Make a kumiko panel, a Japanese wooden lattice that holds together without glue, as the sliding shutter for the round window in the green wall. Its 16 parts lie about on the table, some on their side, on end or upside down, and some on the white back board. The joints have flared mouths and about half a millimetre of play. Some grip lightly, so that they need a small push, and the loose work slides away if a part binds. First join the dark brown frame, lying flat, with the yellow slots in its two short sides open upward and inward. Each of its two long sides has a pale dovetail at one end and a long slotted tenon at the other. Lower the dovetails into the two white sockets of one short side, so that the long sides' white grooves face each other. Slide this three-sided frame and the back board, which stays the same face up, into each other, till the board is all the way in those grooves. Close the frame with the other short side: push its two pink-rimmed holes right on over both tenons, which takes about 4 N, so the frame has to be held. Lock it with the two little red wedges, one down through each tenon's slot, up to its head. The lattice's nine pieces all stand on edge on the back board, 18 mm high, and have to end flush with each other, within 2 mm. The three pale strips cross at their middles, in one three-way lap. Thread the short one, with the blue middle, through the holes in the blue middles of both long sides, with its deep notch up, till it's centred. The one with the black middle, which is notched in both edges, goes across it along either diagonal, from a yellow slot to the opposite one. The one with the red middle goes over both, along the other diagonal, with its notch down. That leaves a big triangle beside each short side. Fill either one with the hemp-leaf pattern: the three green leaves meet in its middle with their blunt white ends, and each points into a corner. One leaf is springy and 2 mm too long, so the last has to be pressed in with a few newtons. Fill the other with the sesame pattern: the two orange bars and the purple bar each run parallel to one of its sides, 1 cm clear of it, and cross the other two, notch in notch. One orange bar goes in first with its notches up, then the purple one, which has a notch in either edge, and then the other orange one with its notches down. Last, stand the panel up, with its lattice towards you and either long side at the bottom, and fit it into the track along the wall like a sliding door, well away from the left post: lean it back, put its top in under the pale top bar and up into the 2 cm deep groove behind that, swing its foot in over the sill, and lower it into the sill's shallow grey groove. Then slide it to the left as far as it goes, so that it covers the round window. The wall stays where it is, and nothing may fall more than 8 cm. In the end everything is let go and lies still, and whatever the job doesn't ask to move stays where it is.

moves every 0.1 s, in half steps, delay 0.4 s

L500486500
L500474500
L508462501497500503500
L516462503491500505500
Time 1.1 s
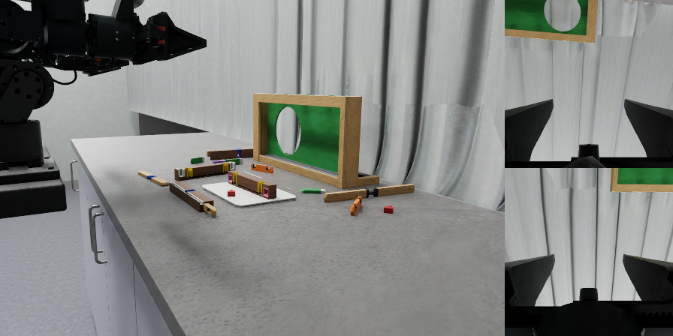C511 R479485418587505550450500587084 L421487527586510550449508586084

L537494505485500509460
L552524510481498514460
L546526509484498511466
L545522507489498506485
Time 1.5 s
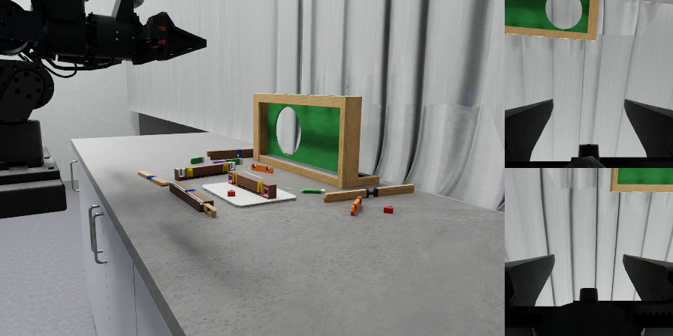C511 R479485418587505550450500587084 L422483527586513549450508586084

L549532502490498509494
L553542499488498512500
L551542498489496510500
L548544495492496509500
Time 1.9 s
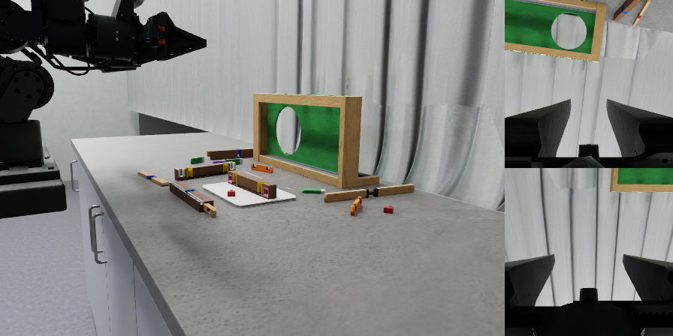C511 R479485418587505550450500587084 L430489527584528546449513585040

L546546494493496510500
L548546495493496510500
L549548493493496512500
L547550492494496513500
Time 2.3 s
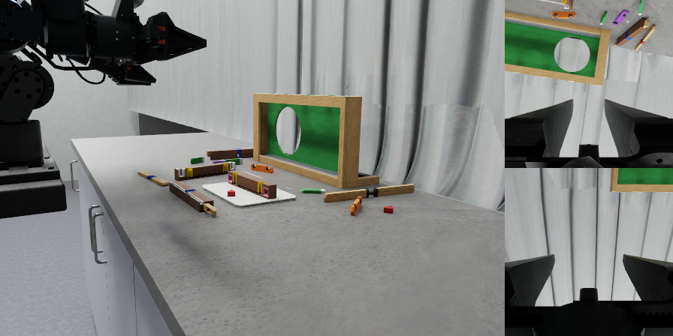C511 R479485418587505550450500587084 L439500526580541543448515584036

L550550496495498515500
L554550497495498515500
L552550496495496515500
L548556495496496518500
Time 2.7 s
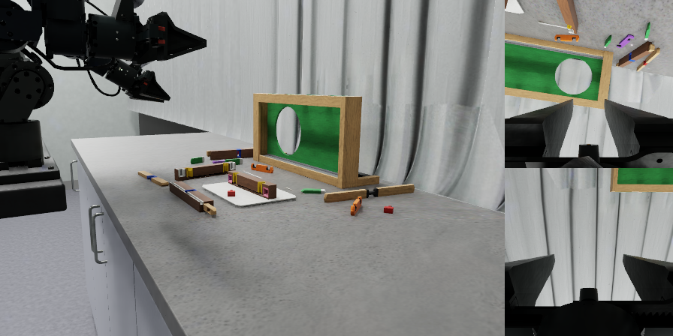C511 R479485418587505550450500587084 L448511524575551541445514582036

L545560496498496521500
L543562497498498521500
L537562494498498521500
L530560496498498519500
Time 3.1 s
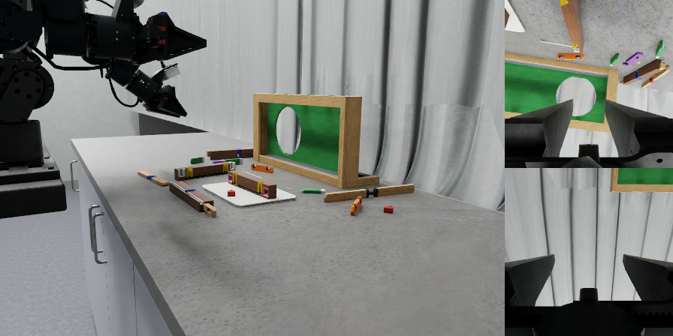C511 R479485418587505550450500587084 L458520523569560540443512582036

L522554494499498517500
L515544496499496513500
L507528499500498509500
L504524500501498507500
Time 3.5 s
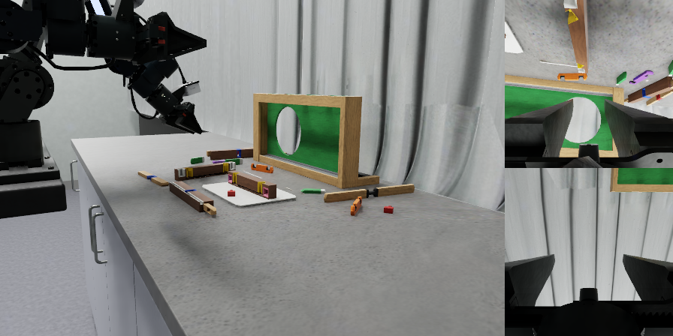C511 R479485418587505550450500587084 L467531521562569538442507581036

L504524500501498507500
L503526497501498507500
L503524497501498507500
L503522499501498507500
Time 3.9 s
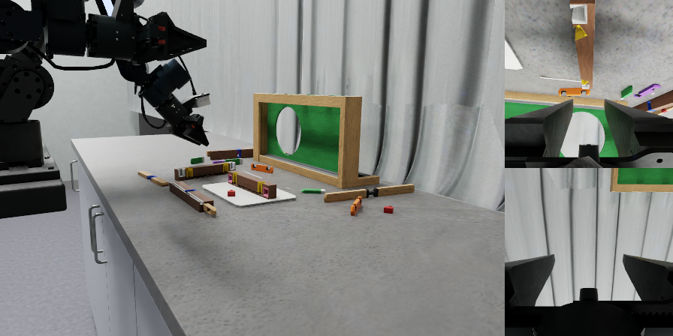C511 R479485418587505550450500587084 L470538520557573538441504581036

L502520501501498507500
L500520500501498507500
L501520498501500507500
L498516499
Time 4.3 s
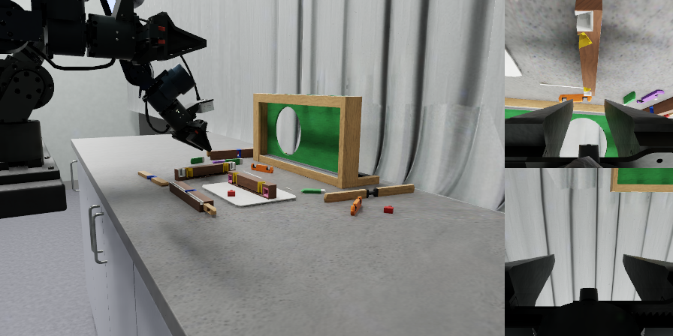C511 R479485418587505550450500587084 L472541520555574538441503580036

L496510500
L496508500
L496508500
L496508500
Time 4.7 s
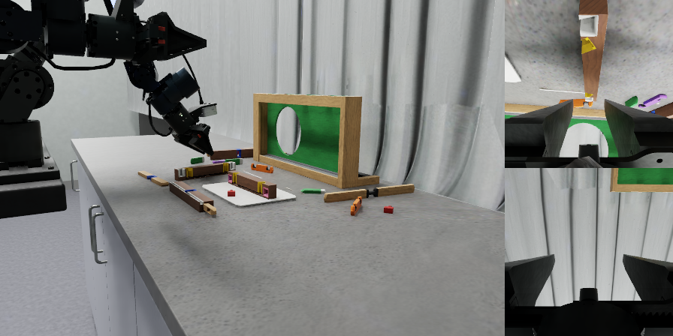C511 R479485418587505550450500587084 L473544520553576538440502580036

L496508500
L496504500
hold
hold
hold
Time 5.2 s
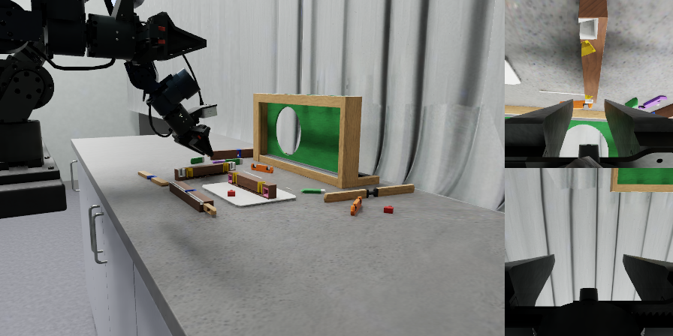C511 R479485418587505550450500587084 L473544520553576538440501580036

L502510501501500498500
L503520503502500496500
L504524502
L501524503
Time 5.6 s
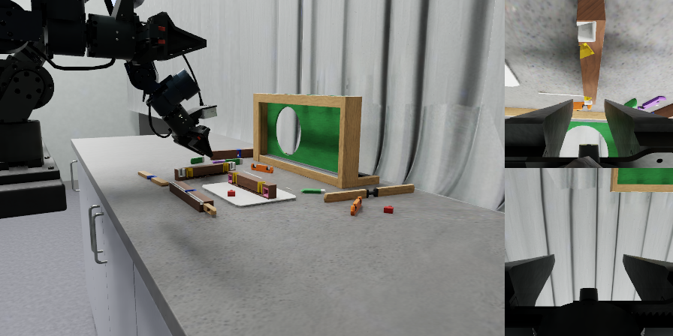C511 R479485418587505550450500587084 L472545520552576538440501580036

L501514503
L499514502
L501516503
L499518502
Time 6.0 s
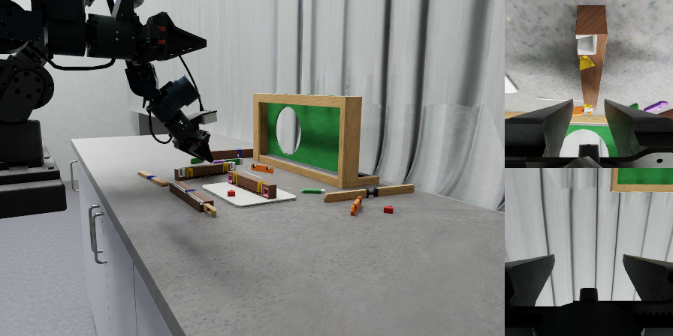C511 R479485418587505550450500587084 L473549520553576538441501580036

L501508503
L503506503
L503510503
L501514503
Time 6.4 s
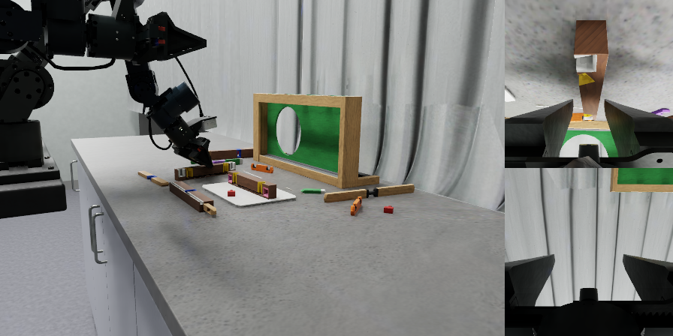C511 R479485418587505550450500587084 L472552520553576539441500580036

L501512503
L503504503
L503500503
L503498503501498498464
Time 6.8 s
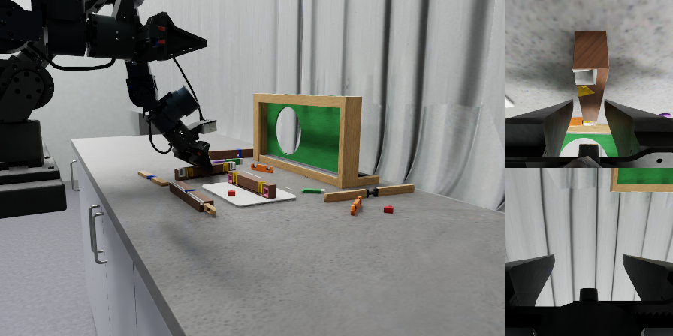C511 R479485418587505550450500587084 L472554520553576539441500580036

L501498503501500498464
L501498503501500498478
L501498503498500499481
L502500501498500499481
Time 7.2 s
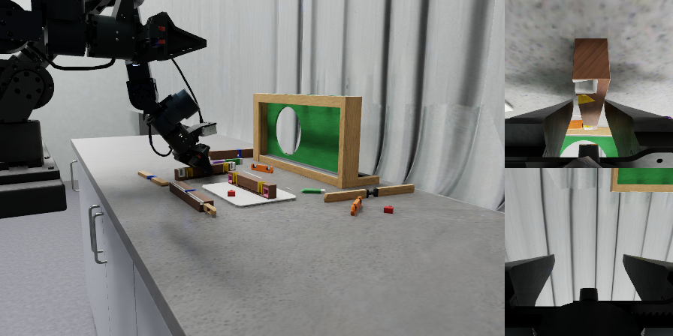C511 R479485418587505550450500587084 L472556520553576539441500580029

L500500500498500499481
hold
hold
hold
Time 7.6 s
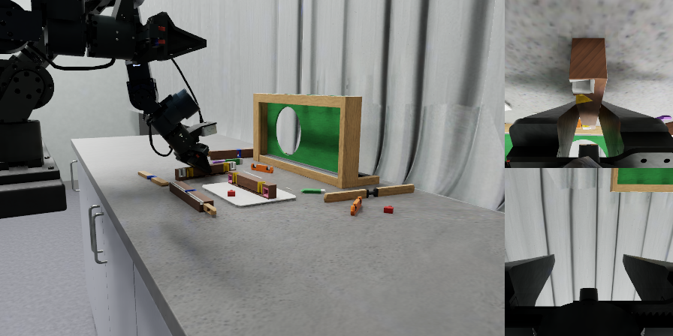C511 R479485418587505550450500587084 L473555520553575539440500580020

hold
L500486500
L500472500
L492464518
L482466536499504502490
L470484554500508504490
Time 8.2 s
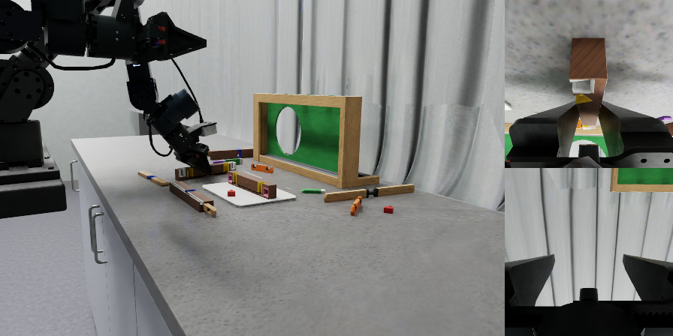C511 R479485418587505550450500587084 L472555520553575538441501580020

L466496564503510503490
L471502553504510502490
L481496544503510499490
L487494540503510497490
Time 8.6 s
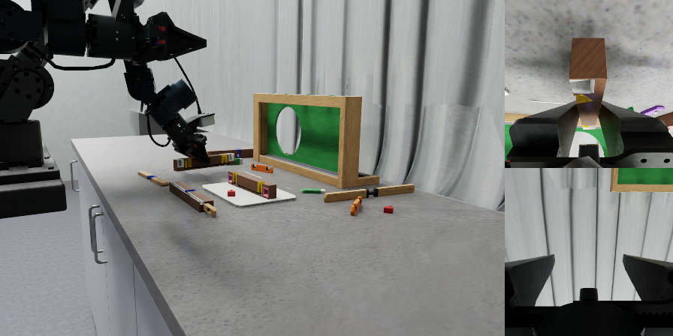C511 R479485418587505550450500587084 L470550524554576537441502581020

L487494536503508497490
L490494528503508499490
L493496521501508498490
L498500514501506498490
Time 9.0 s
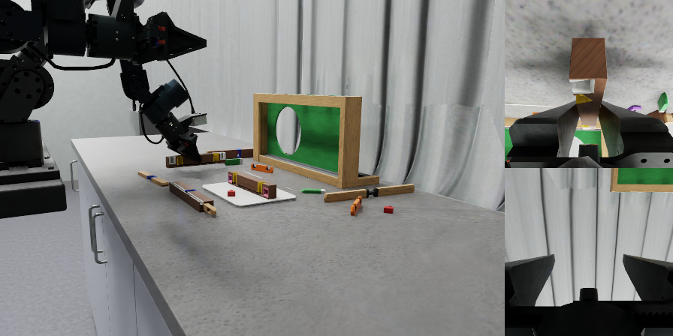C511 R479485418587505550450500587084 L464551535554577535444501583020

L498504510
L499508508
L496512509
L497512507503504499490
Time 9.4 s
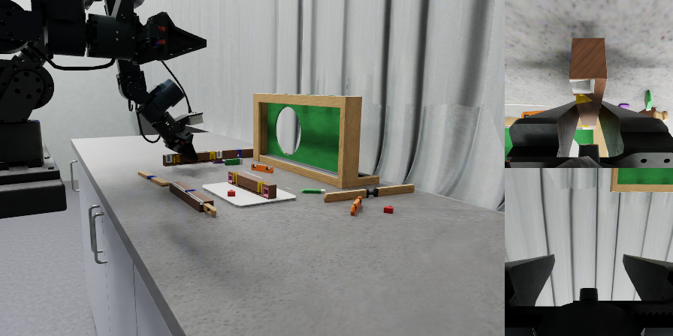C511 R479485418587505550450500587084 L461550540555576534447501585020

L498508506
L500504504
hold
hold
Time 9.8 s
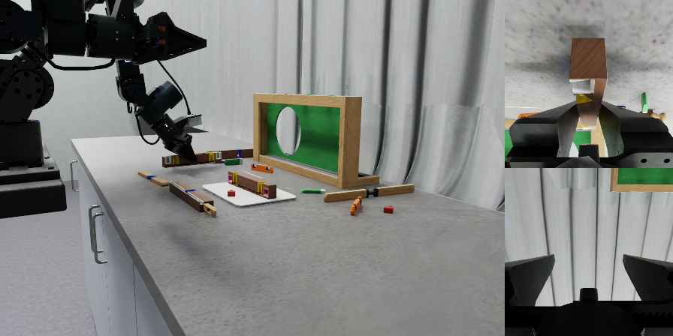C511 R479485418587505550450500587084 L461552542556576534448501585020

hold
hold
L501506498502500501490
L499510497505498504490
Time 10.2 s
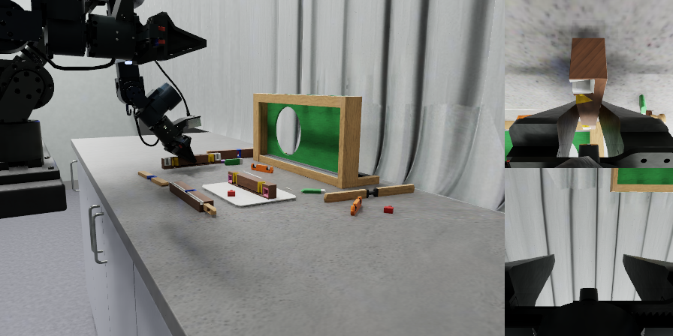C511 R479485418587505550450500587084 L460553543556575534448500586020

L499514497
L500514500
L501510503
hold
hold
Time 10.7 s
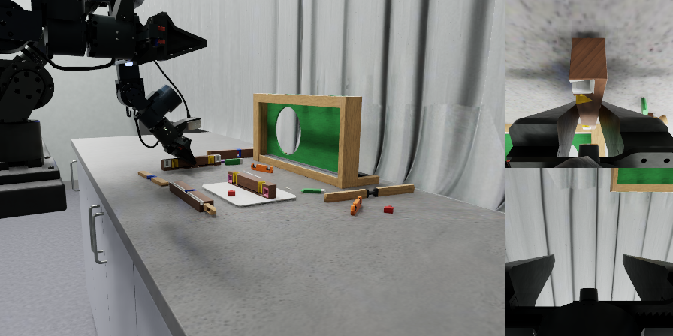C511 R479485418587505550450500587084 L460554542556576534449499586020

hold
hold
hold
hold
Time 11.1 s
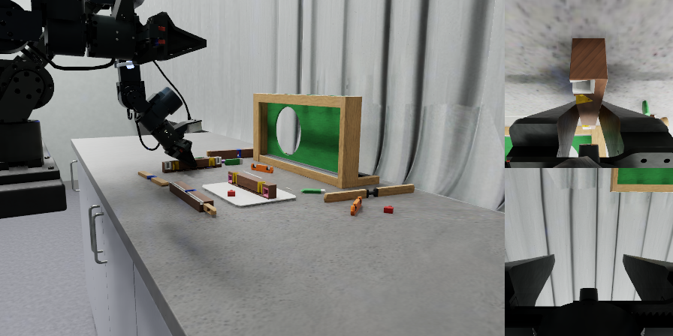C511 R479485418587505550450500587084 L461556542556575535449498586020

hold
hold
hold
hold
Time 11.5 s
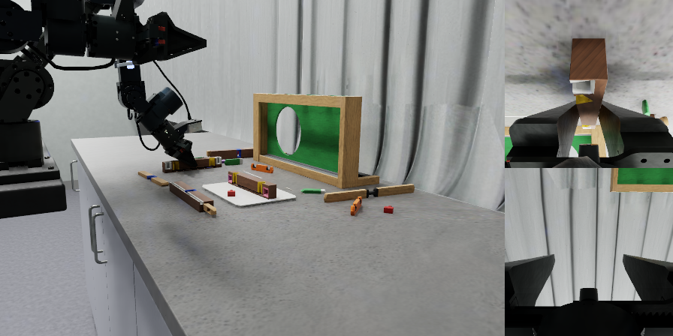C511 R479485418587505550450500587084 L461556542556575536448498586020

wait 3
L498502499500500500515
L498502499500500500515
L498500499500500500512
L504494500
L504494500
L504492502
L504494502
R500480500 L504486500
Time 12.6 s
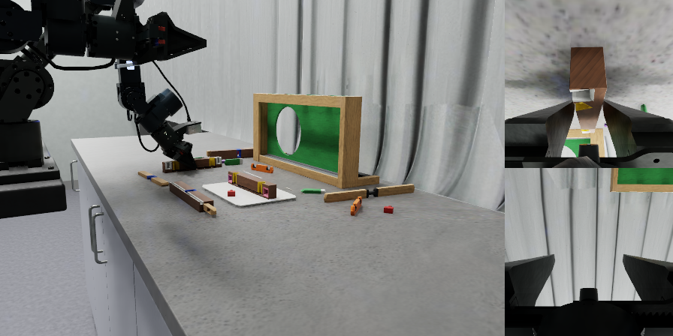C511 R479485418587505550450500587084 L460557542554576536448497585033

R500458500 L502478501
R502458512490494502500 L500476500
R504474521480488506500 L497478497
R503502534470482509461 L497474497
R503518538466478509461 L497468497
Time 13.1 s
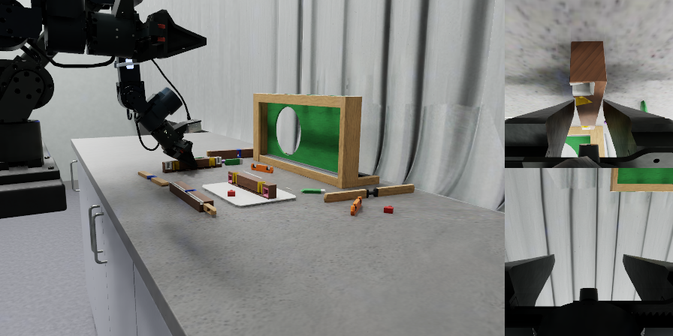C511 R479483418587505550450500587084 L460555543555575536448497585033

R504528541466476509475 L492456508496498505500
R504526541466474507494 L488448517493496506500
R501524538471476507500 L477450533489492510500
R501520533476478505500 L466458544487488514500
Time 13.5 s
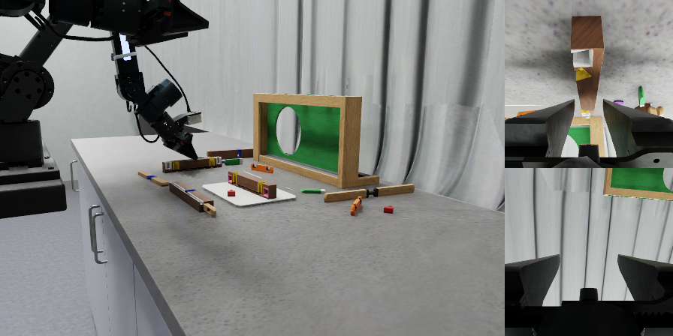C511 R480479422582516554444508582061 L460549543556575536448497585033

R501518529481480505500 L459466543486486518500
R500520530481478505500 L459466545484486517500
R499522532481476505500 L461464544483486514500
R500522530481478505500 L462466542484488513500
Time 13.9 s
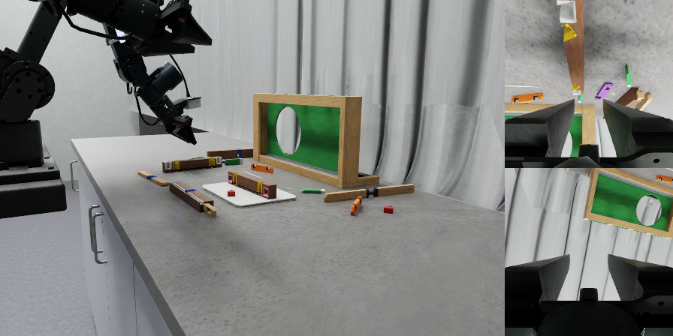C511 R481485429573533561432520571046 L458539548552578536444499583033

R500528535480474506500 L462466538484488513500
R500534539477470507500 L461462535482488512500
R497542542477466507500 L474474519488492508500
R496542544477464507500 L488492503494498504500
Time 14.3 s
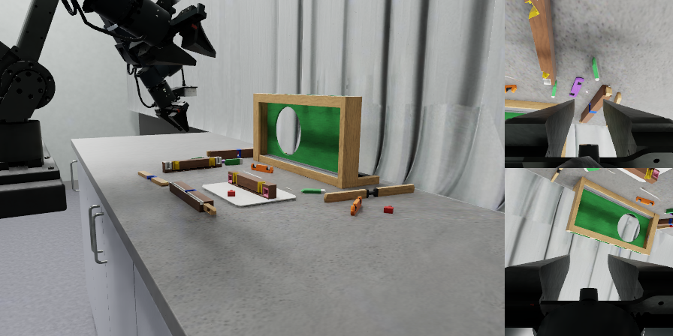C511 R481489434563544564423525559046 L451531558541585534436500577033

R494546543479462508500 L499502493
R492548543481462509500 L502500496
R489554541483462510500
R486554542485460509500
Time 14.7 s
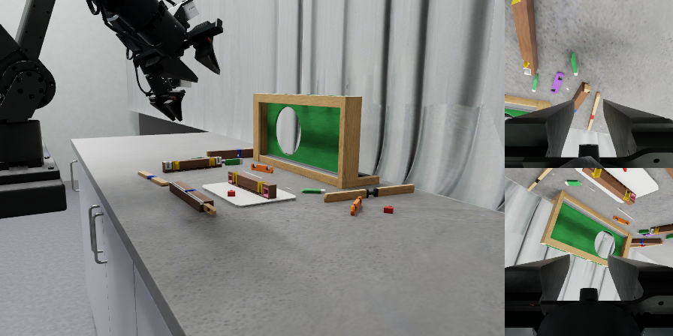C511 R481497441548557566413527540046 L446526564534589530430502572033

R484558541487460510500
R482560540488460512500
R480564537490460513500
R477566533492460514500
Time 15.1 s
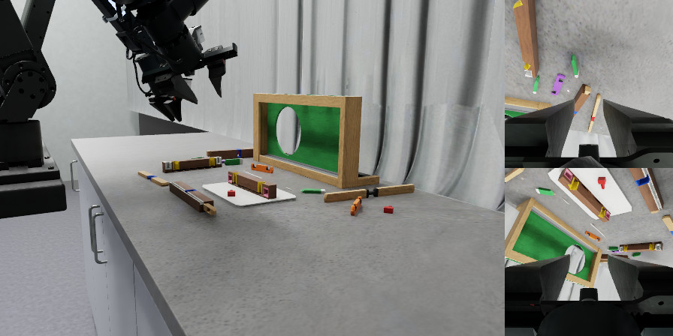C511 R481507449529569567405525516046 L445526564534589529430503572033

R480544522496472509500
R479544519498472510500
R474554524497468512500
R474550519497474512500
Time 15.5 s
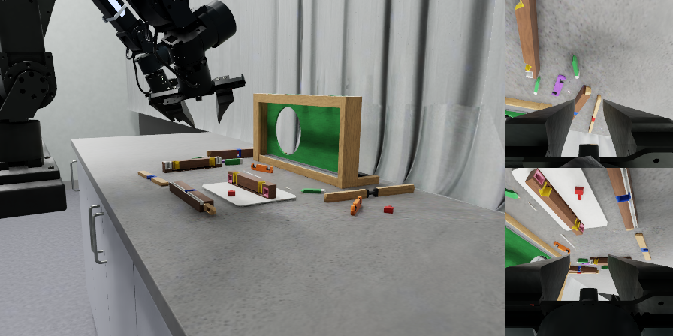C511 R478520455508576564402517491046 L445526563534590529431503572033

R474546515500476511500
R476544516502476512500
R473544512502476512500
R476532509502482510500
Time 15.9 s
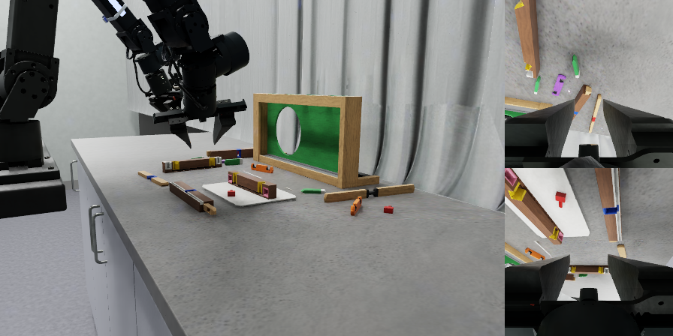C511 R475530459492579561404511474046 L445526563534590529431503572033

R480528506500486509500
R482524505500490509500
R483522504501492507500
R486518503501492507500
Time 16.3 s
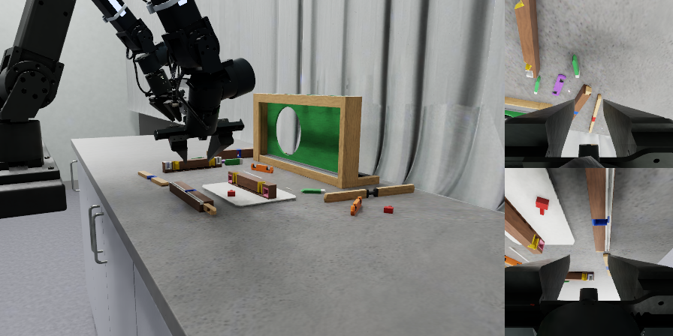C511 R472538461481579559408506462046 L445526563534590529431503572033

R488516503502494505500
R488516503504494506500
R486516503503494508500
R486516503501494507500
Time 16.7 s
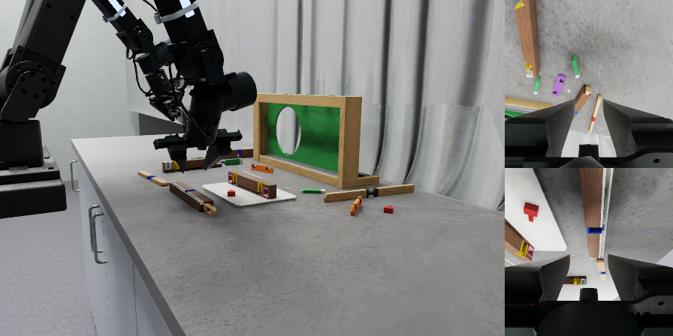C511 R471543462476579557410503457046 L445526563534590529431503572033

R488508502502496505500
R488504502502496505500
R490502502502496505500
R489502500502498505500
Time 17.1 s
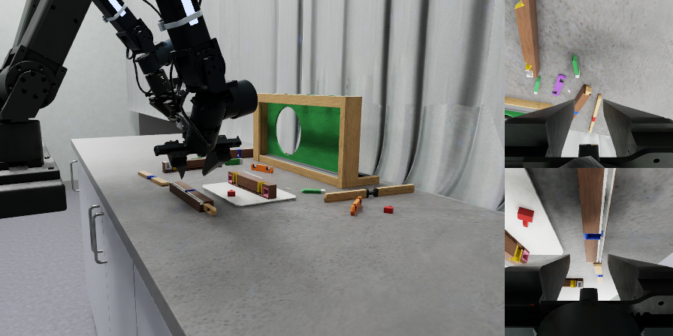C511 R470545462474578557411503455046 L445526563534590529431503572033

R489502500502498505500
R489502500501498507500
R492502499
R496500500
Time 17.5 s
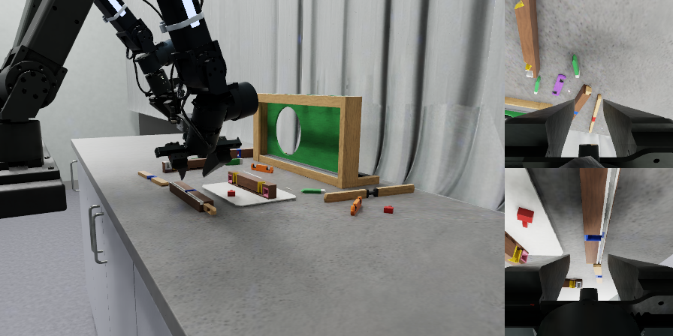C511 R470546463473578557411503454046 L445526563534590529431503572033

R498500499
hold
hold
hold
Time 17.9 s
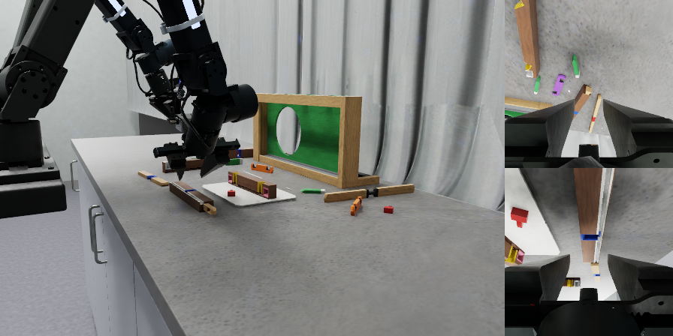C511 R469546463471577557411501453046 L445526563534590529431503572033

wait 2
R498514499
R496526500498500499500
R497530501
R501528503
R502524501
R502514501
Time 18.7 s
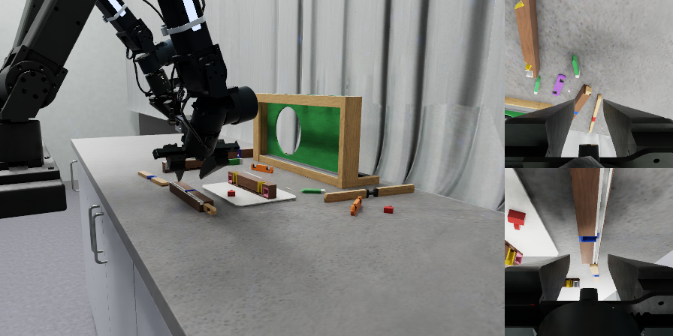C511 R468548462470577557412500453046 L445526563534590529431503572033

R502512501
R503516499
R501518498
R503518499
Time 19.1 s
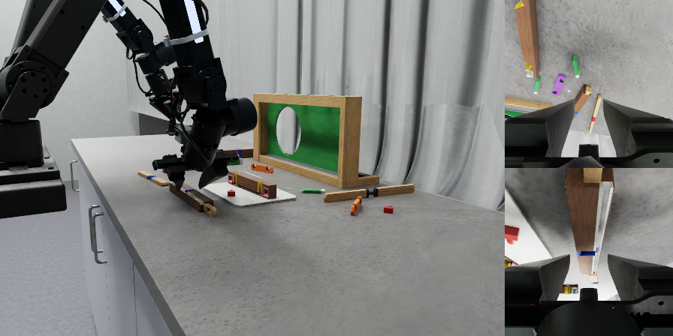C511 R468552463470577557412500453046 L445526563534590529431503572033

R502514501
R502510501
R502504501
R503502499499500497460
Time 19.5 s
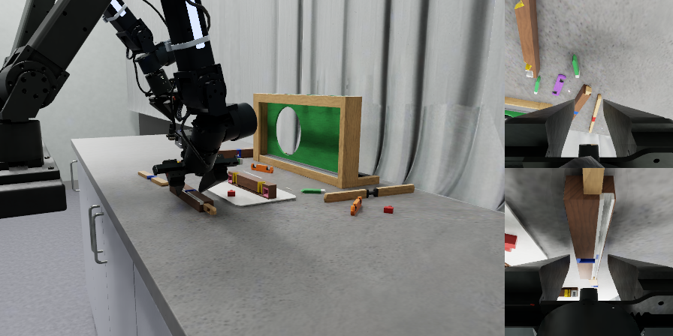C511 R468555462470577557412500453046 L445526563534590529431503572033

R503502499499500497460
R503502499498502499469
R503502499498502499473
R503502499499500497473
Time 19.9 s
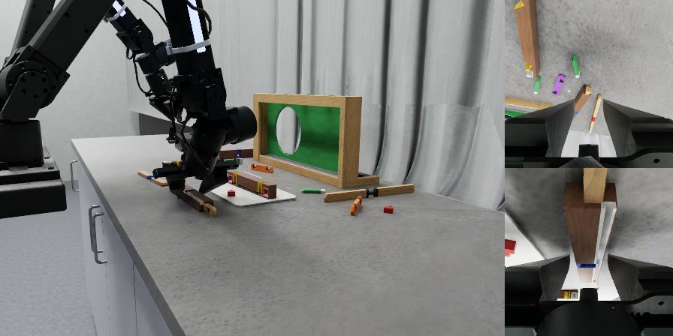C511 R468556463470577557412500453039 L445526563534590529431503572033

R503502499499500497472
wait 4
R501484498 L507502490497508501500
R501466498 L514506478495516502500
R500448504503498497490 L522510464490526502500
R497438512509494495490 L526514455488534502500
R504454521516488487490 L529514447488538502500
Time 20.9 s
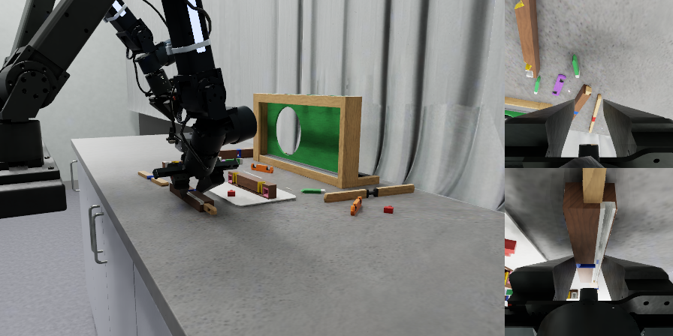C511 R468556462471577556412501453029 L446526563534590529431503573033

R508476527521482481490 L530514441488542502500
R510488533524478475490 L529514438487542499500
R512488538527478473490 L525512437486542498500
R512488538528478471490 L525510439486542498500
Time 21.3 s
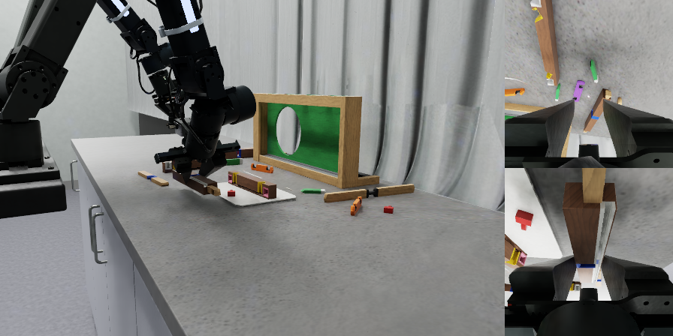C511 R470547464475578557413508452029 L450527557537591518444507583033

R510486537528478471490 L523508436486542496500
R509484539527476468490 L524508434485542495500
R509482539527476468490 L524508434485542494500
R512484538526478470490 L524508434485542494500
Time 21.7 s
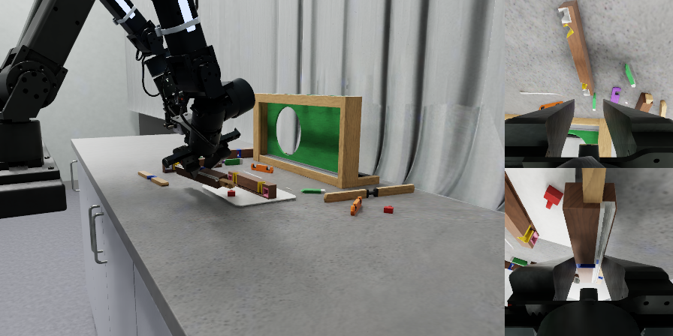C511 R473546469482575564422528445029 L456529546541591501467514594033

R512484538526478470490 L525508432484542491500
R512486538526478470490 L528508431482542490500
R511484540527478468490 L528508431482542490500
R511484540525478467490 L526508431483540488500
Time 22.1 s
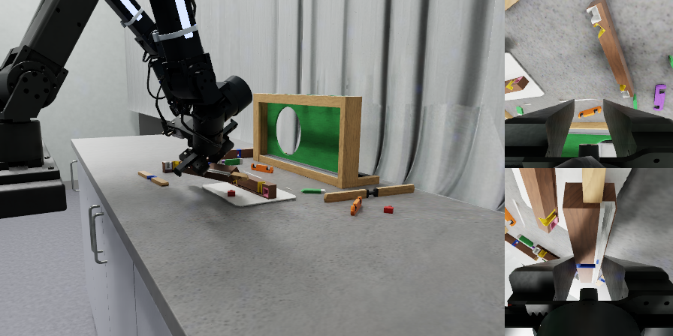C511 R477544474490569572437552442029 L461530535542589482493522597033

R511482540526478465490 L526508431481540488500
R508482536526478465490 L524508430482540486500
R507482534525478467490 L523506427480540485500
R504480530522480470490 L521506426480538485500
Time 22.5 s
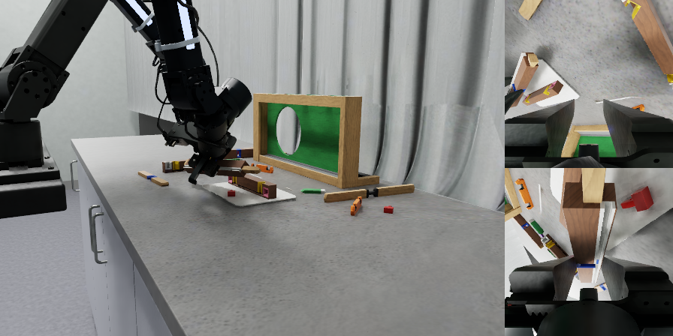C511 R480544480495561579457570443029 L467531523540584464520531593033

R500480526517484475490 L517504431480534487500
R495486517513488484490 L507502453486522492500
R493490510509492493490 L505502463486518492500
R496492505504494500490 L507502464486518492500
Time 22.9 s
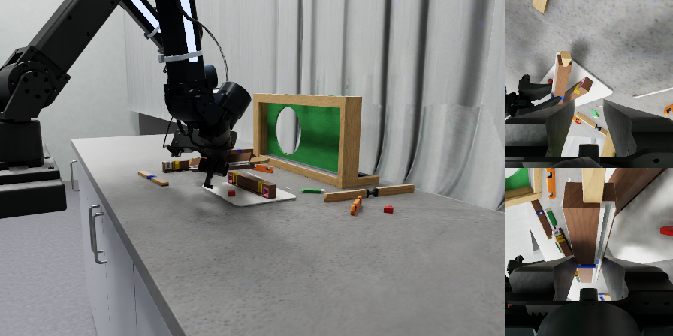C511 R483543486499551586479584450029 L473533510537576446545536582033

R492494503504494502490 L501502468487514494500
R492496503504494502490 L499506473492508499500
R492494503504494502490 L502512479
R495496502 L504514480
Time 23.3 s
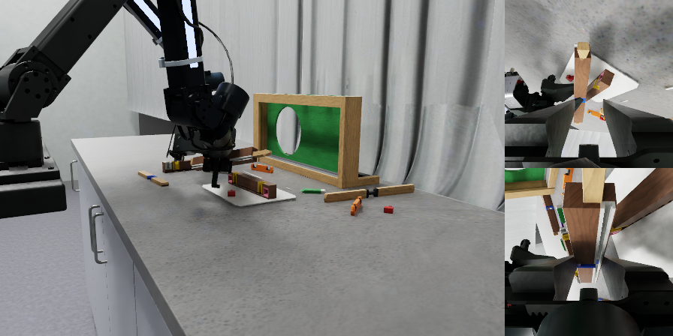C511 R484541488501546589490588454029 L476534502533569436559538571033

L503512484
L502512486
L500514485
L498516484
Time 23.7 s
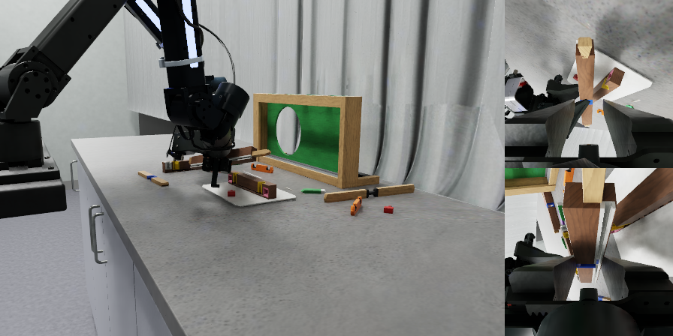C511 R483541489499546589490589455029 L477535498531567432563539567033

L497512488
L494508493
L493506495
L493506495
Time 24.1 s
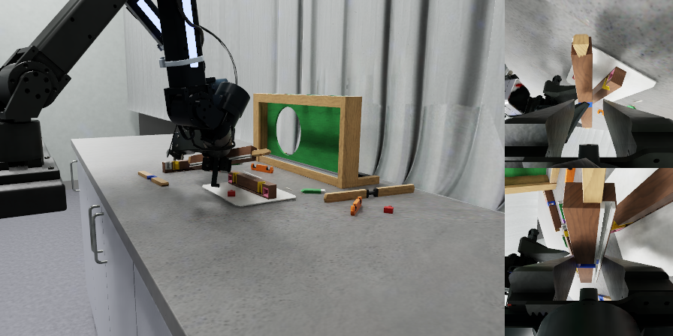C511 R483540489498545589491589455029 L478536496531566432564538567033

L493506495
L493506495
L495504496
L497500497
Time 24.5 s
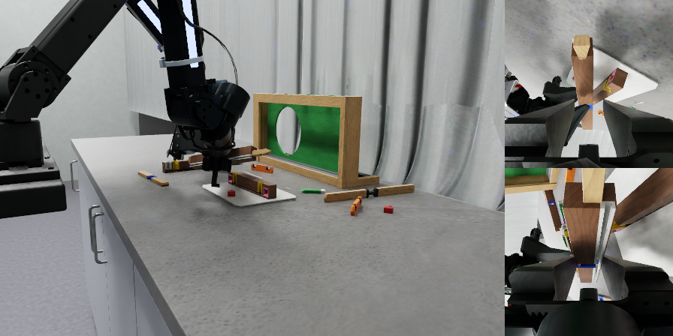C511 R483540489498545589491589455029 L479537495531566432564538567033

hold
hold
hold
L501504492502498496500
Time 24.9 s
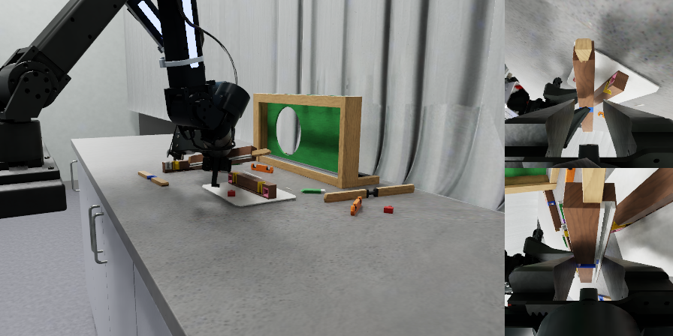C511 R483541489498545589491589455029 L478538495531566431563540567033

L504508486505496493500
L511508485505498493500
L519506491505498493500
L513508495
L507508499
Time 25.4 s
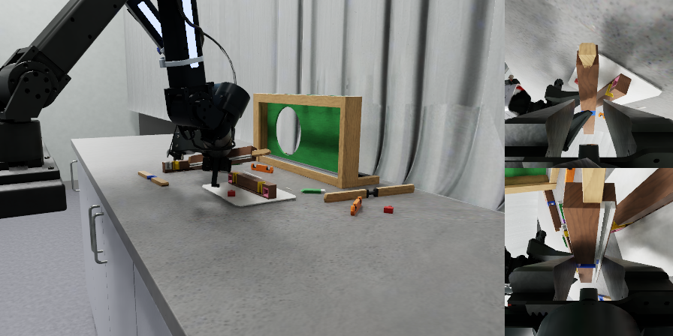C511 R483541489498545589491589455029 L477539493531566431562541567033

L504510500
L507512499
L509514495
L509514495
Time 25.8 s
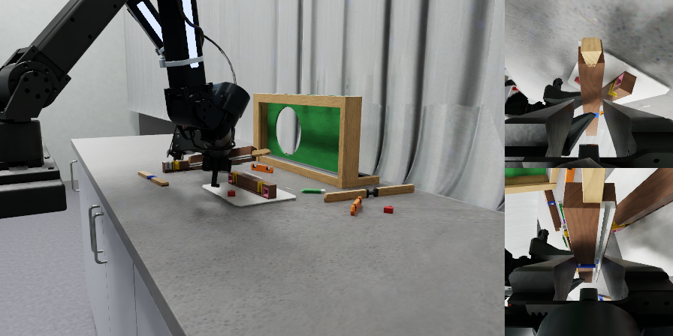C511 R483541489498545589491589455029 L479540490533565432563538567033

L507508499
L507504505
L504502506504500500467
L504504506504500500466
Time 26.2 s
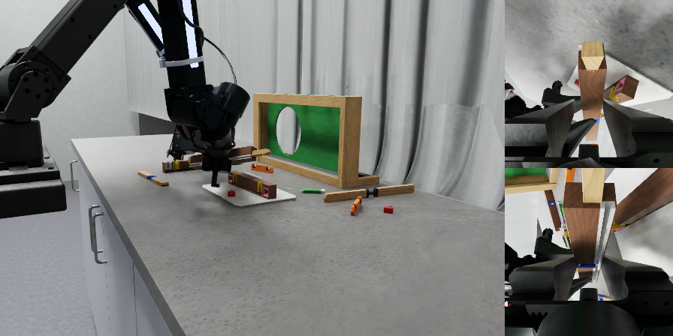C511 R483541489498545589491589455029 L479542489533565431563539567033

L503502503503500499480
L503500503503500499480
L501502503503500499480
hold
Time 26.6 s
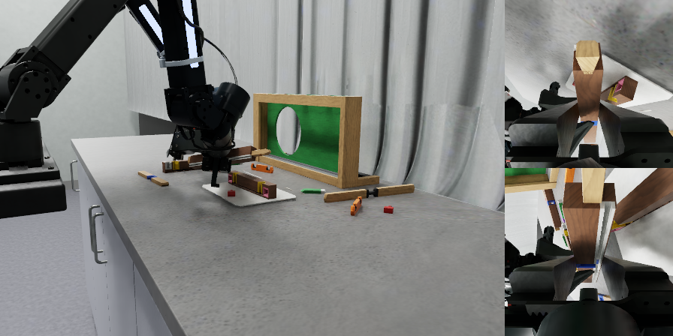C511 R483541489497545589491589455029 L480542489533566432563538568020

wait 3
R502500501500502500514
R500500500500502500513
R500500500500500500511
L500494496
R496502498 L500494496
L500494496
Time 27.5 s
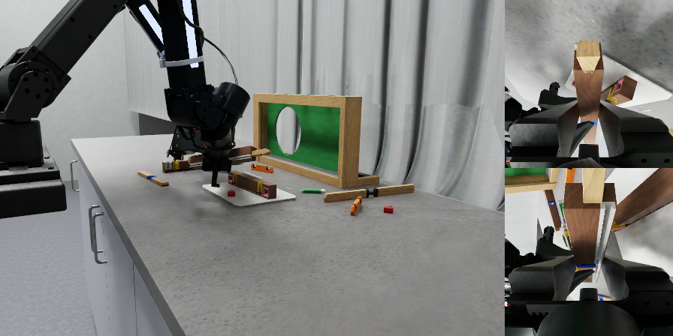C511 R483540489498545589491589455034 L480543489533567433563537568020

L500494496
L501496498
hold
R499496487499502502500
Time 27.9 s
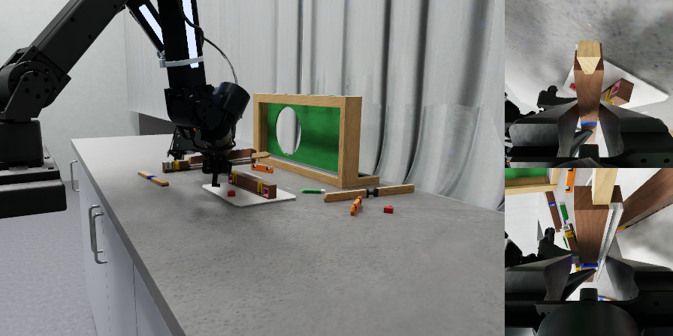C511 R483540489499545589491589455040 L480543489533567434563536569020

R500490474
R504482460
R504476456
R506478457498504504500
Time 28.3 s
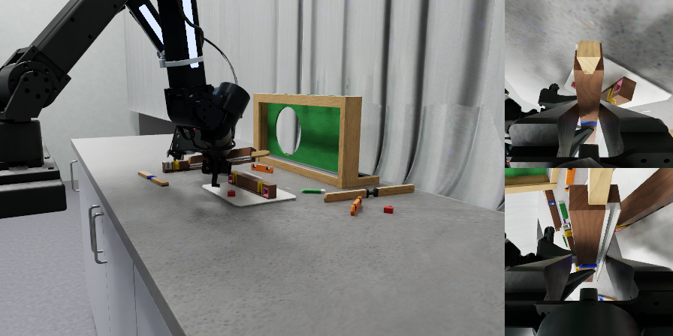C511 R483541488498545589491589455040 L480543489533566433563537568020

R507482459495510507500
R511484455489518510500
R515486450485526515500
R517490442481532518500 L504486511503502497490
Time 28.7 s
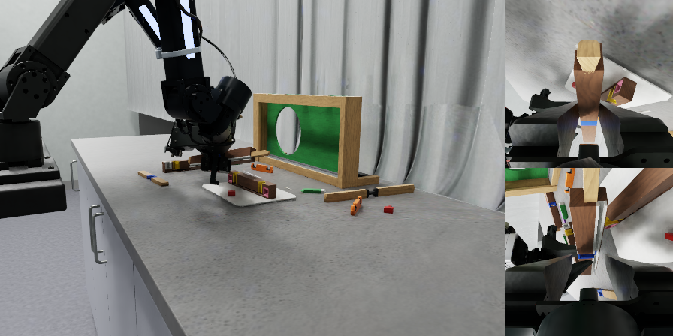C511 R484537481499545589489588455040 L480543489533566433563537568020

R515494437481536518500 L506474520506502496490
R509496434483536519500 L512480547517508492490
R507498433483534519500 L516494568524512489490
R505500454488524512500 L508506556521510492490
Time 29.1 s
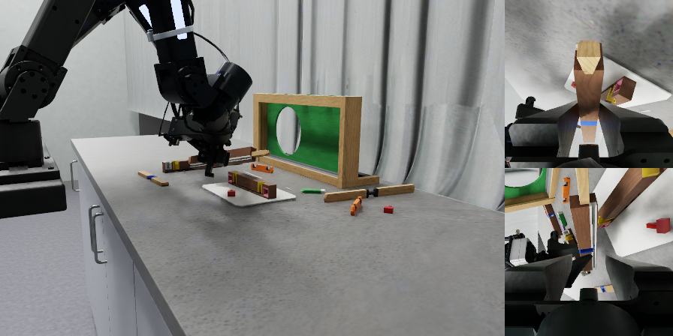C511 R485533472506551586478584451040 L480543489533566433563537568020

R502502460489522510500 L499516556521510496490
R500500454489524510500 L503516563524514495490
R503498453489524510500 L505512568524514495490
R508502457488524512500 L505514570524514495490
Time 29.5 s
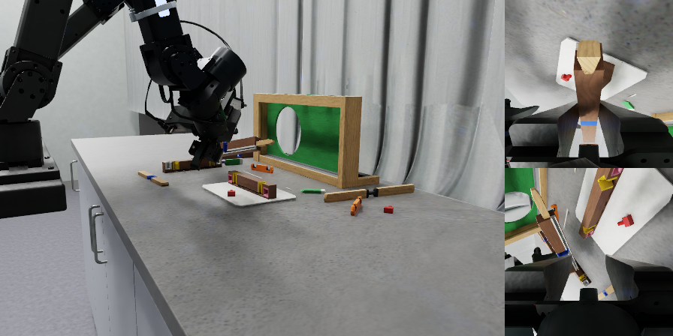C511 R487532461516560578460576449040 L484538498535569437568527568020

R510504461488526512500 L505516574525516498490
R510502461489524510500 L508516567525518498490
R518502464486526511500 L503516569524520500490
R527502468486530511500 L499516574524520500490
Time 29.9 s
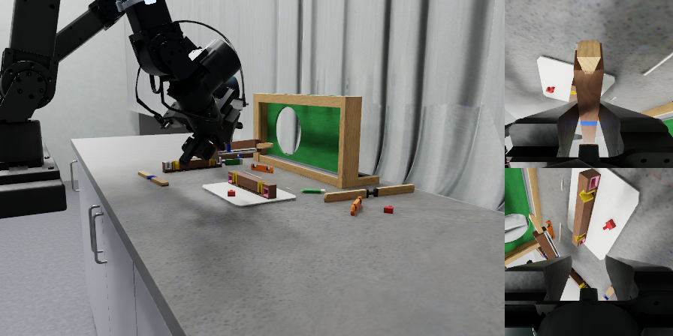C511 R486531453522566572448570451040 L486540510535575444574516566020

R526500476490524509500 L494514559519516502490
R539496480489528510500 L492526543515514505490
R556494483486532511500 L493538532514512504490
R566492483484538511500 L489532519509508504490
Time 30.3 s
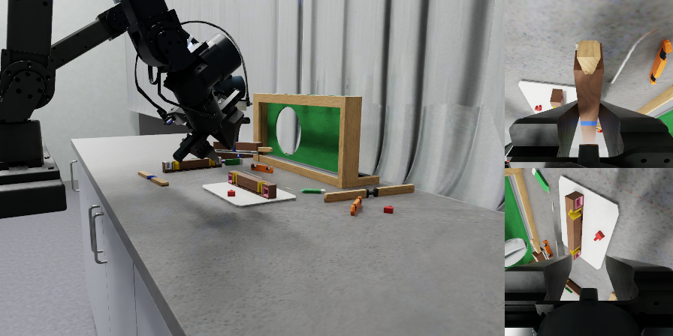C511 R489532447526573563436562454040 L489541523532581451581503559020

R567494481484538513500 L489518510505504504490
R567492481484538513500 L494506504
R561492481484536511500 L496506500
R538496484489526506500 L494508499
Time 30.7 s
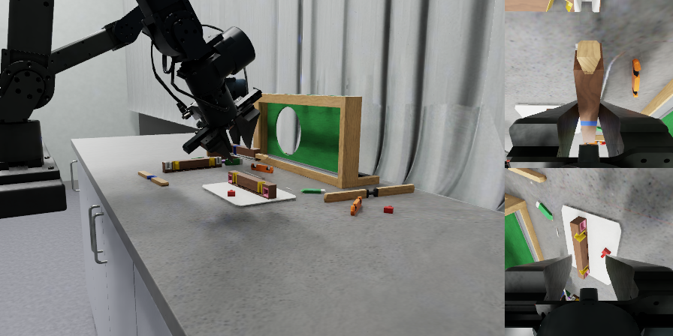C511 R497531444531580552425554462040 L489545531529585456585498553020

R531494485489522504500 L494508499
R532492486489522504500 L496506500
R533490488490520502500 L496504500
R526492490493518501500 L498502499
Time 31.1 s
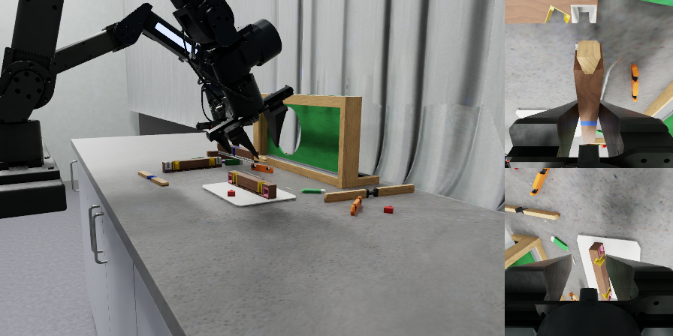C511 R508530442535586537415546474040 L489545532529585456585498552020

R517494492496512500500
R517494492496510500500
R518494493496510500500
R519492491496512498500
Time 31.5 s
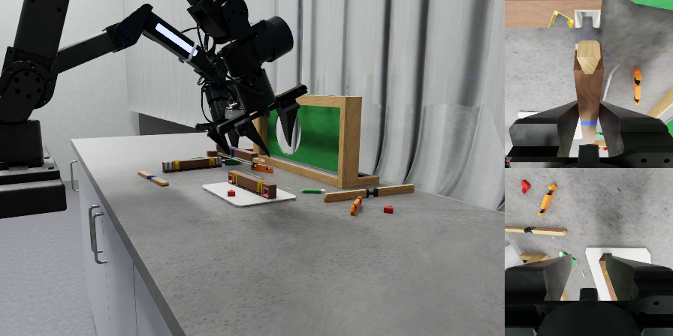C511 R514529440537589528411542482040 L488546532528586457585499552020

R519492491496512498500
R521492492496512500500
R516494494496508498500
R509496495
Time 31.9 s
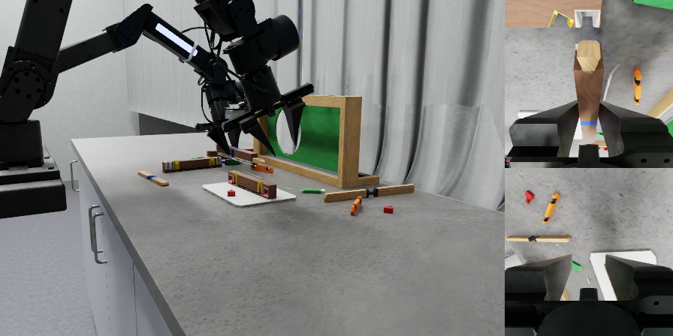C511 R516528439537590524410541486040 L488546532528586457585499552020

R505496498
R505496498
R505496498
R504496500
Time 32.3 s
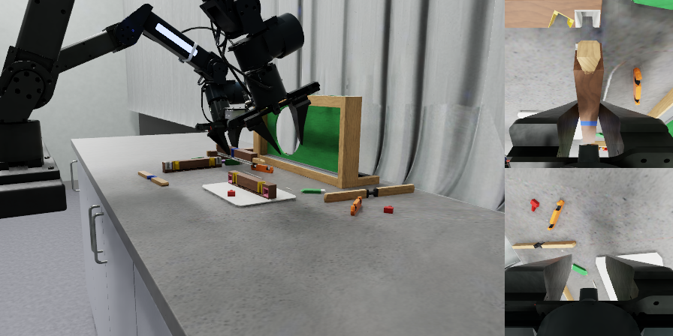C511 R518528438538590520409540490040 L488546532528586457585499552020

R503496499
R502498501
hold
L500502500497500501490
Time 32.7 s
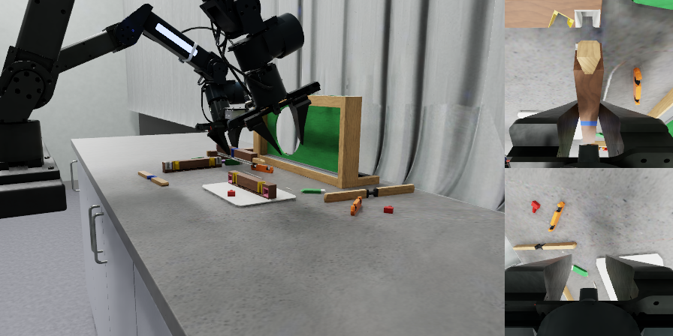C511 R518528438538590519409541490040 L488546532528586457585499552020

L498502499494498504490
L498508499494498504490
L498512499
L500512500
L502510501
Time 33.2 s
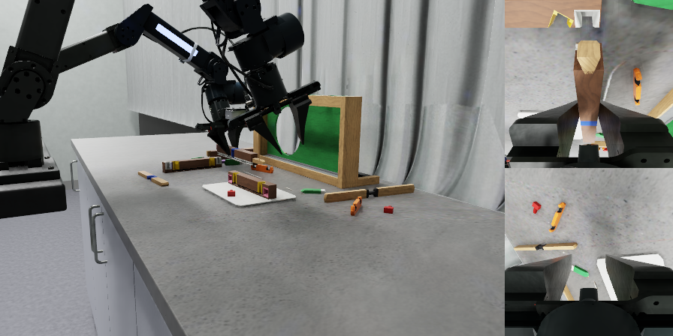C511 R519528438538590519409541490040 L488546532527586457586499552020

L503508503
L500508504
L500504504
L500502504
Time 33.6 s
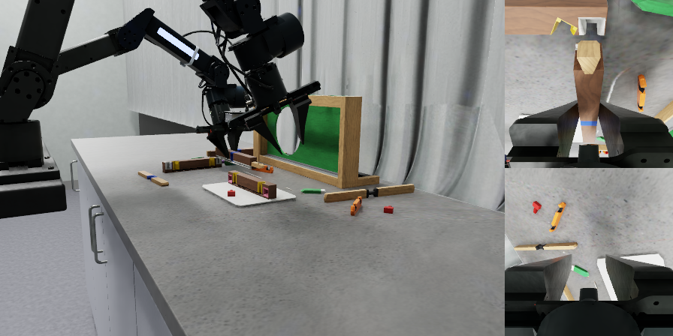C511 R519527438539590519409541490040 L488549532525586456585502552020

L501504503
L502504501
L500506500
L503504499
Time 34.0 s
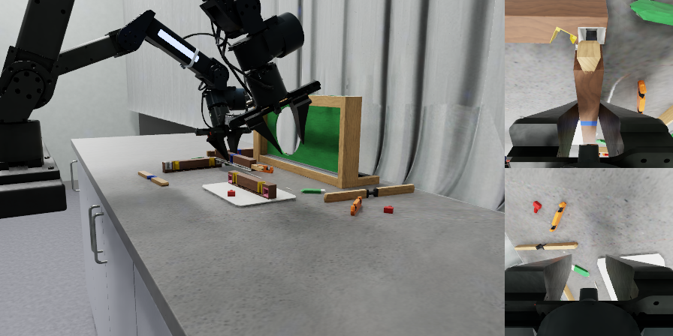C511 R519527438539590519409541490040 L487550533525586456585502552020

L503506499
L503506499
L503508499
L503508499
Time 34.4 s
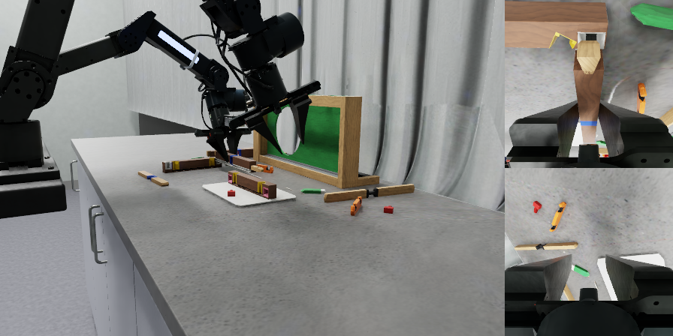C511 R519527438539590519409541490040 L487551533526586456585502552020

L500512500
L500512500
L500512500498500499490
L500514500
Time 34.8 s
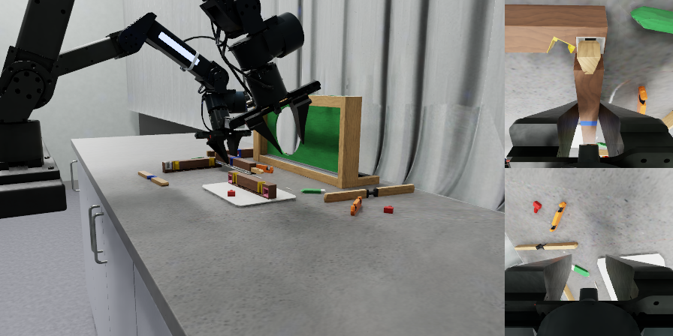C511 R519527438539590519409541490040 L487552533526586456585502552020

L500514500
L502508501
L504504502
L506502502
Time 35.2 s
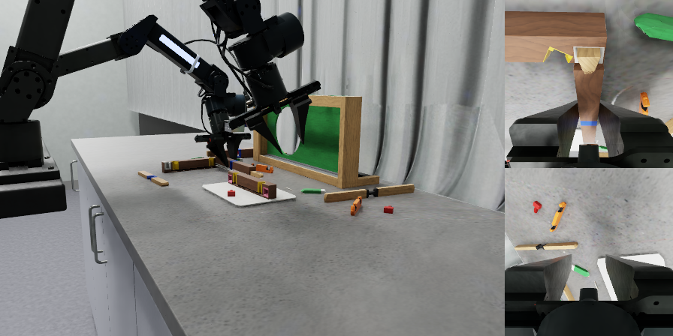C511 R519527438539590519409541490040 L487555533525586456585502552020

L504502502
hold
hold
hold
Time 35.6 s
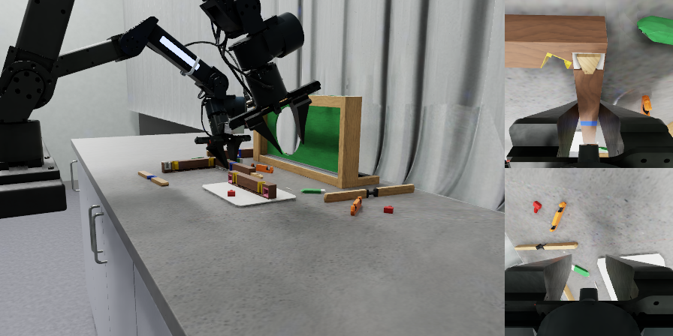C511 R519527438539590519409541490040 L487556533526586455585502552020

L502502501501500498515
L502502501501500498515
L502502501500500500512
hold
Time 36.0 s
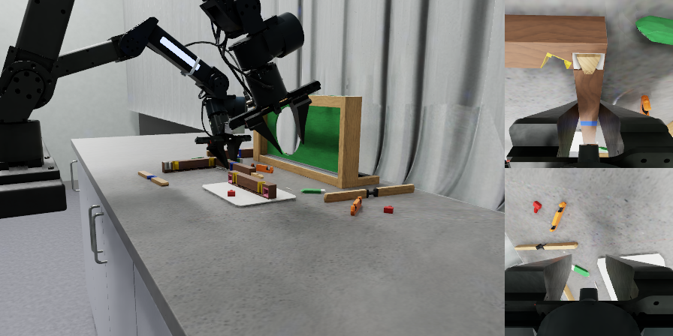C511 R519527438539590519409541490040 L487556533526586455585502552020

hold
hold
hold
L498490499
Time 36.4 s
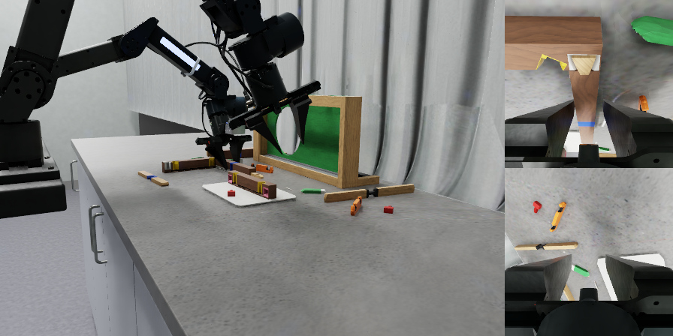C511 R519527438539590519409541490040 L488556533526586455585501552033

L498480499
L498474499
L502466501
L502462501
L500458500
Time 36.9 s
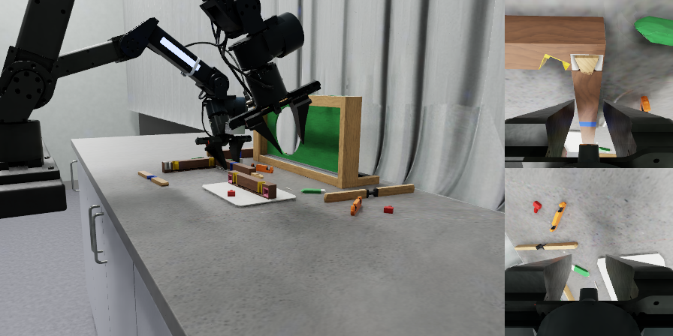C511 R519527438539590519409541490040 L487556533525586455585502552033

L499438506501496498500
L497424512501492498500
L488446528504478500500
L479476543506466501500
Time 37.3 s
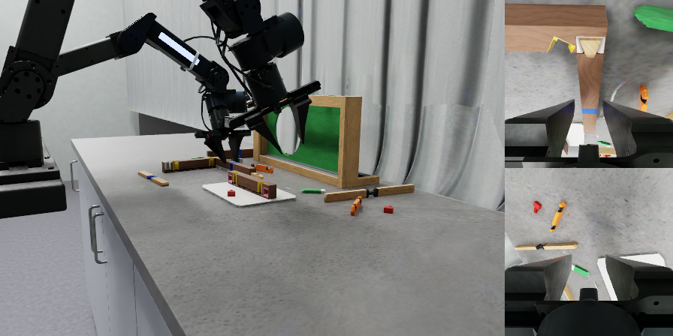C511 R519527438539590519409541490040 L487551533525586455585502552033

L475500552509460500500
L475502557510458498500
L474500554509458495500
L473498547509458495500
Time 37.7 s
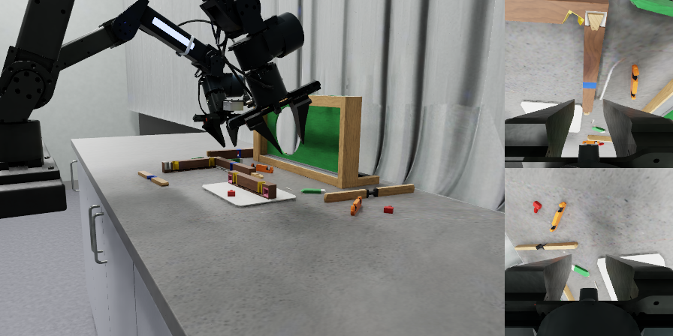C511 R519527438539590519409541490040 L485541535529586457581502559033

L470496544507458494500
L469496546507456494500
L478494550506456492500
L488494554506456492500
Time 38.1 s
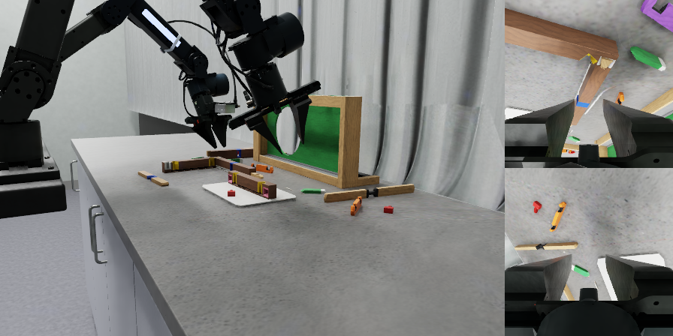C511 R519527438539590519409541490040 L478543543537588469564501577033

L504494561507458490500
L514492567507458490500
L526492575505458489500
L533498580502456490500
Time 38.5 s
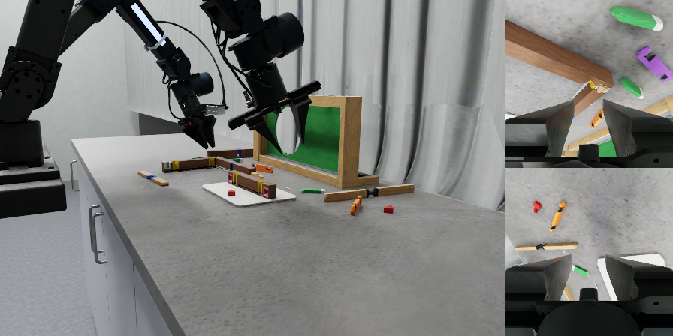C511 R519527438539590519409541490040 L471544549545588481541499591033

L525498557503470493500
L525496557501472492500
L534496567501468487500
L525498557502474490500
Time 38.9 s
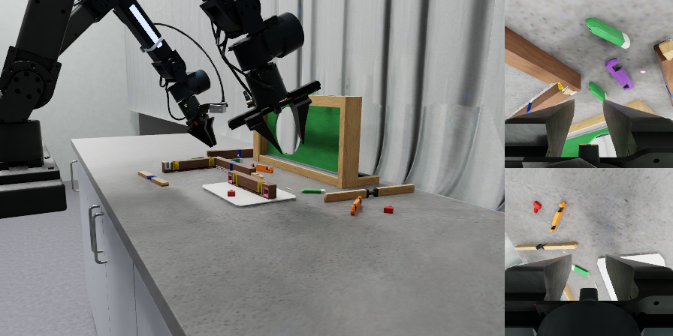C511 R519527438539590519409541490040 L474544560552585495517496598033

L523496562502470490500
L527494568503468488500
L522494555502474490500
L518494549502476490500
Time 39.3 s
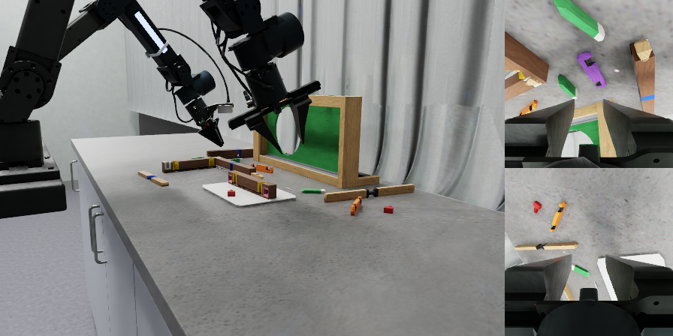C511 R519527438539590519409541490040 L479545569556583503499496600033

L518494549502478490500
L516494548502478490500
L512494542501480492500
L508494532502486494500
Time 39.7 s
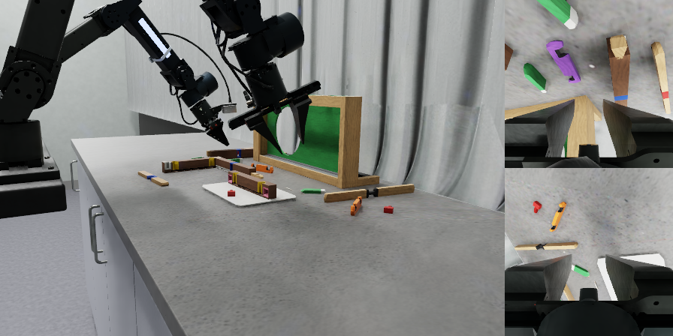C511 R519527438539590519409541490040 L482545578558580512483498599033

L508496527504490495500
L508500527505490493500
L508502527505490493500
L508500527505490493500
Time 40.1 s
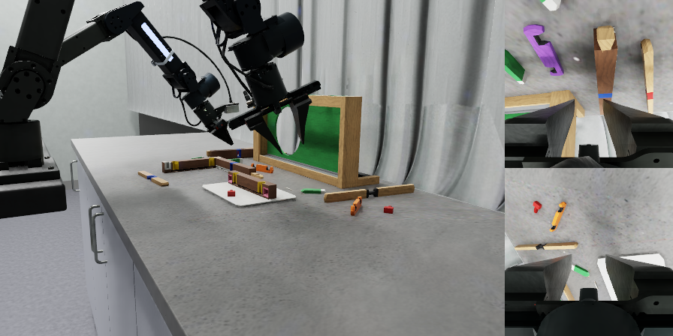C511 R519527438539590519409541490040 L485546584560578517473500596033

L507498529504490495500
L507498529504490495500
L503498523504492495500
L502496516504494495500
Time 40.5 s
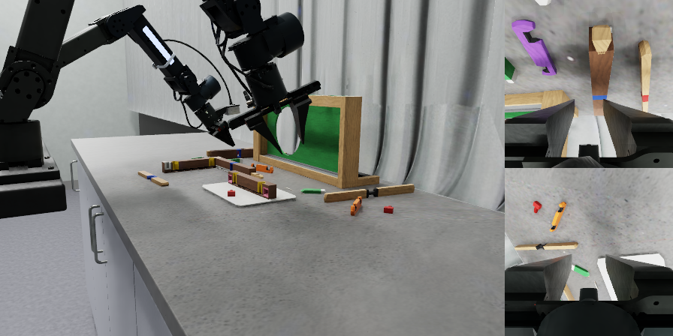C511 R519527438539590519409541490040 L485547586560577519469501595033

L503492514505496498500
L501494513
L502494512
L502494512
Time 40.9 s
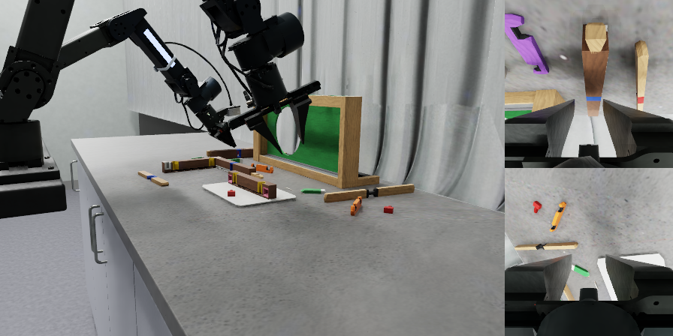C511 R519527438539590519409541490040 L486548588561576521466501594033

L502494510
L501496507
L500498504
hold
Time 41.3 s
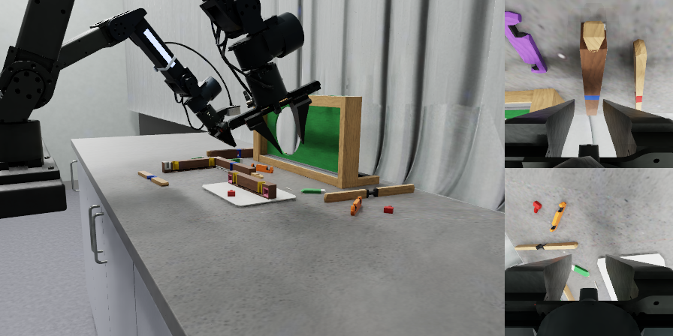C511 R519527438539590519409541490040 L486548589561576522465501594033

hold
hold
L500512500
L498522499498498499500
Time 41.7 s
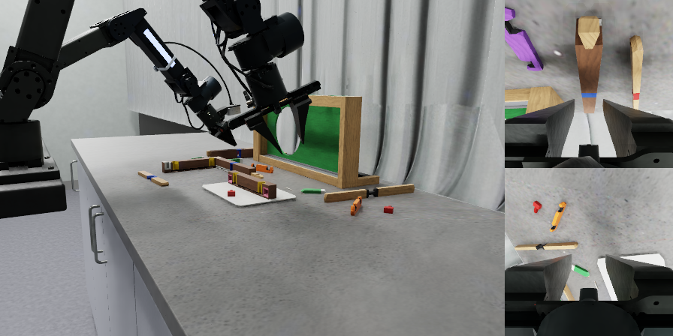C511 R519527438539590519409541490040 L486547590561576524464499593033

L498518499
L498516499
L500518500
L499520497
L498512499
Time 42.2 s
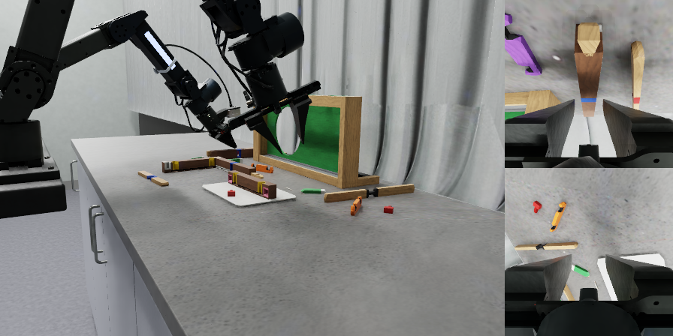C511 R519527438539590519409541490040 L486550590561575524464500593033

L502508501
L501514498
L499518497
L501514498
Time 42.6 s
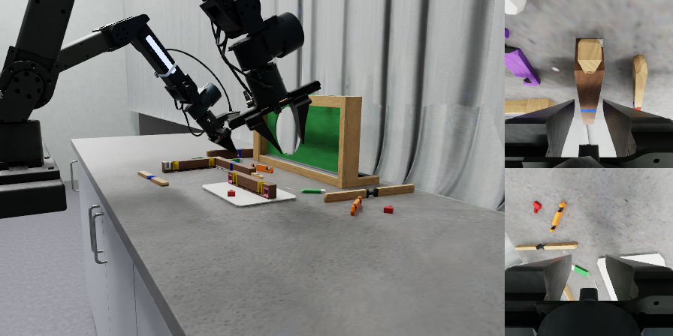C511 R519527438539590519409541490040 L486553590561576524463500593033

L500508500
hold
L500500500500502500467
L500500500500502500467
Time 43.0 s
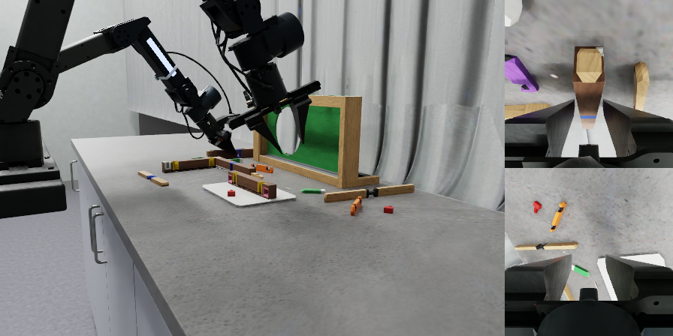C511 R519527438539590519409541490040 L486555590561575524463500593033

L501500498500502500480
L501500498500502500481
L501500498500500500481
hold
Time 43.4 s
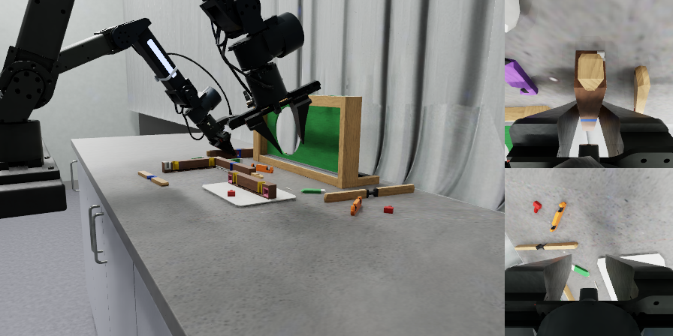C511 R519527438539590519409541490040 L486556590561575524463500593020

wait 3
L499484497
L497468497
L478456481
L462444472503502499490
L450444478509508500490
L444448489513514501490
L441452494514516502490
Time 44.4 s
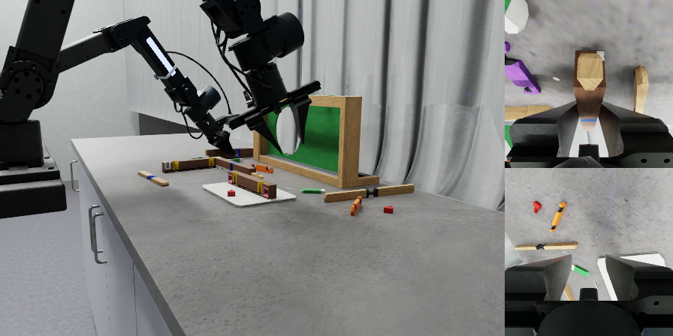C511 R519527438539590519409541490040 L484554588560577523463501593020

L438456497515518505490
L437458494519522506490
L440460492519524506490
L441462490517524505490
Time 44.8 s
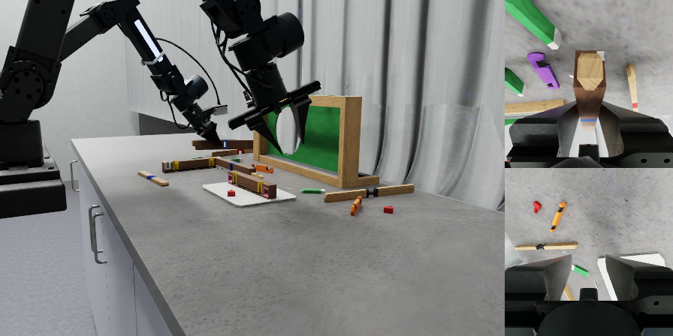C511 R519527438539590519409541490040 L474546583559577522468497595020

L438464486517526505490
L438466482517526505490
L439472474517528507490
L441474466515530506490
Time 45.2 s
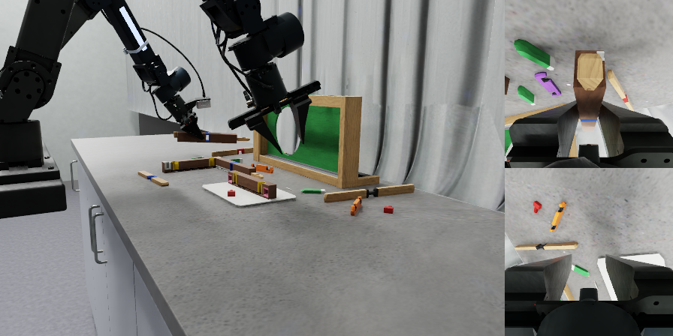C511 R519527438539590519409541490040 L461540582558579523480487597020

L453478468511526505490
L473486458509530504490
L485492443507536505490
L503498427500542504490
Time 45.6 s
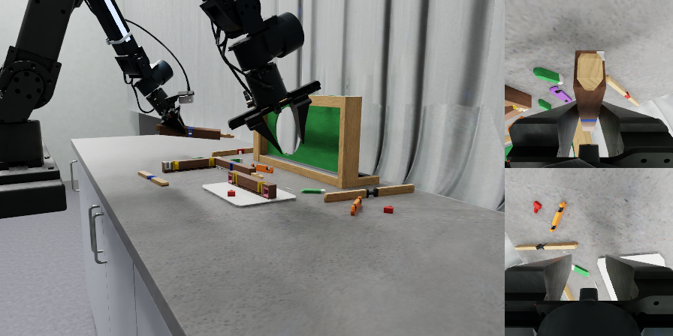C511 R519527438539590519409541490040 L448536578557579521496477597020

L519502426495544502490
L533506425491542500490
L539508425489540500490
L529504447491528500490
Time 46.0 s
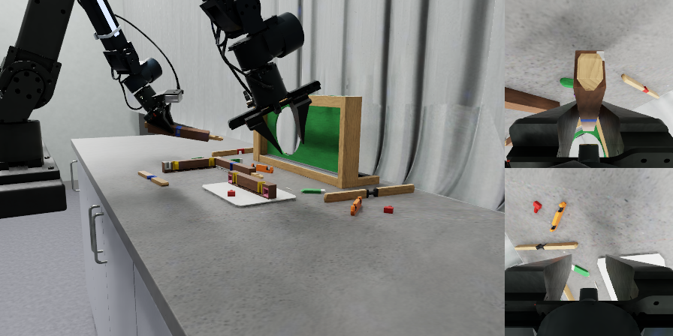C511 R519527438539590519409541490040 L442535570556581515516472595020

L531504448489526500490
L537506440487528499490
L534506441487526499490
L532504437487526501490
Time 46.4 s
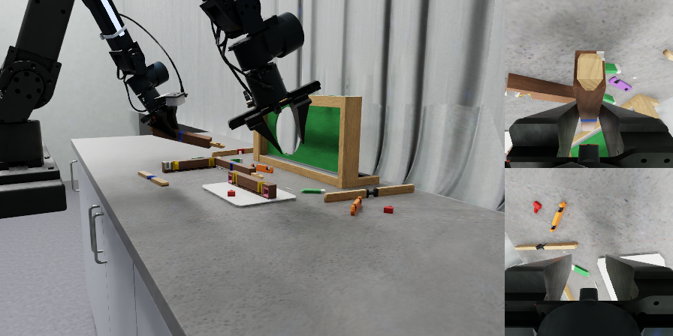C511 R519527438539590519409541490040 L447537557556583497539477589020

L533504434487528501490
L528504436485526500490
L524504434485526500490
L524504430484528502490
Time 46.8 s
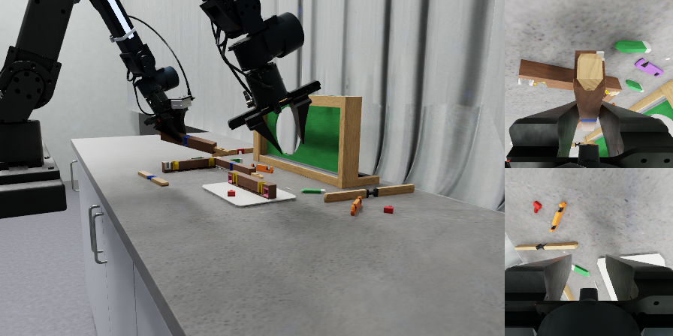C511 R519527438539590519409541490040 L453539548554583484553482583020

L522502433485526500490
L520500428482526501490
L519502426482526501490
L516500428485524500490
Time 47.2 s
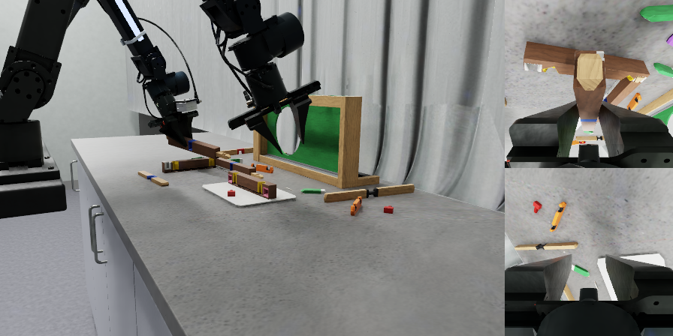C511 R519527438539590519409541490040 L459541537549582470566488574020

L497502436485522500490
L486502446487518501490
L483502449488516502490
L483502453488514502490
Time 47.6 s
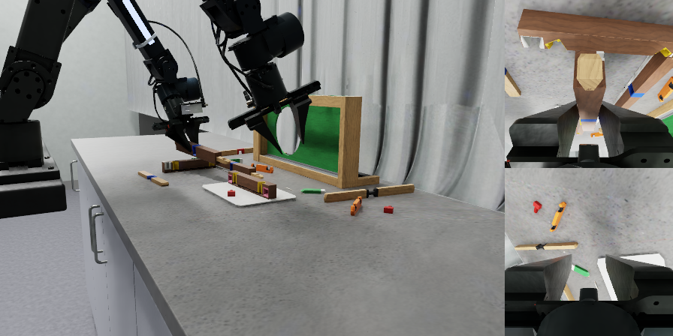C511 R519527438539590519409541490040 L463543525542580457577494563020

L488500467489508500490
L483500479491504500490
L480500485494502499490
L481498488
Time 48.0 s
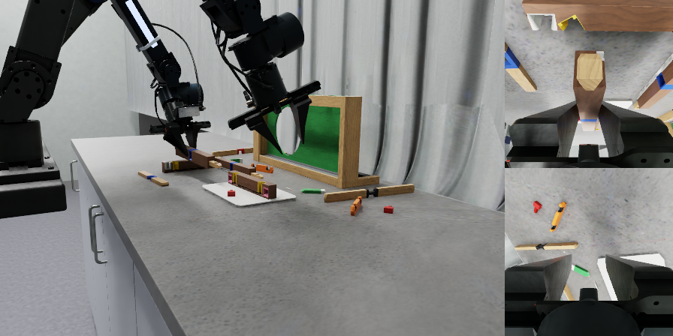C511 R519527438539590519409541490040 L462544517536578449584497554020

L485496489
L489492491
L486492492
L486492492
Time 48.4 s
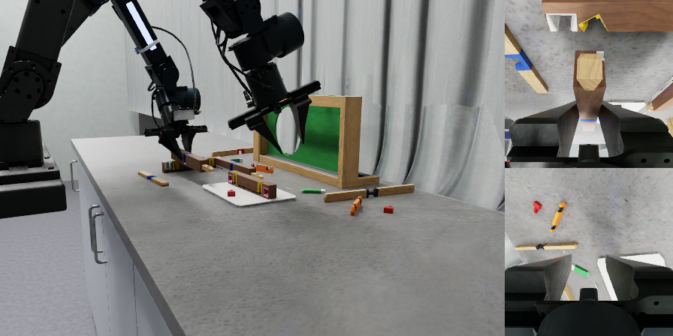C511 R519527438539590519409541490040 L459546514534577446585499552020

L492490492
L499490493
L501488494
L501488494
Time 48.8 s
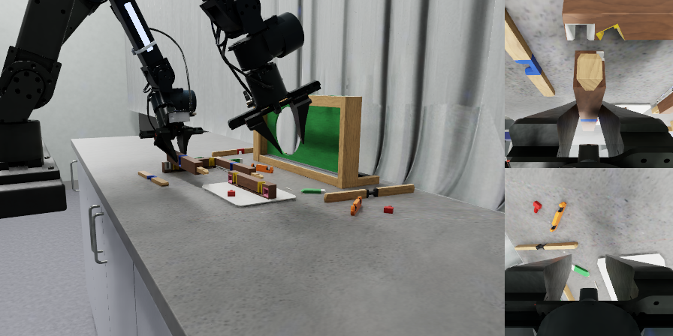C511 R519527438539590519409541490040 L456547513534577446585499552020

L499488493
L499488493
L498492495
L497496497
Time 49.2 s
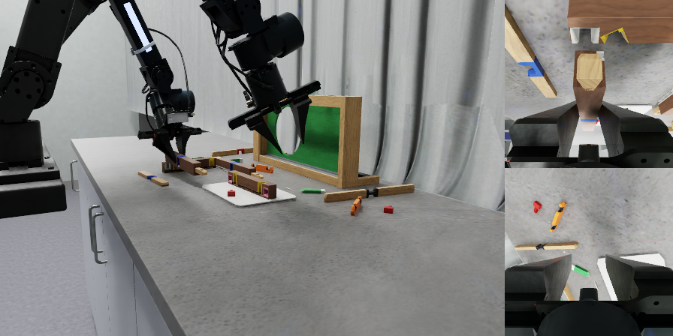C511 R519527438539590519409541490040 L456548513534577446585498552020

L499496497
hold
hold
hold
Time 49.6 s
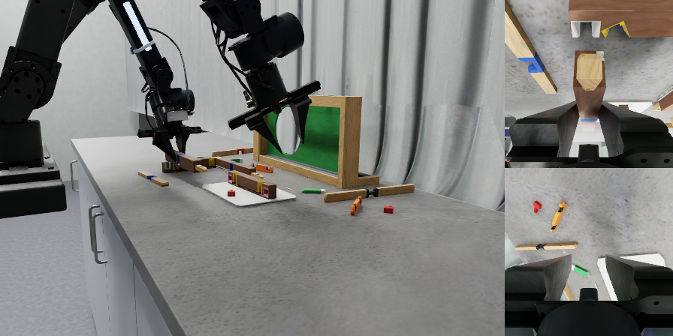C511 R519527438539590519409541490040 L456546512535576445585499552020

hold
L501500498497500503490
L501500498496498505490
L503506499
L501516498
L498518499
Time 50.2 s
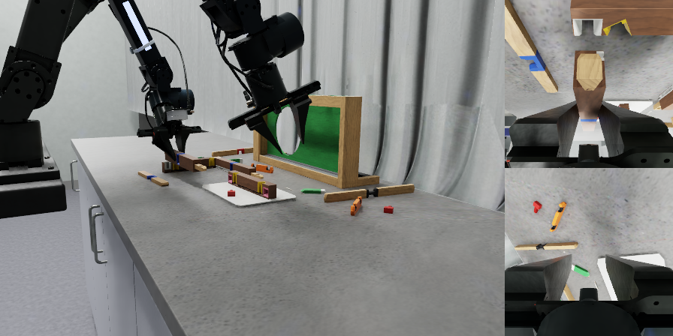C511 R519527438539590519409541490040 L456546512535576444585499552020

L502518501
L501516503
L498514504
L499510506
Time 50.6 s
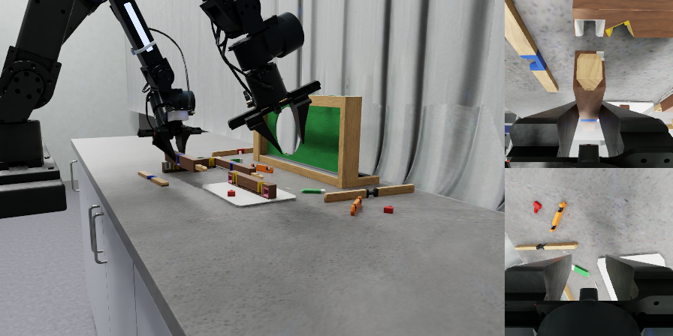C511 R519527438539590519409541490040 L456547512534575443585501553020

L499508508
L499508506
L500510504
L499510502
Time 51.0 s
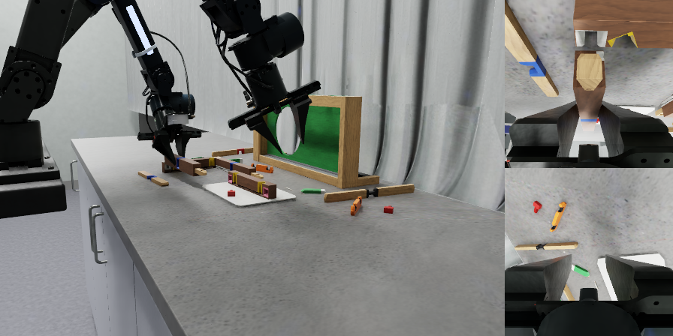C511 R519527438539590519409541490040 L455549512534575443585502553020

L501510503
L501512503
L499512502
L501512503
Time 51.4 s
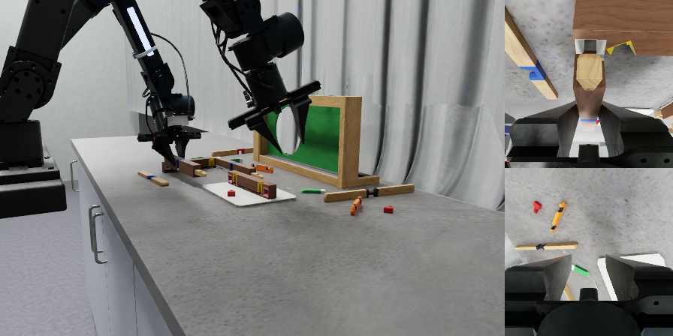C511 R519527438539590519409541490040 L455550513534575443585502553020

L501512503
L499516502
L498518504
L498518504
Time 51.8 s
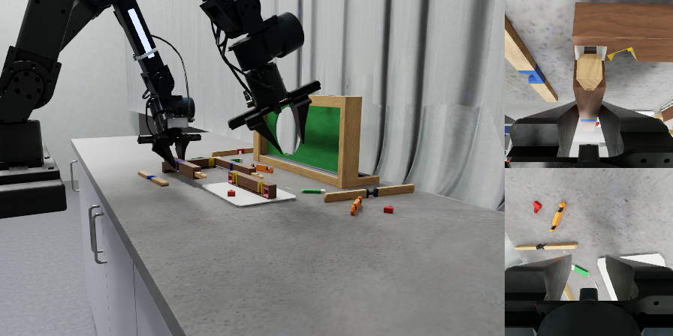C511 R519527438539590519409541490040 L455551513534575443585502553020

L498518504
L498524504
L498520504
L499514502
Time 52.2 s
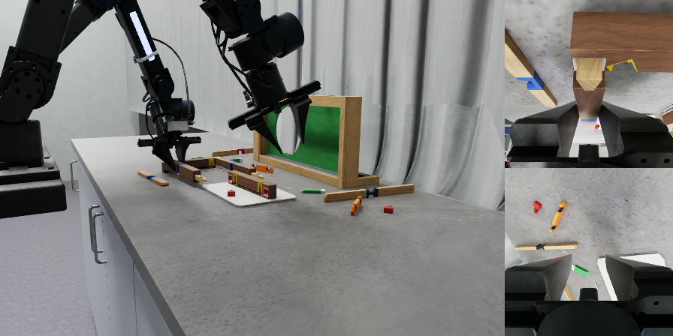C511 R519527438539590519409541490041 L455553513534575443585501553020

L498510504
L498510504
L498510504
L498510504
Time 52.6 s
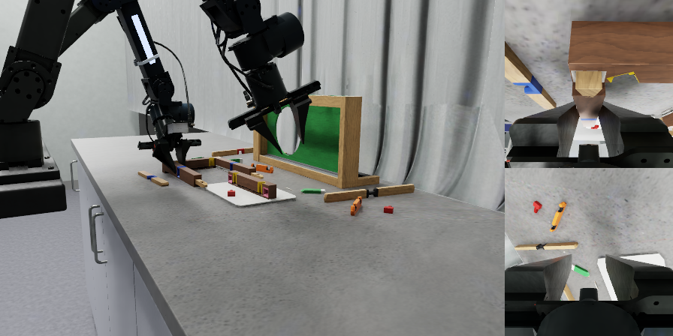C511 R519527438539590519409541490041 L455554512535574442585501553020

L498510504
L498510506
L498510506
L496508505
L496508505
L497506503
L497504503
L497504503
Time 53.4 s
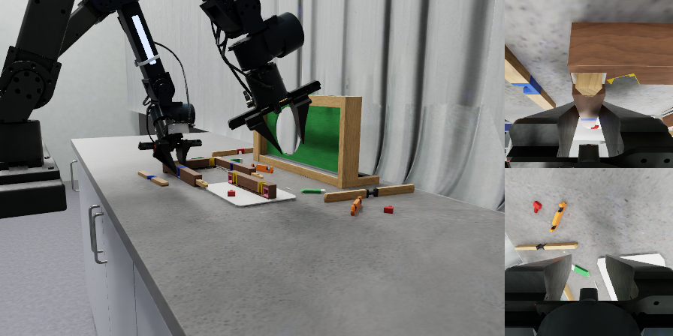C511 R519527438539590519409541490041 L456554512535574442585501553020

L497502503
hold
hold
hold
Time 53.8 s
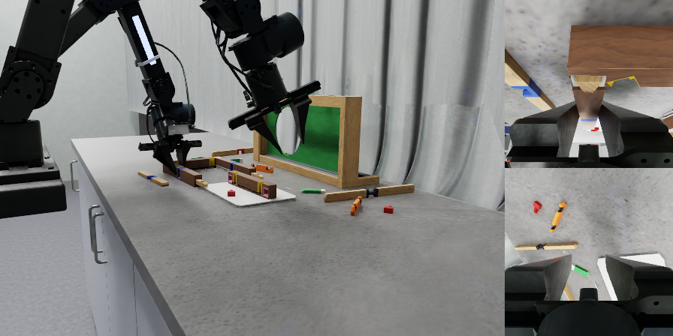C511 R519527438539590519409541490041 L456555513534575443585501553020

L498500499500500500515
L498500499500500500515
L501498498498500499512
L508490492493500495500
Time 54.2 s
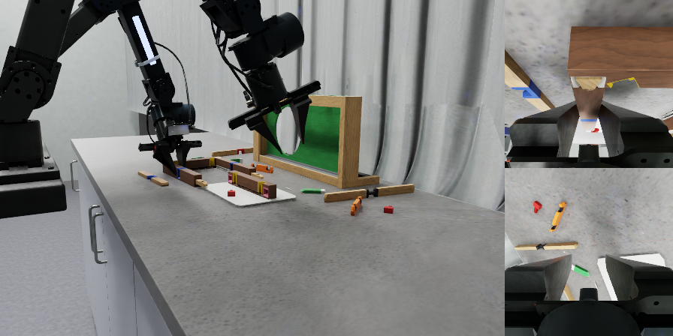C511 R519527438539590519409541490041 L456555513534575443585501553020

L508490491493502495500
L508492492493502497500
L504494495
L500488496
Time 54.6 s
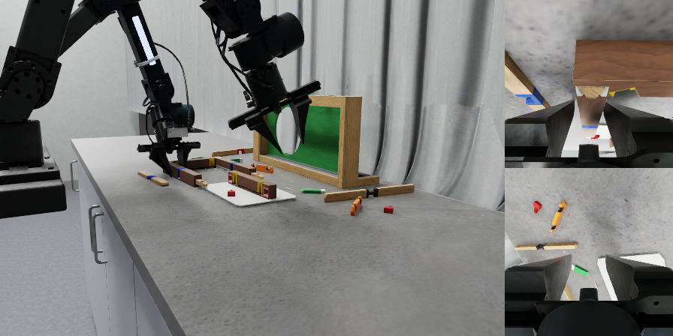C511 R519527438539590519409541490041 L454557514533577446585501553033

L499480497
L501474498
L501470498
L499464497
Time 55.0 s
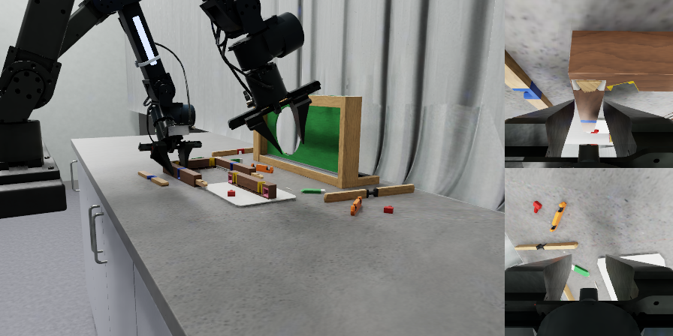C511 R519527438539590519409541490041 L455555513533575443585502553033

L499458497
L500456504502492505500
L500456509504484511500
L501466518508474517500
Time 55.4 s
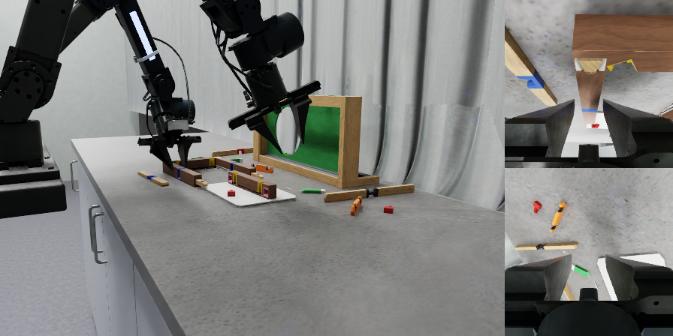C511 R519527438539590519409541490041 L455551513533575443585502553033

L500476524511468520500
L501482529513464521500
L504482530514462519500
L503480532513460516500
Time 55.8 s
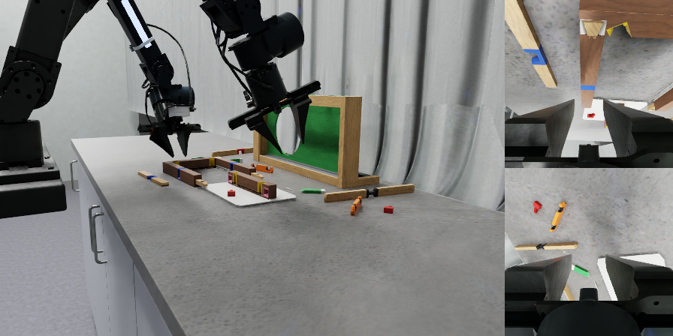C511 R519527438539590519409541490041 L455543514535577446582504558033

L503480532511460514500
L505478533510458511500
L506478531510458511500
L507482534511458509500
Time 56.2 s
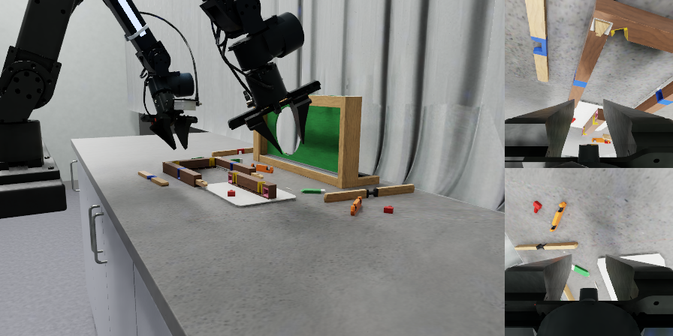C511 R519527438539590519409541490041 L455539518535584459567509574033

L507486534510458507500
L507496534511456505500
L509502534510456502500
L511510535511456500500
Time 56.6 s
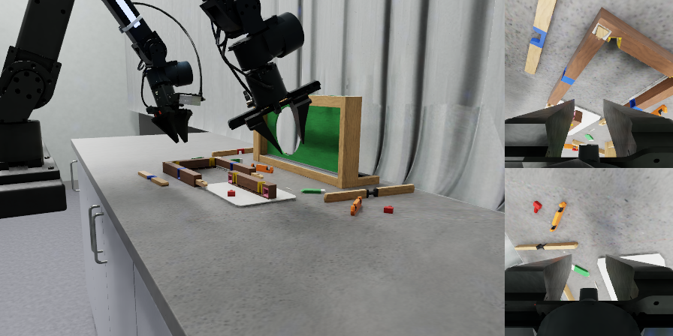C511 R519527438539590519409541490041 L455536523536589472545509589033

L513514536512454498500
L514516537511454496500
L513518536509454493500
L511520535509456493500
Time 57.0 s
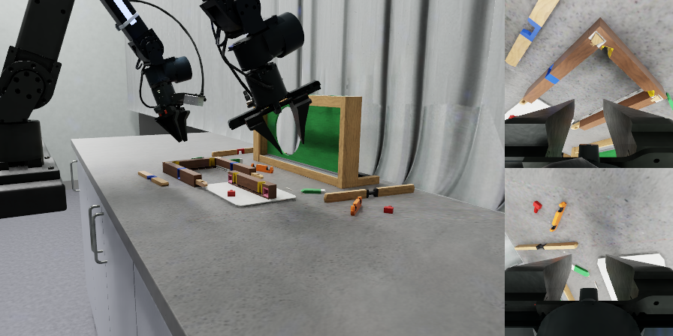C511 R519527438539590519409541490041 L456536527537592485521507598033

L511516535510456491500
L511512535509456489500
L511510535507456488500
L510510533508456486500
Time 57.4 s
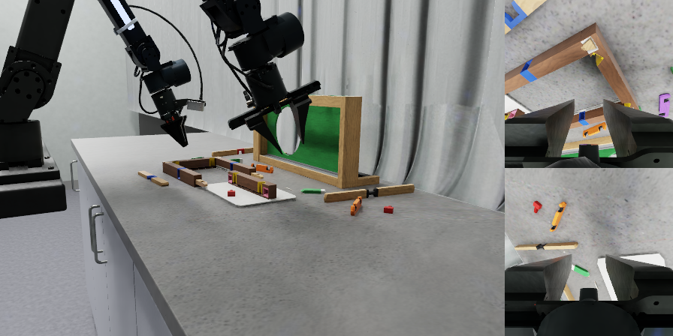C511 R519527438539590519409541490041 L456540532540592500494503600033

L509506530507460488500
L509502526507470490500
L507502523506480492500
L505508518506484492500
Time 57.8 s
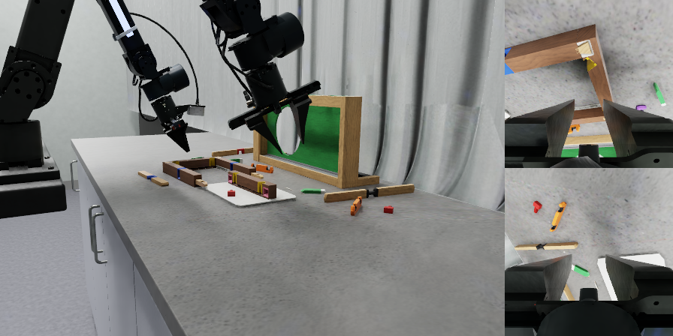C511 R519527438539590519409541490041 L457544536542590513469501595033

L504508517507486494500
L505508518507486494500
L506502516507490494500
L505498513506494496500
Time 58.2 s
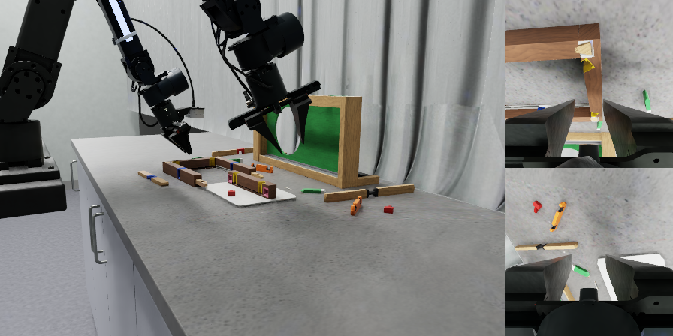C511 R519527438539590519409541490041 L457546538544588521454502589033

L506494511505496498500
L504494511505496498500
L504494511505496498500
L504494511505496498500
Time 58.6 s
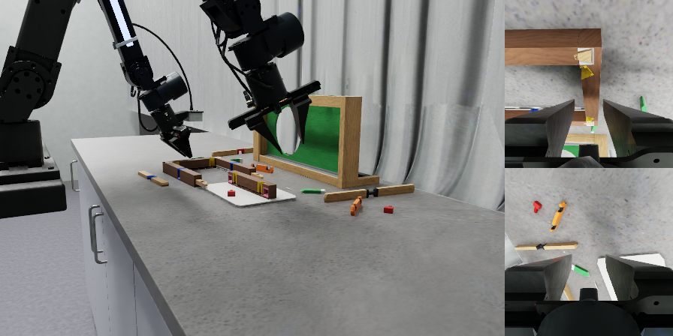C511 R519527438539590519409541490041 L457548539544587523450502586033

L505494509
L504496506
L503498503
hold
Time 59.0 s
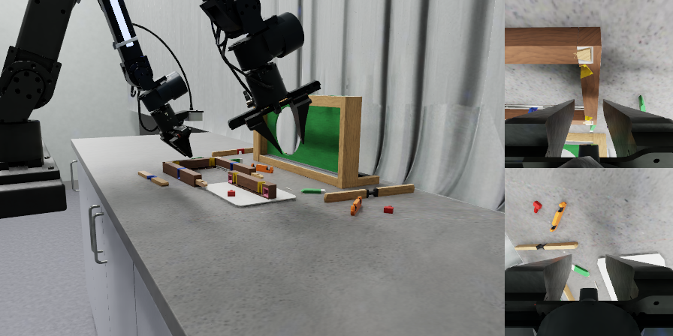C511 R519527438539590519409541490041 L457548539544586525449502586033

hold
hold
hold
L500510500
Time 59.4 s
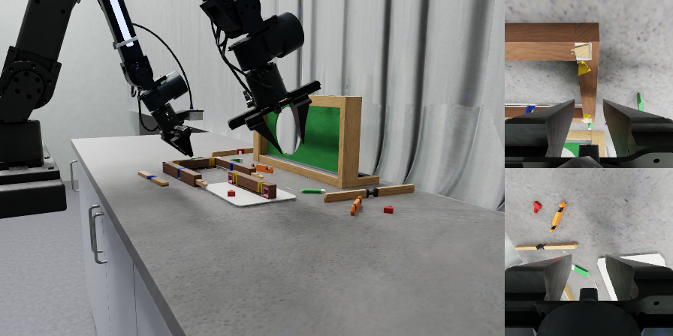C511 R519527438539590519409541490041 L457548540545586526448501586033

L498520499
L498524499
L498522499
L498518499
L498512499
L498512499
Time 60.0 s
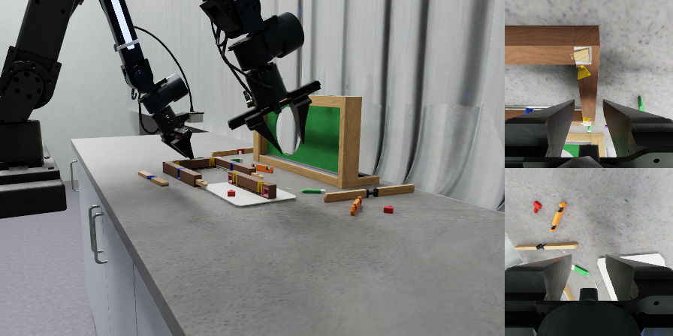C511 R519527438539590519409541490041 L458550540545585526448501585033

L498514499
L498516499
L500512500
L500508500
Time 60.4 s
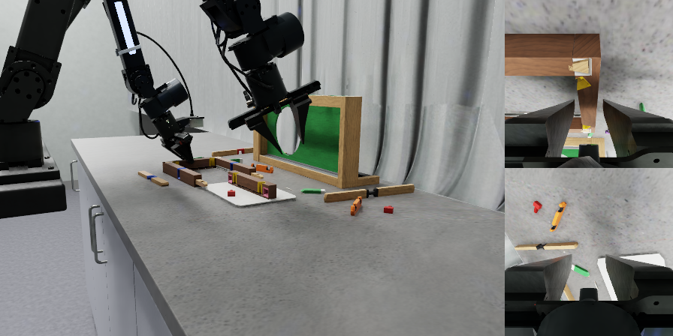C511 R519527438539590519409541490041 L458553540545585526448501585033

hold
L498500499499500502467
L498500499499500502466
L496502498499500502480
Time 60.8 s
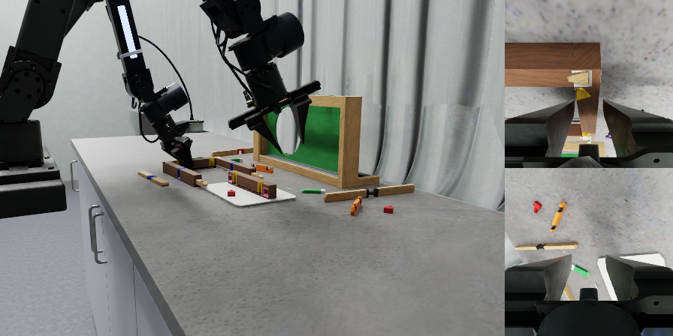C511 R519527438539590519409541490041 L457555540545586526448501585033

L498502499499500502481
L498502499499500502481
hold
hold
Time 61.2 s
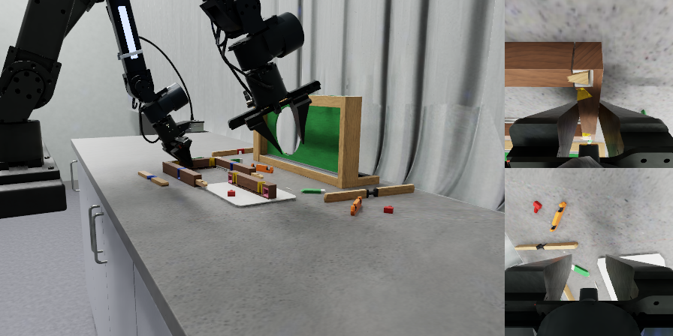C511 R519527438539590519409541490041 L458555540545586526448501585020

hold
hold
L502500494500502500490
L508500491500504500490
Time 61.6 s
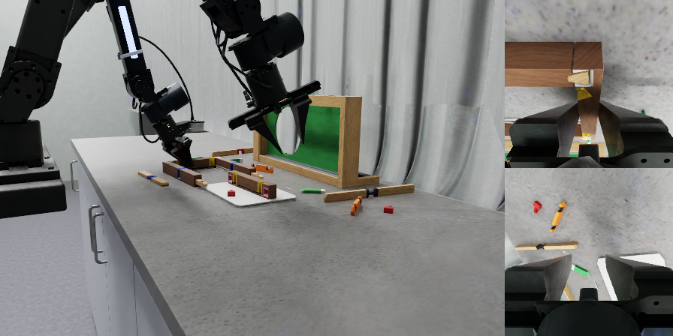C511 R519527438539590519409541490041 L458555540544586526448501585020

L514498489498508499490
L517498486497510497490
L520500480497510497490
L523498477497510497490
L523498473497508497490
L518498473497506497490
L517498475
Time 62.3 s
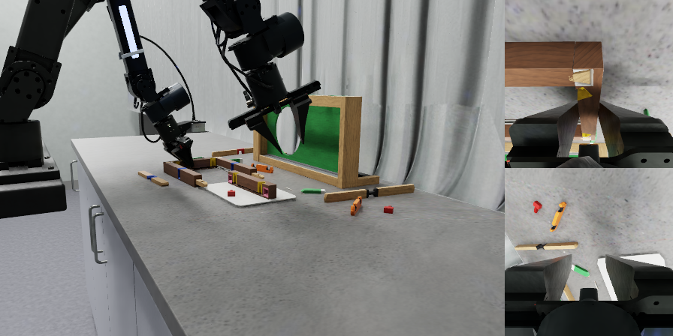C511 R519527438539590519409541490041 L459555540544586526449500586020

L517498477
L518498473
L522498470
L530498456
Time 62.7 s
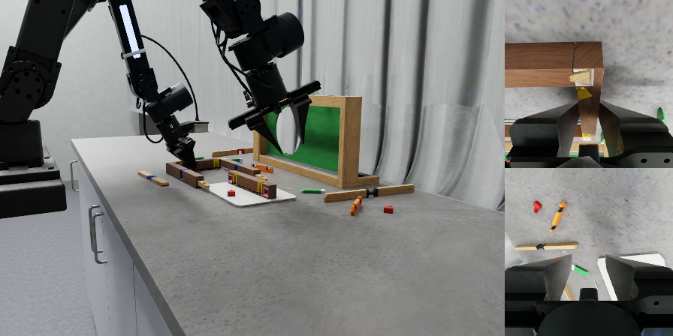C511 R519527438539590519409541490041 L461555536545586524452500588020

L536498443
L539498434
L539498434
L539498436497500497490
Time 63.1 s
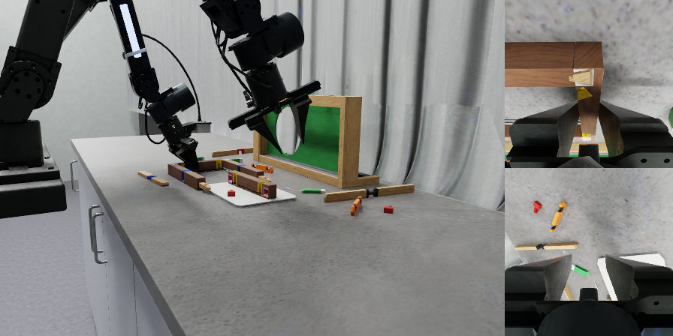C511 R519527438539590519409541490041 L464555532545586524452500588020

L539498436
L539496436
L537496435
L536498437495498496490
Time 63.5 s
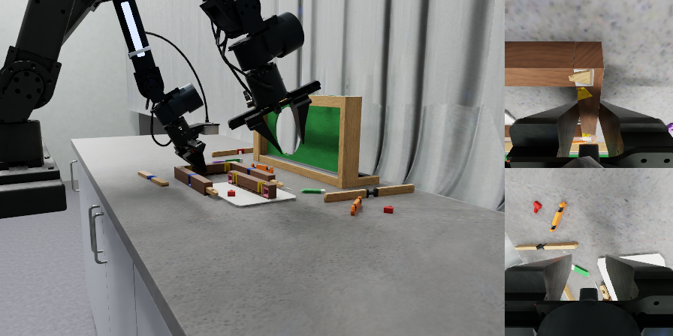C511 R519527438539590519409541490041 L470555520545586524453500588020

L536498442
L525498463
L521498468
L522498470
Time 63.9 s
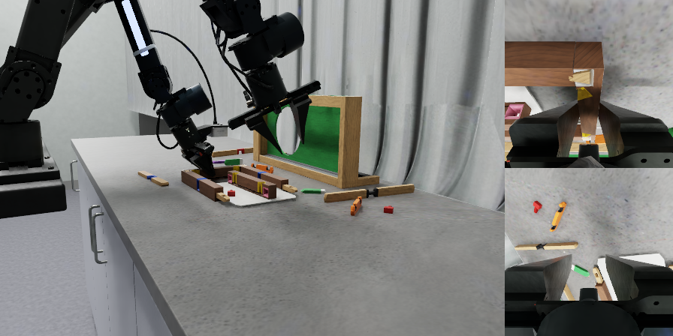C511 R519527438539590519409541490041 L476555508546586523453501588020

L521498468
L518498469
L517498477497502497490
L513498484
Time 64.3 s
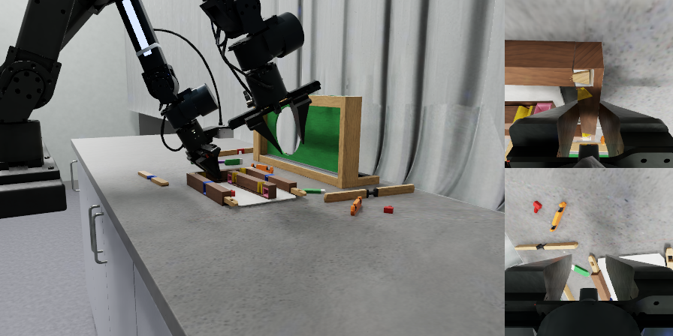C511 R519527438539590519409541490041 L481555501546586523452502588020

L513498484
L515498480
L514498482497502497490
L511498485495502496490
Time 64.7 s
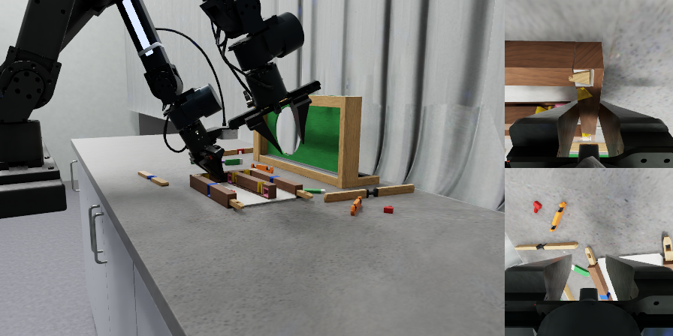C511 R519527438539590519409541490041 L483555497546586523453502588020

L511498485495504496490
L508500491
L504502495499502497490
L501504498498500499490
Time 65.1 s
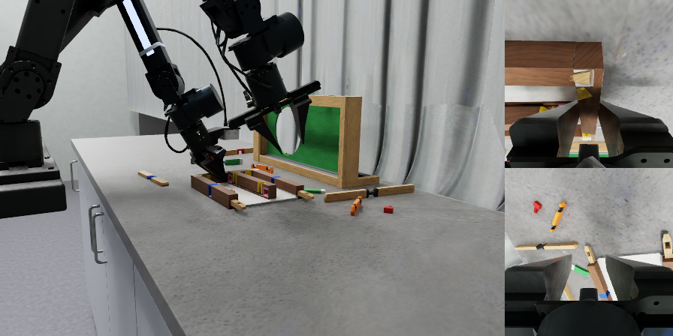C511 R519527438539590519409541490041 L483555496545586524452501588020

L500504500
L501504498
L501504498
L501504498
L501504498
L501504498
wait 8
R495506515499496506500
R489514530498490510500
R477524549497482516496
R469532561496478520500
R463534565495478522500
R459536563495478522500
R465530550494480519500
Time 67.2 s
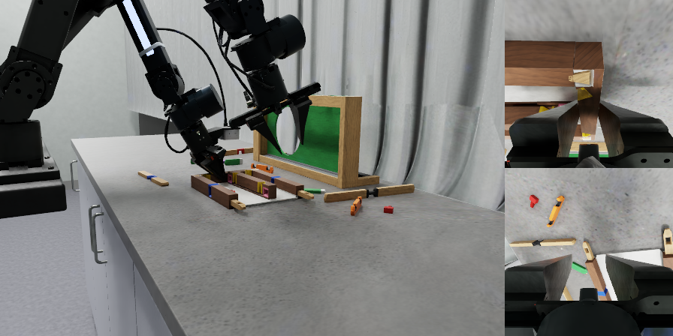C511 R518529442535591520408538487040 L483555496546586524452501588020

R467530551494480519500
R468530558494480519500
R467530555494480519500
R466528548494482519500
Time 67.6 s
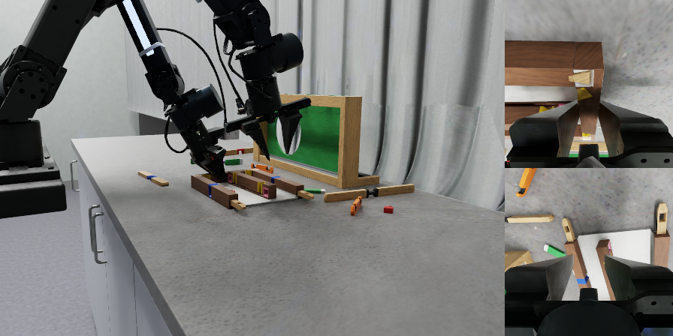C511 R513534454521595521407526473037 L483555496546586524452501588020

R468526538495484517500
R470524535495486517500
R475520528495488515500
R480514515496492509500
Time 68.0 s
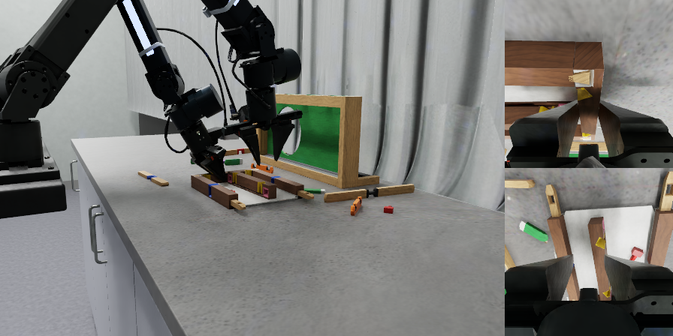C511 R508539465509598519409516462037 L483555496546586524452501588020

R481512509497494507500
R483512510497494507500
R484514513497494507500
R483514510498494510500
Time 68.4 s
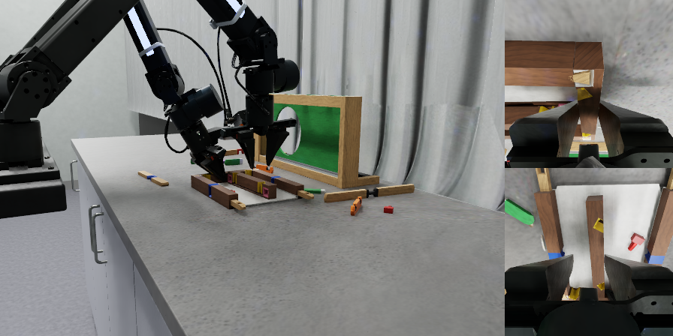C511 R504543472500598517411508454037 L483555496546586524452501588020

R483512510499494508500
R483512508497494507500
R483510510497494507500
R485510504497496507500
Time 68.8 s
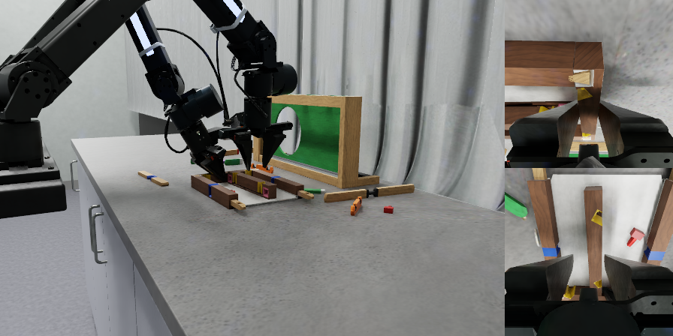C511 R503544474498599516413506452037 L483555496546586524452501588020

R489508500498496506500
R493506497
R493504497
R492506499
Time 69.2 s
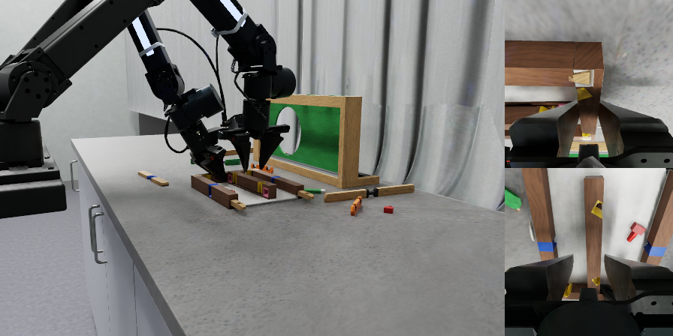C511 R501545477495599515414503449037 L483555496546586524452501588020

R492504499
R494504499
hold
hold
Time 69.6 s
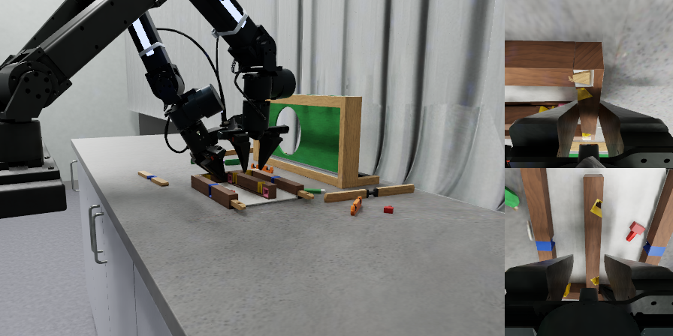C511 R501545477494599515414502449037 L483555496546586524452501588020

hold
hold
hold
hold
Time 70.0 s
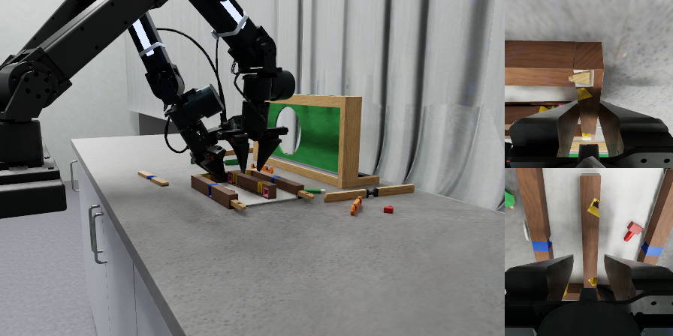C511 R500546476493599514415501448037 L483555496546586524452501588020

hold
R501510498502500501500
R499520497504498502500
R499526497
R503524499
R504518500
R503516499
R503510499
R503506499
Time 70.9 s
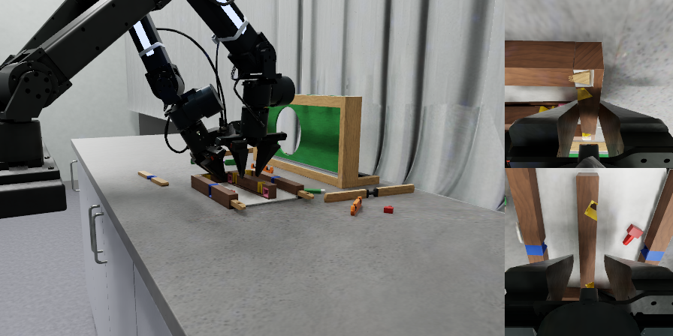C511 R499549476491598515415500447037 L483555496546586524452501588020

R503502499
hold
hold
hold
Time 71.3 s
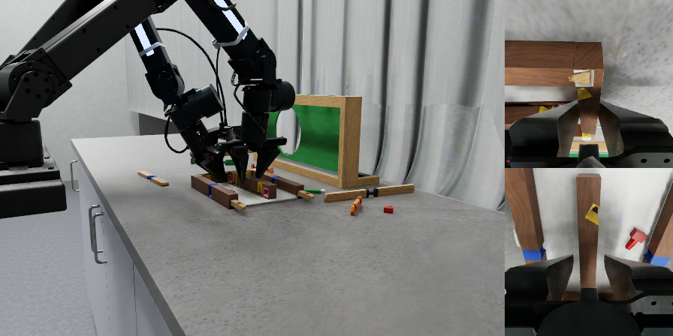C511 R499552476491598515415501447037 L483555496546586524452501588020

hold
hold
hold
hold
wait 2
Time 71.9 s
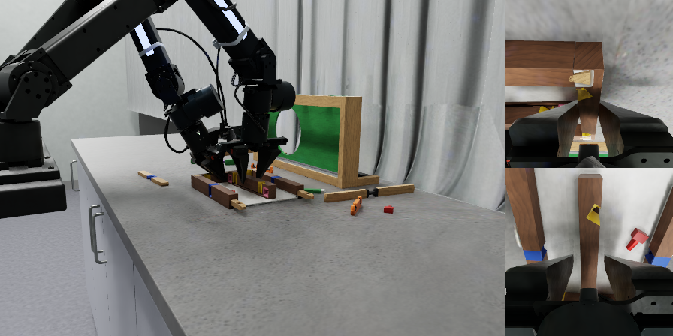C511 R500552476492598516415501447037 L484555496546586524452501588020

hold
R500500500500500500510
R501500498500500500510
R501500498500500500506
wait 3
R499490502
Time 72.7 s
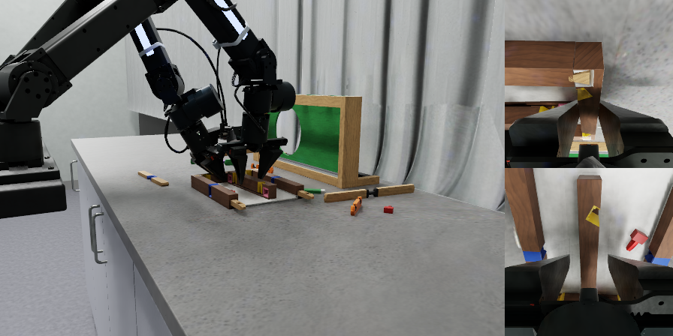C511 R500552476491598515415501447046 L484555496546586524452501588020

R499480502
R499468502
R499460502
R519462491
R537466481
R555470465
R558478458
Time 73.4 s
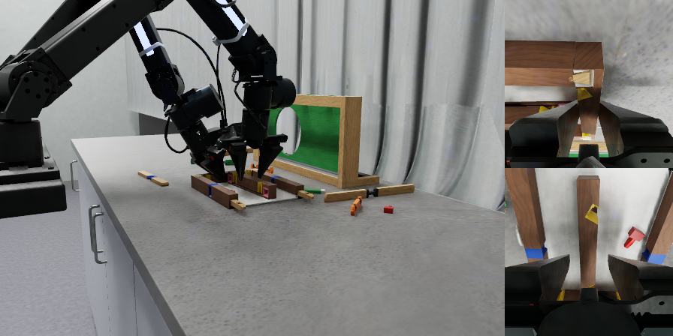C511 R500549476491598515415501447047 L484555496546586524452501588020

R548484460497500503500
R546486465
R541486470
R536488472
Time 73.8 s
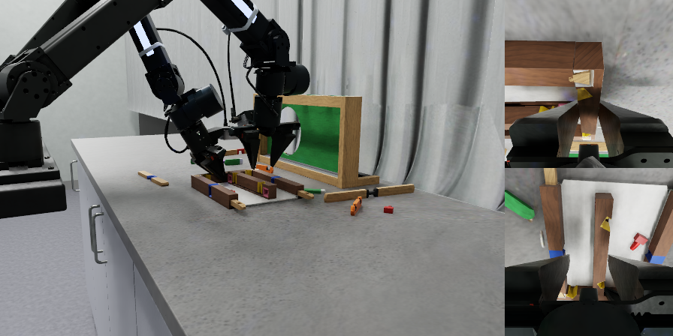C511 R508543472492598516415502448047 L484555496546586524452501588020

R527490477
R516492483
R513498486
R512502488
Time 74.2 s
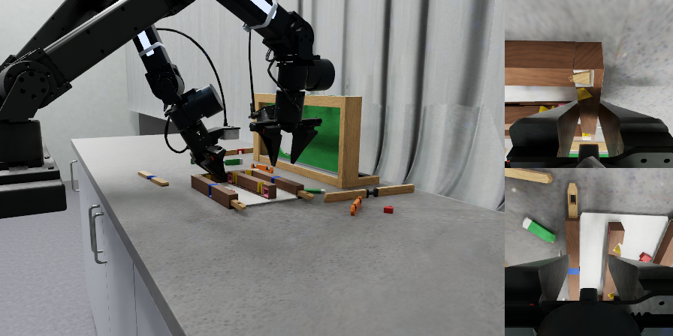C511 R518540466492598516414501448047 L484555496546586524452501588020

R512504488
R509502489
R509502489
R511502490
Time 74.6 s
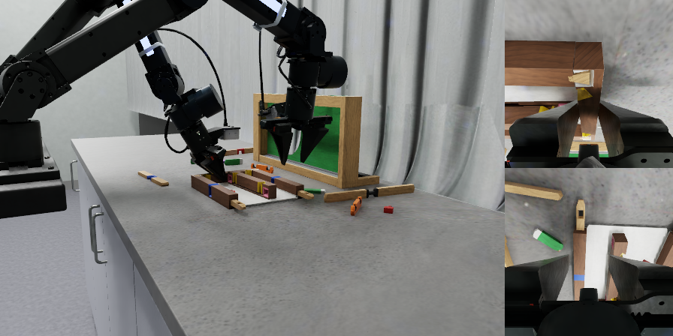C511 R522539463492598516415501448047 L484555496546586524452501588020

R508502491
R503500493
hold
hold
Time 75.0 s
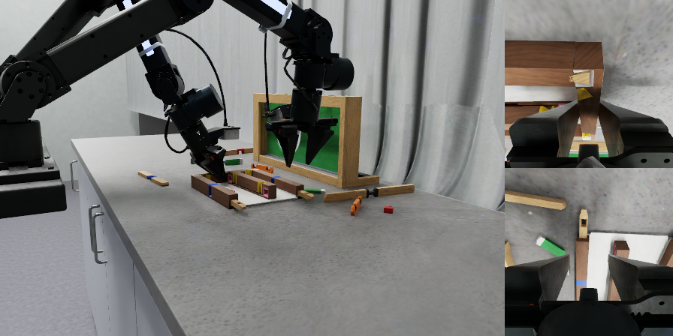C511 R524540461492598515415501448047 L484555496546586524452501588020

hold
R484502511506500502500
R471506522511500505500
R452506536518500508490
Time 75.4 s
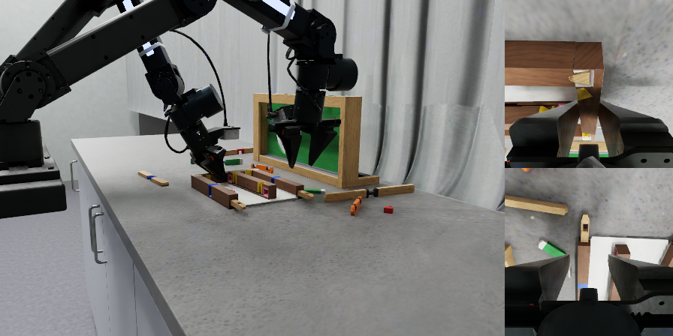C511 R525540460491598515415501448047 L484555496546586524452501588020

R440502544524500510490
R460498533519502506494
R465498531519502506500
R463500530517502507500
R458500532518500510500
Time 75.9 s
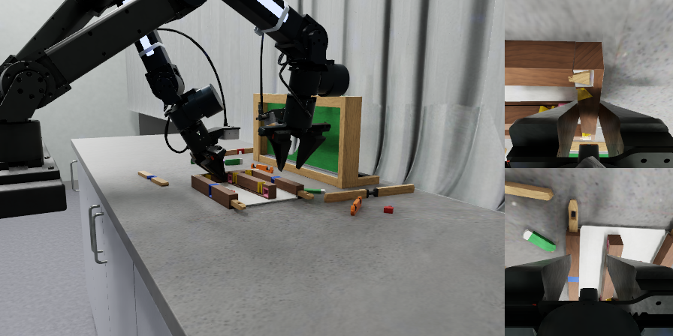C511 R518542463486597522415500447040 L484555496546586524452501588020

R466500529515500506500
R480496520512502503500
R487500516508502501500
R485502513507500503500
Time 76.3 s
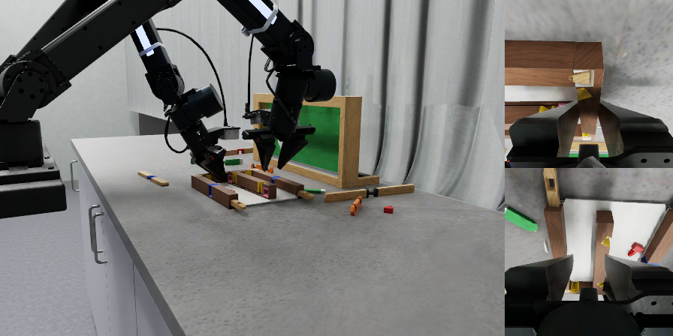C511 R509543468480593532415500447037 L484555496546586524452501588020

R486504511506500502500
R486504511506500502500
R487504510
R487502510506500502500
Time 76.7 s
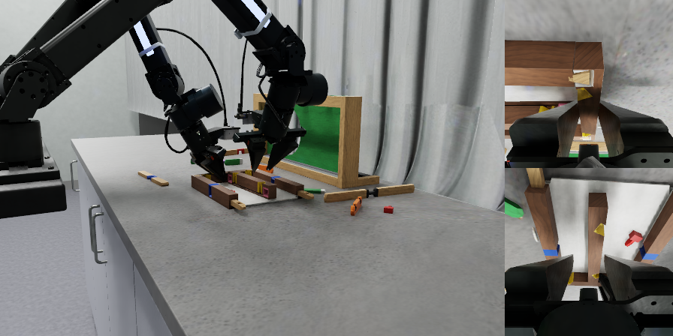C511 R505544471477590538415501447037 L484555496546586524452501588020

R489502510506500502500
R493498510
R497496507
R498498504
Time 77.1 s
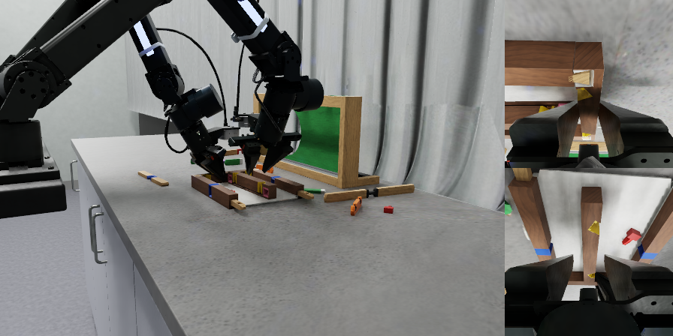C511 R502546472475588540415500447037 L484555496546586524452502588020

hold
R499498502
R499496502
R499496502
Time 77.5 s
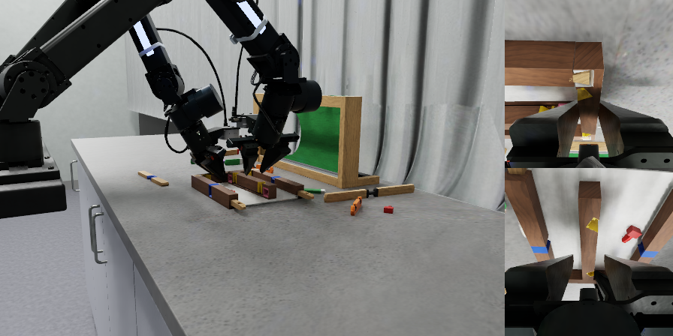C511 R501546473474587541415500447037 L484555496546586524452502588020

hold
hold
hold
hold
R500510500502502501500
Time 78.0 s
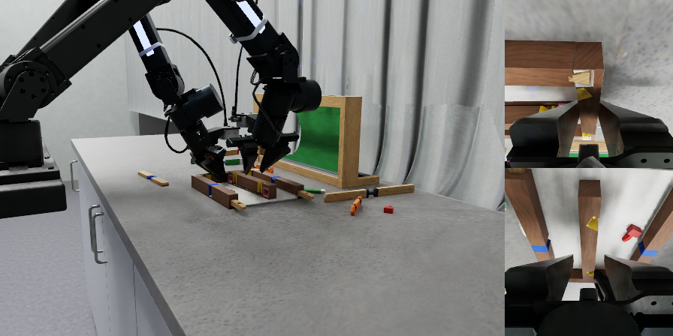C511 R501546473475587542415501447037 L484555496546586524452502588020

R501518503
R502524501
R501526498
R501524498
R501516498
R501516498
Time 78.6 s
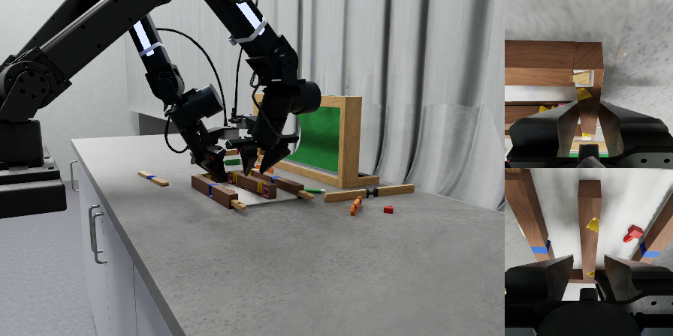C511 R501547474475587543415501448037 L484555496546586524452502588020

R501518498
R499522497
R499520497
R499512497
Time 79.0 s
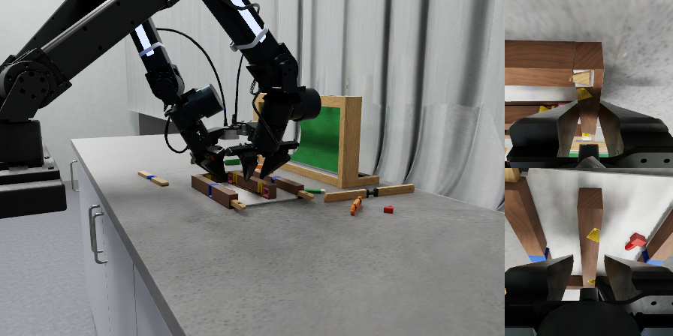C511 R501550474475587543415501448037 L484555496546586524452502588020

R499508497
R499506497500502500463
R501506498500502500463
R501504498500500500478
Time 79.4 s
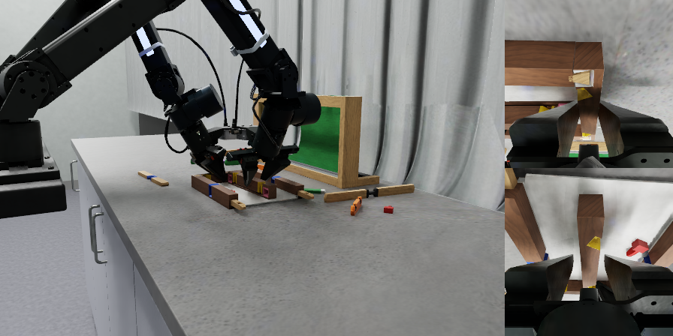C511 R501553474475587543415501448037 L484555496546586524452502588020

R501502498500500500482
R501502498500500500482
R503502499500500500482
hold
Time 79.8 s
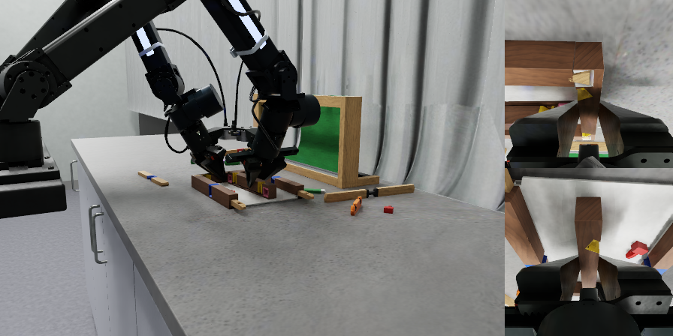C511 R501553474475587543414501448020 L484555496546586524452502588020

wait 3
R501494498
R500486500
R500478500
R500472500
R502468501
R500466500
R502446501498502499490
R502430501
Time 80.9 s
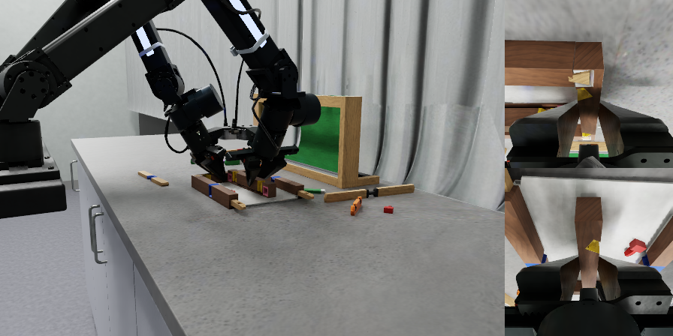C511 R501552474475587543414500449020 L484555496546586524452502588020

R516436498494514499490
R528456497489528500490
R536482492487538499490
R543494492487542499490
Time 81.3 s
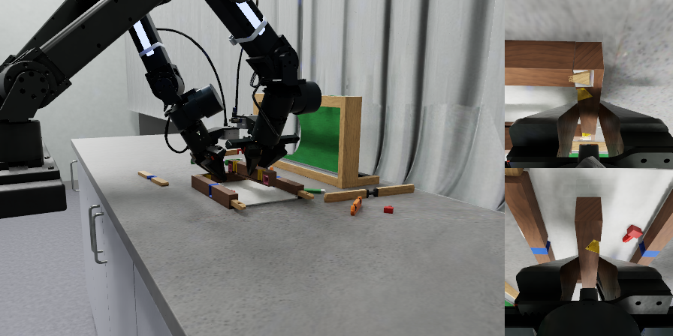C511 R501545474475587543414501449020 L484555496546586524452502588020

R548498495488542497490
R548498495489542495490
R545502496491544496490
R547500497493544495490
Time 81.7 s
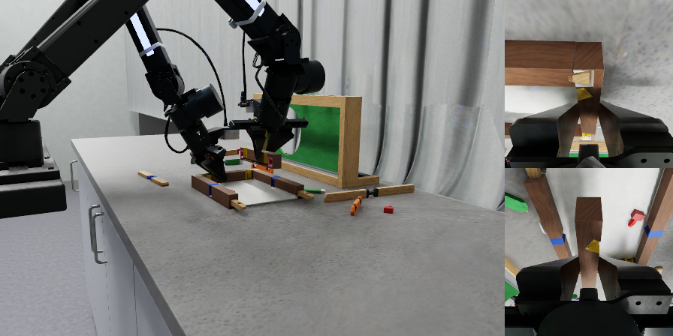C511 R506538473482589542407498464020 L484555496546586524452502588020

R548498495495544496490
R547498492496546494490
R541498487496546494490
R534498482498546495490
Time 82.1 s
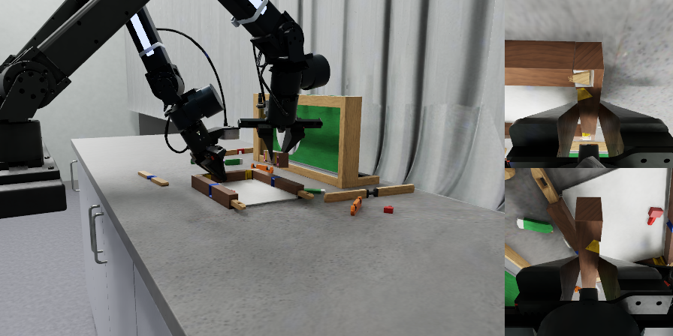C511 R514539472494592539401498489020 L484555496546586524452502588020

R525494474501546494490
R523492468501546492490
R514492463502546490490
R508494457505546489490
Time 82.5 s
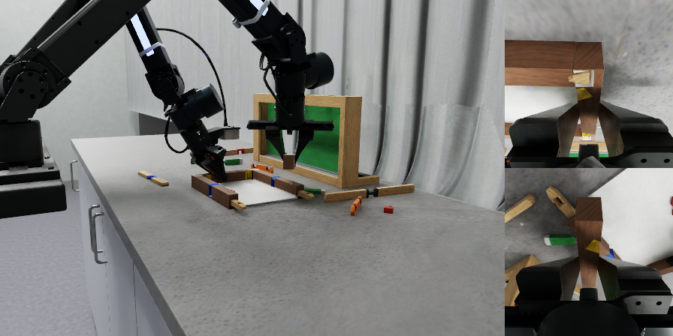C511 R521540470506593536401499517020 L484555496546586524452502588020

R502492455507546490490
R500492454507544488490
R497490453507544488490
R495490452507546488490
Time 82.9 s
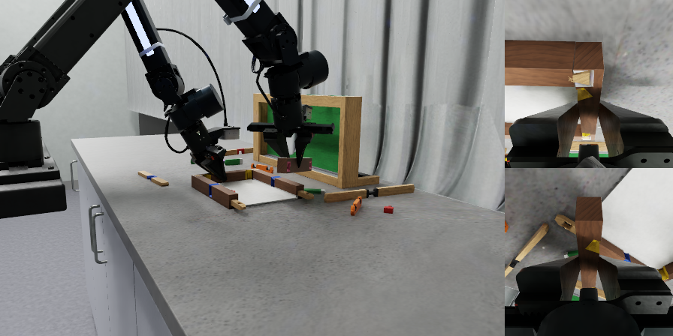C511 R522541462517593532410501544020 L484555496546586524452502588020

R492490448510546487490
R490490448511546485490
R491500450511542485490
R492508457511538485490
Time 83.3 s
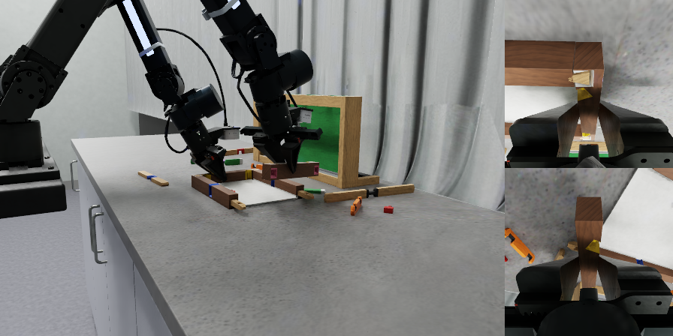C511 R518541452528592529425502566020 L484555496546586524452502588020

R501504472507526488490
R511508490505514489490
R517514501502506490490
R512522498501504494490
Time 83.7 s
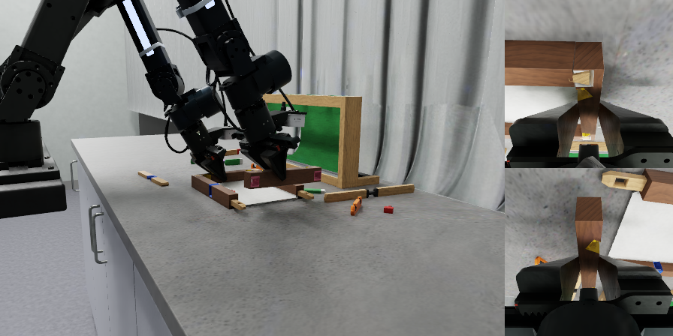C511 R513543442538589525445500583020 L484555496546586524452502588020

R510518498501504494490
R512510498501504494490
R511508500499502493490
R511506500499502493490
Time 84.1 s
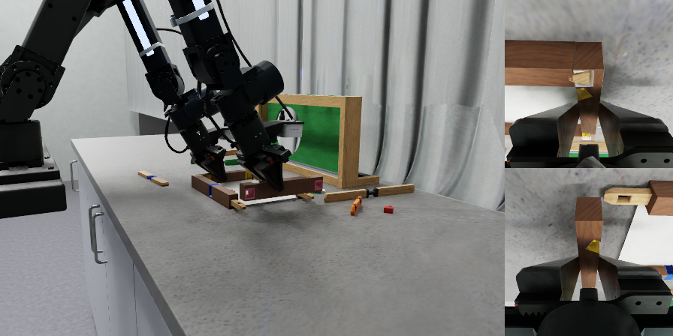C511 R512548440542588524451499587020 L484555496546586524452502588020

R511506500499502493490
R511506500501502494490
R509506500501502494490
R509500500501502494490
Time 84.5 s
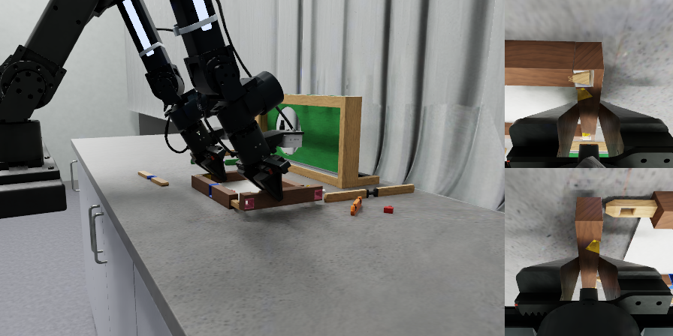C511 R512552439542588524452499587020 L484555496546586524452502588020

R509494500499502493490
R511492500499502493490
R509492500500502496490
R509492500500502496490
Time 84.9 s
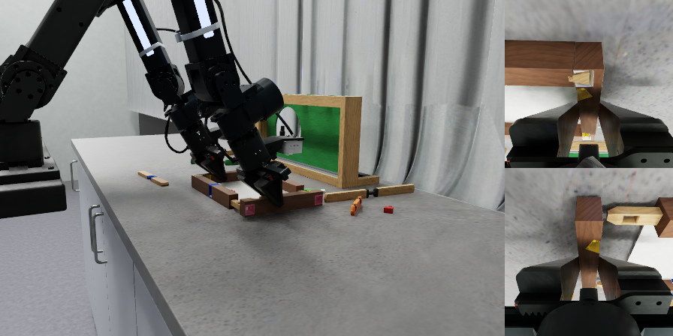C511 R513554439542587524452499588020 L484555496546586524452502588020

R509492500498502495490
R509494500
R506494501
R505494504
R503496503
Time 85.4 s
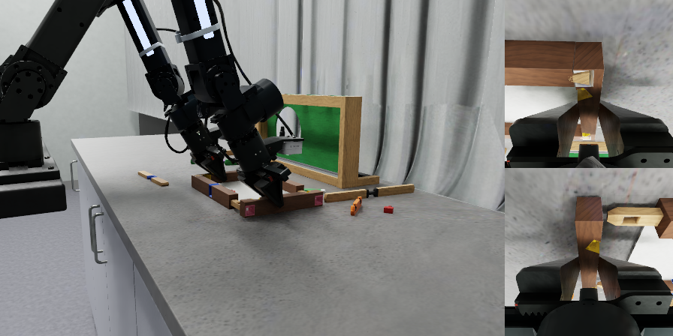C511 R513554439543587524452499588020 L484555496546586524452502588020

hold
hold
hold
R497506501506502502490
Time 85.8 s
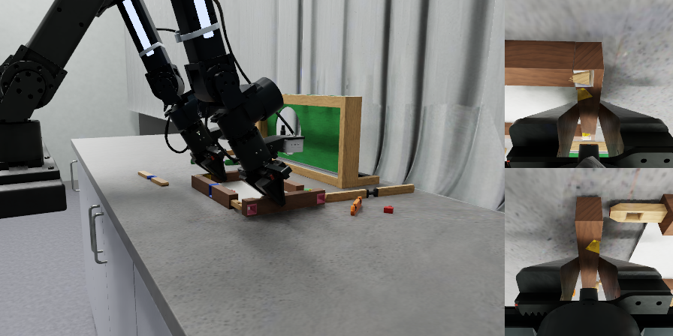C511 R514554439544587523452501588020 L484555496546586524452502588020

R494510504509504504490 L501502498500502500490
R491510505507502503490
R491508507
R492506509
R489506510
R488504512 L502502496
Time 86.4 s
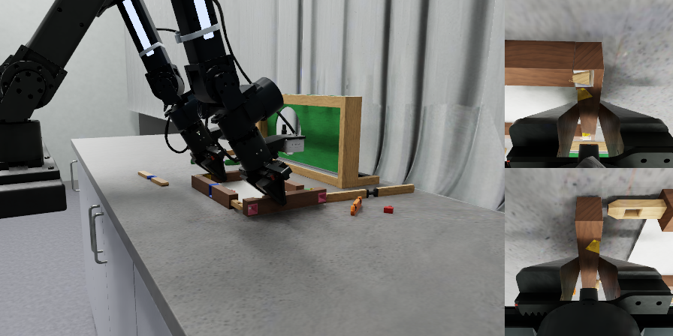C511 R514554440545586525454499589020 L484555496546585524452502588020

R489504515 L502500494
R488504519503498503490 L502500494
R485504524505496504490 L503500493498504499490
R480502535507492505490 L507498488497504497490
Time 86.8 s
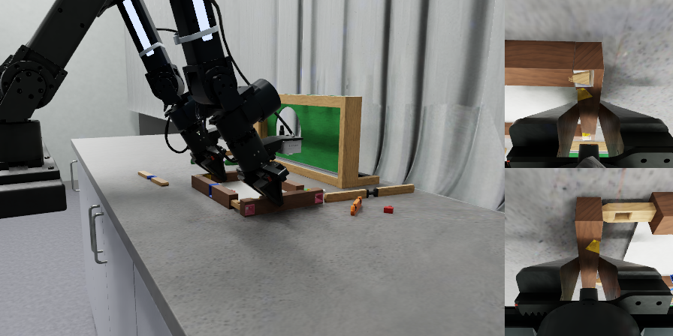C511 R513554442544586526454497589020 L484555496546585524452502588020

R473500547510488507490 L512496481495506496490
R472498555515486506490 L515494476493508495490
R471496557517486507490 L517492470492508494490
R469494565518484508490 L519492467491508492490
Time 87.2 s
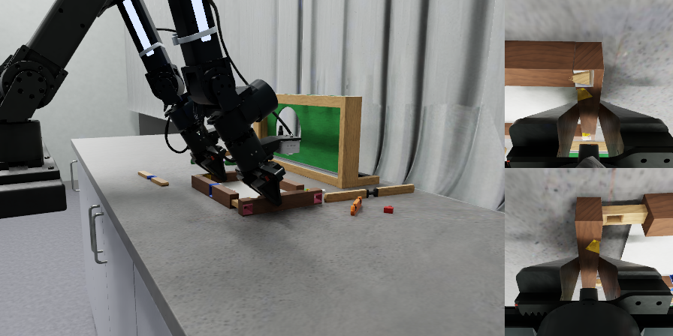C511 R512554443545586524456498590020 L484555496546585524452502588020

R464492574520482509490 L520490465491510492490
R461492575520480509490 L520490463489510491490
R461494575522482510490 L520490463488510493490
R465492570522482510490 L521490461488510493490
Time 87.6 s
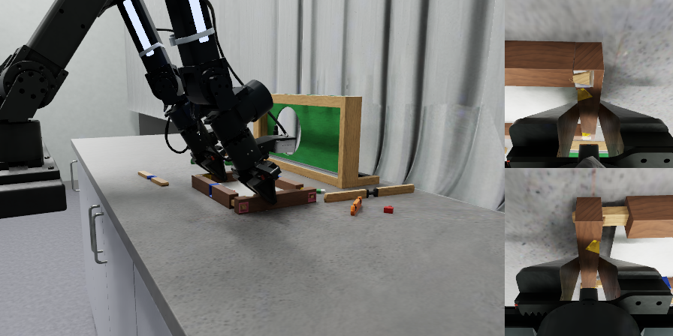C511 R510554446544586525454498589020 L484555496547585524452502588020

R466492568522480510490 L519490460488512493490
R468492564519478511490 L520490459488512493490
R468492564519478511490 L520492459488512493490
R468494563522478510490 L520490459488512493490
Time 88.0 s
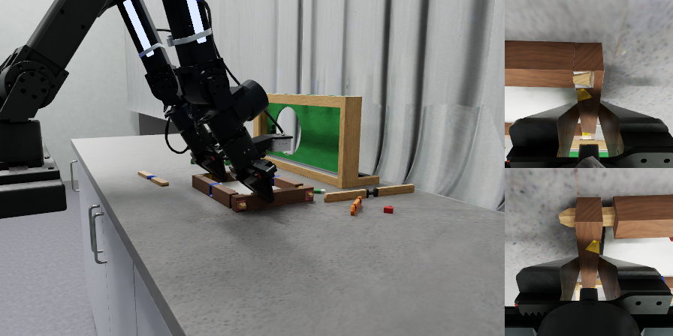C511 R509554449545586524456498590020 L484555497547585525451501587020

R469494561522478510490 L521490457488512493490
R469494561522478510490 L521490457488512493490
R469492561522478510490 L519490456488512493490
R468494558520478509490 L521490457488512493490
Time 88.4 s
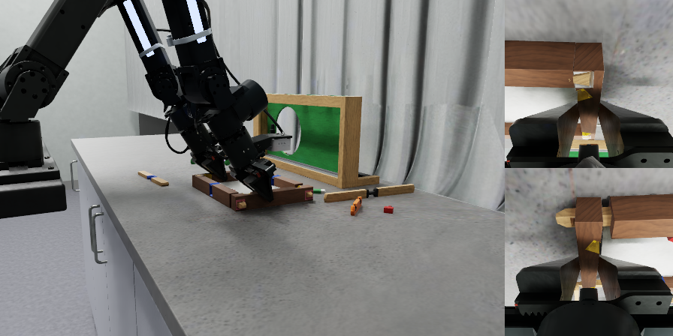C511 R509554449545586524456498590020 L484555497547585525451501587020

R468494558519478511490 L519490456487514494490
R469494556519480511490 L519492456487514494490
R469494556521480511490 L519492456487514494490
R469494556519480511490 L520490454487514494490
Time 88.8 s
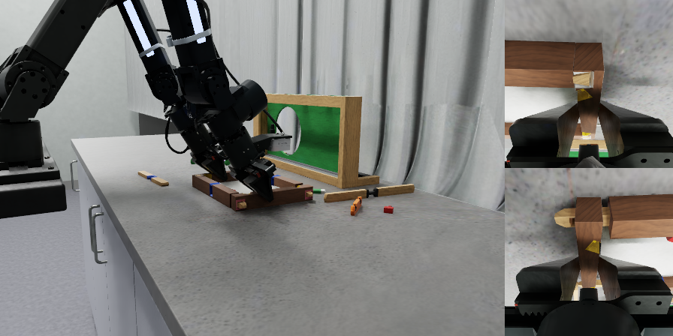C511 R509554450545586524456498590020 L484555498547585525450501587020

R469494556519480511490 L520490454488514493490
R467494555519480511490 L520492454487514494490
R467494555521478511490 L520490454487514494490
R470494554521478511490 L520490454488514493490
R469494556521478511490 L520492454487514494490
R469494556521478511490 L520490454487514494490
R467494555521478511490 L520490454487514494490
R500500500500500500490 L500500500500500500490
hold
L502498496
L502498496
hold
R486496531513486506490 L516492479493506495490
R474494561522474510490 L528484460490510489490
R474494561522474510490 L526486461490510489490
R473494558522476510490 L526486461489510491490
R470494554522478510490 L526486459489512491490
R470494554522478510490 L526486461489512491490
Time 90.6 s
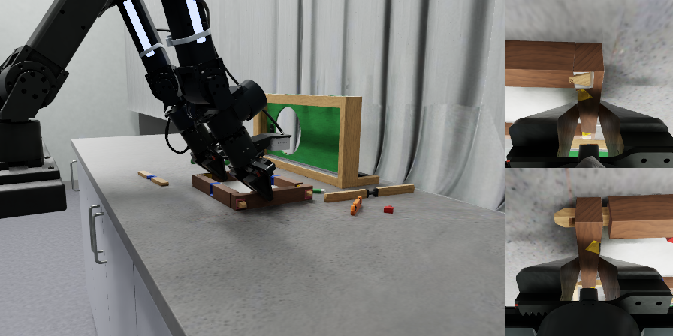C511 R509554450546586524455499590020 L484555498547585526450501587020

R470494554521478511490 L526486459489512491490
R470494554521478511490 L526486459489512491490
R471494553521478511490 L526486459489512491490
R468494554521478511490 L526486459489512491490
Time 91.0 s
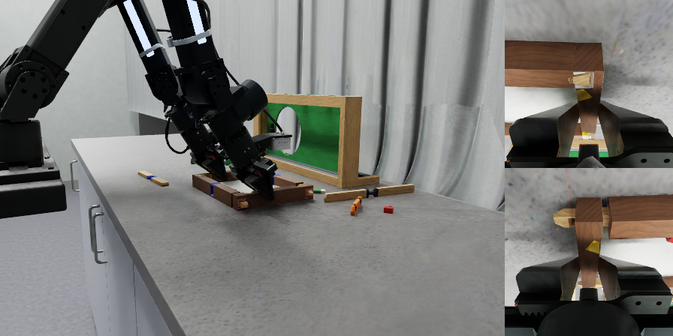C511 R509554451546585525454498589020 L484555498547585526449501586020

R470494554519478511490 L526486459489512491490
R470494554519478511490 L526486459489512491490
R469494552519478511490 L526486459489512491490
R469494552519478511490 L526486459489512491490
R471494553519478511490 L526486459489512491490
R469494552519478511490 L526486459489512491490
R500500500500500500490 L500500500500500500490
hold
L503498497
L503498497
R486496531509488504490 L517490477494506493490
R472494560518476508490 L533482455488512488490
R470494563520472509490 L534482452486512487490
R469494561520474509490 L532482453486512487490
R467494560520476509490 L532482453486514487490
R466494557519476511490 L532482453486514487490
R466494557519476511490 L532482453486514487490
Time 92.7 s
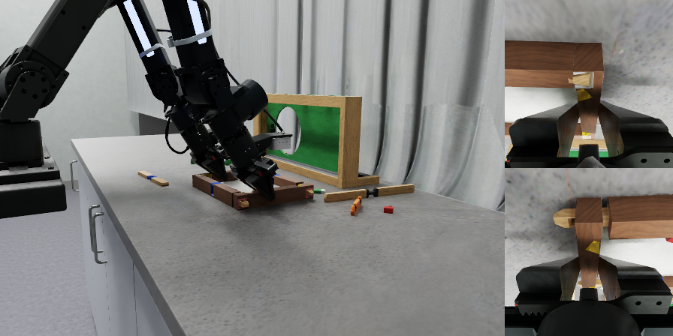C511 R509554451546585525454499589020 L484555498547584526449502586020

R466494557519476511490 L532482451486514487490
R466494557519476511490 L532482453486514487490
R467494555519476511490 L532482453486514487490
R467494555519476511490 L532482451486514487490
R467494555519476511490 L532484451486514487490
R467494555519476511490 L532482451486514487490
R465494555519478511490 L532482451486514487490
R467494555519478511490 L532482453486514487490
R467494555519478511490 L532482453486514487490
R500500500500500500490 L500500500500500500490
hold
L503498497
L503498497
R498502504 L502498496500506500490
R498504504500496500490 L503498497502510501490
R498506504 L503498497502510501490
R498506504 L502498494502508501490
R499504502498494499518 L501498494502506501490
R500502500500496500518 L501498494
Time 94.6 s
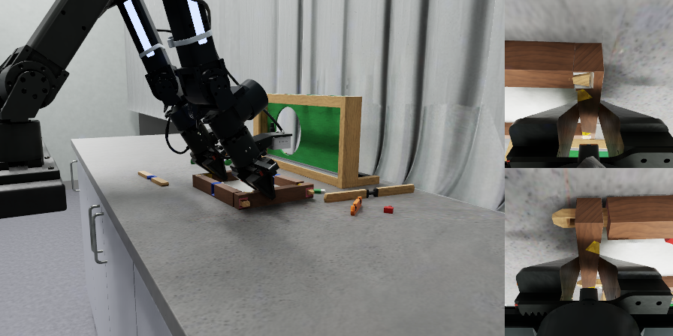C511 R510554452546585526453499588020 L484555498547584527448502586020

R500502500500498500514 L501498494
R503504488 L500498496
R504504486 L500498496
R502504490 L500498496
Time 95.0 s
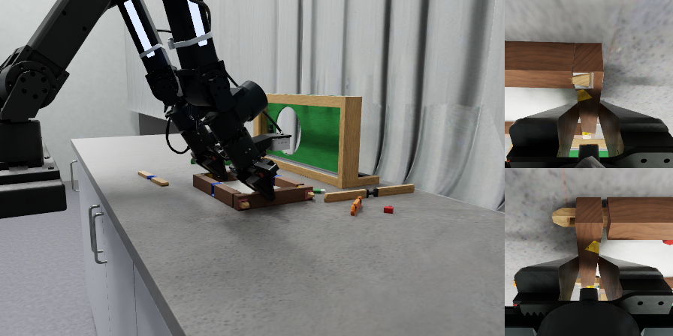C511 R509554453546585527451498587028 L484555499547584526450501587020

R501504492
R501498492
R501490492
R505490493493502506500
R508494497490502513500
R512500498486502522500
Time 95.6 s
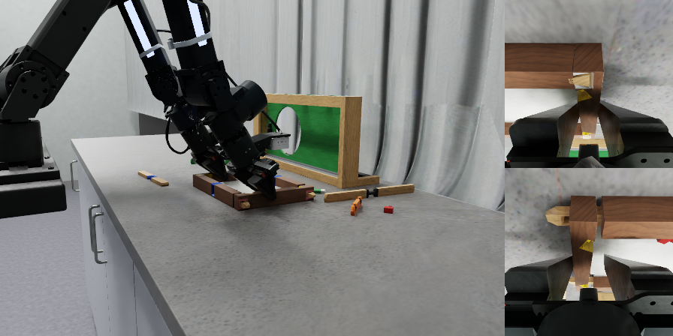C511 R509554454545584528449498586036 L484555498547584526451501587020

R511506496484502528500
R505508493483500530500
R500510489481500529500
R500510489482502527500
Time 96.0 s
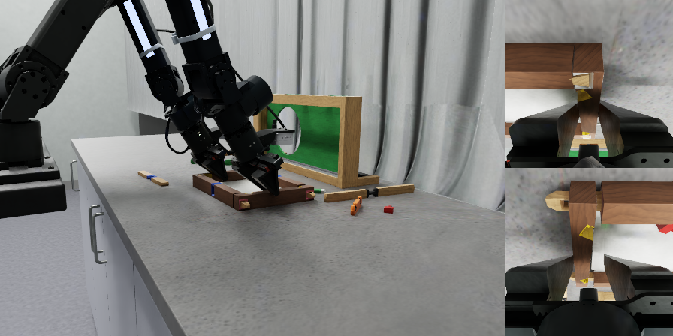C511 R511552455543587526450499587036 L484555498547584526451500587020

R497508488487502520500
R497508488487502520500
R500506489484502521500
R498506488486502518500
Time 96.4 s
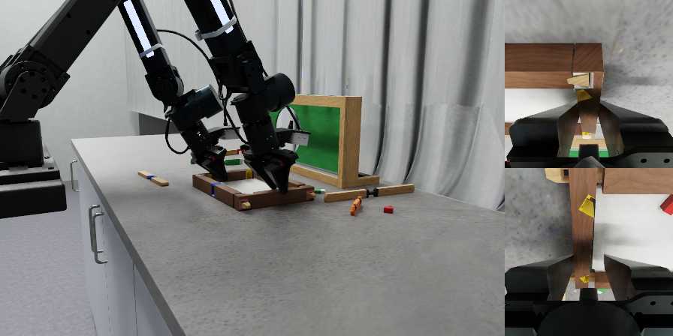C511 R515552456529594518450499587037 L484555498547584526451501587020

R493506486491502511500
R491506485494502508500
R493506486495502507500
R495506487494500504500
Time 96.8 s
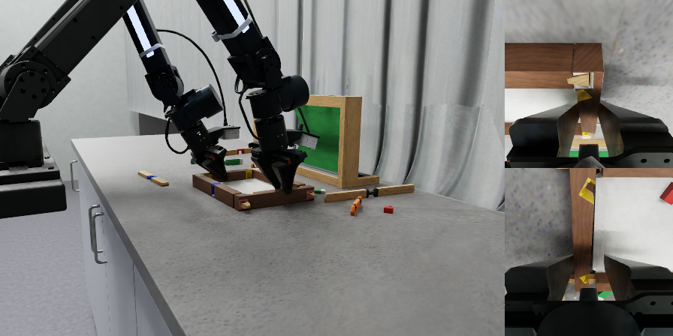C511 R516552457519597513450498587037 L484555498547584526451501587020

R495504487495500502500
R498504490
R499502493
R499500493
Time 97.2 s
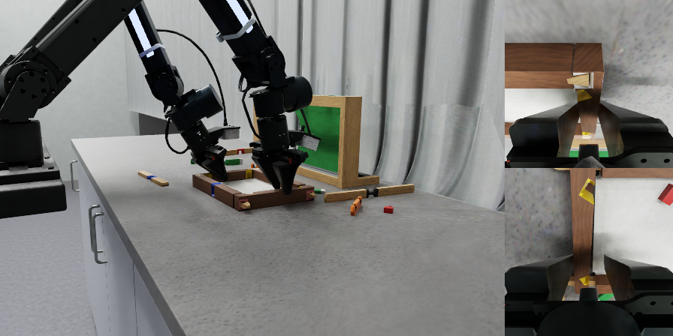C511 R516552457516598511450498587037 L484555498547584526451501587020

R500500496
hold
hold
hold
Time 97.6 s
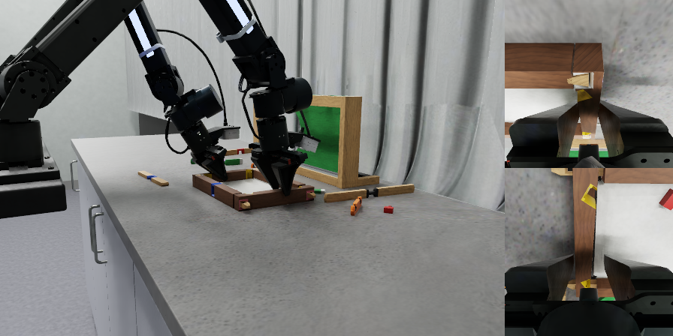C511 R515553456515598510450499587037 L484555498547584526451501587020

R502504501500502500500
R502510501502504501500
R504514500
R504514500500506500500
R504508502
R503502503
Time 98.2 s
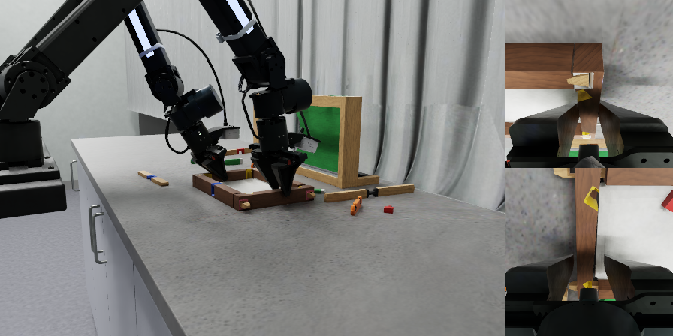C511 R515553455515598509450499587037 L484555498547584526451501587020

R503500503503502499464
R501500503503502499464
R503500503503502499478
R500500504503500499482
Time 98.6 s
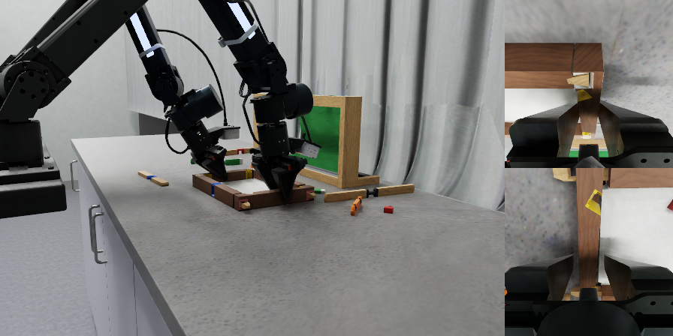C511 R515555455515599508452500588037 L484555498547584526451501587020

R500500504503500499482
R501500503502500501482
hold
hold
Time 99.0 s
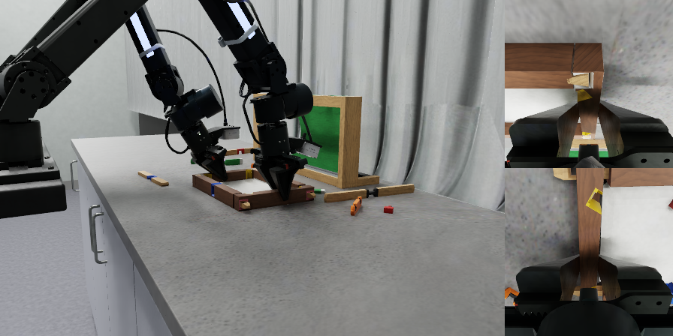C511 R516555454515598508453500588020 L484555498547584526451501587020

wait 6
R491500520504494502490 L508498491497504497490
R481500538507490503490 L515494480494506493490
R479498543512490503490 L522490470491508492490
R474496550515488505490 L528486460488512488490
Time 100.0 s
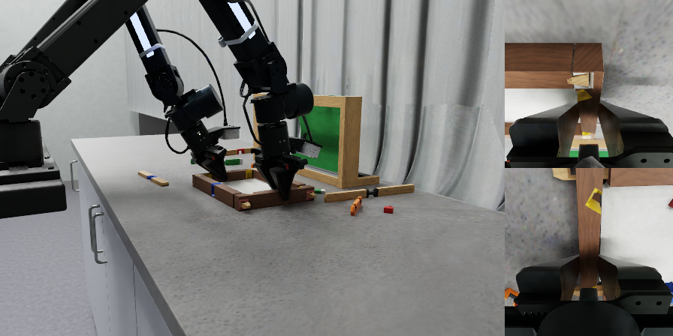C511 R516555454515598509453499588020 L484555498547584526451501587020

R472496555517486507490 L532484451484514487490
R467494562520486509490 L538480442483516484490
R463494565522486510490 L543478436481516483490
R463492565524486510490 L546474430479518482490
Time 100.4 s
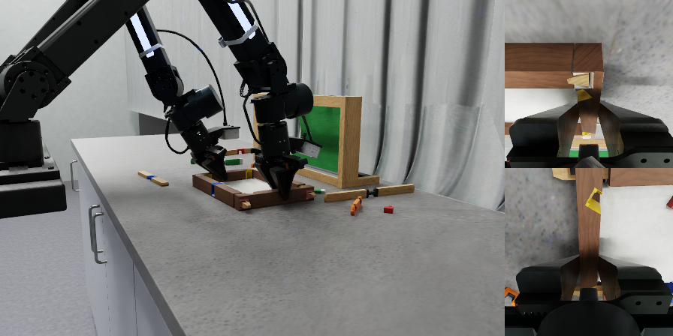C511 R516555455515598509453500588020 L484555498547584526451501587020

R463492565524486510490 L544474430479518482490
R463494565524488510490 L543476431479518482490
R471496551518490508490 L534482447484514487490
R477496538515492506490 L527488457487512490490
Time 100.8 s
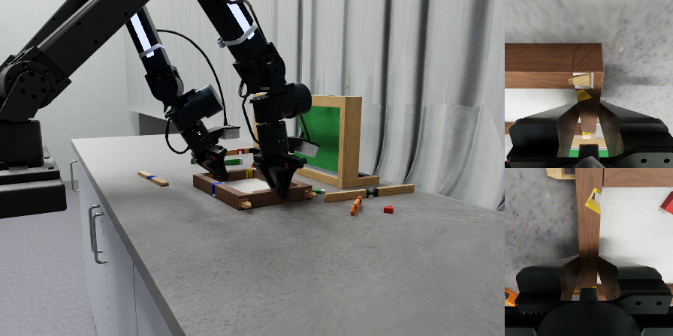C511 R515555457515598510451499587020 L484555498548584525451501587020

R481498533513494506490 L523490462489510491490
R484498526511494505490 L518492469490508493490
R487500520507496503490 L515494476493508495490
R489500515506498502490 L511496481495506496490
R492500509 L508498486494504498490
R495500507504498502490 L505500489496504498490
R496500505 L504500491
R496500500499500502490 L502500494498502499490
R497500497 L498502499500500500490
R497500497 L498500499
hold
hold
R496500498
R496500498
hold
R496500498
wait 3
R493500491498506499490 L503500497502504501490
R491500481498510499490 L508500492502510501490
R488500468498516499490 L513500486500516500490
R490500463498518499490 L519500482498518499490
R493500466498518499490 L521500481498518499490
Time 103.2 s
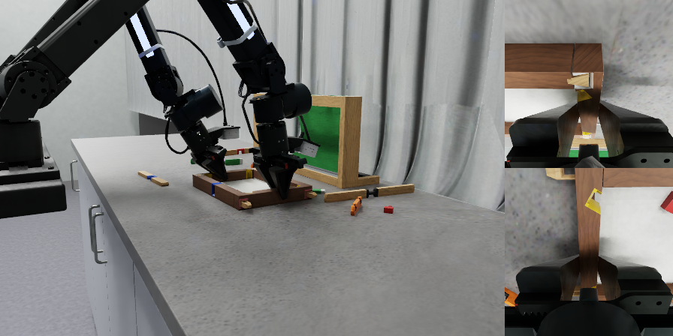C511 R515555456515598510451499587020 L484555498548584525452501587020

R499500478497510497490 L516500487501512498490
R499500482497508497490 L514500489501510498490
R500500480497508497490 L514500489499510497490
R500500480497510497490 L516500487499510497490
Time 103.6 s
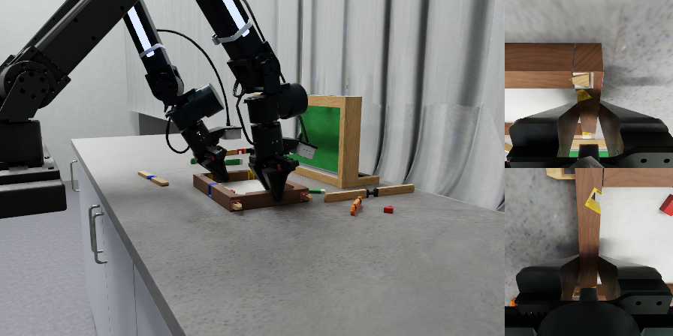C511 R512555452514599509459498591020 L485555496549585521459501591020

R500500480497510497490 L516500487499510497490
R501500478497510497490 L516500487499510497490
R499500478495510496490 L515500487498510499490
R501500483495506496490 L514500489496508498490
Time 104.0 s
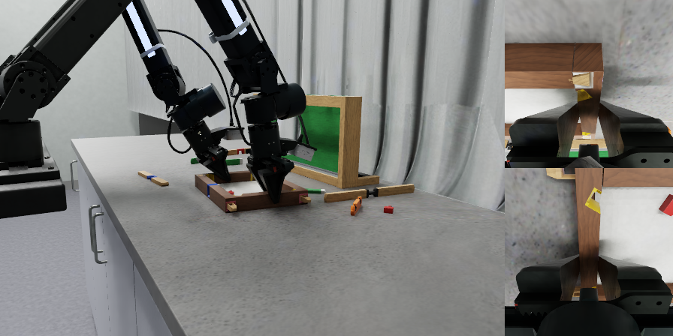C511 R511555449514599508464497593020 L487555495550585519464500593020

R503500488 L510502491
R505500493 L509502495
R505500493 L509500495
R505500493 L509500495
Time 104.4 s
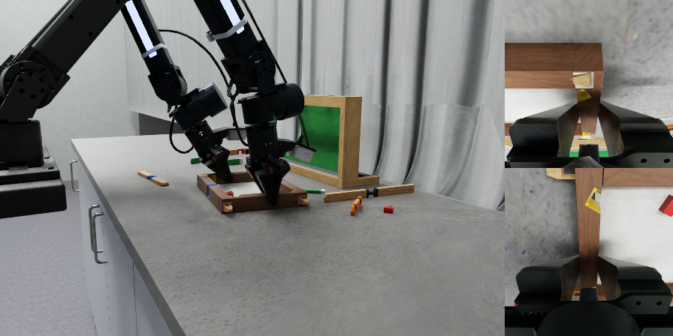C511 R510555446515599508469497595020 L488555493550585517469500595020

R505500493 L509500495
R504500495 L507500494
R506500496 L506500496
R503500497 L503500497
hold
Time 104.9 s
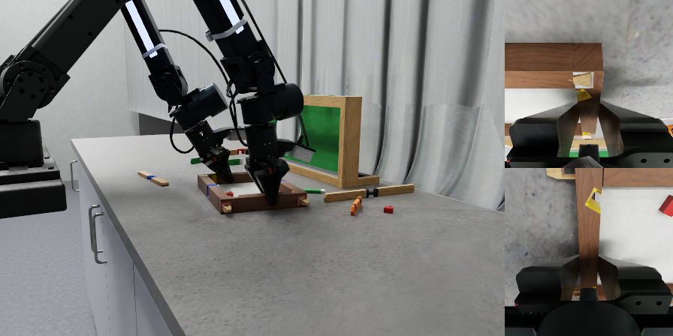C511 R510555446515599507470498595020 L488555493551585516470500595020

hold
hold
R502500501500500500516 L501500498501500498515
R502500501500500500516 L500500500501500498515
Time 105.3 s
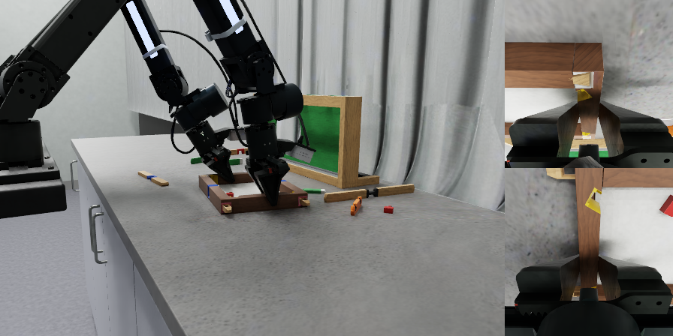C511 R510555445516599506470499595020 L489555493551585515471501596020

R501500503502500501513 L499500502502500501512
L493502510505496504500
L492504509505496504500
L493502510504496502500
L496502509
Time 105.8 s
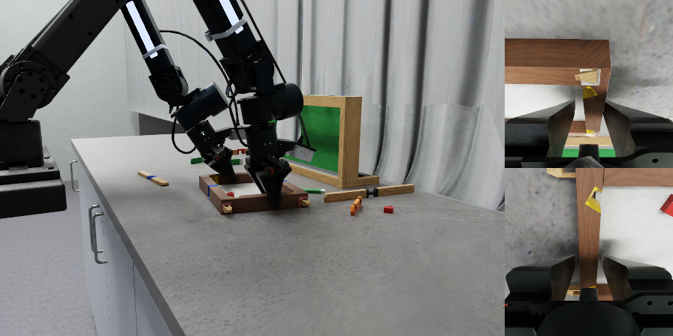C511 R510555445517598506470500595033 L490555491553584512472503596033

R498490499 L497492507
R499480497 L498482506
R499474497 L498476504
R500470500 L499474502
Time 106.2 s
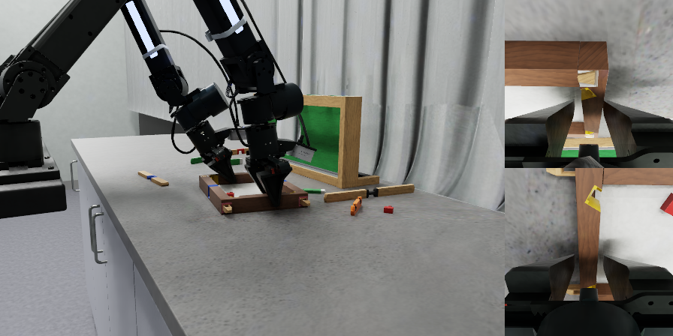C511 R511555445517598506470499595034 L490555491552584514472502596033

R500460500 L498470504
R500452500 L497462501
R522452501509492500500 L492454518499496502500
R543458501516482498500 L484452537499492502500
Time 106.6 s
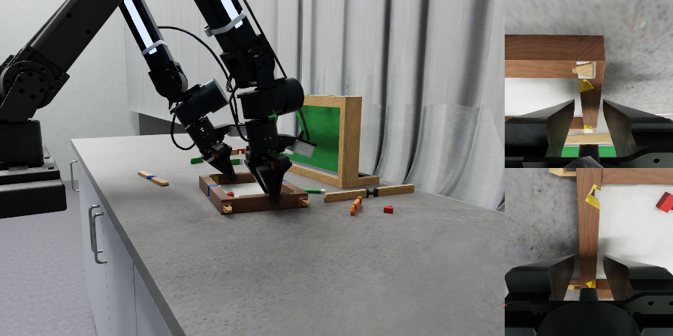C511 R510552445516599506470499595034 L489552492552584514471502596033

R555468500519478495500 L475464557497488503500
R552474501520476494500 L469476565494484504500
R544482504520476494500 L468484563493484506500
R546482500519476491500 L466482557492486503500
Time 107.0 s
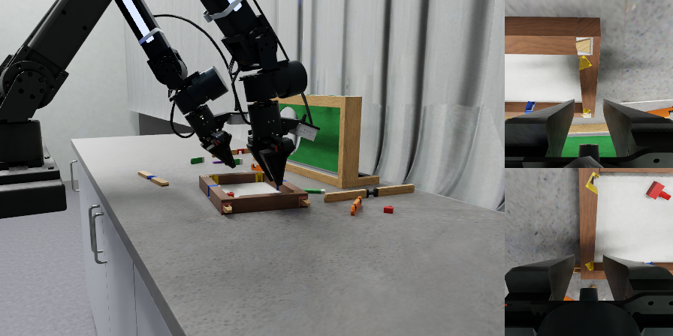C511 R513544446516598510467496594034 L489545493552584515470502595033

R548480499518476488500 L464480558492486503500
R551478498516478487500 L463480560492484503500
R551482498517478486500 L463482560491484500500
R549484497517476486500 L463482560491484500500
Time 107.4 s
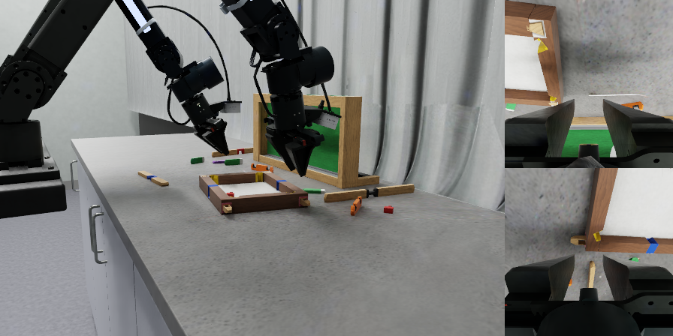C511 R523540445517595524456486588034 L484540506548586518460503592033

R548486499518478484500 L466482559491484500500
R549492502517478481500 L467480560493484501500
R551500503515478480500 L467482562493484501500
R551504503515478480500 L467482562491486500500
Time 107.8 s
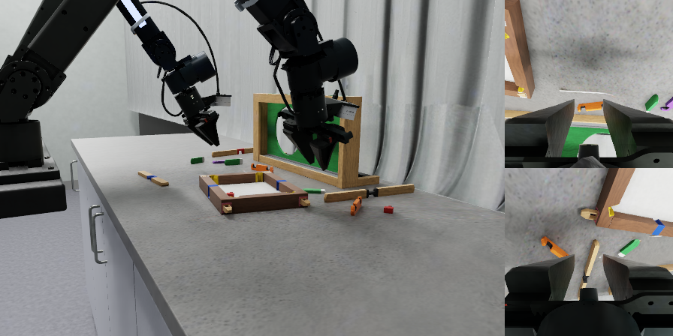C511 R532537444521591536444481580034 L476537518545587520450506587033

R553510503516478479500 L463480560491486500500
R552514505515478476500 L462478558491486500500
R548516506514480478500 L467480551493488501500
R551518503514478473500 L468482547494488499500
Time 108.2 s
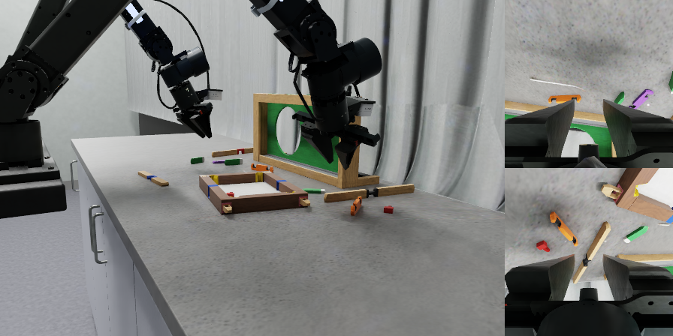C511 R542536443524585547433480571034 L470534531542588521441509580033

R555520500515476471500 L470480544494490499500
R539514500511482479500 L480482531496494498500
R531512498511484481500 L493490510
R530510500510484478500 L503492499
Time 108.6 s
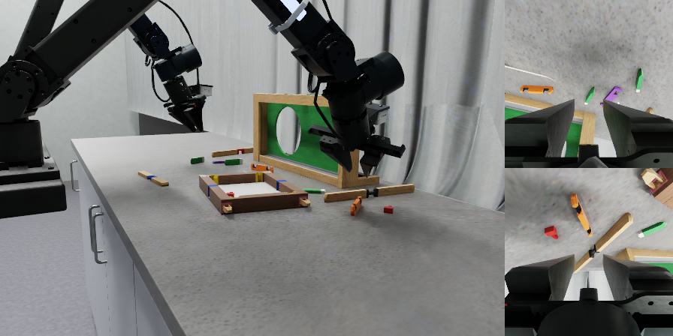C511 R551540442529577557423484561034 L463531542539590522432512572033

R528512497509484480500 L503494499
R521508496506488485500 L503494499
R514506502507490488500 L503492499
R510510502507492490500 L503492499
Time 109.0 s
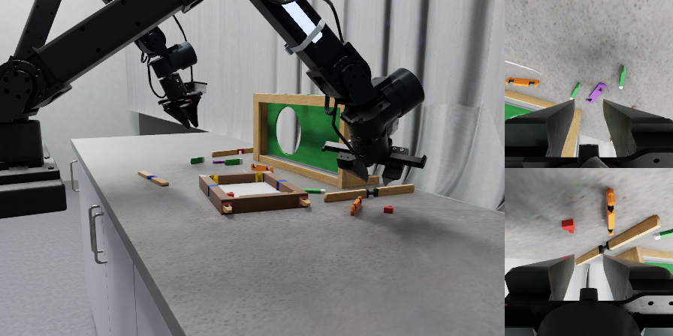C511 R559544441532569564415491552034 L459529547537590522429513569033

R506512501504492491500 L503496499
R506510501503494493500
R508508501505494493500
R508510501505494493500
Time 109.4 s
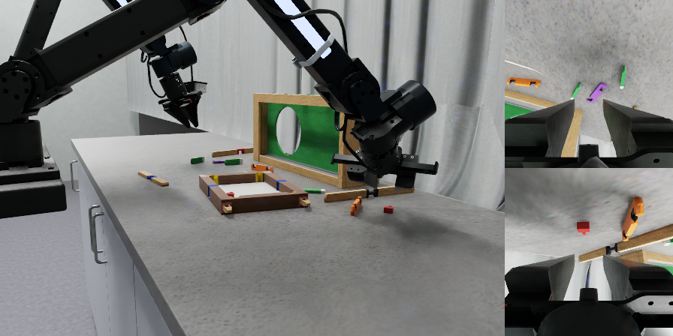C511 R563547440534565568412497547034 L460529547538590522429513569033

R504508500504494495500
R502502501503496497500
R500496504
R498496506
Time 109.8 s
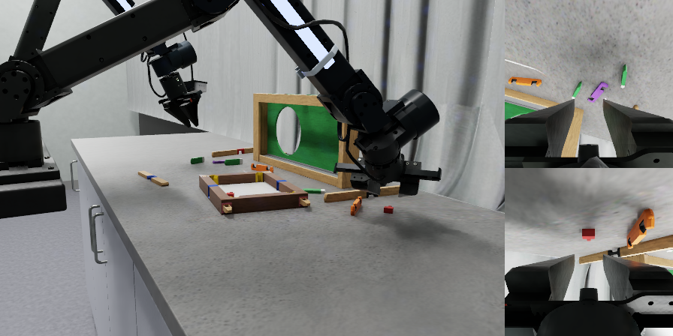C511 R564550440535562570411499545034 L460528547538590521429513570033

R498498504
R498498504
R498498504
hold
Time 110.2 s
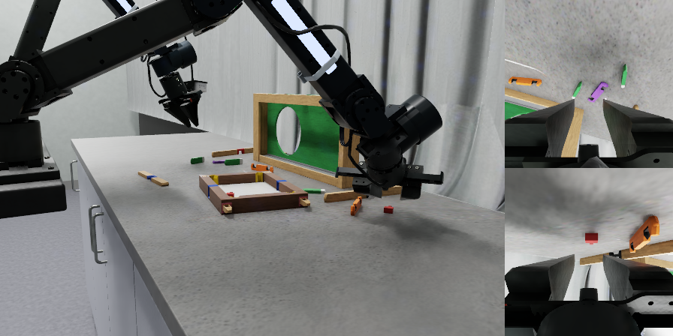C511 R565550439535562570410500544034 L460528547538590521429514570033

hold
hold
R497512501
R497520501
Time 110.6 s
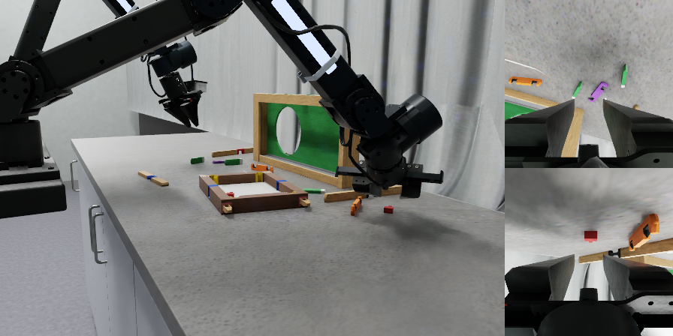C511 R565550440535561571410500543034 L460528547538590521430514570033

R497524501500502500500
R497514501
R500512500
R502514501
R500518500
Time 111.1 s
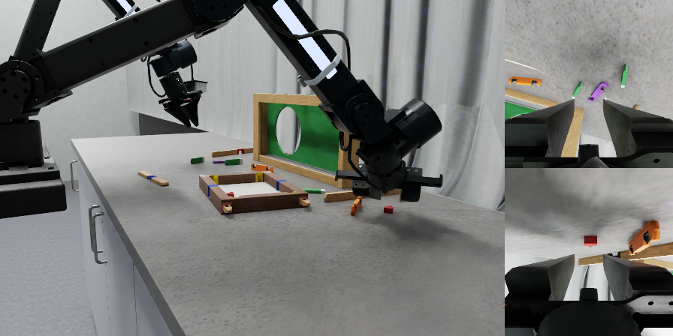C511 R565552440535560572410500543034 L460528547538590521430514570033

R502516501
R502510501
R502504501
hold
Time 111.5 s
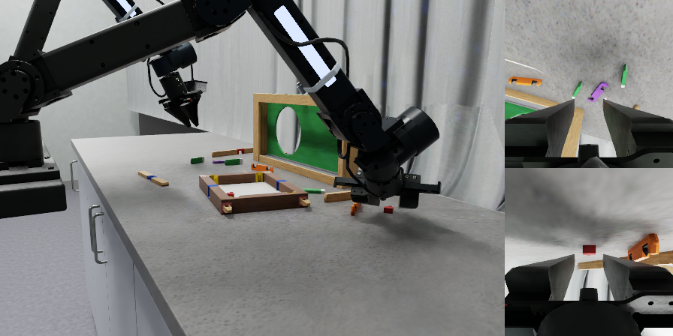C511 R564555440535560572410501543034 L460528547538590521430514570033

R502502501499502502466
R502502501499502502466
R500502500499502502480
R500502500497500501486
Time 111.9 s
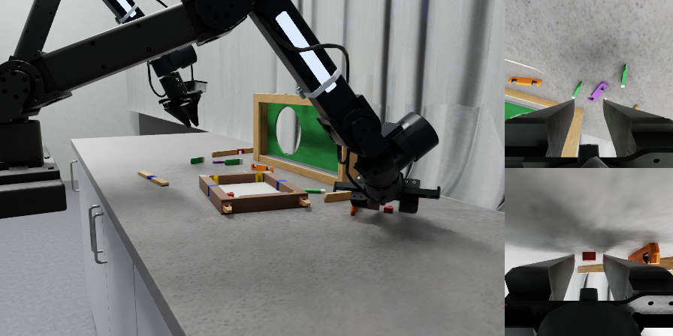C511 R564556440535560572410501543034 L460528547538590521430514570033

R501502498497500501486
R501502498499502502486
hold
hold
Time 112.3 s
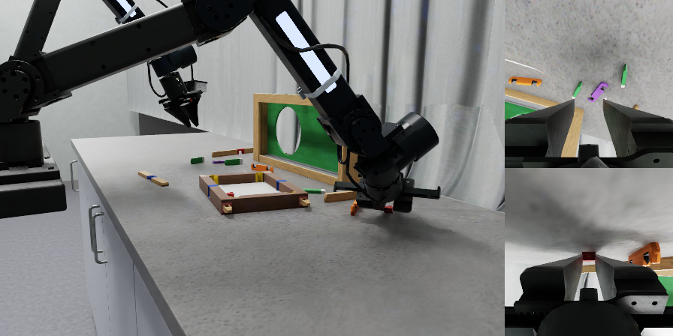C511 R564556440535560572410501543015 L460528547538590521430514570033

hold
hold
R500484500
R498468499
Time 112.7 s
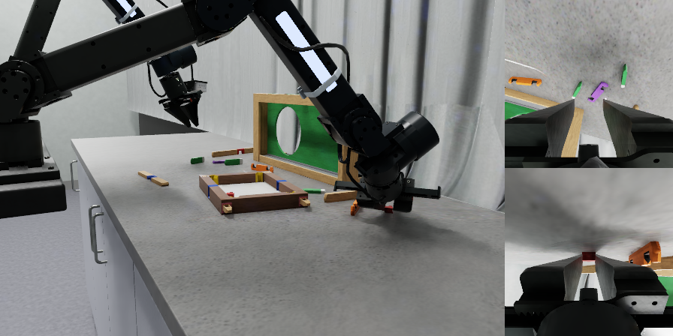C511 R565556440535561571410500544015 L460528547538590521430514570033

R497442501501502503490
R498422504504504506490
R491442505507510518490
R482468505509516530490
R473490506510518537490
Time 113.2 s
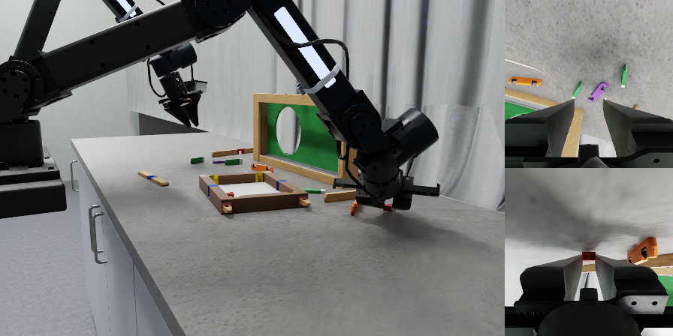C511 R564554440535561571410500544015 L460528547538590521430514570033

R476492505510520537490
R481490505508522536490
R481490505508522536490
R480490506508522536490
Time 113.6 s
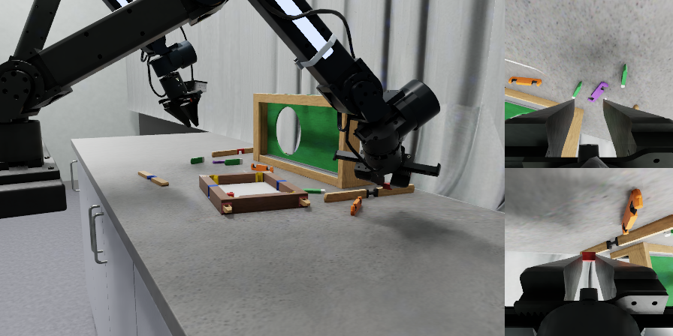C511 R563545440533563571415487551015 L460528547538590521430514570033

R480490506509522534490
R481488505509522534490
R481488505506522535490
R479488504506524535490
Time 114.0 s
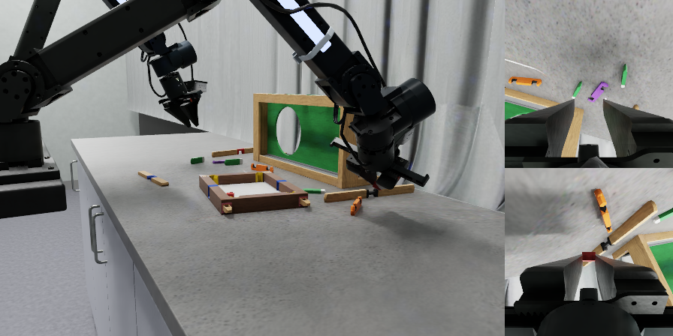C511 R559545441527567570428466561015 L460528547538590521430514570033

R478486506506524535490
R481486505507524534490
R479488504505524535490
R479490504505524535490
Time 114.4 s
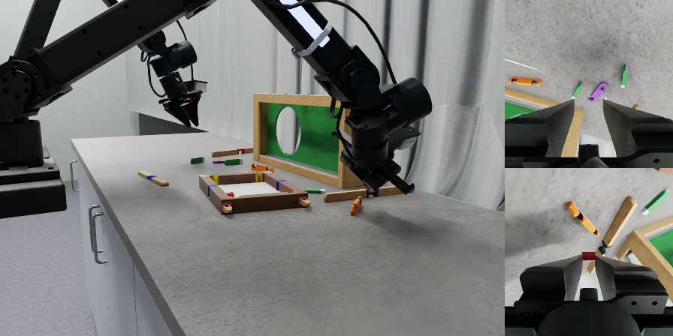C511 R555545441522569569447449568015 L460528547538590521430514570033

R478488506505524535490
R479488504503524534490
R477488503502526536490
R479490504502526536490
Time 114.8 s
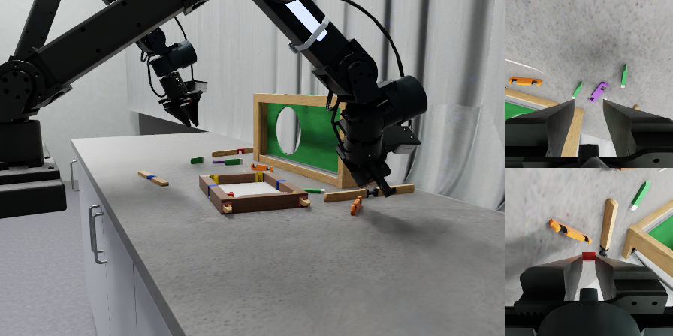C511 R551544442517572568471438573015 L460528547538590521430514570033

R479490504502526536490
R479490504501526533490
R481486505499526532490
R481488505499526532490
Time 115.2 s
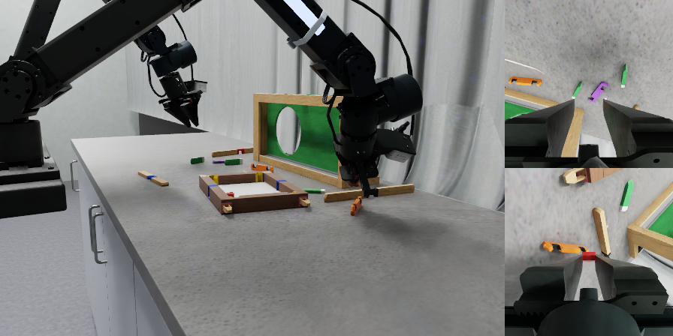C511 R547544443511574567497433574015 L460528547538590521430514570033

R479490504498526534490
R480490502498526534490
R481488503498526534490
R481488503496526533490
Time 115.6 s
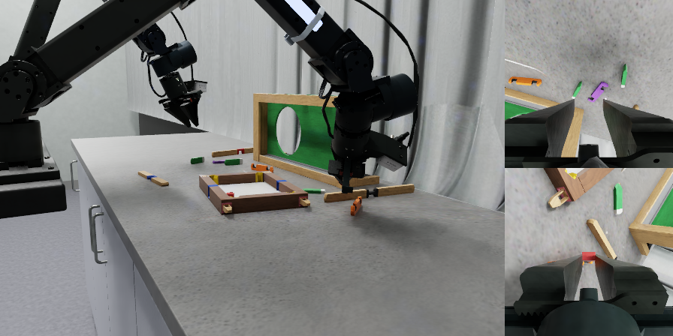C511 R542543443506575565524435572015 L460528547538590521430514570033

R481488505496528533490
R479488504496528533490
R480488502495528533490
R478490501494528534490
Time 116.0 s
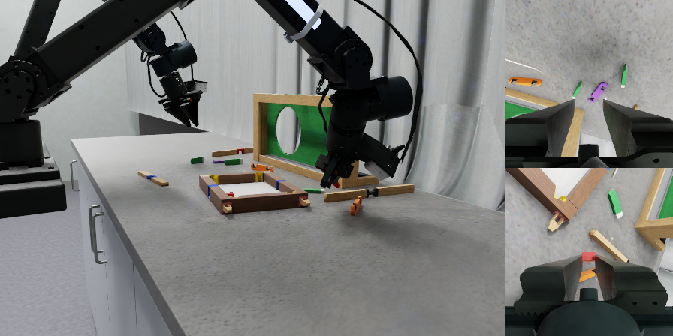C511 R538543444499577564549444567015 L460528547538590521430514570033

R476490500494528534490
R478488501492528534490
R478488501492528534490
R475488502492528534490
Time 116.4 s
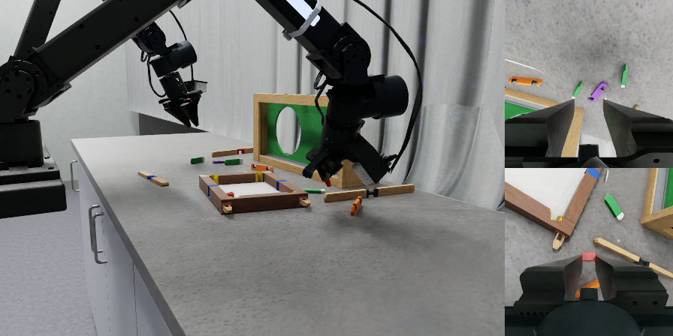C511 R535542444494578563570458558015 L460528547538590521430514570033

R478488501492528534490
R478490501491526531490
R478494499491524531490
R486500498493516521490
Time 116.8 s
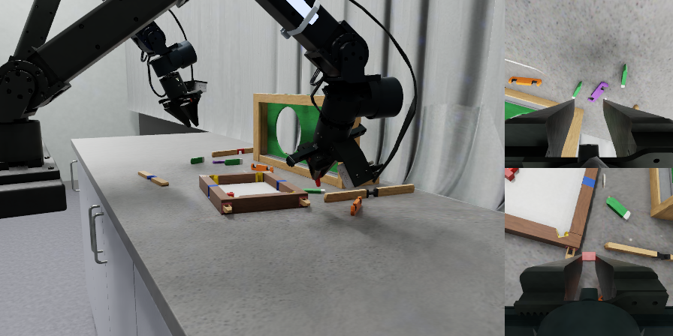C511 R530542445489579561586477546015 L460528547538590521430514570033

R492506499495510511490
R494514498498504506490
R494516498496502505490
R494516498
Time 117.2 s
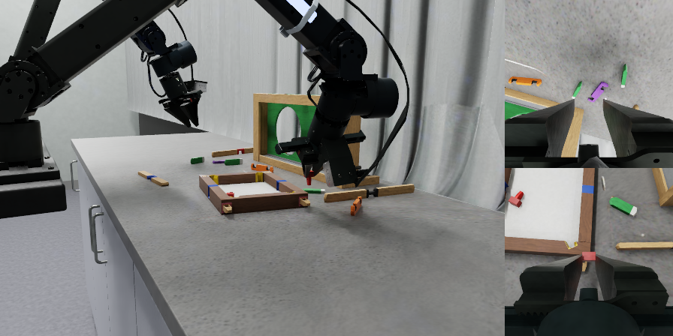C511 R527541445484579559594494533015 L460528547538590521430514570033

R496510498
R498504499
R496500498
R496498498
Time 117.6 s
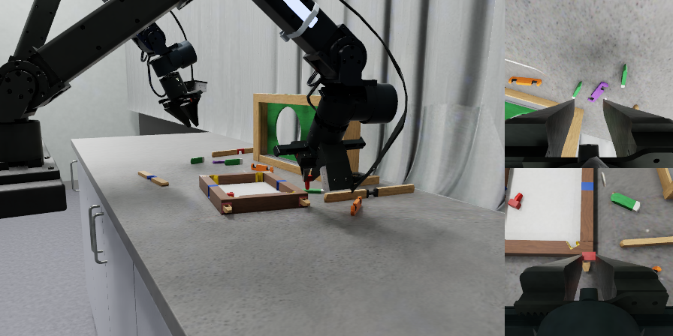C511 R527543445483579559595498531015 L460528547538590521430514570033

R496498498
R496498498
R496498498
hold
hold
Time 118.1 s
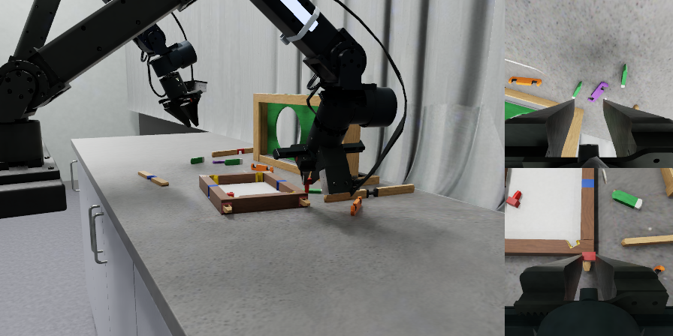C511 R526545445483579558595498530015 L460528547538590521430514570033

hold
hold
hold
hold
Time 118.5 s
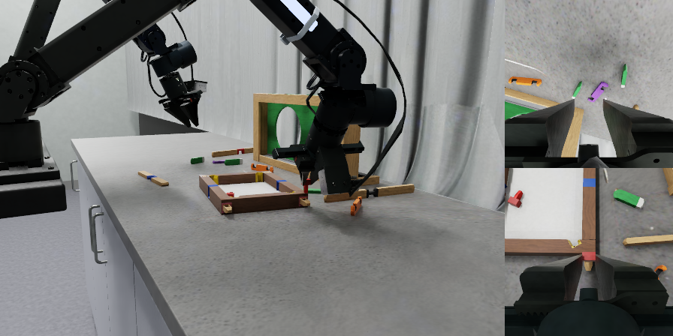C511 R526545445482580558595499530015 L460528547538590521430514570033

R500500500496498500490
R500500500489496500490
R502504501491496500490
R500510500
R499518497
R500522500
R501518503
R500512504
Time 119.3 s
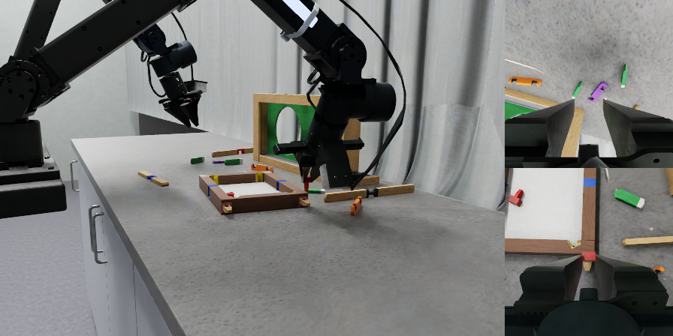C511 R526544445481582554595500532015 L460528547538590521430514570033

R501508503
R500510500
R500512500
R500512500
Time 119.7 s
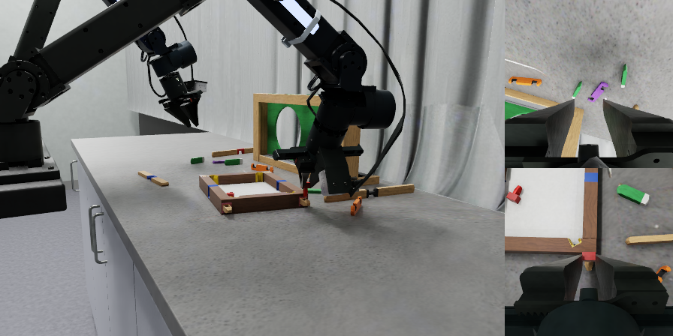C511 R526546446481582554595501532015 L460528547538590521430514570033

R500512500
R500512500
R500514500
R500514500
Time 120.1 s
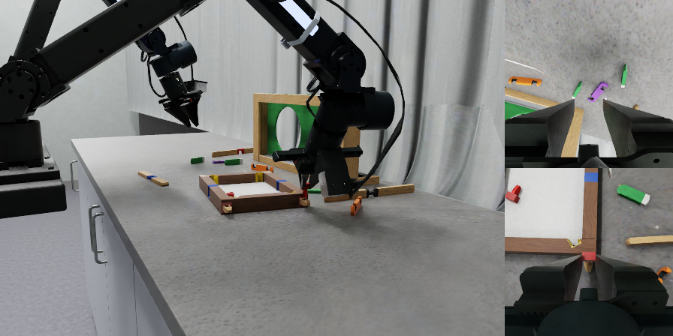C511 R526547446481582554595501532015 L460528547538590521430514570033

R498524495497500501490
R495534491495500502490
R490552483488500503490
R483564473482500505490
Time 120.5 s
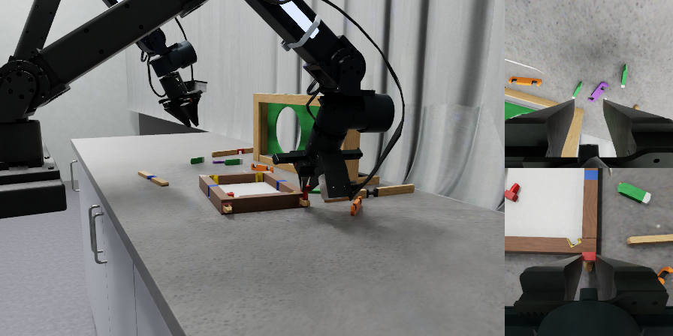C511 R526548446481582554595501532015 L460528547538590521430514570033

R482566470481500505490
R481568468479498504490
R482562466476498505490
R481564463474498504490
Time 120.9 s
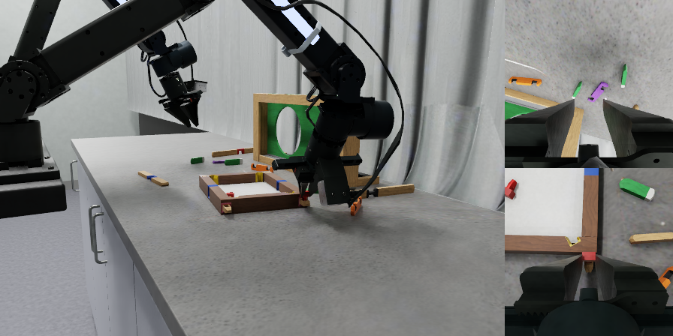C511 R526551446480582554595502532015 L460528547538590521430514570033

R481564463472496503490
R482564462472496503490
R482562462472498503490
R484562462473498501490
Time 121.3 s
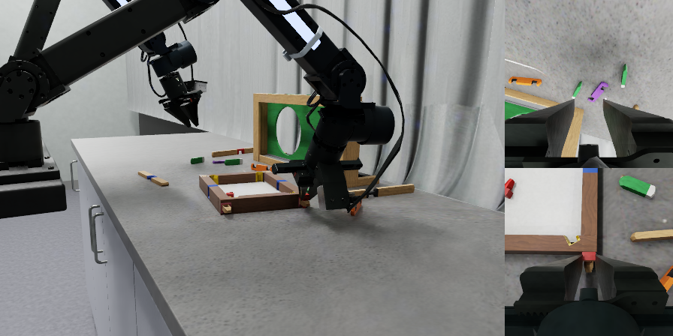C511 R525552446480581556595502531015 L460528547538590521430514570033

R490546472478498499490
R497528481486498498490
R502514490490498498490
R507498499495498496490
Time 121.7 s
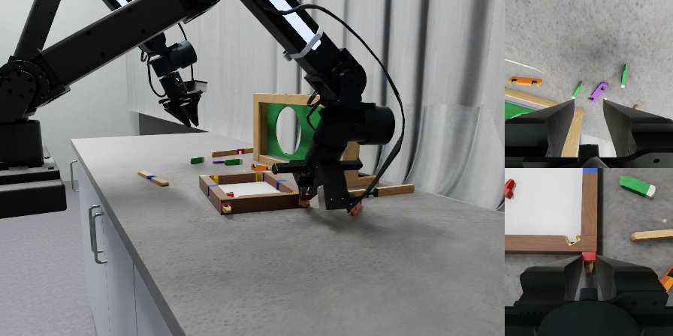C511 R525552446480581556595502531015 L460528547538590521430514570033

R505500498
R502504501
R502504501
R502502501
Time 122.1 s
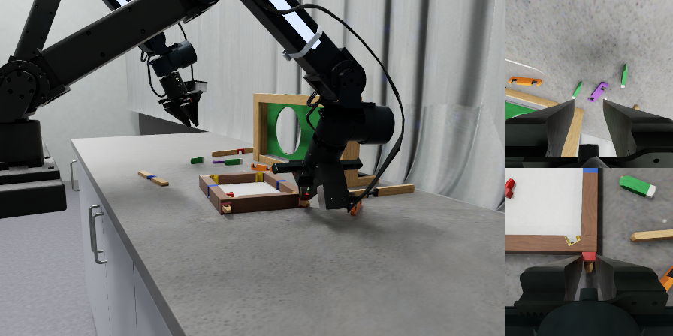C511 R525552446480581555595502531015 L460528547538590521430514570033

R502502501
R502504501
R502504501
R502502501
hold
R503502499
R503502499
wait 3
R502502501501500498516
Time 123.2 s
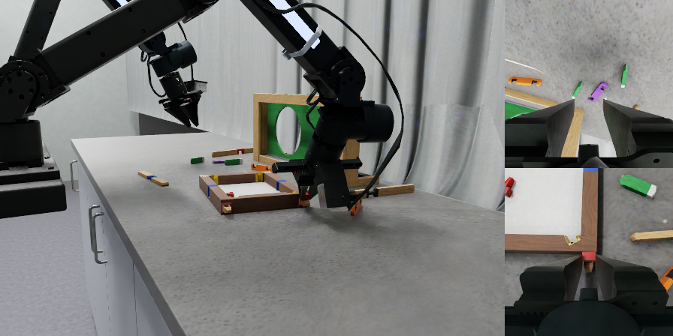C511 R526552446480582554595502531015 L460528547538590521430514570033

R500502500501500498516
R500502500502500501513
R496498500
R496496500
R497494501
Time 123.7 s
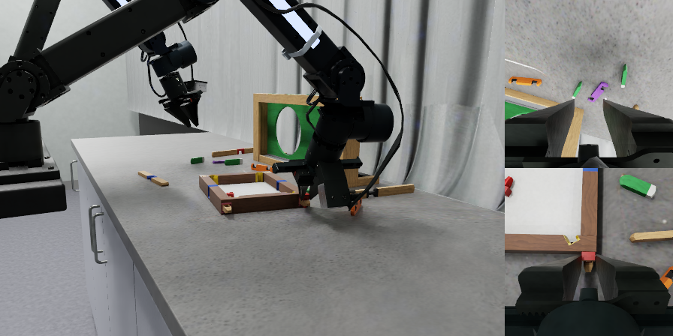C511 R526553446482583553595501532022 L460528547538590521430514570033

R498496499
R500490500 L511504481492496499500
R500484500 L524510460485494500500
R500478500 L533516438478494501489
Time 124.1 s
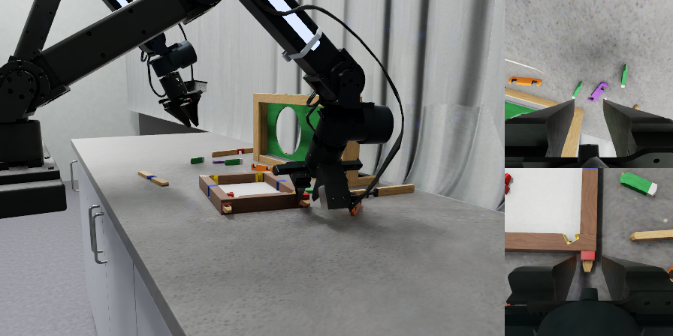C511 R526553446481583553595501532030 L460528547538590521430514570033

R502472501 L531522428474492504489
R502476501 L526522435476490505493
R500472500498498495500 L524520434476490505500
R500466500497496492500 L521520431475488507500
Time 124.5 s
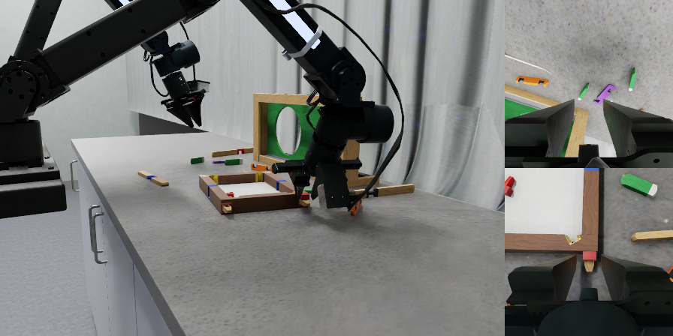C511 R525552446480582553595502532030 L463529543539591517428518567031

R500462500495496491500 L522520424475488507500
R498476499496496494500 L513518445482490507500
R494486498493494491500 L512516446483490508500
R493492495491490485500 L516518439480488511500
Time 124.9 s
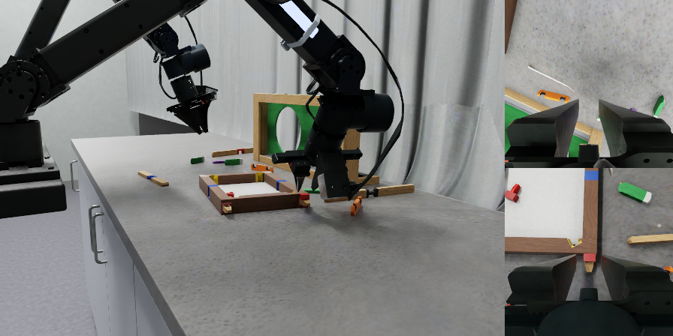C511 R526547446481582553595501532030 L469532530536593506425526561023

R496488498490488478500 L519520426477488512500
R503492499493490482500 L511518446483492510500
R503492499491492481500 L512516448484490513500
R500492496489490480500 L519516441483488514500
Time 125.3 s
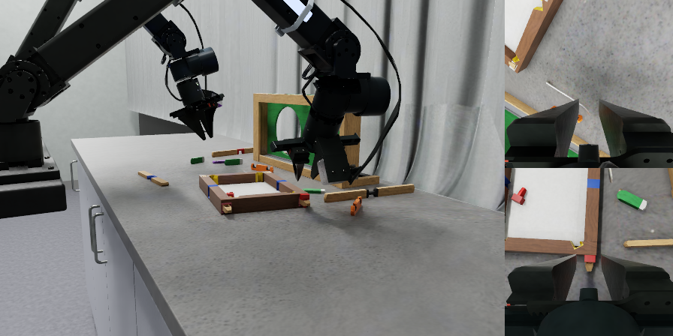C511 R525542445484584551594497535030 L473534519533594497420530553023

R502488496488488477500 L524518425479488517500
R505490498493492482500 L512516446485490515500
R502492494491492481500 L513518451487490516500
R501488494490490478500 L519518445486488518500
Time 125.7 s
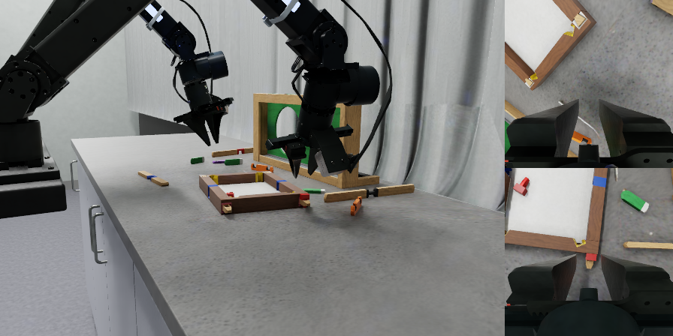C511 R524541445490588546591489541030 L478536508529595488416531544023

R502484496489488476500 L524520430485488520500
R505488498491492481500 L511518446488490517500
R504490495491492481500 L506520450489490519500
R503488493490492478500 L511522444489488521500
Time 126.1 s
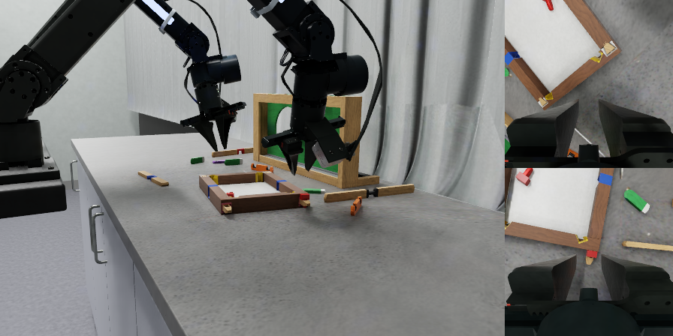C511 R523539444496591541587482547030 L483538497523595480411529536023

R502482494490490474500 L512524427485488524500
R506486496492492479500 L501520444489490521500
R506486496492492479500 L493520447490488522500
R503484493490492478500 L493522445492488523500
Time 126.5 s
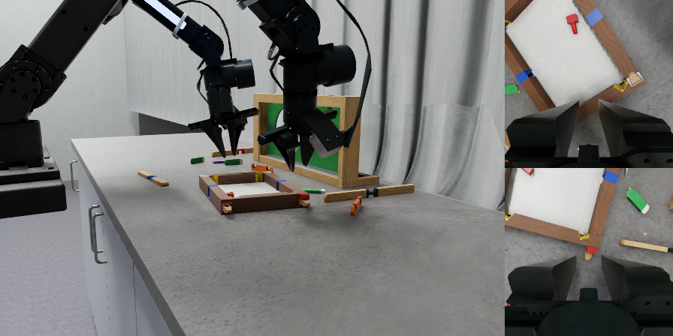C511 R522537443504593536582476553030 L489540486516595473407524528023

R503480493489492476500 L493526436491488525500
R507484494492494479500 L488522447493492521500
R505486493492494479500 L486524463496492518500
R503484493492494479500 L487526475497492516500
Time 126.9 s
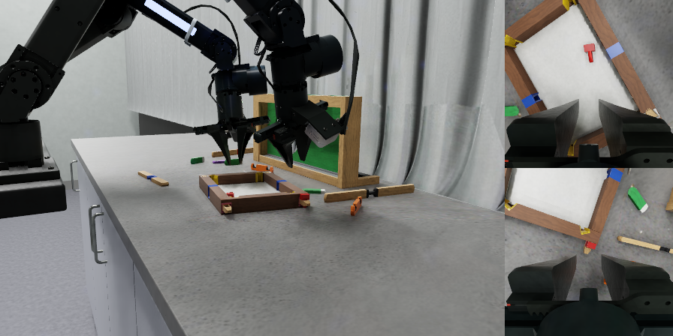C511 R521535442513594532576470558030 L492542475509594467404516521023

R504482495491494481500 L486528477498494514500
R506484496493496482500 L484524478498496514500
R506488496494496484500 L486520483500498511500
R508488497495498487500 L486518487500498511500
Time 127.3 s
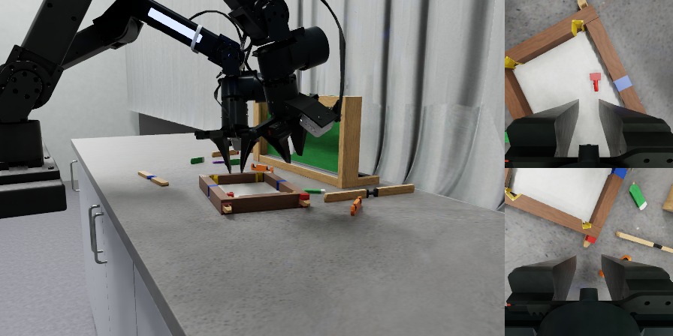C511 R519532441521594528570465563030 L492545465502593463402509515023

R506486496494498484500 L487516494500498509500
R503484493492496483500 L487512499501498507500
R503482493493496482500 L489510500
R507484494494496484500 L489510500
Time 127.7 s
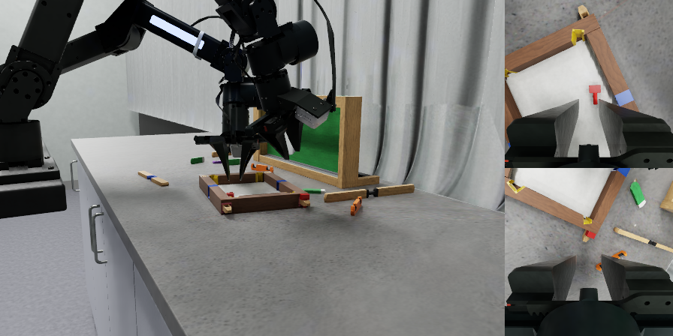C511 R519530440528593525565463566030 L492547461499592462401504513023

R507488499497498488500 L489510500
R509492500497500492500 L489510500
R508492501499500493500 L489510500
R508492501499500493500 L491508500
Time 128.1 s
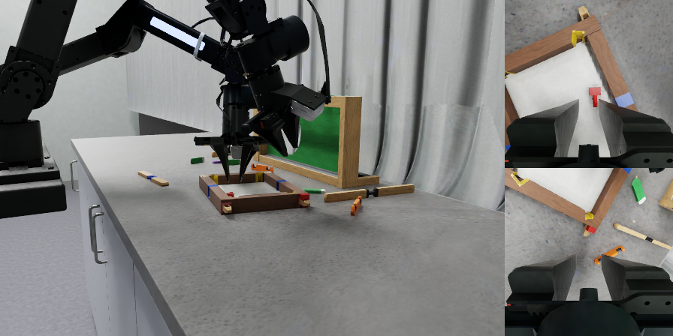C511 R518529438534592522561461569030 L492548461498592462401503512023

R508492501 L496504500
R506496501
R504498500
hold
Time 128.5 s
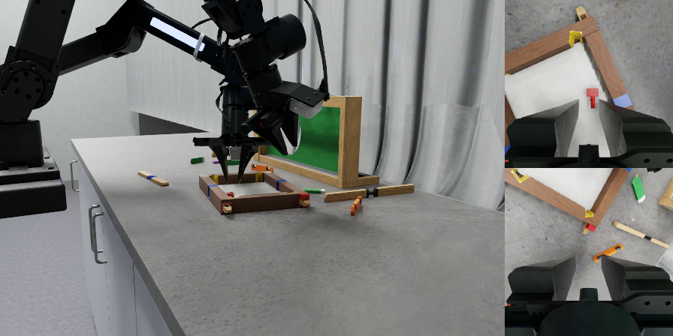C511 R518528438536591521560460570030 L491549460497592462401502512023

hold
hold
hold
hold
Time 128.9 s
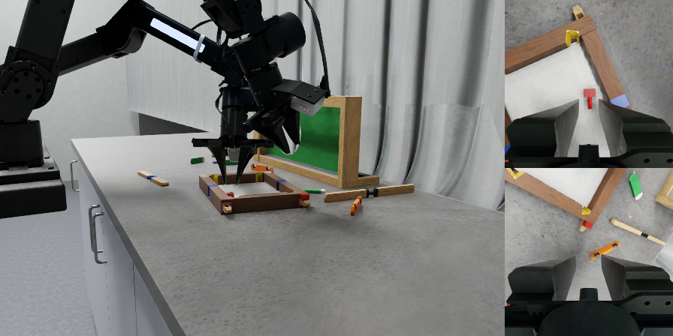C511 R519527438538590521559459570030 L490549461496592462401501512023

L498510504500504500500
L499518506
L498520506500506500500
L499516506
L502512505
L505514504
L505516504
L503514503
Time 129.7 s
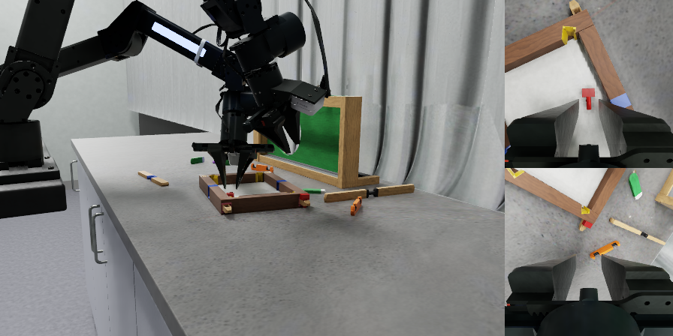C511 R519527438538590521558459570030 L490552461495592462401500514023

L503508503
L503504503
L501502503498500499477
L501502503498500499477
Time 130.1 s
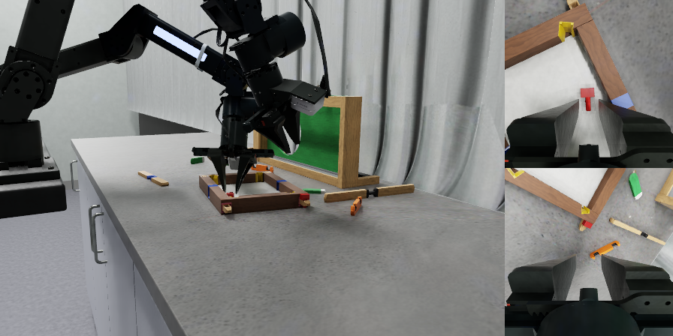C511 R519527438538590521558459570030 L490554461494592462401500515023

L501502503498500499490
L501502503500500500495
L501502503500500500496
hold
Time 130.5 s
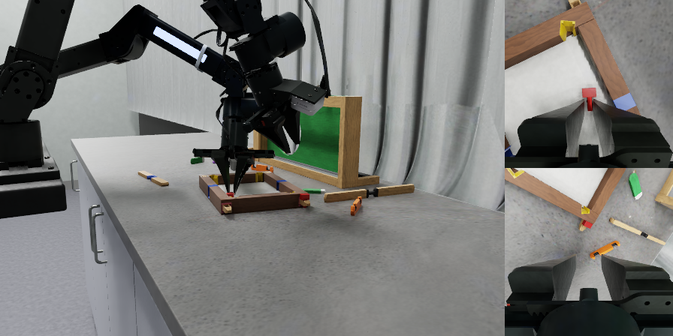C511 R519527438538590521558459570030 L490555461495592462401501515008

hold
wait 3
R496498509510502502500 L499494502
R495496517517504505500 L499488502
R489492530529506508500 L499480502
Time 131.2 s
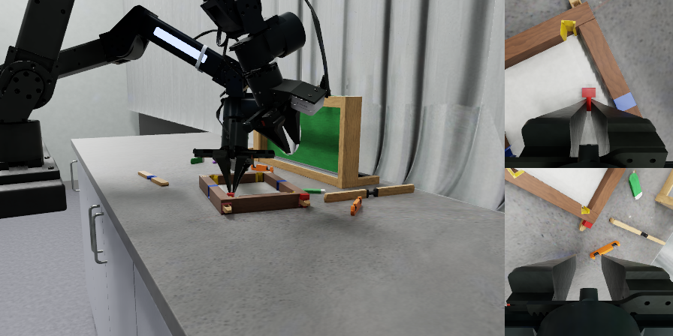C511 R519527438538590521558459570030 L490555461495592461401501515005

R487488534535508509500 L497474501
R485482539539508510500 L498468499
R484478541543508512500 L502464496
R482476540543506512500 L500450496
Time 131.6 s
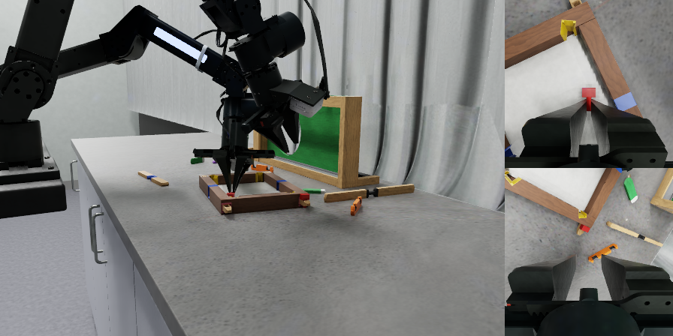C511 R518527440537589526560456567030 L490555461495592462401501515005

R481474540544506515500 L500434496
R477470538544504515500 L508430506487496494496
R475466537543502517500 L515440515477490492496
R477468538542500518500 L518462523467488490496
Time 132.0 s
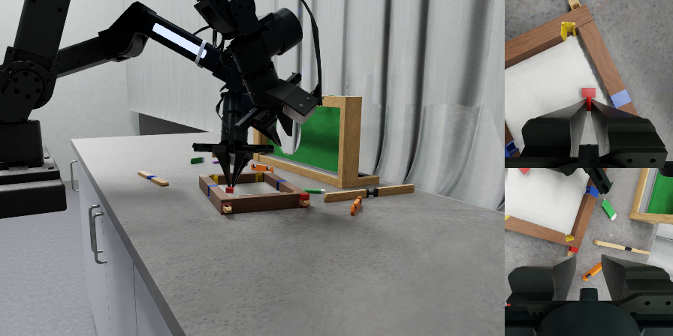C511 R515524447533583545566446552030 L490551462494592462401500514005

R479470539542500518500 L522476529464486489496
R480478541541498520500 L521478531461486485496
R483484545541496522500 L519472526460488481496
R484494547540492524500 L518466530461488479496
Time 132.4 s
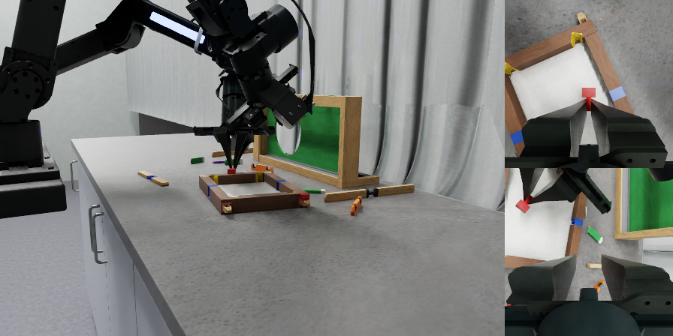C511 R511520453527572564572441536030 L491542464498589455401503510005

R485502550538490523500 L516462533462488477496
R480508550537488525500 L510458537463488475496
R477510549536486527500 L507456538464490473496
R471512542534482528500 L503452538466492472496
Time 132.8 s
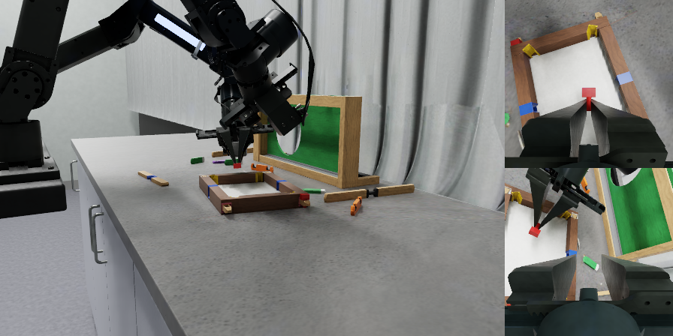C511 R508517460519558580579443523030 L494541473510578438401511498005

R468512538532480527500 L497450538466492472496
R462512532530478526500 L493452532470494474496
R456514527527476527500 L494454530474496475496
R469504515518484519500 L497462512484498482496
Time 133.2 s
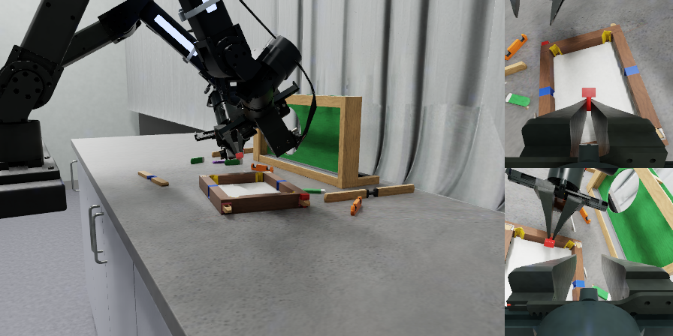C511 R505521469505541591586452517030 L494538482525561425403521485005

R472502510513484515500 L503470499491502490496
R471506507513484515500 L504474491494502493496
R471508502510486513500 L502476490493502495495
R480500511508492508500 L502480490495502496495
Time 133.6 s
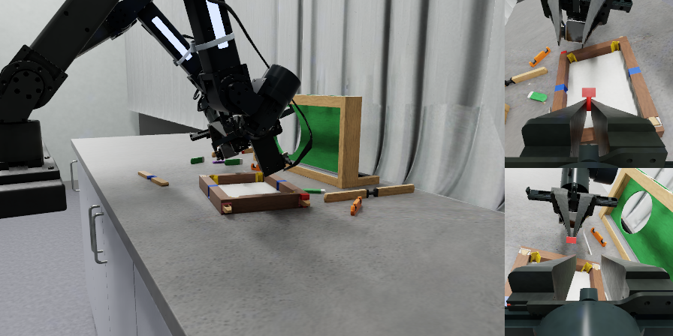C511 R499525474490526596591463520030 L492534489536546419407529476005

R488498517505496504500 L504478491495502496495
R488502519 L503484493
R493502517 L502490496
R494502515 L501496498
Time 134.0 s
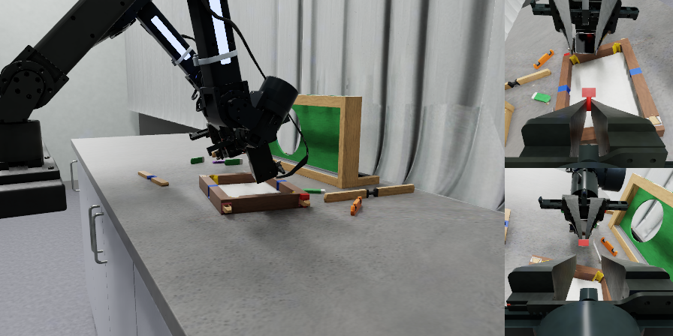C511 R495526476482519596592467523030 L492532490537544418408531475005

R494502515
R494504515
R496502509
R497502503
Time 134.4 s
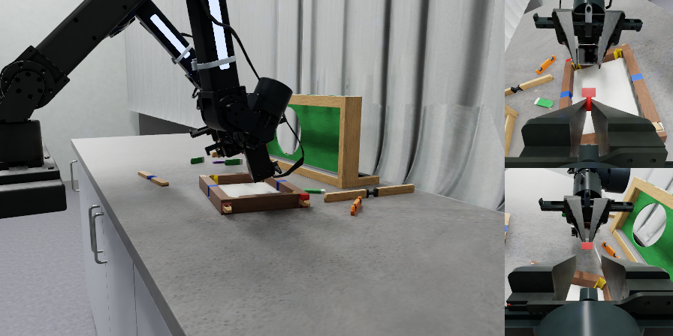C511 R494527479481518597592468524030 L492530489537542417408532475005

hold
hold
hold
hold
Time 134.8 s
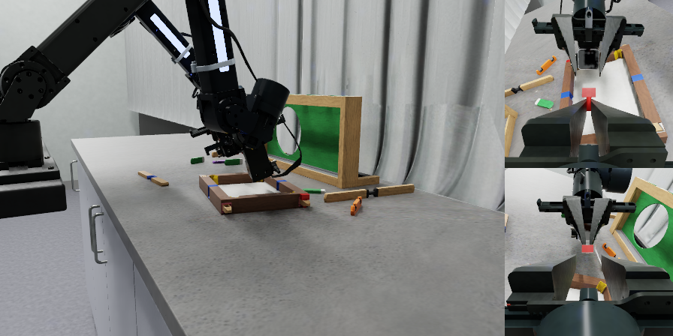C511 R493527481481518597592468524030 L492530489537542417408532475005

hold
hold
hold
hold
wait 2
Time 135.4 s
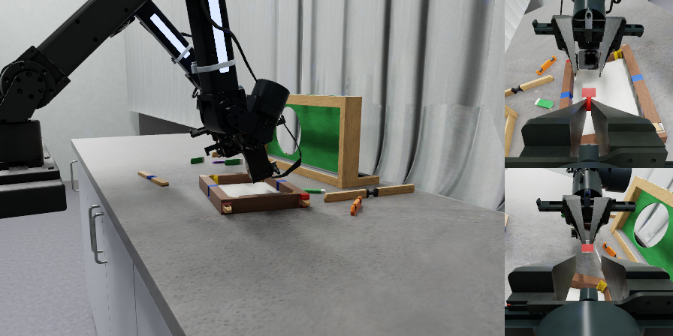C511 R493527481481518597592468524030 L492530489537542417408532475005

hold
R500502509
R502506516501500503500
R499508522
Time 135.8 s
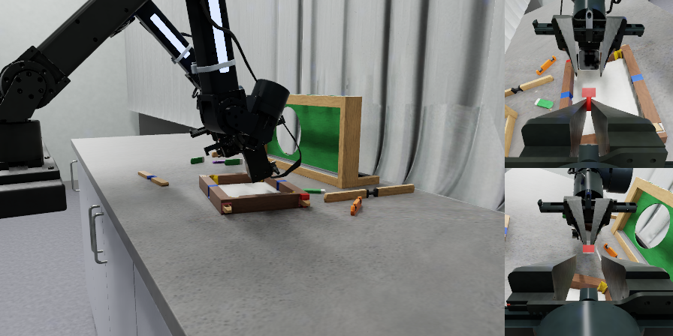C511 R493527481480518596592469524030 L492530489537542417408532475005

R498506519
R499504517
R500504515
R499504517
R499504517
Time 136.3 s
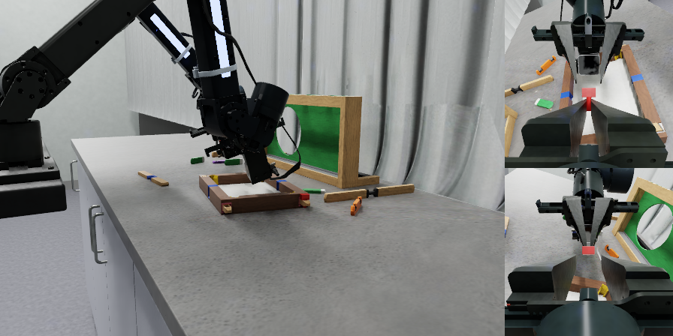C511 R493528484479517596592470525030 L492530489537542417408532475005

R499502513
R501502507
R503502503
R504502502500502500470
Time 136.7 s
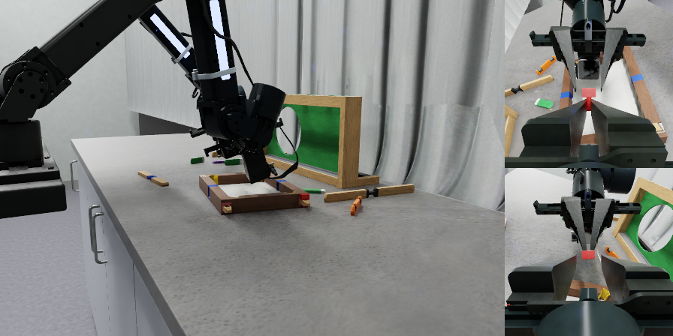C511 R492529487479517596592470525030 L492530489537542417408532475005

R502502501500502500470
R502502501500502500484
R504502502501502498486
R502502501501502498486
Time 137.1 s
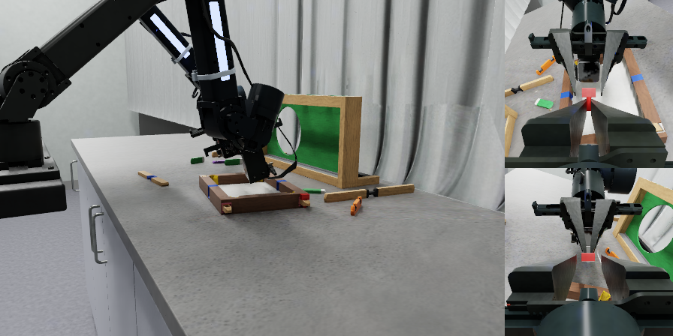C511 R492529488479516596592470525023 L492530489537542417408532475005

R502500501500502500486
hold
hold
hold
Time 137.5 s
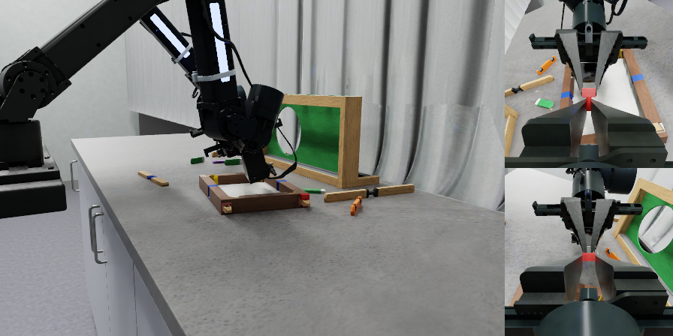C511 R492529488479516597592469525015 L492530489537542417409532475005

hold
L500498500500500500514
L500498500500500500514
L500500500500500500510
R496500498
R496500498
R496498498
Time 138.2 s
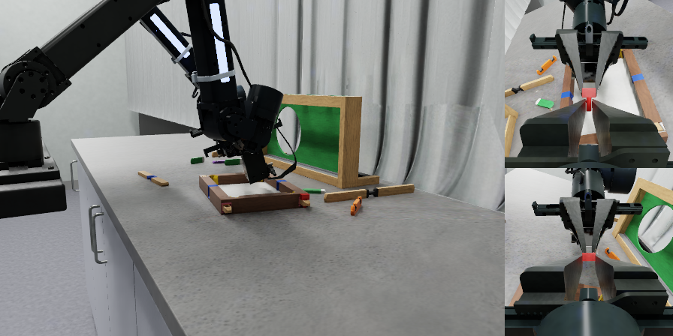C511 R492529488481516597592469524015 L492530489537542417409532475012

R496498498
hold
hold
L494492513
L491486526501500498500
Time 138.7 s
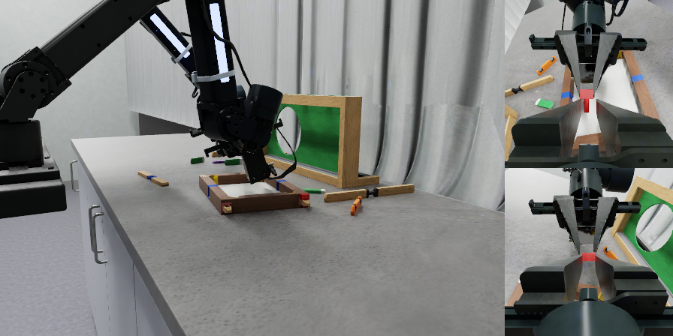C511 R492529488481516597592469523015 L492530489537542417409532475017

L485482539503500497500
L483484545508498497500
L479494548520496498500
L478504550533494499500
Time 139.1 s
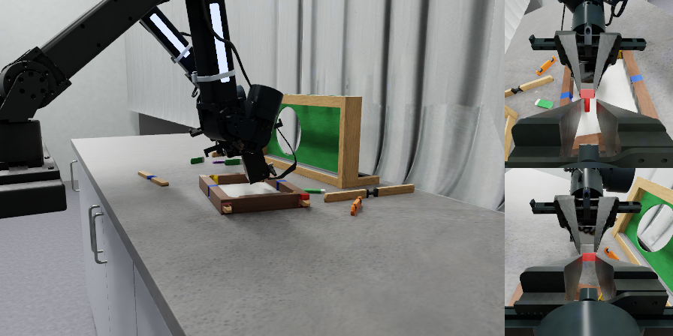C511 R492529488480516597592470524015 L492529489537542417408532475017

R507500490494504499490 L473510556540490502500
R513498480489510500490 L471512566543488501500
R519500462481518498490 L469510572546488500500
R517504451475522498490 L466510573547488503500
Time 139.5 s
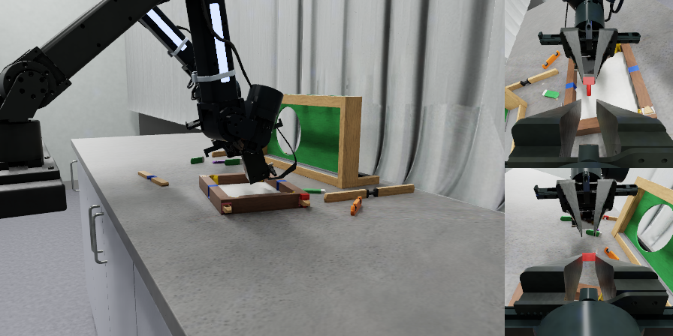C511 R492529488480516597592470524015 L489526497539547421409535476017

R510510437467522496490 L464510572547488503500
R501516426462520497490 L464510572546488505500
R498516449474512500490 L478508551531492503500
R492522448473510501490 L479508548529494504500
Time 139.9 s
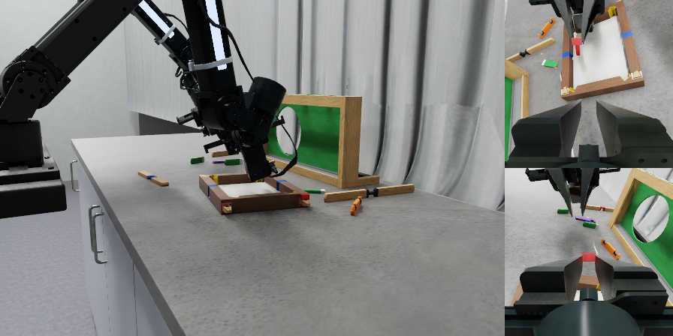C511 R494528483487524596594471520015 L482527508543565438410539479017

R486522437469510502490 L475510552533492504500
R490518443472508499490 L478508550531492505500
R496524439467506501490 L477506558533490504500
R497528431462504503490 L473508562537488505500
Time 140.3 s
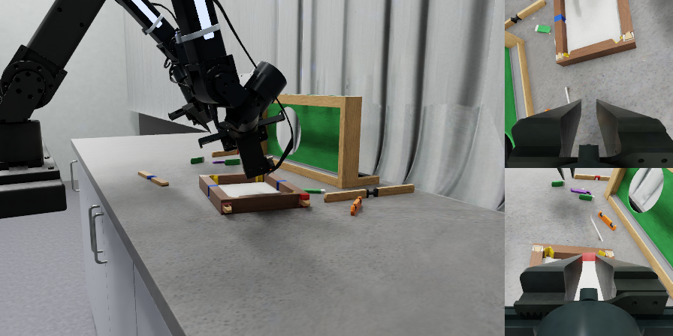C511 R495529472497541591595474515015 L477528518545578457411541483017

R499522447471504502490 L479506552531490505500
R498520445470500504490 L480502557533488504500
R500520435463496506490 L470502563537486505500
R495516417457494509490 L465498576543484506500
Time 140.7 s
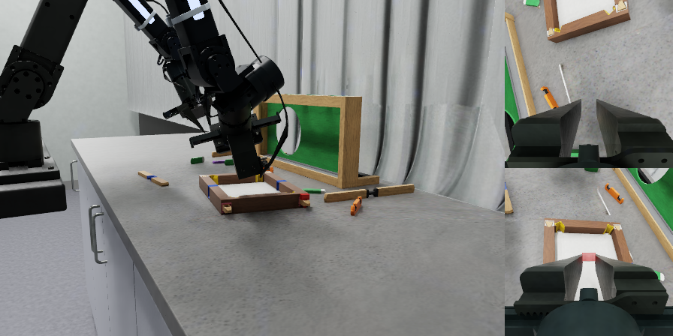C511 R493532461500557582596478515015 L472529525544586473410542485017

R481510418459492513490 L465494574543484508500
R481506439471492511490 L476494555531488505500
R480514452476492509490 L479494543524490504500
R482520457479492508490 L478494541523490503500
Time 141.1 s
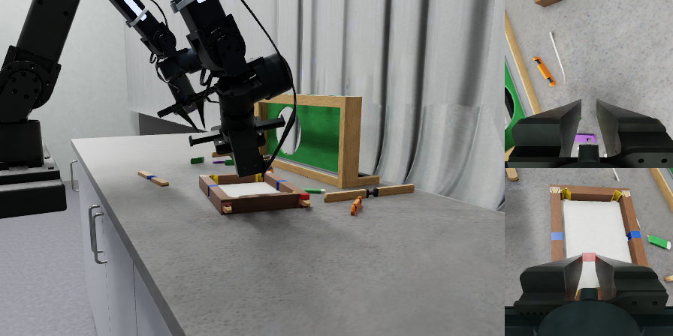C511 R494535450498572569597484519015 L467530535543590493410542487017

R482522457479492508490 L481492540523490503500
R486516468484494506490 L486492533518492504500
R491518481489496504490 L492494523512496503500
R496520489495498502490 L495496515508498501500
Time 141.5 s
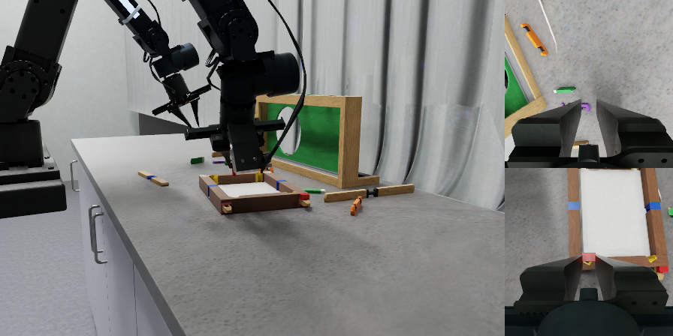C511 R492536439491582556597494525015 L462529543540591511410541488017

R499520493 L496498514506498501500
R500520496 L496498514506498501500
R498520495 L497498512506498501500
R496520494 L497498512506498502500
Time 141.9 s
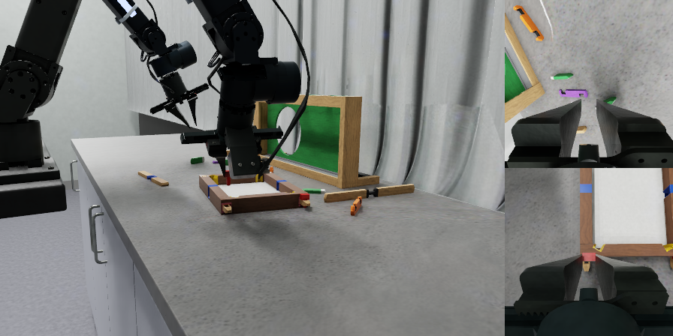C511 R490539435486585550596499529015 L460528546538591518410541488017

R496518494 L498498510
R498512495 L499498506
R498506495
R498504495
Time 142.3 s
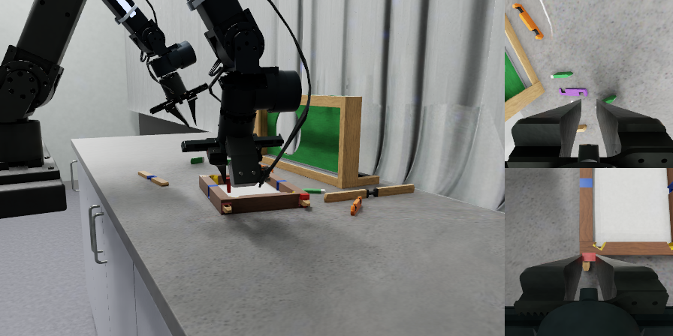C511 R490542435486585550596499529015 L460528546538590520410541488017

R498504495
R496502494
R497502497
R497502497
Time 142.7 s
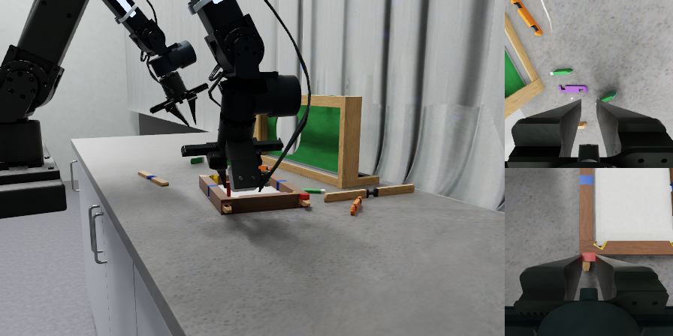C511 R490544435486585550596499529015 L460528547538590521409541488017

R497502497
hold
hold
hold
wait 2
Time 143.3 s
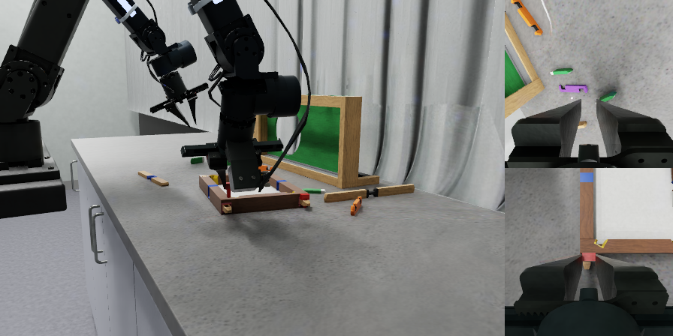C511 R490544434486586549596499529015 L460528547538590521409541488017

R498500499498494499490
R498500499496488500490
R500500500494482499490
R501500498494478499490
R499500497496484500490
R496500498497492501490
hold
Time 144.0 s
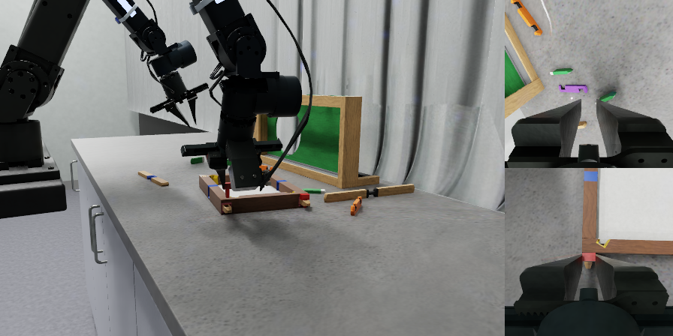C511 R490544434484587547594500533015 L460528547537590521409540488017

hold
hold
hold
hold
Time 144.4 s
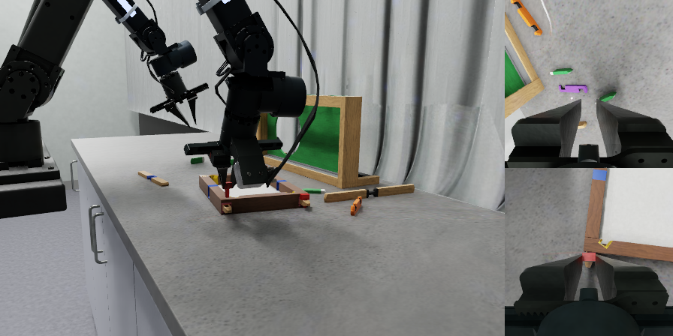C511 R489544434480588543591501541015 L460528547537590521409540488017

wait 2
R501502498502494501490
R501502498503490503490
R501504498501492503490
R498506499
R497512501
R499516502
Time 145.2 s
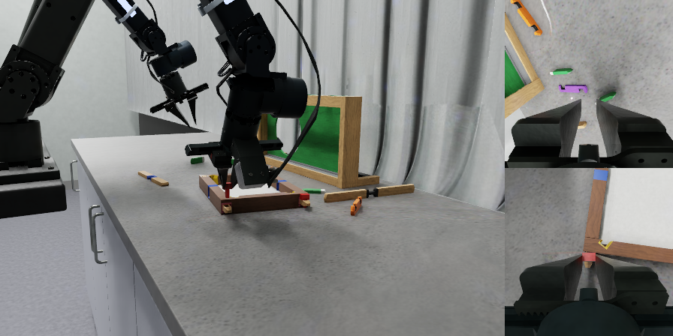C511 R489544434478588543590501543015 L460528547537590521409540488017

R500512504
R499506506
R499504506
R499506502
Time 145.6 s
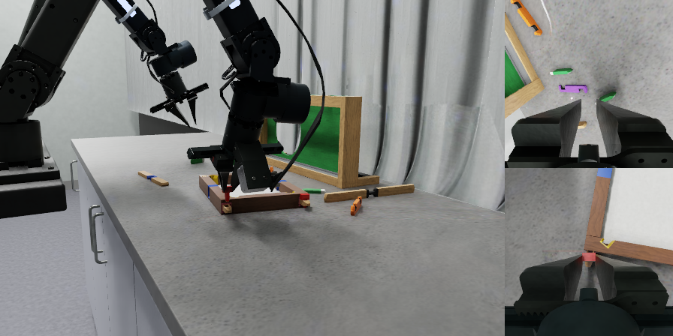C511 R489546434476588542589502546015 L460528547537590521409540488017

R499508502
R499508502
R500506500
R500506500
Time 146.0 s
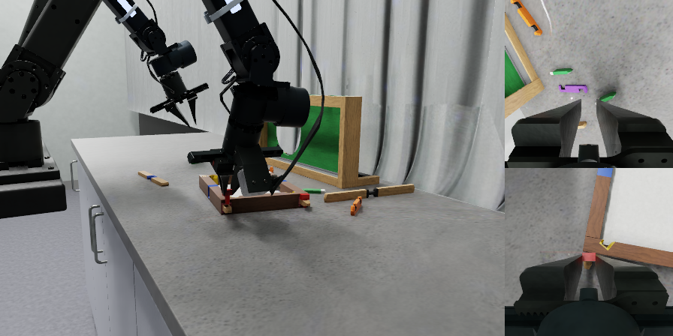C511 R489547434476588542589502546015 L460528547537590521409540488017

R499506502
R499508502
R499516497
R499524493498502499490
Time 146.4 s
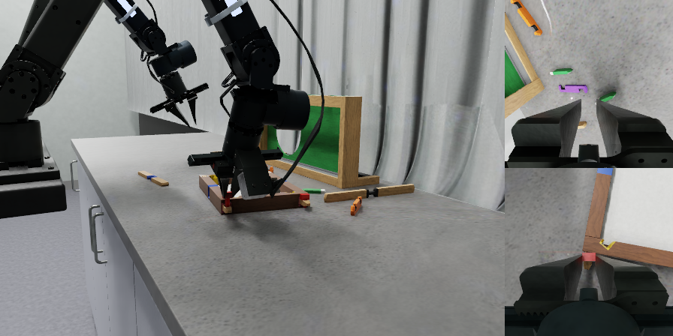C511 R489548434476588542589502546015 L460528547537590521409540488017

R495536487492500499490
R495550476484500497490
R496546479484498497490
R496548474481498494490
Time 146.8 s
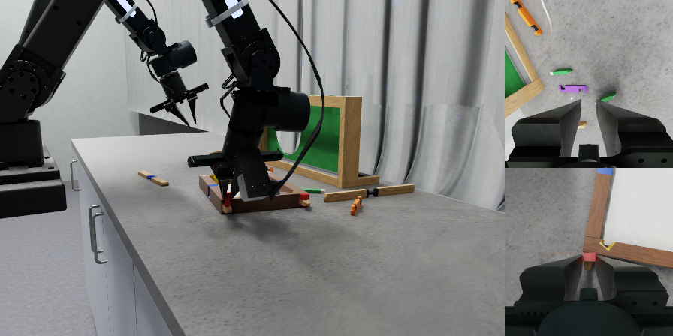C511 R489549434476587543589502545015 L460528547537590521409540488017

R495552472479496493490
R496552470476494494490
R495552467476494494490
R495552467475494493490
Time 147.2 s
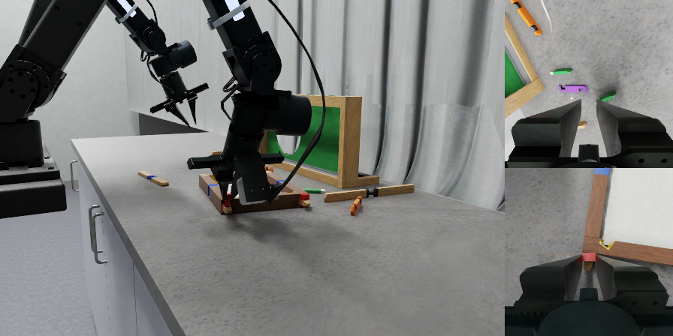C511 R489549435476586546590503543015 L460528547537590521409540488017

R497552468475494493490
R495552467475494493490
R495552467475494491490
R498542475480494491490
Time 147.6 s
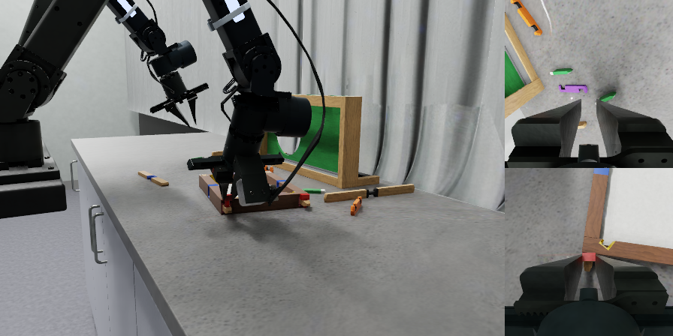C511 R489549435476585546590503543015 L460528547537590521409540488017

R503532484484494491490
R504524491488494493490
R505518498492496492490
R503518497492496492490
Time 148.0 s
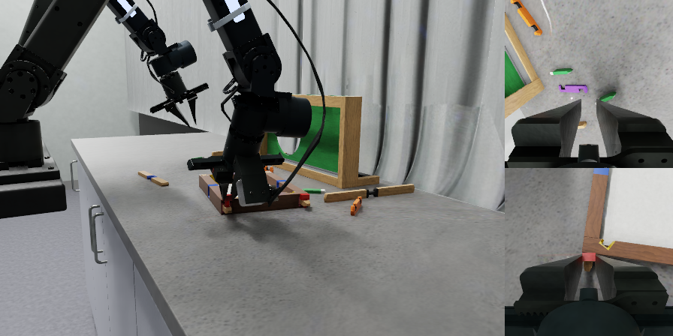C511 R489549435475585547590503543015 L460528547537590521409540488017

R503520497494496493490
R503520497494496493490
R502520496494496493490
R502520496494496493490
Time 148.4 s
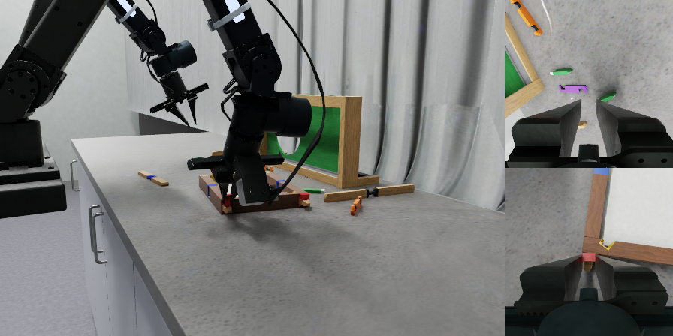C511 R489549435475585546590503543015 L460528547537590521409540488017

R503520497494496493490
R503520497493496495490
R503520497493496495490
R502520496494496493490
R502520496494496493490
R503520497494496493490
R502520496494496493490
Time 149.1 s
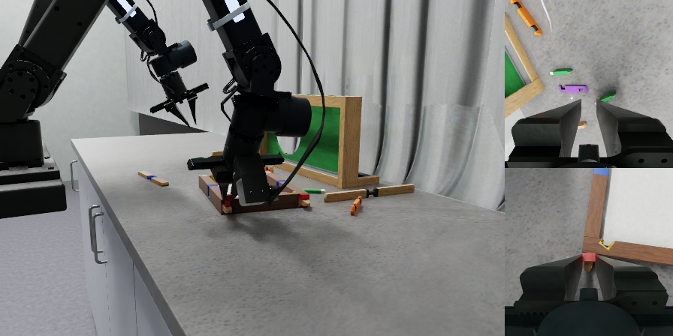C511 R489549435475585546590503543015 L460528547537590521409540488017

R502520496494496493490
R502512496493496495490
R500504496493494495490
R500498496493494495490
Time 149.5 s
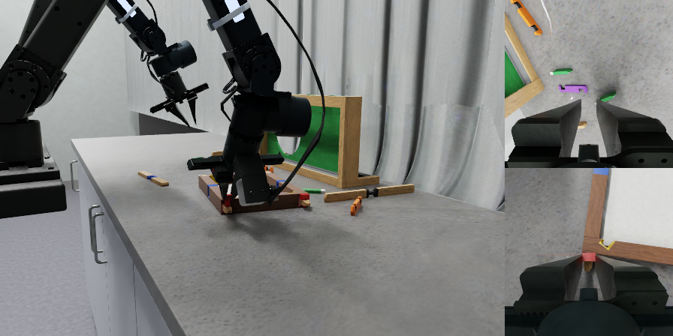C511 R489549435476585546590503543015 L460528547537590521409540488017

R501490494495496496490
R499484493
R497478497
R497474497
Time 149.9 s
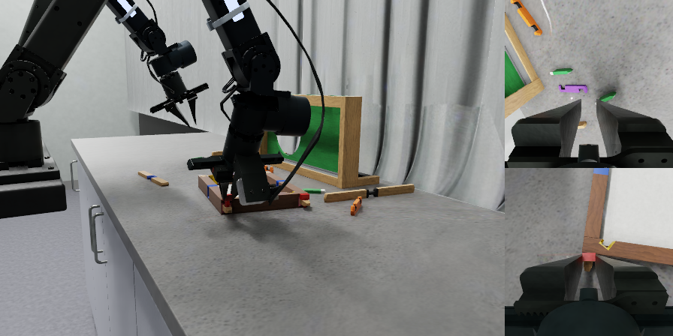C511 R489549435476586545590502544015 L460528547537590521409540488017

R496472498
R496482498
R496490500
R497494501
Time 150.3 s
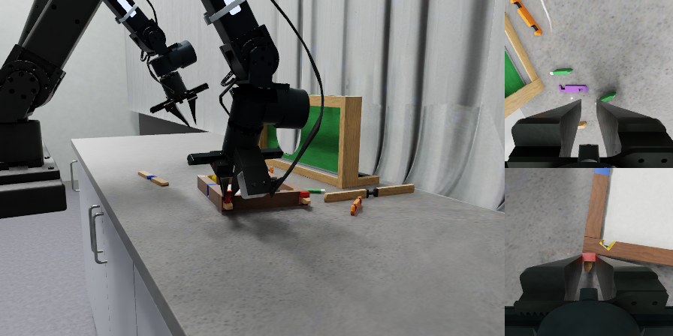C511 R489547434477588542589501545015 L460528547537590521409540488017

R497494501
R497494501
R497494501
R497494503
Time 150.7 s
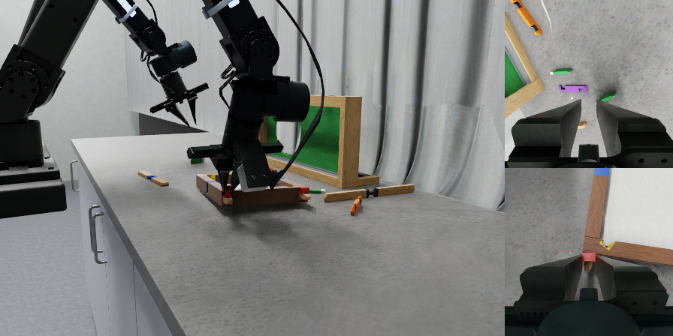C511 R489545434477588542589502546015 L460528547537590521409540488017

R498496504
R498496504
R498498504
hold
hold
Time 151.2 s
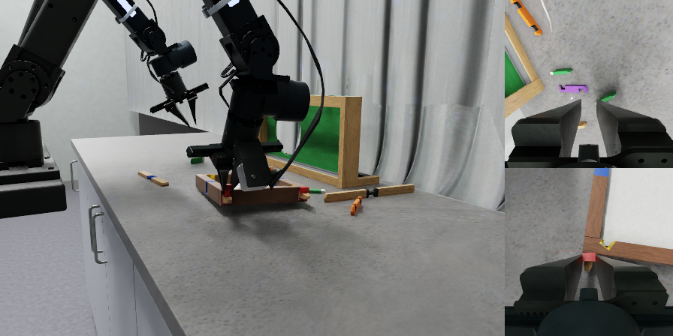C511 R489545433477588542589502546015 L460528547537590521409540488017

hold
R499506502
R499512502
R499518502
R502518501
R502512501
R504510502
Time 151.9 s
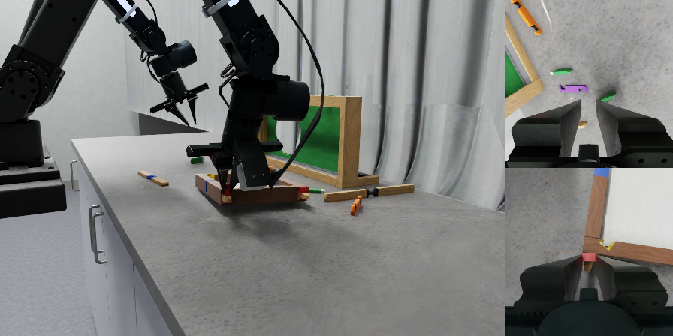C511 R489545434476587542589502545015 L460528547537590521409540488017

R502512501
R502512501
R504512502
R504510502
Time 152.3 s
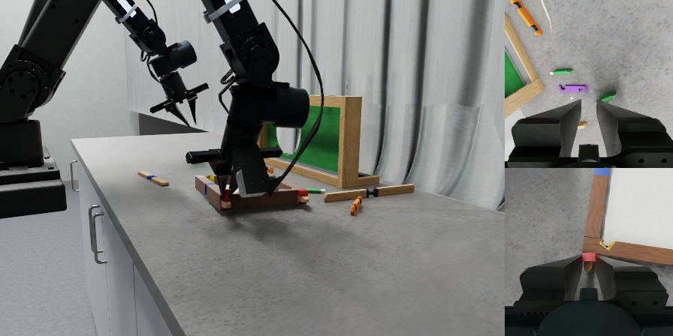C511 R489547434476587543589502546015 L460528547537590521409540488017

R504508502
R504506502
R504506500
R504506500501508498490
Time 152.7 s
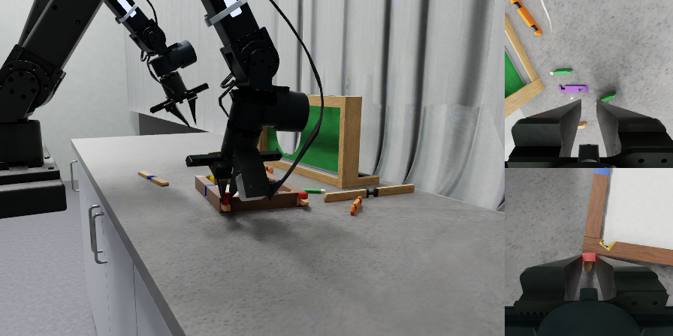C511 R489548434476587543589502546015 L460528547537590521409540488017

R504504500502514496490
R505502498503522497490
R506502496503526499490
R508502497503528499490
R511502496501528498490
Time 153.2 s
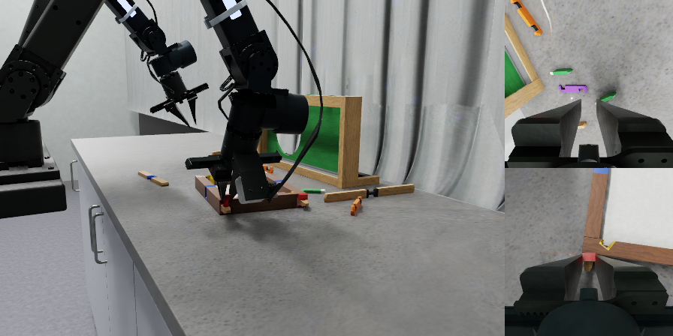C511 R489549434477587544590502544015 L460528547537590521409540488017

R511502496499520497490
R511504496499510497490
R509504495497506497490
R509504495
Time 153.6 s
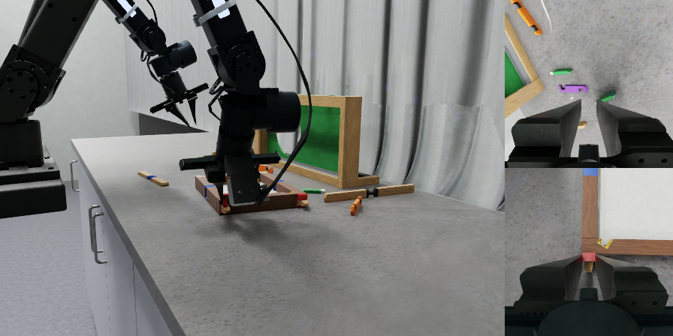C511 R488549434484585550595500531015 L460528547537590521409540488017

R509504495
R509504495
R509504495
R509504495
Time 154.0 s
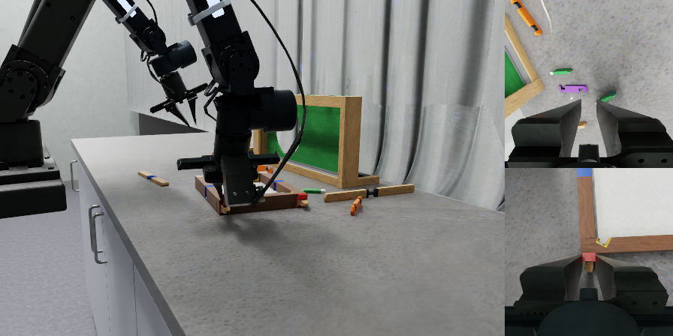C511 R488549434487585551596499526015 L460528547537590521409540488017

R506502496
R502502496
hold
hold
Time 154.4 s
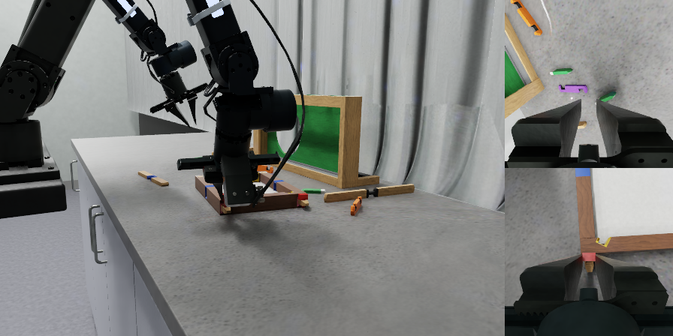C511 R489549434488585551597499525015 L460528547537590521409540488017

hold
hold
R501500498496494500490
R503502499492488499490
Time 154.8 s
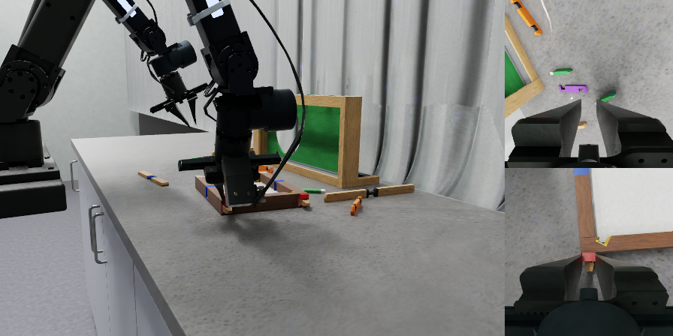C511 R489549434488585551597498525015 L460528547537590521409540488017

R500504500494490499490
R495506502497494501490
R494508499
R494510499497498501490
R492516494495498502490
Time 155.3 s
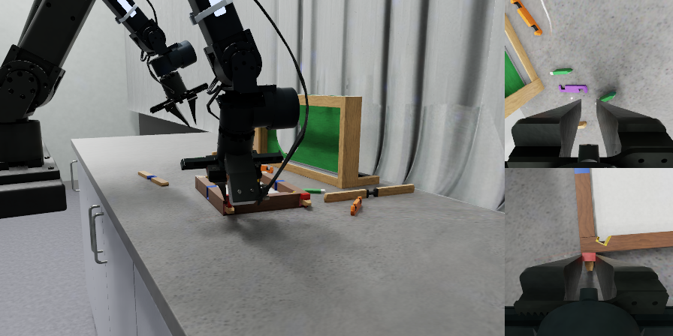C511 R490549433488587548596498527015 L460528547537590521409540488017

R491522492492498503490
R487530485489500504490
R484538478485500504490
R483542473481498505490
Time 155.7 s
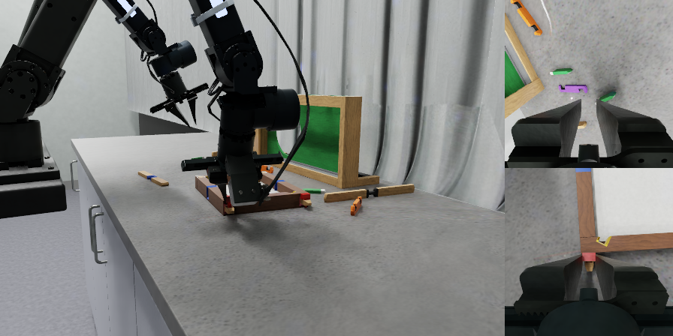C511 R490550433488587547596498528015 L460528547537590521409540488017

R482544470477498503490
R481542468477498503490
R480538465477498503490
R480536465477498503490
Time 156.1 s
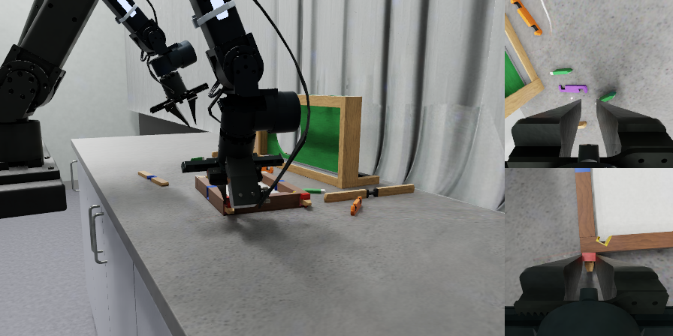C511 R490550433487586549596499527015 L460528547537590521409540488017

R479534467476498505490
R479534467476498505490
R480534465476498505490
R485524474481498503490
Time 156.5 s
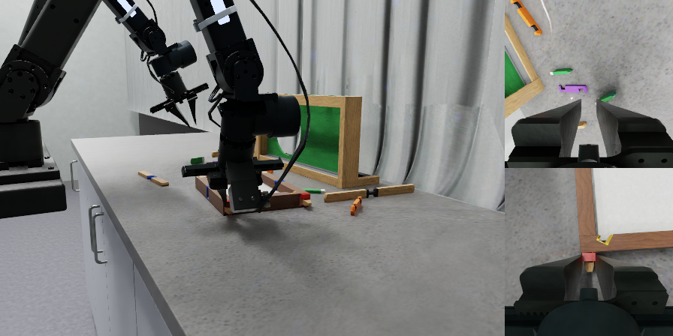C511 R490552433487586549596499528015 L460528547537590521409540488017

R492514483487498501490
R495508491491498500490
R498500499496498498490
hold
R496502500
R496502500
R496502500
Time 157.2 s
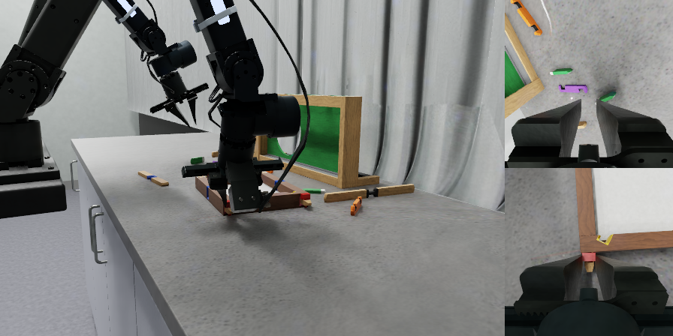C511 R490552433487587548596499528015 L460528547537590521409540488017

R496502500
R496502500
R496502500
R498502499499500502516
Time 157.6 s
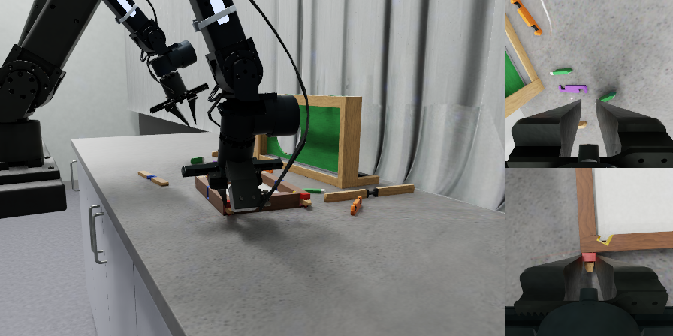C511 R490552434488587547596498529015 L460528547537590521409540488017

R498502499499500502516
R497500501501500503513
hold
hold
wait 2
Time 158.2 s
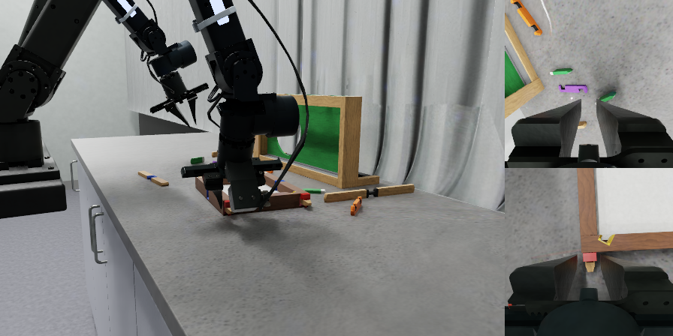C511 R490553433487588546596499529029 L460528547537590521409540488017

R499492502 L495510482494496499500
R497486501 L491520466488494502500
R500480500 L485530443481490505517
R500476500 L481532433476488505517
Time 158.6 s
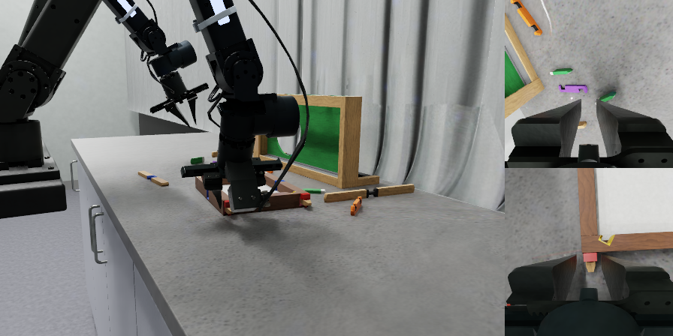C511 R490552433487588546596499529030 L460528547537590521409540488017

R498480499 L481528444478488506509
R502474501499498497500 L479528443478486506500
R504468502498496495500 L475530437477486507500
R508464501498496495500 L472532429474486509500
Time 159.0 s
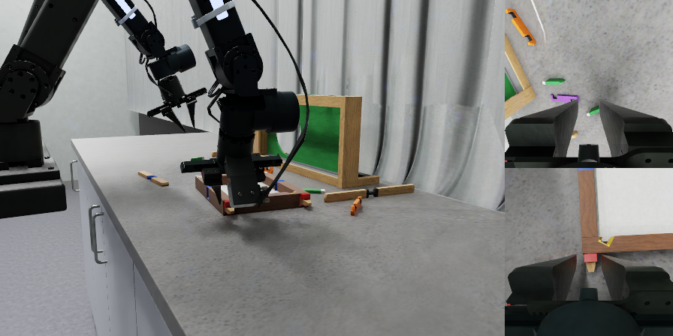C511 R490550433486587547596499529030 L458532541535592516409538482029

R513474499494492489500 L474532430476484511500
R520482500492488483500 L474536430477482514500
R525486502491486481500 L475538428477482514500
R530486502490486478500 L470536428478480516500
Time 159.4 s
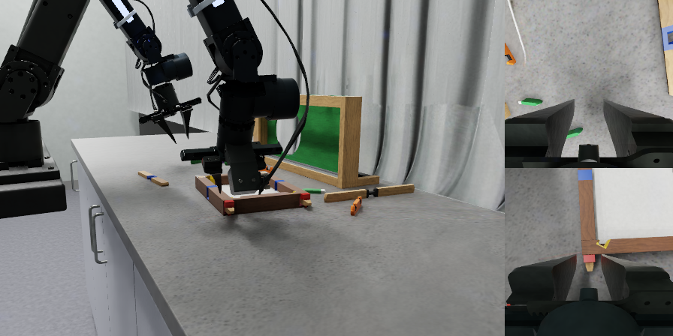C511 R490545434487587547596498529030 L454537530530595506410530470033

R531484503489484476500 L468534429479480517500
R531484503489484476500 L468534434479482517500
R540480504489484471500 L467540440482482516500
R546476505486482468500 L467546444484482517500
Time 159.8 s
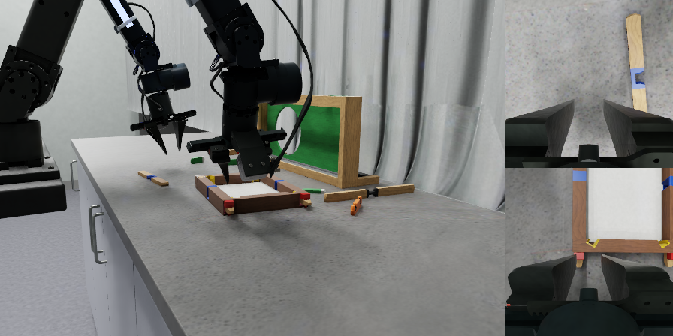C511 R494541434492590543593491536030 L450543517522597496411519458033

R553472508485480465500 L478530464491488511500
R554472506486480463500 L489512484496494505500
R554474506484480462500 L495502496
R554474506483482464500 L493502495
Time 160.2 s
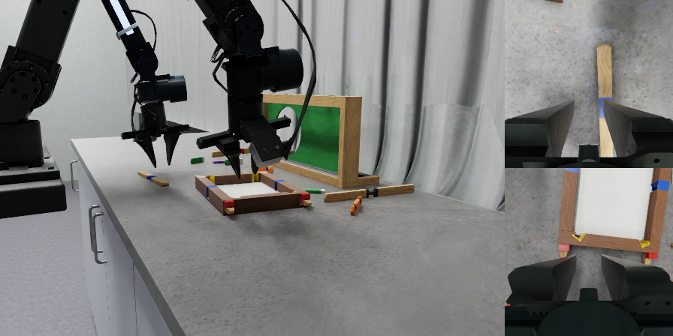C511 R499538435502593536587481545030 L445550506514598488415505448033

R540482504489486476500 L491502496
R534482502490490478500 L491502496
R533482504490490478500 L493502497
R534480506491490476500 L494500498
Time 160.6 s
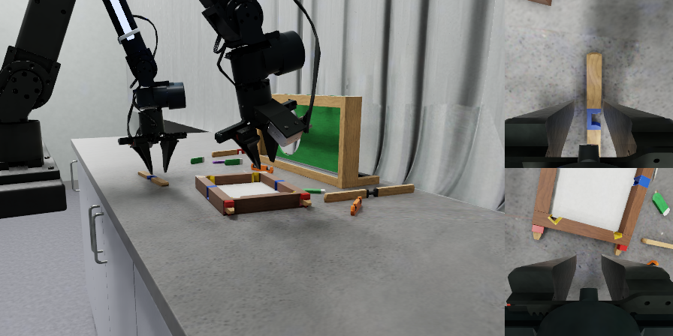C511 R507534436517594529576469557030 L444553503512598486417502445033

R531480505494492480500 L495500496
R526482505495494482500
R524484504494494484500
R524482506494494484500
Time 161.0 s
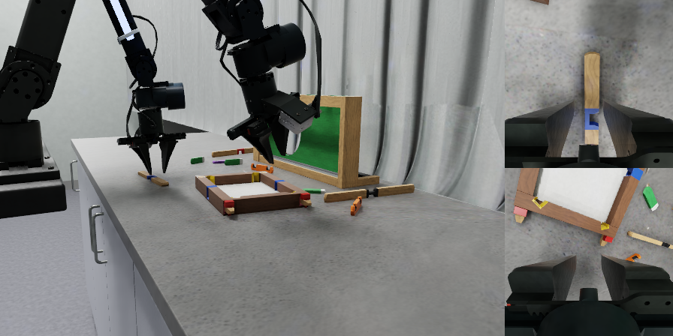C511 R512532437526593525568464564030 L443553503511598486417502445033

R526482505494494484500
R524482504496494485500
R518486504496496489500
R512490503497498492500
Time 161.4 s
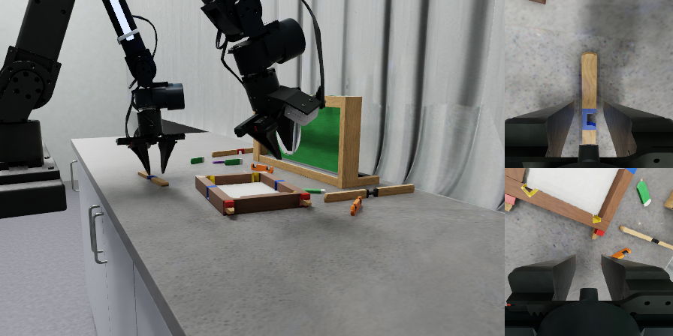C511 R515530437532592523563462567030 L443553502510598486417501444033

R510492502499500493500
R508494501
R508494501
R508494501
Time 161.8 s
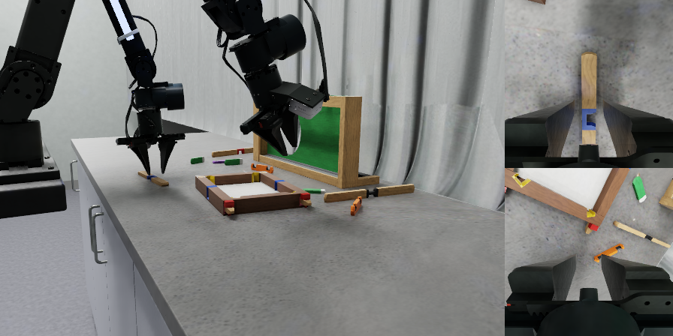C511 R518528438535591521560461570030 L443553502510598486417501444033

R506496501
R502498501
R500498500
hold
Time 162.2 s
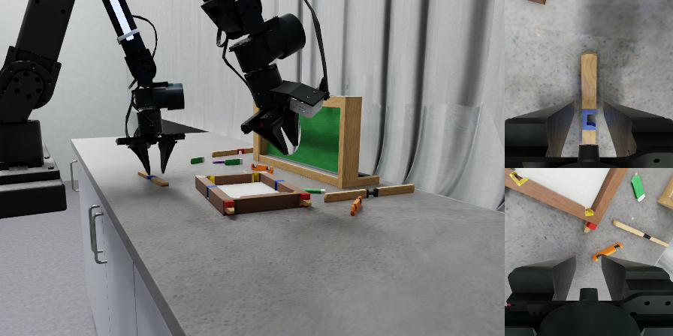C511 R518528438537591521559460570030 L443553502510598486417501444033

hold
hold
L501506503
L501512503
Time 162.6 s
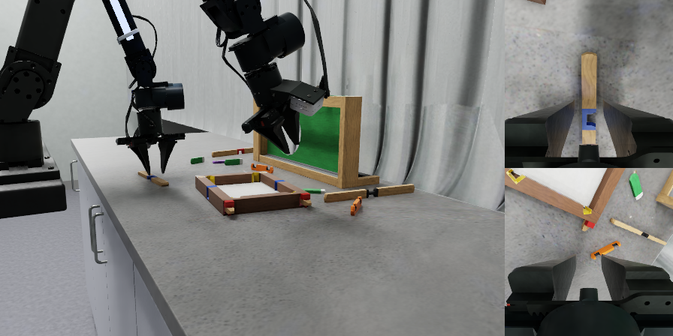C511 R519527438538590521559459570030 L443553502511598486417501444033

L501514503
L501516503
L501518503
L499520502
L501514503
L501508503
L501506503
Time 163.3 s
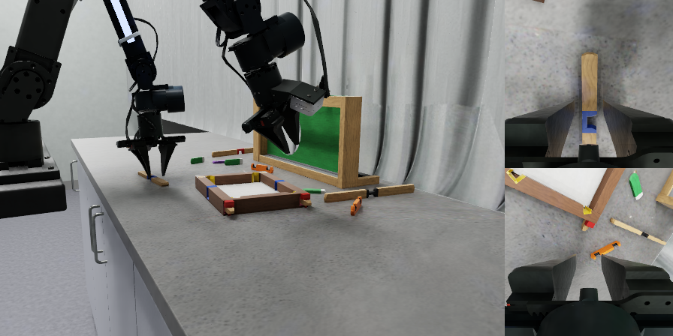C511 R519527438538590521559459570030 L443555502511598486417501444033

L501504503500500500466
L501504503500500500466
L501502503500500500480
L502502501500500500483
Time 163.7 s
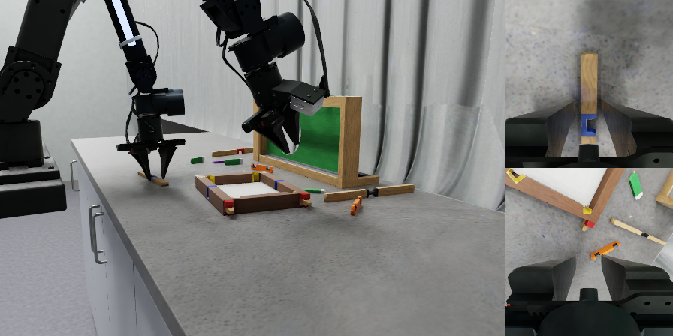C511 R519527438538590521559459570030 L443557502511598486417501444033

L502502501501500498483
L502502501501502498483
hold
hold
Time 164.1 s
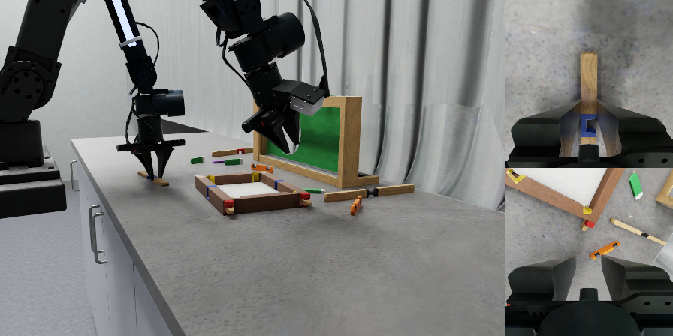C511 R519527438538590521559459570030 L443557502510598485417501444018

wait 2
L500484500
L499468502
R482502507498498499500 L505446493496498500490
R463502514496496498500 L508432486490494502490
R443504521494496498492 L523448467481488505490
R431504522493498495492 L534470452472484505490
R448504514495500496495 L526486455473486506490
R448504508496500494500 L522490459475486507490
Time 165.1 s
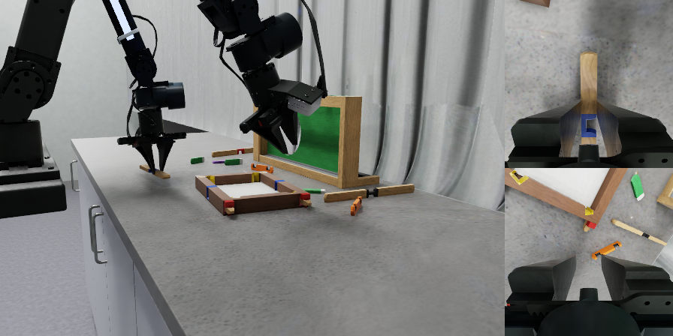C511 R516528438538590520558460571030 L444551502512598485417502445018

R439506506496498494500 L526490459476486509490
R429506508494498493500 L531490454473486508490
R429506504495498491500 L526488455472486510490
R430508496496498489500 L526486455472486510490
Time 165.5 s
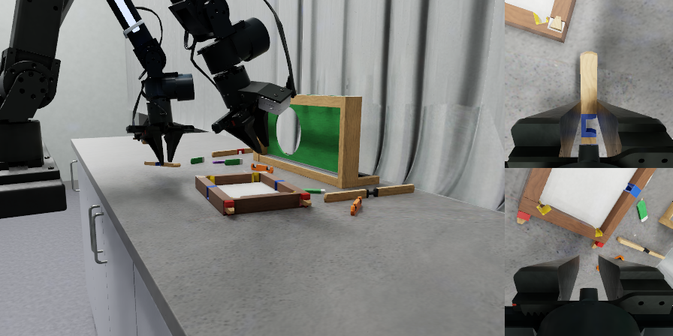C511 R505529442540590518555461574023 L451546496513595472421493439018

R432510492498498490500 L526486455473486512490
R432510490498496488500 L527486453473486512490
R431512488499496487500 L527486453472486514490
R431512488497496486500 L527484453472486514490
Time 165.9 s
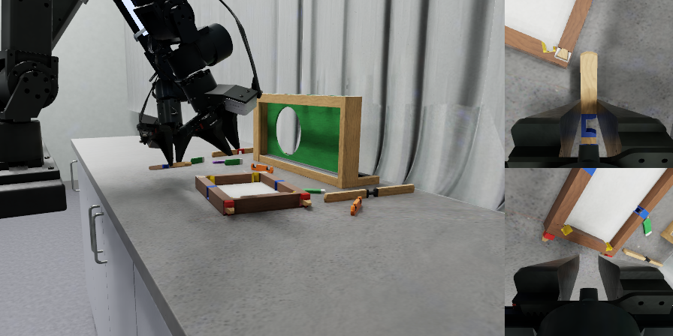C511 R490530442543589516550462578023 L458545489513591460426482435018

R439512510500494480500 L530484452471486516490
R446512533504492476500 L533484449469486517490
R459508539505494478500 L528486456473488517490
R467508547508496482500 L525486458473490517490
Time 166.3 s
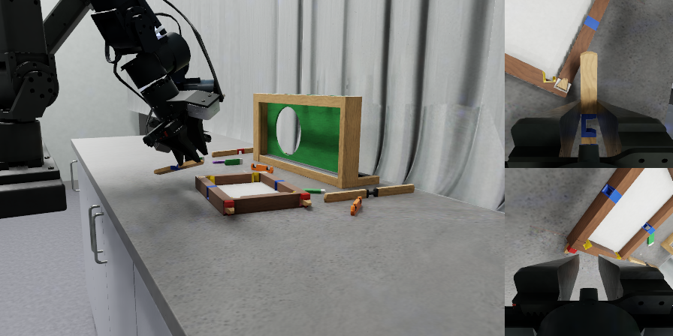C511 R476533440549586516543460581023 L464544482512584447432469434018

R469508556508496482500 L525486458472490518490
R467506566511494481500 L524484454472490520490
R461506564512494481500 L523484453472490520490
R457508558513494484500 L523482453471490522490
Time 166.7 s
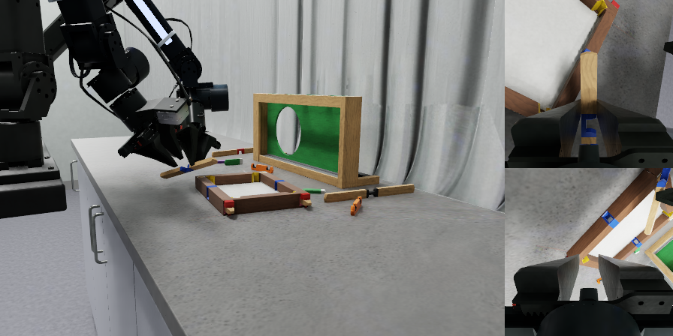C511 R465535446558579521532455583023 L472542475511576436438455436018

R459508550513494486500 L518484458473492521490
R464508539512494488500 L515484461475494522490
R469508530508496491500 L511484465479494519490
R474508526508498492500 L506484470481494518490
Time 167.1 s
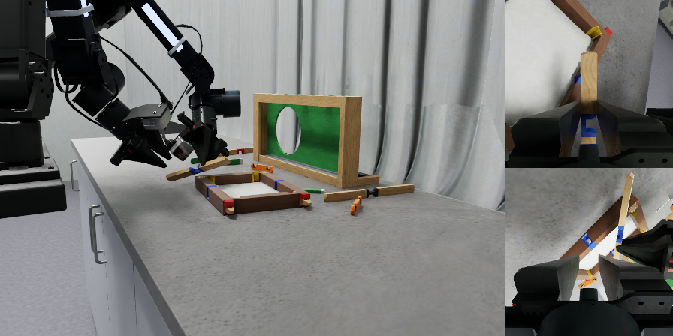C511 R458537458565570529521447582023 L478541468509566426446441440018

R485506515506498496500 L502486479485496515490
R501508507 L497488486491498511490
R511510505 L493490491494498508490
R514512502 L495492491494498508490
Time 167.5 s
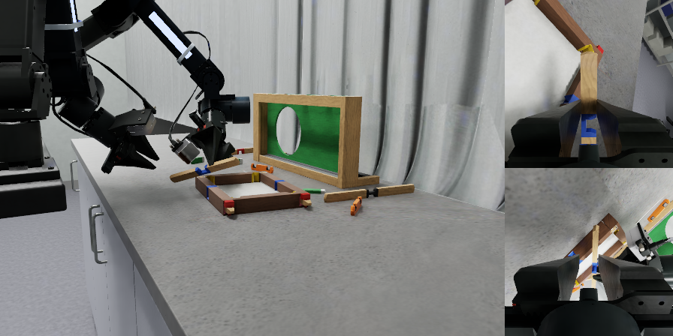C511 R451539465568563536513441579023 L482540462507558419453430446018

R512512503 L495490491495498507490
R508514506 L495490491495498507490
R508514506 L496492494496500505490
R508514506 L497494497
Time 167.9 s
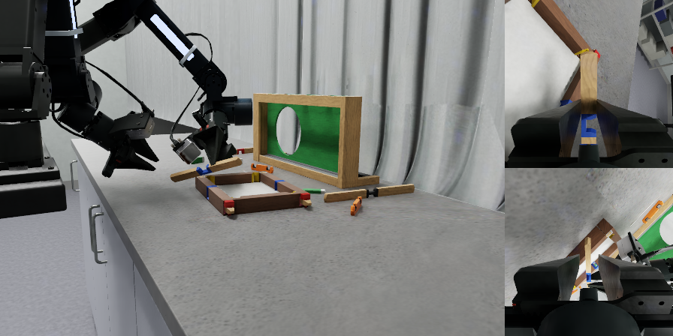C511 R451541467569561538512438578023 L483540461506556417455427448018

R503510503 L498496499
R499506502
R497506501
R498506499
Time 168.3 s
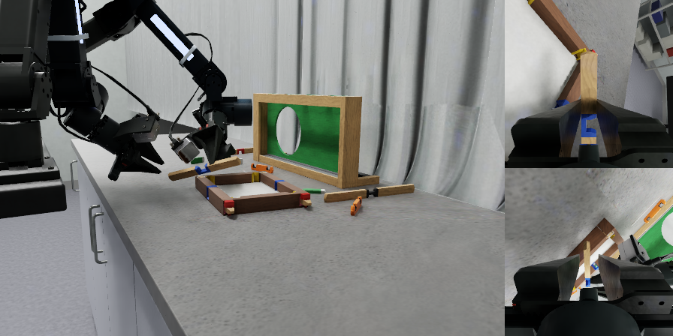C511 R453542468570561538512438578023 L482539460505554416457425449018

R496506498
R496504498
R497504497
R499504497
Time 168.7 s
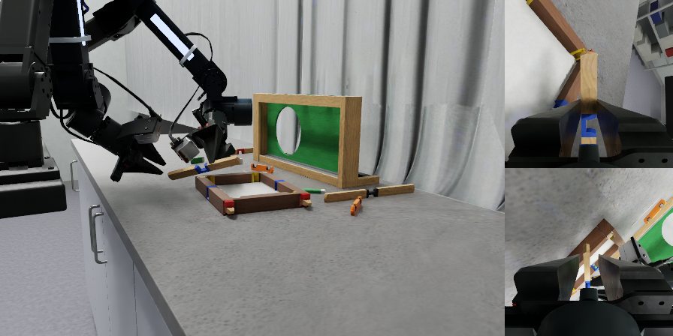C511 R454543469570561538512438578023 L482539460505554416458425449018

hold
hold
hold
hold
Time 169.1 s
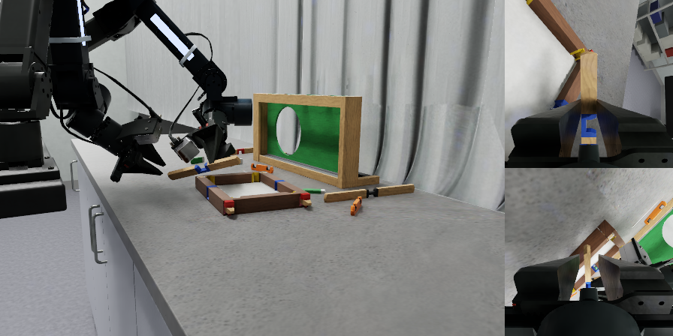C511 R454543469569561538512438578023 L482539460505554416458425450018

R508506501501500498500
R514510504
R515508506
R511506509
R510506511503500499500
R510506511
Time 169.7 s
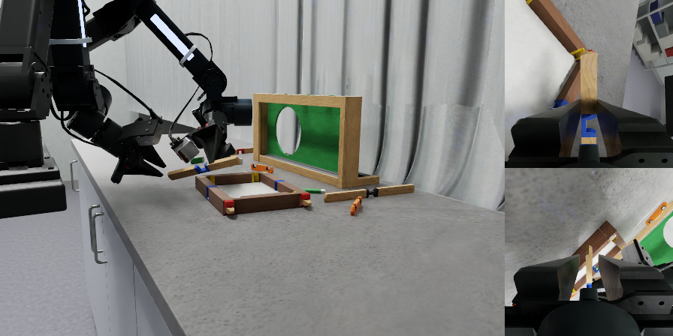C511 R454544468569562538511439579023 L482539460505554416458425450018

R510506511
R509504510
R505500509
R502498505
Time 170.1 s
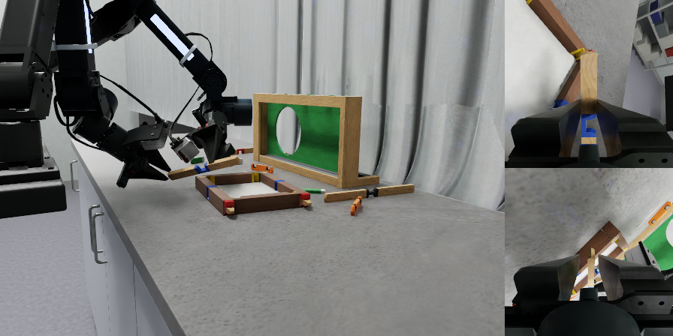C511 R457546469570561537511439579023 L482539460505554416458425450018

R500498504503500499478
R500498504503500499478
R501498503503500499491
R500498500501500498493
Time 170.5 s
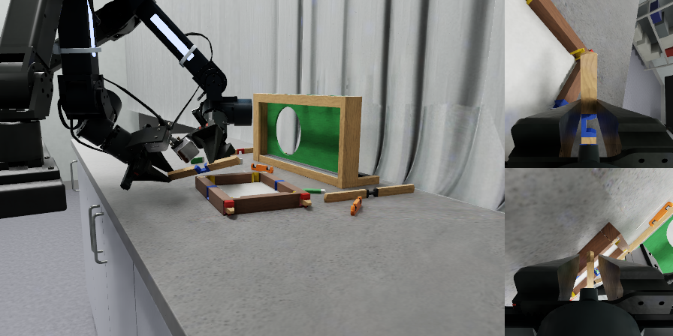C511 R458547470570561538511439579023 L482539460505554416458425450018

R500498500501500498493
R500498500500502500493
hold
hold
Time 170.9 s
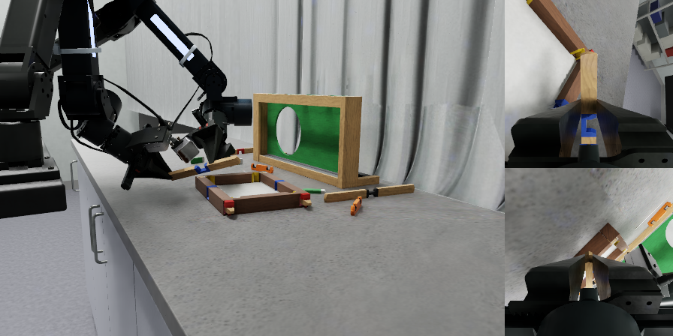C511 R458547470570561538511439578008 L482539460505554416457425450018

hold
hold
L502498501500500500514
L502498501500500500513
L502500501500500500510
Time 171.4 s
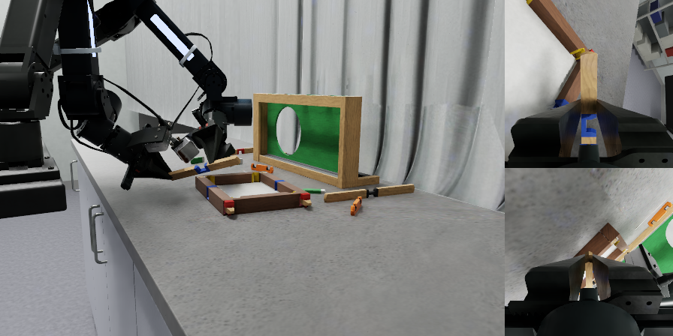C511 R458547470570561538511439578008 L482539460505554416457425450018

hold
hold
hold
hold
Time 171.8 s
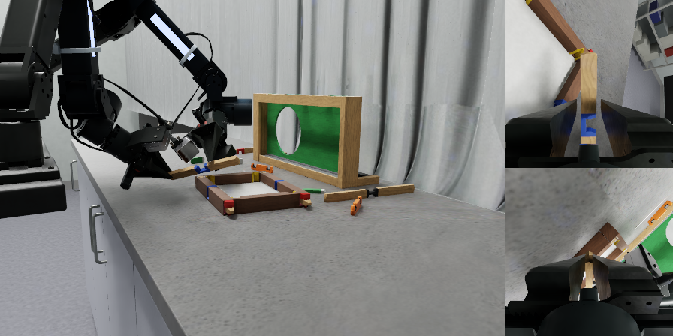C511 R458547470570561538512438578008 L482539460505553416458425450029

hold
L499494513
L498486525
L497482536504500495500
L496480540508502491500
L496486544514506482500
L492496549521508476500
R498486499498496499493 L490500559525510472500
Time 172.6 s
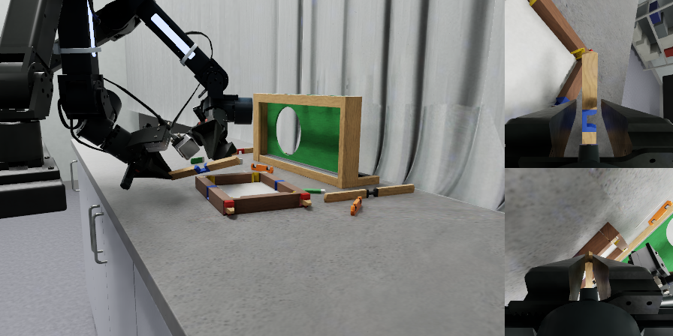C511 R458547470570561537512439578008 L482538463505554416458425450029

R495474496496496500493 L493500562530510467500
R486480487487490505493 L492498564532510466500
R477496477477484507493 L492498564532512466500
R468506469469476511493 L491498566533514469500
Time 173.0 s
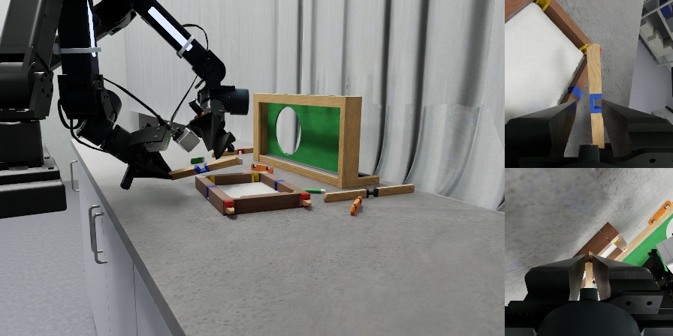C511 R458547470570561538511439578008 L481535471509560420449434445029

R463508464467474512493 L488500569535514469500
R460510461466474513493 L483498569536514472500
R459510458466474513493 L485496570536514472500
R460510456468472514493 L485498570538516473500
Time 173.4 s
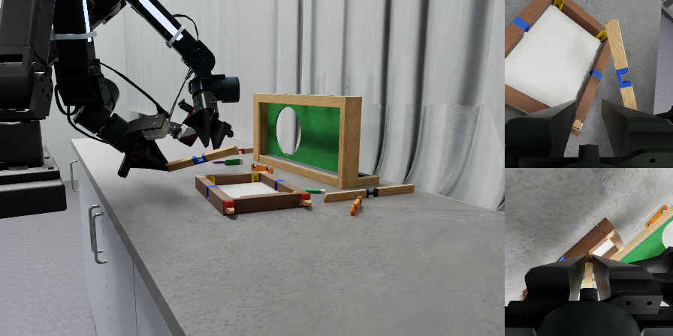C511 R456542468567565537507445583008 L479534483517570431434456439029

R463510455468472514493 L485498570540516474500
R462510457467474516493 L486498572541516476500
R460508461467474516493 L488498573542516479500
R458506460469474517493 L487498575544516480500
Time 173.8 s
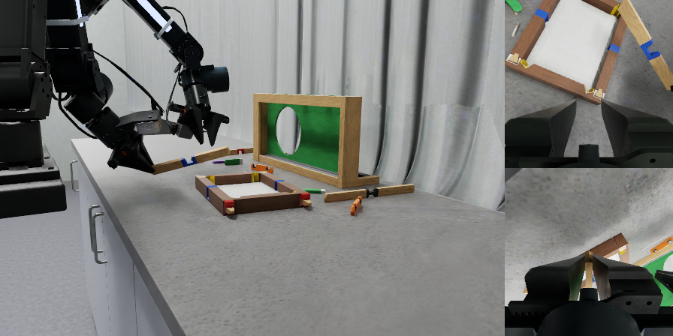C511 R449542461556576532496463593008 L475533495524579444424480438029

R459504458469474517493 L487498575543516482500
R462508457470474518493 L490496578544516484500
R462512457470474518493 L490496578546516485500
R472534470481482514493 L490494578547518488500
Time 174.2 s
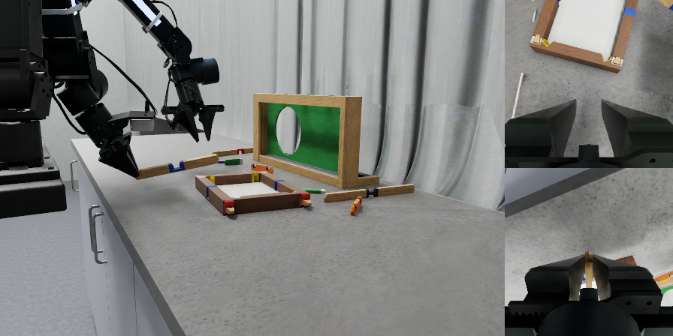C511 R443543454545586524483482597008 L471533508531587461418503443029

R482554481490492509493 L489492580548518490500
R493550497 L486488583549516493500
R497536507 L485488581546514494500
R498518510 L493490556533510495500
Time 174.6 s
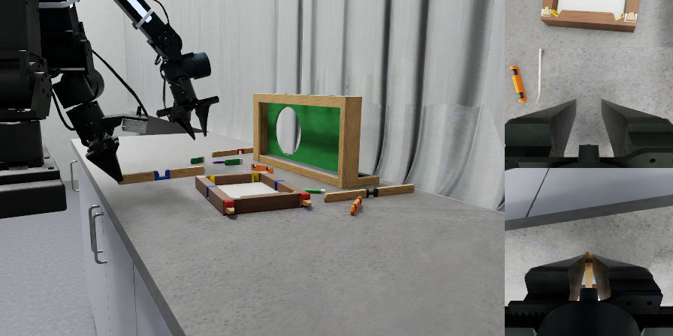C511 R437545447534593514468497595008 L468532520535591479414523454029

R501510507 L493488547529508498500
R504506506 L491486546529508498500
R505506504 L489486550529508498500
R504504506 L492488543525506498500
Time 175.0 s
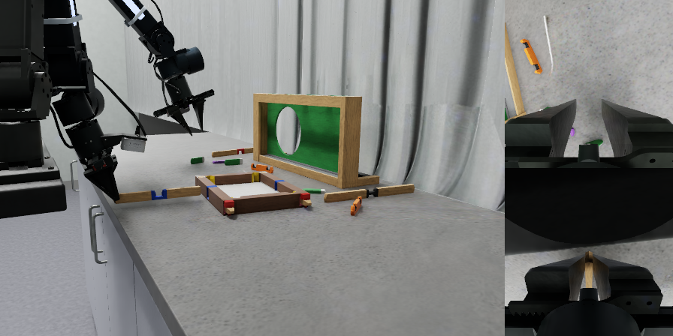C511 R436553445532594512466500594008 L464531533537593498412535469029

R500504504 L496488535522506499500
R497502503 L497488531520504500500
R497502503 L496490529518504499500
R497502503 L497490527516502498500
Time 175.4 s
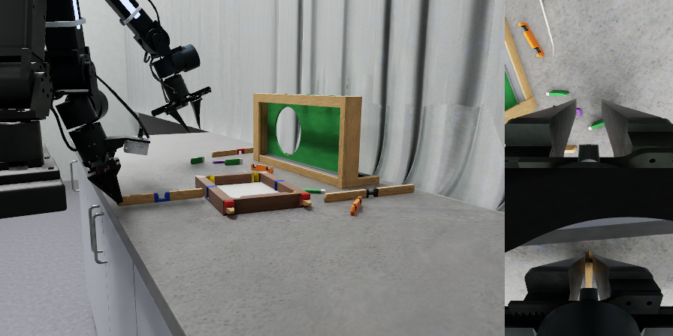C511 R438554445532594512466500594008 L462530540538592508410539478029

R495502502 L498490525516502498500
R497502503 L498488525516502498500
L498488525515502500500
L500490520513502499500
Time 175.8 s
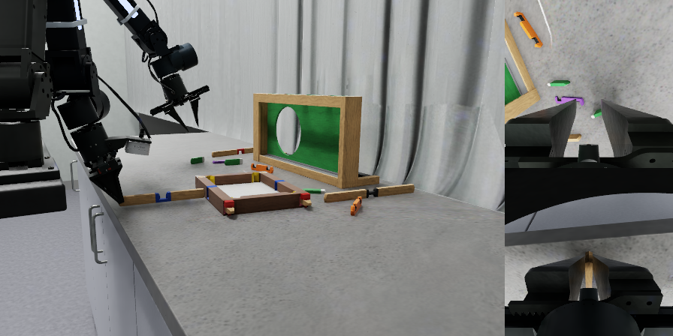C511 R438554446532594512466500594008 L460530543537592514410539483029

L503492514510500498500
L505492513508500497500
L506492511507500499500
L504492511507500499500
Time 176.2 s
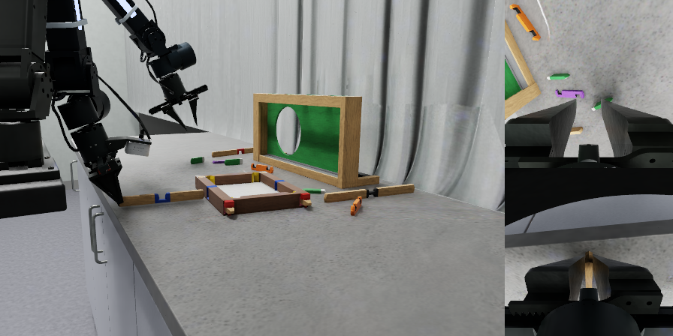C511 R437555446531594512466499594008 L459529546537591518409540486029

L504492511507500499500
L505492509505500498500
L504494506
L503496503
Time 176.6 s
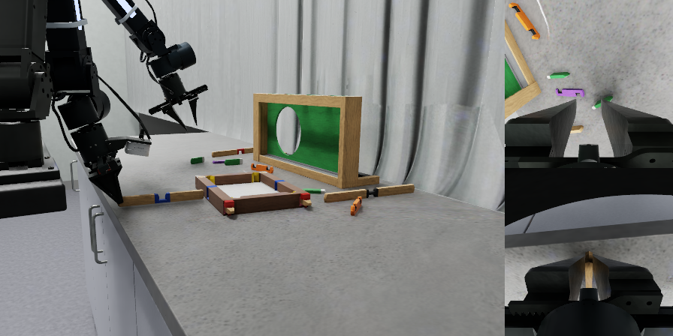C511 R437555446531594512466499594008 L459529546537591519409540486029

hold
hold
hold
hold
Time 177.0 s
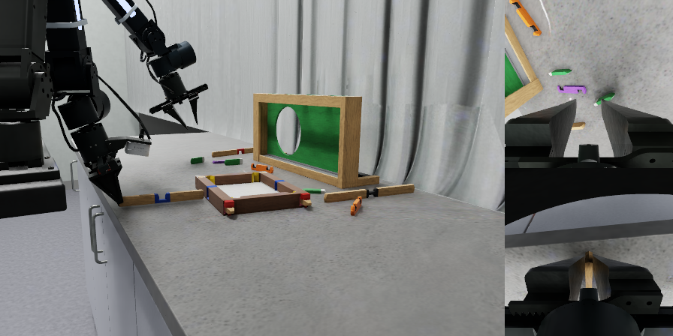C511 R438555446531594512466499594008 L460528547537590521409540487029

hold
R503500499
R507498499499500497493
R511498500
R514498502
R514500502
R514500504
R515498505
R515498505
R522498505
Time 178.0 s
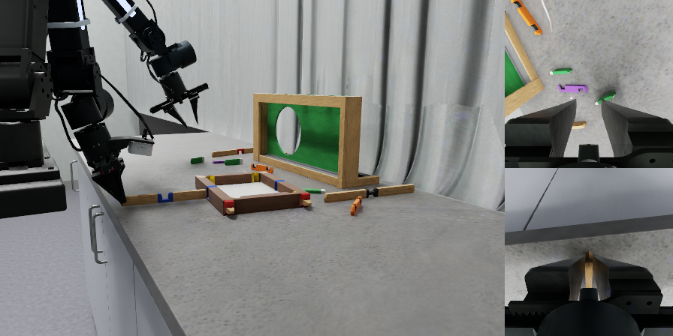C511 R439554446531594512467499594008 L460528548538590521409541487029

R526498509
R530498511
R530498511
R536500511
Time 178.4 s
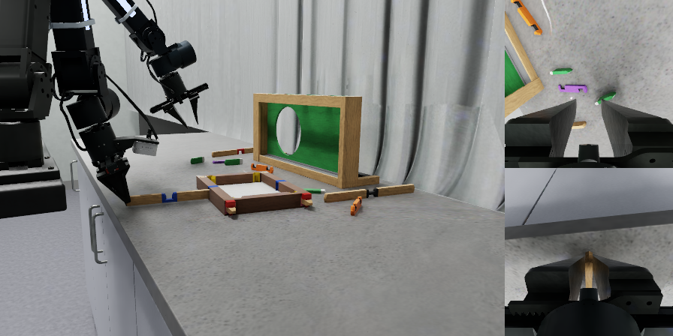C511 R441555447531594512467499594008 L460528548538590521409541487029

R546498515
R551498518
R553498519
R555498519
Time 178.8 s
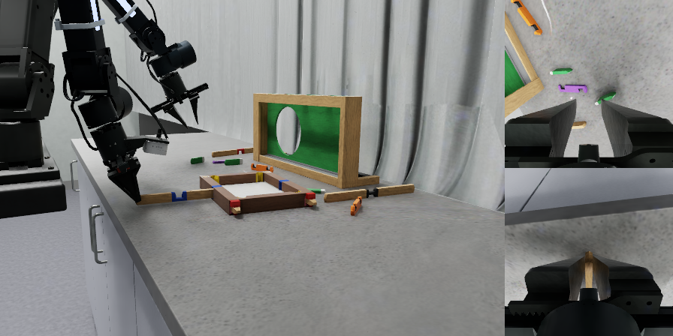C511 R446555449531594512467499594008 L460528548538590521409541487029

R557498520
R557498520
R557498518
R535500511
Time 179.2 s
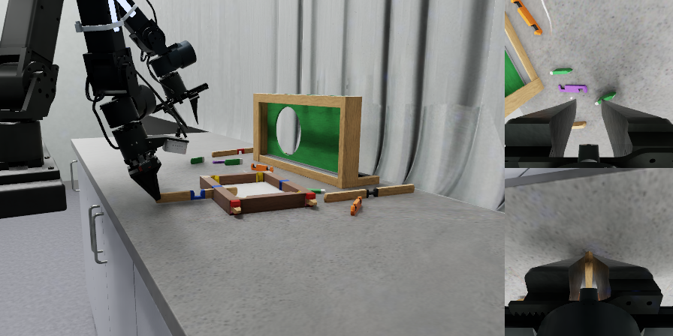C511 R455554452531594512467499595008 L460528548538590521409541487029

R528500510
R530500511
R534498513499498502493
R519498506
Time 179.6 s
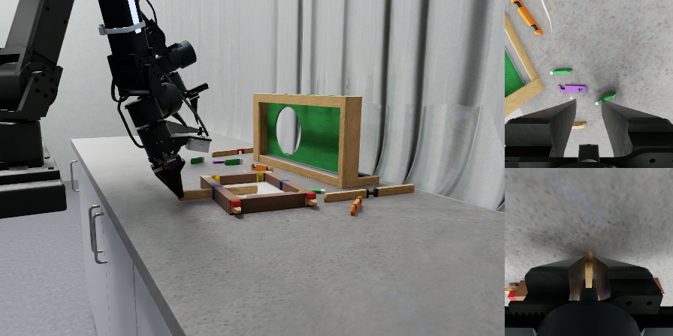C511 R465554456532594512468499595008 L460528548538590521409541487029

R515500506
R517500507
R515500506
R513500506
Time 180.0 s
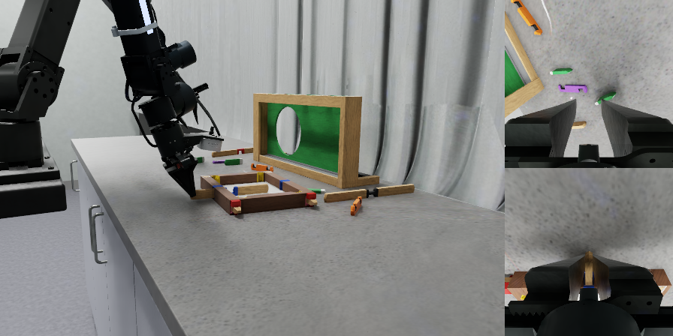C511 R471554458531594512467499595008 L460528548538590521409541487029

R513500506
R509500504
R509500504
R513500506
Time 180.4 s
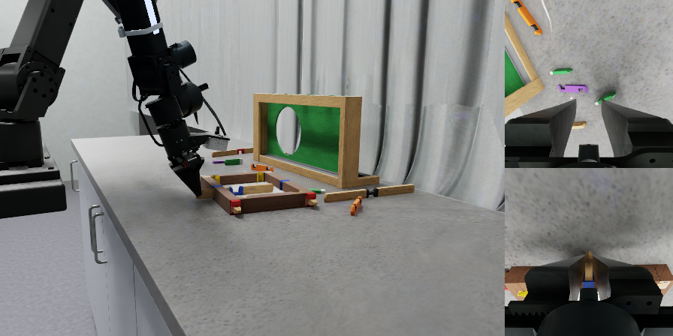C511 R474554459531594511467499594008 L460528548538590521409541487029

R509500504
R504500502
hold
hold
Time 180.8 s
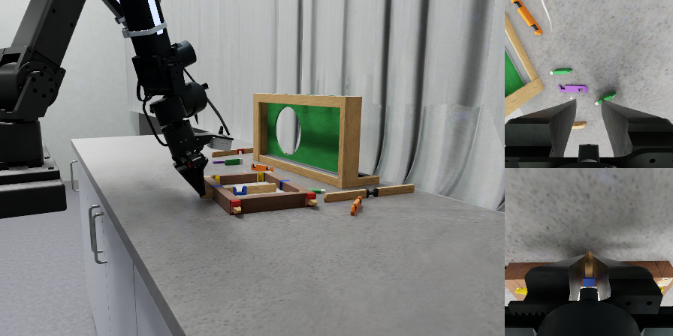C511 R476554459531594511467499594008 L460528548538590521409541487029

R501500503500498500514
R501500503501498498509
R500502500500498500506
hold
hold
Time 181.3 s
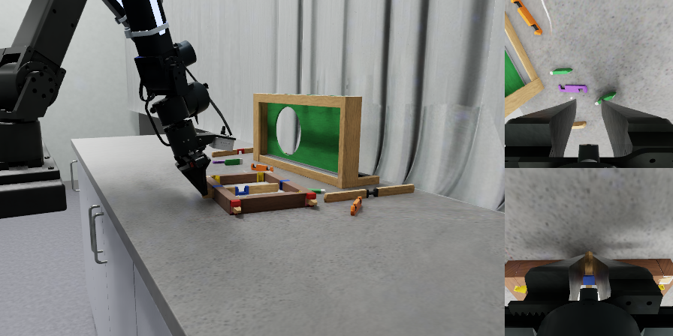C511 R476554460531594511467499594009 L460528548538590521409541487029

hold
R493500497
R487502494
R486500496
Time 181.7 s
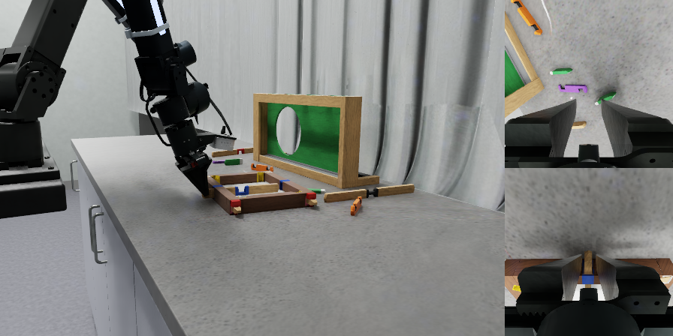C511 R477554460531594512466499594017 L460528548538590521409541487029

R487498499
R487496499
R486496498
R489496500
R496498500501500498483
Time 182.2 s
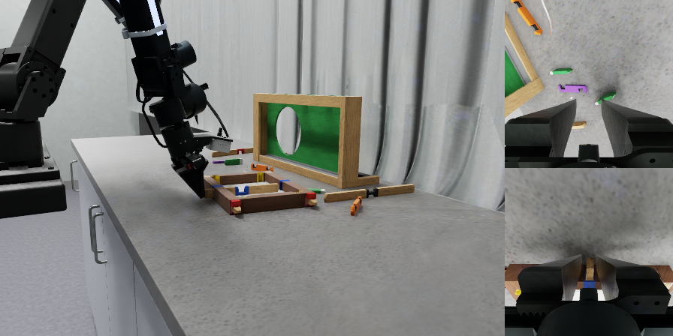C511 R474555459530595511465500594017 L460528548538590521409541487029

R500498500502500496483
R502496501502502496495
R504496502
R504496502
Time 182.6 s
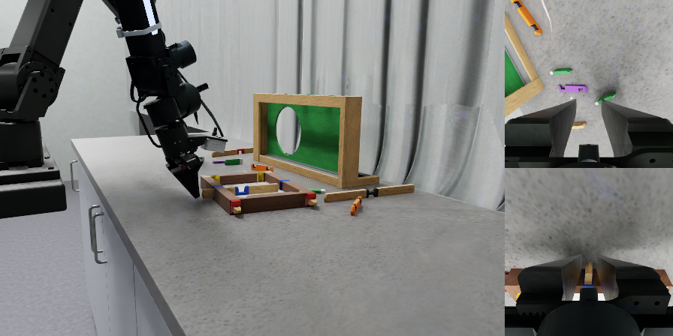C511 R472555458530595512464500593012 L460528548538590521410541487029

R504496502
R503496503
hold
hold
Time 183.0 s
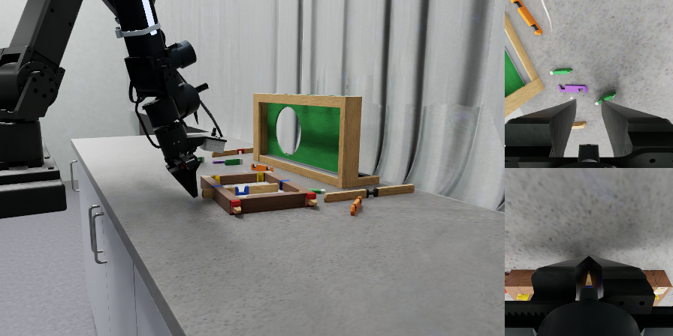C511 R472555458530595512465499594000 L460528548538590521410541487029

hold
hold
R506500501
R514498502
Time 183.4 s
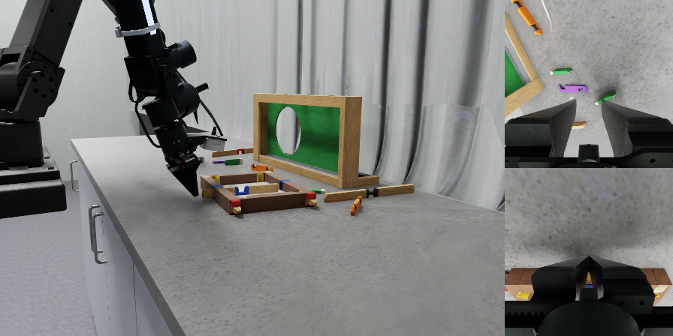C511 R472555458531594512465500594000 L460528548538590521410541487029

R517500501
R513504499
R509504500
R510504502
R510504502
R511504500
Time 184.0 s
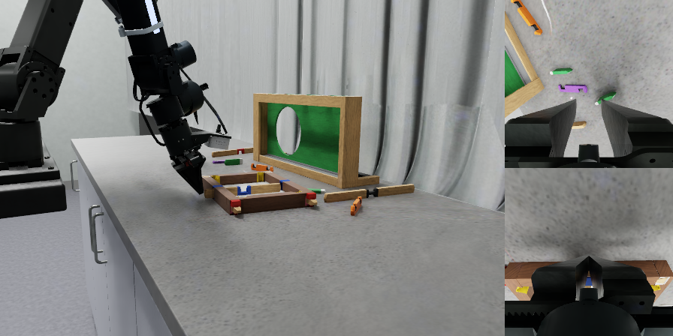C511 R475554459532594513466499594000 L460528548538590521410541487029

R508504501
R508504501
R507506503
R510506502
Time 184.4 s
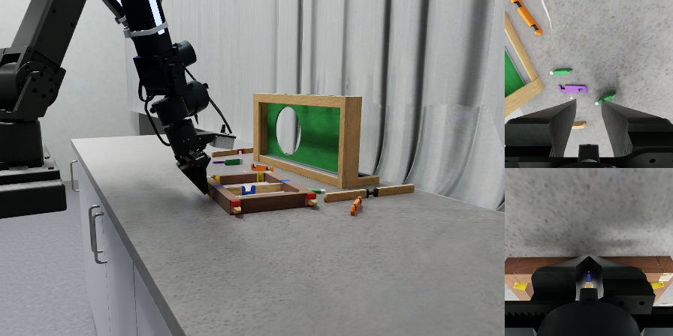C511 R477554460533594512466499594000 L460528548538590521410541487029

R504504502
hold
hold
hold
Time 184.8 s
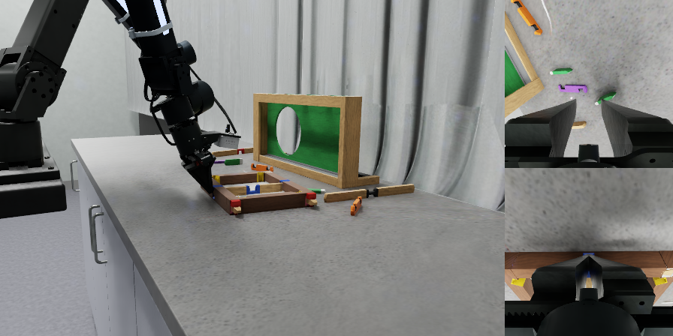C511 R480554461533594512466500594000 L460528548538590521410541487029

R493498497
R485494494
R487476494
R491460496
R510454502
R527456508500498500500
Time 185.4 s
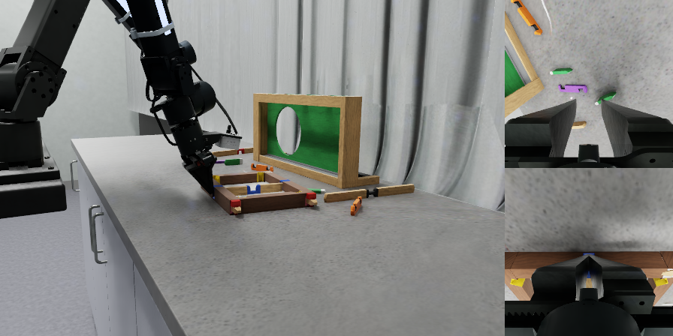C511 R479554461532594512466500594000 L460528548538590521410541487029

R551474509503498497525
R563490510506498496525
R562500512506496496518
R565500511506496496500
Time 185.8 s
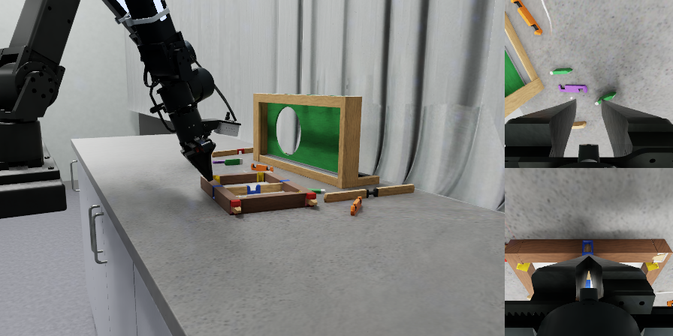C511 R480546461532594513466499594000 L460528548538590521410541487029

R570498511507496494500
R573498508505496493500
R573498508506496492500
R572500505506496492500
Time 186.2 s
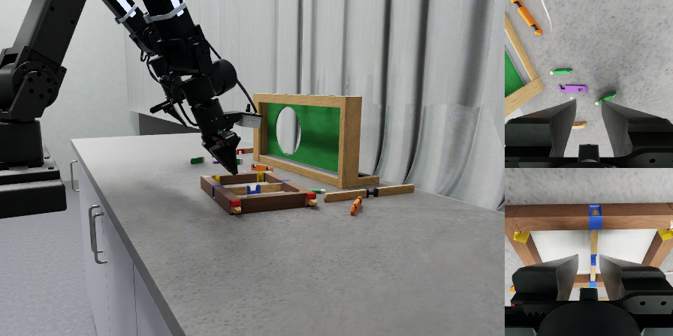C511 R493544463535592516466497594025 L460528548538590521410541487029

R573500503506496492500
R572498505506496492500
R573496508504496491500
R572498510504496491500
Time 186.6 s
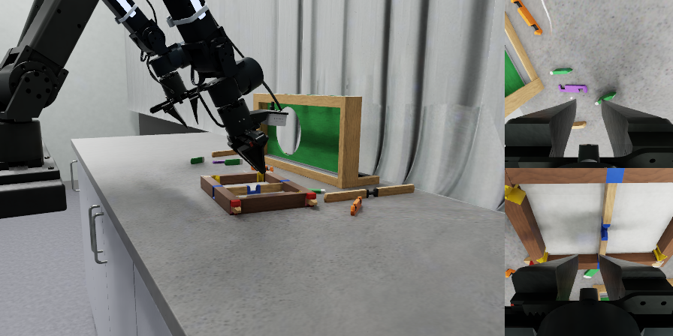C511 R507543464540590519465496594025 L460528548538590521410541487029

R572500510504496491500
R573500512504496491500
R572498514504498491500
R571498511502498490500
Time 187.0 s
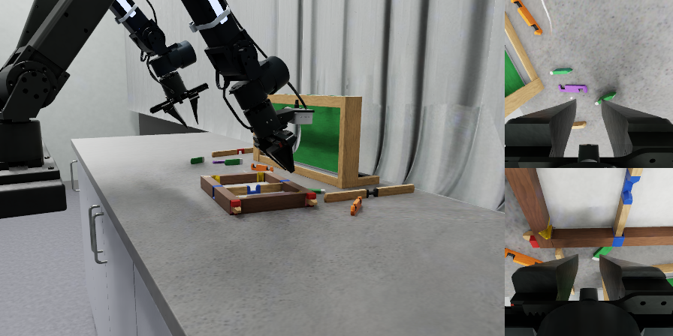C511 R522543464545587521464496593025 L460528548538590521410541487029

R571502507502496490500
R571504502501496492500
R568508499501498492500
R560508498501498492500
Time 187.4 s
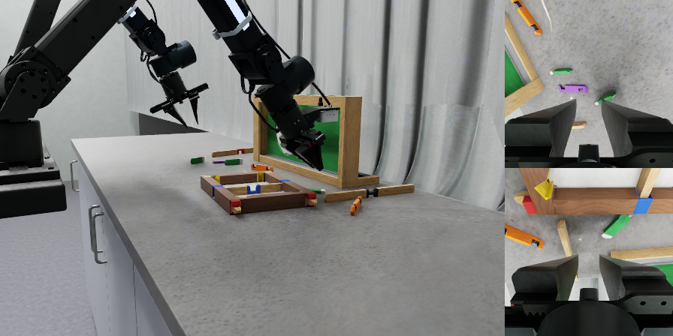C511 R537542466551583523464496593025 L460528548538590521410541487029

R546512498501498494500
R539510500501496494500
R524506504
R514514504
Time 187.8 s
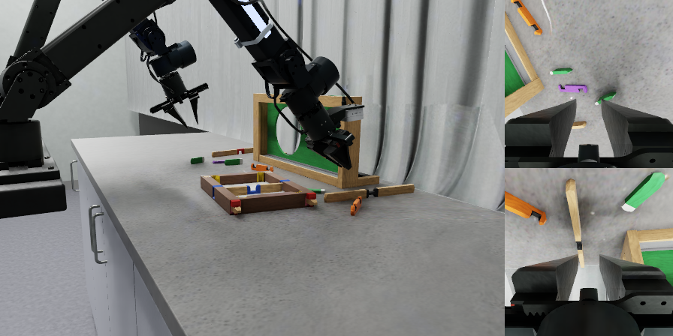C511 R551542466557579524464498593025 L460528548538590521410541487029

R507522505
R503526503
R503522503
R507518505503498497500
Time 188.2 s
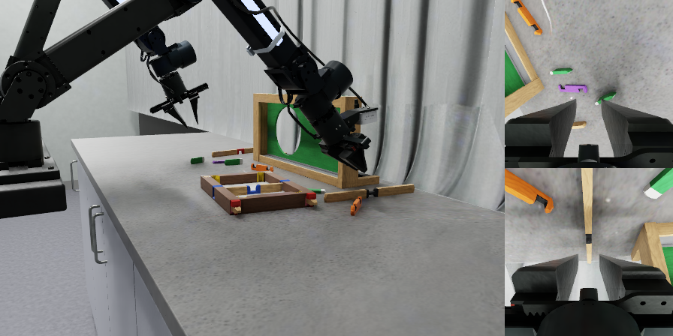C511 R558543465560577523463500593025 L460528548538590521410541487029

R506516507
R505518504
R503518503
R501512503
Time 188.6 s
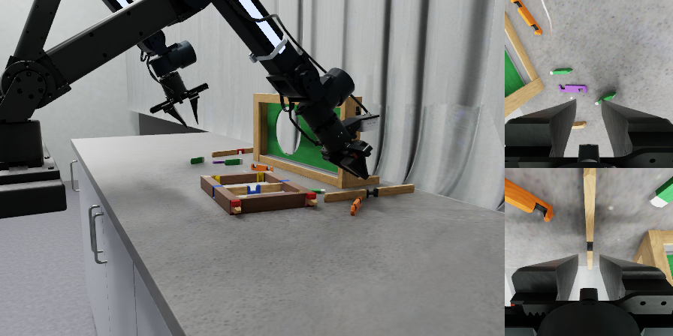C511 R558547465559577523463500593025 L460528548538590521410541487029

R500504504
R500502504
R500504504
R500504504
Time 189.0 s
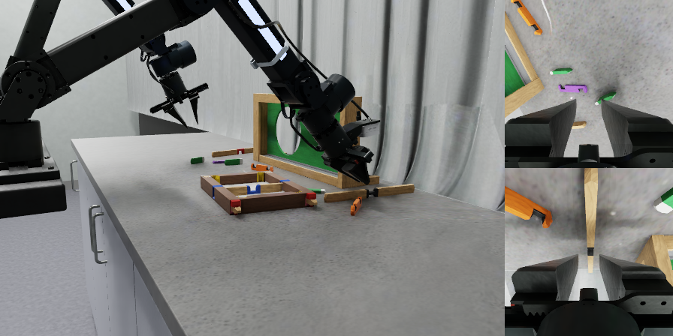C511 R559549465560576524463500593025 L460528548538590521410541487029

R500504504
hold
hold
hold
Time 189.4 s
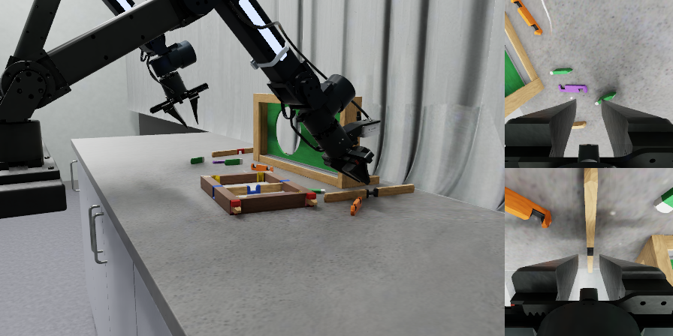C511 R559549465560576524463500593025 L460528548538590521410541487029

hold
R499510502
R499516502
R498518504
R498516504
R498514504
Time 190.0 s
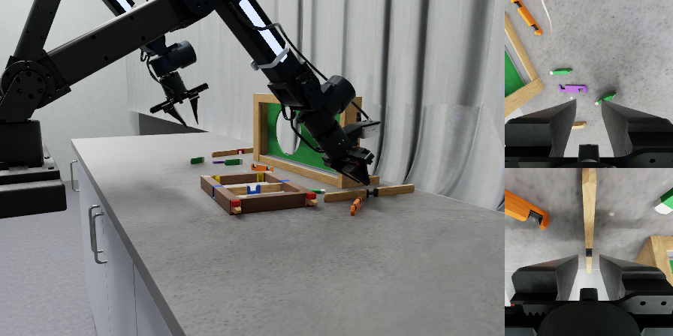C511 R559550466560576525462499593025 L460528548538590521410541487029

R499514502
R499516502
R499510502
R499504502
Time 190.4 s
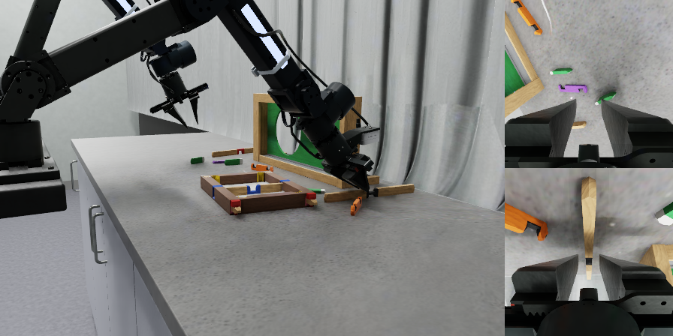C511 R559553466560576525462499593025 L460528548538590521410541487029

hold
R499498502500500500475
R499500502500500500475
R499500502500500500488
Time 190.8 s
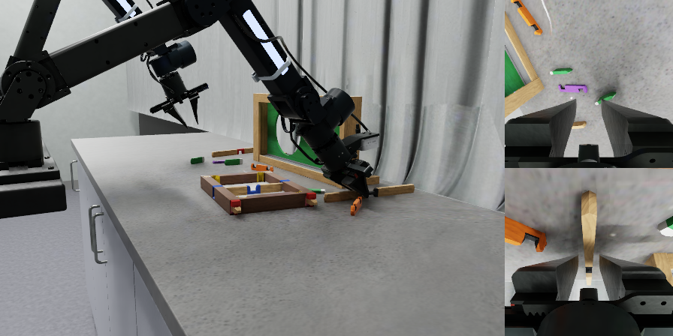C511 R559556465560576525462500593025 L460528548538590521410541487029

R499500502500500500493
R499500502500500500493
R499500502500500500493
hold
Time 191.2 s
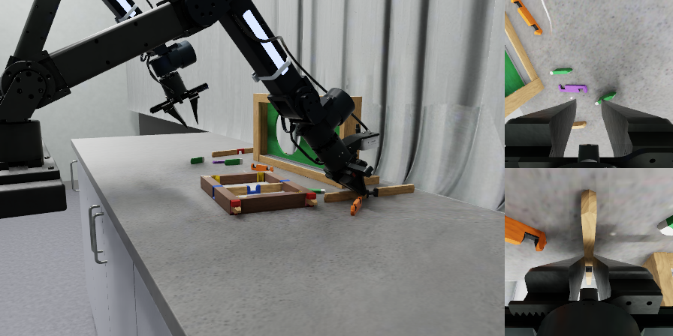C511 R559556466560576525462499593008 L460528548538590521410541487029

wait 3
R500484500
R498468499
R483444493499494502493
R468430488497490501493
R441432476497482503493
R419438465495476502493
R421450466497476503493
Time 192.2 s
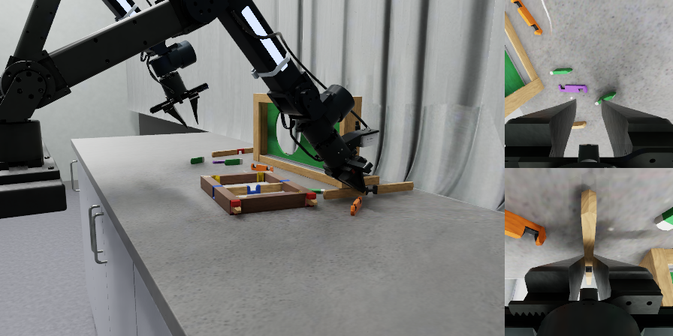C511 R558553466559577525462500592008 L460528548538590521410541487029

R435458469498478499493
R439466474498480499493
R463478484498488499493
R463478484499488497493
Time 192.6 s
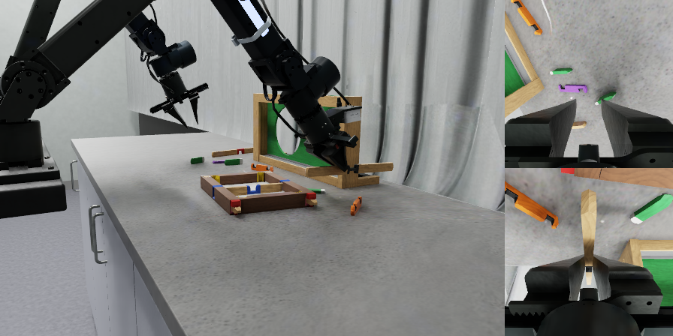C511 R546541461554579529452500588008 L460528548538590521410541487029

R445480476498486499493
R434476471500484500493
R463480484501488498493
R461484483501488498493
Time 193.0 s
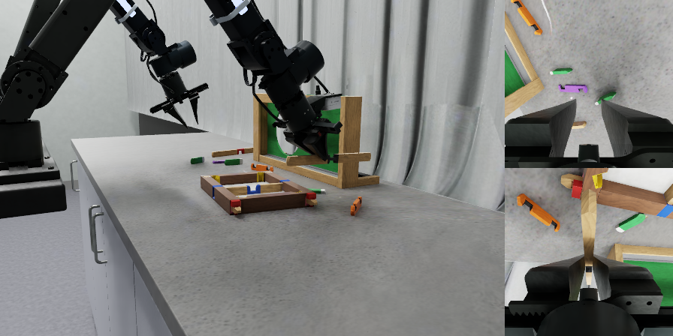C511 R535536456550580534443501582008 L460528548538590521410541487029

R445486476501486498493
R431482472501484498493
R461486485501490498493
R458490486501488498493
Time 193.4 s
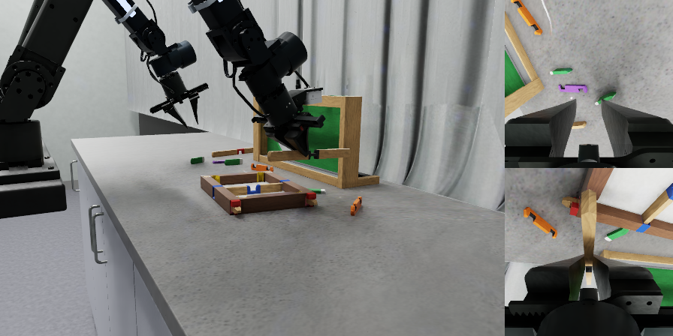C511 R525533452547580537437502578008 L460528548538590521410541487029

R441494481501484498493
R429494478503480499493
R457494488503486499493
R457500499503478499493
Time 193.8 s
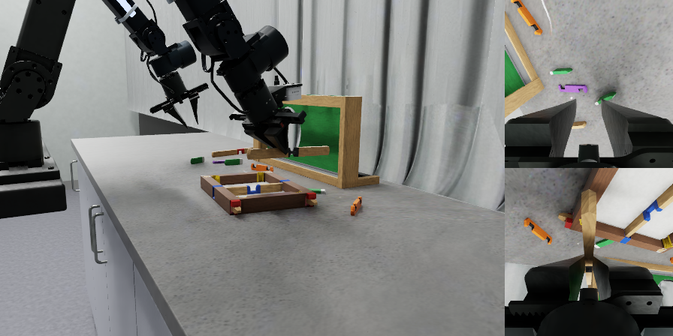C511 R515531448544581540431502573008 L460528548538590521410541487029

R440506502501466498493
R456514527503458497493
R487518551506456496493
R507522564506456496493
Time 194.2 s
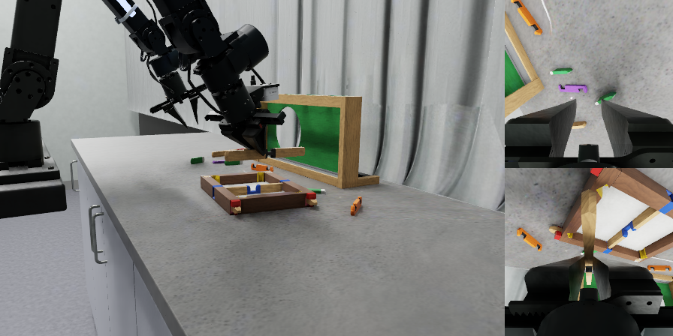C511 R505531444539581544425501566008 L460528548538590521410541487029

R509520565507458494493
R503512543506472496493
R500512535505476498493
R503514534507478499493
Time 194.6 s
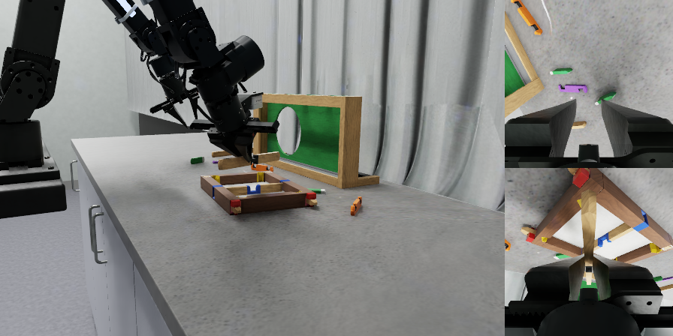C511 R499535450528580553411500546008 L460528548538590521410541487029

R498516534507478499493
R498510525505482498493
R496508518505488498493
R497510512505492498493
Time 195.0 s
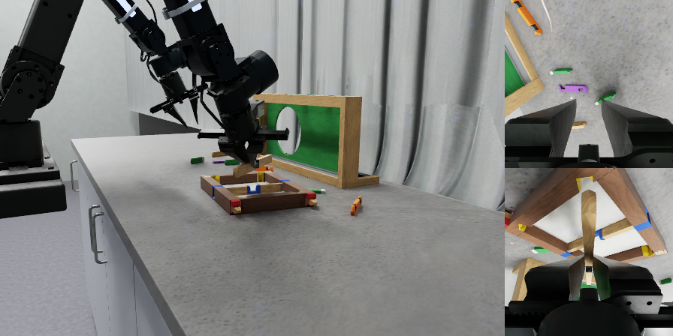C511 R501540458519579559405501530008 L460528548538590521410541487029

R496510509503494499493
R496508509503494499493
R499508508503494499493
R499510508504494500493
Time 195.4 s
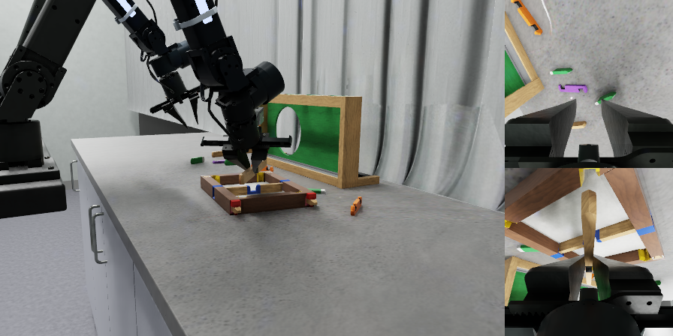C511 R501543462514578561402501522008 L460528548538590521410541487029

R497506507504494500493
R498498506
R498494504
R497494503
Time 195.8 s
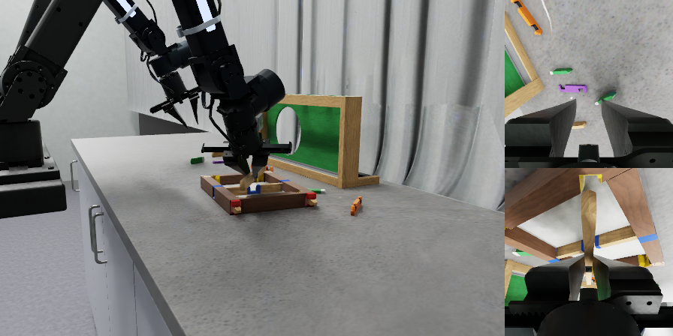C511 R501546463513577562402501520008 L460528548538590521410541487029

R497496503
R497496503
R497496501
hold
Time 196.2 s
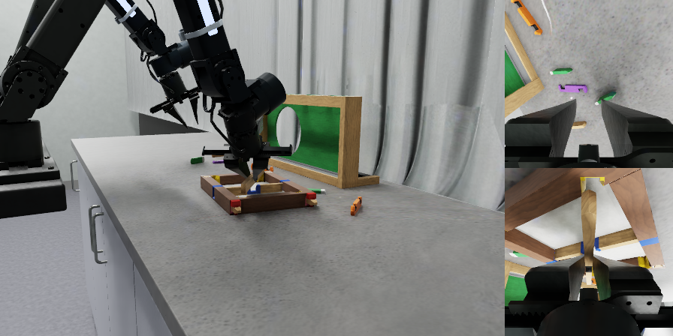C511 R501547463513577562402501519008 L460528548538590521410541487029

hold
hold
hold
R499502502
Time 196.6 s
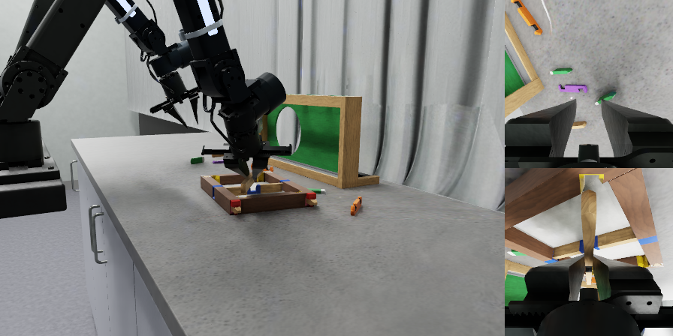C511 R500547464512576563402501518008 L460528548538590521410541487029

R499504502502500501493
R499508502
R497514501
R498514499
R498510499
R500508500
R500510500
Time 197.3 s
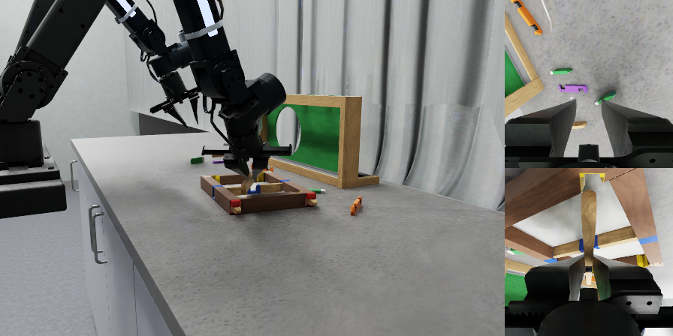C511 R500547464512576564401501517008 L460528548538590521410541487029

R498510499
R500508500
R500508500
R500510500
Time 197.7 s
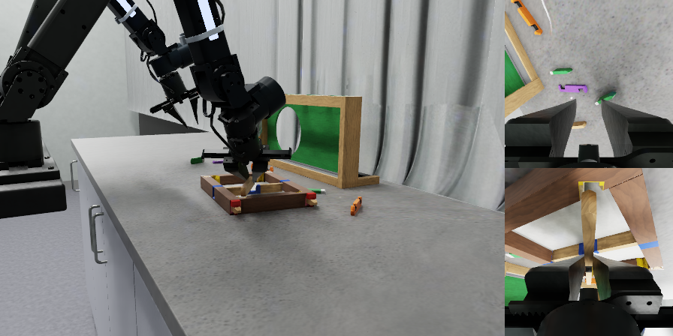C511 R500549464512576564401501517009 L460528548538590521410541487029

R500512500
R500516500
R500516500
R500516500
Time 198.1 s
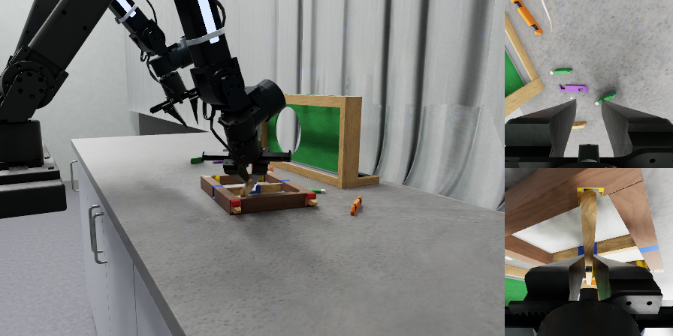C511 R500550464512576564401501517009 L460528548538590521410541487029

R496522494497502503493
R493530491493502506493
R489530486492502508493
R486528483490504509493
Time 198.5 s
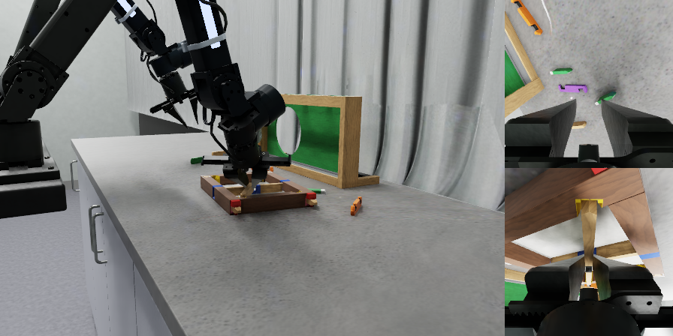C511 R500552464511576565401500517009 L460528548538590521410541487029

R487526484491504507493
R487526484491504507493
R487526484491502507493
R496512494495502502493
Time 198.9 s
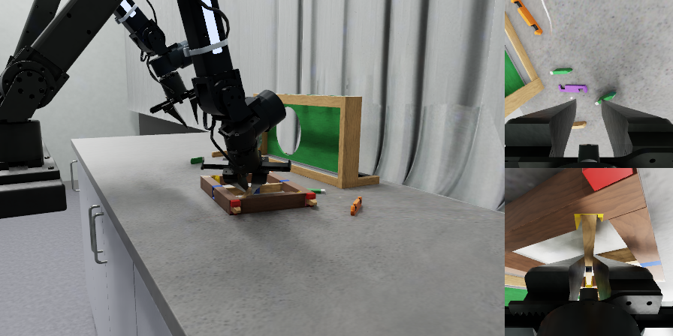C511 R500554464511576564401499517008 L460528548538590521410541487029

R506500502499500497493
R504502502
R502502501
hold
R502504501
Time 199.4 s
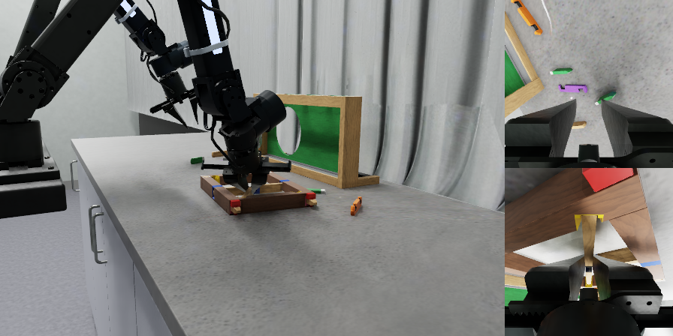C511 R500554464510575565401499517008 L460528548538590521410541487029

R502504501
R502504501
R503502499
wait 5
R501502498500502500516
R501502498500502500516
R500502500500500500512
R497498503
R497498503
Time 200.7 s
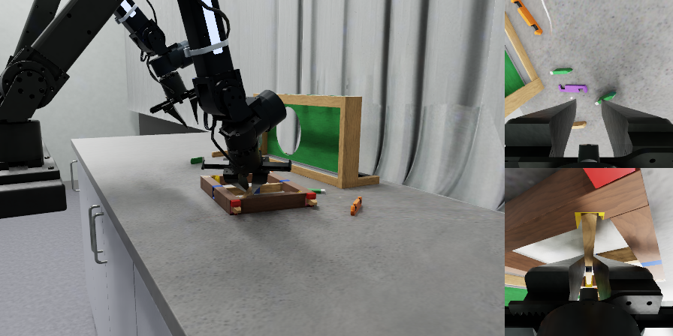C511 R500554464511576564401500517010 L460528548538590521410541487029

R497498501
R495498502
R497492501 L506504511504506500500
R498486499 L512506523508512501500
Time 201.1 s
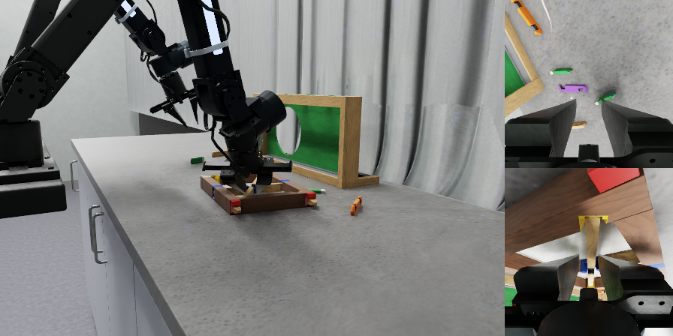C511 R501555464512576563402501518023 L460528548538590521410541487029

R498482499 L522512540513520501500
R498482499 L525518548516526503500
R498474499 L528522556519532502496
R498462499 L528522560521534502500
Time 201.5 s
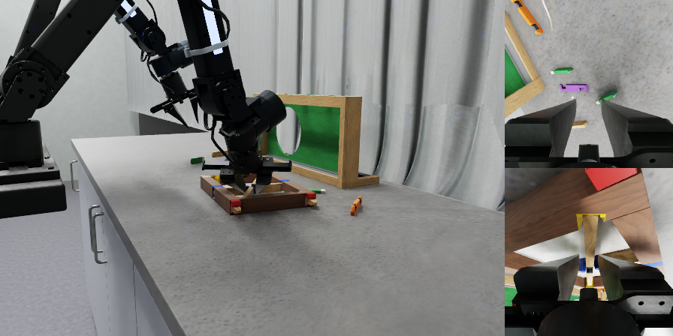C511 R500554464511576564401500517023 L460528549538590522409541490029

R511454479494508498500 L527524564523536503500
R525452458489514495500 L526526566524536504500
R537464440483522495500 L523524558523532503500
R537474431480524496500 L522522551521530502500
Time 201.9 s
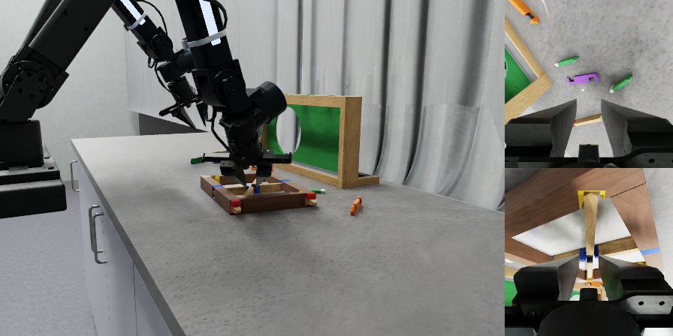C511 R500549464511576564401500517023 L465531559541588525409540508027

R533480434480522496500 L519518541518526504500
R531480433480522496500 L519518541518524504500
R528478430480522496500 L520518544518524504500
R530476430481522494500 L520518544516522503500
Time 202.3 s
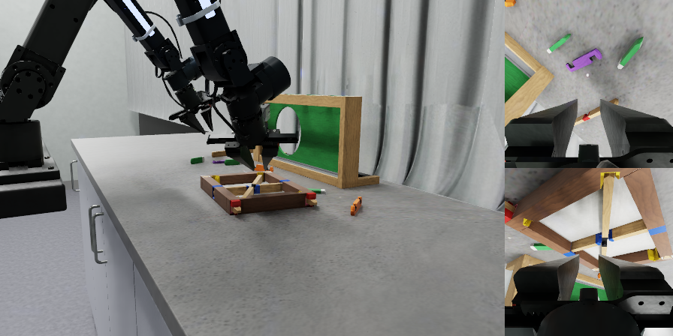C511 R505540457519579558403504526023 L469535571544585529412535530026

R534476432480522496500 L521518542515522505500
R537476431480522496500 L522520545517524505500
R537474435480520496500 L520520539517522505500
R533474434480520496500 L516524538517522505500
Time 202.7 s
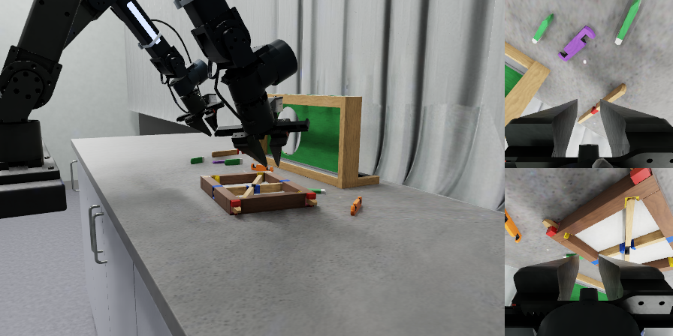C511 R511536445528584546408510538023 L472538580546583532416529546026

R532472431480520496500 L518522543517524505500
R529474434480520496500 L517520540517522505500
R522476444482518496500 L515522535517522505500
R518480453486514498500 L512524533515520506500
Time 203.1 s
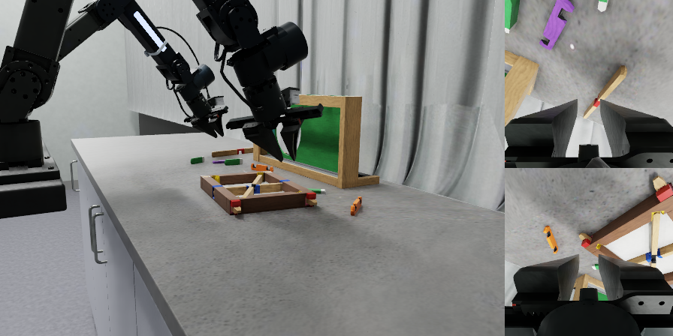C511 R517532433535588532414517548023 L476541588548580535422521559026

R515482461490512498500 L511522529513518506500
R512484468492510499500 L508518521509514504500
R508488482494506498500 L505520513507510503500
R505492489 L505522509504510502500
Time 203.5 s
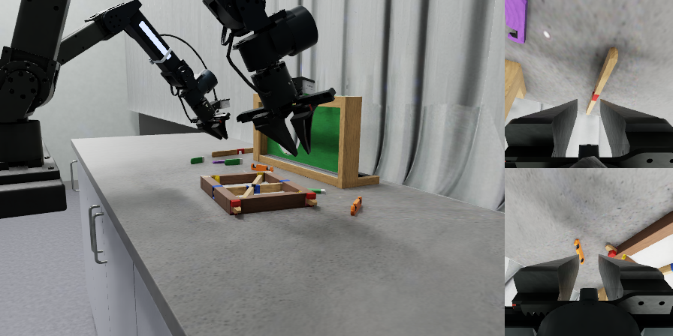C511 R522527423540590519420524555023 L479544597550578538429511570026

R503494493 L506522507504508502500
R502496494 L506520507504508500500
R502498494 L503520508504506500500
R502498494 L505520509504506500500
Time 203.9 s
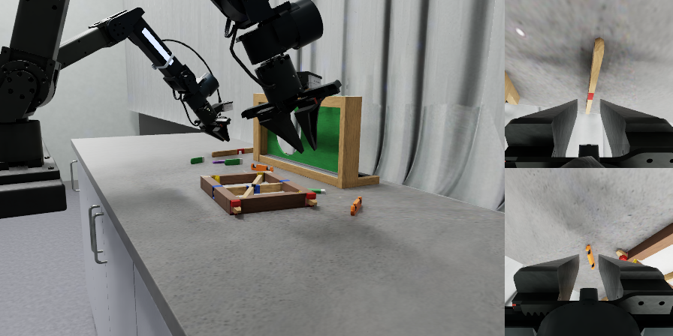C511 R524525419541590514422526557023 L480546601550577540434504575026

R502498496 L504516506502506501500
L504512502
L503510497
L502510494
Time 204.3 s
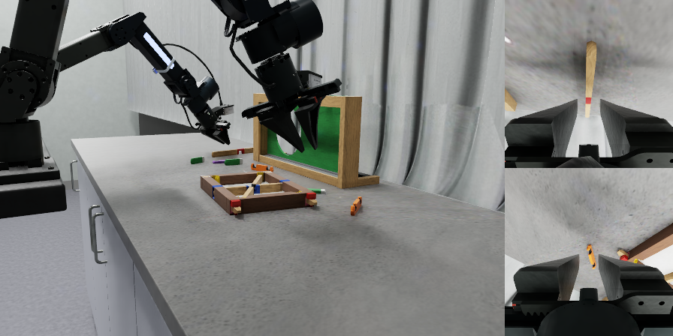C511 R524525418541590513423527558023 L480549603551576540437501578026

L502512494
L502510496
L501506498
hold
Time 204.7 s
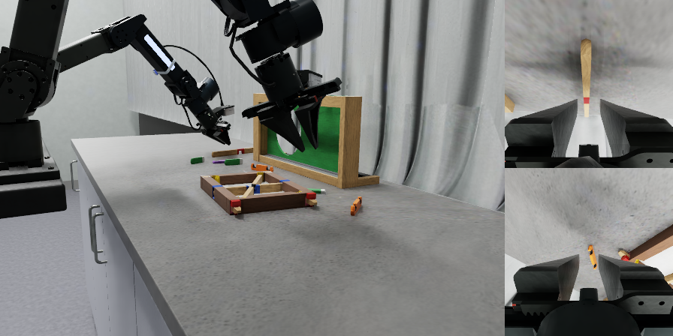C511 R524525418542590512423528558023 L480549604551576541438500578026

hold
hold
L502508501
L500516500
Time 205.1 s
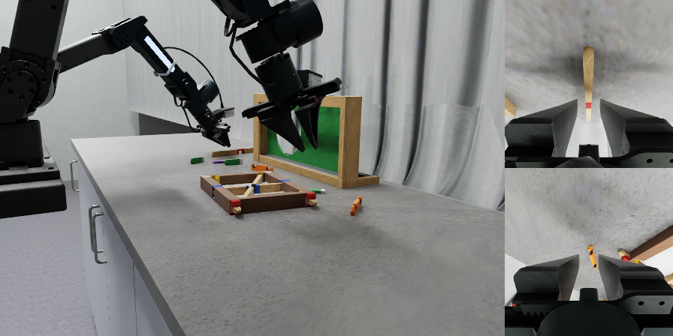C511 R524525418542590512423528558023 L480550603551576540439500579026

L500518500
L500516500
L500516500
L502516501
L502516501
L500510500
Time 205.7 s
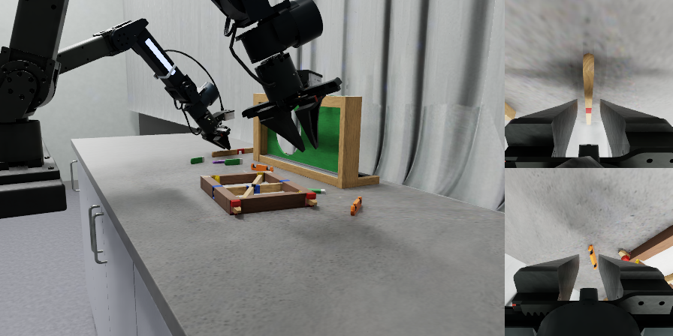C511 R524525418542590512423528558023 L480553603551576540439500579026

hold
hold
L500500500500500500474
L500502500500500500474
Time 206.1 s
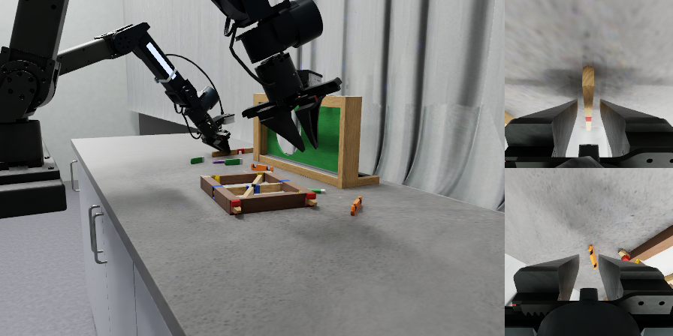C511 R524525418542590512423528558023 L480556603551576539439500579026

L500500500500500500487
L500500500500500500492
L500500500500500500492
L500500500500500500492
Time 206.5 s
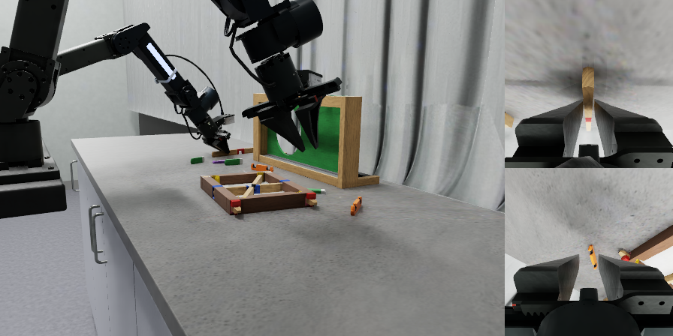C511 R524525418542590512423528558023 L480556603552576540439500579011

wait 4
L500484500
L502468501
L512442512
L526420525
L539396515505504493492
L541388500507508490492
L550388476510514482492
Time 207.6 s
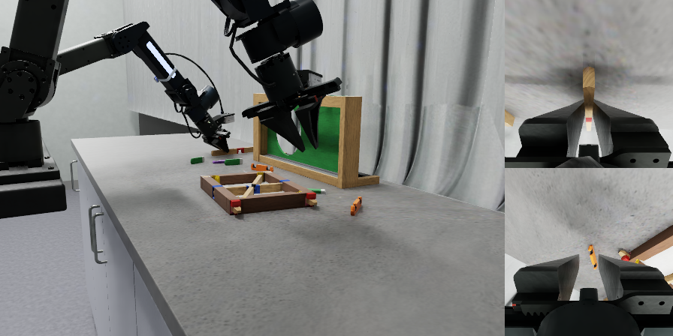C511 R524525418542590512423528558023 L481554604551576539439501579009

L553382464514518478492
L552380455517520475492
L548382451517520475492
L540382448518520473492
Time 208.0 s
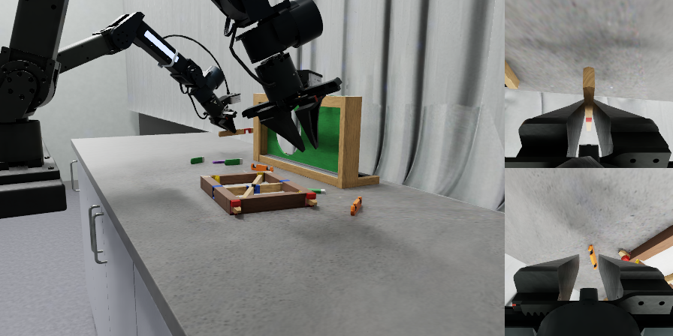C511 R524525418542590512423528558023 L487537606556573540441501581009

L537380446518520473492
L530378441518520473492
L525380437518520473492
L519382432519520471492
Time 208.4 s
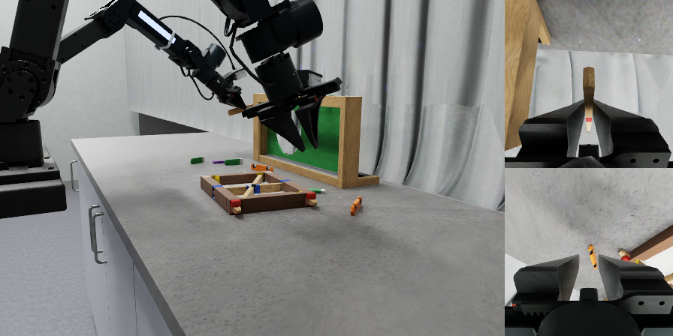C511 R524525418542590512423528558023 L496516598570560539451501587009

L515384430518520473492
L509386423518520473492
L503388418518520473492
L502412420516520479492
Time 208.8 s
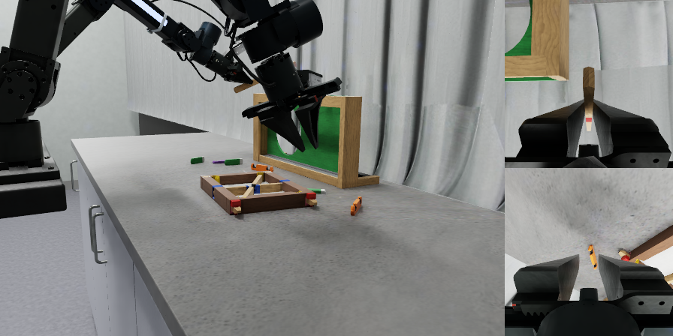C511 R524525418542590512423528558023 L502496586583544534463498593009

L501434426513518484492
L498450429512518488492
L498464454508512491492
L500474450509512493492
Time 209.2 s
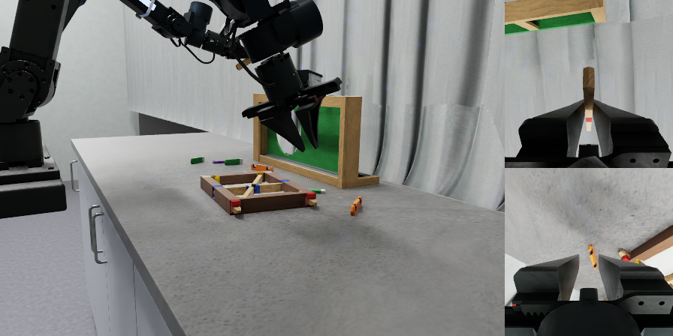C511 R524525418542590512423528558023 L503477572593527526474494596009

L501486437508514497492
L503486418508520497492
L502484444506514496492
L504498451504512500492
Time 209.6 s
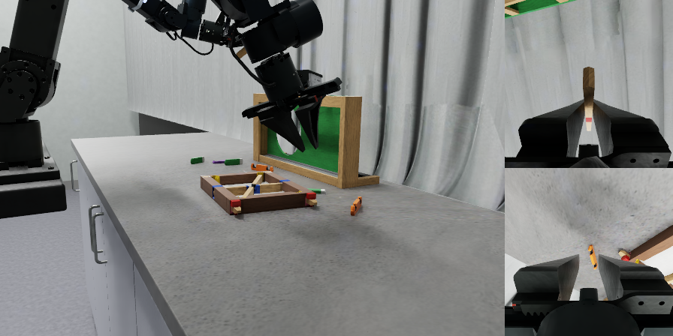C511 R524525418542590512423528558023 L504470561596519518484489598009

L504516445505512504492
L506526426506518507492
L504512450503512503492
L503516458502510505492
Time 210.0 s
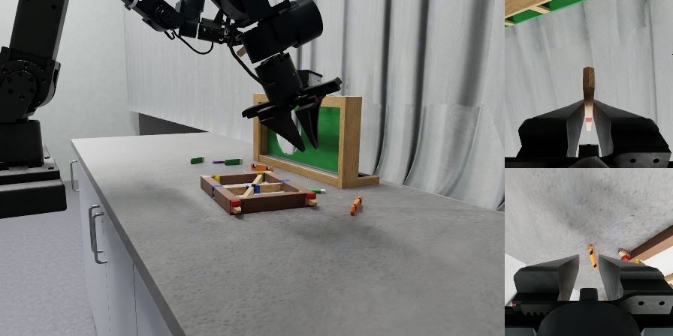C511 R524525418542590512423528558023 L504470549598518509493486599009

L504530456503510508492
L507546440503514512492
L503532458500510509492
L501538463500510511492
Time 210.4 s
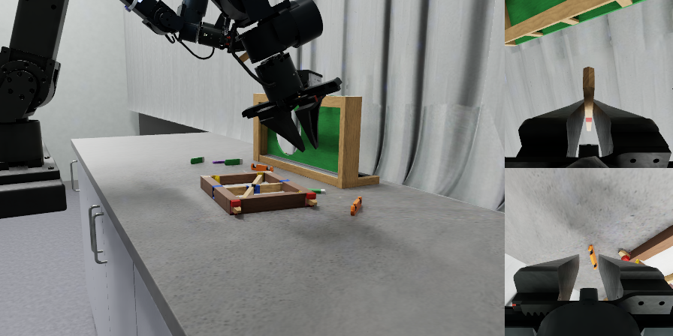C511 R524525418542590512423528558023 L506475539597522501503484599009

L502548460501510513492
L504562445501514518492
L502544460501510513492
L498540464500510511492
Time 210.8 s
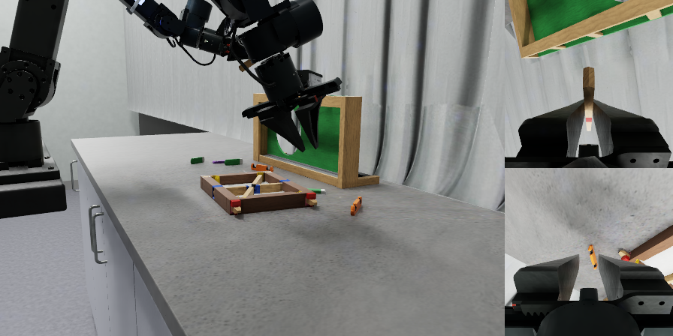C511 R524525418542590512423528558023 L507482530596528494511483598009

L498546460501510513492
L497560446501514518492
L496542459501510513492
L494540465502510512492
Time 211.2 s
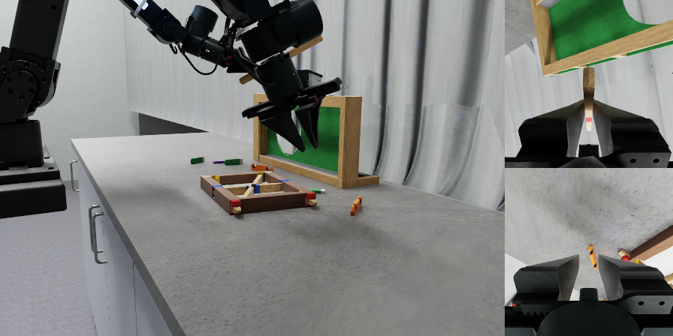C511 R524525418542590512423528558023 L507491522592536488519484597009

L492544457501510513492
L489560445501514518492
L491542461501510513492
L489540465502510512492
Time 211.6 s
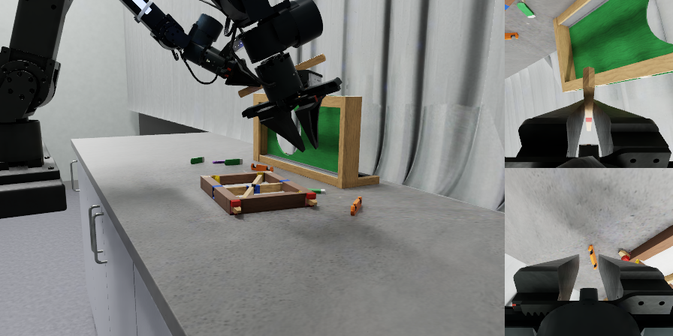C511 R524525418542590512423528558023 L507500514588544482527485595009

L485546459501512513492
L481558444501514518492
L484540461501510513492
L484538462502510512492
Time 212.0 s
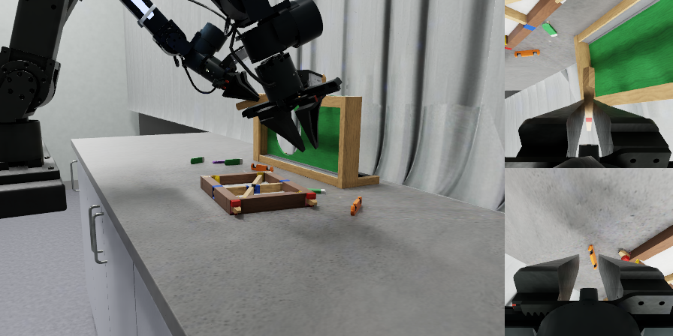C511 R524525418542590512423528558023 L506509507582552476535487593009

L481544459503512514492
L473558447503516519492
L479540463501512513492
L478536466502510512492
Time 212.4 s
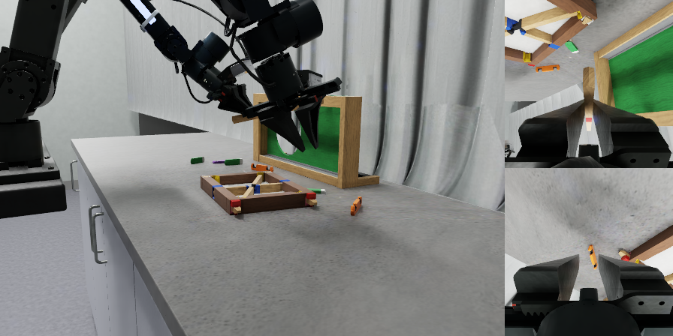C511 R524525418542590512423528558023 L503517499575559471543490590009

L474542458503512512492
L467554446504518517492
L475538463503512514492
L477536473502510512492
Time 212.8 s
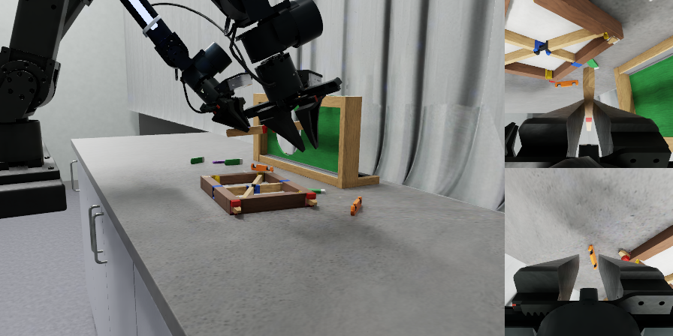C511 R524525418542590512423528558023 L499526491568565466550493586009

L480534472502510510492
L479536467502510512492
L482530472500510509492
L488520482501506507492
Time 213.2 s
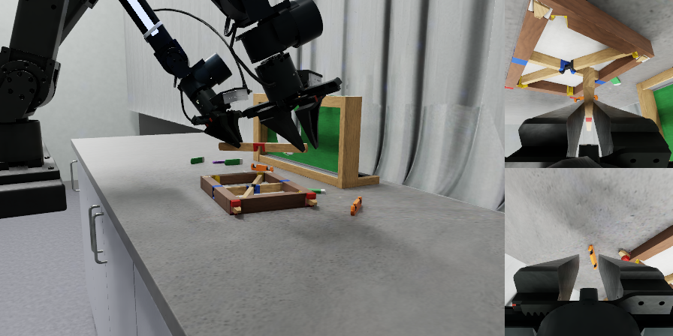C511 R524525418542590512423528558023 L495534483559571462558496581009

L496516489
L499516493
L502516496
L503512497
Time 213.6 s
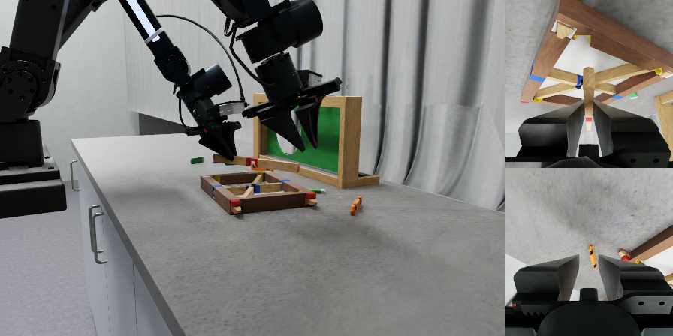C511 R524525418542590512423528558023 L491541479552575459563499578009

L503512497
L503512497
L505510498
L505504498
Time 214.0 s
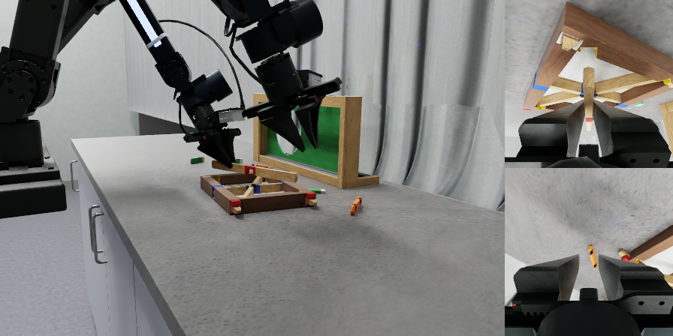C511 R524525418542590512423528558023 L491544477550576459563500577009

L503498497
hold
hold
hold
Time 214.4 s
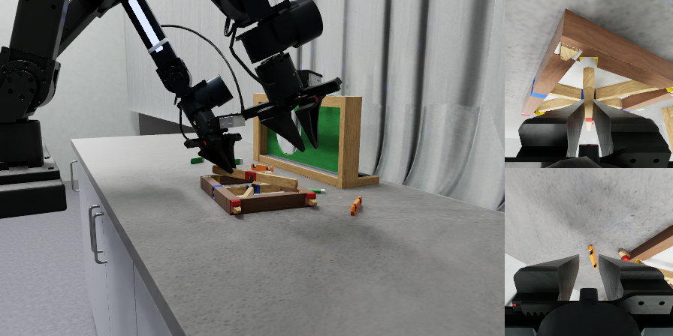C511 R524525418542590512423528558023 L491547477550576459564500577009

hold
L503498499498502499492
L503500499
L501506498
L498512499
L498512499
L501508498
L500506500
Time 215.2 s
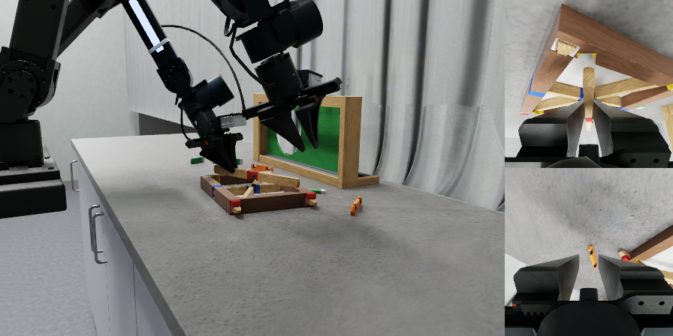C511 R524525418542590512423528558023 L492547477551576459564499577009

L500504500
L500506500
L500506500
L500508500
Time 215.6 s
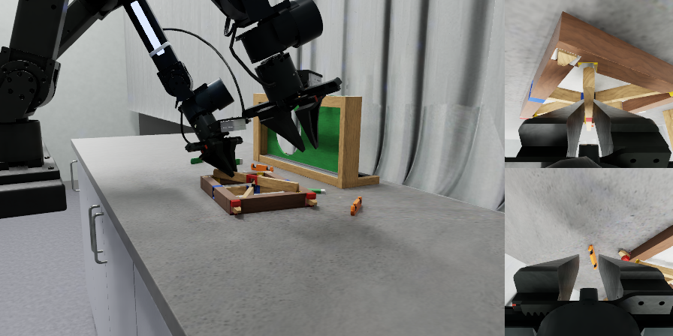C511 R524525418542590512423528558023 L492549477550576459564500577009

L500506500
L500510500
L500512500
L500516500
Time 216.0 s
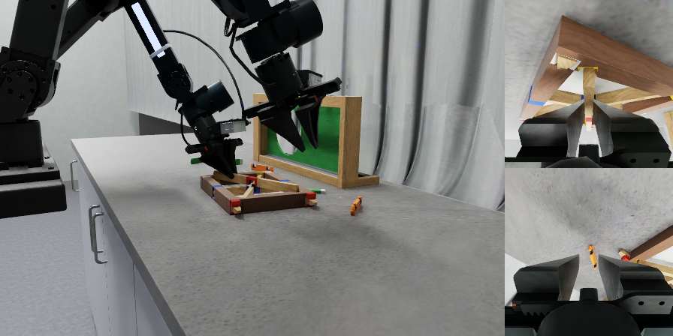C511 R524525418542590512423528558023 L491550477550576458564500577009

L499514502
L492524503500500504492
L485534504501500507492
L478536506504498511492
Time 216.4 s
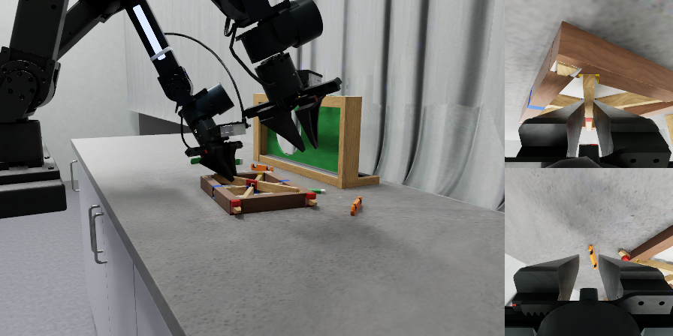C511 R524525418542590512423528558023 L491552477550576458564500577009

L473532506503498512492
L475532507503498512492
L476530505503498512492
L476530505503498512492
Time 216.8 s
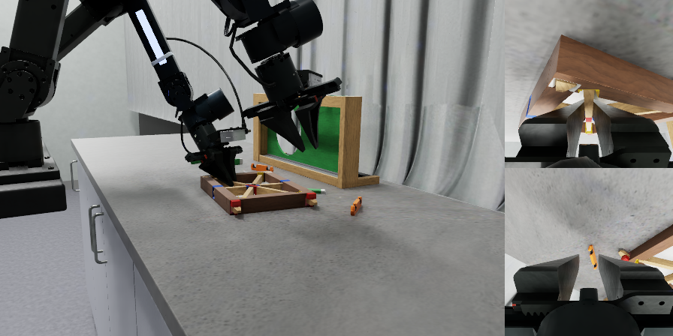C511 R524525418542590512423528558023 L491554477550576458564501577009

L490512502500500504492
L506496501499500497492
hold
hold
hold
hold
L500500500500500500515
L500502500500500500515
L500502500500500500511
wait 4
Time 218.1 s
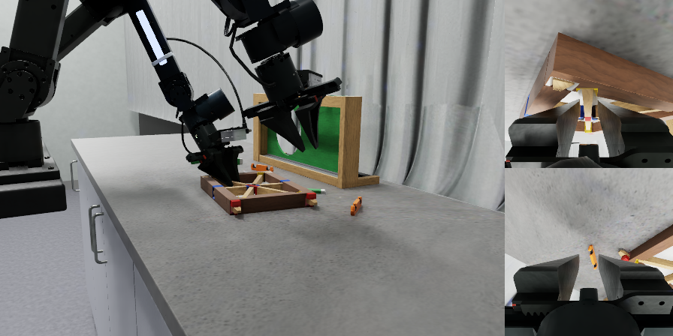C511 R524525418542590512423528558023 L492554477551575458564500577021

L497494501
L497488501
L497482501
L500476500
L500468500
L500460500
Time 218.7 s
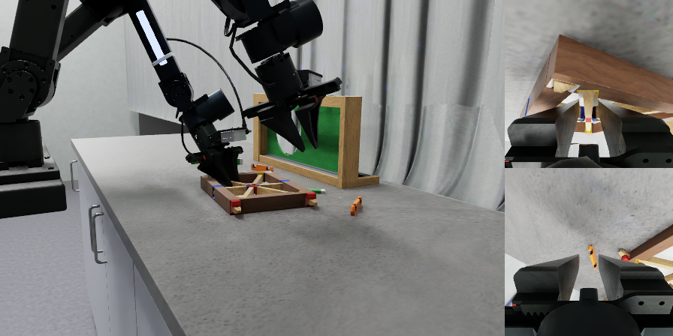C511 R524525418542590512423528558023 L491554477550576458564501577022

L504442511
L506430520
L515454546499504497500
L520484563498508499500
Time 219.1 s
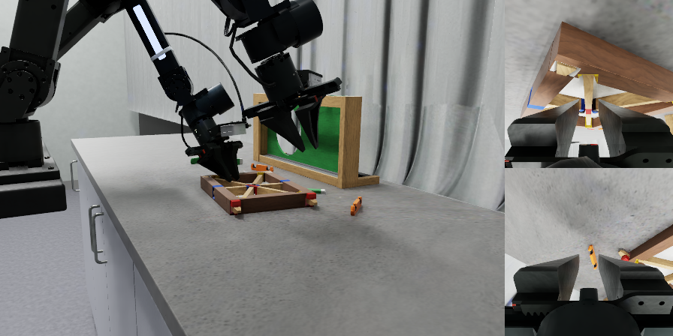C511 R524525418542590512423528558023 L491550477550576458564501577022

L516506568497508501500
L510512568497508501500
L510508563496508498500
L511508566496508498500
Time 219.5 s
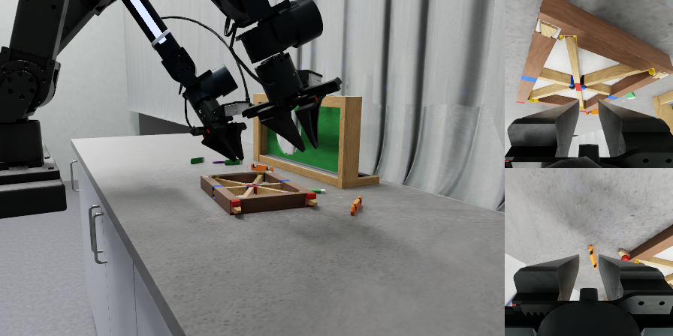C511 R524525418542590512423528558023 L495540483551575457564500576022

L512508567495508496500
L513508565495508496500
L514508563495508496500
L517508562495506496500
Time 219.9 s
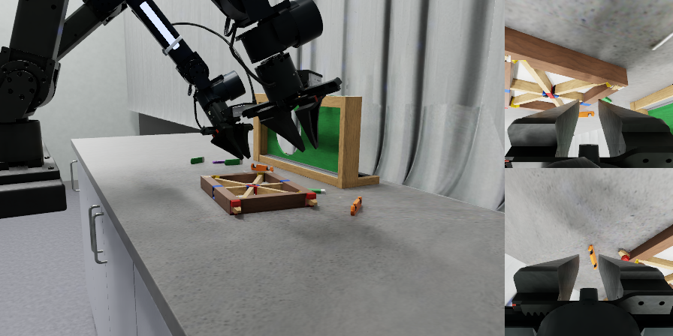C511 R524525418542590512423528558023 L498542498550574455566501575022

L519508563493506495500
L519508561493506497500
L511508559493506497500
L505510554493504495500
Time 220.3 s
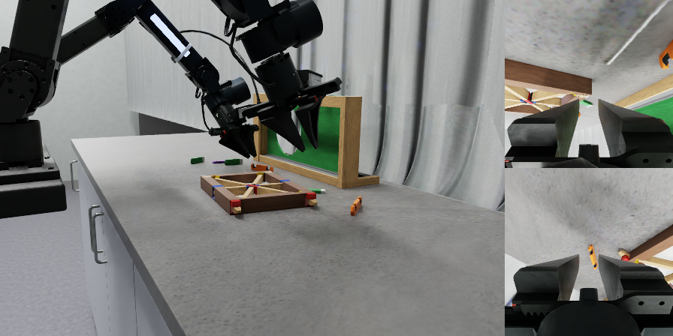C511 R524525418542590512423528558023 L502544512551572453567500574022

L500508546493504495500
L502506536493504495500
L500502515494504498500
L496506509
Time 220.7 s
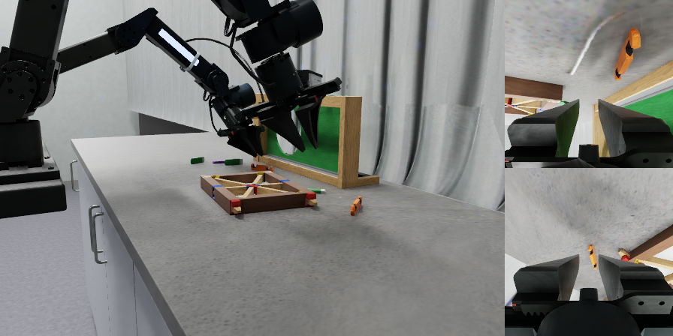C511 R524525418542590512423528558023 L506546525553568450568500573022

L498508510496504498500
L496510514
L495510511496502498500
L496508509
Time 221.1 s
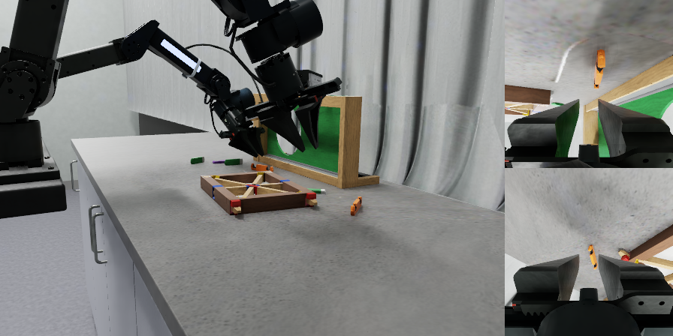C511 R524525418542590512423528558023 L507547533555566449569500573022

L498506506
L498508506494502498500
L498506506
L497504501
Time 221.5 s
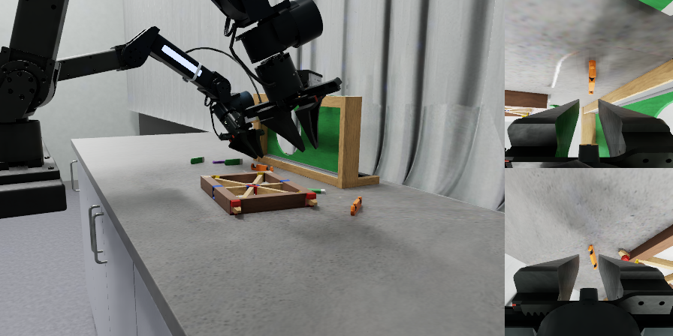C511 R524525418542590512423528558023 L506549536555565448569499573022

L497500497
L499500493
L499500493
L498500495
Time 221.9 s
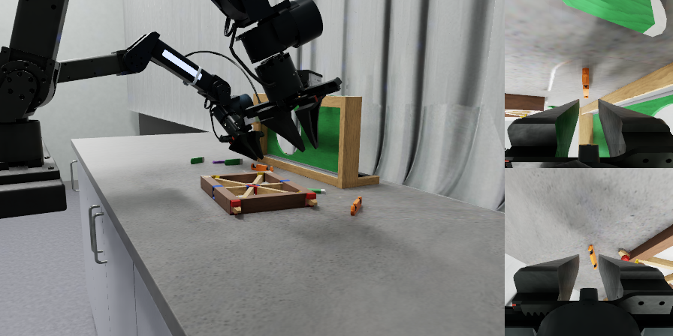C511 R524525418542590512423528558023 L506550538556564448569499573022

L499500493
L498500495
hold
hold
L499510497
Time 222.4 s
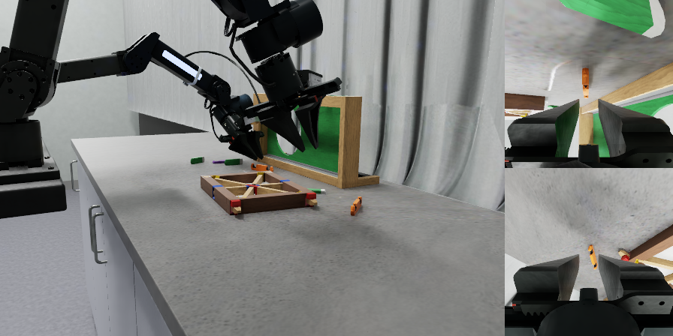C511 R524525418542590512423528558023 L506550538556564447569500572022

L499516497
L498520499
L500516500
L502514501
L504514502
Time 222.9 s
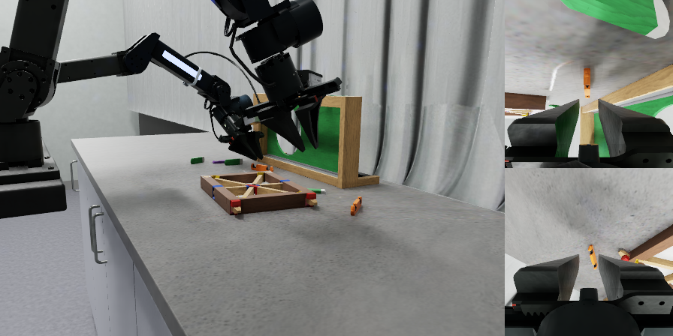C511 R524525418542590512423528558023 L506551538556563446569500572022

L504512502
L504506502
L504500502
L504498502501498498478
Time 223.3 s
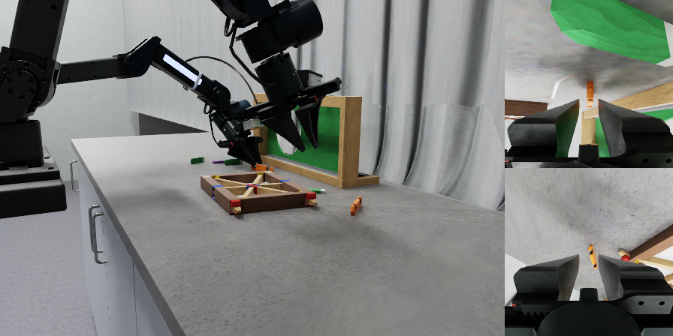C511 R524525418542590512423528558023 L506554537555563446569501572022

L504498502501498498478
L504494502501498498490
L503492503503498499494
L503494503503498499494
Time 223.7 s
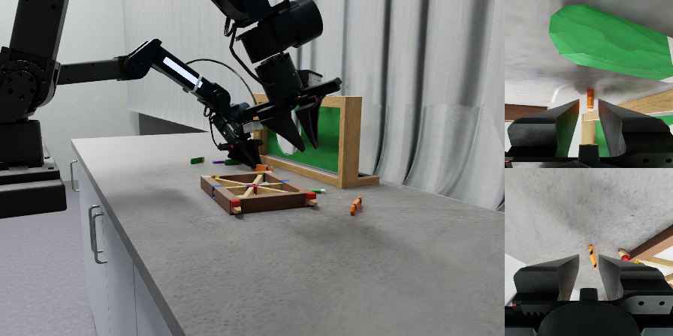C511 R524525418542590512423528558023 L505556537555563446569501572016

L503496503502498501494
hold
hold
hold
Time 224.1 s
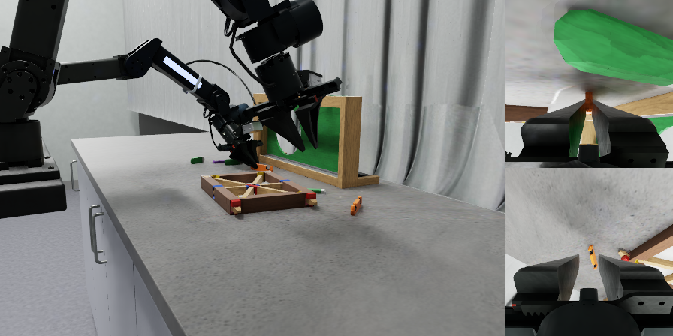C511 R524525418542590512423528558023 L506556537556563446569501572006

hold
hold
L500482500
L500466500
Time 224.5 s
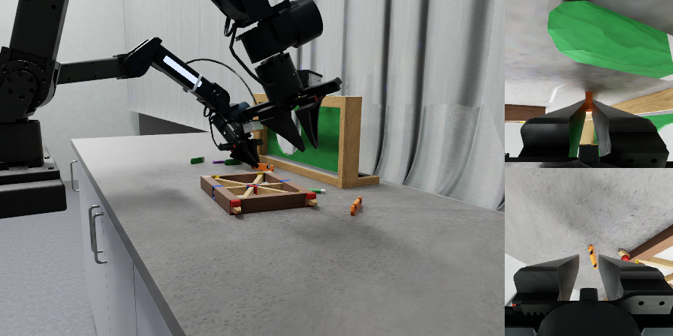C511 R524525418542590512423528558023 L506556537556563447569500573006

L499450487503494503494
L499446473507488509494
L496450459511480514494
L489458450514472517494
L477464453515466515494
L468466458513464510494
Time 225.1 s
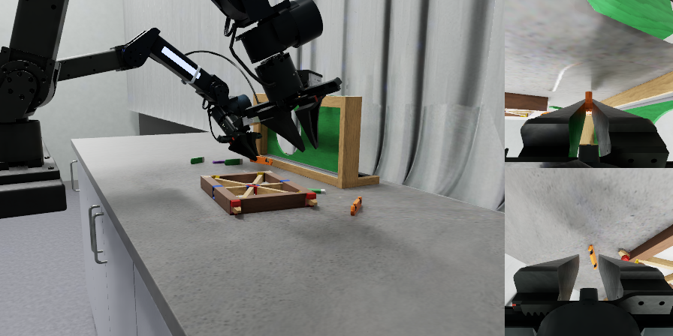C511 R524525418542590512423528558023 L505549536555566449567502575007

L477474477509472504494
L475480478508472501494
L462484468510468502494
L472486470509474500494
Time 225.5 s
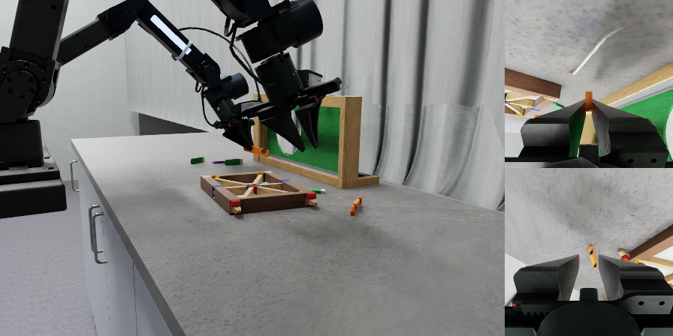C511 R524525418542590512423528558023 L500541525554576463554502584006

L479496469507470494494
L469512465507462494494
L483508475504472495494
L492510473505472489494
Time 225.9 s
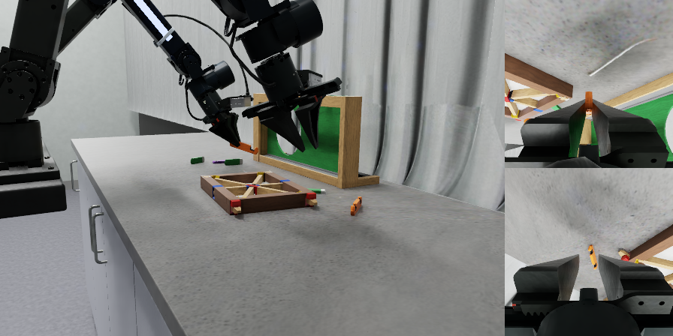C511 R524525418542590512423528558023 L492538518556580477539499592006

L486518468505464485494
L475524457503458484494
L478514455499458478495
L477500468499456473494
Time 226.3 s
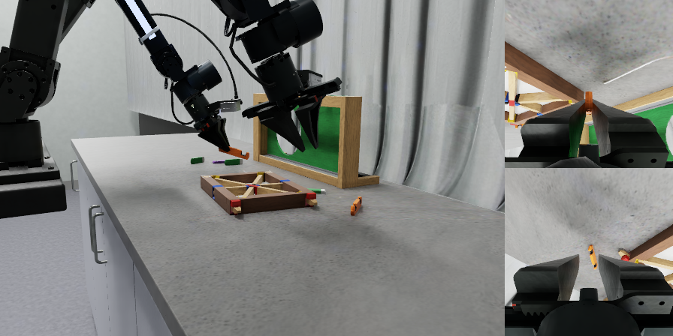C511 R524525418542590512423528558023 L486540511559580490522496597006

L473494473496458470494
L486490487496472479494
L487490494496476479495
L479498493495476481495
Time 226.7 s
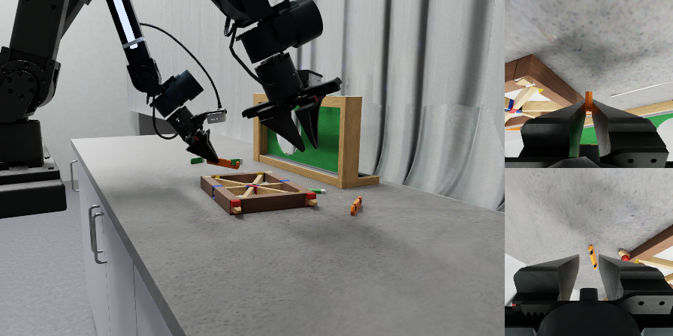C511 R524525418542590512423528558023 L479546501565576506499494600006

L474504489495478482495
L488506497497484486494
L498512506500490491494
L499514506501494494495
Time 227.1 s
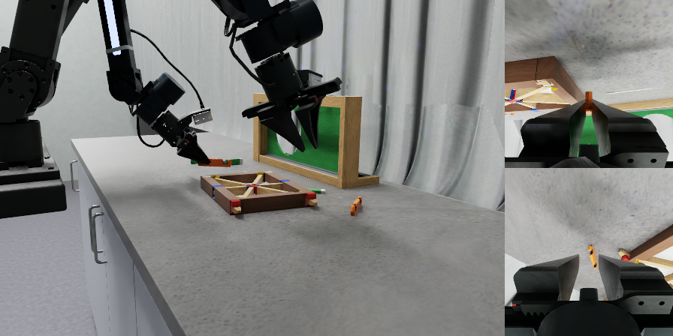C511 R524525418542590512423528558023 L474546497571568516481497598006

L500512504502496496494
L500510504502496496494
L500510504502496496494
L501510503500496496494
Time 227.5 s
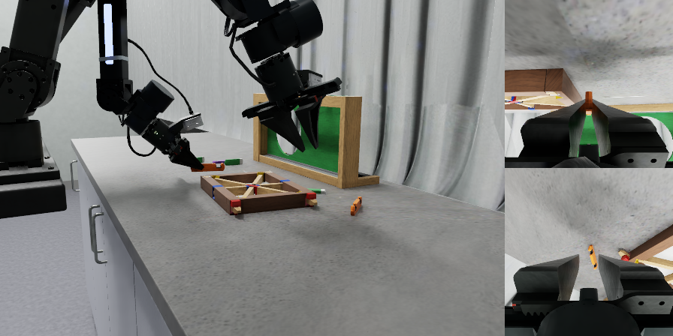C511 R524525418542590512423528558023 L472549496574565520474501597006

L503506503501496494494
L503500503
L504496506
L502496505
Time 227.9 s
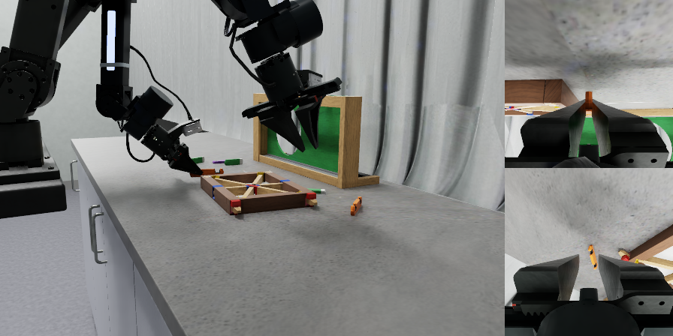C511 R524525418542590512423528558023 L471552496574564520473501596006

L502496505
L502496505
L500496504
L500498504
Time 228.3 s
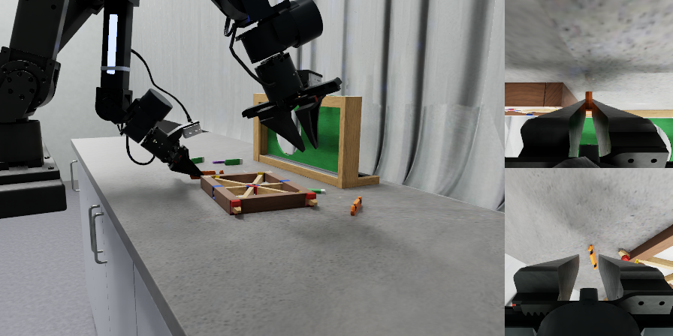C511 R524525418542590512423528558023 L471553495575564520472502596006

hold
hold
hold
hold
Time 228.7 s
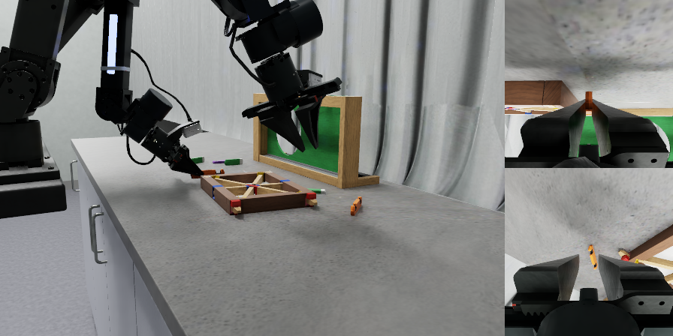C511 R524525418542590512423528558023 L472552496575563521472501596006

L497506501502500501494
L497512501504502500494
L497510501
L499508497
L499508497
L499514497
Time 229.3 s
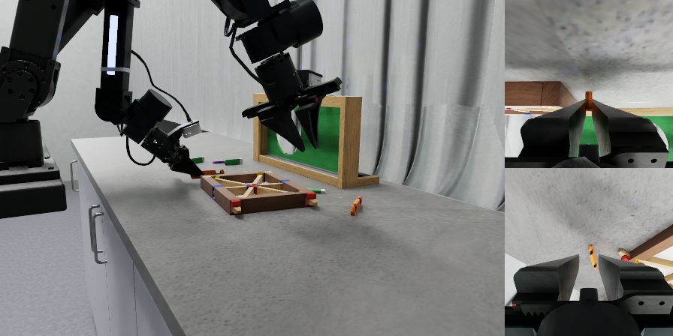C511 R524525418542590512423528558023 L471553496575562522471501596006

L501514498
L503506499
L503502497
hold
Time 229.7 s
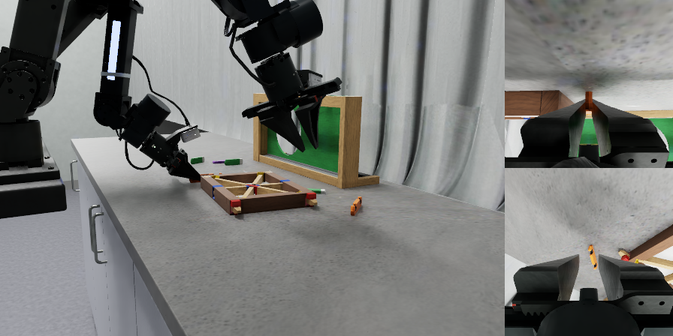C511 R524525418542590512423528558023 L470555496575562522472500596006

hold
hold
hold
L500500500
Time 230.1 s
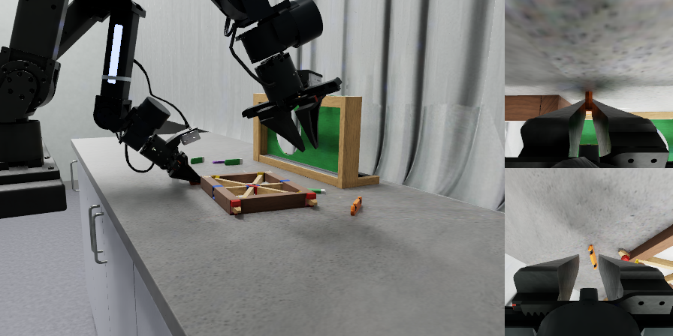C511 R524525418542590512423528558023 L471556496576562523471500596006

hold
L500500500500500500515
L500500500500500500515
L499500502500500500512
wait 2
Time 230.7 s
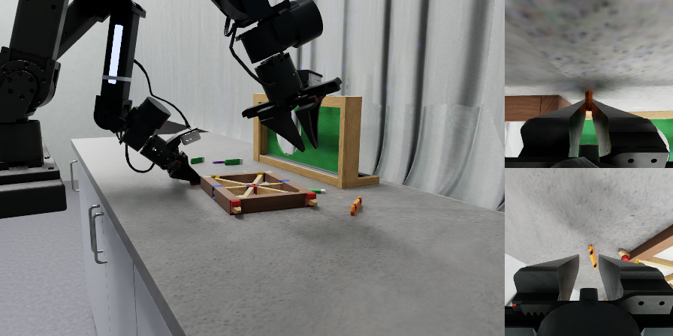C511 R524525418542590512423528558023 L471556496576561523472499596008

hold
hold
R494500519503504503500 L500492500
R487500540506506507500 L500486500
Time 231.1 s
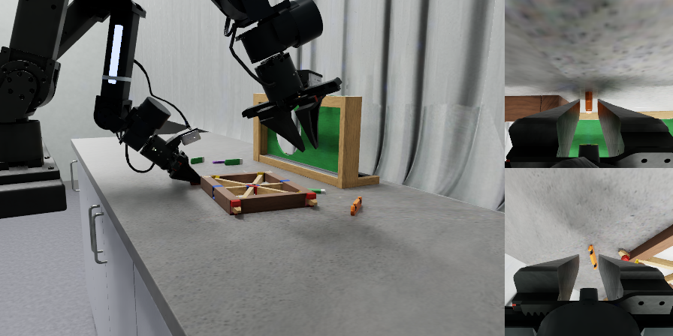C511 R524525418542590512423528558023 L471556496576562523472499596020

R476500559507512509500 L500480500
R469500567508514512500 L501478498
R474500554506514511500 L501480498
R471500551506516511500 L502474501
R465502555506518511500 L501466503499498502500
R461500564506518511500 L500462504
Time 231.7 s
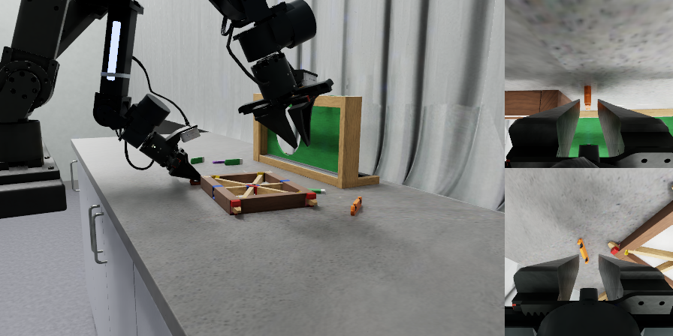C511 R521525427539591514424523561023 L471554496575562523472499596020

R476500540503514508500 L498476504
R472500538503514508500 L494484528496494505500
R465502546502516510500 L491482551494488508500
R457502560502516512500 L492478564493484510500
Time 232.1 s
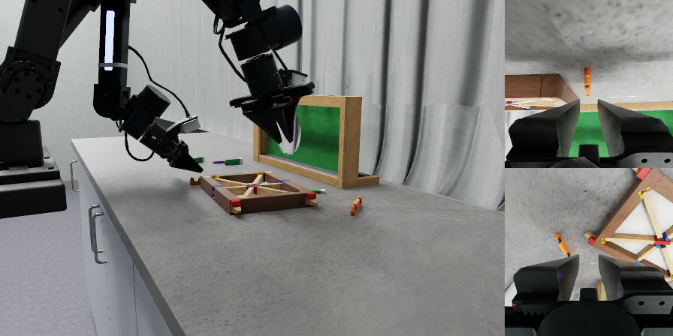C511 R514524438533593516428514568023 L471549497575562523472499596020

R470500539501512507500 L492488538497490507500
R474504535501516507500 L489488536494492508500
R471508546500518509500 L484482552492488509500
R462510562500518509500 L480476570491484511500
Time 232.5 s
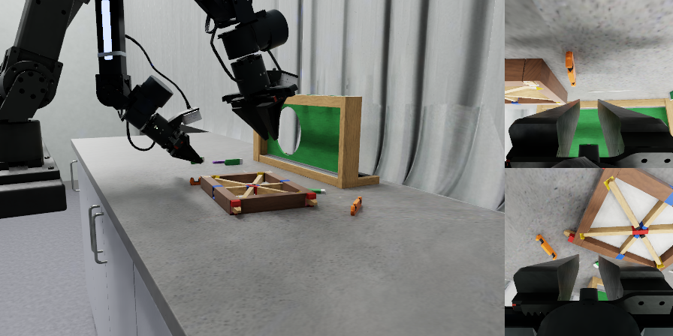C511 R508524448529594516433509574023 L470545504572565526467500594020

R472508540499514506500 L487486545494488508500
R479512534498514506500 L481486538492490508500
R476518544498516506500 L477482549490486509500
R467524560499518506500 L471474566490482509500
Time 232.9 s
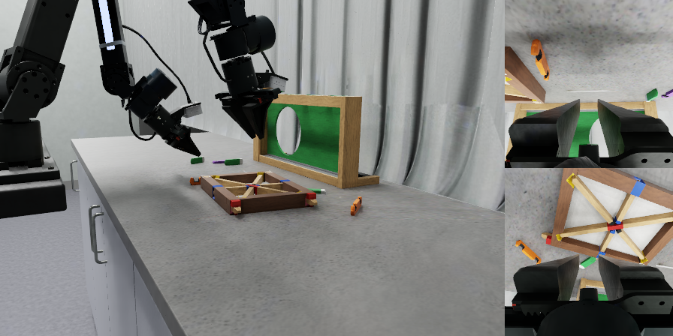C511 R502525457525596515439503579023 L467542513566570529459500591020

R476516540498514506500 L480484541493488506500
R480520535497514503500 L483486539492490508500
R479526543497516503500 L482482551490486509500
R470534554496516505500 L479474569490482509500
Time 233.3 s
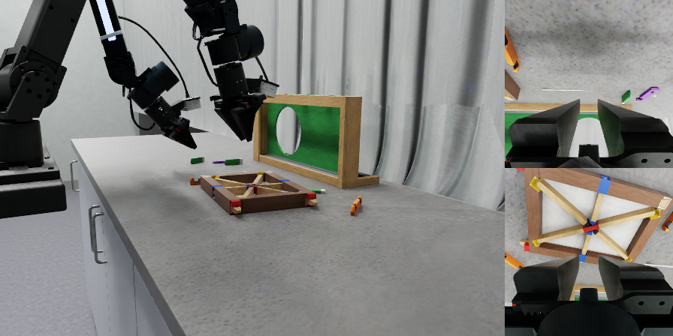C511 R496528467522596514445500583023 L463539523559575532451502587020

R479522534497512503500 L483484543491488505500
R479524528497512503500 L487486540491490507500
R475530537497514503500 L486480553489486506500
R463538549497516503500 L480474570489482506500
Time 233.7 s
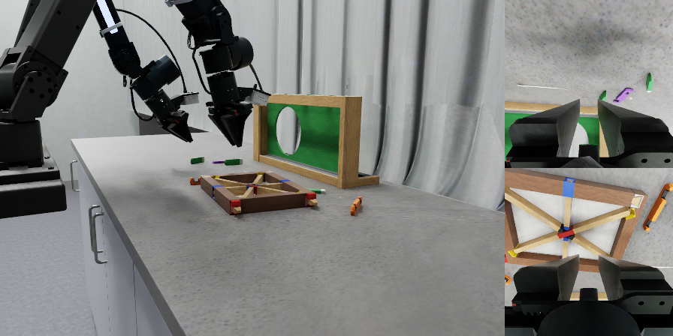C511 R491532477520597512452499588023 L458536534551579533443503582020

R472526529495512502500 L485484544491488505500
R474526526496512500500 L484482537489490504500
R475530526496514500500 L482478542489488504500
R468534529496512500500 L478476551489486504500
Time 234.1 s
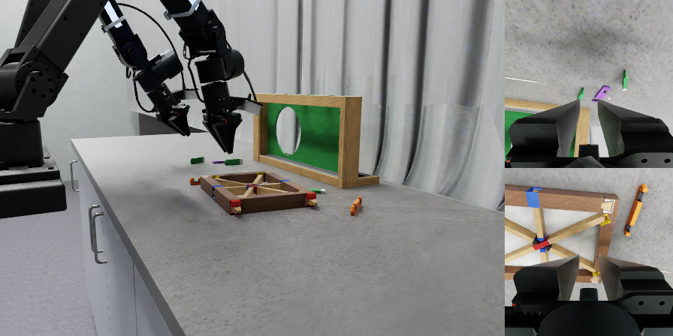C511 R486537485517598511458497591023 L455534544545583533435505576020

R470528524496510500500 L480478541491488505500
R483524514494510499500 L484482528492492503500
R493522506494508498500 L485486520493494501500
R494520499494506498500 L488488517494494499500
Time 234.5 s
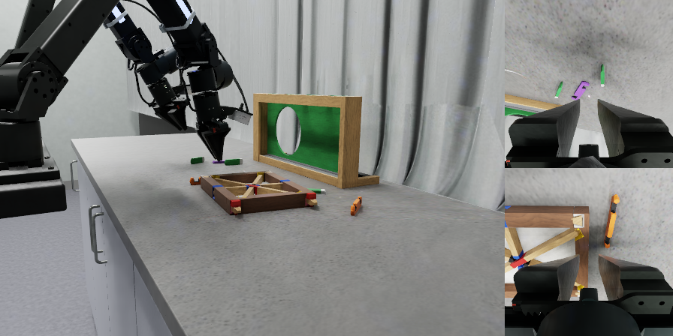C511 R479543492516598509464497593023 L451531553539587531429507570020

R496516500496504498500 L494486515
R497514503 L496486514497496501500
R497514503 L497486512
R497516503497502497500 L494488513497496501500
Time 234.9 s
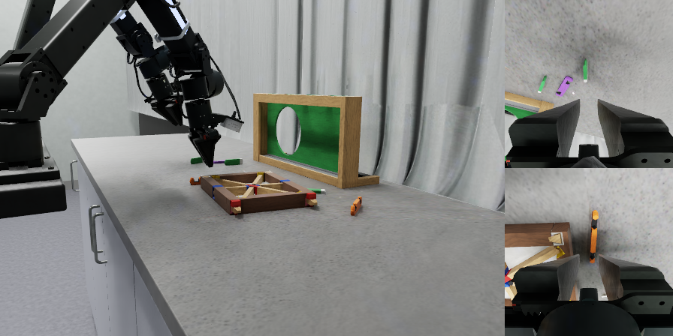C511 R475547496515599508468497595023 L447528559535589530424508565020

R497514503 L493490512
R499512502 L498490510498498499500
R503506499 L502492505
R505504498 L504492502
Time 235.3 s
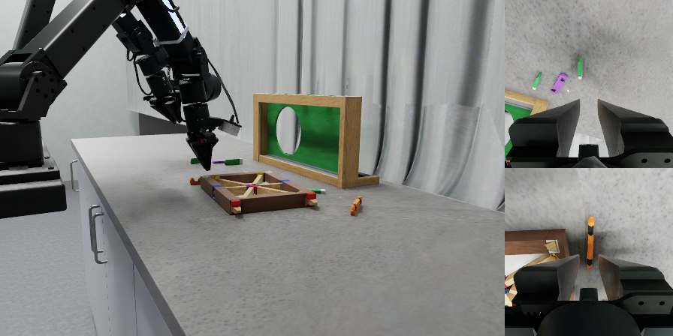C511 R473549497515599507470498595023 L446527562533590529422509563020

R506504496 L503494499
R506504496 L504494502
R504504495 L504494502
R503504497 L504496502
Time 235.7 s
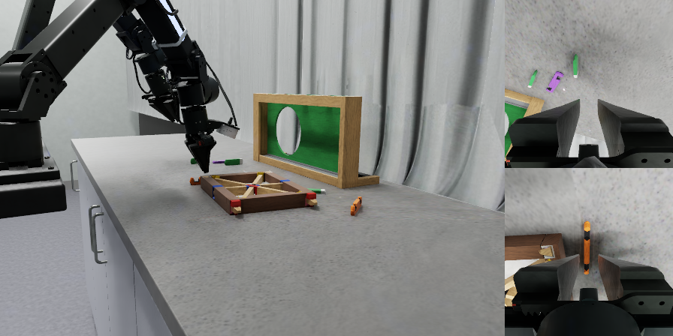C511 R472550498515599507470498595023 L445526563533590529421509561020

hold
hold
hold
hold
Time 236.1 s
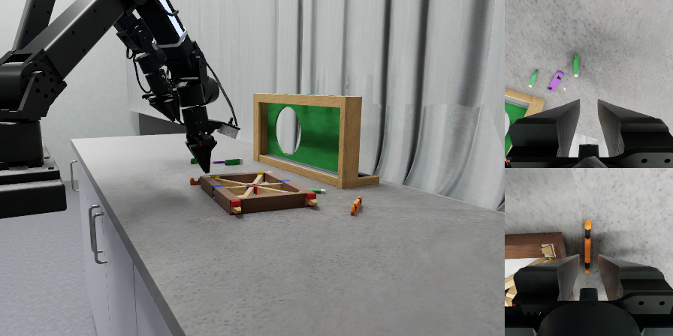C511 R473550498516599507470498595023 L445526563533590529422509561020

hold
R502506501
R503512503
R503512503
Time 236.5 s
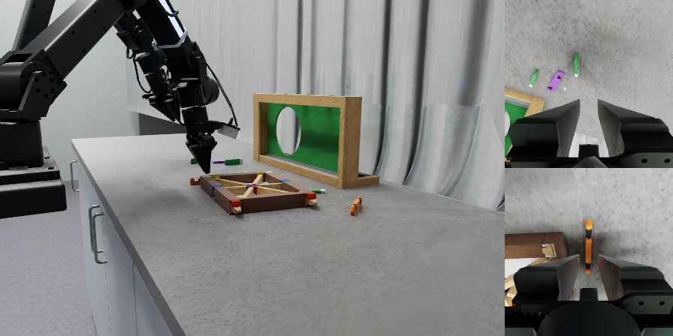C511 R473550497516598506470499595023 L445526563533590529422509561020

R503512503
R504512506
R503516503
R503512503
R501506503
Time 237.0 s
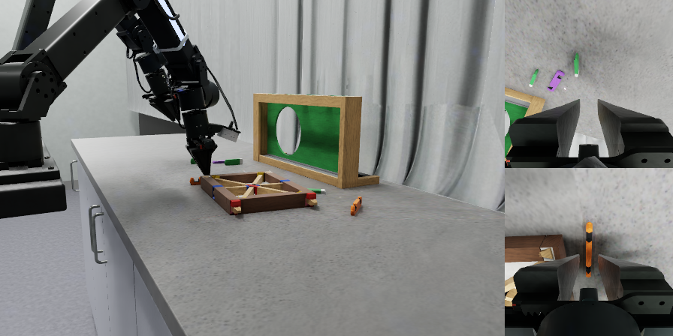C511 R473552497516599505470500595023 L445526563533590529422509561020

hold
R502500501503498499477
R502500501503498499477
R502498501502500501490
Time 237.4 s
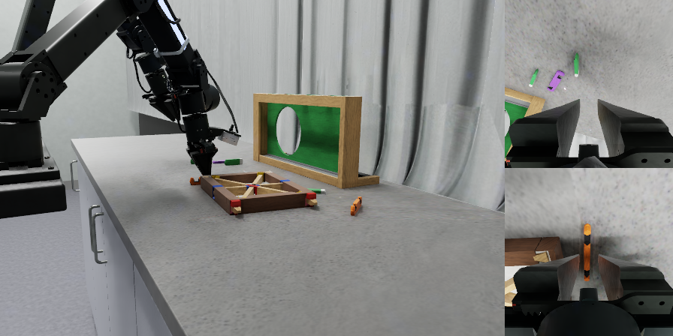C511 R474555498516599505470500595023 L445526563533590529422509561020

R502498501502500501495
R502498501502500501495
R501498503502500501495
hold
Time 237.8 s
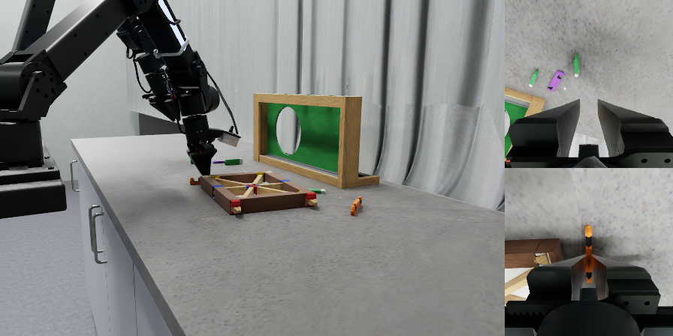C511 R473555498516599506470499595006 L445526563533590529422509561020

hold
hold
hold
R500480500
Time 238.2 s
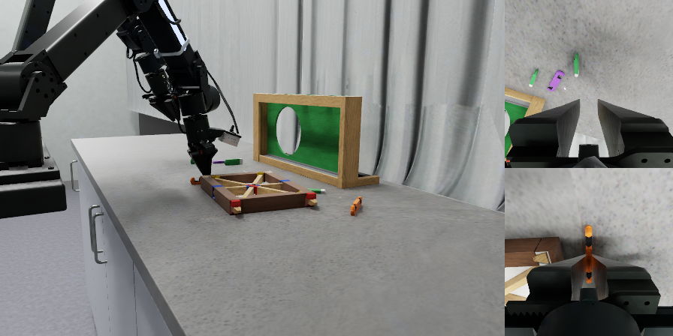C511 R474555498516598506471499596006 L445526563533590529422509561020

R500462500
R510440487
R523432473
R536454452
R542482438496498500495
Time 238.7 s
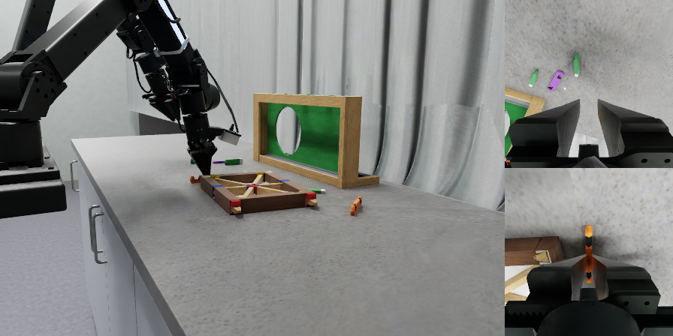C511 R474553498516598507470498596006 L445526563533590529422509561020

R544496434495496502495
R529496463
R529494464
R530496452
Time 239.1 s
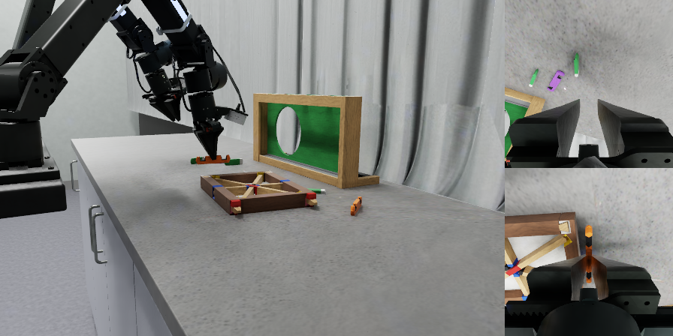C511 R479542493516598507471498596006 L445526563533590529422509561020

R539494436500496500495
R532496457
R529496463
R533496455
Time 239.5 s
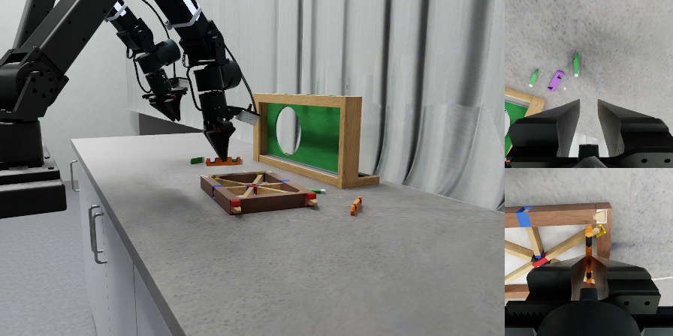C511 R485541483515599506470499595006 L445526563533590529422509561021

R543494440501496498495
R533496460
R529496464
R534494456500494500495
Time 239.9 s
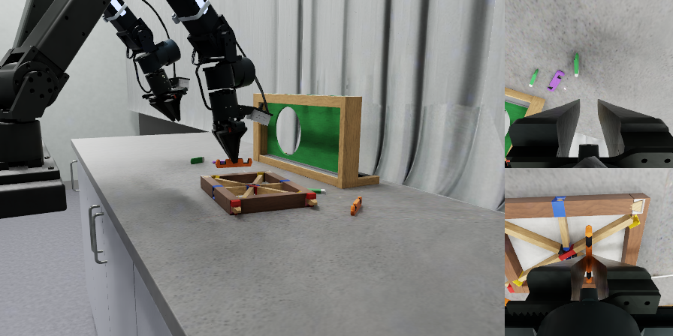C511 R492540473515599506469499595006 L445526563533590529422509561021

R543492440
R532496457
R521504466
R520510465501494498495
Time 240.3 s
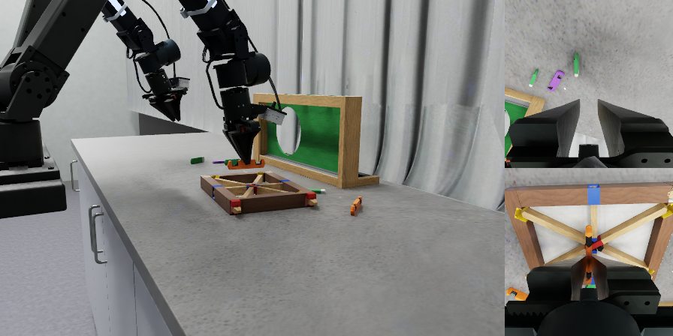C511 R499539464516599506468499595006 L445526563533590529422509561021

R523512462
R523508468
R513504484
R504512495
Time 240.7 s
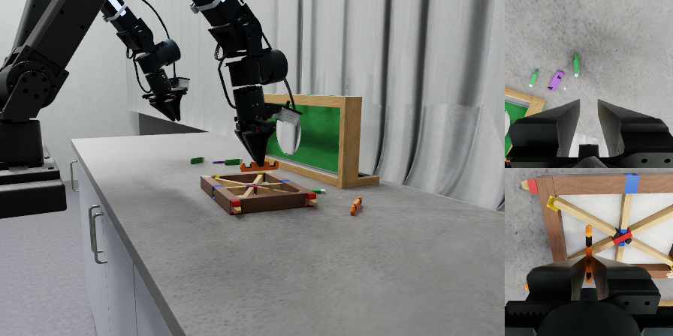C511 R505539455516599506467500594006 L445526563533590529422509561021

R501518503
R499520502
R499520502
R499520502
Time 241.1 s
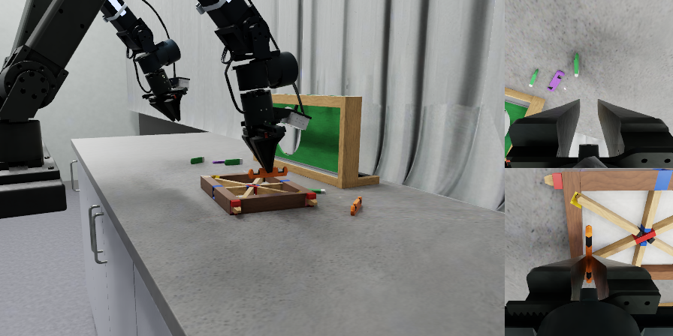C511 R509541449517598506466500594006 L445526563533590529422509561021

R499520502
R499520502
R499514502
R497508501
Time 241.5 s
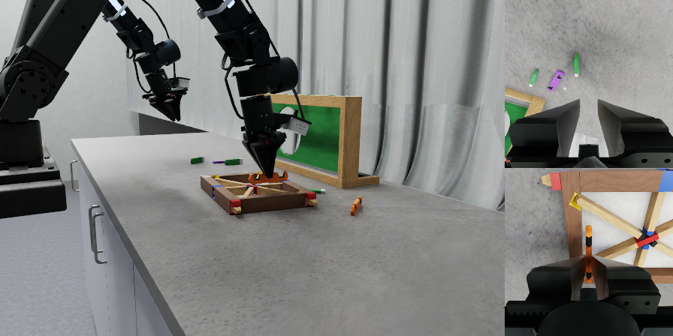C511 R509543449517598506466500594006 L445526563533590529422509561021

R499504502
R499504502
R499504502
R499504502
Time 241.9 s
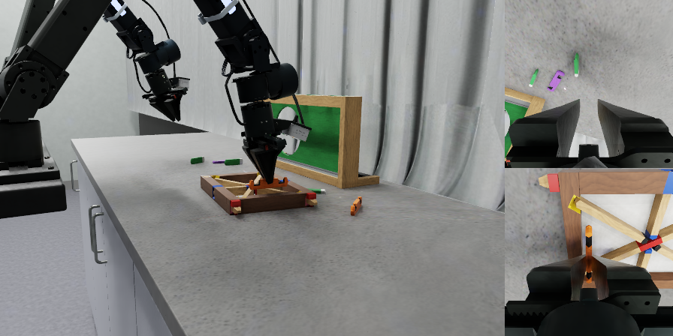C511 R509546449517598506466500594006 L445526563533590529422509561021

hold
hold
hold
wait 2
R498504499
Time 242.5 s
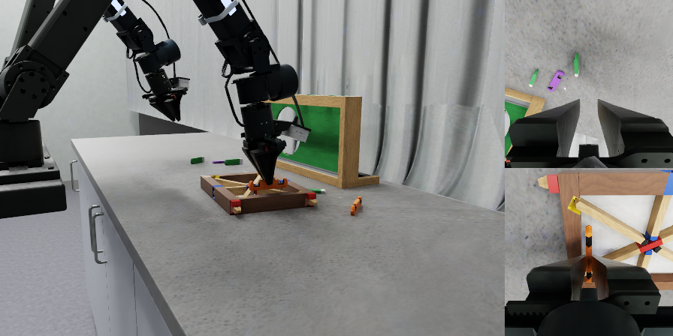C511 R509546449517598506466500594006 L445526563533590529422509561021

R496506498499498502495
R497508497
R497508497
R499508497
R500508500
R498508499
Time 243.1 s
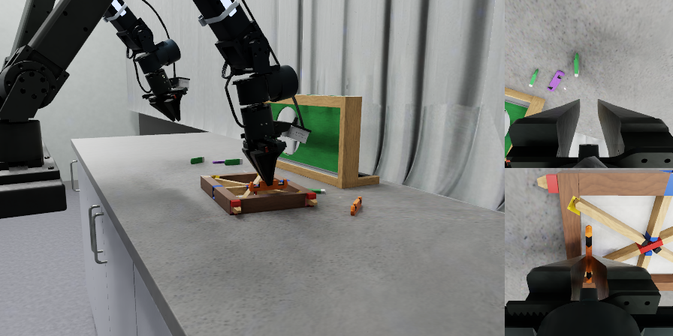C511 R508547449517598506465500594006 L445526563533590529422509561021

R498506499
R498506499
R498508499
R498510499
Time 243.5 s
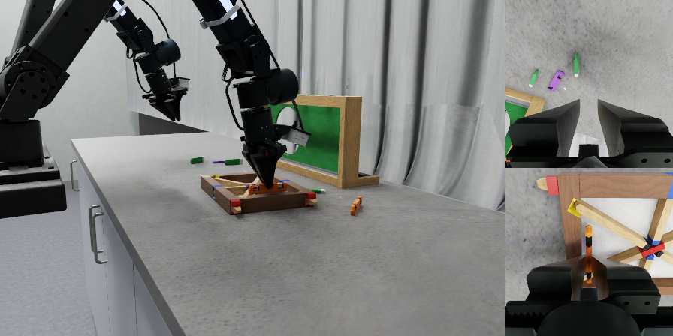C511 R508548449516599506465500594006 L445526563533590529422509561021

R499510497
R498510499
R497512503
R497512503
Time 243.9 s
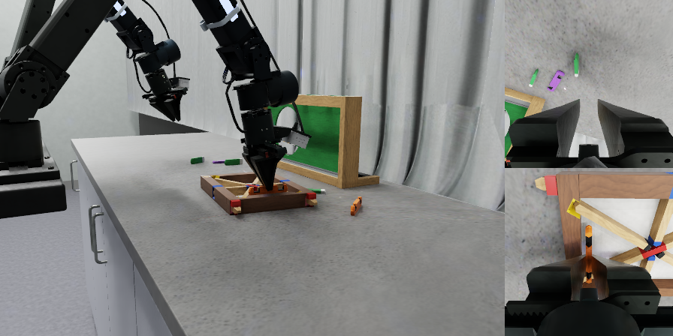C511 R509550449516598506465500594006 L445526563533590529422509561021

R494514504
R496512505
R498512504
R497510501
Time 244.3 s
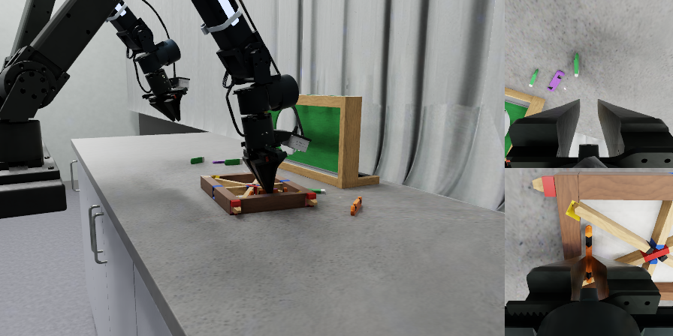C511 R509551449516599506465500594006 L445526563533590529422509561021

R497506501
hold
R499500502
hold
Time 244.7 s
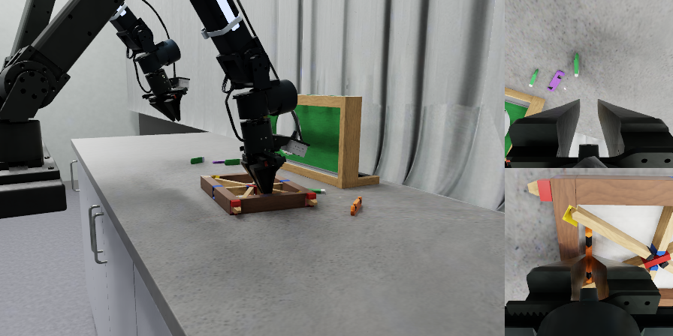C511 R508554449516599506464500593006 L445526563533590529422509561021

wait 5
R500500500
R500500500500500500514
R500500500500500500507
hold
R501500494
R501500494
R500500496
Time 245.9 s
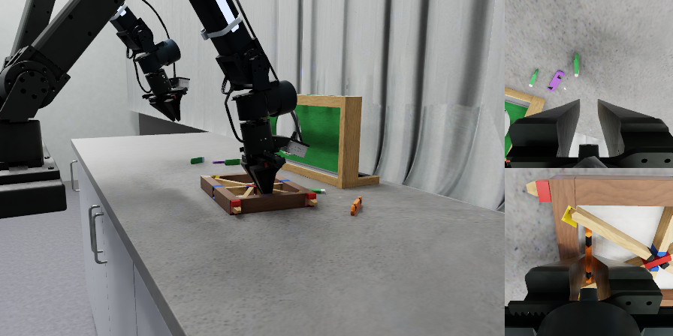C511 R508554450516598506464500593011 L445526563533590529422509561021

R500500496
R500492496 L516510503500506500500
R499486497 L532520507503512499500
R501478498 L551534509504522500513
R503472499 L561542509507528499513
R504474502 L550534504505524498508
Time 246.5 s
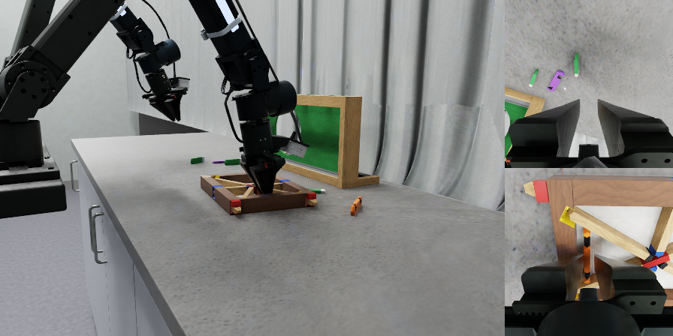C511 R508554450516599507464499593013 L446526563533590529422509562021

R505468498 L550534504507522499500
R506460496501502498500 L558540508507524499500
R509454495 L562548507507528499500
R519456478505508493500 L562548507507530499500
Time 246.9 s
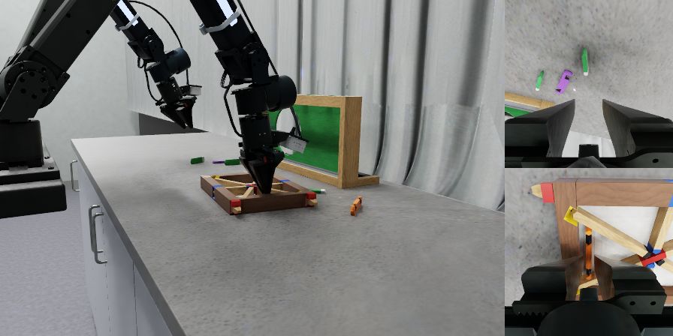C511 R507551449515599506464500593013 L454532565537589526430508571033

R527460457508514491500 L564546508509530500500
R532462451511518490500 L561544505509528500500
R532462451512518488500 L548544501507524499500
R532460451513518486500 L537546501504518500500
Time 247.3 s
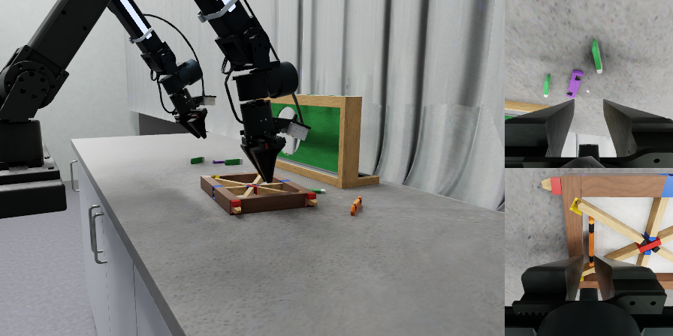C511 R508544448516598506466500594013 L465540567542588524442505581033

R534460447513518484500 L530548500504516500500
R524474471511510490500 L519532495503510499500
R523474473508510491500 L509514493500506500500
R523472468509510489500 L506504496
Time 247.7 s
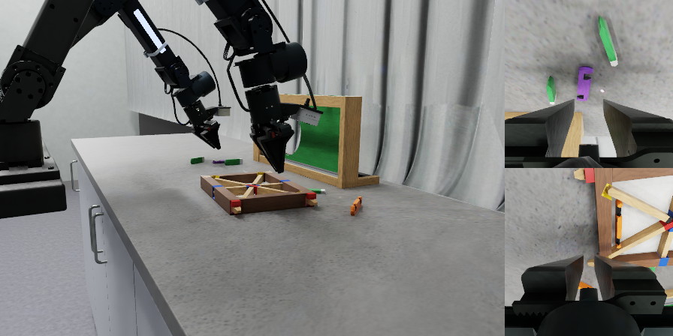C511 R514537437523597508477497597013 L475548569546586522455501589033

R528468462510512487500 L502506496
R525472472509510489500 L499508493
R516482489507506494500 L499508493
R513484490505504493500 L498508495
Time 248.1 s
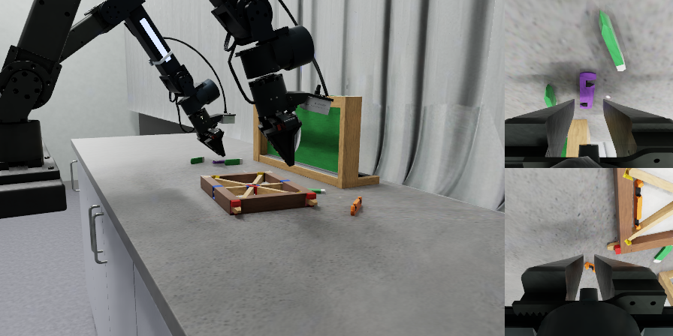C511 R518533429530595511486493599013 L478552570547586521460499591033

R511484490505504493500 L500504496
R515482487505504493500
R511484490505504493500
R510486491505504493500
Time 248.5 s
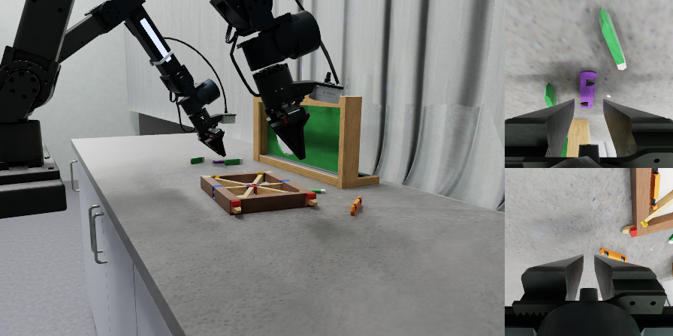C511 R521529423535593511492491599013 L478553569547586521460500592033

R511486494505502493500
R511486494504502495500
R509486495504502495500
R506488501
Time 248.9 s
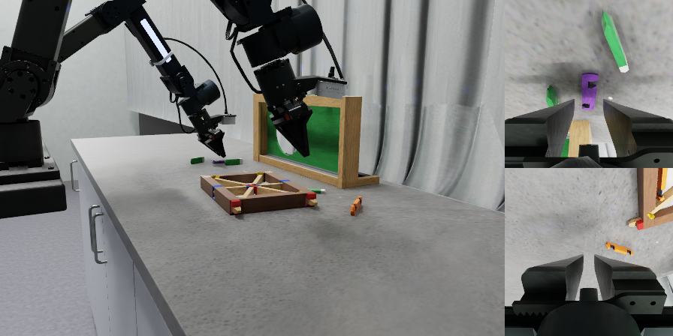C511 R522527419538592511496490599013 L478553569547586520460500592033

R505490504
R505494504
R505494504
R504492506
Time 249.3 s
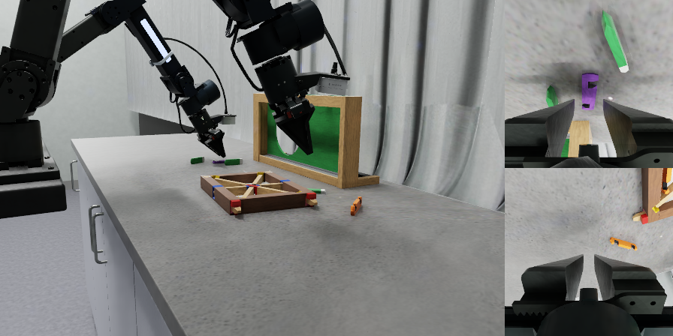C511 R523526417540591511498489599013 L478553569547586520460500592033

R505494504
R503496503
hold
hold
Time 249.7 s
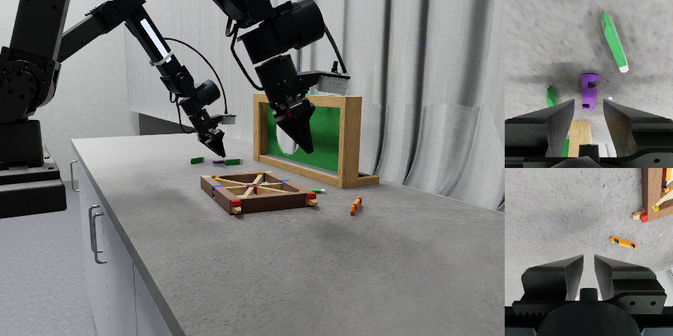C511 R524526417540591512498488599013 L478553569547586520460500592033

hold
L500508500
L499514502
L500514500
L502512501
L503512503
L501516503
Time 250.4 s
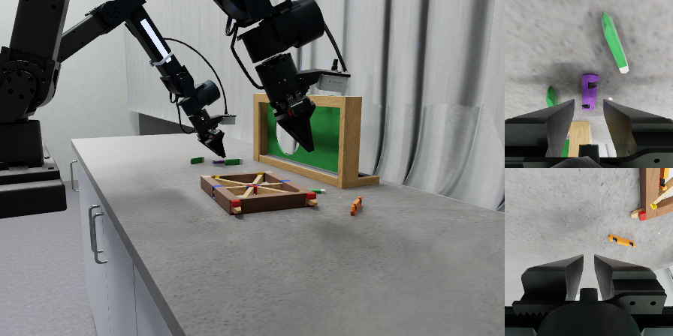C511 R524525418541591512497488599013 L478554569547586520460500592034

L501508503
L503500503
hold
L503500503501498498466
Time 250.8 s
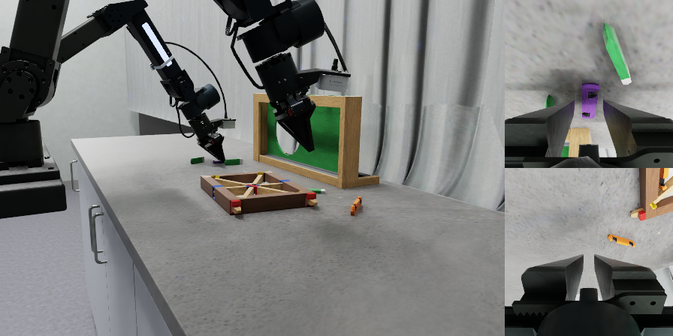C511 R524525418541590512497488599013 L478557569546586520460500592034

L501500503501500498466
L501500503501500498480
L500500500500500500484
L498502499500498500484
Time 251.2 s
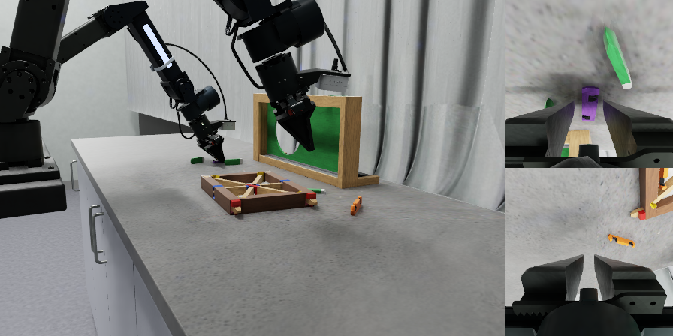C511 R524525418541590512497488599013 L478557569547586520460500592027

L498502499500500500484
hold
hold
hold
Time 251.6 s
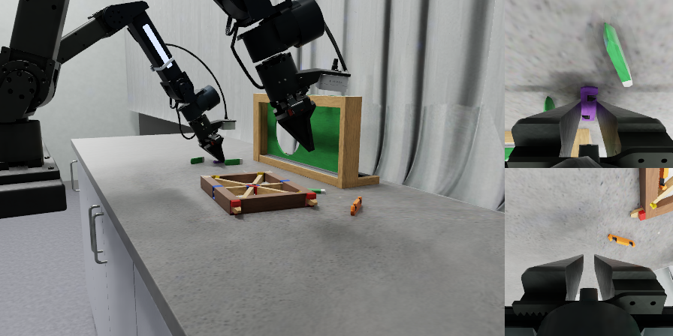C511 R524525418541590512497488599013 L478557569547586520460500592017

hold
L500484500
L500466500
L498444490504504502490
L497428481506508501490
L493450456515516505490
L489474434522524505490
L494490449517520505490
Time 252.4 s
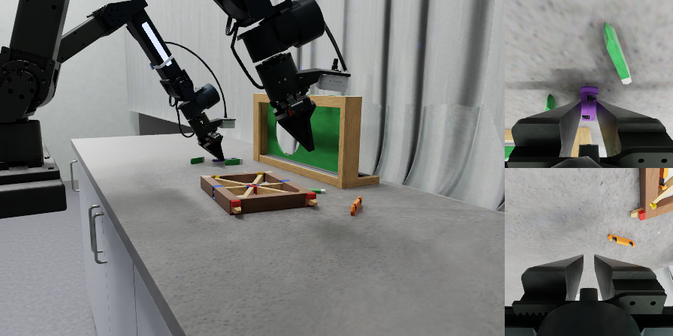C511 R524525418541590512497488599013 L478554568547586520460500592017

L492488457519520502490
L485484450523522501490
L489486460519518502490
R491504511504502506500 L491484455520522500490
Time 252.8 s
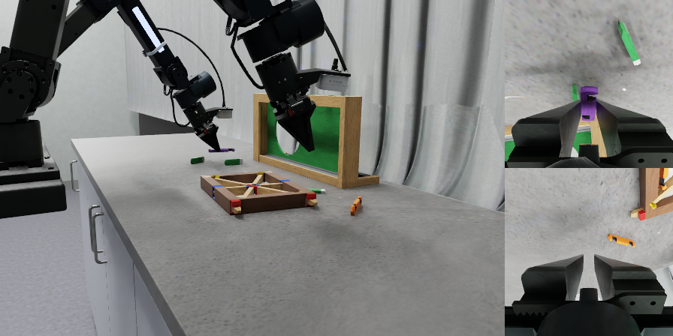C511 R524525418541590512497488599013 L476548559547586521471492595017

R483506525508502512500 L478484451523524501490
R481508522506502511500 L483486460521518502490
R472512529508504517508 L483484458520520500490
R463514540510506522508 L472482455524522500490
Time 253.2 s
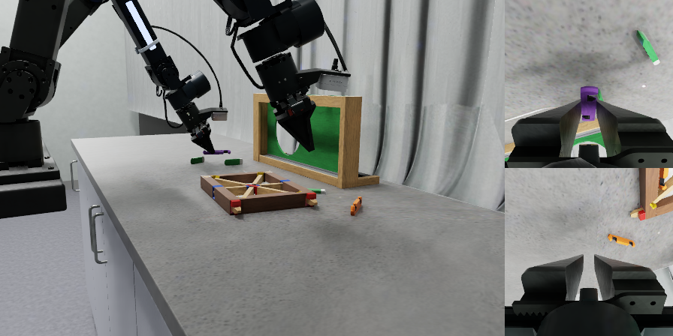C511 R524525418541590513497487599013 L473547550548584524484482597017

R464514537510504522505 L476486461520518500490
R457512538509506526500 L476484461522520501490
R450512544509508530500 L466480457524522500490
R455510539508508527500 L473482462520518500490
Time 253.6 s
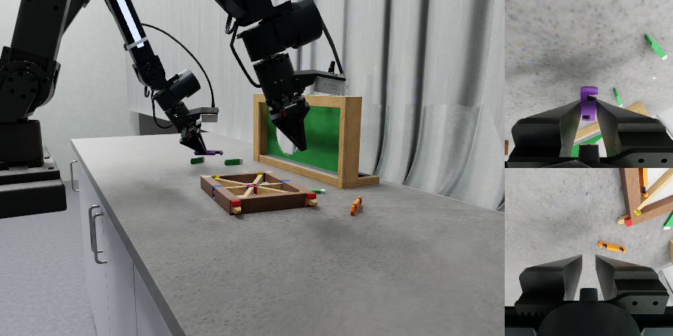C511 R521525424534592517500482598018 L467546540550583527497470595017

R448510539507508529500 L477482464520518500490
R444508539505512533500 L467482460524522500490
R451506533505508528500 L475486467520518500490
R449504532504510530500 L480484470522518499490
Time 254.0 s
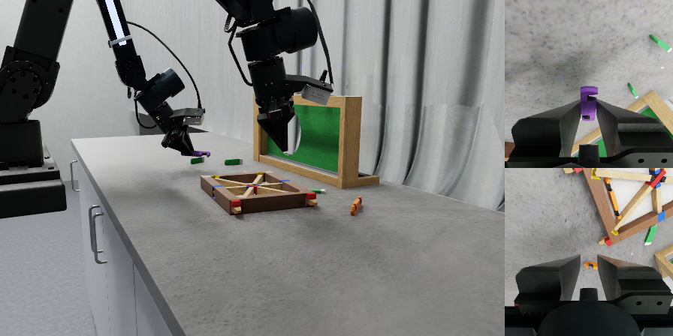C511 R513527433521595523506476597020 L460545531552580529511459591017

R443504536503512534500 L478482464527522499490
R452504531501510529500 L485486469520518500490
R449504532498510530500 L490482474520518500490
R445504537496514533500 L488480467524520500490
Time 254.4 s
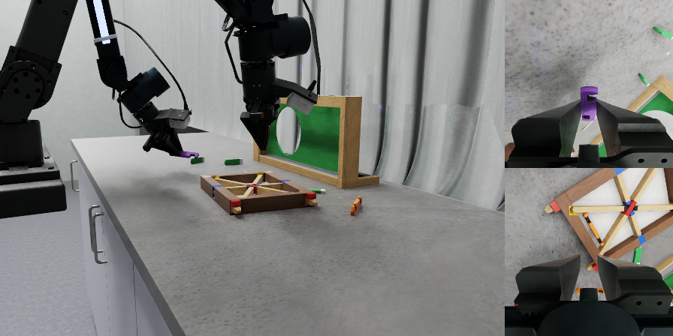C511 R505527440506596526516473595020 L454544524554578532523450583017

R453504528497510527500 L490486472518516499490
R452504529495512531500 L497486472520516498490
R449502537492514534500 L500482465525520498490
R455504528494510528500 L501486472519516497490
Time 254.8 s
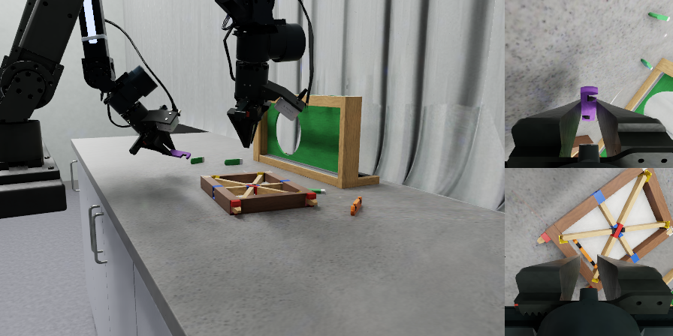C511 R497527448492596528526475593020 L450542517558574534535440572017

R450504529492510529500 L506486472520516498490
R450504535487514534500 L510486461524520500490
R456504527488510528500 L509490469518516499490
R451504527487512529500 L509490469520516498490
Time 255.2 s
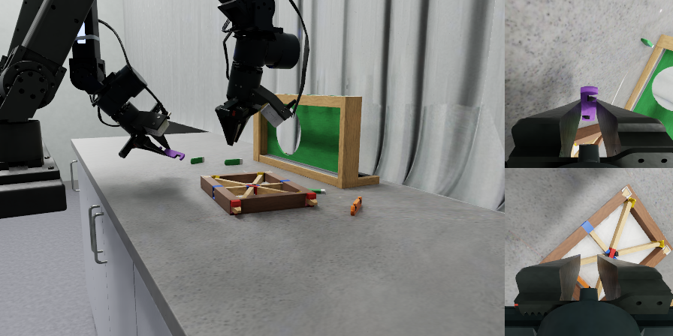C511 R489527456477593528536481591020 L448540511562570536543432559017

R447504531483516534500 L512486457525520498490
R455504522486512527500 L511488465519514497490
R449502522484510528500 L509486465521514496490
R446502529479514532500 L507484453526518496490
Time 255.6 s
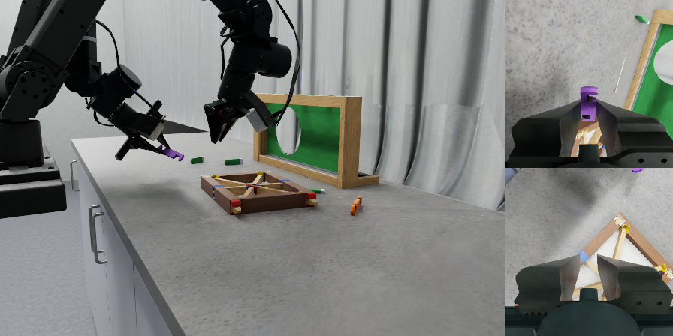C511 R482527463464590526543491590020 L450539504566566536550425544017

R431504533473516536500 L507482438528524495490
R431502529471514536500 L506480441528522495490
R452500514478510525500 L503484464519514495490
R463502504482510521500 L499486471518510495490
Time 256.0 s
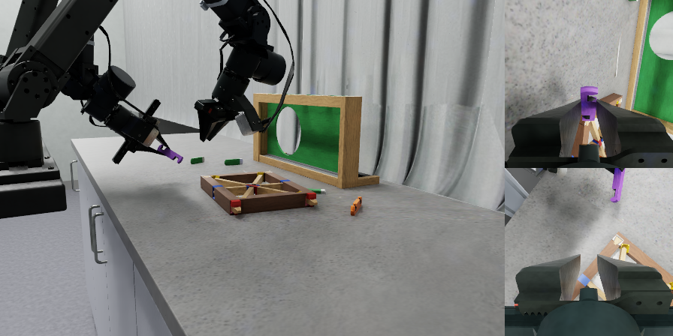C511 R475527470453585523550504587020 L451538496571560536554420527017

R465502505481508518500 L498486471518510495490
R467502505484506517500 L499486471515510496490
R470508498488504512500 L501488487508504497490
R477514492491504507500 L501492498
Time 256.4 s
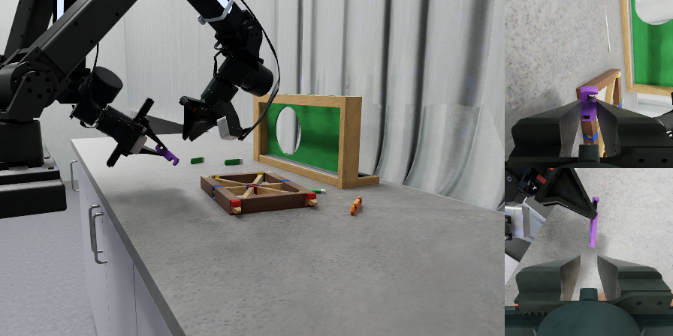C511 R465528477441579517553522582020 L452536486577554535555417507017

R479518493493502506500 L502494501
R483514495494500504500 L502494501
R485512494494500504500 L500496500
R483514493494502504500 L500496500
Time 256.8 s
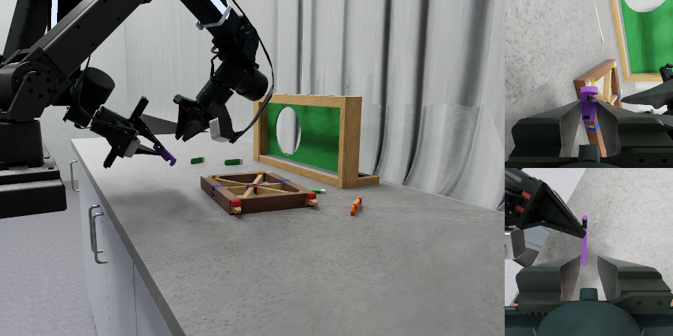C511 R461529479437576515554529579020 L452535482580550534554416498017

R482516492494502504500
R486510492496500505500
R492504492
R493502491494500504500
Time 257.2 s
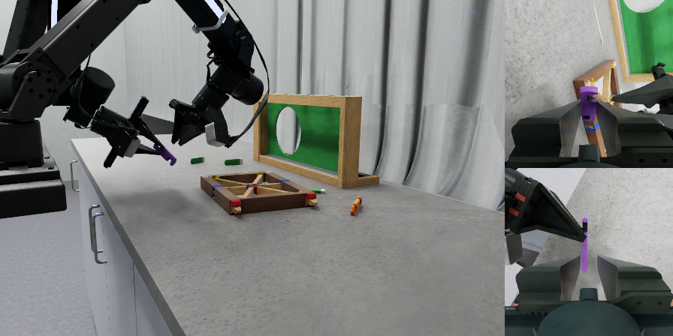C511 R458531479436576515554530579020 L452535482580550534554416498017

R493502491494502504500
R493502491494500504500
R493502491494500504500
R493502491
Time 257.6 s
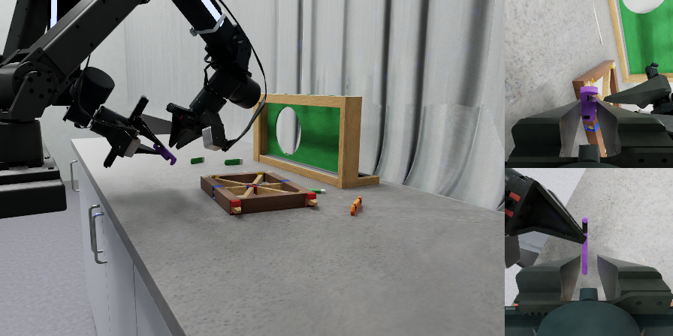C511 R457532480436576515554530579020 L452534482580550535554416498017

R496502494
R497502497
hold
hold
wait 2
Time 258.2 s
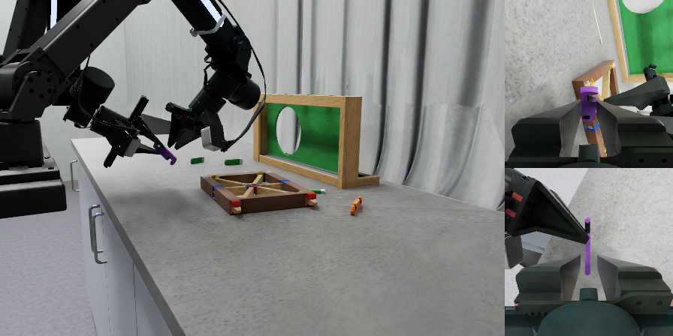C511 R457532479435575514554532578020 L452534482580550534554416498017

R496506498501500498500
R492510499
R495508502502500494500
R497504507502500494500
R497506507
R493510506
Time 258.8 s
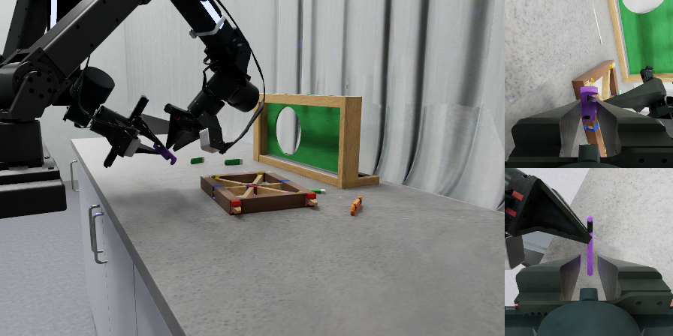C511 R455534478435575513553534578020 L452534482580550534554416498017

R496508505
R500504504
R503500503
R503500503503500499480
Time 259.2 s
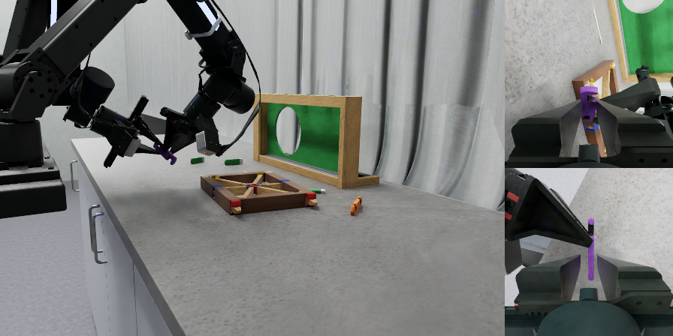C511 R454535478436575513554533578020 L452534482580550534554416498017

R503498503503500499480
R503498503503500499492
R501498503502500501495
R500498500502500501495
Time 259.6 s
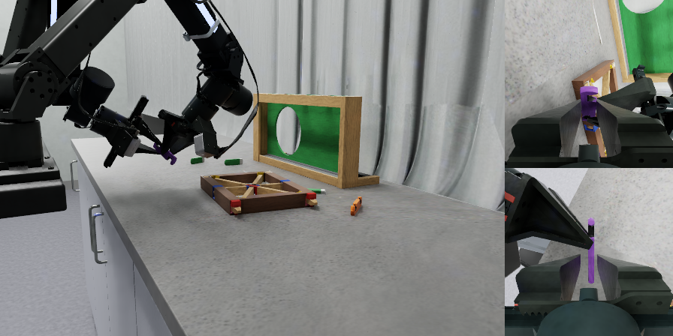C511 R453536478436576513554533578014 L452534482580550534554416498017

R500496500500500500495
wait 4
L499500502498498499514
L499500502498500499514
L500500500500500500511
hold
R501504503
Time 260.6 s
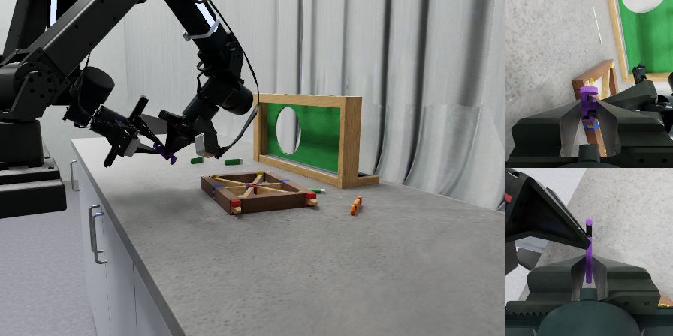C511 R453536479436576513554532578006 L452534482580550534553415498018

R501504503
hold
hold
hold
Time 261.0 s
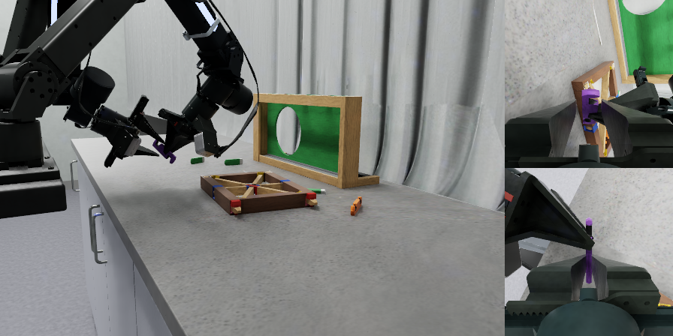C511 R453536478436576513554532578006 L452534482580549535553415499029

L489494495
L476488490502502501500
L462478492
L454474495
L448472519498494504500
L445474541498488504500
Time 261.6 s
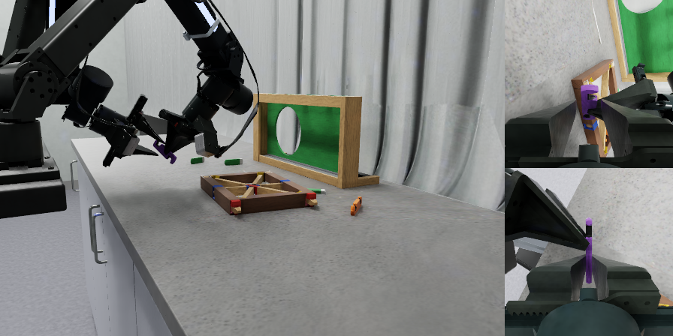C511 R453536479436576513554532578006 L451533481580549534553415497029

L458482541500488504500
R505500498503496497495 L477494553499486506500
R509502495507492494495 L489502570499482506500
R511502494508490492495 L492504577499480508500
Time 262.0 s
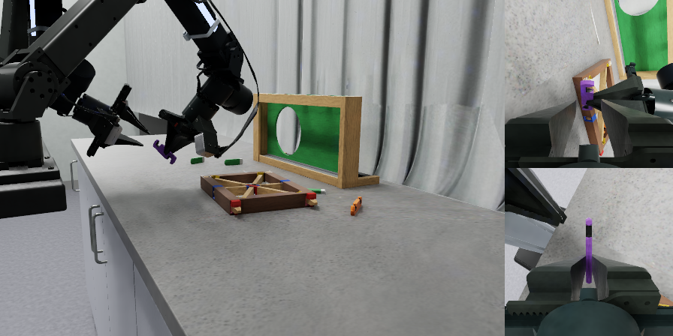C511 R453536479436576513554532578006 L442527481580550534554416498029

R511502496504492495495 L496502544498490506500
R513500495507490494495 L494504543498490506500
R517500492508484491495 L490506559497486507500
R520504489511482490495 L487504575497482507500
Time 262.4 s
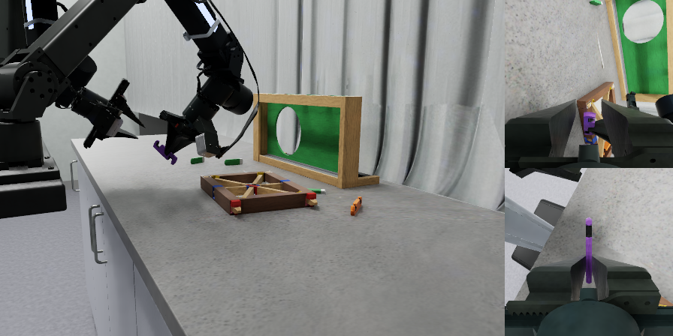C511 R454536479437577513552530580006 L438526493574552543556417504029

R513502490508488492495 L492504544498490506500
R515502491508486492495 L487504540498490504500
R519502491509482489495 L480504557498486506500
R524502489512478488495 L475502572498482506500
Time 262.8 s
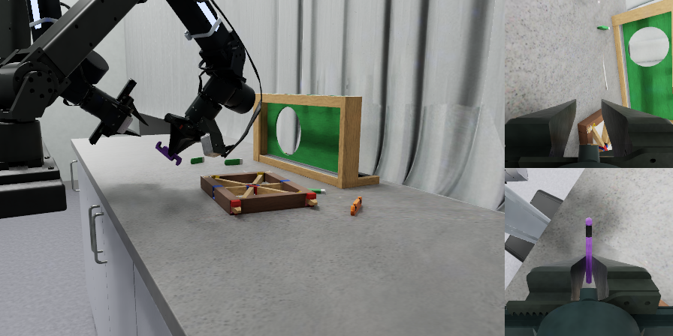C511 R456537478439579512547523585006 L437526504567555550558419512029

R517500492508484491495 L486502542497490503500
R517500492508484491495 L485502539497490503500
R519500491511480490495 L479502554494486504500
R524500491512476488495 L470502568495482507500
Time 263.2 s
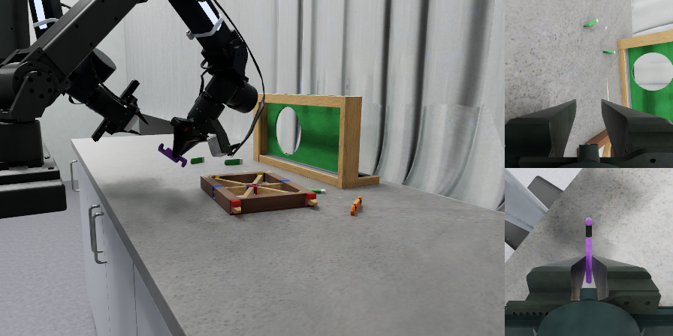C511 R459538477442581511539516590006 L433526515560557556558421519029

R520498494508484491495 L482504540496492505500
R518498493508484491495 L507500538489494504500
R520500489508480491495 L528496551483490504500
R524500489510476487495 L531498559481488503500
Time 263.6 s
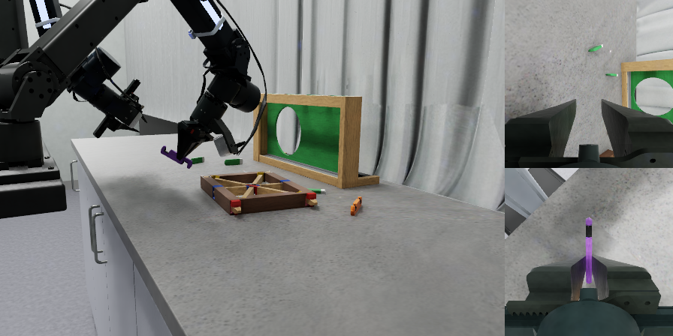C511 R462538475445583509530509595006 L429526526552559561557422527029

R526500490510476487495 L543506543478494506500
R526500490512474488495 L558506527475500507500
R526500490512474488495 L567504521474502504500
R529500489510474487495 L566506520472500503500
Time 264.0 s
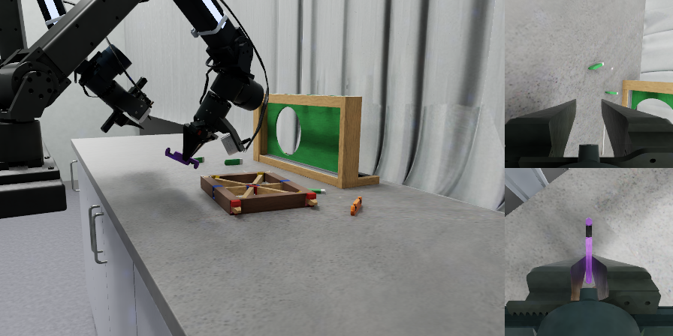C511 R465539474449586508519502598006 L431525536546564561556425536029

R528498490510474487495 L566508518470498504500
R528498490510474487495 L566506518470498504500
R529498489510472487495 L565508517468498503500
R533498490510468487495 L564508519466498503500
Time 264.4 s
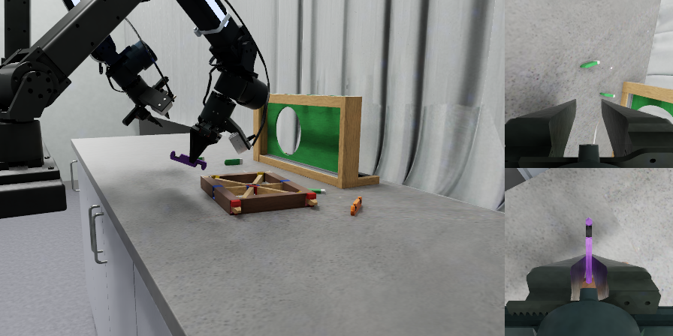C511 R469540472453588505503496600006 L443525543543573553557432547029

R530498491509472489495 L550508515468498503500
R530500487509470489495 L537510510465496505500
R531504483508464486495 L533514505461494505500
R538504484509460484495 L497520488471496502500
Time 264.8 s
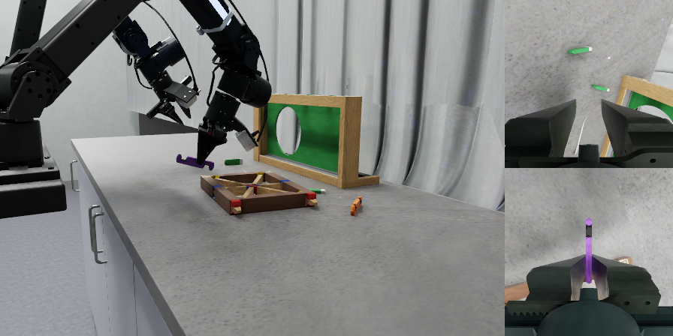C511 R473540470459591503486491599006 L457524549541582541557442559029

R539504486509458484495 L460526467482498501500
R541504487508458486495 L464518471491500500500
R539506484508458486495 L495502491
R539506484506458487495 L506496501
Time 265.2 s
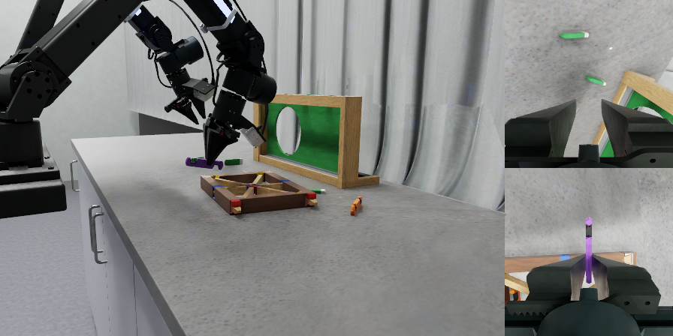C511 R478540468465594500466488593006 L464525552539588526556455570029

R539506486506456487495
R537506486503456488495
R539504486503456488495
R541504485503456488495
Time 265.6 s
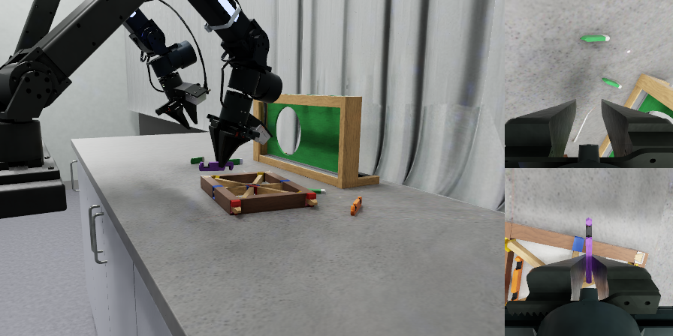C511 R484541465473596496443487581006 L459528548538590522556459572029

R541504485503456488495
R539504484500458489495
R539502486500458491495
R539502486500456491495
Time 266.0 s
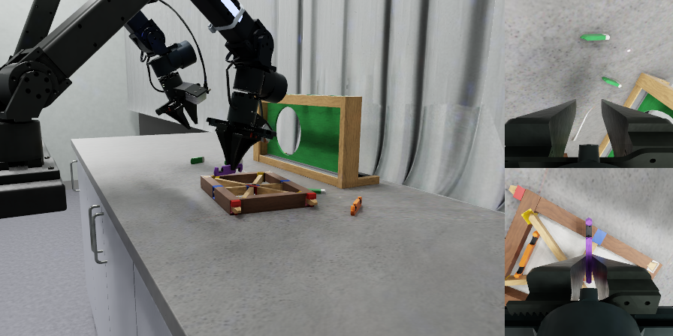C511 R491542462481598491423491563006 L459528548538590521555459573029

R539502486500456491495
R536508487499462493495
R530512491498470495495
R519510495499480497495
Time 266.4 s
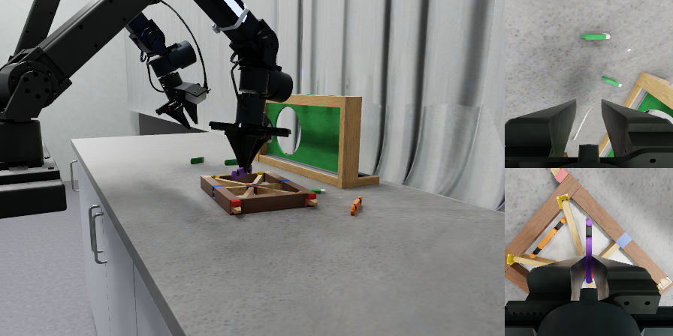C511 R497542459490599486409496540006 L460528548539590521555460573029

R511512500501490498495
R507514503
R506516502
R504516502
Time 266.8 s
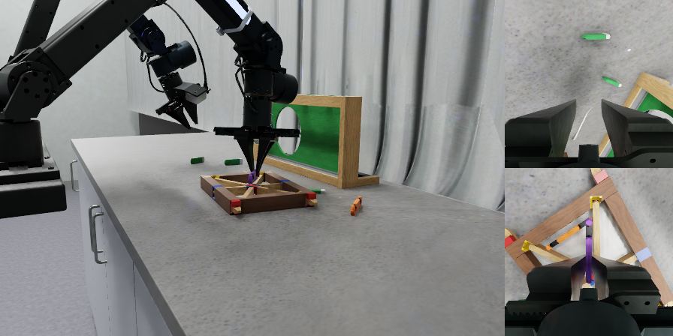C511 R502544456496598482402500520006 L460528548539590521555460573029

R502518501
R502518501
R504510502
R504504502
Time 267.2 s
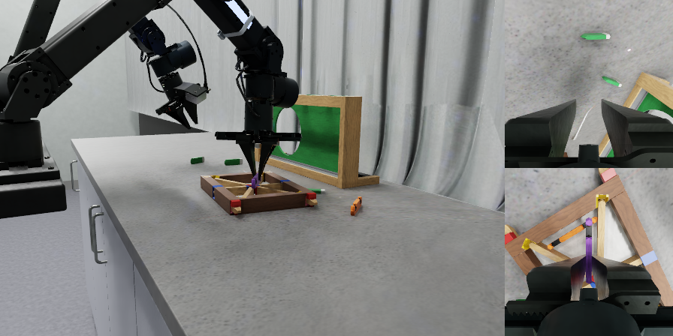C511 R503546456497598482401500517006 L460528548539590521555460573029

hold
hold
hold
hold
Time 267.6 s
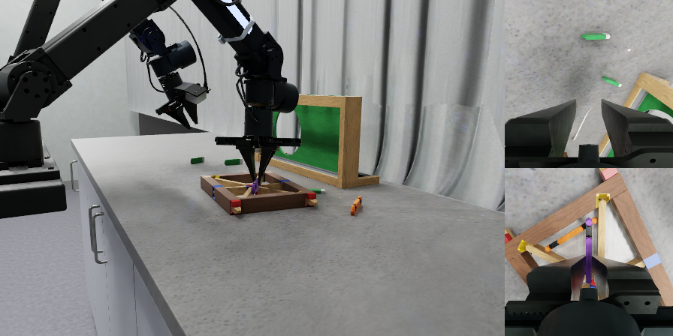C511 R503549456497598482401500517006 L460528548539590521555460573029

hold
hold
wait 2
R497502501
R497504503
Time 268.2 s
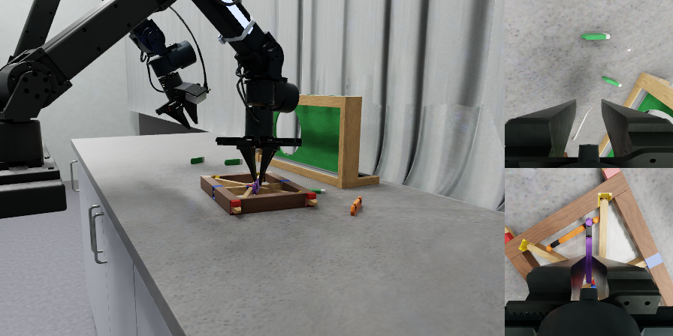C511 R503549457498598483401500517006 L460528548539590521555460573029

R497502503
R497502503
R497502503
R497500503
R497500501
R496502498
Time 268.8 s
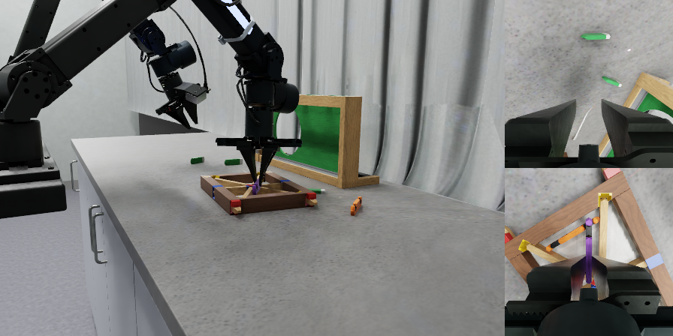C511 R503549456498598483401500517006 L460528548539590521555460573029

R497500497
R498498495
R501498494
R503498493
R502498494
R502498494
R502500496
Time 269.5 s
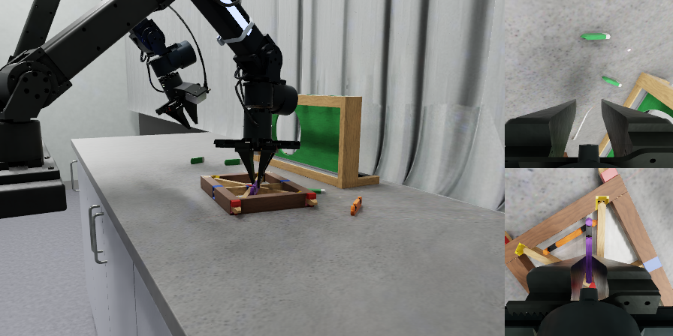C511 R502550456497598483401500517006 L460528548539590521555460573029

R502502496
R502504496
R502506496
R502508496
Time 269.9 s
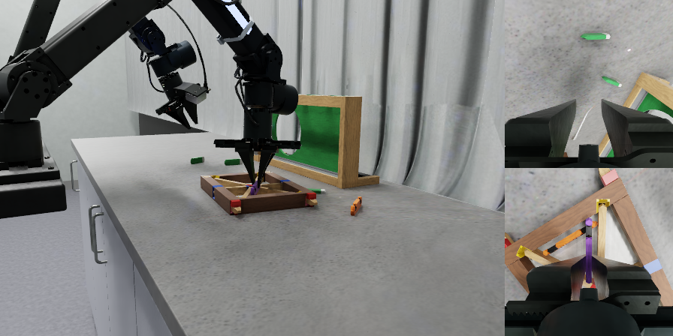C511 R503550455497598483401500517006 L460528548539590521555460573029

R502512496
R502510496
R502510496
R502510496
R502510496
R502510496
R502508496
R502506496
R502504496
hold
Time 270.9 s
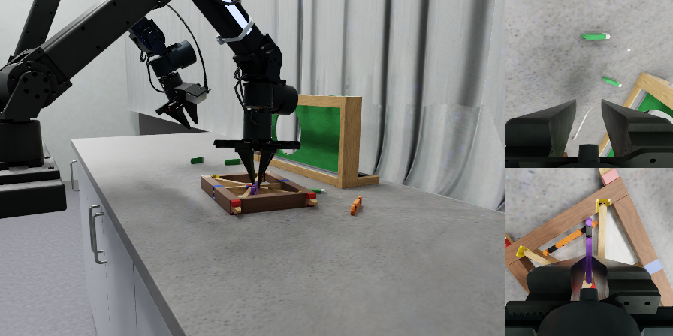C511 R503550455498599483401500517006 L460528548539590521555460573029

hold
hold
hold
hold
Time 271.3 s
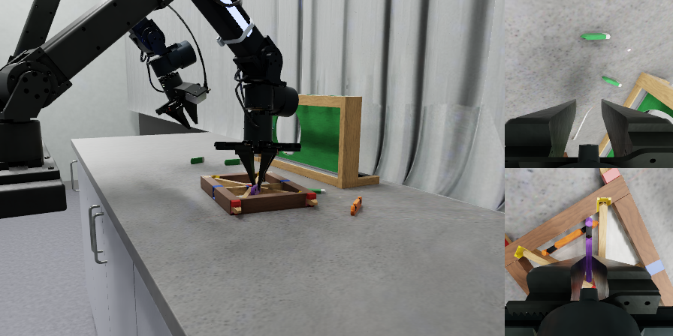C511 R503551455497599484401500517006 L460528548539590521555460573029

hold
R500504500
R500506500
R499506502
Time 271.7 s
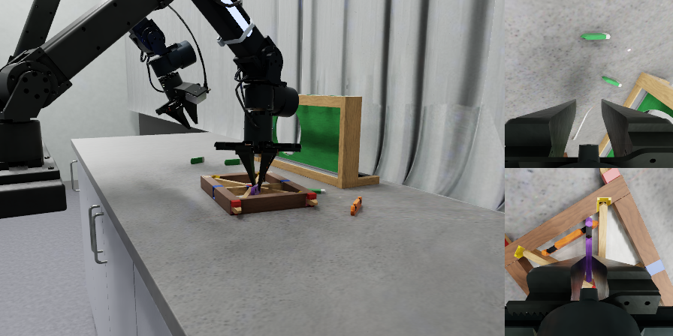C511 R503551455497599484401500517006 L460528548539590521555460573029

R499506502
R499506502
R499506502
R498506504
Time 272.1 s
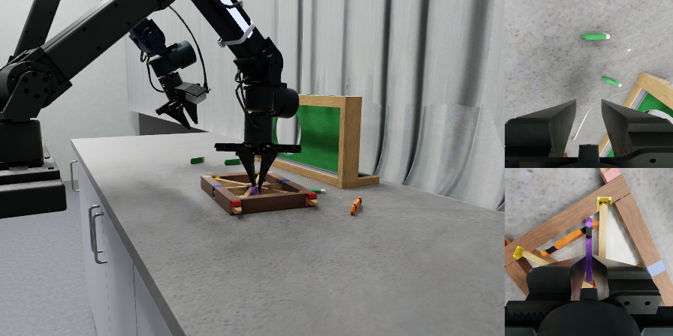C511 R503552455497599483401500517006 L460528548539590521555460573029

R497510503
R495516502
R493520501
R493522501499502502495
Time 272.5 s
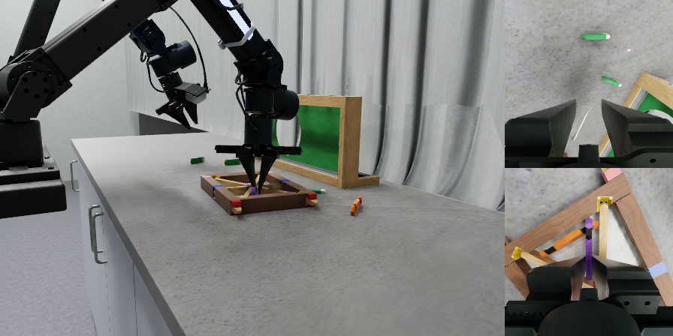C511 R503553455497599483401500517006 L460528548539590521555460573029

R492526499
R491528500
R491526500
R493526501
R496516505
R500506509503500499495
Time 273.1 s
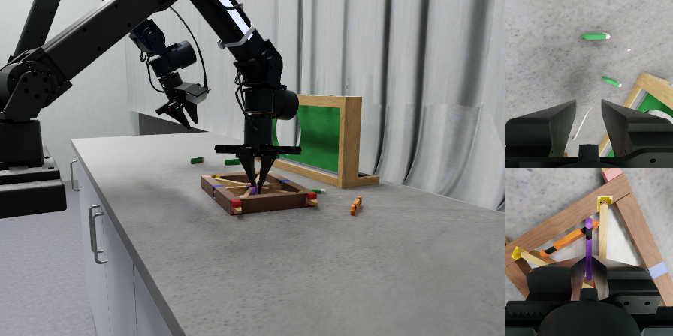C511 R503553455498599483401501517006 L460528548539590521555460573029

R501508507
R499510506
R499510506
R499510506
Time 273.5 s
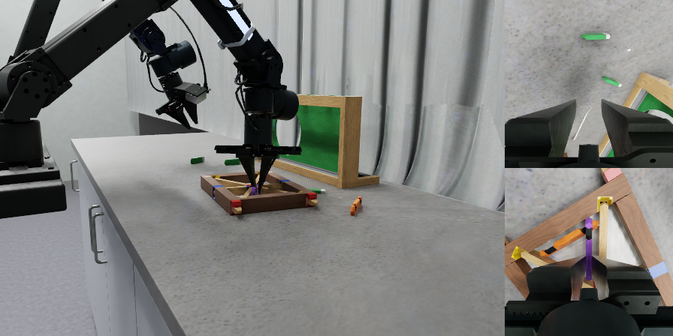C511 R503553455498599483401501517006 L460528548539590521555460573029

R499510506
R499510506
R499510506
R499510506
R499510506
R499510506
R499510506
R499510506
R499510506
R500506509
R500500511
R501494513
R501486513
R500480515
R499474517
R500476515
R498482514
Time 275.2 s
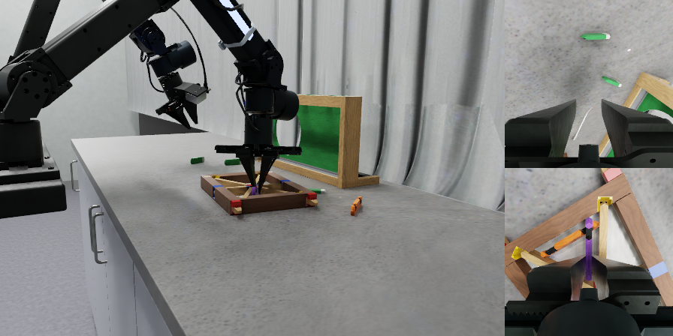C511 R503553455497598483401500517006 L460528548539590521555460573029

R499484513
R499484513
R499484513
R499484513
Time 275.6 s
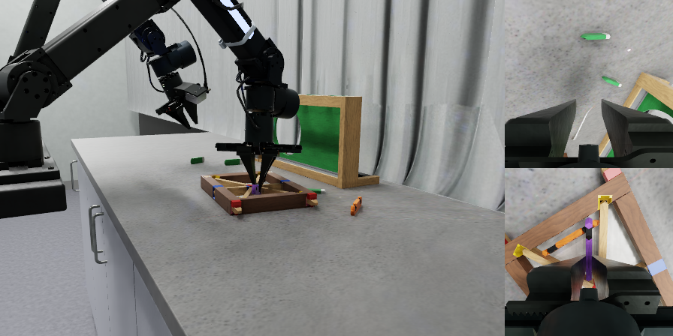C511 R503551455497598482401500517006 L460528548539590521555460573029

R500486511
R499492508
R500496504
R500498504
hold
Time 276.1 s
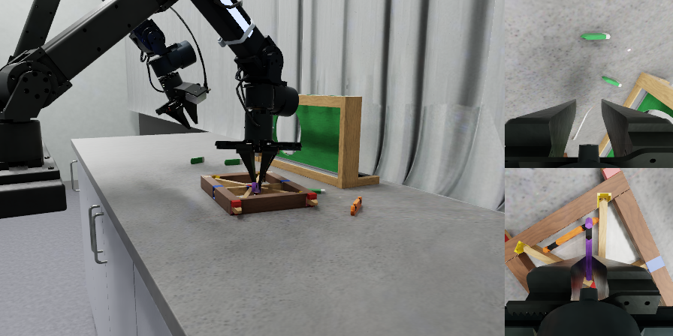C511 R503550456498598483401500516006 L460528548539590521555460573029

hold
hold
hold
hold
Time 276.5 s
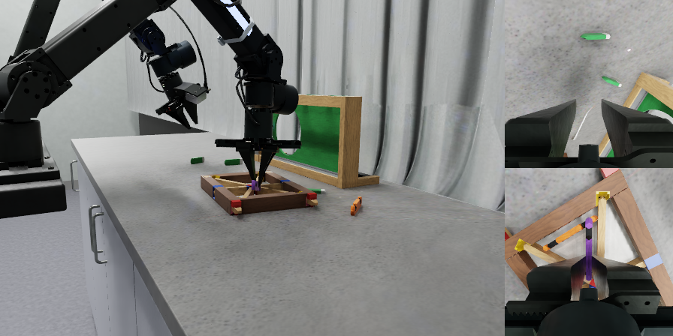C511 R503550456497599483401500517006 L460528548539590521555460573029

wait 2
R500486500
R500470500
R515462480
R528466456
R541482435
R546494429
R545500428
R528500451
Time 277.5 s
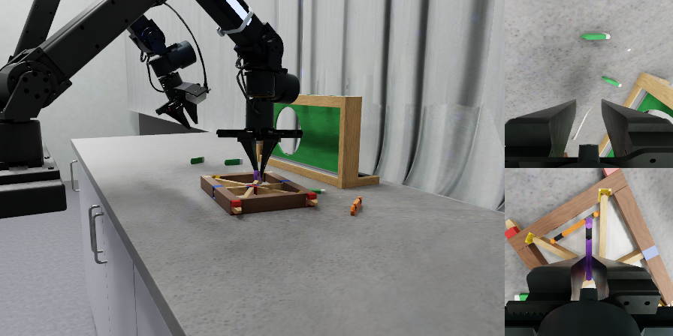C511 R505544456499599486402501517006 L460528548539590521555460573029

R526500455
R529500454
R533500449
R530502452
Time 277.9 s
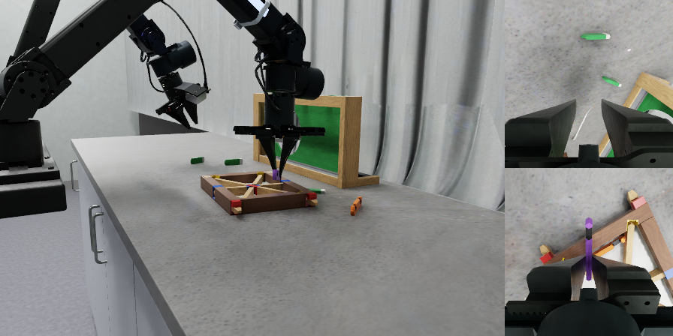C511 R514542445497599486402500519006 L460528548539590521555460573029

R515504465495498502495
R508510471495496502495
R508514473495498502495
R508516473495498502495
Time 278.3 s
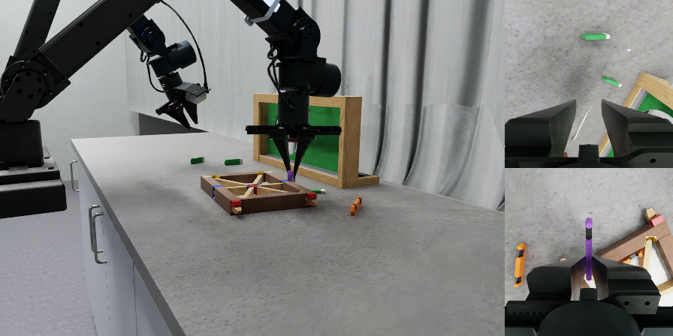C511 R520541438499599486402501519006 L460528548539590521555460573029

R507516475495498502495
R505514478
R506514476
R506512476
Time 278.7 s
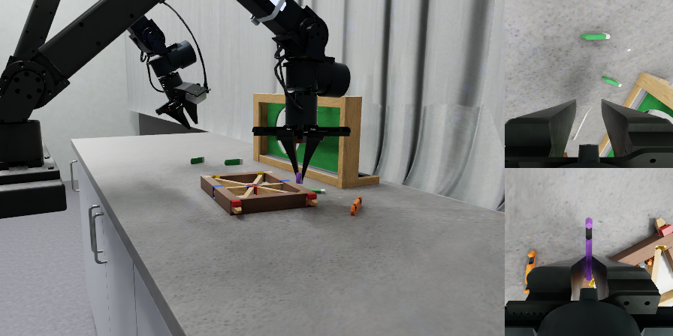C511 R522542435499599486402501518006 L460528548539590521555460573029

R504512480
R500510485
R498508490
R498506490
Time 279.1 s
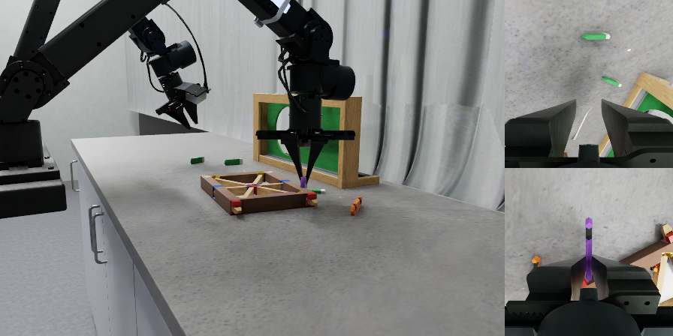C511 R524543433499599486402501518006 L460528548539590521555460573029

R498506490
R496508489
R498506490
R497504492
R498502495
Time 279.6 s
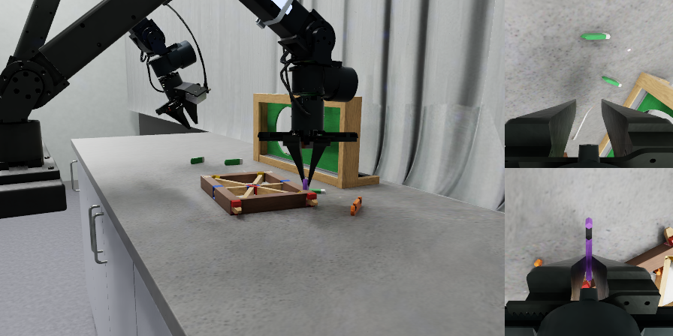C511 R525543432499599485402501517006 L460528548539590521555460573029

hold
hold
hold
hold
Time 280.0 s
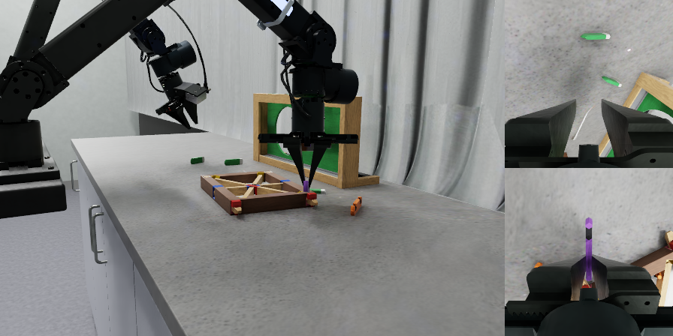C511 R525544431499599484401501517006 L460528548539590521555460573029

R496486509
R493472517503500499495
R476476540505500498495
R462488558508500497495
R470498544507502499495
R470500548509502500495
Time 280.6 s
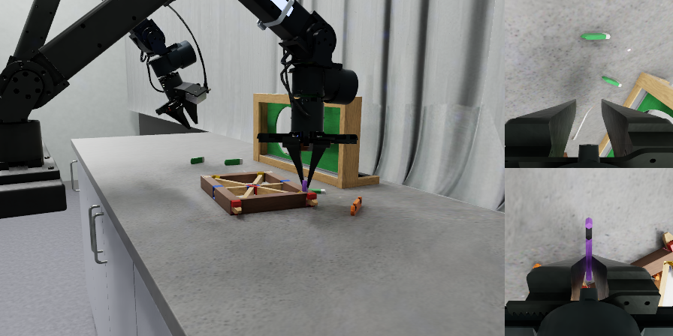C511 R524543431498599483401500517006 L460528548539590521555460573029

R464500552510504498495
R460500557510502498495
R457500564512502498495
R461500559510502498495
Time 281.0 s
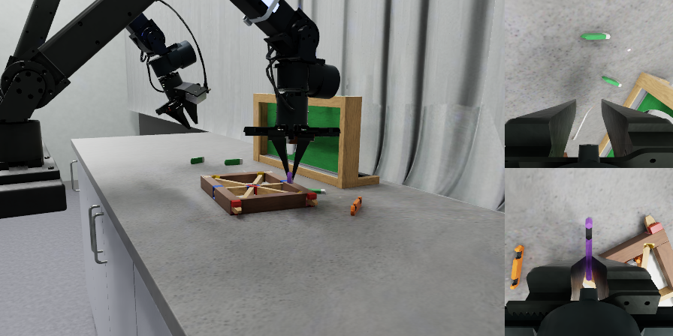C511 R518542438498599485401500515006 L460528548539590521555460573029

R466500553509504500495
R480498535507502499495
R484504526507502499495
R485510524505502498495
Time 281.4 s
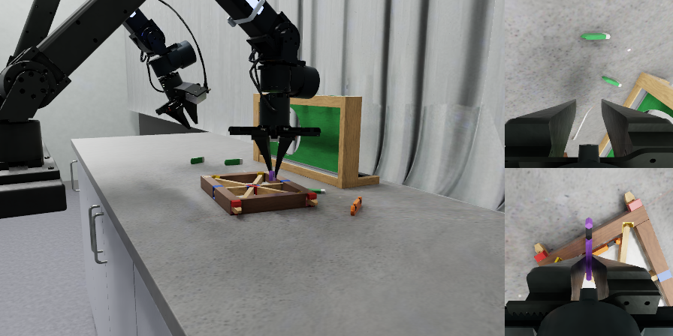C511 R510542447499599489401500515006 L460528548539590521555460573029

R484510528506502501495
R487508525
R494512515
R498516510
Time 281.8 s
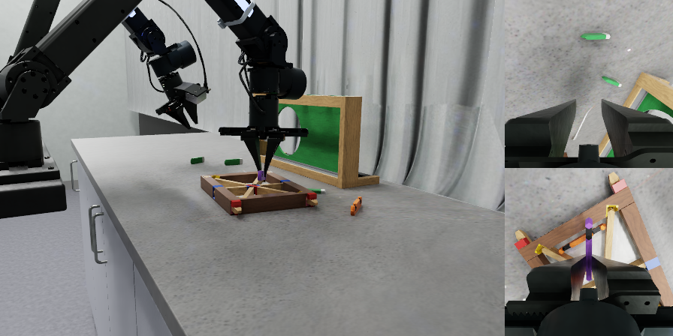C511 R505544453499600491401500515006 L460528548539590521555460573029

R499516508
R499516506
R499516506
R499510506
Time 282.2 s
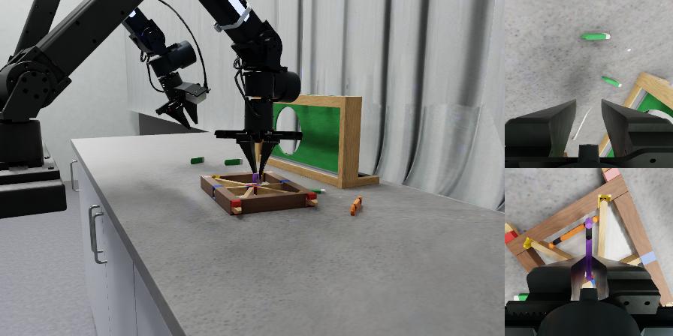C511 R503546456498600493401500516006 L460528548539590521555460573029

R499504506
R499500506
R498500506
R498500506
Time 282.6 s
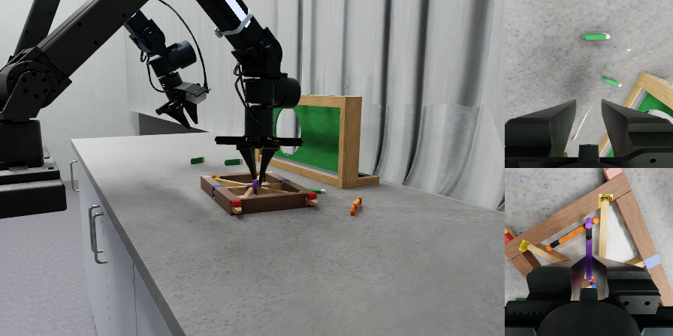C511 R503548456498600493401499516006 L460528548539590521555460573029

R499500506
R500498504
hold
hold
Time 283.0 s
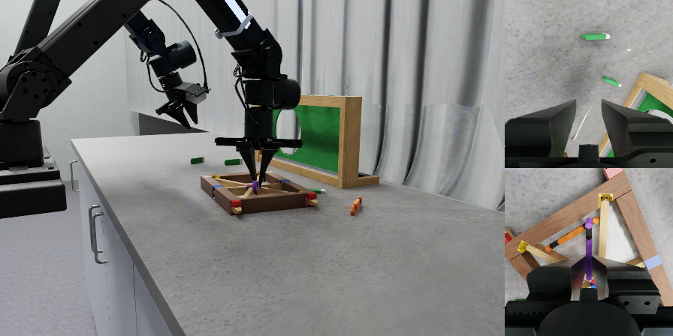C511 R503549456498600493401499516006 L460528548539590521555460573029

hold
R501488503
R501480503501502498495
R499468502
R498464499500504500495
R499472497497516501495
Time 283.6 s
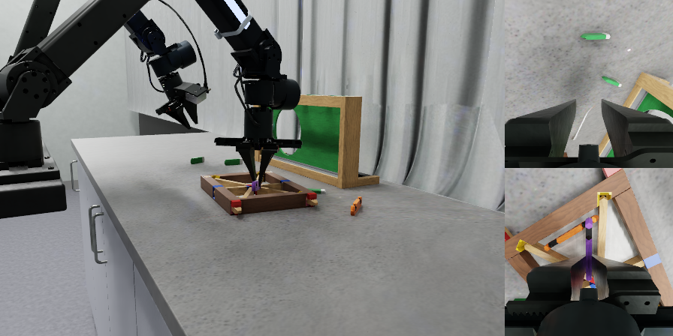C511 R503549456498600494401499516006 L460528548539590521555460573029

R498482495498526499495
R496492494498536499495
R498496495498540499495
R499500493498544499495
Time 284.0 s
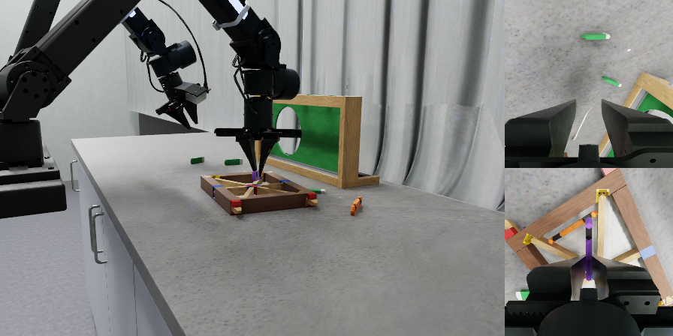C511 R503544457499600495402500519006 L460528548539590521555460573029

R499500493496544498495
R501500494496544498495
R501500494496544498495
R501500494497544497495
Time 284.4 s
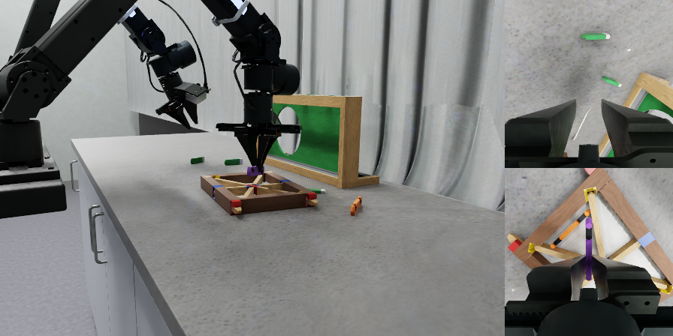C511 R503542457499600495408501539006 L460528548539590521555460573029

R501502492497546497495
R501502492497546497495
R505500493497544497495
R505500493497544497495
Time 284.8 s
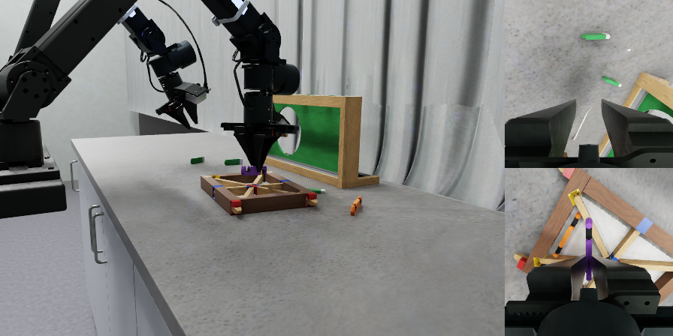C511 R503542457498600494422502562006 L460528548539590521555460573029

R505500493497544497495
R505500493497546497495
R503500493497546497495
R503500493495546496495
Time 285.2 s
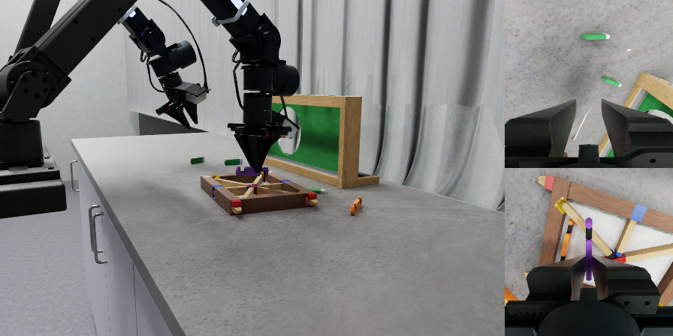C511 R503542456498600494442504581006 L460528548539590521555460573029

R504502491495544496495
R504502491495544496495
R504502491495544496495
R504502491495546496495
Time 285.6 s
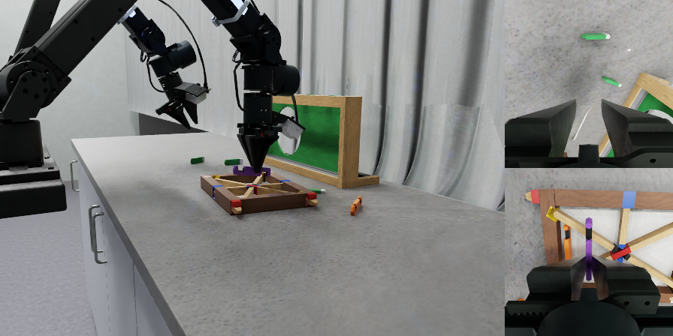C511 R503542456498600494466505594006 L460528548539590521555460573029

R505502489495546496495
R503502488495544496495
R503502488495544496495
R504502491495546496495
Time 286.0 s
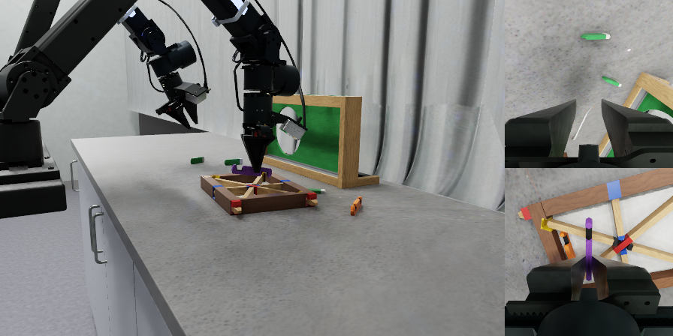C511 R503542456498600494493505600006 L460528548539590521555460573029

R506500492495546496495
R505500489495544496495
R505500489495544496495
R505500489493546495495
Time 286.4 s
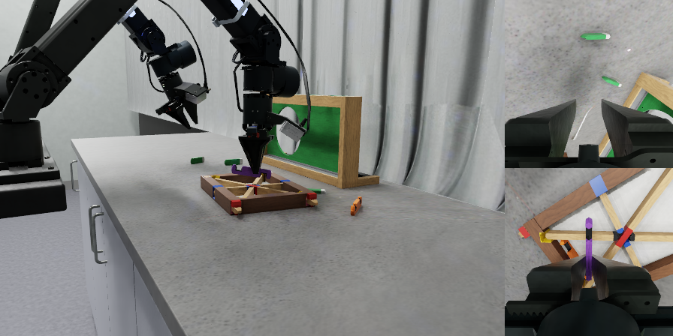C511 R502543456497600494520506598006 L460528548539590521555460573029

R503502488493546495495
R503502488493544495495
R503502488493544495495
R503502488493544495495
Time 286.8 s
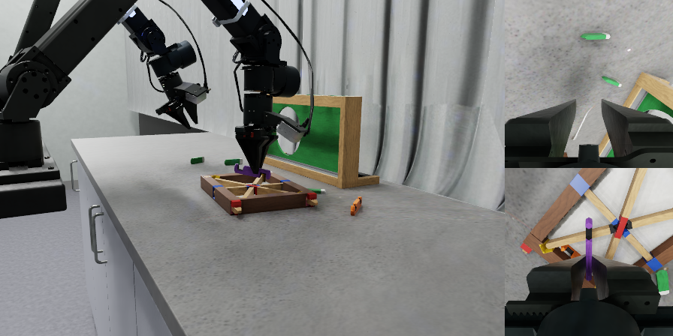C511 R503542456497600494546506588006 L460528548539590521555460573029

R504500486493544495495
R504500486493544495495
R504502486493544495495
R504502486493546495495
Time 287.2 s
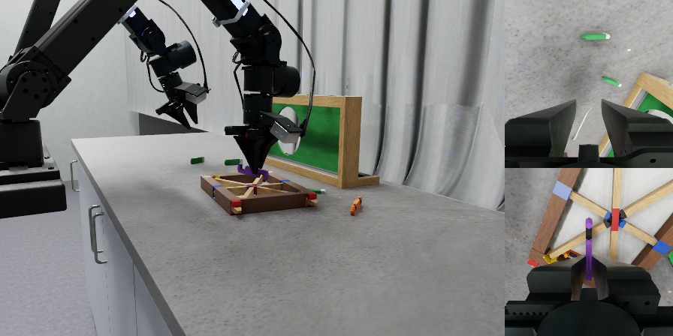C511 R502543456497600494569506572006 L460528548539590521555460573029

R504500486493546495495
R505500485493546495495
R505500485492544494495
R503502484492544494495
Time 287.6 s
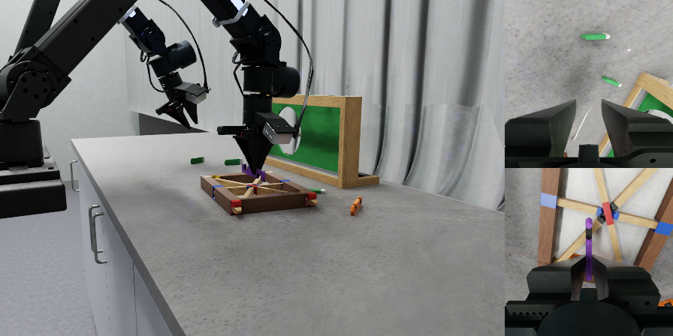C511 R502543456497600494586506551006 L460528548539590521555460573029

R503500484492544494495
R502502486493544495495
R504502486493544495495
R502504486493542495495
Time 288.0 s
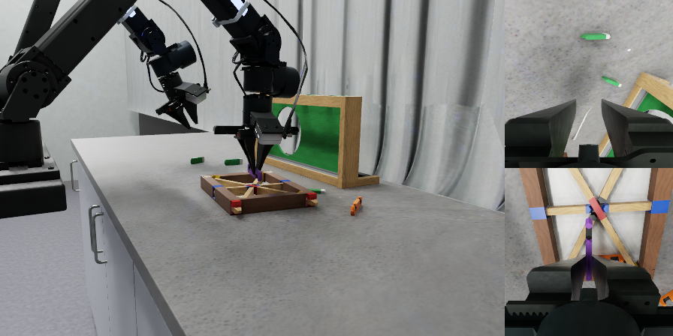C511 R502543455497600494597504526006 L460528548539590521555460573029

R502506486493540495495
R502512486493526497495
R504516486493512497495
R502520486492506499495
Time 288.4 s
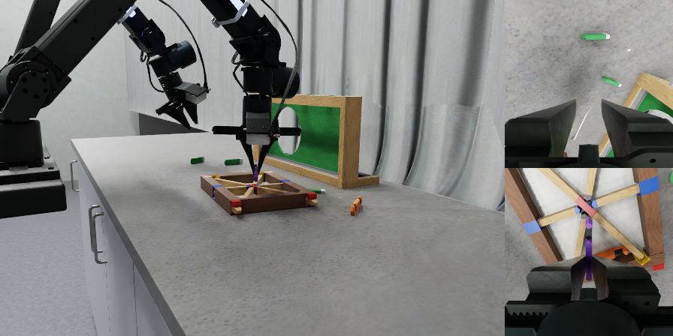C511 R502543455498600494600502499006 L460528548539590521555460573029

R500520485494504499495
R499520487494502499495
R501520487494502499495
R501516487494502499495
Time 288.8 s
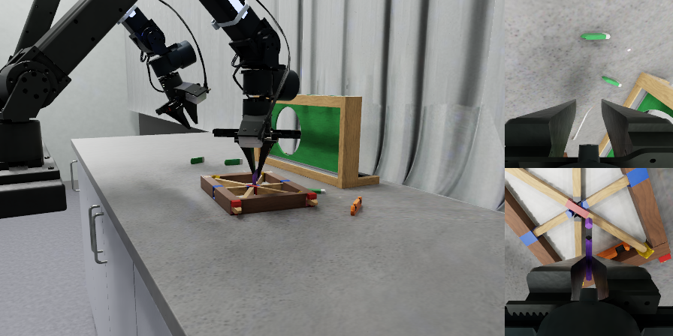C511 R503545455498600494599501484006 L460528548539590521555460573029

R499508487494500499495
R499504487494500499495
R499504487494500499495
R499504487494500499495
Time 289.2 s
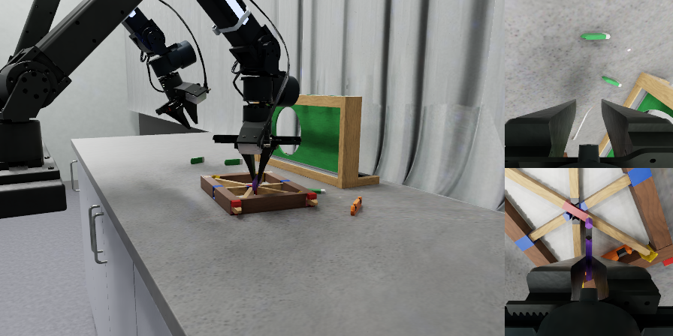C511 R503548455498600494599501483006 L460528548539590521555460573029

R499504487494500499495
R498504488
R500502491
R498502495
R500500496
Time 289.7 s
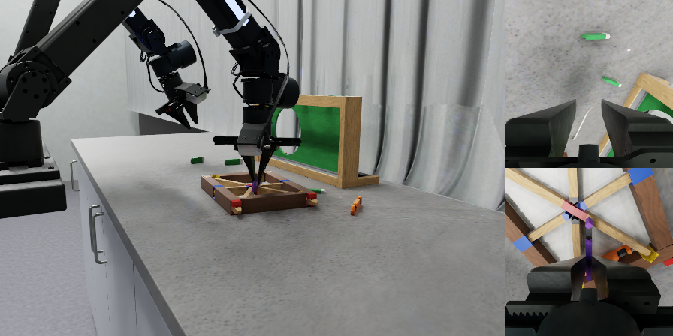C511 R503548455499600493598500483006 L460528548539590521555460573029

hold
hold
hold
hold
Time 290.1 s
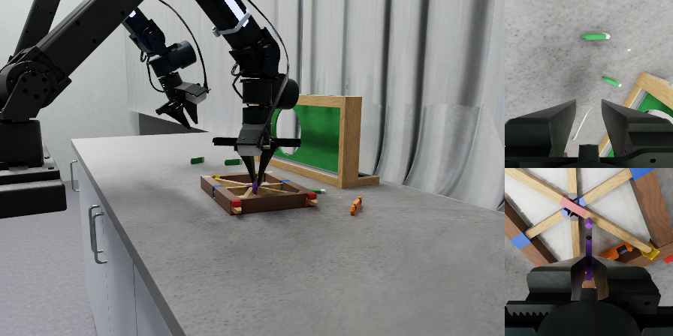C511 R503548454499600492598500483006 L460528548539590521555460573029

hold
R498504499
R499508497497500501495
R500508500
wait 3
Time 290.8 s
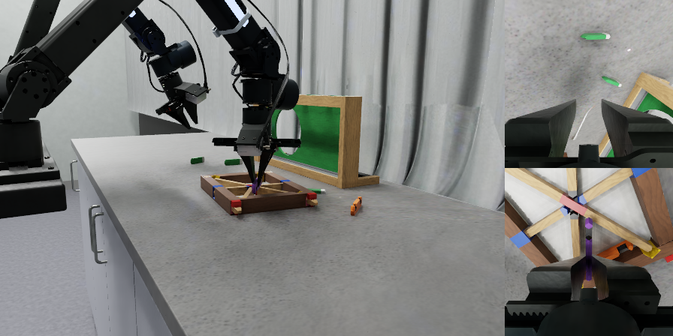C511 R503549453498600491598500483006 L460528548539590521555460573029

R500498500
R499500497
R500500496
R502498494
R503498493
R503500493
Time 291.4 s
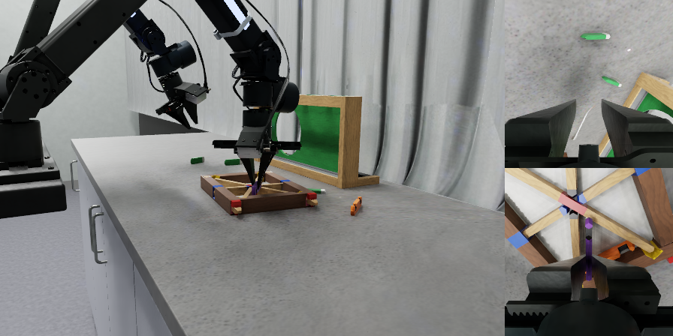C511 R502550453498599490598500483006 L460528548539590521555460573029

R502500494
R502500496
R501502498
hold
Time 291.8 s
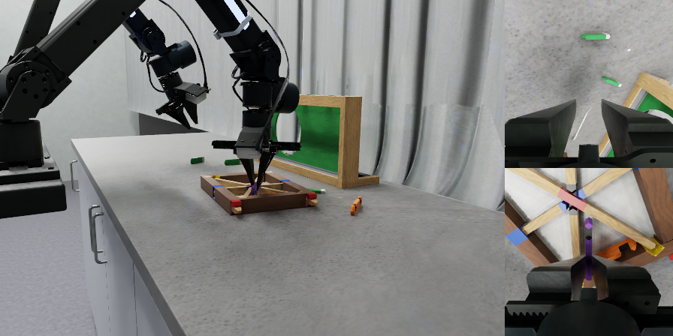C511 R502550451498599489598500482006 L460528548539590521555460573029

R501506498
R501508498
R501510498
R503512499
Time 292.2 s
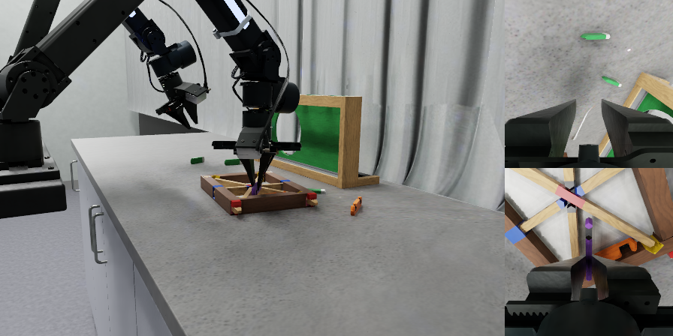C511 R503550451498599489598500482006 L460528548539590521555460573029

R501512498
R501512498
R501512498
R501510498
R501510498
R499512497
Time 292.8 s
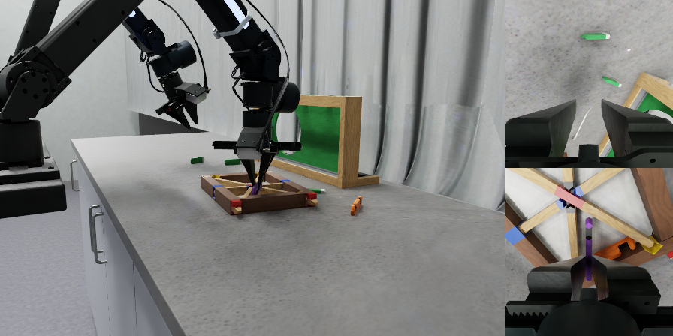C511 R503550451499599490598499482006 L460528548539590521555460573029

R499510497
R501510498
R499510497
R499510497
R499510497
R499510497
R499510497
R500508500
R498508504504498502495
R498508504
R498508506
R498510506
R498510506
R498510504
R498512504
R498512504
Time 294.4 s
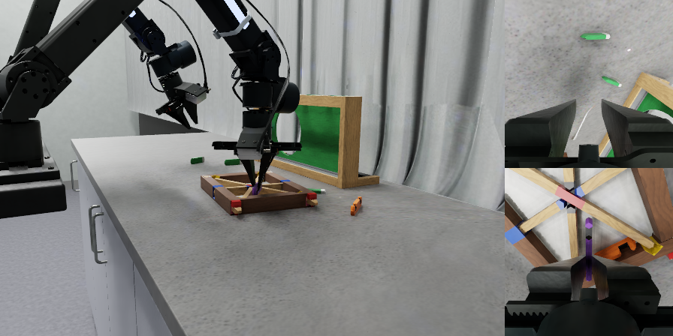C511 R503550451499599490598499483006 L460528548539590521555460573029

R499512502
R499512502
R499512502
R499510502
R499510502
R499512502
R499512502
R499510502
R499510502
R499510502
R499510502
R499510502
R499510502
R499510502
R499506502506500501495
R498500504511500500495
R497498503509500500495
R497496503
R496496505
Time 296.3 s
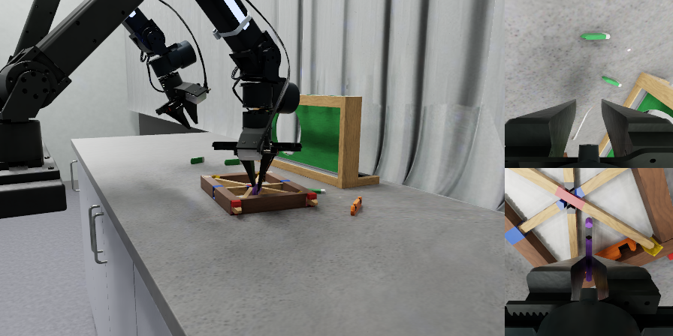C511 R503550451499600491599499483006 L460528548539590521555460573029

R494498504
R494498504
R494496504
R494498504
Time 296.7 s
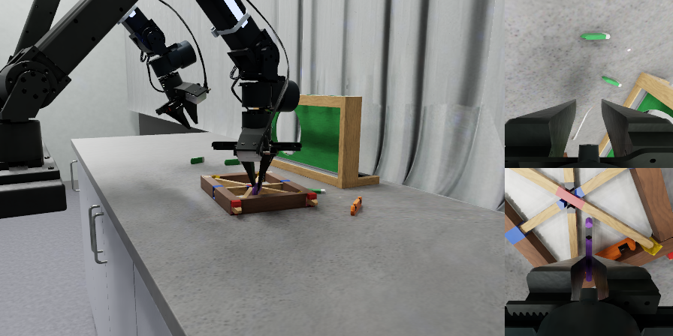C511 R503550451500600494598499482006 L460528548539590521555460573029

R496500505
R497502503
R497504501
R499506502
R499508502
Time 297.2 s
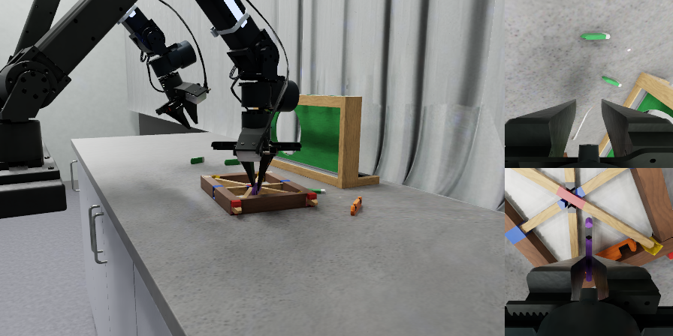C511 R503550451500600494598499483006 L460528548539590521555460573029

R497508501
R497510501
R497510501
R497510501
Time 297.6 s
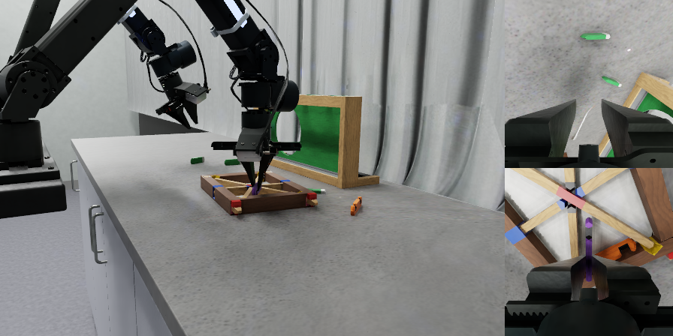C511 R503550451500600494598499483006 L460528548539590521555460573029

R497510501
R497510501
R497510501
R497510501
R497510501
R497510501
R497508501
R497508501
R497510501
R497510501
R497508501
R497504503
R495500502
R494496504
R494492504
R492494503
R492494503
R495494502
R497494503
R499494502
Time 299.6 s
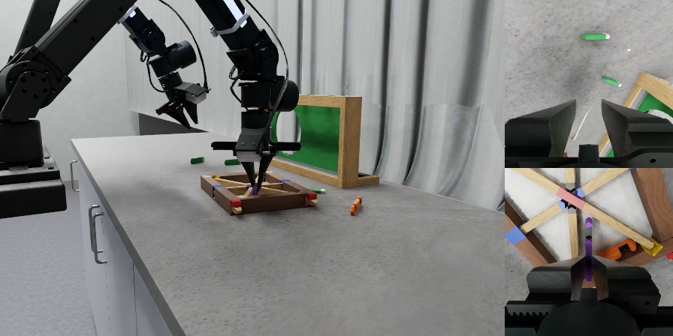C511 R502550451500600494599499483006 L460528548539590521555460573029

R499496502
R499496502
R499496502
R502496501
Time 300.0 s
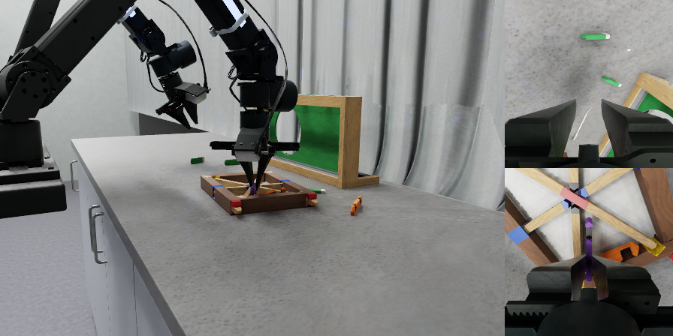C511 R502550451499600494599500483006 L460528548539590521555460573029

R504496500
R504498500
hold
hold
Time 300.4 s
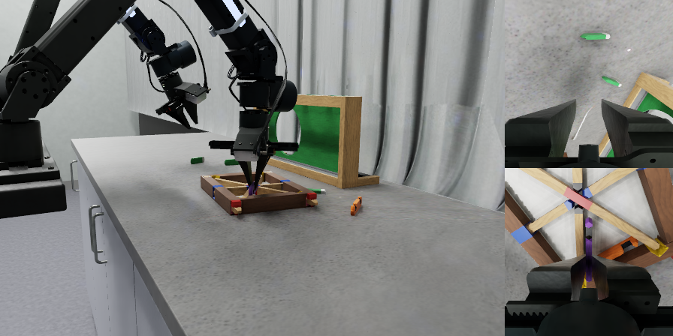C511 R501550452498600495599501483006 L460528548539590521555460573029

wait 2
R503498497
R505498498
R505498498
hold
R501500498
R503502499
R503502497
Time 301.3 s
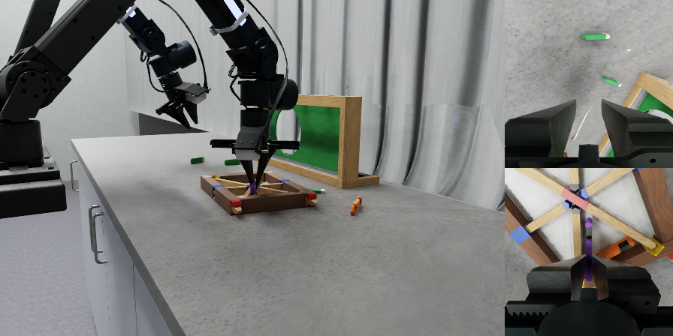C511 R502549452499600495599500483006 L460528548539590521555460573029

R502502496
R499504497
R498504499
R498504499
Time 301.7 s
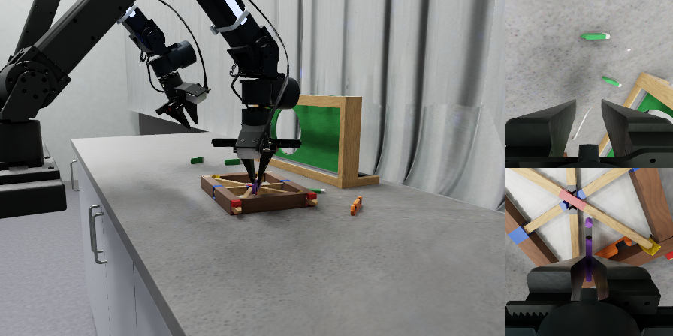C511 R503549452499600495598500482006 L460528548539590521555460573029

R498504499
hold
hold
hold
hold
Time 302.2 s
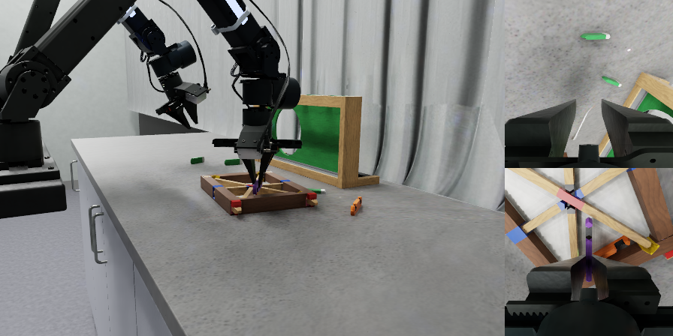C511 R503549451499600495598500482006 L460528548539590521555460573029

hold
R499502502
hold
R497502501
hold
R499502502
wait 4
R497500501
R496500500
R498500499
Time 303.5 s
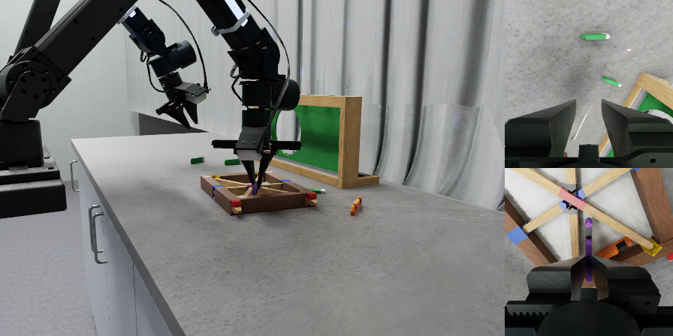C511 R503549452499600495599500483006 L460528548539590521555460573029

R500500500
R502502501
hold
R502504501
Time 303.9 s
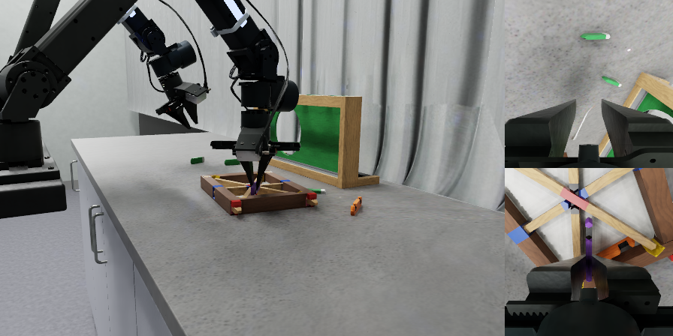C511 R502550451499600495599500483006 L460528548539590521555460573029

R500506500
R500508500
R500510500
R500508500
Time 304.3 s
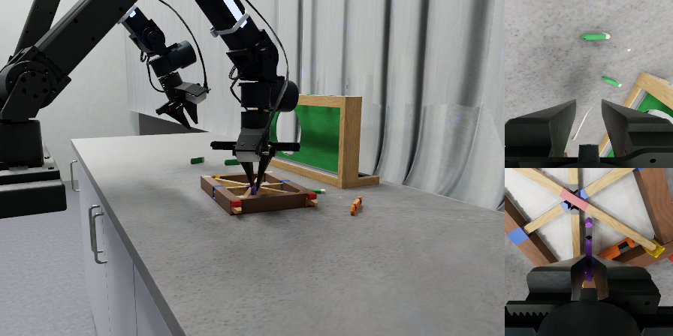C511 R502550452499600495599500483006 L460528548539590521555460573029

R501508498
R501508498
R501508498
R500508500
R500508500
R500508500
R500508500
R500508500
R500508500
R500508500
R500508500
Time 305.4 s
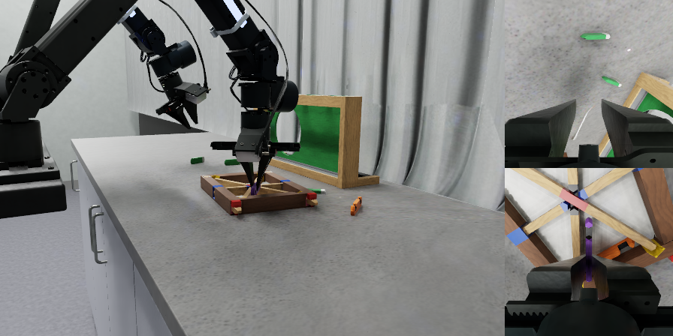C511 R502550452499600495599500483006 L460528548539590521555460573029

R500508500
R501504498
R499500497
R499496497
R499492497
R499488497
R499484497
R498466495
R498452495
R489456469
R479468443
R477480433
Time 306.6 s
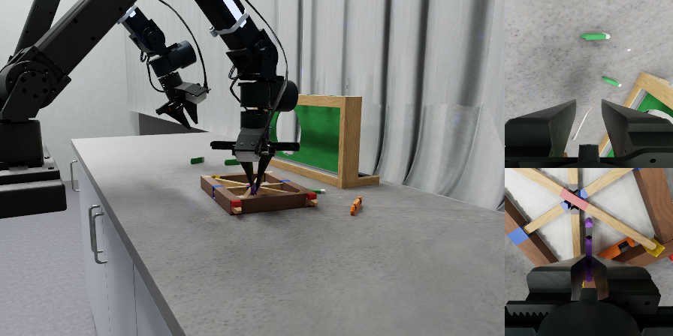C511 R502549451499600495599500483006 L460528548539590521555460573029

R484486447
R489488460
R492488468
R496490479
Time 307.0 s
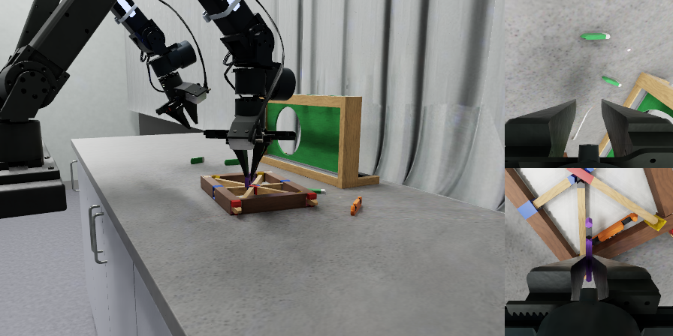C511 R499544444498600494598501482006 L460528548539590521555460573029

R496494483
R496496485
R497496486
R499494487
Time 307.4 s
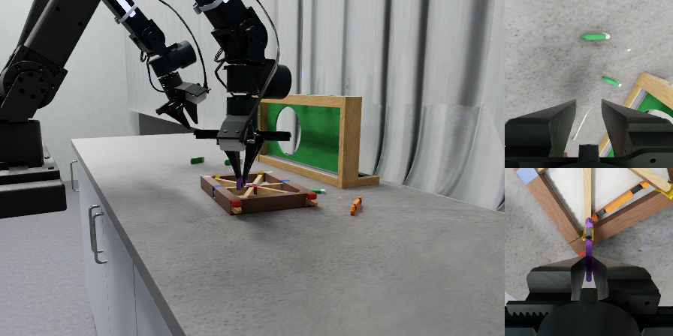C511 R496543436498600494598501482006 L460528548539590521555460573029

R499494487
R497496486
R498496488
R502494494
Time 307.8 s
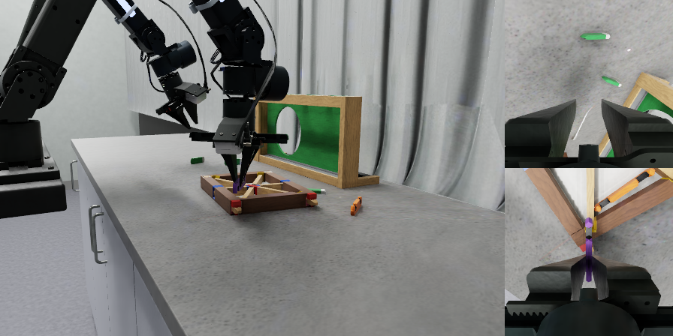C511 R494544433498600495598501482006 L460528548539590521555460573029

R503490499
R503490499
R503490499
R503492499
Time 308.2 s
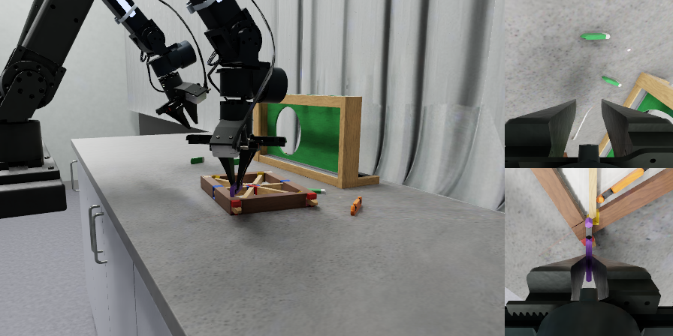C511 R493545431498600495598501482006 L460528548539590521555460573029

R503492499
R502494501
R500496500
hold
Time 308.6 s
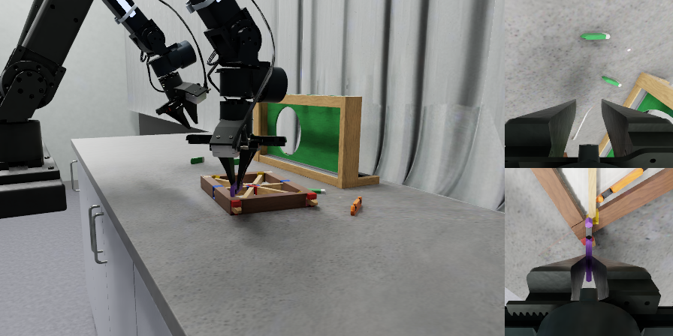C511 R494544431499600495598500482006 L460528548539590521555460573029

hold
hold
hold
R505486504500496500495
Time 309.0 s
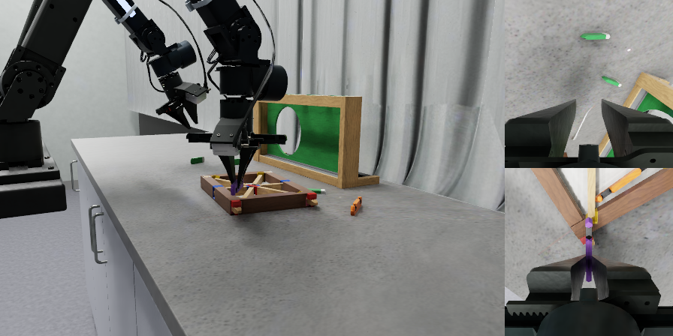C511 R494544431499600495598500483006 L460528548539590521555460573029

R508474506500490500495
R513480515500480500495
R515492520500472500495
R515502526501464503495
R516506529501460503495
R516508533501458503495
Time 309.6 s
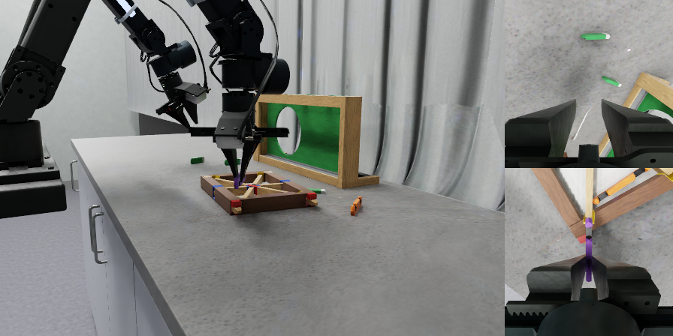C511 R495540432500600495599500487006 L460528548539590521555460573029

R515508535501458503495
R516508533501458503495
R516508533501458503495
R516506533502458501495
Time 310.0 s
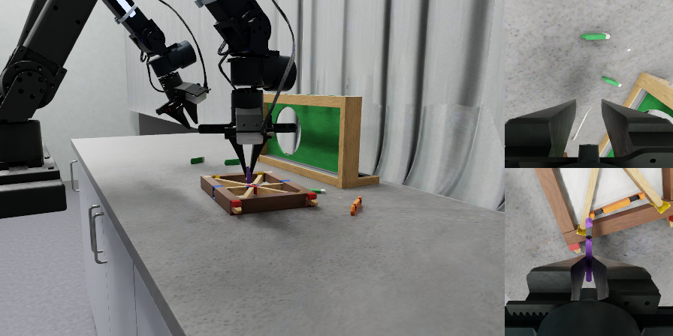C511 R499540436501600496600500508006 L460528548539590521555460573029

R517506536502458501495
R518508534501458503495
R518508534501458503495
R516508533501458503495
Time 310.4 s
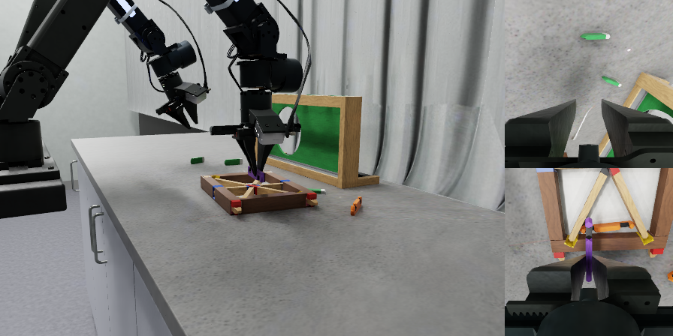C511 R503541443501600496594500534006 L460528548539590521555460573029

R515508535502458501495
R512512532502462501495
R510514528501466503495
R505510518501478503495
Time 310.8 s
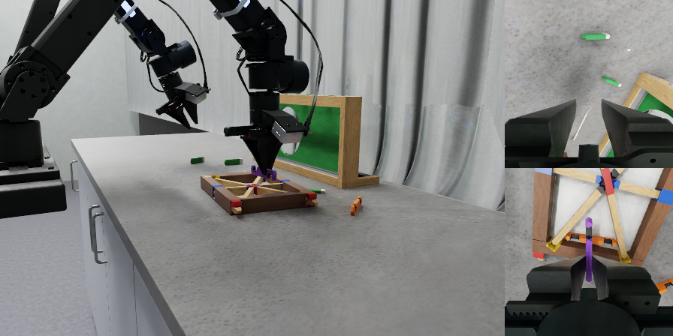C511 R508541449502600497582500557006 L460528548539590521555460573029

R500516509501488503495
R499520506
R499524506
R502522510
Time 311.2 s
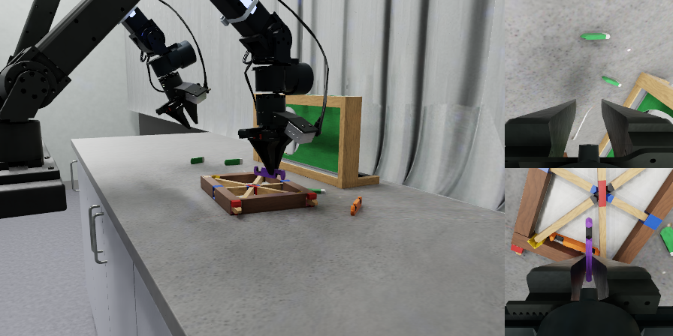C511 R511543454503600498568500573006 L460528548539590521555460573029

R500516509
R499514506
R499512506
R499514506
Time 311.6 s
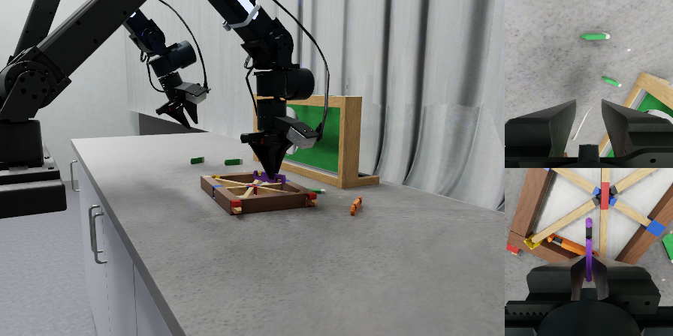C511 R511545454502600497565501576006 L460528548539590521555460573029

R498514506
R498514506
R498514506
R498512506
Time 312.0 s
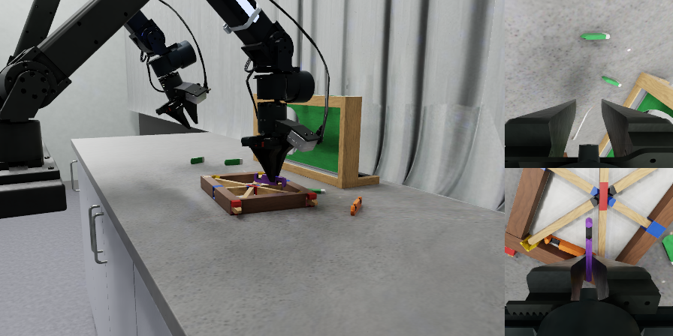C511 R511546454502600497565501576006 L460528548539590521555460573029

R498510506
R498508506
R498508506
R498506504
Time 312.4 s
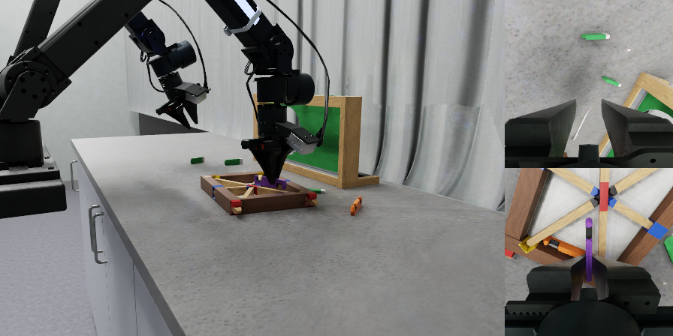C511 R511548454502600497565501576006 L460528548539590521555460573029

hold
hold
hold
hold
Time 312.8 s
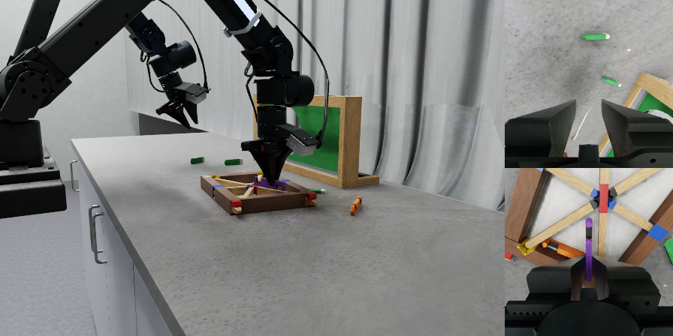C511 R511548455502600498565500576006 L460528548539590521555460573029

R499502497500498500495
R500504496
R500504496
R502504496
R503504497
R503504499
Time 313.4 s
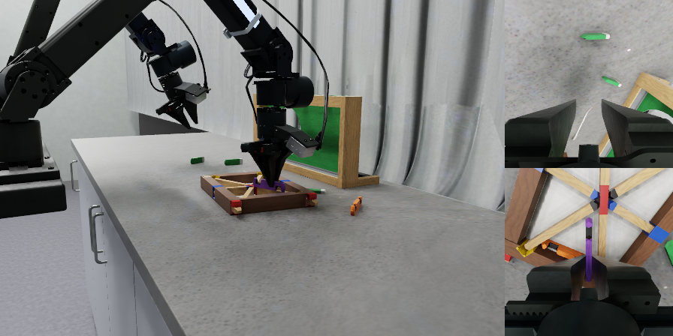C511 R510549455502600498565500576006 L460528548539590521555460573029

R503504499
R503504499
R501504498
R503504499
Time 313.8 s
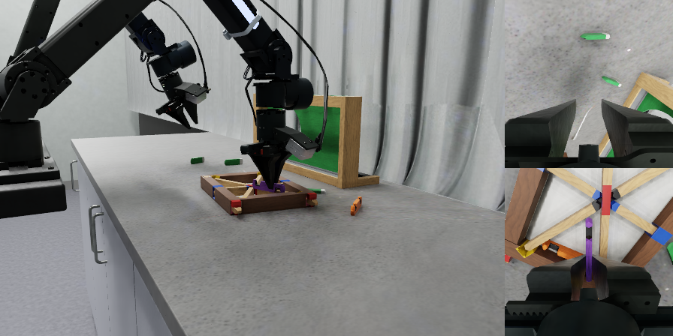C511 R510550454502600498564500577006 L460528548539590521555460573029

R503506497
R502506496
R501504498
hold
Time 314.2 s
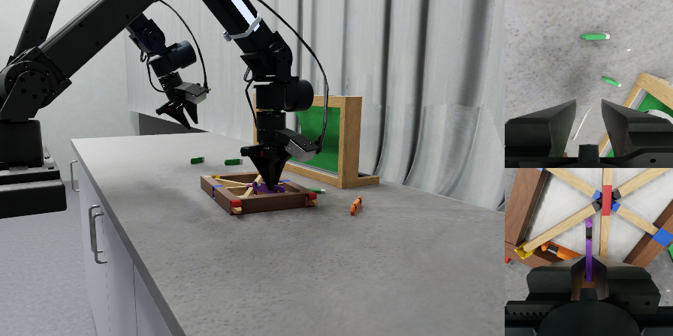C511 R510551454502600498564500577006 L460528548539590521555460573029

hold
hold
hold
hold
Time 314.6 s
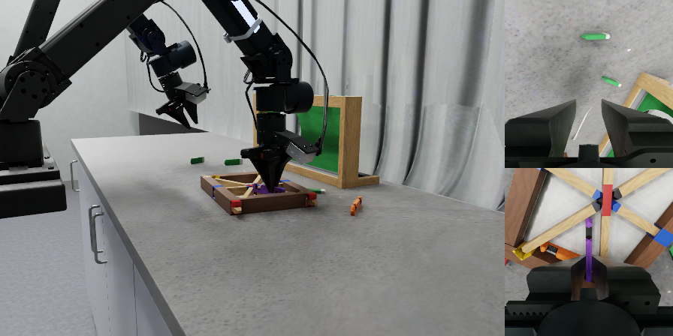C511 R510552454502600498564500577006 L460528548539590521555460573029

R501502498499500502495
R501504498
R501504498
R501502498
R501504498
R503506499
R503508499
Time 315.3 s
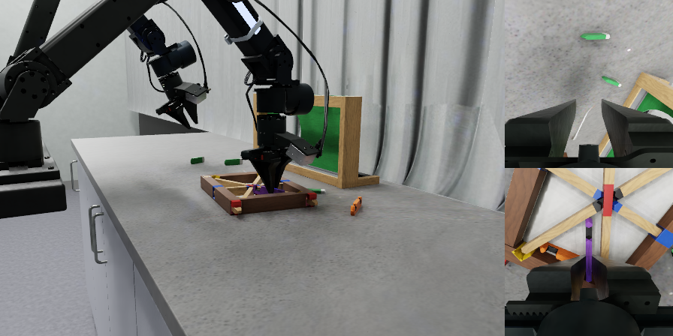C511 R510552454501600498564501577006 L460528548539590521555460573029

R502510496497500501495
R500514496
R498514495495500502495
R497514492
R493516491495502502495
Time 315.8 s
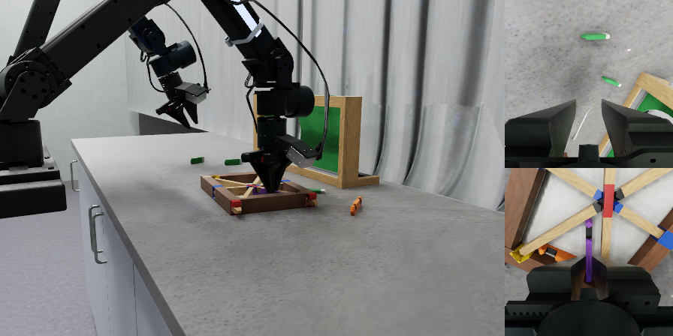C511 R510554454501600498564501577006 L460528548539590521555460573029

R491520490496502505495
R491520490
R491520490
R497508497498500499495
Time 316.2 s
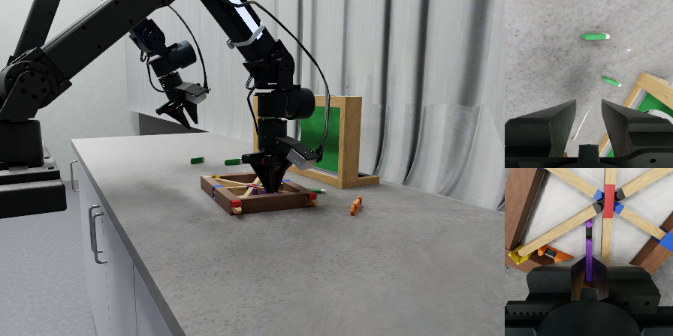C511 R510554454500600498564502577006 L460528548539590521555460573029

R504498502502500496495
R504498502
hold
hold
hold
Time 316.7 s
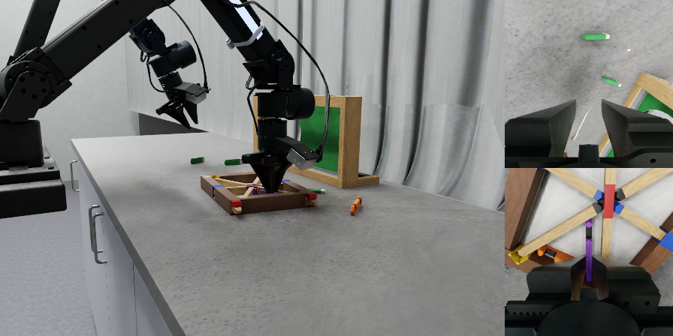C511 R510554454500600498564502577006 L460528548539590521555460573029

R500500500
hold
R500500500500500500514
R500500500500500500507
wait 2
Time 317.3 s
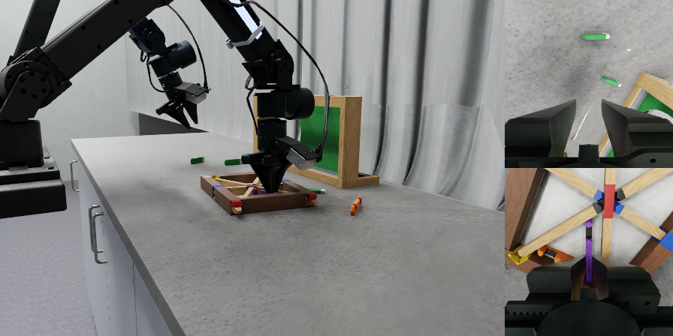C511 R510554454501600498564501577006 L460528548539590521555460573029

hold
hold
hold
R499492497
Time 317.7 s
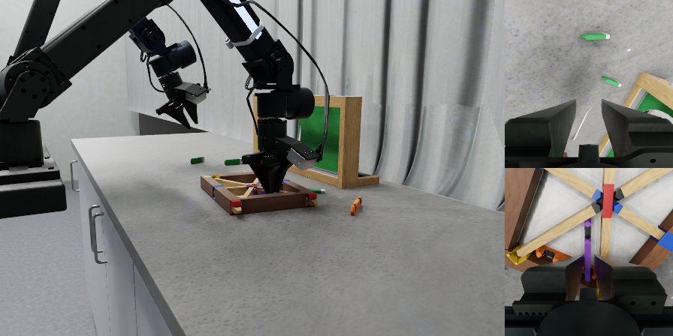C511 R511555454501600498564501577013 L460528548539590521555460573029

R499486497
R498476499
R500470500
R504456500502496501500
R508446501504494500500
R518454504512484497500
R524472504519474495500
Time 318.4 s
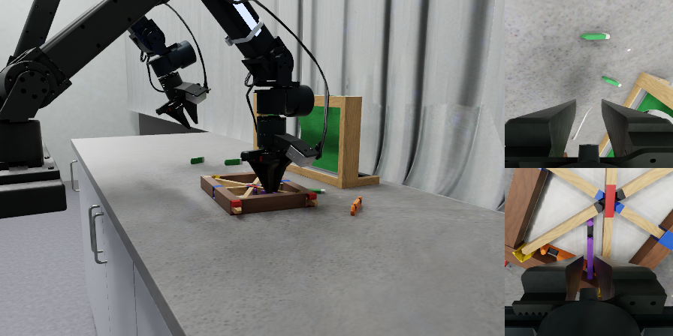C511 R510552454500600498564502577013 L460528548539590521555460573029

R529484504524466495511
R533486505526464491511
R536482507527462488506
R536480507526460485500
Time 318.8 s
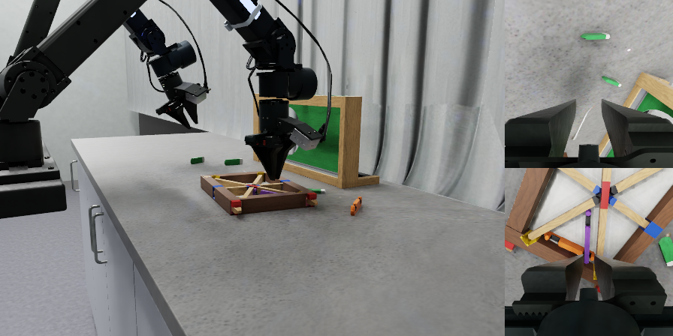C511 R512545454501600502559498580013 L460528548539590521555460573029

R536478507525462483500
R536476507526462481500
R537474505524462480500
R536474503523462477500
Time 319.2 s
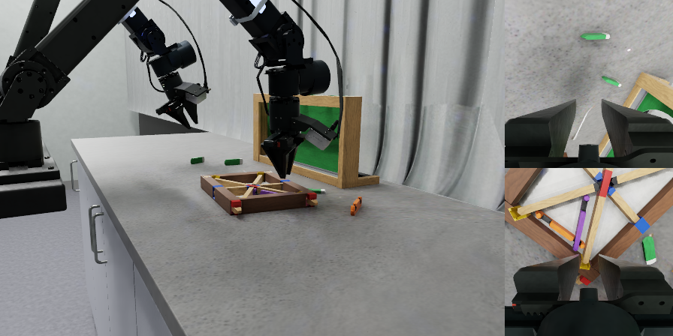C511 R517543453504599516541484590023 L460528548539590521555460573029

R536476503520462474500
R537476505521464472500
R539478506520464469500
R540480504520464469500
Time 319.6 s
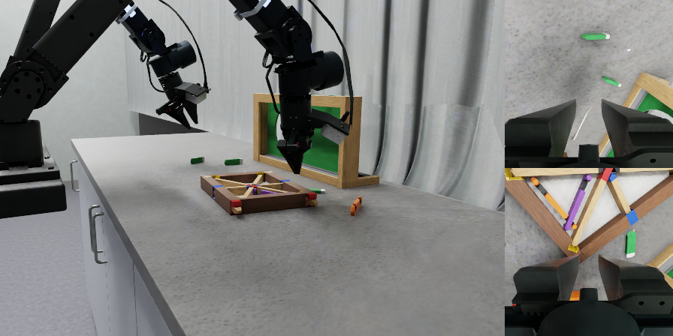C511 R523540453508595530519469593023 L460528548539590521555460573029

R541486507518464469500
R541490507516466468500
R539498506514466467500
R539500506515466465500
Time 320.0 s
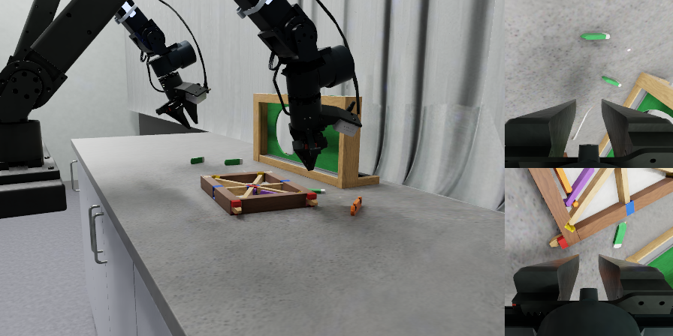C511 R529538452514590542494458591023 L460528548539590521555460573029

R538504508515466465500
R540506509514468463500
R536506507512468462500
R536506507512468462500
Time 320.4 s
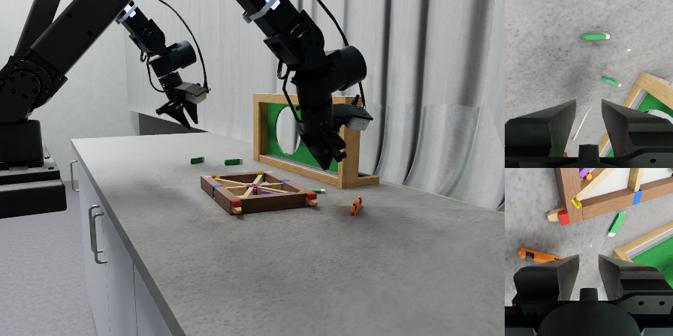C511 R536538451520583552469455584023 L460528548539590521555460573029

R533504504510470461500
R531504503511470459500
R531500503509470458500
R528502501509470458500
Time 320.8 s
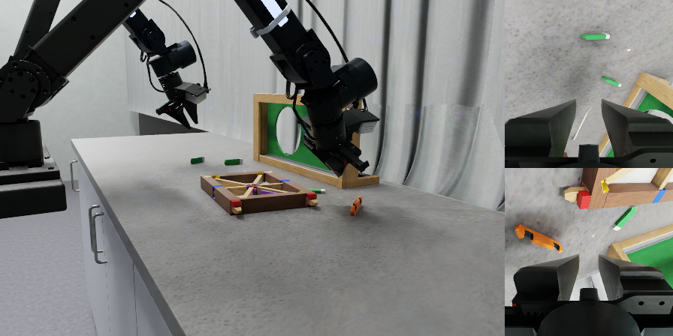C511 R542542451526575561447459574023 L460528548539590521555460573029

R524502500508472457500
R522500499508472457500
R520500498507472459500
R516498498506476461500
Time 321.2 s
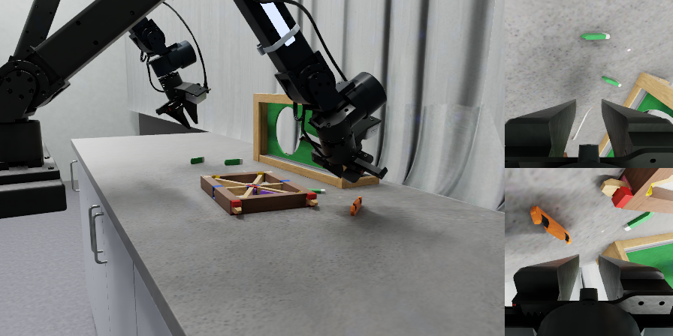C511 R547545450531566568428470562023 L460528548539590521555460573029

R513494499505482469500
R509494504505486478500
R505500504505488485500
R504502502505488485500
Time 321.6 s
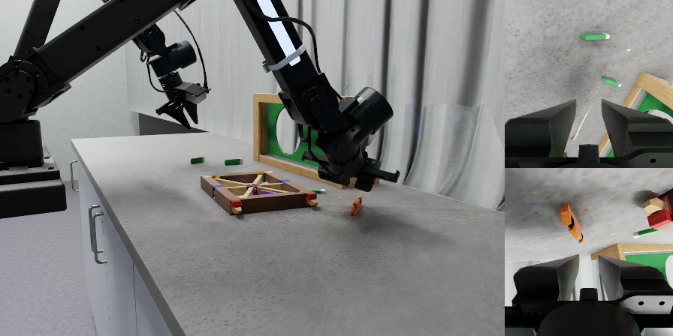C511 R550548448534558574415486550023 L460528548539590521555460573029

R506502501505490485500
R506496502506492487500
R504490506506494492500
R501488507505494493500
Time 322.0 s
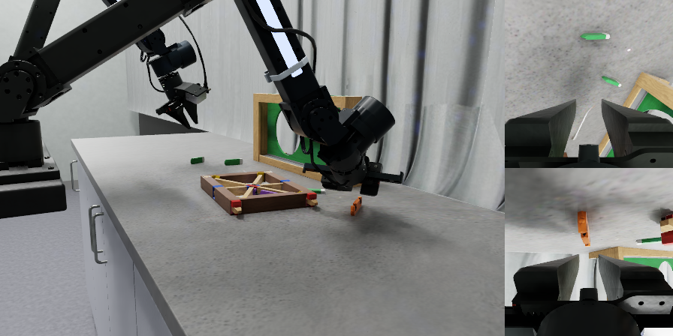C511 R552550448536554576411496545023 L460528548539590521555460573029

R501490507504494495500
R501490507504494495500
R499490506504494495500
R500492504
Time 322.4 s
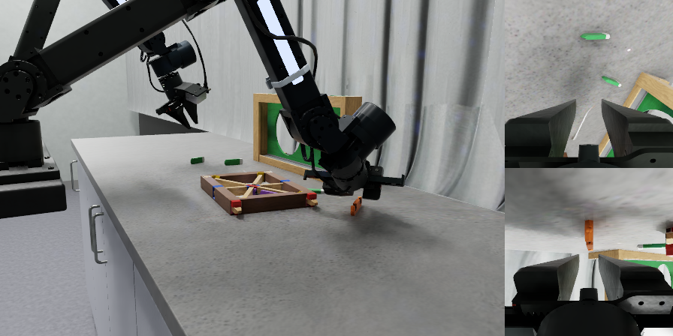C511 R552551447537552577410500543023 L460528548539590521555460573029

R502496501
R500498500
hold
hold
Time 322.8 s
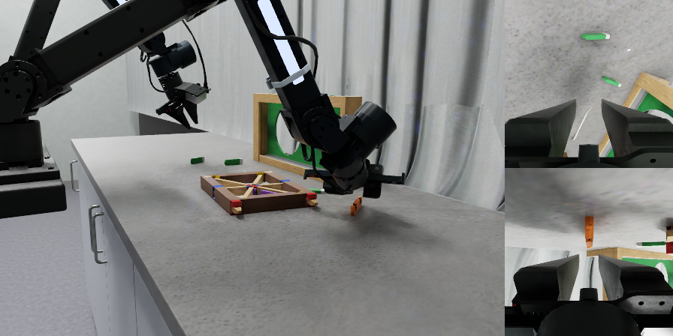C511 R552550448536551578409500541023 L460528548539590521555460573029

hold
hold
R498508499
R498514499501500503500
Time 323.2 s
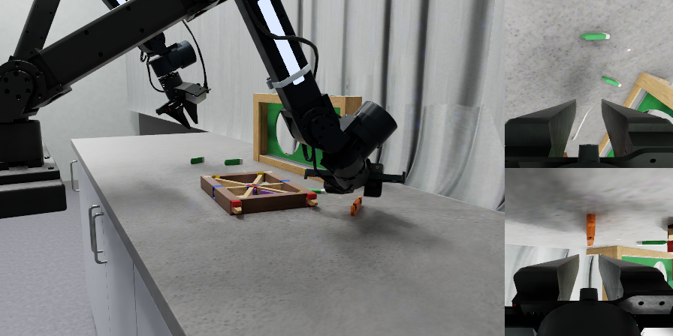C511 R552549448536550579409501541023 L460528548539590521555460573029

R498518499
R500510500
R502508501
R503510499
R502516501
R502510501
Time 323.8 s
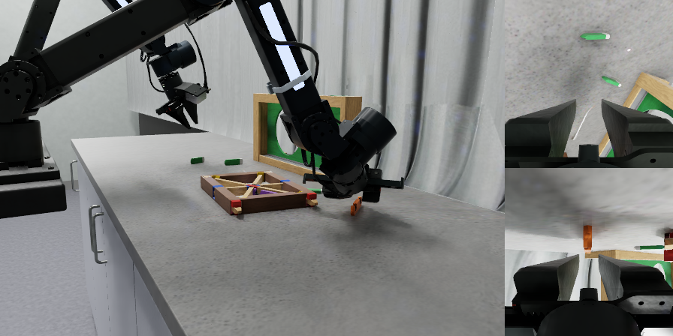C511 R552552448535550579409500540023 L460528548539590521555460573029

R503504499
hold
R503500499500502500477
R502500501500502500477
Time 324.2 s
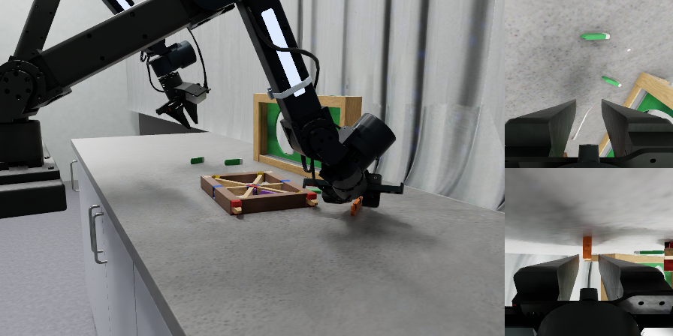C511 R552554448535550579409500540023 L460528548539590521555460573029

R502500501500502500490
R500502500499502502495
R500502500499500502495
R500502500499500502495
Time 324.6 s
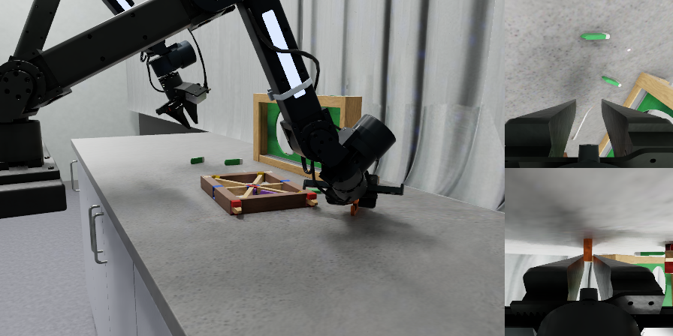C511 R552554448535550579409500540008 L460528548539590521555460573029

hold
hold
hold
hold
R500484500
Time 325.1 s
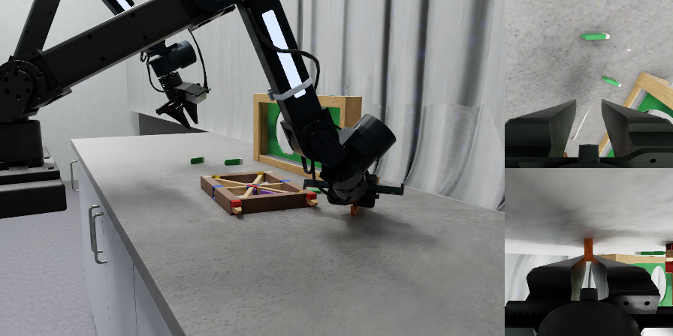C511 R552554448535550579409500541006 L460528548539590521555460573029

R500466500
R498442506503502503495
R494428513506502507495
R482446527511504520495
R472466540517506531495
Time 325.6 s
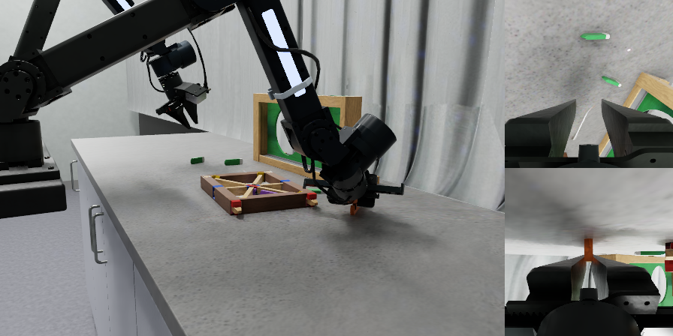C511 R552553448535550579409499541006 L460528548539590521555460573029

R465482546520506539495
R465480546520506539495
R467476545520506539495
R467476545518506538495
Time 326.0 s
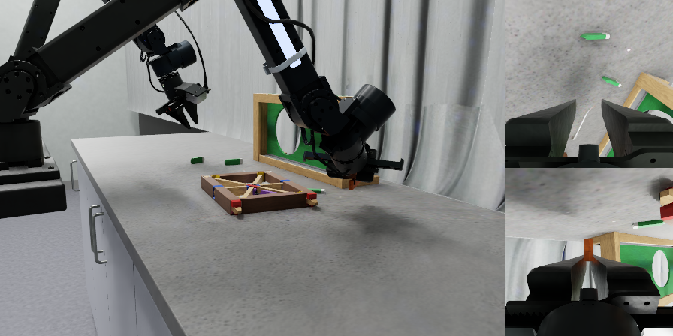C511 R551543451534549580410492543006 L460528548539590521555460573029

R464476543517506540495 L513504495496502494500
R465476541517506540495 L524510489493504486500
R465476541516504539495 L539514480491510476500
R465478541516504539495 L546516474489514471500
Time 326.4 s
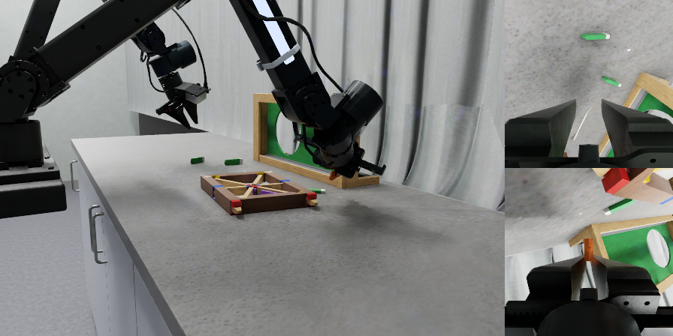C511 R545540460526548584418465545006 L460528548539590521555460573029

R465478541513504541495 L551512468488516467490
R465476539513504541495 L551508463489518465490
R465476539512504542495 L548504460489520465494
R467474540510504542495 L546500459489522465500
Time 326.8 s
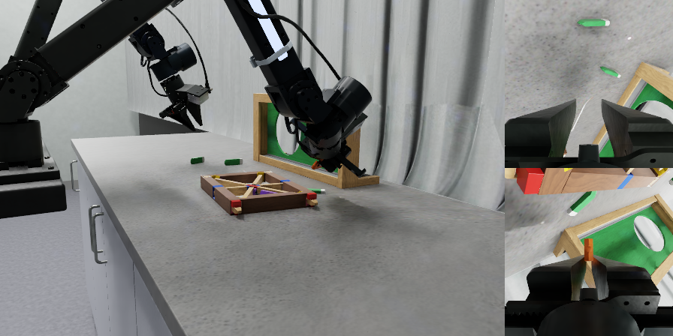C511 R538537467517545588432442544006 L464530546548586516554457572029

R468476543508504541495 L541494457489524465500
R470474544508504541495 L535490454490524463500
R471474542508504541495 L533488453492526464500
R469474541508502541495 L535486454491526466500
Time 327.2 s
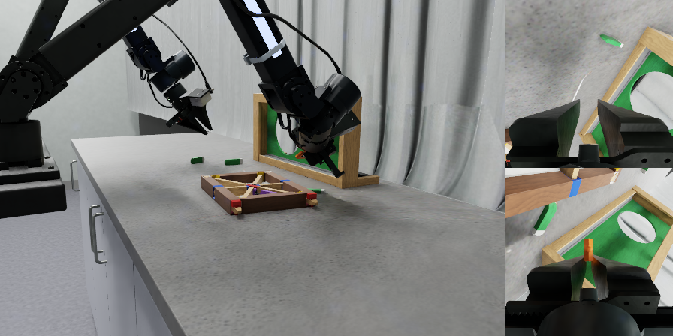C511 R532535475508543590451423541006 L473532540566575504552451570020

R469474541506502542495 L537482455493528466500
R469474541506502542495 L540482454493528466500
R469478541503502543495 L543484456494528469500
R469478541501502542495 L546484459494530469500
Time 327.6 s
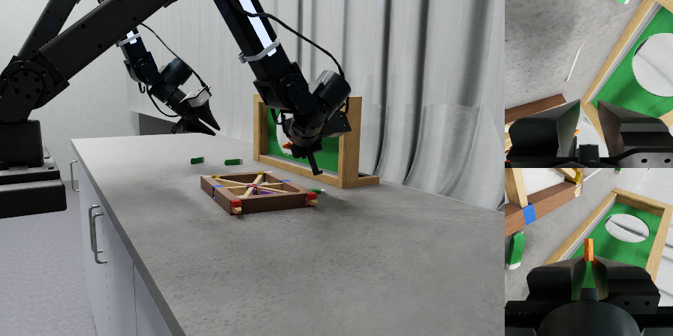C511 R525532483500540591475412539006 L479530532580559489550443565020

R467480540501502542495 L544488458494530469500
R464482539501502544495 L543494457496530470500
R464482537499500543495 L535498454497532472500
R466480538499500543495 L529500454497532472500
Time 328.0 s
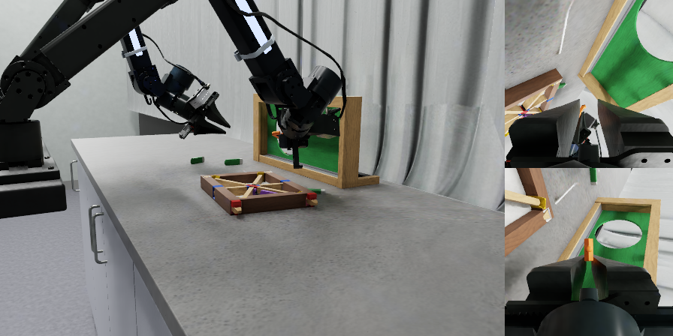C511 R520528491491537592500407537006 L487528524587541472549436559020

R465498535497500542495 L518506453499532473500
R466518533495500541495 L513510451499534473500
R479538519498500525495 L504512456501530478500
R492540508500500511495 L499512462500524485500
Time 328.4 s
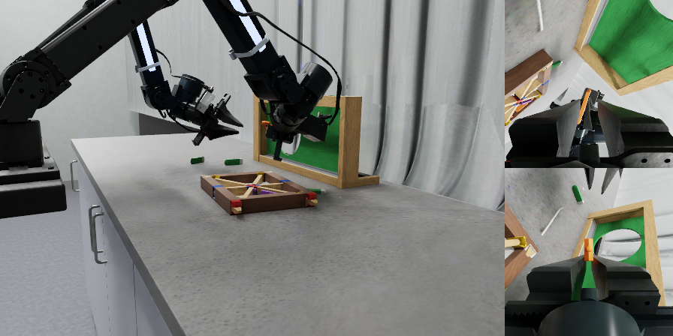C511 R513525498483535592525411538006 L495527517586523455547428552020

R502536501 L498512471500518489500
R504520502 L497510481499512493500
R504504502 L505508483499506497500
R504494502 L512508483
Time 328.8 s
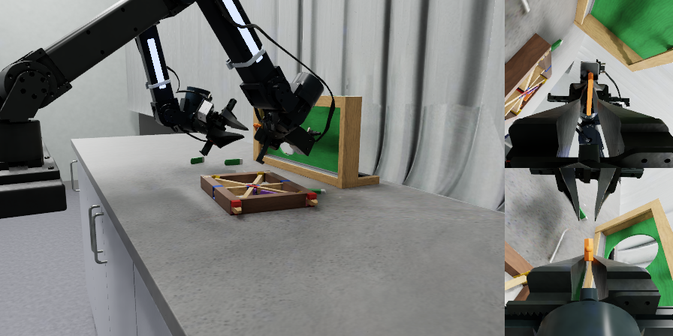C511 R507531503476533591543420541006 L498528509578510439544421543020

R504494502 L512508481
R502494501 L512512488
R502494501 L511512490
R502496501 L511512490
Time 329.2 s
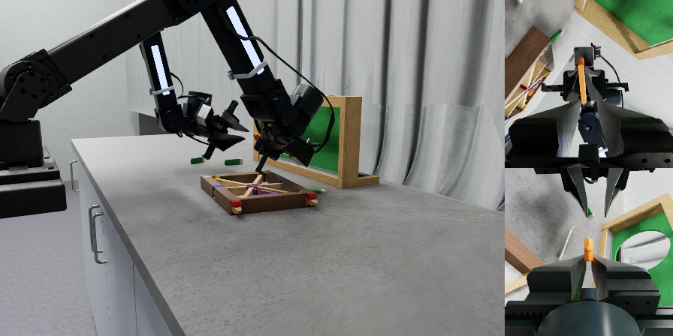C511 R507535503476533591545420541006 L499529506574506433542418539020

L511512490
L509512493
L503512497
L500512500
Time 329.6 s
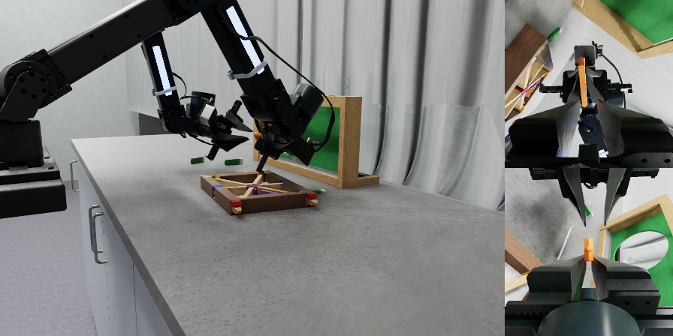C511 R508535503476533591544420541006 L501529503574506433542418539020

L500512500
L500512500
L500512500
L500508500
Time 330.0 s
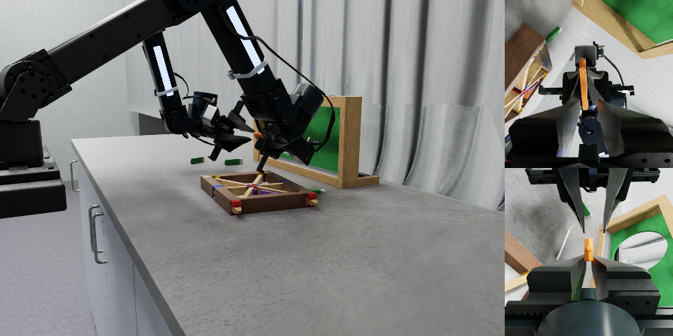C511 R508534503476533591544420540006 L502529502574506433542418539020

L500504500
hold
hold
hold
hold
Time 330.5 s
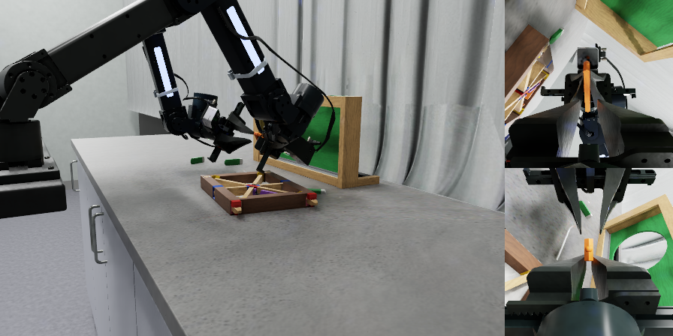C511 R508534503476532591544420540006 L502530502574506433543419540020

L507500494498502499500
L511500490
L511500490
L512498492
L514498493
L513500490
L510500491
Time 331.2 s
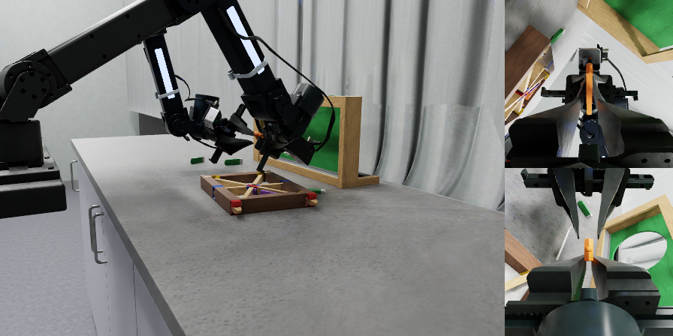C511 R508534503476532591543419540006 L504531501574506433544419540020

L505500498
hold
L500500500500500500480
L501498503500500500480
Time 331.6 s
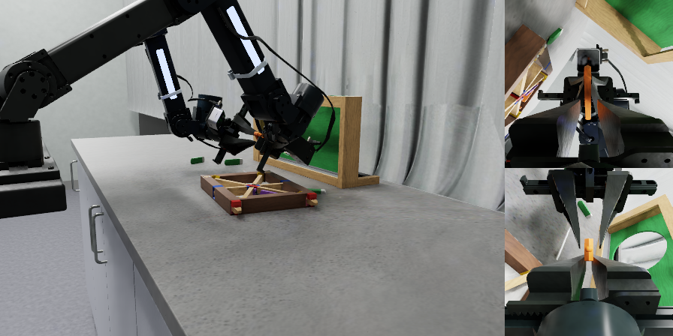C511 R508534503476532591543419540006 L506530499574506432543419540020

L502498501500500500492
L499498502500500500495
L499500502500500500495
L499500502500500500495
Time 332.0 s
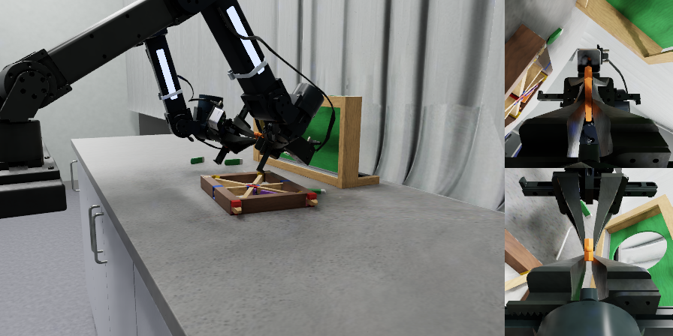C511 R508534503476532591543419540006 L506531498573506432543419540007

L499500502
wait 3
R498500499500500500514
R498500499500500500514
R500500500500500500511
hold
L502498496
hold
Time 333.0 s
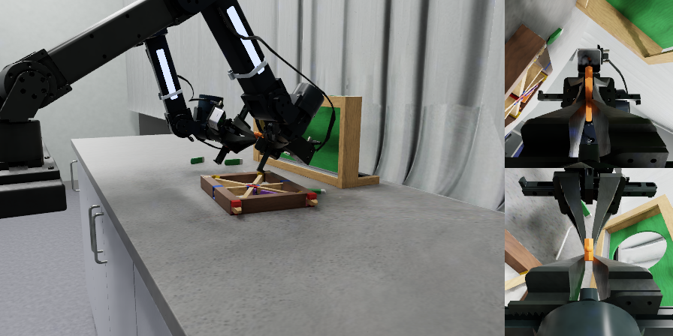C511 R508534503476532591543419540013 L506531499574506433543419540006

hold
hold
hold
R502494486
R506490472
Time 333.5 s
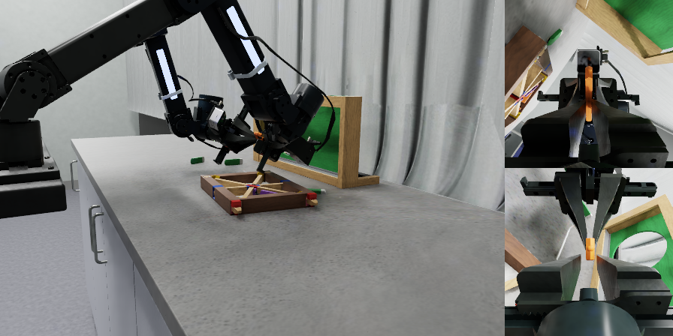C511 R508534503476532591543419540019 L506531499574506433544419540006

R512486457
R514484452498502499500
R515488454490510498500
R516490459483518495500
R518496453474524489500 L490500498498498506494
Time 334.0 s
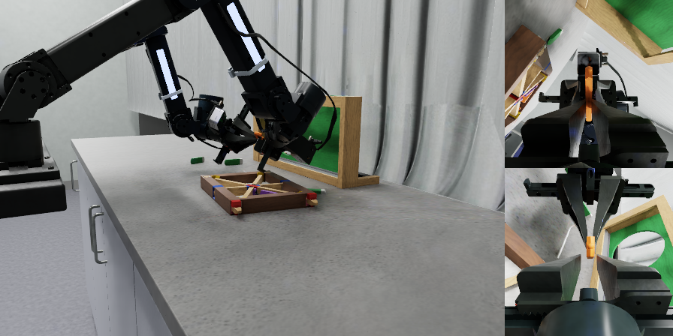C511 R509533500476532591543419540019 L506531499574506432543419540006

R522498444470528489500 L483500495497496512494
R521502431466530487500 L471500492497492523494
R517504425465530489500 L461498490497488527494
R512506422464528489500 L445504487497486531494
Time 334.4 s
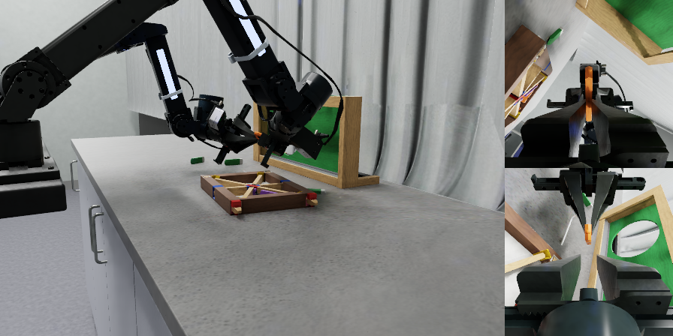C511 R511530492483539591544421542019 L506531498573506432544420540006

R509508419464526489500 L435510485497486536494
R506508446475516493500 L458508491500492524494
R506510452476514494500 L457510492502492520494
R503510447474516495500 L441514490502492525495
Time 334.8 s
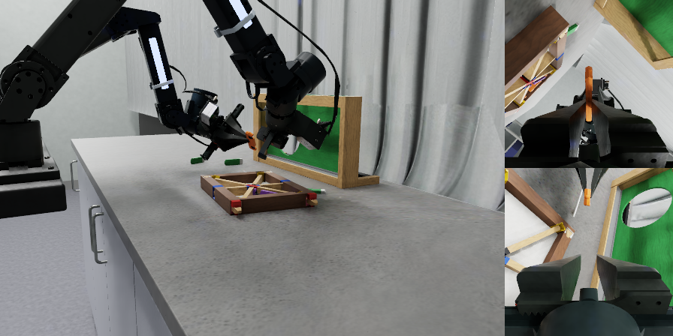C511 R514529480502556583546426549019 L499531496575516436554429545006

R507506449475516493500 L444510489501492522494
R511506446475516493500 L443512486503494523494
R510506443472518494500 L435516485504494526494
R511506446472516494500 L438516486502494525494
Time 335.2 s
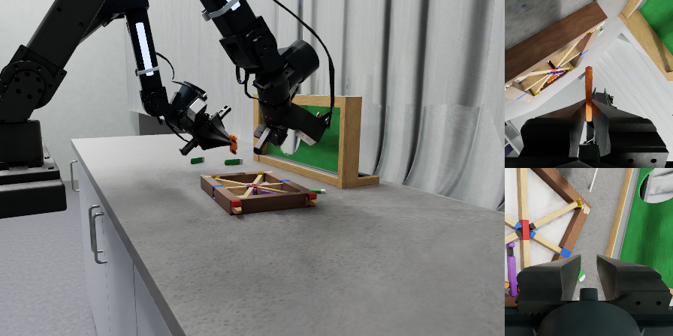C511 R515529469513568572548432556019 L488533494574529440563440549006

R511504439468518493500 L442522483504494530494
R508504427464520493500 L443526480505492535494
R508498416459522493500 L454530476507494538494
R507496414457520492500 L468532477508494541494
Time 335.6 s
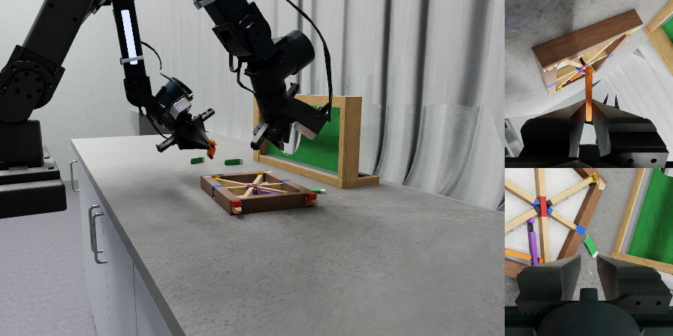C511 R517529461523577559550439561019 L476535490571541443570451552006

R502494420462518492500 L485530478510494542494
R499494428466516494500 L499526478511494540494
R498498454479510498500 L499522478514496539494
R498500475489506500500 L495518476516496539494
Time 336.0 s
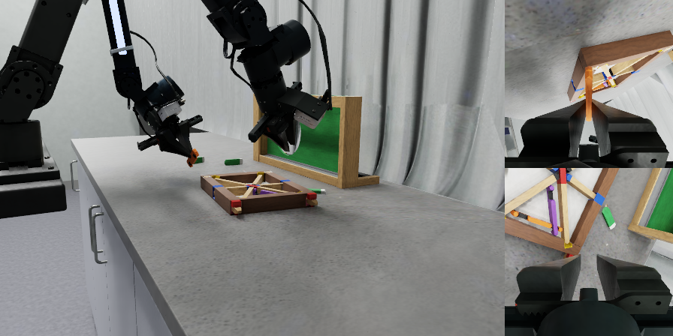C511 R519529449532586539555449567019 L467540486561558447578466553006

R497502486494504499500 L488514477517496540494
R498502488 L482510477520498539494
R500500491 L476510481523500538494
R499500493 L475512483523500536494
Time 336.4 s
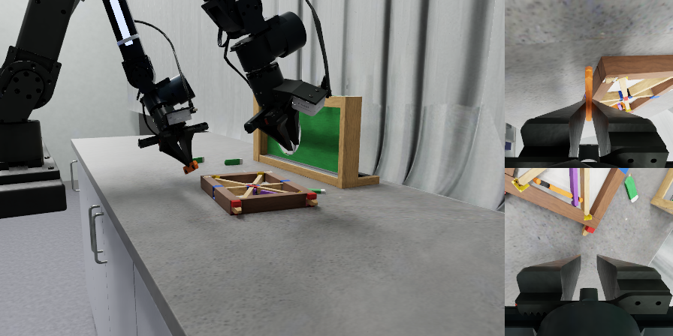C511 R519527439538590523558458570019 L467544481546576453583482552006

R498500495 L479520493516500522494
R500502496 L485524500508500512494
R499500497 L494522504
L499518502
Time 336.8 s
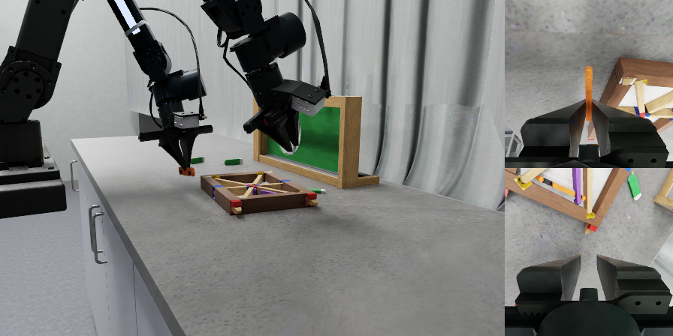C511 R519527438538590522558459570019 L465545476527589464586495551006

L504516502
L504516502
L504514502503500499494
L502512501
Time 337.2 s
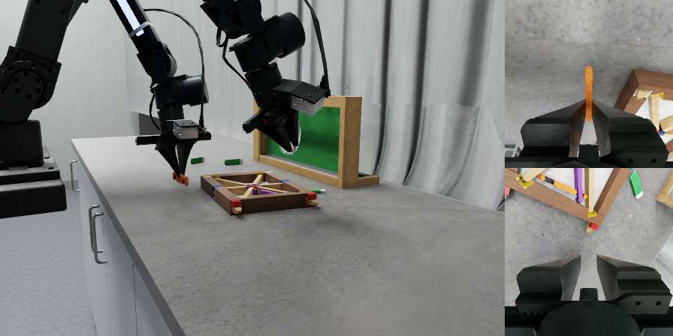C511 R519527438538590520558459570019 L462549475519593469586500551006

L502506501
hold
hold
hold
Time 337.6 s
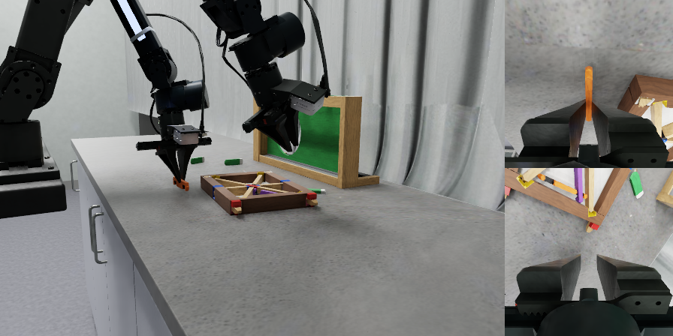C511 R519527438538590520559459570019 L462552476518593469586500551006

L504504500
L503510497498498499494
L503512497
L502512496
L501508498
hold
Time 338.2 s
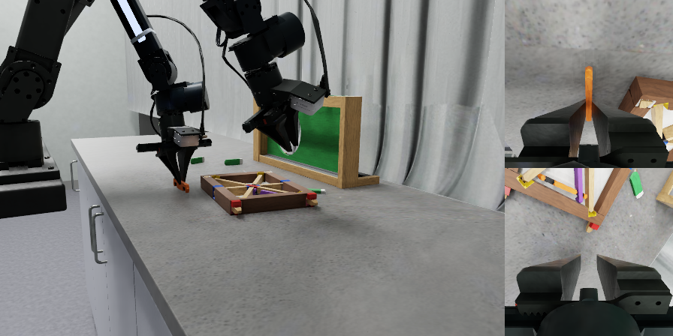C511 R519527438538590520559459570019 L463553476519593470586499551006

hold
hold
hold
L500500500
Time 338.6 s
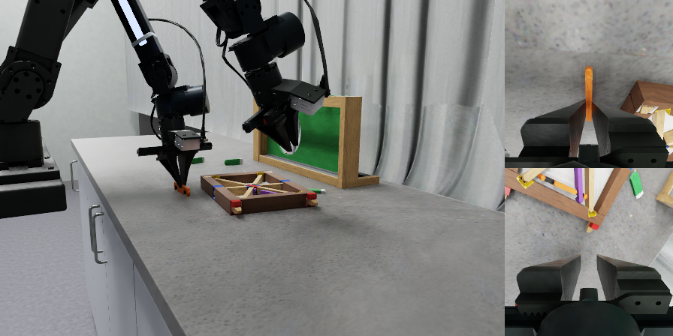C511 R519527438538590520559459570019 L463555475519593470586499552006

L500500500500500500516
L500500500500500500516
L500500500500500500511
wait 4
R500506504497492503500 L498492499
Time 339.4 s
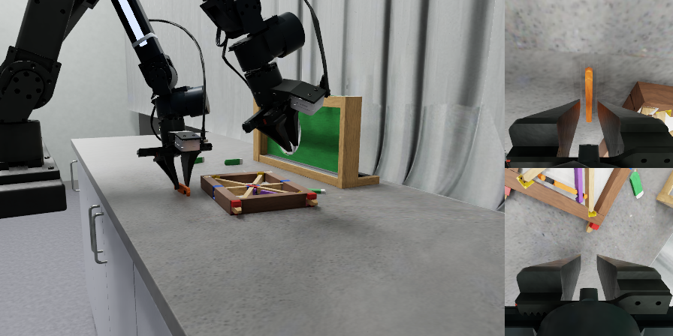C511 R519527438538590520559459570019 L463555475519593470586499552020

R500510509491484505500 L498484499
R499514513488476508500 L500476500
R497518516484470511500 L498472499
R495520517484464513500 L499460513502498501500
R490522518483462514500 L502450525503494499500
R488520517485464513493 L504458550506488496500
R489518515488468512493 L503472569509484493500
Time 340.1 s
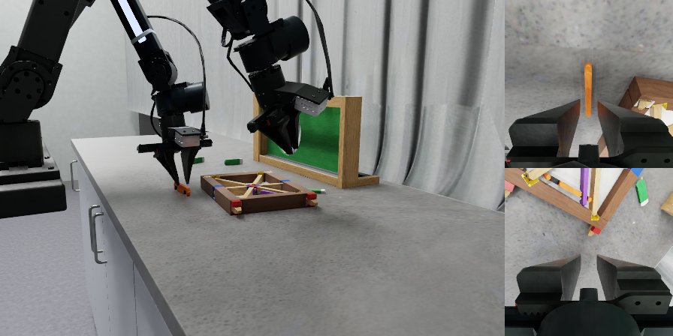C511 R519529439534592518553466578019 L463552475519593470586499552020

R493516512489472510500 L501484572511482494500
R491514511492474509500 L501484572511482494500
R491514511491474511500 L500482574511482494500
R491514511491474511500 L498480580512482492500
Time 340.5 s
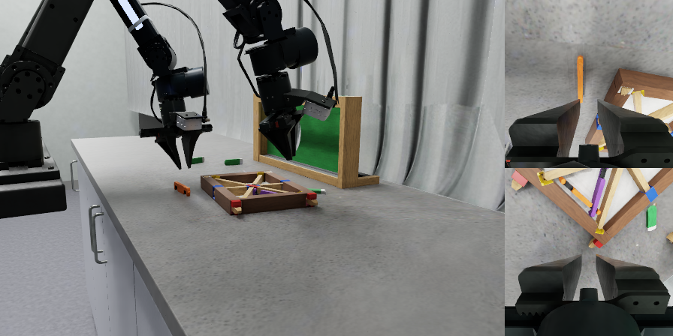C511 R518533442523596514537478590015 L464544481522593472583497556020

R488516512493472512500 L496480579512482492500
R488516512493472512500 L496480579512482492500
R489514510493472512500 L496482579513482495500
R487514510493472512500 L496482579513480495500
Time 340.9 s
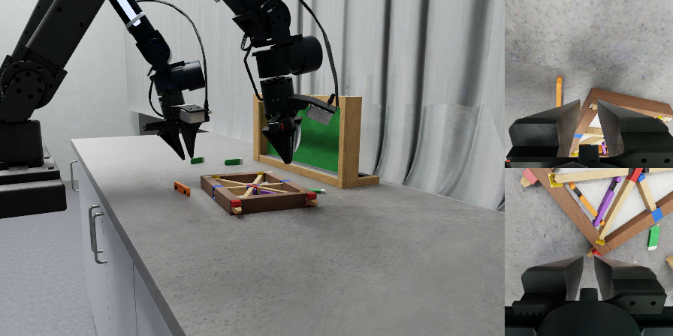C511 R517535444516598510524486596013 L463541495528594480575491565020

R487514510494474513500 L496480579513480495500
R487514510494474513500 L498478580513480495500
R485514509494474513500 L500480581513480495500
R483514510496472514500 L502478581513480495500
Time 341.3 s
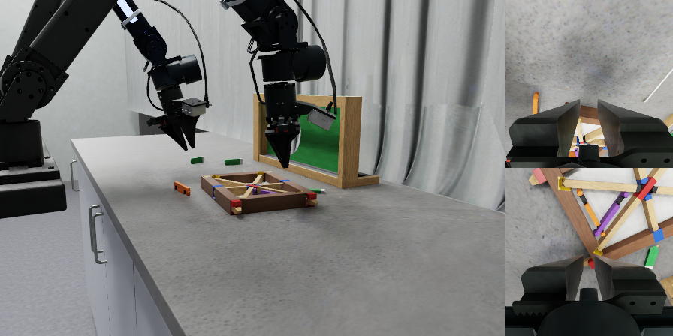C511 R516537446508599506508493599013 L463538509534594490566484573020

R484514511496472514500 L502476580513480495500
R485514509495472515500 L501474579513480495500
R483514508495472515500 L494474578513480495500
R480514506495474515500 L492476573512480497500
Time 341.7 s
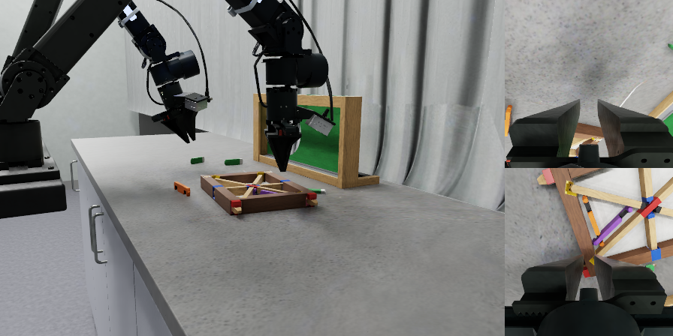C511 R514540447501600502492498600013 L462535523537593500556478580020

R482512507496476514500 L494480563512482497500
R484512506498478514500 L496482550510486498500
R485512504499482513500 L494484543508488497500
R486510503500486511500 L497484536508490497500
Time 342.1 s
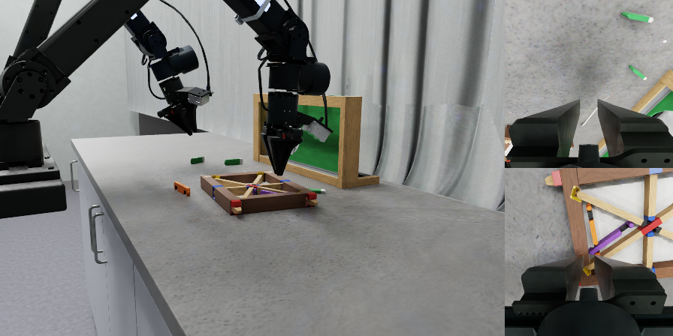C511 R513542448494600498476501597013 L461532537538592511545471584020

R489514506500490509500 L499488523505494498500
R493518506501494507500 L503490512505496498500
R492520503502496505500 L503492508
R494518504502496505500 L503492508
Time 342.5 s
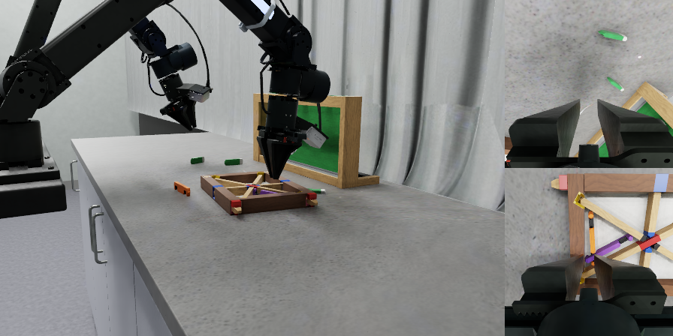C511 R511544449488599494464501593013 L460529546538591518538467586020

R495520507502496505500 L504492506
R493520506502496505500 L502494505
R495512507 L502496505
R496508505
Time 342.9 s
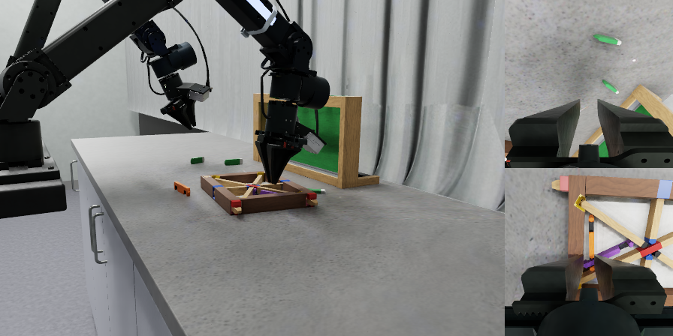C511 R510546449486599493460501592013 L459529547538591519537466586020

R496506505
R496506505
R496504505
R496504505
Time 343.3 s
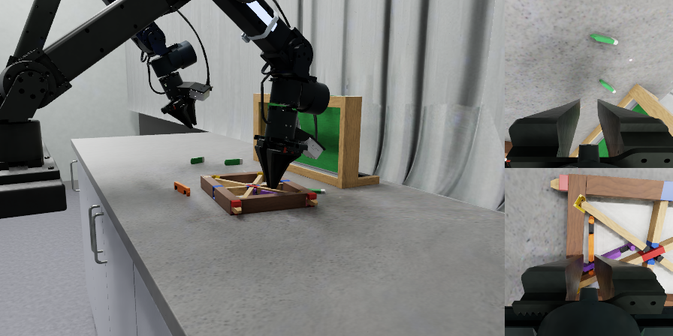C511 R510548449485599492459501591013 L460528548538590521536465586020

R497502503
hold
hold
hold
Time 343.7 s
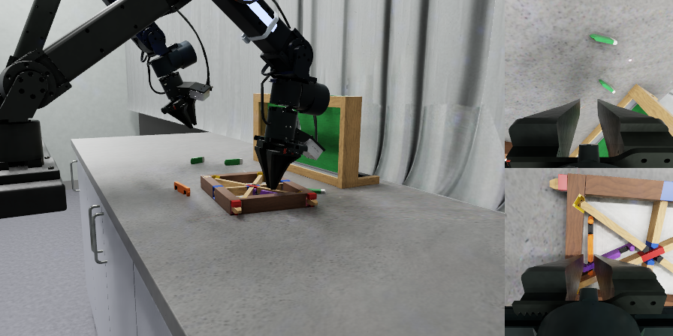C511 R509549449485599492459501591013 L460528548538590521536464586020

hold
R500506500
R499510502
R501512503
R503512503
R503512503
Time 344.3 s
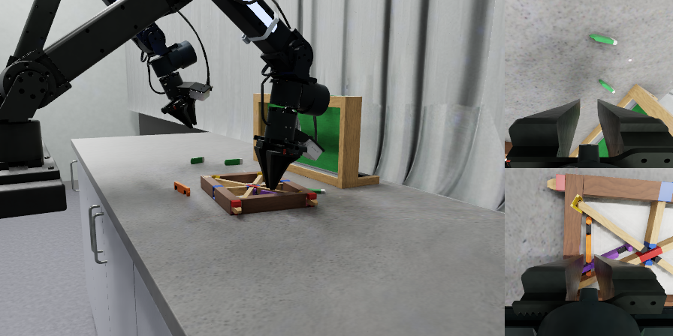C511 R509549450484598493458500591013 L460528548538590521536464586020

R503512503
R501512503
R501512503
R501508503
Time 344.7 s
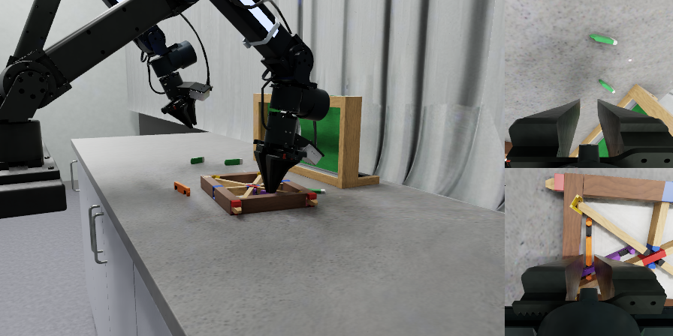C511 R509551449483598493458500591013 L460528548538590521536464586020

hold
R500500500501502498488
R500500500501502498488
R500498500501502498495
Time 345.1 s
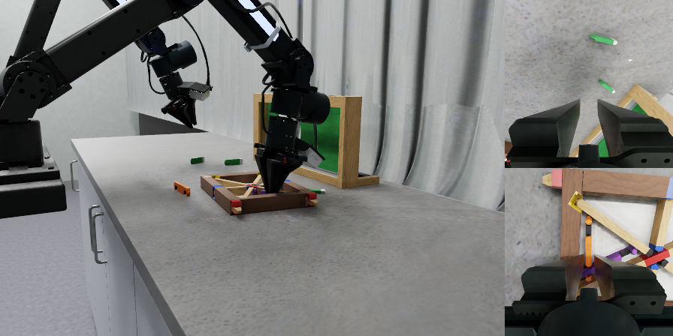C511 R509553450484598493458500591013 L460528548538590521536464586020

R499498502500500500495
R500500500500500500495
hold
hold
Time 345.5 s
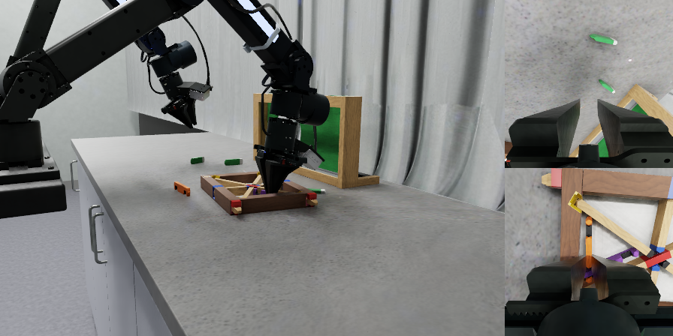C511 R509554450484598493458499591006 L460528548538590521536464586020

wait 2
R502498501500510500495
R502496501500518500495
R501496503500514500495
R499496506502506501495
R499496506
R498498506
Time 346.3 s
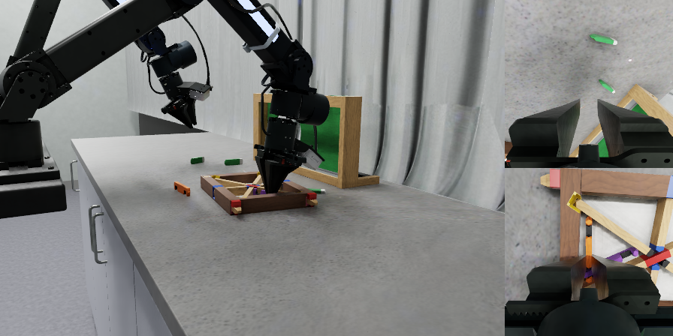C511 R509554450484599494461500592006 L460528548538590521536464586020

R498500506
R498502504
R501500503
R500500500
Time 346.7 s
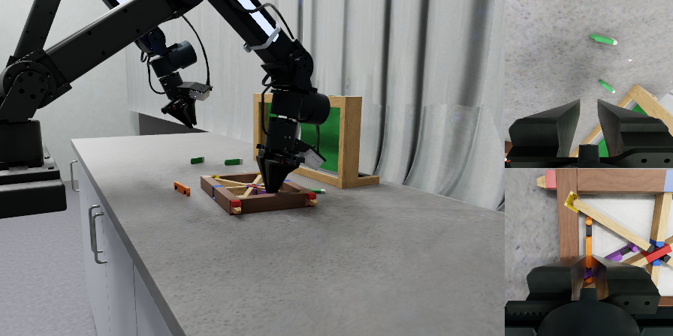C511 R509553450484599494465500594006 L460528548538590521536464586020

hold
hold
hold
hold
R500500500500502500514
R502500501500502500507
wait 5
R501494498
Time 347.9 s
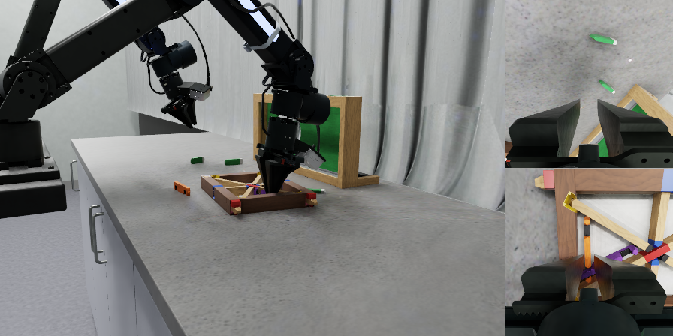C511 R509553450483598495465499594013 L460528548538590521536464586020

R499488497
R499484497
R500478500
R498462499
R498448499
R487446510499510497500
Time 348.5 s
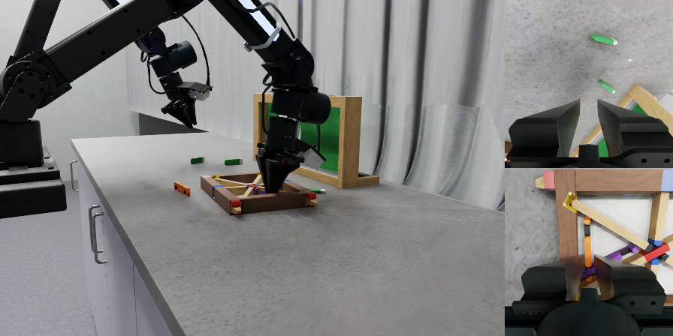C511 R509553450483598495466499594013 L460528548538590521536464586020

R475452517497522497500
R459466528497532497511
R452474531498538495511
R451478533501542494506
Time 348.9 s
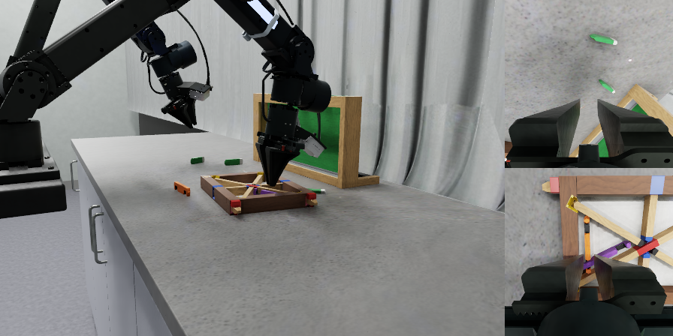C511 R509546450484599495467499594013 L460528548538590521536464586020

R455476533502544494500
R453478532502544494500
R450480529502544496500
R450484529502544496500
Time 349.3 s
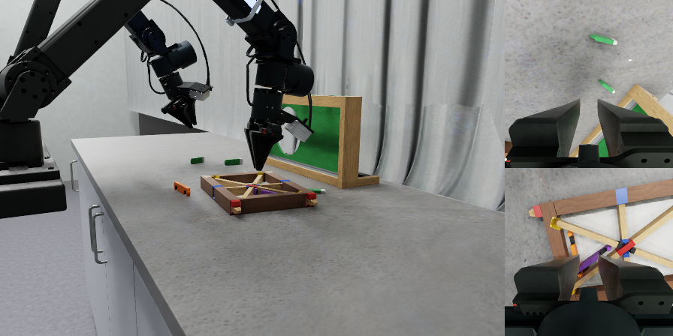C511 R502540455486599496485502599022 L460528548538590521536464586020

R453488528502544496500
R452498529503544497500
R452504529503546499500
R455514533504546500500
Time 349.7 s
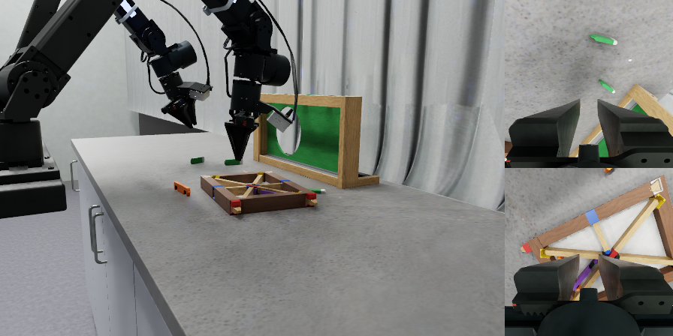C511 R493536460488599501512501599023 L460528548538590521536464586020

R454520535504544500500
R454524535504544500500
R453526534504544502500
R453526532506546502500
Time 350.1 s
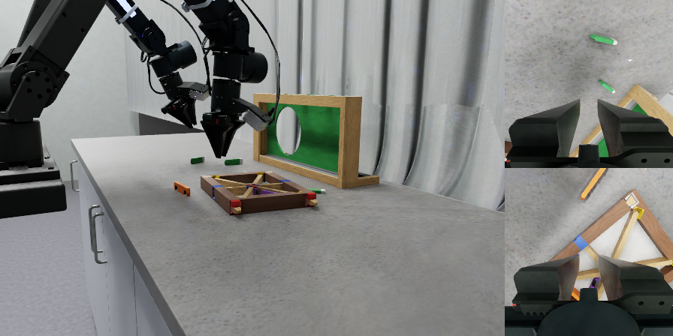C511 R483536465490599505539500592023 L460528548538590521536464586020

R455526528505544504500
R470514518504530502500
R474512515504524502500
R474514510501524503500
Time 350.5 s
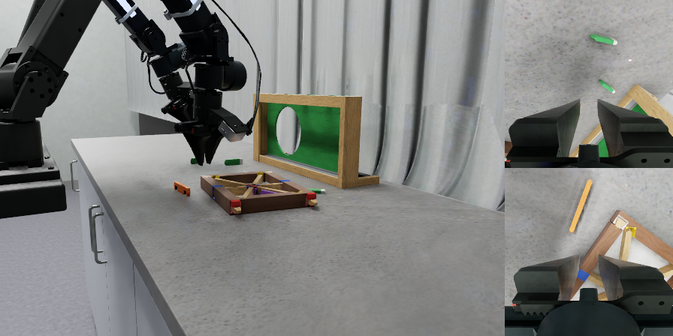C511 R474541471491599509562498579023 L460528548538590521536464586020

R470514513503522503500
R476510509501518503500
R483512504501514503500
R488512502501510503500
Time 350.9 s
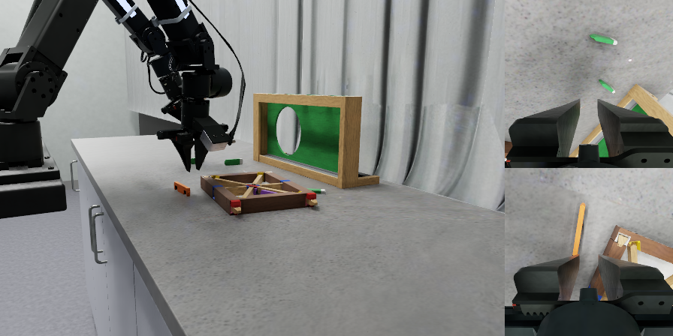C511 R468545475492599513576498565023 L460528548538590521536464586020

R487514501499508502500
R487514501500506500500
R487514501499506502500
R489514500499506502500
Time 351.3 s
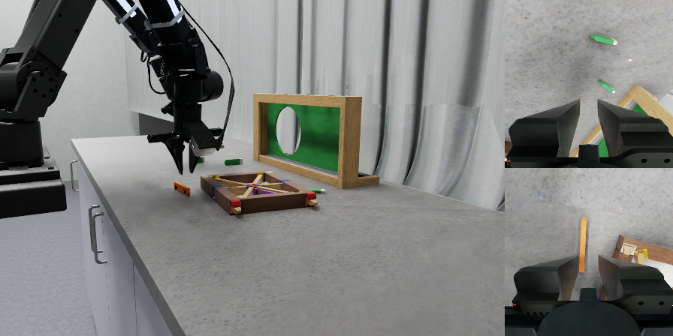C511 R464547477492598515583498556023 L460528548538590521536464586020

R491510500
R492504499
R495502496
R495502496
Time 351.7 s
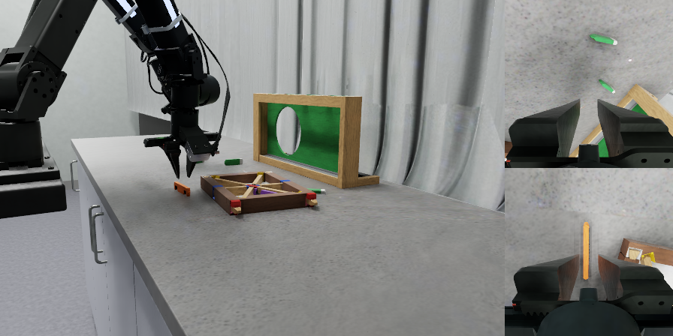C511 R462549477491598516585499552023 L460528548538590521536464586020

R495500496
R497500497
R496500498
hold
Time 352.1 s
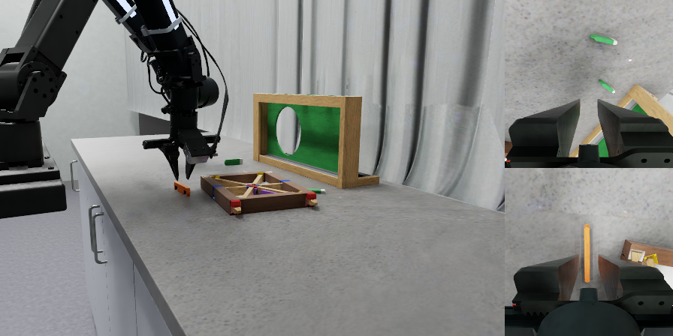C511 R462550477491598516586499551023 L460528548538590521536464586020

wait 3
R500508500
R502514501
R501516503
R501516503
R501516503
R501518503
R501516503
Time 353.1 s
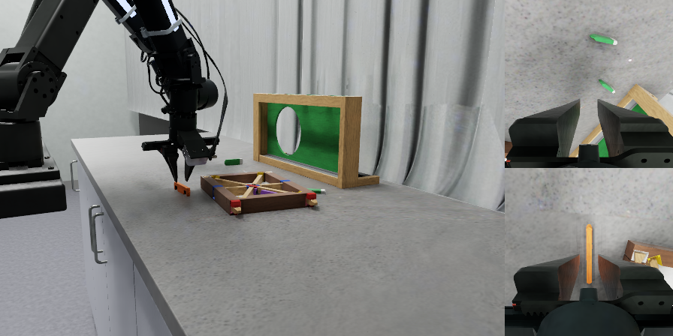C511 R461551477491598516586500552023 L460528548538590521536464586020

R501510503
R502506501
R500504500501500498478
R500504500500500500478
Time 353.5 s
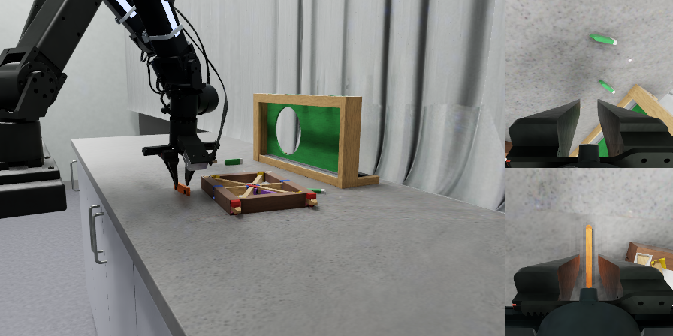C511 R461554477491598516586500552023 L460528548538590521536464586020

R501502503500500500490
R501502503500500500495
R502502501500500500495
R502502501500500500495
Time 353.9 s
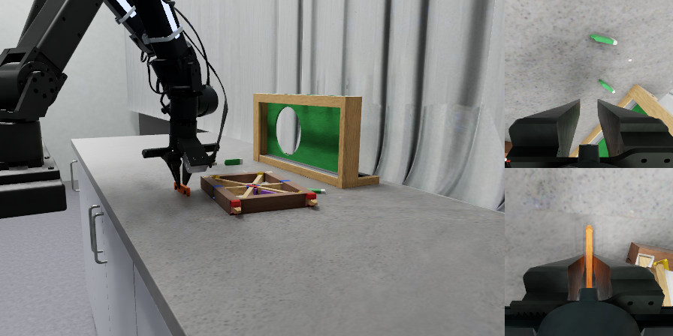C511 R461555477491598516586500552008 L460528548538590521536464586020

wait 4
R500484500
R500466500
R508440497501504498495
R517424492500506500495
R540446478498518499495
R557474464497528501495
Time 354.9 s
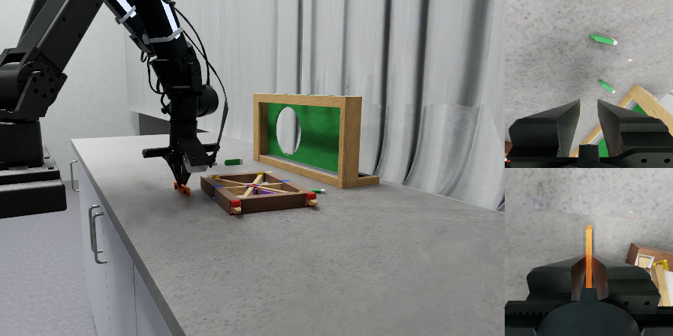C511 R461554477491598516586500552006 L460528548538590521536464586020

R550490465497526501495
R552492466498528499495
R555492463498530499495
R552494466498528499495
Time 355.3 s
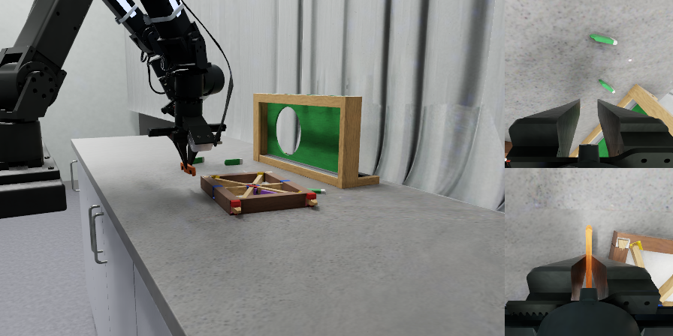C511 R467544476493598518589499545006 L460528548538590521536464586020

R554494467498528499495
R558492466500530500495
R553494469500526500495
R551496468498526499495
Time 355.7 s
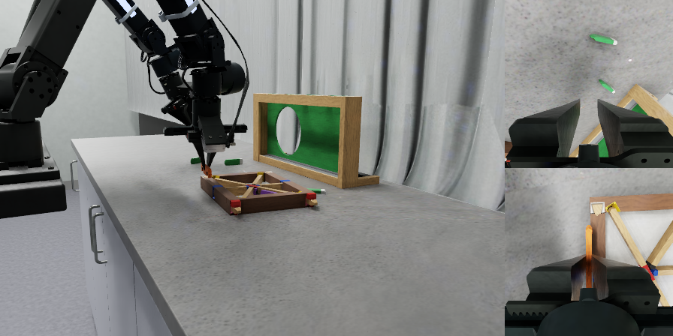C511 R478543469495598518596500528006 L460528548538590521536464586020

R556496467498528499495
R553494469498526499495
R546496470497524501495
R536498472499522502495
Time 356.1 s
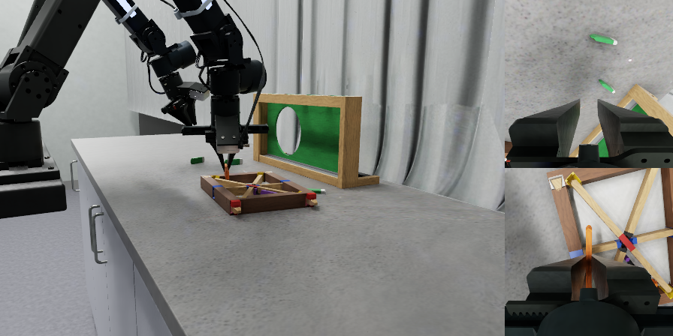C511 R488543464499598519599499510006 L460528548538590521536464586020

R532498472499520502495
R524498480500514500495
R516506489500508500495
R509512493
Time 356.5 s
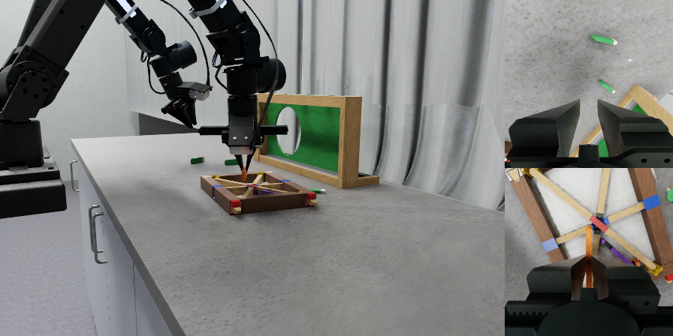C511 R498542459502598518600499494006 L460528548538590521536464586020

R509512495500504500495
R508510497
R506506496
R503504499
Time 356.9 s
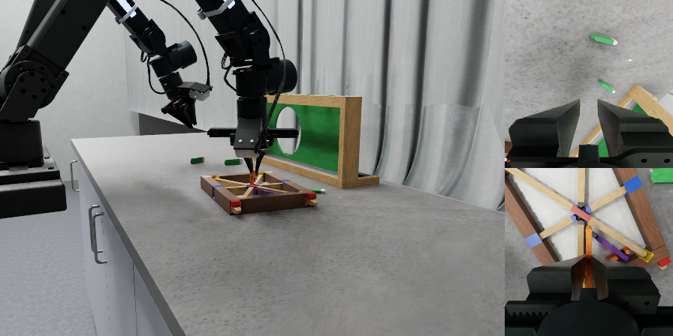C511 R502544455503598518599500486006 L460528548538590521536464586020

R501504498
R500506500
R498504499
R499504497
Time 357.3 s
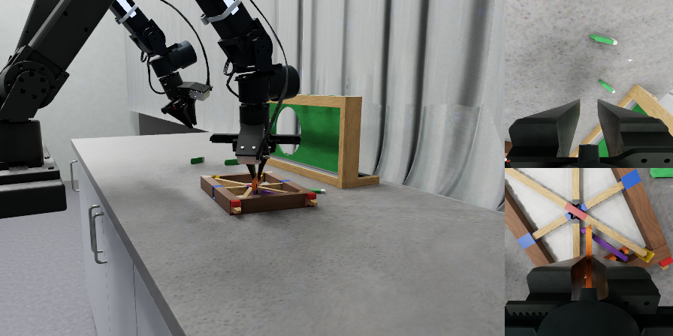C511 R503546455503598518599500484006 L460528548538590521536464586020

R499504497
hold
hold
hold
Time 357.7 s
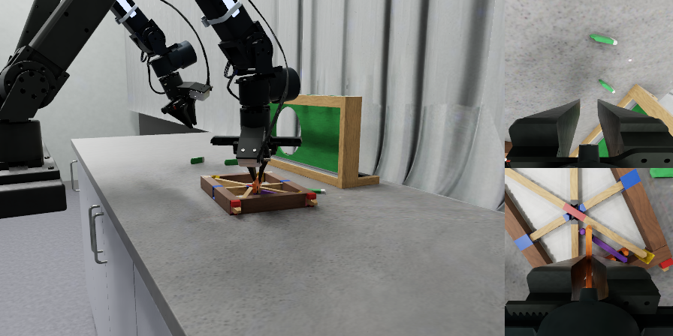C511 R503547455503598518599500484006 L460528548538590521536464586020

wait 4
R498498499
R497500501
hold
R498502499
hold
hold
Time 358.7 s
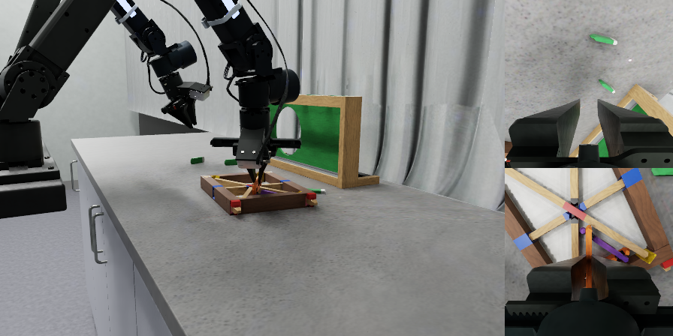C511 R503548454503598518599500484006 L460528548538590521536464586020

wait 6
R499502502
hold
R500506500
R500508500
R500508500
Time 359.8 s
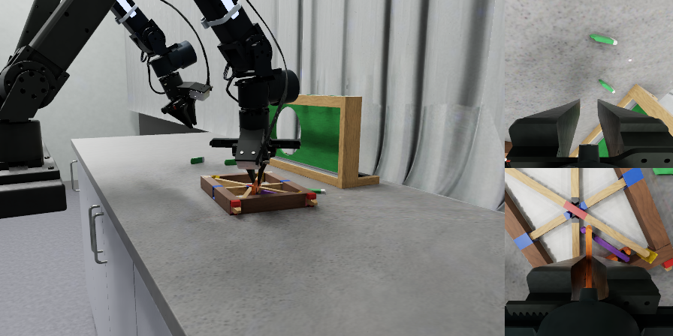C511 R503548454503598518599500484006 L460528548538590521536464586020

R499510497
R499508497
R498510499
R500510500
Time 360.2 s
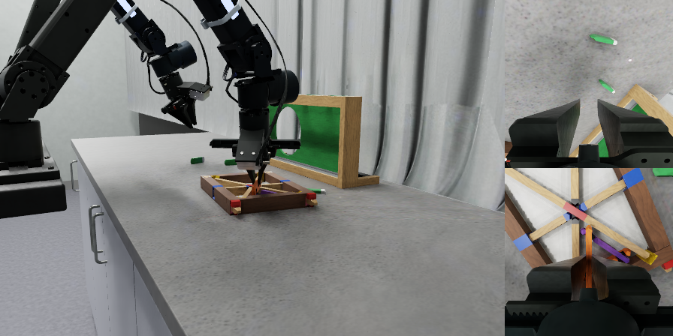C511 R503548455503598519599500484006 L460528548538590521536464586020

R500510500
R500506500
R500504500
R499504497
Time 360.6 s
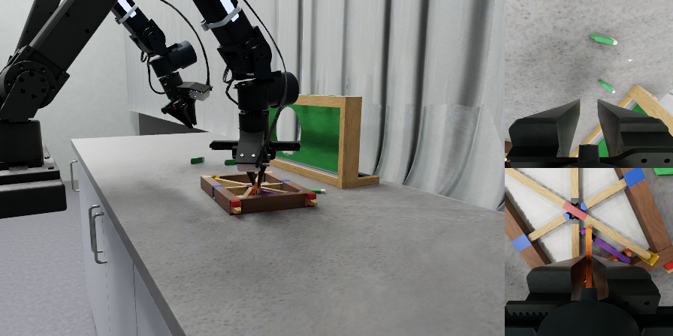C511 R503549454503598519599500484006 L460528548538590521536464586020

R498504499
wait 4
R502500496498502499495
R504500495
R504502495498504499495
R505502493
R507502494
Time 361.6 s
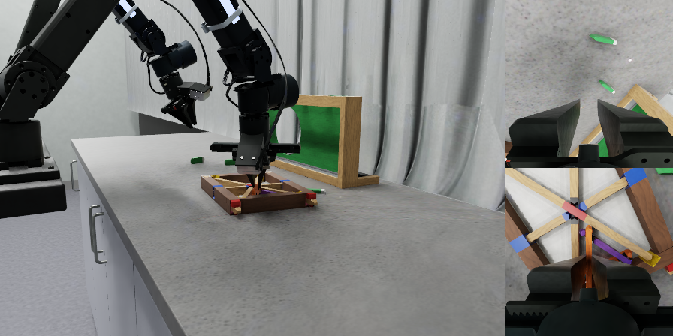C511 R503550454503598518599500484006 L460528548538590521536464586020

R507502494
R505504493
R505504493
R507504494
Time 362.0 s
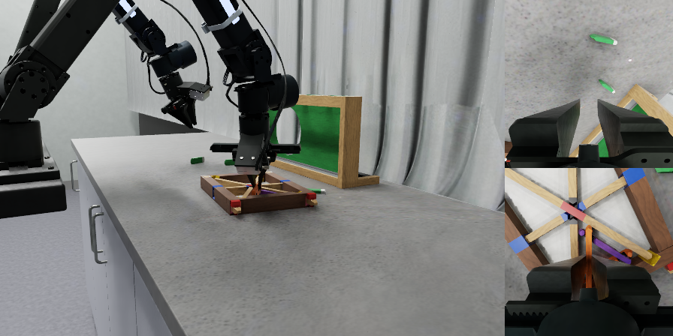C511 R503550454504598518598500483006 L460528548538590521536464586020

R504504495
R504506495
R503506497
R503508497
R503506497
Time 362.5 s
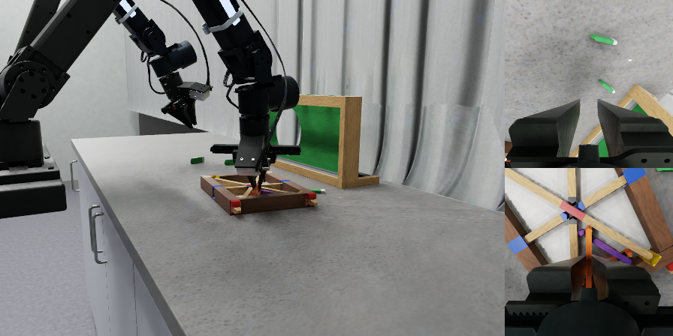C511 R503551454503598518598500482006 L460528548538590521536464586020

R503504497
R503504497
R503504497
R503502497
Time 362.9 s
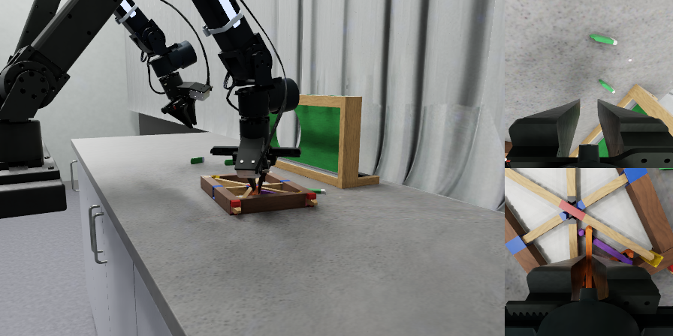C511 R503552454503598518598500482006 L460528548538590521536464586020

R503502497
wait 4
R496510494
R491520490499500502495
R486524483496500505495
R479526478492500509495
R473532471489502510495
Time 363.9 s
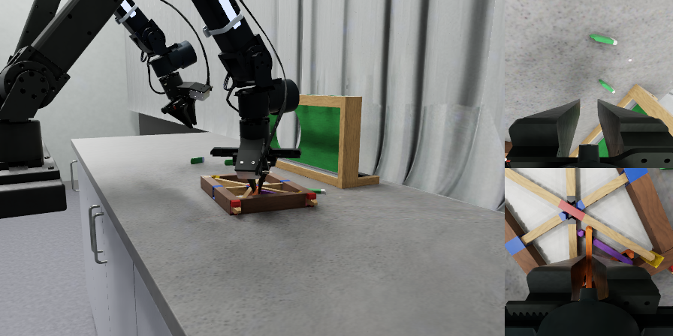C511 R503553454504598518598499482006 L460528548538590521536464586020

R467536466485502513495
R469536467485500513496
R469534467486500511496
R469534467486500511496
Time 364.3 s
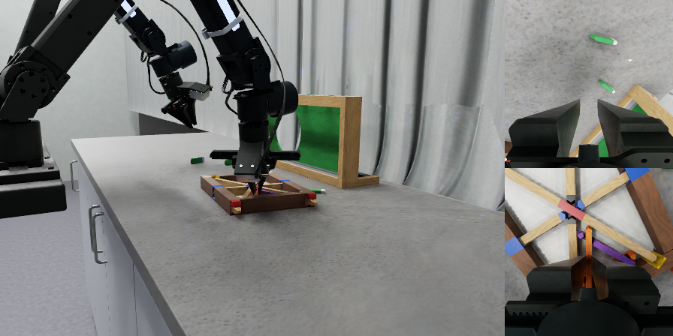C511 R503554454505598519598499482006 L460528548538590521536464586020

R471534468486502511495
R479524478490502509495
R489512486494500504495
R496504494499500502496
R503496503503500499495
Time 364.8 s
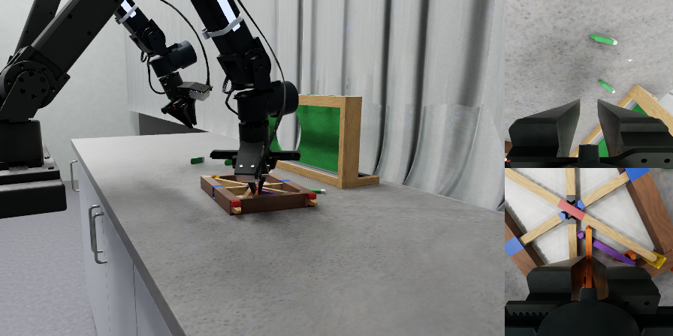C511 R503554454504598519598499482006 L460528548538590521536464586020

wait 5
R500498500
R500500500500500500514
R500500500500500500507
hold
R495494507
R495494507
R495494507
R496494505
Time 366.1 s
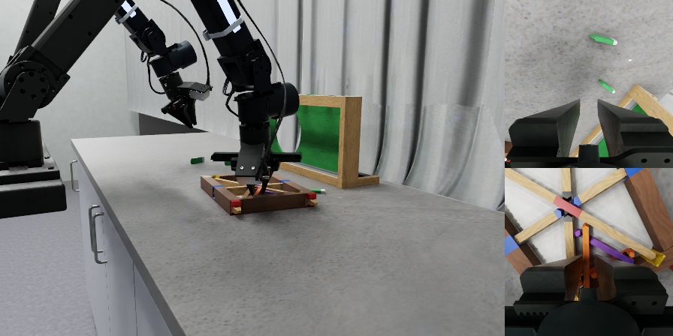C511 R504554453505598519598498481014 L460528548538590521536464586020

R498490504 L500502504496492500500
R499484502 L502506510491484500500
R499478502 L504514515489476500500
R499474502 L501520518487470501500
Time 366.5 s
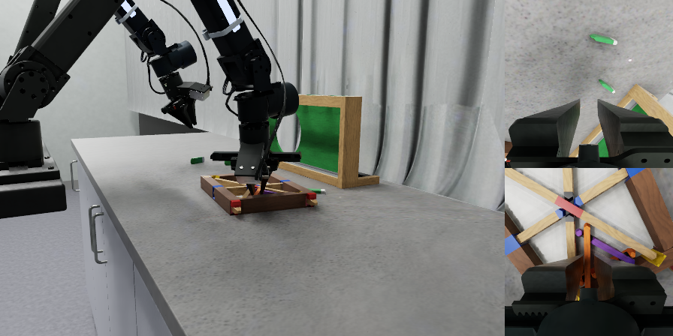C511 R503554453505598519598499482013 L460528548538590521536464586020

R503462499499494497500 L500522520484464502500
R504450495500490496500 L500522524484462502500
R512456488498478488500 L499524523484460502500
R519470482498470484500 L498524525484460502500
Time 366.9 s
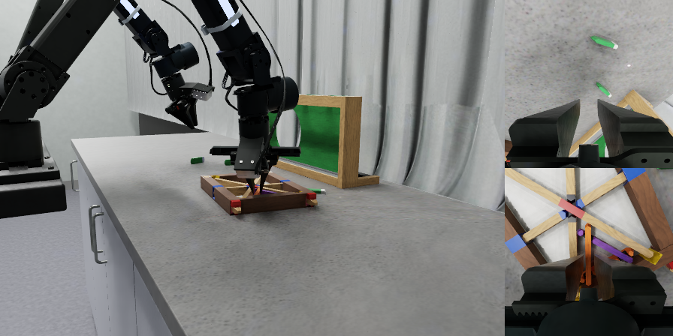C511 R503551454505598519598499482013 L460529550537591521527468591020

R522480475496464479500 L498524525485458500500
R524480475495462476500 L497524523487458501500
R527478477495460476500 L497524523486460503500
R527478477493460475500 L498524525486460503500
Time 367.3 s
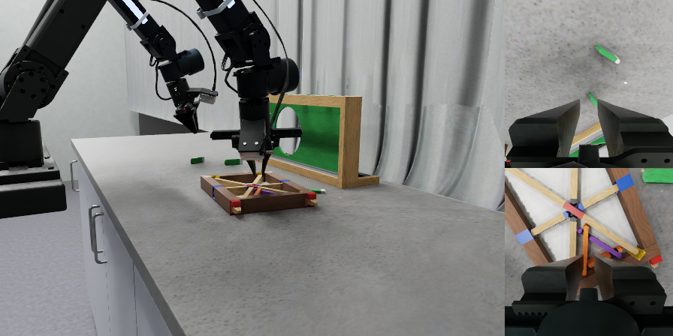C511 R504543453507598520599495490013 L461533554532593519505478597020

R526478474491460474500 L498524525486458503500
R526478474491460474500 L499524523488458503500
R528478475491462474500 L499524523488458503500
R530478476490462474500 L496526524489458504500
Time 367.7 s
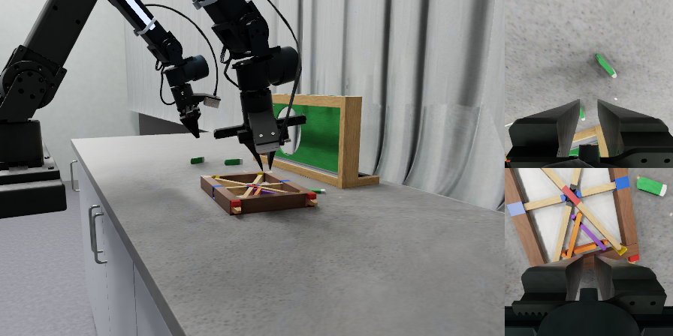C511 R508539449514597521598483513013 L461537558527595518480487597020

R529476478488462473500 L494526524489458504500
R529476478486462472500 L494526524489458504500
R527478477487464475500 L495524522489460504500
R527480479488468477500 L494524519492466503500
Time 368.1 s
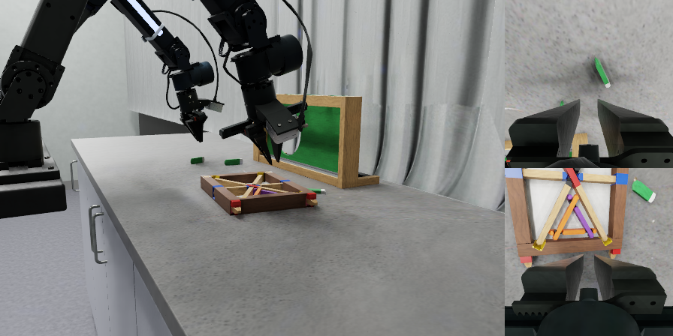C511 R511535445522595522588471536013 L462541562522596516456495590020

R523484482489476480500 L494520515494474504500
R518488488491484485500 L493518512497480503500
R515490491494488489500 L493518510498486504500
R515490491494490489500 L494520508498488504500
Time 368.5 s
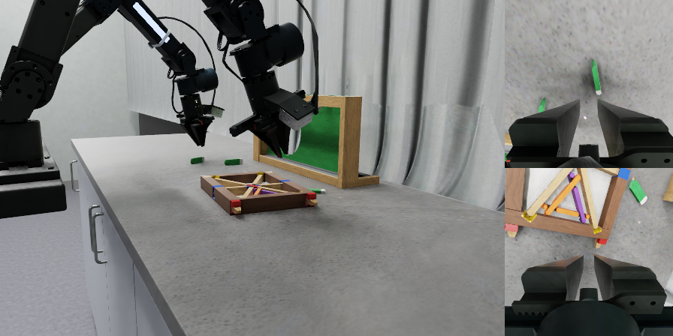C511 R515531441530593522573463557013 L462545566517597515435500576020

R515488491494490489500 L494520508498488504500
R515490491494490489500 L493520510500488504500
R514492493496494489500 L494516508500492504500
R511494494497496492500 L493510506
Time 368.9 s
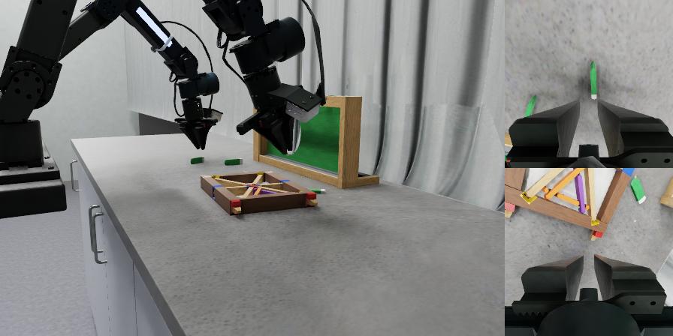C511 R517529439534592521565461566013 L462548567515598514427502568020

R511496496498498495500 L493506506
R510496498 L493506506
R510496498 L494506504
R510496498 L494506504
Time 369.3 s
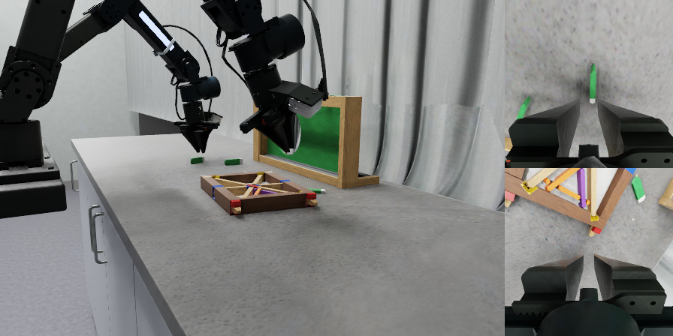C511 R517528438536591521560461570013 L462550568514598513423502564020

R509496500 L495504502
R506496501 L497502503
R504498500
hold
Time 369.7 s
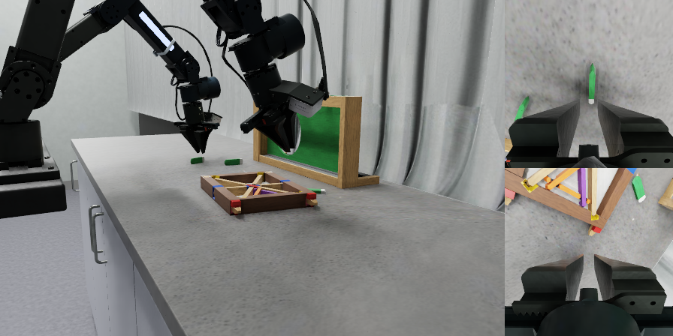C511 R518528438536591521559461570013 L462551568513598513423502564020

hold
hold
hold
L500510500
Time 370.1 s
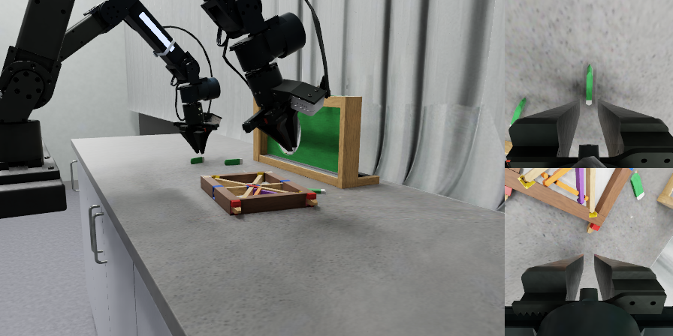C511 R519528438537590520559460570013 L461551568512598514423501564020

L500516500500498500500
L502518501
L504516502
L504516502
L504514502
L504514502
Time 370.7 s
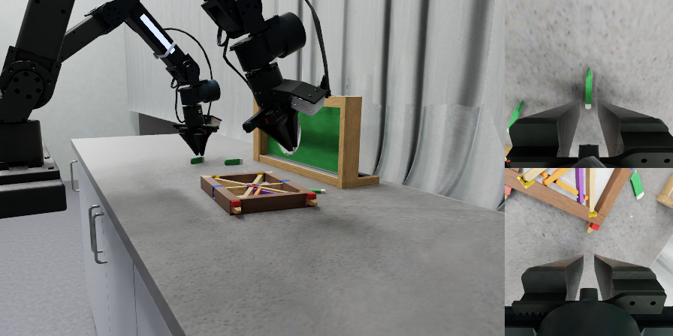C511 R519528438538590520559460570013 L461553568512598514423500563020

L504508502
L502504501
hold
L502500501503500499480
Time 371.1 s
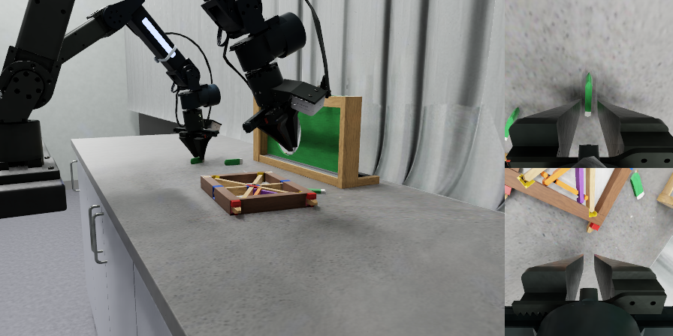C511 R519528438538590520559460570013 L461556568511598513422500563020

L502500501503500499480
L501500498500500500491
L501500498500500500495
L501500498500500500495
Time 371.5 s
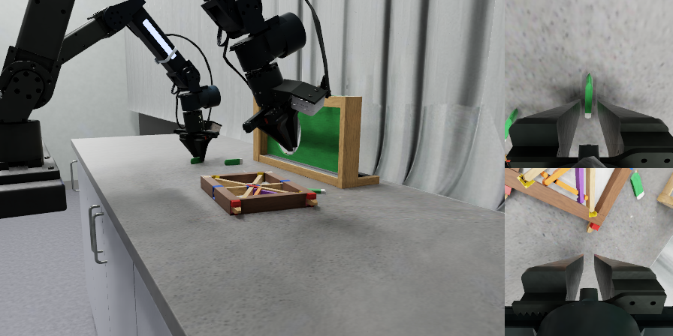C511 R519528438538590520559460570013 L461557569512598514422500563015

L501500498500500500495
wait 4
L500482500
L500466500
L507442490501504498494
L512426481501508498494
L525448457500516500494
L531476439499522502494
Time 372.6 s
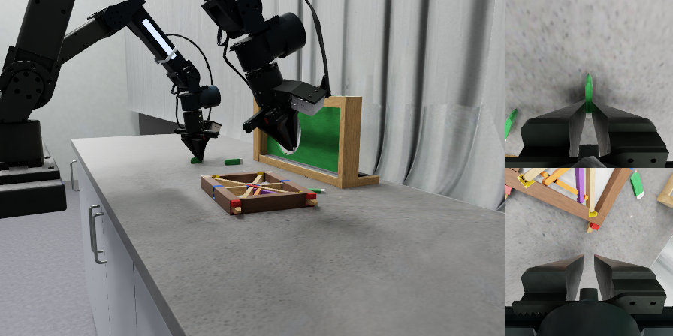C511 R519528438538590520559460570013 L461556568511598514422500563006

L532492431499526502494
L530492432500528500494
L531490435500528500494
L534490432501528498494
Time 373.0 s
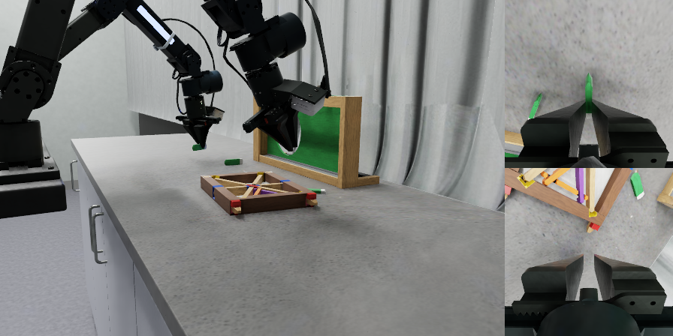C511 R519528438538590520559460570013 L464546563513598514426500567006

L521492457499518497494
L518492458499518497494
L521492448501520498494
L528490431501526498494
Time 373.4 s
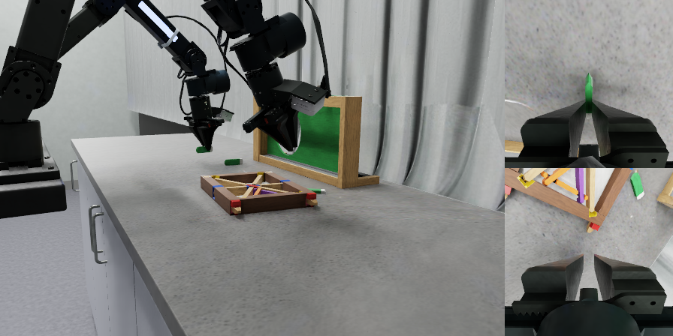C511 R519528438538590520559460570013 L470546549514598511439499579006

L521490452501520498494
L518492460501518498494
L522492450501522498494
L529492434501528498494
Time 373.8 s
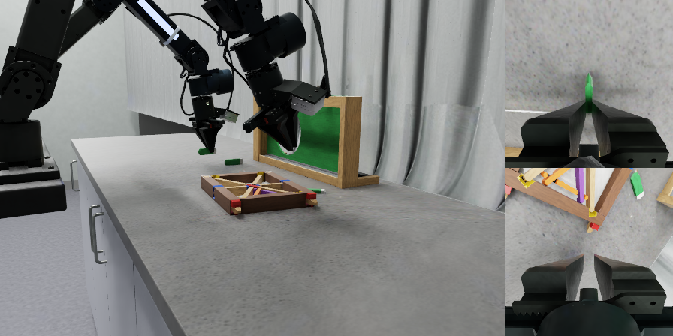C511 R519528438538590520559460570013 L473546539515598509449500586006

L532492427501530498494
L534490432500528500494
L531492433500528500494
L527498429499528502494
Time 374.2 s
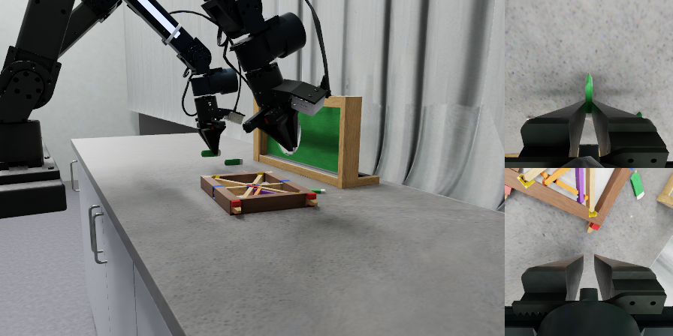C511 R519528438538590520559460570013 L477545529516598507461500592006

L527500429499528502494
L528500430500528500494
L517498457498518499494
L515498456497518501494
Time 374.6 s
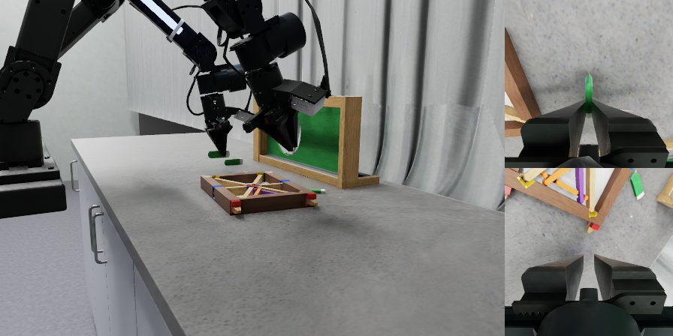C511 R519528438538590520559460570013 L483544515518598504478500598006

L518498444499522502494
L520498430500526500494
L512500448500518500494
L510500463500514500494
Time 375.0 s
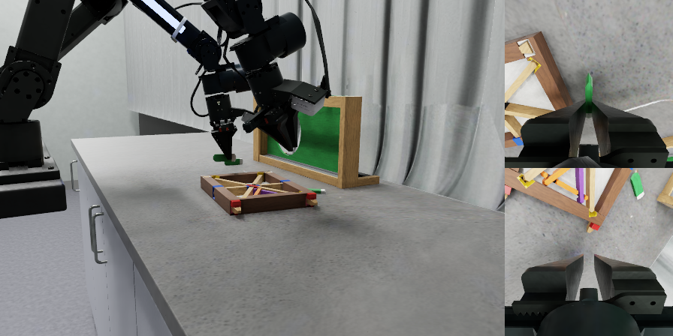C511 R519528438538590520559460570013 L487544503518598502492500600006

L509502465499514502494
L508502462499514502494
L505502463499514502494
L505500474498512499494
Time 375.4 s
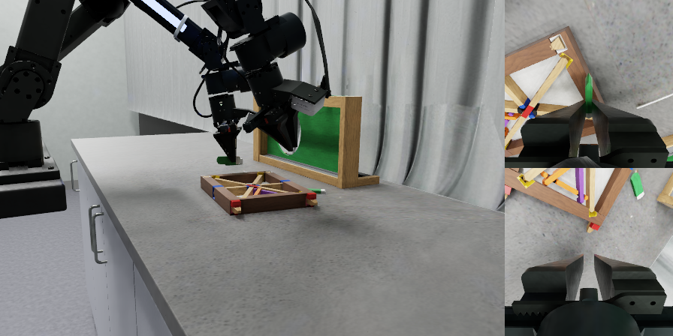C511 R519528438538590520559460570013 L490544493519598500505500600006

L504506486498508499494
L504512491
L503516493
L502518494
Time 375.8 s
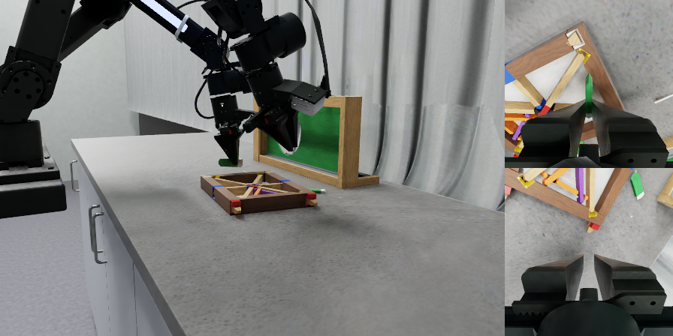C511 R519528438538590520559460570013 L491544486518598498512499599006

L502516494
L502516494
L502510494
L500504496
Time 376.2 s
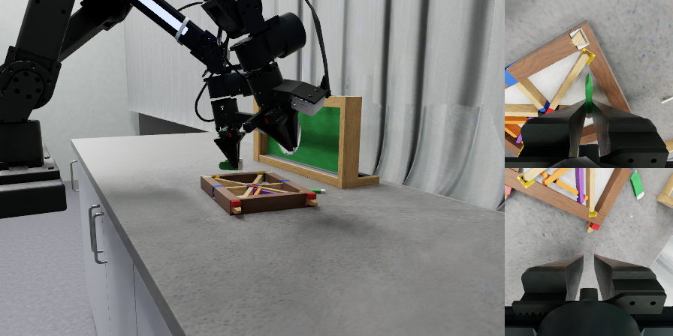C511 R519528438538590520559460570013 L492546485518598498514499599006

hold
hold
hold
hold
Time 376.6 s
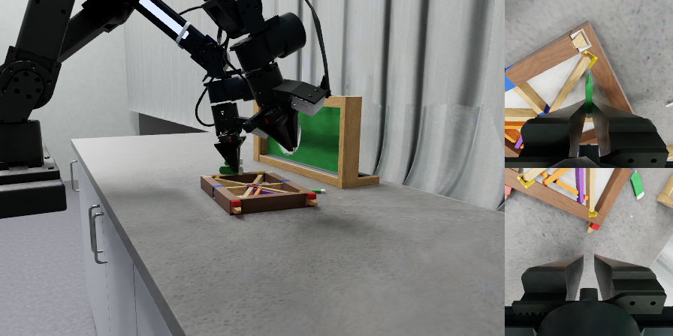C511 R519528438538590520559460570013 L492548485518598498514500599006

hold
hold
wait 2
L504500502
L504498502502500496494
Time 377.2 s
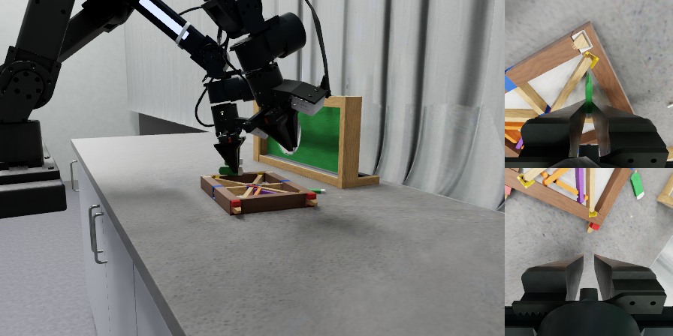C511 R519528438538590520559460570013 L492548484518598497514500599006

L501502503
L499504502
L504502502
L501506503
L499510502
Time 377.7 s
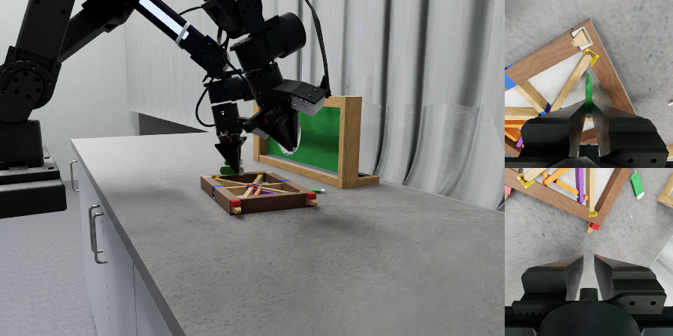C511 R519528438538590520559460570013 L492548484519598497515500599006

L499512502
L498512504
L497512503
L495514502
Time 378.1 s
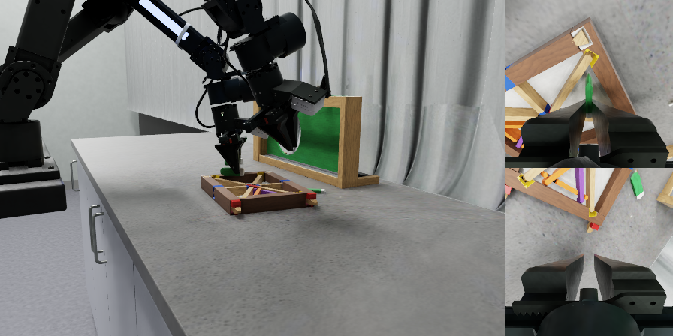C511 R519528438538590520559460570013 L492549484520598497515500599006

L492518503
L492518503
L494516504
L494516504
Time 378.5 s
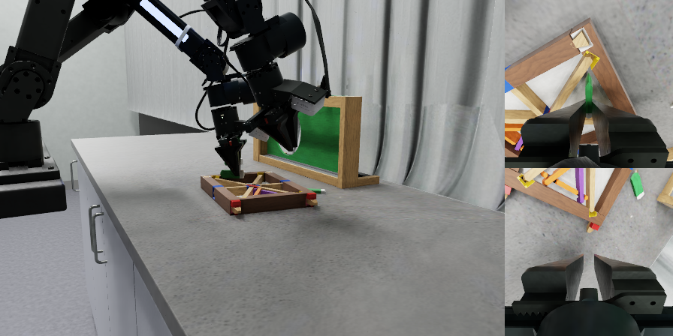C511 R519528438538590520559460570013 L492550484520598497515500599006

L494518504
L494518504
L495516502
L497512501
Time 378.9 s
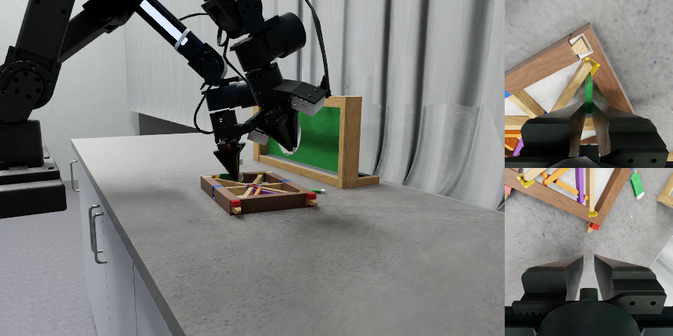C511 R519528438538590520559460570013 L492552484521598497515500599006

L499508502
L499504502
hold
hold
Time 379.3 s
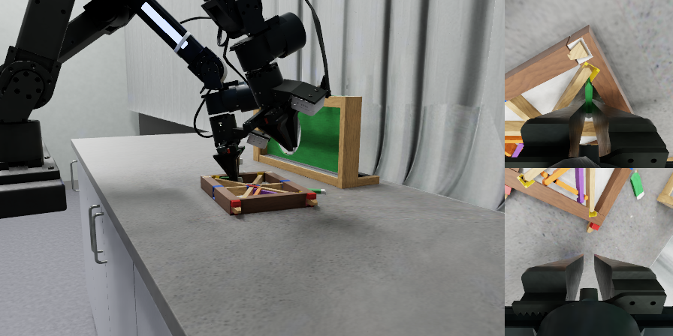C511 R519528438538590520559460570013 L491554484521598497515499599006

hold
L497504501
hold
L499500502
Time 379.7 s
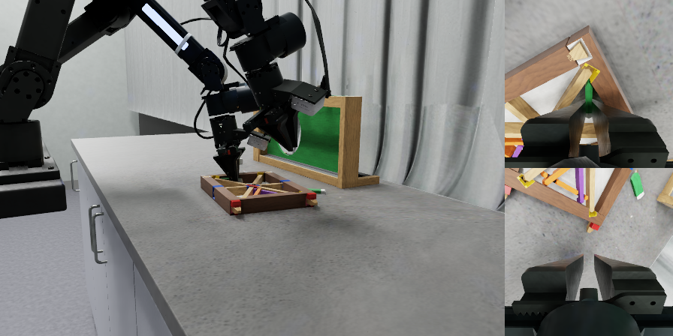C511 R519528438538590520559460570013 L491555484520598498515499599006

L500500500
L500500500500500500514
L500500500500500500506
hold
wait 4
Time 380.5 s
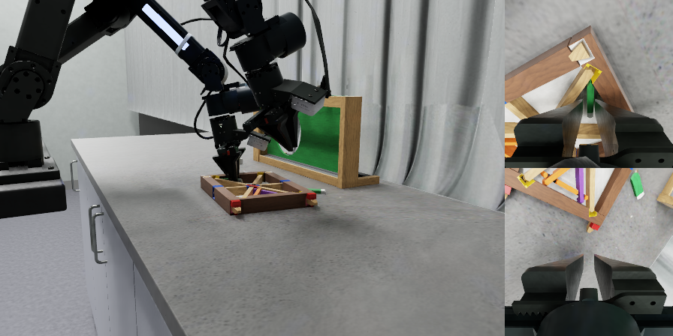C511 R519528438538590520559460570013 L491555484520598497515500599013

R505506513496496498500 L500492500
R512512527494492499500 L500486500
R518520543487484501522 L500480500
R520526550482480501522 L502474501
R513536556478478501512 L504460500
R510540557475478502500 L504450500
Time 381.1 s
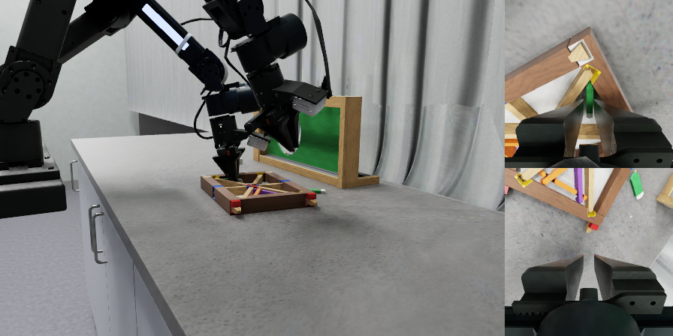C511 R520528439538590520558460571013 L491555484520598497515500599012

R506530542481482503500 L504456500
R509528539482482501500 L497462527500494496500
R516532548480480500500 L487464551499488493500
R511530544482482501500 L490468552500486491500
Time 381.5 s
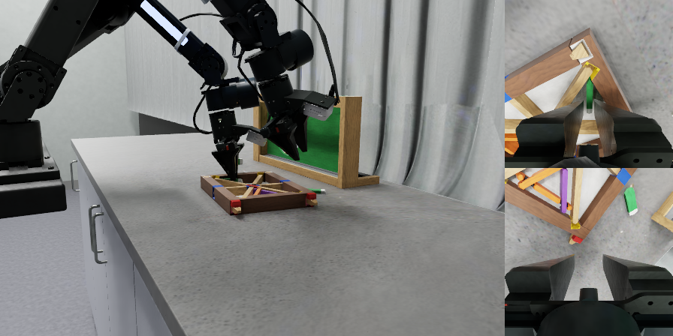C511 R524533450536592515548468582034 L491551484519598497515500599012

R507528540481484503500 L490472557500486489500
R514526539482484501500 L482474556500484491500
R515530541480482500500 L478472567500482489500
R503522523486488503500 L490478544500488491500
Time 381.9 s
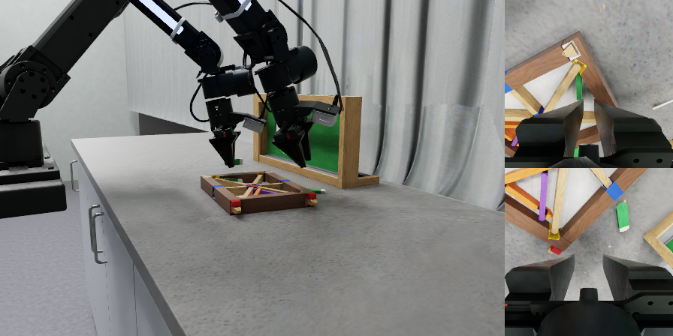C511 R527539460535593509537477590034 L489545490520598498511499599012

R498522519486488503500 L487480540500488491500
R504524526484486502500 L476480546500486491500
R502532536482482501500 L469476561500482489500
R494524519486488503500 L486480542500488489500
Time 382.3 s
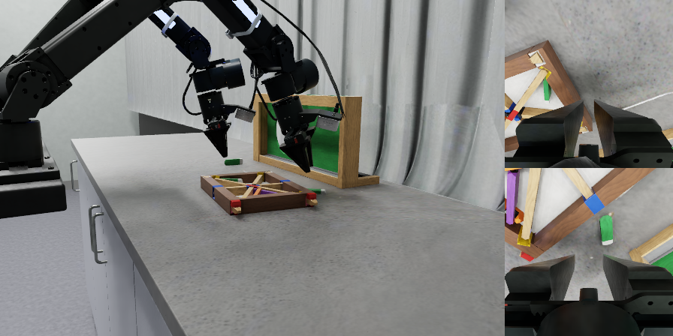C511 R530544469534594504528486595034 L484541502524597502500498600012

R494524508490492502500 L487480540500488489500
R499528508491494500500 L479478548500486489500
R497536512488492502500 L472474564500482489500
R492528508490494502500 L485480544500488491500
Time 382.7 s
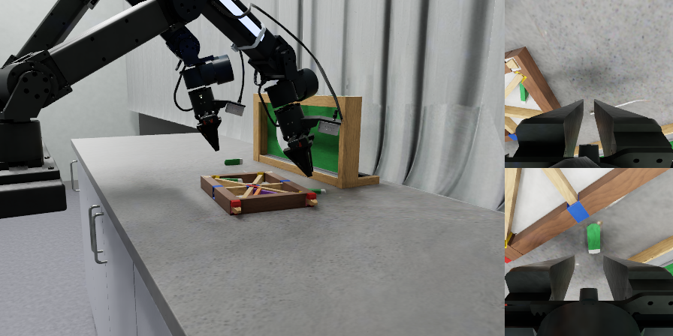C511 R532547475534594500519493598034 L479539511527596505491498600012

R492514499495498502500 L487480540500490489500
R497504497 L481478548502488490500
R499502497 L478472567503484488500
R497502497 L487478545502490490500
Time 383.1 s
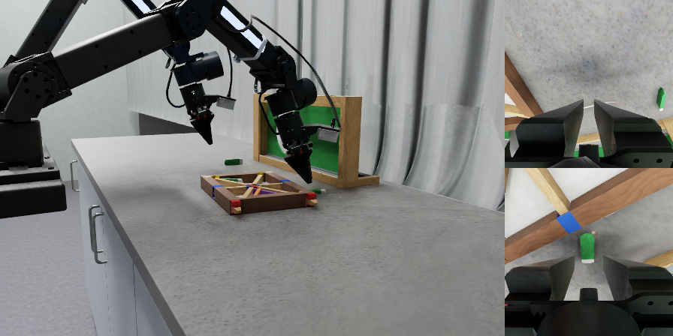C511 R532552478534594497515498599034 L474537521531595508481497598012

R497504497 L484480541503490493500
R497504497 L478480545503488493500
L477476553504488491500
L483478545504490491500
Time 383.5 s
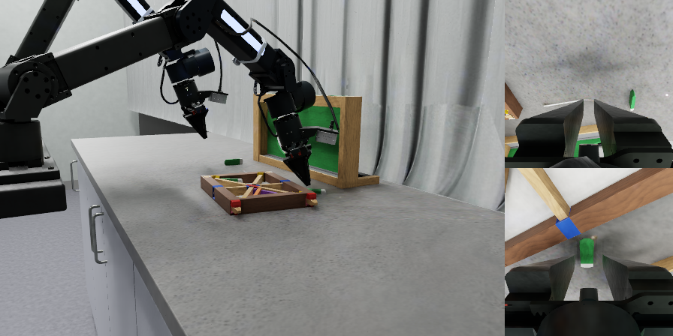C511 R532553478534594497514499599034 L469534531534593512472497596012

L489482530503494493500
L490484522501494492500
L491484520501496494500
L495486515501498494500
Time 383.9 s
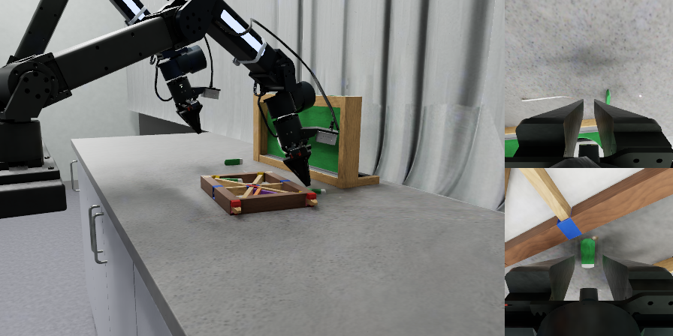C511 R531553477534594496514499599034 L464532540535592517464497593012

L497488512502498494500
L496488509502498494500
L496486514502498494500
L495486515502498494500
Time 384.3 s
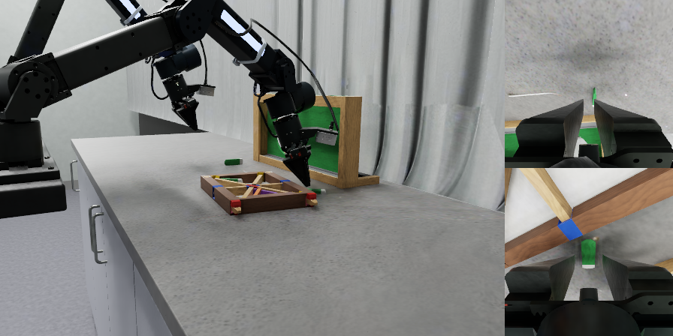C511 R531553477534594496514499599034 L461530545536591519460496592012

L500488511
L503490503
L504490500
L504490500
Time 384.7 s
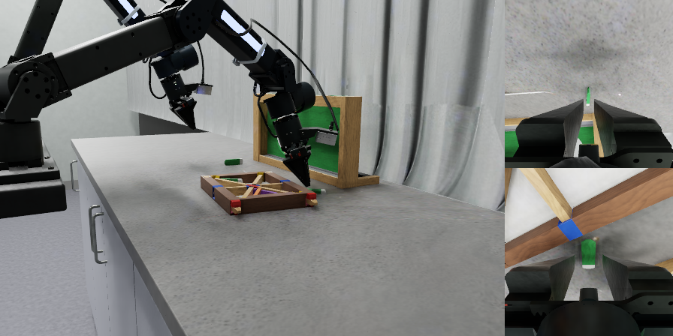C511 R531553477534594496514499599034 L459530547536591521458496591012

L504490500
L506490501
L504494500
L503496499
hold
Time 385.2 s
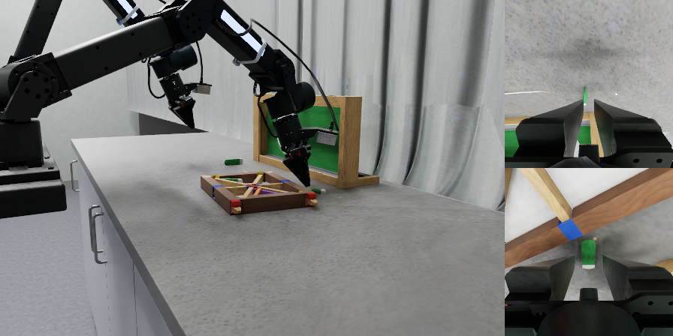C511 R531553477534594496514499599034 L459529548537591521458496590012

hold
hold
hold
R500506500
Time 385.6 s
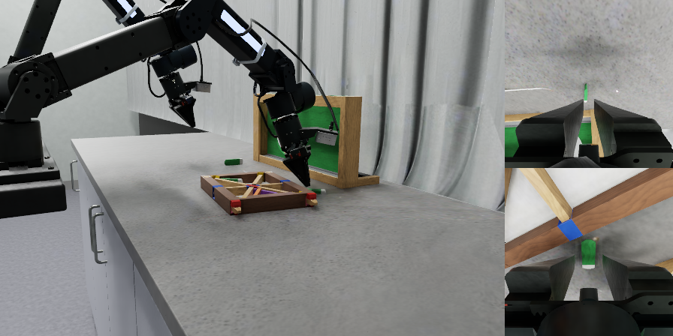C511 R531553477534594496514499599034 L459528548538590521458496591012

R500512500
R502512501
R502514501
R502514501
R504516502
R501514503
R502508501
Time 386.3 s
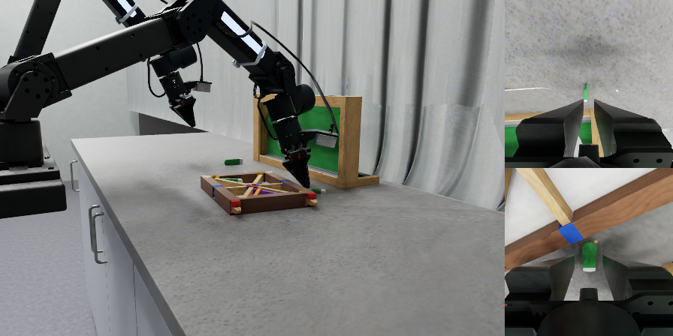C511 R531555477533594496514500599034 L460528548538590521458496591012

R503502503501498498467
R503500503501498498467
R503500503501500498481
R503500503501500498484
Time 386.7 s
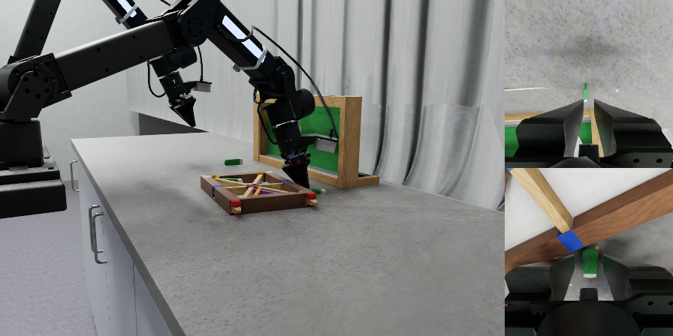C511 R531557477533594495514500599034 L460528548538590521458496591012

R502500501500500500484
R502500501500500500484
hold
hold
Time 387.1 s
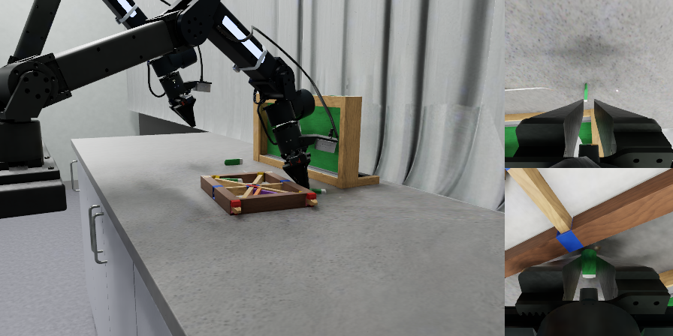C511 R531557477534594496514500599017 L460528548538590521458496591012

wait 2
R500482500 L502502494499508502500
R500462500 L505506489498516504500
R489444500502492505490 L509508480497528507500
R482430501503486512490 L509512475498536510500
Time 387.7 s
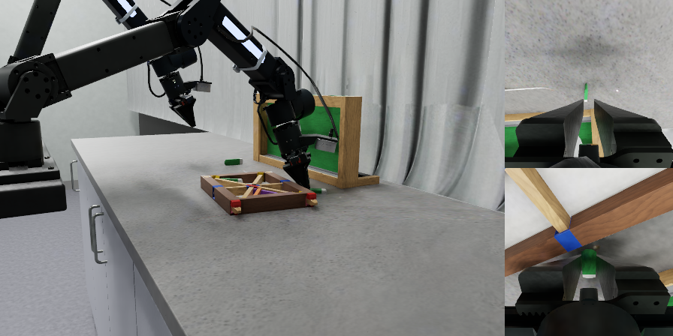C511 R531557477534594496514499599017 L460528548538590521458496591012

R466446503506478522490 L507516468497540512508
R452470499505474528490 L507516468495542511508
R445480500508470532490 L507514468496544509505
R443478501508468532490 L505512467495546507500
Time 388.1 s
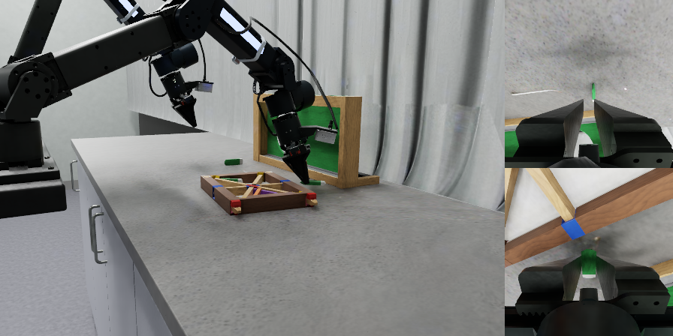C511 R530550477532595496511500599017 L461528546539591516469496595012

R443472501511468531490 L506512466495546507500
R443468501512470532490 L505512463495546507500
R440466502517470531490 L505510463494546504500
R440464502517470531490 L503510462492544503500
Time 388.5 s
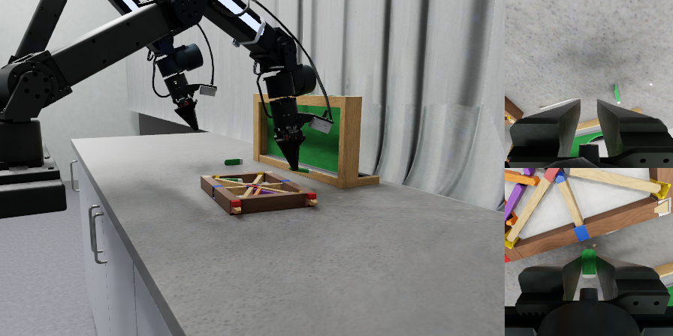C511 R523544477516599503496498600017 L463530540537593505495497600019

R439466504520470528490 L503510464493544501500
R437472505522470529490 L503508462493546501500
R438478508525472528490 L503506462491546500500
R440486509527474529490 L502506461492546499500
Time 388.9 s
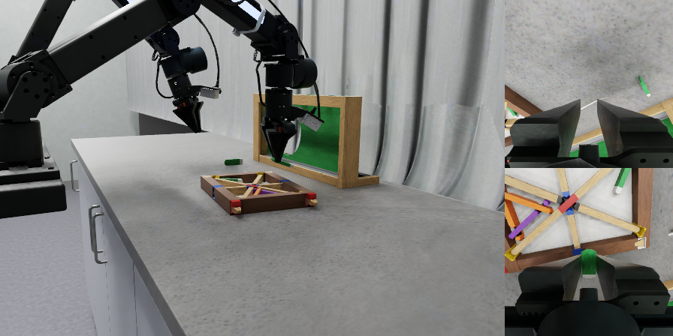C511 R513539477496599511479488597017 L465531534535593492523500597019

R440496509529474528490 L500508461490544498500
R440500509532476527490 L500506459488544497500
R439504510533478525490 L500506459489544495500
R441506511535478524490 L500506459488544493500
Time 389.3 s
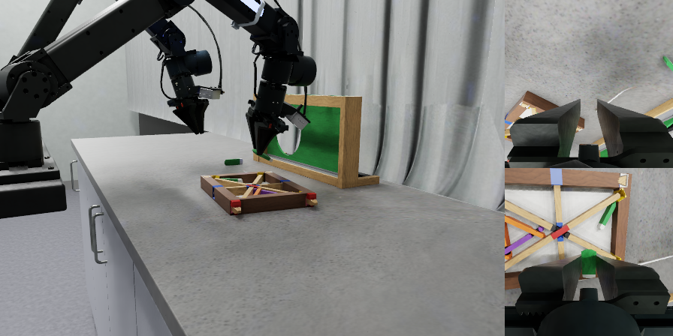C511 R502536477476595520466472590017 L466531529532593480549502587019

R441504511538480523490 L501506457488544493500
R441502509541482522490 L501506457486544492500
R444496508543486521490 L501506457487544490500
R447492507544488519490 L499506456485542489500
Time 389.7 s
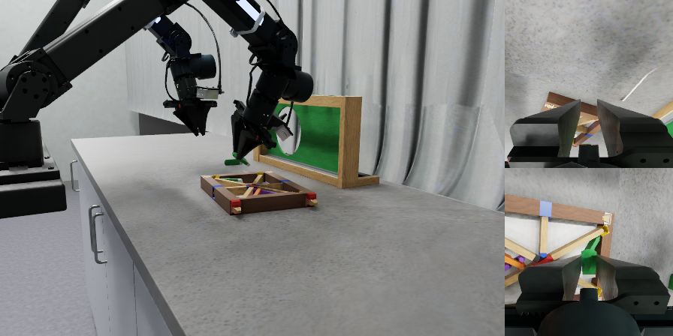C511 R491538477457585530460452578017 L468532523529590468571503571019

R456488507540492518490 L501504457486540487500
R462484507536494513490 L501504457484540487500
R479484508525496509490 L501506457484540487500
R494484508514500504490 L499506456484540487500
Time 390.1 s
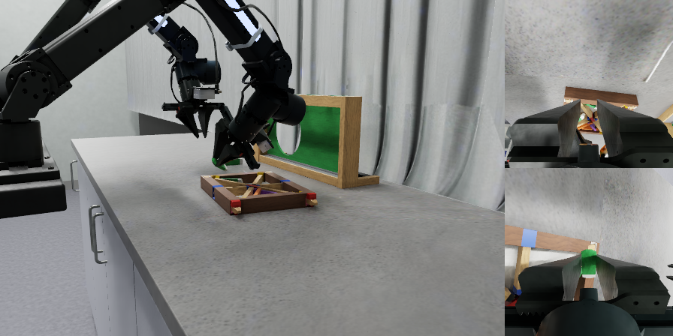C511 R479541477442571541461432562017 L469532516525586455587500549019

R499486508510502502490 L498506454483538484500
R499486506507502503490 L498504455481538483500
R498486506507502503490 L499504456482536481500
R498486506505502504490 L499504456482536481500
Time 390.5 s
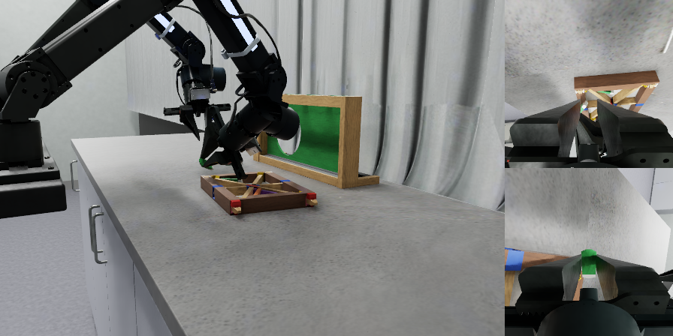C511 R473541477436560548464421550017 L471533510521580444596493526019

R498488504 L499502456480534480500
R499494502 L499502458480532480500
R499496502 L498502460479530478500
L498502460480530476500
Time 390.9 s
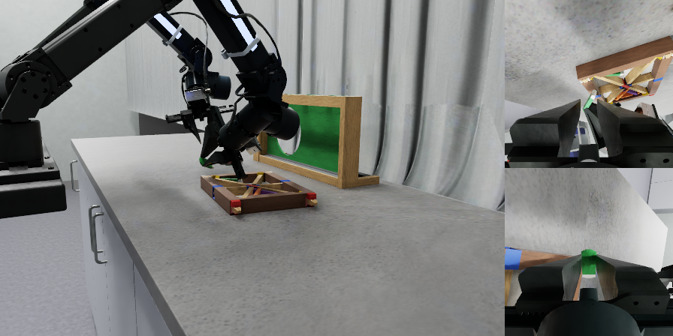C511 R473540477436559549464420548017 L473534503517573433598480504019

L498500460480528476500
L497498462481526479500
L495504465485516489500
L493510471492508499500
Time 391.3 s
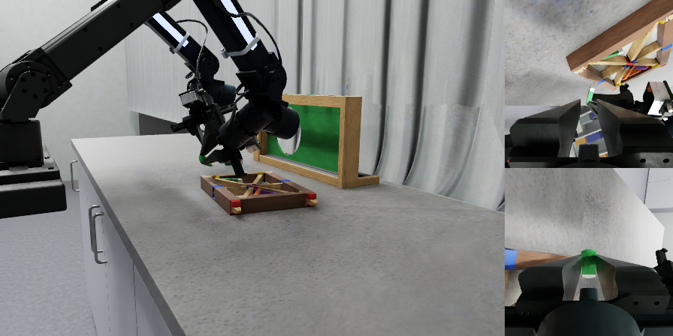C511 R473539478435558550465419548017 L475534496514563424592464486019

L493512475494502504500
L494514480495500507500
L492514483495498507500
L492514483494498508500
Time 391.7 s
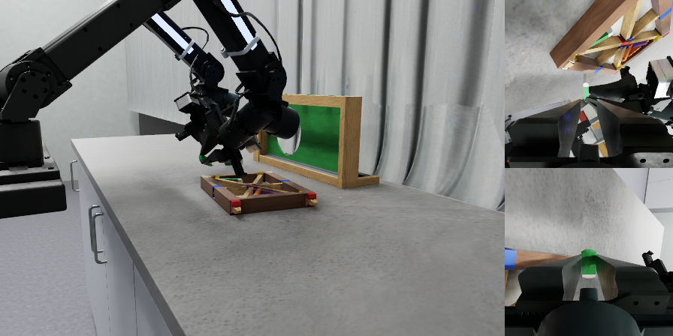C511 R473539478435557550465419548017 L476534490511556418583449477019

L493512482494498508500
L494508484495498507500
L491508490494498508500
L492504494494498508500
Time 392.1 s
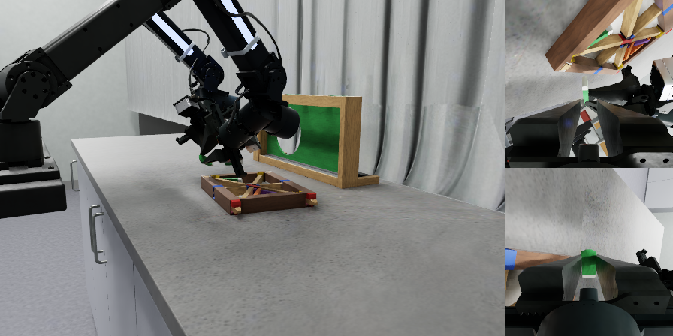C511 R473539478435557550465419548017 L476536487511555417582448476019

L491502496494498508500
L491504496496498509500
L491504496496498509500
L493502497497498507500
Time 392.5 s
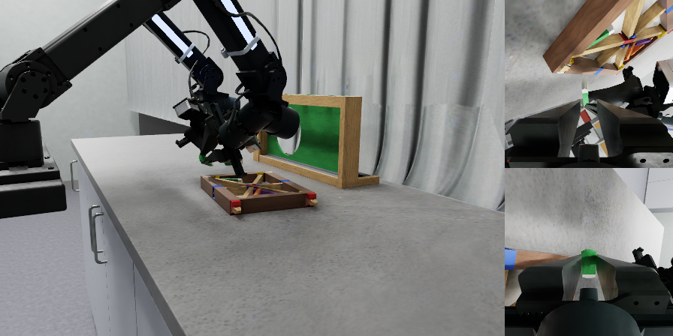C511 R473539478435557550465419548017 L477537485511555417582448476019

L496500498
hold
hold
hold
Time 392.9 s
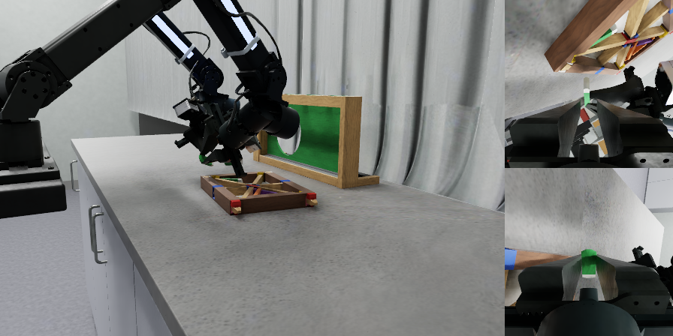C511 R473539478435557550465419548017 L476537485510554417583449477019

hold
L501506492499498497500
L502510486499496497500
L504508486502496496500
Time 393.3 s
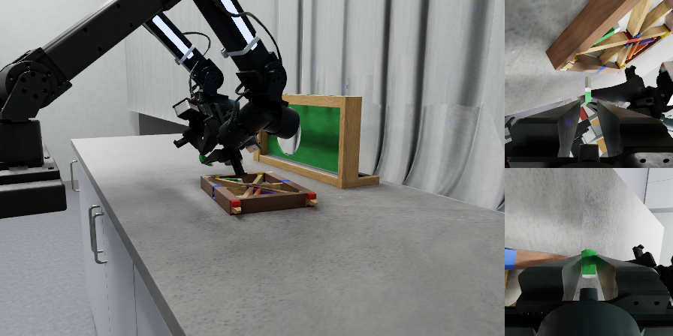C511 R473539478435557550465419548017 L476537485510554416584450478019

L507502488502498494500
L509500489
L506502487
L505504485
L506502487
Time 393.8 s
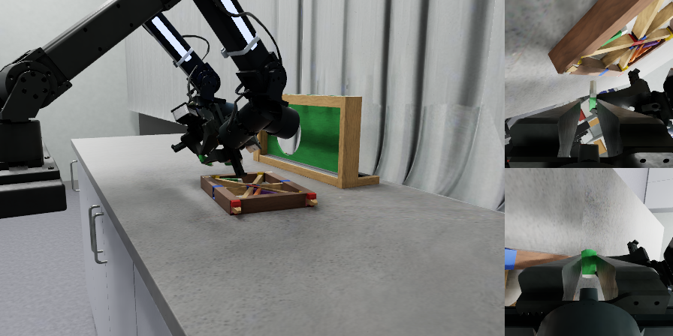C511 R473539478435557550465419548017 L475540483511553416585451480019

L505498493
L503498497
L503498499499500497481
L503496499499500497481
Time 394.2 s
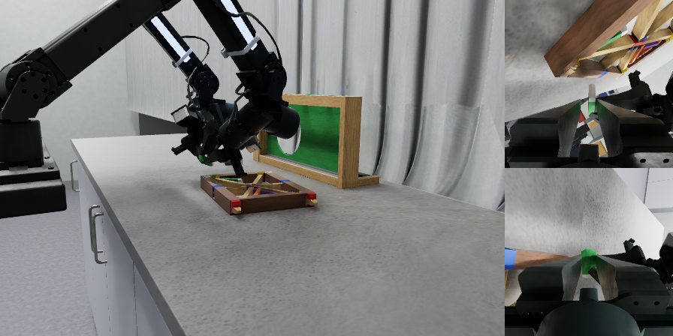C511 R473539478435557550465419548017 L476541481512554416584450480019

L501498498501500498492
L500498500501500498494
L500498500501500498494
L500498500500500500494
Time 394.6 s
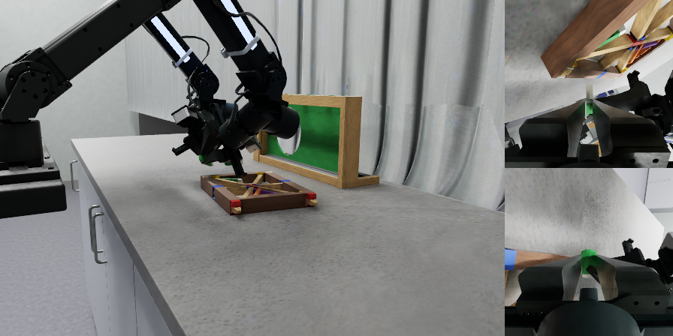C511 R473539478435557550465419548017 L476541480512553416584449480007

hold
hold
hold
hold
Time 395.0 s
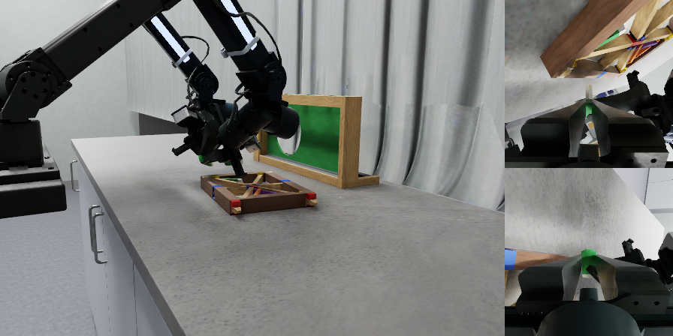C511 R473539478435558550465419548017 L476541480513553416584449481006

R502500501502500501514
R502500501502500501515
R500500500501500498512
R497504497
R499504497
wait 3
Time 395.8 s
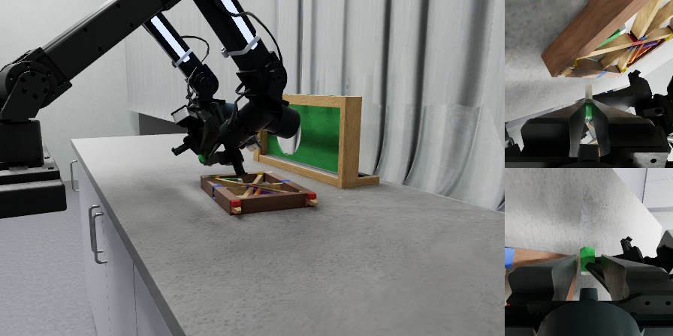C511 R473539478435557551466419547030 L476541480512553416584450481006

hold
R509490493
R517482486
R528478475499500497500
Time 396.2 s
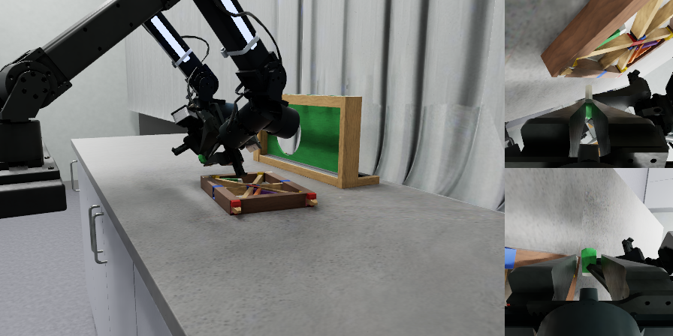C511 R473539478436557551465419547030 L476541480513553416584450481006

R531480468499500493500
R537486460496502483500
R541492455494502473500
R547496446494502465500 L504490500503498503494
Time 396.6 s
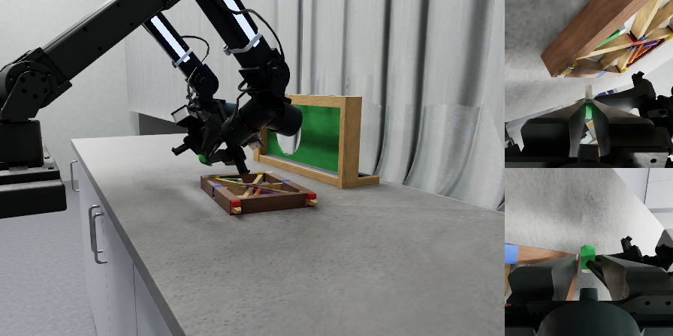C511 R475537476436558550464420548030 L476541480513553416584449481006

R552496442493504462500 L509478500506496507494
R536498461494502473500 L507482499506498507495
R538498462493504475500 L511502500508492517494
R540498452491504470500 L517518501513488525494
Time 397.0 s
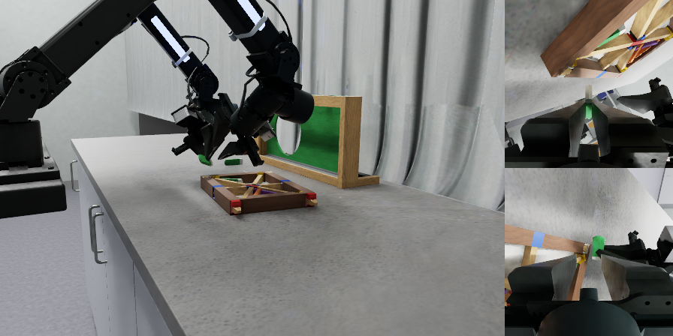C511 R483534469444567549456426550030 L476540480513553416584450481006

R537498460493504475500 L513520501512490523495
R540498458491506474500 L512524498513486525494
R539498450489506471500 L519526502516482529494
R535496461493506477500 L515522500512486523495
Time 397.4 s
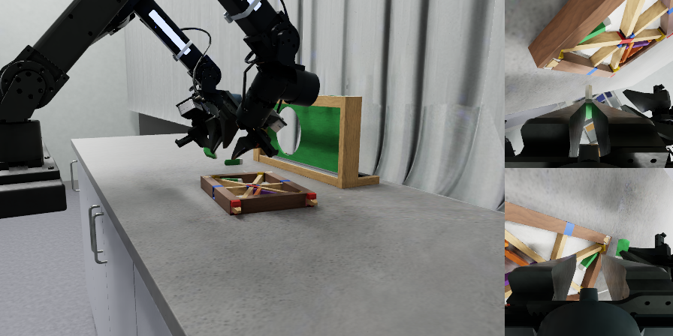C511 R490533460459578547445437555030 L480537480513556418587454482006

R542496459491506474500 L515522500514484523495
R543498451489508471500 L522526501517478527494
R557496440486512463500 L529526499520472528495
R561496439486514463500 L531524498520470530495
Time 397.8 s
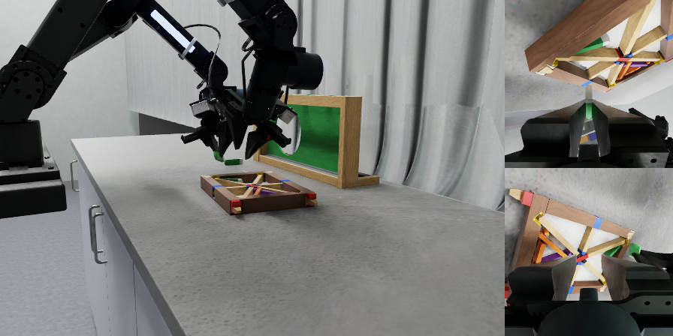C511 R497532452474586543438451561030 L484539479511564424593467486006

R560496441485514465500 L532524501520468528495
R560494441485516465500 L530524502519466526494
R559490440483518464500 L528520501518464523494
R555486443485518465500 L526518500515466520494
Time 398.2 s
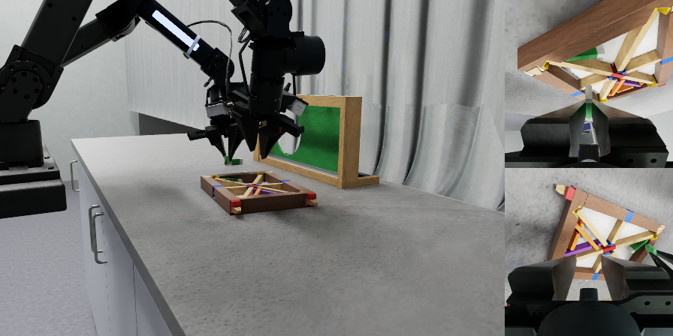C511 R504531442493593537434468568030 L489541478511573432598481496006

R538488462491512476500 L516516503511478514494
R531488468494512480500 L509524504509484510494
R527490468495512482500 L507530505508488508494
R530488467493512482500 L509532504507490505494
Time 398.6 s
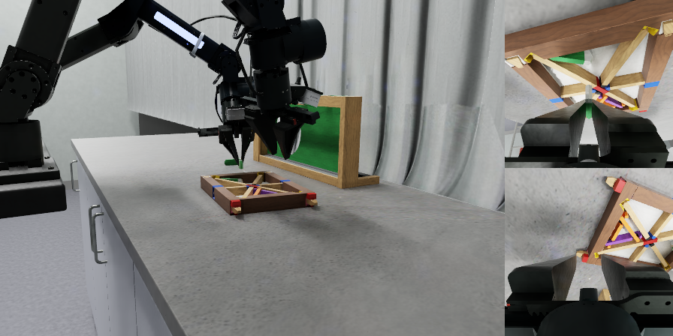C511 R514530431516595527436489576030 L496543477513581443599494515006

R526488474494510484500 L510526502506492502494
R517492486498506490500 L507520503504494502494
R515494487500506491500 L505514504
R515494487498506490500 L502512505
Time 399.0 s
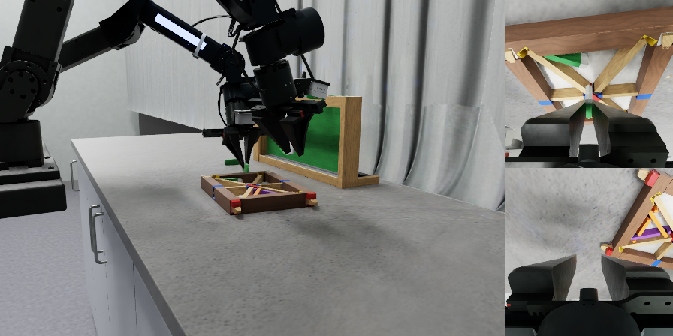C511 R519528424529594520441501580030 L498545477513585448597499524006

R515492485498506490500 L502512505
R515490485498508490500 L502512505
R513492484497508492500 L501508503
R515492485498506490500 L501504503
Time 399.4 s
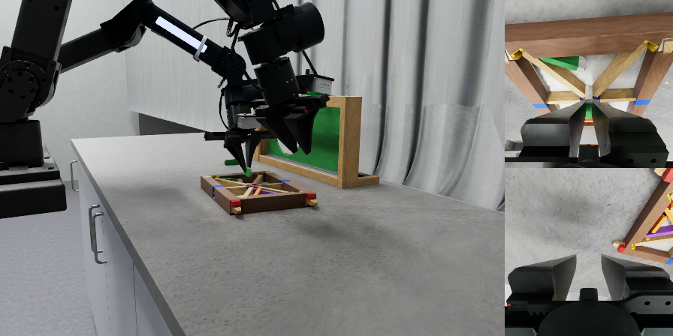C511 R521527421535592516443507582030 L498546477514585450596500527006

R511494490499504493500
R511496496
R507496499
R507496499
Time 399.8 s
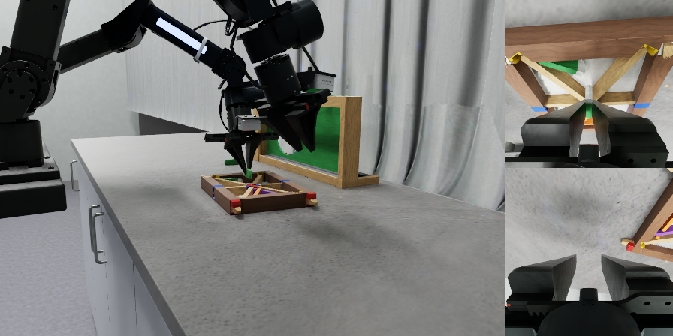C511 R523526419539591513446511584030 L499547478514586450596500527006

R507498499
R507498499
R505498498
hold
hold
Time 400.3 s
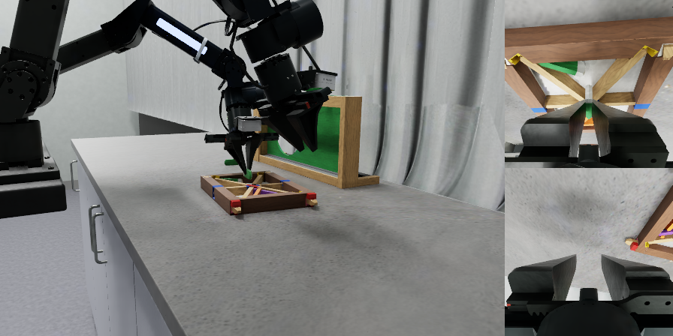C511 R523525418540591512447512584030 L499548478514586450596500527006

hold
hold
L499502497502502501494
hold
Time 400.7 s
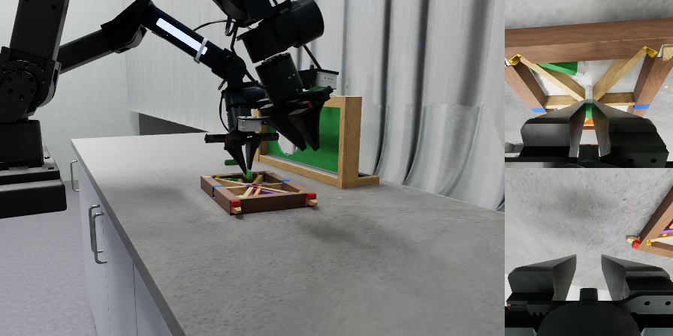C511 R524525418541590512448512584030 L499548478514586451596500527006

L497506497
L495508496
L497510497
L498510495
L498510495
L498508495
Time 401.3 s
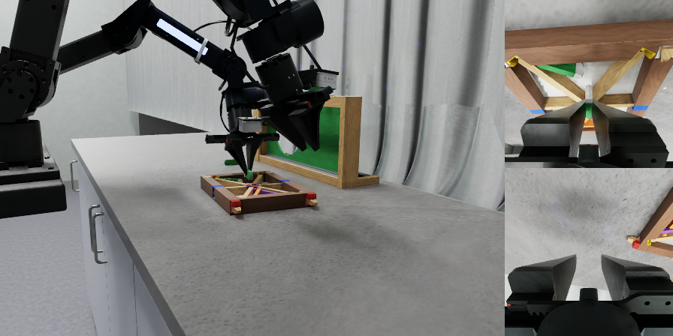C511 R524525418541590512448512584030 L499548478514586451596500527006

L498510495502498501494
L496514494
L496514494502496501494
L499512493500494500494
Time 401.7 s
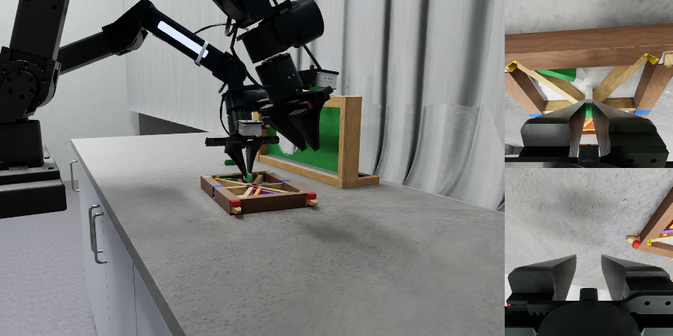C511 R524525418541590512448512584030 L499550478514586451596500527006

L499508493500494500494
L501504492500494500494
L501502492
L501504494
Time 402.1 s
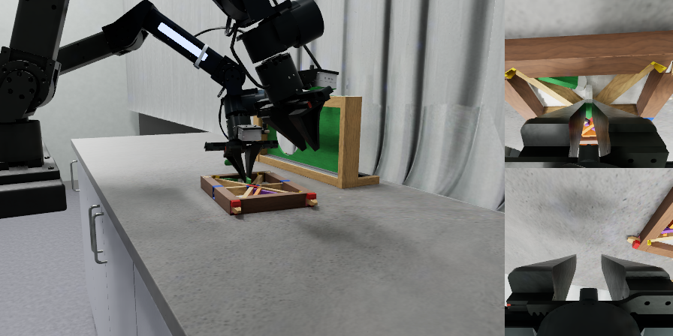C511 R524525418541590512448512584030 L498553478514587452596500529006

L500502496
L500502496
L500502496
L500502496
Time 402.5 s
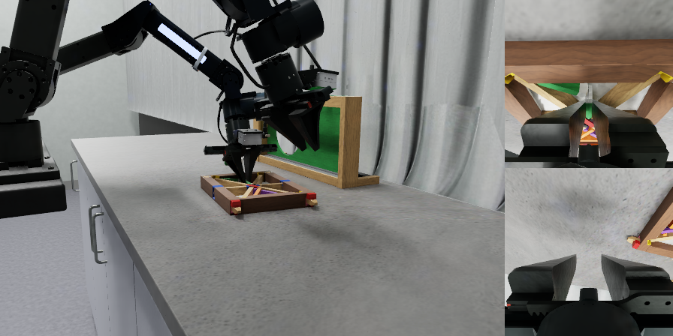C511 R524525418541590512448512584030 L498555478516587453595501532006

L500502496
L500502496
L500502496
L502500496
L502500496
L500500496
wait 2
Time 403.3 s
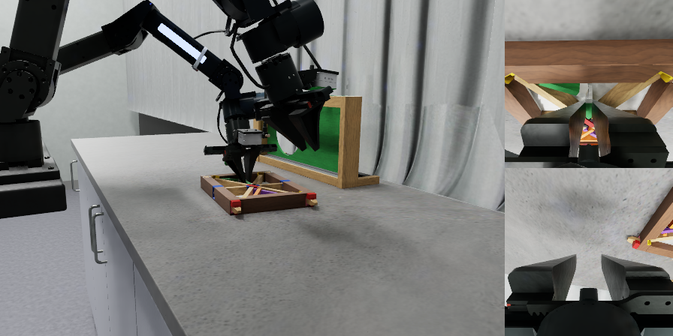C511 R524525418541590512448512584030 L498555477516587453595500532006

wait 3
L501500498
L500500500
L500500500500500500514
L500500500500500500511
L499500502500500500507
L497498512
L497498512
L498498510
L497490507
L498484504
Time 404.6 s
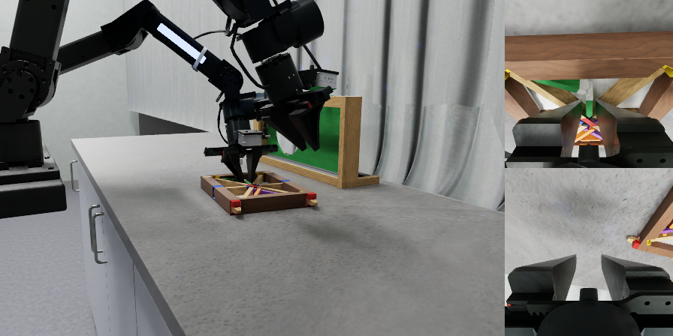C511 R524525418541590512448512584030 L499555476516587453595499532016

L499476502
L502470501
L503456503
L502444505500498500500
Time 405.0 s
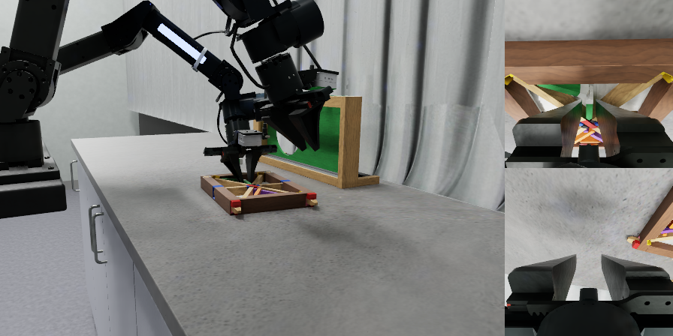C511 R524525418541590512448512584030 L498555477516587453595500532016

L509448530502484496507
L514458554501472492507
L514474574505462489500
L514478583506458487500
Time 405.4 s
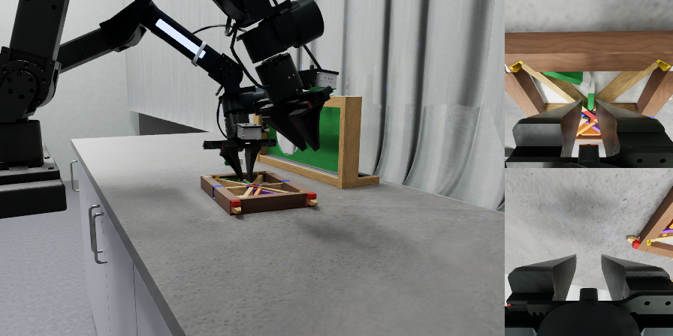C511 R524525418541590512448512584030 L498550477515587453595501532016

L515476581505458485500
L511472575503458484500
L506472577502458486500
L501470577502456486500
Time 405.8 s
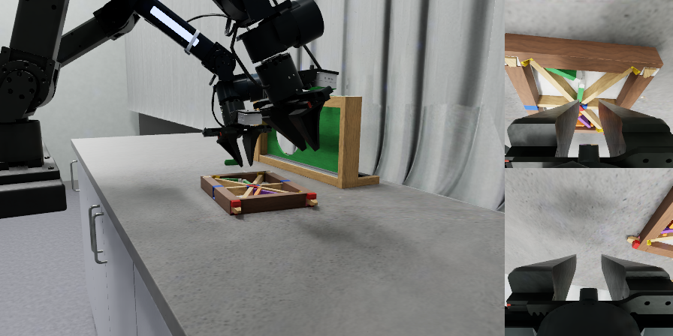C511 R524525418541590512448512584030 L498544487525587458588498548022

L499472574501456483500
L499472574499458482500
L500478574499458482500
L501482577499458482500
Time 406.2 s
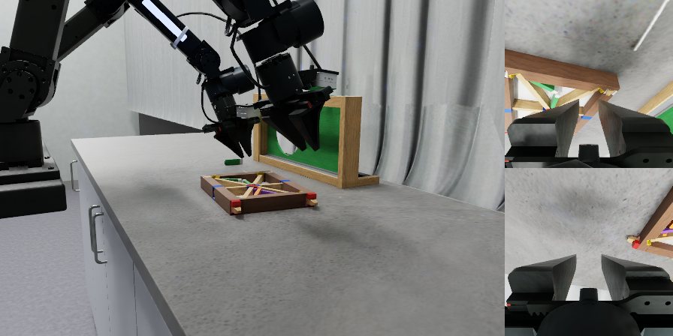C511 R524525418541590512448512584030 L497541501541585468572492569022

L502488575498458480500
L504492576498458480500
L508496578499458478500
L510498578497458477500
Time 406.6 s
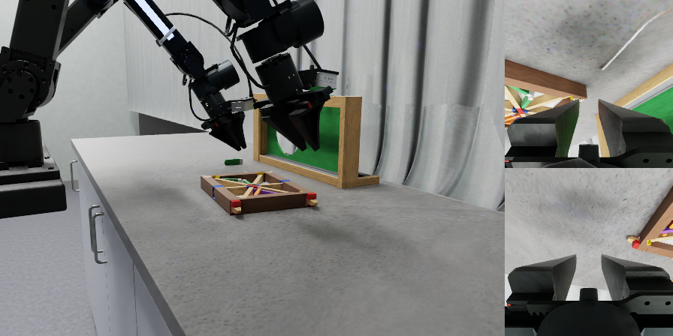C511 R524525418541590512448512584030 L495539514554581480550488586022

L510504578497458477500
L505514579496460479500
L500514576495460476500
L497512577496460474500
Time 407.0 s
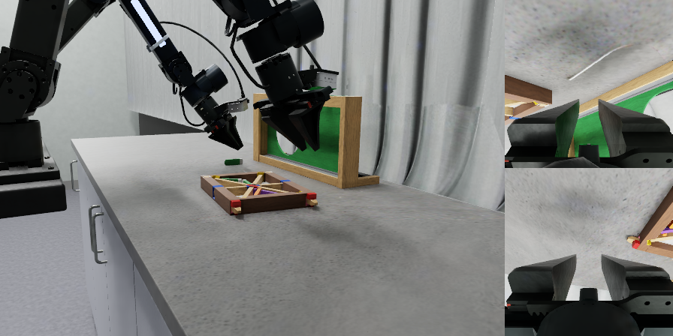C511 R524525418541590512448512584030 L494540527566575493525486596022

L492506577496460474500
L490502572496464474500
L496496550497474481500
L495494541498478484500
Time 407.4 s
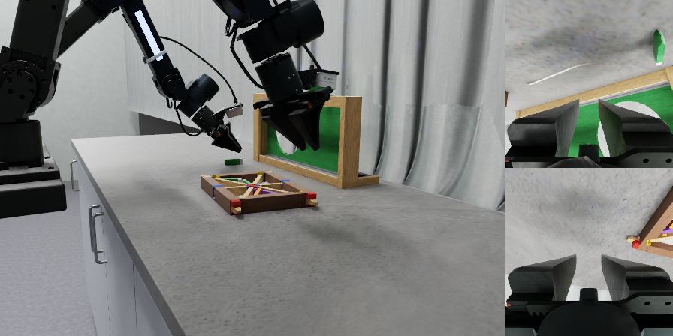C511 R524525418541590512448512584030 L493545540574566508500489599022

L492494538498480484500
L487498540498480484500
L489496536499482487500
L494496530500486489500
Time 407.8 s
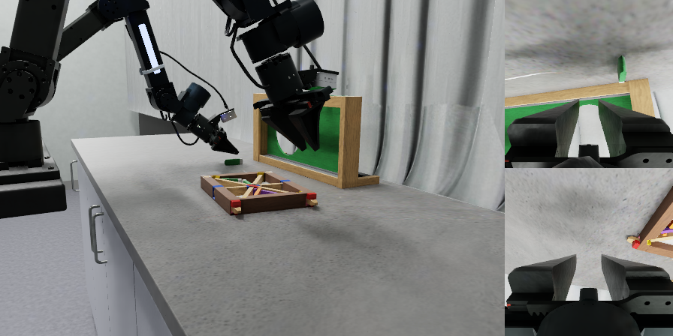C511 R524525418541590512448512584030 L491547550579558520480494598022

L496498520502488490500
L494502519501490492500
L495502522501490492500
L495502522501490492500
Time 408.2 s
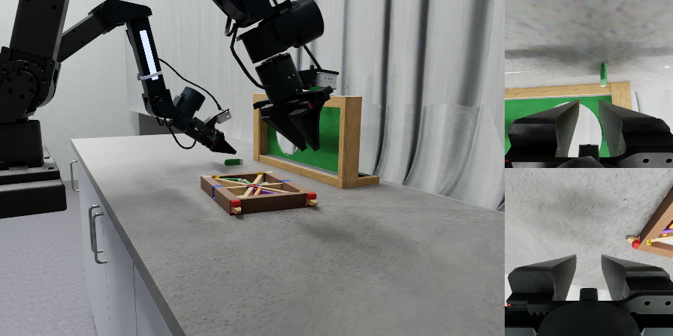C511 R524525418541590512448512584030 L489548556580553527470498595022

L496500518501492492500
L499494513502494494500
L500492511503496497500
L500492509
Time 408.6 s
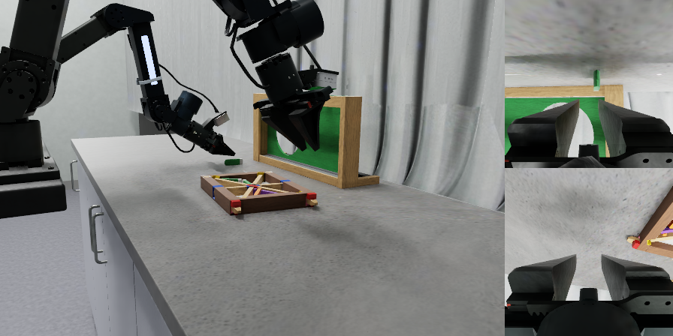C511 R524525418541590512448512584030 L487550558581551530466500594022

L501490507
L501492507
L500492509
L501492507
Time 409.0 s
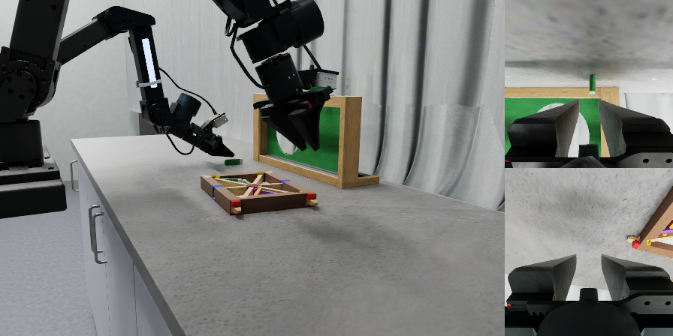C511 R524525418541590512448512584030 L487551558581549531464501593022

L502494505
L501494503
L501496503
L501496503
hold
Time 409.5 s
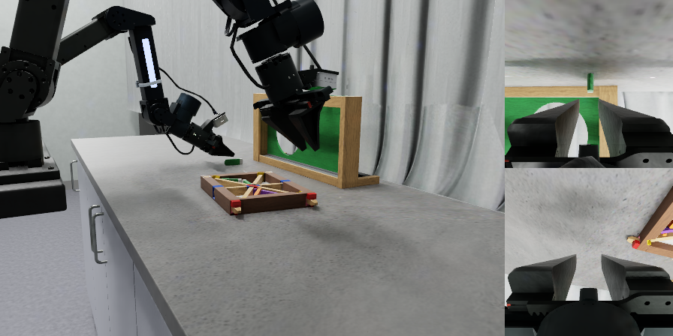C511 R524525418541590512448512584030 L487550559581549532463500593022

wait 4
L500510500
L500518500
L500522500
L496520498
L498518499
L498520499
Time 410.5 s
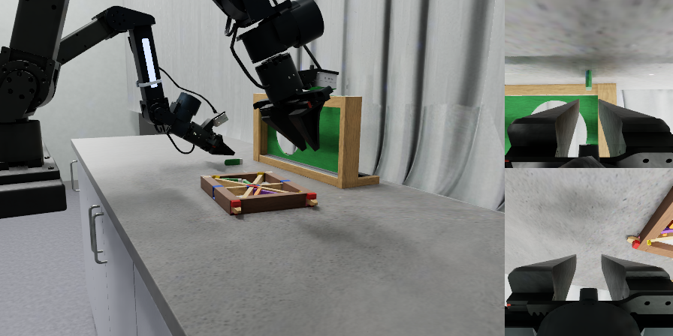C511 R524525418541590512448512584030 L487550560581548533463500593022

L499524497
L499524497
L498518499
L497512497
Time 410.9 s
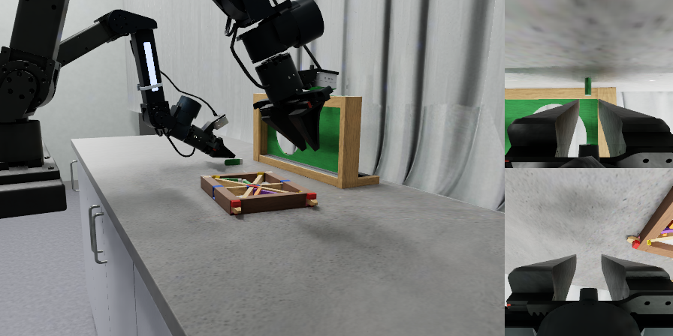C511 R524525418541590512448512584030 L487552560581548533463500593022

L497508497
L496508498499500502478
L496510498499500502478
L497510497499500502490
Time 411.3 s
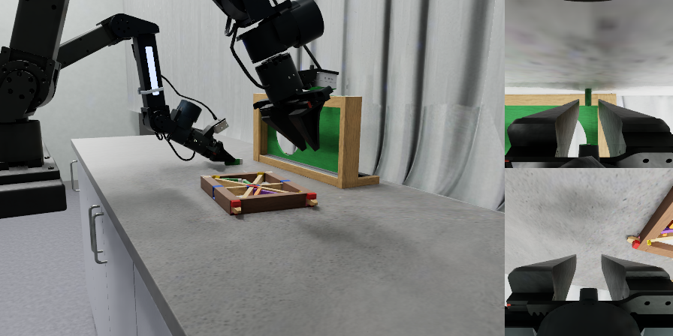C511 R524525418541590512448512584030 L487555560581548533463500593022

L497508497499500502494
L496508498499500502494
L496508498499500502494
L496508498
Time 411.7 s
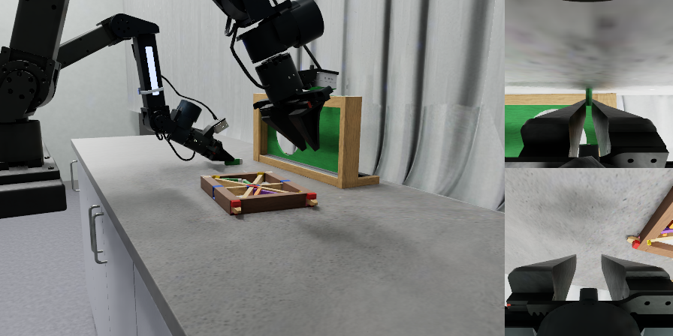C511 R524525418541590512448512584030 L487554560582548533463499593006

L497508497
L496508498
L498506499
L498506499
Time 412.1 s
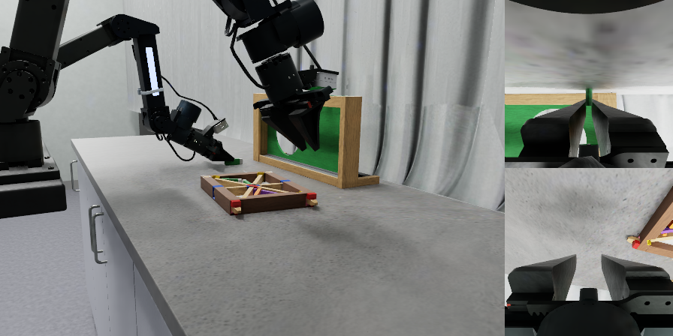C511 R524525418541590512448512584030 L488554560582547533463499593006

L496506498
L496506498
L498506499
L499504497
L496504498
L496506498
L498504499
L498504499
L498504499
L498504499
L499504497
L498486499
L498468499
L501448494493500501494
L508428492491502500494
L518436484480504500494
L526448474472506499494
L524466465466506503494
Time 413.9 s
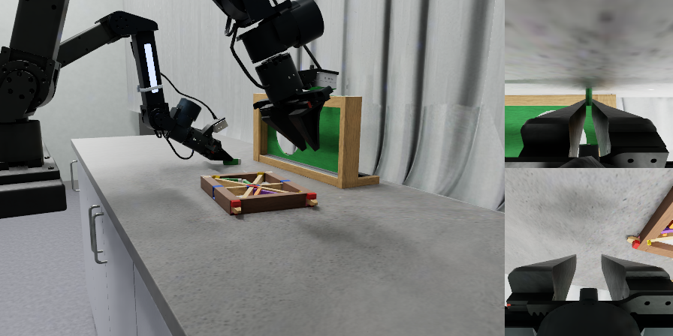C511 R524525418541590512448512584030 L486554559579552532463500593006

L522464464463506504494
L520458465464504502494
L516456463466502503494
L512452462465502505494
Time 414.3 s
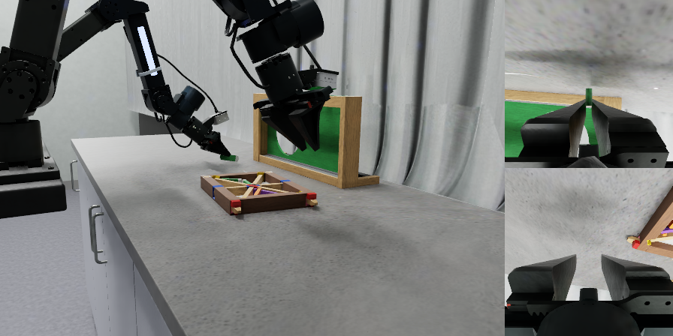C511 R524525418541590512448512584030 L485551554574564522463512592006

L512448462465500505494
L510442463465498505494
L506442461465498505494
L504440460465498505494
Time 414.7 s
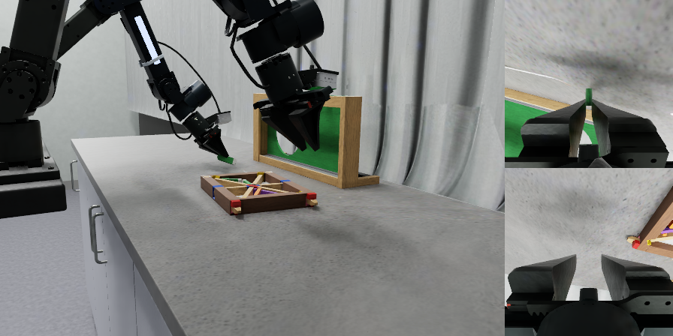C511 R524525418541590512448512584030 L483550546566575503461530587006

L504442460466496507494
R493504517505494498500 L505446459468494508494
R486510531509490495500 L503448458468494508494
R478514556514480493490 L503452458468494508494
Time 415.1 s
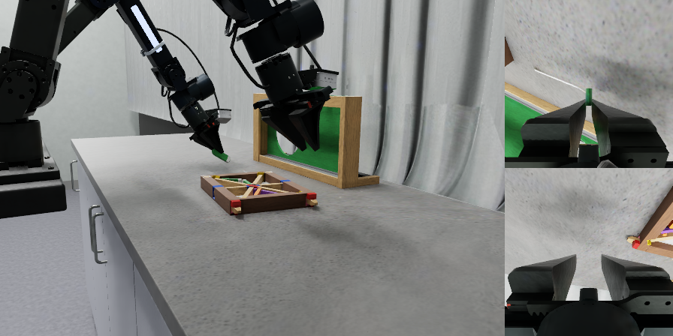C511 R524525418541590512448512584030 L480546537557581485455546576006

R472514569517474490490 L504454460468492508494
R483506549514482493494 L512462477480494500494
R479504548515480491500 L514466482483494499494
R467506555518476488500 L515468480482494501494
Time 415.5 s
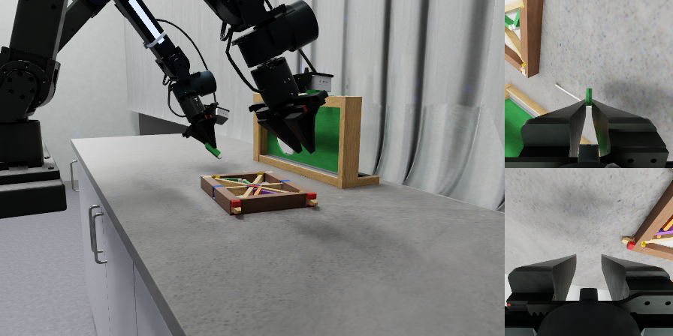C511 R522527421542589516445511583028 L475541528546583468444555563006

R464506557517476492500 L515470480482494501494
R464502557517474490500 L513478475481494503494
R457500558518472488500 L511482474478492506494
R461500550516474489500 L514482478481494503494
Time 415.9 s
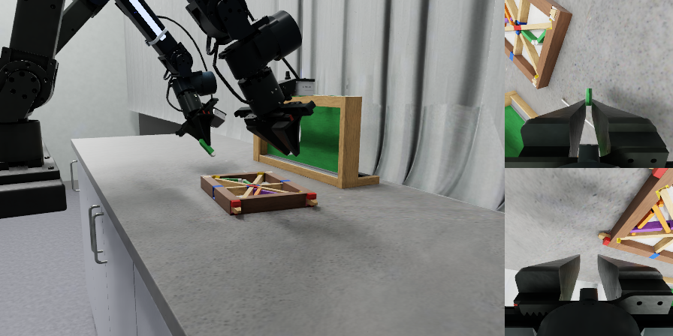C511 R517529430543585529436507576021 L472538522539581456436558551006

R460498552517474490500 L512484477481494505494
R456500557518472488500 L513486475480492506494
R461498550515476491500 L515488480483492504494
R462496551517474490500 L514490478482492505494
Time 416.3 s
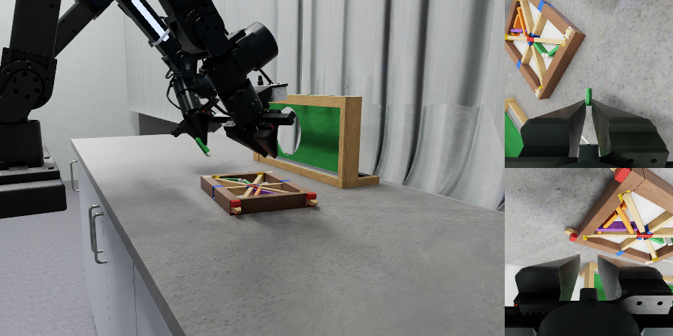C511 R508531439541580544425503566021 L470537516533578447428557539006

R456500557518470488500 L515490476479490508494
R461500549515474491500 L515490480482492505494
R464498552517474492500 L513488480482492507494
R459502559517472490500 L514488478480490511494
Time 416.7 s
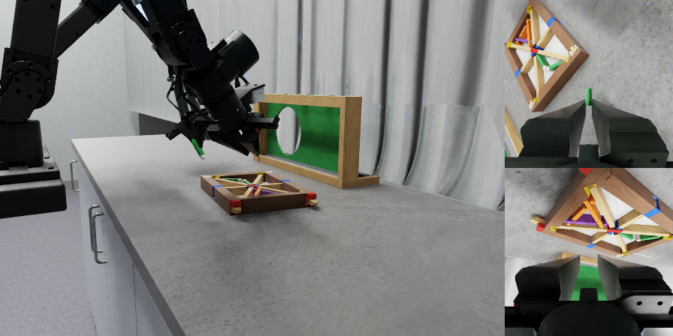C511 R501532448538573557416502554021 L468538511527574438420553529006

R462502551516474494500 L515488480484492506494
R464500552517474492500 L513490480483492508494
R457502558517470490500 L513488480482490512494
R460502548515474491500 L512490481483492508494
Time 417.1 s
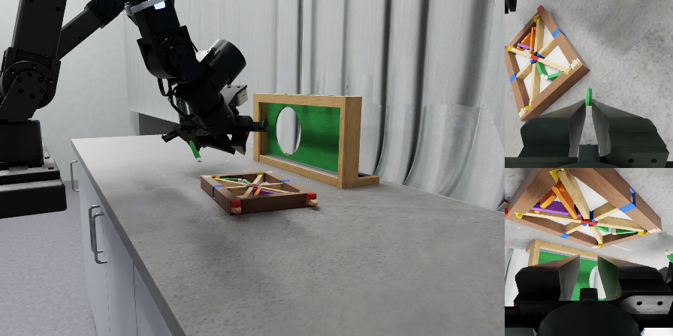C511 R493533457532565569409502541021 L466539506521568430413546518006

R456500546517474492500 L512488481483490510494
R448502549518472493500 L515488480482488512494
R451502542516474494500 L514488482485490509494
R449500537517474492500 L514488482484492511494
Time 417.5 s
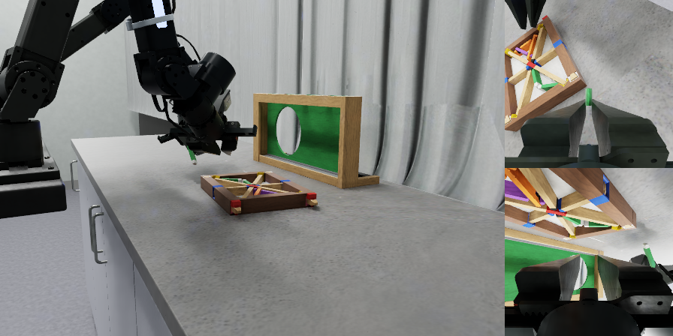C511 R486534466522558579403503526021 L465540501516562423407536509006

R444502539517472492500 L514488482483490514494
R449500532513474495500 L513488486484490511494
R455498524511478494500 L515486487488492508494
R459498519511480494500 L517486490489492506494
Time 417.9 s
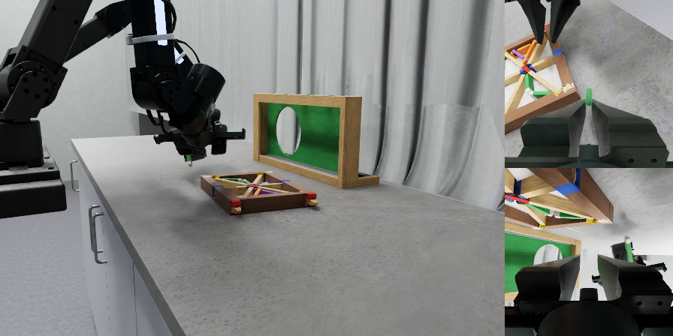C511 R478535474512549586401505511021 L464540497513555417403524500006

R461500516511482496500 L516488489491492507494
R477502518505490498500 L515490496496494500494
R487506520503494499500 L517488501498496495494
R494508519 L518488504500498491494
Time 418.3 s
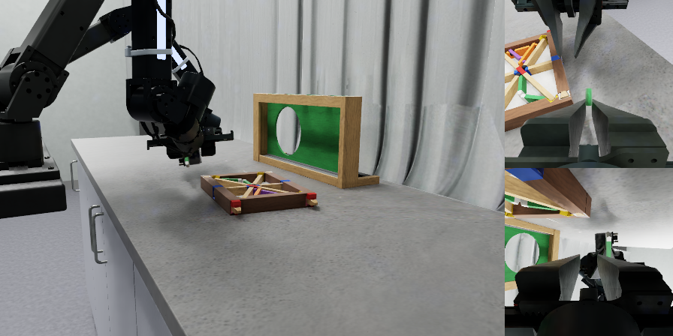C511 R469536480502542591400508498021 L463540493511548413401511494006

R496508514 L518490504500498491494
R496506514 L518490504500498489494
R496508514 L518490504500498489494
R496508514 L515492505501498492494
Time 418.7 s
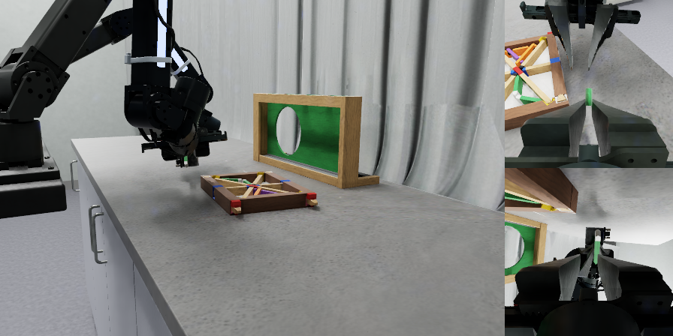C511 R466537483496539592401510492021 L463539492510546412400506492006

R498506510 L512492503502500494494
R498504506 L507494503
R497504501 L504496502
R496502500
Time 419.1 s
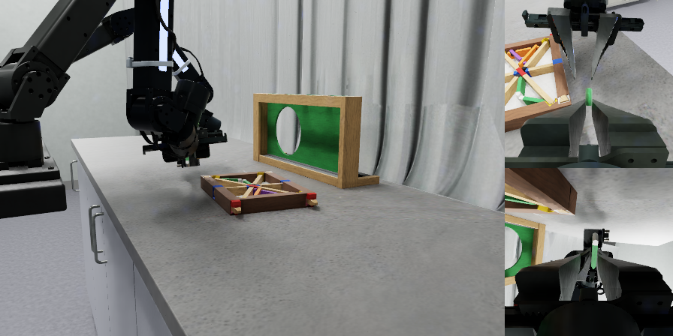C511 R465538486496539592401510492021 L464539492511545411401507491006

R497502501
hold
hold
hold
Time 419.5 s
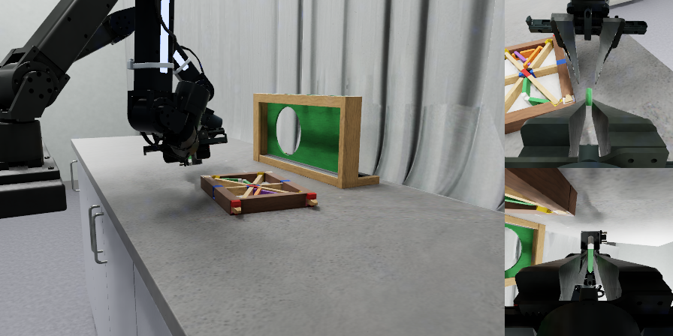C511 R465538487496539592401510492021 L465538493512545412401509491006

hold
R499504506497500501500
R499506513
R498506510495500502500
R499508508
R500508509
R501508513
R500510511
R499506506
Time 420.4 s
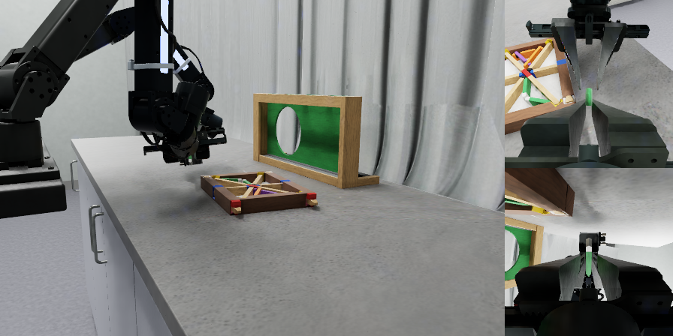C511 R465539489496540591401510491021 L465538493512545412401510491006

R499504502
R500504500499500502480
R500504500499500502480
R501502498500500500492
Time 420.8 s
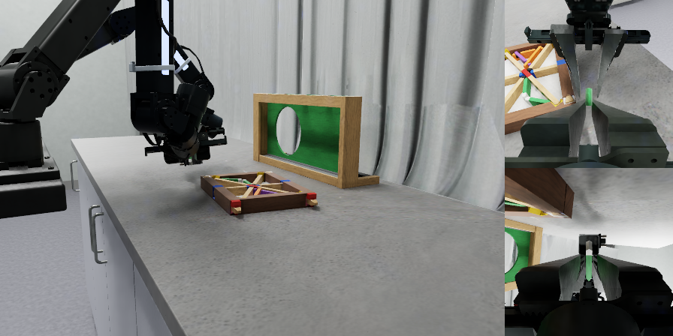C511 R465540491496541591401510491021 L465538493512545412401510491006

R501502498500500500495
R501500498500500500495
R501502498498500499495
hold
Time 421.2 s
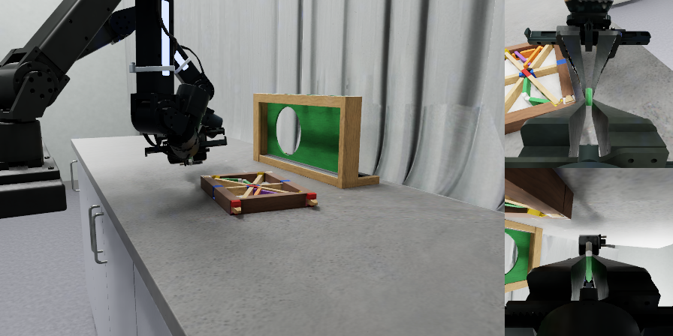C511 R465540492496541591401509491006 L465538493512546412401509491006

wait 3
L500500500498500499514
L500500500500500500513
L500500500500500500510
R499496502
R499496502
R499496502
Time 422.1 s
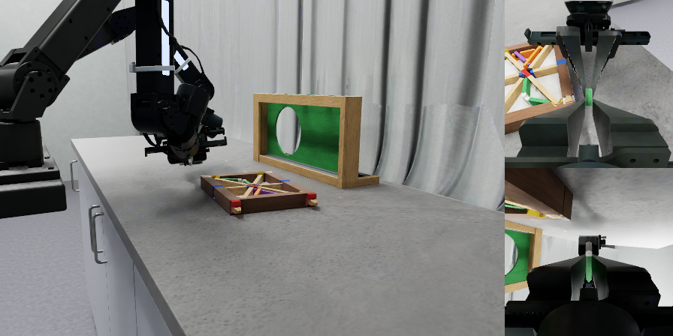C511 R465541491496542591401509491006 L465538493512546412401509491013

R499496502
R499496502
hold
L499494513
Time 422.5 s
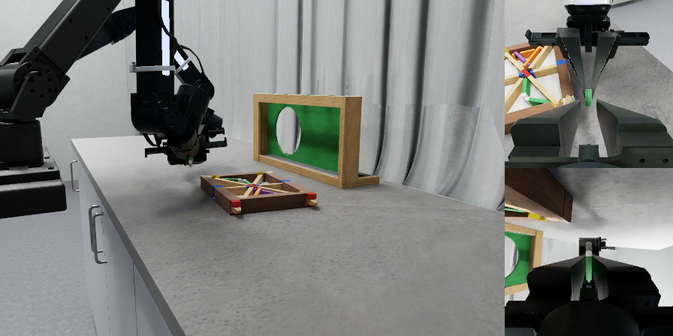C511 R465541491496542591401509491006 L465538493512546412401509491018

L497488527
L491480542
L486480548
L485488539509504500500
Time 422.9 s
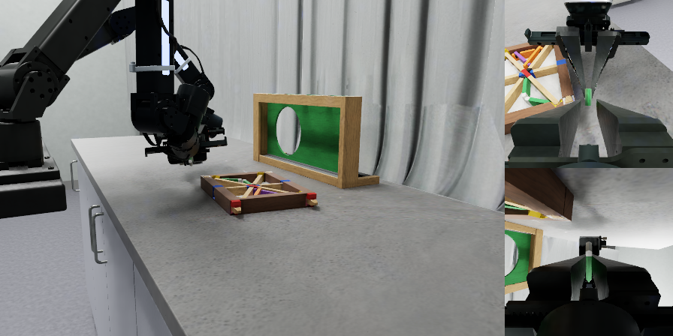C511 R465540491496542591401509491006 L465538493512546412401509492018

L485496530518508495500
L488500528529512489500
L490500537535512485500
R503490497497504503495 L492504544539512484500
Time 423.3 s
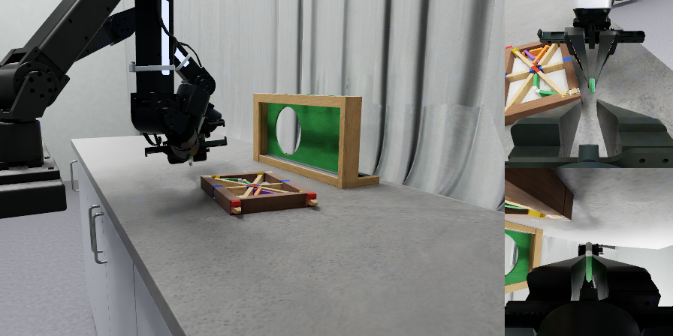C511 R465540491496542591401509491006 L465534501513546412401511491018

R507478494493506506495 L493504547539512484500
R513486486486512511495 L496502550541510485500
R517504477478518516495 L497498551541508485500
R519518467472522520495 L500498555543506486500
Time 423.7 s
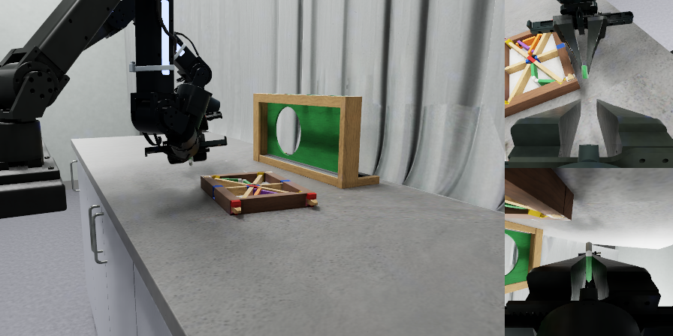C511 R465540491496542591401509492006 L462533507512560421402518500018

R519518462469524521495 L501498557543506486500
R515518456469524521495 L500500559543504486500
R514516454469524521495 L502500560545504487500
R511514450467524521495 L505502559545502487500
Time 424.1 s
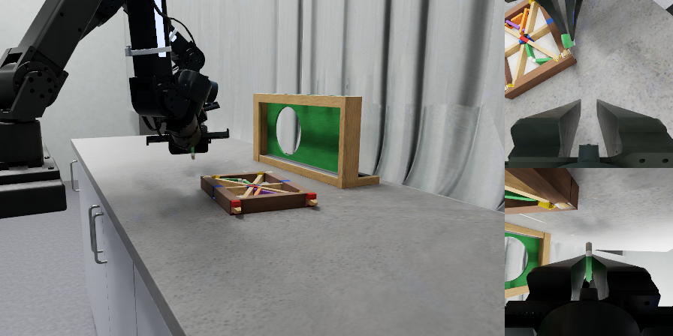C511 R467537489500549587400504498006 L461533515514577437404526511018

R508512447468524519495 L505504559545500487500
R514510458468524519495 L505504559546498485500
R521510468468524519495 L507500560546496485500
R536510487469524517495 L507492560546494485500
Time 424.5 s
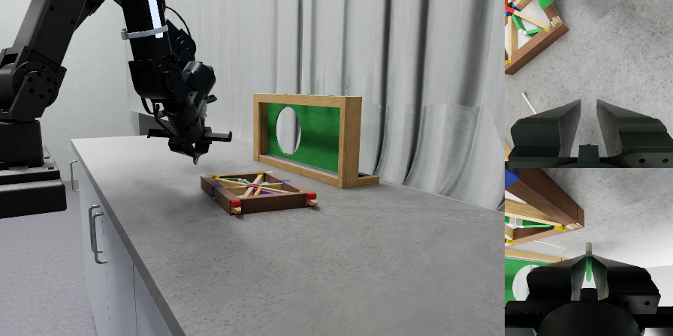C511 R470538482505565576401493513006 L461532525519589459406529520018

R545512502467524516495 L507488560547492483500
R553514519467524516495 L506482557544490484500
R554516526467522516495 L507478555541490485500
R537514516476516511495 L508482541529492489500
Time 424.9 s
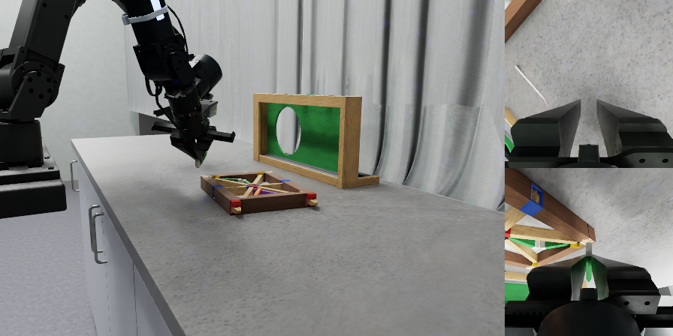C511 R473539476508579561405487529006 L460533534526595484408529527018

R534512513474516510495 L506482535524492489500
R541510520469518511495 L503480534524492489500
R531508514477514507495 L505482528522494490500
R524510504474514509495 L507488518514496493500
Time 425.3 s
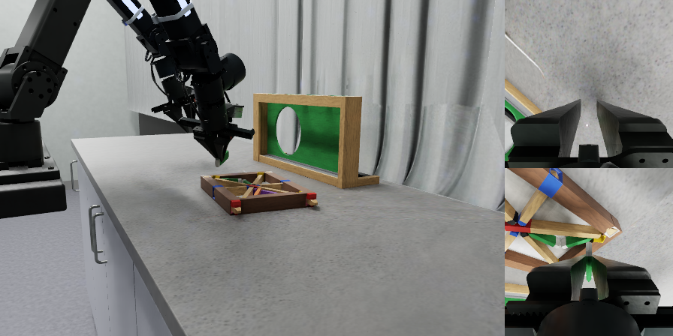C511 R484541481509589545411487543006 L459531542533594508409529530018

R526510505472516510495 L506494511506498496500
R523506503475514507495 L507494509
R518508495474514509495 L505494509
R518508493473514508495 L506494507
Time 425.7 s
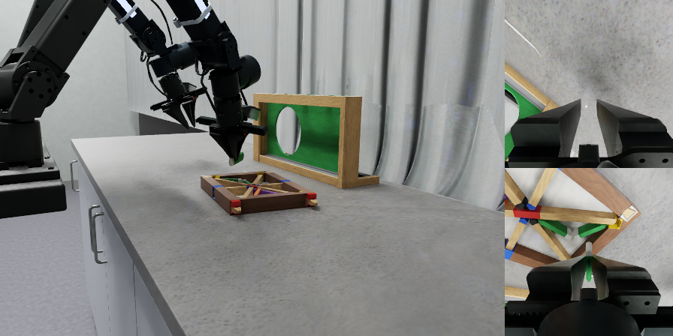C511 R491541486508594532415490552006 L459529546537591519410530531018

R511508490478512506495 L506494507
R501514487485508504495 L504496506
R498518490492504503495 L503496503
R501520494495502502495 L501496503
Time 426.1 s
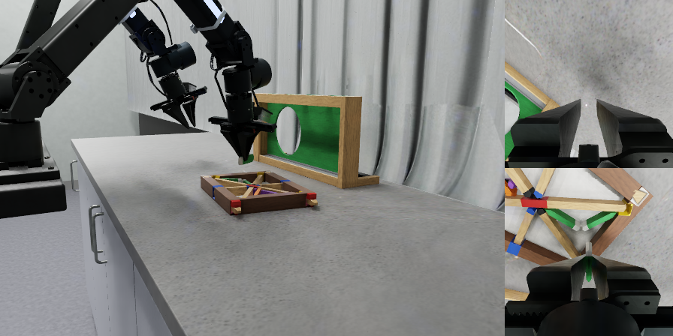C511 R497542489507598518420495559006 L459529547537591520410530531018

R502520494496502500495
R504520495494504499495
R503516497496504500495
R502512496
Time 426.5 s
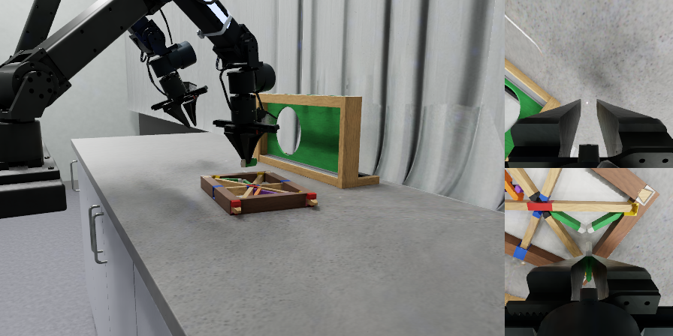C511 R498544488505599511422498563006 L459528547538590521410530531018

R500506496
R501504498
R501504498
R500504496
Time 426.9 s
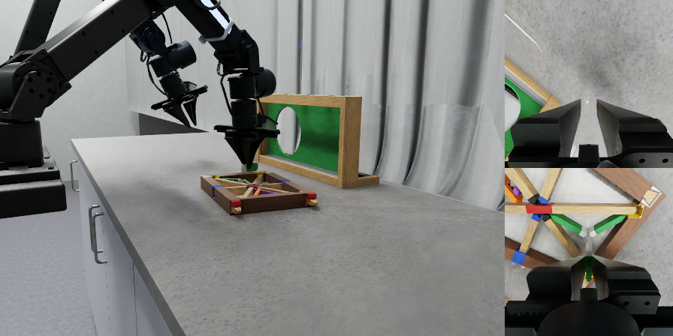C511 R498546487506599509423499563006 L459528547538590521410531531018

R498504495
R499502497
hold
hold
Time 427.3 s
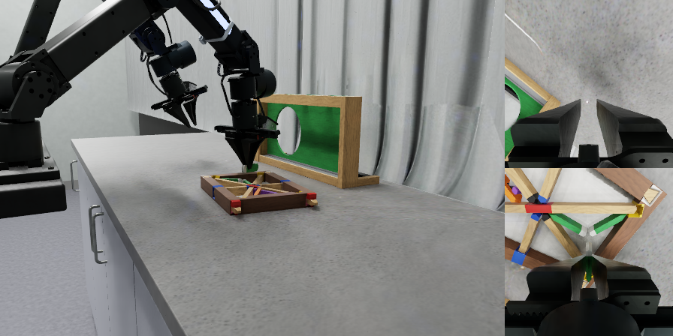C511 R498546488506599509423499564006 L459528547538590521410531531018

hold
hold
R502502501
R503504499501502498495
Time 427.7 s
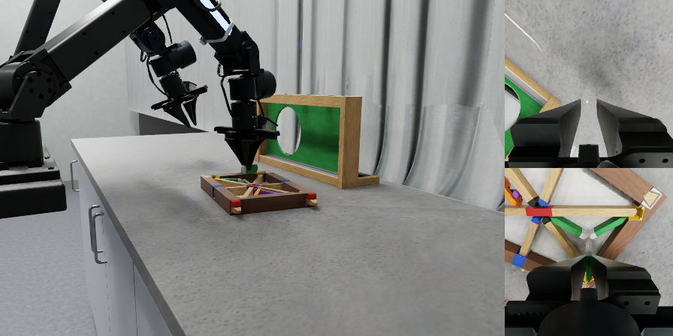C511 R498547487505600508423499564006 L459528547538590521410531531018

R501508498
R500510500
R501506503
R501508503
R501508503
R501510503
R503506503
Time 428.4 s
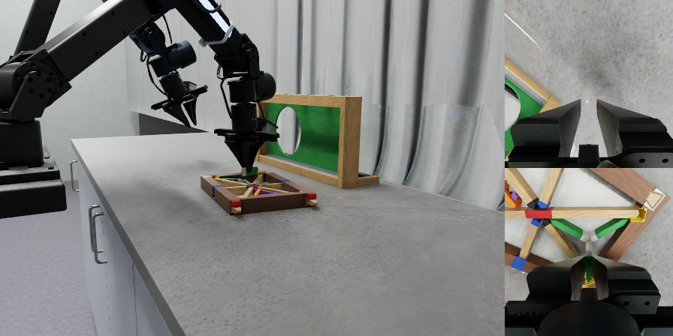C511 R498548487506600508424499565006 L459528547538590521410531531018

R504504506
R504506506
R503508503
R500510500
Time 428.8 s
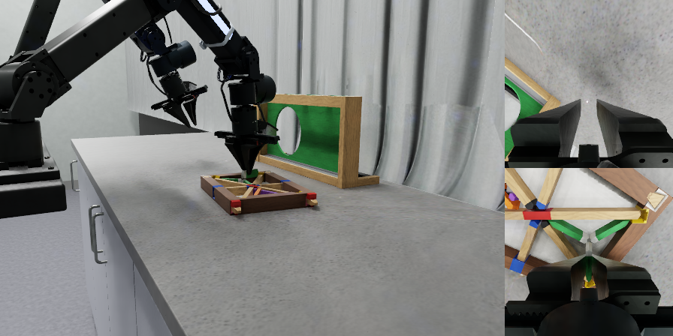C511 R498550487506600508424499565006 L459528547538590521410531531018

R499514497503500497495
R497520497
R496518494
R491524490501500498495
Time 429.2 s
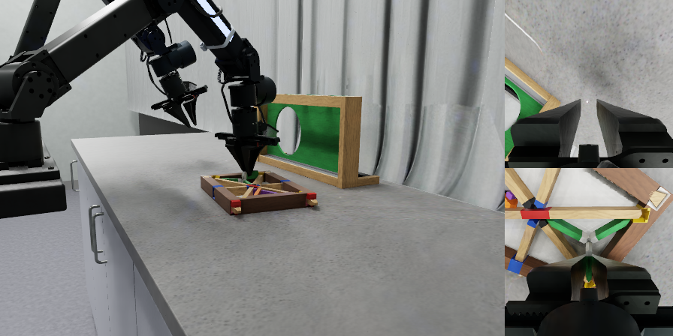C511 R498550487506600508424499565006 L459528547538590521410531531018

R489528486
R487530484500500500495
R486530483
R486526483
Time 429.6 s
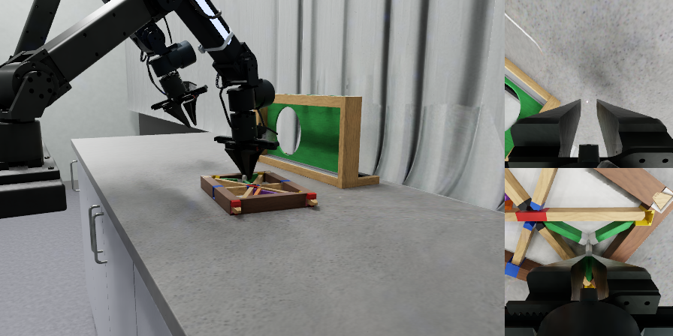C511 R498553487508599511424499565006 L459528547538590521410531531018

R486524483497500503495
R494510493499500502495
R503498503500500500495
hold
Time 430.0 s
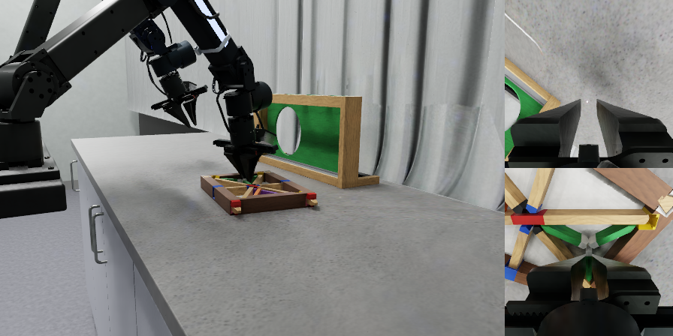C511 R498554487511598514424499564006 L459528547538590521410531531018

hold
hold
hold
R500502500500500500514
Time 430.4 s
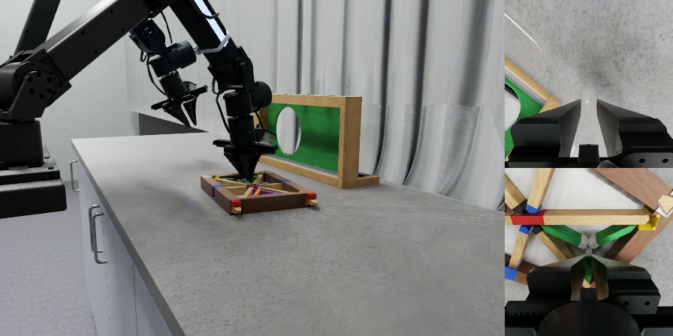C511 R498554488511598514424499564006 L459528547538590521410531531018

R500500500501500498513
R500500500501500498510
hold
R501496503
R499496502
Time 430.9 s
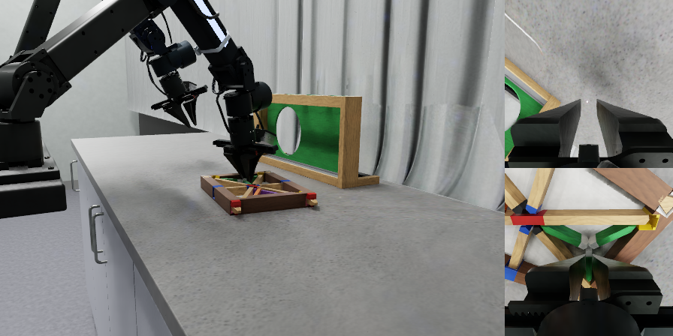C511 R498554487511598514424499564012 L459528547538590521410531531018

R500490500 L508504492501506503500
R501484498 L516508483501512507500
R501482498 L524516471502522512500
R500482496 L525524463502526516500
R500472496 L527528457501532518513
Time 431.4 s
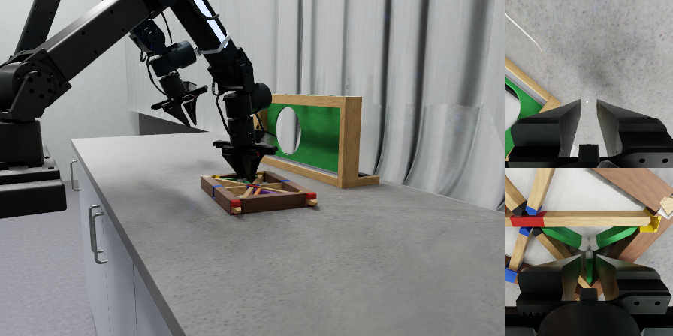C511 R498555487511598514424500564018 L460528547538590522410531531018

R501460498 L529530454503534519513
R510460478496508505500 L526530450502536520507
R515466454494514508500 L524530449502536520500
R520484430490522513508 L520528454501534518500
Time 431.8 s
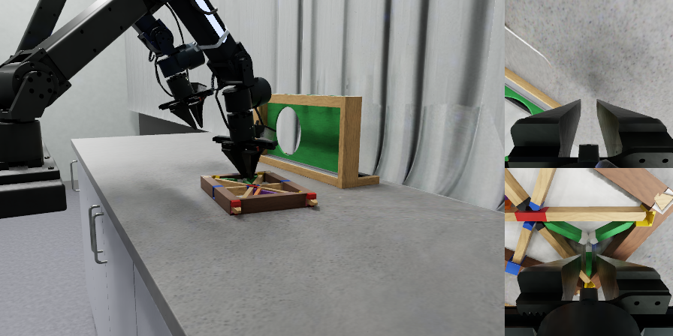C511 R498551487512598515424499564018 L465530543535592518413525543021

R518494423488526517508 L518526458502532516500
R510502437489520515505 L514522469503526514500
R506502435491520516500 L518522469503526514500
R508502432491522516500 L519524467502528516500
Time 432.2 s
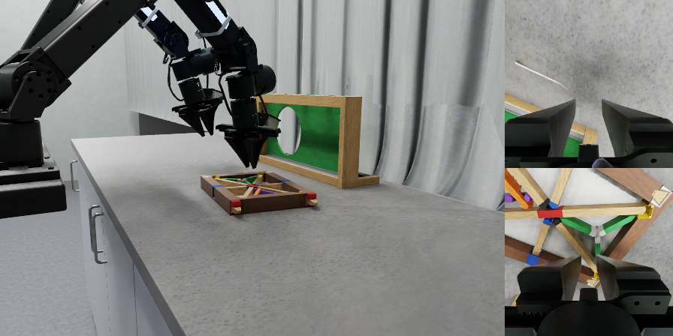C511 R501545483510599512427499569020 L472534534529595512423516562030

R509500439492522514500 L515522470501524513500
R511500435491522516500 L513522466501524513500
R510500432490522518500 L515522465500526515500
R510500437493522517500 L514522467501524513500
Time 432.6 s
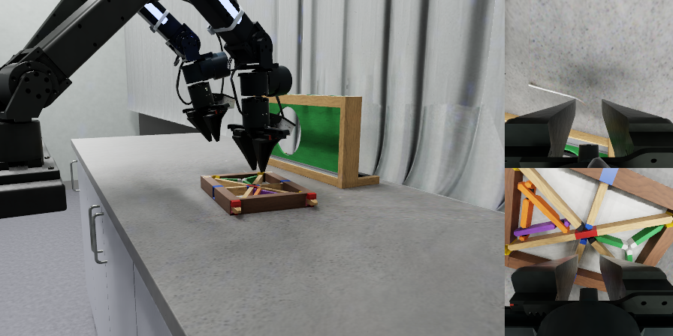C511 R504544470504600504438499578026 L476537528524597509434510574030

R507504444494520515500 L507522468499522513500
R502504455494516513500 L505520474499520513500
R500502461495514511500 L504520476500518511500
R501500468496512509500 L501518477500516509500
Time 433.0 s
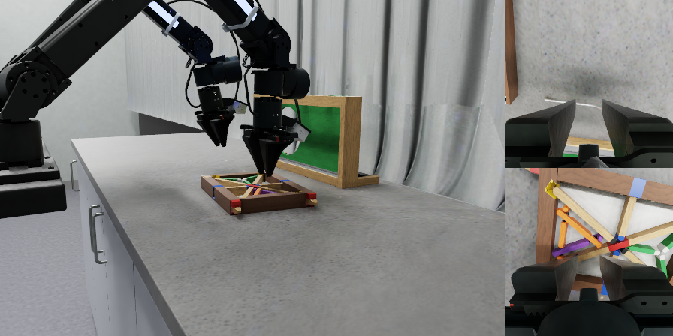C511 R508544458496600499450499587026 L481539522519598506446505584030

R500502476496508509500 L499516482499512508500
R497506481499506508500 L497514486499510508500
R496510485499504508500 L497516486499508508500
R496514485499504506500 L498516484499508506500
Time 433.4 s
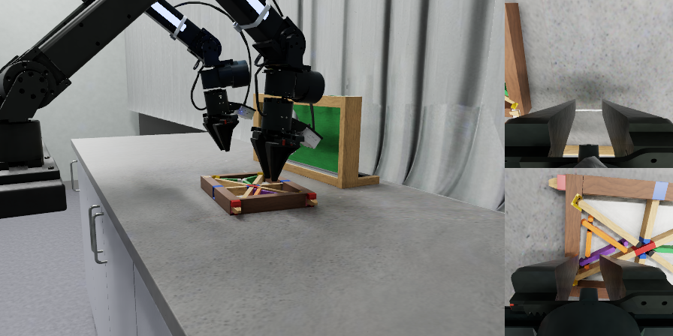C511 R509544449490599496460500591026 L483541518515599505456502590030

R495514487498504506500 L498516484499510506500
R497514488499506506500 L497514486499510506500
R497512488499504506500 L497514486499508506500
R497508492 L496512489499504506500
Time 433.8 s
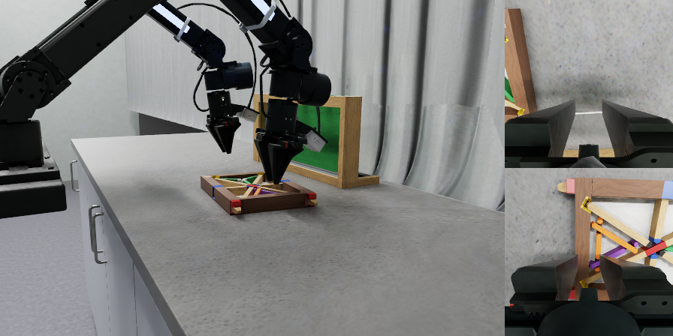C511 R510545446487599495463500593026 L484542516513599504461501592030

R497504497 L494512493
R494502498 L493510497
R496502498 L493510497
R496502498 L493510497
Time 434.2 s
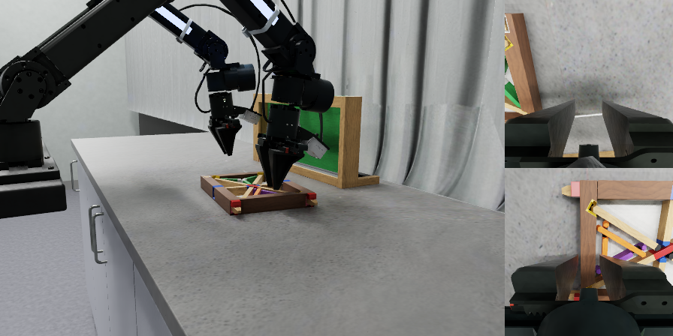C511 R510547444485599495465500594026 L485543514512599504465500594030

R496502500 L493510497
R496502498 L495508496
L497506497
L499502497
hold
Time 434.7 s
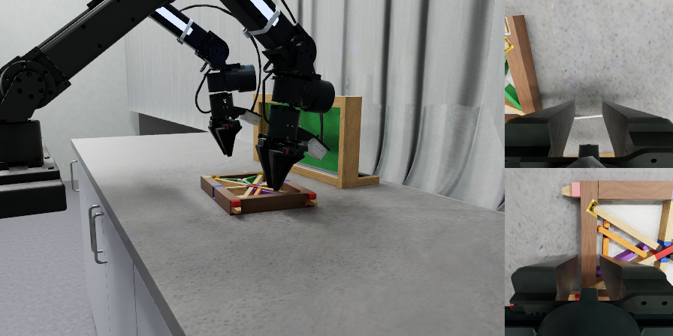C511 R510548444485599495465499594026 L485543514510599504465500594030

hold
hold
L503502488
R500498500500502500500 L508504477
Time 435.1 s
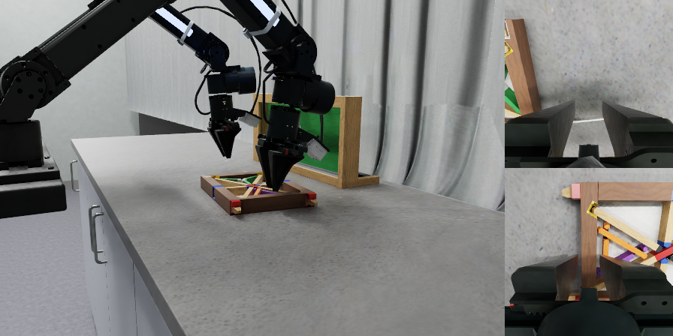C511 R510548444484599495466499594026 L484544514509599504465500594030

L514508458
L519510447
L521512437498498499500
L522512435
L513508460
L510506467
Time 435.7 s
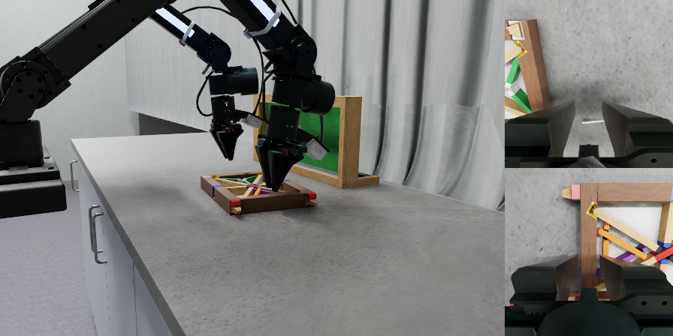C511 R510548444483598495466499594026 L487545508510599503467500594030

L513506471
L513508466
L504506476
R500500500 L500504496
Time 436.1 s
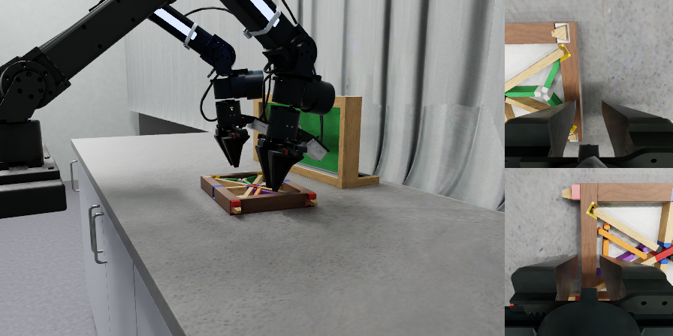C511 R510548444483598495466499594026 L490547497510599502467501595030

R500502500 L499502506
R500506500 L499506506
R500510500 L499510506
R500514500 L499514506
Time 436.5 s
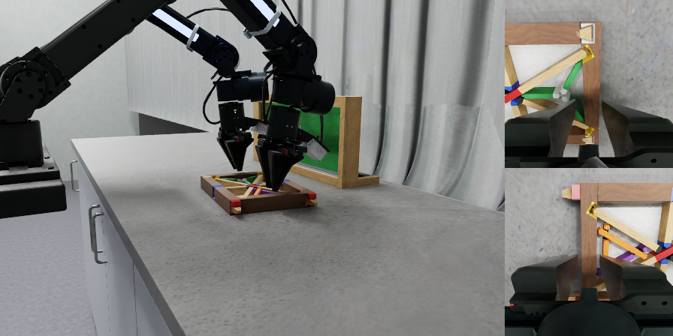C511 R510548444483598495466499594026 L492548491510599502467501594030

R500518500 L501516507
R498520499 L499518506
R498520499 L499516506
R500520500 L499516506
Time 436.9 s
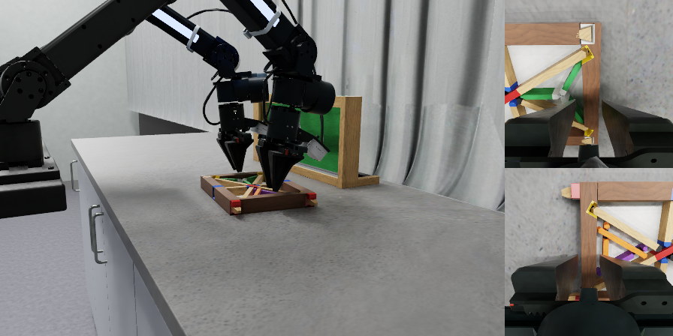C511 R510548444484599495466499594026 L492549491510599502467501594030

R500520500 L499518506
R498514499 L499514506
R498514499 L499514506
R498518499 L499516506
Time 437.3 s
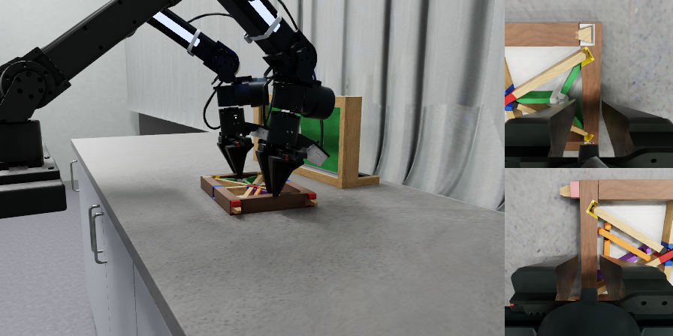C511 R510551444484599495466499594026 L492551492510599502467501594030

R498516499 L499512506
R498510499 L499508506
R498506499 L499504506
R497506501 L499504506
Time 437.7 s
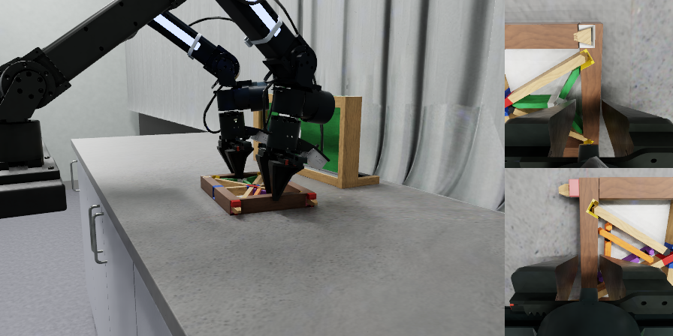C511 R510553444484599495466499594026 L492554492510600502467501594030

R500506500 L499502506
R498506499 L500502504
R498504499 L498502504
hold
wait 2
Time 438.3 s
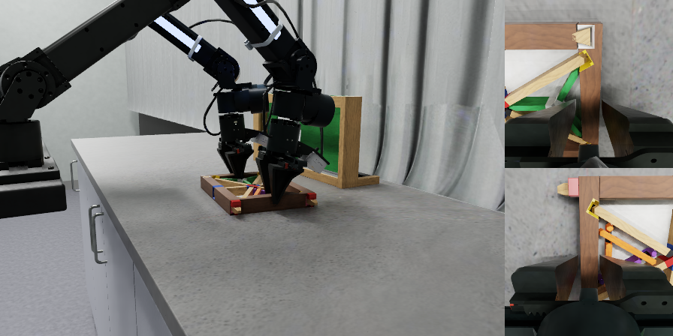C511 R510554444484599495466499594026 L492555492510599502466501594030

hold
R500500500500500500474 L500500500500500500469
R500500500500500500474 L500500500500500500469
R500500500498500499481 L500500500500500500481
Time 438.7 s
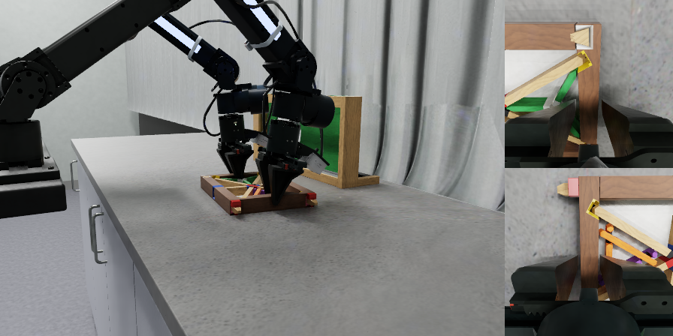C511 R510554444484599495466499594026 L492555492510599503466501594030

R500500500498500499482 L500500500500500500481
R500500500500500500482 L500500500500500500481
hold
hold
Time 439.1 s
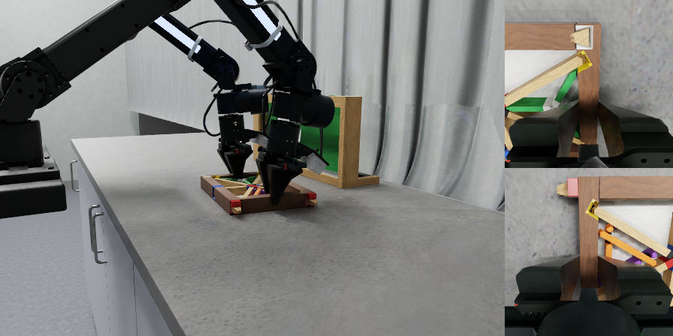C511 R510554444484599495466499594020 L492555492510599503466501594020

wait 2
R501486503501500498490 L501484503
R500470504502500496490 L501468503502500496490
R503458512506498487490 L502454512506498487490
R511450520510496478490 L506444520510498478490
R521456533514496467490 L515448531514496467490
R526462540517496461490 L519454537517496461490
R529466548517494457490 L522458545518494458490
R535464555517494455490 L527456549519494456490
R540464559519496456490 L531456555520496454490
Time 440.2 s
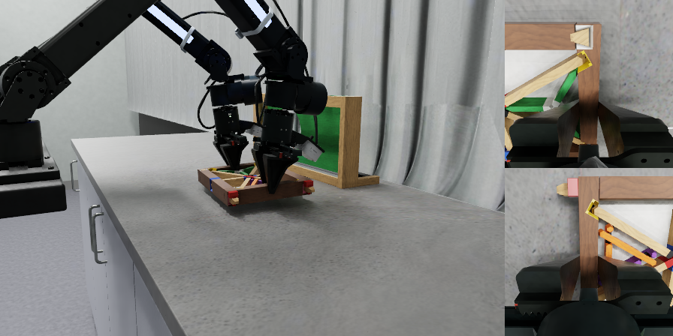C511 R509549446490600498465498594020 L490549494516598506465500594020

R541462561519496456490 L534454556520496454490
R543462567520498454490 L536454562520496454490
R544460569520498454490 L537454564522496455490
R546460575520498454490 L539452571523496453490
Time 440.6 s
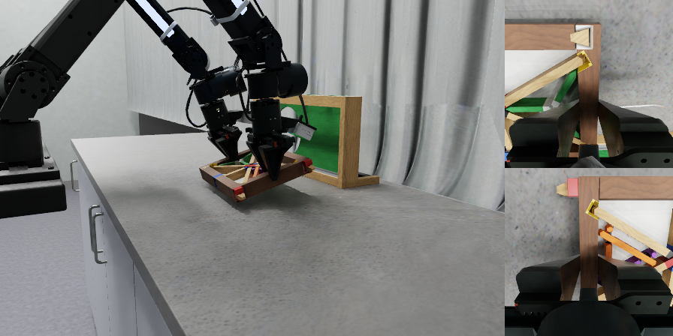C511 R511544454512599508461498592020 L491545502537592517461499592020

R549460578521498452490 L538452573523496453490
R549460582522498455490 L538452578523496453490
R549464582522498455490 L538456578522496455490
R539470556514500467490 L532464551515498465490
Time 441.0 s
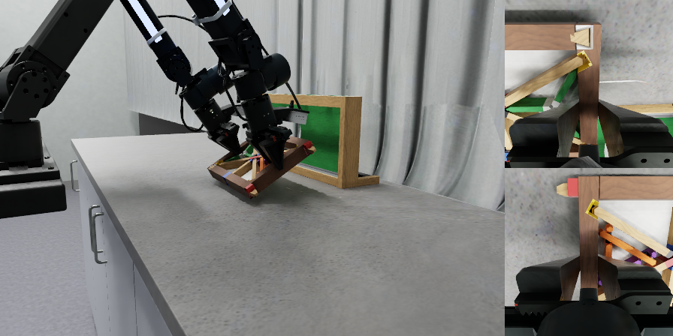C511 R515541465534592518457498590020 L493542513556579527458499591020

R539468556514500467490 L532464551514498467490
R544466565515500465490 L536464562516498463490
R536468557513498471490 L531466548514500469490
R540466548513500475490 L537464540512500472490
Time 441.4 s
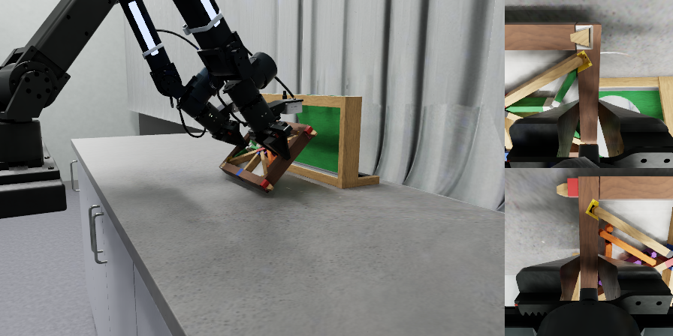C511 R519539479553580529454498589020 L497539526570561536455499589020

R552468540511502474490 L547466538511500474490
R558472538510502476490 L553468534510502476490
R554472530509502480490 L552468527509502480490
R549474523507502483490 L544470519507502483490
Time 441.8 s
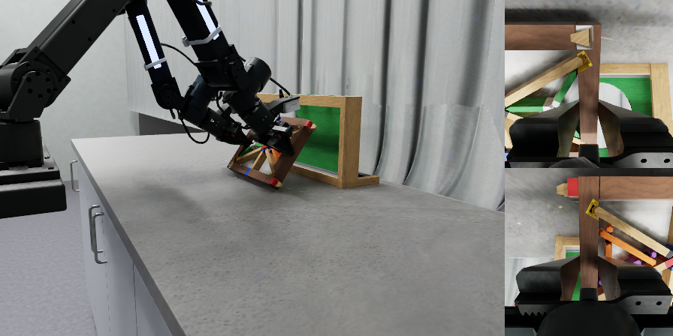C511 R523538489562571535452498588020 L500539535577549541453500588020

R536474513506502487490 L531472509506502487490
R532474512506502487490 L529472508505502489490
R532476512506502487490 L529474508505502489490
R533476514506500487490 L529474508505502489490
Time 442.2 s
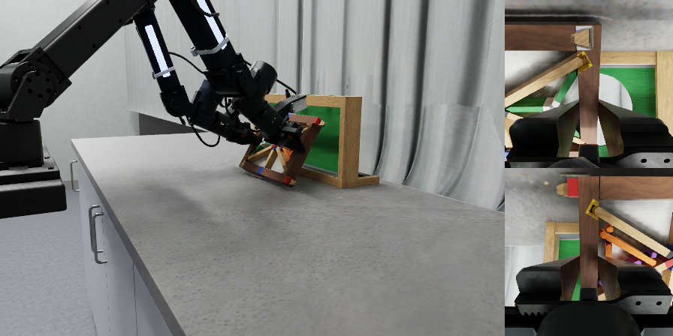C511 R530538494567564537453499588020 L507538541580541543453500588020

R531476514505500489490 L526474509505502489490
R529476513507500490490 L526474509505502489490
R528478512507500490490 L527474508505502489490
R526476511507500490490 L525474507505502489490
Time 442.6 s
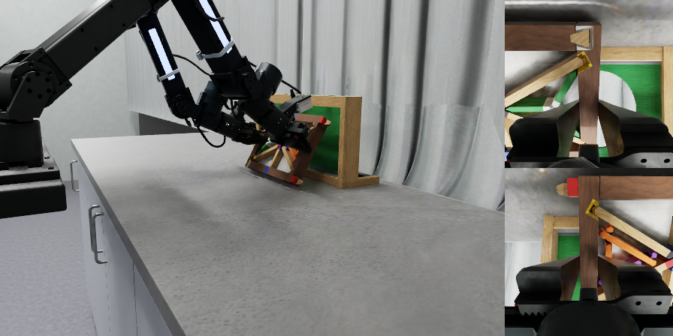C511 R534537496569562537453499588020 L510538542581539544453500588020

R522476510504500491490 L517476505505502489490
R517478507504500491490 L514476504504502491490
R515478506503500493490 L512476503504502491490
R515478506503500493490 L512476503504502491490
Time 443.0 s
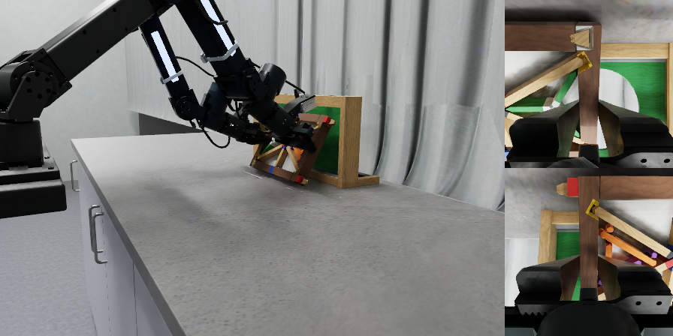C511 R537537497570560538453499588020 L513538543582537544453500588020

R513478506503500493490 L513476501504502491490
R513478506506500492490 L511476500503502493490
R512480503505500493490 L511478500503502493490
R509484504502502494490 L509482500502502494490
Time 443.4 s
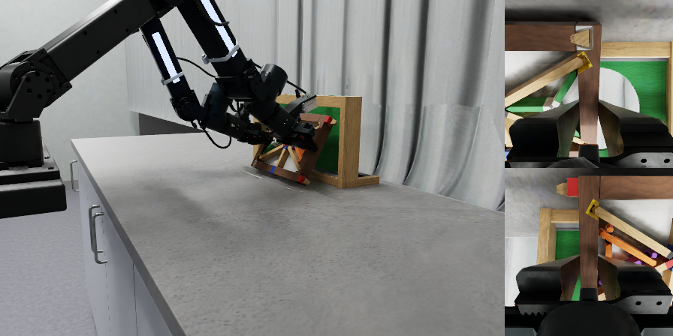C511 R537537498570560538453499588020 L514538544582536544453500588020

R506488502 L504488500
R504492500 L503492499
R501496498 L501494498
R501496498 L501496498
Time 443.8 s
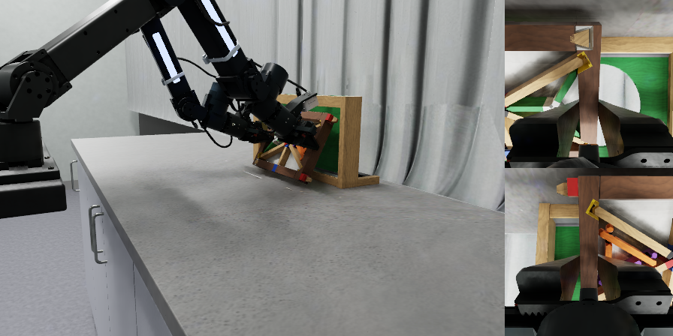C511 R538536498571558539452499588020 L515537544583534545453500588020

R502496501 L501496498
hold
hold
hold
hold
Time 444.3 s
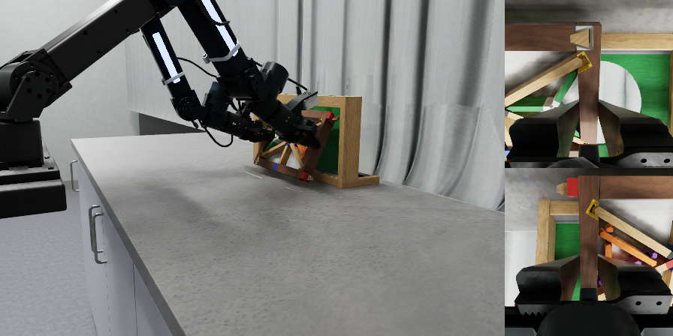C511 R539535498572558539453500588020 L515536544583533544453500588020

hold
R506498507503500497490 L506498507502500496490
R511494514505500493490 L513496516502500494490
R516490518507500488490 L518492519505500489490
R515492515508500486490 L517496516506500485490
R516492513510500482490 L516492513508500482490
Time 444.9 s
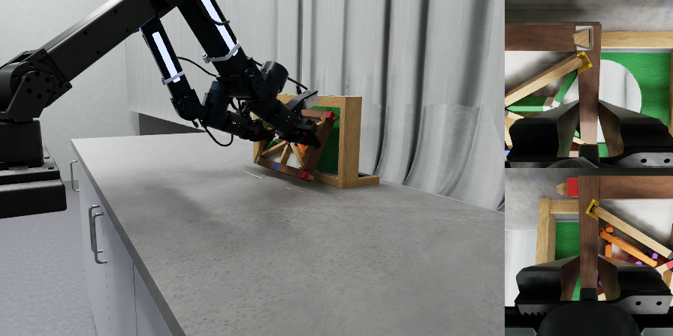C511 R539535499573557538453500588020 L515535544583533544453500588020

R519486512511498481490 L516486513509500480490
R519482512512498477490 L517484512511500479490
R518484510513500475490 L516486509510500476490
R521488511515500470490 L518490510513500471490
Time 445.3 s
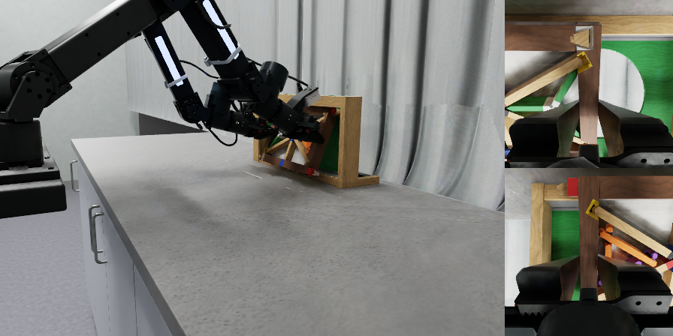C511 R542532501577550540454500589020 L519533547586524545454500589020

R523490512517500466490 L521494511514500467490
R521496511515498470490 L519498511513500471490
R518496510514498473490 L516498509511500474490
R510498507510498482490 L510500507507500483490
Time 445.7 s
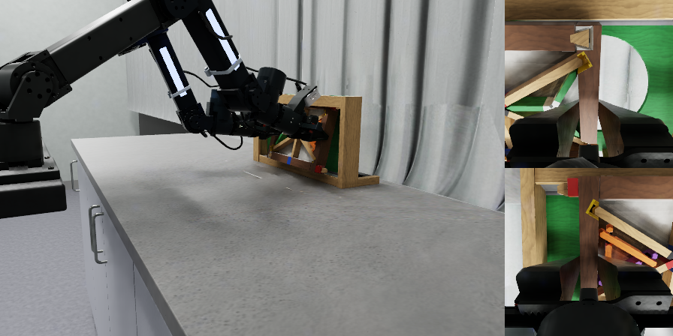C511 R545530503583536543454499589020 L522530549588509546454500589020

R505502504506498492490 L505506504504500491490
R503510503 L502514501
R501518503 L499522502
R499524502 L499528502
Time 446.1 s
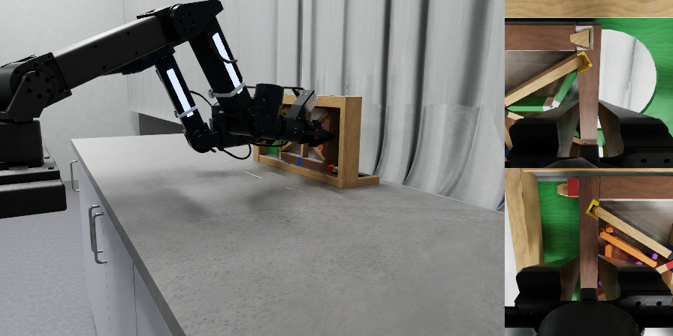C511 R549530505588518545454500589020 L526530551588491546454500589020

R500526500 L500528500
R496524498498494504490 L496528498496500505490
R493518497498494504490 L493524497496500505490
R493516497 L493520497496500505490
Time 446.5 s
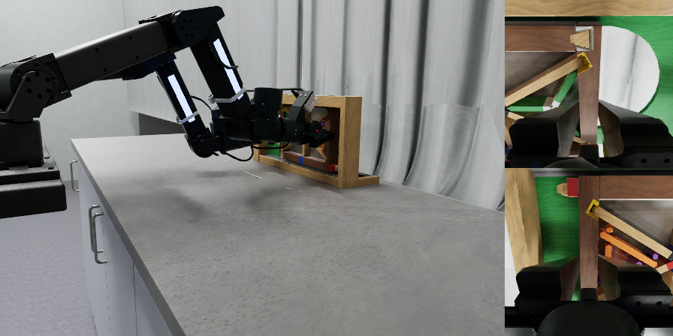C511 R549529505589514544456499590020 L526529551588485546454500589020

R496508498 L496512498
R500508500 L500512500
R501506503 L502510501
R501508503 L502512501
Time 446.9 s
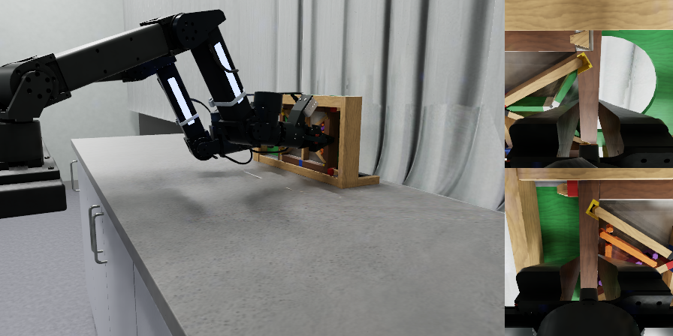C511 R549532505588514545454499589020 L525532551588486546454500589020

R500508500 L502512501
R500508500 L502512501
R500506500 L502510501
R499506502 L502510501
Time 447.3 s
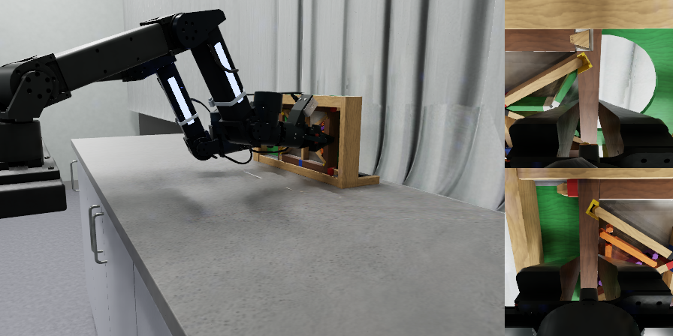C511 R549532505588514545454499589020 L525531551588486546454499589020

R499506502 L499510502
R497504501 L499510502
R497504501 L500508500
L500508500
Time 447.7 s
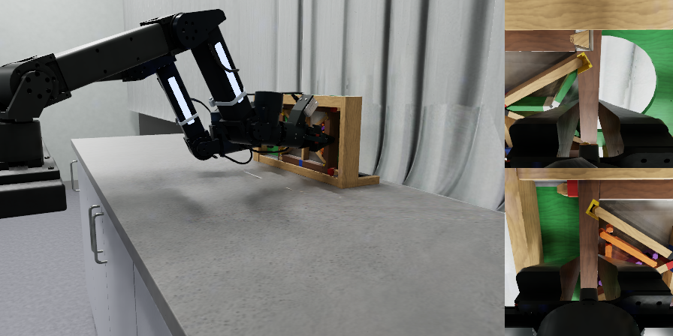C511 R549532505588515546454499589020 L526532551588487546454500589020

L498506499
L498506499
L498506499
L498506499
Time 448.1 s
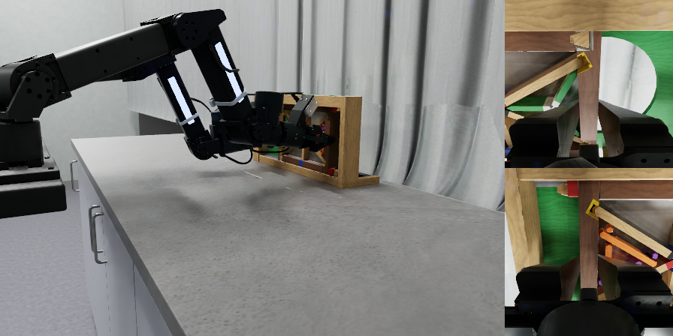C511 R549532505588515546454499589020 L526532551588487546454500589020

L498506499
L500504500
L499504502
L500504500
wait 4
R500502500497500501514 L500502500500500500514
R500502500498500499507 L500502500500500500507
R500502500499502502505
hold
R500506500
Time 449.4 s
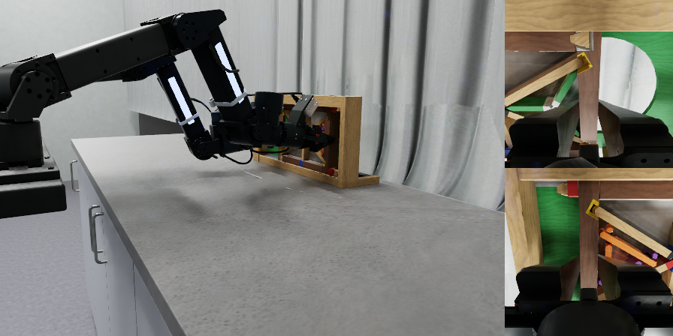C511 R549532505587515546453499588020 L526532551588487546454500589020

R500504500
hold
R491502496 L491502496
R482502492500498500500 L482502490499500502500
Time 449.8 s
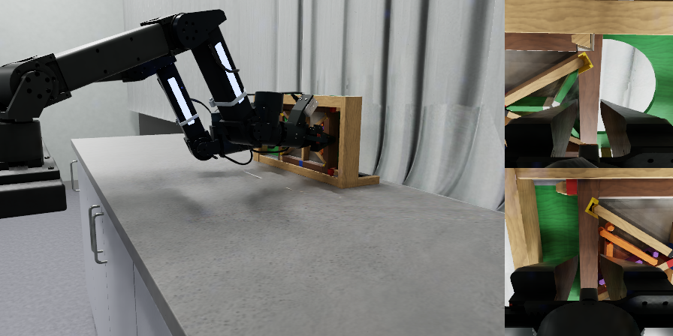C511 R549532505587514546453499588027 L526532551588487546454501589027

R476500490 L477500488
R477494488 L480486487
R475492478 L478486481
R472490468 L475492476497500501500
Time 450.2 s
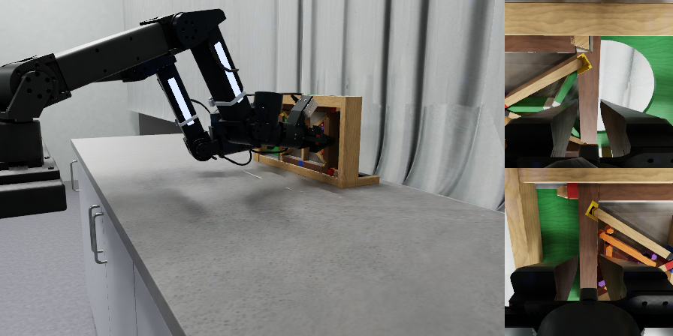C511 R548533505587516546453500588027 L524534550588488546454500589027

R484486447 L497498462494500508500
R495482430 L518498453492500514500
R505482433 L524504456491500516500
R505484433 L522510459488498517500
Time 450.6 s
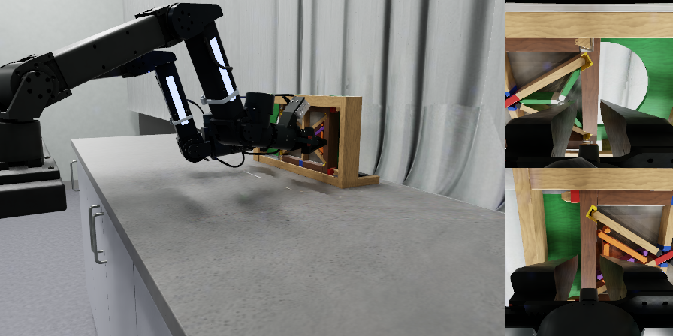C511 R542533501587516547452500588027 L520535547588490546454500589027

R498484434502500496500 L520514465488496519500
R499482428 L524512460488498519500
R503484449 L519504471492500514500
R501484448 L516502474493498512500
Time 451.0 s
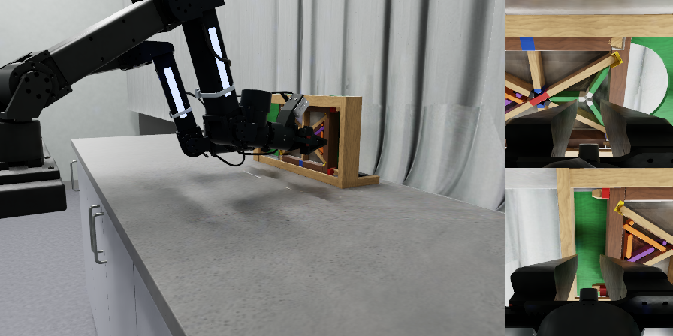C511 R541531489587516546454499589027 L522535538589499545455500589027

R496486439 L518504473490498513500
R500484424 L523504462489498515500
R503486449 L516500472493500510500
R498484454 L513500484494498508500
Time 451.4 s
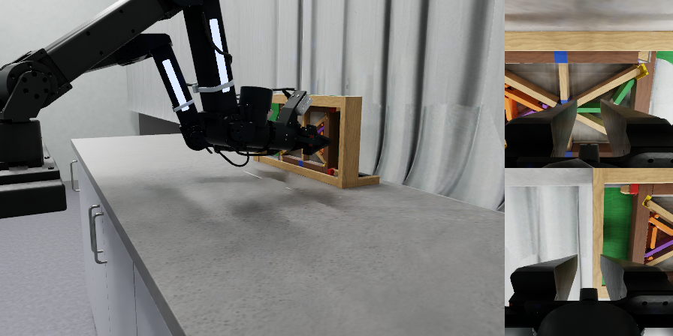C511 R541529477588515545455499589027 L526538531588511545454500589027

R494486443 L517500492494496508500
R500486450 L514498493496498505500
R501490477 L516500498
R497494501 L521502511
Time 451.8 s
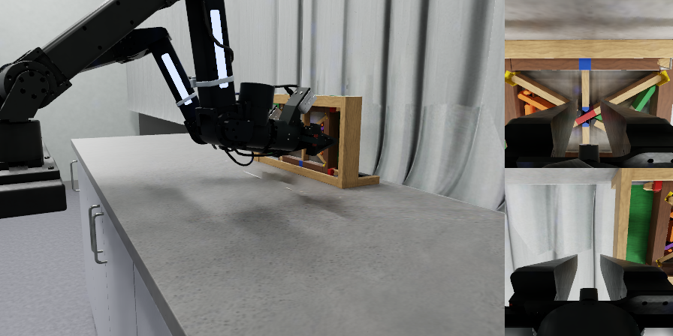C511 R541527465588515545455499589027 L529540525587521544455500589027

R497496503 L523502517
L522506519
L516506518
L510506517
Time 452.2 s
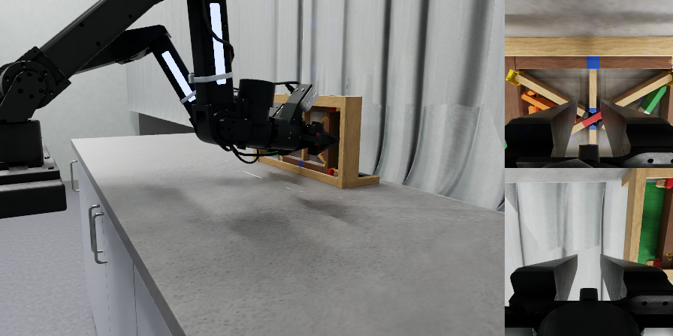C511 R541526458588515545455499589027 L533539524586523545454500589027

L500504520
L493502521
L484502537
L477496547
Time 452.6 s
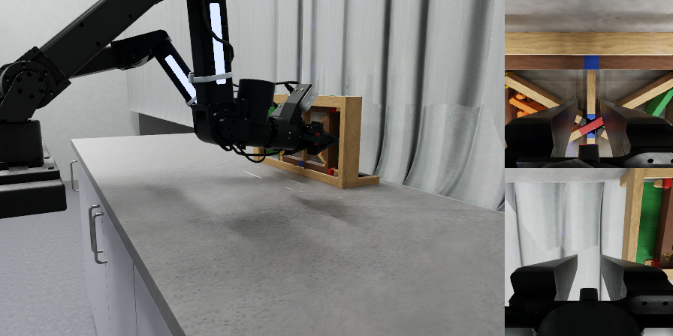C511 R541526458588515546454499589027 L537539527586523545453500588027

L476488555
L470490570501494498500
L467490581503490499500
L466490583503490499500
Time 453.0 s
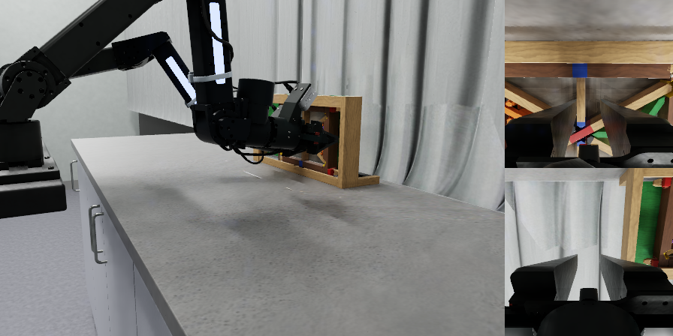C511 R541525458588514546454499589027 L535541529587525543456501590027

L466490579503490499500
L465490574503492499500
L466490573503492499500
L470490568503492499500
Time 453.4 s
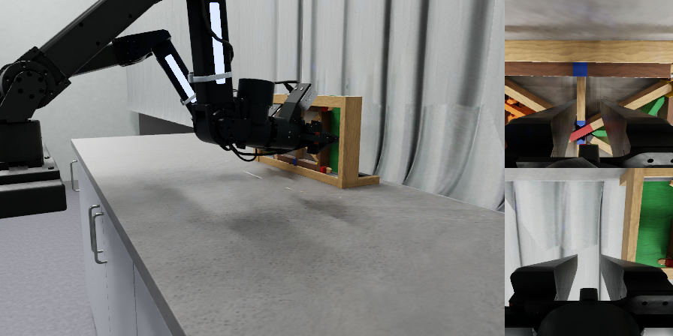C511 R541525458588514546454499589027 L531541537588525541457501590027

L475490557503492499500
L478490550502490501500
L481490544502490501500
L485492539503490499500
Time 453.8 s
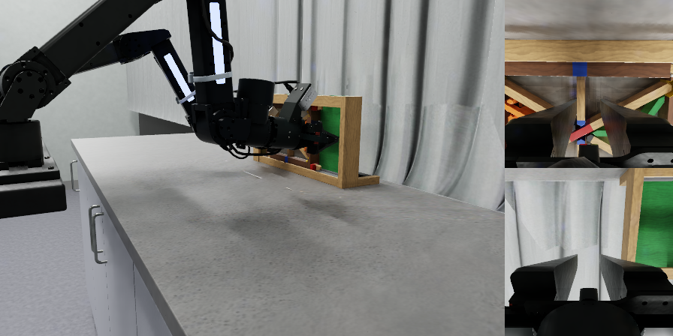C511 R541525458588514546454499589027 L527541546588525541457501590027

L485492539503490499500
L482490540503488499500
L482492542503488499500
L481492544503488499500
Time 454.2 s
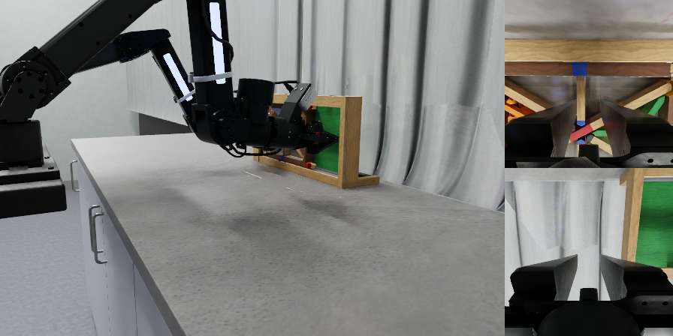C511 R541525458588514546454499589027 L525541550587525542457501590027

L480492546502486501500
L481492544502486501500
L482492540502488501500
L483492539502488501500
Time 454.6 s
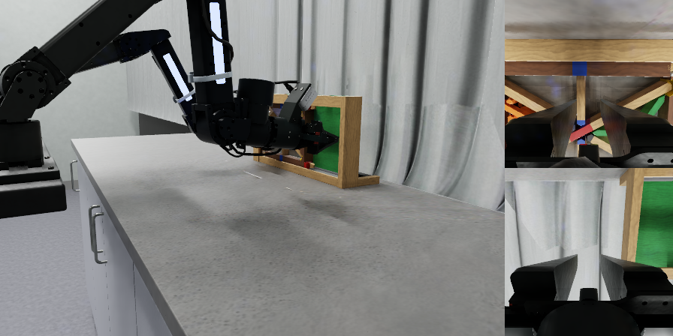C511 R541525458588514546454499589027 L524541552587525542456501590027

L484492537502488501500
L485492535502488501500
L486492533502488501500
L486494533502488501500
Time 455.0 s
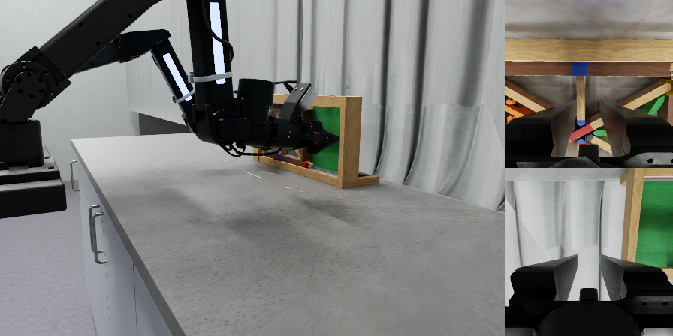C511 R541525458588514546454499589027 L523541553587525543456501590027

L488494528503490499500
L494494519503494499500
L495494515503494499500
L494494515501494498500
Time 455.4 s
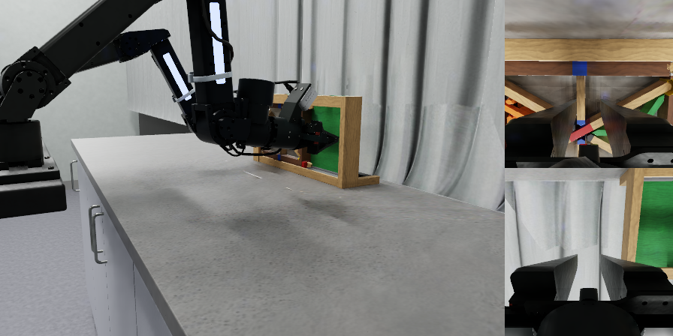C511 R541525458588514546454499589027 L522541555586525544455500589027

L494494515501494498500
L496494514501494498500
L496496514
L496496514
L497496512
L495496511
L497496512
L497496512
L496496509
L496496509
L496496509
L496496509
L496496509
L496496509
L496496509
L497494512
L497492512503494499500
L499492506
L501492503503496499500
L503494499
L506494496501500498500
L508492492
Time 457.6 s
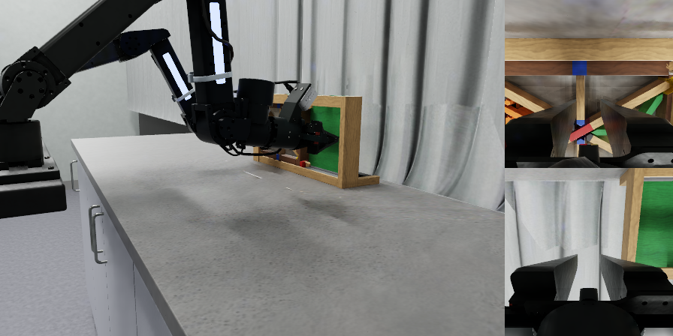C511 R541525458588514546454499589027 L522541556585525545453500588027

L510492487
L504492482
L496494479
L486494472502506496500
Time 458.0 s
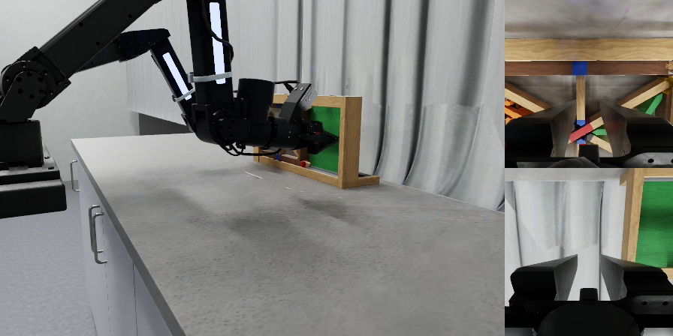C511 R541525458588514546454499589027 L522541556585525546452500588027

L480496470501506498500
L475498463498508499500
L473502458497510501500
L486506411493528501500
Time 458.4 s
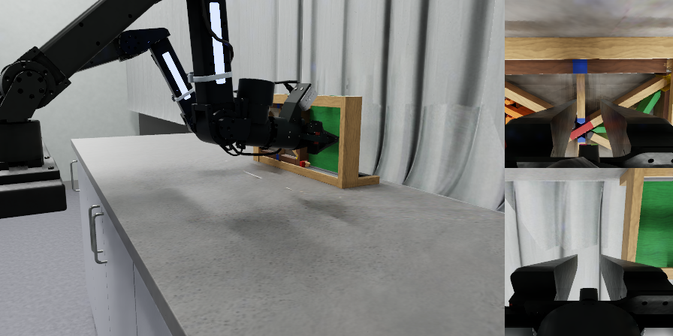C511 R541525458588514546454499589027 L521540555584524548451499587027

L496508385492536503500
L500506389493536501500
L513508405493534501500
L515510411492534503500
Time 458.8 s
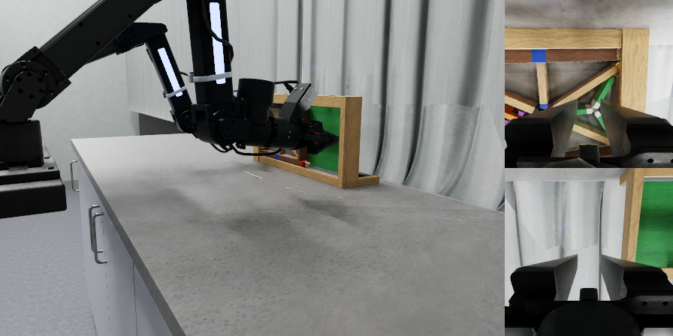C511 R541525458588514546454499589027 L510537562577521560439498580027

L513510410492534503500
L514510408492534503500
L518514409494534504500
L520514413494534504500
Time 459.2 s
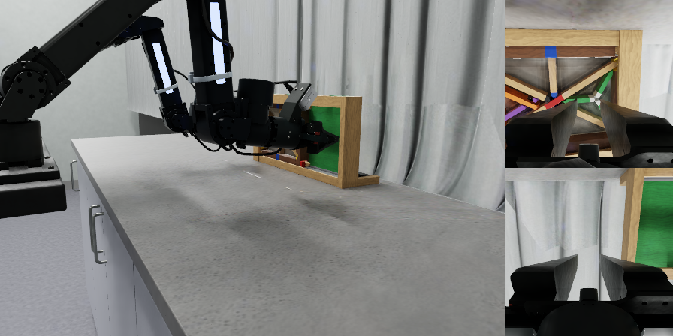C511 R541525458588514546454499589027 L504535557578521559440498580027

L520514413494534504500
L520512413494534504500
L520512413494536504500
L525514417492536503500
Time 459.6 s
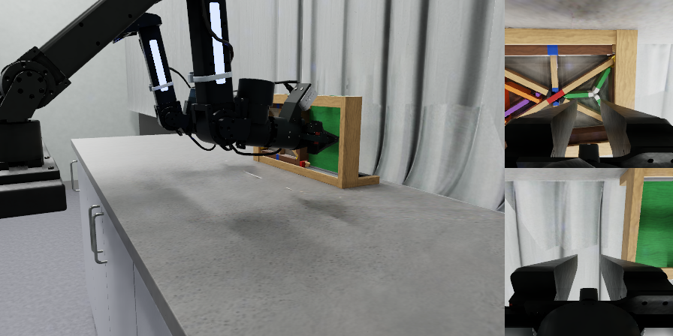C511 R541525458588514546454499589027 L501535555578521559440498580027

L529516419492534503500
L531518420494534504500
L532518420494536504500
L532518420494536504500
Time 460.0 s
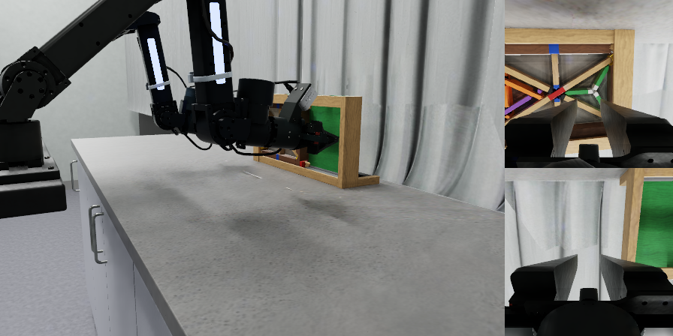C511 R541525458588514546454499589027 L498534553578521559440498580027

L532520422493534506500
L526518435493530506500
L517514455494524504500
L513506471497518501500
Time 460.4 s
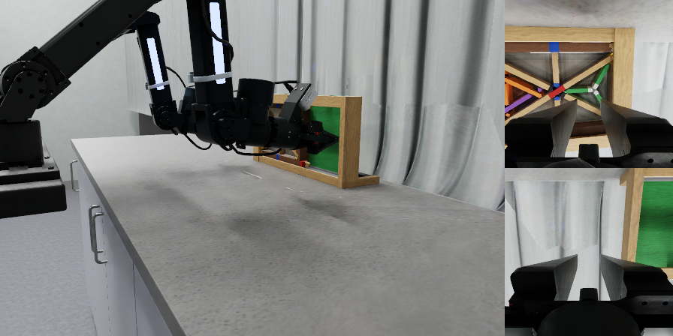C511 R541525458588514546454499589027 L499533552579520558441499581027

L511502481498512499500
L506500487498506499500
L504500491
L502500494
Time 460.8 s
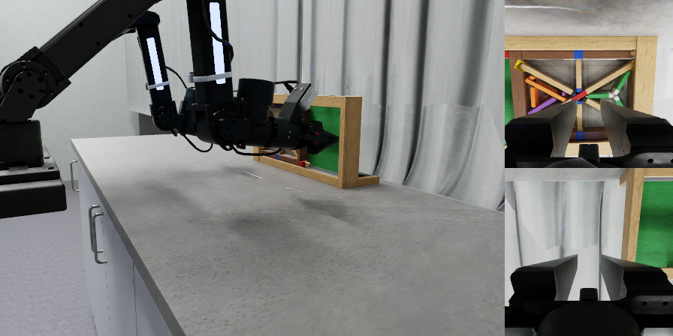C511 R541525458588514546454499589027 L501536545584524549450499586027

hold
hold
hold
hold
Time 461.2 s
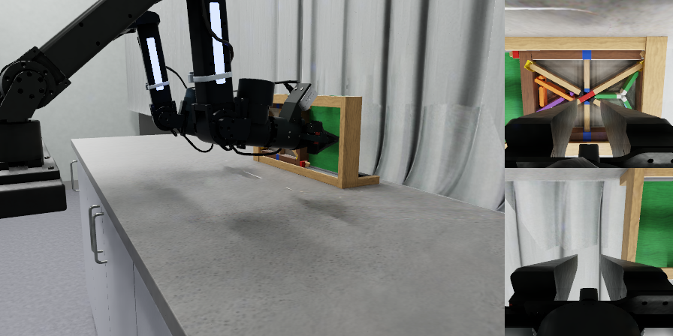C511 R541525458588514546454499589027 L502536543586524546453500588027

hold
hold
hold
hold
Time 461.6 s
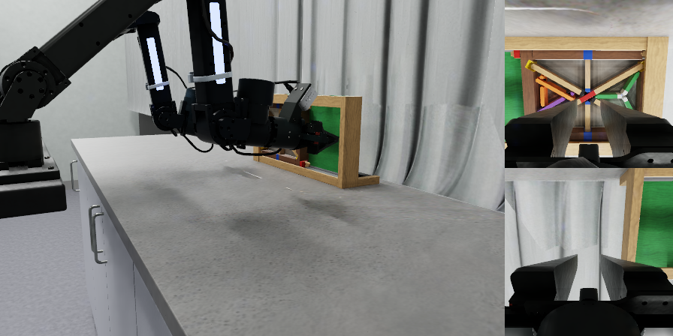C511 R541525458588514546454499589027 L502536543586524546453500588027

hold
hold
hold
hold
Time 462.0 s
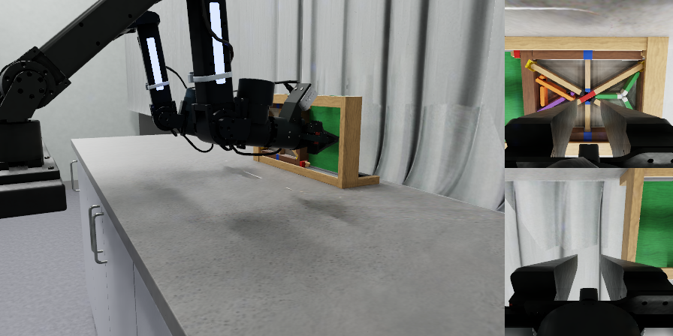C511 R541525458588514546454499589027 L502536543586524546453500588027

hold
hold
hold
hold
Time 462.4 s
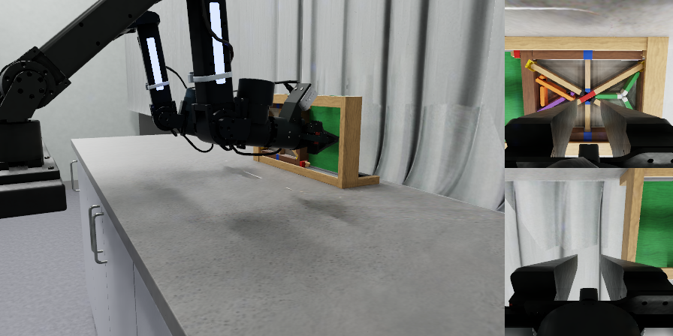C511 R541525458588514546454499589027 L502536543586524546453500588027

done
